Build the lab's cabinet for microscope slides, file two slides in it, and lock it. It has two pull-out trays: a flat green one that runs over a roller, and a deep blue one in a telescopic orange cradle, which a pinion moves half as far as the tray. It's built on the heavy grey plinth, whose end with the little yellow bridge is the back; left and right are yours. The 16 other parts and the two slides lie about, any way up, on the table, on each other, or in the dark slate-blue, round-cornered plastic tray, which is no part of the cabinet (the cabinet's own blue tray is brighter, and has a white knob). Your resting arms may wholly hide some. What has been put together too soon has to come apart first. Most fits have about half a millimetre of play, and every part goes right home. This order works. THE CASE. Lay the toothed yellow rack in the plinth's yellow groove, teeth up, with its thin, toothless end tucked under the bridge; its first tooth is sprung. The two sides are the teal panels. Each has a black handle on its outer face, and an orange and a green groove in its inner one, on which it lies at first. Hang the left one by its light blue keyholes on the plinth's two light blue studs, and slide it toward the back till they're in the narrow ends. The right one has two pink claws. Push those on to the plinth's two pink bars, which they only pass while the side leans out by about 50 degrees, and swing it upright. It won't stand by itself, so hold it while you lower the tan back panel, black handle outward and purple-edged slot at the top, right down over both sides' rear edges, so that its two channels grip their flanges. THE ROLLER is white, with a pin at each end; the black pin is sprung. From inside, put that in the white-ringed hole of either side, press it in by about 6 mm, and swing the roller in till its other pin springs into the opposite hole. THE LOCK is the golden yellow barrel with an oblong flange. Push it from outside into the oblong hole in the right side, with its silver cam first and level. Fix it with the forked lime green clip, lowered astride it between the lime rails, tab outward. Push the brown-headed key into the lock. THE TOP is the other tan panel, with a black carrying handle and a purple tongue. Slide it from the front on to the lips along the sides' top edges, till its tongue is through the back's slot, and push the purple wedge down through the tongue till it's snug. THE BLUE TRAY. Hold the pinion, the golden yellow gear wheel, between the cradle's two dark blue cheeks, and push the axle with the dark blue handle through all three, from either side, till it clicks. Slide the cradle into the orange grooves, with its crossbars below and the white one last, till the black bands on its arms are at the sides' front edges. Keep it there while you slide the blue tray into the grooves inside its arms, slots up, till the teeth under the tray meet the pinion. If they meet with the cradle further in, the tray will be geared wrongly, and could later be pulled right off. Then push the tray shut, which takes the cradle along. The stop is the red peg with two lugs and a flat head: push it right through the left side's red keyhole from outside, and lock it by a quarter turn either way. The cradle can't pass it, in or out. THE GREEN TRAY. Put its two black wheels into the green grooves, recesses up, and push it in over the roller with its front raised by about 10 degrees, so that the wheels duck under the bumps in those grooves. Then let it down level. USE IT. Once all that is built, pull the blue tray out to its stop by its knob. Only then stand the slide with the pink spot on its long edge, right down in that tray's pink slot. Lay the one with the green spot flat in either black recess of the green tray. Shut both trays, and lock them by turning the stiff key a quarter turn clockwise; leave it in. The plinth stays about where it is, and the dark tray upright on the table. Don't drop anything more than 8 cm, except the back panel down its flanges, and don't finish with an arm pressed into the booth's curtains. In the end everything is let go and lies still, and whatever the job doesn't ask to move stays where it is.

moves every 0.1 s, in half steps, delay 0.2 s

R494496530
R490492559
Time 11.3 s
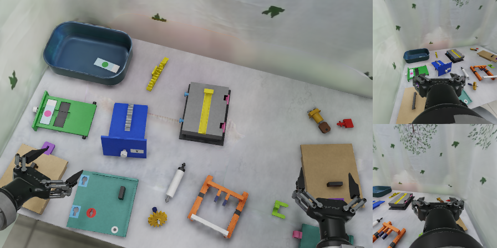C566 R580709318511526596599500488103e563688158 L436713325539560569587501450102e397662182

R490490549
R490492549e526528546
R488496562e531534561
R483488575
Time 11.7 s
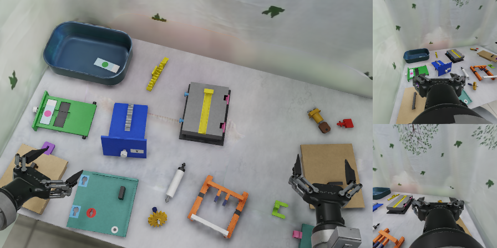C566 R578708327512526596599500488103e564694167 L436713325539560569587501450102e397662182

R485490575
R485490575
R485490577e527528582
R489494547e537510550
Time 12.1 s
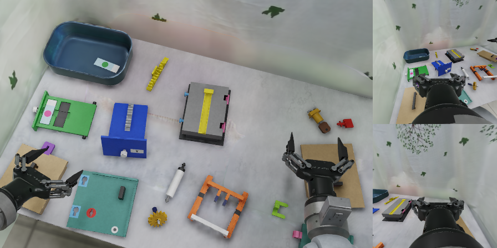C566 R576706342511526596599500488103e568701180 L436713325539560569587501450102e397662182

R491496545
R488496560
R485488577
R485490577e523510583
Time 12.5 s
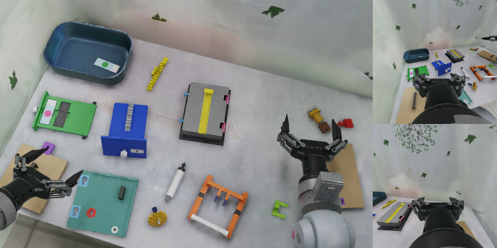C566 R573705353511526596599500488103e572704193 L436713325539560569587501450102e397662182

R487492574e531504581
R487494568
R491496545
R491498537e523496542
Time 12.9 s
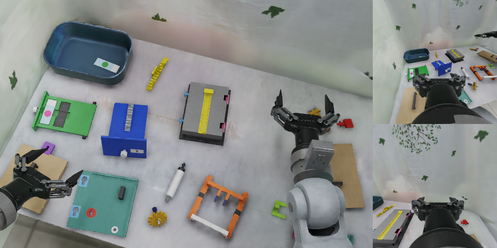C566 R571703367511526596599500488103e575706207 L436713325539560569587501450102e397662182

R493498536e531492541
R493494536
R494496530
R495500524e522492526
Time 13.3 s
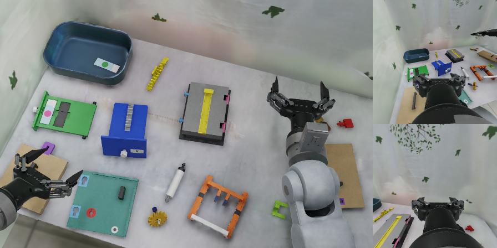C566 R569702374511526596599500488103e578705216 L436713325539560569587501450102e397662182

R496500519e529488523
R499498516
R497498515
R497500515
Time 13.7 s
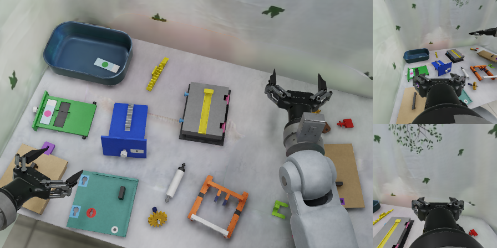C566 R568702378511526596599500488103e581704221 L436713325539560569587501450102e397662182

R495500515e522490520
R498500511e526490515
R503498504
hold
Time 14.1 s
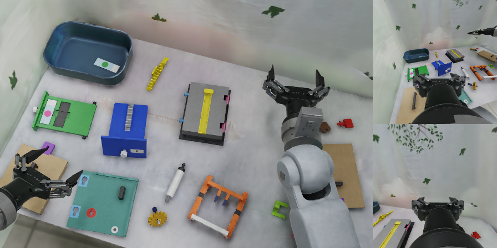C566 R568702381511526596599500488103e583703223 L436713325539560569587501450102e397662182

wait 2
Re528488506
Re553474511
Re565466517
Re565462519
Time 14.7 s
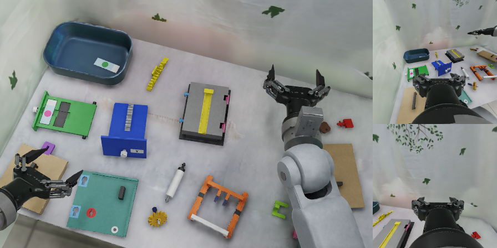C566 R568702381511526596599500488103e588701225 L436713325539560569587501450102e397662182

Re570456522
R504504499e575448525
R506506499e575444527
R507508496e574438530
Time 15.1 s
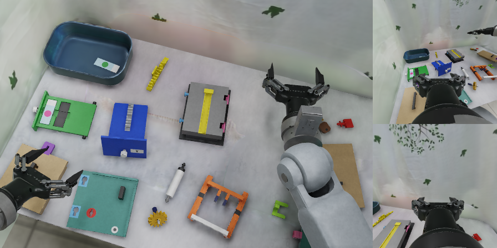C566 R567701381511525596599500489103e599694228 L436713325539560569587501450102e397662182

R511510496e572434530
R511510496e568430533
R511508496e563428536
R513510495e559426537
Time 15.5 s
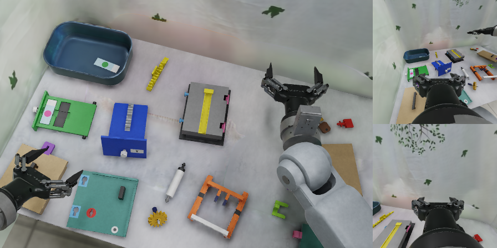C566 R566700381510525596599500490103e609685233 L436713325539560569587501450102e397662182

R515508495e555422540
R515508495e551420540
R514508497e546418544
R514508497e540416545
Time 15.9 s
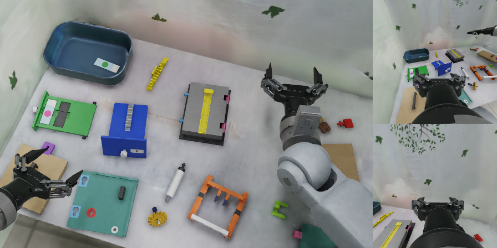C566 R566701381510525596599500490103e617675239 L436713325539560569587501450102e397662182

R518506496e536414544
R520506496e532414545
R516506497e526412548
R514506497e520410549
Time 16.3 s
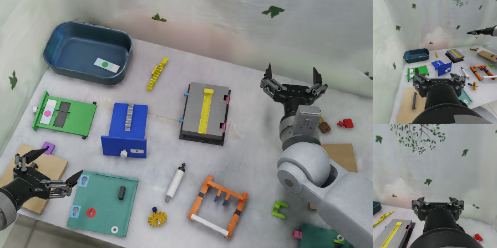C566 R566701381510525596599500490103e622663247 L436713325539560569587501450102e397662182

R518504496e514410550
R518502496e510410549
R514502497e502410551
R510502498e497410554
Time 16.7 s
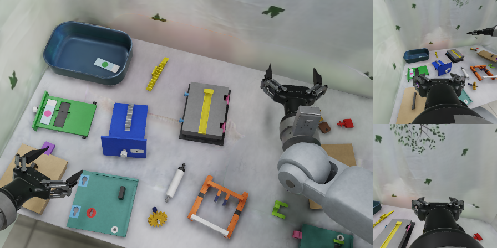C566 R567702381510526596599500489103e624650254 L436713325539560569587501450102e397662182

R514500497e492410553
R516500499e486410552
R516500499e482414551
R516498499
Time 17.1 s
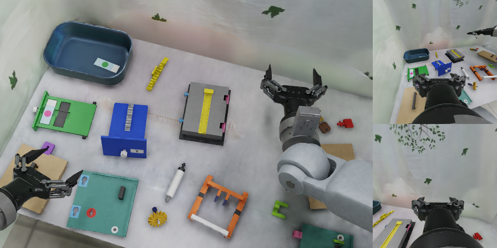C566 R566702381510526596599501489103e623639261 L436713325539560569587501450102e397662182

R518498498
R514500499
R508502498
R504498501
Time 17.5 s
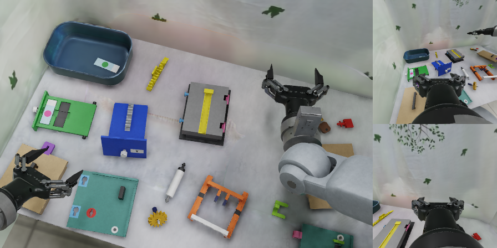C566 R567702381511526596599500489103e622632265 L436713325539560569587501450102e397662182

R504500499
hold
hold
hold
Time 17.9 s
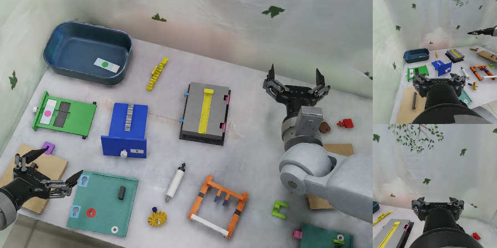C566 R568702381511526596599500488103e622631266 L436713325539560569587501450102e397662182

hold
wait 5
R501510494492498491460 L517506523497498496460
R503518487485496485460 L536512548497494495460
R502510491489498488460 L530506537499496496460
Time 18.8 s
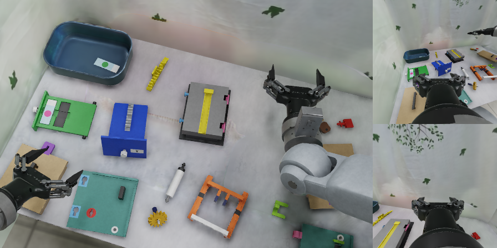C566 R568703380512528595599497489094e622630267 L436714326539561569587499451093e396664185

R502510491491498488460 L530510535497496495460e465512546
R503520485487496484468 L534516548495494495460e455518567
R505522483482494481480 L544518556495496495472
R502512491489496488493 L527510533497498496487
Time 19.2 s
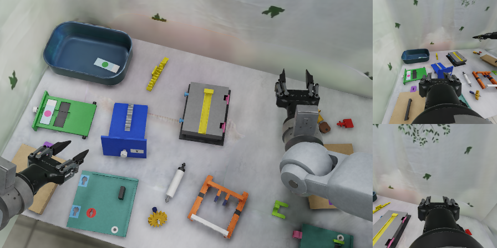C566 R569706378513535593599486492038e621627267 L443716335538561569589495455033e392670194

R501510494492498489500 L525512534497496496500
R503520485487496484500 L536518546495494495500e446494583
R503520483482496481500 L544520554495496497500e446500603
R502512491489498488500 L525516532
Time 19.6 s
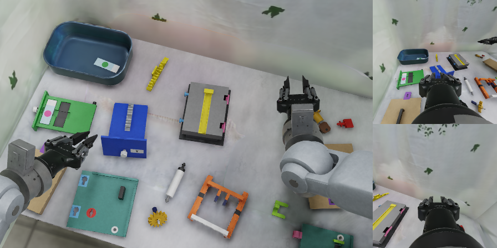C566 R570710375515542589597475496031e620624268 L450718344538561569590491458021e386674208

R500510492492496489500 L525518532494500499500
R507520482485494485500 L534524546492498500500e476506593
R506522480482492481500 L541524559492498502500e478504611
R502510491492494489500 L525520532
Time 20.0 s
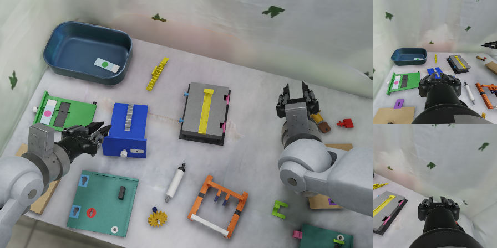C566 R571714372517550585594466501031e619621270 L457722353538564567591488460021e380675224

R505514487490494490500 L523520532494500501500
R508522478483492485500 L533530542490500502500e493496593
R508520478482492483500 L535528550491502504500e493490606
R510524471480488482500 L525528540493502506500
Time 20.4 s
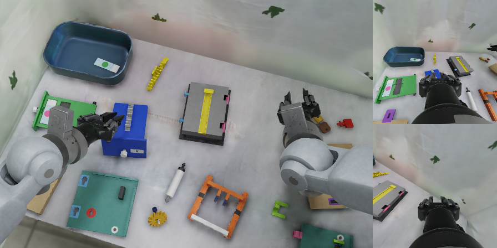C566 R572717369518556581590457510031e619617271 L464726360538567563591486461021e378676241

R515532462475482479500 L521526532493502506500
R519534455475480479500 L519522525493502506500e499482566
R519532455476480481500 L511516522495502505500e496478558
R522534450474478481500 L510516518495502503500
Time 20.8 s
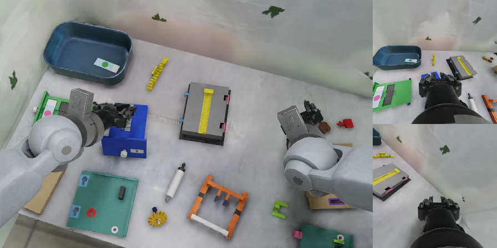C566 R575723361518566573581448527031e618612271 L470731367536572559591487460021e378675256

R525532452474476483500 L510516518495500503500
R526532450474476483500 L518522529493502506500e508480570
R528530449474476483500 L527530539489504508500e514466595
R526524456477478486500e476452511 L520532557488502513500
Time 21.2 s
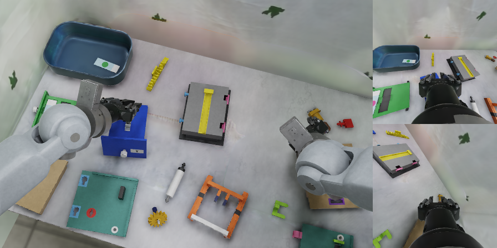C566 R579731351515577562568446550031e617605270 L474734370536575555590487459021e380672268

R523520463481480490500e470450514 L521534563489502515500
R521514471486482491500 L516528558492502512500
R523516465480482492500 L505522562494502511500
R524516460476478491500 L502520567492500512500e538448586
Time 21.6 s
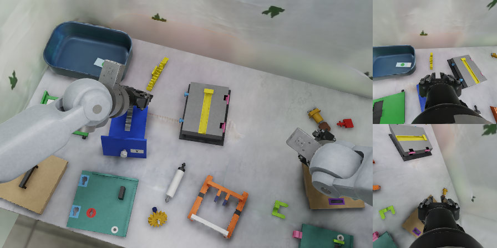C566 R582735343513584552555450567031e613597272 L479739381531582549590491457021e386665287

R525506481486484493500e468464515 L496510552496498509500
R521506483489486494500e468466515 L489506553500498510500
R522508477485482495500 L488510562499498513500
R524506477485484495500 L493502573498496511500e544450564
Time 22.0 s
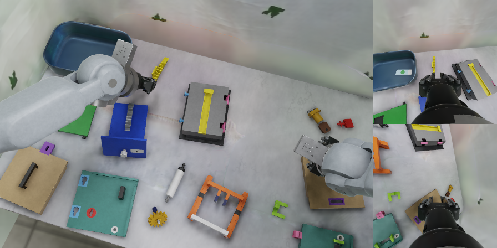C566 R585738336510590542543458580031e609591273 L479742392525585546590496457021e392657301

R529504474481480496500 L487500546499496506500
R528504468475474499500 L487502517
R537500470475474499500 L496504499
R537498474477472499500 Le501468514
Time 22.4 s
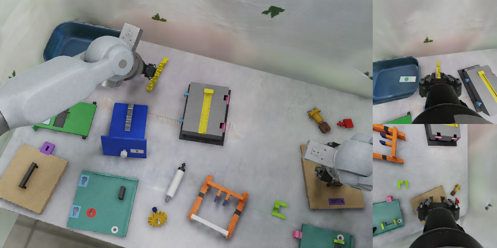C566 R589740328505596528529471591031e605587274 L478742401520587546591500459021e397651308

R526498488487484499500 Le502460518
R525498491487488499500 L495498503
R516500480484484499500
R523500485485484499500
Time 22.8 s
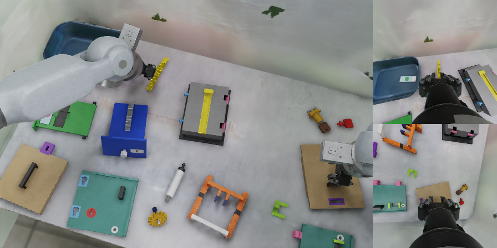C566 R593740323501599516515484598031e603584275 L478742401520587546591500459021e397647310

R515500495492490500500 Le503462516
R516500497494492499500 Le504456520
R510502490492490500500 L495498503
R512502489492492500500
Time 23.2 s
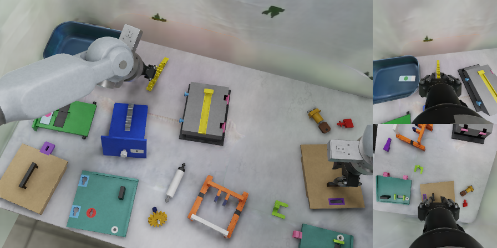C566 R596740321500600508506492600031e601584276 L478742401521587546591500459021e397645311

R511502492494492499500
R513502493494492499500e510508498 Le507466513
R511502492492492500500e510508498 Le507462515
R507500496494494501500
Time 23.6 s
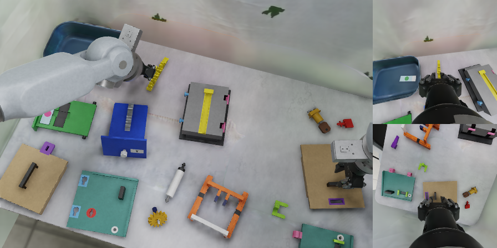C566 R598740318500600502499498600031e600584276 L478743400521587545591499459021e398643312

hold
hold
hold
hold
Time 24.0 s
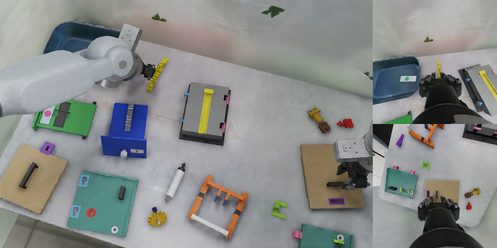C566 R599740318500600500497500600031e601585276 L478743401520587545591500459021e398640313

hold
hold
hold
hold
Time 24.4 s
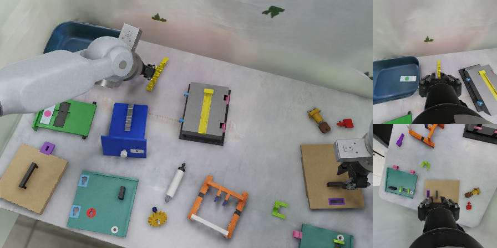C566 R599740318500600500497500600031e601585276 L478743401520587546591500459021e398639313

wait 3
L504512507
L507522513
L502526512
L498524509
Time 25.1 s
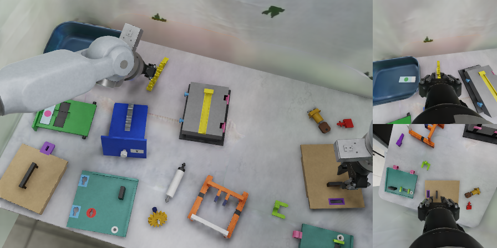C566 R599740318500600500497500600031e601585276 L480744402521586546591499459021e400639314

L497516507e515486513
L499512504e515482513
L498508509
L500512508
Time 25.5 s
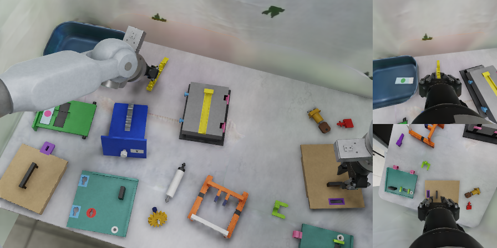C566 R599740318500600500497500600031e601585276 L480748403521587545591500459021e403639316

L499512506
L497514505
L498510502e512490510
L498508500500498502480e510488508
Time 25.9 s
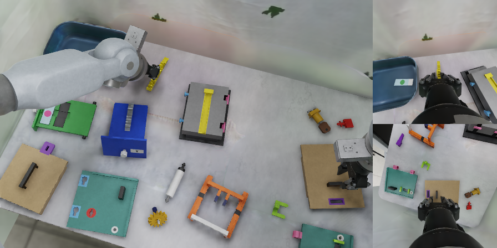C566 R599740318500600500497500600031e601585276 L480749405521587546591500459021e405639317

L496502501500500502480
L496502501500500500489
hold
L496500501
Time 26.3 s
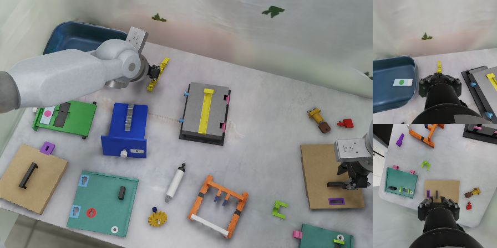C566 R599740318500600500497500600031e601585276 L481750405521587546591500459004e406638318

hold
hold
hold
hold
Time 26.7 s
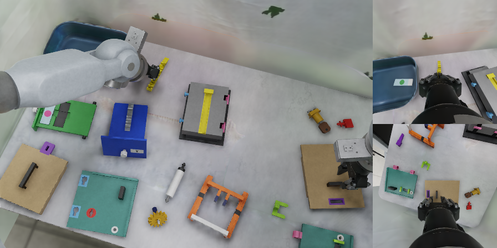C566 R599740318500600500497500600031e601585276 L480750405520587546591500459004e405637318

hold
L502480498
L505458495
L521448483500496502497
L536450468499494504497
L549458449497496505497
L553458448499496504497
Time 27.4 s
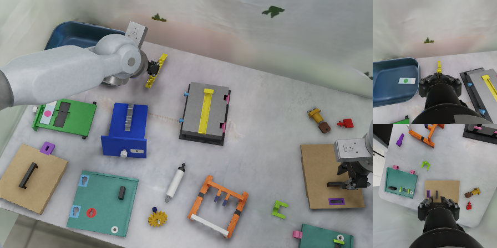C566 R599740318500600500497500600031e601585276 L481742401516587546593502463004e404634318

L552460446499494504497e519478512
L539474463e517478511
L536476466501498504497
L533480454499492506497
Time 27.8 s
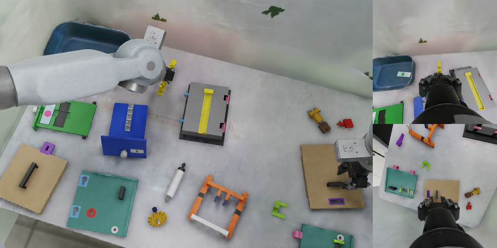C566 R599740318500600500497500600031e601585276 L491735392512588546594504467004e407632320

L544478456
L531484473500500502497
L513490485
L521492481500498502497
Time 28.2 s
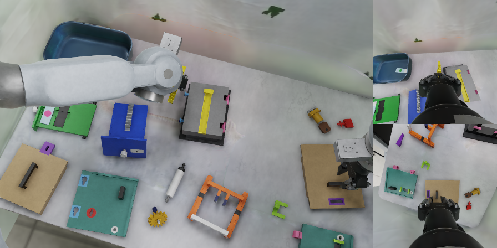C566 R599740318500600500497500600031e601585276 L495732386506589546595508471004e410630321

L519490484
L532488469498496502497
L540484457499492504497
L554488446499494504497
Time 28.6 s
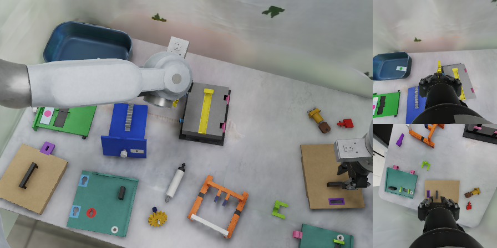C566 R599740318500600500497500600031e601585276 L498731381503589546596510474004e414631323

L550492445499494506497
L545498450499494506497
L537500460499496504497
L526502470500496502497
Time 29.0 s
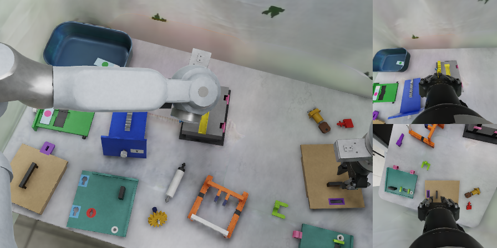C566 R599740318500600500497500600031e601585276 L507729371497589546597514479004e423632326

L521504475500496502497
L521506475498496502497e537482509
L518504480e535474509
L511500494
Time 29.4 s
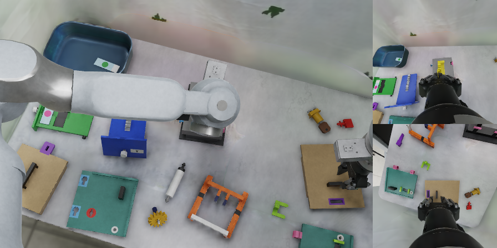C566 R599740318500600500497500600031e601585276 L512730365493589544597516482004e430632327

L504506497
L504510497500500502497e519484504
L504514497e521482504
L502510502
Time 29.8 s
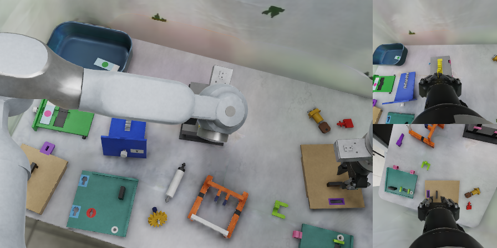C566 R599740318500600500497500600031e601585276 L513731363493589545597517483004e434629328

L500510502
L502508502
L502506500e511490502
Le509488502
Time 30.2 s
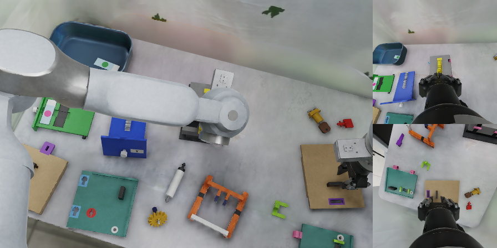C566 R599740318500600500497500600031e601585276 L514733363492589545597517483004e436628329

hold
hold
hold
L502506502
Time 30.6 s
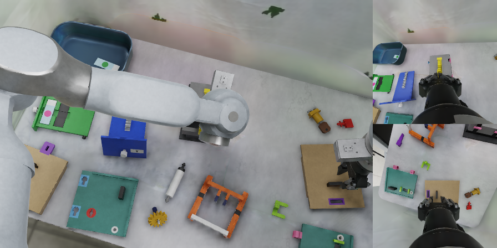C566 R599740318500600500497500600031e601585276 L513733363492589545597517483004e437627329

L502510502
L500508500
L500504500
L502502500e511488502
L504502499e513486501
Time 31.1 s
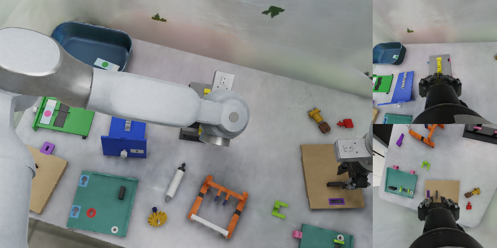C566 R599740318500600500497500600031e601585276 L514734363492589545597517483004e437627329

L504500501
L500502502498498492497
L498504502497498484497
L492506502498498482497
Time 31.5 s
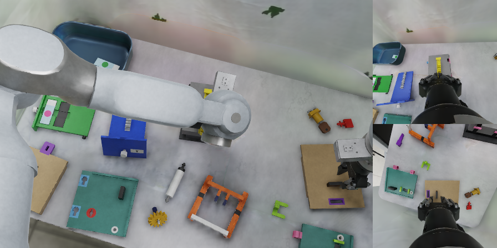C566 R599740318500600500497500600031e601585276 L515735363494589545597515483004e436626329

L497508495498500482497
L498506492498500488497
L499502494
L501500496
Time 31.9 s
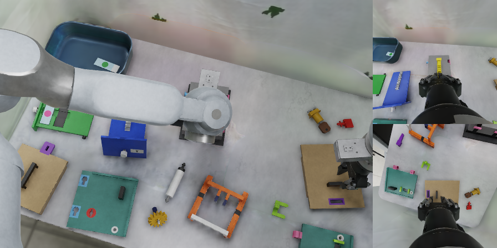C566 R599740318500600500497500600031e601585276 L514736364504590544599504484004e429626328

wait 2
L501502506500500498497
L502502512501500496497
L502500512
L502500510502500498497
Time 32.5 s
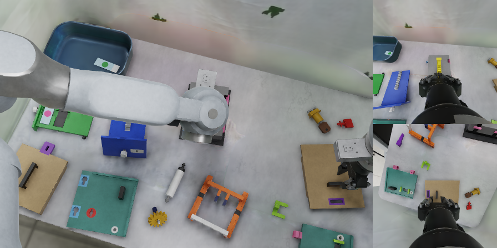C566 R599740318500600500497500600031e601585276 L514736365505590544599502484004e428627328

L501500514503500495497
L502500518
L500498512
L500502508508500498497
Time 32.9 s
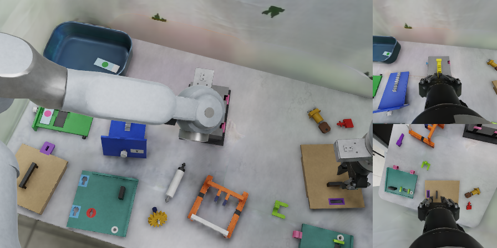C566 R599740318500600500497500600031e601585276 L514736366507589545599500484004e427627327

L499506504514502499497
L500504500510502500497
hold
hold
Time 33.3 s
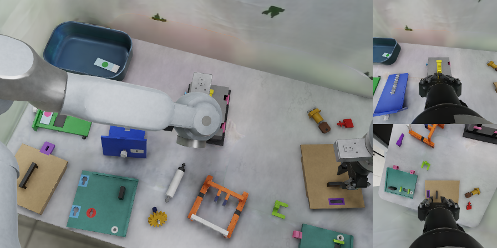C566 R599740318500600500497500600031e601585276 L514737367509586550599500483004e427628327

hold
L500498500500500500514
L500498500500500500513
L500498502500500500511
L500500502
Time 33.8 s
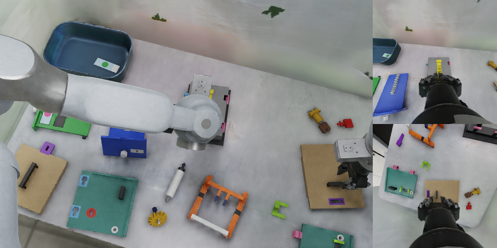C566 R599740318500600500497500600031e601585276 L514737367508586550599500483014e427628327

hold
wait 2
L497474486
L494448471
L501458475
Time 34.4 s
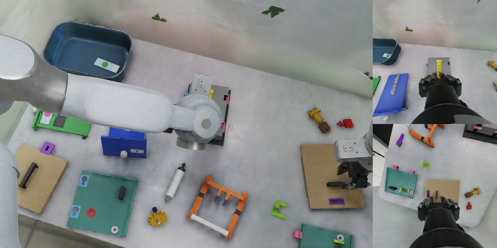C566 R599740318500600500497500600031e601585276 L513736367508586550599501484016e426627327

L503488487
L499502494
L497502496
L497502496
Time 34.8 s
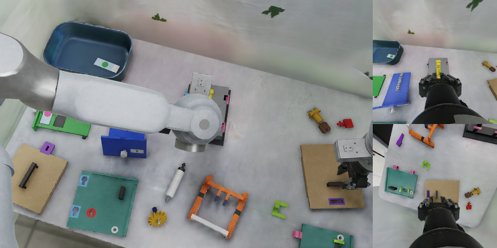C566 R599740318500600500497500600031e601585276 L514730364509586550599500483016e425625327

L497502496
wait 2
Le513474503
Le528448506
L503496504e536436507
Le536440505
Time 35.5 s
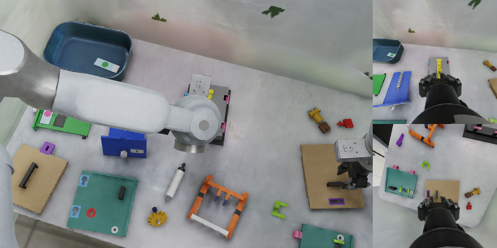C566 R599740318500600500497500600031e601585276 L514731363508586550599500483016e426621327

L496500503
L497498505
L497500505
hold
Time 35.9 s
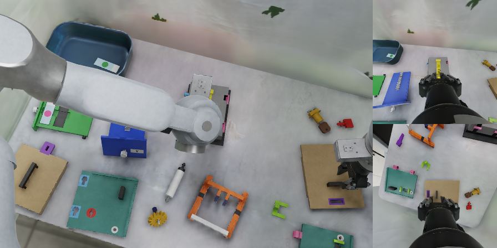C566 R599740318500600500497500600031e601585276 L514731363508586550599500483016e430615328

hold
hold
hold
hold
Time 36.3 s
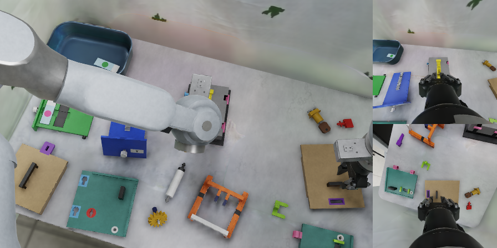C566 R599740318500600500497500600031e601585276 L514731363509586550599500483016e431613328

hold
hold
L494500493499510506514
L487502486500520510514
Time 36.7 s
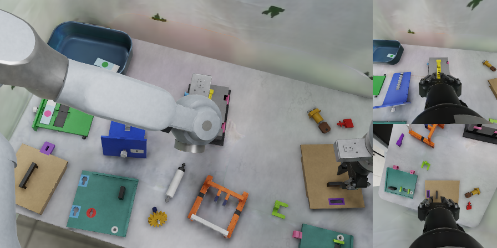C566 R599740318500600500497500600031e601585276 L513731364508586550599500483016e431612328

L481504477501528514510
L475508470500534518500
L475506470500536520500
L474506473500534520500
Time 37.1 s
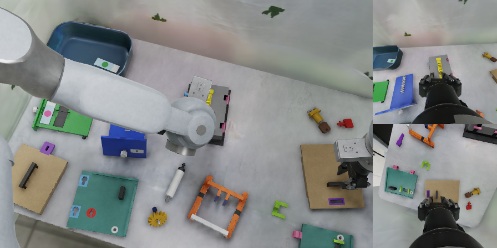C566 R599740318500600500497500600031e601585276 L510731360509587549593510465030e431609327

L476506472498534521500
L478506472498536519500
L478506472500536518500e495484495
L474508471500534520500
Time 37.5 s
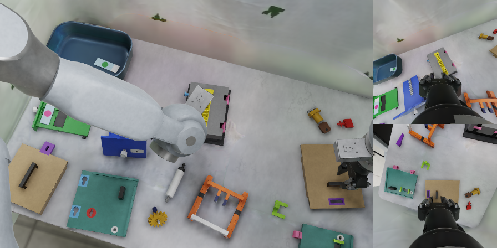C566 R599740318500600500497500600031e601585276 L506732356509588547579522443030e431604327

L475508468500534518500
L476506472500536518500
L474506471500536518500
L476506472500536518500
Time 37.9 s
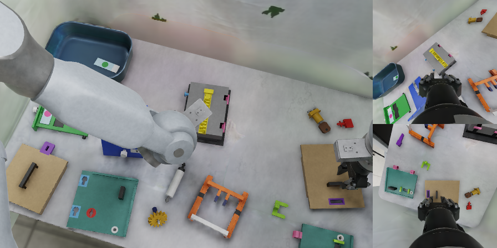C566 R599740318500600500497500600031e601585276 L500734351508589545558532425030e431600326

L475506468498536519500
L475506470500534518500
L474506471499534516500e535460491
L473508469499536516500e545452489
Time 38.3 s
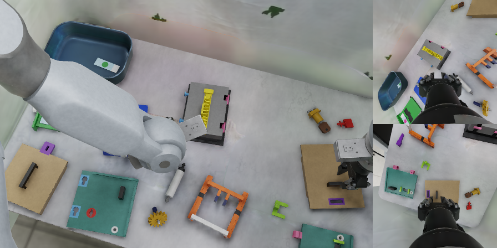C566 R599740318500600500497500600031e601585276 L496734347508590543533539414030e434595324

L472504475500538518500
L472508471500536518500
L472506473499536516500
L473508469497536517500e542468487
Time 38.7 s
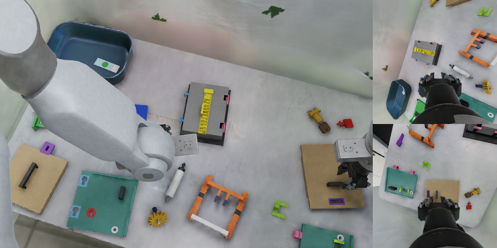C566 R599740318500600500497500600031e601585276 L491736342508591542504541409030e441588323

L472506471499536516500e550468486
L474504473499536516500
L471506469500536518500
L474506473500536518500
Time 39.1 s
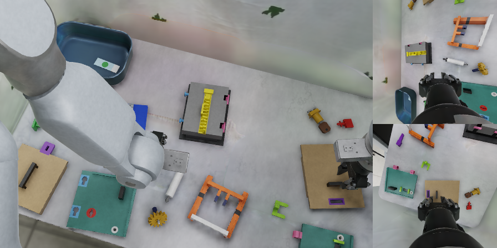C566 R599740318500600500497500600031e601585276 L486737336509592539476539411030e448583320

L471508469497536517500
L472506473499536516500e515494495
L472506471499536516500e512498498
L473506469499534515500
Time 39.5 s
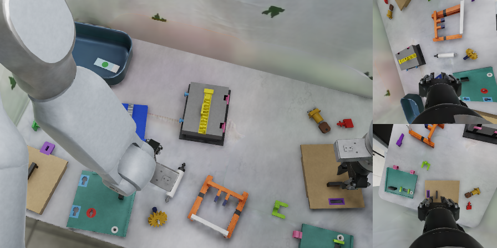C566 R599740318500600500497500600031e601585276 L482738332508593537448535422030e455580319

L471506469499536516500
L472506471499536516500
L474506471499536515500e506502501
L472506471497536515500e493506504
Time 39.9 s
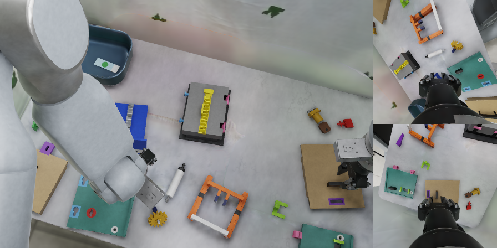C566 R599740318500600500497500600031e601585276 L477739327507593535426529439030e459579318

L471508469497534515500
L474508471499536515500
L471508469499538513500e513508501
L471506469499538513500e499508504
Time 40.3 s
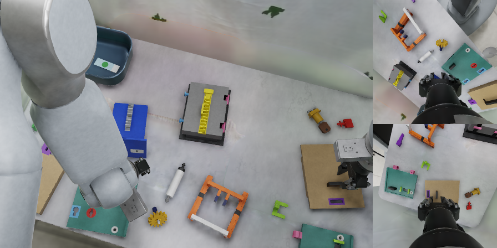C566 R599740318500600500497500600031e601585276 L472740323506594533410520461030e462579317

L469506468497534515500
L473508467497536515500
L481506479498520509500e491508506
L484504481499518506500e474508512
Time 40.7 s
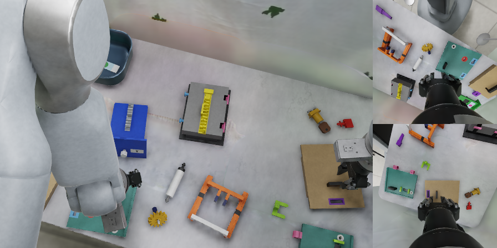C566 R599740318500600500497500600031e601585276 L468741318506595531401511487030e466581317

L488504482499522506500
L483506477498522509500
L487502486499512506500e481504508
L489502488499510504500e464504512
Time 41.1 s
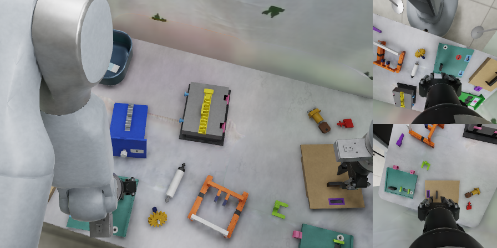C566 R599740318500600500497500600031e601585276 L465742315506595530400506501030e466582318

L495502485498510502500
L493504485497514505500
L489504486497514507500e485506507
L487502488499514504500e469508510
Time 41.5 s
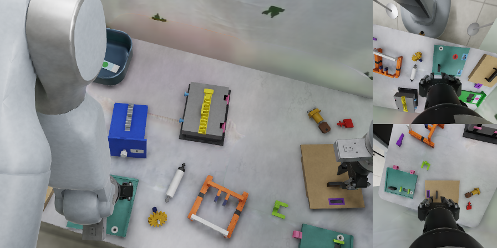C566 R599740318500600500497500600031e601585276 L463742313505596529401503510030e464583319

L493502487498508502500
L494502489
L501502494e489504504
L501502494e485504505
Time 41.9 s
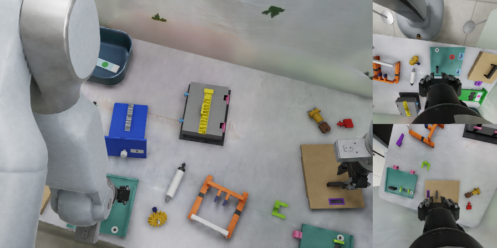C566 R599740318500600500497500600031e601585276 L462742312504596528401500516030e462583319

L503502493
hold
hold
hold
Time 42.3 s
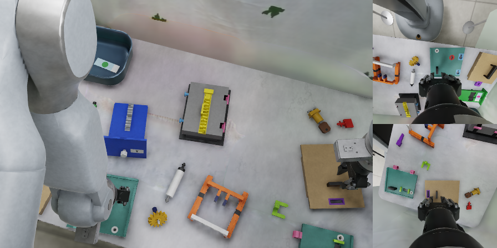C566 R599740318500600500497500600031e601585276 L462743312504596528401500516030e461584320

hold
hold
hold
hold
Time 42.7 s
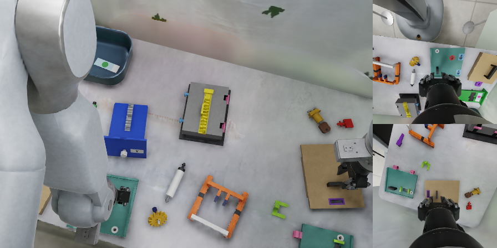C566 R599740318500600500497500600031e601585276 L462743311504596528401500516030e461584320

L501512504
L501524506
L502526512e463532520
L502520512e451528518
L502514510
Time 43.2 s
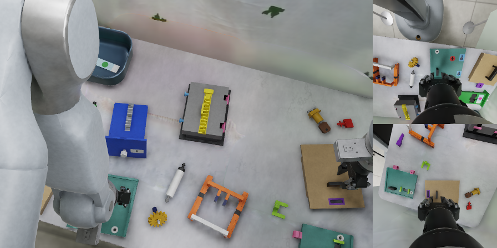C566 R599740318500600500497500600031e601585276 L462746311504596527401500517030e460587321

L504512507
L502512508e461518510
L502512508e449520511
L501512506
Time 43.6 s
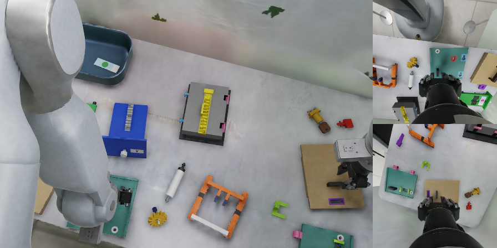C566 R599740318500600500497500600031e601585276 L462749312504596527401500517030e454591324

L504512507
L501508506e468514505
L501504506502500498471e468508503
L500502502500500498471
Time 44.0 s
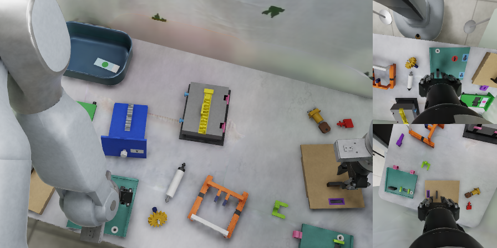C566 R599740318500600500497500600031e601585276 L462751313504596528401500517030e448594325

L498500502500500500481
L498500502500500500491
L498500502500500500490
L498500502500500500490
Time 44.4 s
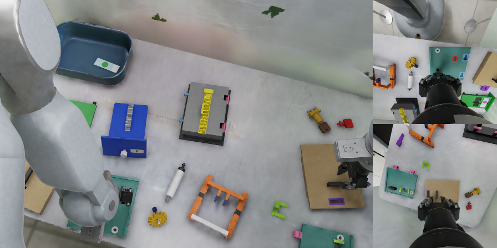C566 R599740318500600500497500600031e601585276 L462751313505596527401501517011e445592324

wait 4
L501476504
L504450507500498500490
L516432519494494501490
L524428526491492504490e458412456
L539414551492490502490e458406443
L542408557488488502490
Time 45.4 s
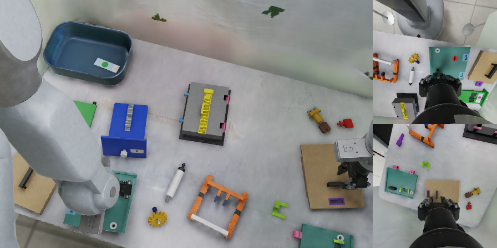C566 R599740318500600500497500600031e601585276 L464740316502597523401499513011e441580318

L546404572491486498490
L544408577494482493490
L531426569499480486490
L526442564502480481490
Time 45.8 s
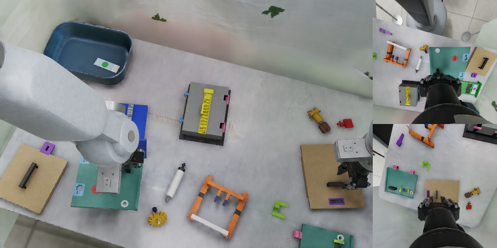C566 R599740318500600500497500600031e601585276 L471722327500599514400500501011e432566308

L515460552502478479490
L513464554505476474490e444496475
L507472552506476472490
L504478548508476472490
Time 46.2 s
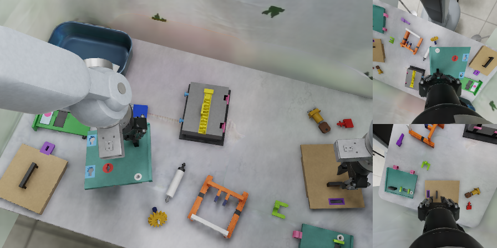C566 R599740318500600500497500600031e601585276 L475712338513598516402516485011e420563302

L503484544508476472490
L505484542508476470490
L503484542508476470490
L503482542508476472490
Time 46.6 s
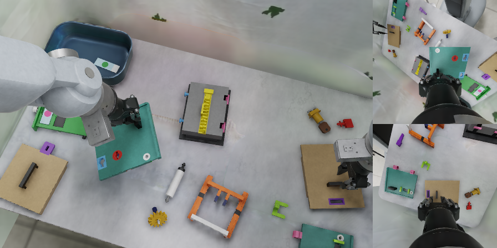C566 R599740318500600500497500600031e601585276 L476709348530592525412537471011e407566298

L503482544510476471490
L505482544510476469490
L502484540508476470490
L505482542508476470490
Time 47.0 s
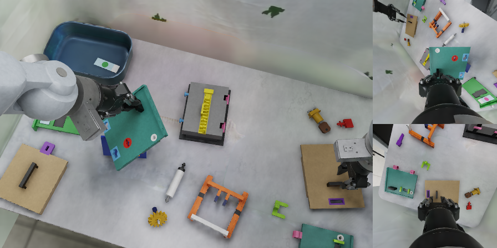C566 R599740318500600500497500600031e601585276 L476706356543582537428556459011e395574294

L505482544508480470490
L505486544510482469490
L507492543512486467490e451574490
L512496540511492465490e456578495
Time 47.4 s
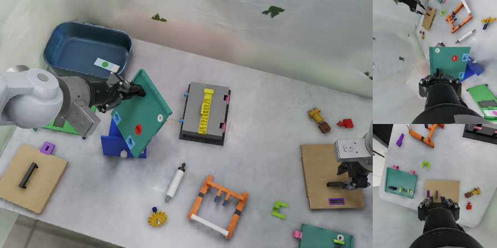C566 R599740318500600500497500600031e601585276 L477702365553569549449572454011e384585292

L516500538513502465490
L518504537515508466490
L516514529514516470490
L517516525515522474490
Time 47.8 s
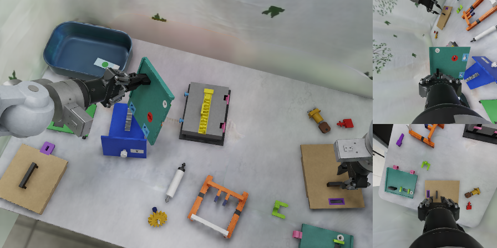C566 R599740318500600500497500600031e601585276 L481703372569549554469587461011e379598293

L515520523516524480490
L517520521516526480490
L518522519516528480490
L517522521519526482490
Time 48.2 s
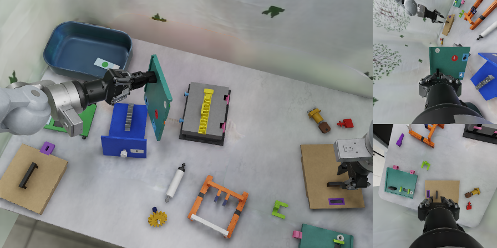C566 R599740318500600500497500600031e601585276 L485706374585530543480595475011e385608303

L516522519519526482490
L516520519516528480490
L515522521517526482490
L515520523517524482490
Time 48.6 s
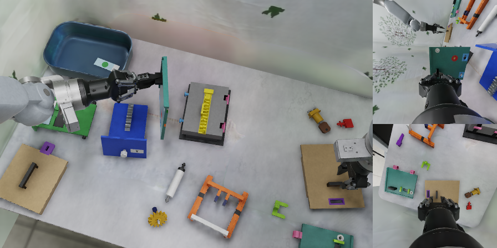C566 R599740318500600500497500600031e601585276 L490710375596512526490599489011e397621314

L514514518514518487490
L511510516511512492490
L514502509507506494490
L519502502e494522493
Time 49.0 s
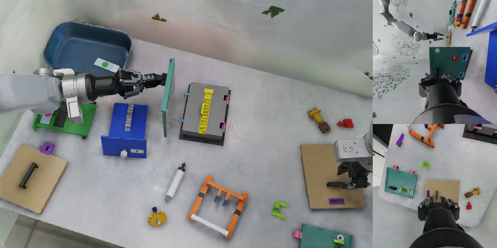C566 R599740318500600500497500600031e601585276 L493714378599501513499600498011e407634319

L516498499e483516489
L513496501
L516496497
L518498496
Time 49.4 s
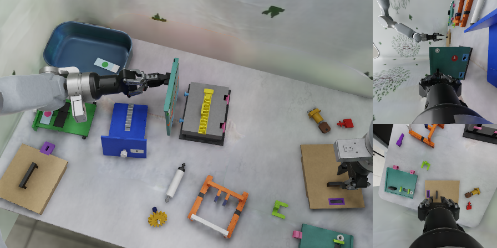C566 R599740318500600500497500600031e601585276 L495715378599501513499600500011e408638319

L520498496
L514496497e495512495
L507496496e493512493
L502494500
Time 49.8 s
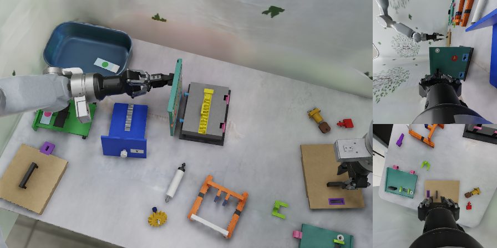C566 R599740318500600500497500600031e601585276 L498715377599501512499600500011e408638319

L504494499
L506496499
L504496499
L502496502
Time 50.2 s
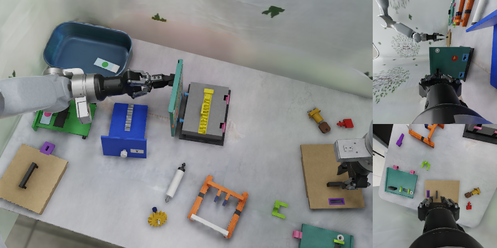C566 R599740318500600500497500600031e601585276 L497715377599500512500600500011e407639318

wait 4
L504500499
L510500498500502502490
L512500498
L512498498
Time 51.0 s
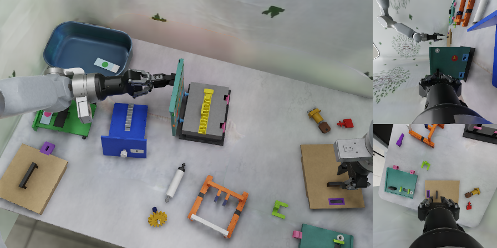C566 R599740318500600500497500600031e601585276 L498715377599500512500600500011e407639319

L510502498
L512500498e493506495
L514500497e493508493
L512498498
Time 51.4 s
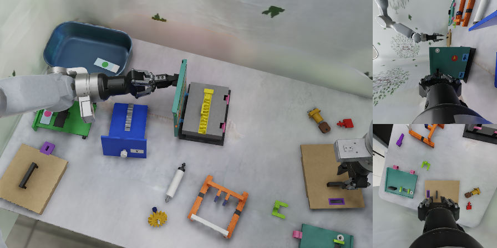C566 R599740318500600500497500600031e601585276 L501715377599501511499600500011e407639319

L514498497
L510498498
L508498498
hold
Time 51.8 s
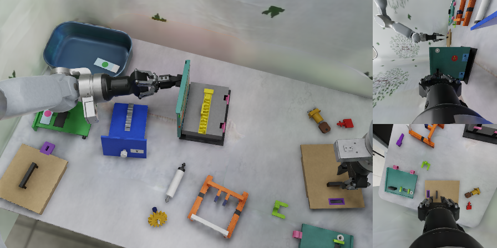C566 R599740318500600500497500600031e601585276 L502715377599501512499600500011e407640318

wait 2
L502500502504500497490
L500500502505500497490
L501500506
L502498510
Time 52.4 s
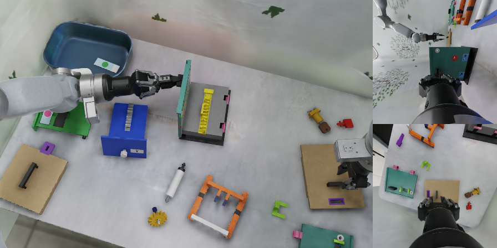C566 R599740318500600500497500600031e601585276 L502715377599500512500600502011e407640318

L502498510500500498490
L502498512
L502496512500500500490
L503496514e495506497
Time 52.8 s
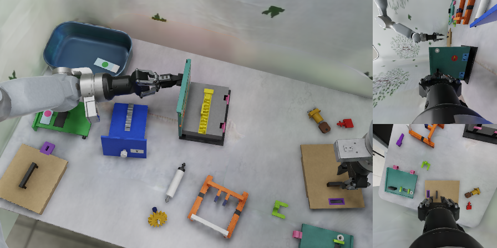C566 R599740318500600500497500600031e601585276 L502715378599499511501600501011e408641318

L503498514e495508497
L501498514
L500498512
L500498512
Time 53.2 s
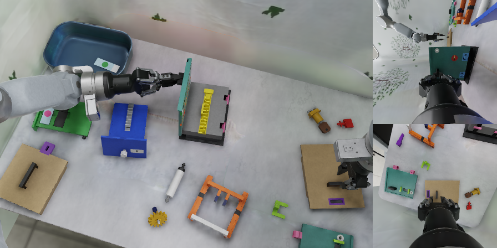C566 R599740318500600500497500600031e601585276 L503715378599499510501600500011e408642318

L500498512
L500498512
L500498512
L500498512
L500498512
L500498512
L500498512
L500498512
L500498512
L500498512
L499498506500498500490
L500500500500500500490
L500500500500500500514
L500500502502500500512
L500500502502500500510
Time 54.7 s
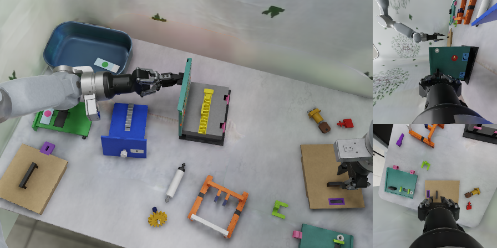C566 R599740318500600500497500600031e601585276 L503715378599499511501600500012e408643318

hold
L496504501
L496504501
L498504498
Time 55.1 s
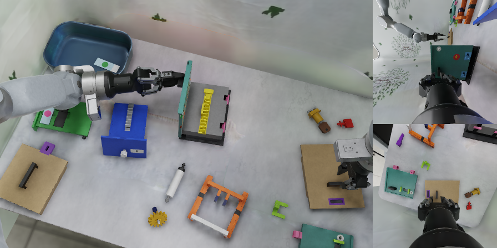C566 R599740318500600500497500600031e601585276 L503715378599499510501600500022e408642318

L484504473
L471504447
L470502445498496500500
L484500454498494500500
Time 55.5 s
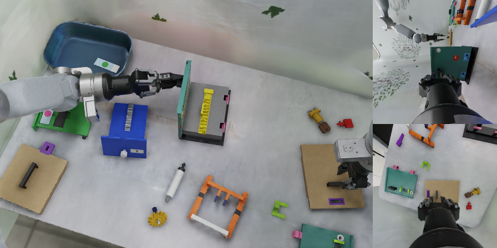C566 R599740318500600500497500600031e601585276 L500715374599499511501600501022e405641316

L495496464498486500478
L495498468498478500478
L498496460496470501487
L499494455496466501500
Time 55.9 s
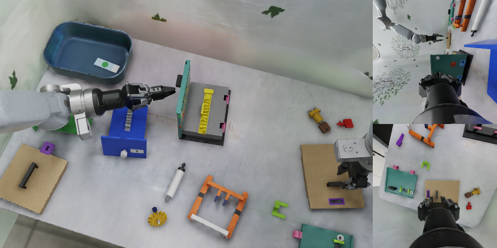C566 R599740318500600500497500600031e601585276 L496715368598500522500600502000e395637311

L502490449496466499500
L501492447498464498500
L497500437498466502500
L498504431499468506500
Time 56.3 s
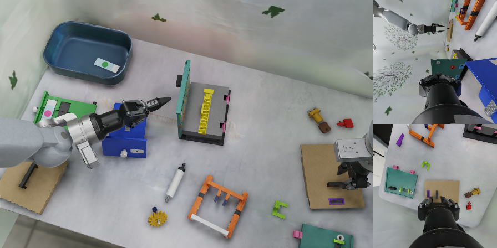C566 R599740318500600500497500600031e601585276 L494715362588501548498600502000e386635304

L497508427502474512500
L498514419505480515500
L496512442502488512500
L499512453500496510500
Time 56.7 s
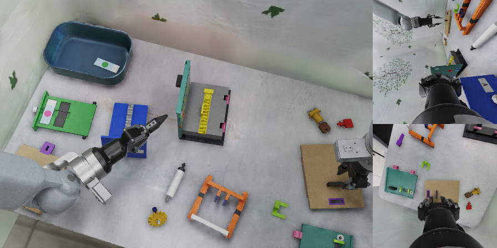C566 R599740318500600500497500600031e601585276 L492716349576506565488599505000e382637300

L497510464505498513500
L497514464502500512500
L498512470502502508500
L497512474502502510500
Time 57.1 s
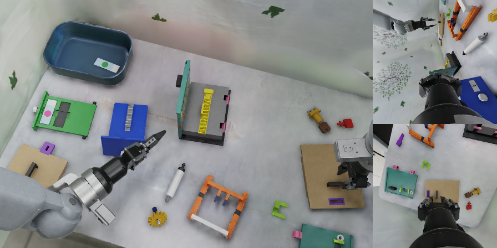C566 R599740318500600500497500600031e601585276 L492718341574510567480598507000e381638298

L495516475502500512500e477514468
L498520470503500516500e448536419
L494528469506500519500
L497530484504500518500
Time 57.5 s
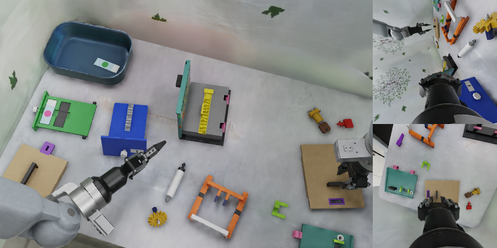C566 R599740318500600500497500600031e601585276 L492722336574515565471595511000e378641293

L500532498501498516500
L510534518501498514500e501528484
L513542532499498515500
L516542550499498513500
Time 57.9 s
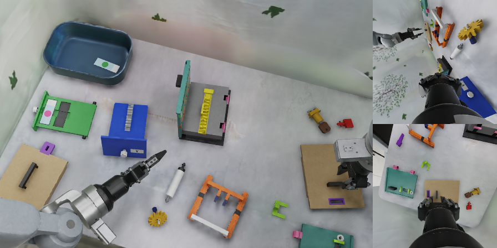C566 R599740318500600500497500600031e601585276 L492729334572523566460591512000e373648283

L518540556496496509500
L515534552498496509500
L506520531e507520496
L507516525499500504500e504520491
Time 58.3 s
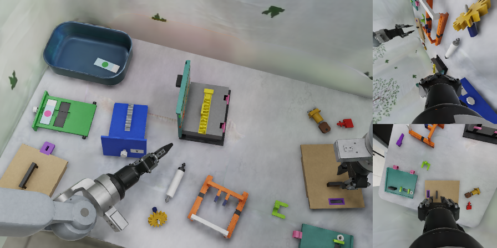C566 R599740318500600500497500600031e601585276 L496737344569529567453588510000e377653285

L509522525
L511514524498498502500
L508512519
L511504516
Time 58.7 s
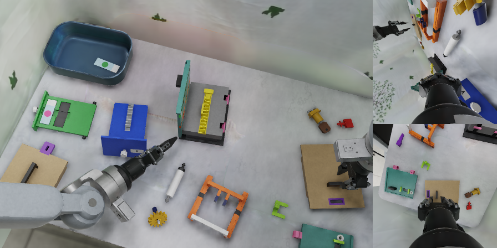C566 R599740318500600500497500600031e601585276 L498740348568531567451587509000e379657285

L506502511e501516487
L502498512e496512482
L499498513
L499496515
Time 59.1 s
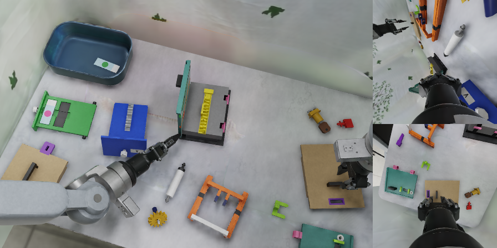C566 R599740318500600500497500600031e601585276 L500740350568532566451587508000e379659285

L498496519
L499494523
L497494527e500510490
L495494527e499512486
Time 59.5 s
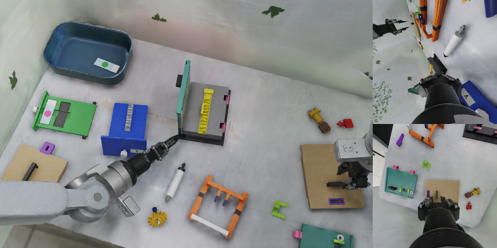C566 R599740318500600500497500600031e601585276 L501740350568532566451587508000e379660284

L493500514
L494500509
L494500509
L494500509
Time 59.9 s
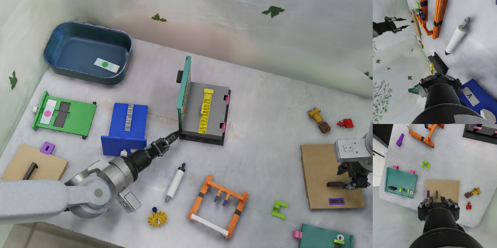C566 R599740318500600500497500600031e601586277 L501739353568531566452587508000e379661282

L494500509
L493500507
L493500507
L494500509
L494500509
L493500507
L493500507
L493500507
L493500507
R500518500 L494490499
R500534500502500500500 L493480493
R498532498 L496478491
R498520500 L503478483
R499512504 L504482479
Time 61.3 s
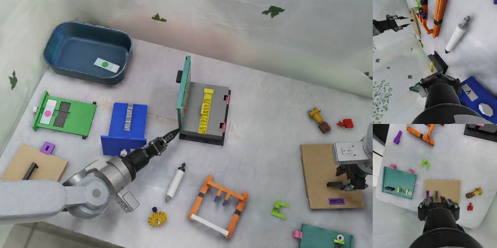C566 R599744317500600500497500600031e602588278 L499737353567532568451587508000e378659282

R500510502 L506484478e490500480
R498508502e510510498 L506488480e491504477
R498508502e511510496 L505490483
R498508502 L505488485
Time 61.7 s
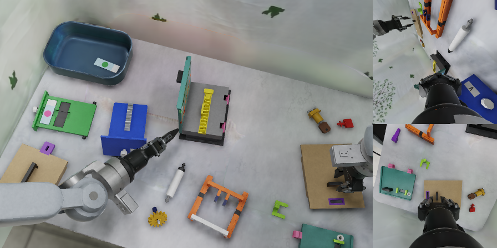C566 R599746318500600500497500600031e602590278 L499734351567532568451587508000e376658280

R500508500 L505490483
L503494487
R500504500 L504498489e497508484
R500506502 L504500491e496512482
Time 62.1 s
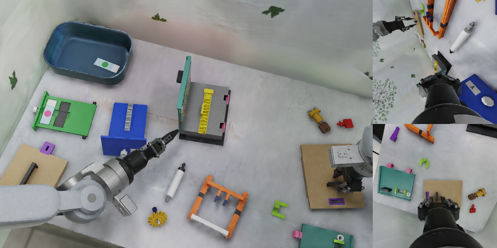C566 R599748318500600500497500600031e603592278 L499732350567531568451587508000e375658278

R500506502 L506500491
L506500491
R498500502502500502470 L506500491
R498500502502500502470 L505498495
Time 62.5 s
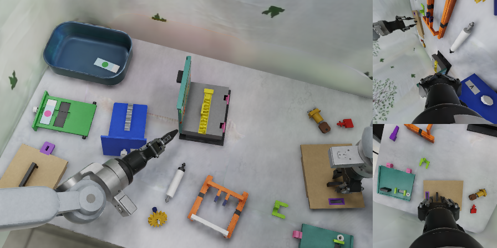C566 R599748318500600500497500600031e603592278 L499732349567532567451587508000e375659276

R500500498500500500480 L503500495
R498500498500500500492
R498500498500500500492
R498500498500500500492
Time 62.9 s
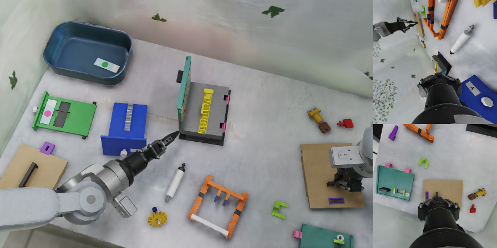C566 R599748318500600501497499600009e604592278 L499732349567532567451587508000e375659277

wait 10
R498480502 L520478500498504502524
R497458505500502502492 L540456498499508504524
R495458513501506504492 L553436501500512502520
R491472516501510504492 L551440500498512502505
R489482517501510504492 L546442503499510504500
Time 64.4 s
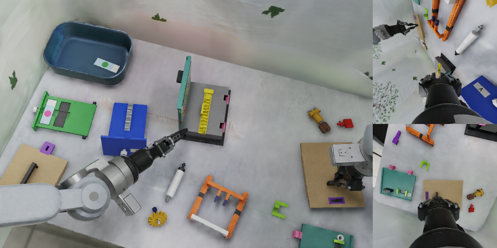C566 R598743318498600501499499600009e604589277 L506726348570534563450586510023e375658278

R483478528504514507492 L546438503498512502500
R477474535504520509493 L546436507498514502500
R477472537504520509492 L539440510500512502500
R470468543504524511492 L531448512500512502500
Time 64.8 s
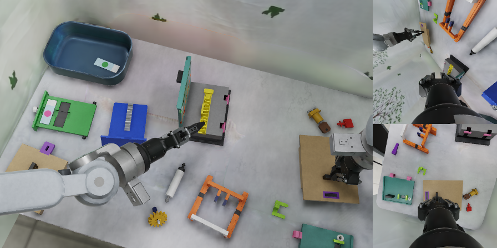C566 R593739322493600501509499600009e605588275 L515715348574537556448585513024e376656282

R465462548503530516492 L525458511500512502500
R475470538504520511492 L513470514502506500500
R477470539504520509492 L506482511500502500500
R466466542501528514492 L504490507498504502500
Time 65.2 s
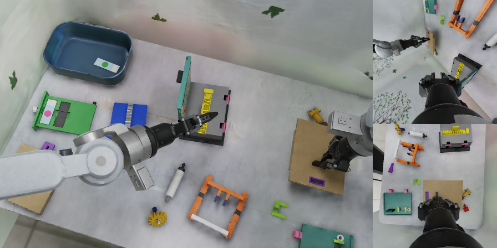C566 R586734329485599505525499597009e606587273 L521706350578537550449584517024e377654285

R475472538502518510492 L502488510
R486480531502514508492 L500490512502502500500
R483480526500516508492 L502488512500504500500
R483480528502514508492 L514476520498510500500
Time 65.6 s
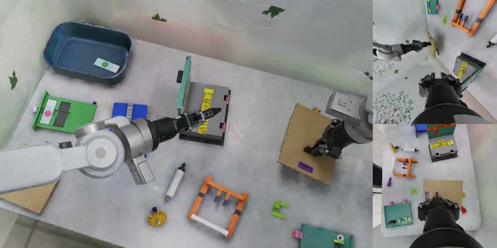C566 R580729334478597507539502592009e607587272 L522704350580538547449584518024e378654287

R488484523501510506493 L524468528498514500500
R491486518499510506493 L531476530496516501500
R491486518499510506492 L534490528492516502500
R481478528500518510492 L544506528486516501500
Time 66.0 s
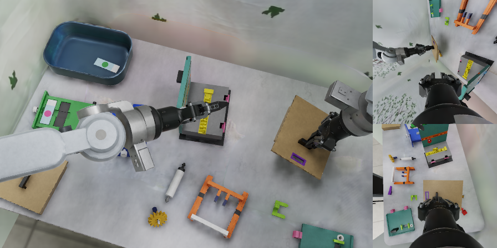C566 R576726338474596508546505589009e608588272 L528699352584539537452585521024e381654290

R469470539499524513492 L555516528482518502500
R463464548499528516492 L530514525490510502500
R460462551498528519493 L502508522e509494514
R475474536499520513493 L493508507e499490504
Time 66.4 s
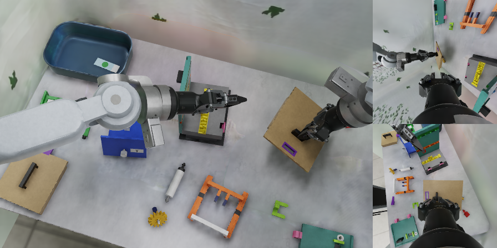C566 R569721344467594511559511580009e608589272 L538700355588542523454587519024e388657297

R479476535498518511492 L497502505
R474474534497520513492 L497502505
R473472536499518513493 L497502505
R486482523499510506492e488492509 L497502505
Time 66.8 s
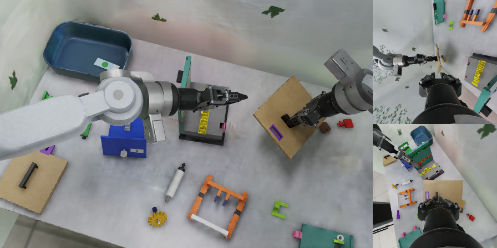C566 R562716350459590514568520570009e608590273 L537700356588542523454587519024e389656298

R490486520499508504492e484490510
R492486520499510504492
R492484522499510506492
R491486518499508506493
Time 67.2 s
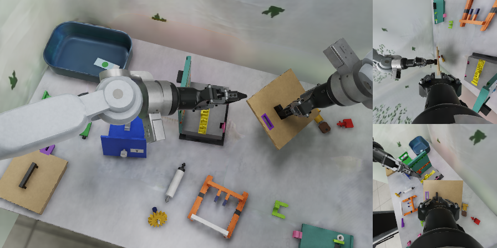C566 R558713354456589515572525564009e606590274 L537700356588542524453586519024e389656298

R495490515501508504493e485490507
R497492513501506504492e481486508
R498492511500504502492
R499490513500504502492
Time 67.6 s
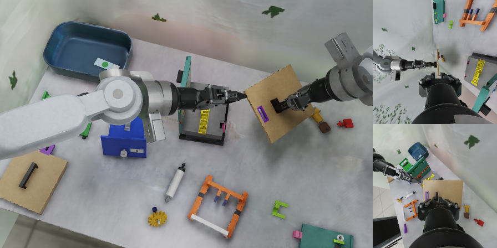C566 R556711356453587517574528561009e605589275 L537701356588542524453586519024e389656298

R499490515500506502493
R499490515
R500494510e487492507
R502496508e489492504
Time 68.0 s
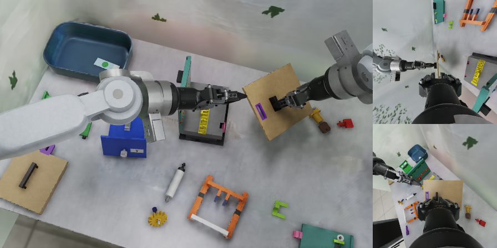C566 R555710357453586518576530558009e604588276 L537701356588542524453586519024e389656298

R505496505
R507496505
R507496505
R505496505
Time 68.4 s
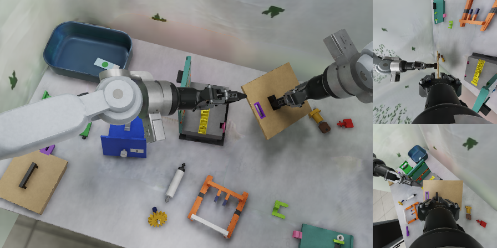C566 R555710357453586518576530558009e603587277 L537701356588542524453586519024e389656298

R505498503
hold
hold
hold
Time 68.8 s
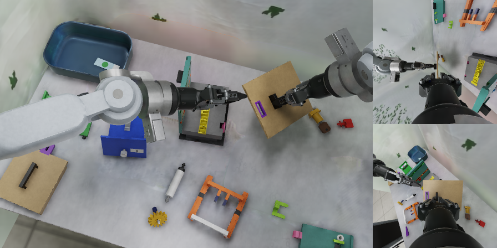C566 R555710358453586518576529558009e603587276 L537701356588542524453586519024e389657299

hold
L515508503
L526514507
L529514504
L520512506
L513508503
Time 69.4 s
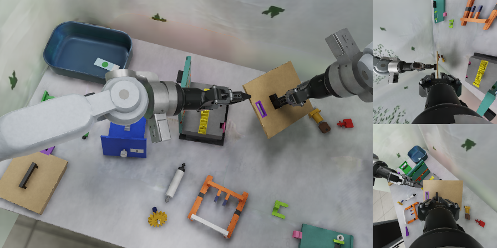C566 R555710358453586518576529558009e603587276 L541703357588542524453586519024e392658300

L513506503
L513504503
L513504503
L511506504
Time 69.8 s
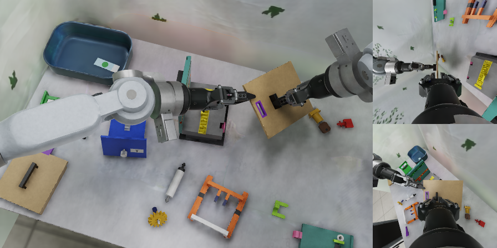C566 R555710358453586518576529558009e603587276 L543704358588542524453586519024e394660301

L513506501
L513506501
L506502501500500500477
L502500502500500500477
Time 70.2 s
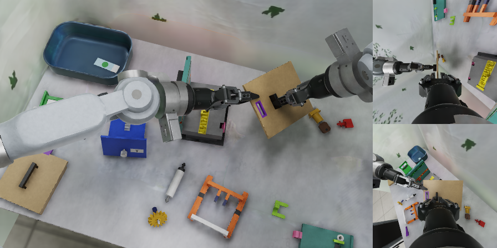C566 R555710358453586518576529558009e603587276 L545705358588542524453586519024e396661302

L502500500500500500486
L500500500500500500495
L500500500500500500495
L500500500500500500495
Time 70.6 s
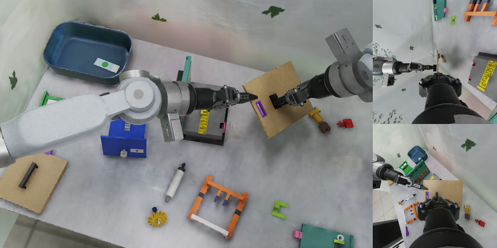C566 R555710358453586518576529558009e603587276 L546705359587542524453586519006e397661302

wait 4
R500500500500500500517
R500500500500500500517
R500500500500500500514
L504496497
L504496497
L502496498
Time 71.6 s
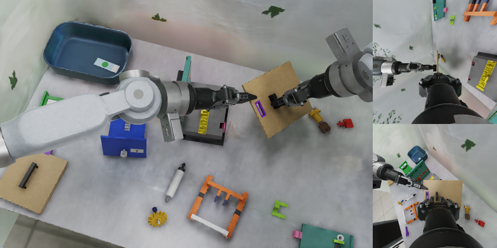C566 R555709358453586519576529558024e603587276 L545706359587543524453586518006e397661302

L502498498
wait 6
R511478496
R524456489
R527458484500500498500
R522474477501498496500e494462481
R516498458500494490529e490462482
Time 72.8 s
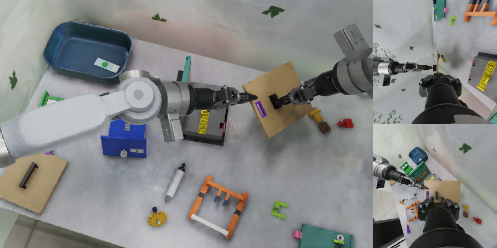C566 R559703357453586519576529558024e604583273 L546705359587542524453586519006e397661302

R515512444501492485529
R509522433503490485520
R511528426503490483506
R511530424503490483500
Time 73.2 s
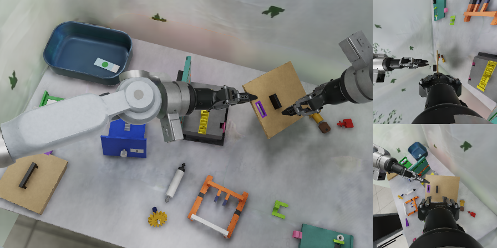C566 R563705348460590519576520562051e603577269 L546705359587542524453586519006e397661302

R504518448500494490500
R504520448500494490500
R511526443503492485500
R511532426503490483500
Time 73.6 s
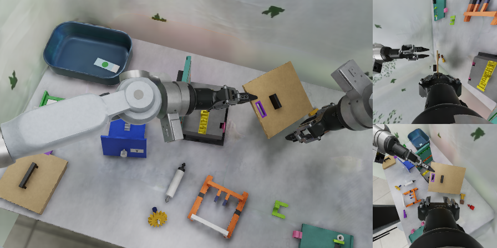C566 R565709338469593519574511566052e604573264 L546705359587542524453586519006e397661302

R507522445500492488500
R503524446500492488500 L495490505494496501495
R511532445503490483500 L490482510489494504495
R507540427503488483500 L489472517487492507495
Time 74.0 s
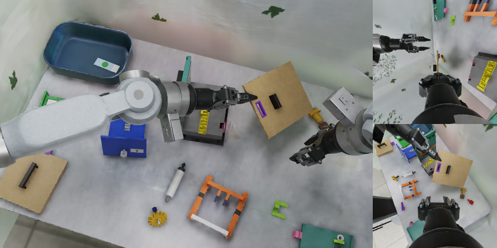C566 R568714327478595520571502571052e604570262 L545706358587543524453587516006e397661303

R505528446501490487500 L495476513493496504495
R505530446500490488500 L489470515485492507495
R511536445503488483500 L478464521474488512495
R505532446500492488500 L484456524483490508495
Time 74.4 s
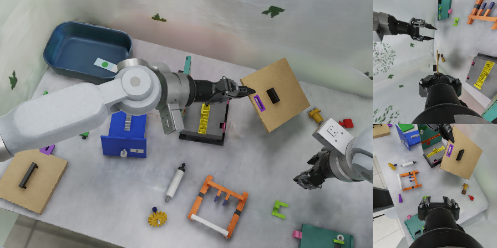C566 R570721317487597522565492575052e603570263 L543702360583550523447585504006e397658304

R499524457496494493500 L483458526481488508495
R503518473501494494500 L475464526472484512495
R502520471501494494500 L472446541472480512495
R503520467498494492500 L470450541470478512495e519458531
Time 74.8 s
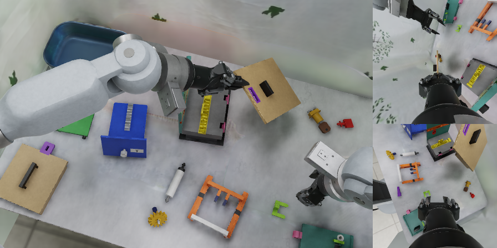C566 R572726310493597522561487578052e601570265 L538694364577560520442580484006e399654308

R505522464498492492500 L471460539470478512495e521458530
R506524460500492490500 L468464541472478512495
R511530447498490488500 L471472537476480511495
R513536432497486486500 L475474536479480508495
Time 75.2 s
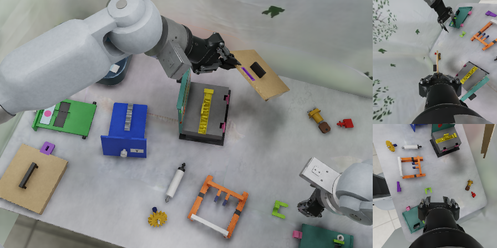C566 R573729305498597523556482581052e600572267 L532686371568571517440568458006e403647314

R516538431497486486500 L479476529481484508495
R518532427492486491500 L479482527481484508495
R524528428490486492500e515520505 L479480527483482506495
R528526429492486491500e519522502 L477482527483482506495
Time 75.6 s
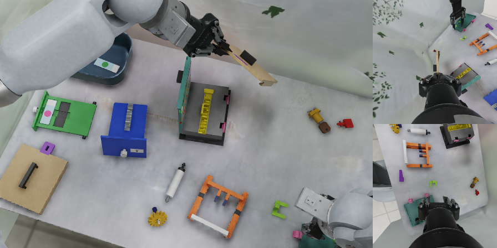C566 R576736293504597522546479586052e600576271 L528682376562577514442557442006e407643318

R517520445493490495500 L484486520489490504495e506466511
R523512444489490498500 L486486519489490504495e507460513
R531508441486486501500 L480490522485486507495
R541506430484486501500e520494478 L477488525481482508495
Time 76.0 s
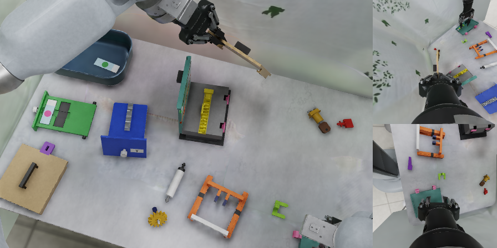C566 R581740282505598517537482591052e602579271 L525679379558581512446549431006e410638320

R531504455490492500500e525498474 L485490517487488507495
R531502455488492500500 L485490517489488506495e508462509
R534502448484488501500 L483492516485486507495e510454510
R544502446485488499500e518494478 L480490522485484507495
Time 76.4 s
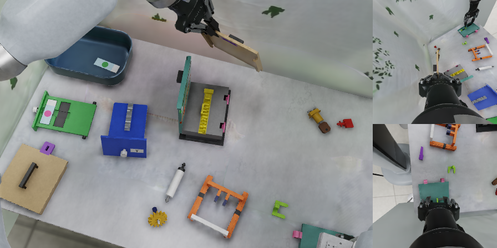C566 R587741270502600508529492595052e605578268 L522677382553584508451538422006e413633322

R537500460488490500500e527498472 L483492518489486504495
R518500480494498501500 L479492519483482508495
R508500500 L476490521478478511495e527448511
Re524504477 L484490520485482507495e518446509
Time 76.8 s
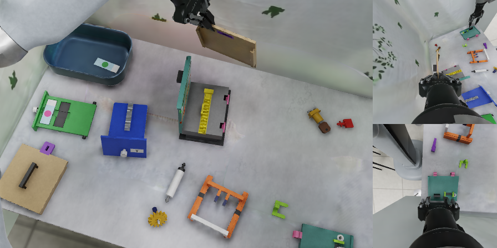C566 R593741262501600499522500597052e608577264 L518676385548588505459527413006e416626324

Re530506469 L478494523488482509495
R499498504 L479498515483482508495
L484496513485482507495
Re525506472 L488496513491488504495e513458501
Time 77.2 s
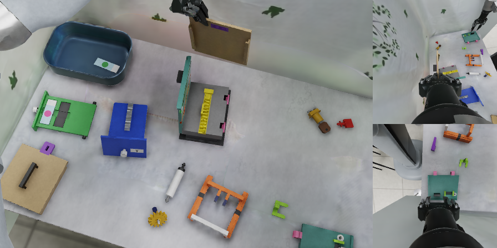C566 R593741262501600500523500597052e611578261 L515675388542591500469515406006e420618326

Re534510464 L491496508491492504495e512452500
L482498514491488506495
L484498511489486506495
L486498509489486506495
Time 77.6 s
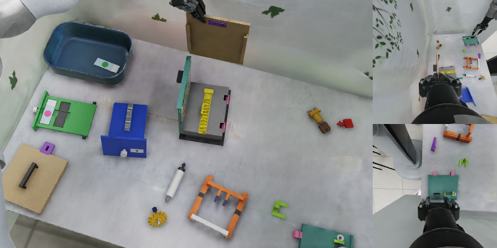C566 R593741262501600500523500597052e614579258 L513674390540592497477507403006e424612326

Re532512465 L489494508491488504495e520462500
Re530512467 L491496508494494501495e512466498
L490498510
L496498503
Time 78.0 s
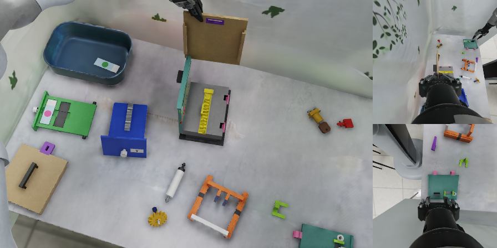C566 R593741262501600500523500597052e616579256 L512674391537593494484500401006e427609327

hold
hold
hold
hold
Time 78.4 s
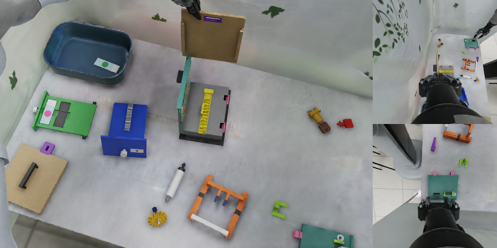C566 R593741262502600500522500597052e617580254 L511674391537593494484500401006e428608327

hold
hold
hold
hold
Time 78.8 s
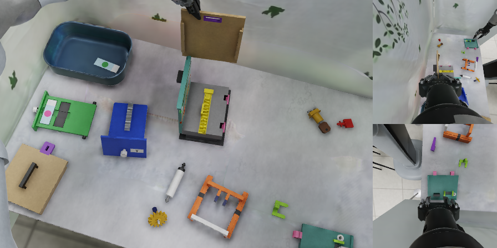C566 R593741262502600500522500597052e618580254 L511674391537593494484500401006e428608327

hold
hold
hold
hold
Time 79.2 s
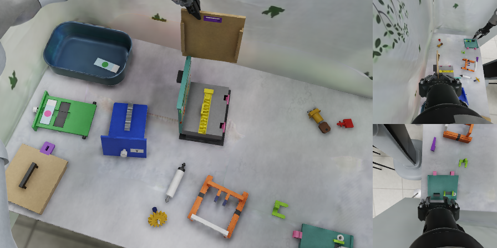C566 R593741262502600500522500597052e618580254 L511674391537593494484500401006e428608327

hold
hold
hold
hold
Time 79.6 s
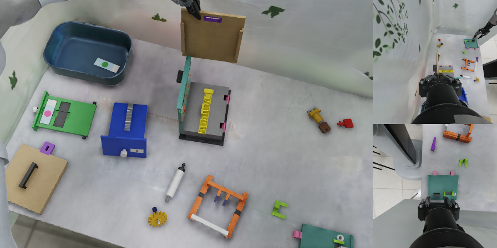C566 R593741262502600500522500597052e618580254 L511674391537593494484500401006e428608327

hold
hold
hold
hold
hold
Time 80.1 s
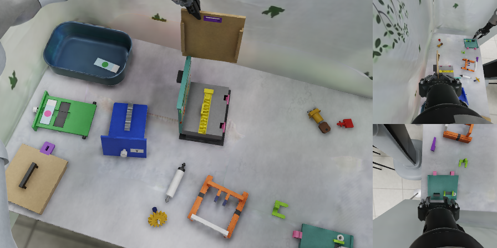C566 R593741262502600500522500597052e618580254 L511674391537593494484500401006e428608327

hold
hold
hold
hold
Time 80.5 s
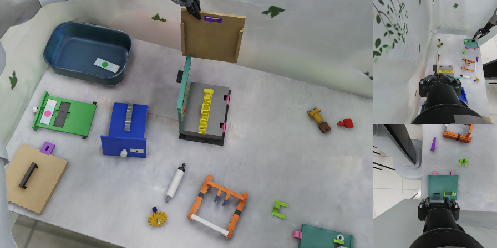C566 R593741262502600500522500597052e618580254 L511674391537593494484500401006e428608327

hold
R500514500
R500526500
R500528498
R500522498
R500516500e517522492
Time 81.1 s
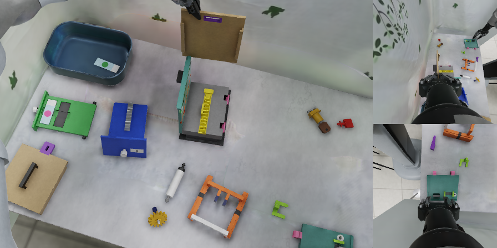C566 R593745262502600500522500597052e619583255 L511674391537593494484500401006e428608327

R502514498e518522488
R500514498
R500516498
R500516500
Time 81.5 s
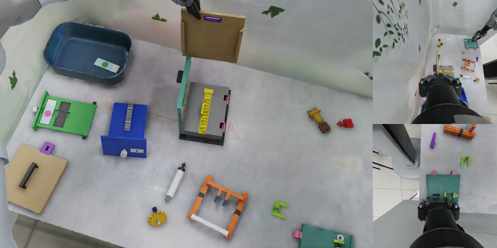C566 R593747262502600500522500597052e621587255 L511674391537593494484500401006e428608327

R500512498
R500506498498500500460
R500502498498500500460
R500502500500500500460e505504495
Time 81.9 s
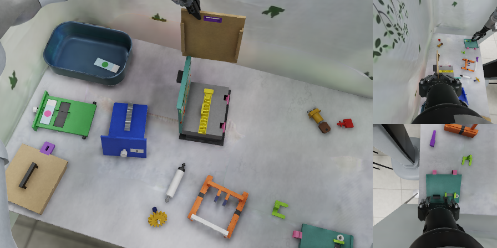C566 R594749262502600499522500597043e622589256 L511674391537593494484500401006e428608327

R500502500500500500470e505504495
R500502498500500500470
R500502498500500500470
hold
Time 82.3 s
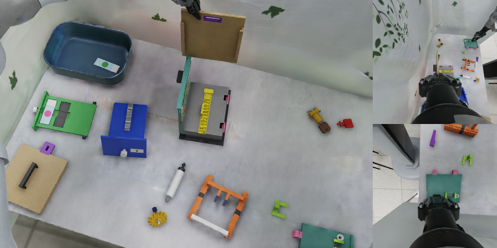C566 R594750263502600499522500597032e622590255 L511674391537593494484500401006e428608327

hold
hold
hold
hold
hold
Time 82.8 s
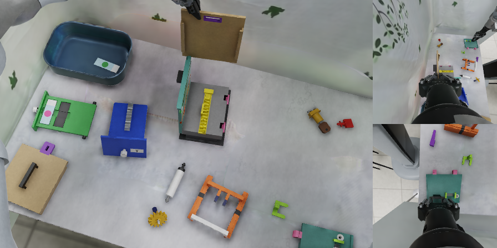C566 R594750263502600499522500597032e622590255 L511674391537593494484500401006e428608327

hold
hold
hold
hold
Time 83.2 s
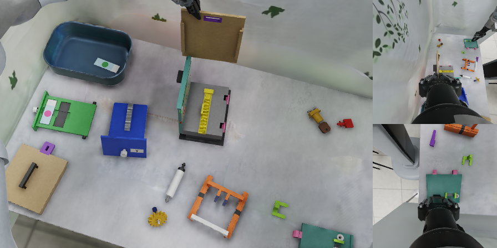C566 R594750263502600499522500597032e622589255 L511674391537593494484500401006e428608327

R498486500
R497470505
R490468520500502500490
R485476536500504500490
R477482556500506500490
R478482570502506500490
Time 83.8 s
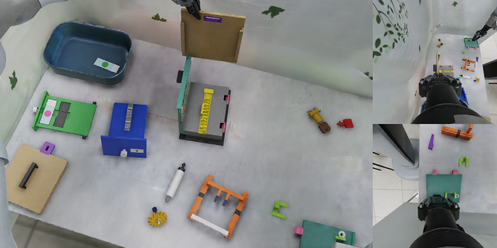C566 R592745266501600499525501597032e621586254 L511674391537593494484500401006e428608327

R476484572502506500490
R475488568502506500490e461488547
R474490571502506500490e452486555
R476490572500506498490
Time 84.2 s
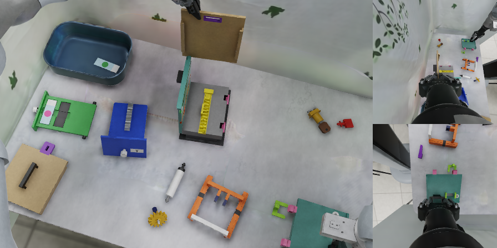C566 R587742279501600499531501595032e617584259 L511674391537593494484500401006e428608327

R484492550
R482494553502504500490
R477496558500506500490e456494542
R473496575502506500490e443492551
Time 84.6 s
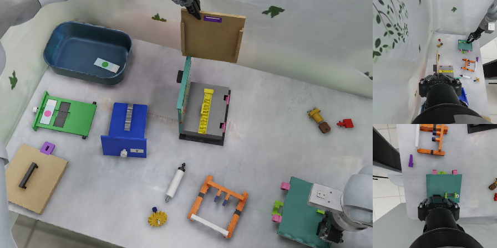C566 R583740289502600499535501594032e609583267 L511674391537593494484500401006e428608327

R488496549
R487498537500504500490
R483500538
R483500546502504500490e467500527
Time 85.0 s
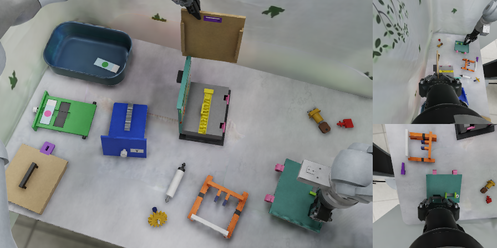C566 R579739299502600499539501592032e603582273 L511674391537593494484500401006e428608327

R489500535e468496523
R493500526
R493500526500502500490
R482500542500506500490
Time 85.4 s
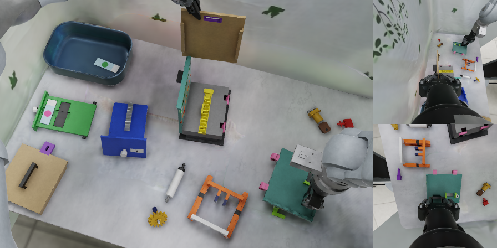C566 R577739307502600499540500591032e598583277 L511674391537593494484500401006e428608327

R477502558500508500490
R474504571500506500490
R474504573500508500490
R473506575502508500490
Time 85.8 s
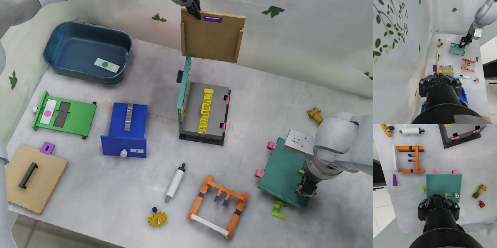C566 R573740316502600498545501589032e595585281 L511674391537593494484500401006e428608327

R482504551
R481506549502504500490
R479510557500508500490
R470512574500508500490
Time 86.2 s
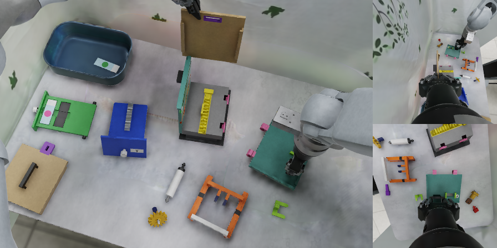C566 R569741327502600499549500587032e590590286 L511674391537593494484500401006e428608327

R480508553
R482508551502504500490
R482510551500506500490
R477510556500506500490
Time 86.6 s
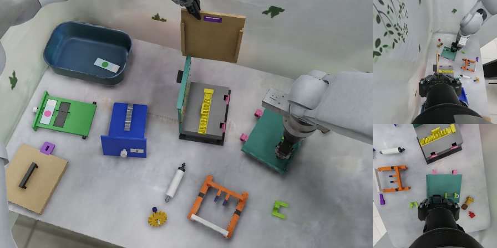C566 R565743338502600499553500585032e585596291 L511674391537593494484500401006e428608327

R483508544
R486510533502504500490
R491510526e497524507
R490510522
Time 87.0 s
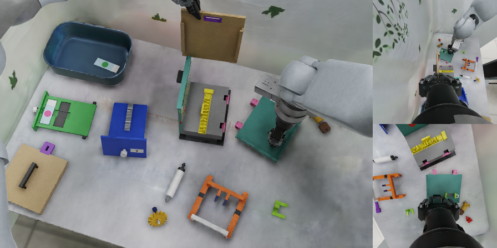C566 R562744347502600499556500583032e581601294 L511674391537593494484500401006e428608327

R491506516500502502490
R498508509
R496512503
R496516501
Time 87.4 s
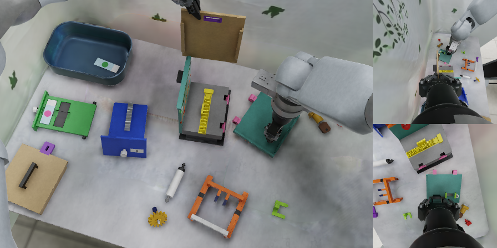C566 R561746350502600499557500582032e580604295 L511674391537593494484500401006e428608327

R496516503
R496514503
R498508502
hold
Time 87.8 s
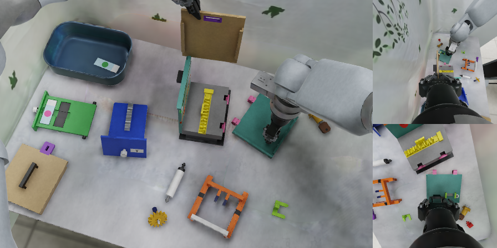C566 R560749350501600499557500582032e580606295 L511674391537593494484500401006e428608327

hold
hold
hold
R500500500500500500514
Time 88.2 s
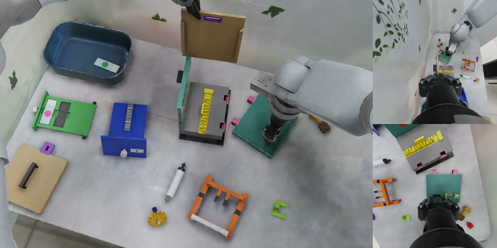C566 R560749350501600499557500582032e580607296 L511674391537593494484500401006e428608327

R500500500500500500513
R500500500500500500512
hold
hold
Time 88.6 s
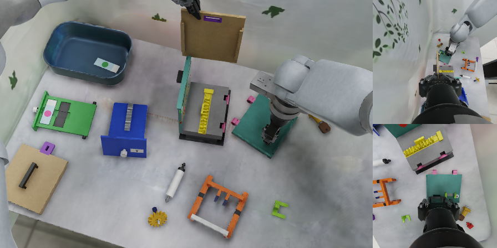C566 R560749351501600499557500582043e580607295 L511674391537593494484500401006e428608327

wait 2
R500500500506500509500
R500498500512500518500
R505496495515502525500
R501496496520502529500
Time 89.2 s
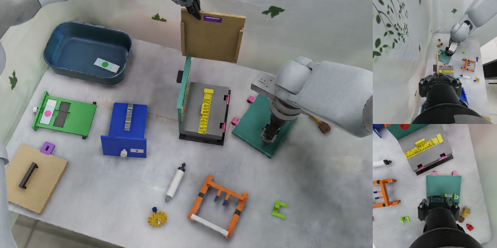C566 R560749351495600504557500582044e585607293 L511674391537593494484500401006e428608327

R500498492521502530500
R498498490519500531500e588520449
R498498492519500531500e583528448
R496498493519502533500
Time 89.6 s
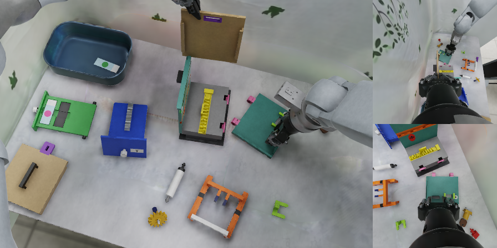C566 R560749352475595519556498583044e599607286 L511674391537593494484500401006e428608327

R498498492519502533500
R501500494519502531500
R503500493519502531500
R503500495521502530500
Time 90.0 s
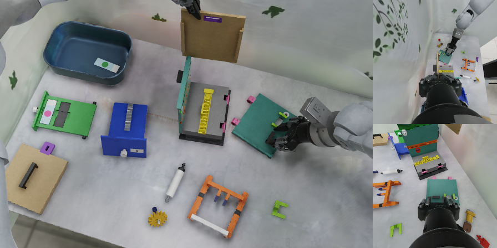C566 R559748351455583532557499582044e612614277 L511674391537593494484500401006e428608327

R508502498521502530500
R507504496521502530500
R510504498521502530500
R510506498519502531500
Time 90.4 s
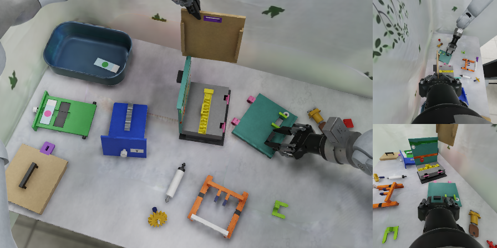C566 R559747351437565544556499583044e619625270 L511674391537593494484500401006e428608327

R510506500521502530500
R513506501520502529500
R514508499520502529500
R513504501520502529500e495606456
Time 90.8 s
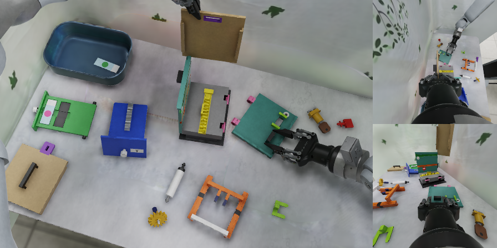C566 R559747350425542551556500583044e621640264 L511674391537593494484500401006e428608327

R510508500520502529500e489628435
R515502505521506530500
R520506506512508518500
R514504509503506505500e489538478
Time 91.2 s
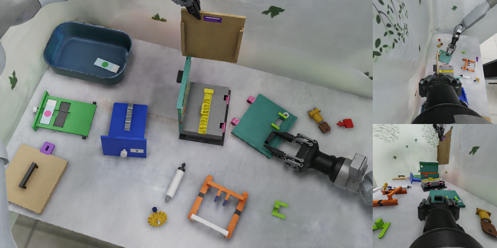C566 R559747349417517554555500584044e619659256 L511674391537593494484500401006e428608327

R506496507
R503496505
hold
hold
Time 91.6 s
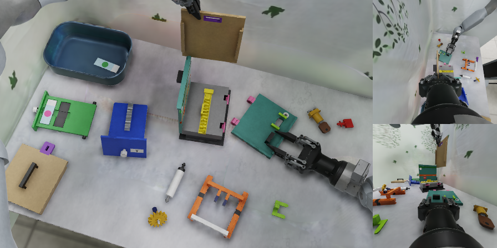C566 R560747350418514556557499582044e617667251 L511674391537593494484500401006e428608327

hold
hold
hold
hold
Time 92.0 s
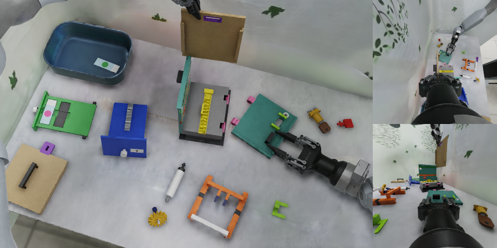C566 R560747350418514556557500582044e617667251 L511674391537593494484500401006e428608327

hold
hold
hold
hold
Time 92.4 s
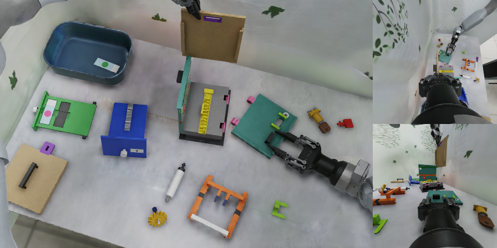C566 R560747350419514556557500582044e617667251 L511674391537593494484500401006e428608327

hold
hold
hold
hold
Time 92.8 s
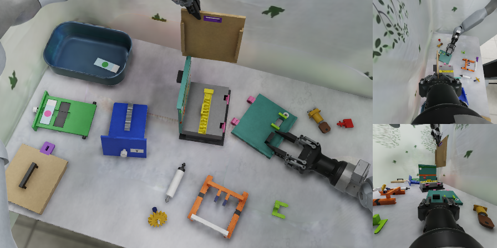C566 R560747350419514556557500582044e617667251 L511674391537593494484500401006e428608327

hold
hold
hold
hold
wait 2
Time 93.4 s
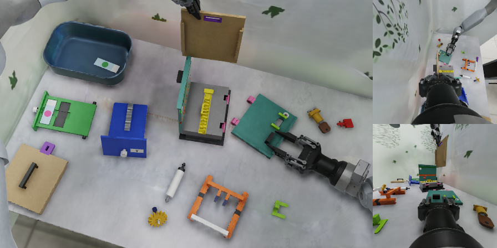C566 R560747350419514556557500582044e617668251 L511674391537593494484500401006e428608327

hold
R496502503
R491502504500502502500
R485504507
R480502504e493520487
R482502502500500500460e495518487
R492500502500502502460
R495502497500500502468
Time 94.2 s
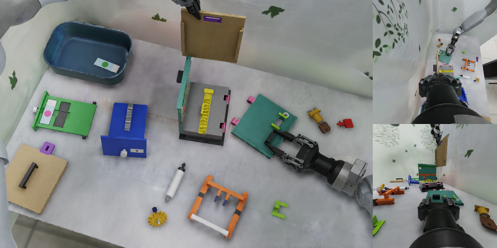C566 R558748352419514557558499582034e616669250 L511674391537593494484500401006e428608327

R495502497500500502470
R497504496500500500470
R495506497500500500470
R495506497
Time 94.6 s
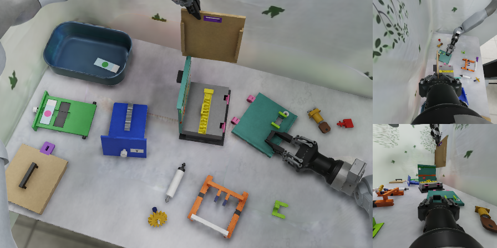C566 R558747352419514558558499581032e616670249 L511674391537593494484500401006e428608327

R495506497
R495506497
R495506497
R495506497
R495506497
R495506497
R495506497
R495506497
R495506497
R495506497
R495506497
R495506497
R495484497500498498490
R498464498
R499458504507496494490
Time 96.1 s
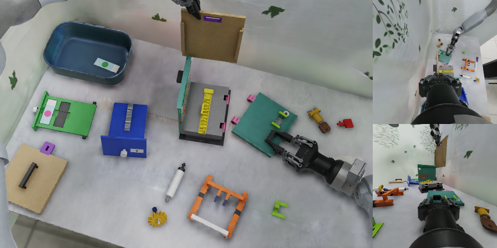C566 R558748351419515557558499582032e617669249 L511674391537593494484500401006e428608327

R500468512512494489490e512492487
R499476515517492482490e508496490
R507470523522492479490
R507466525525490474490
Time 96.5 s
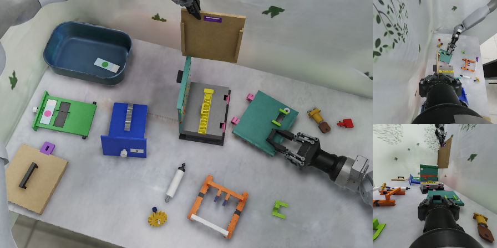C566 R559743352418519555554489584032e620665248 L511674391537593494484500401006e428608327

R508466527527488472490
R507466525525488472490e510482500
R507468525525488472490e509488494
R508462529525490474490
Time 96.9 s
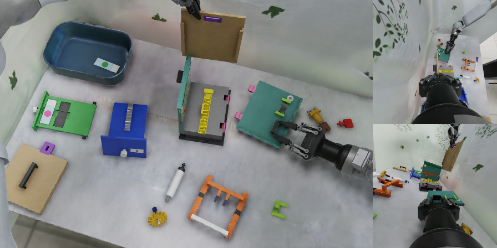C566 R561739356418527551541465584032e622661248 L511674391537593494484500401006e428608327

R505464525525488474490
R505464525527488474490
R503468524527488472490
R502470520525488474490
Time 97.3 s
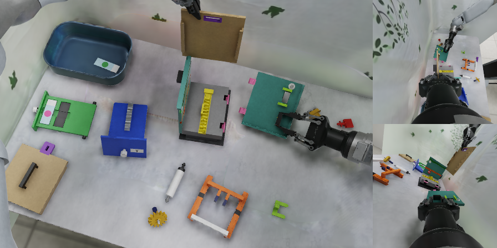C566 R563735360421535550525443579032e624658248 L511674391537593494484500401006e428608327

R500470520528488476490e505492495
R502474518528486476490e505498493
R499474516528488478490
R497476515531488481490
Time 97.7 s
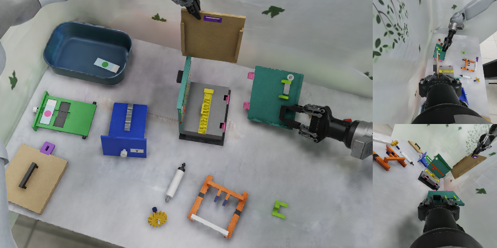C566 R565732363424542550504427568032e626655248 L511674391537593494484500401006e428608327

R495478513531486481490
R494482509531484483490
R493484507531484483490
R495486507532486485490e503488505
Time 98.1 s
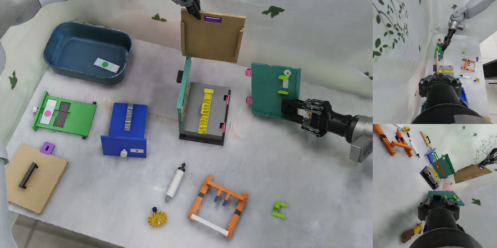C566 R565729366426542552486414549032e626654247 L511674391537593494484500401006e428608327

R493488506534486485490e502484510
R494494501531484483490
R494492501532484485490
R495492507532484485490
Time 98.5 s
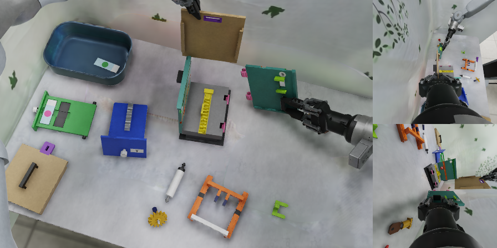C566 R564728366425539553470408526032e626653248 L511674391537593494484500401006e428608327

R493494506532484485490e498486519
R491494506532486485490e498482521
R495496503531484483490
R495494505531484483490
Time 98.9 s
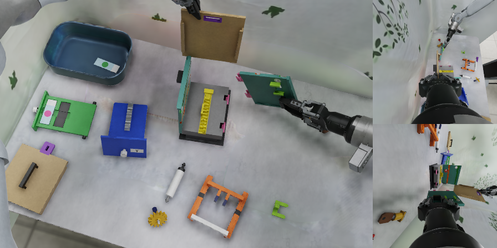C566 R564727367423536553458409500032e626652250 L511674391537593494484500401006e428608327

R495494507532486485490
R493492507534484485490
R493494506531484483490
R495494505531484483490
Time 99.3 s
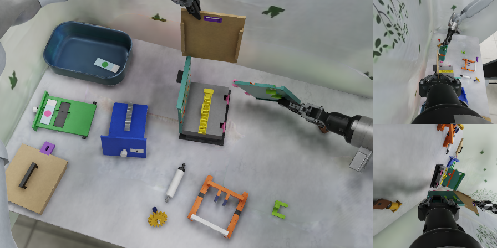C566 R563727367421533552449418474032e625652252 L511674391537593494484500401006e428608327

R495490507532482485490
R493492507530480486490e486490531
R493492507529478484490e485488534
R495492505527476482490
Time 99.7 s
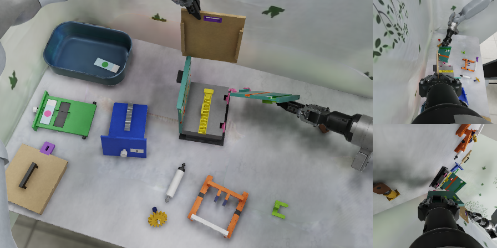C566 R562726367418530549445433450032e623651255 L511674391537593494484500401006e428608327

R497492507527478484490
R496490509527476482490
R493492507525476483490
R493488507523474483490
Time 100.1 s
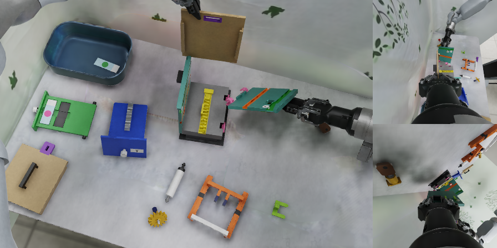C566 R561726367414533540448452429032e620650261 L511674391537593494484500401006e428608327

R495490505523472483490
R496488509523474483490
R496490509523474483490
R495490507523472483490
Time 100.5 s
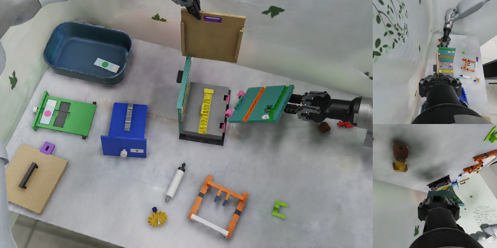C566 R560725367412537529459470414032e615649268 L511674391537593494484500401006e428608327

R493490507523474481490
R496488509523476483490
R495488505521474483490
R493494507516480489490
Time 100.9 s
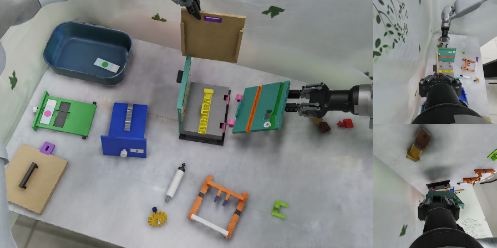C566 R559724367412545518475490404032e610647274 L511674391537593494484500401006e428608327

R492494510511488494490
R494504509505494497490
R492508510
R490510510503500504490
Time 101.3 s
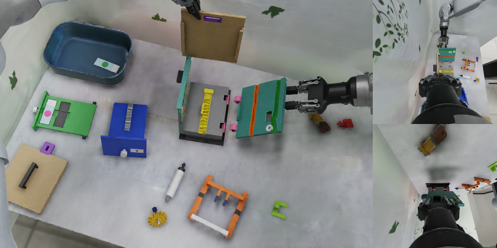C566 R559724367414549513485499401032e606647278 L511674391537593494484500401006e428608327

R489508508
R492510510
R490508510501500504490e467518517
R491502508
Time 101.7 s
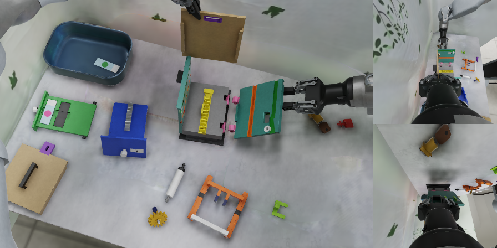C566 R558727368413548513485499401032e603650280 L511674391537593494484500401006e428608327

R498504502
R501498504
R501496504
R499496504
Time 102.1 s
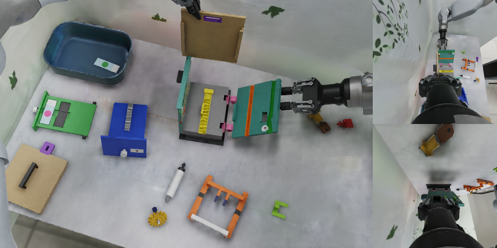C566 R557727369412546513485499401032e600652281 L511674391537593494484500401006e428608327

R496496503
R496496503
hold
hold
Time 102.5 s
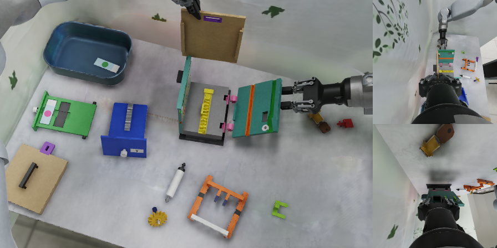C566 R557727369412546513485499401032e599652281 L511674391537593494484500401006e428608327

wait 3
R498502500
R494504501500498498490
R492506502
R492506502
R496508499
R495510497
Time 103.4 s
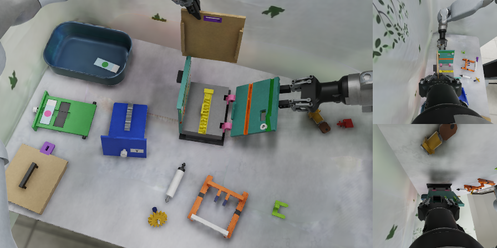C566 R555727370412547513486500401032e598652282 L511674391537593494484500401006e428608327

R494510499
R493508497
R496506499
R498504500
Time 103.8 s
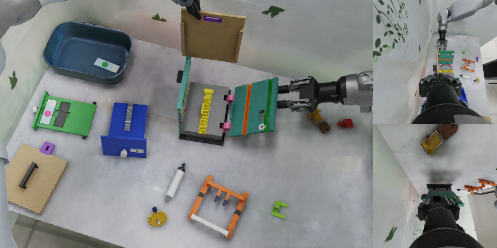C566 R554728370413547513486500401032e597652283 L511674391537593494484500401006e428608327

R498504502
R499502504
R499502506
R499502506
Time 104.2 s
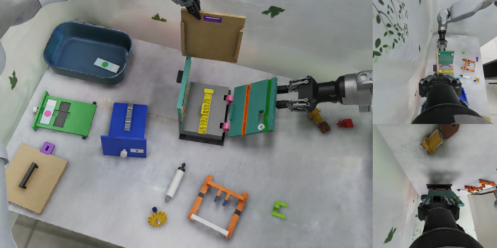C566 R554728370413547512486499401032e595653283 L511674391537593494484500401006e428608327

R499502504
R498502500
R496502499
hold
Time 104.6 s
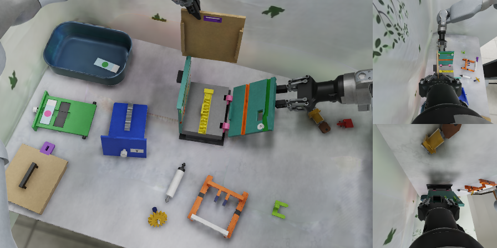C566 R553729371413547512486499401032e593654284 L511674391537593494484500401006e428608327

hold
hold
hold
hold
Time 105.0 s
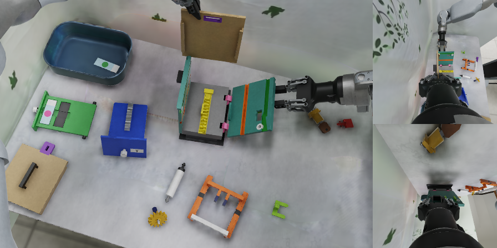C566 R553729371413547512486500401032e595653283 L511674391537593494484500401006e428608327

R494502499
R490506500
R490506500
R494504499
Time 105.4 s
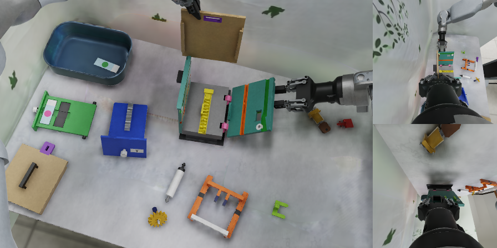C566 R553729371413547513486500401032e595653283 L511674391537593494484500401006e428608327

R496504499
R498502498
R498502498
R496502499
R498502498
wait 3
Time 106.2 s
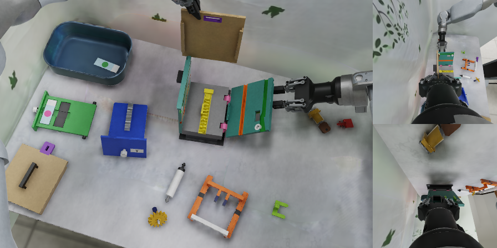C566 R552730371413547513485500401032e597651283 L511674391537593494484500401006e428608327

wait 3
R494496499498498492490
R490488500498498482490
R486480501498498478490
R484478499498498480490
R482480500498498480490
R482480500496498480490
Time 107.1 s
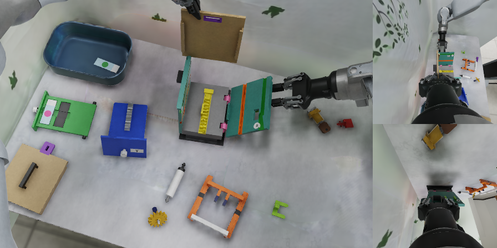C566 R551728371420559511485500401032e603642282 L511674391537593494484500401006e428608327

R482480500496498480490
R482482500498498480490
R482482500498498480490
R480484500498498480490
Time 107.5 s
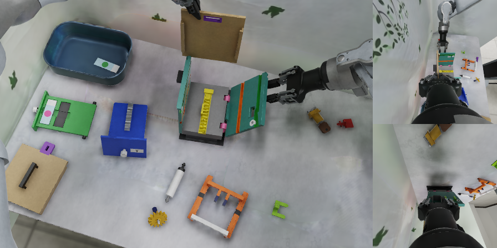C566 R549725372430571510486499401032e605631283 L511674391537593494484500401006e428608327

R480484502498498480490
R480484502498498480490
R480486502498498480490
R478486502498498480490
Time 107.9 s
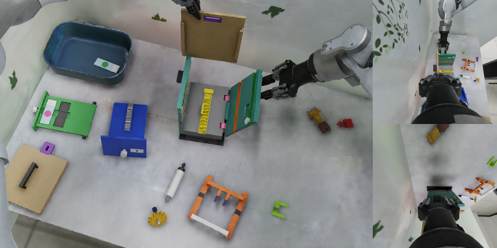C566 R546722372441580508485499401032e603622285 L511674391537593494484500401006e428608327

R478486502496500480490
R478488502496500480490
R478488502498498480490
R480490502498498480490
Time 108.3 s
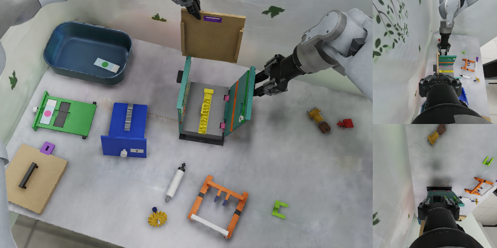C566 R542720372453588506485499401032e599616288 L511674391537593494484500401006e428608327

R480492502498498480490
R480492502496498480490
R486494503498500488490
R488496502498500490490
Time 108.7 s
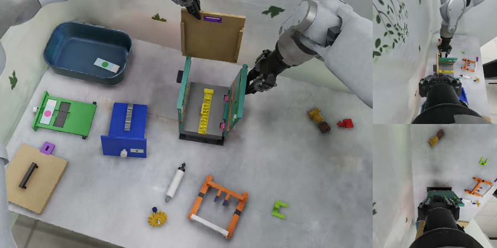C566 R539718373467594504485499401032e592611291 L511674391537593494484500401006e428608327

R492496502498500488490
R493496504500500488490e483504508
R493496504499500486490e483506508
R490496502497502486490
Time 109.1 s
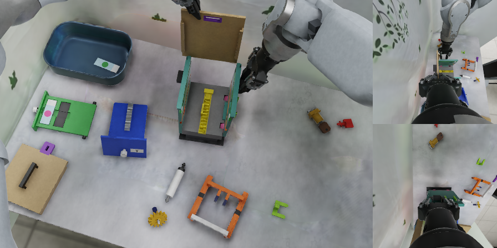C566 R536718373474597503486499401032e587609293 L511674391537593494484500401006e428608327

R491496504498500488490
R496498503
hold
hold
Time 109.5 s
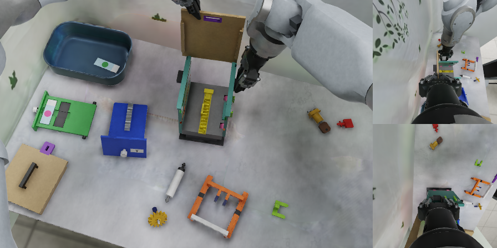C566 R535717373481598502486499401032e584609295 L511674391537593494484500401006e428608327

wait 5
R502498502502502508490
R502498502501502514490
R500498500502500520490
R496498501504500520490
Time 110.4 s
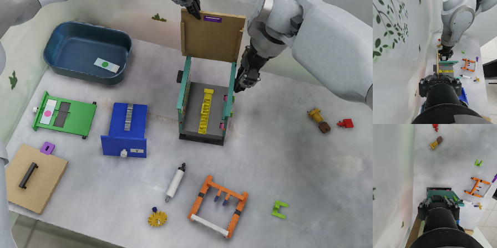C566 R535717373477597502485498401032e585610294 L511674391537593494484500401006e428608327

R496498501504500520490
R494498501504500520490e538530484
R496498501502500512490e526524488
R494498501
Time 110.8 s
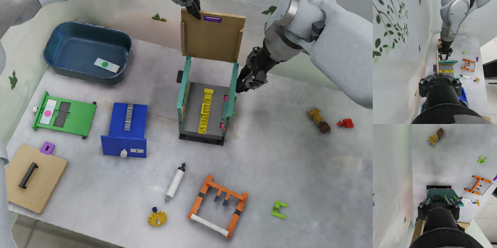C566 R536717373465594504486499401032e591613292 L511674391537593494484500401006e428608327

R494498501
R494498501
R494498501
R496498501
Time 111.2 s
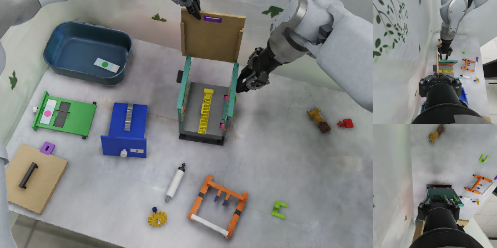C566 R535717373463593504486499401032e594615291 L511674391537593494484500401006e428608327

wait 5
L503504495
L506508491
L509510486
L509508486e499474494
L506504491e503466493
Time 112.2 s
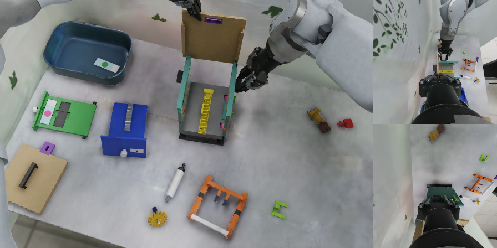C566 R535717373463593504486499401032e594615291 L512675390537593494484500401006e427607326

L496506499
L498510498
L499512496
L500514498e504482497
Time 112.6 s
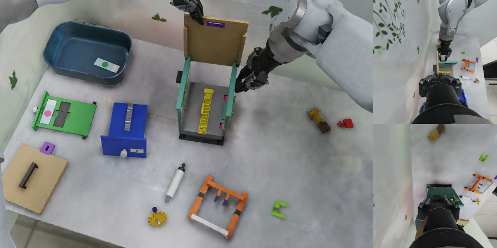C566 R535717373463593504486499401032e594615291 L513676389537593494484500401006e427603326

L500514498e507478496
L496512499
L498508498
hold
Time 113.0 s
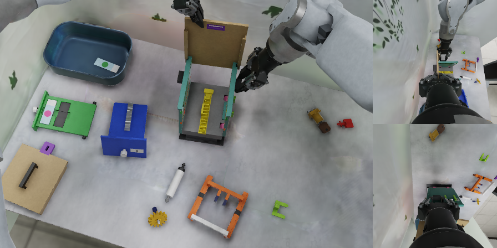C566 R535717373463593504486499401032e594615291 L513678389537593494484500401006e428602325

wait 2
R502500500500500502490 L500522500
R502500502499502504490 L500540500
L500550498
L500546498500500502495e507500503
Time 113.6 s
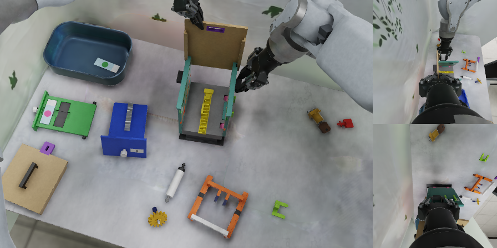C566 R535717373462592504486499401032e594615290 L513682389537593494484500401006e428602326

L502546500e511496502
L500546500
L500544500
Re509514496 L498540500
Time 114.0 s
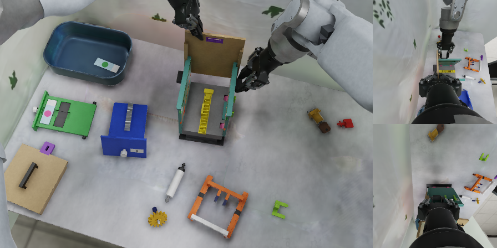C566 R535717373462592504485498401032e594616290 L513692389537593494484500401006e429605326

Re509514496 L500526500
L500520498502500500495
L500520498e498494498
L500518498e500494498
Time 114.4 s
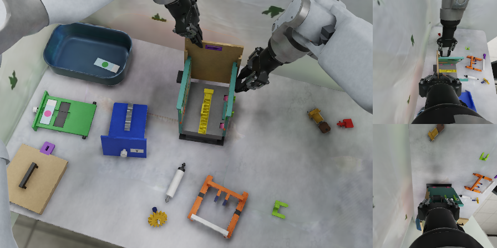C566 R535717373461592504485498401032e595617290 L513698389537593495484501401006e429607327

L498512500502500502495
L500510500
L500514500
L500514500
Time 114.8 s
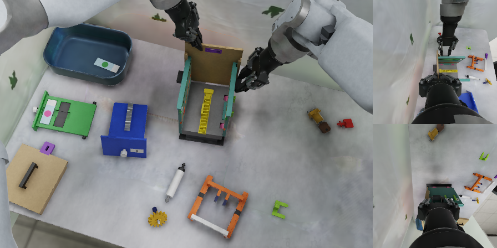C566 R535717373461592504485498401032e595618290 L513700389537593496484502401006e429607327

Re507512496 L500516500
Re509512496 L500514500
L500512500
L498508500
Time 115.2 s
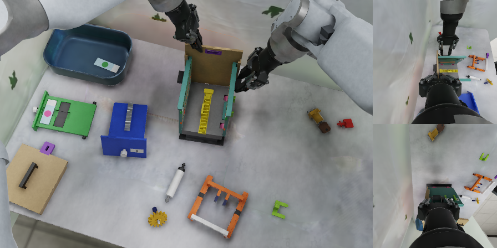C566 R535717373461592504485498401032e595618290 L513702389537593496484502401006e429607327

L498506500
L500506500
L500504500
L500504500
L498504500
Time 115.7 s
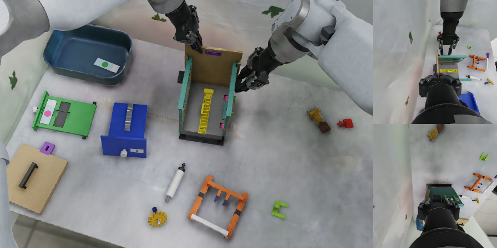C566 R535717373461592504485498401032e596619290 L513703389537593496484502401006e429608327

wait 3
L500508500
L500516500
L500514500
L498508502498500500495
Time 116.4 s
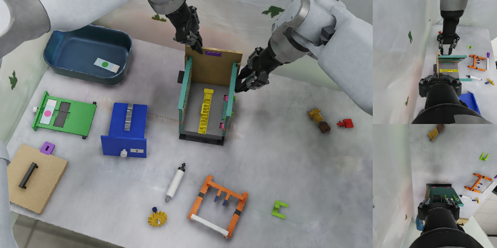C566 R535717373461592504485498401032e596619290 L513705389537593496484502401006e429609327

L500508502
L500510502496500499495
L500506502
L500506500
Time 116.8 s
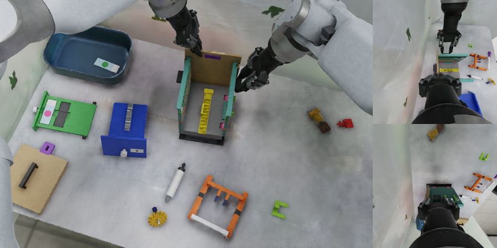C566 R535717373461592504485498401032e596619290 L513707389536593495484501401006e430610327

L502502500
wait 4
R500500500500500500514 L502502500500498500517
R500500500500500500513 L502502500500498500517
R500500500500500500512 L502500498500500500514
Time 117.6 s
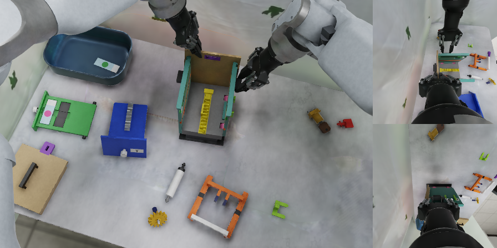C566 R535717373461592504485498401032e596619290 L513708389537593494484500401007e431611328

R500502498 L502494500500500500505
R500502498 L502494500
R500502498 L500496500
hold
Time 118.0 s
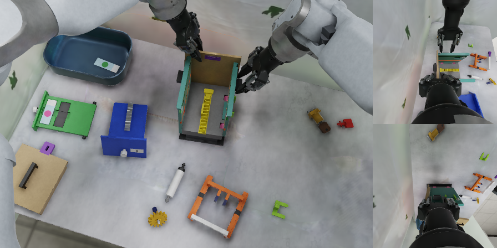C566 R535717374461592504485498401044e596619290 L513709389536593494484500401022e431611328

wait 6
R510478498 L492476502
R522454496 L482454504502500500500
R525452501500504500500 L485454505506504501518
R516468501500508500500 L491472498511506502518
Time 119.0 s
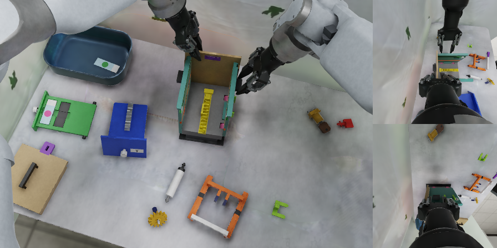C566 R537714373461592503485497401044e597618289 L512704389537593495485501401022e429609327

R513490495496516501500 L498478490517512503513
R515500495493522504500 L498476492523514503500
R523506493491528504500 L505476485526518505500
R527512492488534502500 L505482476526522505500e474458481
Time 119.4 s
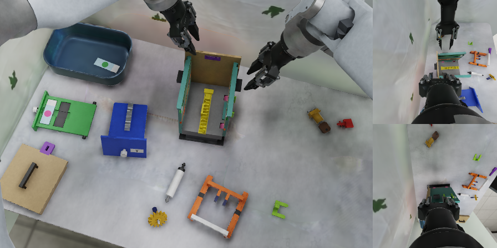C566 R541710372461592505474495403044e601615286 L510698390535594504478513403040e424603325

R527512490488536502500 L505492464522528508500e480460484
R525510491489536504500 L503502454520532510500
R527510490489536504500e518490486 L505512444514536509500
R527512490487536505500e514484489 L506516440510536510500
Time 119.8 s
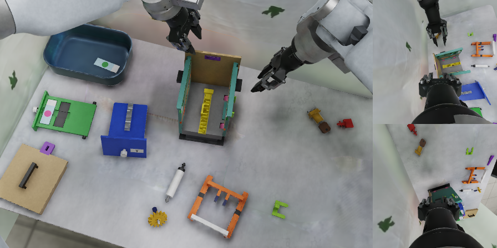C566 R547712371461592508451486414044e605617283 L511695385532594515461527412040e419596322

R535512491488534500500 L504522440509536512500
R533512491488536502500 L505524436509538512500
R527512490489536504500e508476490 L507528433507538513500
R527514490488536502500e494452499 L507530433504538511500
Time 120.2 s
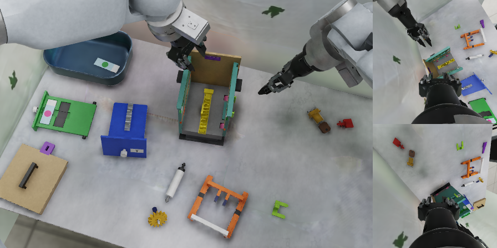C566 R553715369461591510430477432044e608615281 L511699374528595514437529428040e418593320

R537514492487534499500 L505530434504538511500
R533512491488534500500 L503530436505536513500e524476499
R529512490488534502500 L507528433505536513500e531474500
R529512490488534502500e490466500 L503528436507538513500
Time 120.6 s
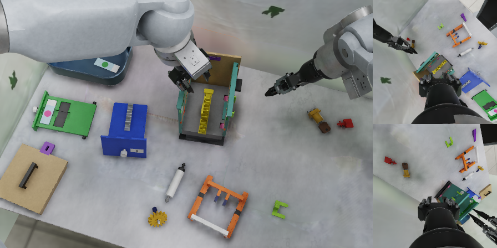C566 R558717368460591513416469456044e609609279 L512704361523597511418525448040e421591320

R527512492488536502500e492472502 L497534437507538513500
R525512495488534502500 L496538433507538513500
R520510496489534504500 L493542434507536513500
R520510496489536504500e492480502 L489544435506536511500
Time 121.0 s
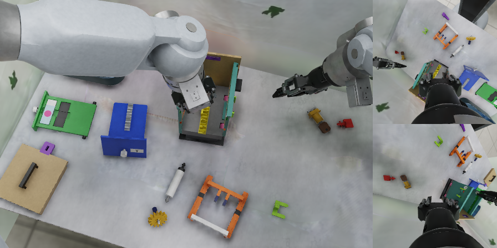C566 R563720367461591516409464482044e608605279 L512711350517598511406519473040e426587320

R511508494493520504500e481472508 L491528457504522507500
R514506497496516501500 L487532458504520507500e520492500
R513506501495526503500 L483542457507528507500
R510506498495522503500e491484504 L481540457506524507500
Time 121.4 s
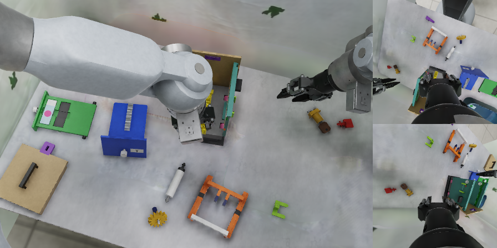C566 R566721366461590518409460502044e607602279 L511717341514598513401515492040e430587321

R508504498495520503500e485482505 L479542459506520507500
R510504500493524504500 L477548458507524507500
R510506498493522504500 L472548453506524507500
R510506498495522503500 L470548455505524505500
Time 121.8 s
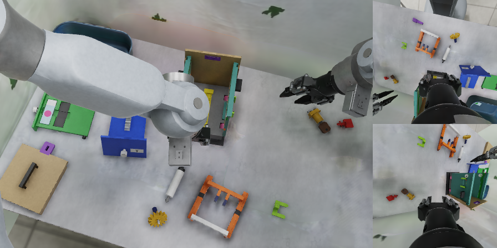C566 R568722366461590521412457521044e606600279 L507725334512598517401510510040e434587322

R510506498495524503500 L471552457507524505500
R510506498493524504500e494490501 L466556452507522507500e541514510
R510504500493524506500e494492501 L468554454507524507500e545516511
R510506500495524503500 L466556454507526507500
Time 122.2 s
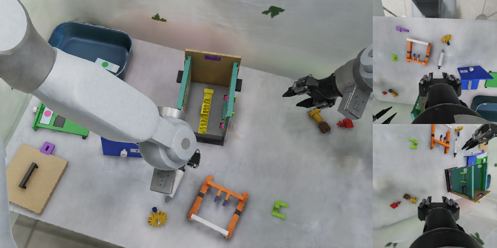C566 R569724366462589523419455538044e607600279 L501735326512597521404506526040e439590323

R510506498495522503500 L466554456507524507500
R509506496493528506500 L477532470503512504500
R514508499491534506500 L491512486
R514510497489536506500 Le480514504
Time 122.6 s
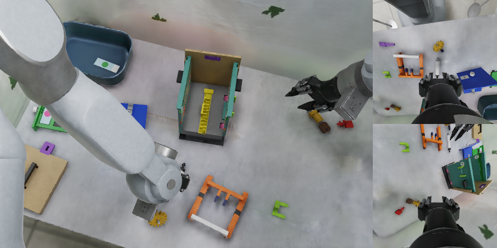C566 R571725366463589527429455554044e607599278 L496744319511596525409500540040e445594325

R514510499491536508500 Le478516504
R514510497491536508500
R511510496489536508500
R510508498489536508500
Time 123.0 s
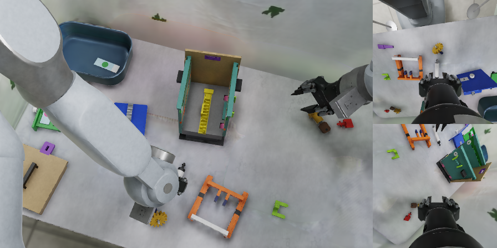C566 R575727366466589530449456574044e609600277 L496744319512596525408501540040e444596326

R510510498489536508500
R512510498491534508500 Le482512504
R512512498491534508500 Le482512504
R513512495489536508500
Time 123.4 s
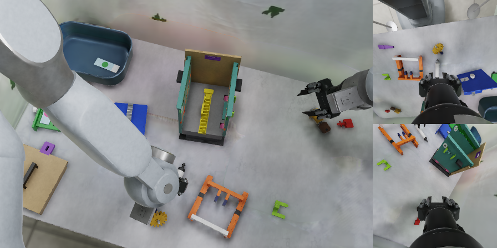C566 R577729366469589532474459587044e611602276 L496744319511596525409500541040e443596326

R513512495490536510500
R516512497492536510500
R518516496490536510500
R515516495490534510500
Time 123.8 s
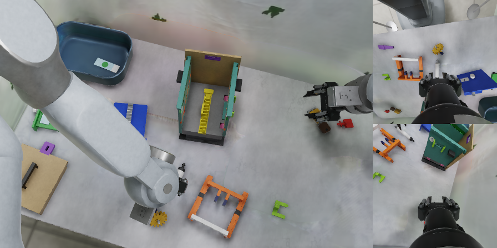C566 R581731366472590534501464593044e613604274 L496744319512596525408501540040e442597326

R520514498492536510500
R522514499492536510500
R520516500492536512500 Le488508502
R520516500492536512500 Le488508502
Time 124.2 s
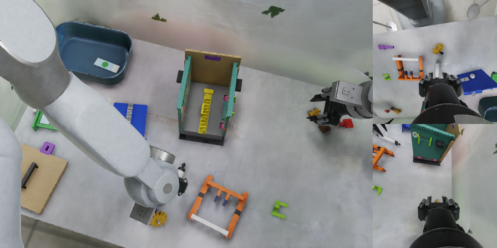C566 R585734365475590535528472592044e616607272 L496744319512596525409501540040e441598326

R524516497492536510500
R522514499492536510500
R522514499492536512500
R522516499492536512500
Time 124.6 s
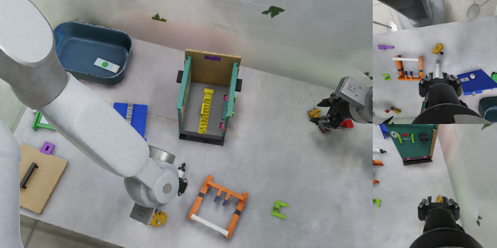C566 R589738364477591536553481583044e618611270 L496744319512596525408501540040e440598326

R524516499490536510500
R515508501495522505500
R513506503497518505500
R512508500495522507500
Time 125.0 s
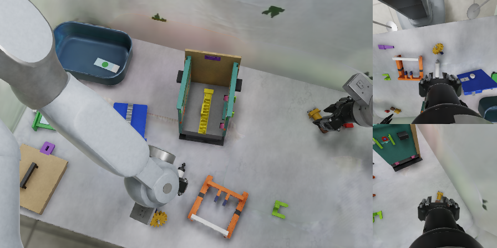C566 R593741364479591536571489570044e620615269 L496744319512596525408501540040e440598326

R514510499495522507500
R510504500497514505500
R509504502496512503500
R509504502496514503500e495498505
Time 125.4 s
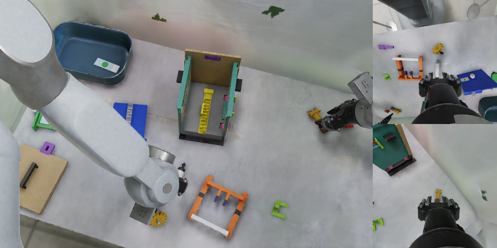C566 R595743363479591535580495560044e621617268 L496744319512596525408501540040e440598326

R509506502497516505500e495498505
R510506500497514505500
R511504502496512503500
R506504501498506500500
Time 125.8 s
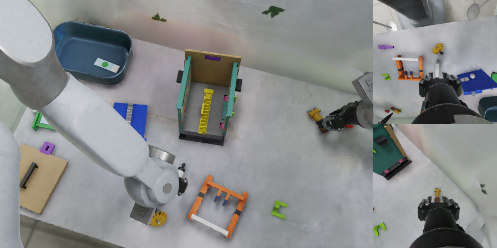C566 R596744363480591535586499551044e620617268 L496744319512596525408501540040e440598326

hold
hold
hold
hold
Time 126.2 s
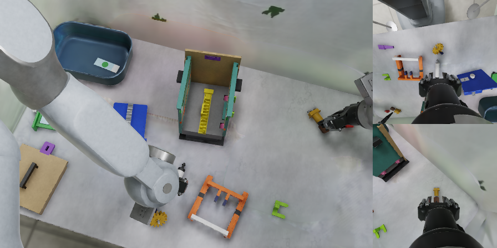C566 R597744363481592535587500549044e620618268 L496744319512596525408501540040e441599327

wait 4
L503514504
L503524505
L503526505
L501522506
L501514504
L501510504
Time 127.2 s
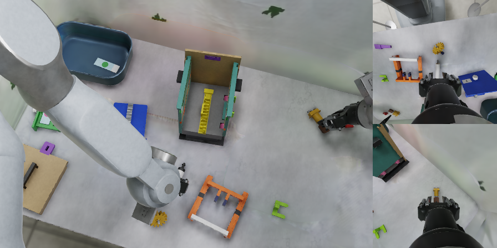C566 R597744363481592535587500549044e620618268 L496749320511596525409501540040e442602327

L501512504
L501514504
L501512504500502502500
L503512504
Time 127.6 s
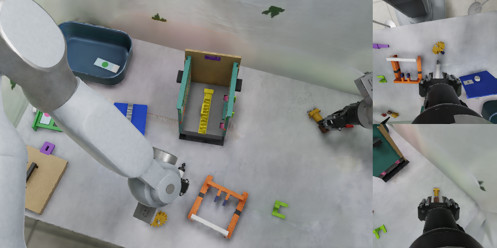C566 R597744363481592535587500549044e620618268 L496751320511596525408501540040e443604328

L500510502e492516502
L498504500500500500460e486512503
L500500500500498500460
L502500500500500500472
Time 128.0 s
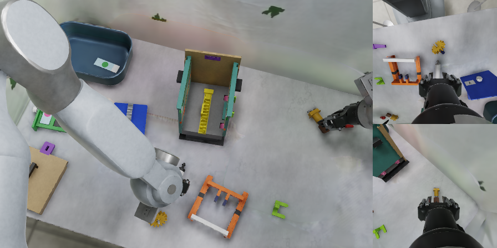C566 R597744363481592535587500549044e620618268 L496753321511596525409500541029e443606328

L502500500500500500482
L500500500500500500482
L500500500500500500482
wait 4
L500478502500502500490
L503454504500504500490
L508454509502512502490
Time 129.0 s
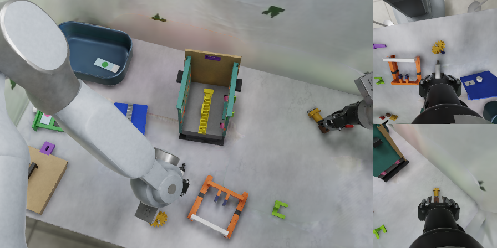C566 R597744363481592535587500549044e620618268 L497752321511596525409500541020e442604328

L511466512505518503490
L513466522507526505490
L514460530509534504490
L517454533511538506490
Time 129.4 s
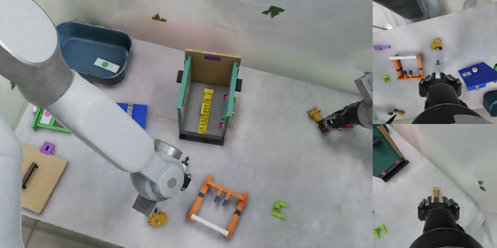C566 R597744363481592535587500549044e620618268 L499743324512596526415497552020e442596326

L515456532510538508490
L516458529510534508490
L513462532509530506490e493468485
L511472524507522505490e484484491
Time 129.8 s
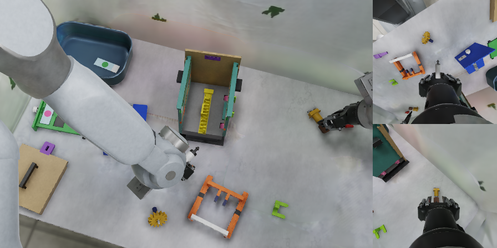C566 R597744363481592535587500549044e620618268 L502735330515595529432488573020e444587322

L508480517505514503490
L509482512504514501490
L509482514504514501490
L509474523507520505490
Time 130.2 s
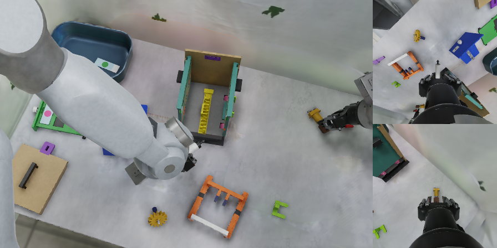C566 R597744363481592535587500549044e620618268 L505730334517594531443484581020e443582320

L514464530510530508490e489478488
L518456537514534507490e487474484
L522454536513534505490
L518456537512534510490
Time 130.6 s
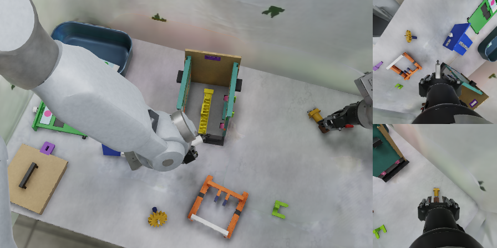C566 R597744363481592535587500549044e620618268 L507724339519593533461476589020e443577318

L516456538512534510490
L513466532511526506490e486486491
L507478525507516505490e481500498
L510496516502508502490
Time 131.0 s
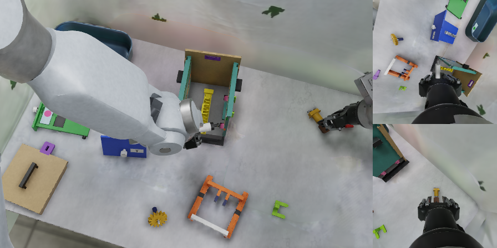C566 R597744363481592535587500549044e620618268 L511715346522591536485467593020e442572314

L510502516
L505506513
L504506511
L504508511e488520513
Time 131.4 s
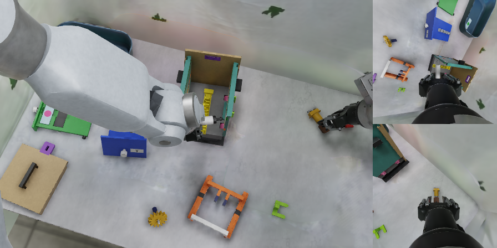C566 R597744363481592535587500549044e620618268 L512715348522591536488466593020e441573315

L504508511e486522513
L504504509500502500490
L504500507
hold
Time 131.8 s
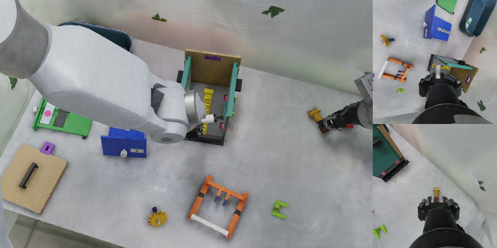C566 R597744363481592535587500549044e620618268 L513717350522591536489466593020e440575316

hold
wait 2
L504502501500502502490
L507502503500506502490
L511500504500506500490
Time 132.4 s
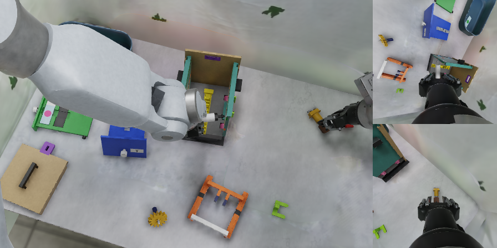C566 R597744363481592535587500549044e620618268 L513717350522591536490466593020e440576316

L509500504
L511500502500502500490e493512506
L513500501e491512506
L515498501
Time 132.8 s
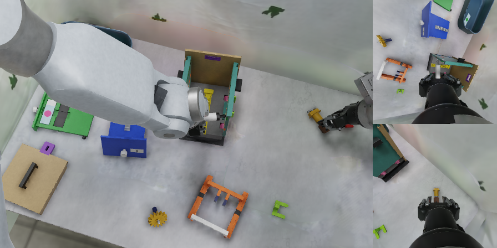C566 R597744363481592535587500549044e620618268 L514717351522591535493466594020e441576317

L515498501
L511498504502508500490
L507498507502516500490
L502498508500518500490
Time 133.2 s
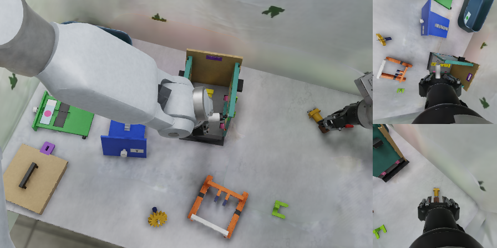C566 R597744363481592535587500549044e620618268 L517717351523591535496465594020e440577317

L500498508500516498490
L502498508500514498490e484502499
L501498506500514500490
L503500505500514500490
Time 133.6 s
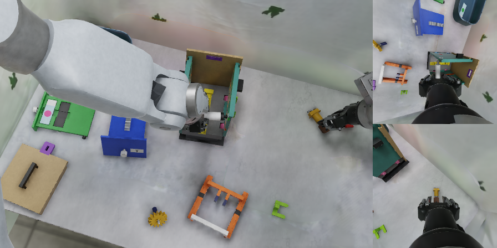C566 R597744363481592535587500549044e620618268 L517717353528591531507465594020e439577317

L503500505500514498490
L501500504500506498490
hold
hold
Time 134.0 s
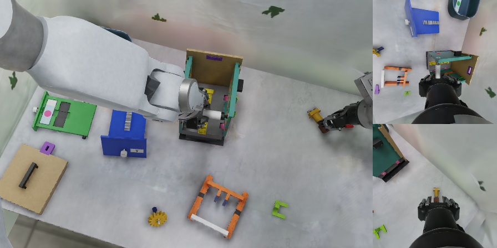C566 R597744363481592535587500549044e620618268 L517717354531591529515465593020e438577317

hold
L496498501
L492498502
L488498502
L488500502
L492500502
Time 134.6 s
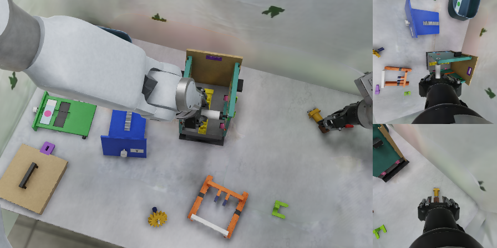C566 R597744363481592535587500549044e620618268 L516717354531591529514465593020e437577317

L496500501
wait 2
R495518507 L498500500500500500516
R491536514 L498500500500500500516
R490540512 L500500500500500500514
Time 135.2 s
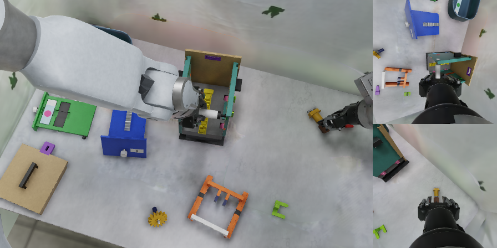C566 R597745364481592535587499549044e620619269 L515717354531591529514465593020e436577317

R494534509
R497520507
R496512503e488502513
R498504502e490496510
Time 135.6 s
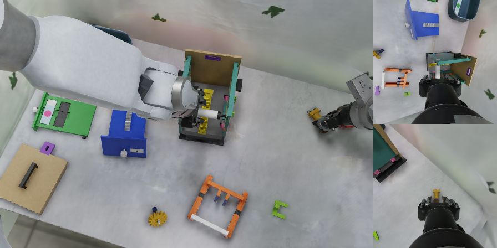C566 R596752366481592535587499549044e617623272 L514717354531591529514465593034e436577317

hold
R502498502500500500460 L494484493
R502498500500500500460 L490470490
R502498500500500500467 L490476492
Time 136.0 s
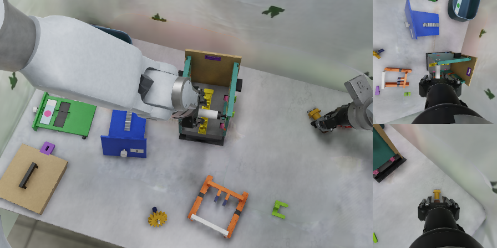C566 R595752366481592535587500549034e616623274 L515716354531590529514465593034e435576316

R500500500500500500481 L490484492
R500500500500500500481 L490484490
R500500500500500500481 L492482491
L493486493
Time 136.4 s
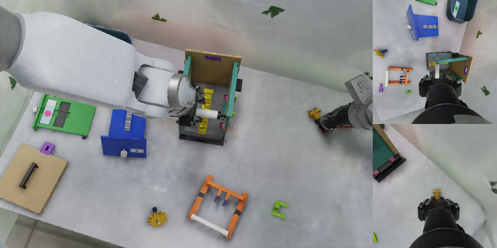C566 R596752366481592535587500549021e616623274 L513711353531590529514465593034e433572313

L493490493
L491492496
L493492493
L493490495
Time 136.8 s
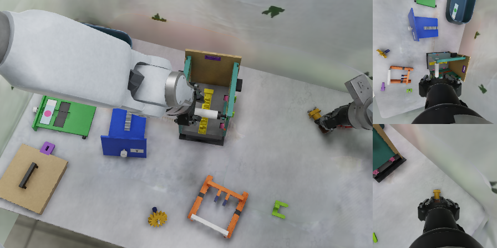C566 R596752366481592535587500549021e616623274 L512708352531590529514465593034e431570311

Re493492507 L495492495
Re493492507 L495498497
L495502497
L496502499
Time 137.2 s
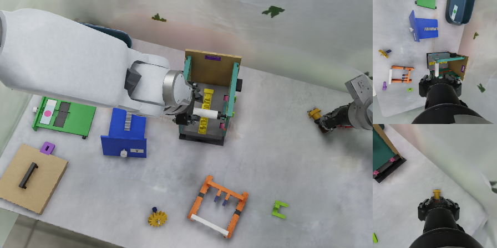C566 R596752366481592535587500549021e615622274 L512707351531590529514465593034e430569310

L496502499
hold
hold
hold
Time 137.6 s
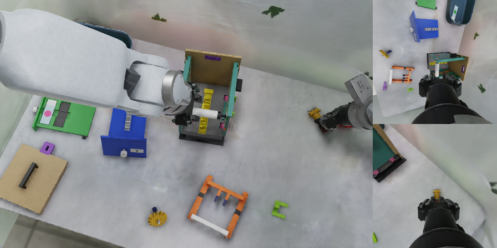C566 R596752366481592535587500549021e615622275 L511707351531590529514465593034e430569310

hold
hold
hold
hold
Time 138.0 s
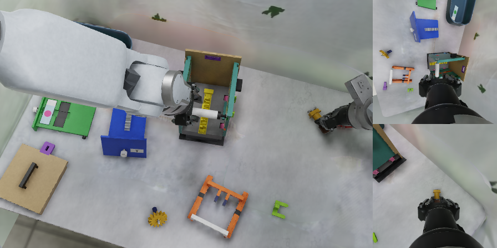C566 R596752366481592535587500549021e615622275 L511707351531591529514465593034e430569310

hold
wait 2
R500482500 L510496500497490495506
R500464500 L518494500494482491506
R500466500498506500490 L529490500491474486500
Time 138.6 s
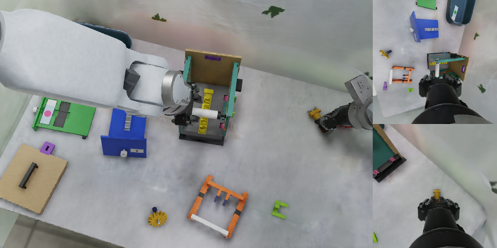C566 R595751366481592535587500549021e615621274 L512707351531590529511466593036e429570311

R500482498496512501490 L531488502489470484500
R495496495496520501490 L534488505488468482500
R495500497496526501490 L536488505490468482500
R493502495492532502490e491490508 L533488503490468484500
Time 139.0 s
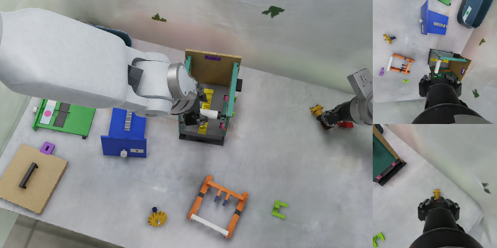C566 R596747366484592535591500541021e616618274 L517705350535589529488474596040e427573312

R491504496492536502490e485488515 L535488503489468484500
R491504496493534497490 L536488505488468482500
R491504494494534499490 L534486505490466482500
R487504495494534501490 L533488503490466482500e508510509
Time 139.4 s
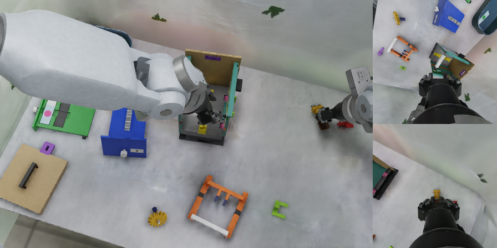C566 R595747366493594534599501516021e614617275 L524702351538587530462485591040e426576314

R487506495496534501490e484496513 L535488501490468482500e512508508
R487506495496534501490e481494518 L533490501489470484500
R491504496495534497490 L533488501489468484500
R494502499498534498490 L531488504489468484500
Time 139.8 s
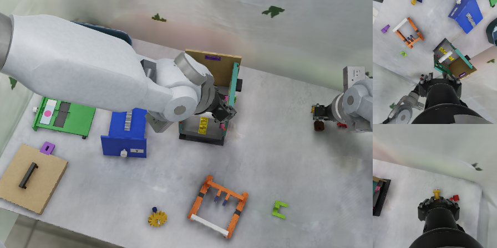C566 R593748365501595531599502490021e613617277 L530700351541585532440499580040e427579316

R485502499500534500490 L531490502488468482500
R489506494500536498490 L529494504488468482500
R485506495500536498490 L527496501486468482500
R483506497500534500490e507544494 L523496501486470482500
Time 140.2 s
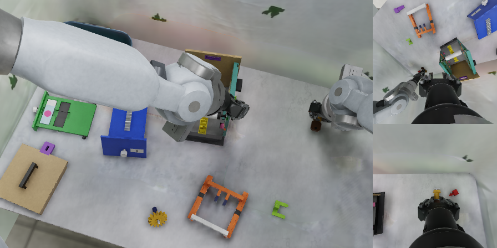C566 R594748365511595529593500463021e611619279 L536698351544583535424514563040e428582318

R487504499502534500490e512552489 L521498502484470483500
R489506496502538502490 L518502500482470483500
R491504498502538500490 L518502500484470481500
R490504500504536499490e496546499 L513506501482470481500
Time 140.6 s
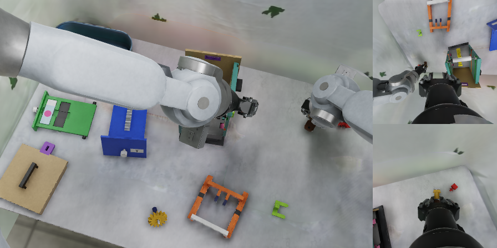C566 R592749365520595526580500440021e611626279 L540698351546581535415530543040e428587321

R490504500504534499490e499556494 L510510498480472482500e491524508
R493508495502522502490 L510508500482472481500e491526506
R500504500502506500490 L508508500482472481500
L509512496479472480500
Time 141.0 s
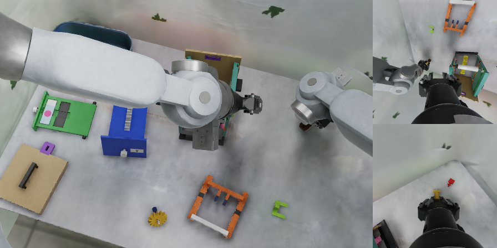C566 R590749364526594523565500424021e610633279 L542699350550579535413546520040e426594322

Re509536484 L509512496479472480500
Re512546479 L509512496479474480500
R495506495 L509510496479474480500
L507510496479472480500
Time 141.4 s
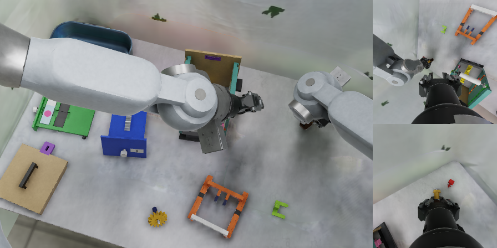C566 R590749365526594523565501424021e610636278 L544702350555577534420559495040e422601324

R504496501 L509510496480472482500
Re507540482 L509512494480474482500e490534502
Re506544480 L509510494479474480500
R497506496 L507512496479472480500
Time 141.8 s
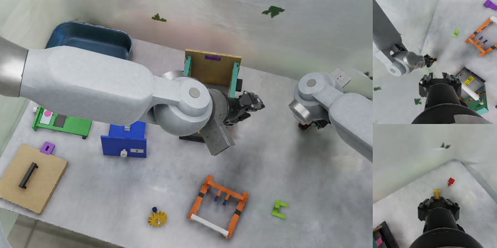C566 R590749365527593524566500425021e611639276 L545704349558574534432567471040e418610324

L509512494479472480500
R504496501 L511514494480474482500
R504496501e502526489 L511516496480474482500e498536500
Re501528487 L516520499479474480500e502536500
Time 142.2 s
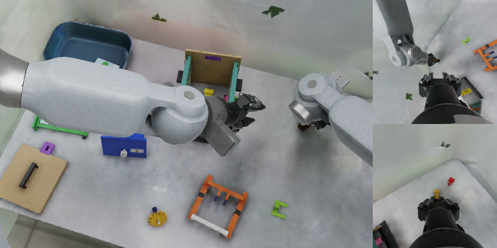C566 R590749365526594523565501424021e612643274 L547706348562570535450570449040e416619324

R497504496 L517524503481474479500
L519528504479474480500
L522528506479474480500
L524530509479474478500e515540501
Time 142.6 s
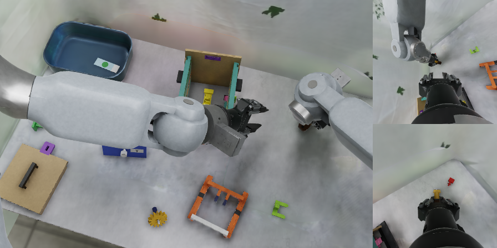C566 R590750364526594523565501424021e612645273 L551710348566566537472567431040e416628324

L527536505479474478500e521534502
L527540511481476479500
Re499514494 L530544508479476480500
Re499514494 L533542512479474478500
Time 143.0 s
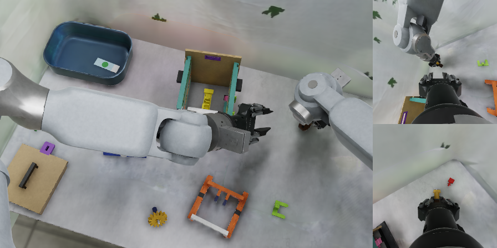C566 R590749364527594523565501424021e612646273 L556716349569560540496559419040e419639323

L535542511479474478500e532546495
L533546512479474478500e534540497
L531544514481476479500
L531548512481476479500
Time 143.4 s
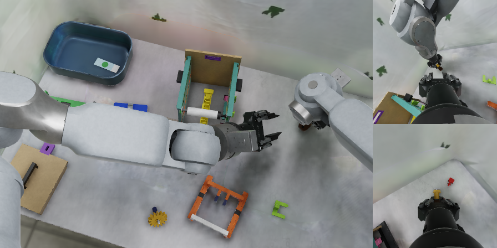C566 R590750364527594523565500424021e612647272 L564723350571555544520545413040e424651321

L533544514481474477500
L533546512479474478500
L531546512479474478500
L528540515481476479500
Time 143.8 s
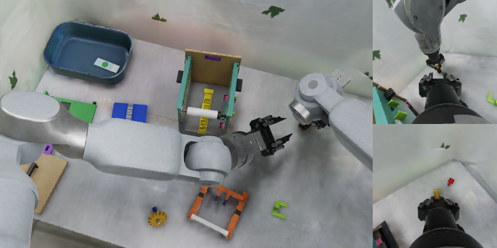C566 R590749365527594523565501424021e612647272 L571732351572550549541527413040e430662318

L523538512484480483500
L517530513487484486500
L507520507493490493500
L507514507495492495500
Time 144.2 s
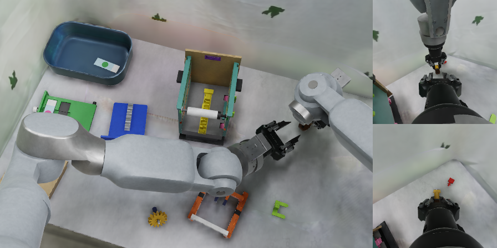C566 R590749364527594523565500424021e612647272 L576739353571546554556510418040e436671313

L511514506493492493500e517510494
L511516504493492493500
L505516505495492495500
L505516503495494495500
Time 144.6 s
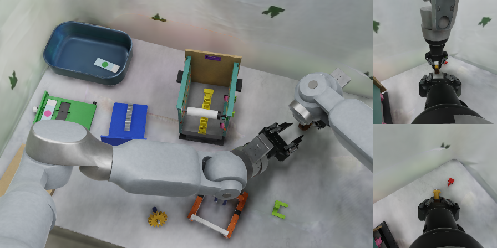C566 R590749364527594523565500424021e612647272 L578741354570545555560505420040e439674311

L507512503495494495500
L507512505495494495500
L506510501495494497500
L502508502
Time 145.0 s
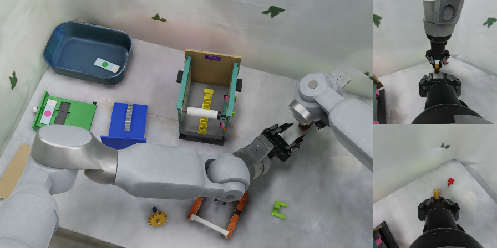C566 R590749364527594523565500424021e612647272 L580743354569544557563500423040e441676310

L502504502
hold
hold
hold
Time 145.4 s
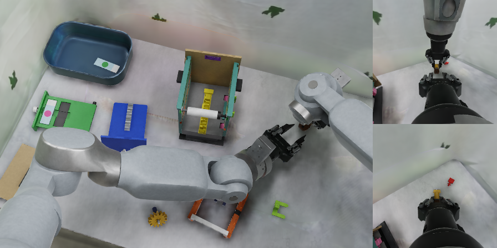C566 R590749364527594523565500424021e612647272 L580743355569544558565499424040e442677309

hold
L508508509
L515514515502500500500
L514514518
L510514516
L506510511
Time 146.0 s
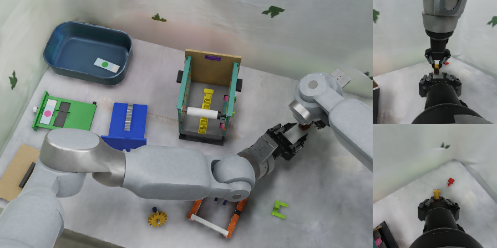C566 R590749364527594523565500424021e612647272 L583745357569544558565499424040e444678309

L506506507
L506506507
L508506509
L508506511
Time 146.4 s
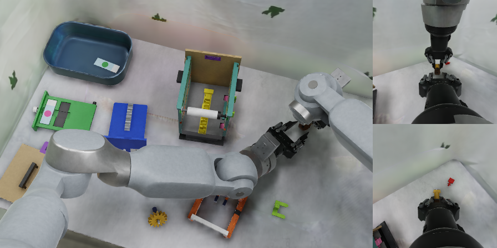C566 R590749364527594523565500424021e612647272 L584747358569544558565499424040e447678309

L508504511
L506502507
L503498505502500500460
L500498502502500500460
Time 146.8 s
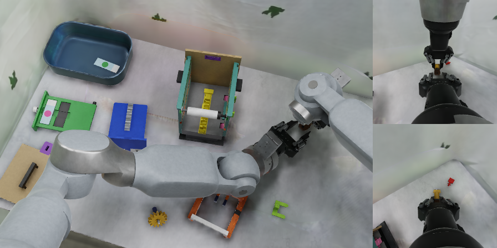C566 R590749364527594523565500424021e612647272 L585748360569544558565499424040e449679308

L500498502500502500472
L500500500500502500476
L500498502500500500476
L500500500500500500476
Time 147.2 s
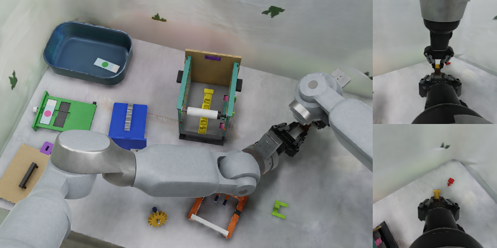C566 R590749364527594523565500424021e612647272 L586748360569544558564499423025e449678308

hold
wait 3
L495500497
L491498494
L490498490
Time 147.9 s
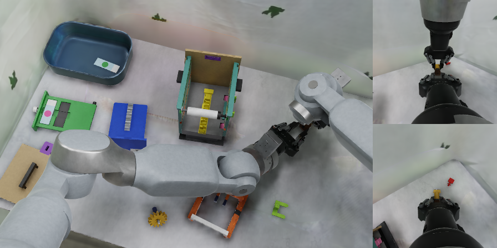C566 R590749365527594523565501424021e612647272 L585748360569544558564499423025e448678308

L489498488
L492500491
L494500493
L492500491
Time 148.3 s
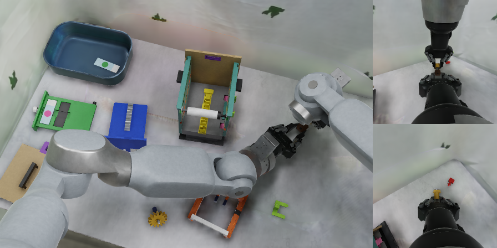C566 R590749365526594524565501424021e612647272 L583748358569544557564499423025e446678309

L490498490
L489500488
L491500488
L496502489
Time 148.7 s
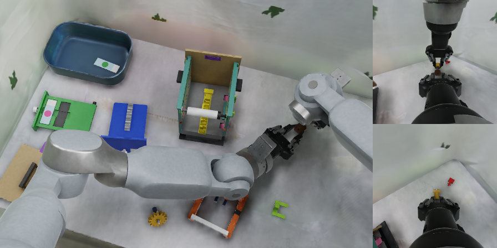C566 R590749364527594523565501424021e612647272 L582747357569544558564499423025e445678308

L499502494
L499502496
hold
hold
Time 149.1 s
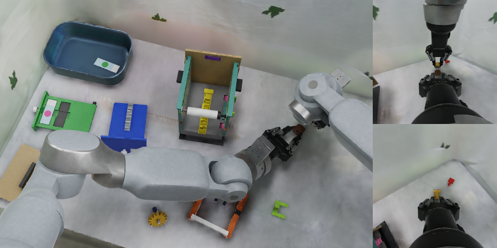C566 R590749364527594523565501424021e612647272 L581747356569544558564499423025e444679308

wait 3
L500506498
L500512498
L500516500
L502516500
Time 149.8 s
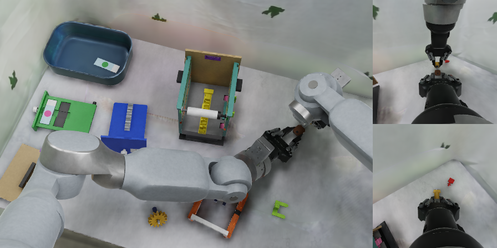C566 R590749364527594523565501424021e612647272 L581748356569544558564499423025e444679308

L502514500500500502490
L502514498
L500510500
L498508502
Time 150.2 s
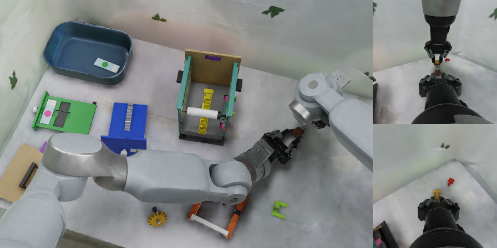C566 R590749364527594523565500424021e612647272 L581751355569544558564500423025e445680307

L500504502
hold
hold
hold
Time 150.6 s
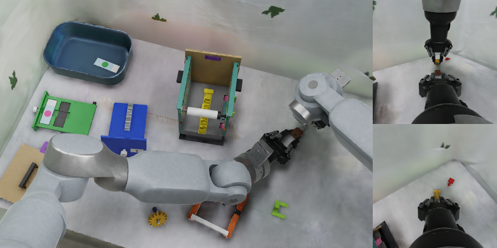C566 R590749364527594523565500424021e612647272 L581752356569544558564500423025e445680307

hold
hold
L500500500502500500514
L500500500502500500512
L500502498500500500510
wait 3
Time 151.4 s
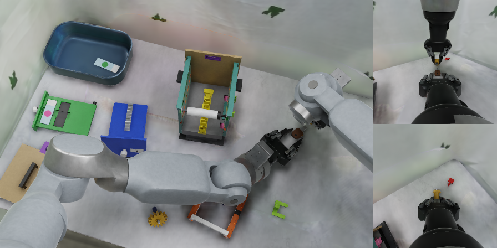C566 R590749364527594523565500424021e612647273 L581752355569544558564500423036e444680307

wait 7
R492492502496490499490 L483480489
R484484503493478497490 L468462476
R473474508495470495490 L457458468499500504500
R467472507493464493490 L456460464498498509500
R464474505493466495490 L446470468494498511493
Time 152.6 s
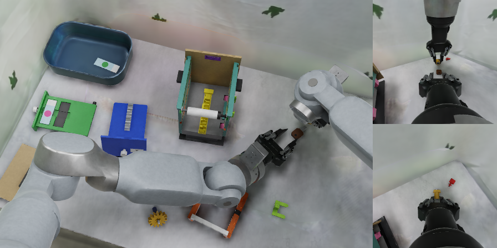C566 R588747364526594523574496433021e612645273 L574748353567545559565501424036e438678308

R471474508495470495490 L441476469495498513493
R477478507495474495490 L441478480497496513494
R475482505495476497490 L444480475495496513500
R476482505497476496490 L440480476495496515500e464470512
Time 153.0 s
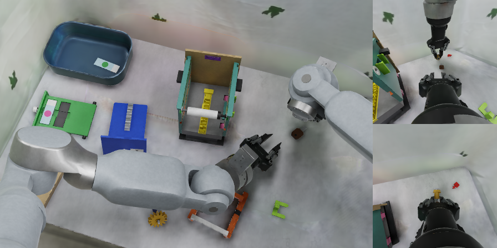C566 R583743365524594523587490451021e611641275 L561744348560554559567506426029e429674310

R476480503497474496490 L436478476495496515500e464468512
R482486502498482498490e496472511 L463484481498500509500
R482486504498484498490e495468513 L462486483497498507500
R482484504495478497490 L441488484496494509500
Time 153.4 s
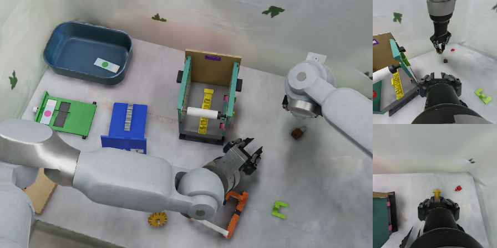C566 R579740365522595524593488465021e611638277 L550742344552561559569510428029e422670310

R476482503496474499490 L431484482494494509500
R484488503500484498490 L462486485497498505500
R484488501498484498490e494464509 L461486488497496505500
R480488500496478501490e493454514 L443486489497492505500
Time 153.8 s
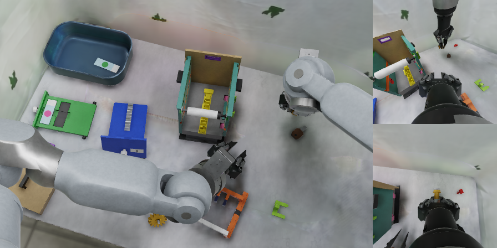C566 R576737366520595525597486478021e610633279 L538740341546566559571512431029e415667309

R480480504498474498490 L430484488495490505500
R490488500500484498490 L458492486496494503500e473482499
R483492497498484500490 L459490488498494500500e473480497
R479490498498478500490e488450513 L441490490496492501500
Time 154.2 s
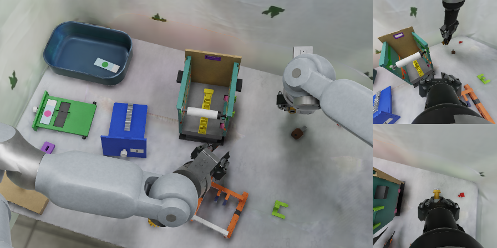C566 R573735366516595525599485492021e609626280 L527738339540569560575513435029e407664308

R480484500498474500490e485436515 L428488488495490503500
R490484502500482498490 L459490488496494501500
R489490498498484498490 L459490490498494498500
R481492496496478501490e480450512 L441490492497490496500
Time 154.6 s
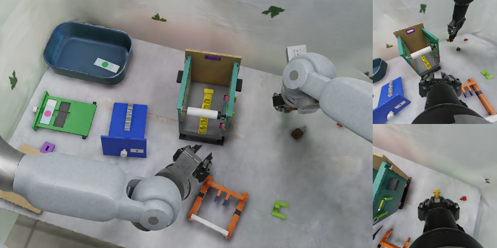C566 R569733366512596526599486506021e607618282 L515737338535571560578513439029e400660305

R479486498498474502490e470434514 L427490491497486496500
R492486502500484500490 L457492490498492498500
R493492497500484498490 L458492492498492498500
R481492496498478500490e477462509 L442490496497488495500
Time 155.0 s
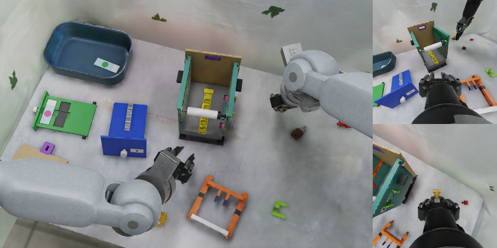C566 R566732365507596525597488520021e604610284 L503736336532572562583511445029e391656300

R477488497496474503490e471452510 L427492493495486495500
R490488502500482500490 L458492492497492496500
R494492499500484500490 L460492492497492496500
R485492497498478502490e473464508 L443492493497490495500
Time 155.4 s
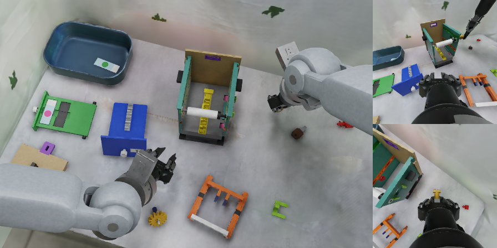C566 R563730365502597525593489534021e600603285 L491734336528572563587508452029e382650294

R481490496496476503490e463454510 L427492495497486496500
R494490501500484498490 L456494495498492498500
R494490501500486500490 L459494490497494496500
R487490497500478502490e476472503 L443492491497490495500
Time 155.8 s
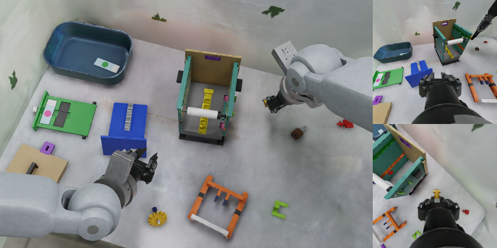C566 R560729364497597523588491547021e596598286 L480733335525573564591505459029e375643288

R481488498501476504490e471466506 L427494491495486497500
R491492498500484500490 L456496493497492496500
R491494496498484502490 L456496493497494496500
R485490495499478504490 L441496490495492497500
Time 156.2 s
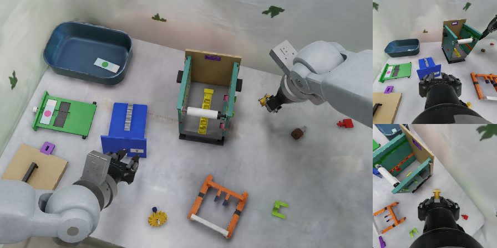C566 R557727363492597522581493559021e592594286 L468732334522573564594502466029e369635280

R485486499501476504490e484482501 L426498489494490499500
R490490500500484502490e482484502 L457498490496494499500
R493492497500484500490 L455500491496496499500
R489490496500478502490 L443500489494496499500
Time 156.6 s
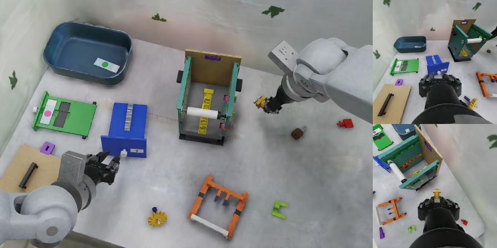C566 R554726362486597520572496570021e591592286 L457731333519575563596500471029e364625272

R485488497501476504490 L422502490492494502500
R490490500503486504490 L454502493494496501500
R491492498503486504490 L449504492494498501500
R488490492501478504490 L440506488492500502500
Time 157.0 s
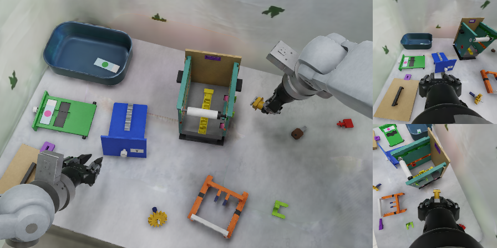C566 R552724361482597518562497579021e590590286 L445731331518577561597498474029e361616263

R488490490501476504490 L418508488491496504500
R494490499501484504490e519510494 L451506492492498502500
R491490498501484504490e523514493 L449508492493502504500e498480462
R487490495501480506490 L440508488491504504500e499476453
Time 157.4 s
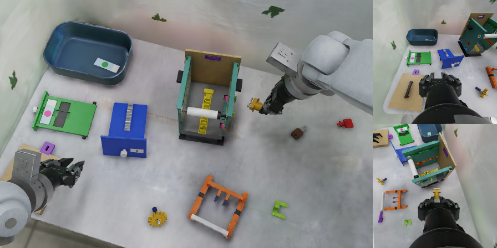C566 R550722360477596515549498587021e590590286 L434732329517581556597498475029e361608255

R482488493501476506490 L420510488489502506500
R489492498501486504490 L450506494493502504500
R491492498503486504490e519512494 L450508496493504506500
R488490492501480506490e523516493 L440512488489508506500
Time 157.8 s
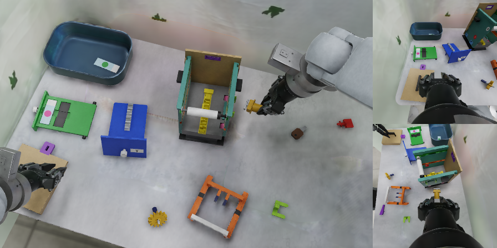C566 R548721359472595512538499593021e593591285 L423734326516585550596498472029e361603248

R482488491502478508490 L422514488487506507500
R489492498501486504490 L446508495493502504500
R492494500500490502490 L452506494493502506500
R492494500502490502490e514514497 L455508489491506504500
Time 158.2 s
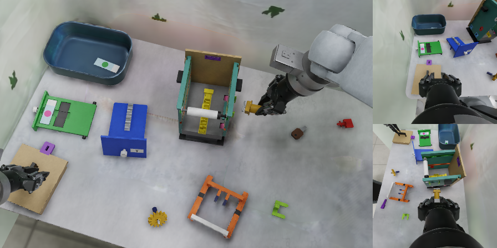C566 R546719357468594509525500597021e595593284 L412736323515589543595499468029e361600244

R489496498501492504490e518516496 L449508492491504506500
R489496496499494504490 L454506495493502506500
R494498499500494502490 L469504496495504503500
R494496501 L471504498
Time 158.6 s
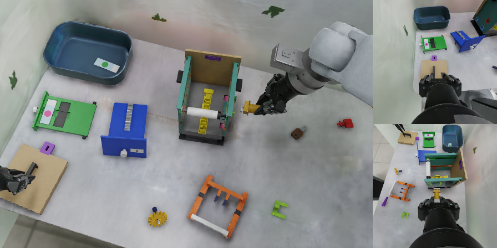C566 R545718356466594507520500598021e597594284 L404738321514592537593500465029e362598243

R494498499 L484502499
R488498500500496502490e510514498 L492500500
R484498501e510516500
R482498502
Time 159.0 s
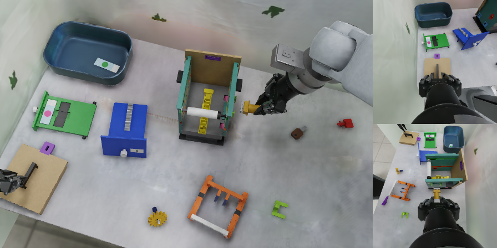C566 R544718357466594507517499599021e597595284 L400738321513593535593500463029e362597243

R486498501
R486500501
R482500500
R485500499500498500490e506514501
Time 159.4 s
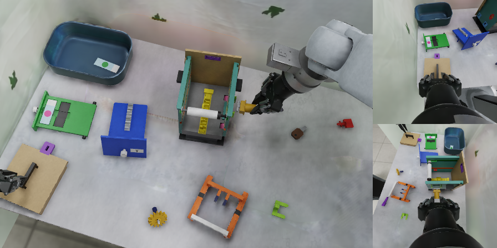C566 R542718357465593507517499598021e598597284 L400738320514593535593500463029e362597243

R490500500e508514498
R494498499
hold
hold
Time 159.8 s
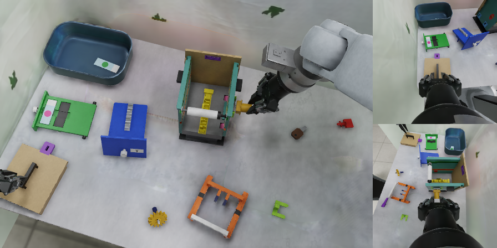C566 R540718357465593507517499599021e598598284 L400738320514593535593500464029e362597243

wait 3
R498500500
R494502501502502502490
R488502502
R483502497
R485500499
R483502497e504512501
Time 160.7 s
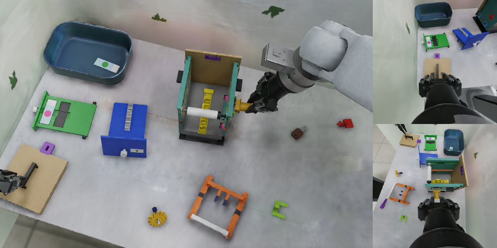C566 R539718358465593508518498598021e599599284 L400738320514593535593500464029e362597243

R482502500e504516501
R482500500
R487500499
R491500498
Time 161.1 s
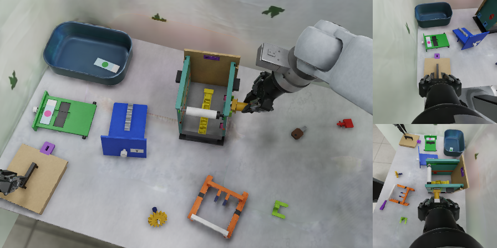C566 R537718358465593508518498598021e599600285 L400738320514593535593500464029e362597243

R494500499
R494500499
R491500498
R491500498
R494500499
R494500499
R496500499
hold
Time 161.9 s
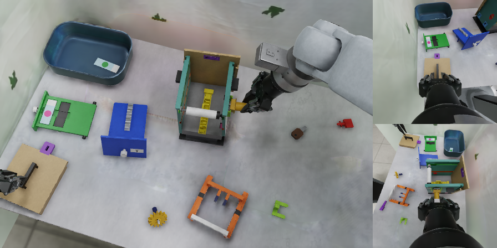C566 R537718358465593508518498598021e599600285 L400738320514593535593500464029e362597243

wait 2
R505500497
R512500498
R516500497
R522498499500500498490
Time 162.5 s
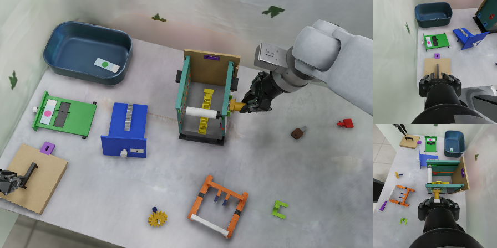C566 R536718357464593508517498599021e599600285 L400738320514593535593500464029e362597243

R524498499
R524500499
R521502502
R515502501
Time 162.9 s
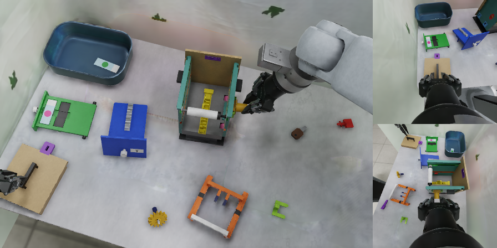C566 R538717357464593507516499599021e600600284 L400738320514593535593500464029e362597243

R513500501
R513500501
R513500501
R511500502
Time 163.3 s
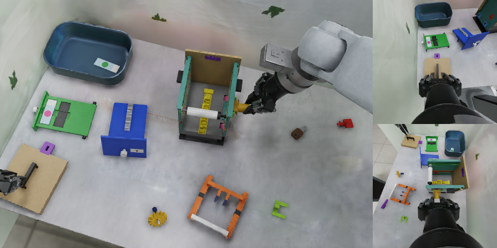C566 R539718357464593507516499599021e600600284 L400738320514593535593500464029e362597243

R506500501
R504500501
hold
hold
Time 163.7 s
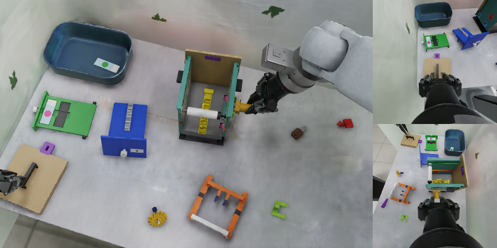C566 R540718357464593508517498599021e600600284 L400738320514593535593500464029e362597243

hold
R498500500
R496502501
R488502500
R484502501
R482500500
R482500500
R480500502e501514504
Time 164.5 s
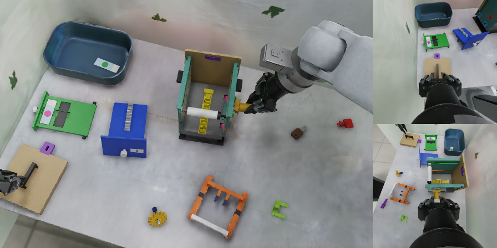C566 R539718357465593508517498599021e600600284 L400738320514593535593500464029e362597243

R480500502e503516504
R486500501
hold
hold
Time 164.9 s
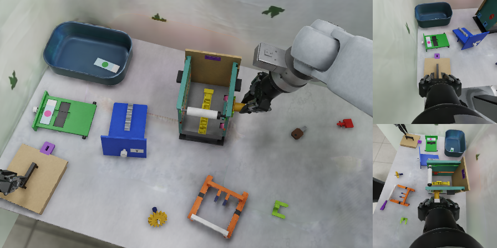C566 R536718358465593508517498599021e599602285 L400738320514593535593500464029e362597243

hold
R492500502
R486500503
R486500501
R490500500
R494500499
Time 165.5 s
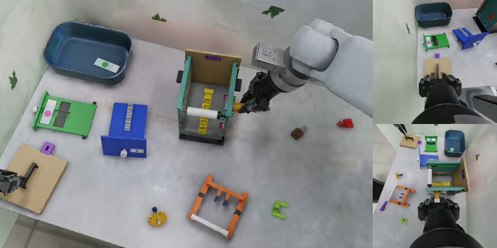C566 R535718358465593508517498599021e599602285 L400738320514593535593500464029e362597243

R494500499
R494500499
R496500499
hold
hold
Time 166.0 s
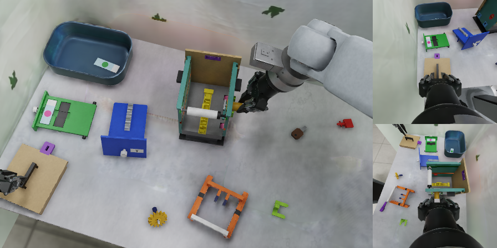C566 R534718358465593508517498599021e599602285 L400738320514593535593500464029e362597243

R498498500500500502514
R498498500500500502511
R500500500500500502509
R506502499
R504502499
R504502499
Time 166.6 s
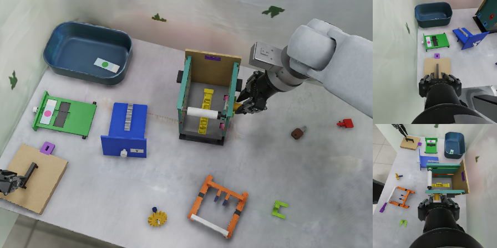C566 R534718358464593508517498599030e599602285 L400738320514593535593500464029e362597243

hold
R511482496
R517460494
R522454487499500494500
R520464478498502492500
R521476455495504487500
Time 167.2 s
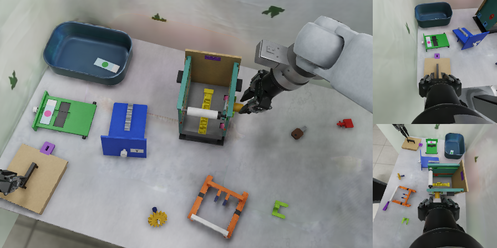C566 R537712357465593507517499598030e601599283 L400738320514593535593500464029e362597243

R528480439494506483500
R515486456498502488500
R515496454496502489500
R524504440495506485500e485452487
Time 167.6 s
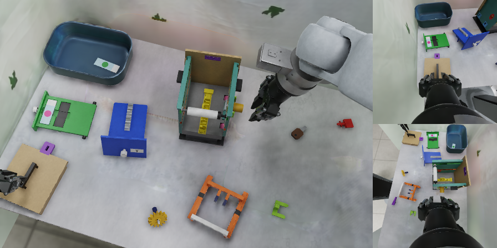C566 R541708348474596506520500598030e602591278 L400738320514593535593500464029e362597243

R519502445495504487500e477446488
R524512446495502485500
R525520444494504483500
R517518452495502487500e473468499
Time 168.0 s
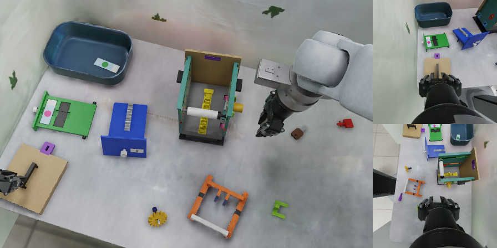C566 R546710338483599504524500597030e600583276 L400738320514593535593500464029e362597243

R508510472496500493500e464464503
R511508483498500492500
R511510483499502494500
R512518471498502492500
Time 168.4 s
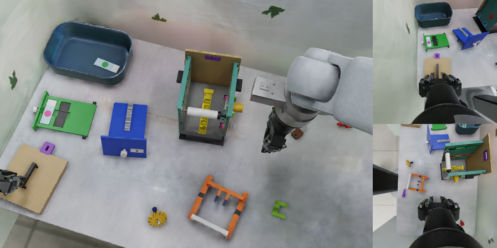C566 R548713331490600501525501597030e596579276 L400738320514593535593500464029e362597243

R514524460498504488500e467478507
R518538447495504487500e456478513
R524544446495502485500
R524546446495504485500
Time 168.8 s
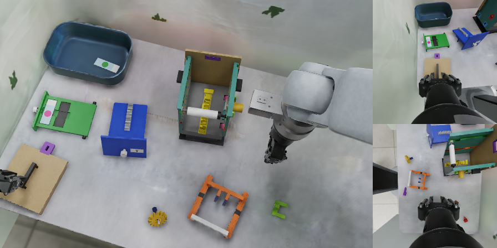C566 R551718324497600500528501596030e593578277 L400738320514593535593500464029e362597243

R520552447495504487500e468508525
R516556448495502487500e461512528
R519554453495502487500
R510536467496502493500
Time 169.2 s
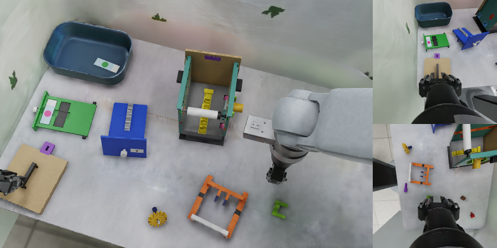C566 R555728314507600498531500595030e588579281 L400738320514593535593500464029e362597243

R509530474497500495500
R510530478497500495500e473510518
R507530476497502495500e471510518
R509522484499500494500
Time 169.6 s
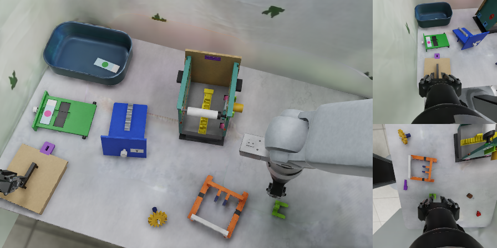C566 R557735309511599495533501595030e585582285 L400738320514593535593500464029e362597243

R505518485499500494500
R505516487
R501514487
R504512489500502498500
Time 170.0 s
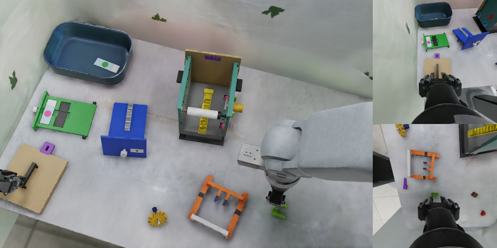C566 R559739306514599495533500594030e582584287 L400738320514593535593500464029e362597243

R502512489497502496500
R504512489
R502508498
hold
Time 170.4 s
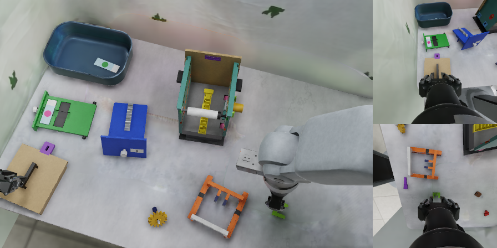C566 R559742304516599494534501594030e582586288 L400738320514593535593500464029e362597243

hold
hold
R504514501
R506526501
R506528499
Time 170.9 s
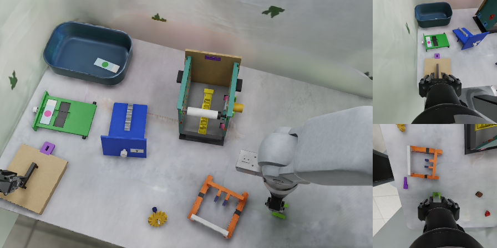C566 R559743304516599494534500594030e581588289 L400738320514593535593500464029e362597243

R504522501
R503514504
R502512502
R502514502
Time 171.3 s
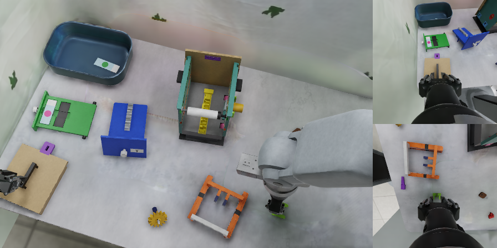C566 R560747303516598493534501594030e582591291 L400738320514593535593500464029e362597243

R502516502
R502516502
R502512502
R502506502502498500470
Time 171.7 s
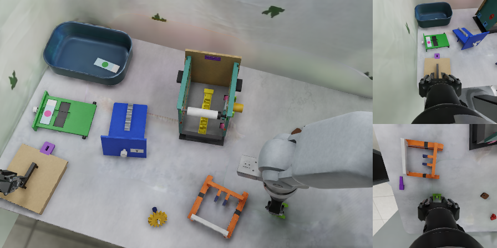C566 R561750303516598494534501594030e582593291 L400738320514593535593500464029e362597243

R501502504502498500470
R500500500500500500480
R500500498500500500493
R500500498500500500493
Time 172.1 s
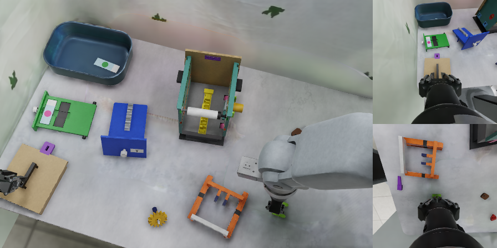C566 R561751304516598494534500594008e582594291 L400738320514593535593500464029e362597243

R500500498500500500493
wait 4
R500480500498500502493
R500460502
R502464518500502508493
R501480522499504515493
R505488536499506523493
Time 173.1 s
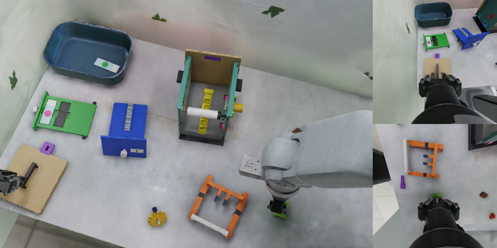C566 R561746303513599492533503594008e584591289 L400738320514593535593500464029e362597243

R510486547496508529493
R514484556495510534493
R514484560495512536493
R511482563499510537493e570536471
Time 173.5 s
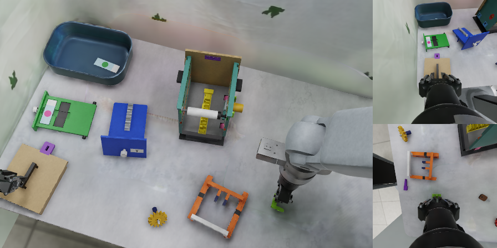C566 R560743309492599487535515592008e592591285 L400738320514593535593500464029e362597243

R507478566501506536493e566540472
R498468570506502538493
R493462575510500537493
R491456575514498536493
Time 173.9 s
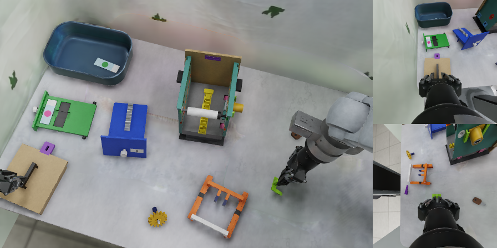C566 R559738319464592486532526591008e603597280 L400738320514593535593500464029e362597243

R487454576517496535493
R485450575519494533493
R482448573521494532493
R480446572521494532493
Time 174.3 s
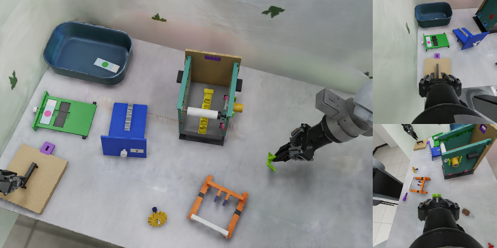C566 R555729332442581493522524595008e609603278 L400738320514593535593500464029e362597243

R479448568521494532493
R479450566523496532493
R480450561521498532493
R478452553519500533493
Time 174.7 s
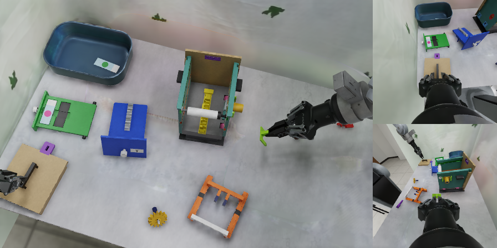C566 R549718345424565500512513598009e611611277 L400738320514593535593500464029e362597243

R478456552519502533493
R477462539516504536493
R478466531514506536493
R478472521512508536493
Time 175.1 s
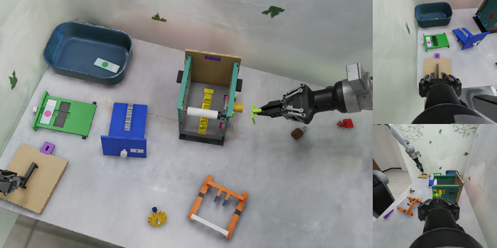C566 R543708354410544507509504599009e612622277 L400738320514593535593500464029e362597243

R477472517510508537493
R482482512508508529493
R486488511506508521493e507556482
R492496510504504511493e505544485
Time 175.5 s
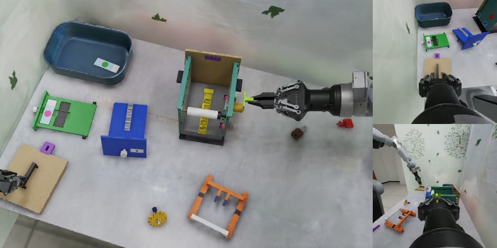C566 R538703356403520513514500599009e613633276 L400738320514593535593500464029e362597243

R496502509501504506493
R496506509
R491508506
R491508504
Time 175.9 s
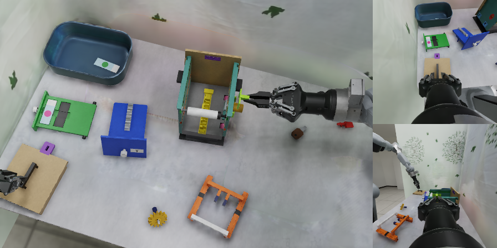C566 R536703357402514516516499599009e613640274 L400738320514593535593500464029e362597243

R496504503e499520494
Re501518494
R504494507
R505498505
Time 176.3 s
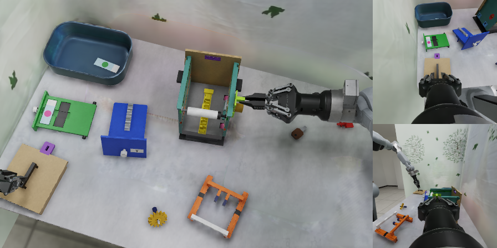C566 R534705357402514515515499599009e613641274 L400738320514593535593500464029e362597243

R505498503
R505500503
R503500504
hold
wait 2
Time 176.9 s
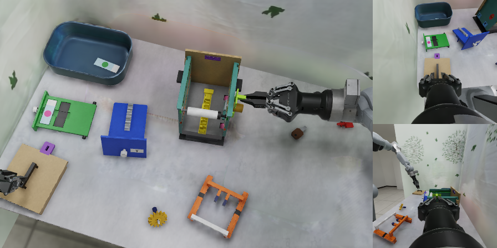C566 R534704358402514516516499599009e613642274 L400738320514593535593500464029e362597243

hold
R500504500
R498508498
R496510499
R494510499498500498493
R496510501
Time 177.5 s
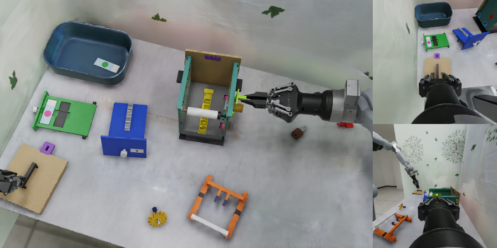C566 R534706358402514516516499599009e613643274 L400738320514593535593500464029e362597243

R498510498e499522494
R498512498e498526492
R500508502
R502506502
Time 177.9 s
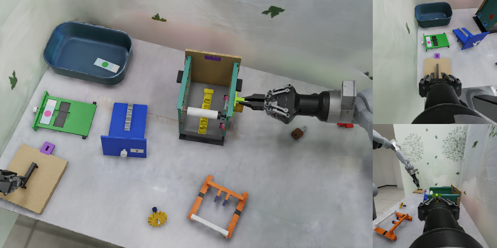C566 R534708358402515516516500599009e612644273 L400738320514593535593500464029e362597243

hold
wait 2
R498508498502498500493
R498514498
R498512500500498498493
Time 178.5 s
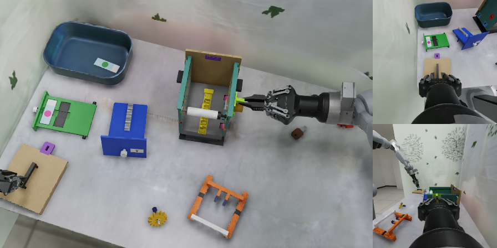C566 R534709358402515516516500599009e612646273 L400738320514593535593500464029e362597243

R498508500
R498510500
R500514500500500498493
R500516500e500518492
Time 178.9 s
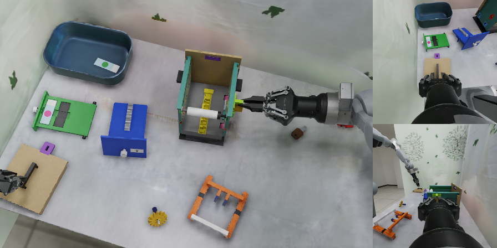C566 R534711358402516515515500599009e610648274 L400738320514593535593500464029e362597243

R500508500e502514491
hold
hold
hold
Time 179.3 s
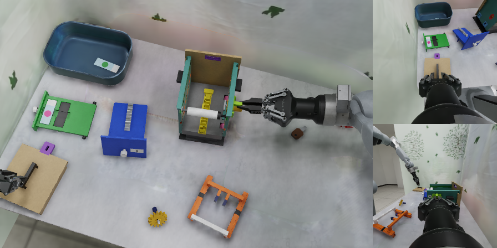C566 R533713358403517515515499599009e610650273 L400738320514593535593500464029e362597243

R502500500500500500514
R500500500500500500511
R500500500500500500509
hold
hold
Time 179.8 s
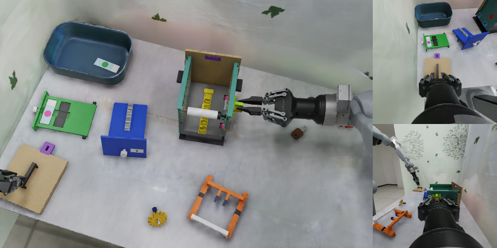C566 R533713358403517515515500599018e610650273 L400738320514593535593500464029e362597243

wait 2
R524496497
R548492494500502498500
R547496500495504495526
R529498500493502493526
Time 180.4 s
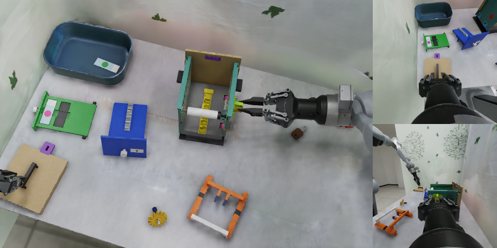C566 R537713357403517515515500599018e611649273 L400738320514593535593500464029e362597243

R509506502486502491519
R507514505479504486506
R505516505472504481500
R506518507469504478500
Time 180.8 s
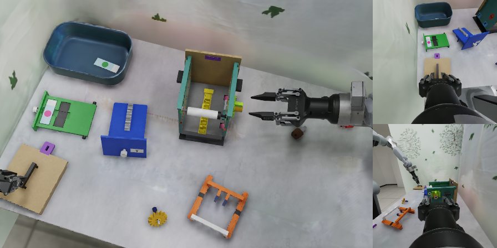C566 R542714358405526515518509598044e613646272 L400738320514593535593500464029e362597243

R506518507471504477500
R502518508469502478500
R504518507469502478500
R504518511471504477500
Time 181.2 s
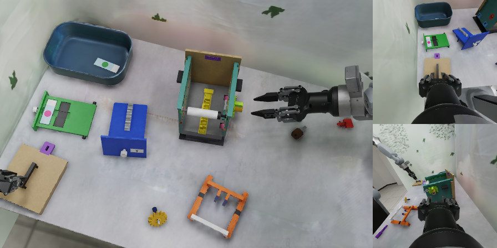C566 R544719359410543511525529592044e612639275 L400738320514593535593500464029e362597243

R510520510471508477500
R510522508471510477500
R514522507473514477500
R516520507473516479500
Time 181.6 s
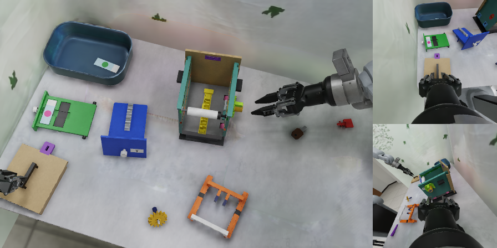C566 R545723361419558504536544582044e608635280 L400738320514593535593500464029e362597243

R519520502476520481500
R519522504479524480500
R522520498483526479500
R524518495486528480500
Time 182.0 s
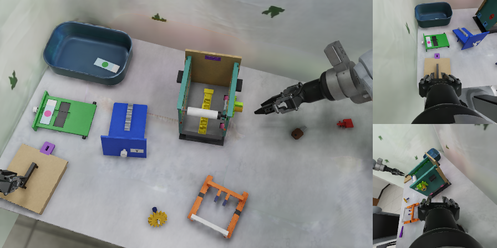C566 R550728362430571504555550567044e607631281 L400738320514593535593500464029e362597243

R523516491488530482500
R523514491490530484500e521460483
R520512490491530486500e516456489
R528520488490530482500
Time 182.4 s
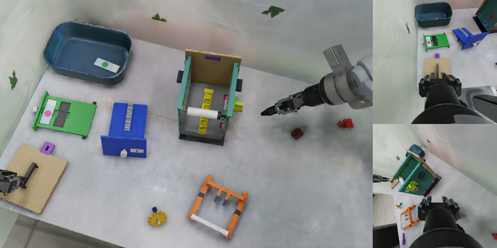C566 R556732363442580513575547547044e612626277 L400738320514593535593500464029e362597243

R526520487490530482500
R522516489490532484500e505470495
R519512492492532483500e495460503
R525516491492530481500
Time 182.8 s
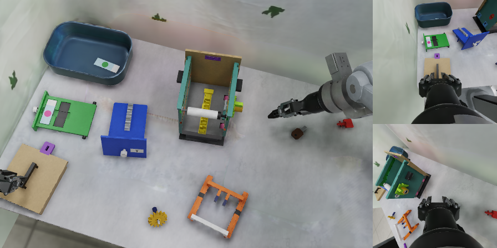C566 R562736362457588520589539523044e615621275 L400738320514593535593500464029e362597243

R518516488491530486500
R516514490491532486500e484472513
R516510490491534486500e479466517
R518508490491532486500
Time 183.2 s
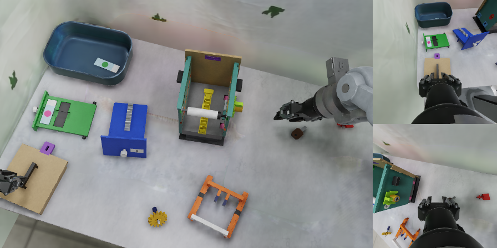C566 R568740360473594523596528497044e614616276 L400738320514593535593500464029e362597243

R518510488491532488500
R516508490492534489500
R510506490492534489500
R511504492492534491500e509528494
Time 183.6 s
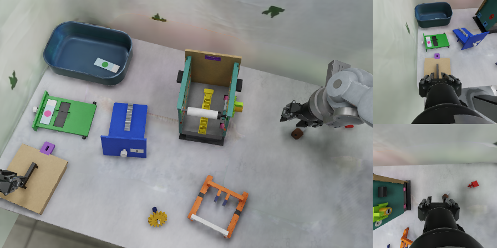C566 R572742359488597521594518471044e612614277 L400738320514593535593500464029e362597243

R509502492492534491500e523558483
R508506490493538493500
R504506491495536495500
R503504493495532497500e511566485
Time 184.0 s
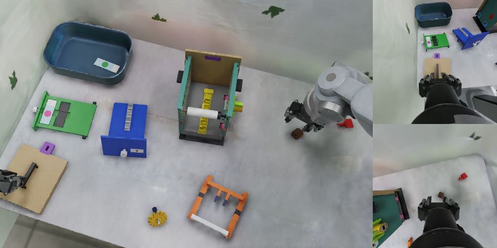C566 R576743357501599517585508447044e613621276 L400738320514593535593500464029e362597243

R505504495495524497500e506554489
R505506497495524497500
R509504496495528495500
R505504495495524495500e494538499
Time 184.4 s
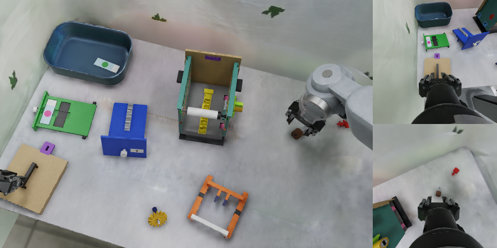C566 R578743355508599513572503431044e615632274 L400738320514593535593500464029e362597243

R496502499498510498500
R494502501
hold
hold
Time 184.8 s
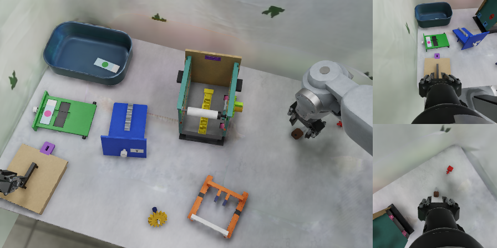C566 R579744354511599509565500424044e614636274 L400738320514593535593500464028e362597243

hold
hold
hold
hold
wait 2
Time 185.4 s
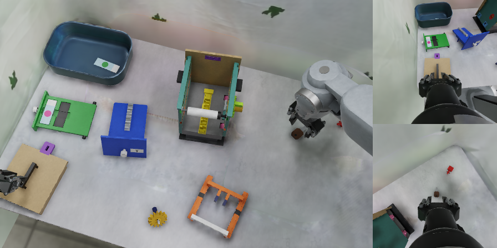C566 R579744355511599509565500424044e614636274 L400738320514593535593500464029e362597243

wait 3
R500514502500502502500
R503526504500504502500
R506528501e496544493
R504522501e496548489
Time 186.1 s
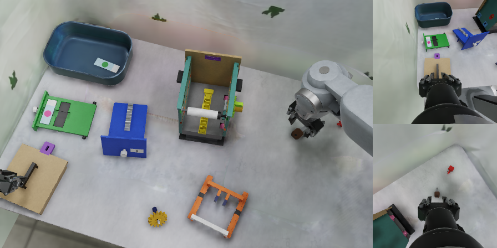C566 R579746355510599510564501424044e613638274 L400738320514593535593500464029e362597243

R498516498500504502500
R504514499
R504512501e496534491
R504514499e494542489
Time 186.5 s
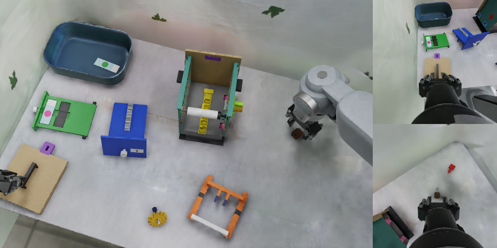C566 R579750355511599510564501423044e613645273 L400738320514593535593500464028e362597243

R497518496
R502512500
R502506502498502500460
R500500500500500500460e497512496
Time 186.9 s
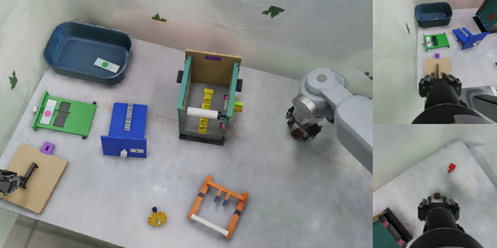C566 R580752355511599510563501423044e612649271 L400738320514593535593500464028e362597243

R500500500500500500467e499512494
R497502496500500500477
R502500498500500500476
R502500498500500500476
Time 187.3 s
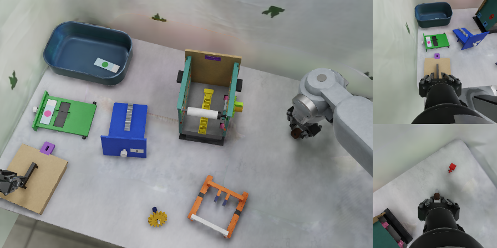C566 R580752356511599510563501423025e612651271 L400738320514593535593500464028e362597243

hold
hold
hold
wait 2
R500480500
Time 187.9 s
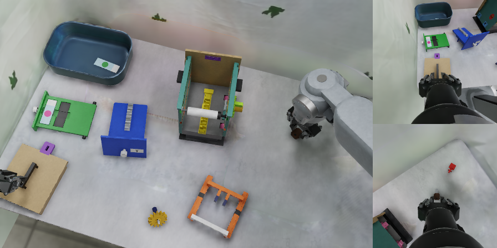C566 R580752356511599510563501423025e612650271 L400738320514593535593500464028e362597243

R498460500500496500490
R491460506502490500490
R485476505502486498490
R478488501499476496490e496504503
R471488500499466494490e495502503
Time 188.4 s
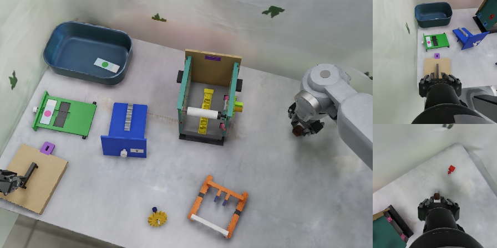C566 R579747355511599510567500426025e613649271 L400738320514593535593500464028e362597243

R459488500501462496490
R457488501501460496490
R461486500501460496490
R464486501501460494490
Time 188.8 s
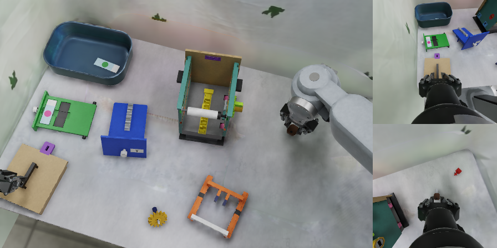C566 R573745355512598513584497446025e613648272 L400738320514593535593500464028e362597243

R465484499501458496490
R463484499502458498490e501456514
R471482500504460497490e505448513
R482480502503460495490
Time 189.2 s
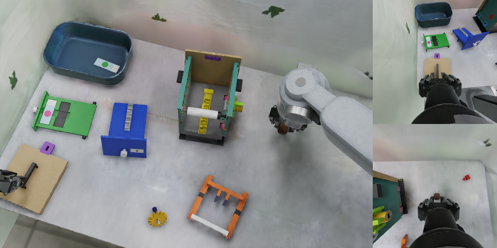C566 R565742355509598517596495473025e613644273 L400738320514593535593500464028e362597243

R479482498504460497490
R479482498504460499490e506450507
R481482498502460502490e498406519
R490476502504460499490
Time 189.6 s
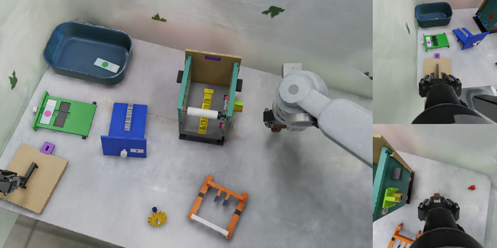C566 R560739354505597522600495502025e613634275 L400738320514593535593500464028e362597243

R494476501504460497490
R489478498504460499490e481408516
R492478500504460499490
R494478499504460499490
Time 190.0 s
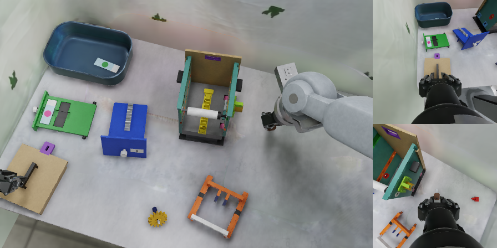C566 R557735354496597525595496530025e612618277 L400738320514593535593500464028e362597243

R490480500502462500490e481444506
R490478500500462500490e473442510
R493474506502460498490
R500476508502462498490
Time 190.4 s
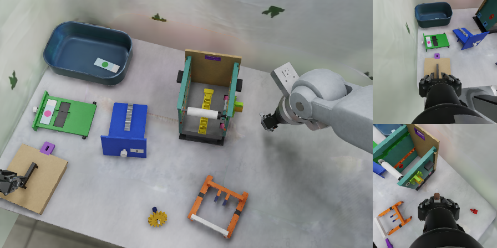C566 R554731354488596524582497556025e609606278 L400738320514593535593500464028e362597243

R495476507500462500490e458444515
R495476507500462498490e447438521
R504474509499460494490
R502474510497460495490
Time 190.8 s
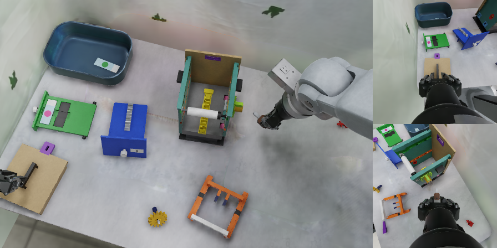C566 R552726354482596519563497578025e603598281 L400738320514593535593500464028e362597243

R502474512497462495490
R499474513499462496490
R500474510499462496490
R500474508497462495490
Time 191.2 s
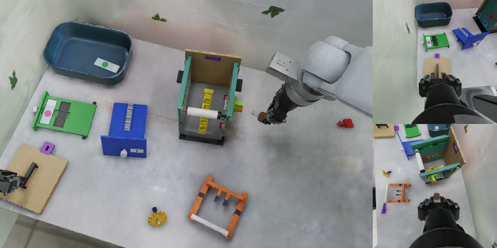C566 R551722354480597510538498593025e596592284 L400738320514593535593500464028e362597243

R498478511499470496490
R497482513500478498490
R495490507500488498490e505512503
R489494508e511518502
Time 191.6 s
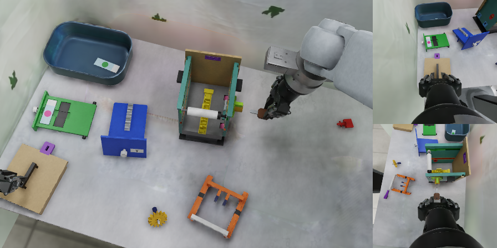C566 R551718354480598504516500599025e592590285 L400738320514593535593500464028e362597243

R480498504
R482498504500498500490
R484498503
R489498504e507512503
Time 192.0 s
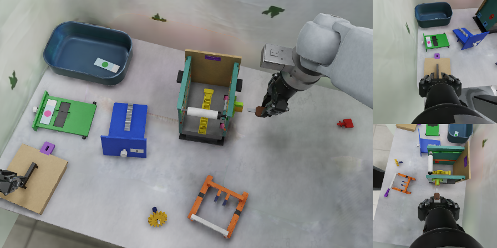C566 R549718355481598504514499599025e592592286 L400738320514593535593500464028e362597243

R496498503e510514500
hold
hold
hold
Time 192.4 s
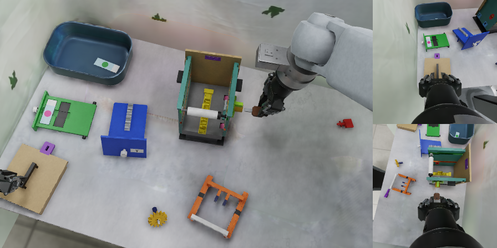C566 R547717355481598504513499599025e593593286 L400738320514593535593500464028e362597243

hold
R496498503
R493498504500500502490
R489498504
R486500503e508514500
R484500501e508516500
R482500502
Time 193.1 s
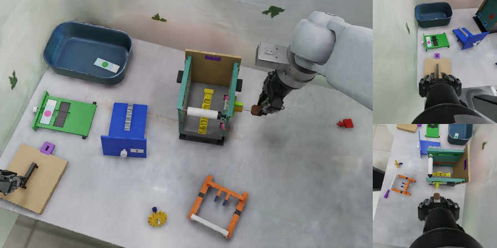C566 R546717356481598504513499599025e593594286 L400738320514593535593500464028e362597243

R490500502
R496500501
hold
hold
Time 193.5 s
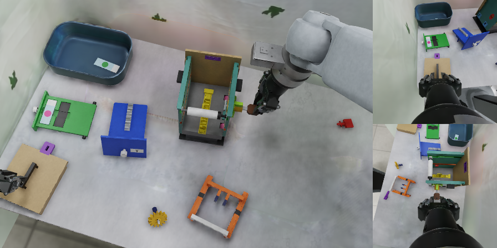C566 R544717356480598504513499599025e593596287 L400738320514593535593500464028e362597243

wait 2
R492500500
R486500501
R484498503498502500490
R484500503
R491500504
R494500501
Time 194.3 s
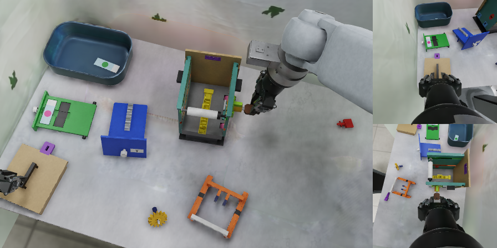C566 R542717357480598503514500599025e592596287 L400738320514593535593500464028e362597243

hold
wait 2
R498500500500500500514 L504518507
R498500500500500500513 L507536513
R498500500500500500511 L507540513
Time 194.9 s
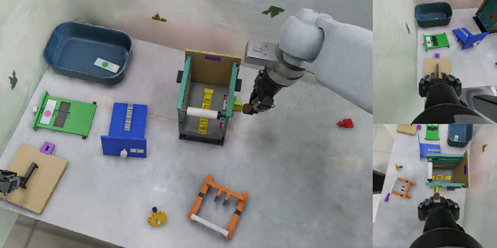C566 R541717357480598503514500599025e592596288 L400739321514592536593500463028e362598244

L502532510
L499520506
L498512502
Re508510498 L498506500
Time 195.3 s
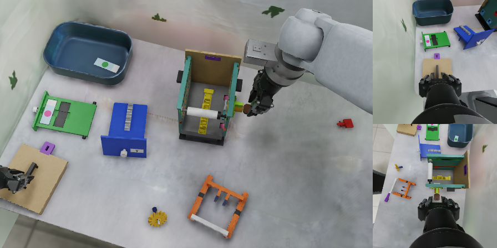C566 R541717357480598503514500599036e592596288 L402746323514592535593500463028e361603249

Re508508498
R506472499 L500502498498500500472
R514446499 L500502498498500500472
R519444502502506498500 L500500500500500500482
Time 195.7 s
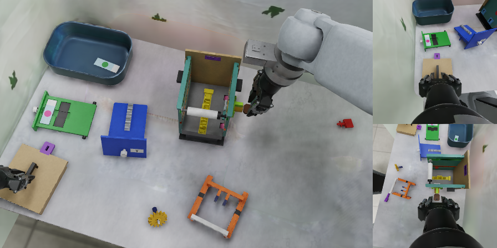C566 R541716356480598502514501599036e593596287 L402746323514593535593500463018e361603250

R518458500500510498500 L500500502500500500492
R524470499500518498500 L500500502500500500491
R533470503499526496500 L500500500500500500491
R541472500499530496500
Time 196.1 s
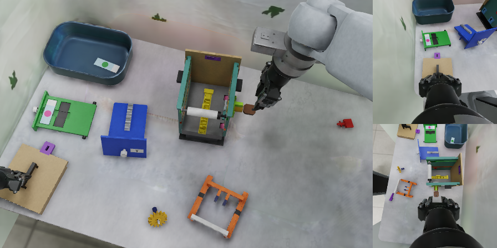C566 R545707357481598504522500597036e595591284 L402746323513593535593500463010e361603250

R542472497500534498500
R549480490502536500500e518466470
R548488484504536499500e517460466
R549496480501528496500
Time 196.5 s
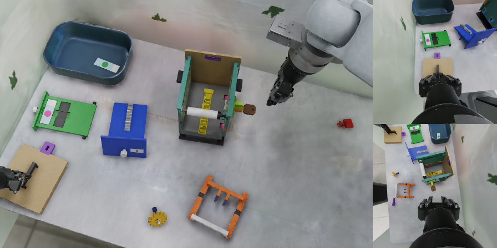C566 R553702357483598509546500589036e599587279 L402746323513593535593500463010e361603250

R536500478500522500500
R523502483502516500500
R518502486502512500500e491468488
R519502484502512500500e487466486
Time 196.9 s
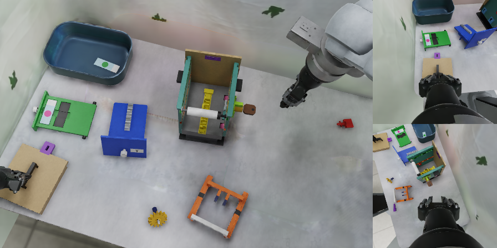C566 R561701354486598513562498579036e602582274 L402746323513593535593500463010e361603250

R529502484502514498500
R539508470504524501500
R549512461507532505500e530480455
R551520449506530507500e527474452
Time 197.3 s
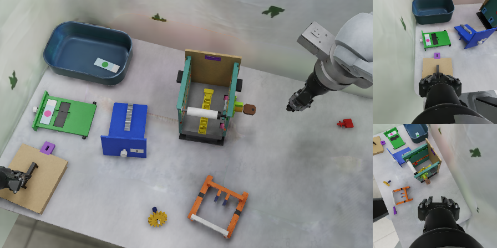C566 R566702352488598518571496570036e603578269 L402746323513593535593500463010e361603250

R553520448505524505500
R539520453503520505500
R527518462503514505500e507482474
R518514470505510505500e490474484
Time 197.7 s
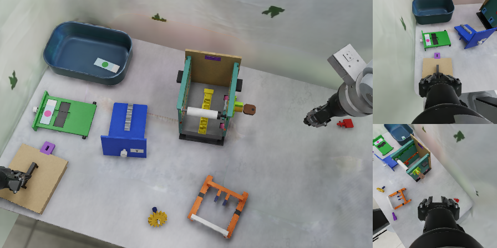C566 R576706343488596525584497554036e609575261 L402746323513593535593500464010e361603250

R524514468502508502500
R517512472500506502500
R510510480503506504500
R507506484e491486496
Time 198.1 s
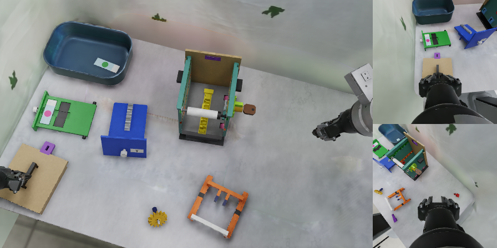C566 R580708339487595528588498547036e610573257 L402746323513593535593500464010e361603250

R505506485500502502500e484482501
R508504488500502500500
R504506489
R503506487500502502500
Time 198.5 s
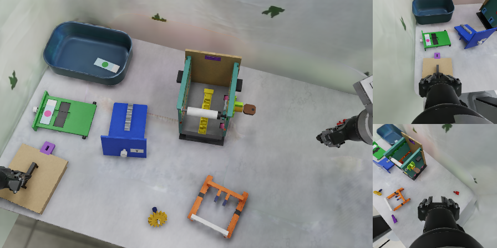C566 R582709337486594531590499544036e610571256 L402746323513593535593500464010e361603250

R504504489
R500504492e496494499
R495500497e493494504
R495500497
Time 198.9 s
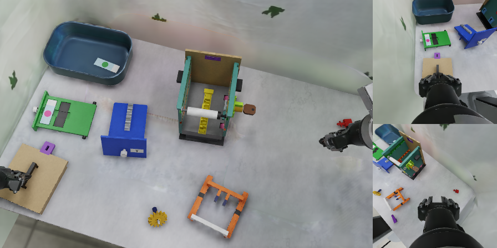C566 R584710335486594531591499542036e611571255 L402746323513593535593500464010e361603250

R495500497
R495502497
R495500497
R496500499
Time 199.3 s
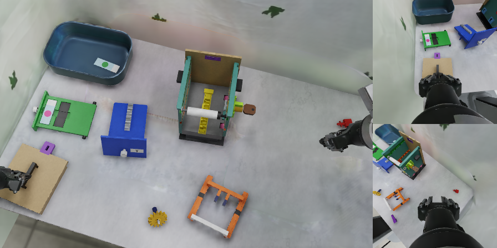C566 R584710335486594531590499543036e610571255 L402746323513593535593500464010e361603250

hold
hold
hold
hold
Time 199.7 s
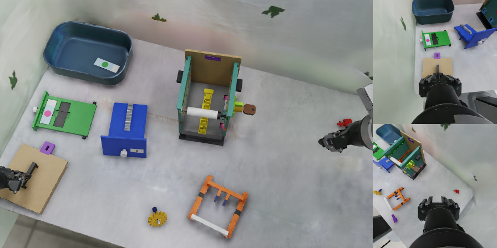C566 R583710335486594531590499543036e610571255 L402746323513593535593500464010e361603250

hold
hold
hold
hold
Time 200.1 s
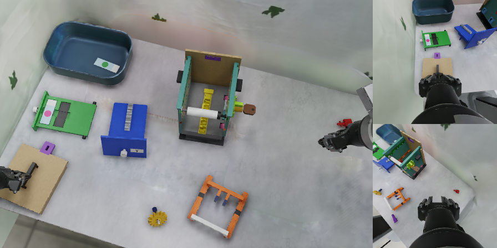C566 R583710335486594531590499543036e610571255 L402746323513593535593500464010e361603250

hold
hold
hold
hold
hold
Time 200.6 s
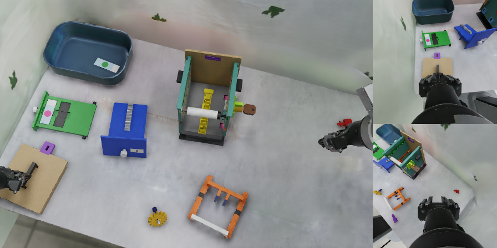C566 R583710335486594531590499543036e610571255 L402746323513593535593500464010e361603250

hold
hold
hold
hold
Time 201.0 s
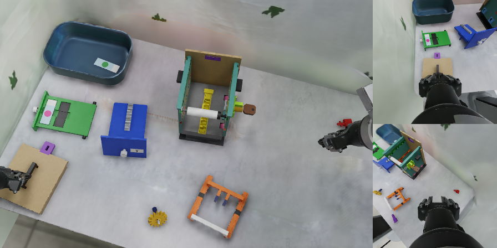C566 R583710335486594531590499543036e610571255 L402746323513593535593500464010e361603249

L502476502502498502491
L503450504
L518444517509496504491
L526450525513494505491
L542450526520490506491
L542442536525486511491
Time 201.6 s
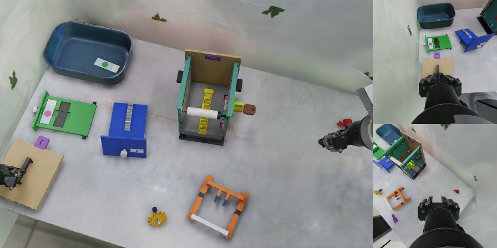C566 R583710335486594531590499543036e610571255 L402738325508592539594505467010e361600245

L557440531520488510491
L567438529518490507491
L581432528512494500491
L595428523507496494491
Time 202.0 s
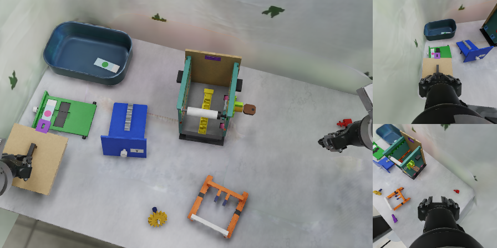C566 R583710335486594531590499543036e610571255 L410726332495585553596518480010e361603245

L601426522500500492491
L605428515495504487491
L603430513490506484491
L602432510488508482491
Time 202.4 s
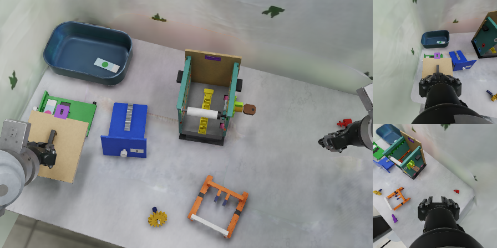C566 R583710335486594531590499543036e610571255 L428713334499586551598512482010e360610250

L588442512491506486491
L572454512491504488491
L565460509492504489491
L539472510496502493491
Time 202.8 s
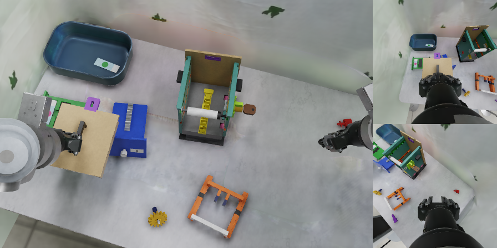C566 R583710335486594531590499543036e610571255 L447703333511590542597499477010e360617258

L542476508497502495491
L556476503493502493491
L575468505494504491491
L543478510499500494491
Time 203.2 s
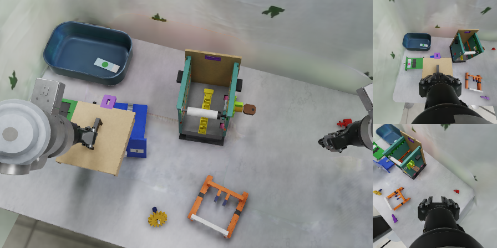C566 R583710335486594531590499543036e610571255 L457698333516592536597493475010e362621267

L544484507499500496491
L558486502495498497491
L577482498495500495491
L546488505
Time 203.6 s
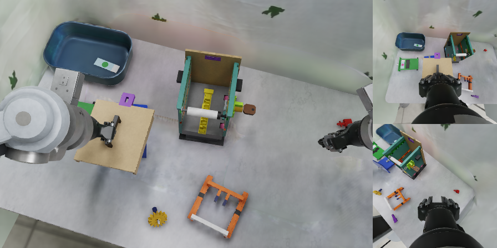C566 R583710335486594531590499543036e610571255 L468695333519593533596489476010e367627279

L547494502
L559498500500496502491e552504575
L578500492e568498590
L545498499
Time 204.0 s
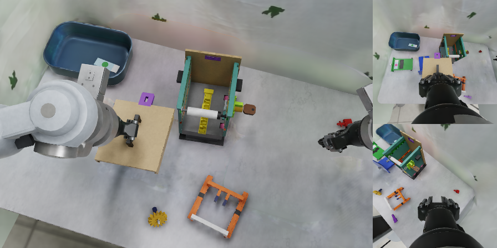C566 R583710335486594531590499543036e610571255 L480694332519593532597488477010e375630292

L543504499503498504491
L557510498504494507491
L576514491504496507491e598482588
L547506499e560460553
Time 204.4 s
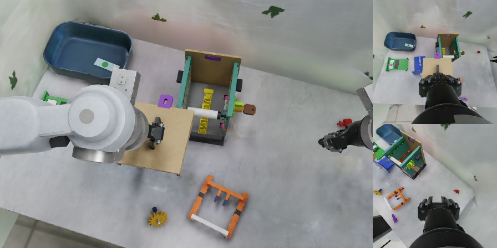C566 R583710335486594531590499543036e610571255 L491696330515593533597491479010e387630306

L543506501503498505491
L551510500503496505491
L556510495503498505491e583460548
L533504503503496505491e557452531
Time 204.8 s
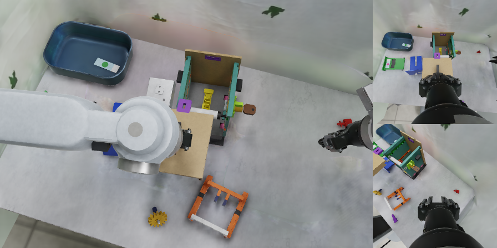C566 R583710335486594531590499543036e610571255 L502698329511593535598495481010e402626317

L528504506
L526506509502498502491
L526506507e540466514
L517508511500498502491e528458508
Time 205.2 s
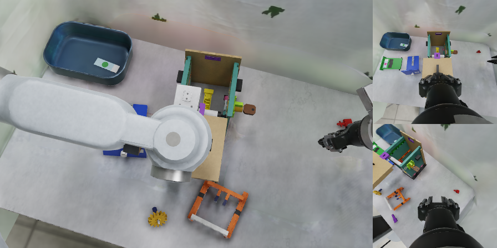C566 R583710335486594531590499543036e610571255 L508700329508593536598498483010e413620323

L508502519
L506504517
L505504515
L507504515e506476501
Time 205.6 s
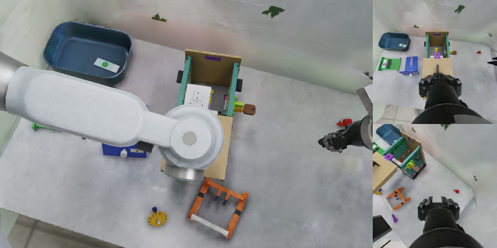C566 R583710335486594531590499543036e610571255 L510701331507593536599499484010e417615325

L505504513e508472500
L505500513
L504500507
L503498504
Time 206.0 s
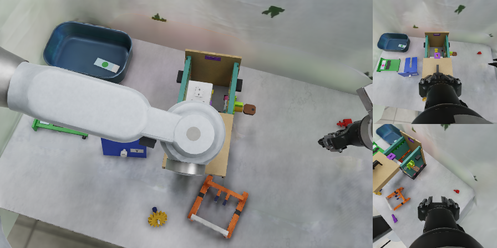C566 R583710335486594531590499543036e610571255 L510702333507593536599499484010e418613325

L503498504
L503498504
L503498504
hold
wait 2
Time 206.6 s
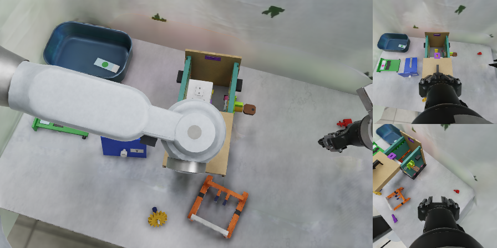C566 R583710335486594531590499543036e610571255 L511702333507593537599499484010e418613324

hold
L499504504502504502491
L495510507502508502491
L493510506
L495506505
L499502504e502486500
L499502506e502484500
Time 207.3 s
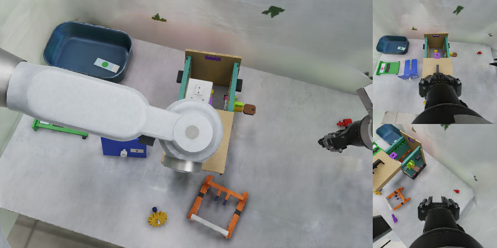C566 R583710335486594531590499543036e610571255 L510703335508592538598500480010e417612324

L501500506
L502502502
L502502498
L502502498
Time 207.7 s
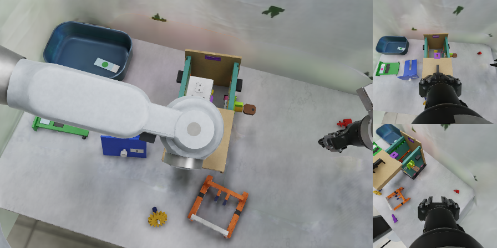C566 R583710335486594531590499543036e610571255 L511703336508592537598500480010e418611324

L503502504
L502502508500496500491
L502502508
L502502508500496500491
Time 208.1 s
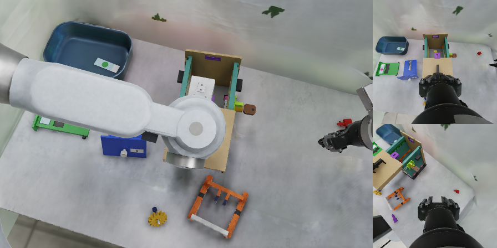C566 R583710335486594531590499543036e610571255 L512703336507592538598500481010e419611325

L500502512500494500491
L500502508
L499500504
hold
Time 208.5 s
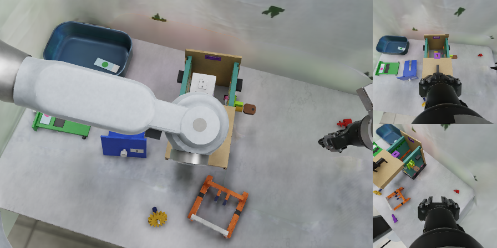C566 R583710335486594531590499543036e610571255 L512703338506592538599500484010e419611325

hold
L503500524
L506500550
L509500565
L509500565
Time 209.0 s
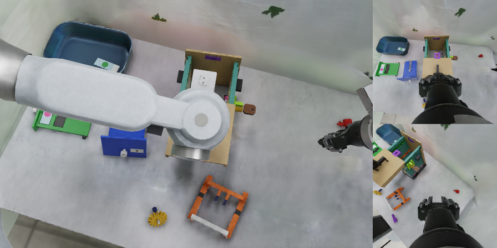C566 R583710335486594531590499543036e610571255 L512703342506592538599500483010e420611325

L511500561
L507500554
L507500542
L503500524
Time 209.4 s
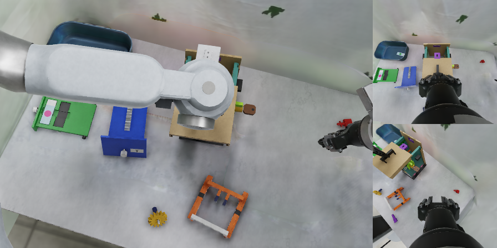C566 R583710335486594531590499543036e610571255 L514703354506592538599500483010e421611325

L504500520
L504500520
L502500522e500516502
L504500518e500516502
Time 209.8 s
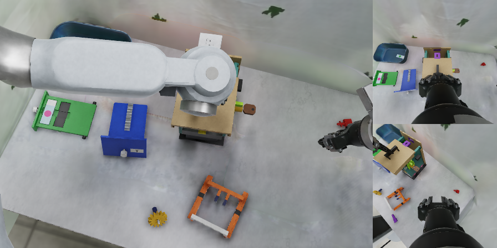C566 R583710335486594531590499543036e610571255 L515703359506592538599500484010e421612326

L500500512
L500500512
L502500512
L503500514
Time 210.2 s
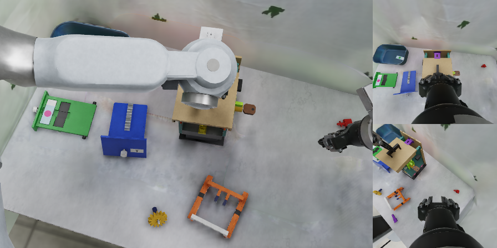C566 R583710335486594531590499543036e610571255 L515703361506592538599500484010e422613326

L502500512
L501500506
hold
hold
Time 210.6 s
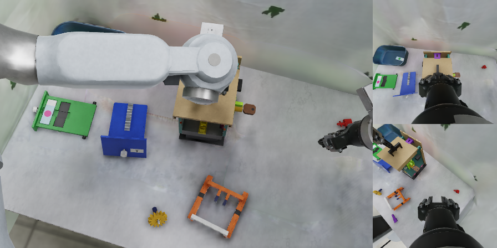C566 R583710335486594531590499543036e610571255 L516703363506592538599500484010e422613326

hold
L502500510498500500491
L502500518
L502500518
L503500514
L502500512
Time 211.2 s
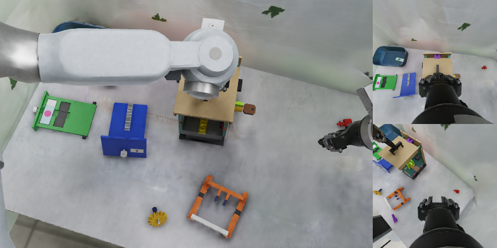C566 R583710335486594531590499543036e610571255 L516703366506593537599500484010e423614326

L500500512e498514500
L502500510500502500491e498516500
L500500510
L500500510
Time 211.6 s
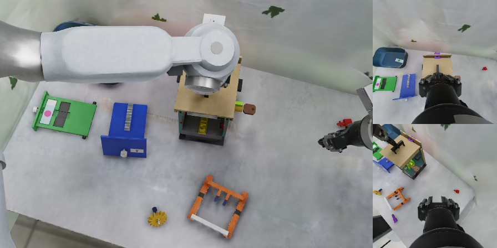C566 R583710335486594531590499543036e610571255 L517703368506593537599500483010e423615326

L502500508
L501500504
hold
hold
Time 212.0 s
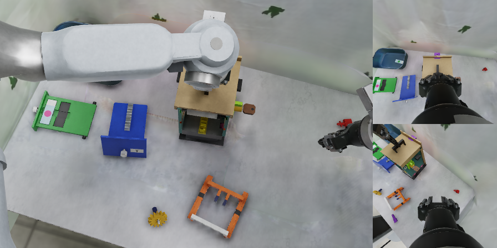C566 R583710335486594531590499543036e610571255 L517703369506593537599500483010e423615326

hold
L500500502500500500514
L500500502500500500511
L500500500500500500509
L499502496
L499502496
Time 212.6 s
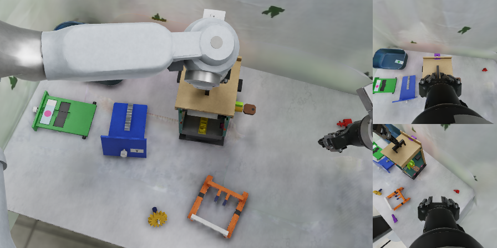C566 R583710335486594531590499543036e610571255 L517703370506593537599500483020e423615326

L499502496
hold
L498480488
L496456478
L501458475500506500515
L505474473500512502515
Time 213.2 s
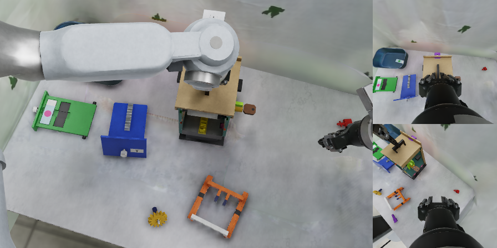C566 R583710335486594531590499543036e610571255 L516699367506593537599500483020e423614326

L506492458497522505510
L509496445497530505500
L513498434497534505500
L514498428495538507500
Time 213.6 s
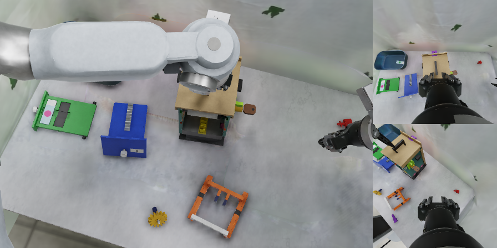C566 R583710335486594531590499543036e610571255 L517696359509594534595502469034e421612325

L509498453497524505500
L509504455499524504500e504472497
L513510442497534505500e505468497
L514518430497540505500
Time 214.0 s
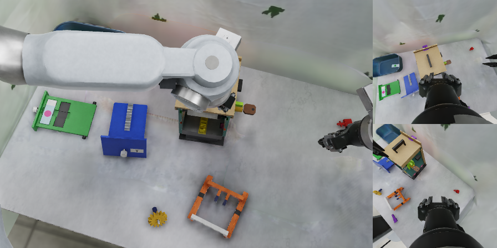C566 R583710335486594531590499543036e610571255 L520696348512595530587504450034e421610325

L513524434499540504500
L514534432499540504500
L514538432496540503500e513490501
L507526456496524501500e512472498
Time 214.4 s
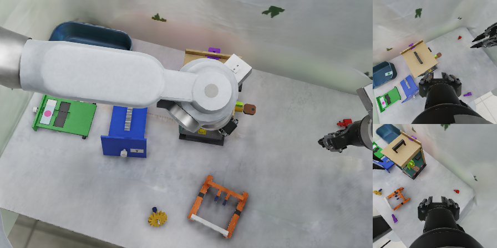C566 R583710335486594531590499543036e610571255 L523701336517595525568506427034e422607325

L505524464500524502500
L513534456502532502500
L507532456498524500500e519484502
L508532458496524501500e520474500
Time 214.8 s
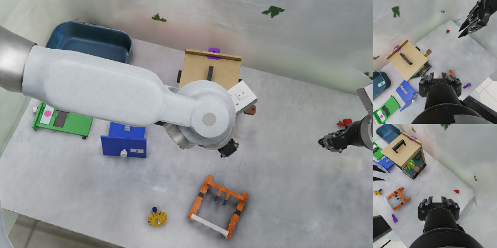C566 R583710335486594531590499543036e610571255 L526707326522596520551506414034e424605325

L512534461500532500500
L506532462498524502500
L506534458498524502500e529482502
L515538452500532500500e537478503
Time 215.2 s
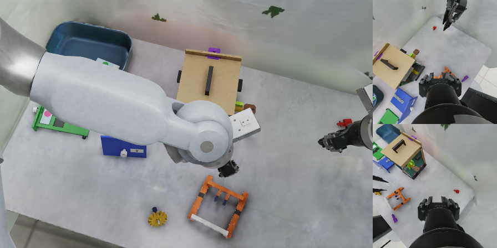C566 R583710335486594531590499543036e610571255 L527713318524596514535505407034e428604326

L504532460498524500500
L506530460498522500500
L510538449498530500500e547484502
L506534452498526500500e555466499
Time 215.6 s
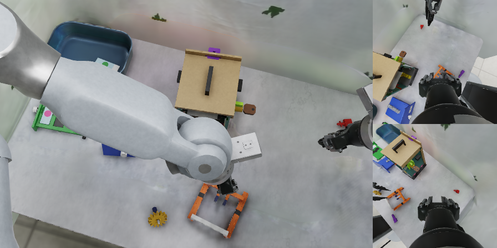C566 R583710335486594531590499543036e610571255 L530719311527596509517505402034e434602327

L504530460500524502500
L510536451498528502500
L508534451496524501500e558482496
L507534456498524500500e568470492
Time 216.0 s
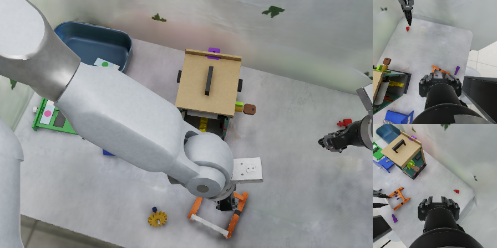C566 R583710335486594531590499543036e610571255 L532727299528596502496503400034e443599327

L509534455500528500500
L506534452498524500500
L508534451498524500500e554508495
L509536447498526500500e560508494
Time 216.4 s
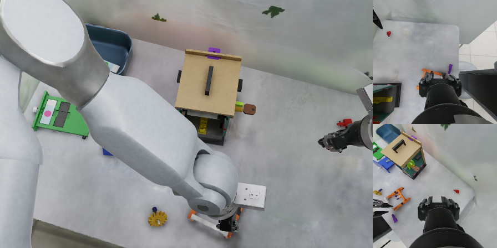C566 R583710335486594531590499543036e610571255 L534733290528596495478501402034e455599326

L509532453498524502500
L505520474498514502500
L506516480500512500500
L506518478500512500500
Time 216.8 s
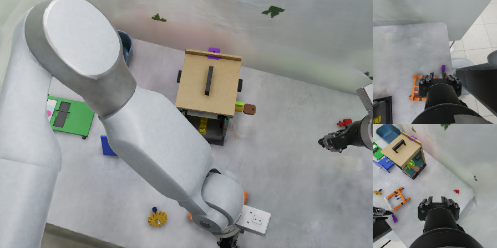C566 R583710335486594531590499543036e610571255 L535739280526596489463500407034e464601325

L505518473498512500500
L504514481498510500500e505524503
L503512487500506500500e499524506
L506508489500504498500
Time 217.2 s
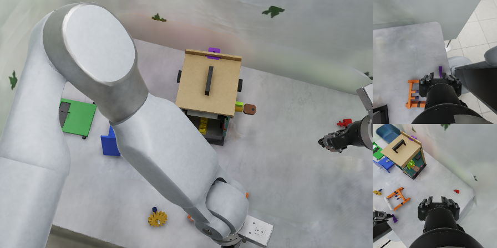C566 R583710335486594531590499543036e610571255 L536742276524596487455499411034e467603325

L506506491500506498500
L506506489
L504508489500504500500
L504508491500506500500
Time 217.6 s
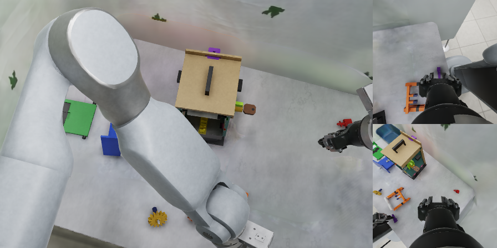C566 R583710335486594531590499543036e610571255 L536743273524596486452499412034e468606325

L503506495e496516503
L502504500e493514504
hold
L504498501
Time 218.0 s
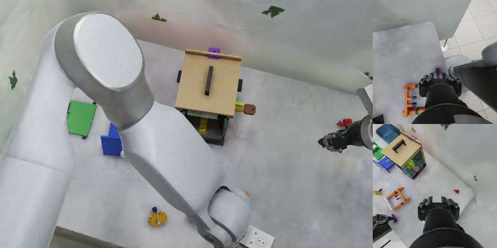C566 R583710335486594531590499543036e610571255 L536745272523596485450499414034e469608325

L504498501
L504500501
hold
hold
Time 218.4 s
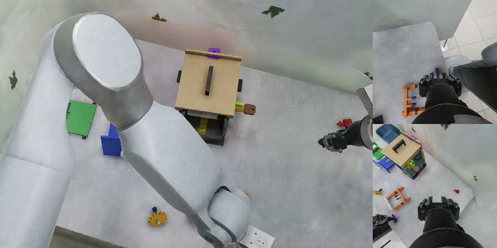C566 R583710335486594531590499543036e610571255 L537744272524596485450499414034e469608326

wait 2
L504512497
L505524495
L503526495
L504522497
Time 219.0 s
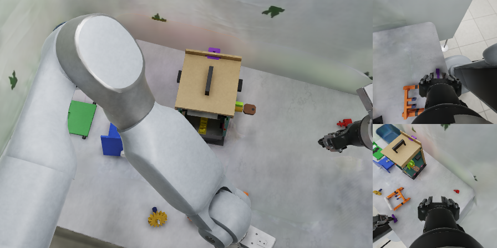C566 R583710335486594531590499543036e610571255 L538747271524596485450499414034e469610326

L502514500e496524503
L502512500e493524504
L502512500
L504512499
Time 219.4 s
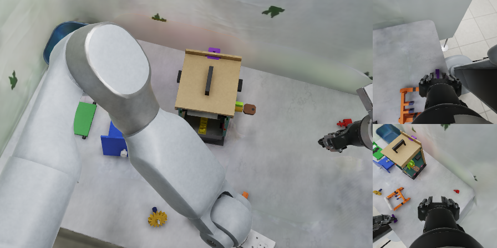C566 R583710335486594531590499543036e610571255 L538750271524596485450499414034e471614326

L502512500
L502514498
L500510500
L500504500500498500467
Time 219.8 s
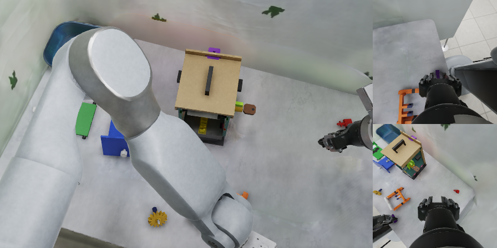C566 R583710335486594531590499543036e610571255 L539752270524596485450499413034e471617326

L498502502500498500467e492506502
L498502500498500500478
L498500498500500500485
L498500500500500500485
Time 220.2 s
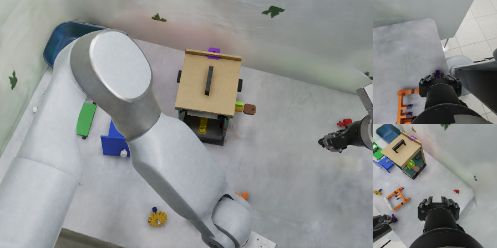C566 R583710335486594531590499543036e610571255 L539753270524596485450499413017e471618326

L498500498500500500485
hold
hold
hold
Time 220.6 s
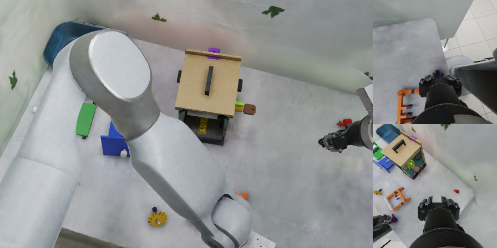C566 R583710335486594531590499543036e610571255 L539753270524596485451499413017e470617326

hold
L496480503500502500490
L495460503502506500490
L494456511506512499490
L487464515508518498490
L477460527512526498490
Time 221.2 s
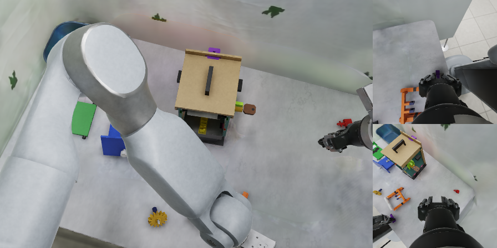C566 R583710335486594531590499543036e610571255 L538747271524596486447500415017e469612326

L468452533514532497490
L466448534514536497490
L464450534514536497490
L465454536514536497490
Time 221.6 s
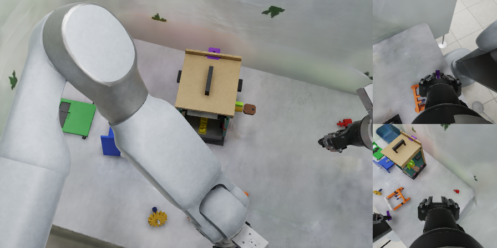C566 R583710335486594531590499543036e610571255 L533738278523597489430509429017e466598324

L464458534514536499490
L464464534513536501490e466450485
L464468534511536502490e459464490
L466476536509536504490
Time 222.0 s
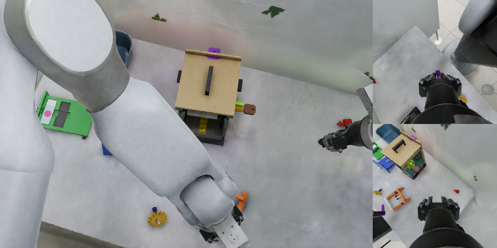C566 R583710335486594531590499543036e610571255 L526730285522597493414516452017e462584319

L465480536509536506490
L465488538508536509490e473484495
L465492540508536509490e466500505
L473496536506534507490
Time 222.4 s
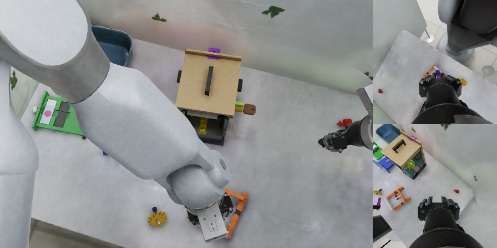C566 R583710335486594531590499543036e610571255 L518726292515599494403514479017e458578317

L471500537504536511490
L468502541507536513490e489506504
L470502543506536511490e478516513
L472506534502534510490
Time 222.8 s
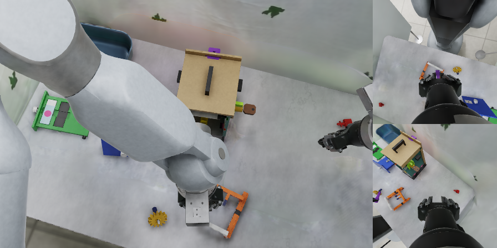C566 R583710335486594531590499543036e610571255 L511726299506600495400506506017e455577317

L471506539504534511490
L468510541504536511490e488518511
L470512541502536510490e475530517
L472520534498534509490
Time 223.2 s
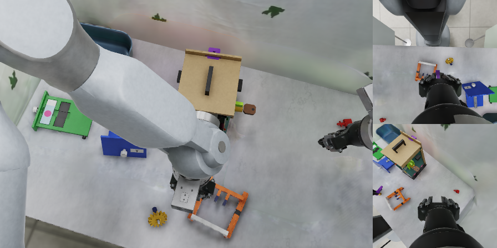C566 R583710335486594531590499543036e610571255 L505727306497600497406498533017e453579318

L473520536498536509490
L471526539496536509490e485536517
L471530539494536509490e480546522
L473534536491534508490
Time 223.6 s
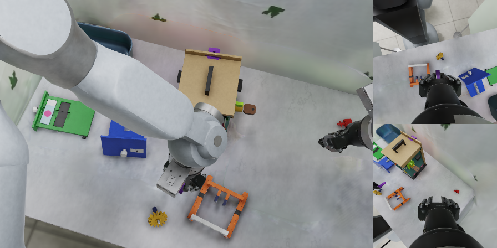C566 R583710335486594531590499543036e610571255 L498732312489599496418493557017e451585321

L477536537491534508490
L473540538489534508490
L473542538489534508490e501544514
L475538536489530508490
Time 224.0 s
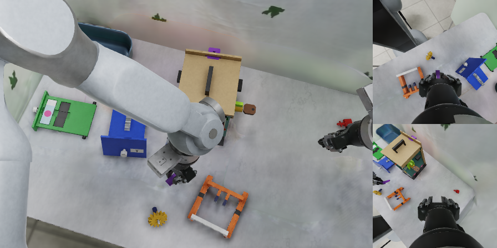C566 R583710335486594531590499543036e610571255 L493739318481598493437494578017e450593325

L480532531491524506490
L487522525495516503490
L486518521497512505490
L490516519497512505490e545490493
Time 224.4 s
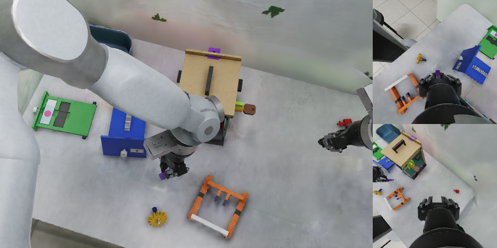C566 R583710335486594531590499543036e610571255 L488746323476597490453498588017e453599326

L493510516498508502490
L497508513
L498510509
L499514504e518502498
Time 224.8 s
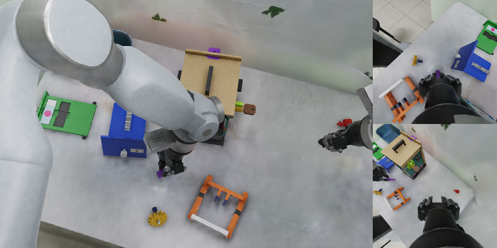C566 R583710335486594531590499543036e610571255 L487749325474596490458498591017e459598325

L499512504e522502498
L499510506500502502490
L499510506
L501508504
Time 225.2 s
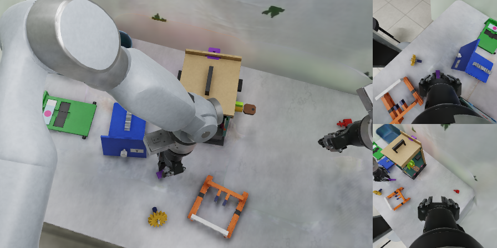C566 R583710335486594531590499543036e610571255 L487751326473596490459498591017e461599325

L499504504
L501500504
hold
hold
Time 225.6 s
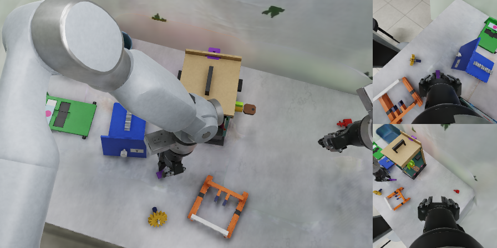C566 R583710335486594531590499543036e610571255 L487752326473596490459498591017e462600325

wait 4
L501500504502500500515
L500500502502500500515
L500500500500500500512
L499498496
hold
hold
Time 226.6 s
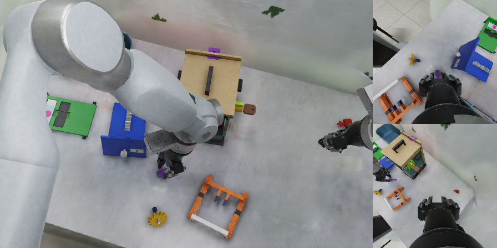C566 R583710335486594531590499543036e610571255 L487752326473596490459498591030e461599325

hold
L500500500504500491500
L500500500508500480500
L494498493511502473500
L494498489512502471500
L493496485512500471500
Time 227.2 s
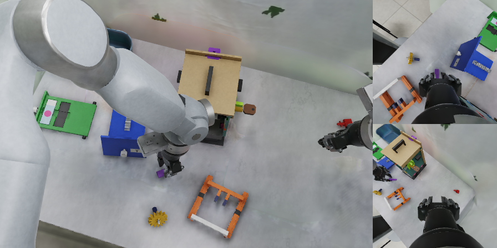C566 R583710335486594531590499543036e610571255 L488752328486599497459497591030e453598326

L493496487512500469500
L493498487512500469500
L491500486512500469500
L493498487512500469500
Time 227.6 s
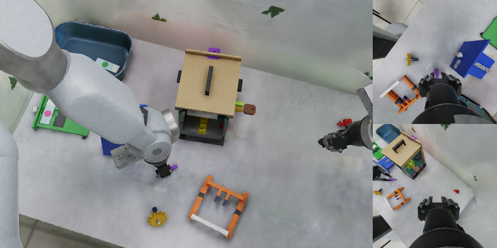C566 R583710335486594531590499543036e610571255 L487752328509599507459497591030e437596325

L491498488512500469500
L494500489512500469500
L491504486512500469500
L490504490512500469500
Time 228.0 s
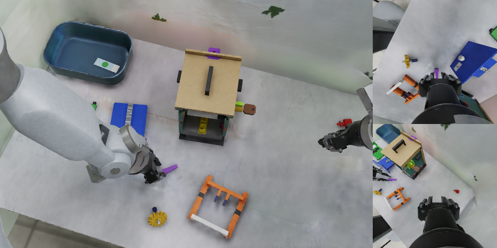C566 R583710335486594531590499543036e610571255 L488750327533593518459497591030e421600323

L488506490512498469500e453538489
L489504494512498471500e457544490
L487506495512498471500
L487504499514498469500
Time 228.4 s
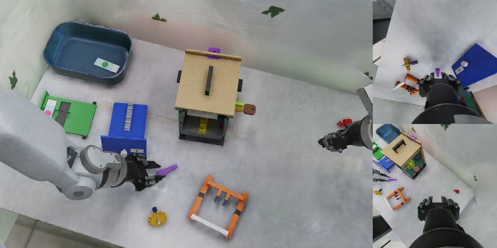C566 R583710335486594531590499543036e610571255 L487750326554580526459498591030e410608320

L485508499514498470500
L488508500507498484500e450544474
L490508502e465518479
L502498508
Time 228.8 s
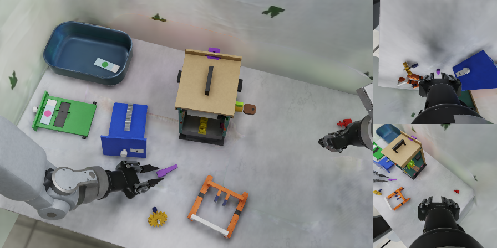C566 R583710335486594531590499543036e610571255 L486751325567567532458498591030e402617318

hold
hold
hold
hold
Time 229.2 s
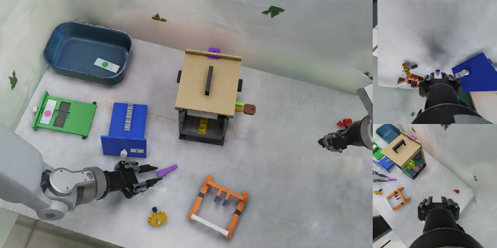C566 R583710335486594531590499543036e610571255 L486750326568566533458498591030e399618316

hold
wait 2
L504504501
L507506503500502500500
L509508504500504500500e476516484
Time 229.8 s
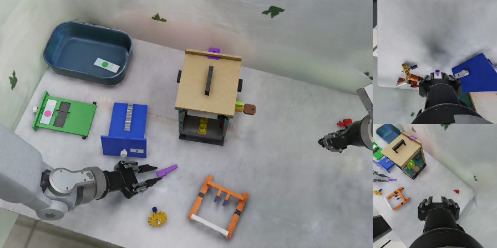C566 R583710335486594531590499543036e610571255 L486751326568566533458498591030e398619315

L509508504e467520478
L505504505
L505500503502502500471
L500500502500502500471
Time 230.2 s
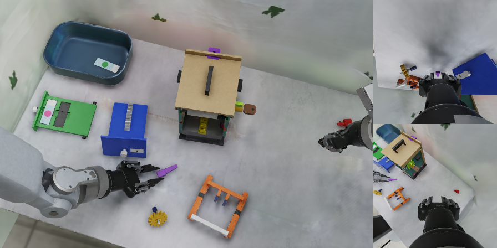C566 R583710335486594531590499543036e610571255 L488752326568566531459498591030e395621313

L500500500500500500481e493502495
L500500500500500500484e493504495
L500500498500500500484
L500500498500500500484
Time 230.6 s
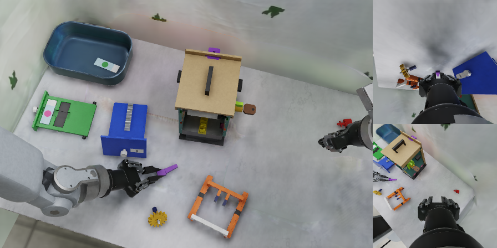C566 R583710335486594531590499543036e610571255 L488752327568566531460498592017e394621313

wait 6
L504472501498498500490
L507444503496498499490
L525414511485490495490
L534406517474482495490
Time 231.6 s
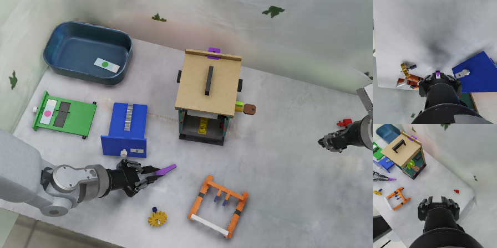C566 R583710335486594531590499543036e610571255 L488747327568567531459499591017e392617310

L552390522472482494490
L552386522472482494490
L552382526472480492490
L552384524470480492490
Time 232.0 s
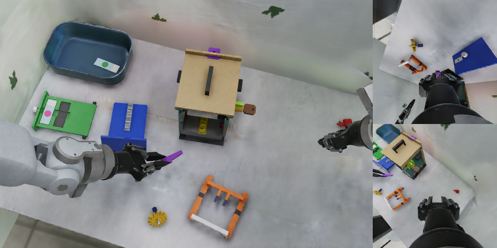C566 R583710335486594531590499543036e610571255 L494728331565572526446519582017e386605304

L549388529472480494490
L545392531474480495490
L538404535474478495490
L533410542474476495490
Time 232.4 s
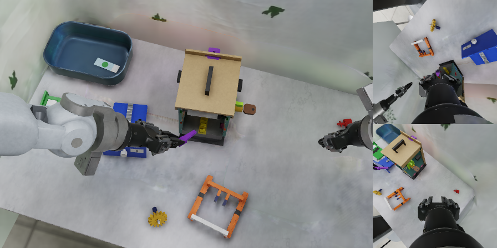C566 R583710335486594531590499543036e610571255 L503707335564575519435539565017e385596299

L523420550477474497490
L519424553479474496490
L513436554477472497490
L510442559477470499490e529460504
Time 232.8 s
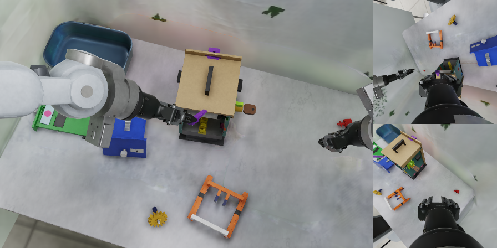C566 R583710335486594531590499543036e610571255 L508692342563576515426552543017e387589298

L503452563480468500490e530462506
L499458564482468500490
L495466562482468500490
L495468564482468500490
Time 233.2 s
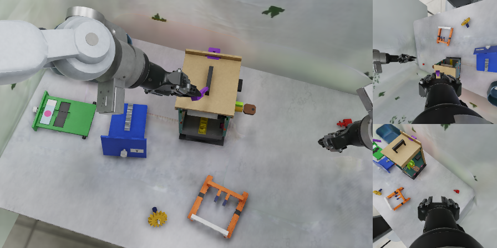C566 R583710335486594531590499543036e610571255 L509683351560579515420558516017e393583300

L493468565482468500490
L493468565480468500490
L493468565480466500490
L493470567482466502490
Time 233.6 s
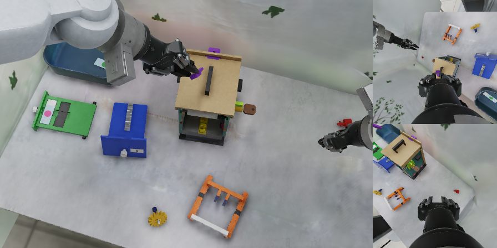C566 R583710335486594531590499543036e610571255 L508678361556581514419558488017e398579302

L495476562482468502490
L496480558480468502490
L495486556480466502490
L499490555480466502490
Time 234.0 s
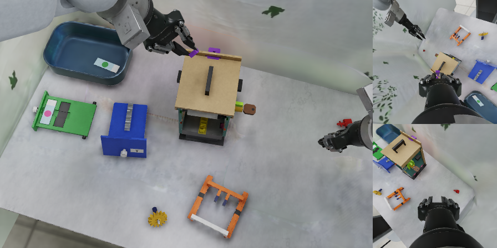C566 R583710335486594531590499543036e610571255 L507674371552584514425553460017e405577305

L500498549480468504490
L501502547481468506490e552494522
L505508542481466506490e554496524
L503514542481466506490
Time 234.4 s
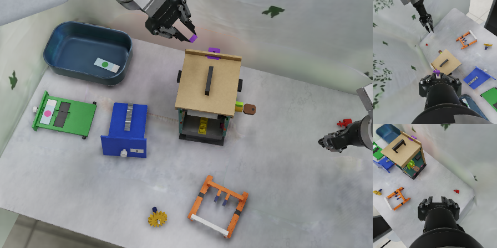C566 R583710335486594531590499543036e610571255 L508674379546588511435542436017e414576310

L503522536479468506490
L507524535479468508490
L511524532481468508490
L511526532481468508490
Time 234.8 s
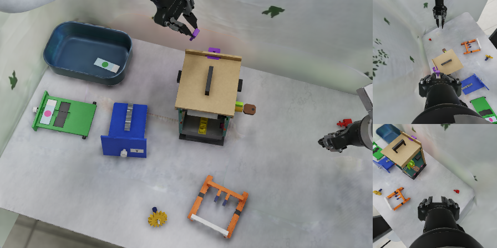C566 R583710335486594531590499543036e610571255 L509679385539592506451527417017e425578315

L511526532479468506490
L511526534481468506490
L509522533483470508490
L508518527485474505490
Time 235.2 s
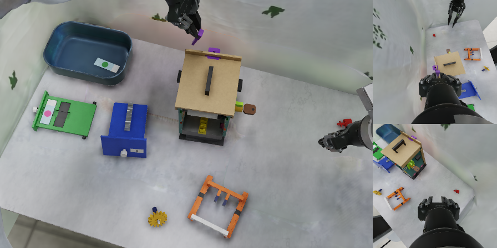C566 R583710335486594531590499543036e610571255 L511686389533594500470511405017e436584320

L513512522491482504490
L516510517496488503490
L522508506
L519506502
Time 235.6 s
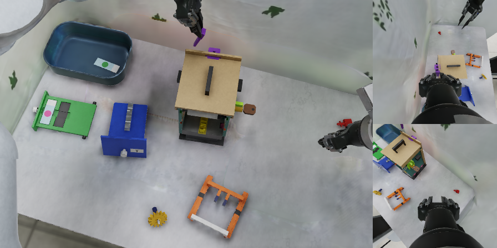C566 R583710335486594531590499543036e610571255 L514689392530595496482502402017e443590324

L516504501
L517502503
L513502501
L513502501
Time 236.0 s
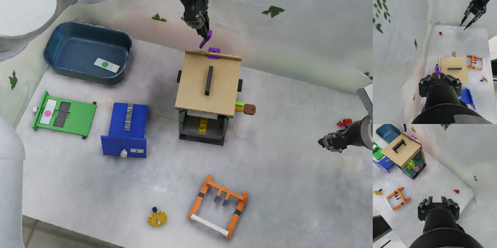C566 R583710335486594531590499543036e610571255 L517691392530595496483502402017e446591324

L513502501
L515502501
L509498502
L503496504
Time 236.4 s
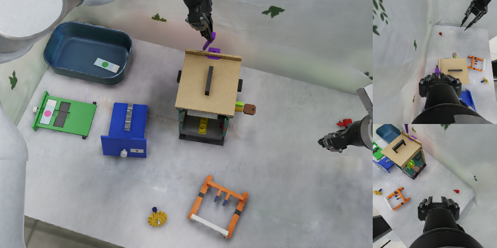C566 R583710335486594531590499543036e610571255 L519692391530595496483501402017e447592324

L501496504
L503496504
L503496504
L501496504
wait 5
L510506498
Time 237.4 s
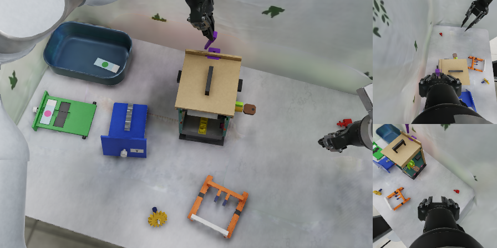C566 R583710335486594531590499543036e610571255 L519692392530595497483502401017e448592324

L517512494
L520516490498500500490
L516518490
L513514495
L506510499
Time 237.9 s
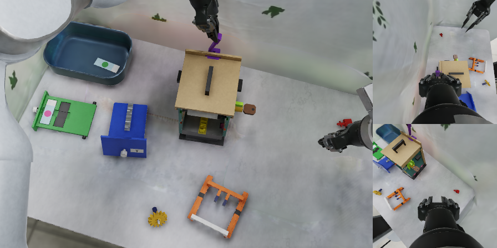C566 R583710335486594531590499543036e610571255 L523694391530595496483502401017e450593325

L504508499
L504508497e497516505
L505508497e495518505
L505508495
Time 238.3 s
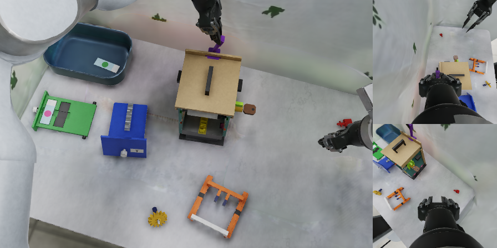C566 R583710335486594531590499543036e610571255 L524695391530595497483502401017e451594325

L503508495
L504508497
L498508498496500493490
L493508497495500485490
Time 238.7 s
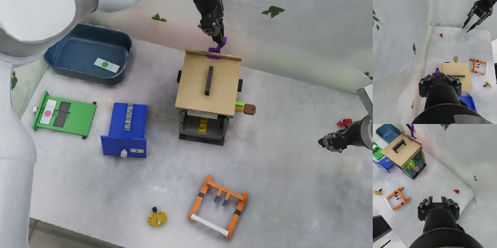C566 R583710335486594531590499543036e610571255 L525695391530595497483502401017e449596326

L486510501496500482490
L489512496496502482490
L491512494494502483490
L489514494494500483490
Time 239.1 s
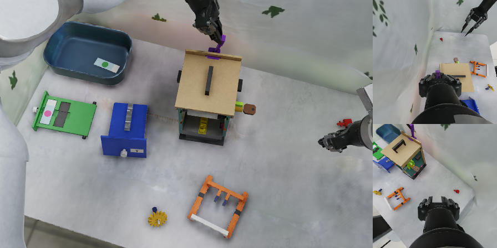C566 R583710335486594531590499543036e610571255 L524695392542590495483502401017e443598326

L489516494494500483490
L488518492494500483490
L488520492494500483490
L486524493494500483490
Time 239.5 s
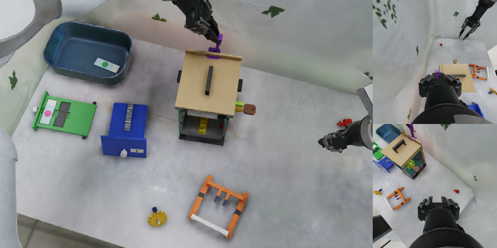C566 R583710335486594531590499543036e610571255 L523695392555584493484502401017e435602327

L490524492496502491490
L492522491
L494522489
L494522489
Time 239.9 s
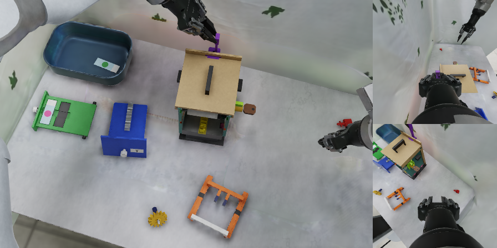C566 R583710335486594531590499543036e610571255 L522695392562578491484502401017e431605327

L494522489
L494522489
L494522489
L494522489
L494522489
L494522489
L494522489
L494522489
L494522489
L494522489
L496522489
L498520488
L498518490
L500516490
L500516490
L502516489
L502516489
L504516489
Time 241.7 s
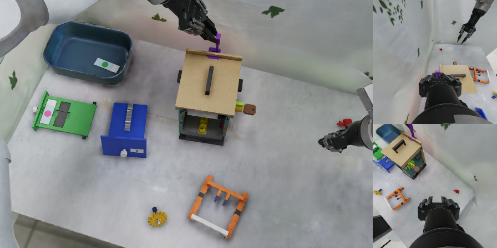C566 R583710335486594531590499543036e610571255 L523695392562578491484502401017e431605327

L498518490
L494520491
L490520492
L488520490
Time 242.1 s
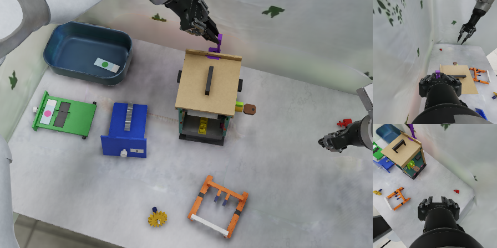C566 R583710335486594531590499543036e610571255 L523695392562578491483502401017e432605327

L486522491
L484524491
L486524491
L486522491
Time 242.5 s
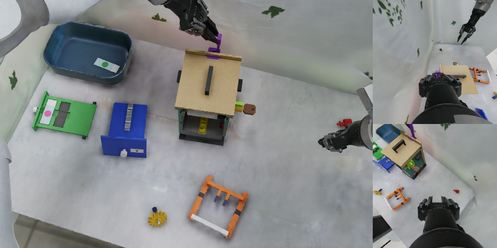C566 R583710335486594531590499543036e610571255 L523695392562578491483502401017e431605327

L488522492
L488522492
L488522490
L488522490
L488522492
L488522492
L488522490
L486522491
L488522490
L488522492
L488522492
L490522492
L493520493
L494518493
L496516493
L499514494
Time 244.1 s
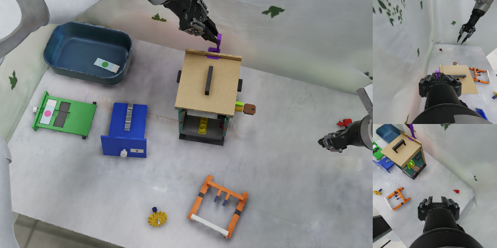C566 R583710335486594531590499543036e610571255 L523695392562578491483502401017e432605327

L501514494
L498514492
L496514489
L495514487
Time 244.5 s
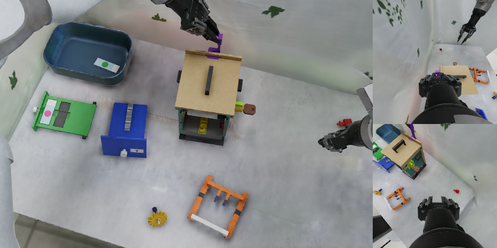C566 R583710335486594531590499543036e610571255 L524695392562578491483502401017e432605327

L494514483
L493516485
L490518490
L488518492
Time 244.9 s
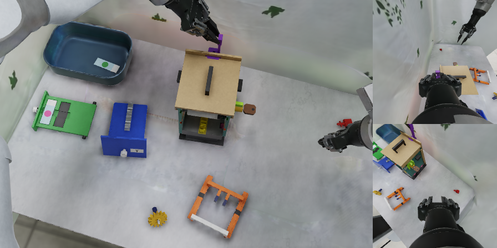C566 R583710335486594531590499543036e610571255 L524695391562578491484502401017e431605327

L487520495
L485522495
L483524495
L483524495
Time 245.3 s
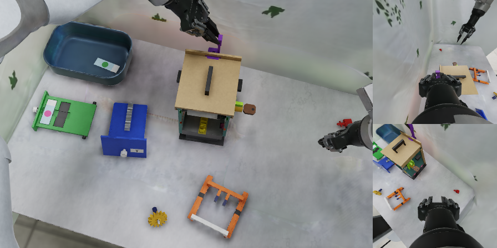C566 R583710335486594531590499543036e610571255 L524695391562578491483502401017e431605327

L483522495
L483522495
L485522495
L485522495
L485522495
L485522495
L485522495
L485522495
L485522495
L485522495
L485522495
L485522495
L487520495499498513490
L487516495500498520490
L491512494503502524490
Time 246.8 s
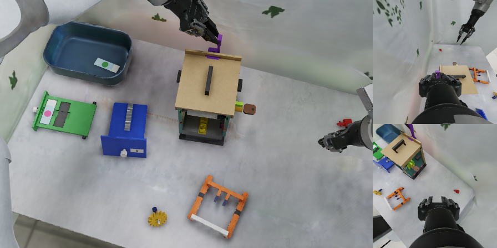C566 R583710335486594531590499543036e610571255 L523695392561579491484501401017e433604327

L493508493503502524490
L493504495503500524490
L493502497502500522490
L497498496502500520490
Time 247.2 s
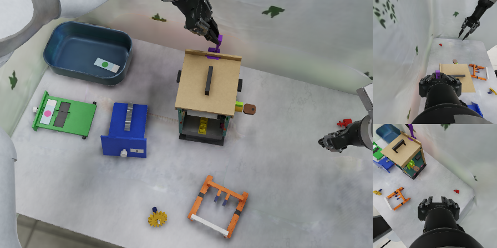C566 R583710335486594531590499543036e610571255 L523695391548588493484502401017e438600326

L500492500502500520490
L500490500502500520490
L500490502504500520490
L498494502502500512490
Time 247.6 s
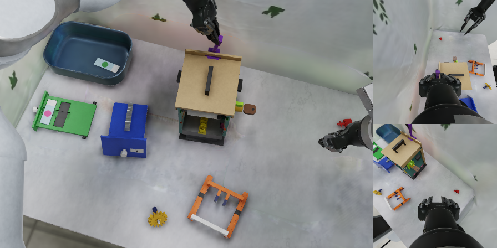C566 R583710335486594531590499543036e610571255 L523694391535594495484501401017e445596326

hold
L494504501
L496504499
L496504499
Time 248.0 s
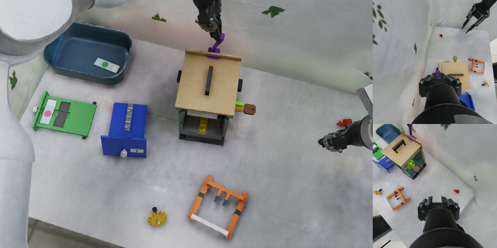C566 R583710335486594531590499543036e610571255 L523692391530595496483501401017e449594325

L496504499
L498504498
hold
hold
hold
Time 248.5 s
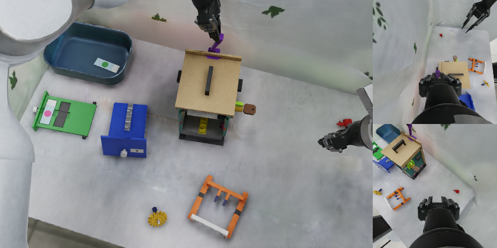C566 R583710335486594531590499543036e610571255 L523693391530595496484501401017e449595325

L500506498
L502512498502500500490
L504512499
L505508497
L508504498
L508504498
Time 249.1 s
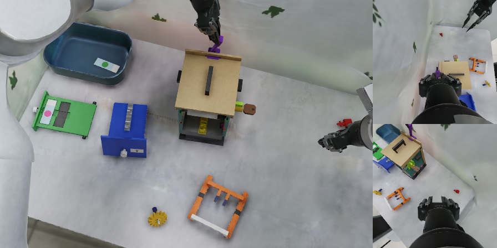C566 R583710335486594531590499543036e610571255 L523695391530595496484501401017e449595325

L510504500
L508504498
L508504498
L508504498
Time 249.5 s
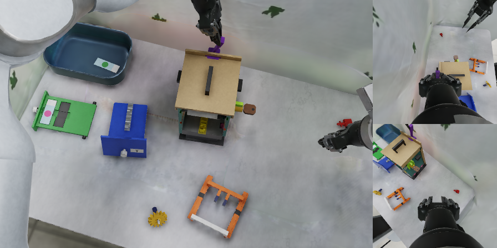C566 R583710335486594531590499543036e610571255 L524696391530595497483502401017e449596326

L504506499498500492490e476516505
L498504500497500484490e457520507
L494504501496500478490
L496506499498500480490
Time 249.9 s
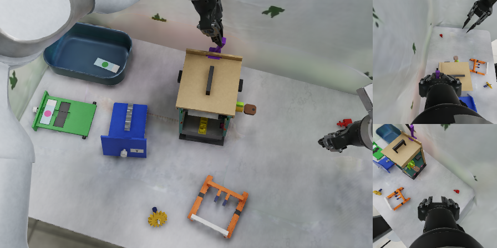C566 R583710335486594531590499543036e610571255 L524696391535594496484501401017e446597326

L496506499498500480490
L498506498496500482490
L496510499496500482490
L494510499496500480490
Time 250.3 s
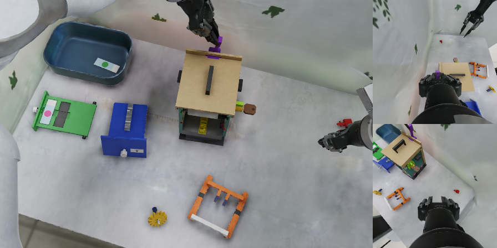C566 R583710335486594531590499543036e610571255 L523696391548588494484502401017e437601327

L491512498496500480490
L493510497498500480490
L500502498500500488490
hold
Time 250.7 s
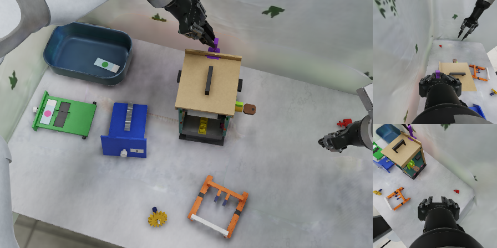C566 R583710335486594531590499543036e610571255 L521698391559580492484502401017e431605327

L506496499
L504498501
L502498502
L502498502
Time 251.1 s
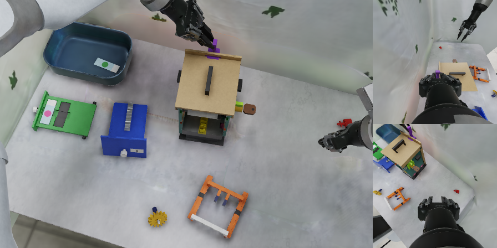C566 R583710335486594531590499543036e610571255 L521698391561579492484502401017e429607327

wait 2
L500506500
L500512500
L500516498
L500514498
L500510498504500499490
L500510500
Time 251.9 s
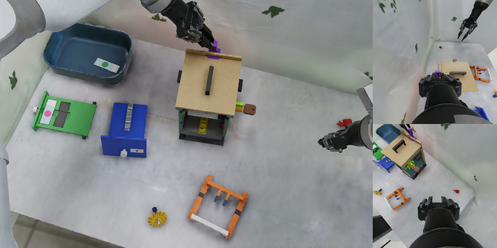C566 R583710335486594531590499543036e610571255 L521700391561579492484502401017e428608327

L500512498506500499490
L498512500498500500490
L498512498491500504490
L498512500487500505490
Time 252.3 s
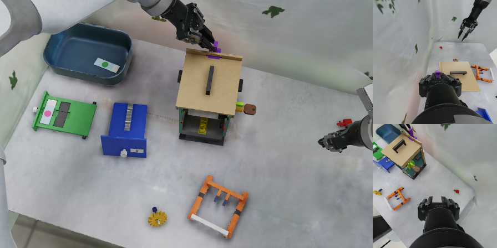C566 R583710335486594531590499543036e610571255 L521700391562578493484504401017e429608327

L498508500486500503490
L498508500498498500490
L498508498508498500490
L497508496508500500490
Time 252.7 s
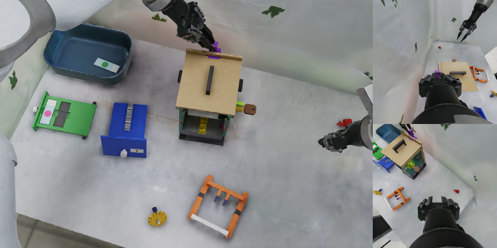C566 R583710335486594531590499543036e610571255 L521701391561578488484497401017e432610328

L498506498
L498508498
L498508498
L498508498
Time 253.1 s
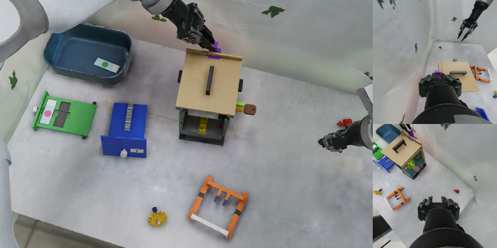C566 R583710335486594531590499543036e609571256 L521701391561578491484501401017e430609327

L498508498
L498508498
L498508498
L498506498
L498506498
L498508498
L498508500
L498506500
R471502496497504496528 L498506498500500502514
R441504492494508493528 L498506498500500502512
R438504488495502495520 L498506498500500502510
R442506487493500495506
R436508487490506492500e439484543
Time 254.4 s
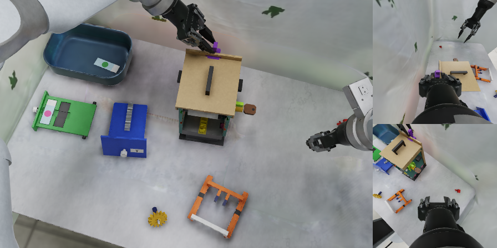C566 R575710334490595530592497540063e604569260 L521702391561579491484502401028e430609327

R418508488492504491500e429484549
R445506489494500493500
R448510486493502497500
R438512484491504498500
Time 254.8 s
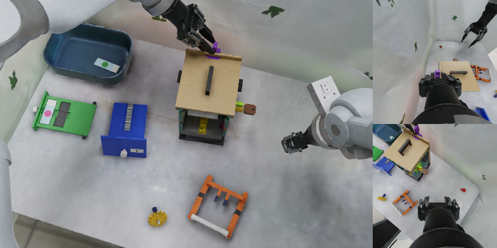C566 R564711333496597525593495536064e595567267 L521702391561579491484501401028e430609327

R423514481491504498500
R446510487495502497500e495520524
R448516484496500501500e514532520
R436522478493504506500
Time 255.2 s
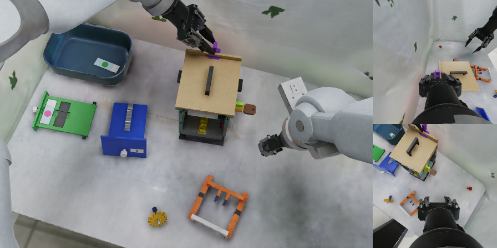C566 R553713330499598521594494533064e589568273 L521702391561579491484501401028e430609327

R427524472491504506500
R450516484495502503500e514538520
R454520483497502507500e536552515 L488484502
R442528477495504513500 L476470503
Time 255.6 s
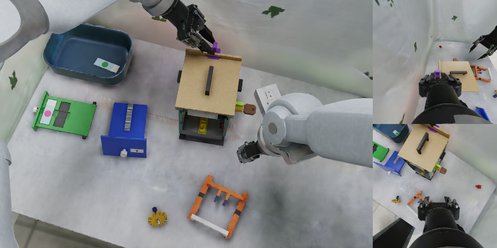C566 R542717326498599516595497530064e589574277 L521702391561579491484501401028e429608327

R446526474494502511500 L476468505
R463520481497500507500e525544511 L477476488500502500500
R472516485497500507500e536548505 L476478474500504502500
R474514481496502509500 L470478455501506504500
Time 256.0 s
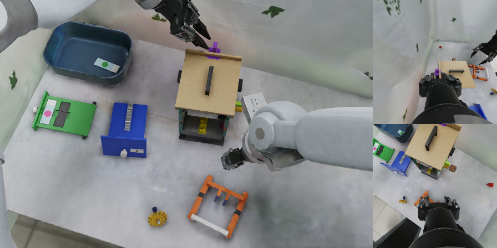C566 R533721323492599515596504528064e593582280 L517697390560579491484501401028e425605325

R479512486497500507500 L471478441501508504500
R483510489 L476484442500508502500
R483510489499500504500e523536501 L473492440501508504500
R481510488499502504500e529542500 L470498435501510504500
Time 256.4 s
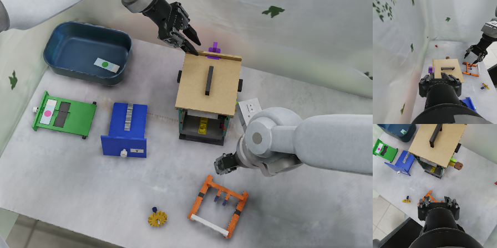C566 R529724321487598513596509528064e598588281 L510692381558581489480502402028e416600321

R478514484497502507500 L469498431501510504500
R483508489 L482500455500506502500
R470516482496500509500 L486504460500506502500
R449526472493502514500 L479512457500506502500
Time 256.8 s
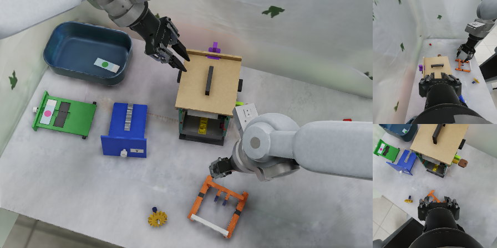C566 R526726319485598512596511527064e601594281 L504692370555582487475501403028e408596317

R448532468493504514500e513560512 L477512456500506502500
R444528469492504512500e511566512 L485508468e487488488
R440528465488504513500 L494504481e496488493
R435528464486504511500 L495504487500502502500
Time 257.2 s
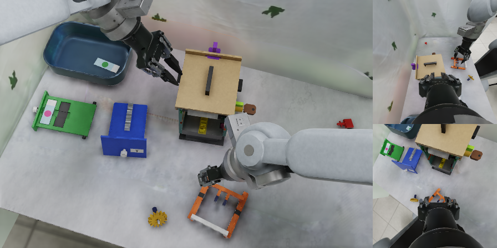C566 R517731313477597508595521524064e601602284 L500694362554583485471501404028e403595314

R457518478491502508500 L498502490
R454514477489502506500e500558508 L496502493
R445516471485504505500e496572511 L494504491
R431520461481504508500 L494506489500502500500
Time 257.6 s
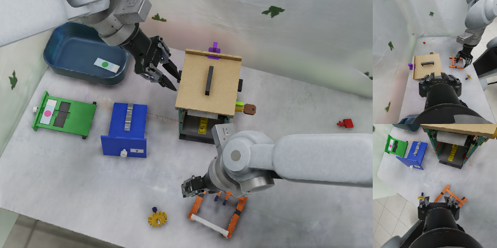C566 R507735308472596501594528520064e599611287 L499695360553584485470501405028e403594313

R452512477489500504500 L496504493
R454512477486500503500e488560509 L493506485502504502500
R445514471482504504500e485578507 L487512474
R429516462479506506500 L485514468500504500500
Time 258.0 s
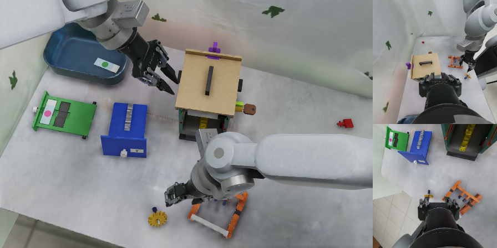C566 R497738302469595491594532515064e596622289 L497696358552584484469501405028e401594312

R450510476486502503500 L489512478
R478504494e499552494 L485520468500504502500
Re517558482 L477530456503506504500
R496498499 L469540441501508504500
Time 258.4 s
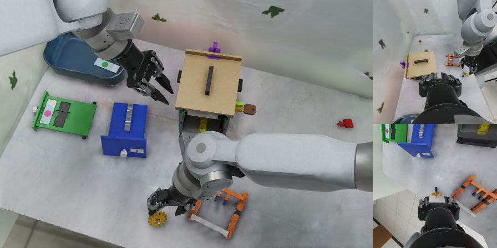C566 R488740297468593483593534511064e593632290 L494699353551585484467502406028e397594310

L483524459498506502500
Re509532486 L486528462498506500500
Re511542483 L480540461502506502500
R495500497 L473550450500506502500
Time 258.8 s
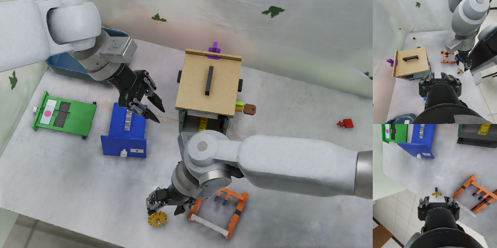C566 R488740297467593483593535510064e595638288 L489705344548586482462501407028e393596307

L486534460
L488530470498504500500
Re509540484 L489528476
Re508546480 L487528474500504502500
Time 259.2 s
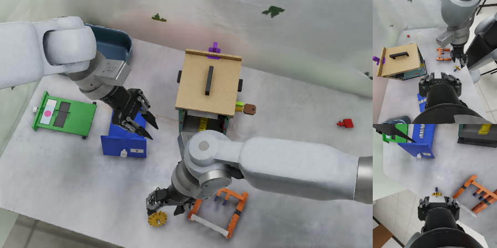C566 R488740297466593482593536510064e596643287 L485713337547586480459501409028e390598305

R497500496 L492522479
L494518483
L495514487
Re505530487 L496512489e505496503
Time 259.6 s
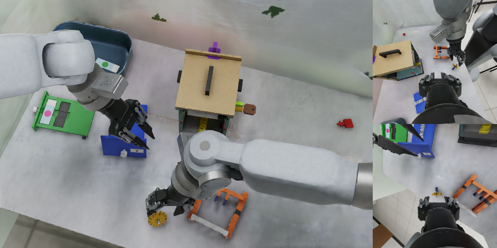C566 R487740296466592482593536510064e597647285 L483718333545587480458501409028e389599305

Re505534485 L496510493500502500500e505496503
R497500496 L496508493
L499508494
L498510492
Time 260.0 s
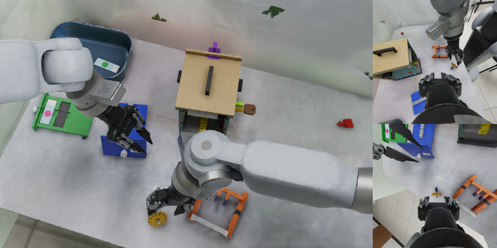C566 R488740297466593482593536510064e597650283 L481720331545587479457501410028e389599305

L499508494
Re502520489 L499504496
Re500518492
hold
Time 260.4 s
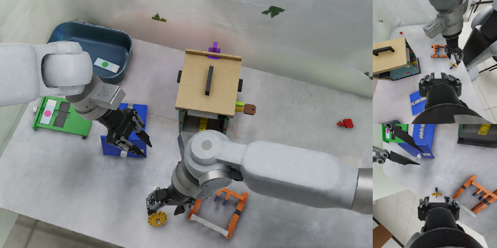C566 R488740297467593483593535510064e597650283 L481721330545587479457501410028e389599304

hold
hold
hold
R496512499498500500500
R491524496496498503500
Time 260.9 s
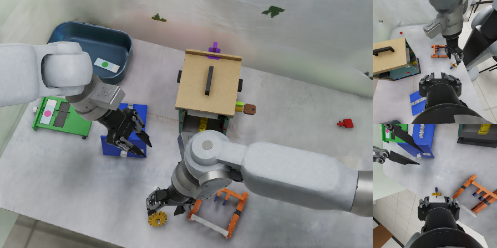C566 R488740297466593483593536510064e597652282 L481721330545587479457501410028e389599304

R491528496
R495524495
R495514495498500500500
R495514497
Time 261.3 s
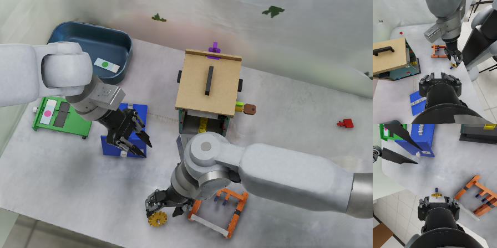C566 R486744296465592481592537510064e596655282 L481721330545587479457501410028e389599304

R493516497e493520493
R493516495e493522493
R491514496
R494510499
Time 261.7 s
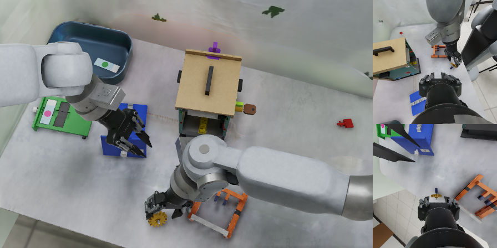C566 R485747295465592480592537510064e596657281 L481721330545587479457501410028e389599304

R498506500498500500460
R498502500498500500460
R498502500500500500460
R498500500500500500460
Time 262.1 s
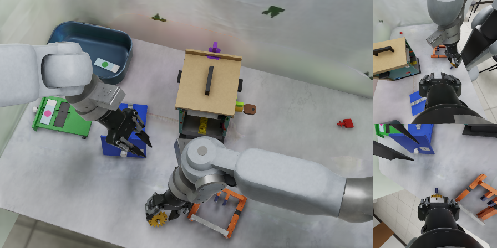C566 R485748295465592480592537510048e595659281 L481721330545587479457501410028e389599304

R498500498500500500460
R498500498500500500460
hold
hold
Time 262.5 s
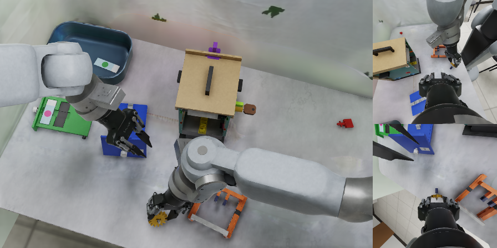C566 R485748295465592480592537510048e595658281 L481721330545587479457501410028e389599304

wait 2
R504474501502498500490
R506448501504496501490
R519430510513492501490
R529432512521488502490
R535432511525484501490
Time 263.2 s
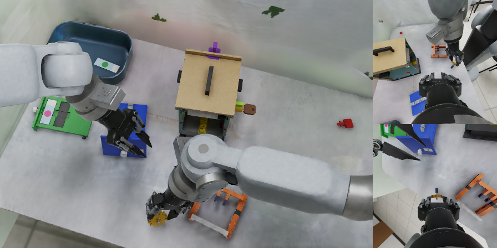C566 R486740295466592482592537514048e598654281 L481721330545587479457501410028e389599304

R536432507525480501490
R526450507516486501490
R528460506518484498490e523440501
R535460509525478493490e523426503
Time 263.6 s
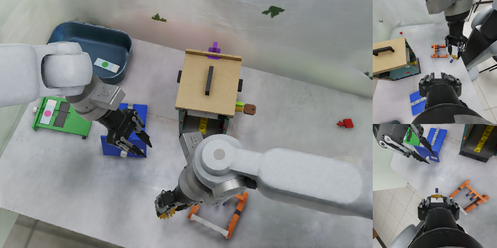C566 R492728297466594492589534529048e605645280 L481721330545587479457501410028e389599304

R542462508528472488490
R538470504526472488490
R534480505524472487490e504428507
R532484506523472485490e495416515
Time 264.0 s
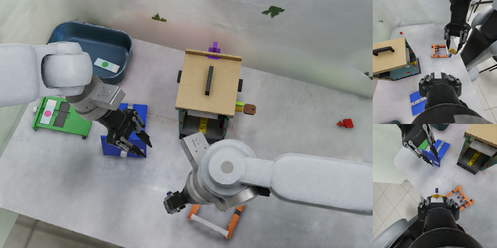C566 R499722299472596504584522550048e607634280 L481721330545587479457501410028e389599304

R534488507525472483490
R531492502523472485490
R529498500521472485490e488436509
R531500502523472485490e482424512
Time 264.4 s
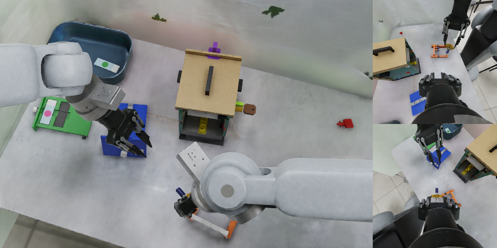C566 R505719301480597517574503567048e607622282 L481721330545587479457501410028e389600305

R534504507525474483490 L525506485
R531512500521476485490 L549514469
R520510498514482491490e483456508 L544510466
R522516498515486493490e479450508 L543512469
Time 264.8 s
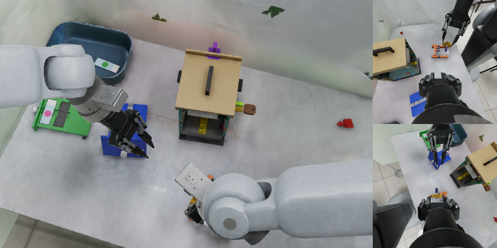C566 R511720302486594530560484578048e605613283 L486723328545587480457501410028e391600306

R531520510523482491490 L552516467
R528524496517484492490 L548512466
R532540495519486494490e480490512 L532508475
R538554504528484496490e477506517 L524506487500502500500
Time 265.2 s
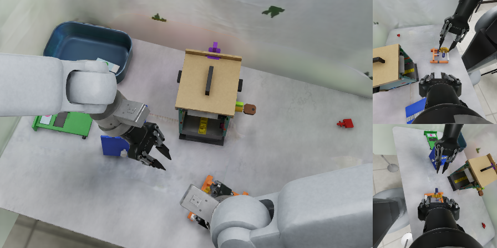C566 R515724303486590541550471582048e602610285 L495725321545587479457501410028e396600311

R534544495515488495490 L514502491
R532548489513490495490 L511502494
R530550506526486499490 L511504494
R533552493516492497490 L511502492
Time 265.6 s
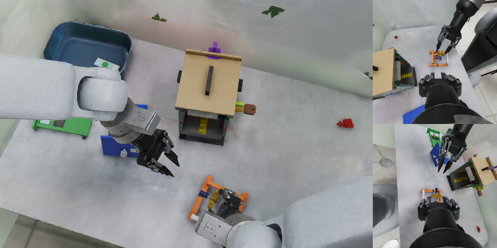C566 R519731306482582555541456580048e600612286 L498726320545587479456501410028e399601313

R521528494 L527506482
R506508501 L545512472502500498500
R506508501e513510493 L536508474
R508508500e512512491 L528508478e526500515
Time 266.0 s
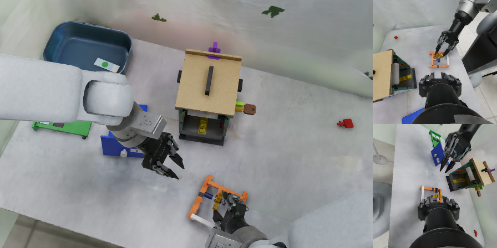C566 R522736305480578560538450578048e600618287 L503728317546587480457502410028e402602315

R508508498 L531508483
R508508498 L528510478
R508508498 L523508483
R508508498 L520504486
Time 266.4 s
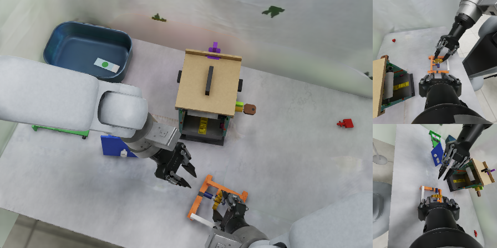C566 R522736305480577560538450578048e601619286 L509730313546586480456502410028e407603318

R508508498 L516502489
R508508498 L512502491
R508508498 L511504494
R508508498 L511504494
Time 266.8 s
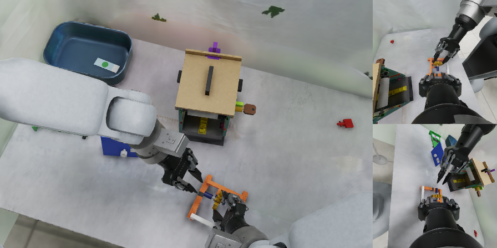C566 R522736305480577560538450578048e601619286 L512731310546586480456502410028e410604320

R508508498 L513502493
R508508498 L513502493
R508508498 L507500494
R508508498
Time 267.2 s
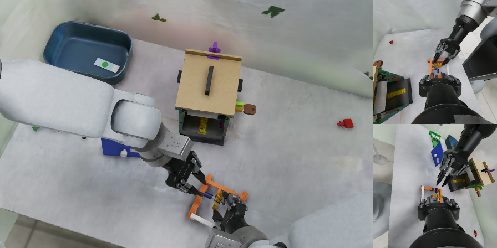C566 R522736305480577560538450578048e601619286 L514731309546586480456502410028e412604321

R508508498
R508508498
R508508498
R508508498
R508508498
R508508498
R508508498
R508508498
R508508498
R508508498
R508508498
R508508498
R508508498 L504512499
R508508498 L507520496
R508508498 L505524497
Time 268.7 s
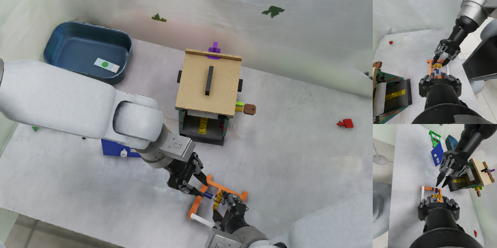C566 R522736305480577560538450577048e601619286 L515732309546586479456502410028e413605321

R508508498 L506518499
R508508498 L504512501
R508508498 L504510501
R508508498 L504512501
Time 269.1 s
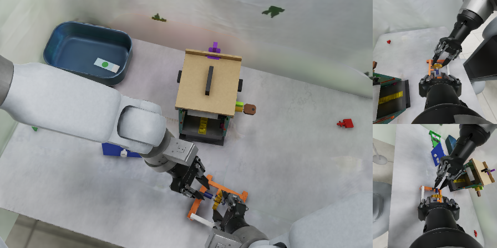C566 R522736305480577560538450577048e601619286 L516735308546586479456502410028e415607323

R508508498 L504514499
R508508498 L504514501
R508508498 L504510501
R508508498 L502506502500498500473
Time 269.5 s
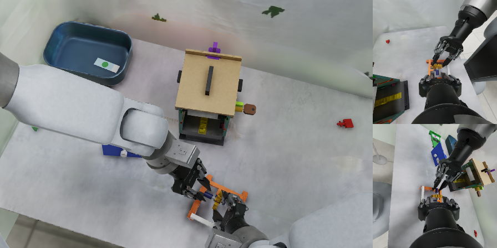C566 R522736305480577560538450577048e601619286 L517737307546586479456502410028e416608323

R508508498 L500502502500498500473
R508508498 L498502502500498500482
R508508498 L500502502500500500489
R508508498 L500502500500500500489
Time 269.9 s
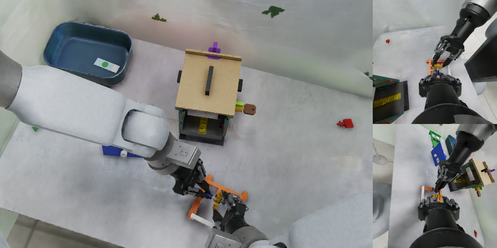C566 R522736305480577560538450577048e601619286 L517738307546586480457502410012e417609324

R508508498 L500502500500500500489
R508508498
R508508498
R508508498
R508506498
R508506498
R508508498
R508508498
R508506498
R508506498
R508508498
R508508498
R508506498
R508506498
R508508498 L495500503
R508508498 L489500506
R508508498 L485500507
R510508498 L484500510
R512508498 L478500513
R514508497 L476502513
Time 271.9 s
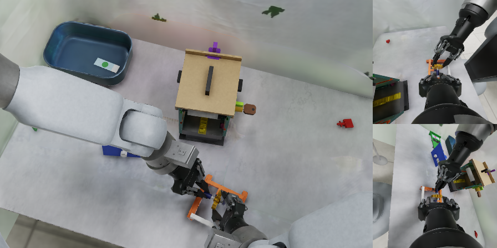C566 R522736305479577560538450578048e601619286 L517738308547586479456502410012e415609323

R514508497 L480502512
R512508498 L488500509
R512506498 L486500509
R510506498 L486500509
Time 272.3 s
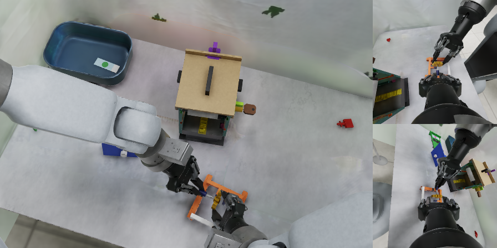C566 R522736305480577560538450578048e601619286 L513738309546586479457502410012e413608322

R510506498 L486500509
R510506498 L487498507
R510506498 L495496505
R510506498 L498496502
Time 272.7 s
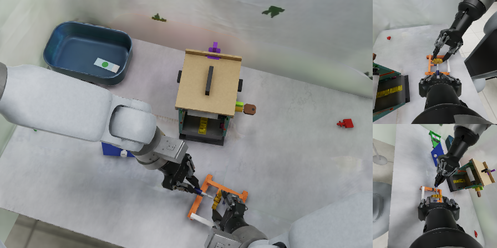C566 R522736305480577560538450578048e601619286 L511738311546587480457502410012e412608322

R510506498
R507506496
R507506496
R507506496
R507506496
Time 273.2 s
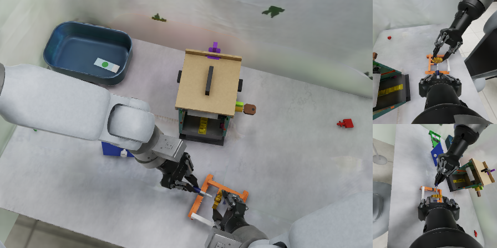C566 R522736305480577560538450577048e601619286 L510738311546587480457502410012e412608321

R507506496
R507506496
R507506496
R507506496
R507506496
R507506496
R510516500 L501510504
R515524501 L502520510499502504490
R519532504496500499490 L503526514
R500500500500500500490 L500500500500500500490
R500500500500500500490 L500500500
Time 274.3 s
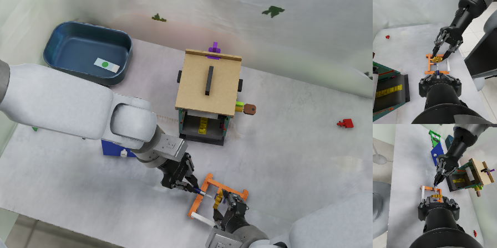C566 R523739305480578559537451579048e602619286 L511741312544587479456500410012e413608322

R482496493
R494500501 L501506504
R493494504 L501502504
R493494504 L501502504
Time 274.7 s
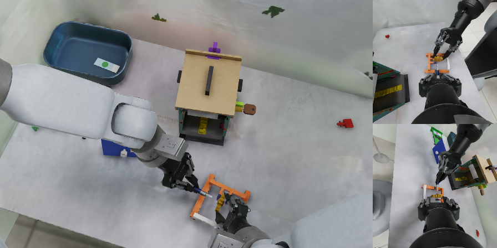C566 R524739304481579558537451579048e602619286 L511740311545587478456500410012e414609323

R493494504
R495496505 L503506505500502502490
R498496509 L506510507
R502498508 L506508507
R504498509 L506508507502500500490
R504500509502502502490 L507508507
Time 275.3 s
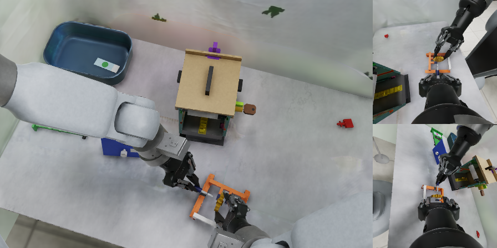C566 R524739305480579558537451579048e602619286 L511742313544587478455500411012e415610323

R504500511e511506494 L506508507
R505500505 L503504505
hold
hold
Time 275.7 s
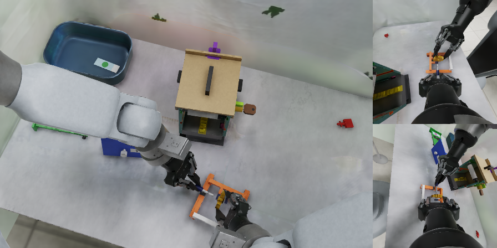C566 R525739306480578559538451578048e603620285 L512743313544587479455501411012e416610324

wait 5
L500504500
L500506500500500498490
R500504502 L498508500
R503508504500500498490 L496510503500496500490
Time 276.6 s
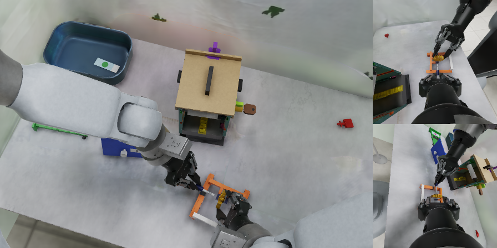C566 R525739306480578559538450578048e603620285 L512744313545587478455501411012e417611324

R505512505 L498508502
R503514505 L498504498
R501514504
R503514504
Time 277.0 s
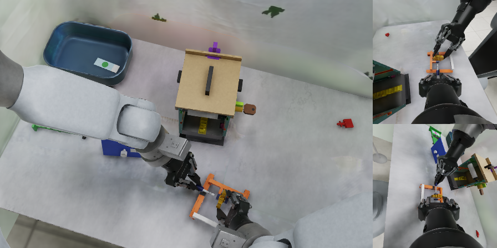C566 R525741307480578559538450578048e603621285 L512745314545587479456501410012e416612324

R502514502
R502514502
R500510502
R500506502
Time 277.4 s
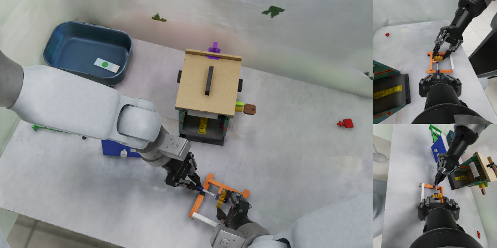C566 R525743307480578559538450578048e603622285 L512745314545587479456501410012e416612324

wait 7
L502500500
L504498497499498504490
L507498494
L513496495
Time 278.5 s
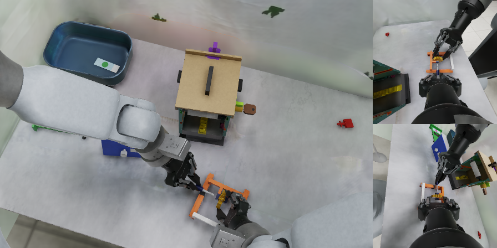C566 R525744307480578559538450578048e602623286 L512745314544588479457500410012e417612324

L512498498
L511500496
L513500495
L513498495
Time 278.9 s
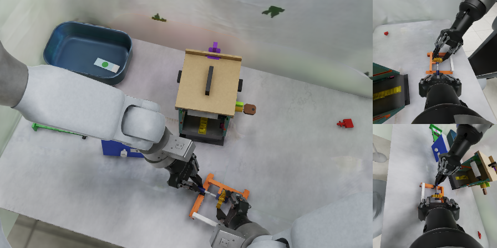C566 R525744307480578559538450578048e602623286 L514745313543588479457500410012e418612325

L513498493
L515500493
L509500494
L504500497
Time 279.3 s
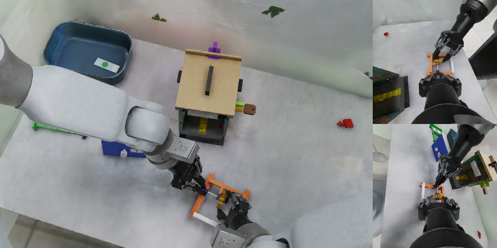C566 R525744307481578559538450578048e602623286 L516745312543588479457500410012e420612325

hold
hold
L507500496
L515500493
L517500492
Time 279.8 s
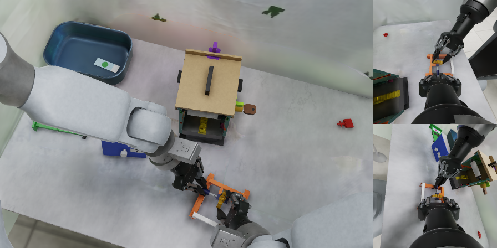C566 R525744307481578559538450578048e602623286 L516745311544588479457500410012e421613325

L513500493
L511500496
L511500496
L513500495
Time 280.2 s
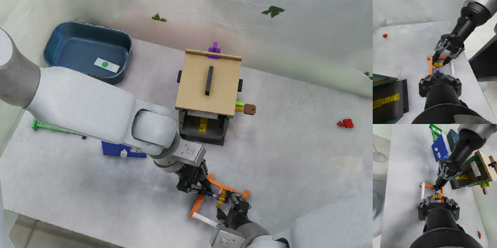C566 R525744307481578559538450578048e602623286 L519745310543588479457500410012e422613326

L513500495
L509500496
L504498499
L504498499
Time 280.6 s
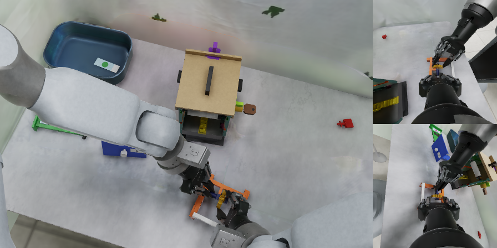C566 R525744307481578559538450578048e602623286 L521745309543588479457500410012e424614326

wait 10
L504500499500500498514
L504500499500500498514
L502500500500500500511
L496502503
hold
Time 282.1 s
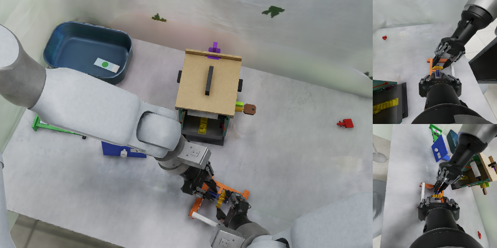C566 R525744307480578559538450578048e602623286 L521745309544587479457500410024e424613326

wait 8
L485474505
L472448512
L482458510
R500500500500500500514 L480468504
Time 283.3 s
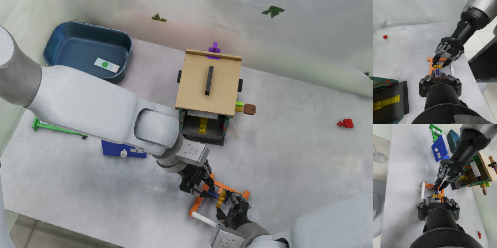C566 R525744307480578559538450578048e602623286 L518740311543588480458500409024e421611325

R500500500500500500511 L471464506
R500500500500500500510 L478468513
L489482504
Re507506494 L482480504
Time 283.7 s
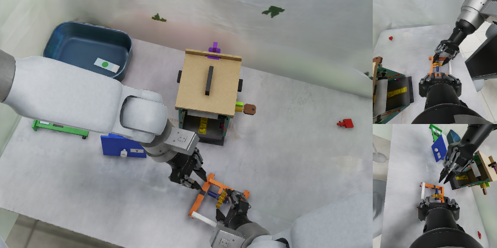C566 R525744307480578559538450578058e602623286 L514733314543588480458500409024e414605322

Re509506494 L472470512
L471466516
L472470514
R505478485 L481478508
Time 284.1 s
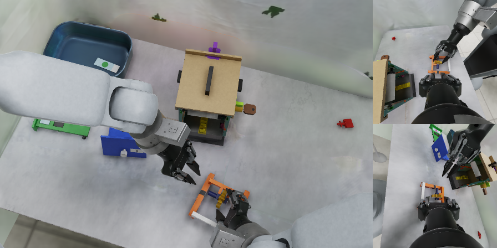C566 R525744307481578559538450578058e603623285 L509728316543588480458500409024e410602319

R510458469 L489486504
R512460471496500499500 L483480506
R514472479492500500500 L476472511
R512482498492500500466 L466462521
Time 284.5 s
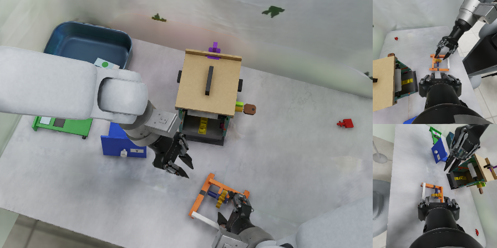C566 R526738303481579558538451579058e605619283 L505724318543588479457500410024e405599316

R511490504490500500466e497452496 L460456523
R508494511490500502475e494456499 L460456525e469472468
R506496511496500499492 L479474515e484480483
R515498515487502499500 L493492507
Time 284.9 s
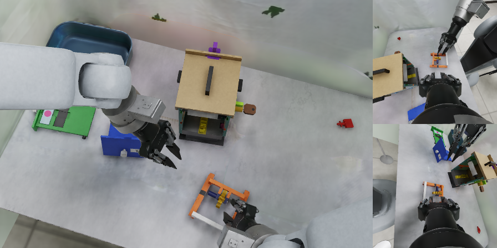C566 R528736302479583551538458583026e607611281 L497716323543588479457500410024e399595311

R516498517474502501500
R521490534480504500500
R519492535485504499500
R514496520487502499500e485462499
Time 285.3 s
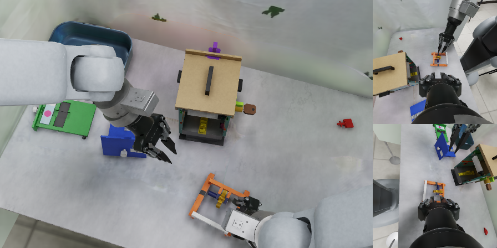C566 R530736303479590539539471587025e606602280 L496715324543588480457500410024e398594309

R513496522490502500500e482462502
R514498520484502499500
R519498523479504498500
R516496527485504499500
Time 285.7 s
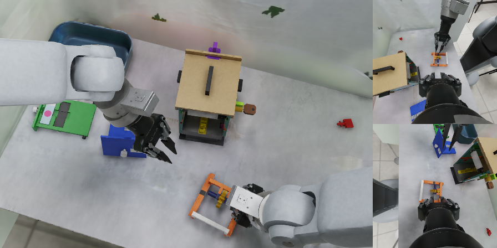C566 R532736305479594527540483590025e605596279 L496715324544588479457500410024e398594309

R513496524489502498500
R513498516487502499500e475476509
R510498518487502499500e471476510
R514498520487502497500
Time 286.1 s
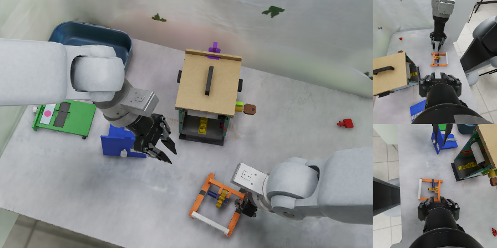C566 R534736307480596517542493591025e602592279 L496715324544588479457500410024e398594310

R516500517487502499500
R510498516494502499500
R506500511e491492504
Re491494504
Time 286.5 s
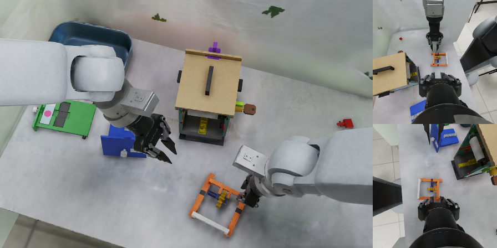C566 R536735310480598509543500590025e599589280 L496715324544588479457500410024e398594310

R504500501
R505500503
hold
hold
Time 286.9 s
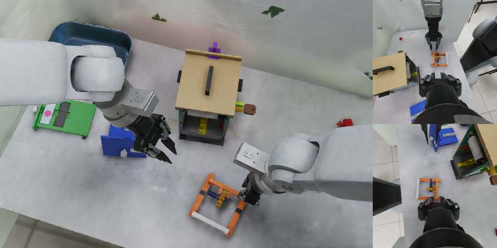C566 R536735310481598509543500590025e598589281 L496715324544588479457500410024e398594310

hold
hold
R498514500
R496524501500502500500
R494528499
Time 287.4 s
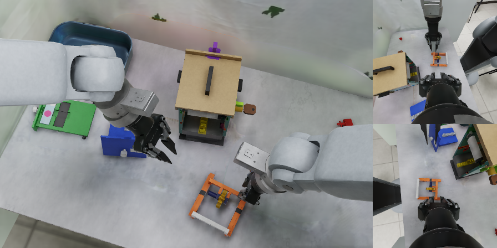C566 R536736310481598509543500590025e598590281 L496715324544588479457500410024e398594310

R494524499500504500500
R496516499
R493514497
R494514499
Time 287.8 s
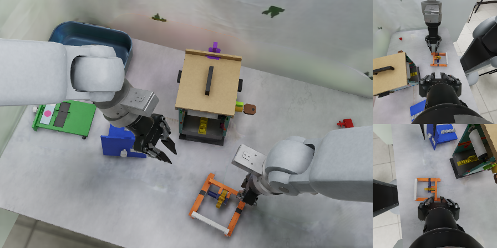C566 R536741310481598510545500589025e597593283 L496715324544588479457500410024e398594310

R494516499
R494516499
R494514501
R496508501500500500476
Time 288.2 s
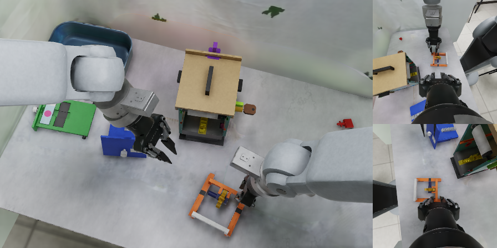C566 R535743311481598510545500589025e597595284 L496715324544588479457500410024e398594310

R498502498500500500476
R498500498500500500485
R498500498500500500492
R498500498500500500492
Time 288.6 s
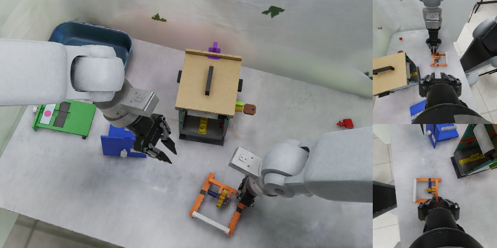C566 R535744311481598510545500589010e596596285 L496715324544588479457500410024e398594310

R498500498500500500492
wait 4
R498472502498500502492
R499442506497500505492
R503424524498504511492
R505426534497506513492
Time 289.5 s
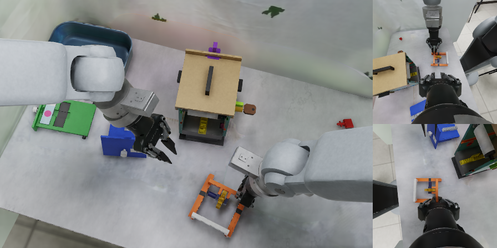C566 R534739310480598508545502589010e598593283 L496715324543588479457500410024e398594310

R506430538495506515492
R507428545497506515492 L502486512503500493511
R510428547497506515492e508460470 L505470524504500489511
R507426545497506515492e501460473 L505462534503500487508
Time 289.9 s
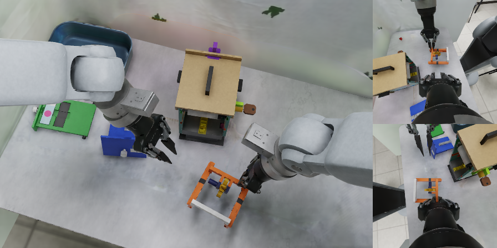C566 R534725315470595504547511588010e601585276 L497714324545587479457501410027e397594309

R511450534498506509492 L506472527502500491500
R510432541495508515492 L509452545505498485500
R508406547490510522492 L515424564509500474500
R513386575493514526492e508474472 L515410585512498469500
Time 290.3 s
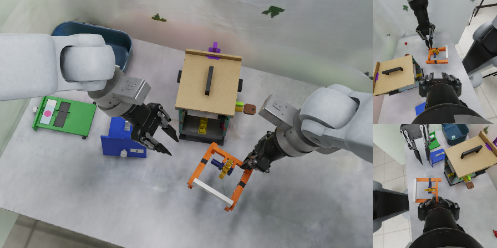C566 R534713319460592499548521585010e602579271 L498707329552583480457506410034e393594306

R508386576494514528492e503480483 L513412583510496471500
R510410569495514524492 L509432563508496478500
R509430563496514521492 L505454546505498485500
R503438556494514522492 L506464531503500487500
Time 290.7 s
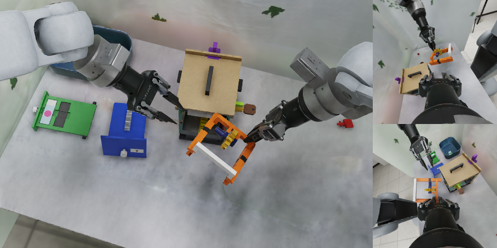C566 R535692332444583498549536579010e604577268 L501691344568572486460520411034e388596302

R504460538497510513492 L504476522503498493500
R503462542497512515492e491500508 L501484514503498495500
R496454548495516524492e492506512 L502484512
R504460550496514519492 L503484514501500496500
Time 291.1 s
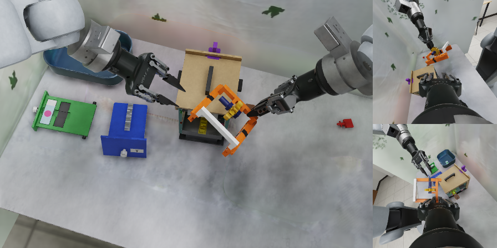C566 R534682340433574499550546573010e605579268 L501686348572569488462524411034e387597301

R503464553494516520492 L505482515503500493500
R495460562493522526492 L503482516503498493500
R498472547496516519492 L502488512
R500476547496516519492e495516515 L504478520503498493500
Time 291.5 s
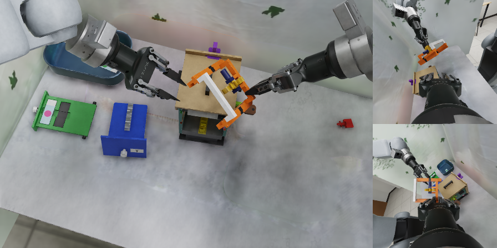C566 R532674350422563505550558565010e605582271 L502683350574566489463526411034e386597301

R492468561494522528492e494522520 L506466527504500489500
R494476560495520526492 L507452542507498484500
R496484552495518524492 L508446549507498482500
R493480546496516521492 L509444551507498482500
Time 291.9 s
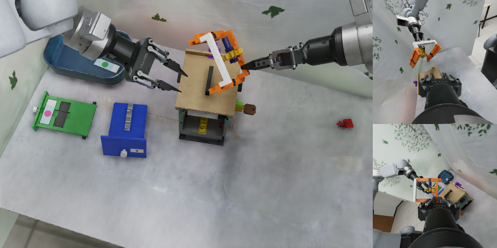C566 R531669360414549513548568555010e605587274 L503677355578561490465531412034e386598301

R497482544498514521492 L507446552507496482500
R496484542499514523492 L509444551508496480500
R496486542499516523492e497526515 L507442552508496480500
R501490526501510514492e492510510 L503464536504498489500e507494505
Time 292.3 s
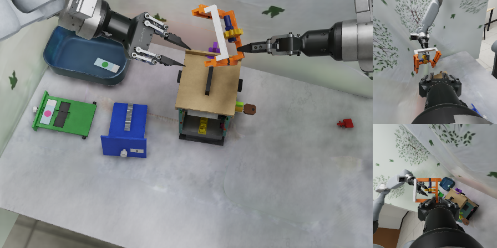C566 R528666369409536521541577549010e605593277 L505666364586550494471540413034e386598302

R499496523501506514492 L505464534506498489500e510494508
R496494529502510520492 L506454540507498486500
R496498529500510520492 L505450546507496484500
R499496523501508514492 L505462536506498489500
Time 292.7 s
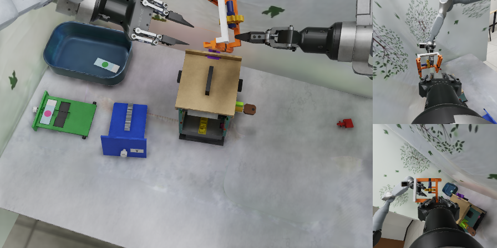C566 R527665374407524528535582546010e605598279 L506657372591542497476546415034e388598303

R498496531504510520492 L502482518503498493500
R494496532505510525492 L499492506
R494506528503508524492
R497502517503504514492
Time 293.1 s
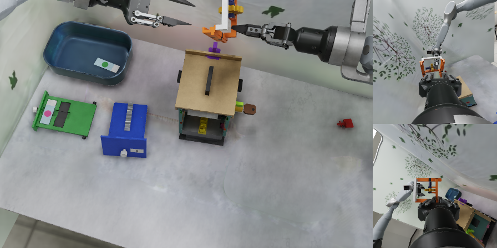C566 R526665380406510534525586545010e606606281 L507653376593537499479549416034e389599304

R499498516504504511492e508538498 Le496514501
R500494518504506511492e511540496 Le494514499
R501498516502506512492
R503498516502506512492
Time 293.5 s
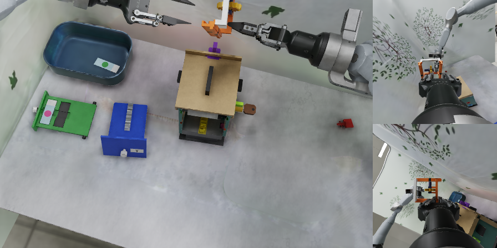C566 R524666383407501537518587546010e606614283 L507652377593536499480549415034e388600304

R503496516502506512492
R499498513502504512492
R499496513504504509492e504540497
R500498510503502505492e507530494
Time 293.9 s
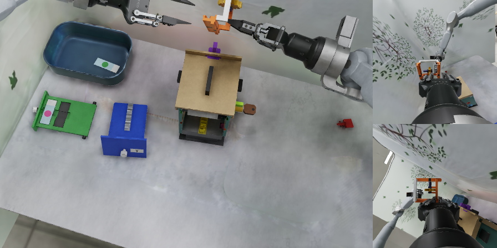C566 R524666385408493539513588546010e606620283 L507652376593536499480550416034e388600304

R507494507
R509494504
R507494503
R506494501
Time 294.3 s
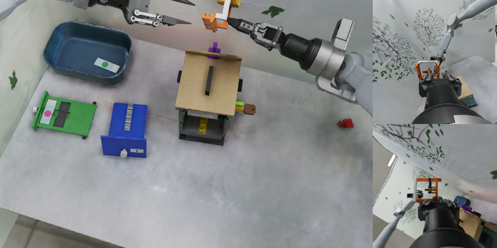C566 R523666386409491540511588547010e606624283 L507652376593536499480549415034e388601304

R504496501
R502496502
hold
hold
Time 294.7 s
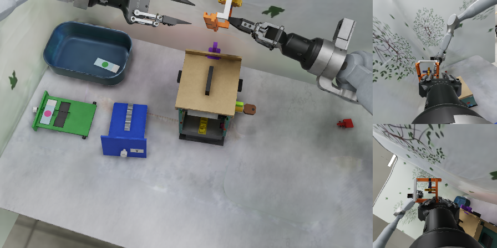C566 R524666386409490540511588547010e606624283 L507652376593536499480549415034e388601304

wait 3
L515506501
L527512501
L528512498498500500500
L522508499
L515504501
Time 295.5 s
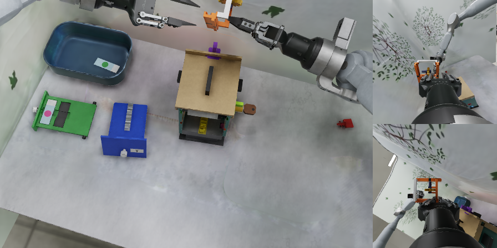C566 R524666386409490540511588547010e606624283 L511654376593537499480549415034e390600306

L513504501
L513502501
L515502501
L515502501
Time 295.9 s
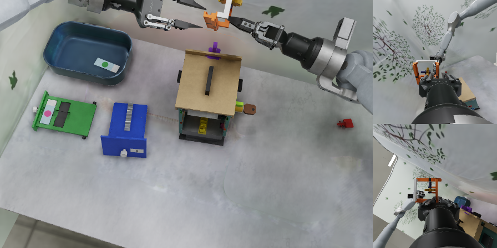C566 R524666386409490540511588547010e606624283 L513655376593537499480548415034e391601307

L513504501e501510504
L510504500e498512502
L506500501500498500466
L502498502500498500466
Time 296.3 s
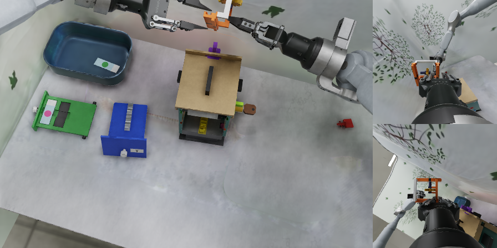C566 R524666386409490540511588547010e606624283 L516656376593537499479549415034e392601308

L500496502500500500477
L500498500500500500492
L500498500500500500492
L500498500500500500492
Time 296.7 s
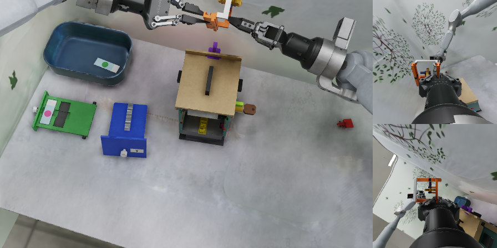C566 R524666386409490540511587547010e606624283 L516656376593537499480548415010e392602308

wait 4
R502502500500500500516
R502502500500500500516
R502502500500500498513
hold
R497502496
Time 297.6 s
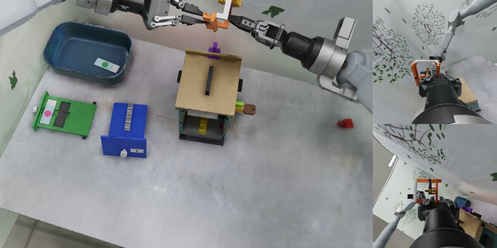C566 R524665386409490540512587547024e606624283 L516656376593537499480548415010e392602308

R497504496
R498504498
hold
hold
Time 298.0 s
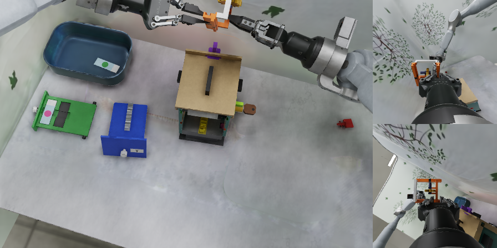C566 R524666386409491540512587547024e607624282 L516656376593537499480548415010e392602308

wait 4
R524502489
R548506478
R552512477501500496500
R535516481501498494500
R510522480504494489500e510500490
R500534482505494483500e507498494
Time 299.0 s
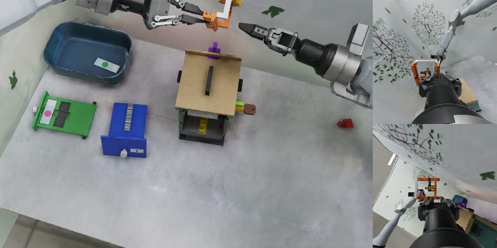C566 R531668382408493539513587548024e610623280 L516656376593537499480548415010e392602308

R498544478507492474500
R494554469508488468500
R499550464507486466500 L502500502505492505491
R502544459509484465500 L503500504511484512491
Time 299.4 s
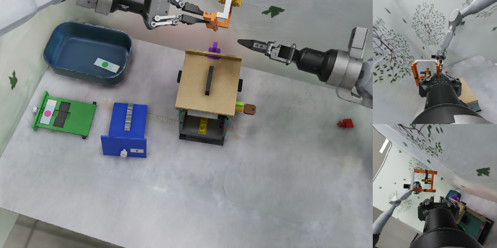C566 R531678376406508533525581552024e610621279 L516656376593537499480548415010e391601307

R509538455509486465500 L505500495516478517491
R513534452509486465500 L506502491516476519491
R518532447509486465500 L509502486517476521491
R522530448511486465500 L508502488517474521491
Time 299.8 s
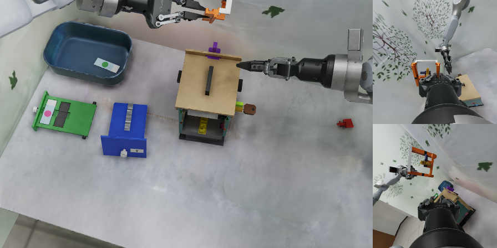C566 R532688367408531523539570560024e611612278 L516656379587546519489556418010e388597303

R524528446511486465500 L507502486519476523491
R524526446510488467500 L505506485519478523491
R523524442510488467500e514448469 L505512473520486527491
R524528438509488465500 L499518464521490530491
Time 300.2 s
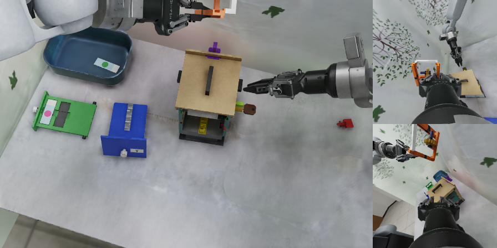C566 R537696357417553518549553569024e612601274 L516655380572554542495565424010e387592300

R524524436510488467500 L494522452518502529491
R525524434508490470500 L490526443516512527491
R517516452506494480500 L488524460510510520491
R517516452507494482500 L490524459506514517491
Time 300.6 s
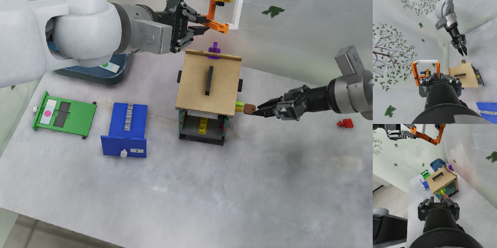C566 R544702345431571516554535576024e613591268 L515658372560561551482573434010e389586298

R526522446507494476500 L485526456506520519491
R525520444506496478500 L485524456506518517491e498476482
R522518440506496480500 L486522460505518515491e498478482
R528522437508496478500 L486522460503520516491
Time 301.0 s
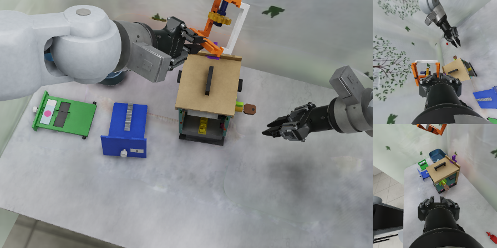C566 R549707336442580518556522580024e614584262 L513662364559566547466573441010e389583296

R527522431506498478500 L483526459503520516491
R515514452503498487500 L488516474502512510491
R517514452503498487500 L490518471502512510491
R526518448507498482500 L487520466502518512491
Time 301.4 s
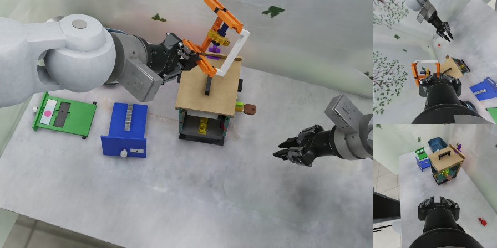C566 R554711325454587520557511582024e615579257 L511666357558570542452571448010e388580293

R527524431506498480500 L485524456503520516491
R517516452503500487500 L487516474502512510491
R501504475 L486520462503518514491
R497496496 L479530447504528522491
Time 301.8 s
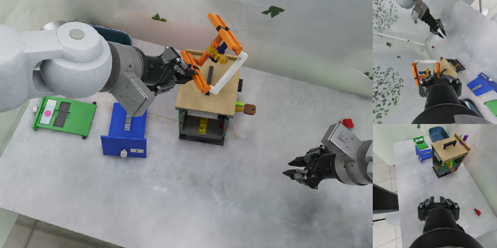C566 R560716315465591524557500582024e616576253 L509669351557574537441568456010e387579291

L478538435505532524491
L477540439507530525491
L478548441508528527491e526466499
L478554445508528527491
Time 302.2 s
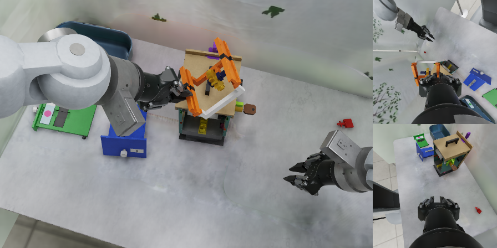C566 R560716315466591524557500582024e616575252 L505675340551581529423558473010e388576290

L485536466503518516491
L488542474506514517491
L485560475509516525491
L488552470506514519491
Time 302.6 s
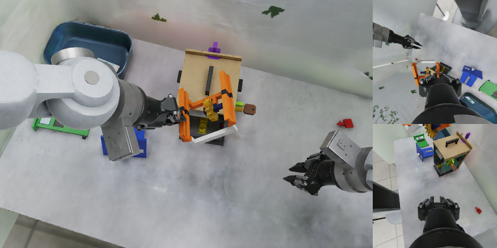C566 R560715315465591524557500582024e616575252 L502683333543586527413548489010e395571292

L492550479506512517491
L491564486511514522491
L490564482508512521491
L491564486508510521491
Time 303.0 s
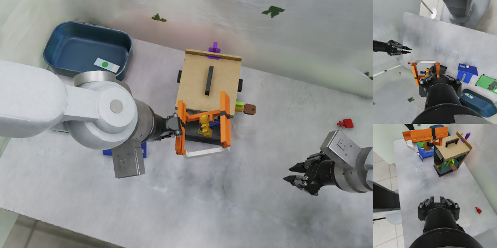C566 R560715315465591524557500582024e616575252 L500694329533590529406534501010e407567298

L493570493511508522491e612496548
L493576493511508522491e625506550
L491576498513508522491
L491570498512508520491
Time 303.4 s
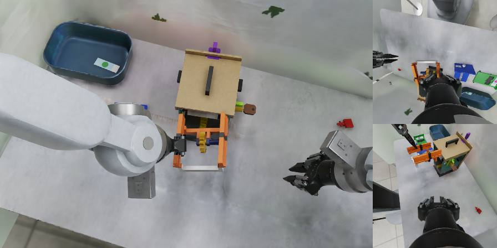C566 R560715315465591524557500582024e616575252 L499708327521592534402519509010e427567308

L493560497510506518491
L496540501507504513491
L499532504504504509491e529536523
L498528509506502509491e517538523
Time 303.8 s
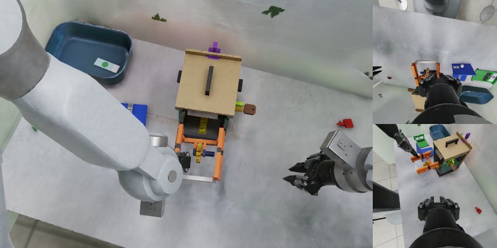C566 R560715315465591524557500582024e616575252 L498720326512591539401507514010e445573315

L497528507504502507491
L499518504
L496510511
L497506513502500502491e479526515
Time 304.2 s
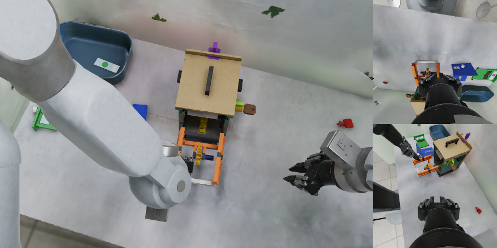C566 R560715315465591524557500582024e616575252 L498724327509591541401502517010e449579318

L499506515e473530516
L500506512
L501504514
L499504516
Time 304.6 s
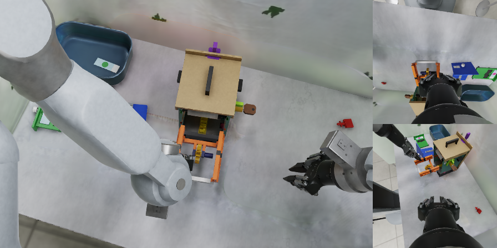C566 R560715315465591524557500582024e616575252 L498725329508591542401501517010e447582320

L498504511e480522510
L497502507e480520510
hold
hold
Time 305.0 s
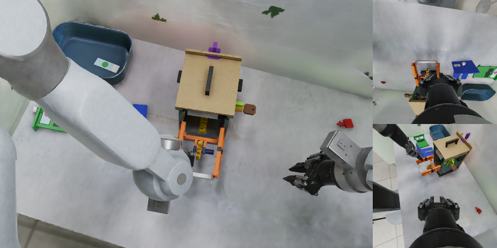C566 R560715315465591524557500582024e616575252 L498725331508590542401501517010e445583321

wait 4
L499500504
L501500506
L502500508500498502491
L504500507e489516506
L505502505e483520508
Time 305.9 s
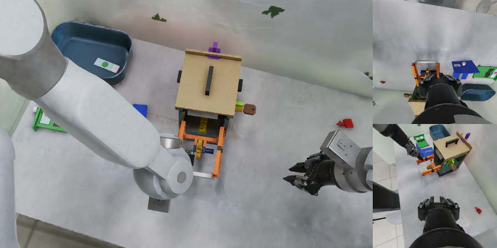C566 R560715315465591524557500582024e616575252 L498725332507590542401500516010e443585321

L502504502
L500504502
L500504502
L501502506
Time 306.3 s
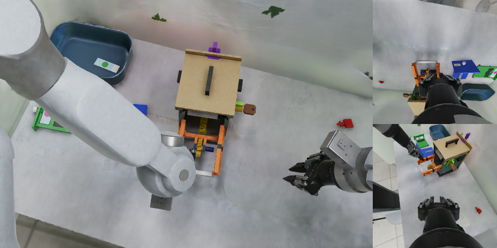C566 R560715315465591524557500582024e616575252 L499726333507590542401500516010e442587322

L502500510e482512504
L502498508e478514504
hold
hold
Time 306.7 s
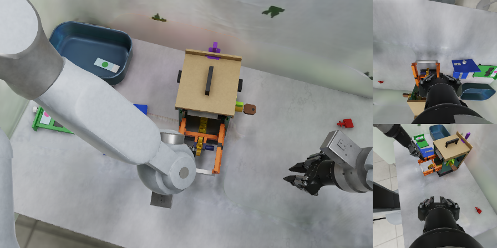C566 R560715315465591524557500582024e616575252 L499726335507590542401500516010e440588323

hold
hold
hold
L503500516
L506500531
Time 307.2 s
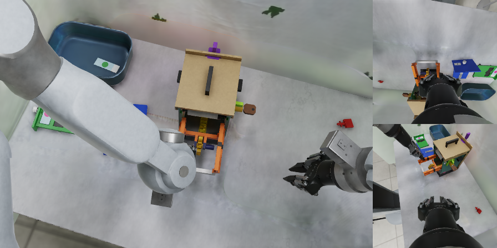C566 R560715315465591524557500582024e616575252 L499726335507590542401500516010e439589323

L507500542
L506498538
L504498528
L503498524
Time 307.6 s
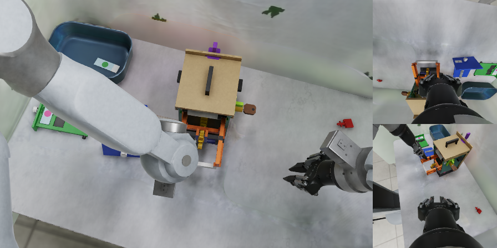C566 R560715315465591524557500582024e616575252 L500726340507591542401500516010e438589323

L502498520
L502498518
L501498514
L501498516
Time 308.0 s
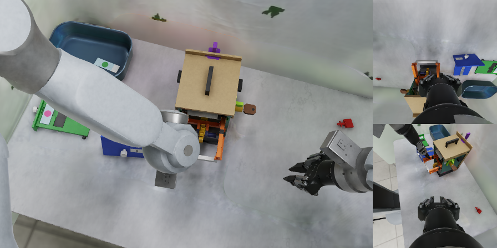C566 R560715315465591524557500582024e616575252 L501726344507591542401500516010e438589323

L501498516
L501498516
L502498512
L502498508
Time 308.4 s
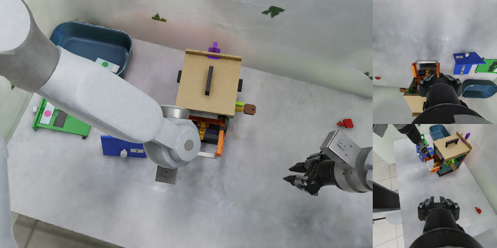C566 R560715315465591524557500582024e616575252 L501726346507591542401500516010e438589323

L501498506
L501498504
L501498504
hold
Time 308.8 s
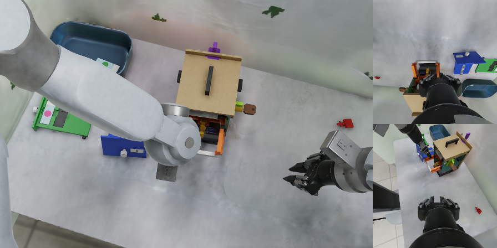C566 R560715315465591524557500582024e616575252 L501726346507591542401500516010e438589323

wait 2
L500500502500502500514
L500500502500502500513
L500500500500500500511
L497504495
L497504495
L497504495
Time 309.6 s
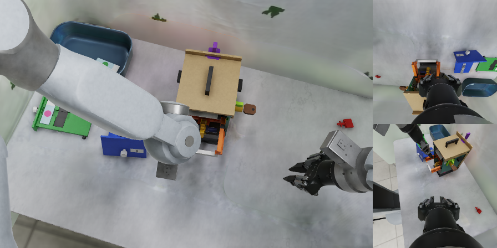C566 R560715315465591524557500582024e616575252 L501725348507590543401500516022e438588323

L497502496
L496482489
L494462481
L497464484498494498500
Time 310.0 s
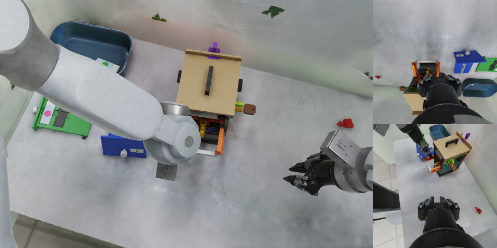C566 R560715315465591524557500582024e616575252 L500725346507590542401500516022e437588322

L496480491496490499500
L487492499493482497500
L484492501491474494500
L479492506489466494500
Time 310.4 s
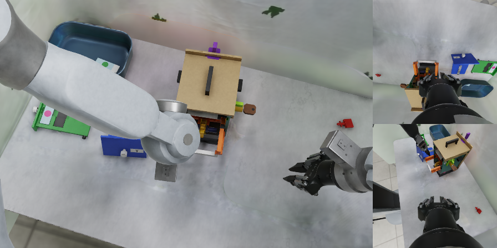C566 R560715315465591524557500582024e616575252 L498721343504592539400501509022e433586321

L477492507489464494500
L477494509489464494500
L477494507489464494500e478500494
L477496507489464496500e485498495
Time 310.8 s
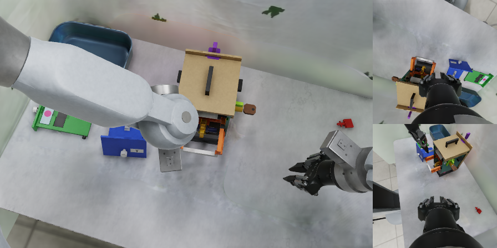C566 R560715315465591524557500582024e616575252 L493720343499595531401504483022e427587320

L476494511491464498500
L473498510491462498500
L475500507489462498500
L477500507492466500500
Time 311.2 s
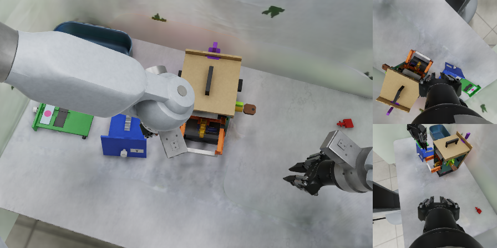C566 R560715315465591524557500582024e616575252 L487719343494597522409504458022e424588320

L482500510494468501500e504496499
L485502505494474501500e508492500
L484500511496478501500
L481500508494472501500
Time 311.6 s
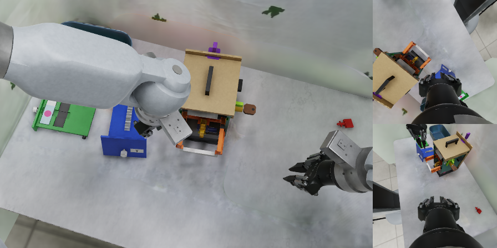C566 R560715315465591524557500582024e616575252 L483720343489599513421499438022e422590320

L476504505492466502500
L477506507495464503500e510494500
L475506507493464504500e518488500
L474504512495464505500
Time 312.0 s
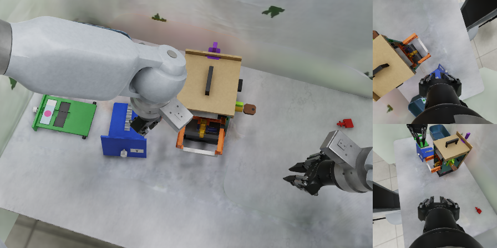C566 R560715315465591524557500582024e616575252 L478721342486599504437494422022e421590320

L472506514495462507500
L473510506493462507500e523494503
L473512508493462507500e531488504
L471508516498466509500
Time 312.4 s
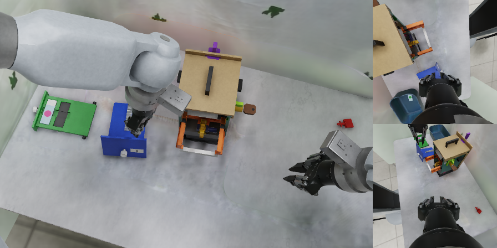C566 R560715315465591524557500582024e616575252 L473723342482598493460487409022e424590321

L477508515500470508500
L483510506497476507500e535488503
L489504508499488504500
L490500512501492504500
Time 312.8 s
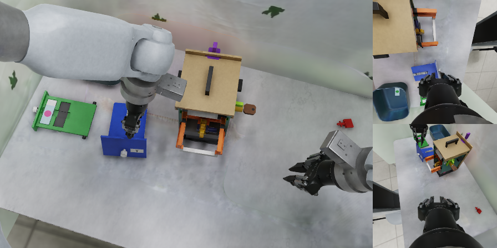C566 R560715315465591524557500582024e616575252 L468725342478597486482482403022e429589321

L491502508501488504500e530486498
L489506504499484504500e538482498
L486504511499486506500
L486504511499486504500
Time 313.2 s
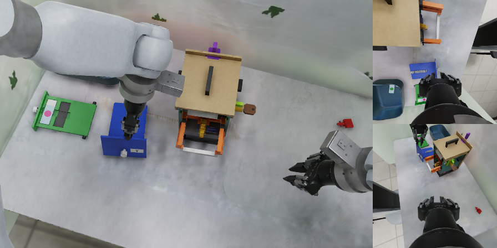C566 R560715315465591524557500582024e616575252 L467726342477596483490480403022e434587322

L493502506500490502500e530486498
L497500505e530482496
L498496509
L499500504
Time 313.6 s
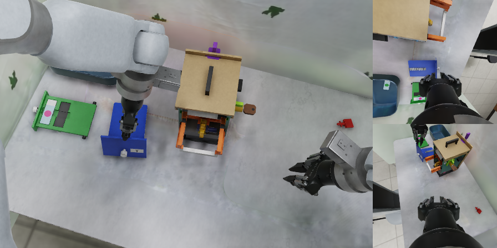C566 R560715315465591524557500582024e616575252 L465726343477595481497480402022e439585321

hold
hold
L496512501
L494524499
L491528496e533500501
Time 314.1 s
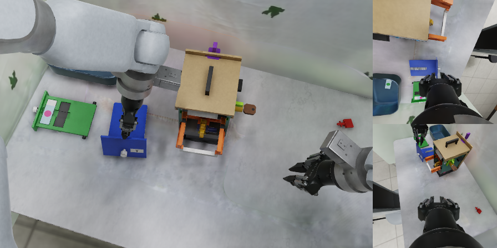C566 R560715315465591524557500582024e616575252 L465727344476595482497480402022e441585321

L493522497e543492499
L491510504
L495508503
L498510500e526496499
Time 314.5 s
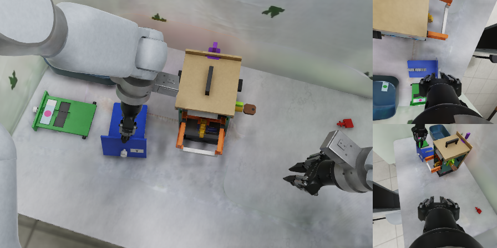C566 R560715315465591524557500582024e616575252 L463732343476595481497480402022e446585322

L498514498e530496498
L492512502
L494512501
L498508498
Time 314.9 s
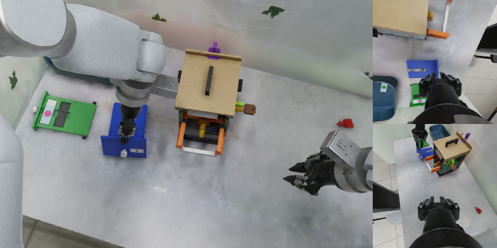C566 R560715315465591524557500582024e616575252 L463734343476595481497480402022e449585322

L500504500500500500479e514498497
L500502500500500500479e514496497
L498500502500500500487
hold
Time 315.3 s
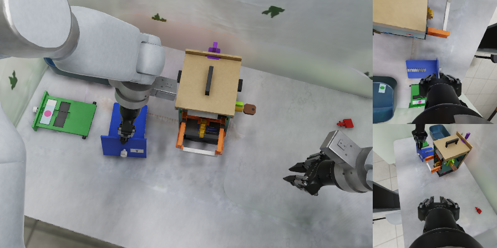C566 R560715315465591524557500582024e616575252 L463735342476595481497480402005e450585322

hold
hold
hold
hold
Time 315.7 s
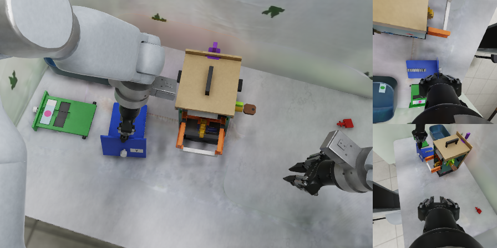C566 R560715315465591524557500582024e615575252 L463735342477595481497480402006e450585322

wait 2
Re480484512
Re459470527
R504502499e444462534
R504502499e440464535
Re432464538
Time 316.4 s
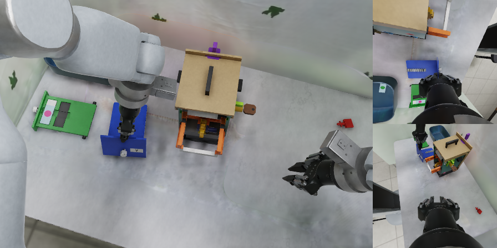C566 R559715315465590524557500582024e610571255 L463735342477595481497480402006e450585322

Re425462540
R504498501e419464541
R505498503e415468542
R505498503
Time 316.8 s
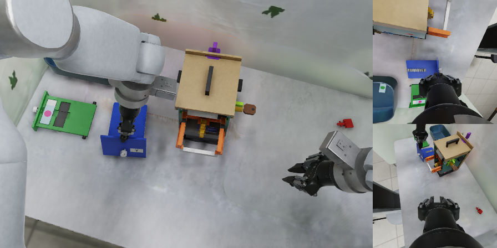C566 R559716315465591524557500582024e601566261 L463735342477595481497480402006e450585322

R505498503
R501496504
R499498504
hold
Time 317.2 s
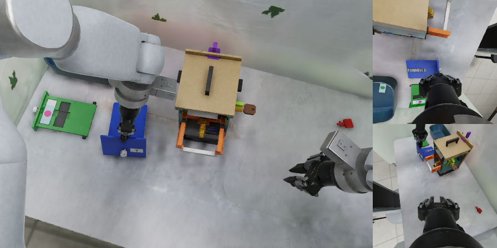C566 R560715315466591524557500582024e595564264 L463735342477595481497480402006e450585322

hold
hold
hold
hold
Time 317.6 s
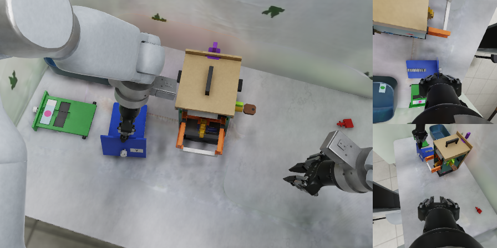C566 R560715315465591524557500582024e593563265 L463735342477595481497480402006e450585322

hold
hold
hold
hold
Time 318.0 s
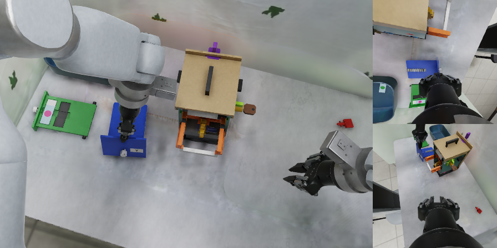C566 R560715315465591524557500582024e592563265 L463735342477595481497480402006e450585322

hold
hold
hold
hold
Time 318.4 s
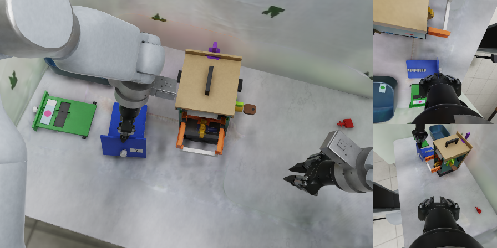C566 R560715315465591524557500582024e592563265 L463735342477595481497480402006e450585322

hold
hold
hold
hold
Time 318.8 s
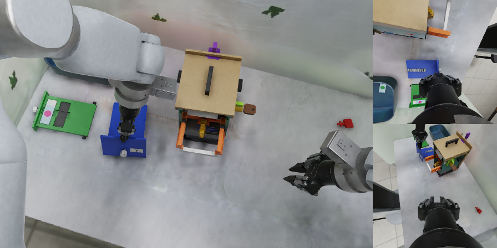C566 R560715315465591524557500582024e592563265 L463735342477595481497480402006e450585322

hold
hold
hold
R476478491498500511500 L502476500500498498496
R452454483494500520500 L502452500501498496496
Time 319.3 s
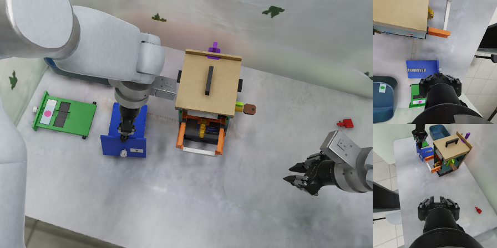C566 R560715315465591524557500582024e593563264 L463735342477595481497480402006e450584321

R441444484493500524500e540492455 L504456499500496492496
R442446485493500524500e541498459 L504474491500496490496
R442448485495500526500 L504482489500494490496e487476486
R463468491497500515500 L503486493499496494496e502480489
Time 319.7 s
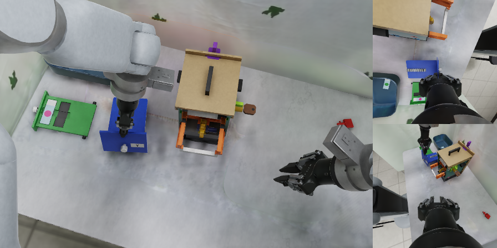C566 R550706312452585520556513582024e597562259 L464727342482596481499480402006e446579318

R458464494495500524500 L507472493501492485496
R440450494493500534500 L516456487501486473496
R444452507493502536500 L518444486501482467496
R451460508495502534500 L518444480499482467496e420462457
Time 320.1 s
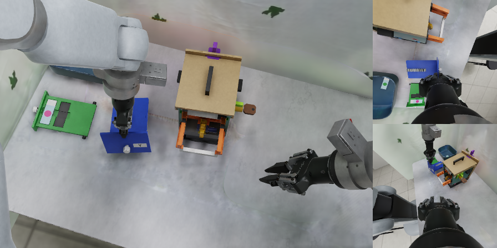C566 R540697310437576516553526581024e602563255 L466721341495598480503480402006e439574314

R468474511497502525500 L518444480499482467496e423468455
R479484508498502519500 L521446481499482467496
R484486510497502515500 L520450478497482466496
R483488508497500515500 L522450477497482466496
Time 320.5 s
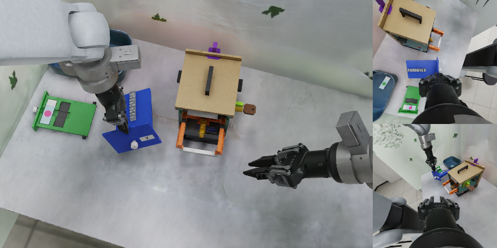C566 R532691311424564515547538579024e608569255 L470710338521596482511479403006e421568306

R475480509497500523500 L524452477495482466496
R468472515494502530500 L526452476495484464496
R465466517493504534500 L524454477493486465496e405534454
R461462518492504538500 L523456475493484465496e405544454
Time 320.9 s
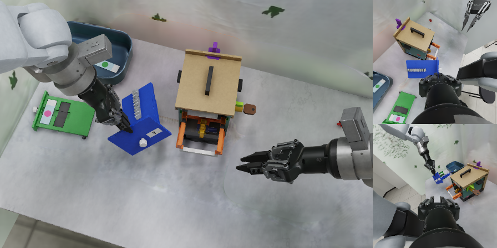C566 R528687313415551513541548578024e612575257 L475700334546587483518473405006e403569297

R464460514490504539500 L528458476493484465496
R466458513490504539500 L529460474493486465496
R468454515488502539500 L527462474490488463496
R470454512487502537500 L525462474490488463496e421578453
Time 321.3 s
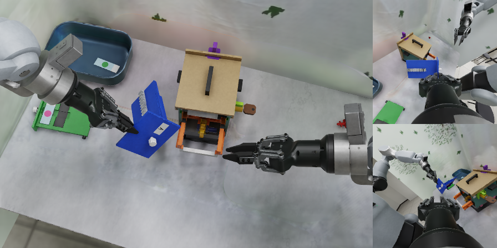C566 R520678316405527513528562573024e617585260 L479691330568572486520463409006e386578288

R484474510492502522500 L526464476491486465496e422588449
R494494501497500507500 L528462476490486463496
L527466474490488463496
L524472477488490464496
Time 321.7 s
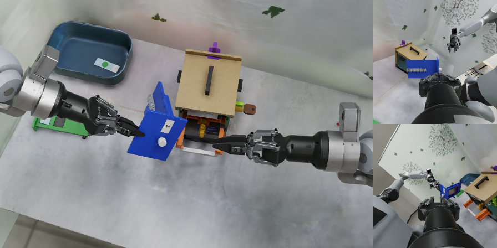C566 R516672318401512512517570569024e619592262 L484684326585551489518452414006e373592279

L524476477488490464496
L521480481488490464496
L520484479488492464496e487554499
L517490484488492464496e486574491
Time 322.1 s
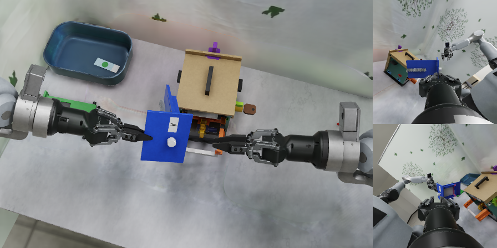C566 R516672318401512512517570569024e619593262 L489679322596527493511442419006e367605275

L516498487488492464496
L514498489488492464496
L511500492493496477496e480722371
L508510488492498481496e475776317
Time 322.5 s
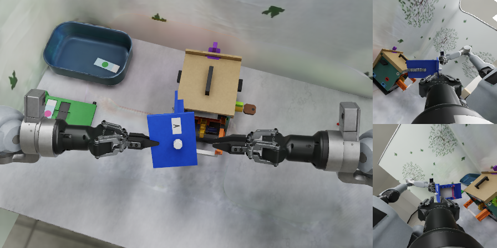C566 R516672318401512512517570569024e619593262 L492677320600500498499435424006e366616276

L500498502493494477496e483794287
L496502503493492475496e500800282
L496504499490492471496e515814268
L498504498489490468496e533828254
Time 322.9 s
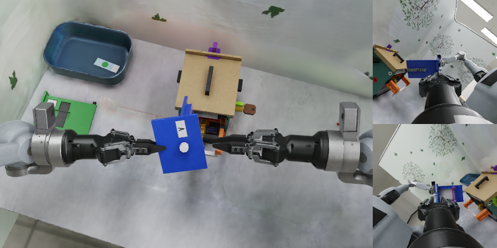C566 R516672318401512512517570569024e619593262 L495678317599490498492432427006e367625278

L501504496488490464496e551838240
L496502501490490471496e557824233
L489502504492490479496e554792238
L482500512495490487496e553756250
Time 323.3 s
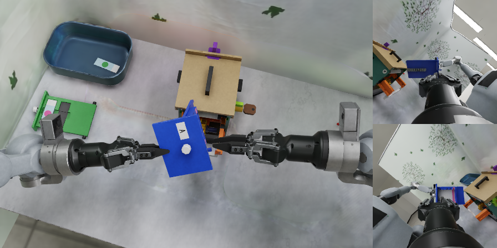C566 R516672318401512512517570569024e619593262 L497679315597477499483430431006e368640274

L471502518496488493496e553718271
L457506529498482498496e547666300
R495500497 L449508531498482502496e536604346
R495500497 L455508528499484504496e518544410
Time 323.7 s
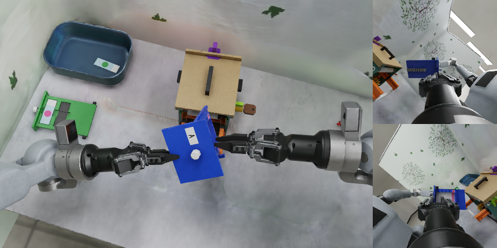C566 R517672318402512513517570569024e619593262 L501678313595470497476430432006e371661259

L480500514500492500496
L500494500
L502494498
L502494498
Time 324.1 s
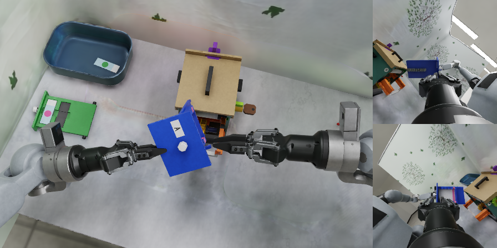C566 R516672318401512512517570569024e619593262 L495679317596472504482429432006e374671245

L502494498
L500496498
hold
hold
hold
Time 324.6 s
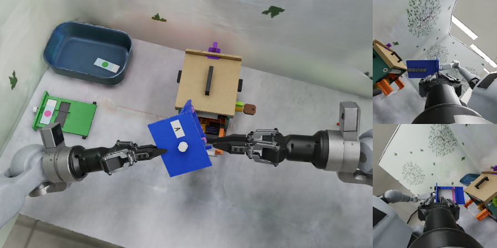C566 R516672318401512512517570569024e619593262 L495679317596471504482429431006e374671244

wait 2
R484502503
R470502504500502498500
R468502503
R473500499
R482500502
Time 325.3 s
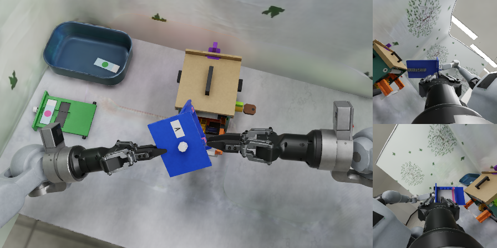C566 R512672319402513513518570569024e618593264 L495679317596471504482430431006e374671244

R484500499
R486500501
R484502499
R484502501500500498500
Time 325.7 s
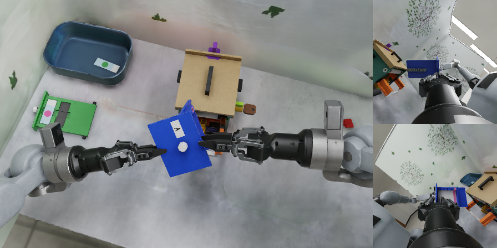C566 R509673319402513513518570569024e616593266 L495679317596471504482430431006e374671244

R484502499
R490498500
R496498499500500500476
R498498500500500500476
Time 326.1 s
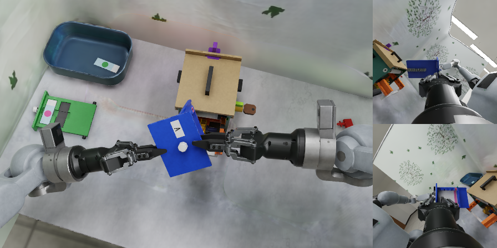C566 R506673319402514513519570568024e615593267 L495679317596471504482430431006e374671244

R498498498500500500485
R500500500
hold
hold
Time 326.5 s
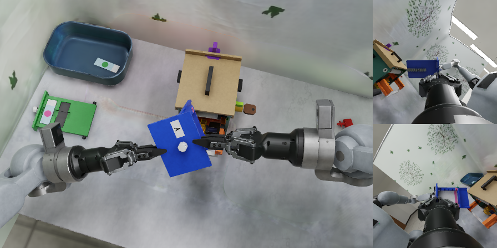C566 R506673319402514513519570568006e615593267 L495679317596471504482430431006e374671244

hold
hold
hold
hold
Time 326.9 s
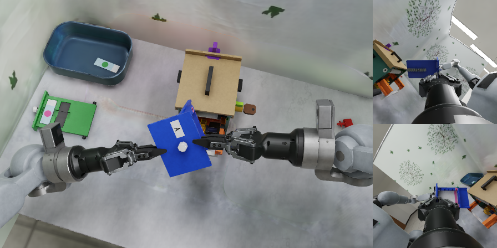C566 R506673319402514513519570568006e615593267 L495679317596471504482430431006e374671244

hold
hold
hold
hold
hold
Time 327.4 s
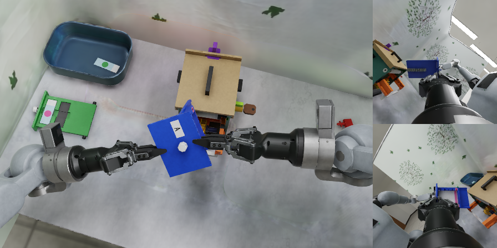C566 R506673319402514513519570568006e615593267 L495679317596471504482430431006e374671244

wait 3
L500500500500500500518
L500500500500500500518
L500500500500500502514
hold
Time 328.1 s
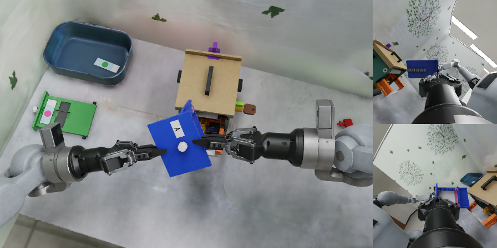C566 R506673319402514513519570568006e615593267 L495678316596471504481430431019e374671244

hold
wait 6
L486506501
L469510500
L453516501
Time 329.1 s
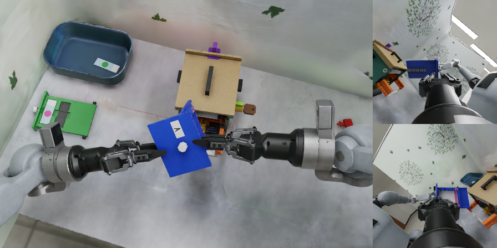C566 R506673319402514513519571568006e615593267 L494679316596472504482430431022e373670244

L445518499
R505504495502496489496 L465514501
R512510487504490479496 L488506502
R517512482504486471496
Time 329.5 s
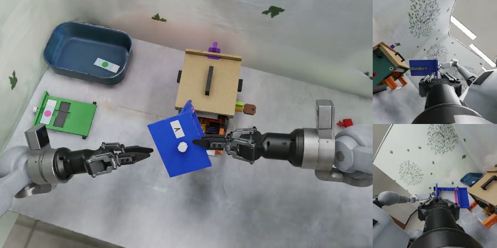C566 R506674319402516512520570569006e614590267 L486682316596472504482429431022e371667243

R518514480505486466496
R516514478507486466496 Le496494509
R514514477509484465496 Le496492509
R507516476514482467496
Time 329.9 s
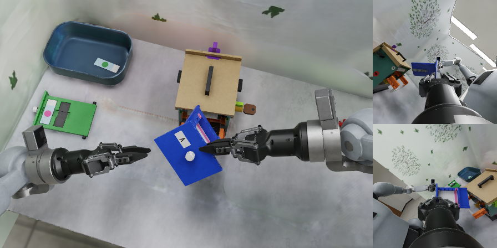C566 R510676315407537504528562574006e609580265 L485681316596472504482430431022e371666243

R504514479516480470496
R498514478518480476496 L504508507507500507500
R494512481520480478496 L507516513517498515500
R490508484517484484496 L509524523523496522500
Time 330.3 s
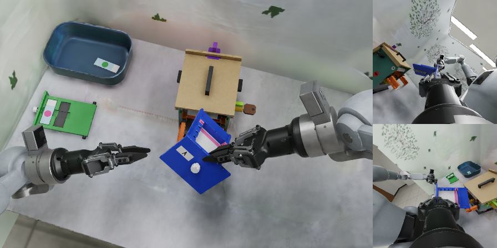C566 R511680311417556497529547584006e602570263 L486682316596473503483431430022e370665244

R487504488516486489496 L511524522528496525500
R489512486516488489496 L511522524530496526500e484468524
R487514484518486488496 L511522522528494525500e484464524
R485530475519484482496e484490501 L513524522528496525500
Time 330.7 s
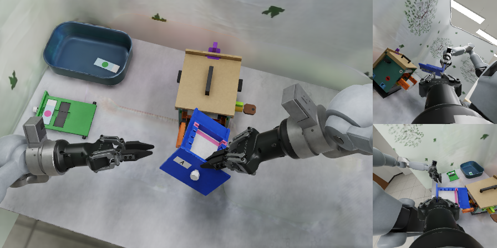C566 R509682309424565497524533591006e596565263 L488688321600491503497443418022e369662248

R481544469520482478496e481492506 L512526518528496527500
R479554459516486478496 L510518520527496523500
R483562459512490477496 L511516514522500520500
R490556461508492480496 L508514511517500515500
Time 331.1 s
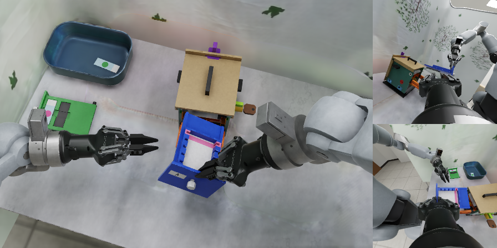C566 R506690305434575499517516597006e592563265 L490694326599508507509461408022e366657251

R490556463507494482496e501522522 L508510511517500513500
R495562464506498480496e514536530 L508512509519502514500
R487564458505498483496 L508512511522504516500
R490542469504498489496 L505506505512502510500
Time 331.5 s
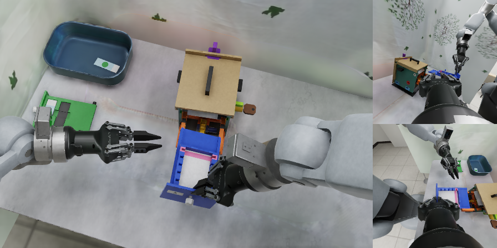C566 R505702299446584503517508598006e587564269 L491698328598519508513475404022e366654253

R494546469503498487496e506538529 L505506505512504510500e497484515
R496558470505500483496e508552539 L506514507519506514500
R486556460501498485496 L508512509521506514500
R490544469501498487496 L509514506521510514500
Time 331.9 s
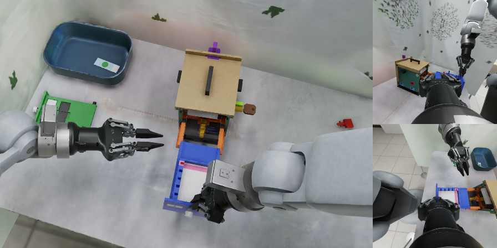C566 R504713294456589506517502599006e586570276 L492700330596527508512488401022e366653256

R496538482504498489496e508550529 L507516507526514517500
R500524502503498493496e536554517 L506514509528516519500
R497508515 L507514505528518519500
R501500522 L509512502528522517500
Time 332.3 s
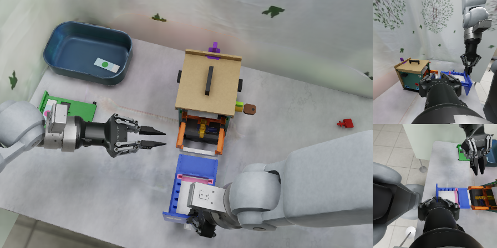C566 R503721290463593506515499599006e586578282 L493704332592538506504507400022e366653261

R502500512e535530499 L508512500528522517500
Re540536498 L505512505526520517500e508500529
L507512503526522517500
L506512501526524517500
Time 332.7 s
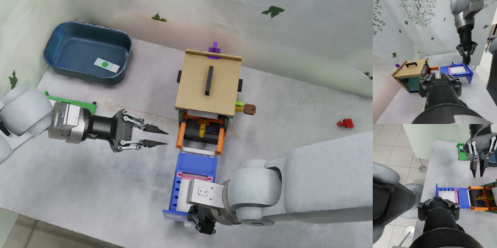C566 R503721292463592507515499599006e590583282 L494708333587549502487527405022e369654266

R501500504 L508512500526522515500
Re516516499 L508512500528522517500
Re518518498 L508512500526522517500
L508510500526524517500
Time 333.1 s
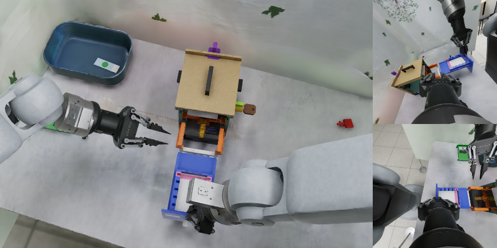C566 R503721292463593507515499599006e593585282 L494711335579561500468542415022e371656271

L506512501526524517500
L508510500524524518500
L508510500522524520500
L511506502521526520500e525504542
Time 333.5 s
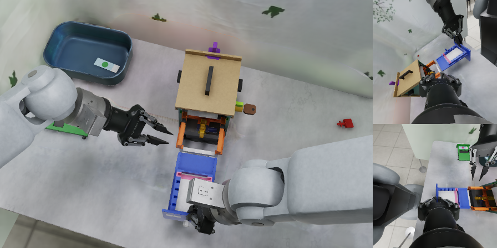C566 R503721293462592507515499599006e594587282 L495714336570571500449551431022e375659276

L511506502519526521500e526502546
L507506507519526523500
L507508505517528523500
L509504506517528523500
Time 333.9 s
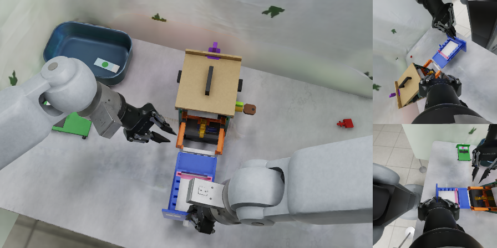C566 R503721293462592507516499599006e595587282 L496716337558582499430549449022e381661285

L508506509515526523500e534484556
L508504511513526524500e533472561
L502506512513526526500
L504506511513526526500
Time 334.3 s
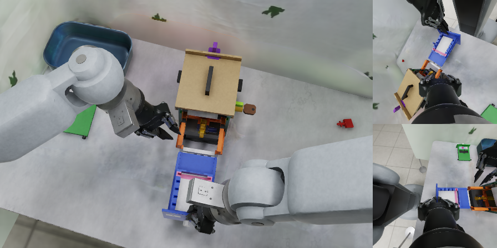C566 R503721293462592507516499599006e595587282 L498717339543590500414541470022e389661295

L504506509513526526500e540468555
L506506511513526526500e538454557
L503506514516526527500
L501506506508514517500
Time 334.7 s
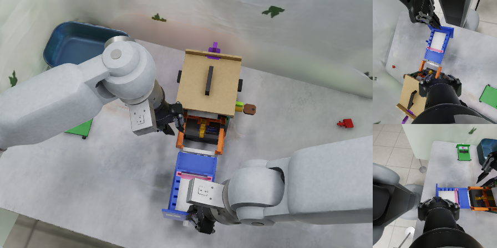C566 R503721293462592507516499599006e595587282 L499717342526597503404526490022e397656305

L501504504507512513500e518464529
L498506509510518518500e524446538
L501502506510516516500
L499506506508516519500
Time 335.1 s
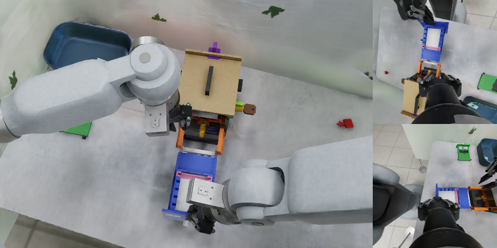C566 R503721293462592507516499599006e595587282 L501718343514599508401514504022e404650313

L498506511510520520500e536444535
L500504510510516516500
L495504505504506509500
L494504499e503486505
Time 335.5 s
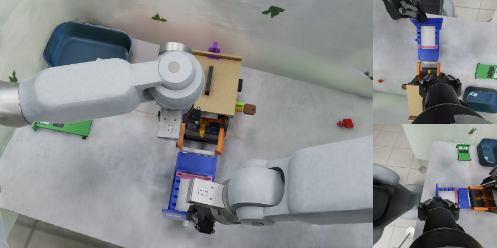C566 R503721293462592507516499599006e595587282 L502718345504599514401501516022e410642319

L494502501e498486502
L496502501
L496504499
L496502499
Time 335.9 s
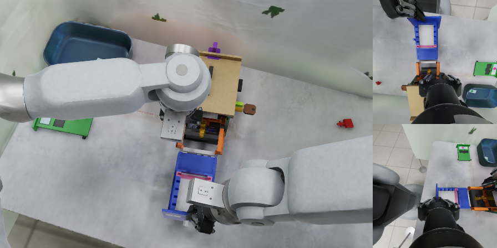C566 R503721293462592507516499599006e595587282 L501719345502599514401500517022e411640320

L496502499
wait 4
R500500502 L500508502
R501500504 L500516502
R501500504 L500518502e502470508
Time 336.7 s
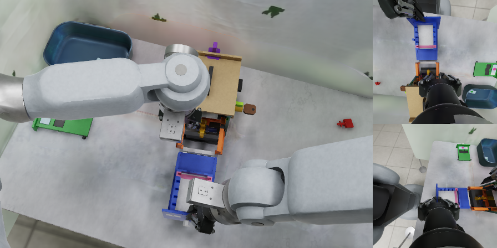C566 R503721293462592507516498599006e595587282 L501719345502599514401500516022e411638320

L500512500e504456509
R502500502 L497504507
R503500504 L498510502
R503500504 L500512502e506470507
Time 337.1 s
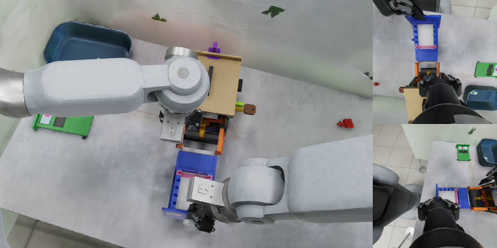C566 R503721293462592507515499599006e595587282 L501722345502599514401500517022e412634322

R501500506 L500514500e510460508
L499506504
L498504502500500500479
L502500500500500500479e503490504
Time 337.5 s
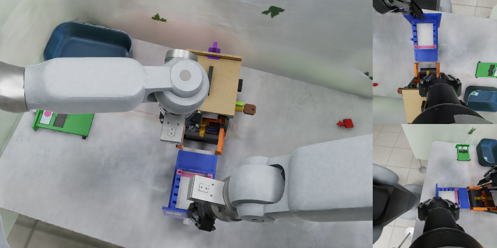C566 R503721294462592507516499599006e595587282 L501724346502599514401500516022e412630322

L500500500500500500487e503490504
L500500502500500500492
L500500502500500500492
L500500500500500500492
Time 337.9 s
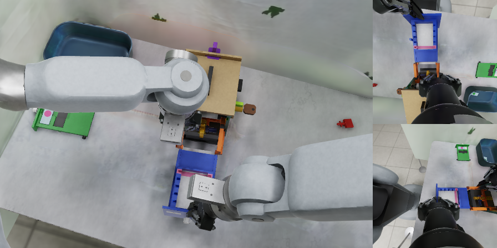C566 R503721294462592507516499599006e595587282 L501724346502599514401500517010e413629323

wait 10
R500502502
R501502506
R502502508
R502502508
R502502510
R500502512
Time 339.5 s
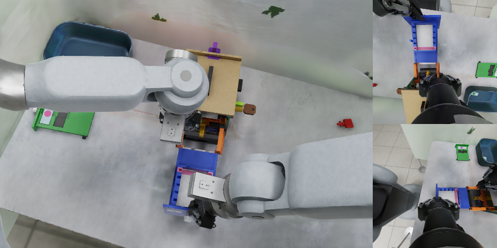C566 R504721296462592507516498599006e595587282 L501724346502599514401500517010e413628323

R500502512
R500500512
R502500508
R501500504e508508498
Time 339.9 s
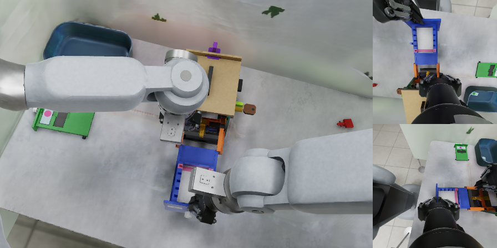C566 R504721298462592507515499599006e595587282 L501724346502599514401500517010e413628323

Re508508498
hold
hold
R502500518
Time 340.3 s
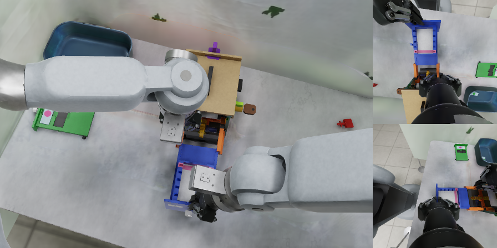C566 R504721298463592507515499599006e595588282 L501724346502599514401500517010e413628323

R505500534
R507500545
R506500540
R504500530
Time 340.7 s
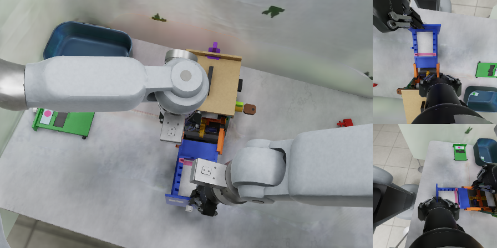C566 R505721303462592507515499599006e595588282 L501724346502599514401500517010e413628323

R505500524
R504500520
R504502520
R502502518
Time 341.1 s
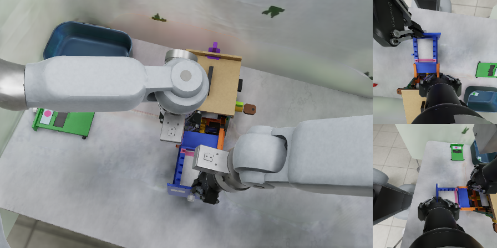C566 R506721308462592507515499599006e595588282 L501724346502599514401500517010e413628323

R501500516
R503500516
R503500514e506510501
R502502510e506510501
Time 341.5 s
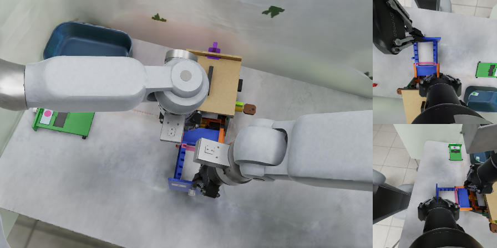C566 R506721311462592507515499599006e594588283 L501724346502599514401500517010e413628323

hold
hold
hold
L500500500500500500514
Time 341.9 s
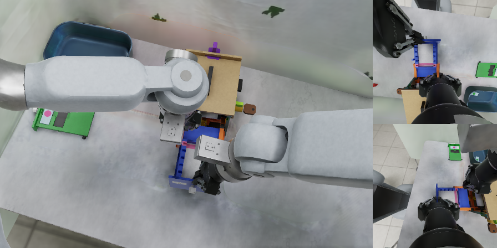C566 R506721312462592507515499599006e595589283 L501724346502599514401500517010e413628323

L500500500500500500508
L500500500500500500505
hold
hold
hold
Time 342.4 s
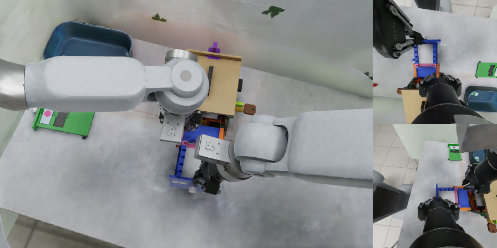C566 R506721312462592507516499599006e595589283 L501724346502599514401500517017e412627323

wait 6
L498480498
L497462496
L488460502e489448498
L478474504e485444495
L449486512
L435490513
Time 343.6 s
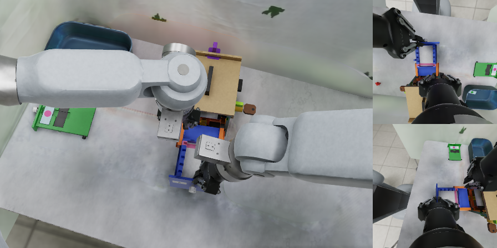C566 R506721312462592507516499599006e595589283 L498718346502599514401500517017e410622322

L453494512e465472481
L469496508e481466488
L465494507
R501498506 L465496507
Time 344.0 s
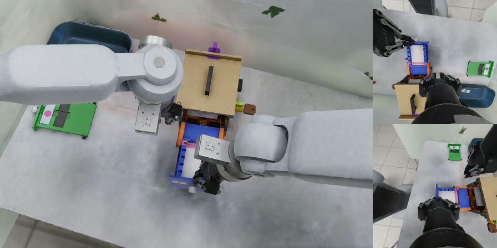C566 R506721312462592507516499599006e595589283 L489717347502599514401500517017e403617318

R502498512 L480496504
R503498516 L473496508e483480487
R504498518 L459494510e473478479
R503498514 L453494512
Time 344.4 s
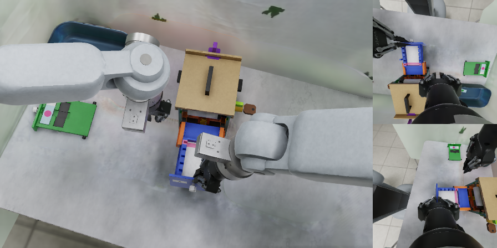C566 R507721313462592507516499599006e595589283 L483716348502599513401500517017e398614315

R502498512 L463496508
R502500508 L469496506
R502500508 L475496507
R502500508 L481496506e490486490
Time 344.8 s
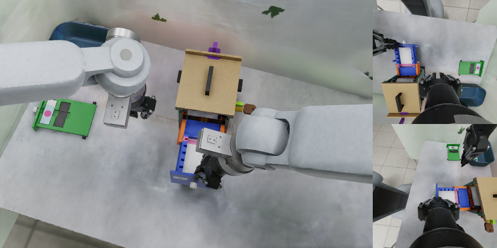C566 R507720315462592507516499599006e595589283 L475715350502599514401500517017e393612311

R502500508 L485498505e494484493
R502500508 L487498505
R502500508e506508501 L486498503
R501500506e506508501 L489498504
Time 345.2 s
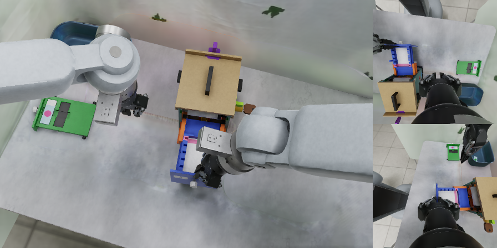C566 R507720315462592507516499599006e595589283 L471715351502599514401500517017e390611309

R499498506 L489498504
R501498506 L491498504
R501498504 L495498503
hold
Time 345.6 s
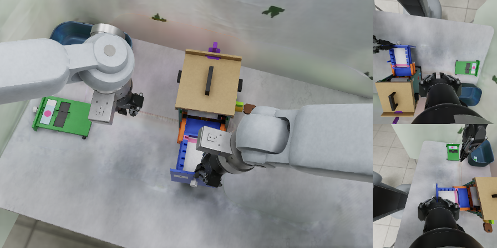C566 R507720316462592507515499599006e595590283 L469714352502599514401500517017e389611308

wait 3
R501500516
R504498530498500500496
R505500544
R506502550
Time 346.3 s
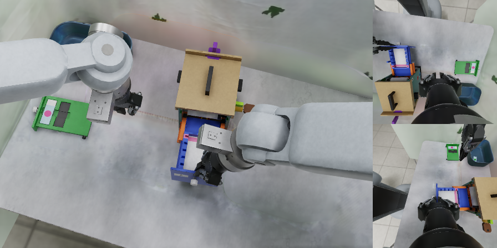C566 R508720318462592506515500599006e595590283 L469714352502599514401500517017e389611307

R506502550
R507502552
R505504532
R504504530e503518505
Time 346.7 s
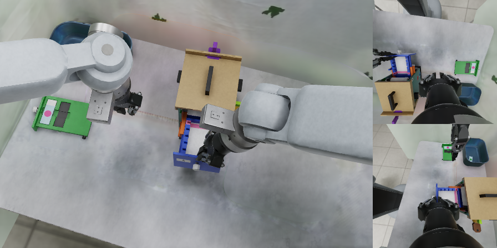C566 R509720328462592506515500599006e593591285 L469714352502599514401500517017e389611307

R504504528e505520505
R503500532
R501502516
R501502514
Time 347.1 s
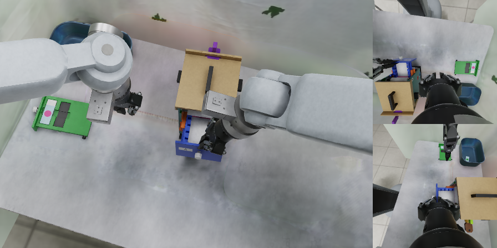C566 R510720334462592506516500599006e593593286 L469714352502599514401500517017e389611307

R501502514
R501502516
R501502514e507516503
R501502514e507518503
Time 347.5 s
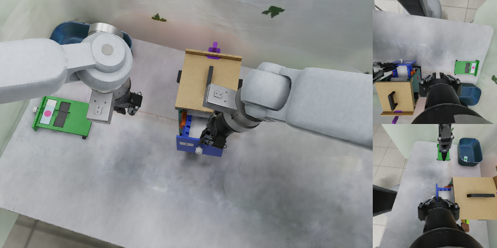C566 R511720337462592506516500599006e592595287 L469714352502599514401500517017e389611307

R501502514
R500502510
R499502504
hold
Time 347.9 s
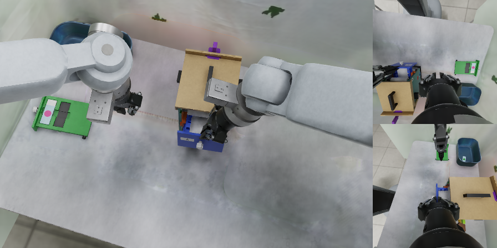C566 R511720340462592506516499599006e593596287 L469714352502599514401500517017e389611307

hold
hold
R498502498500500500514
R498502498500500500508
R499502496500500500505
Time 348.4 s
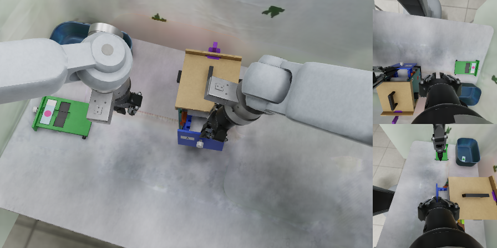C566 R511720340462592507516499599007e592596287 L469714352502599514401500517017e389611307

R501502496
R501502494
R501502496
R507484494
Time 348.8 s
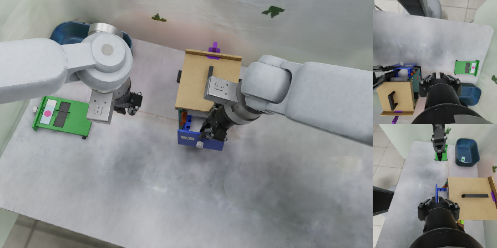C566 R511720340462592507516499599013e593596287 L469714352502599514401500517017e389611307

R515466495
R514468497506500499500
R505482497510500500500
R499496484518498498500
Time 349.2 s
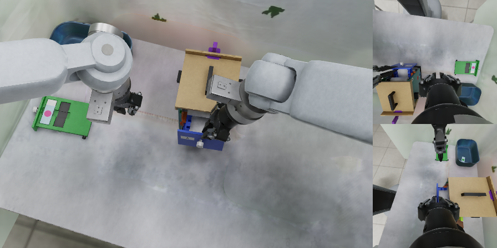C566 R513716340463592509516497599013e594594285 L469714352502599514401500517017e389611307

R498500480526500497500
R494500469529500494500
R491500465531498494500
R491500467526496497500
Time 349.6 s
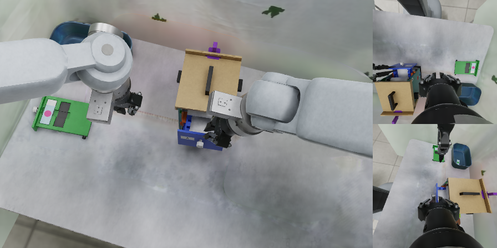C566 R513716339466590526517479596013e598592282 L469714352502599514401500517017e389611307

R494502471520498498500e493486497
R497510484512500498500e483488506
R494514491507498496500
R492520510
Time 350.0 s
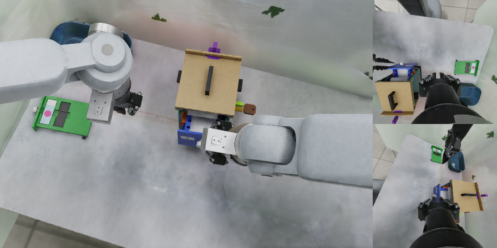C566 R512716334468586539515464592013e599591281 L469714352502599514401500517017e389611307

R490530512
R496520529
R504510538
R504502530
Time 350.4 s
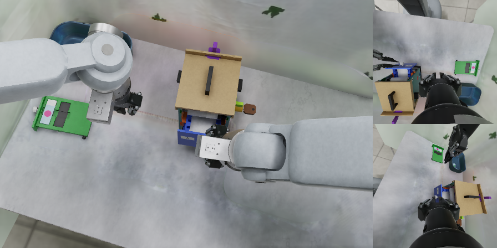C566 R510720337468586540514462592013e596593284 L469714352502599514401500517017e389611307

R505500525
R505500524
R506500527
R505500524
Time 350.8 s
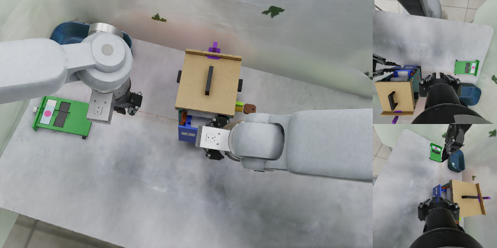C566 R511720342468586540514462591013e595594285 L469714352502599514401500517017e389611307

R504500518
R504500518
R504500518
R504500520
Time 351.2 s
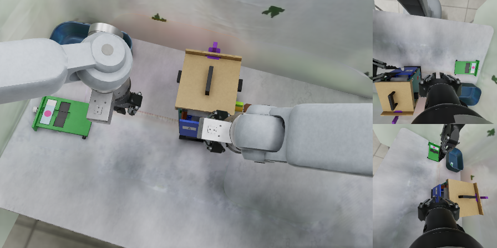C566 R512720345468586540514462591013e594594285 L469714352502599514401500517017e389611307

R503500514e506512501
R502500508e508510500
R501500504
R501498504
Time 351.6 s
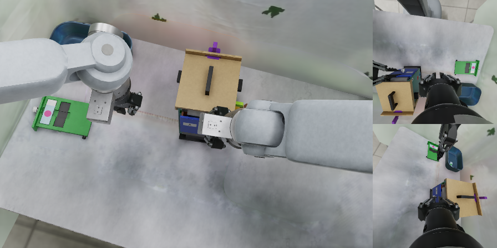C566 R512721347468586540514462591013e594595286 L469714352502599514401500517017e389611307

R501498504
R501498504
R501498504
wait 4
R501498484
R499498464
R505494456497500496500
R509490455497498495500
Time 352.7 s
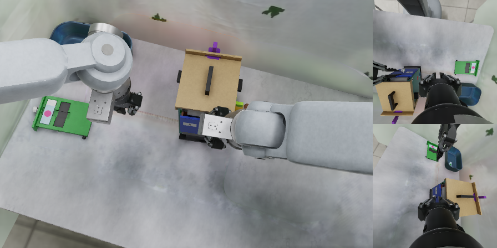C566 R513720346469585542515461591012e596594285 L469714352502599514401500517017e389611307

R533472471498498490522
R552464475497500486522
R576450480498502480517e491412457
R587442474497500476505e479396449
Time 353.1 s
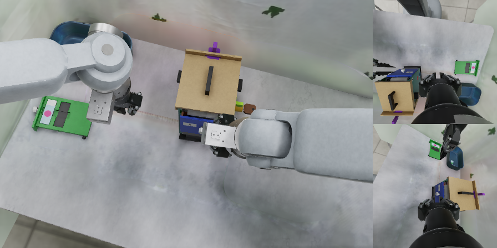C566 R519715341475587541513461591030e597587280 L469714352502599514401500517017e389611307

R594438481499498474500
R596444482498500472500
R587458494499500474500e461428459
R573470505498496478500e450438474
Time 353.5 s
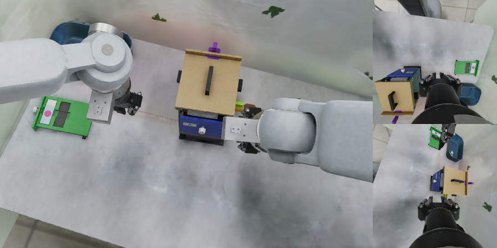C566 R537703338491591541507460591034e594571271 L469714352502599514401500517017e389611307

R544486505497498484500
R541494518499498486500
R544502524496494482500
R541504528497496484500
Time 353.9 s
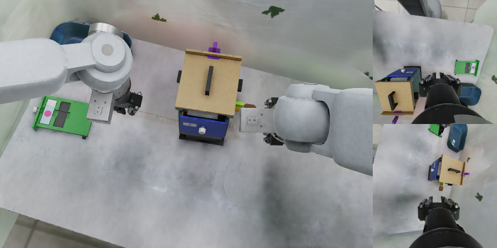C566 R548698341501592540500460592034e588562267 L469714352502599514401500517017e389611307

R524506526500496488500
R515512515498496492500
R512514510496498493500
R517516515496498493500
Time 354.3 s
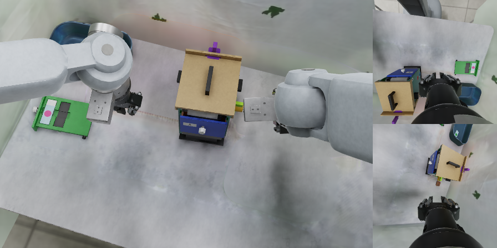C566 R554698347508591540494460592034e584562270 L469714352502599514401500517017e389611307

R519520521496496491500e495520524
R534534526493496487500e494530532
R543542528491496486500
R540538524491498488500
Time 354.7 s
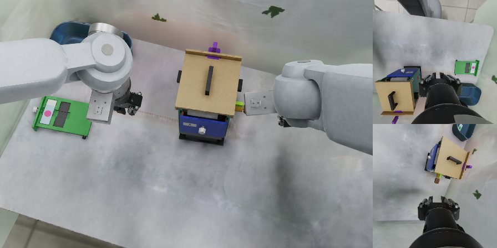C566 R558702352513591538490463592034e581565274 L469714352502599514401500517017e389611307

R544542517491498488500
R550548514491498486500e503546534
R558554513489500484500e509554535
R532536506492500491500
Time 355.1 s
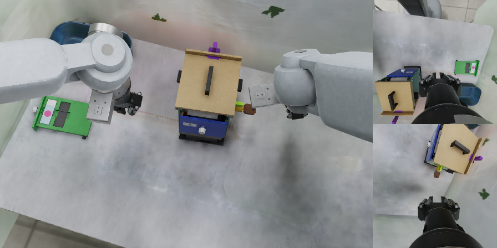C566 R568709357522591534484469594034e579571280 L469714352502599514401500517017e389611307

R534534505492500491500
R545546501490500490500e505542524
R558556502487502486500e510556529
R536538497490502492500
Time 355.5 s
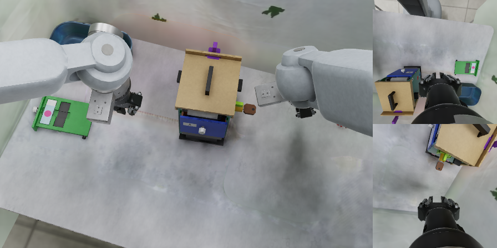C566 R576716360528591529482475595034e580579285 L469714352502599514401500517017e389611307

R533536501493502493500
R545544499490500490500
R556556497487500486500e509560523
R536536497492500491500e519546512
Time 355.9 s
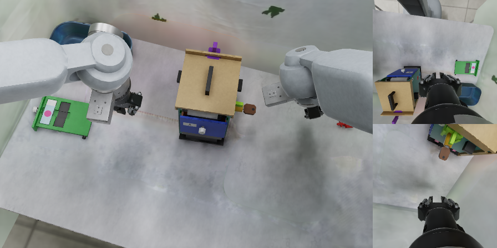C566 R585724361534591523482482597034e581587289 L469714352502599514401500517017e389611307

R532538495493504495500
R543544499490502490500
R551552498487500488500
R534538497492500491500e512550510
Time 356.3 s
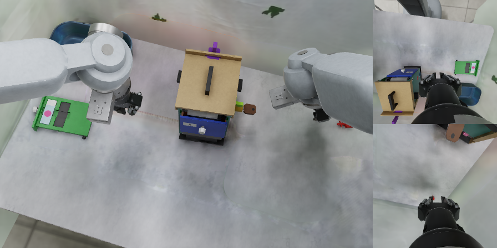C566 R594732361541590518482489598034e583596292 L469714352502599514401500517017e389611307

R530528498494502493500e521546504
R522532496493502497500
R522530496493500495500
R522522496495500495500
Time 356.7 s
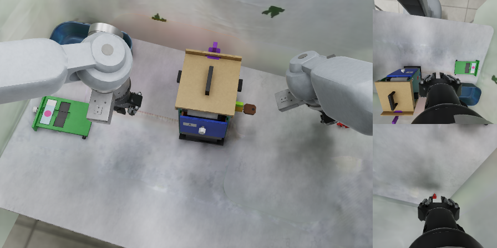C566 R600738362545588513482494598034e583605294 L469714352502599514401500517017e389611307

R516518497495500495500e512532500
R511516496495500497500e518532498
R505518493
R507514494496500499500
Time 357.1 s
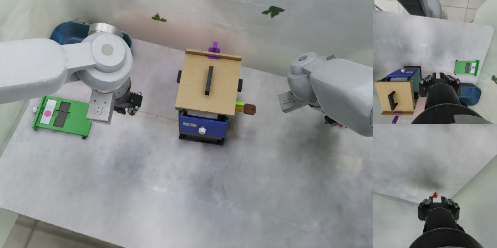C566 R604741362548587511482497598034e584610295 L469714352502599514401500517017e389611307

R509514496
R509514496495500497500e508526498
R505510493e514524497
R496510493
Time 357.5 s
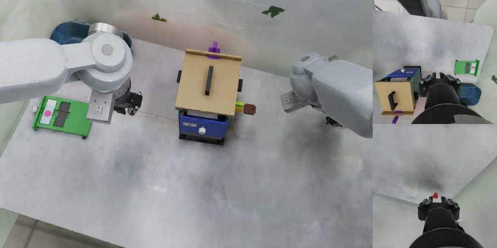C566 R607743362550586510482499598034e585614294 L469714352502599514401500517017e389611307

R497506495
R497504495
R496504493
R496504493
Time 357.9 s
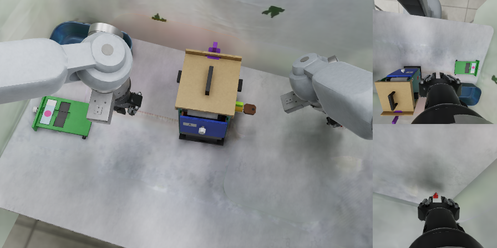C566 R607744362549587509483499599034e587616294 L469714352502599514401500517017e389611307

R497504495
R497502496
hold
hold
hold
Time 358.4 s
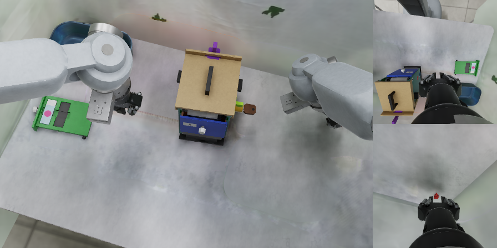C566 R607744362549587509483500599034e587617294 L469714352502599514401500517017e389611307

hold
R506512501
R515522503500502498500
R517524503
R515518505500504500500
R511510504e515526495
R509510504e517524492
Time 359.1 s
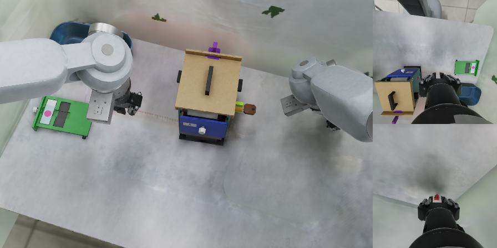C566 R609748362550586508484500599034e587620294 L469714352502599514401500517017e389611307

R506514501
R511514502
R513512503
R511510504
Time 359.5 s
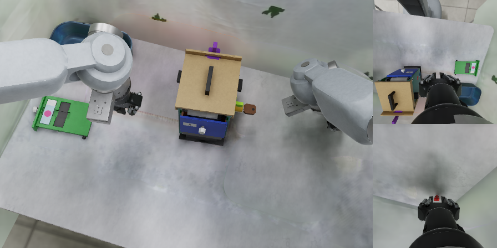C566 R610751362550587507485500599034e588624294 L469714352502599514401500517017e389611307

R507504503502502500467e511514494
R504500501502502498467e511510494
R502502498500502500477
R502502500500500502485
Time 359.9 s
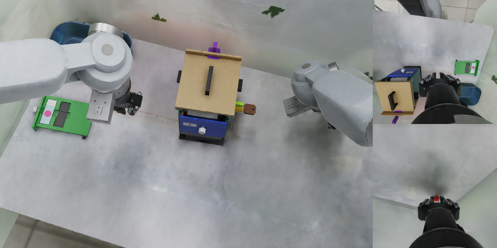C566 R611752362550586508485500599017e589626293 L469714352502599514401500517017e389611307

R502502500500500502485
R502502498500502500485
hold
hold
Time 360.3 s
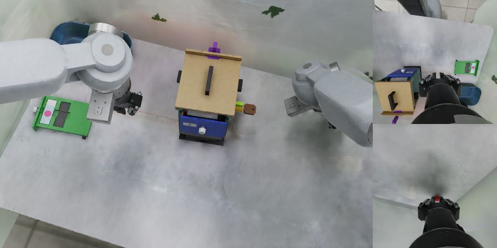C566 R611752363550586508485500599017e589627293 L469714352502599514401500517017e389611307

hold
hold
R496482499500498500490 L512506489494492499526
R494464499 L526514478487484497526
R489462498500494502490 L537520474483476495519
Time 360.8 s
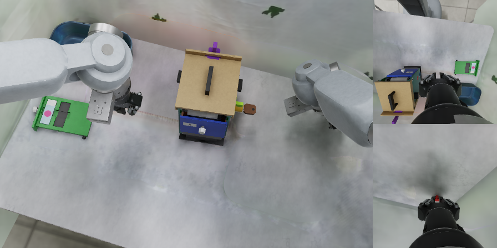C566 R611751362550586507485500599017e590625293 L470715351502599512401501514023e390611308

R485470499500490502490 L539522472482472493505
R463484487499480504490 L539522473483474495500
R445488483499472506490e529470484 L536520474483476495500e533496524
R438490476499468506490e531470481 L525514485487482499500e526494517
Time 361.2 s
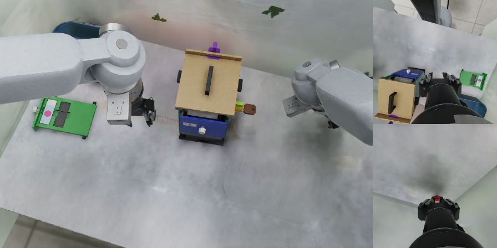C566 R606747361548587511478500597017e593620291 L478719344506600499400506496042e395611312

R429492474500466508490 L513510493492488500500
R449490482499476506490 L507506496496494501500
R454490483499476504490 L505504497498494500500
R448488484501470504490 L509504494496494499500
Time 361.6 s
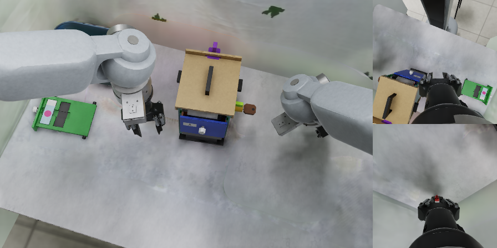C566 R593746356540590519458500591017e596614289 L482721341507600493401506486042e399611315

R456492483499478504490 L507504494
R455492479499478504490 L514508491494492499500
R447488482503470504490e514486489 L523512485489486498500
R456492483502476502490e514492489 L518510488492488500500e521496512
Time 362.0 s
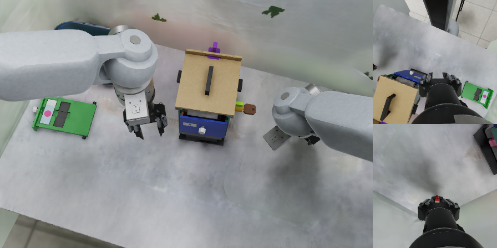C566 R584745353533591525443498582017e598611288 L484722339508599490402506482042e401612316

R453494479501478504490 L524512487488484500500e526496515
R441490482503472504490 L534516477484478499500
R454490483502476502490 L525516485488482500500
R453492481504476501490 L527516482486482501500
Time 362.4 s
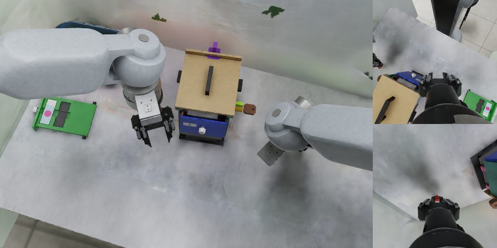C566 R572744349525591532428495569017e599609287 L489725334510598481405504469042e405613319

R443490481506470501490 L536518476482478500500
R453492481502476500490 L525516483486484501500
R453492481504476499490e504500497 L509508496496492501500
R443490483506470501490e504502497 L503500504
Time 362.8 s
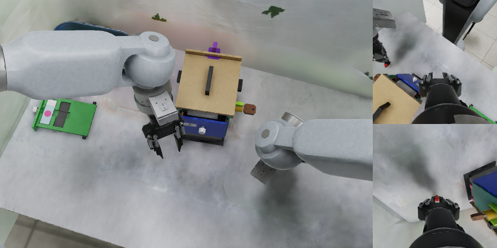C566 R562743344518591538417493556017e598607287 L495728330513595472409500458042e409615321

R450496478502478502490
R453494481504476501490
R443490483508470500490
R456494483506478499490e502508500
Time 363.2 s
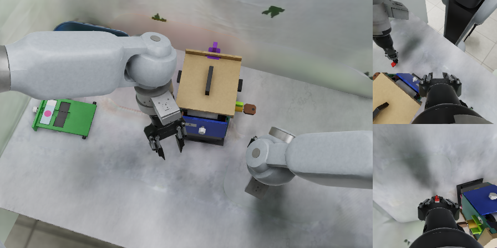C566 R552742341510589544408491539017e598607287 L495728330513595473410500457042e410616322

R453494481506478499490e502512502 Le507492503
R441494480506472501490 Le507492503
R451494480504476501490
R453494481508476498490e497512505
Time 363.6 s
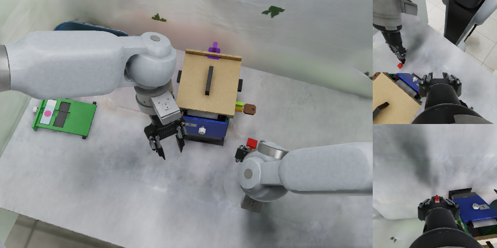C566 R541741337501587549403490521017e597608288 L495728330513595473410500456042e410615322

R445490483512472498490e497520505
R450496478506480499490
R451494480506480499490
R437490482512472498490e491522508
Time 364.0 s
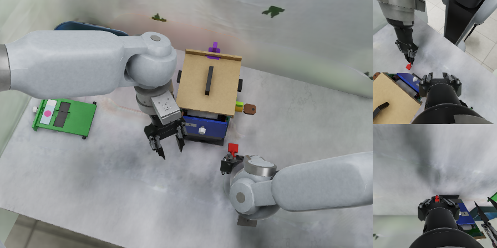C566 R531741333494585553401490504017e595611289 L495728330513595473410500456042e410615322

R453494481508476498490e506530501
R452498477508480498490
R443492483514474497490
R448498478508478498490e493528506
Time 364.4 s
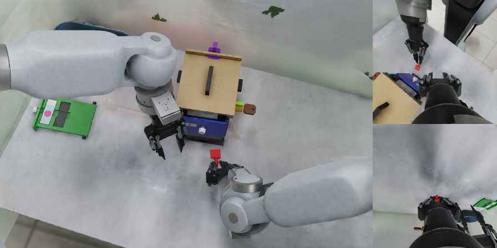C566 R521739331486581558401492487017e593615291 L495728330513595473410500456042e410615322

R459498480509480496490e504536501
R456494485512480498490
R451496480510480498490
R475498489506488499490e509530496
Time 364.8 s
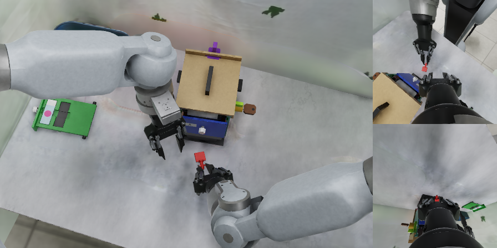C566 R510738326478576560405496470017e591619292 L495728330513595473410500456042e410615322

R480498492504490499490e524538489
R482498493504492499490
R476496495506490499490
R480496494506492499490e512530491
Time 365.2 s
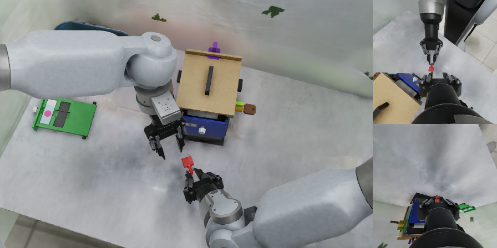C566 R504738324473574561407498462017e591625292 L495728330513595473410500456042e410615322

R487498495504494499490e523538485
R489500494502496500490
R490496500504496499490
R487496499504494499490e514524489
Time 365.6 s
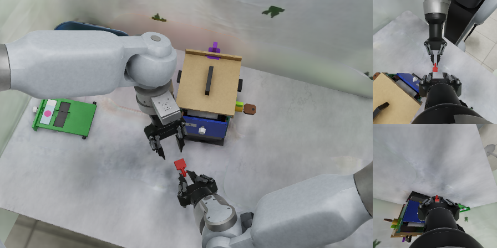C566 R501738322471573562409500458017e592630291 L495728330513595473410500456042e410615322

R489496498502494500490e521530485
R496498499
R496496503
R501498504
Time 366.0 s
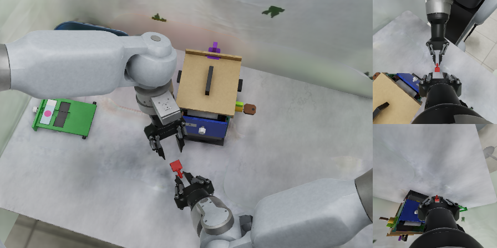C566 R499738322469572562411501455017e594633290 L495728330513595473410500456042e410615322

R501496504
R501496504
R501496504
R501496504
R501498504
Re505506497
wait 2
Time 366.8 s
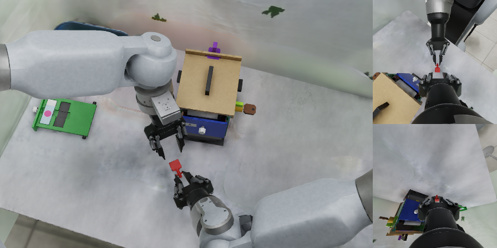C566 R498737322469572562411501454017e594633290 L495728330513595473410500456042e410615322

hold
hold
L501516496
L503528493500502500500
L500532490
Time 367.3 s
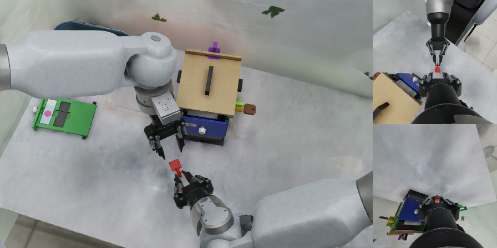C566 R498737322469572562411501454017e595634289 L496728330514595473410501457042e411615322

L501526494500502498500
L499518496
L497516496
L498514498
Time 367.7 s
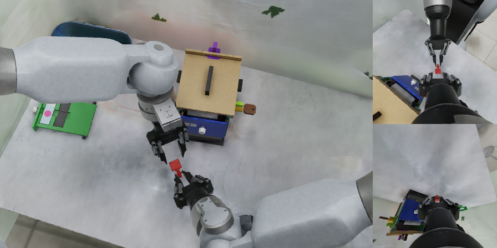C566 R499737322469572562411501454017e595634289 L496734328514595473409501458042e412617322

L500514498
L500514498
L500514498
L499514496
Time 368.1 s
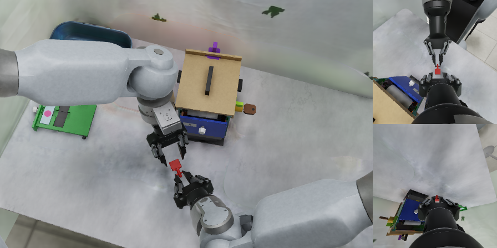C566 R499737322469572562411501454017e595634289 L496736328514595473409502458042e412618323

L500508498500500502460
L498504500500500502460
L498502500500500500470
L498502500500500500476
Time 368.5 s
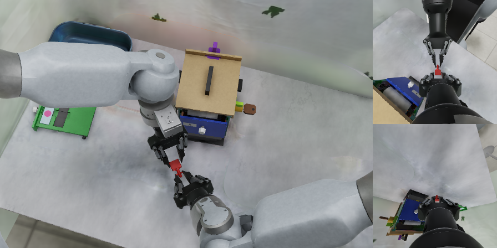C566 R499737322469572562411501455017e595634289 L497737327514595473409501458025e413619323

L498502500500500500476
L498502500500500500476
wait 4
R500500500502500500515
R500500500502500500515
R500500498500500500512
hold
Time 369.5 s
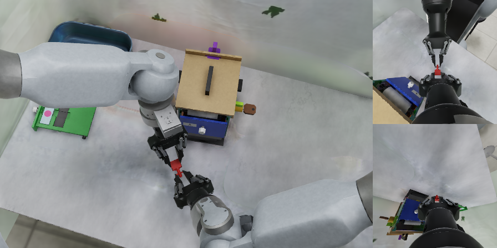C566 R499737322469572563411501455027e595634289 L496738328514595473409501458025e413619323

hold
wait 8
R509480484
R517460466
R518462470496498503500
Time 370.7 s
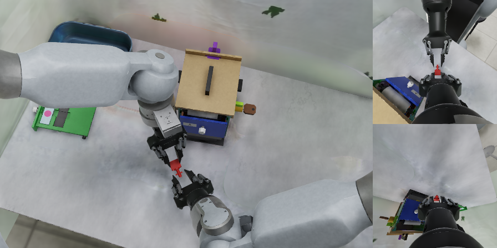C566 R499736321469572562411501455030e596633289 L496738327514595473409501458025e412619323

R516474480493498506500e543484473
R520488500489498506500e550482467
R518494507484498510500
R525496521478498513500
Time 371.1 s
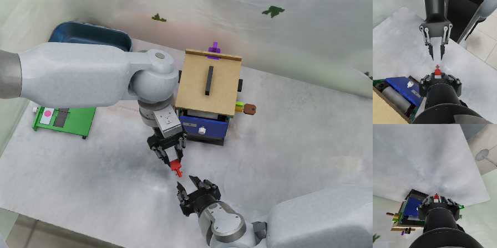C566 R502731315466574557412496452030e603628284 L496738327514595473409501458025e412619323

R531498530473496516500
R537500539473496516500
R539500543473498516500
R539502541471498516500
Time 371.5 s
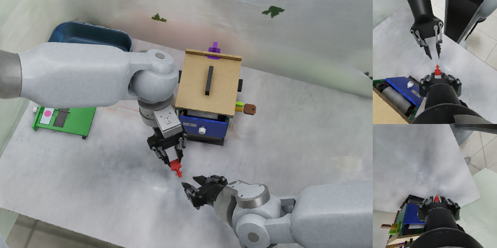C566 R506732317454580539417477450030e612622277 L496738327514595473409501458025e412619323

R539500541471496516500
R539502543471496516500e503482495
R539502543470498514500e493488506
R541506541472498512500 L494472511503492504490
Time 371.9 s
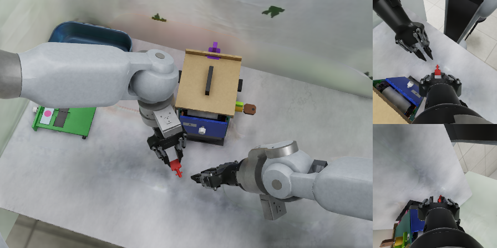C566 R511732320442580516424454454030e616619273 L496738327514595473409501458025e412619323

R536504535472498514500 L488446523507486505490
R526506527482500510500 L492454522508490500490
R524506526485502507500e476494523 L491456516506490501490
R519504514481500508500e469488529 L486446519507486505490
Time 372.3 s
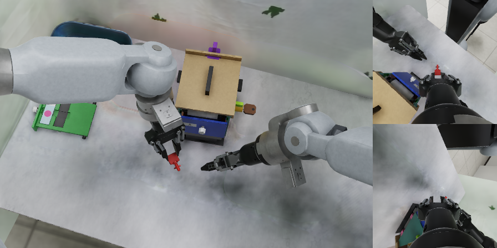C566 R517733326435576500430440462030e614618276 L495730331514596477412501452025e409615321

R529504523479500506500 L488432531511482504490
R523502522489500504500 L493456518506490501490
R522502520489504504500e474490522 L491458516506488501490e485470487
R520498510481504506500e465484528 L484446524509480502490e480464482
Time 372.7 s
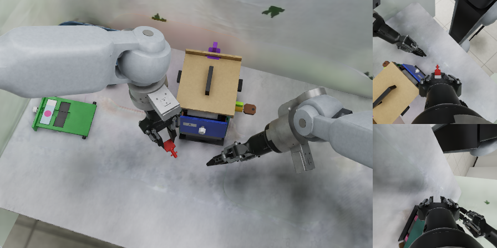C566 R520733328431571490434431470030e609617280 L493720335513598484417502444025e405609318

R530500516482504504500 L485436534510478500490
R526496519486506503500 L482442532508472498490
R521496512488508500500e475484517 L483442536507466496490
R510498508494506499500e470474521 L490464522505480497490
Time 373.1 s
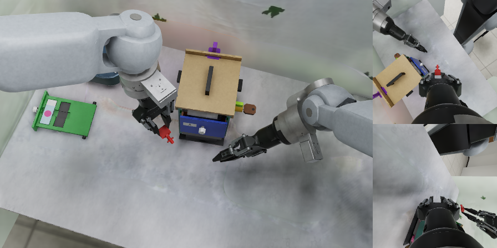C566 R523732329427566483436425481030e604616284 L489708341515599492428505431025e400604315

R515496505495504497500 L492474520505478495490
R517490505494508499500 L487474525505468493490
R527470503494518501500 L486472533506464489490e465492470
R538454498495528503500e518436476 L490480531503466487490e468494472
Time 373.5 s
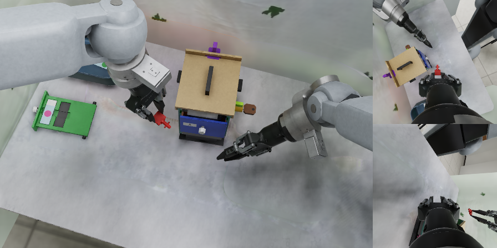C566 R525731329426565482436424488030e602611285 L487701346519598499444510418025e394603310

R541442490501532504500e524414460 L485494528501466487490
R543442481506530501500 L487500527501468487490
R527454480504522501500 L493504518500478492490
R523452481509522502500 L495510517498482492490e494496493
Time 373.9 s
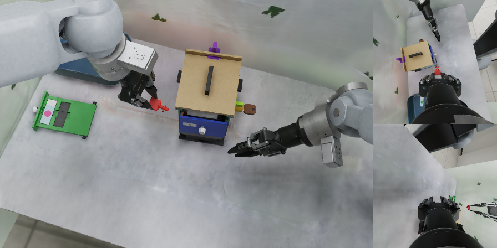C566 R533720329423564499436423501030e607600278 L484699352528596506467516407025e389603306

R525440483513528503500e536436429 L496516521498480492490e495496495
R521452483509522504500e524450446 L490516522499484496490
R521454481511520502500 L494528522497488495490
R525444485515526501500 L495542526494486493490
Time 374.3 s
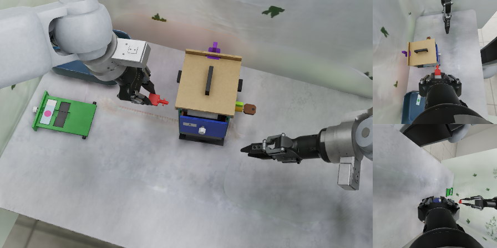C566 R537711326423562516438422507030e615590265 L484701355532594509479516404025e387604304

R520452486511520502500 L492536522495488495490e510496508
R504478489503508504500 L498542521493494497490e524490518
R500494498 L501558526494498499490
L497574527492496500490
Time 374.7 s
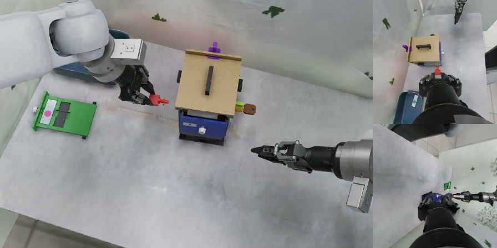C566 R541704323426561529439421509030e620584255 L485708358535593507485513402025e389606307

L497576525490498500490
R503498504 L499568525490500500490e544512536
R503498504 L497560523492500500490e541508530
L494546522494500501490
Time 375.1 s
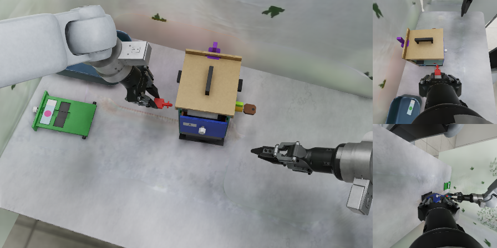C566 R541704323426561529439421509030e620584254 L486722362536593500485506401025e396609312

L495540515496500501490
L500532512496500499490
L500528510
L500520510498500500490
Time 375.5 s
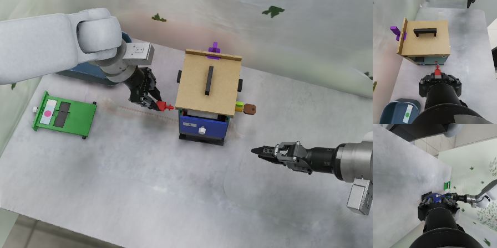C566 R541703323426560529439421509030e620584254 L487730364536593496484502401025e402611317

L501512506
L505508503
L509506502
L511504502
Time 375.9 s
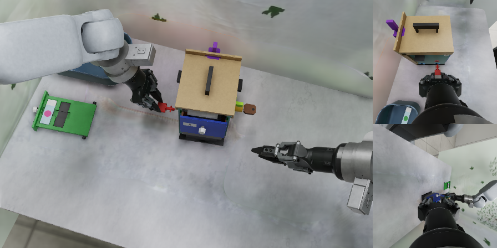C566 R541703323426560529439421509030e620584254 L487732365536593495484501401025e404612318

L511504502
L511504502
L507504503
L501502504
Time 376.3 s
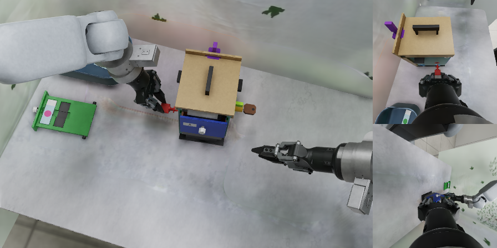C566 R541703323426560529439421509030e620584254 L490733365536593495484501401025e405613319

L497502505
L497502505
L498502502
L498502502
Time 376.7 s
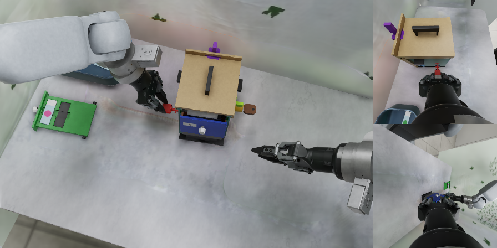C566 R541703323426560529439421509030e620584254 L490733365536593495484501401025e406613319

hold
hold
hold
hold
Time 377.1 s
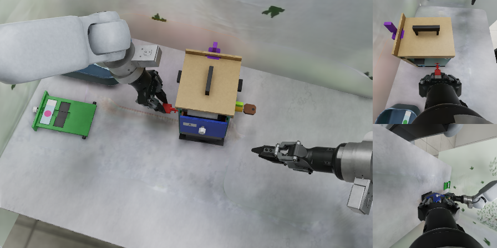C566 R541703323426560529439421509030e620584254 L490733365536593495484501401025e406613319

hold
hold
hold
hold
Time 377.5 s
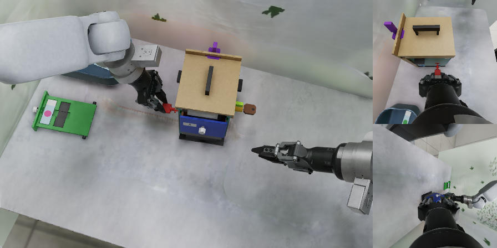C566 R541703323426560529439421509030e620584254 L490733365536593495484501401025e406613319

hold
hold
hold
hold
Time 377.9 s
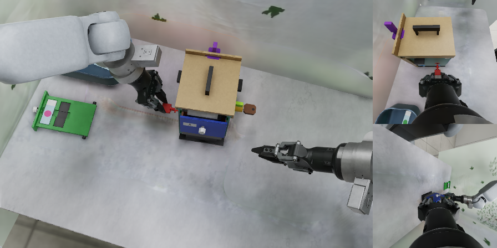C566 R541703323426560529439421509030e620584254 L490733365536593495484501401025e406613319

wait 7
L504500499
L506500501
L510500500
L512500498
L514500497
L513500495
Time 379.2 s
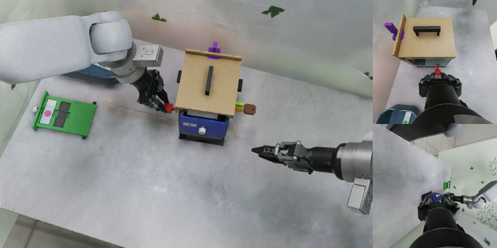C566 R541703323426560529439421509030e620584254 L491733365536593495484501401025e406613320

L513500495
L516500497
L520500496
L522500496
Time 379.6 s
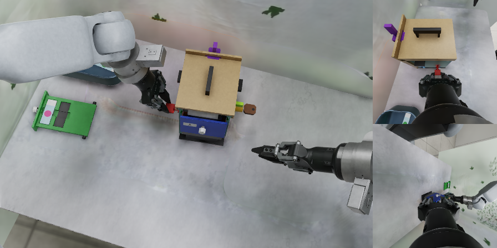C566 R541703323426560529439421509030e620584254 L493733365536593495485501401025e408613320

L510500498
L506500499
hold
hold
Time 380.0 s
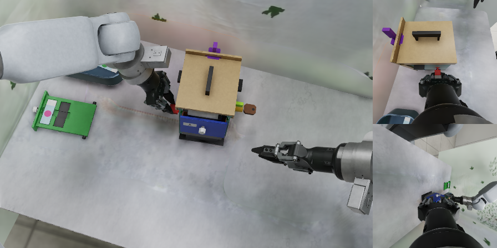C566 R541703323426560529439421509030e620584254 L495733364536593495484501401025e409613321

hold
L506500499
L510500498
L512500498
L508500498
hold
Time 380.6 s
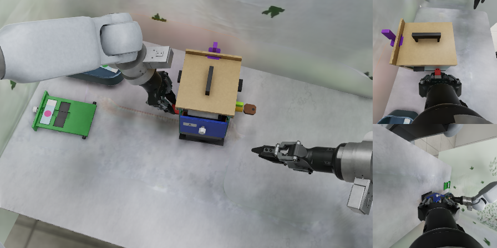C566 R541703323426560529439421509030e620584254 L497733364536593495484501401025e409613321

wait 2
L502500500508500498490
L502500500516500499490
L502498500520502498490
L504498499522502498490
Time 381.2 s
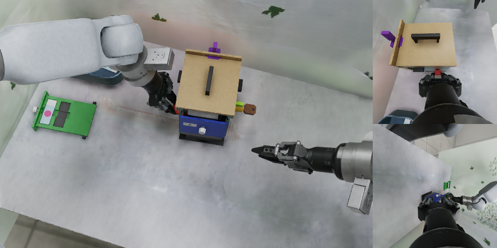C566 R541703323426560529439421509030e620584254 L497733364537593500485506401025e407613320

L504498499524500497490
L504498499526500497490
L504498499534502495490e476492484
L502498500540502494490e476494484
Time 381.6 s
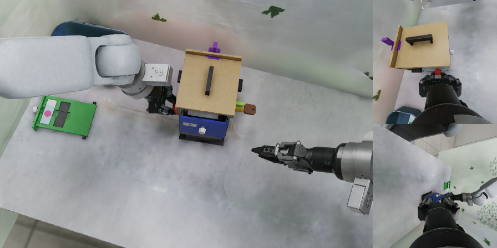C566 R541703323426560529439421509030e620584254 L497733364538591515485522404025e402613317

L502498500540504494490
L502498500539502492490
L502498500539502492490
L502498500540502494490
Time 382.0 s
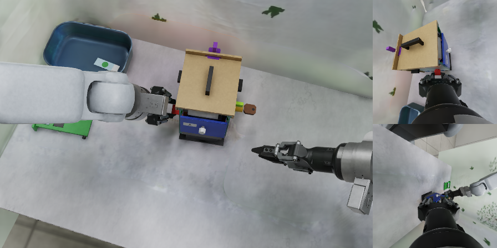C566 R541703323426560529439421509030e620584254 L497733365542582539485549414025e397615314

L502498500540500494490e505522505
L502498500539500492490e515524511
L502498500540502494490
L502498500540502494490
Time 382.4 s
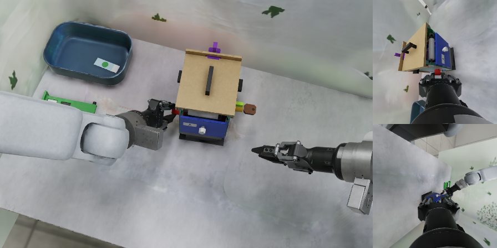C566 R541703323426560529439421509030e620584254 L497733365546565560488572431025e396621314

L502500500540502494490
L502500502540502494490e534552515
L502500502538502494490e540554516
L502500502538502494490
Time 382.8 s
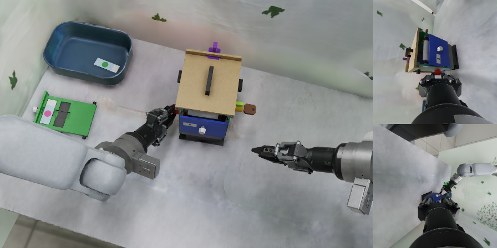C566 R541703323426560529439421509030e620584254 L497732365549543576491589455025e400632316

L502498502540502494490
L502500502540500494490
L500500502540500494490e535576493
L501500504542502493490e530576486
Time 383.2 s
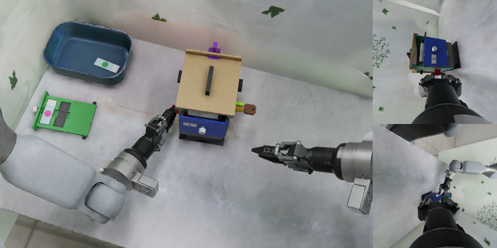C566 R541703323426560529439421509030e620584254 L497732365550518584495598481025e407645316

L503500504524502497490
L501500504508500498490
hold
hold
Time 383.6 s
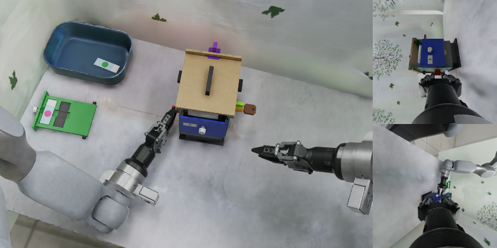C566 R541703323426560529439421509030e620584254 L497732365551502586498600499025e410655315

hold
hold
Re479482517
Re460468533
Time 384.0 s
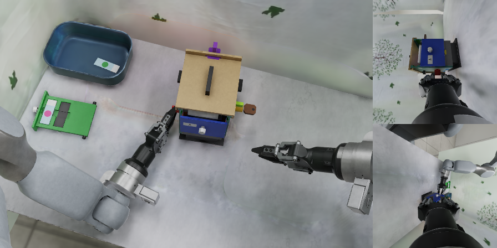C566 R541703323426560529439421509030e619583255 L497732365551502586499600499025e410655314

R502504498e447462542
Re443464542
Re436464546
Re428464548
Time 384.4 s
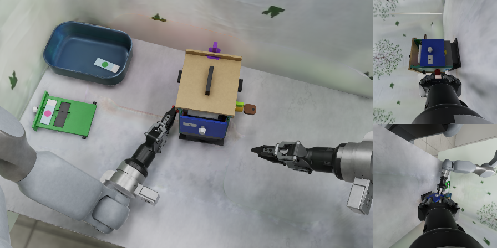C566 R541703323425560529440421509030e612579260 L497732365551502586499600499025e410655314

Re422466549
Re424470546
hold
R502498502
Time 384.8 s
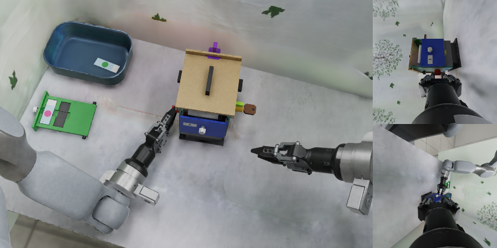C566 R541704323426560529440421510030e604575266 L497732365551502586499600499025e410655314

R501496504
R498496502
hold
hold
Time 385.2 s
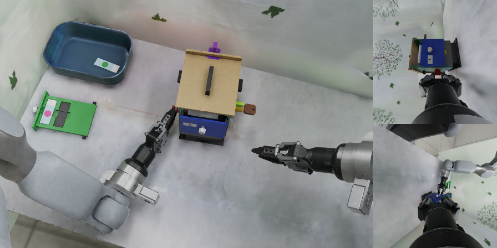C566 R541703323426560529439421509030e600573269 L497732365551502586499600499025e410655314

hold
hold
hold
hold
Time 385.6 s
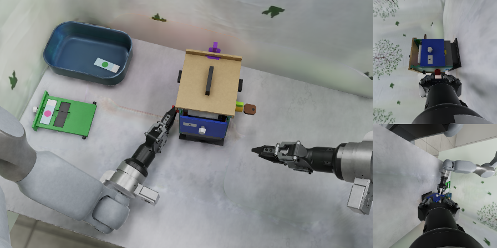C566 R541703323426560529439421509030e598573269 L497732365551502586499600499025e410655314

hold
hold
hold
hold
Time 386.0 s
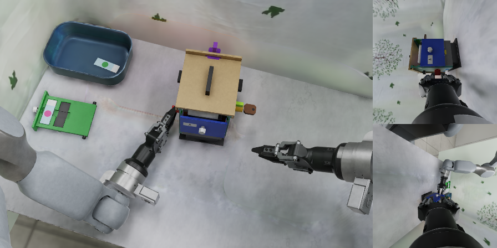C566 R541703323426560529439421509030e598573270 L497732365551502586499600499025e410655314

hold
hold
hold
hold
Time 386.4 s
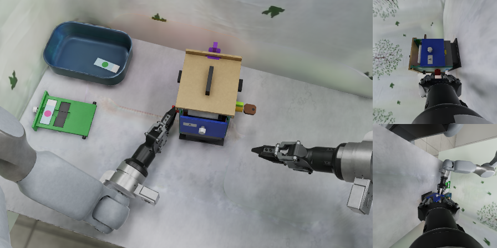C566 R541703323426560529439421509030e598573270 L497732365551502586499600499025e410655314

L502498502500500500514
L502498502500500500514
L502498500500500500512
L496504499
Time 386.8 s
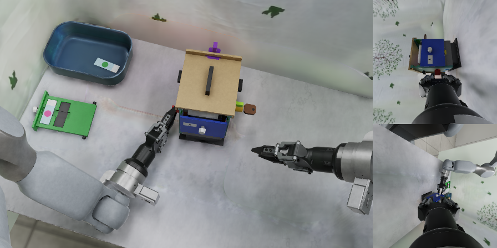C566 R541703323426560529439421509030e598573270 L498731366551501586499600499034e411655315

L493504497
L495504497
L498502498
L489500486498502502500
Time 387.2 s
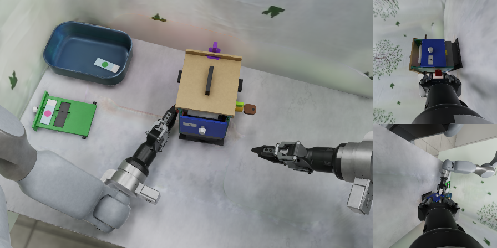C566 R541703323426560529439421509030e598573270 L497732366551501586499600499037e410655314

L478500472
L465500479494502509494
L461500490491502516494e451460490
L445494499489504525495e441432490
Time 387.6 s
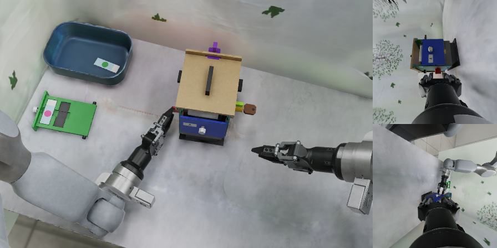C566 R541703323426560529439421509030e598573270 L493732362552505585495600497036e406651314

L432494498485504528500
L453490498490502519500
L454494495488504521500
L442498496485506528500
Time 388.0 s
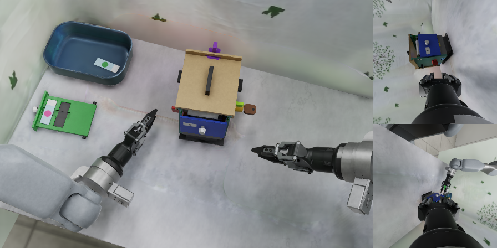C566 R541703323426560529439421509030e598573270 L481732362551521583478597489032e397638312

L447494501490502520500e493426506
L454498497490506520500e508422511
L445500499486510530500
L454498505492506522500
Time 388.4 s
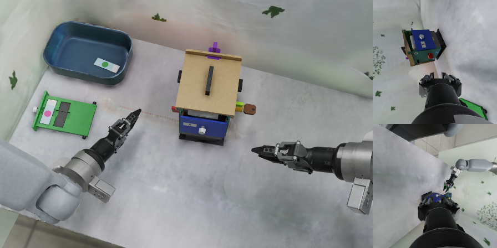C566 R541703323426560529439421509030e598573270 L471732361550537578462591482032e394623312

L460498504492508520500
L445508503486510530500
L436502515486512533500e545404511
L437506513485514534500e553412511
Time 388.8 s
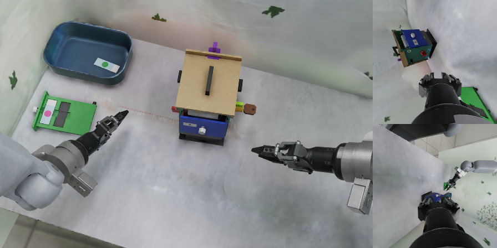C566 R541703323426560529439421509030e598573270 L460733362545553572443579478032e397608313

L436510515485516536500
L437508521487516535500
L439510523486516533500
L439510523486518533500e530460498
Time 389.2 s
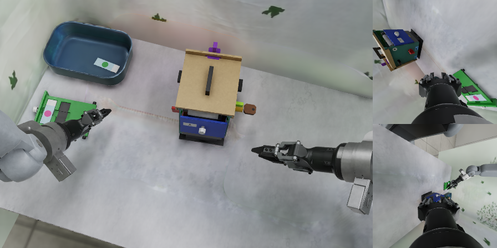C566 R541703323426560529439421509030e598573270 L448736364538571560424560477032e407592315

L437510523486518533500e519468494
L438506525486516531500
L439506523486518531500
L439506523484520532500e507488496
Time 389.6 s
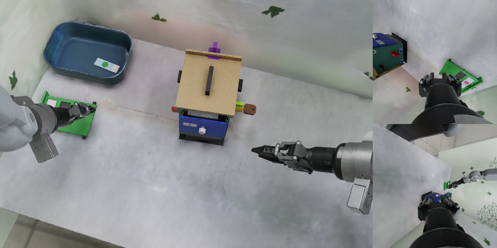C566 R541703323426560529439421509030e598573270 L436739366526585546409538481032e414585315

L439506521481520528500e506494499
L446502525483520526500
L444502524483522526500
L444504516479522525500e508512509
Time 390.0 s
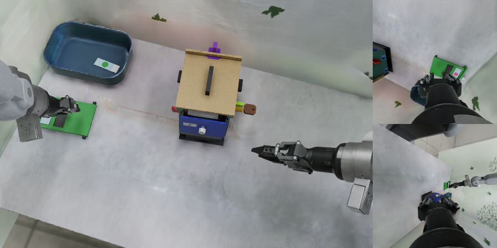C566 R541703323426560529439421509030e598573270 L424741368514594530402517492032e418583316

L462502514489512515500e475510497
L473500518492510510500
L471502506484514513500
L468500515486514513500e489516504
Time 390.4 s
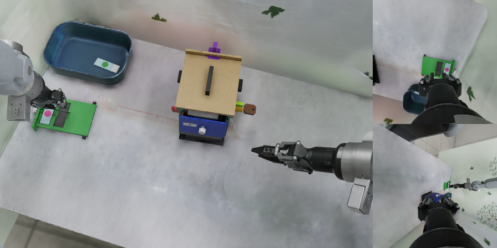C566 R541703323426560529439421509030e598573270 L416743368504598517400504502032e419584317

L478498513493508507500e460514492
L484500510495504505500
L489500508493506506500
L486500509495508507500e475514497
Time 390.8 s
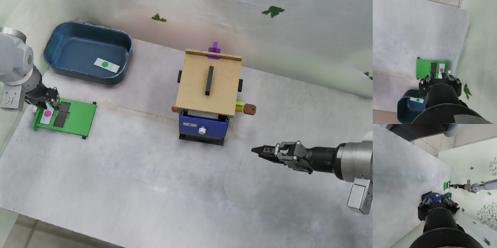C566 R541703323426560529439421509030e598573270 L411743369498600509400497509032e416587317

L485500507495506507500e461516490
L491500506495504503500
L492498512495506503500
L487500507495506505500e485512499
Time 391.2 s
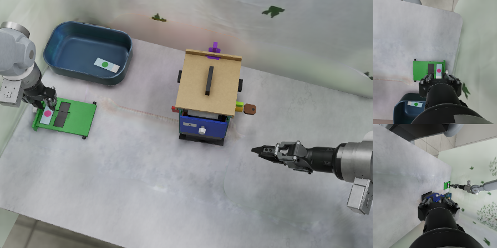C566 R541703323426560529439421509030e598573270 L408743370494600504401494514032e413590317

L491498506497504505500e478512494
L497500505
L501500504
hold
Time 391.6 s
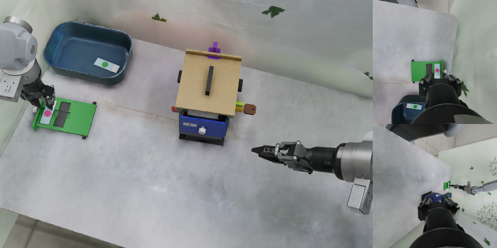C566 R541703323426560529439421509030e598573270 L407743370492600502402492517032e411592317

hold
L498510502
L500518502
L498520502
L501514504e487514499
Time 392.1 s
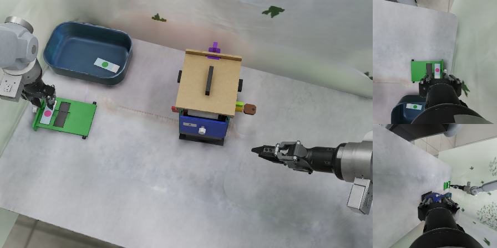C566 R541703323426560529439421509030e598573270 L406745370492600502402491517032e411593317

L501510504e485512497
L500510502
L500512502
L498508502
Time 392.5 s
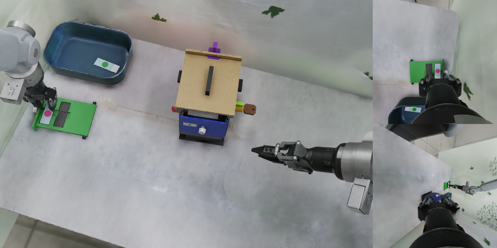C566 R541703323426560529439421509030e598573270 L407748370492600502402492517032e410596317

L499506504
L501506504
L500504502502500498469
L502500502502500498469
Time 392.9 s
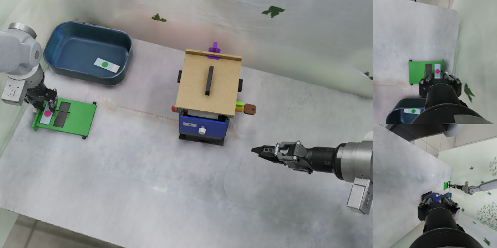C566 R541703323426560529439421509030e598573270 L406750370492600502402491517032e410597318

L500500502500500500476
L500500502500500500476
L500500502500500500476
hold
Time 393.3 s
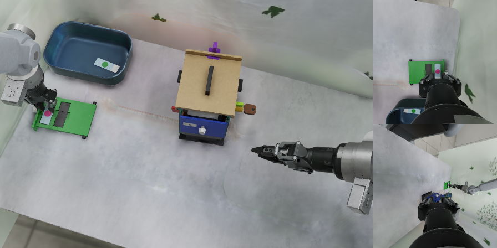C566 R541703323426560529439421509030e598573270 L406750371492600502402492517025e409597318

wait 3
L504482499
L506466499
L517472494
L528490486500502498490
L551502479498504498490
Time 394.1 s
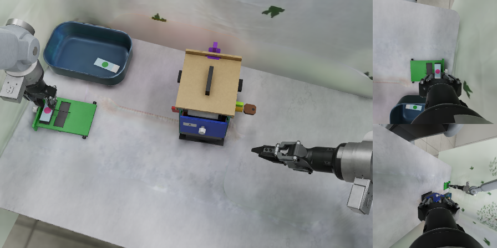C566 R541703323426560529439421509030e598573270 L408745371492600503402492517025e410594317

L567504480498504498490
L569504480499506496490
L562508475499506496490
L566508474
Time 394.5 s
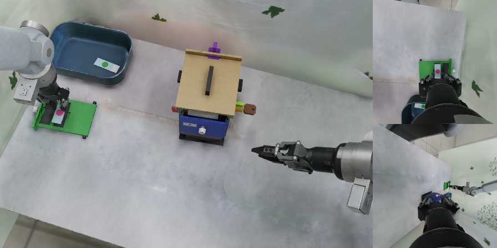C566 R541703323426560529439421509030e598573270 L419746368495600502402494519025e413592318

L548504484
L524504487498504498490
L511502492
L518502490
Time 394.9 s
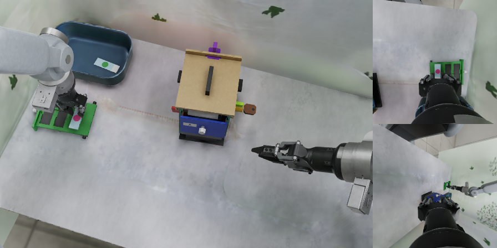C566 R541703323426560529439421509030e598573270 L428746365496600502402496521025e416592319

L522502489
L542504485498504498490
L563506479497504496490
L548506484e535494509
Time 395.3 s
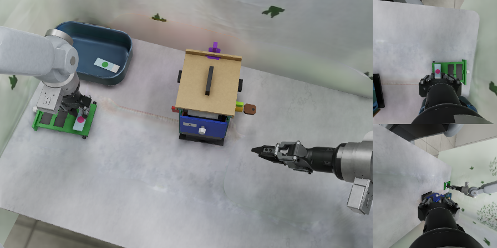C566 R541703323426560529439421509030e598573270 L433747364497600501403496522025e418592319

L543506481500504498490e537492509
L541506481
L548506478498504498490
L538504484
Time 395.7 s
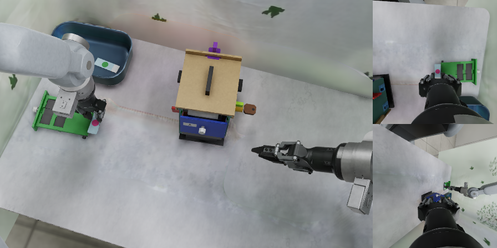C566 R541703323426560529439421509030e598573270 L444748361499600502403498524025e423591321

L528508488
L524510489500502500490
L520510488
L511506492
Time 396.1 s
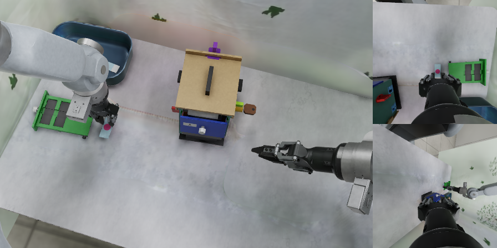C566 R541703323426560529439421509030e598573270 L451749359500600501403500525025e427592322

L503508495
L500512498
L500514498
L502512500
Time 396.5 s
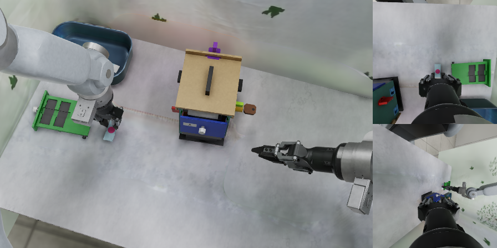C566 R541703323426560529439421509030e598573270 L452751358500600501403500525025e428593323

L502512500
L500510502
L500504502
Le511498502
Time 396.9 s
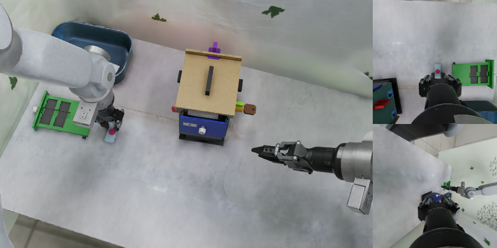C566 R541703323426560529439421509030e598573270 L452753358500600501403500525025e429594324

hold
hold
hold
hold
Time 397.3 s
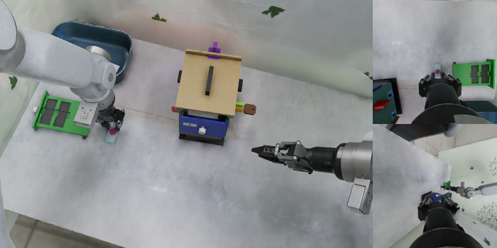C566 R541703323426560529439421509030e598573270 L452753358500600501403500526025e430595324

L498500500500502500514
L498500500500502500512
L498500498500500500510
hold
hold
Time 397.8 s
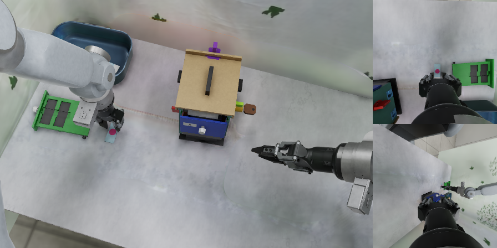C566 R541703323426560529439421509030e598573270 L452753358500600501403499526035e430594324

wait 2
L500476498
L500450500
L491448506
L481462506
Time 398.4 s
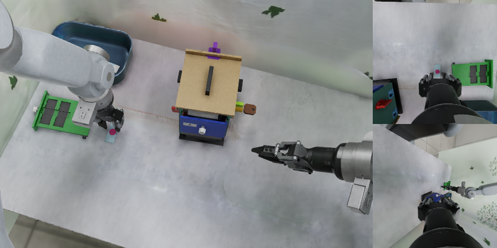C566 R541703323426560529439421509030e598573270 L452748358500600501403500526035e429592322

L457480509498498502482
L444486516500496502482
L431490522503496504487
L428492525503496504500e478496492
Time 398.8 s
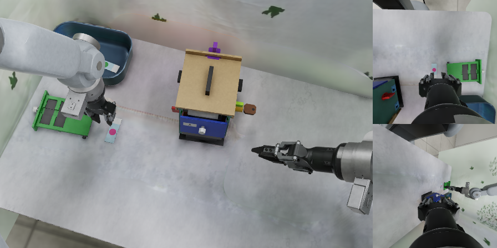C566 R541703323426560529439421509030e598573270 L445743359499600500403499525021e425587320

L432492524501496504500
L439492523
L450492523502496502500
L463494518
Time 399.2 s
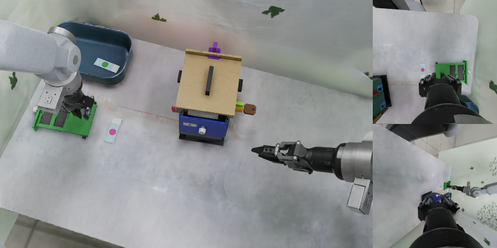C566 R541703323426560529439421509030e598573270 L432742363497600500403497523018e420587318

L474496512
L476496511e476506493
L468496513500498502500e474508493
L451494520503496504500
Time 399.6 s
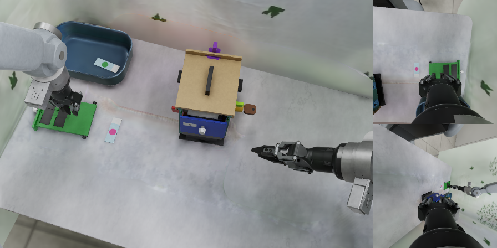C566 R541703323426560529439421509030e598573270 L425742364497600501403496522018e416587317

L438492527
L435492524501496504500
L443492522503496504500
L457494519502498502500e476508491
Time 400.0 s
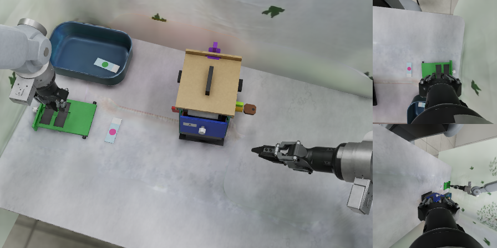C566 R541703323426560529439421509030e598573270 L414741367494600501402494520018e411588315

L460496512
L473494516502496502500
L478496513
L479498508
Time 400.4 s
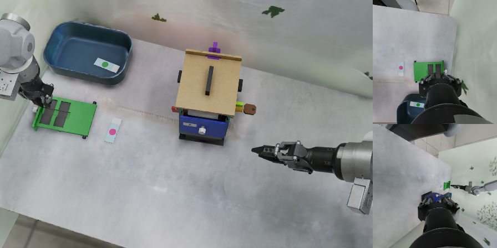C566 R541703323426560529439421509030e598573270 L407740370494600502402493518018e408589314

L481498508
L483498508
L485498507
L485498505
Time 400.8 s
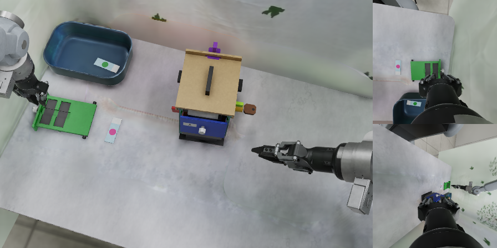C566 R541703323426560529439421509030e598573270 L404739371493600502402493518018e407590314

L485498505e485508495
L489500504e487508495
L495498507
L499498506
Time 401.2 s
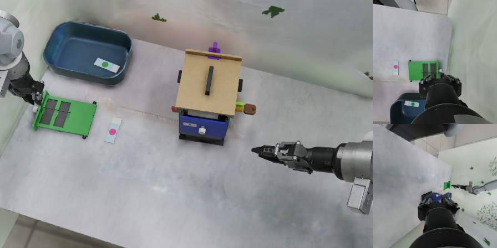C566 R541703323426560529439421509030e598573270 L401739371493600502402493518018e405591313

hold
hold
hold
hold
hold
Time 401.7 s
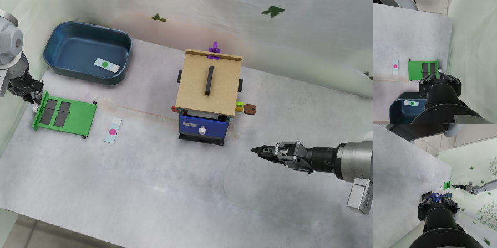C566 R541703323426560529439421509030e598573270 L401739372493600502402493518018e405591313

hold
L498514500
L498526500
L498528500
L500520502
L500512502
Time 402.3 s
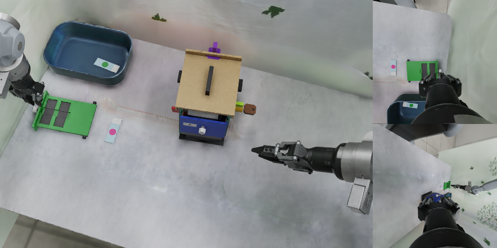C566 R541703323426560529439421509030e598573270 L401743371493600502402492518018e405593314

L502510502
L502512502
L502512502
L502512502
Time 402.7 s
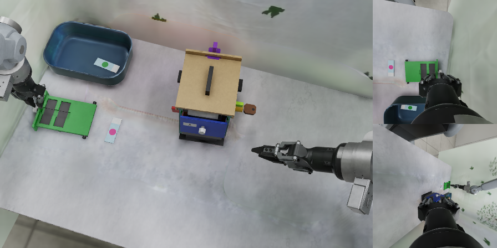C566 R541703323426560529439421509030e598573270 L400746371493600502402492518018e406596315

L503512504
L502508502
L504504501500500500482
L508504498500500500482
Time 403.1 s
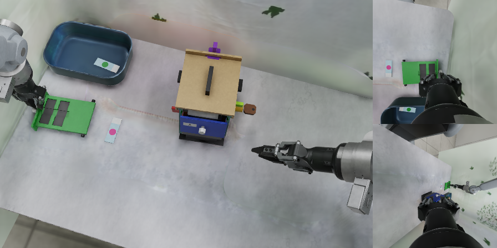C566 R541703323426560529439421509030e598573270 L400747372492600502402492518018e406597316

L510504498500500498490
L504502497
L504502497
L504502497
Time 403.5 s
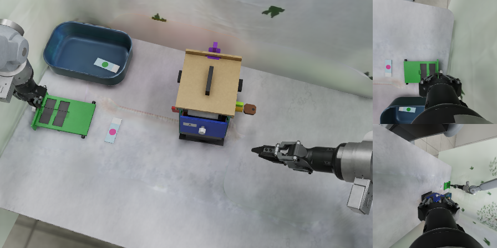C566 R541703323426560529439421509030e598573270 L400748372492600502402492518006e406597316

L504502497
L504502497
L504502497
L504502497
L504502497
L504502497
L504502497
L504502497
L504502497
L504502497
L504502497
L504502497
L504502497
L505478497500498500496
L509454496
L522440496502490502496
L535440493502482502496
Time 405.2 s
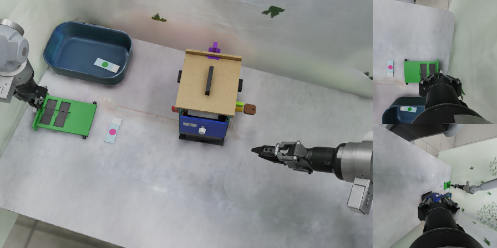C566 R541703323426560529439421509030e598573270 L402744371492600502402492517006e406594315

L560432482502478502496
L572420481505472503496
L581416477505470503496
L579416476505470503496
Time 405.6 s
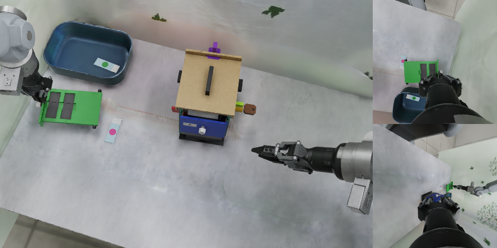C566 R541703323426560529439421509030e598573270 L412730369491600503400491498006e408583311

L576416474505468503496e518442468
L578416474505468503496e515446466
L584420470504468501496
L581420469505466503496
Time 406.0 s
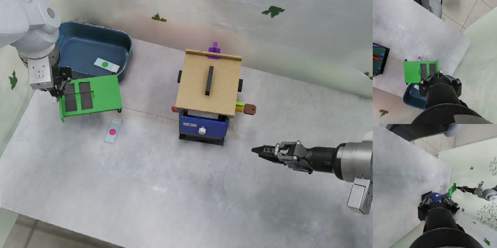C566 R541703323426560529439421509030e598573270 L429714363489599503404490473006e415570305

L575424460504464501496
L575426456504466499496
L569434449502464498496
L569440447502464498496
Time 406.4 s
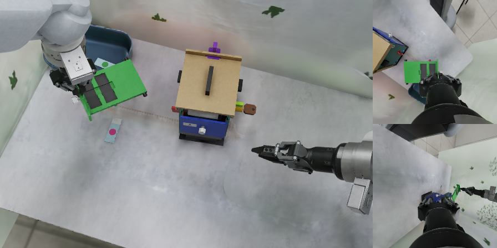C566 R541703323426560529439421509030e598573270 L445699355488599503415491448006e421560299

L557452449500468498496
L547460451500474498496
L537468460500478498496
L538470457501476496496
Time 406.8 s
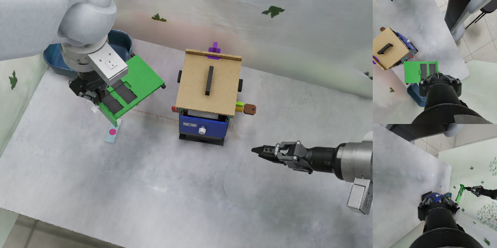C566 R541703323426560529439421509030e598573270 L458690345490600500431493428006e424553292

L539470453501474496496
L536472456499478496496
L540476457499478496496
L544480454499474496496e516482476
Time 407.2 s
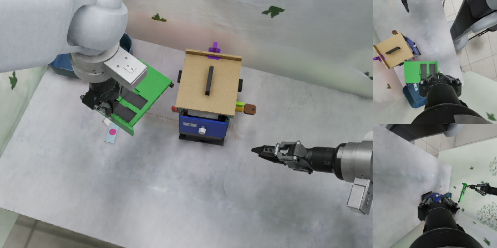C566 R541703323426560529439421509030e598573270 L466684335494600498445495417006e425549287

L544482456500478498496e516484478
L544492458498480498496
L552498457498478498496
L549502459498480498496
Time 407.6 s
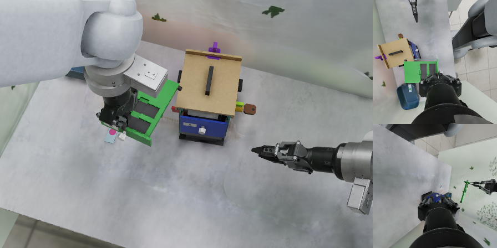C566 R541703323426560529439421509030e598573270 L475682326497600495461494408006e428547284

L548514464496486499496
L550526467496486501496e554498513
L549526469496488501496e562498512
L546532476496492503496
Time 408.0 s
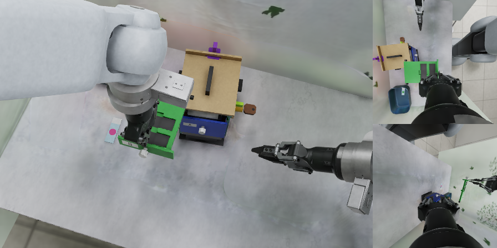C566 R541703323426560529439421509030e598573270 L486685318499600492474492404006e434547286

L547542480495494503496
L551544481495494503496
L533526493
L531526494498498500496
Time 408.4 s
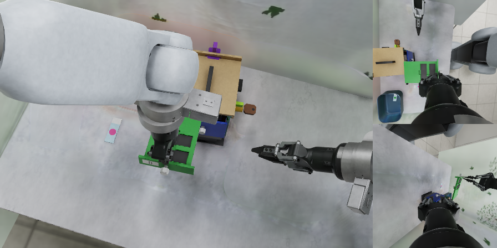C566 R541703323426560529439421509030e598573270 L495693312497599488480487403006e445549292

L537530492496496501496
L538532488496496501496
L530522496
L523518501498498500496
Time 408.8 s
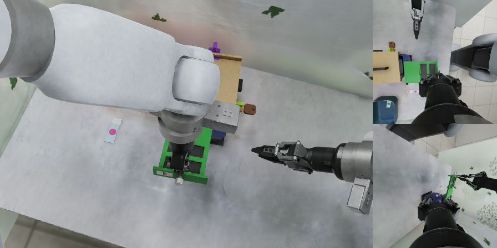C566 R541703323426560529439421509030e598573270 L502699309497599485482484403006e453554297

L519516504
L516512509
L511506512500504500496
L506502517
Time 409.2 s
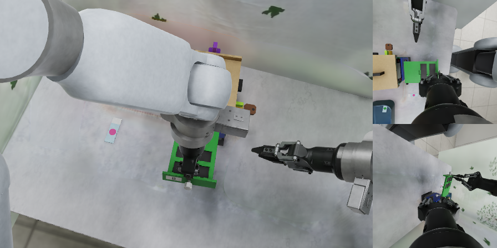C566 R541703323426560529439421509030e598573270 L505703309496599483483483403006e457557300

L504500520
L502500518502502500496
L502500518502504500496
L501500516e492510512
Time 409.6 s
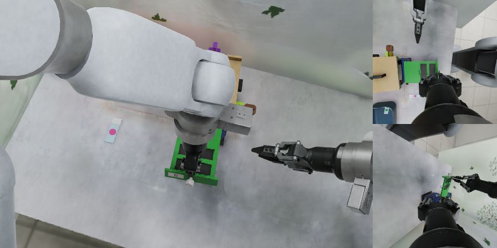C566 R541703323426560529439421509030e598573270 L506704311496599483481483403006e458558302

L501500514500502500496e488510513
L504498507
L503496505
L503496504
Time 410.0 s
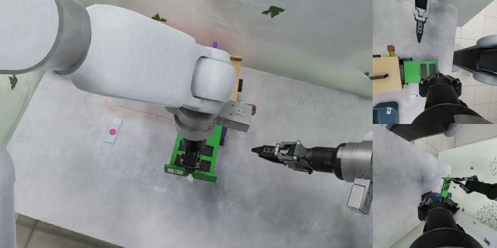C566 R541703323426560529439421509030e598573270 L506704313495598483479483404006e457559303

L501498504
L501498504
L501498504
hold
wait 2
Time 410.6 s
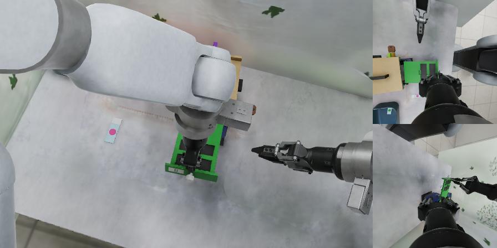C566 R541703323426560529439421509030e598573270 L506704313495599484479483404006e457560303

hold
L503500504
L504500507
L504502509
L501504506
L501502504
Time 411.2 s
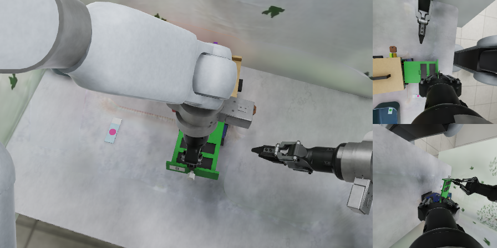C566 R541703323426560529439421509030e598573270 L507704315496599484479483404006e457560303

L501502504
L499502504
L496504501
L494502499
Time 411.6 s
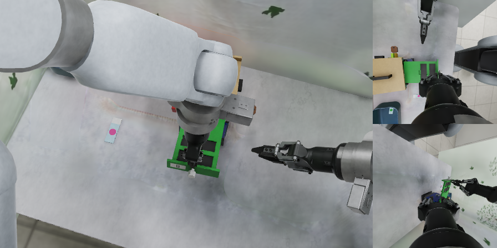C566 R541703323426560529439421509030e598573270 L507704316496599484479483404006e457560303

L494502499
L496502501
L500502502
L503502505500498500496
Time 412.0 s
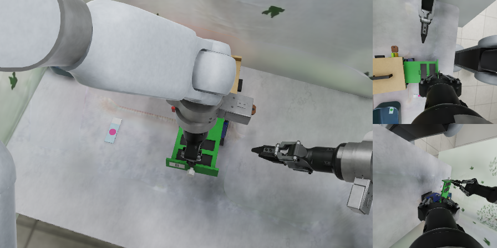C566 R541703323426560529439421509030e598573270 L506704316496599484479483404006e457560304

L505502505
L505502505500496500496
L507502505500494502496
L507502507500494502496
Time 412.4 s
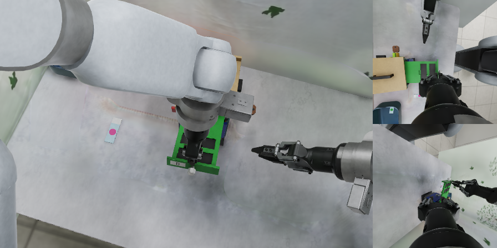C566 R541703323426560529439421509030e598573270 L507704317496599484481483403006e457560304

L509502506500496500496
L507502505
hold
hold
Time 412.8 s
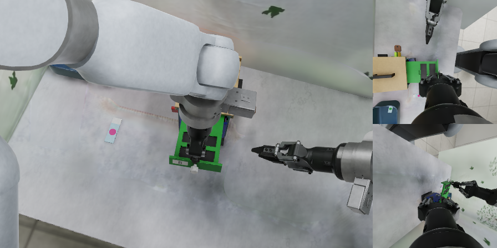C566 R541703323426560529439421509030e598573270 L508704318496599483484483403006e458561304

hold
L502502510
L502504520
L502502518
L501502516
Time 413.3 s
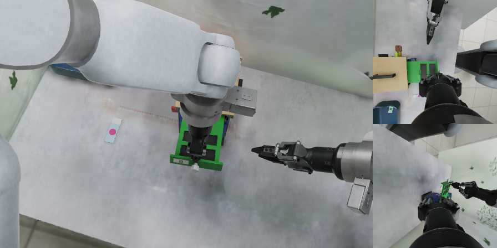C566 R541703323426560529439421509030e598573270 L509704320496599483484483403006e459562305

L503502516
L504504518
L502502512
L500502510
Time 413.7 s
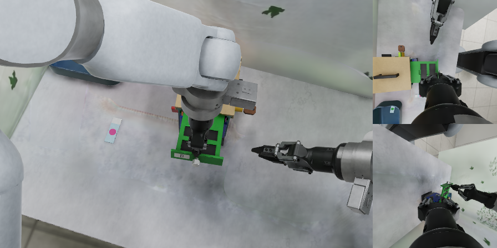C566 R541703323426560529439421509030e598573270 L509705323496599483484483403006e459563306

L500502510
L501502514
L501502514
L502502510e496510511
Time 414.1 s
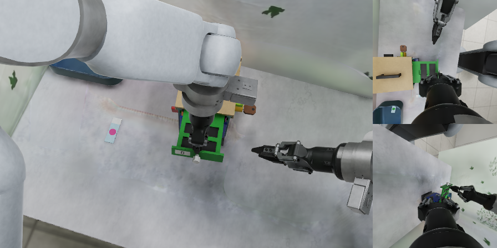C566 R541703323426560529439421509030e598573270 L509705324496599483484483403006e459564307

L501502504e496508509
hold
hold
hold
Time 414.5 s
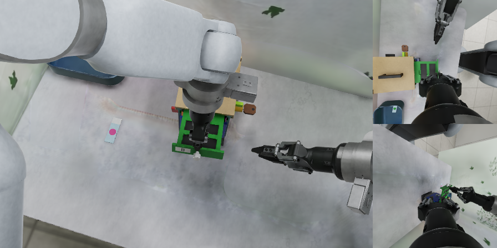C566 R541703323426560529439421509030e598573270 L509705326496599484484483403006e459565308

L501504506502500500496
L503508514506500499496
L503512516512500498496
L502514512514500497496
L498518511516502499496
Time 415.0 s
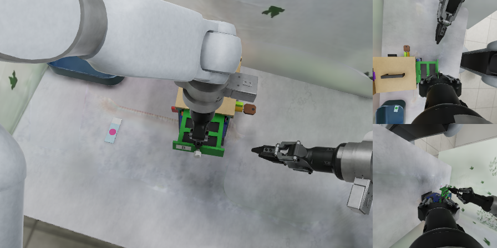C566 R541703323426560529439421509030e598573270 L510707328497599488484488402006e459565308

L501518514516502499496
L501514516512500500496
L502512520508500498496
L504506528
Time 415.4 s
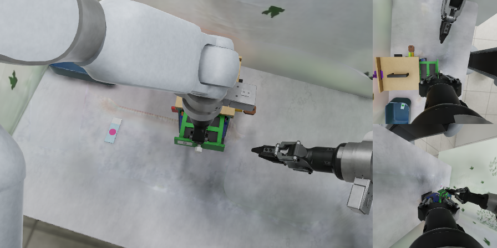C566 R541703323426560529439421509030e598573270 L511710332499600499484499401006e459565308

L505502532
L505500532
L502500518
L501500514
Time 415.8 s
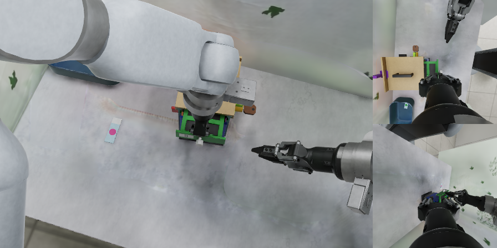C566 R541703323426560529439421509030e598573270 L512710338499600501483500401006e460566309

L501500514
L501502516
L501502514
L501500514
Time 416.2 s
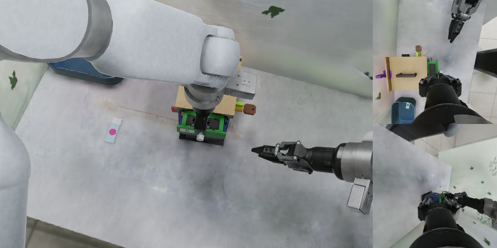C566 R541703323426560529439421509030e598573270 L512710340499600501483501401006e460567309

L501500514
L502500512
L501500506e495508507
Le493506506
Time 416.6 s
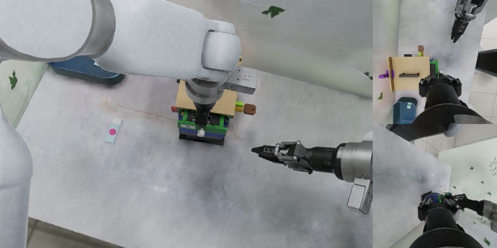C566 R541703323426560529439421509030e598573270 L512710343499600501484501401006e461568310

hold
hold
hold
L500500500500500500514
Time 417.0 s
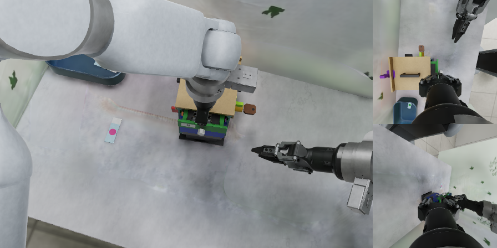C566 R541703323426560529439421509030e598573270 L512710343499600501483501401006e460569311

L500500500500500500508
L500500500500500500505
hold
hold
hold
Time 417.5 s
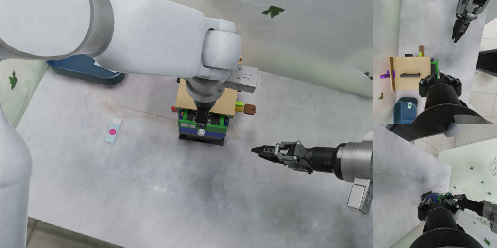C566 R541703323426560529439421509030e598573270 L512710343499600501483501401013e460569311

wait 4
R474506513
R448512527
R455508521e504516511
R463508520e513518505 L498480500
R459506529 L498456500
R460504523 L491456508502506500500
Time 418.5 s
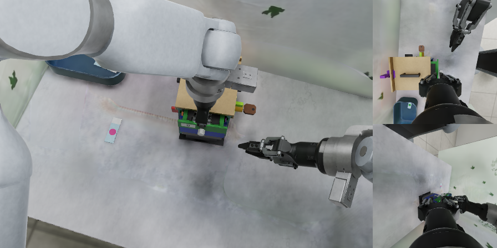C566 R533705327426561529439421510030e596575273 L512710343499600500483500401013e460568310

R476504513 L486472511502510500500
R479506515e513518503 L467484517500518498528
R470508521e515522505 L454484526499524496528
R451506531 L445488530501524496520
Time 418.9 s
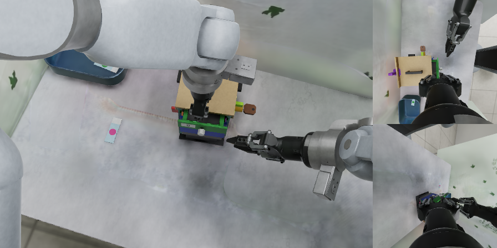C566 R527707331426561529439422510030e596578276 L510703345500600501475501403020e455564308

R440510537 L450490525502526498505e440502504
R437510533 L455490520500524498500e438508509
R465506519e514526507 L460496516501528496500
R491502508e533524491 L453502518504534497500
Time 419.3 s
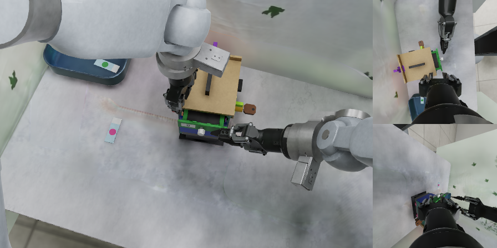C566 R516709337426560529439421510030e596582278 L499700351503600502458503409040e446563307

R503498505 L448508515504536499500
L453514510504536499500e459506500
L458520505504536499500e464506501
Re521512492 L463524499504536499500
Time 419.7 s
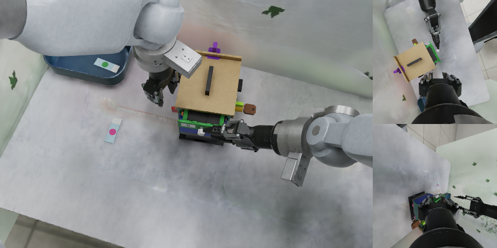C566 R515709337426560529439421509030e598585279 L490701355505600504435506424040e438564308

Re525514491 L464528495506536501500
L464528495507536503500
L465530491507536503500
L468532492506536501500
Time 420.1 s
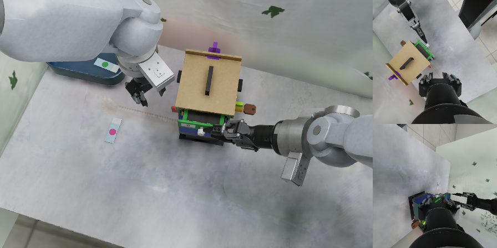C566 R515709338426560529440421509030e600586278 L483707356506600508417509445040e433565308

L465536491504536501500
L462538494505536503500
Re517510492 L458546494505536503500
Re517510492 L458550494505536503500
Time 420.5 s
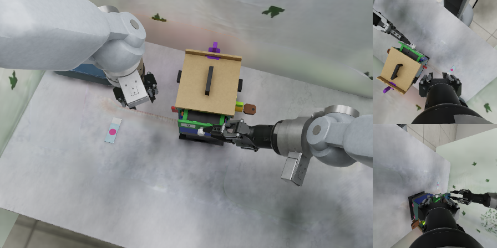C566 R515709338426560529439421509030e601587278 L476713357507599512405510470040e431567308

L454556495505534505500
L454560497503532505500
L467544497501520504500e509518514
L466542503503516504500e513520516
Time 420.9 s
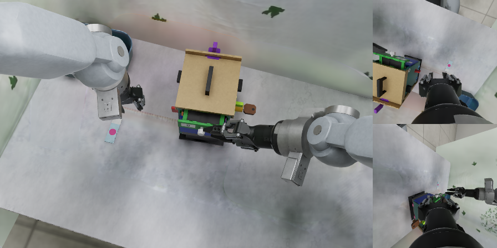C566 R515709338426560529440421509030e602588277 L468724357507599515400508496040e429571311

L464550512505522505500
L457558507502520508500
L473534506501512504500
L479524508503510504500
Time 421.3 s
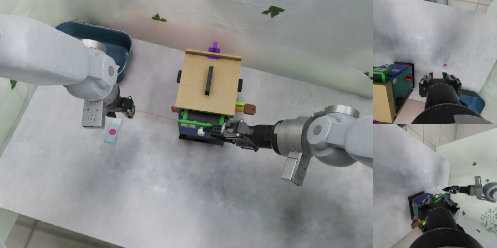C566 R515709338426560529439421509030e602588277 L461734358506599515401504511040e431575315

L479526508503510504500
Re509506496 L478530504501510504500e490524512
Re509506496 L483524506500508502500e486522509
L487518505502506502500
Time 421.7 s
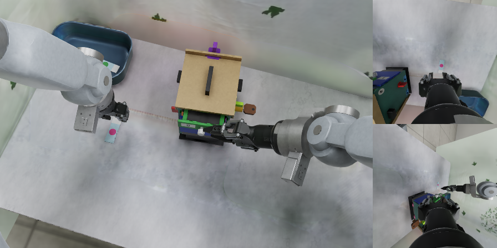C566 R515709337426561529439421509030e603588277 L457739359505599516402502518040e431580318

L491514504502506502500
L490512502
L490510502500504502500
L491508504e484512501
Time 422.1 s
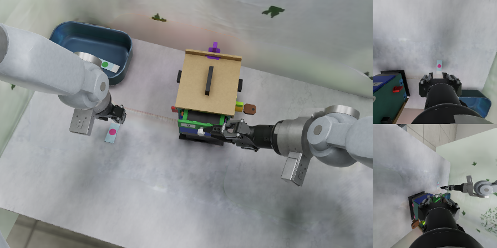C566 R515709338426560529440421509030e603588276 L455742360505598517403501522040e429583319

L492510502500504500500e482512502
L494510501
L496506501
L496502503
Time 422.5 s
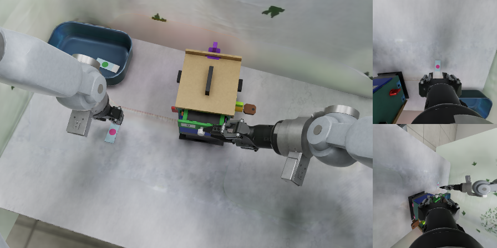C566 R515709338426560529439421509030e603588276 L453744360505598517403500525040e428585319

hold
hold
hold
hold
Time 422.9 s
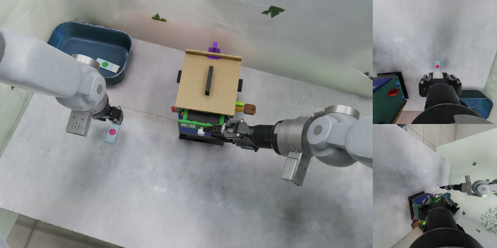C566 R515709338426560529439421509030e603589277 L453744360505598518403500525040e428585320

R493506504
R487510507
R483512508
R485510507
R491506504
R493506504
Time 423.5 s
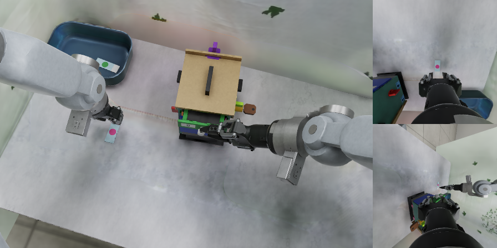C566 R513711339426560529440421509030e602590278 L453745360505598517403500525040e428585320

R491508506
R487510507e503518505
R491506504e507516503
R495500503500500502471
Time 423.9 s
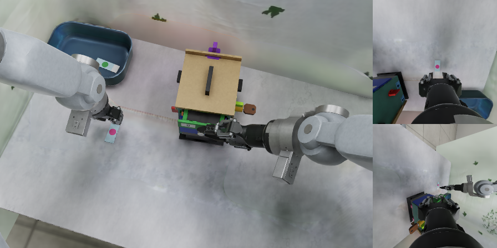C566 R511713339426561529439421509030e602592279 L453745360505598517403500525040e428585320

R500498502500500500471
R500500502500500500481
R500500500500500500485
R500500500500500500485
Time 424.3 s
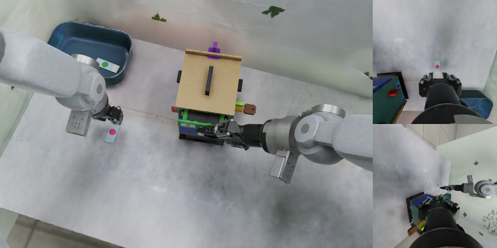C566 R510713340426560529440421509016e602593280 L453745360505598517403500525040e428585320

R500500500500500500485
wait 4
R502500512
R504500522
R503500524
R502500520
R502500518
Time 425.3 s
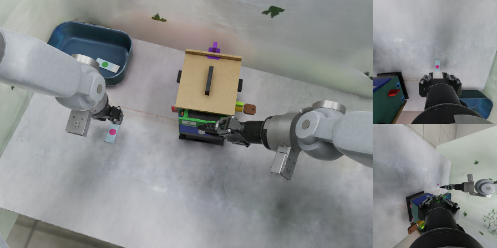C566 R511713342426560529439421509017e602594280 L453745360505598517403500525040e428585320

R500500512
R500500510e510512498
R500500512e510514498
R501500514
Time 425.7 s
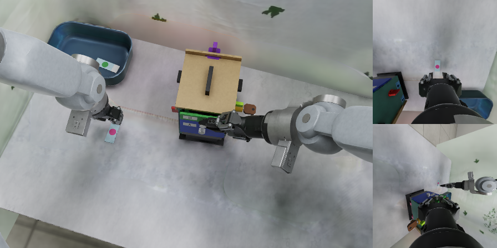C566 R511713345426561529439421509017e601595281 L453745360505598517403500525040e428585320

R502500510
R501500506
R501500504
R501500504
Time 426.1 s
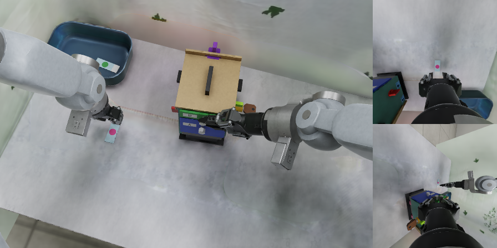C566 R511713346425560528440421510017e602596281 L453745360505598517403500525040e428585320

R501500504
R501500504
R501500504
R501500504
R503500504
R503500504
R503500504
R503500504
R503500504
R503500504500500500514
R503500504500500500511
R501500504500500500509
R496500493
R496500493
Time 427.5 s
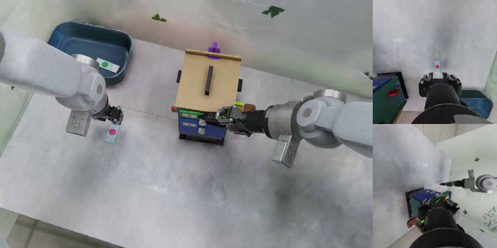C566 R512713348426560529439421509026e602596281 L453745360505598517403500525040e428585320

R496500493
R497500495
R510488490
R526476487
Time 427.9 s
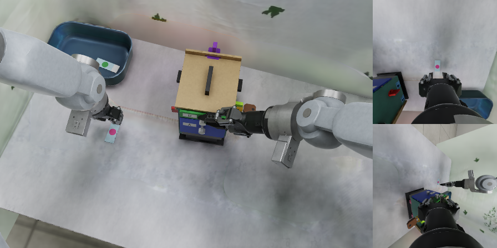C566 R512713347426560529440421509026e603595280 L453745360505598517403500525040e428585320

R523476483504500501500
R510484478507498503500
R484488454510492508500
R474486444513488512500
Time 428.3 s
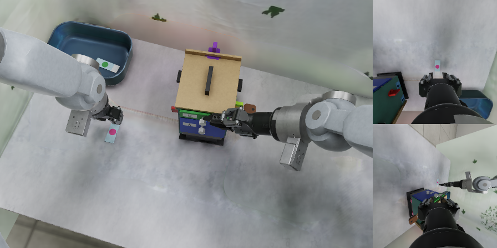C566 R514709343424559529440420507026e606594277 L453745360505598517403500525040e428585320

R481496447507490513500
R492504459502494512500
R506512478500500508500
R512516487495502505500
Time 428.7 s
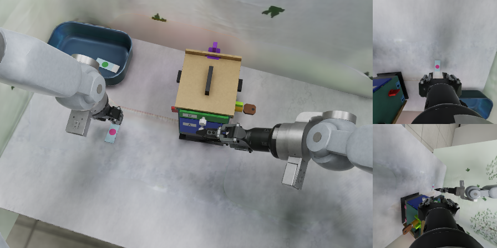C566 R510707334418550527447415497026e609596275 L453745360505598517403500525040e428585320

R516518499495502503500
R518516507495502503500
R523530522493506497500
R525540532493508493500
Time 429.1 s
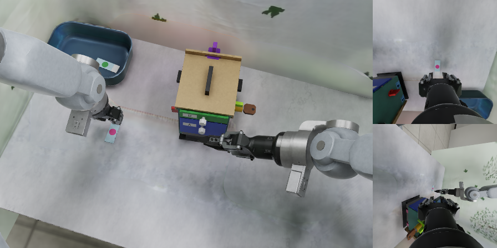C566 R512710332416548526450413500026e610599275 L453745360505598517403500525040e428585320

R515530523495504495500
R509524523496504493500
R505524525498504490500
R501522526500502492500
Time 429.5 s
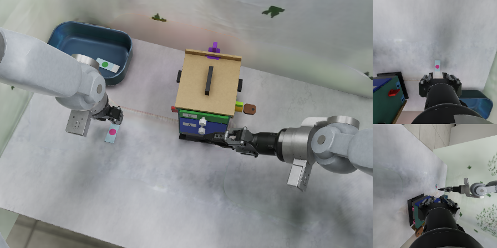C566 R515716337420553527447416507026e609601277 L453745360505598517403500525040e428585320

R502518522501502494500
R504514520501504494500
R501512516501504494500
R501510514
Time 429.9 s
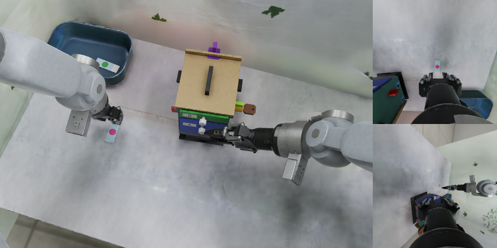C566 R516720341423557528442419508026e606602280 L453745360505598517403500525040e428585320

R501510514499502496500
R503510516
R499506513499500496500
R502504508
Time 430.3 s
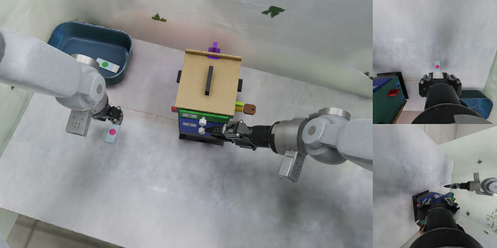C566 R516722343425559529440420509026e605602281 L453745360505598517403500525040e428585320

R499500504
R501500504
R501498504
R501498504
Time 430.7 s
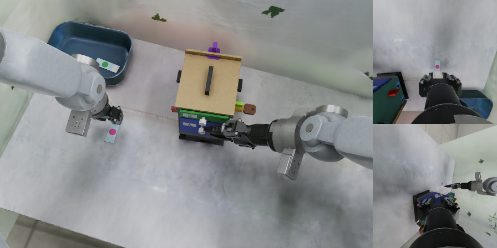C566 R516722344426561528439421509026e604602282 L453745360505598517403500525040e428585320

R501500504
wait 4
R493506504
R487510505
R485512505
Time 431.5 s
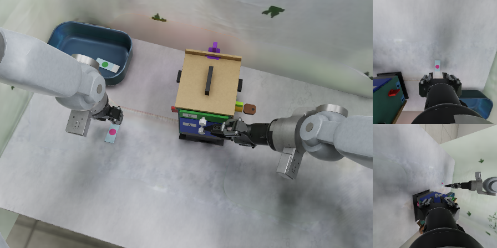C566 R516722345426561529439421509026e603603282 L453745360505598517403500525040e428585320

R489512504
R495508503
R493506504e506514499
R491508504e506518499
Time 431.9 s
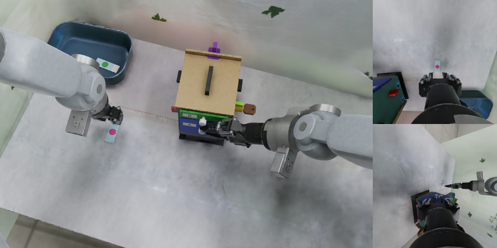C566 R513724345426560529439421509026e602605284 L453745360505598517403500525040e428585320

R491508504
R496508503
R498504502502502500475
R498502500502502500475
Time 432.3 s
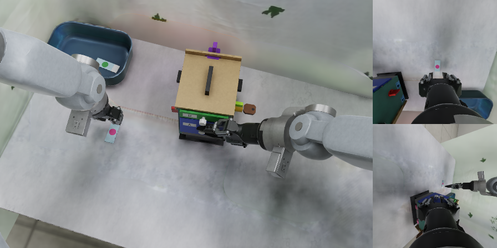C566 R512726346426560529439421509026e602607284 L453745360505598517403500525040e428585320

R499500496500500502484
R499500496498500502485
R499500496498500500485
R500500498500500500485
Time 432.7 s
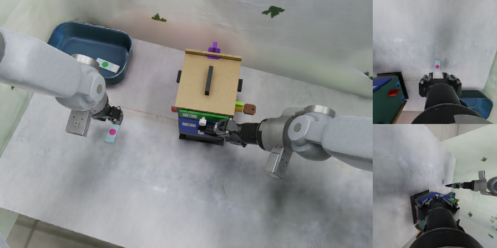C566 R511726346426560530440421509017e602607284 L453745360505598517403500525040e428585320

hold
hold
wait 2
R497500474
R491500449
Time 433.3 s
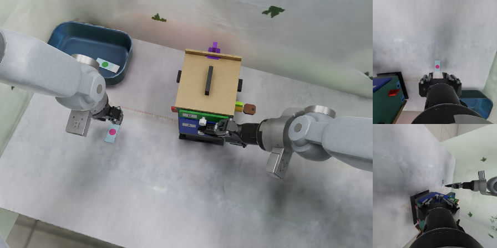C566 R511726346426560530440421509017e603607284 L453745360505598517403500525040e428585320

R488500431
R489500429
R489500429
R489500435
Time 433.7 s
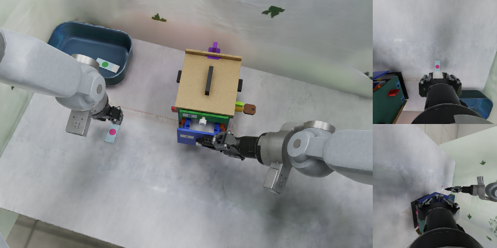C566 R510726335426560530440421509017e605606282 L453745360505598517403500525040e428585320

R493500458
R495500464
R495500464
R494500462
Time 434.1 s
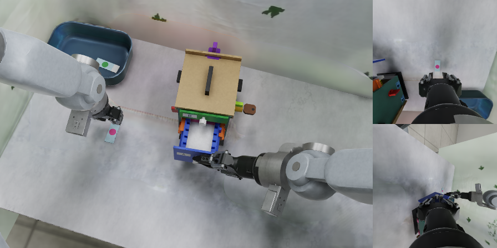C566 R508726326426560530440421509017e607605280 L453745360505598517403500525040e428585320

R496500470
R498500478
R498500482
R499500484
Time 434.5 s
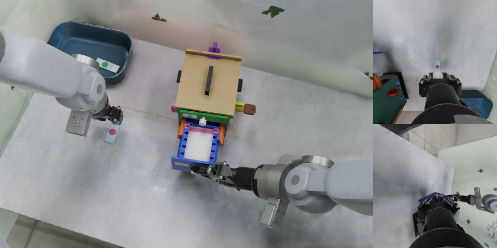C566 R507726320426560530440421509017e608605279 L453745360505598517403500525040e428585320

R500500490
R500500490
R500500488
R499500486
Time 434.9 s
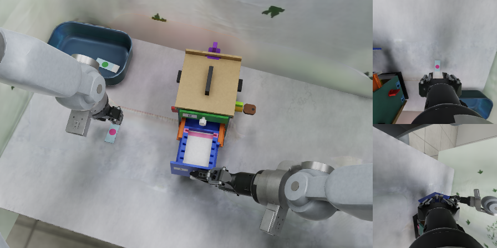C566 R507726317426560530440421509017e609605278 L453745360505598517403500525040e428585320

R500500490
R501500494
R501500494
R501500494
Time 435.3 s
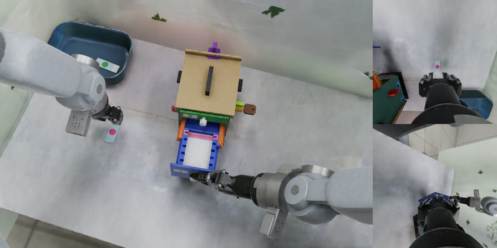C566 R507726316426560530440421509017e609605278 L453745360505598517403500525040e428586320

R498500492
R498502492
R499502494
R499502494
R499502494
R499502494
R499500494
R499500494
R499502494
R499502494
R499502494
R500502498 L500520502500502500500
R500502502 L501540506
R500502500498498500514 L501544506
R500502500500500500511 L504534509
R500502502500500500509 L504520507
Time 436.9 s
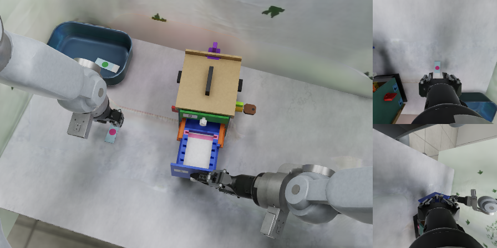C566 R507726316426560529440421509017e609605278 L453751361505598517403500526040e429589322

R502500508 L503512504
R504500511 L503504504
R500500500500500500500 L500500500
R500500500
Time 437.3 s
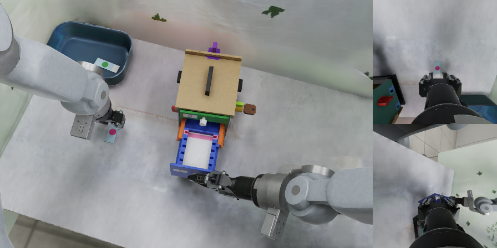C566 R506726315425560529440421509026e609605278 L453753362505598517403500526040e430592323

hold
L500504498
L500504498
hold
hold
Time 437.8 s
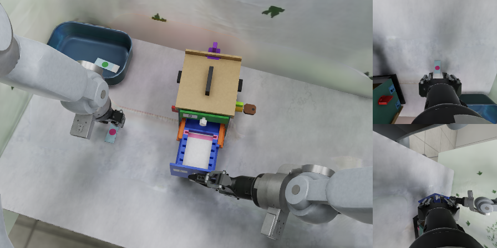C566 R506726315425560529440421509026e609605278 L453753362505598517403500526040e430592323

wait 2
L502500500
hold
L502502500
L502504500
L502504500
L502504498500500500460
L502504498500500500460
L501504494500500500472
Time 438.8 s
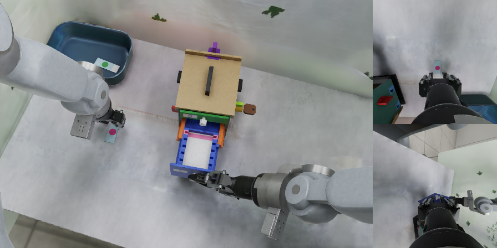C566 R506726315425560529440421509026e609605278 L453753362505598518403500526029e430592323

L501504494500500500476
L501504494498500500476
L501504494498502500476
L501504494
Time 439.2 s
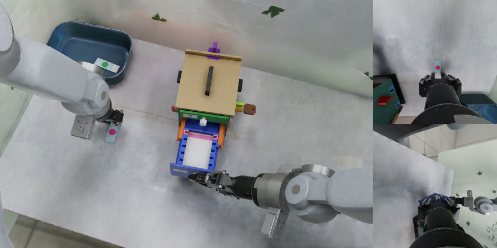C566 R506726315425560529440421509026e609605278 L453753363505598518403500526025e430592323

L501504494
L501504494
L501504494
L501504494
L501504494
L501504494
L501504494
L501504494
L501504494
L501504494
L501504494
L501504494
R515486493 L503478493500498498490
R532472487 L507452493
R528464488502498502500 L521436492505490493490
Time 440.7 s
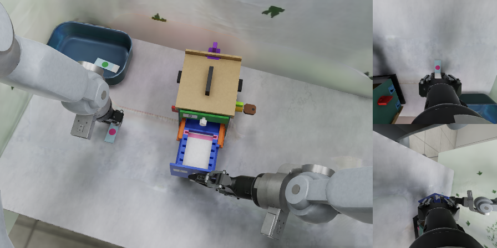C566 R507725315425560528440421509026e610603277 L453752362505598518403500526025e429590322

R512466489502494502500 L534438489508484490490
R504474491500494502500 L533454481506488491490
R495458495503488504493 L547438482509484486490
R487442495505482505493 L557416480510476481490
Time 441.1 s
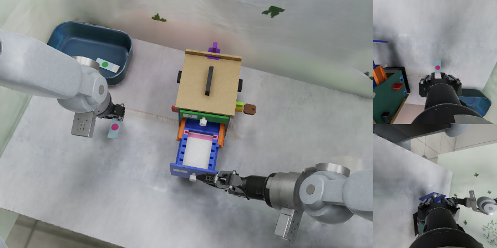C566 R511719313424559527440420506026e612597273 L459740361509597523402505518025e425582317

R483436508509482506494 L561416477510480481490
R482442514510482508500 L548432478509484484490
R484452532512480510500 L530460479504488489490
R487458546515480513500 L520474488501494494490e500482488
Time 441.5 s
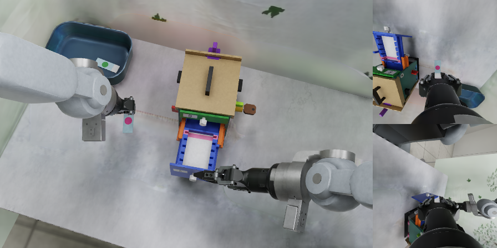C566 R508708313418554518444417495019e612593271 L468725359516593533401516503025e419575311

R490472543513486512500 L513482493501496496490e504486491
R495486534507490507500 L514480497503496495490
R493492524505492505500 L522468489505492493490
R495494524507494505500 L534452489506488489490
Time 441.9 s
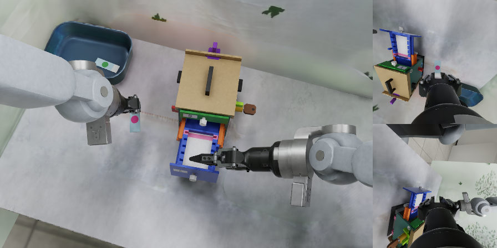C566 R506701320412547513452414483019e611593272 L472720358518592535402520499025e417571308

R496496519505496505500 L542442485507486484490
R494494520505496505500 L542440485507484484490
R494494520505494505500 L543440481505486485490
R497496513503496504500 L530462486504492489490
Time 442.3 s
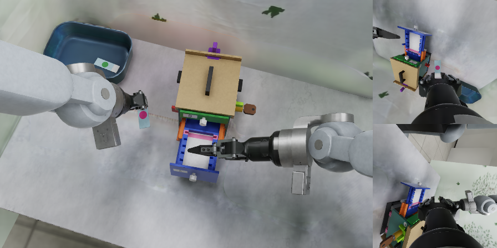C566 R505700324410543511455413478019e609595274 L479709357523588542405530489025e414569304

R494492528505496505500 L528460488504492489490e494486483
R489484543510492508500 L534450487505488487490e492482479
R489482555512492510500 L543440489507488484490
R494488542507496507500 L530460486504492489490
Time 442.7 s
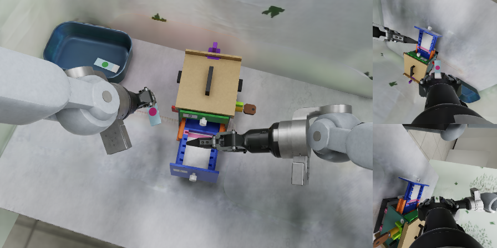C566 R503698329408539509460412472019e608598277 L485700355527584548409539483025e410566300

R495490536505500503500e485504515 L514482491
R495488534e484500513 L505496493
R494490532504500501500
R496490529
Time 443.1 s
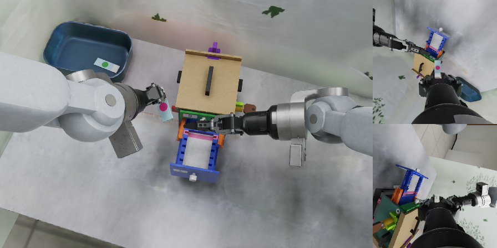C566 R502695337407535509464412469019e605600280 L489695354529581550412544480025e409565298

R494494522502502502500
R495494517
R497494513
R496496511502500502500 Le510492498
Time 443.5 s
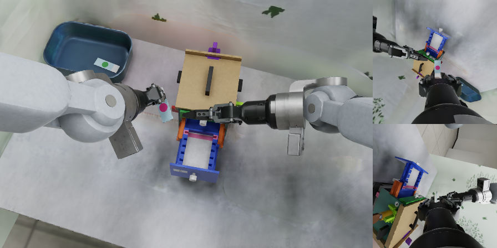C566 R502693342407534511464413467019e604600281 L489695353529581550412543480025e409565298

R496496511 Le510490498
R496496511
R496496511
R497496507
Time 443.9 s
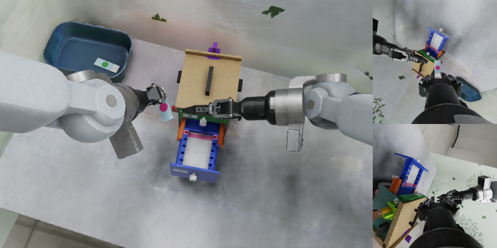C566 R501693344407534511464413466019e603601282 L489694353529581550412543480025e410564298

Re507508496
Re507508496
hold
hold
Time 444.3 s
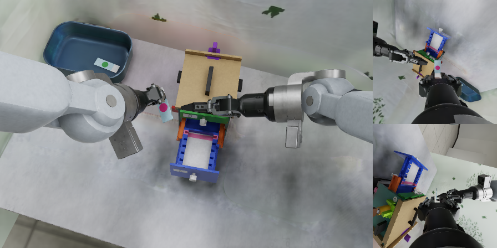C566 R501692345406534511465413466019e603601282 L489695353529581550412543480025e410564298

hold
R486508501502502502500
R474512503
R467512499
R471508498
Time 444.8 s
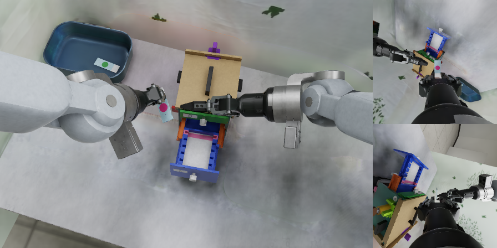C566 R499693346407533512464413466019e603602282 L489695353529581550412543480025e410564297

R482504500
R486504501
R484504503e504514501
R482506502e504518501
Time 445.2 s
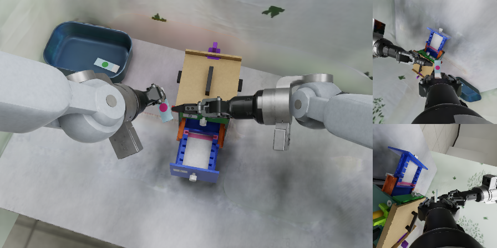C566 R495695346406533512465413466019e601604284 L489695353529581550412543480025e410564297

R484504501
R486504503
R490502502
R494500501502502500481
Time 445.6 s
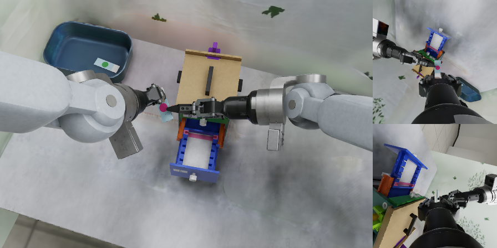C566 R493696346406533512465413466019e601606285 L489695353529581550412543480025e410564297

R498500500502502500481
R497498496500500502489
hold
hold
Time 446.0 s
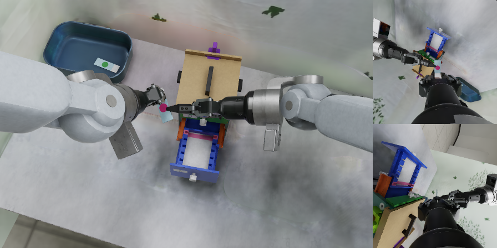C566 R492696346406533513465413465003e601607285 L489695353529581550412543480025e410564297

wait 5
L498500502500500500514
L498500502500500500514
L498500502500500500512
hold
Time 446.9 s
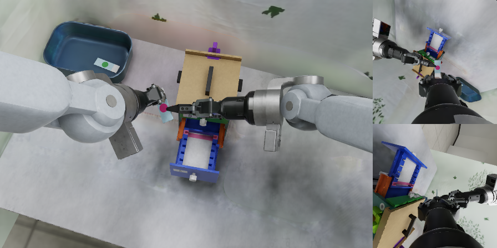C566 R492696346406533513465413465002e601607285 L489695353529581550412543481034e410564297

hold
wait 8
L496486491
L492474483
L488464472
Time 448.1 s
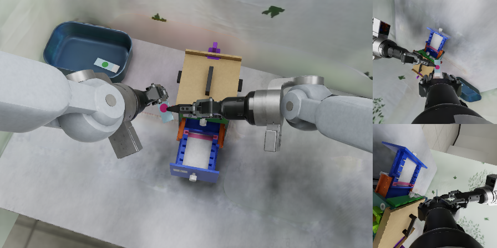C566 R492696346406533513465413465002e601607285 L488693353529581550412544481037e409563295

L483458467
R506504499506496491499 L489474478
R511508496515492483499 L498494488
R516508497521490475499e502470491 L499504494
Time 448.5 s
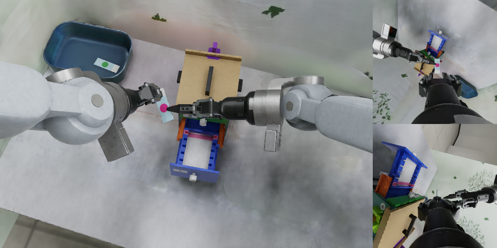C566 R492697346407535512463414464002e601606285 L486686349529581551412544481037e405560289

R519512494523488473499e502466489 L499502494
R520504496525488474499 L499502496
R522508498525486472499 L501502496
R519512492523484471499
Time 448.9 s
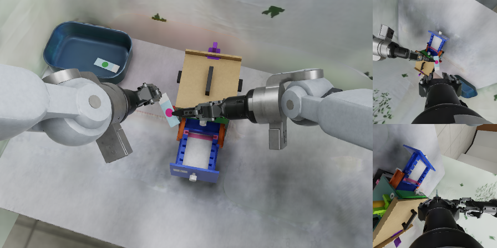C566 R496699345414549512452430447002e600599283 L486686349529581550412544481037e404560288

R519512494523484471499
R519510492521482471499e490468492
R519512492521482471499e493472493
R513506495518484476499 Le508492498
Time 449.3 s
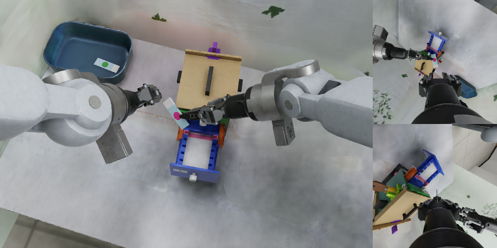C566 R501703344425565512447451431003e597591283 L486686349529581550412544481037e404560288

R511504496514486479499 Le508492498
R515508495512486479499
R517510494512484479499e499492496
R520512496516482476499e499494496
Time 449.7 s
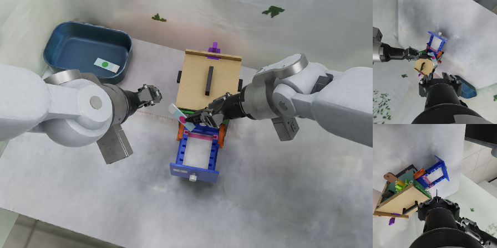C566 R504704343435575512448467421003e594586282 L486687348529582550412543480037e405559288

R516508497516480476499
R517510492515478472499
R519512494514476470499
R521514494512474469499e488494502
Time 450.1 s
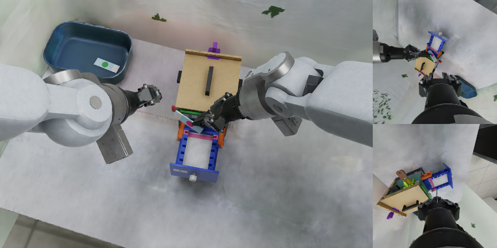C566 R507707342448584512456486411003e591583282 L486686348529581550412543481037e405559288

R524512495512474469499e496502503
R514508497511476475499
R517510494511476473499
R509506494505486483499e499508504
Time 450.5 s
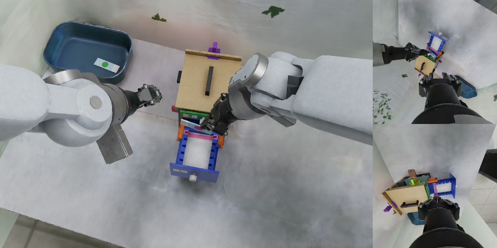C566 R512710341465593512472502404003e587581283 L486686348529581550412543481037e405559288

R509506496503490487499e517520505
R508506498504488489499
R504508499503490493499
R500510502e511520506
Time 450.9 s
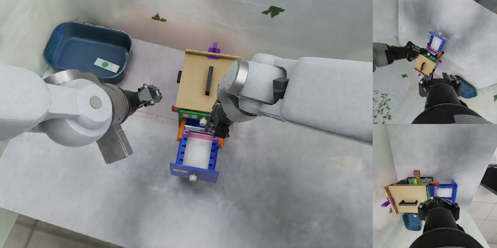C566 R515711340475596513483508402003e586582284 L486686348529581550412543481037e405559288

R505512505e520528506
R501510506500502500499
R502510508
R501508506
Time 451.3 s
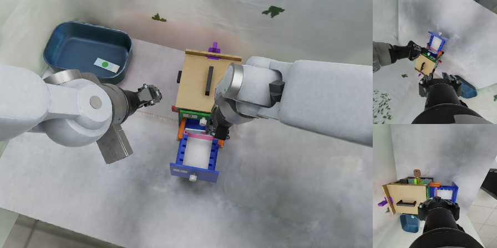C566 R515714340476596512485509402003e587585285 L486686348529581550412543481037e405559288

R501504504e511516502
R501500504e511512502
R501498504
R501498504
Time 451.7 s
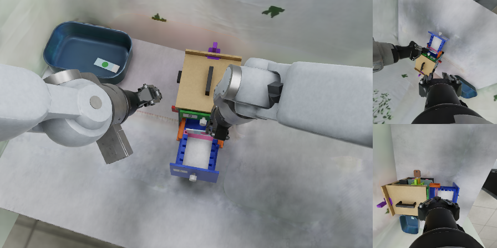C566 R515715341476596512485509402003e587586286 L486686348529581550412543481037e405559288

R503498504
R503498504
hold
hold
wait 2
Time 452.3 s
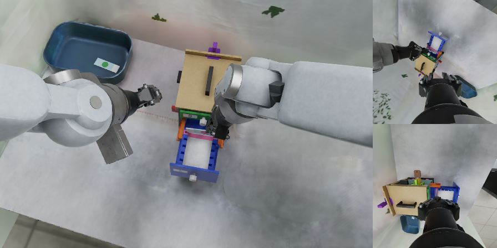C566 R515715341476596513484509402003e588587286 L486686348529581550412543481037e405559288

R498502498
R495506497500502498499
R497510496
R495510495
R498510498
R498510498e507516505
R496508499e509518504
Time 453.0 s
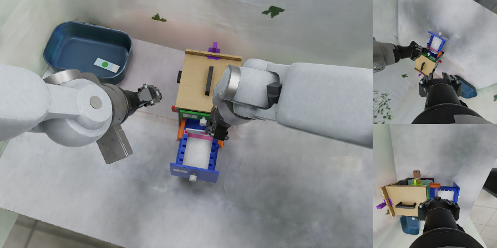C566 R515716341477596513483509402003e588588286 L486686348529581550412543481037e405559288

R494504499
R494502499
R496502499
R498506498501500506499
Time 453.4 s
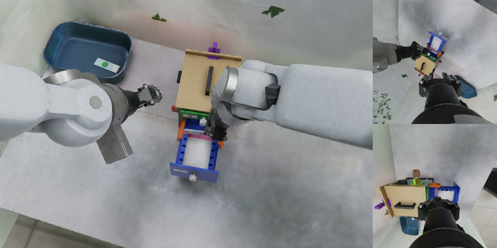C566 R514717341477596513483509402003e589590287 L486686348529581550412543481037e405559288

R498508500504500511499
R502510498503500514499
R504510497502500512499
R504514497499500506499
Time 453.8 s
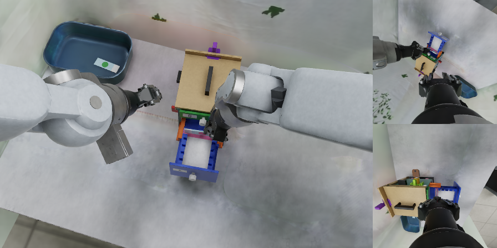C566 R514718341471595515483510402003e592592286 L486686348529581550412543481037e405559288

R502518498495500503499e511526504
R500514500e509524504
R500506498
hold
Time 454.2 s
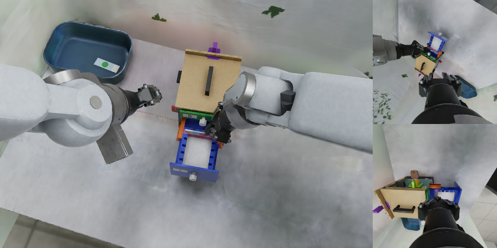C566 R515720342468594513483508402003e595595285 L486686348529581550412543481037e405559288

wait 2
R500502498500498500514 L490506512499508506500
R500502498500498500508 L482512524501518514500
R500502498500500500506 L472514544504524520500
L469520549502530522500
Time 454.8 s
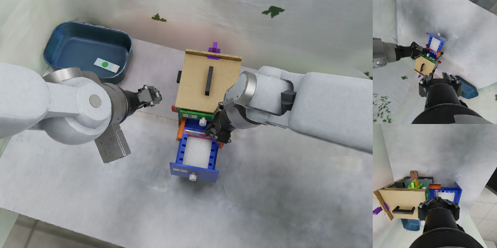C566 R514720341468594513483508402010e596596285 L485688350529583548409539487037e407558288

L468522552502530522500
L468520554502530522500
Re508510498 L470520551502530522500
Re508512498 L468520554503530524500e541498522
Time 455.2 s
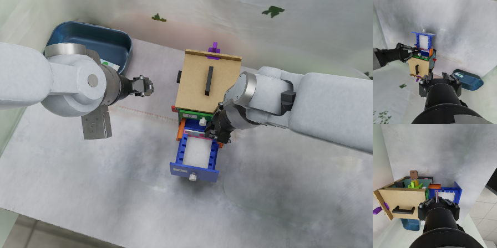C566 R514720341468594513483508402010e596596285 L480692358526587542403524510037e413557290

R505470495498502502500 L469522549502530522500e540502524
R514440491498504502500 L471522547502530520500
R514448499 L480516531500518512500
R509448494496510503517 L485512528500514510500
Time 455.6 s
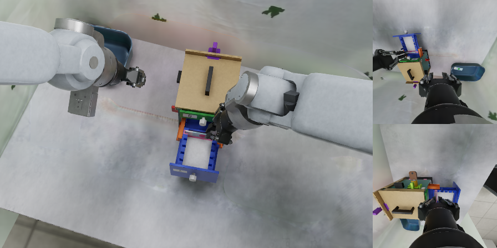C566 R516716340467594512481506402010e598595283 L474697367522590538406509533037e419557295

R511440483491518504517e510454471 L485516526500518512500
R512422489491522506512e509440463 L480518531501520514500
R513450495496514501500 L486512521500512508500
R513452493496514503500 L487512525500514508500e497516517
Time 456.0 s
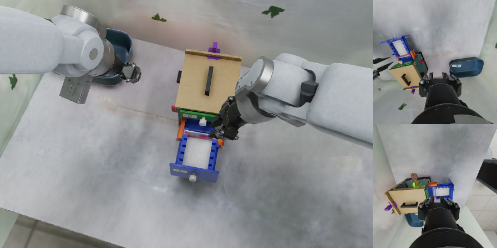C566 R517704337465593511470500405026e601588277 L471700371519592535411501545037e423558298

R511440483491518506500 L483520528500522512500e499522523
R510434490493518506500e492438463 L484520530500522512500
R503438487491522508500e482430461 L484522532499526515500
R506440480489528506500 L477528539497532517500
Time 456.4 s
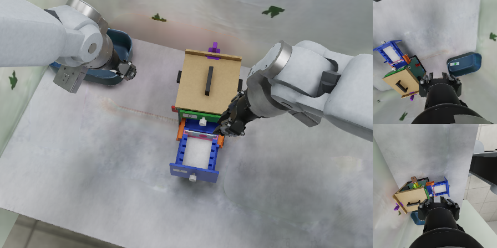C566 R519693335462592510459493409026e603580271 L468703375516593532418495556037e425562302

R499448478488532511500 L472534543498532519500
R491456475489532515500e496456460 L470532545500532518500
R484472473489530515500e483452467 L476532542500534518500e517536533
R487482476490530512500 L474532544498534519500e515538534
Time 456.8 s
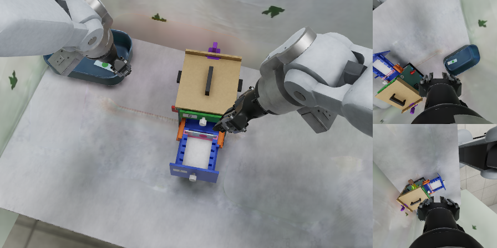C566 R518682330456589510441480422026e603571264 L464710382511596527435487575037e430567308

R477496470487530515500 L478534543497534517500
R474500471487530517500e497484484 L477534546497534517500
R470504472489530517500e491484488 L476536542497534517500
R472508471489530515500 L476536542497534517500
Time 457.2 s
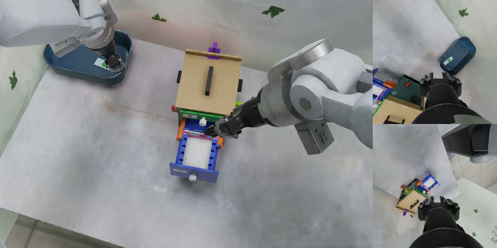C566 R513680326448584514427466440026e602566259 L459717389505597522459482590037e435574315

R471512467487530517500 L476538542495534517500e519552531
R473514469488530519500 L476538542493534516500e512558530
R477526468488528519500 L480538541493534514500
R479536468486528519500 L480538543495534515500
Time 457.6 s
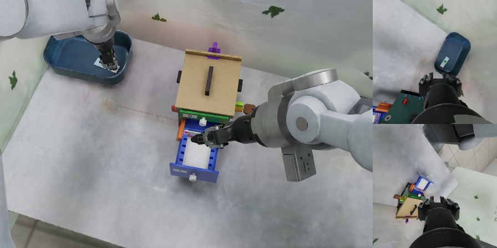C566 R507681322442579521421452462026e603566259 L454725395498599517486483598037e441583321

R486550470486526519500 L480542541493534516500
R490558473486524519500 L477544537491534516500e511572524
R499568478486522519500 L477540539493532514500e504574522
R504572481488518519500 L485536538494530511500
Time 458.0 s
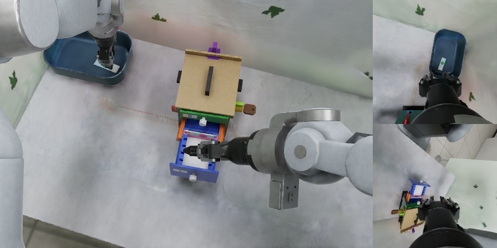C566 R505690318437573527423439483026e607573261 L449734401490599511514490599037e446596326

R505554487490512512500 L488524529498522509500
R508554490492508512500 L491520524497518507500
R512560498493510514500 L484522524494520509500e500554508
R520574496490512512500e513560524 L486526523494520509500e502560508
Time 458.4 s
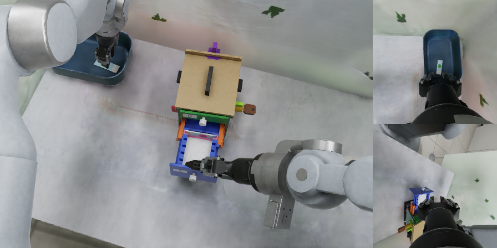C566 R505701315432567529428430494026e612585266 L447740406486599509531496595037e448608328

R512550500494508509500e506540517 L496518521499512504500
R510542498495504507500 L497506515500506502500
R508538500497504507500 L501500506
R510538500495506507500
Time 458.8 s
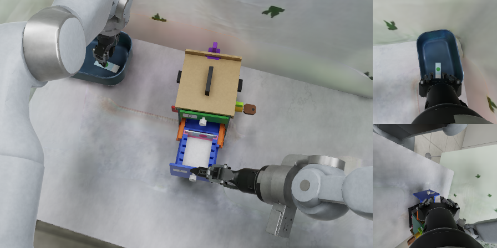C566 R508712315429564530434425502026e614594269 L445744409482598508540500591037e449615329

R508530500497504507500
R506524501499502504500
R504520501498502502500 Le486500501
R502514502498502502500 Le486500501
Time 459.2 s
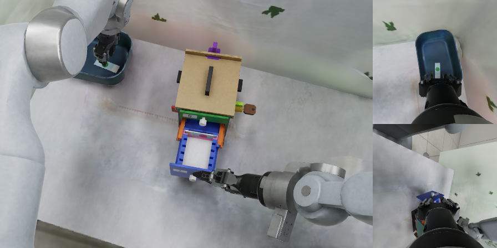C566 R510719314428562531437423506026e615600271 L445744409482598508541500591037e449616329

R502512502499502504500
R504512501
R504514501498502502500
R502512502
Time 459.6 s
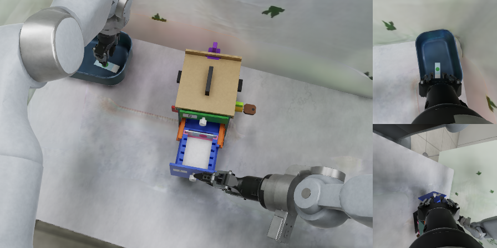C566 R510721314427561531438422508026e615603271 L445744409482598508540500591037e448616329

R502508502
R500502502
hold
hold
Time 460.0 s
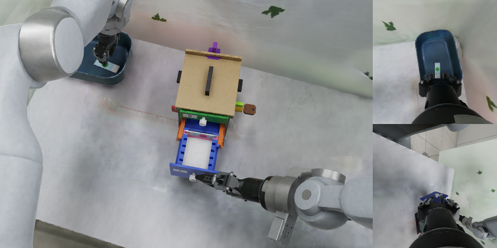C566 R511723314427561531439422509026e615605272 L445744409482598508541500591037e447616329

hold
R491506504
R485510505
R482510504
R485508505500500502500
R491506504
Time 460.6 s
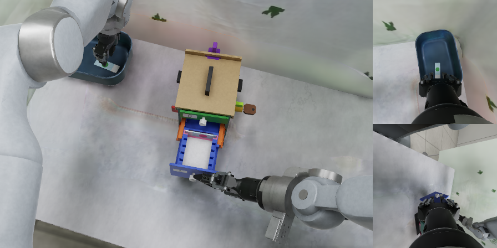C566 R509724315427560532439421509026e615606273 L445744409482598508541500591037e447616329

R491506504
R487506505
R485508505
R490506502
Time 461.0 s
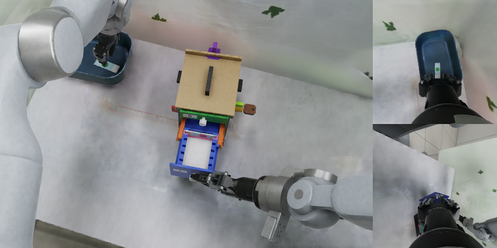C566 R507726316427560532439421509026e614608274 L445744409482598508541500591037e447616329

R494502501500500500475
R496500501500500500475
R496500501500500500484
R498500500500500500485
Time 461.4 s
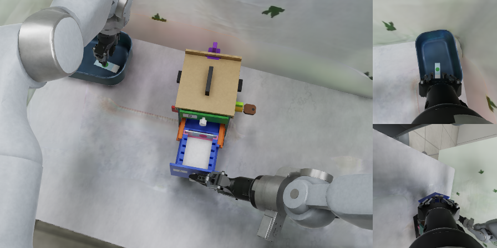C566 R506727316427560532439421509017e613609275 L445744409482598508541500591037e447616329

R498500500500500500485
R498500500500500500485
hold
hold
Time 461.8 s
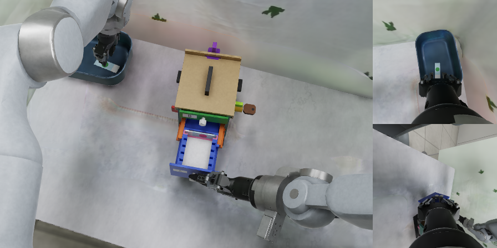C566 R506727316427560532439421509017e613609275 L445744409482598508541500591037e447616329

hold
hold
hold
hold
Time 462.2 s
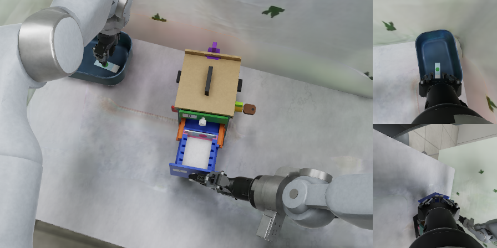C566 R506727316427560532439421509017e613609276 L445744409482598508541500591037e447616329

hold
R502498500498498500490
R504496501
R508494500498496500490
R510494500
R507496507
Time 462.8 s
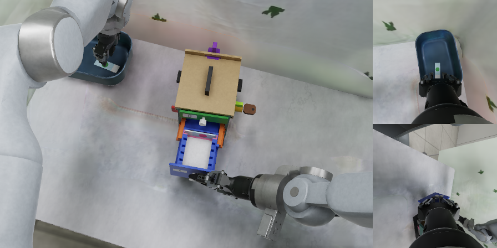C566 R506726316426560530439421509017e613609275 L445744409482598508541500591037e447616329

R505496513
R505496515
R504496518
R504496520
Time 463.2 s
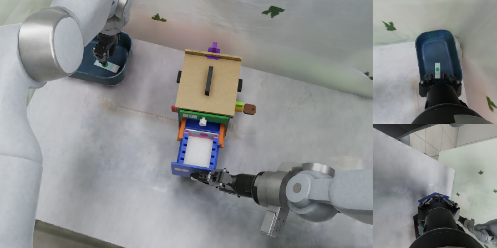C566 R507726317426560529439421509017e613608275 L445744409482598508541500591037e447616329

R504496518
R502496512
R501496506
R501496504
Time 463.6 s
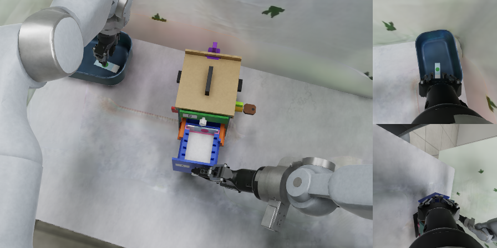C566 R508726319426560530439421509017e612608276 L445744409482598508541500591037e447616329

R501496504
R501496504
R501498504
R500498502
hold
R503498514
R504500528
R505500546
R507500554
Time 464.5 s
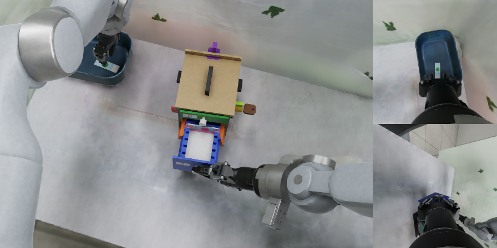C566 R508726322426560529439421509017e612608276 L445744409482598508541500591037e447616329

R508502558
R508502560
R507502556
R506502548
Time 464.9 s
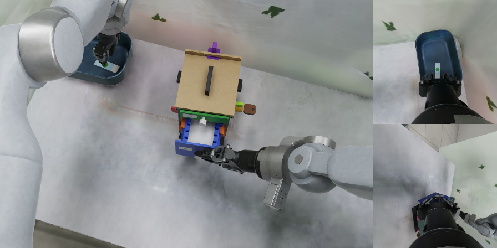C566 R510726333426560529439421509017e610608278 L445744409482598508541500591037e447616329

R503502536
R502502528
R503502524
R502502520
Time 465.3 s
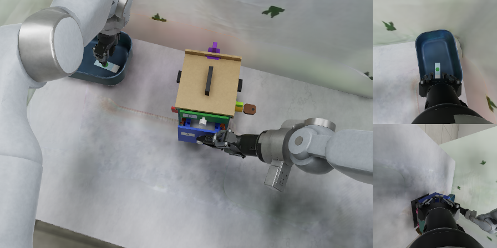C566 R511726341426560530439421509017e608609280 L445744409482598508541500591037e447616329

R502502518
R499502515
R499502515
R499502513
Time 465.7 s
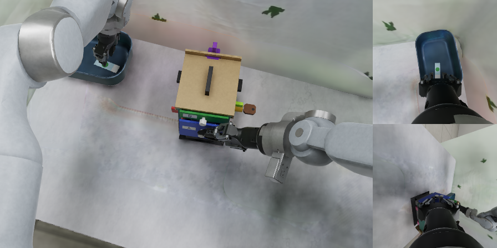C566 R512726345426560530439421509017e606610281 L445744409482598508541500591037e447616329

R500502510
R499502506
R499502504
R499502504
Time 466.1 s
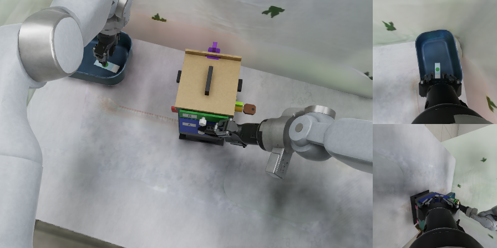C566 R512726346426560529439421509017e606610282 L445744409482598508541500591037e447616329

R499502504
R501502504
R501502504
R499502504
R499502504
R501502504
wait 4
R501502504500500500514
R501502504500500500511
R500502502500500500509
R499506494
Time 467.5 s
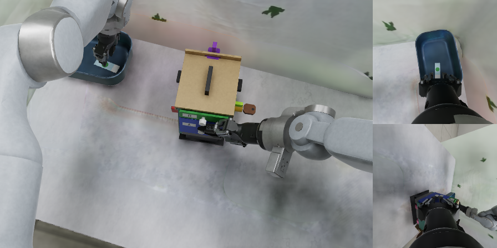C566 R512725348426560530440421508025e606610282 L445744409482598508541500591037e447616329

R499506494
R499504494
R501502496
R522486487
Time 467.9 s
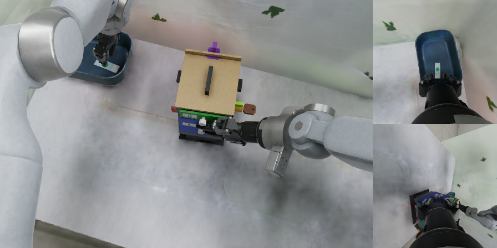C566 R511726347425560530440421508026e606610282 L445744409482598508541500591037e447616329

R540468477500496498500
R545458470497488496500
R535456464495482495500
R526458466497482495500
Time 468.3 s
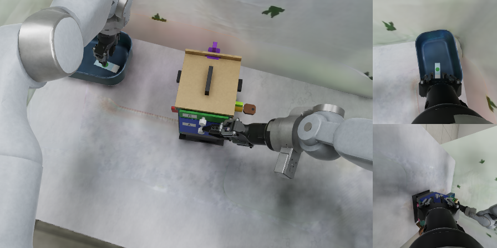C566 R517721342425561525438422507026e608605279 L445744409482598508541500591037e447616329

R518460470497486496500
R499466474500494498500
R485472479504500497500
R480480482504500497500
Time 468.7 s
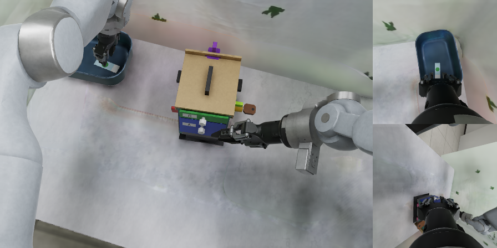C566 R520714337425564517435424503026e610598275 L445744409482598508541500591037e447616329

R481486490504502499500
R480486500506506501500
R475484499506508501500
R479484508505508503500
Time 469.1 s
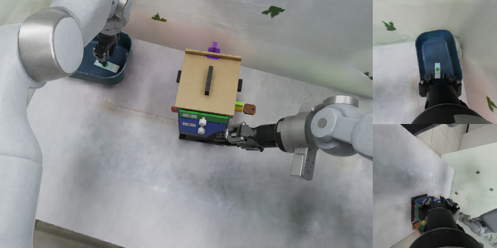C566 R516712335426565521434425502026e610595274 L445744409482598508541500591037e447616329

R487486517503508505500
R499492527501508504500
R508496527499508504500e497502505
R510496527499506504500
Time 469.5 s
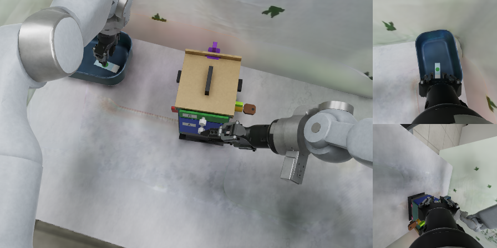C566 R514710337426562526436423504026e610595273 L445744409482598508541500591037e447616329

R508500521
R508500519498504502500
R506500517
R505498515
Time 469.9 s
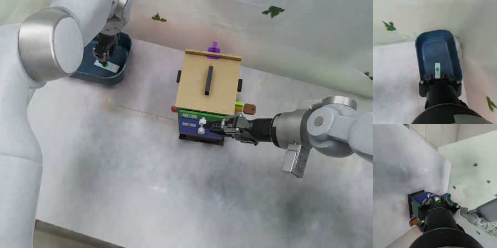C566 R515709341426561528438422507026e610596274 L445744409482598508541500591037e447616329

R506496517500504502500
R503496514
R499498506
R501498506
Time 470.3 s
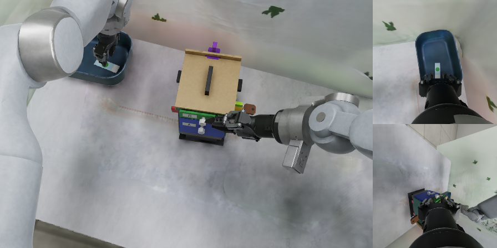C566 R516709343426561529439421509026e610596274 L445744409482598508541500591037e447616329

R501498504
R501498504
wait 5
R493506504
R487510507
R485512505
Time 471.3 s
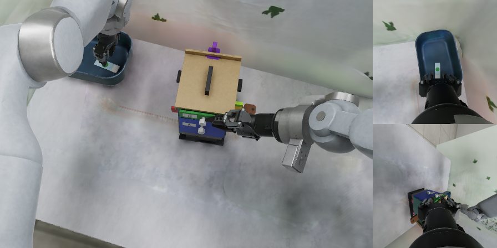C566 R516709344426560529439421509026e610597275 L445744409482598508541500591037e447616329

R487510505
R492506502
R490506502
R489508504
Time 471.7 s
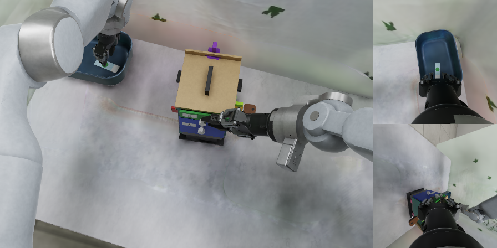C566 R514711345426560529439421509026e608598277 L445744409482598508541500591038e447616329

R486510503
R492508502
R496504501500498500475
R498502500500500500475
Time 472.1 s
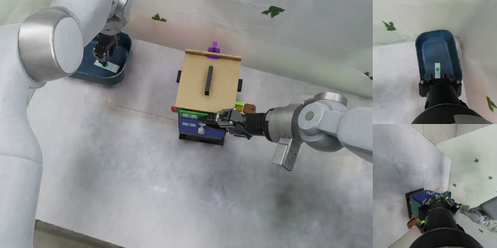C566 R512712346426560529439421509026e607599278 L445744409482598508541500591038e447616329

R498500500500500500484
R498500498500500500485
R498500498500500500485
R498500498500500500485
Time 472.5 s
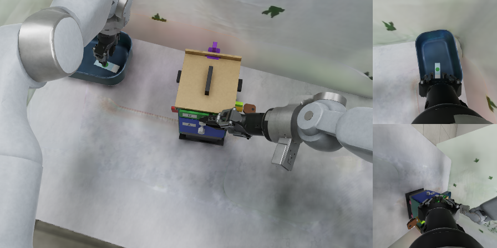C566 R512712346426560529440421509016e607599278 L445744409482598508541500591038e447617329

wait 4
R496500478 L496518503
R494500460 L493536504502498500500
R493500448 L494538501
R495500454 L496524503
R497500464 L501512506
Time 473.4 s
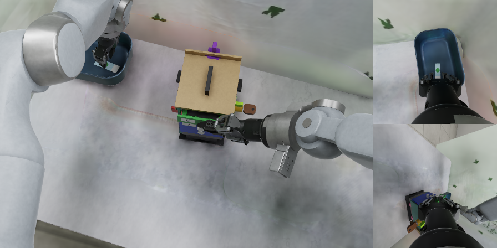C566 R510712340426560530440421509016e608599277 L444749409482598508540500592038e447620330

R498500472 L503506504
R499500476 L502504502
R500500480
R501500484 L504502499
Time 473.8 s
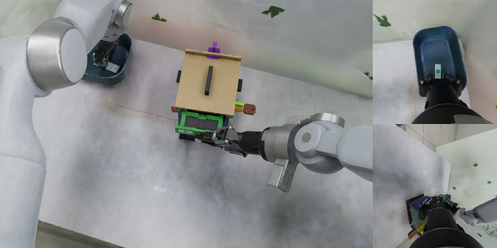C566 R509713335426560529440421509016e610598275 L443751410482598509540499592038e447623330

R501500485 L504502497
R501500485 L504502497
R501500487 L504502497
R503500493 L502504500
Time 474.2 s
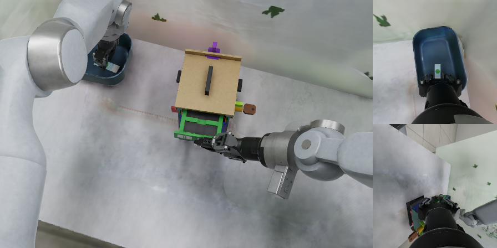C566 R509713332426560529440421509016e610598274 L443751410482598509540499592038e447623330

L500504500
L498504500
L498504502
L500502502
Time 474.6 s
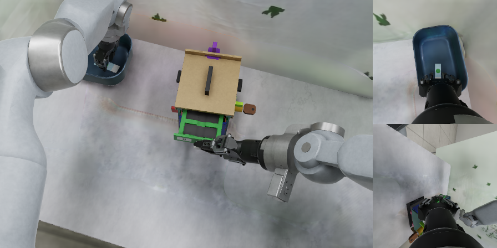C566 R509713331426560529440421509016e611598274 L444752410482598508540500592038e447624330

L500502502
L500502500500500500463e492506500
L500502500500500500463e490506500
L500502498500500500474
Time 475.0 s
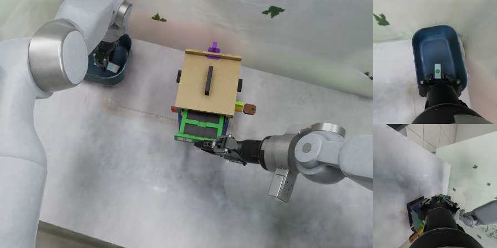C566 R509713331426560529440421509016e611597274 L444752410482598509540499592027e447624330

L498502498498500500476
L498502498498500500476
L498502498500500500476
hold
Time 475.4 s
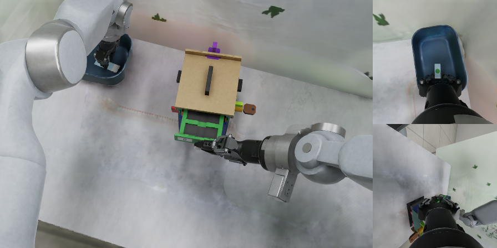C566 R509713331426560529440421509016e611597274 L444752410482598508540500592025e447625330

hold
hold
hold
hold
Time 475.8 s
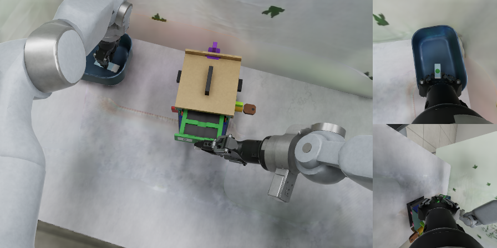C566 R509713331426560529440421509016e611597274 L444752410482598509540499592025e446623330

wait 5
L495472507504492499490
L491446516508484498490
L496434521512482498490
L502440520512482498490
L506460501509478496490
L509470496509474496490
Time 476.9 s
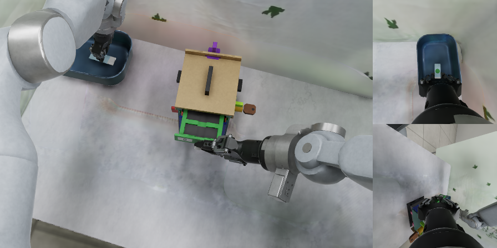C566 R509713331426560529440421509016e611597274 L442743412481598511528494596025e443615329

L514472487509470496490
L515470485509466496490
L515468485509464494490
L515470485511464494490
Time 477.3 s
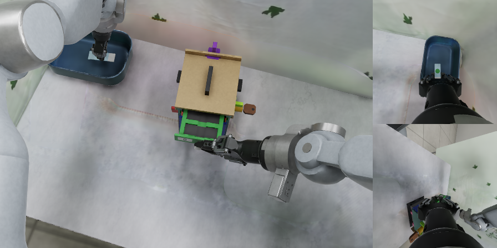C566 R509713331426560529440421509016e611597274 L443738409481597513505488599025e440608328

L513470485511464496490
L515470483511464496490e498458490
L517470482511464494490e504458489
L509468484509466496490
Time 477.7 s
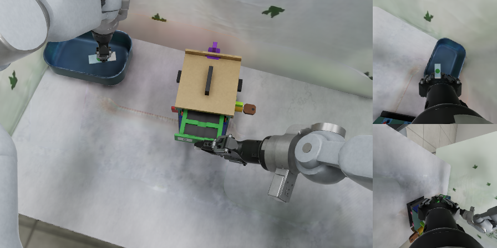C566 R509713331426560529440421509016e611597274 L446734405481597514477482596025e437601327

L507468484510464498490
L511468485511464496490
L515468485511466496490e514458487
L513470483509464496490e530454488
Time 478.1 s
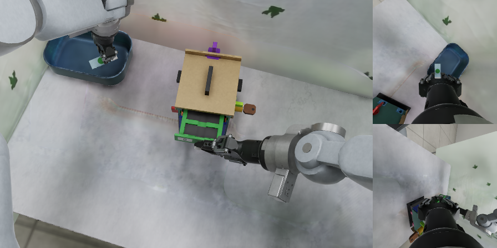C566 R509713331426560529440421509016e611597274 L447729400480597515452477585025e436594325

L505466487512466500490
L501468485512464498490
L509470482509464496490e527460484
L511468483509464496490e548454484
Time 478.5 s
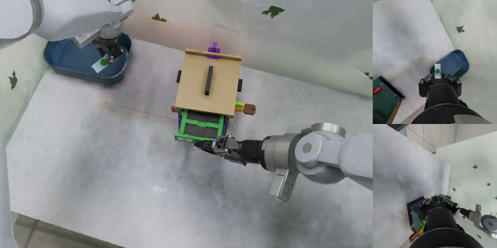C566 R509713331426560529440421509016e611597274 L449724396479596516430474566025e439588322

L504464489512466500490
L501466485510464498490
L512468481508464498490
L515466483508464498490e529468482
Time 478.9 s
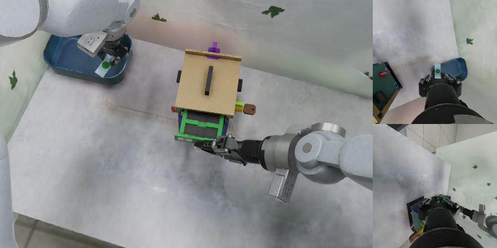C566 R509713331426560529440421509016e611597274 L451720391478596515414474543025e443581320

L520466479507464496490
L520464478505462497490
L527464474501462496490
L532462475501464496490e490484490
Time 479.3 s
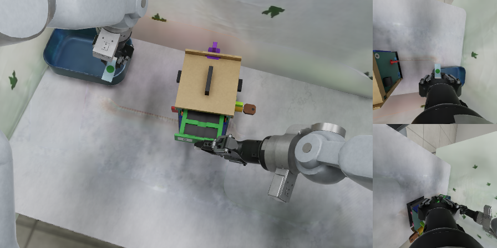C566 R509713331426560529440421509016e611597274 L456715385478597512404476516025e447576317

L536460474499464496490e478488492
L546462468496464491490
L551462471496466491490
L550460473496464493490
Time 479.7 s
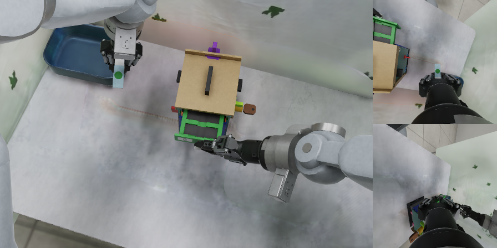C566 R509713331426560529440421509016e611597274 L464710377480598503402481490025e447574316

L553460471494464493490e475500499
L551460471494464493490e464502501
L556468466494464489490
L554472466494464491490
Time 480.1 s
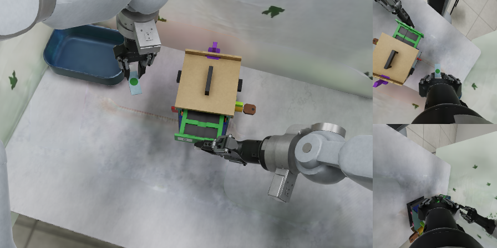C566 R509713331426560529440421509016e611597274 L474703369487599493408485465025e445572315

L548476468496464493490
L548480466497464495490
L547484462495464495490e485498497
L548488464497464495490e480502500
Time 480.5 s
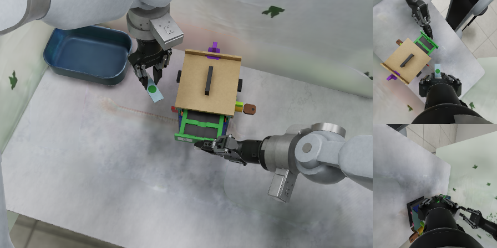C566 R509713331426560529440421509016e611597274 L485700361496599486420488441025e443572314

L548496464496464493490
L547500462497464495490
L544504464497462496490
L544506466499464496490
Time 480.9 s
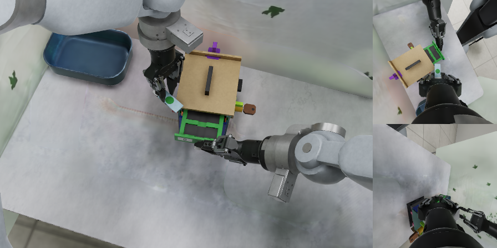C566 R509713331426560529440421509016e611597274 L495700353504598483439489422025e441572314

L544508464499464496490
L543506462499464494490
L540506465499466496490e484504501
L535506470499470496490
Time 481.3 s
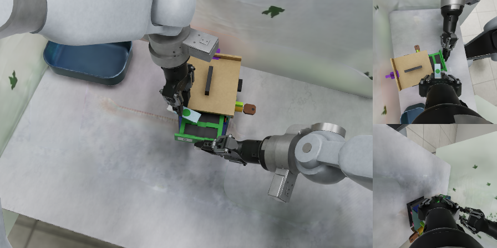C566 R509713331426560529440421509016e611597274 L504703346512598485463490408025e440572314

L528504476497480496490
L519504482498484498490
L518504488500484498490e517486492
L512502491500490498490e522482489
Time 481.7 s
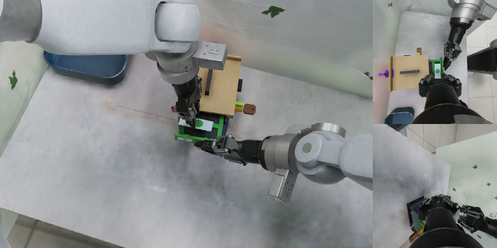C566 R509713331426560529440421509016e611597274 L510705341517598486479490403025e438573315

L502504500
L501506504
L502508502
L502508502500498500490
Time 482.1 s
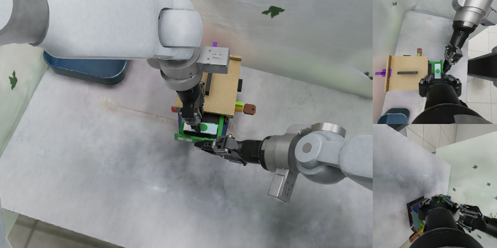C566 R509713331426560529440421509016e611597274 L511707340518597486484489402025e441572314

L502508502e518494496
L500508502e518492496
L499504506
L499498506
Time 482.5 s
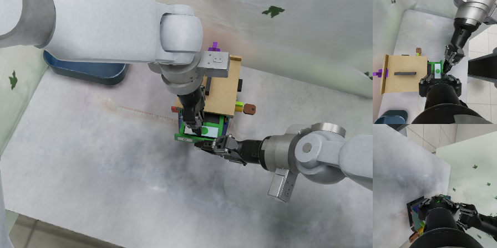C566 R509713331426560529440421509016e611597274 L512709339518597486484489402025e442573315

L501496504
L501494506
L501494506
L501494504
hold
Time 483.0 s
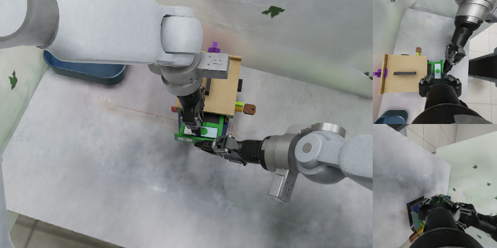C566 R509713331426560529440421509016e611597274 L512710339518597486485489402025e443573315

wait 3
L500504500
L500508500502502502490
L498510500
L498512498502502500490
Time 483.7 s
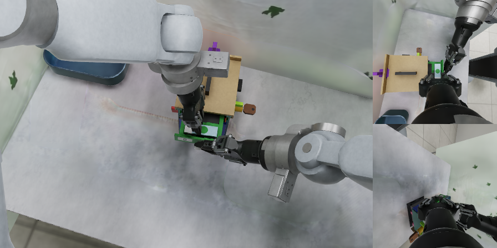C566 R509713331426560529440421509016e611597274 L512709340518597487484490402025e443572315

L498510502
L499506504
L499502504506500499490
L499502504514500499490
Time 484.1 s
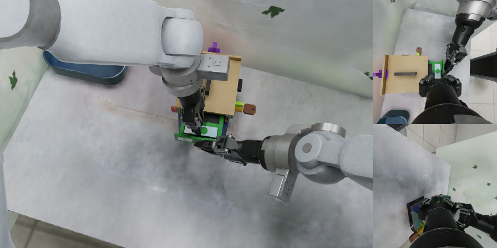C566 R509713331426560529440421509016e611597274 L512711340518598487483491402025e444572315

L498504500516500499490
L498504498516500497490
L498502498508500498490
hold
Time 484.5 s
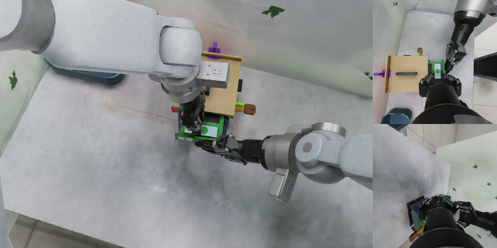C566 R509713331426560530439421509016e611597274 L512711340520598497483501401025e442571314

hold
hold
hold
hold
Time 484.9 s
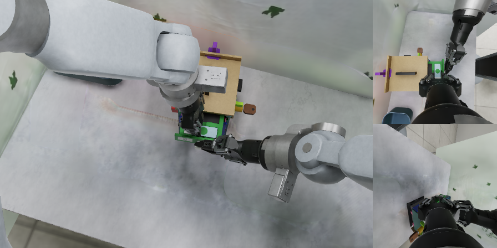C566 R509713331426560529440421509016e611597274 L512711340520598498483501401025e442571313

L500502502502500500514
L500502502502500500507
L500500502500500500505
hold
hold
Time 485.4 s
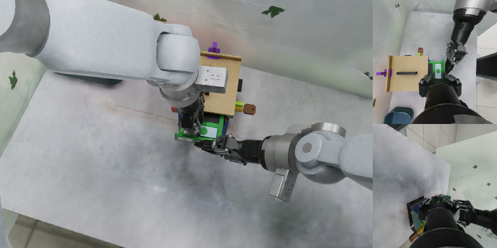C566 R509713331426560529440421509016e611597274 L512711340520598498483502401032e442571313

hold
L494472499
L488442500
L492454502
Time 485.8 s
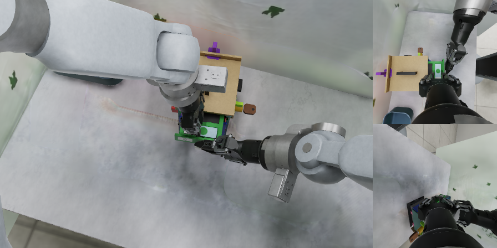C566 R509713331426560529440421509016e611597274 L511710340520598498483501401032e441570313

L496486499
L497502495
hold
hold
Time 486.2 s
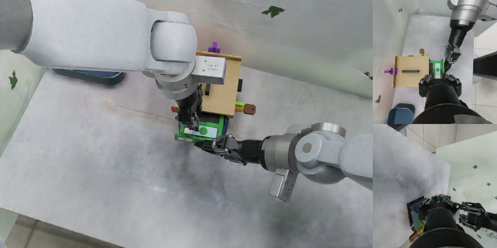C566 R509713331426560529440421509016e611597274 L510704341520598498483502401032e438566310

L474494503
L449488509
L435484511
L437484509e470476474
L454488505e485480477
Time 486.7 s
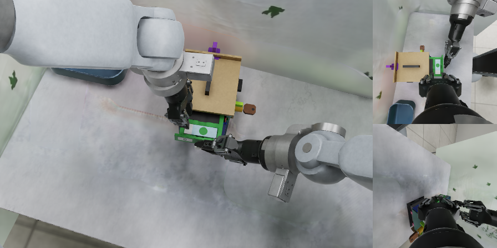C566 R509713331426560529440421509016e611597274 L502702342520598498483502401032e434565308

L468492505
L482496502
L484496503
L472492504
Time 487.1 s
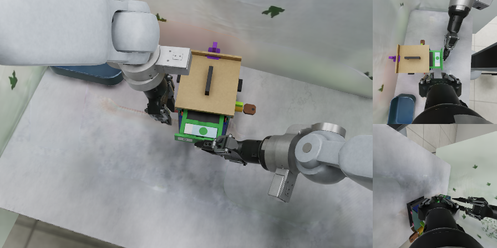C566 R509713331426560529440421509016e611597274 L494701343520598498483501401032e429562304

L458488507
R503500516 L443484510
R506500529 L437484511
R506500540 L443486510
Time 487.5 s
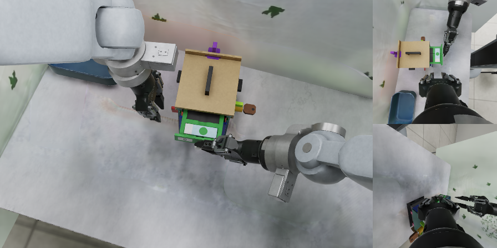C566 R509713331425560529440421509016e611598274 L486699345520598498483501401032e425561302

R507500543 L470492504
R507500543 L494496501
R508502539500500498490
R507502533
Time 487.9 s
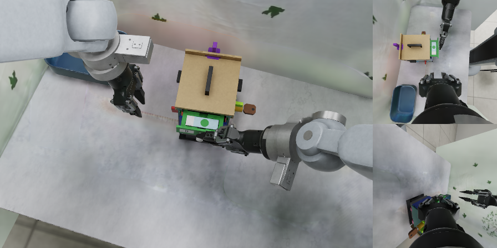C566 R510713338425560529440421509017e609598276 L479697346520598498484501401032e420560299

R504502530
R505502524
R504502520
R503502516
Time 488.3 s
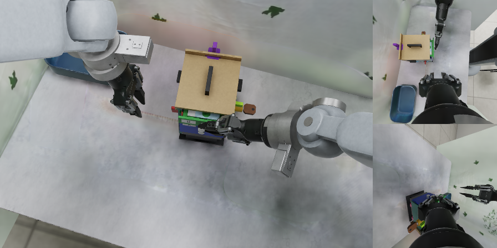C566 R511712343426561528439421509017e608599277 L479697346520598498483501401032e420560299

R503502516
R501502516
R502502518
R502502512
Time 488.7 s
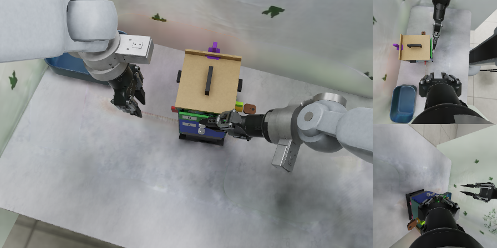C566 R512712345426561528439421509017e607599278 L479697346520598498483501401032e420560299

R501502506
R501502506
R501502506
R501502506
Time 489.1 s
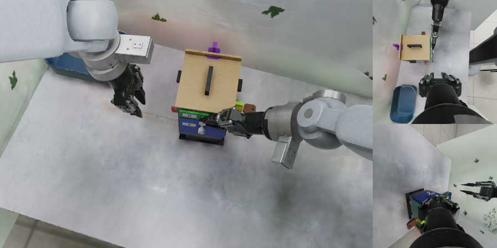C566 R512712346425561528439421509017e607599279 L479697346520598498483501401032e420560299

R503502505
R503502505
R503502504
R503502504
R503502505
R503502505
R503502504
R503502504
R503500504500500500514
R503500504500500500511
R503502504500500500509
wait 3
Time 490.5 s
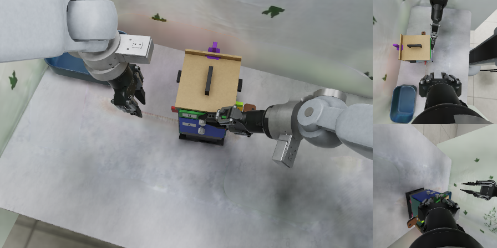C566 R512713347426561528439421509026e607599278 L479697346520598498483501401032e420560299

hold
R514486491
R532472485500498500500
R527468484499494504500
R513476483495490507500
R505478474492484512500
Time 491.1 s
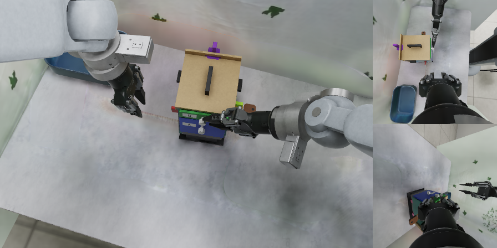C566 R515709344424560526440420508026e609598276 L479697346520598498483501401032e420560299

R506470472491480514500
R506468468487476517500
R501466467488474519500
R504466469488476523500e487514517
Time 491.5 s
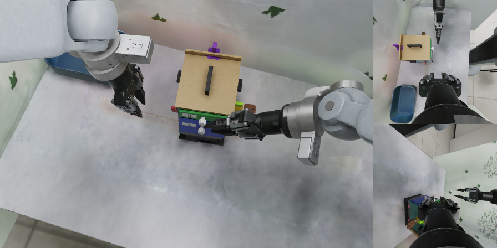C566 R515703336416553508447415505026e610598275 L479697346520598498483501401032e420560299

R505466464489478525500e482514522
R510482471488490523500
R512488481491502524500
R516498490493516524500e511520496
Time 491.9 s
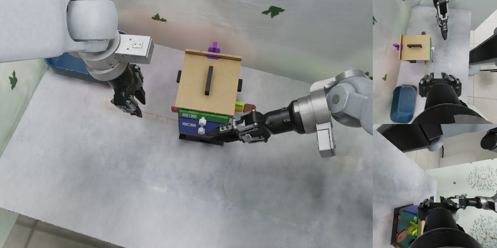C566 R515696329408537491462408506026e609602277 L479697346520598498483501401032e420560299

R516504501495526524500e511512494
R516516501495530517500
R515516505497534517500
R516516507497534515500
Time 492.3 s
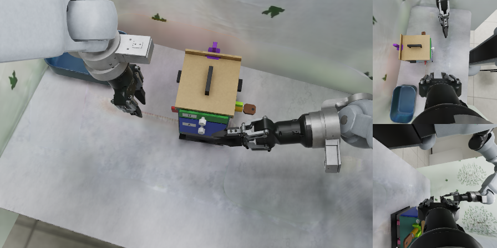C566 R518696329402522505479403513026e612606275 L479697346520598498483501401032e420560299

R516518507497534515500e524524479
R516516509499536515500e521528481
R518520509499536515500
R523522514499536515500
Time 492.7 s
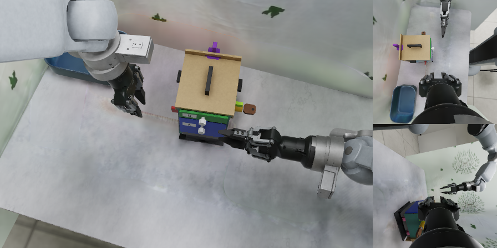C566 R521699332405512530493402516026e618613271 L479697346520598498483501401032e420560299

R528524519500536512500
R537528529504536509500
R544532534507536507500
R549536539508532500500
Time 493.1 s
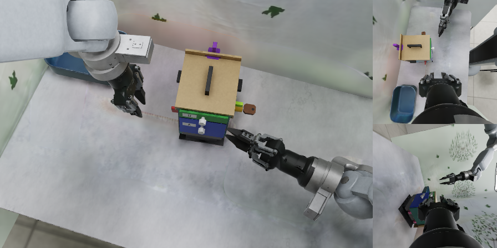C566 R527704337416503553505401515026e622621267 L479697346520598498483501401032e420560299

R552536542509526496500
R547530541509522496500
R542526534507518496500
R532522526507512496500
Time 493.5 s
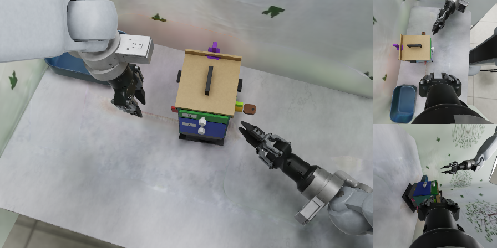C566 R537711345427500569506400507026e622629265 L479697346520598498483501401032e420560299

R528516525507510496500
R521514520505508497500
R517510515504508497500
R515508513502506500500
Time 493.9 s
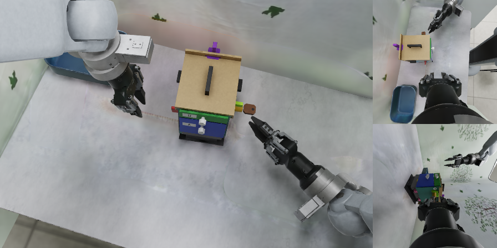C566 R542714349432499574504400502026e622634265 L479697346520598498483501401032e420560299

R513506512502506500500
R513506512
R510506510504504499500
R511506512504506499500
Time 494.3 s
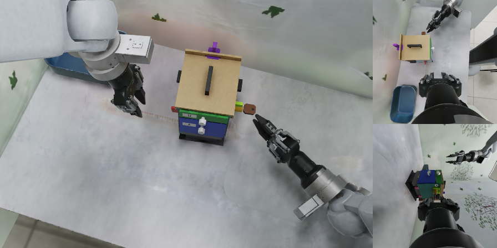C566 R544716351435498576504400501026e622636265 L479697346520598498483501401032e420560299

R508504509
R503500504
R503498504
hold
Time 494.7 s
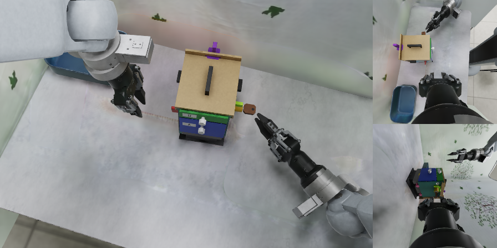C566 R545717352437497577503400499026e621637265 L479697346520598498483501401032e420560299

hold
hold
hold
hold
hold
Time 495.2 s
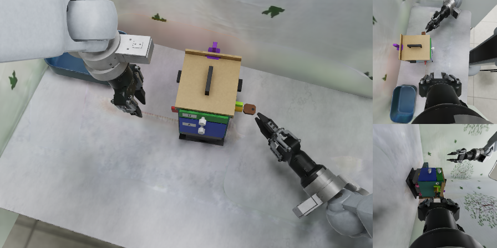C566 R546717352437497578503400499026e621637265 L479697346520598498483501401032e420560299

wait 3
R490500510
R484500520
R478500521
R483502516
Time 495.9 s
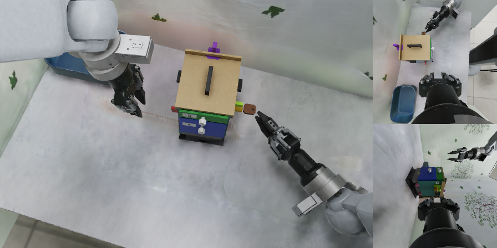C566 R545717355437497578503400499026e621637266 L479697346520598498483501401032e420560299

R488502509
R489502508
R488502511
R486500511
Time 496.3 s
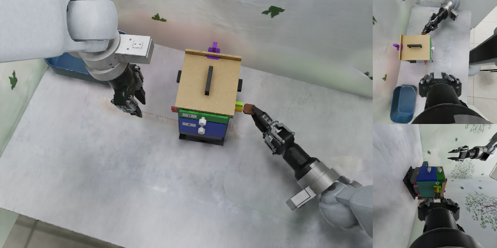C566 R542717357437497578503400499026e619638268 L479697346520598498483501401032e420560299

R486500509
R489502506
R493502504500498500475
R496502501500498500475
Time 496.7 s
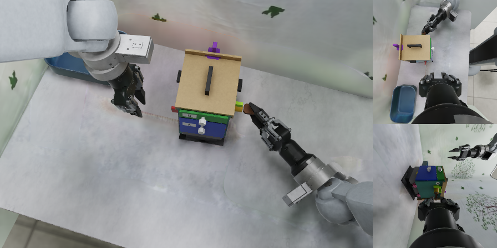C566 R540717359437497578503400499026e618638269 L479697346520598498483501401032e420560299

R498502498500498500484
R495500497500498500495
R495500497500500500495
R495500497498500500495
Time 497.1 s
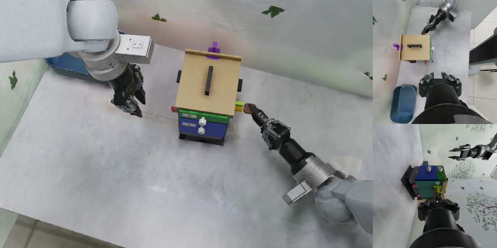C566 R541717360437497578503400499007e617639270 L479697346520598498483501401032e420560299

R495500497
hold
hold
hold
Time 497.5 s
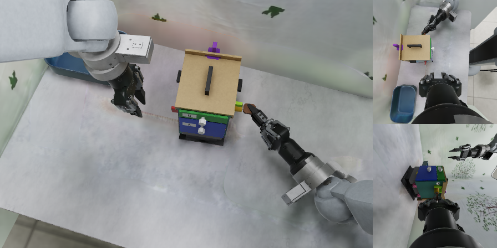C566 R540717360437497578503400499007e617638270 L479697346520598498483501401032e420560299

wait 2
R496500501
R492502502496500501495
R492502502488498502495
R494502499480498502495
R496502499472498504495
R496500499466498505495
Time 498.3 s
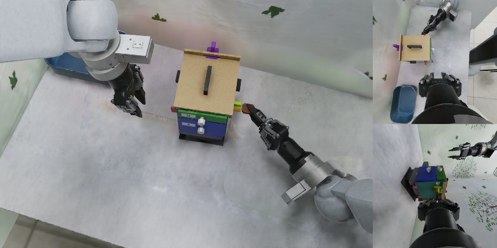C566 R540717360437503577504400507007e618635269 L479697346520598498483501401032e420560299

R496500499464498505495
R495500497462498506495
R495500497462498506495
R496500499464498505495
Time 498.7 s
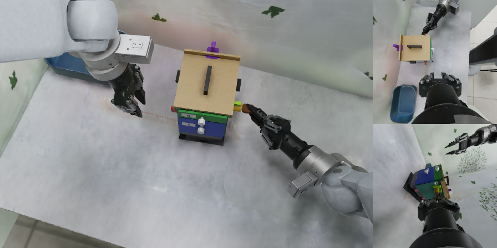C566 R539718360436520574508406533007e620626268 L479697346520598498483501401032e420560299

R496500499464498505495
R496498499464498505495
R496498499464498505495
R496498499464496505495
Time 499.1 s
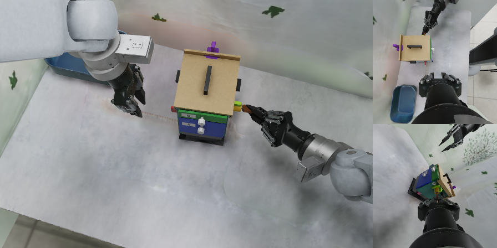C566 R539718359434536566512419557007e621617268 L479697346520598498483501401032e420560299

R496498499464496505495
R496498501466498505495
R494498501466498505495
R494498501464496505495
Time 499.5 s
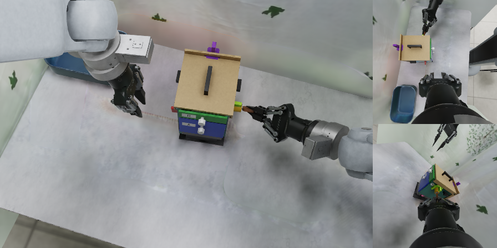C566 R539719359432550554515437577007e619611269 L479697346520598498483501401032e420560299

R496498501464496505495
R496498503464496505495
R496498503464498505495
R495498503466498505495
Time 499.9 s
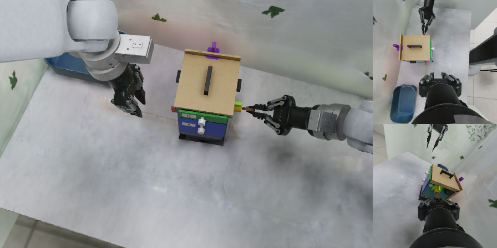C566 R539719358429559538516461591007e616609273 L479697346520598498483501401032e420560299

R495498503467498507495
R495498503465498507495
R495498503469498506495
R495498505473498506495
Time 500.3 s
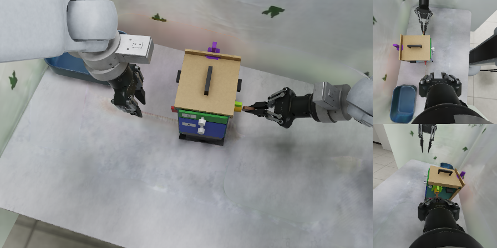C566 R539719357426564521516487598007e611611277 L479697346520598498483501401032e420560299

R495498505476498505495
R497498505480498504495
R497498505482500504495
R497498505482500504495
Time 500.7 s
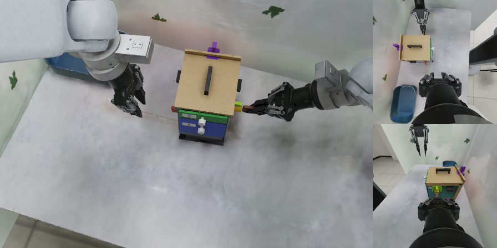C566 R539719357424564508515506599007e607615281 L479697346520598498483501401032e420560299

R497498505490500502495
R495498505
R495498505
R495498505
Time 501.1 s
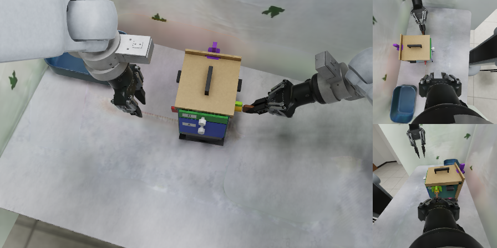C566 R539719357423564503515513598007e605618284 L479697346520598498483501401032e420560299

R495498505
R495498503
R496498503
R496498503
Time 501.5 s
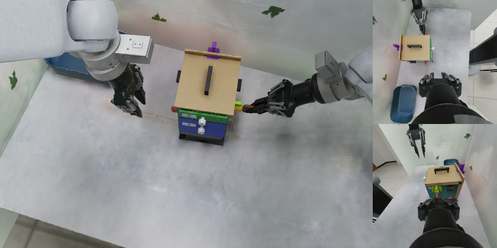C566 R539719357423564503515513598007e605618284 L479697346520598498483501401032e420560299

R496498503
hold
hold
hold
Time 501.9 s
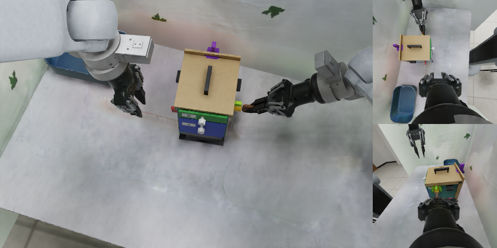C566 R539719357423564503515514598007e605618284 L479697346520598498483501401032e420560299

hold
R498500502500500500517
R498500502500500500517
R500500500500500500514
R507502496
R507502496
R505502497
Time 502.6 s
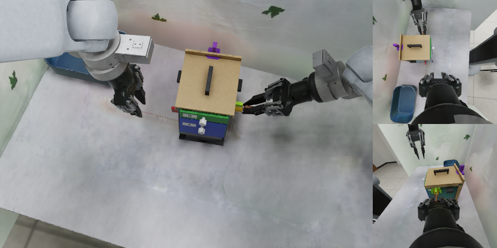C566 R538718358423563503515513598022e604618284 L479697346520598498483501401032e420560299

R504502499
R524484497
R542466497
R543466501501500494500
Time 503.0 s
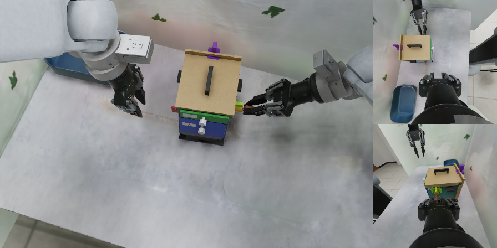C566 R539718357423564502514514598022e605617283 L479697346520598498483501401032e420560299

R529478500498500490500
R515484493495498485500
R514490489493498477500
R510486488494496469500
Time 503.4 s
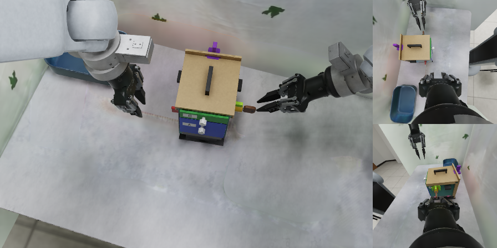C566 R547713356427569501516515598022e606611282 L479697346520598498483501401032e420560299

R509484484491496465500
R509484486491496467500
R509488486492496469500
R508492488495496475500
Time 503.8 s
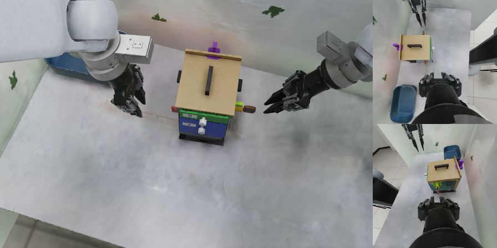C566 R550711354445584496518517597022e602600283 L479697346520598498483501401032e420560299

R504492491496496480500
R508492490495498476500
R510490488494498473500e475476505
R510486488493496467500e467474509
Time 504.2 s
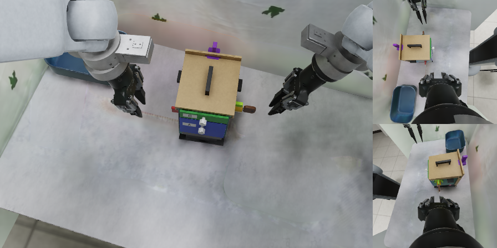C566 R553709352461592491520518596022e595593284 L479697346520598498483501401032e420560299

R507484486491498465500
R505484487492496463500
R513486485492496461500
R508492490496498478500e471490508
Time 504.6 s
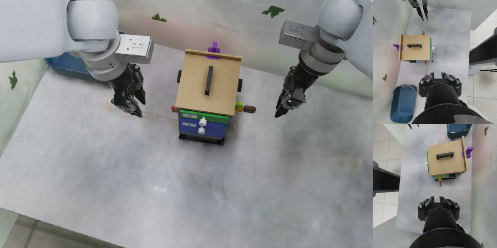C566 R556707349485598486524517596022e588588286 L479697346520598498483501401032e420560299

R500496498499498494500e498502502
hold
R496502499
hold
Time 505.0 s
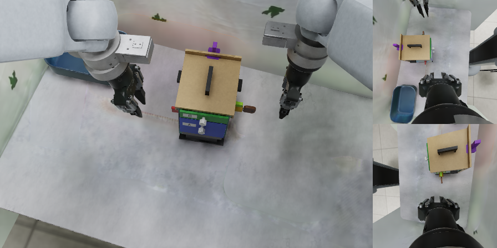C566 R557705348495599483525517595022e583585287 L479697346520598498483501401032e420560299

hold
hold
hold
hold
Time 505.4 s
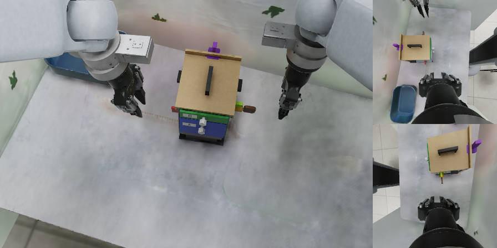C566 R557705348495598483525517595022e583585287 L479697346520598498483501401032e420560299

hold
hold
hold
hold
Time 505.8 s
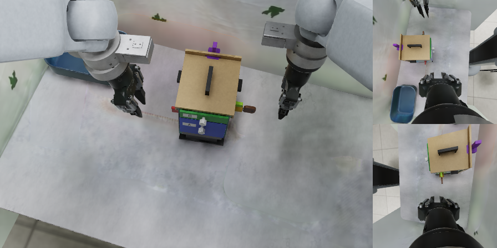C566 R557705348495598483525517595022e583586287 L479697346520598498483501401032e420560299

hold
hold
hold
hold
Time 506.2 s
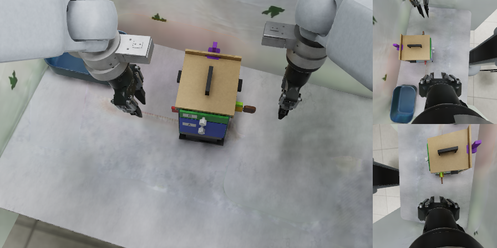C566 R557705348495598483525517595022e583586287 L479697346520598498483501401032e420560299

done
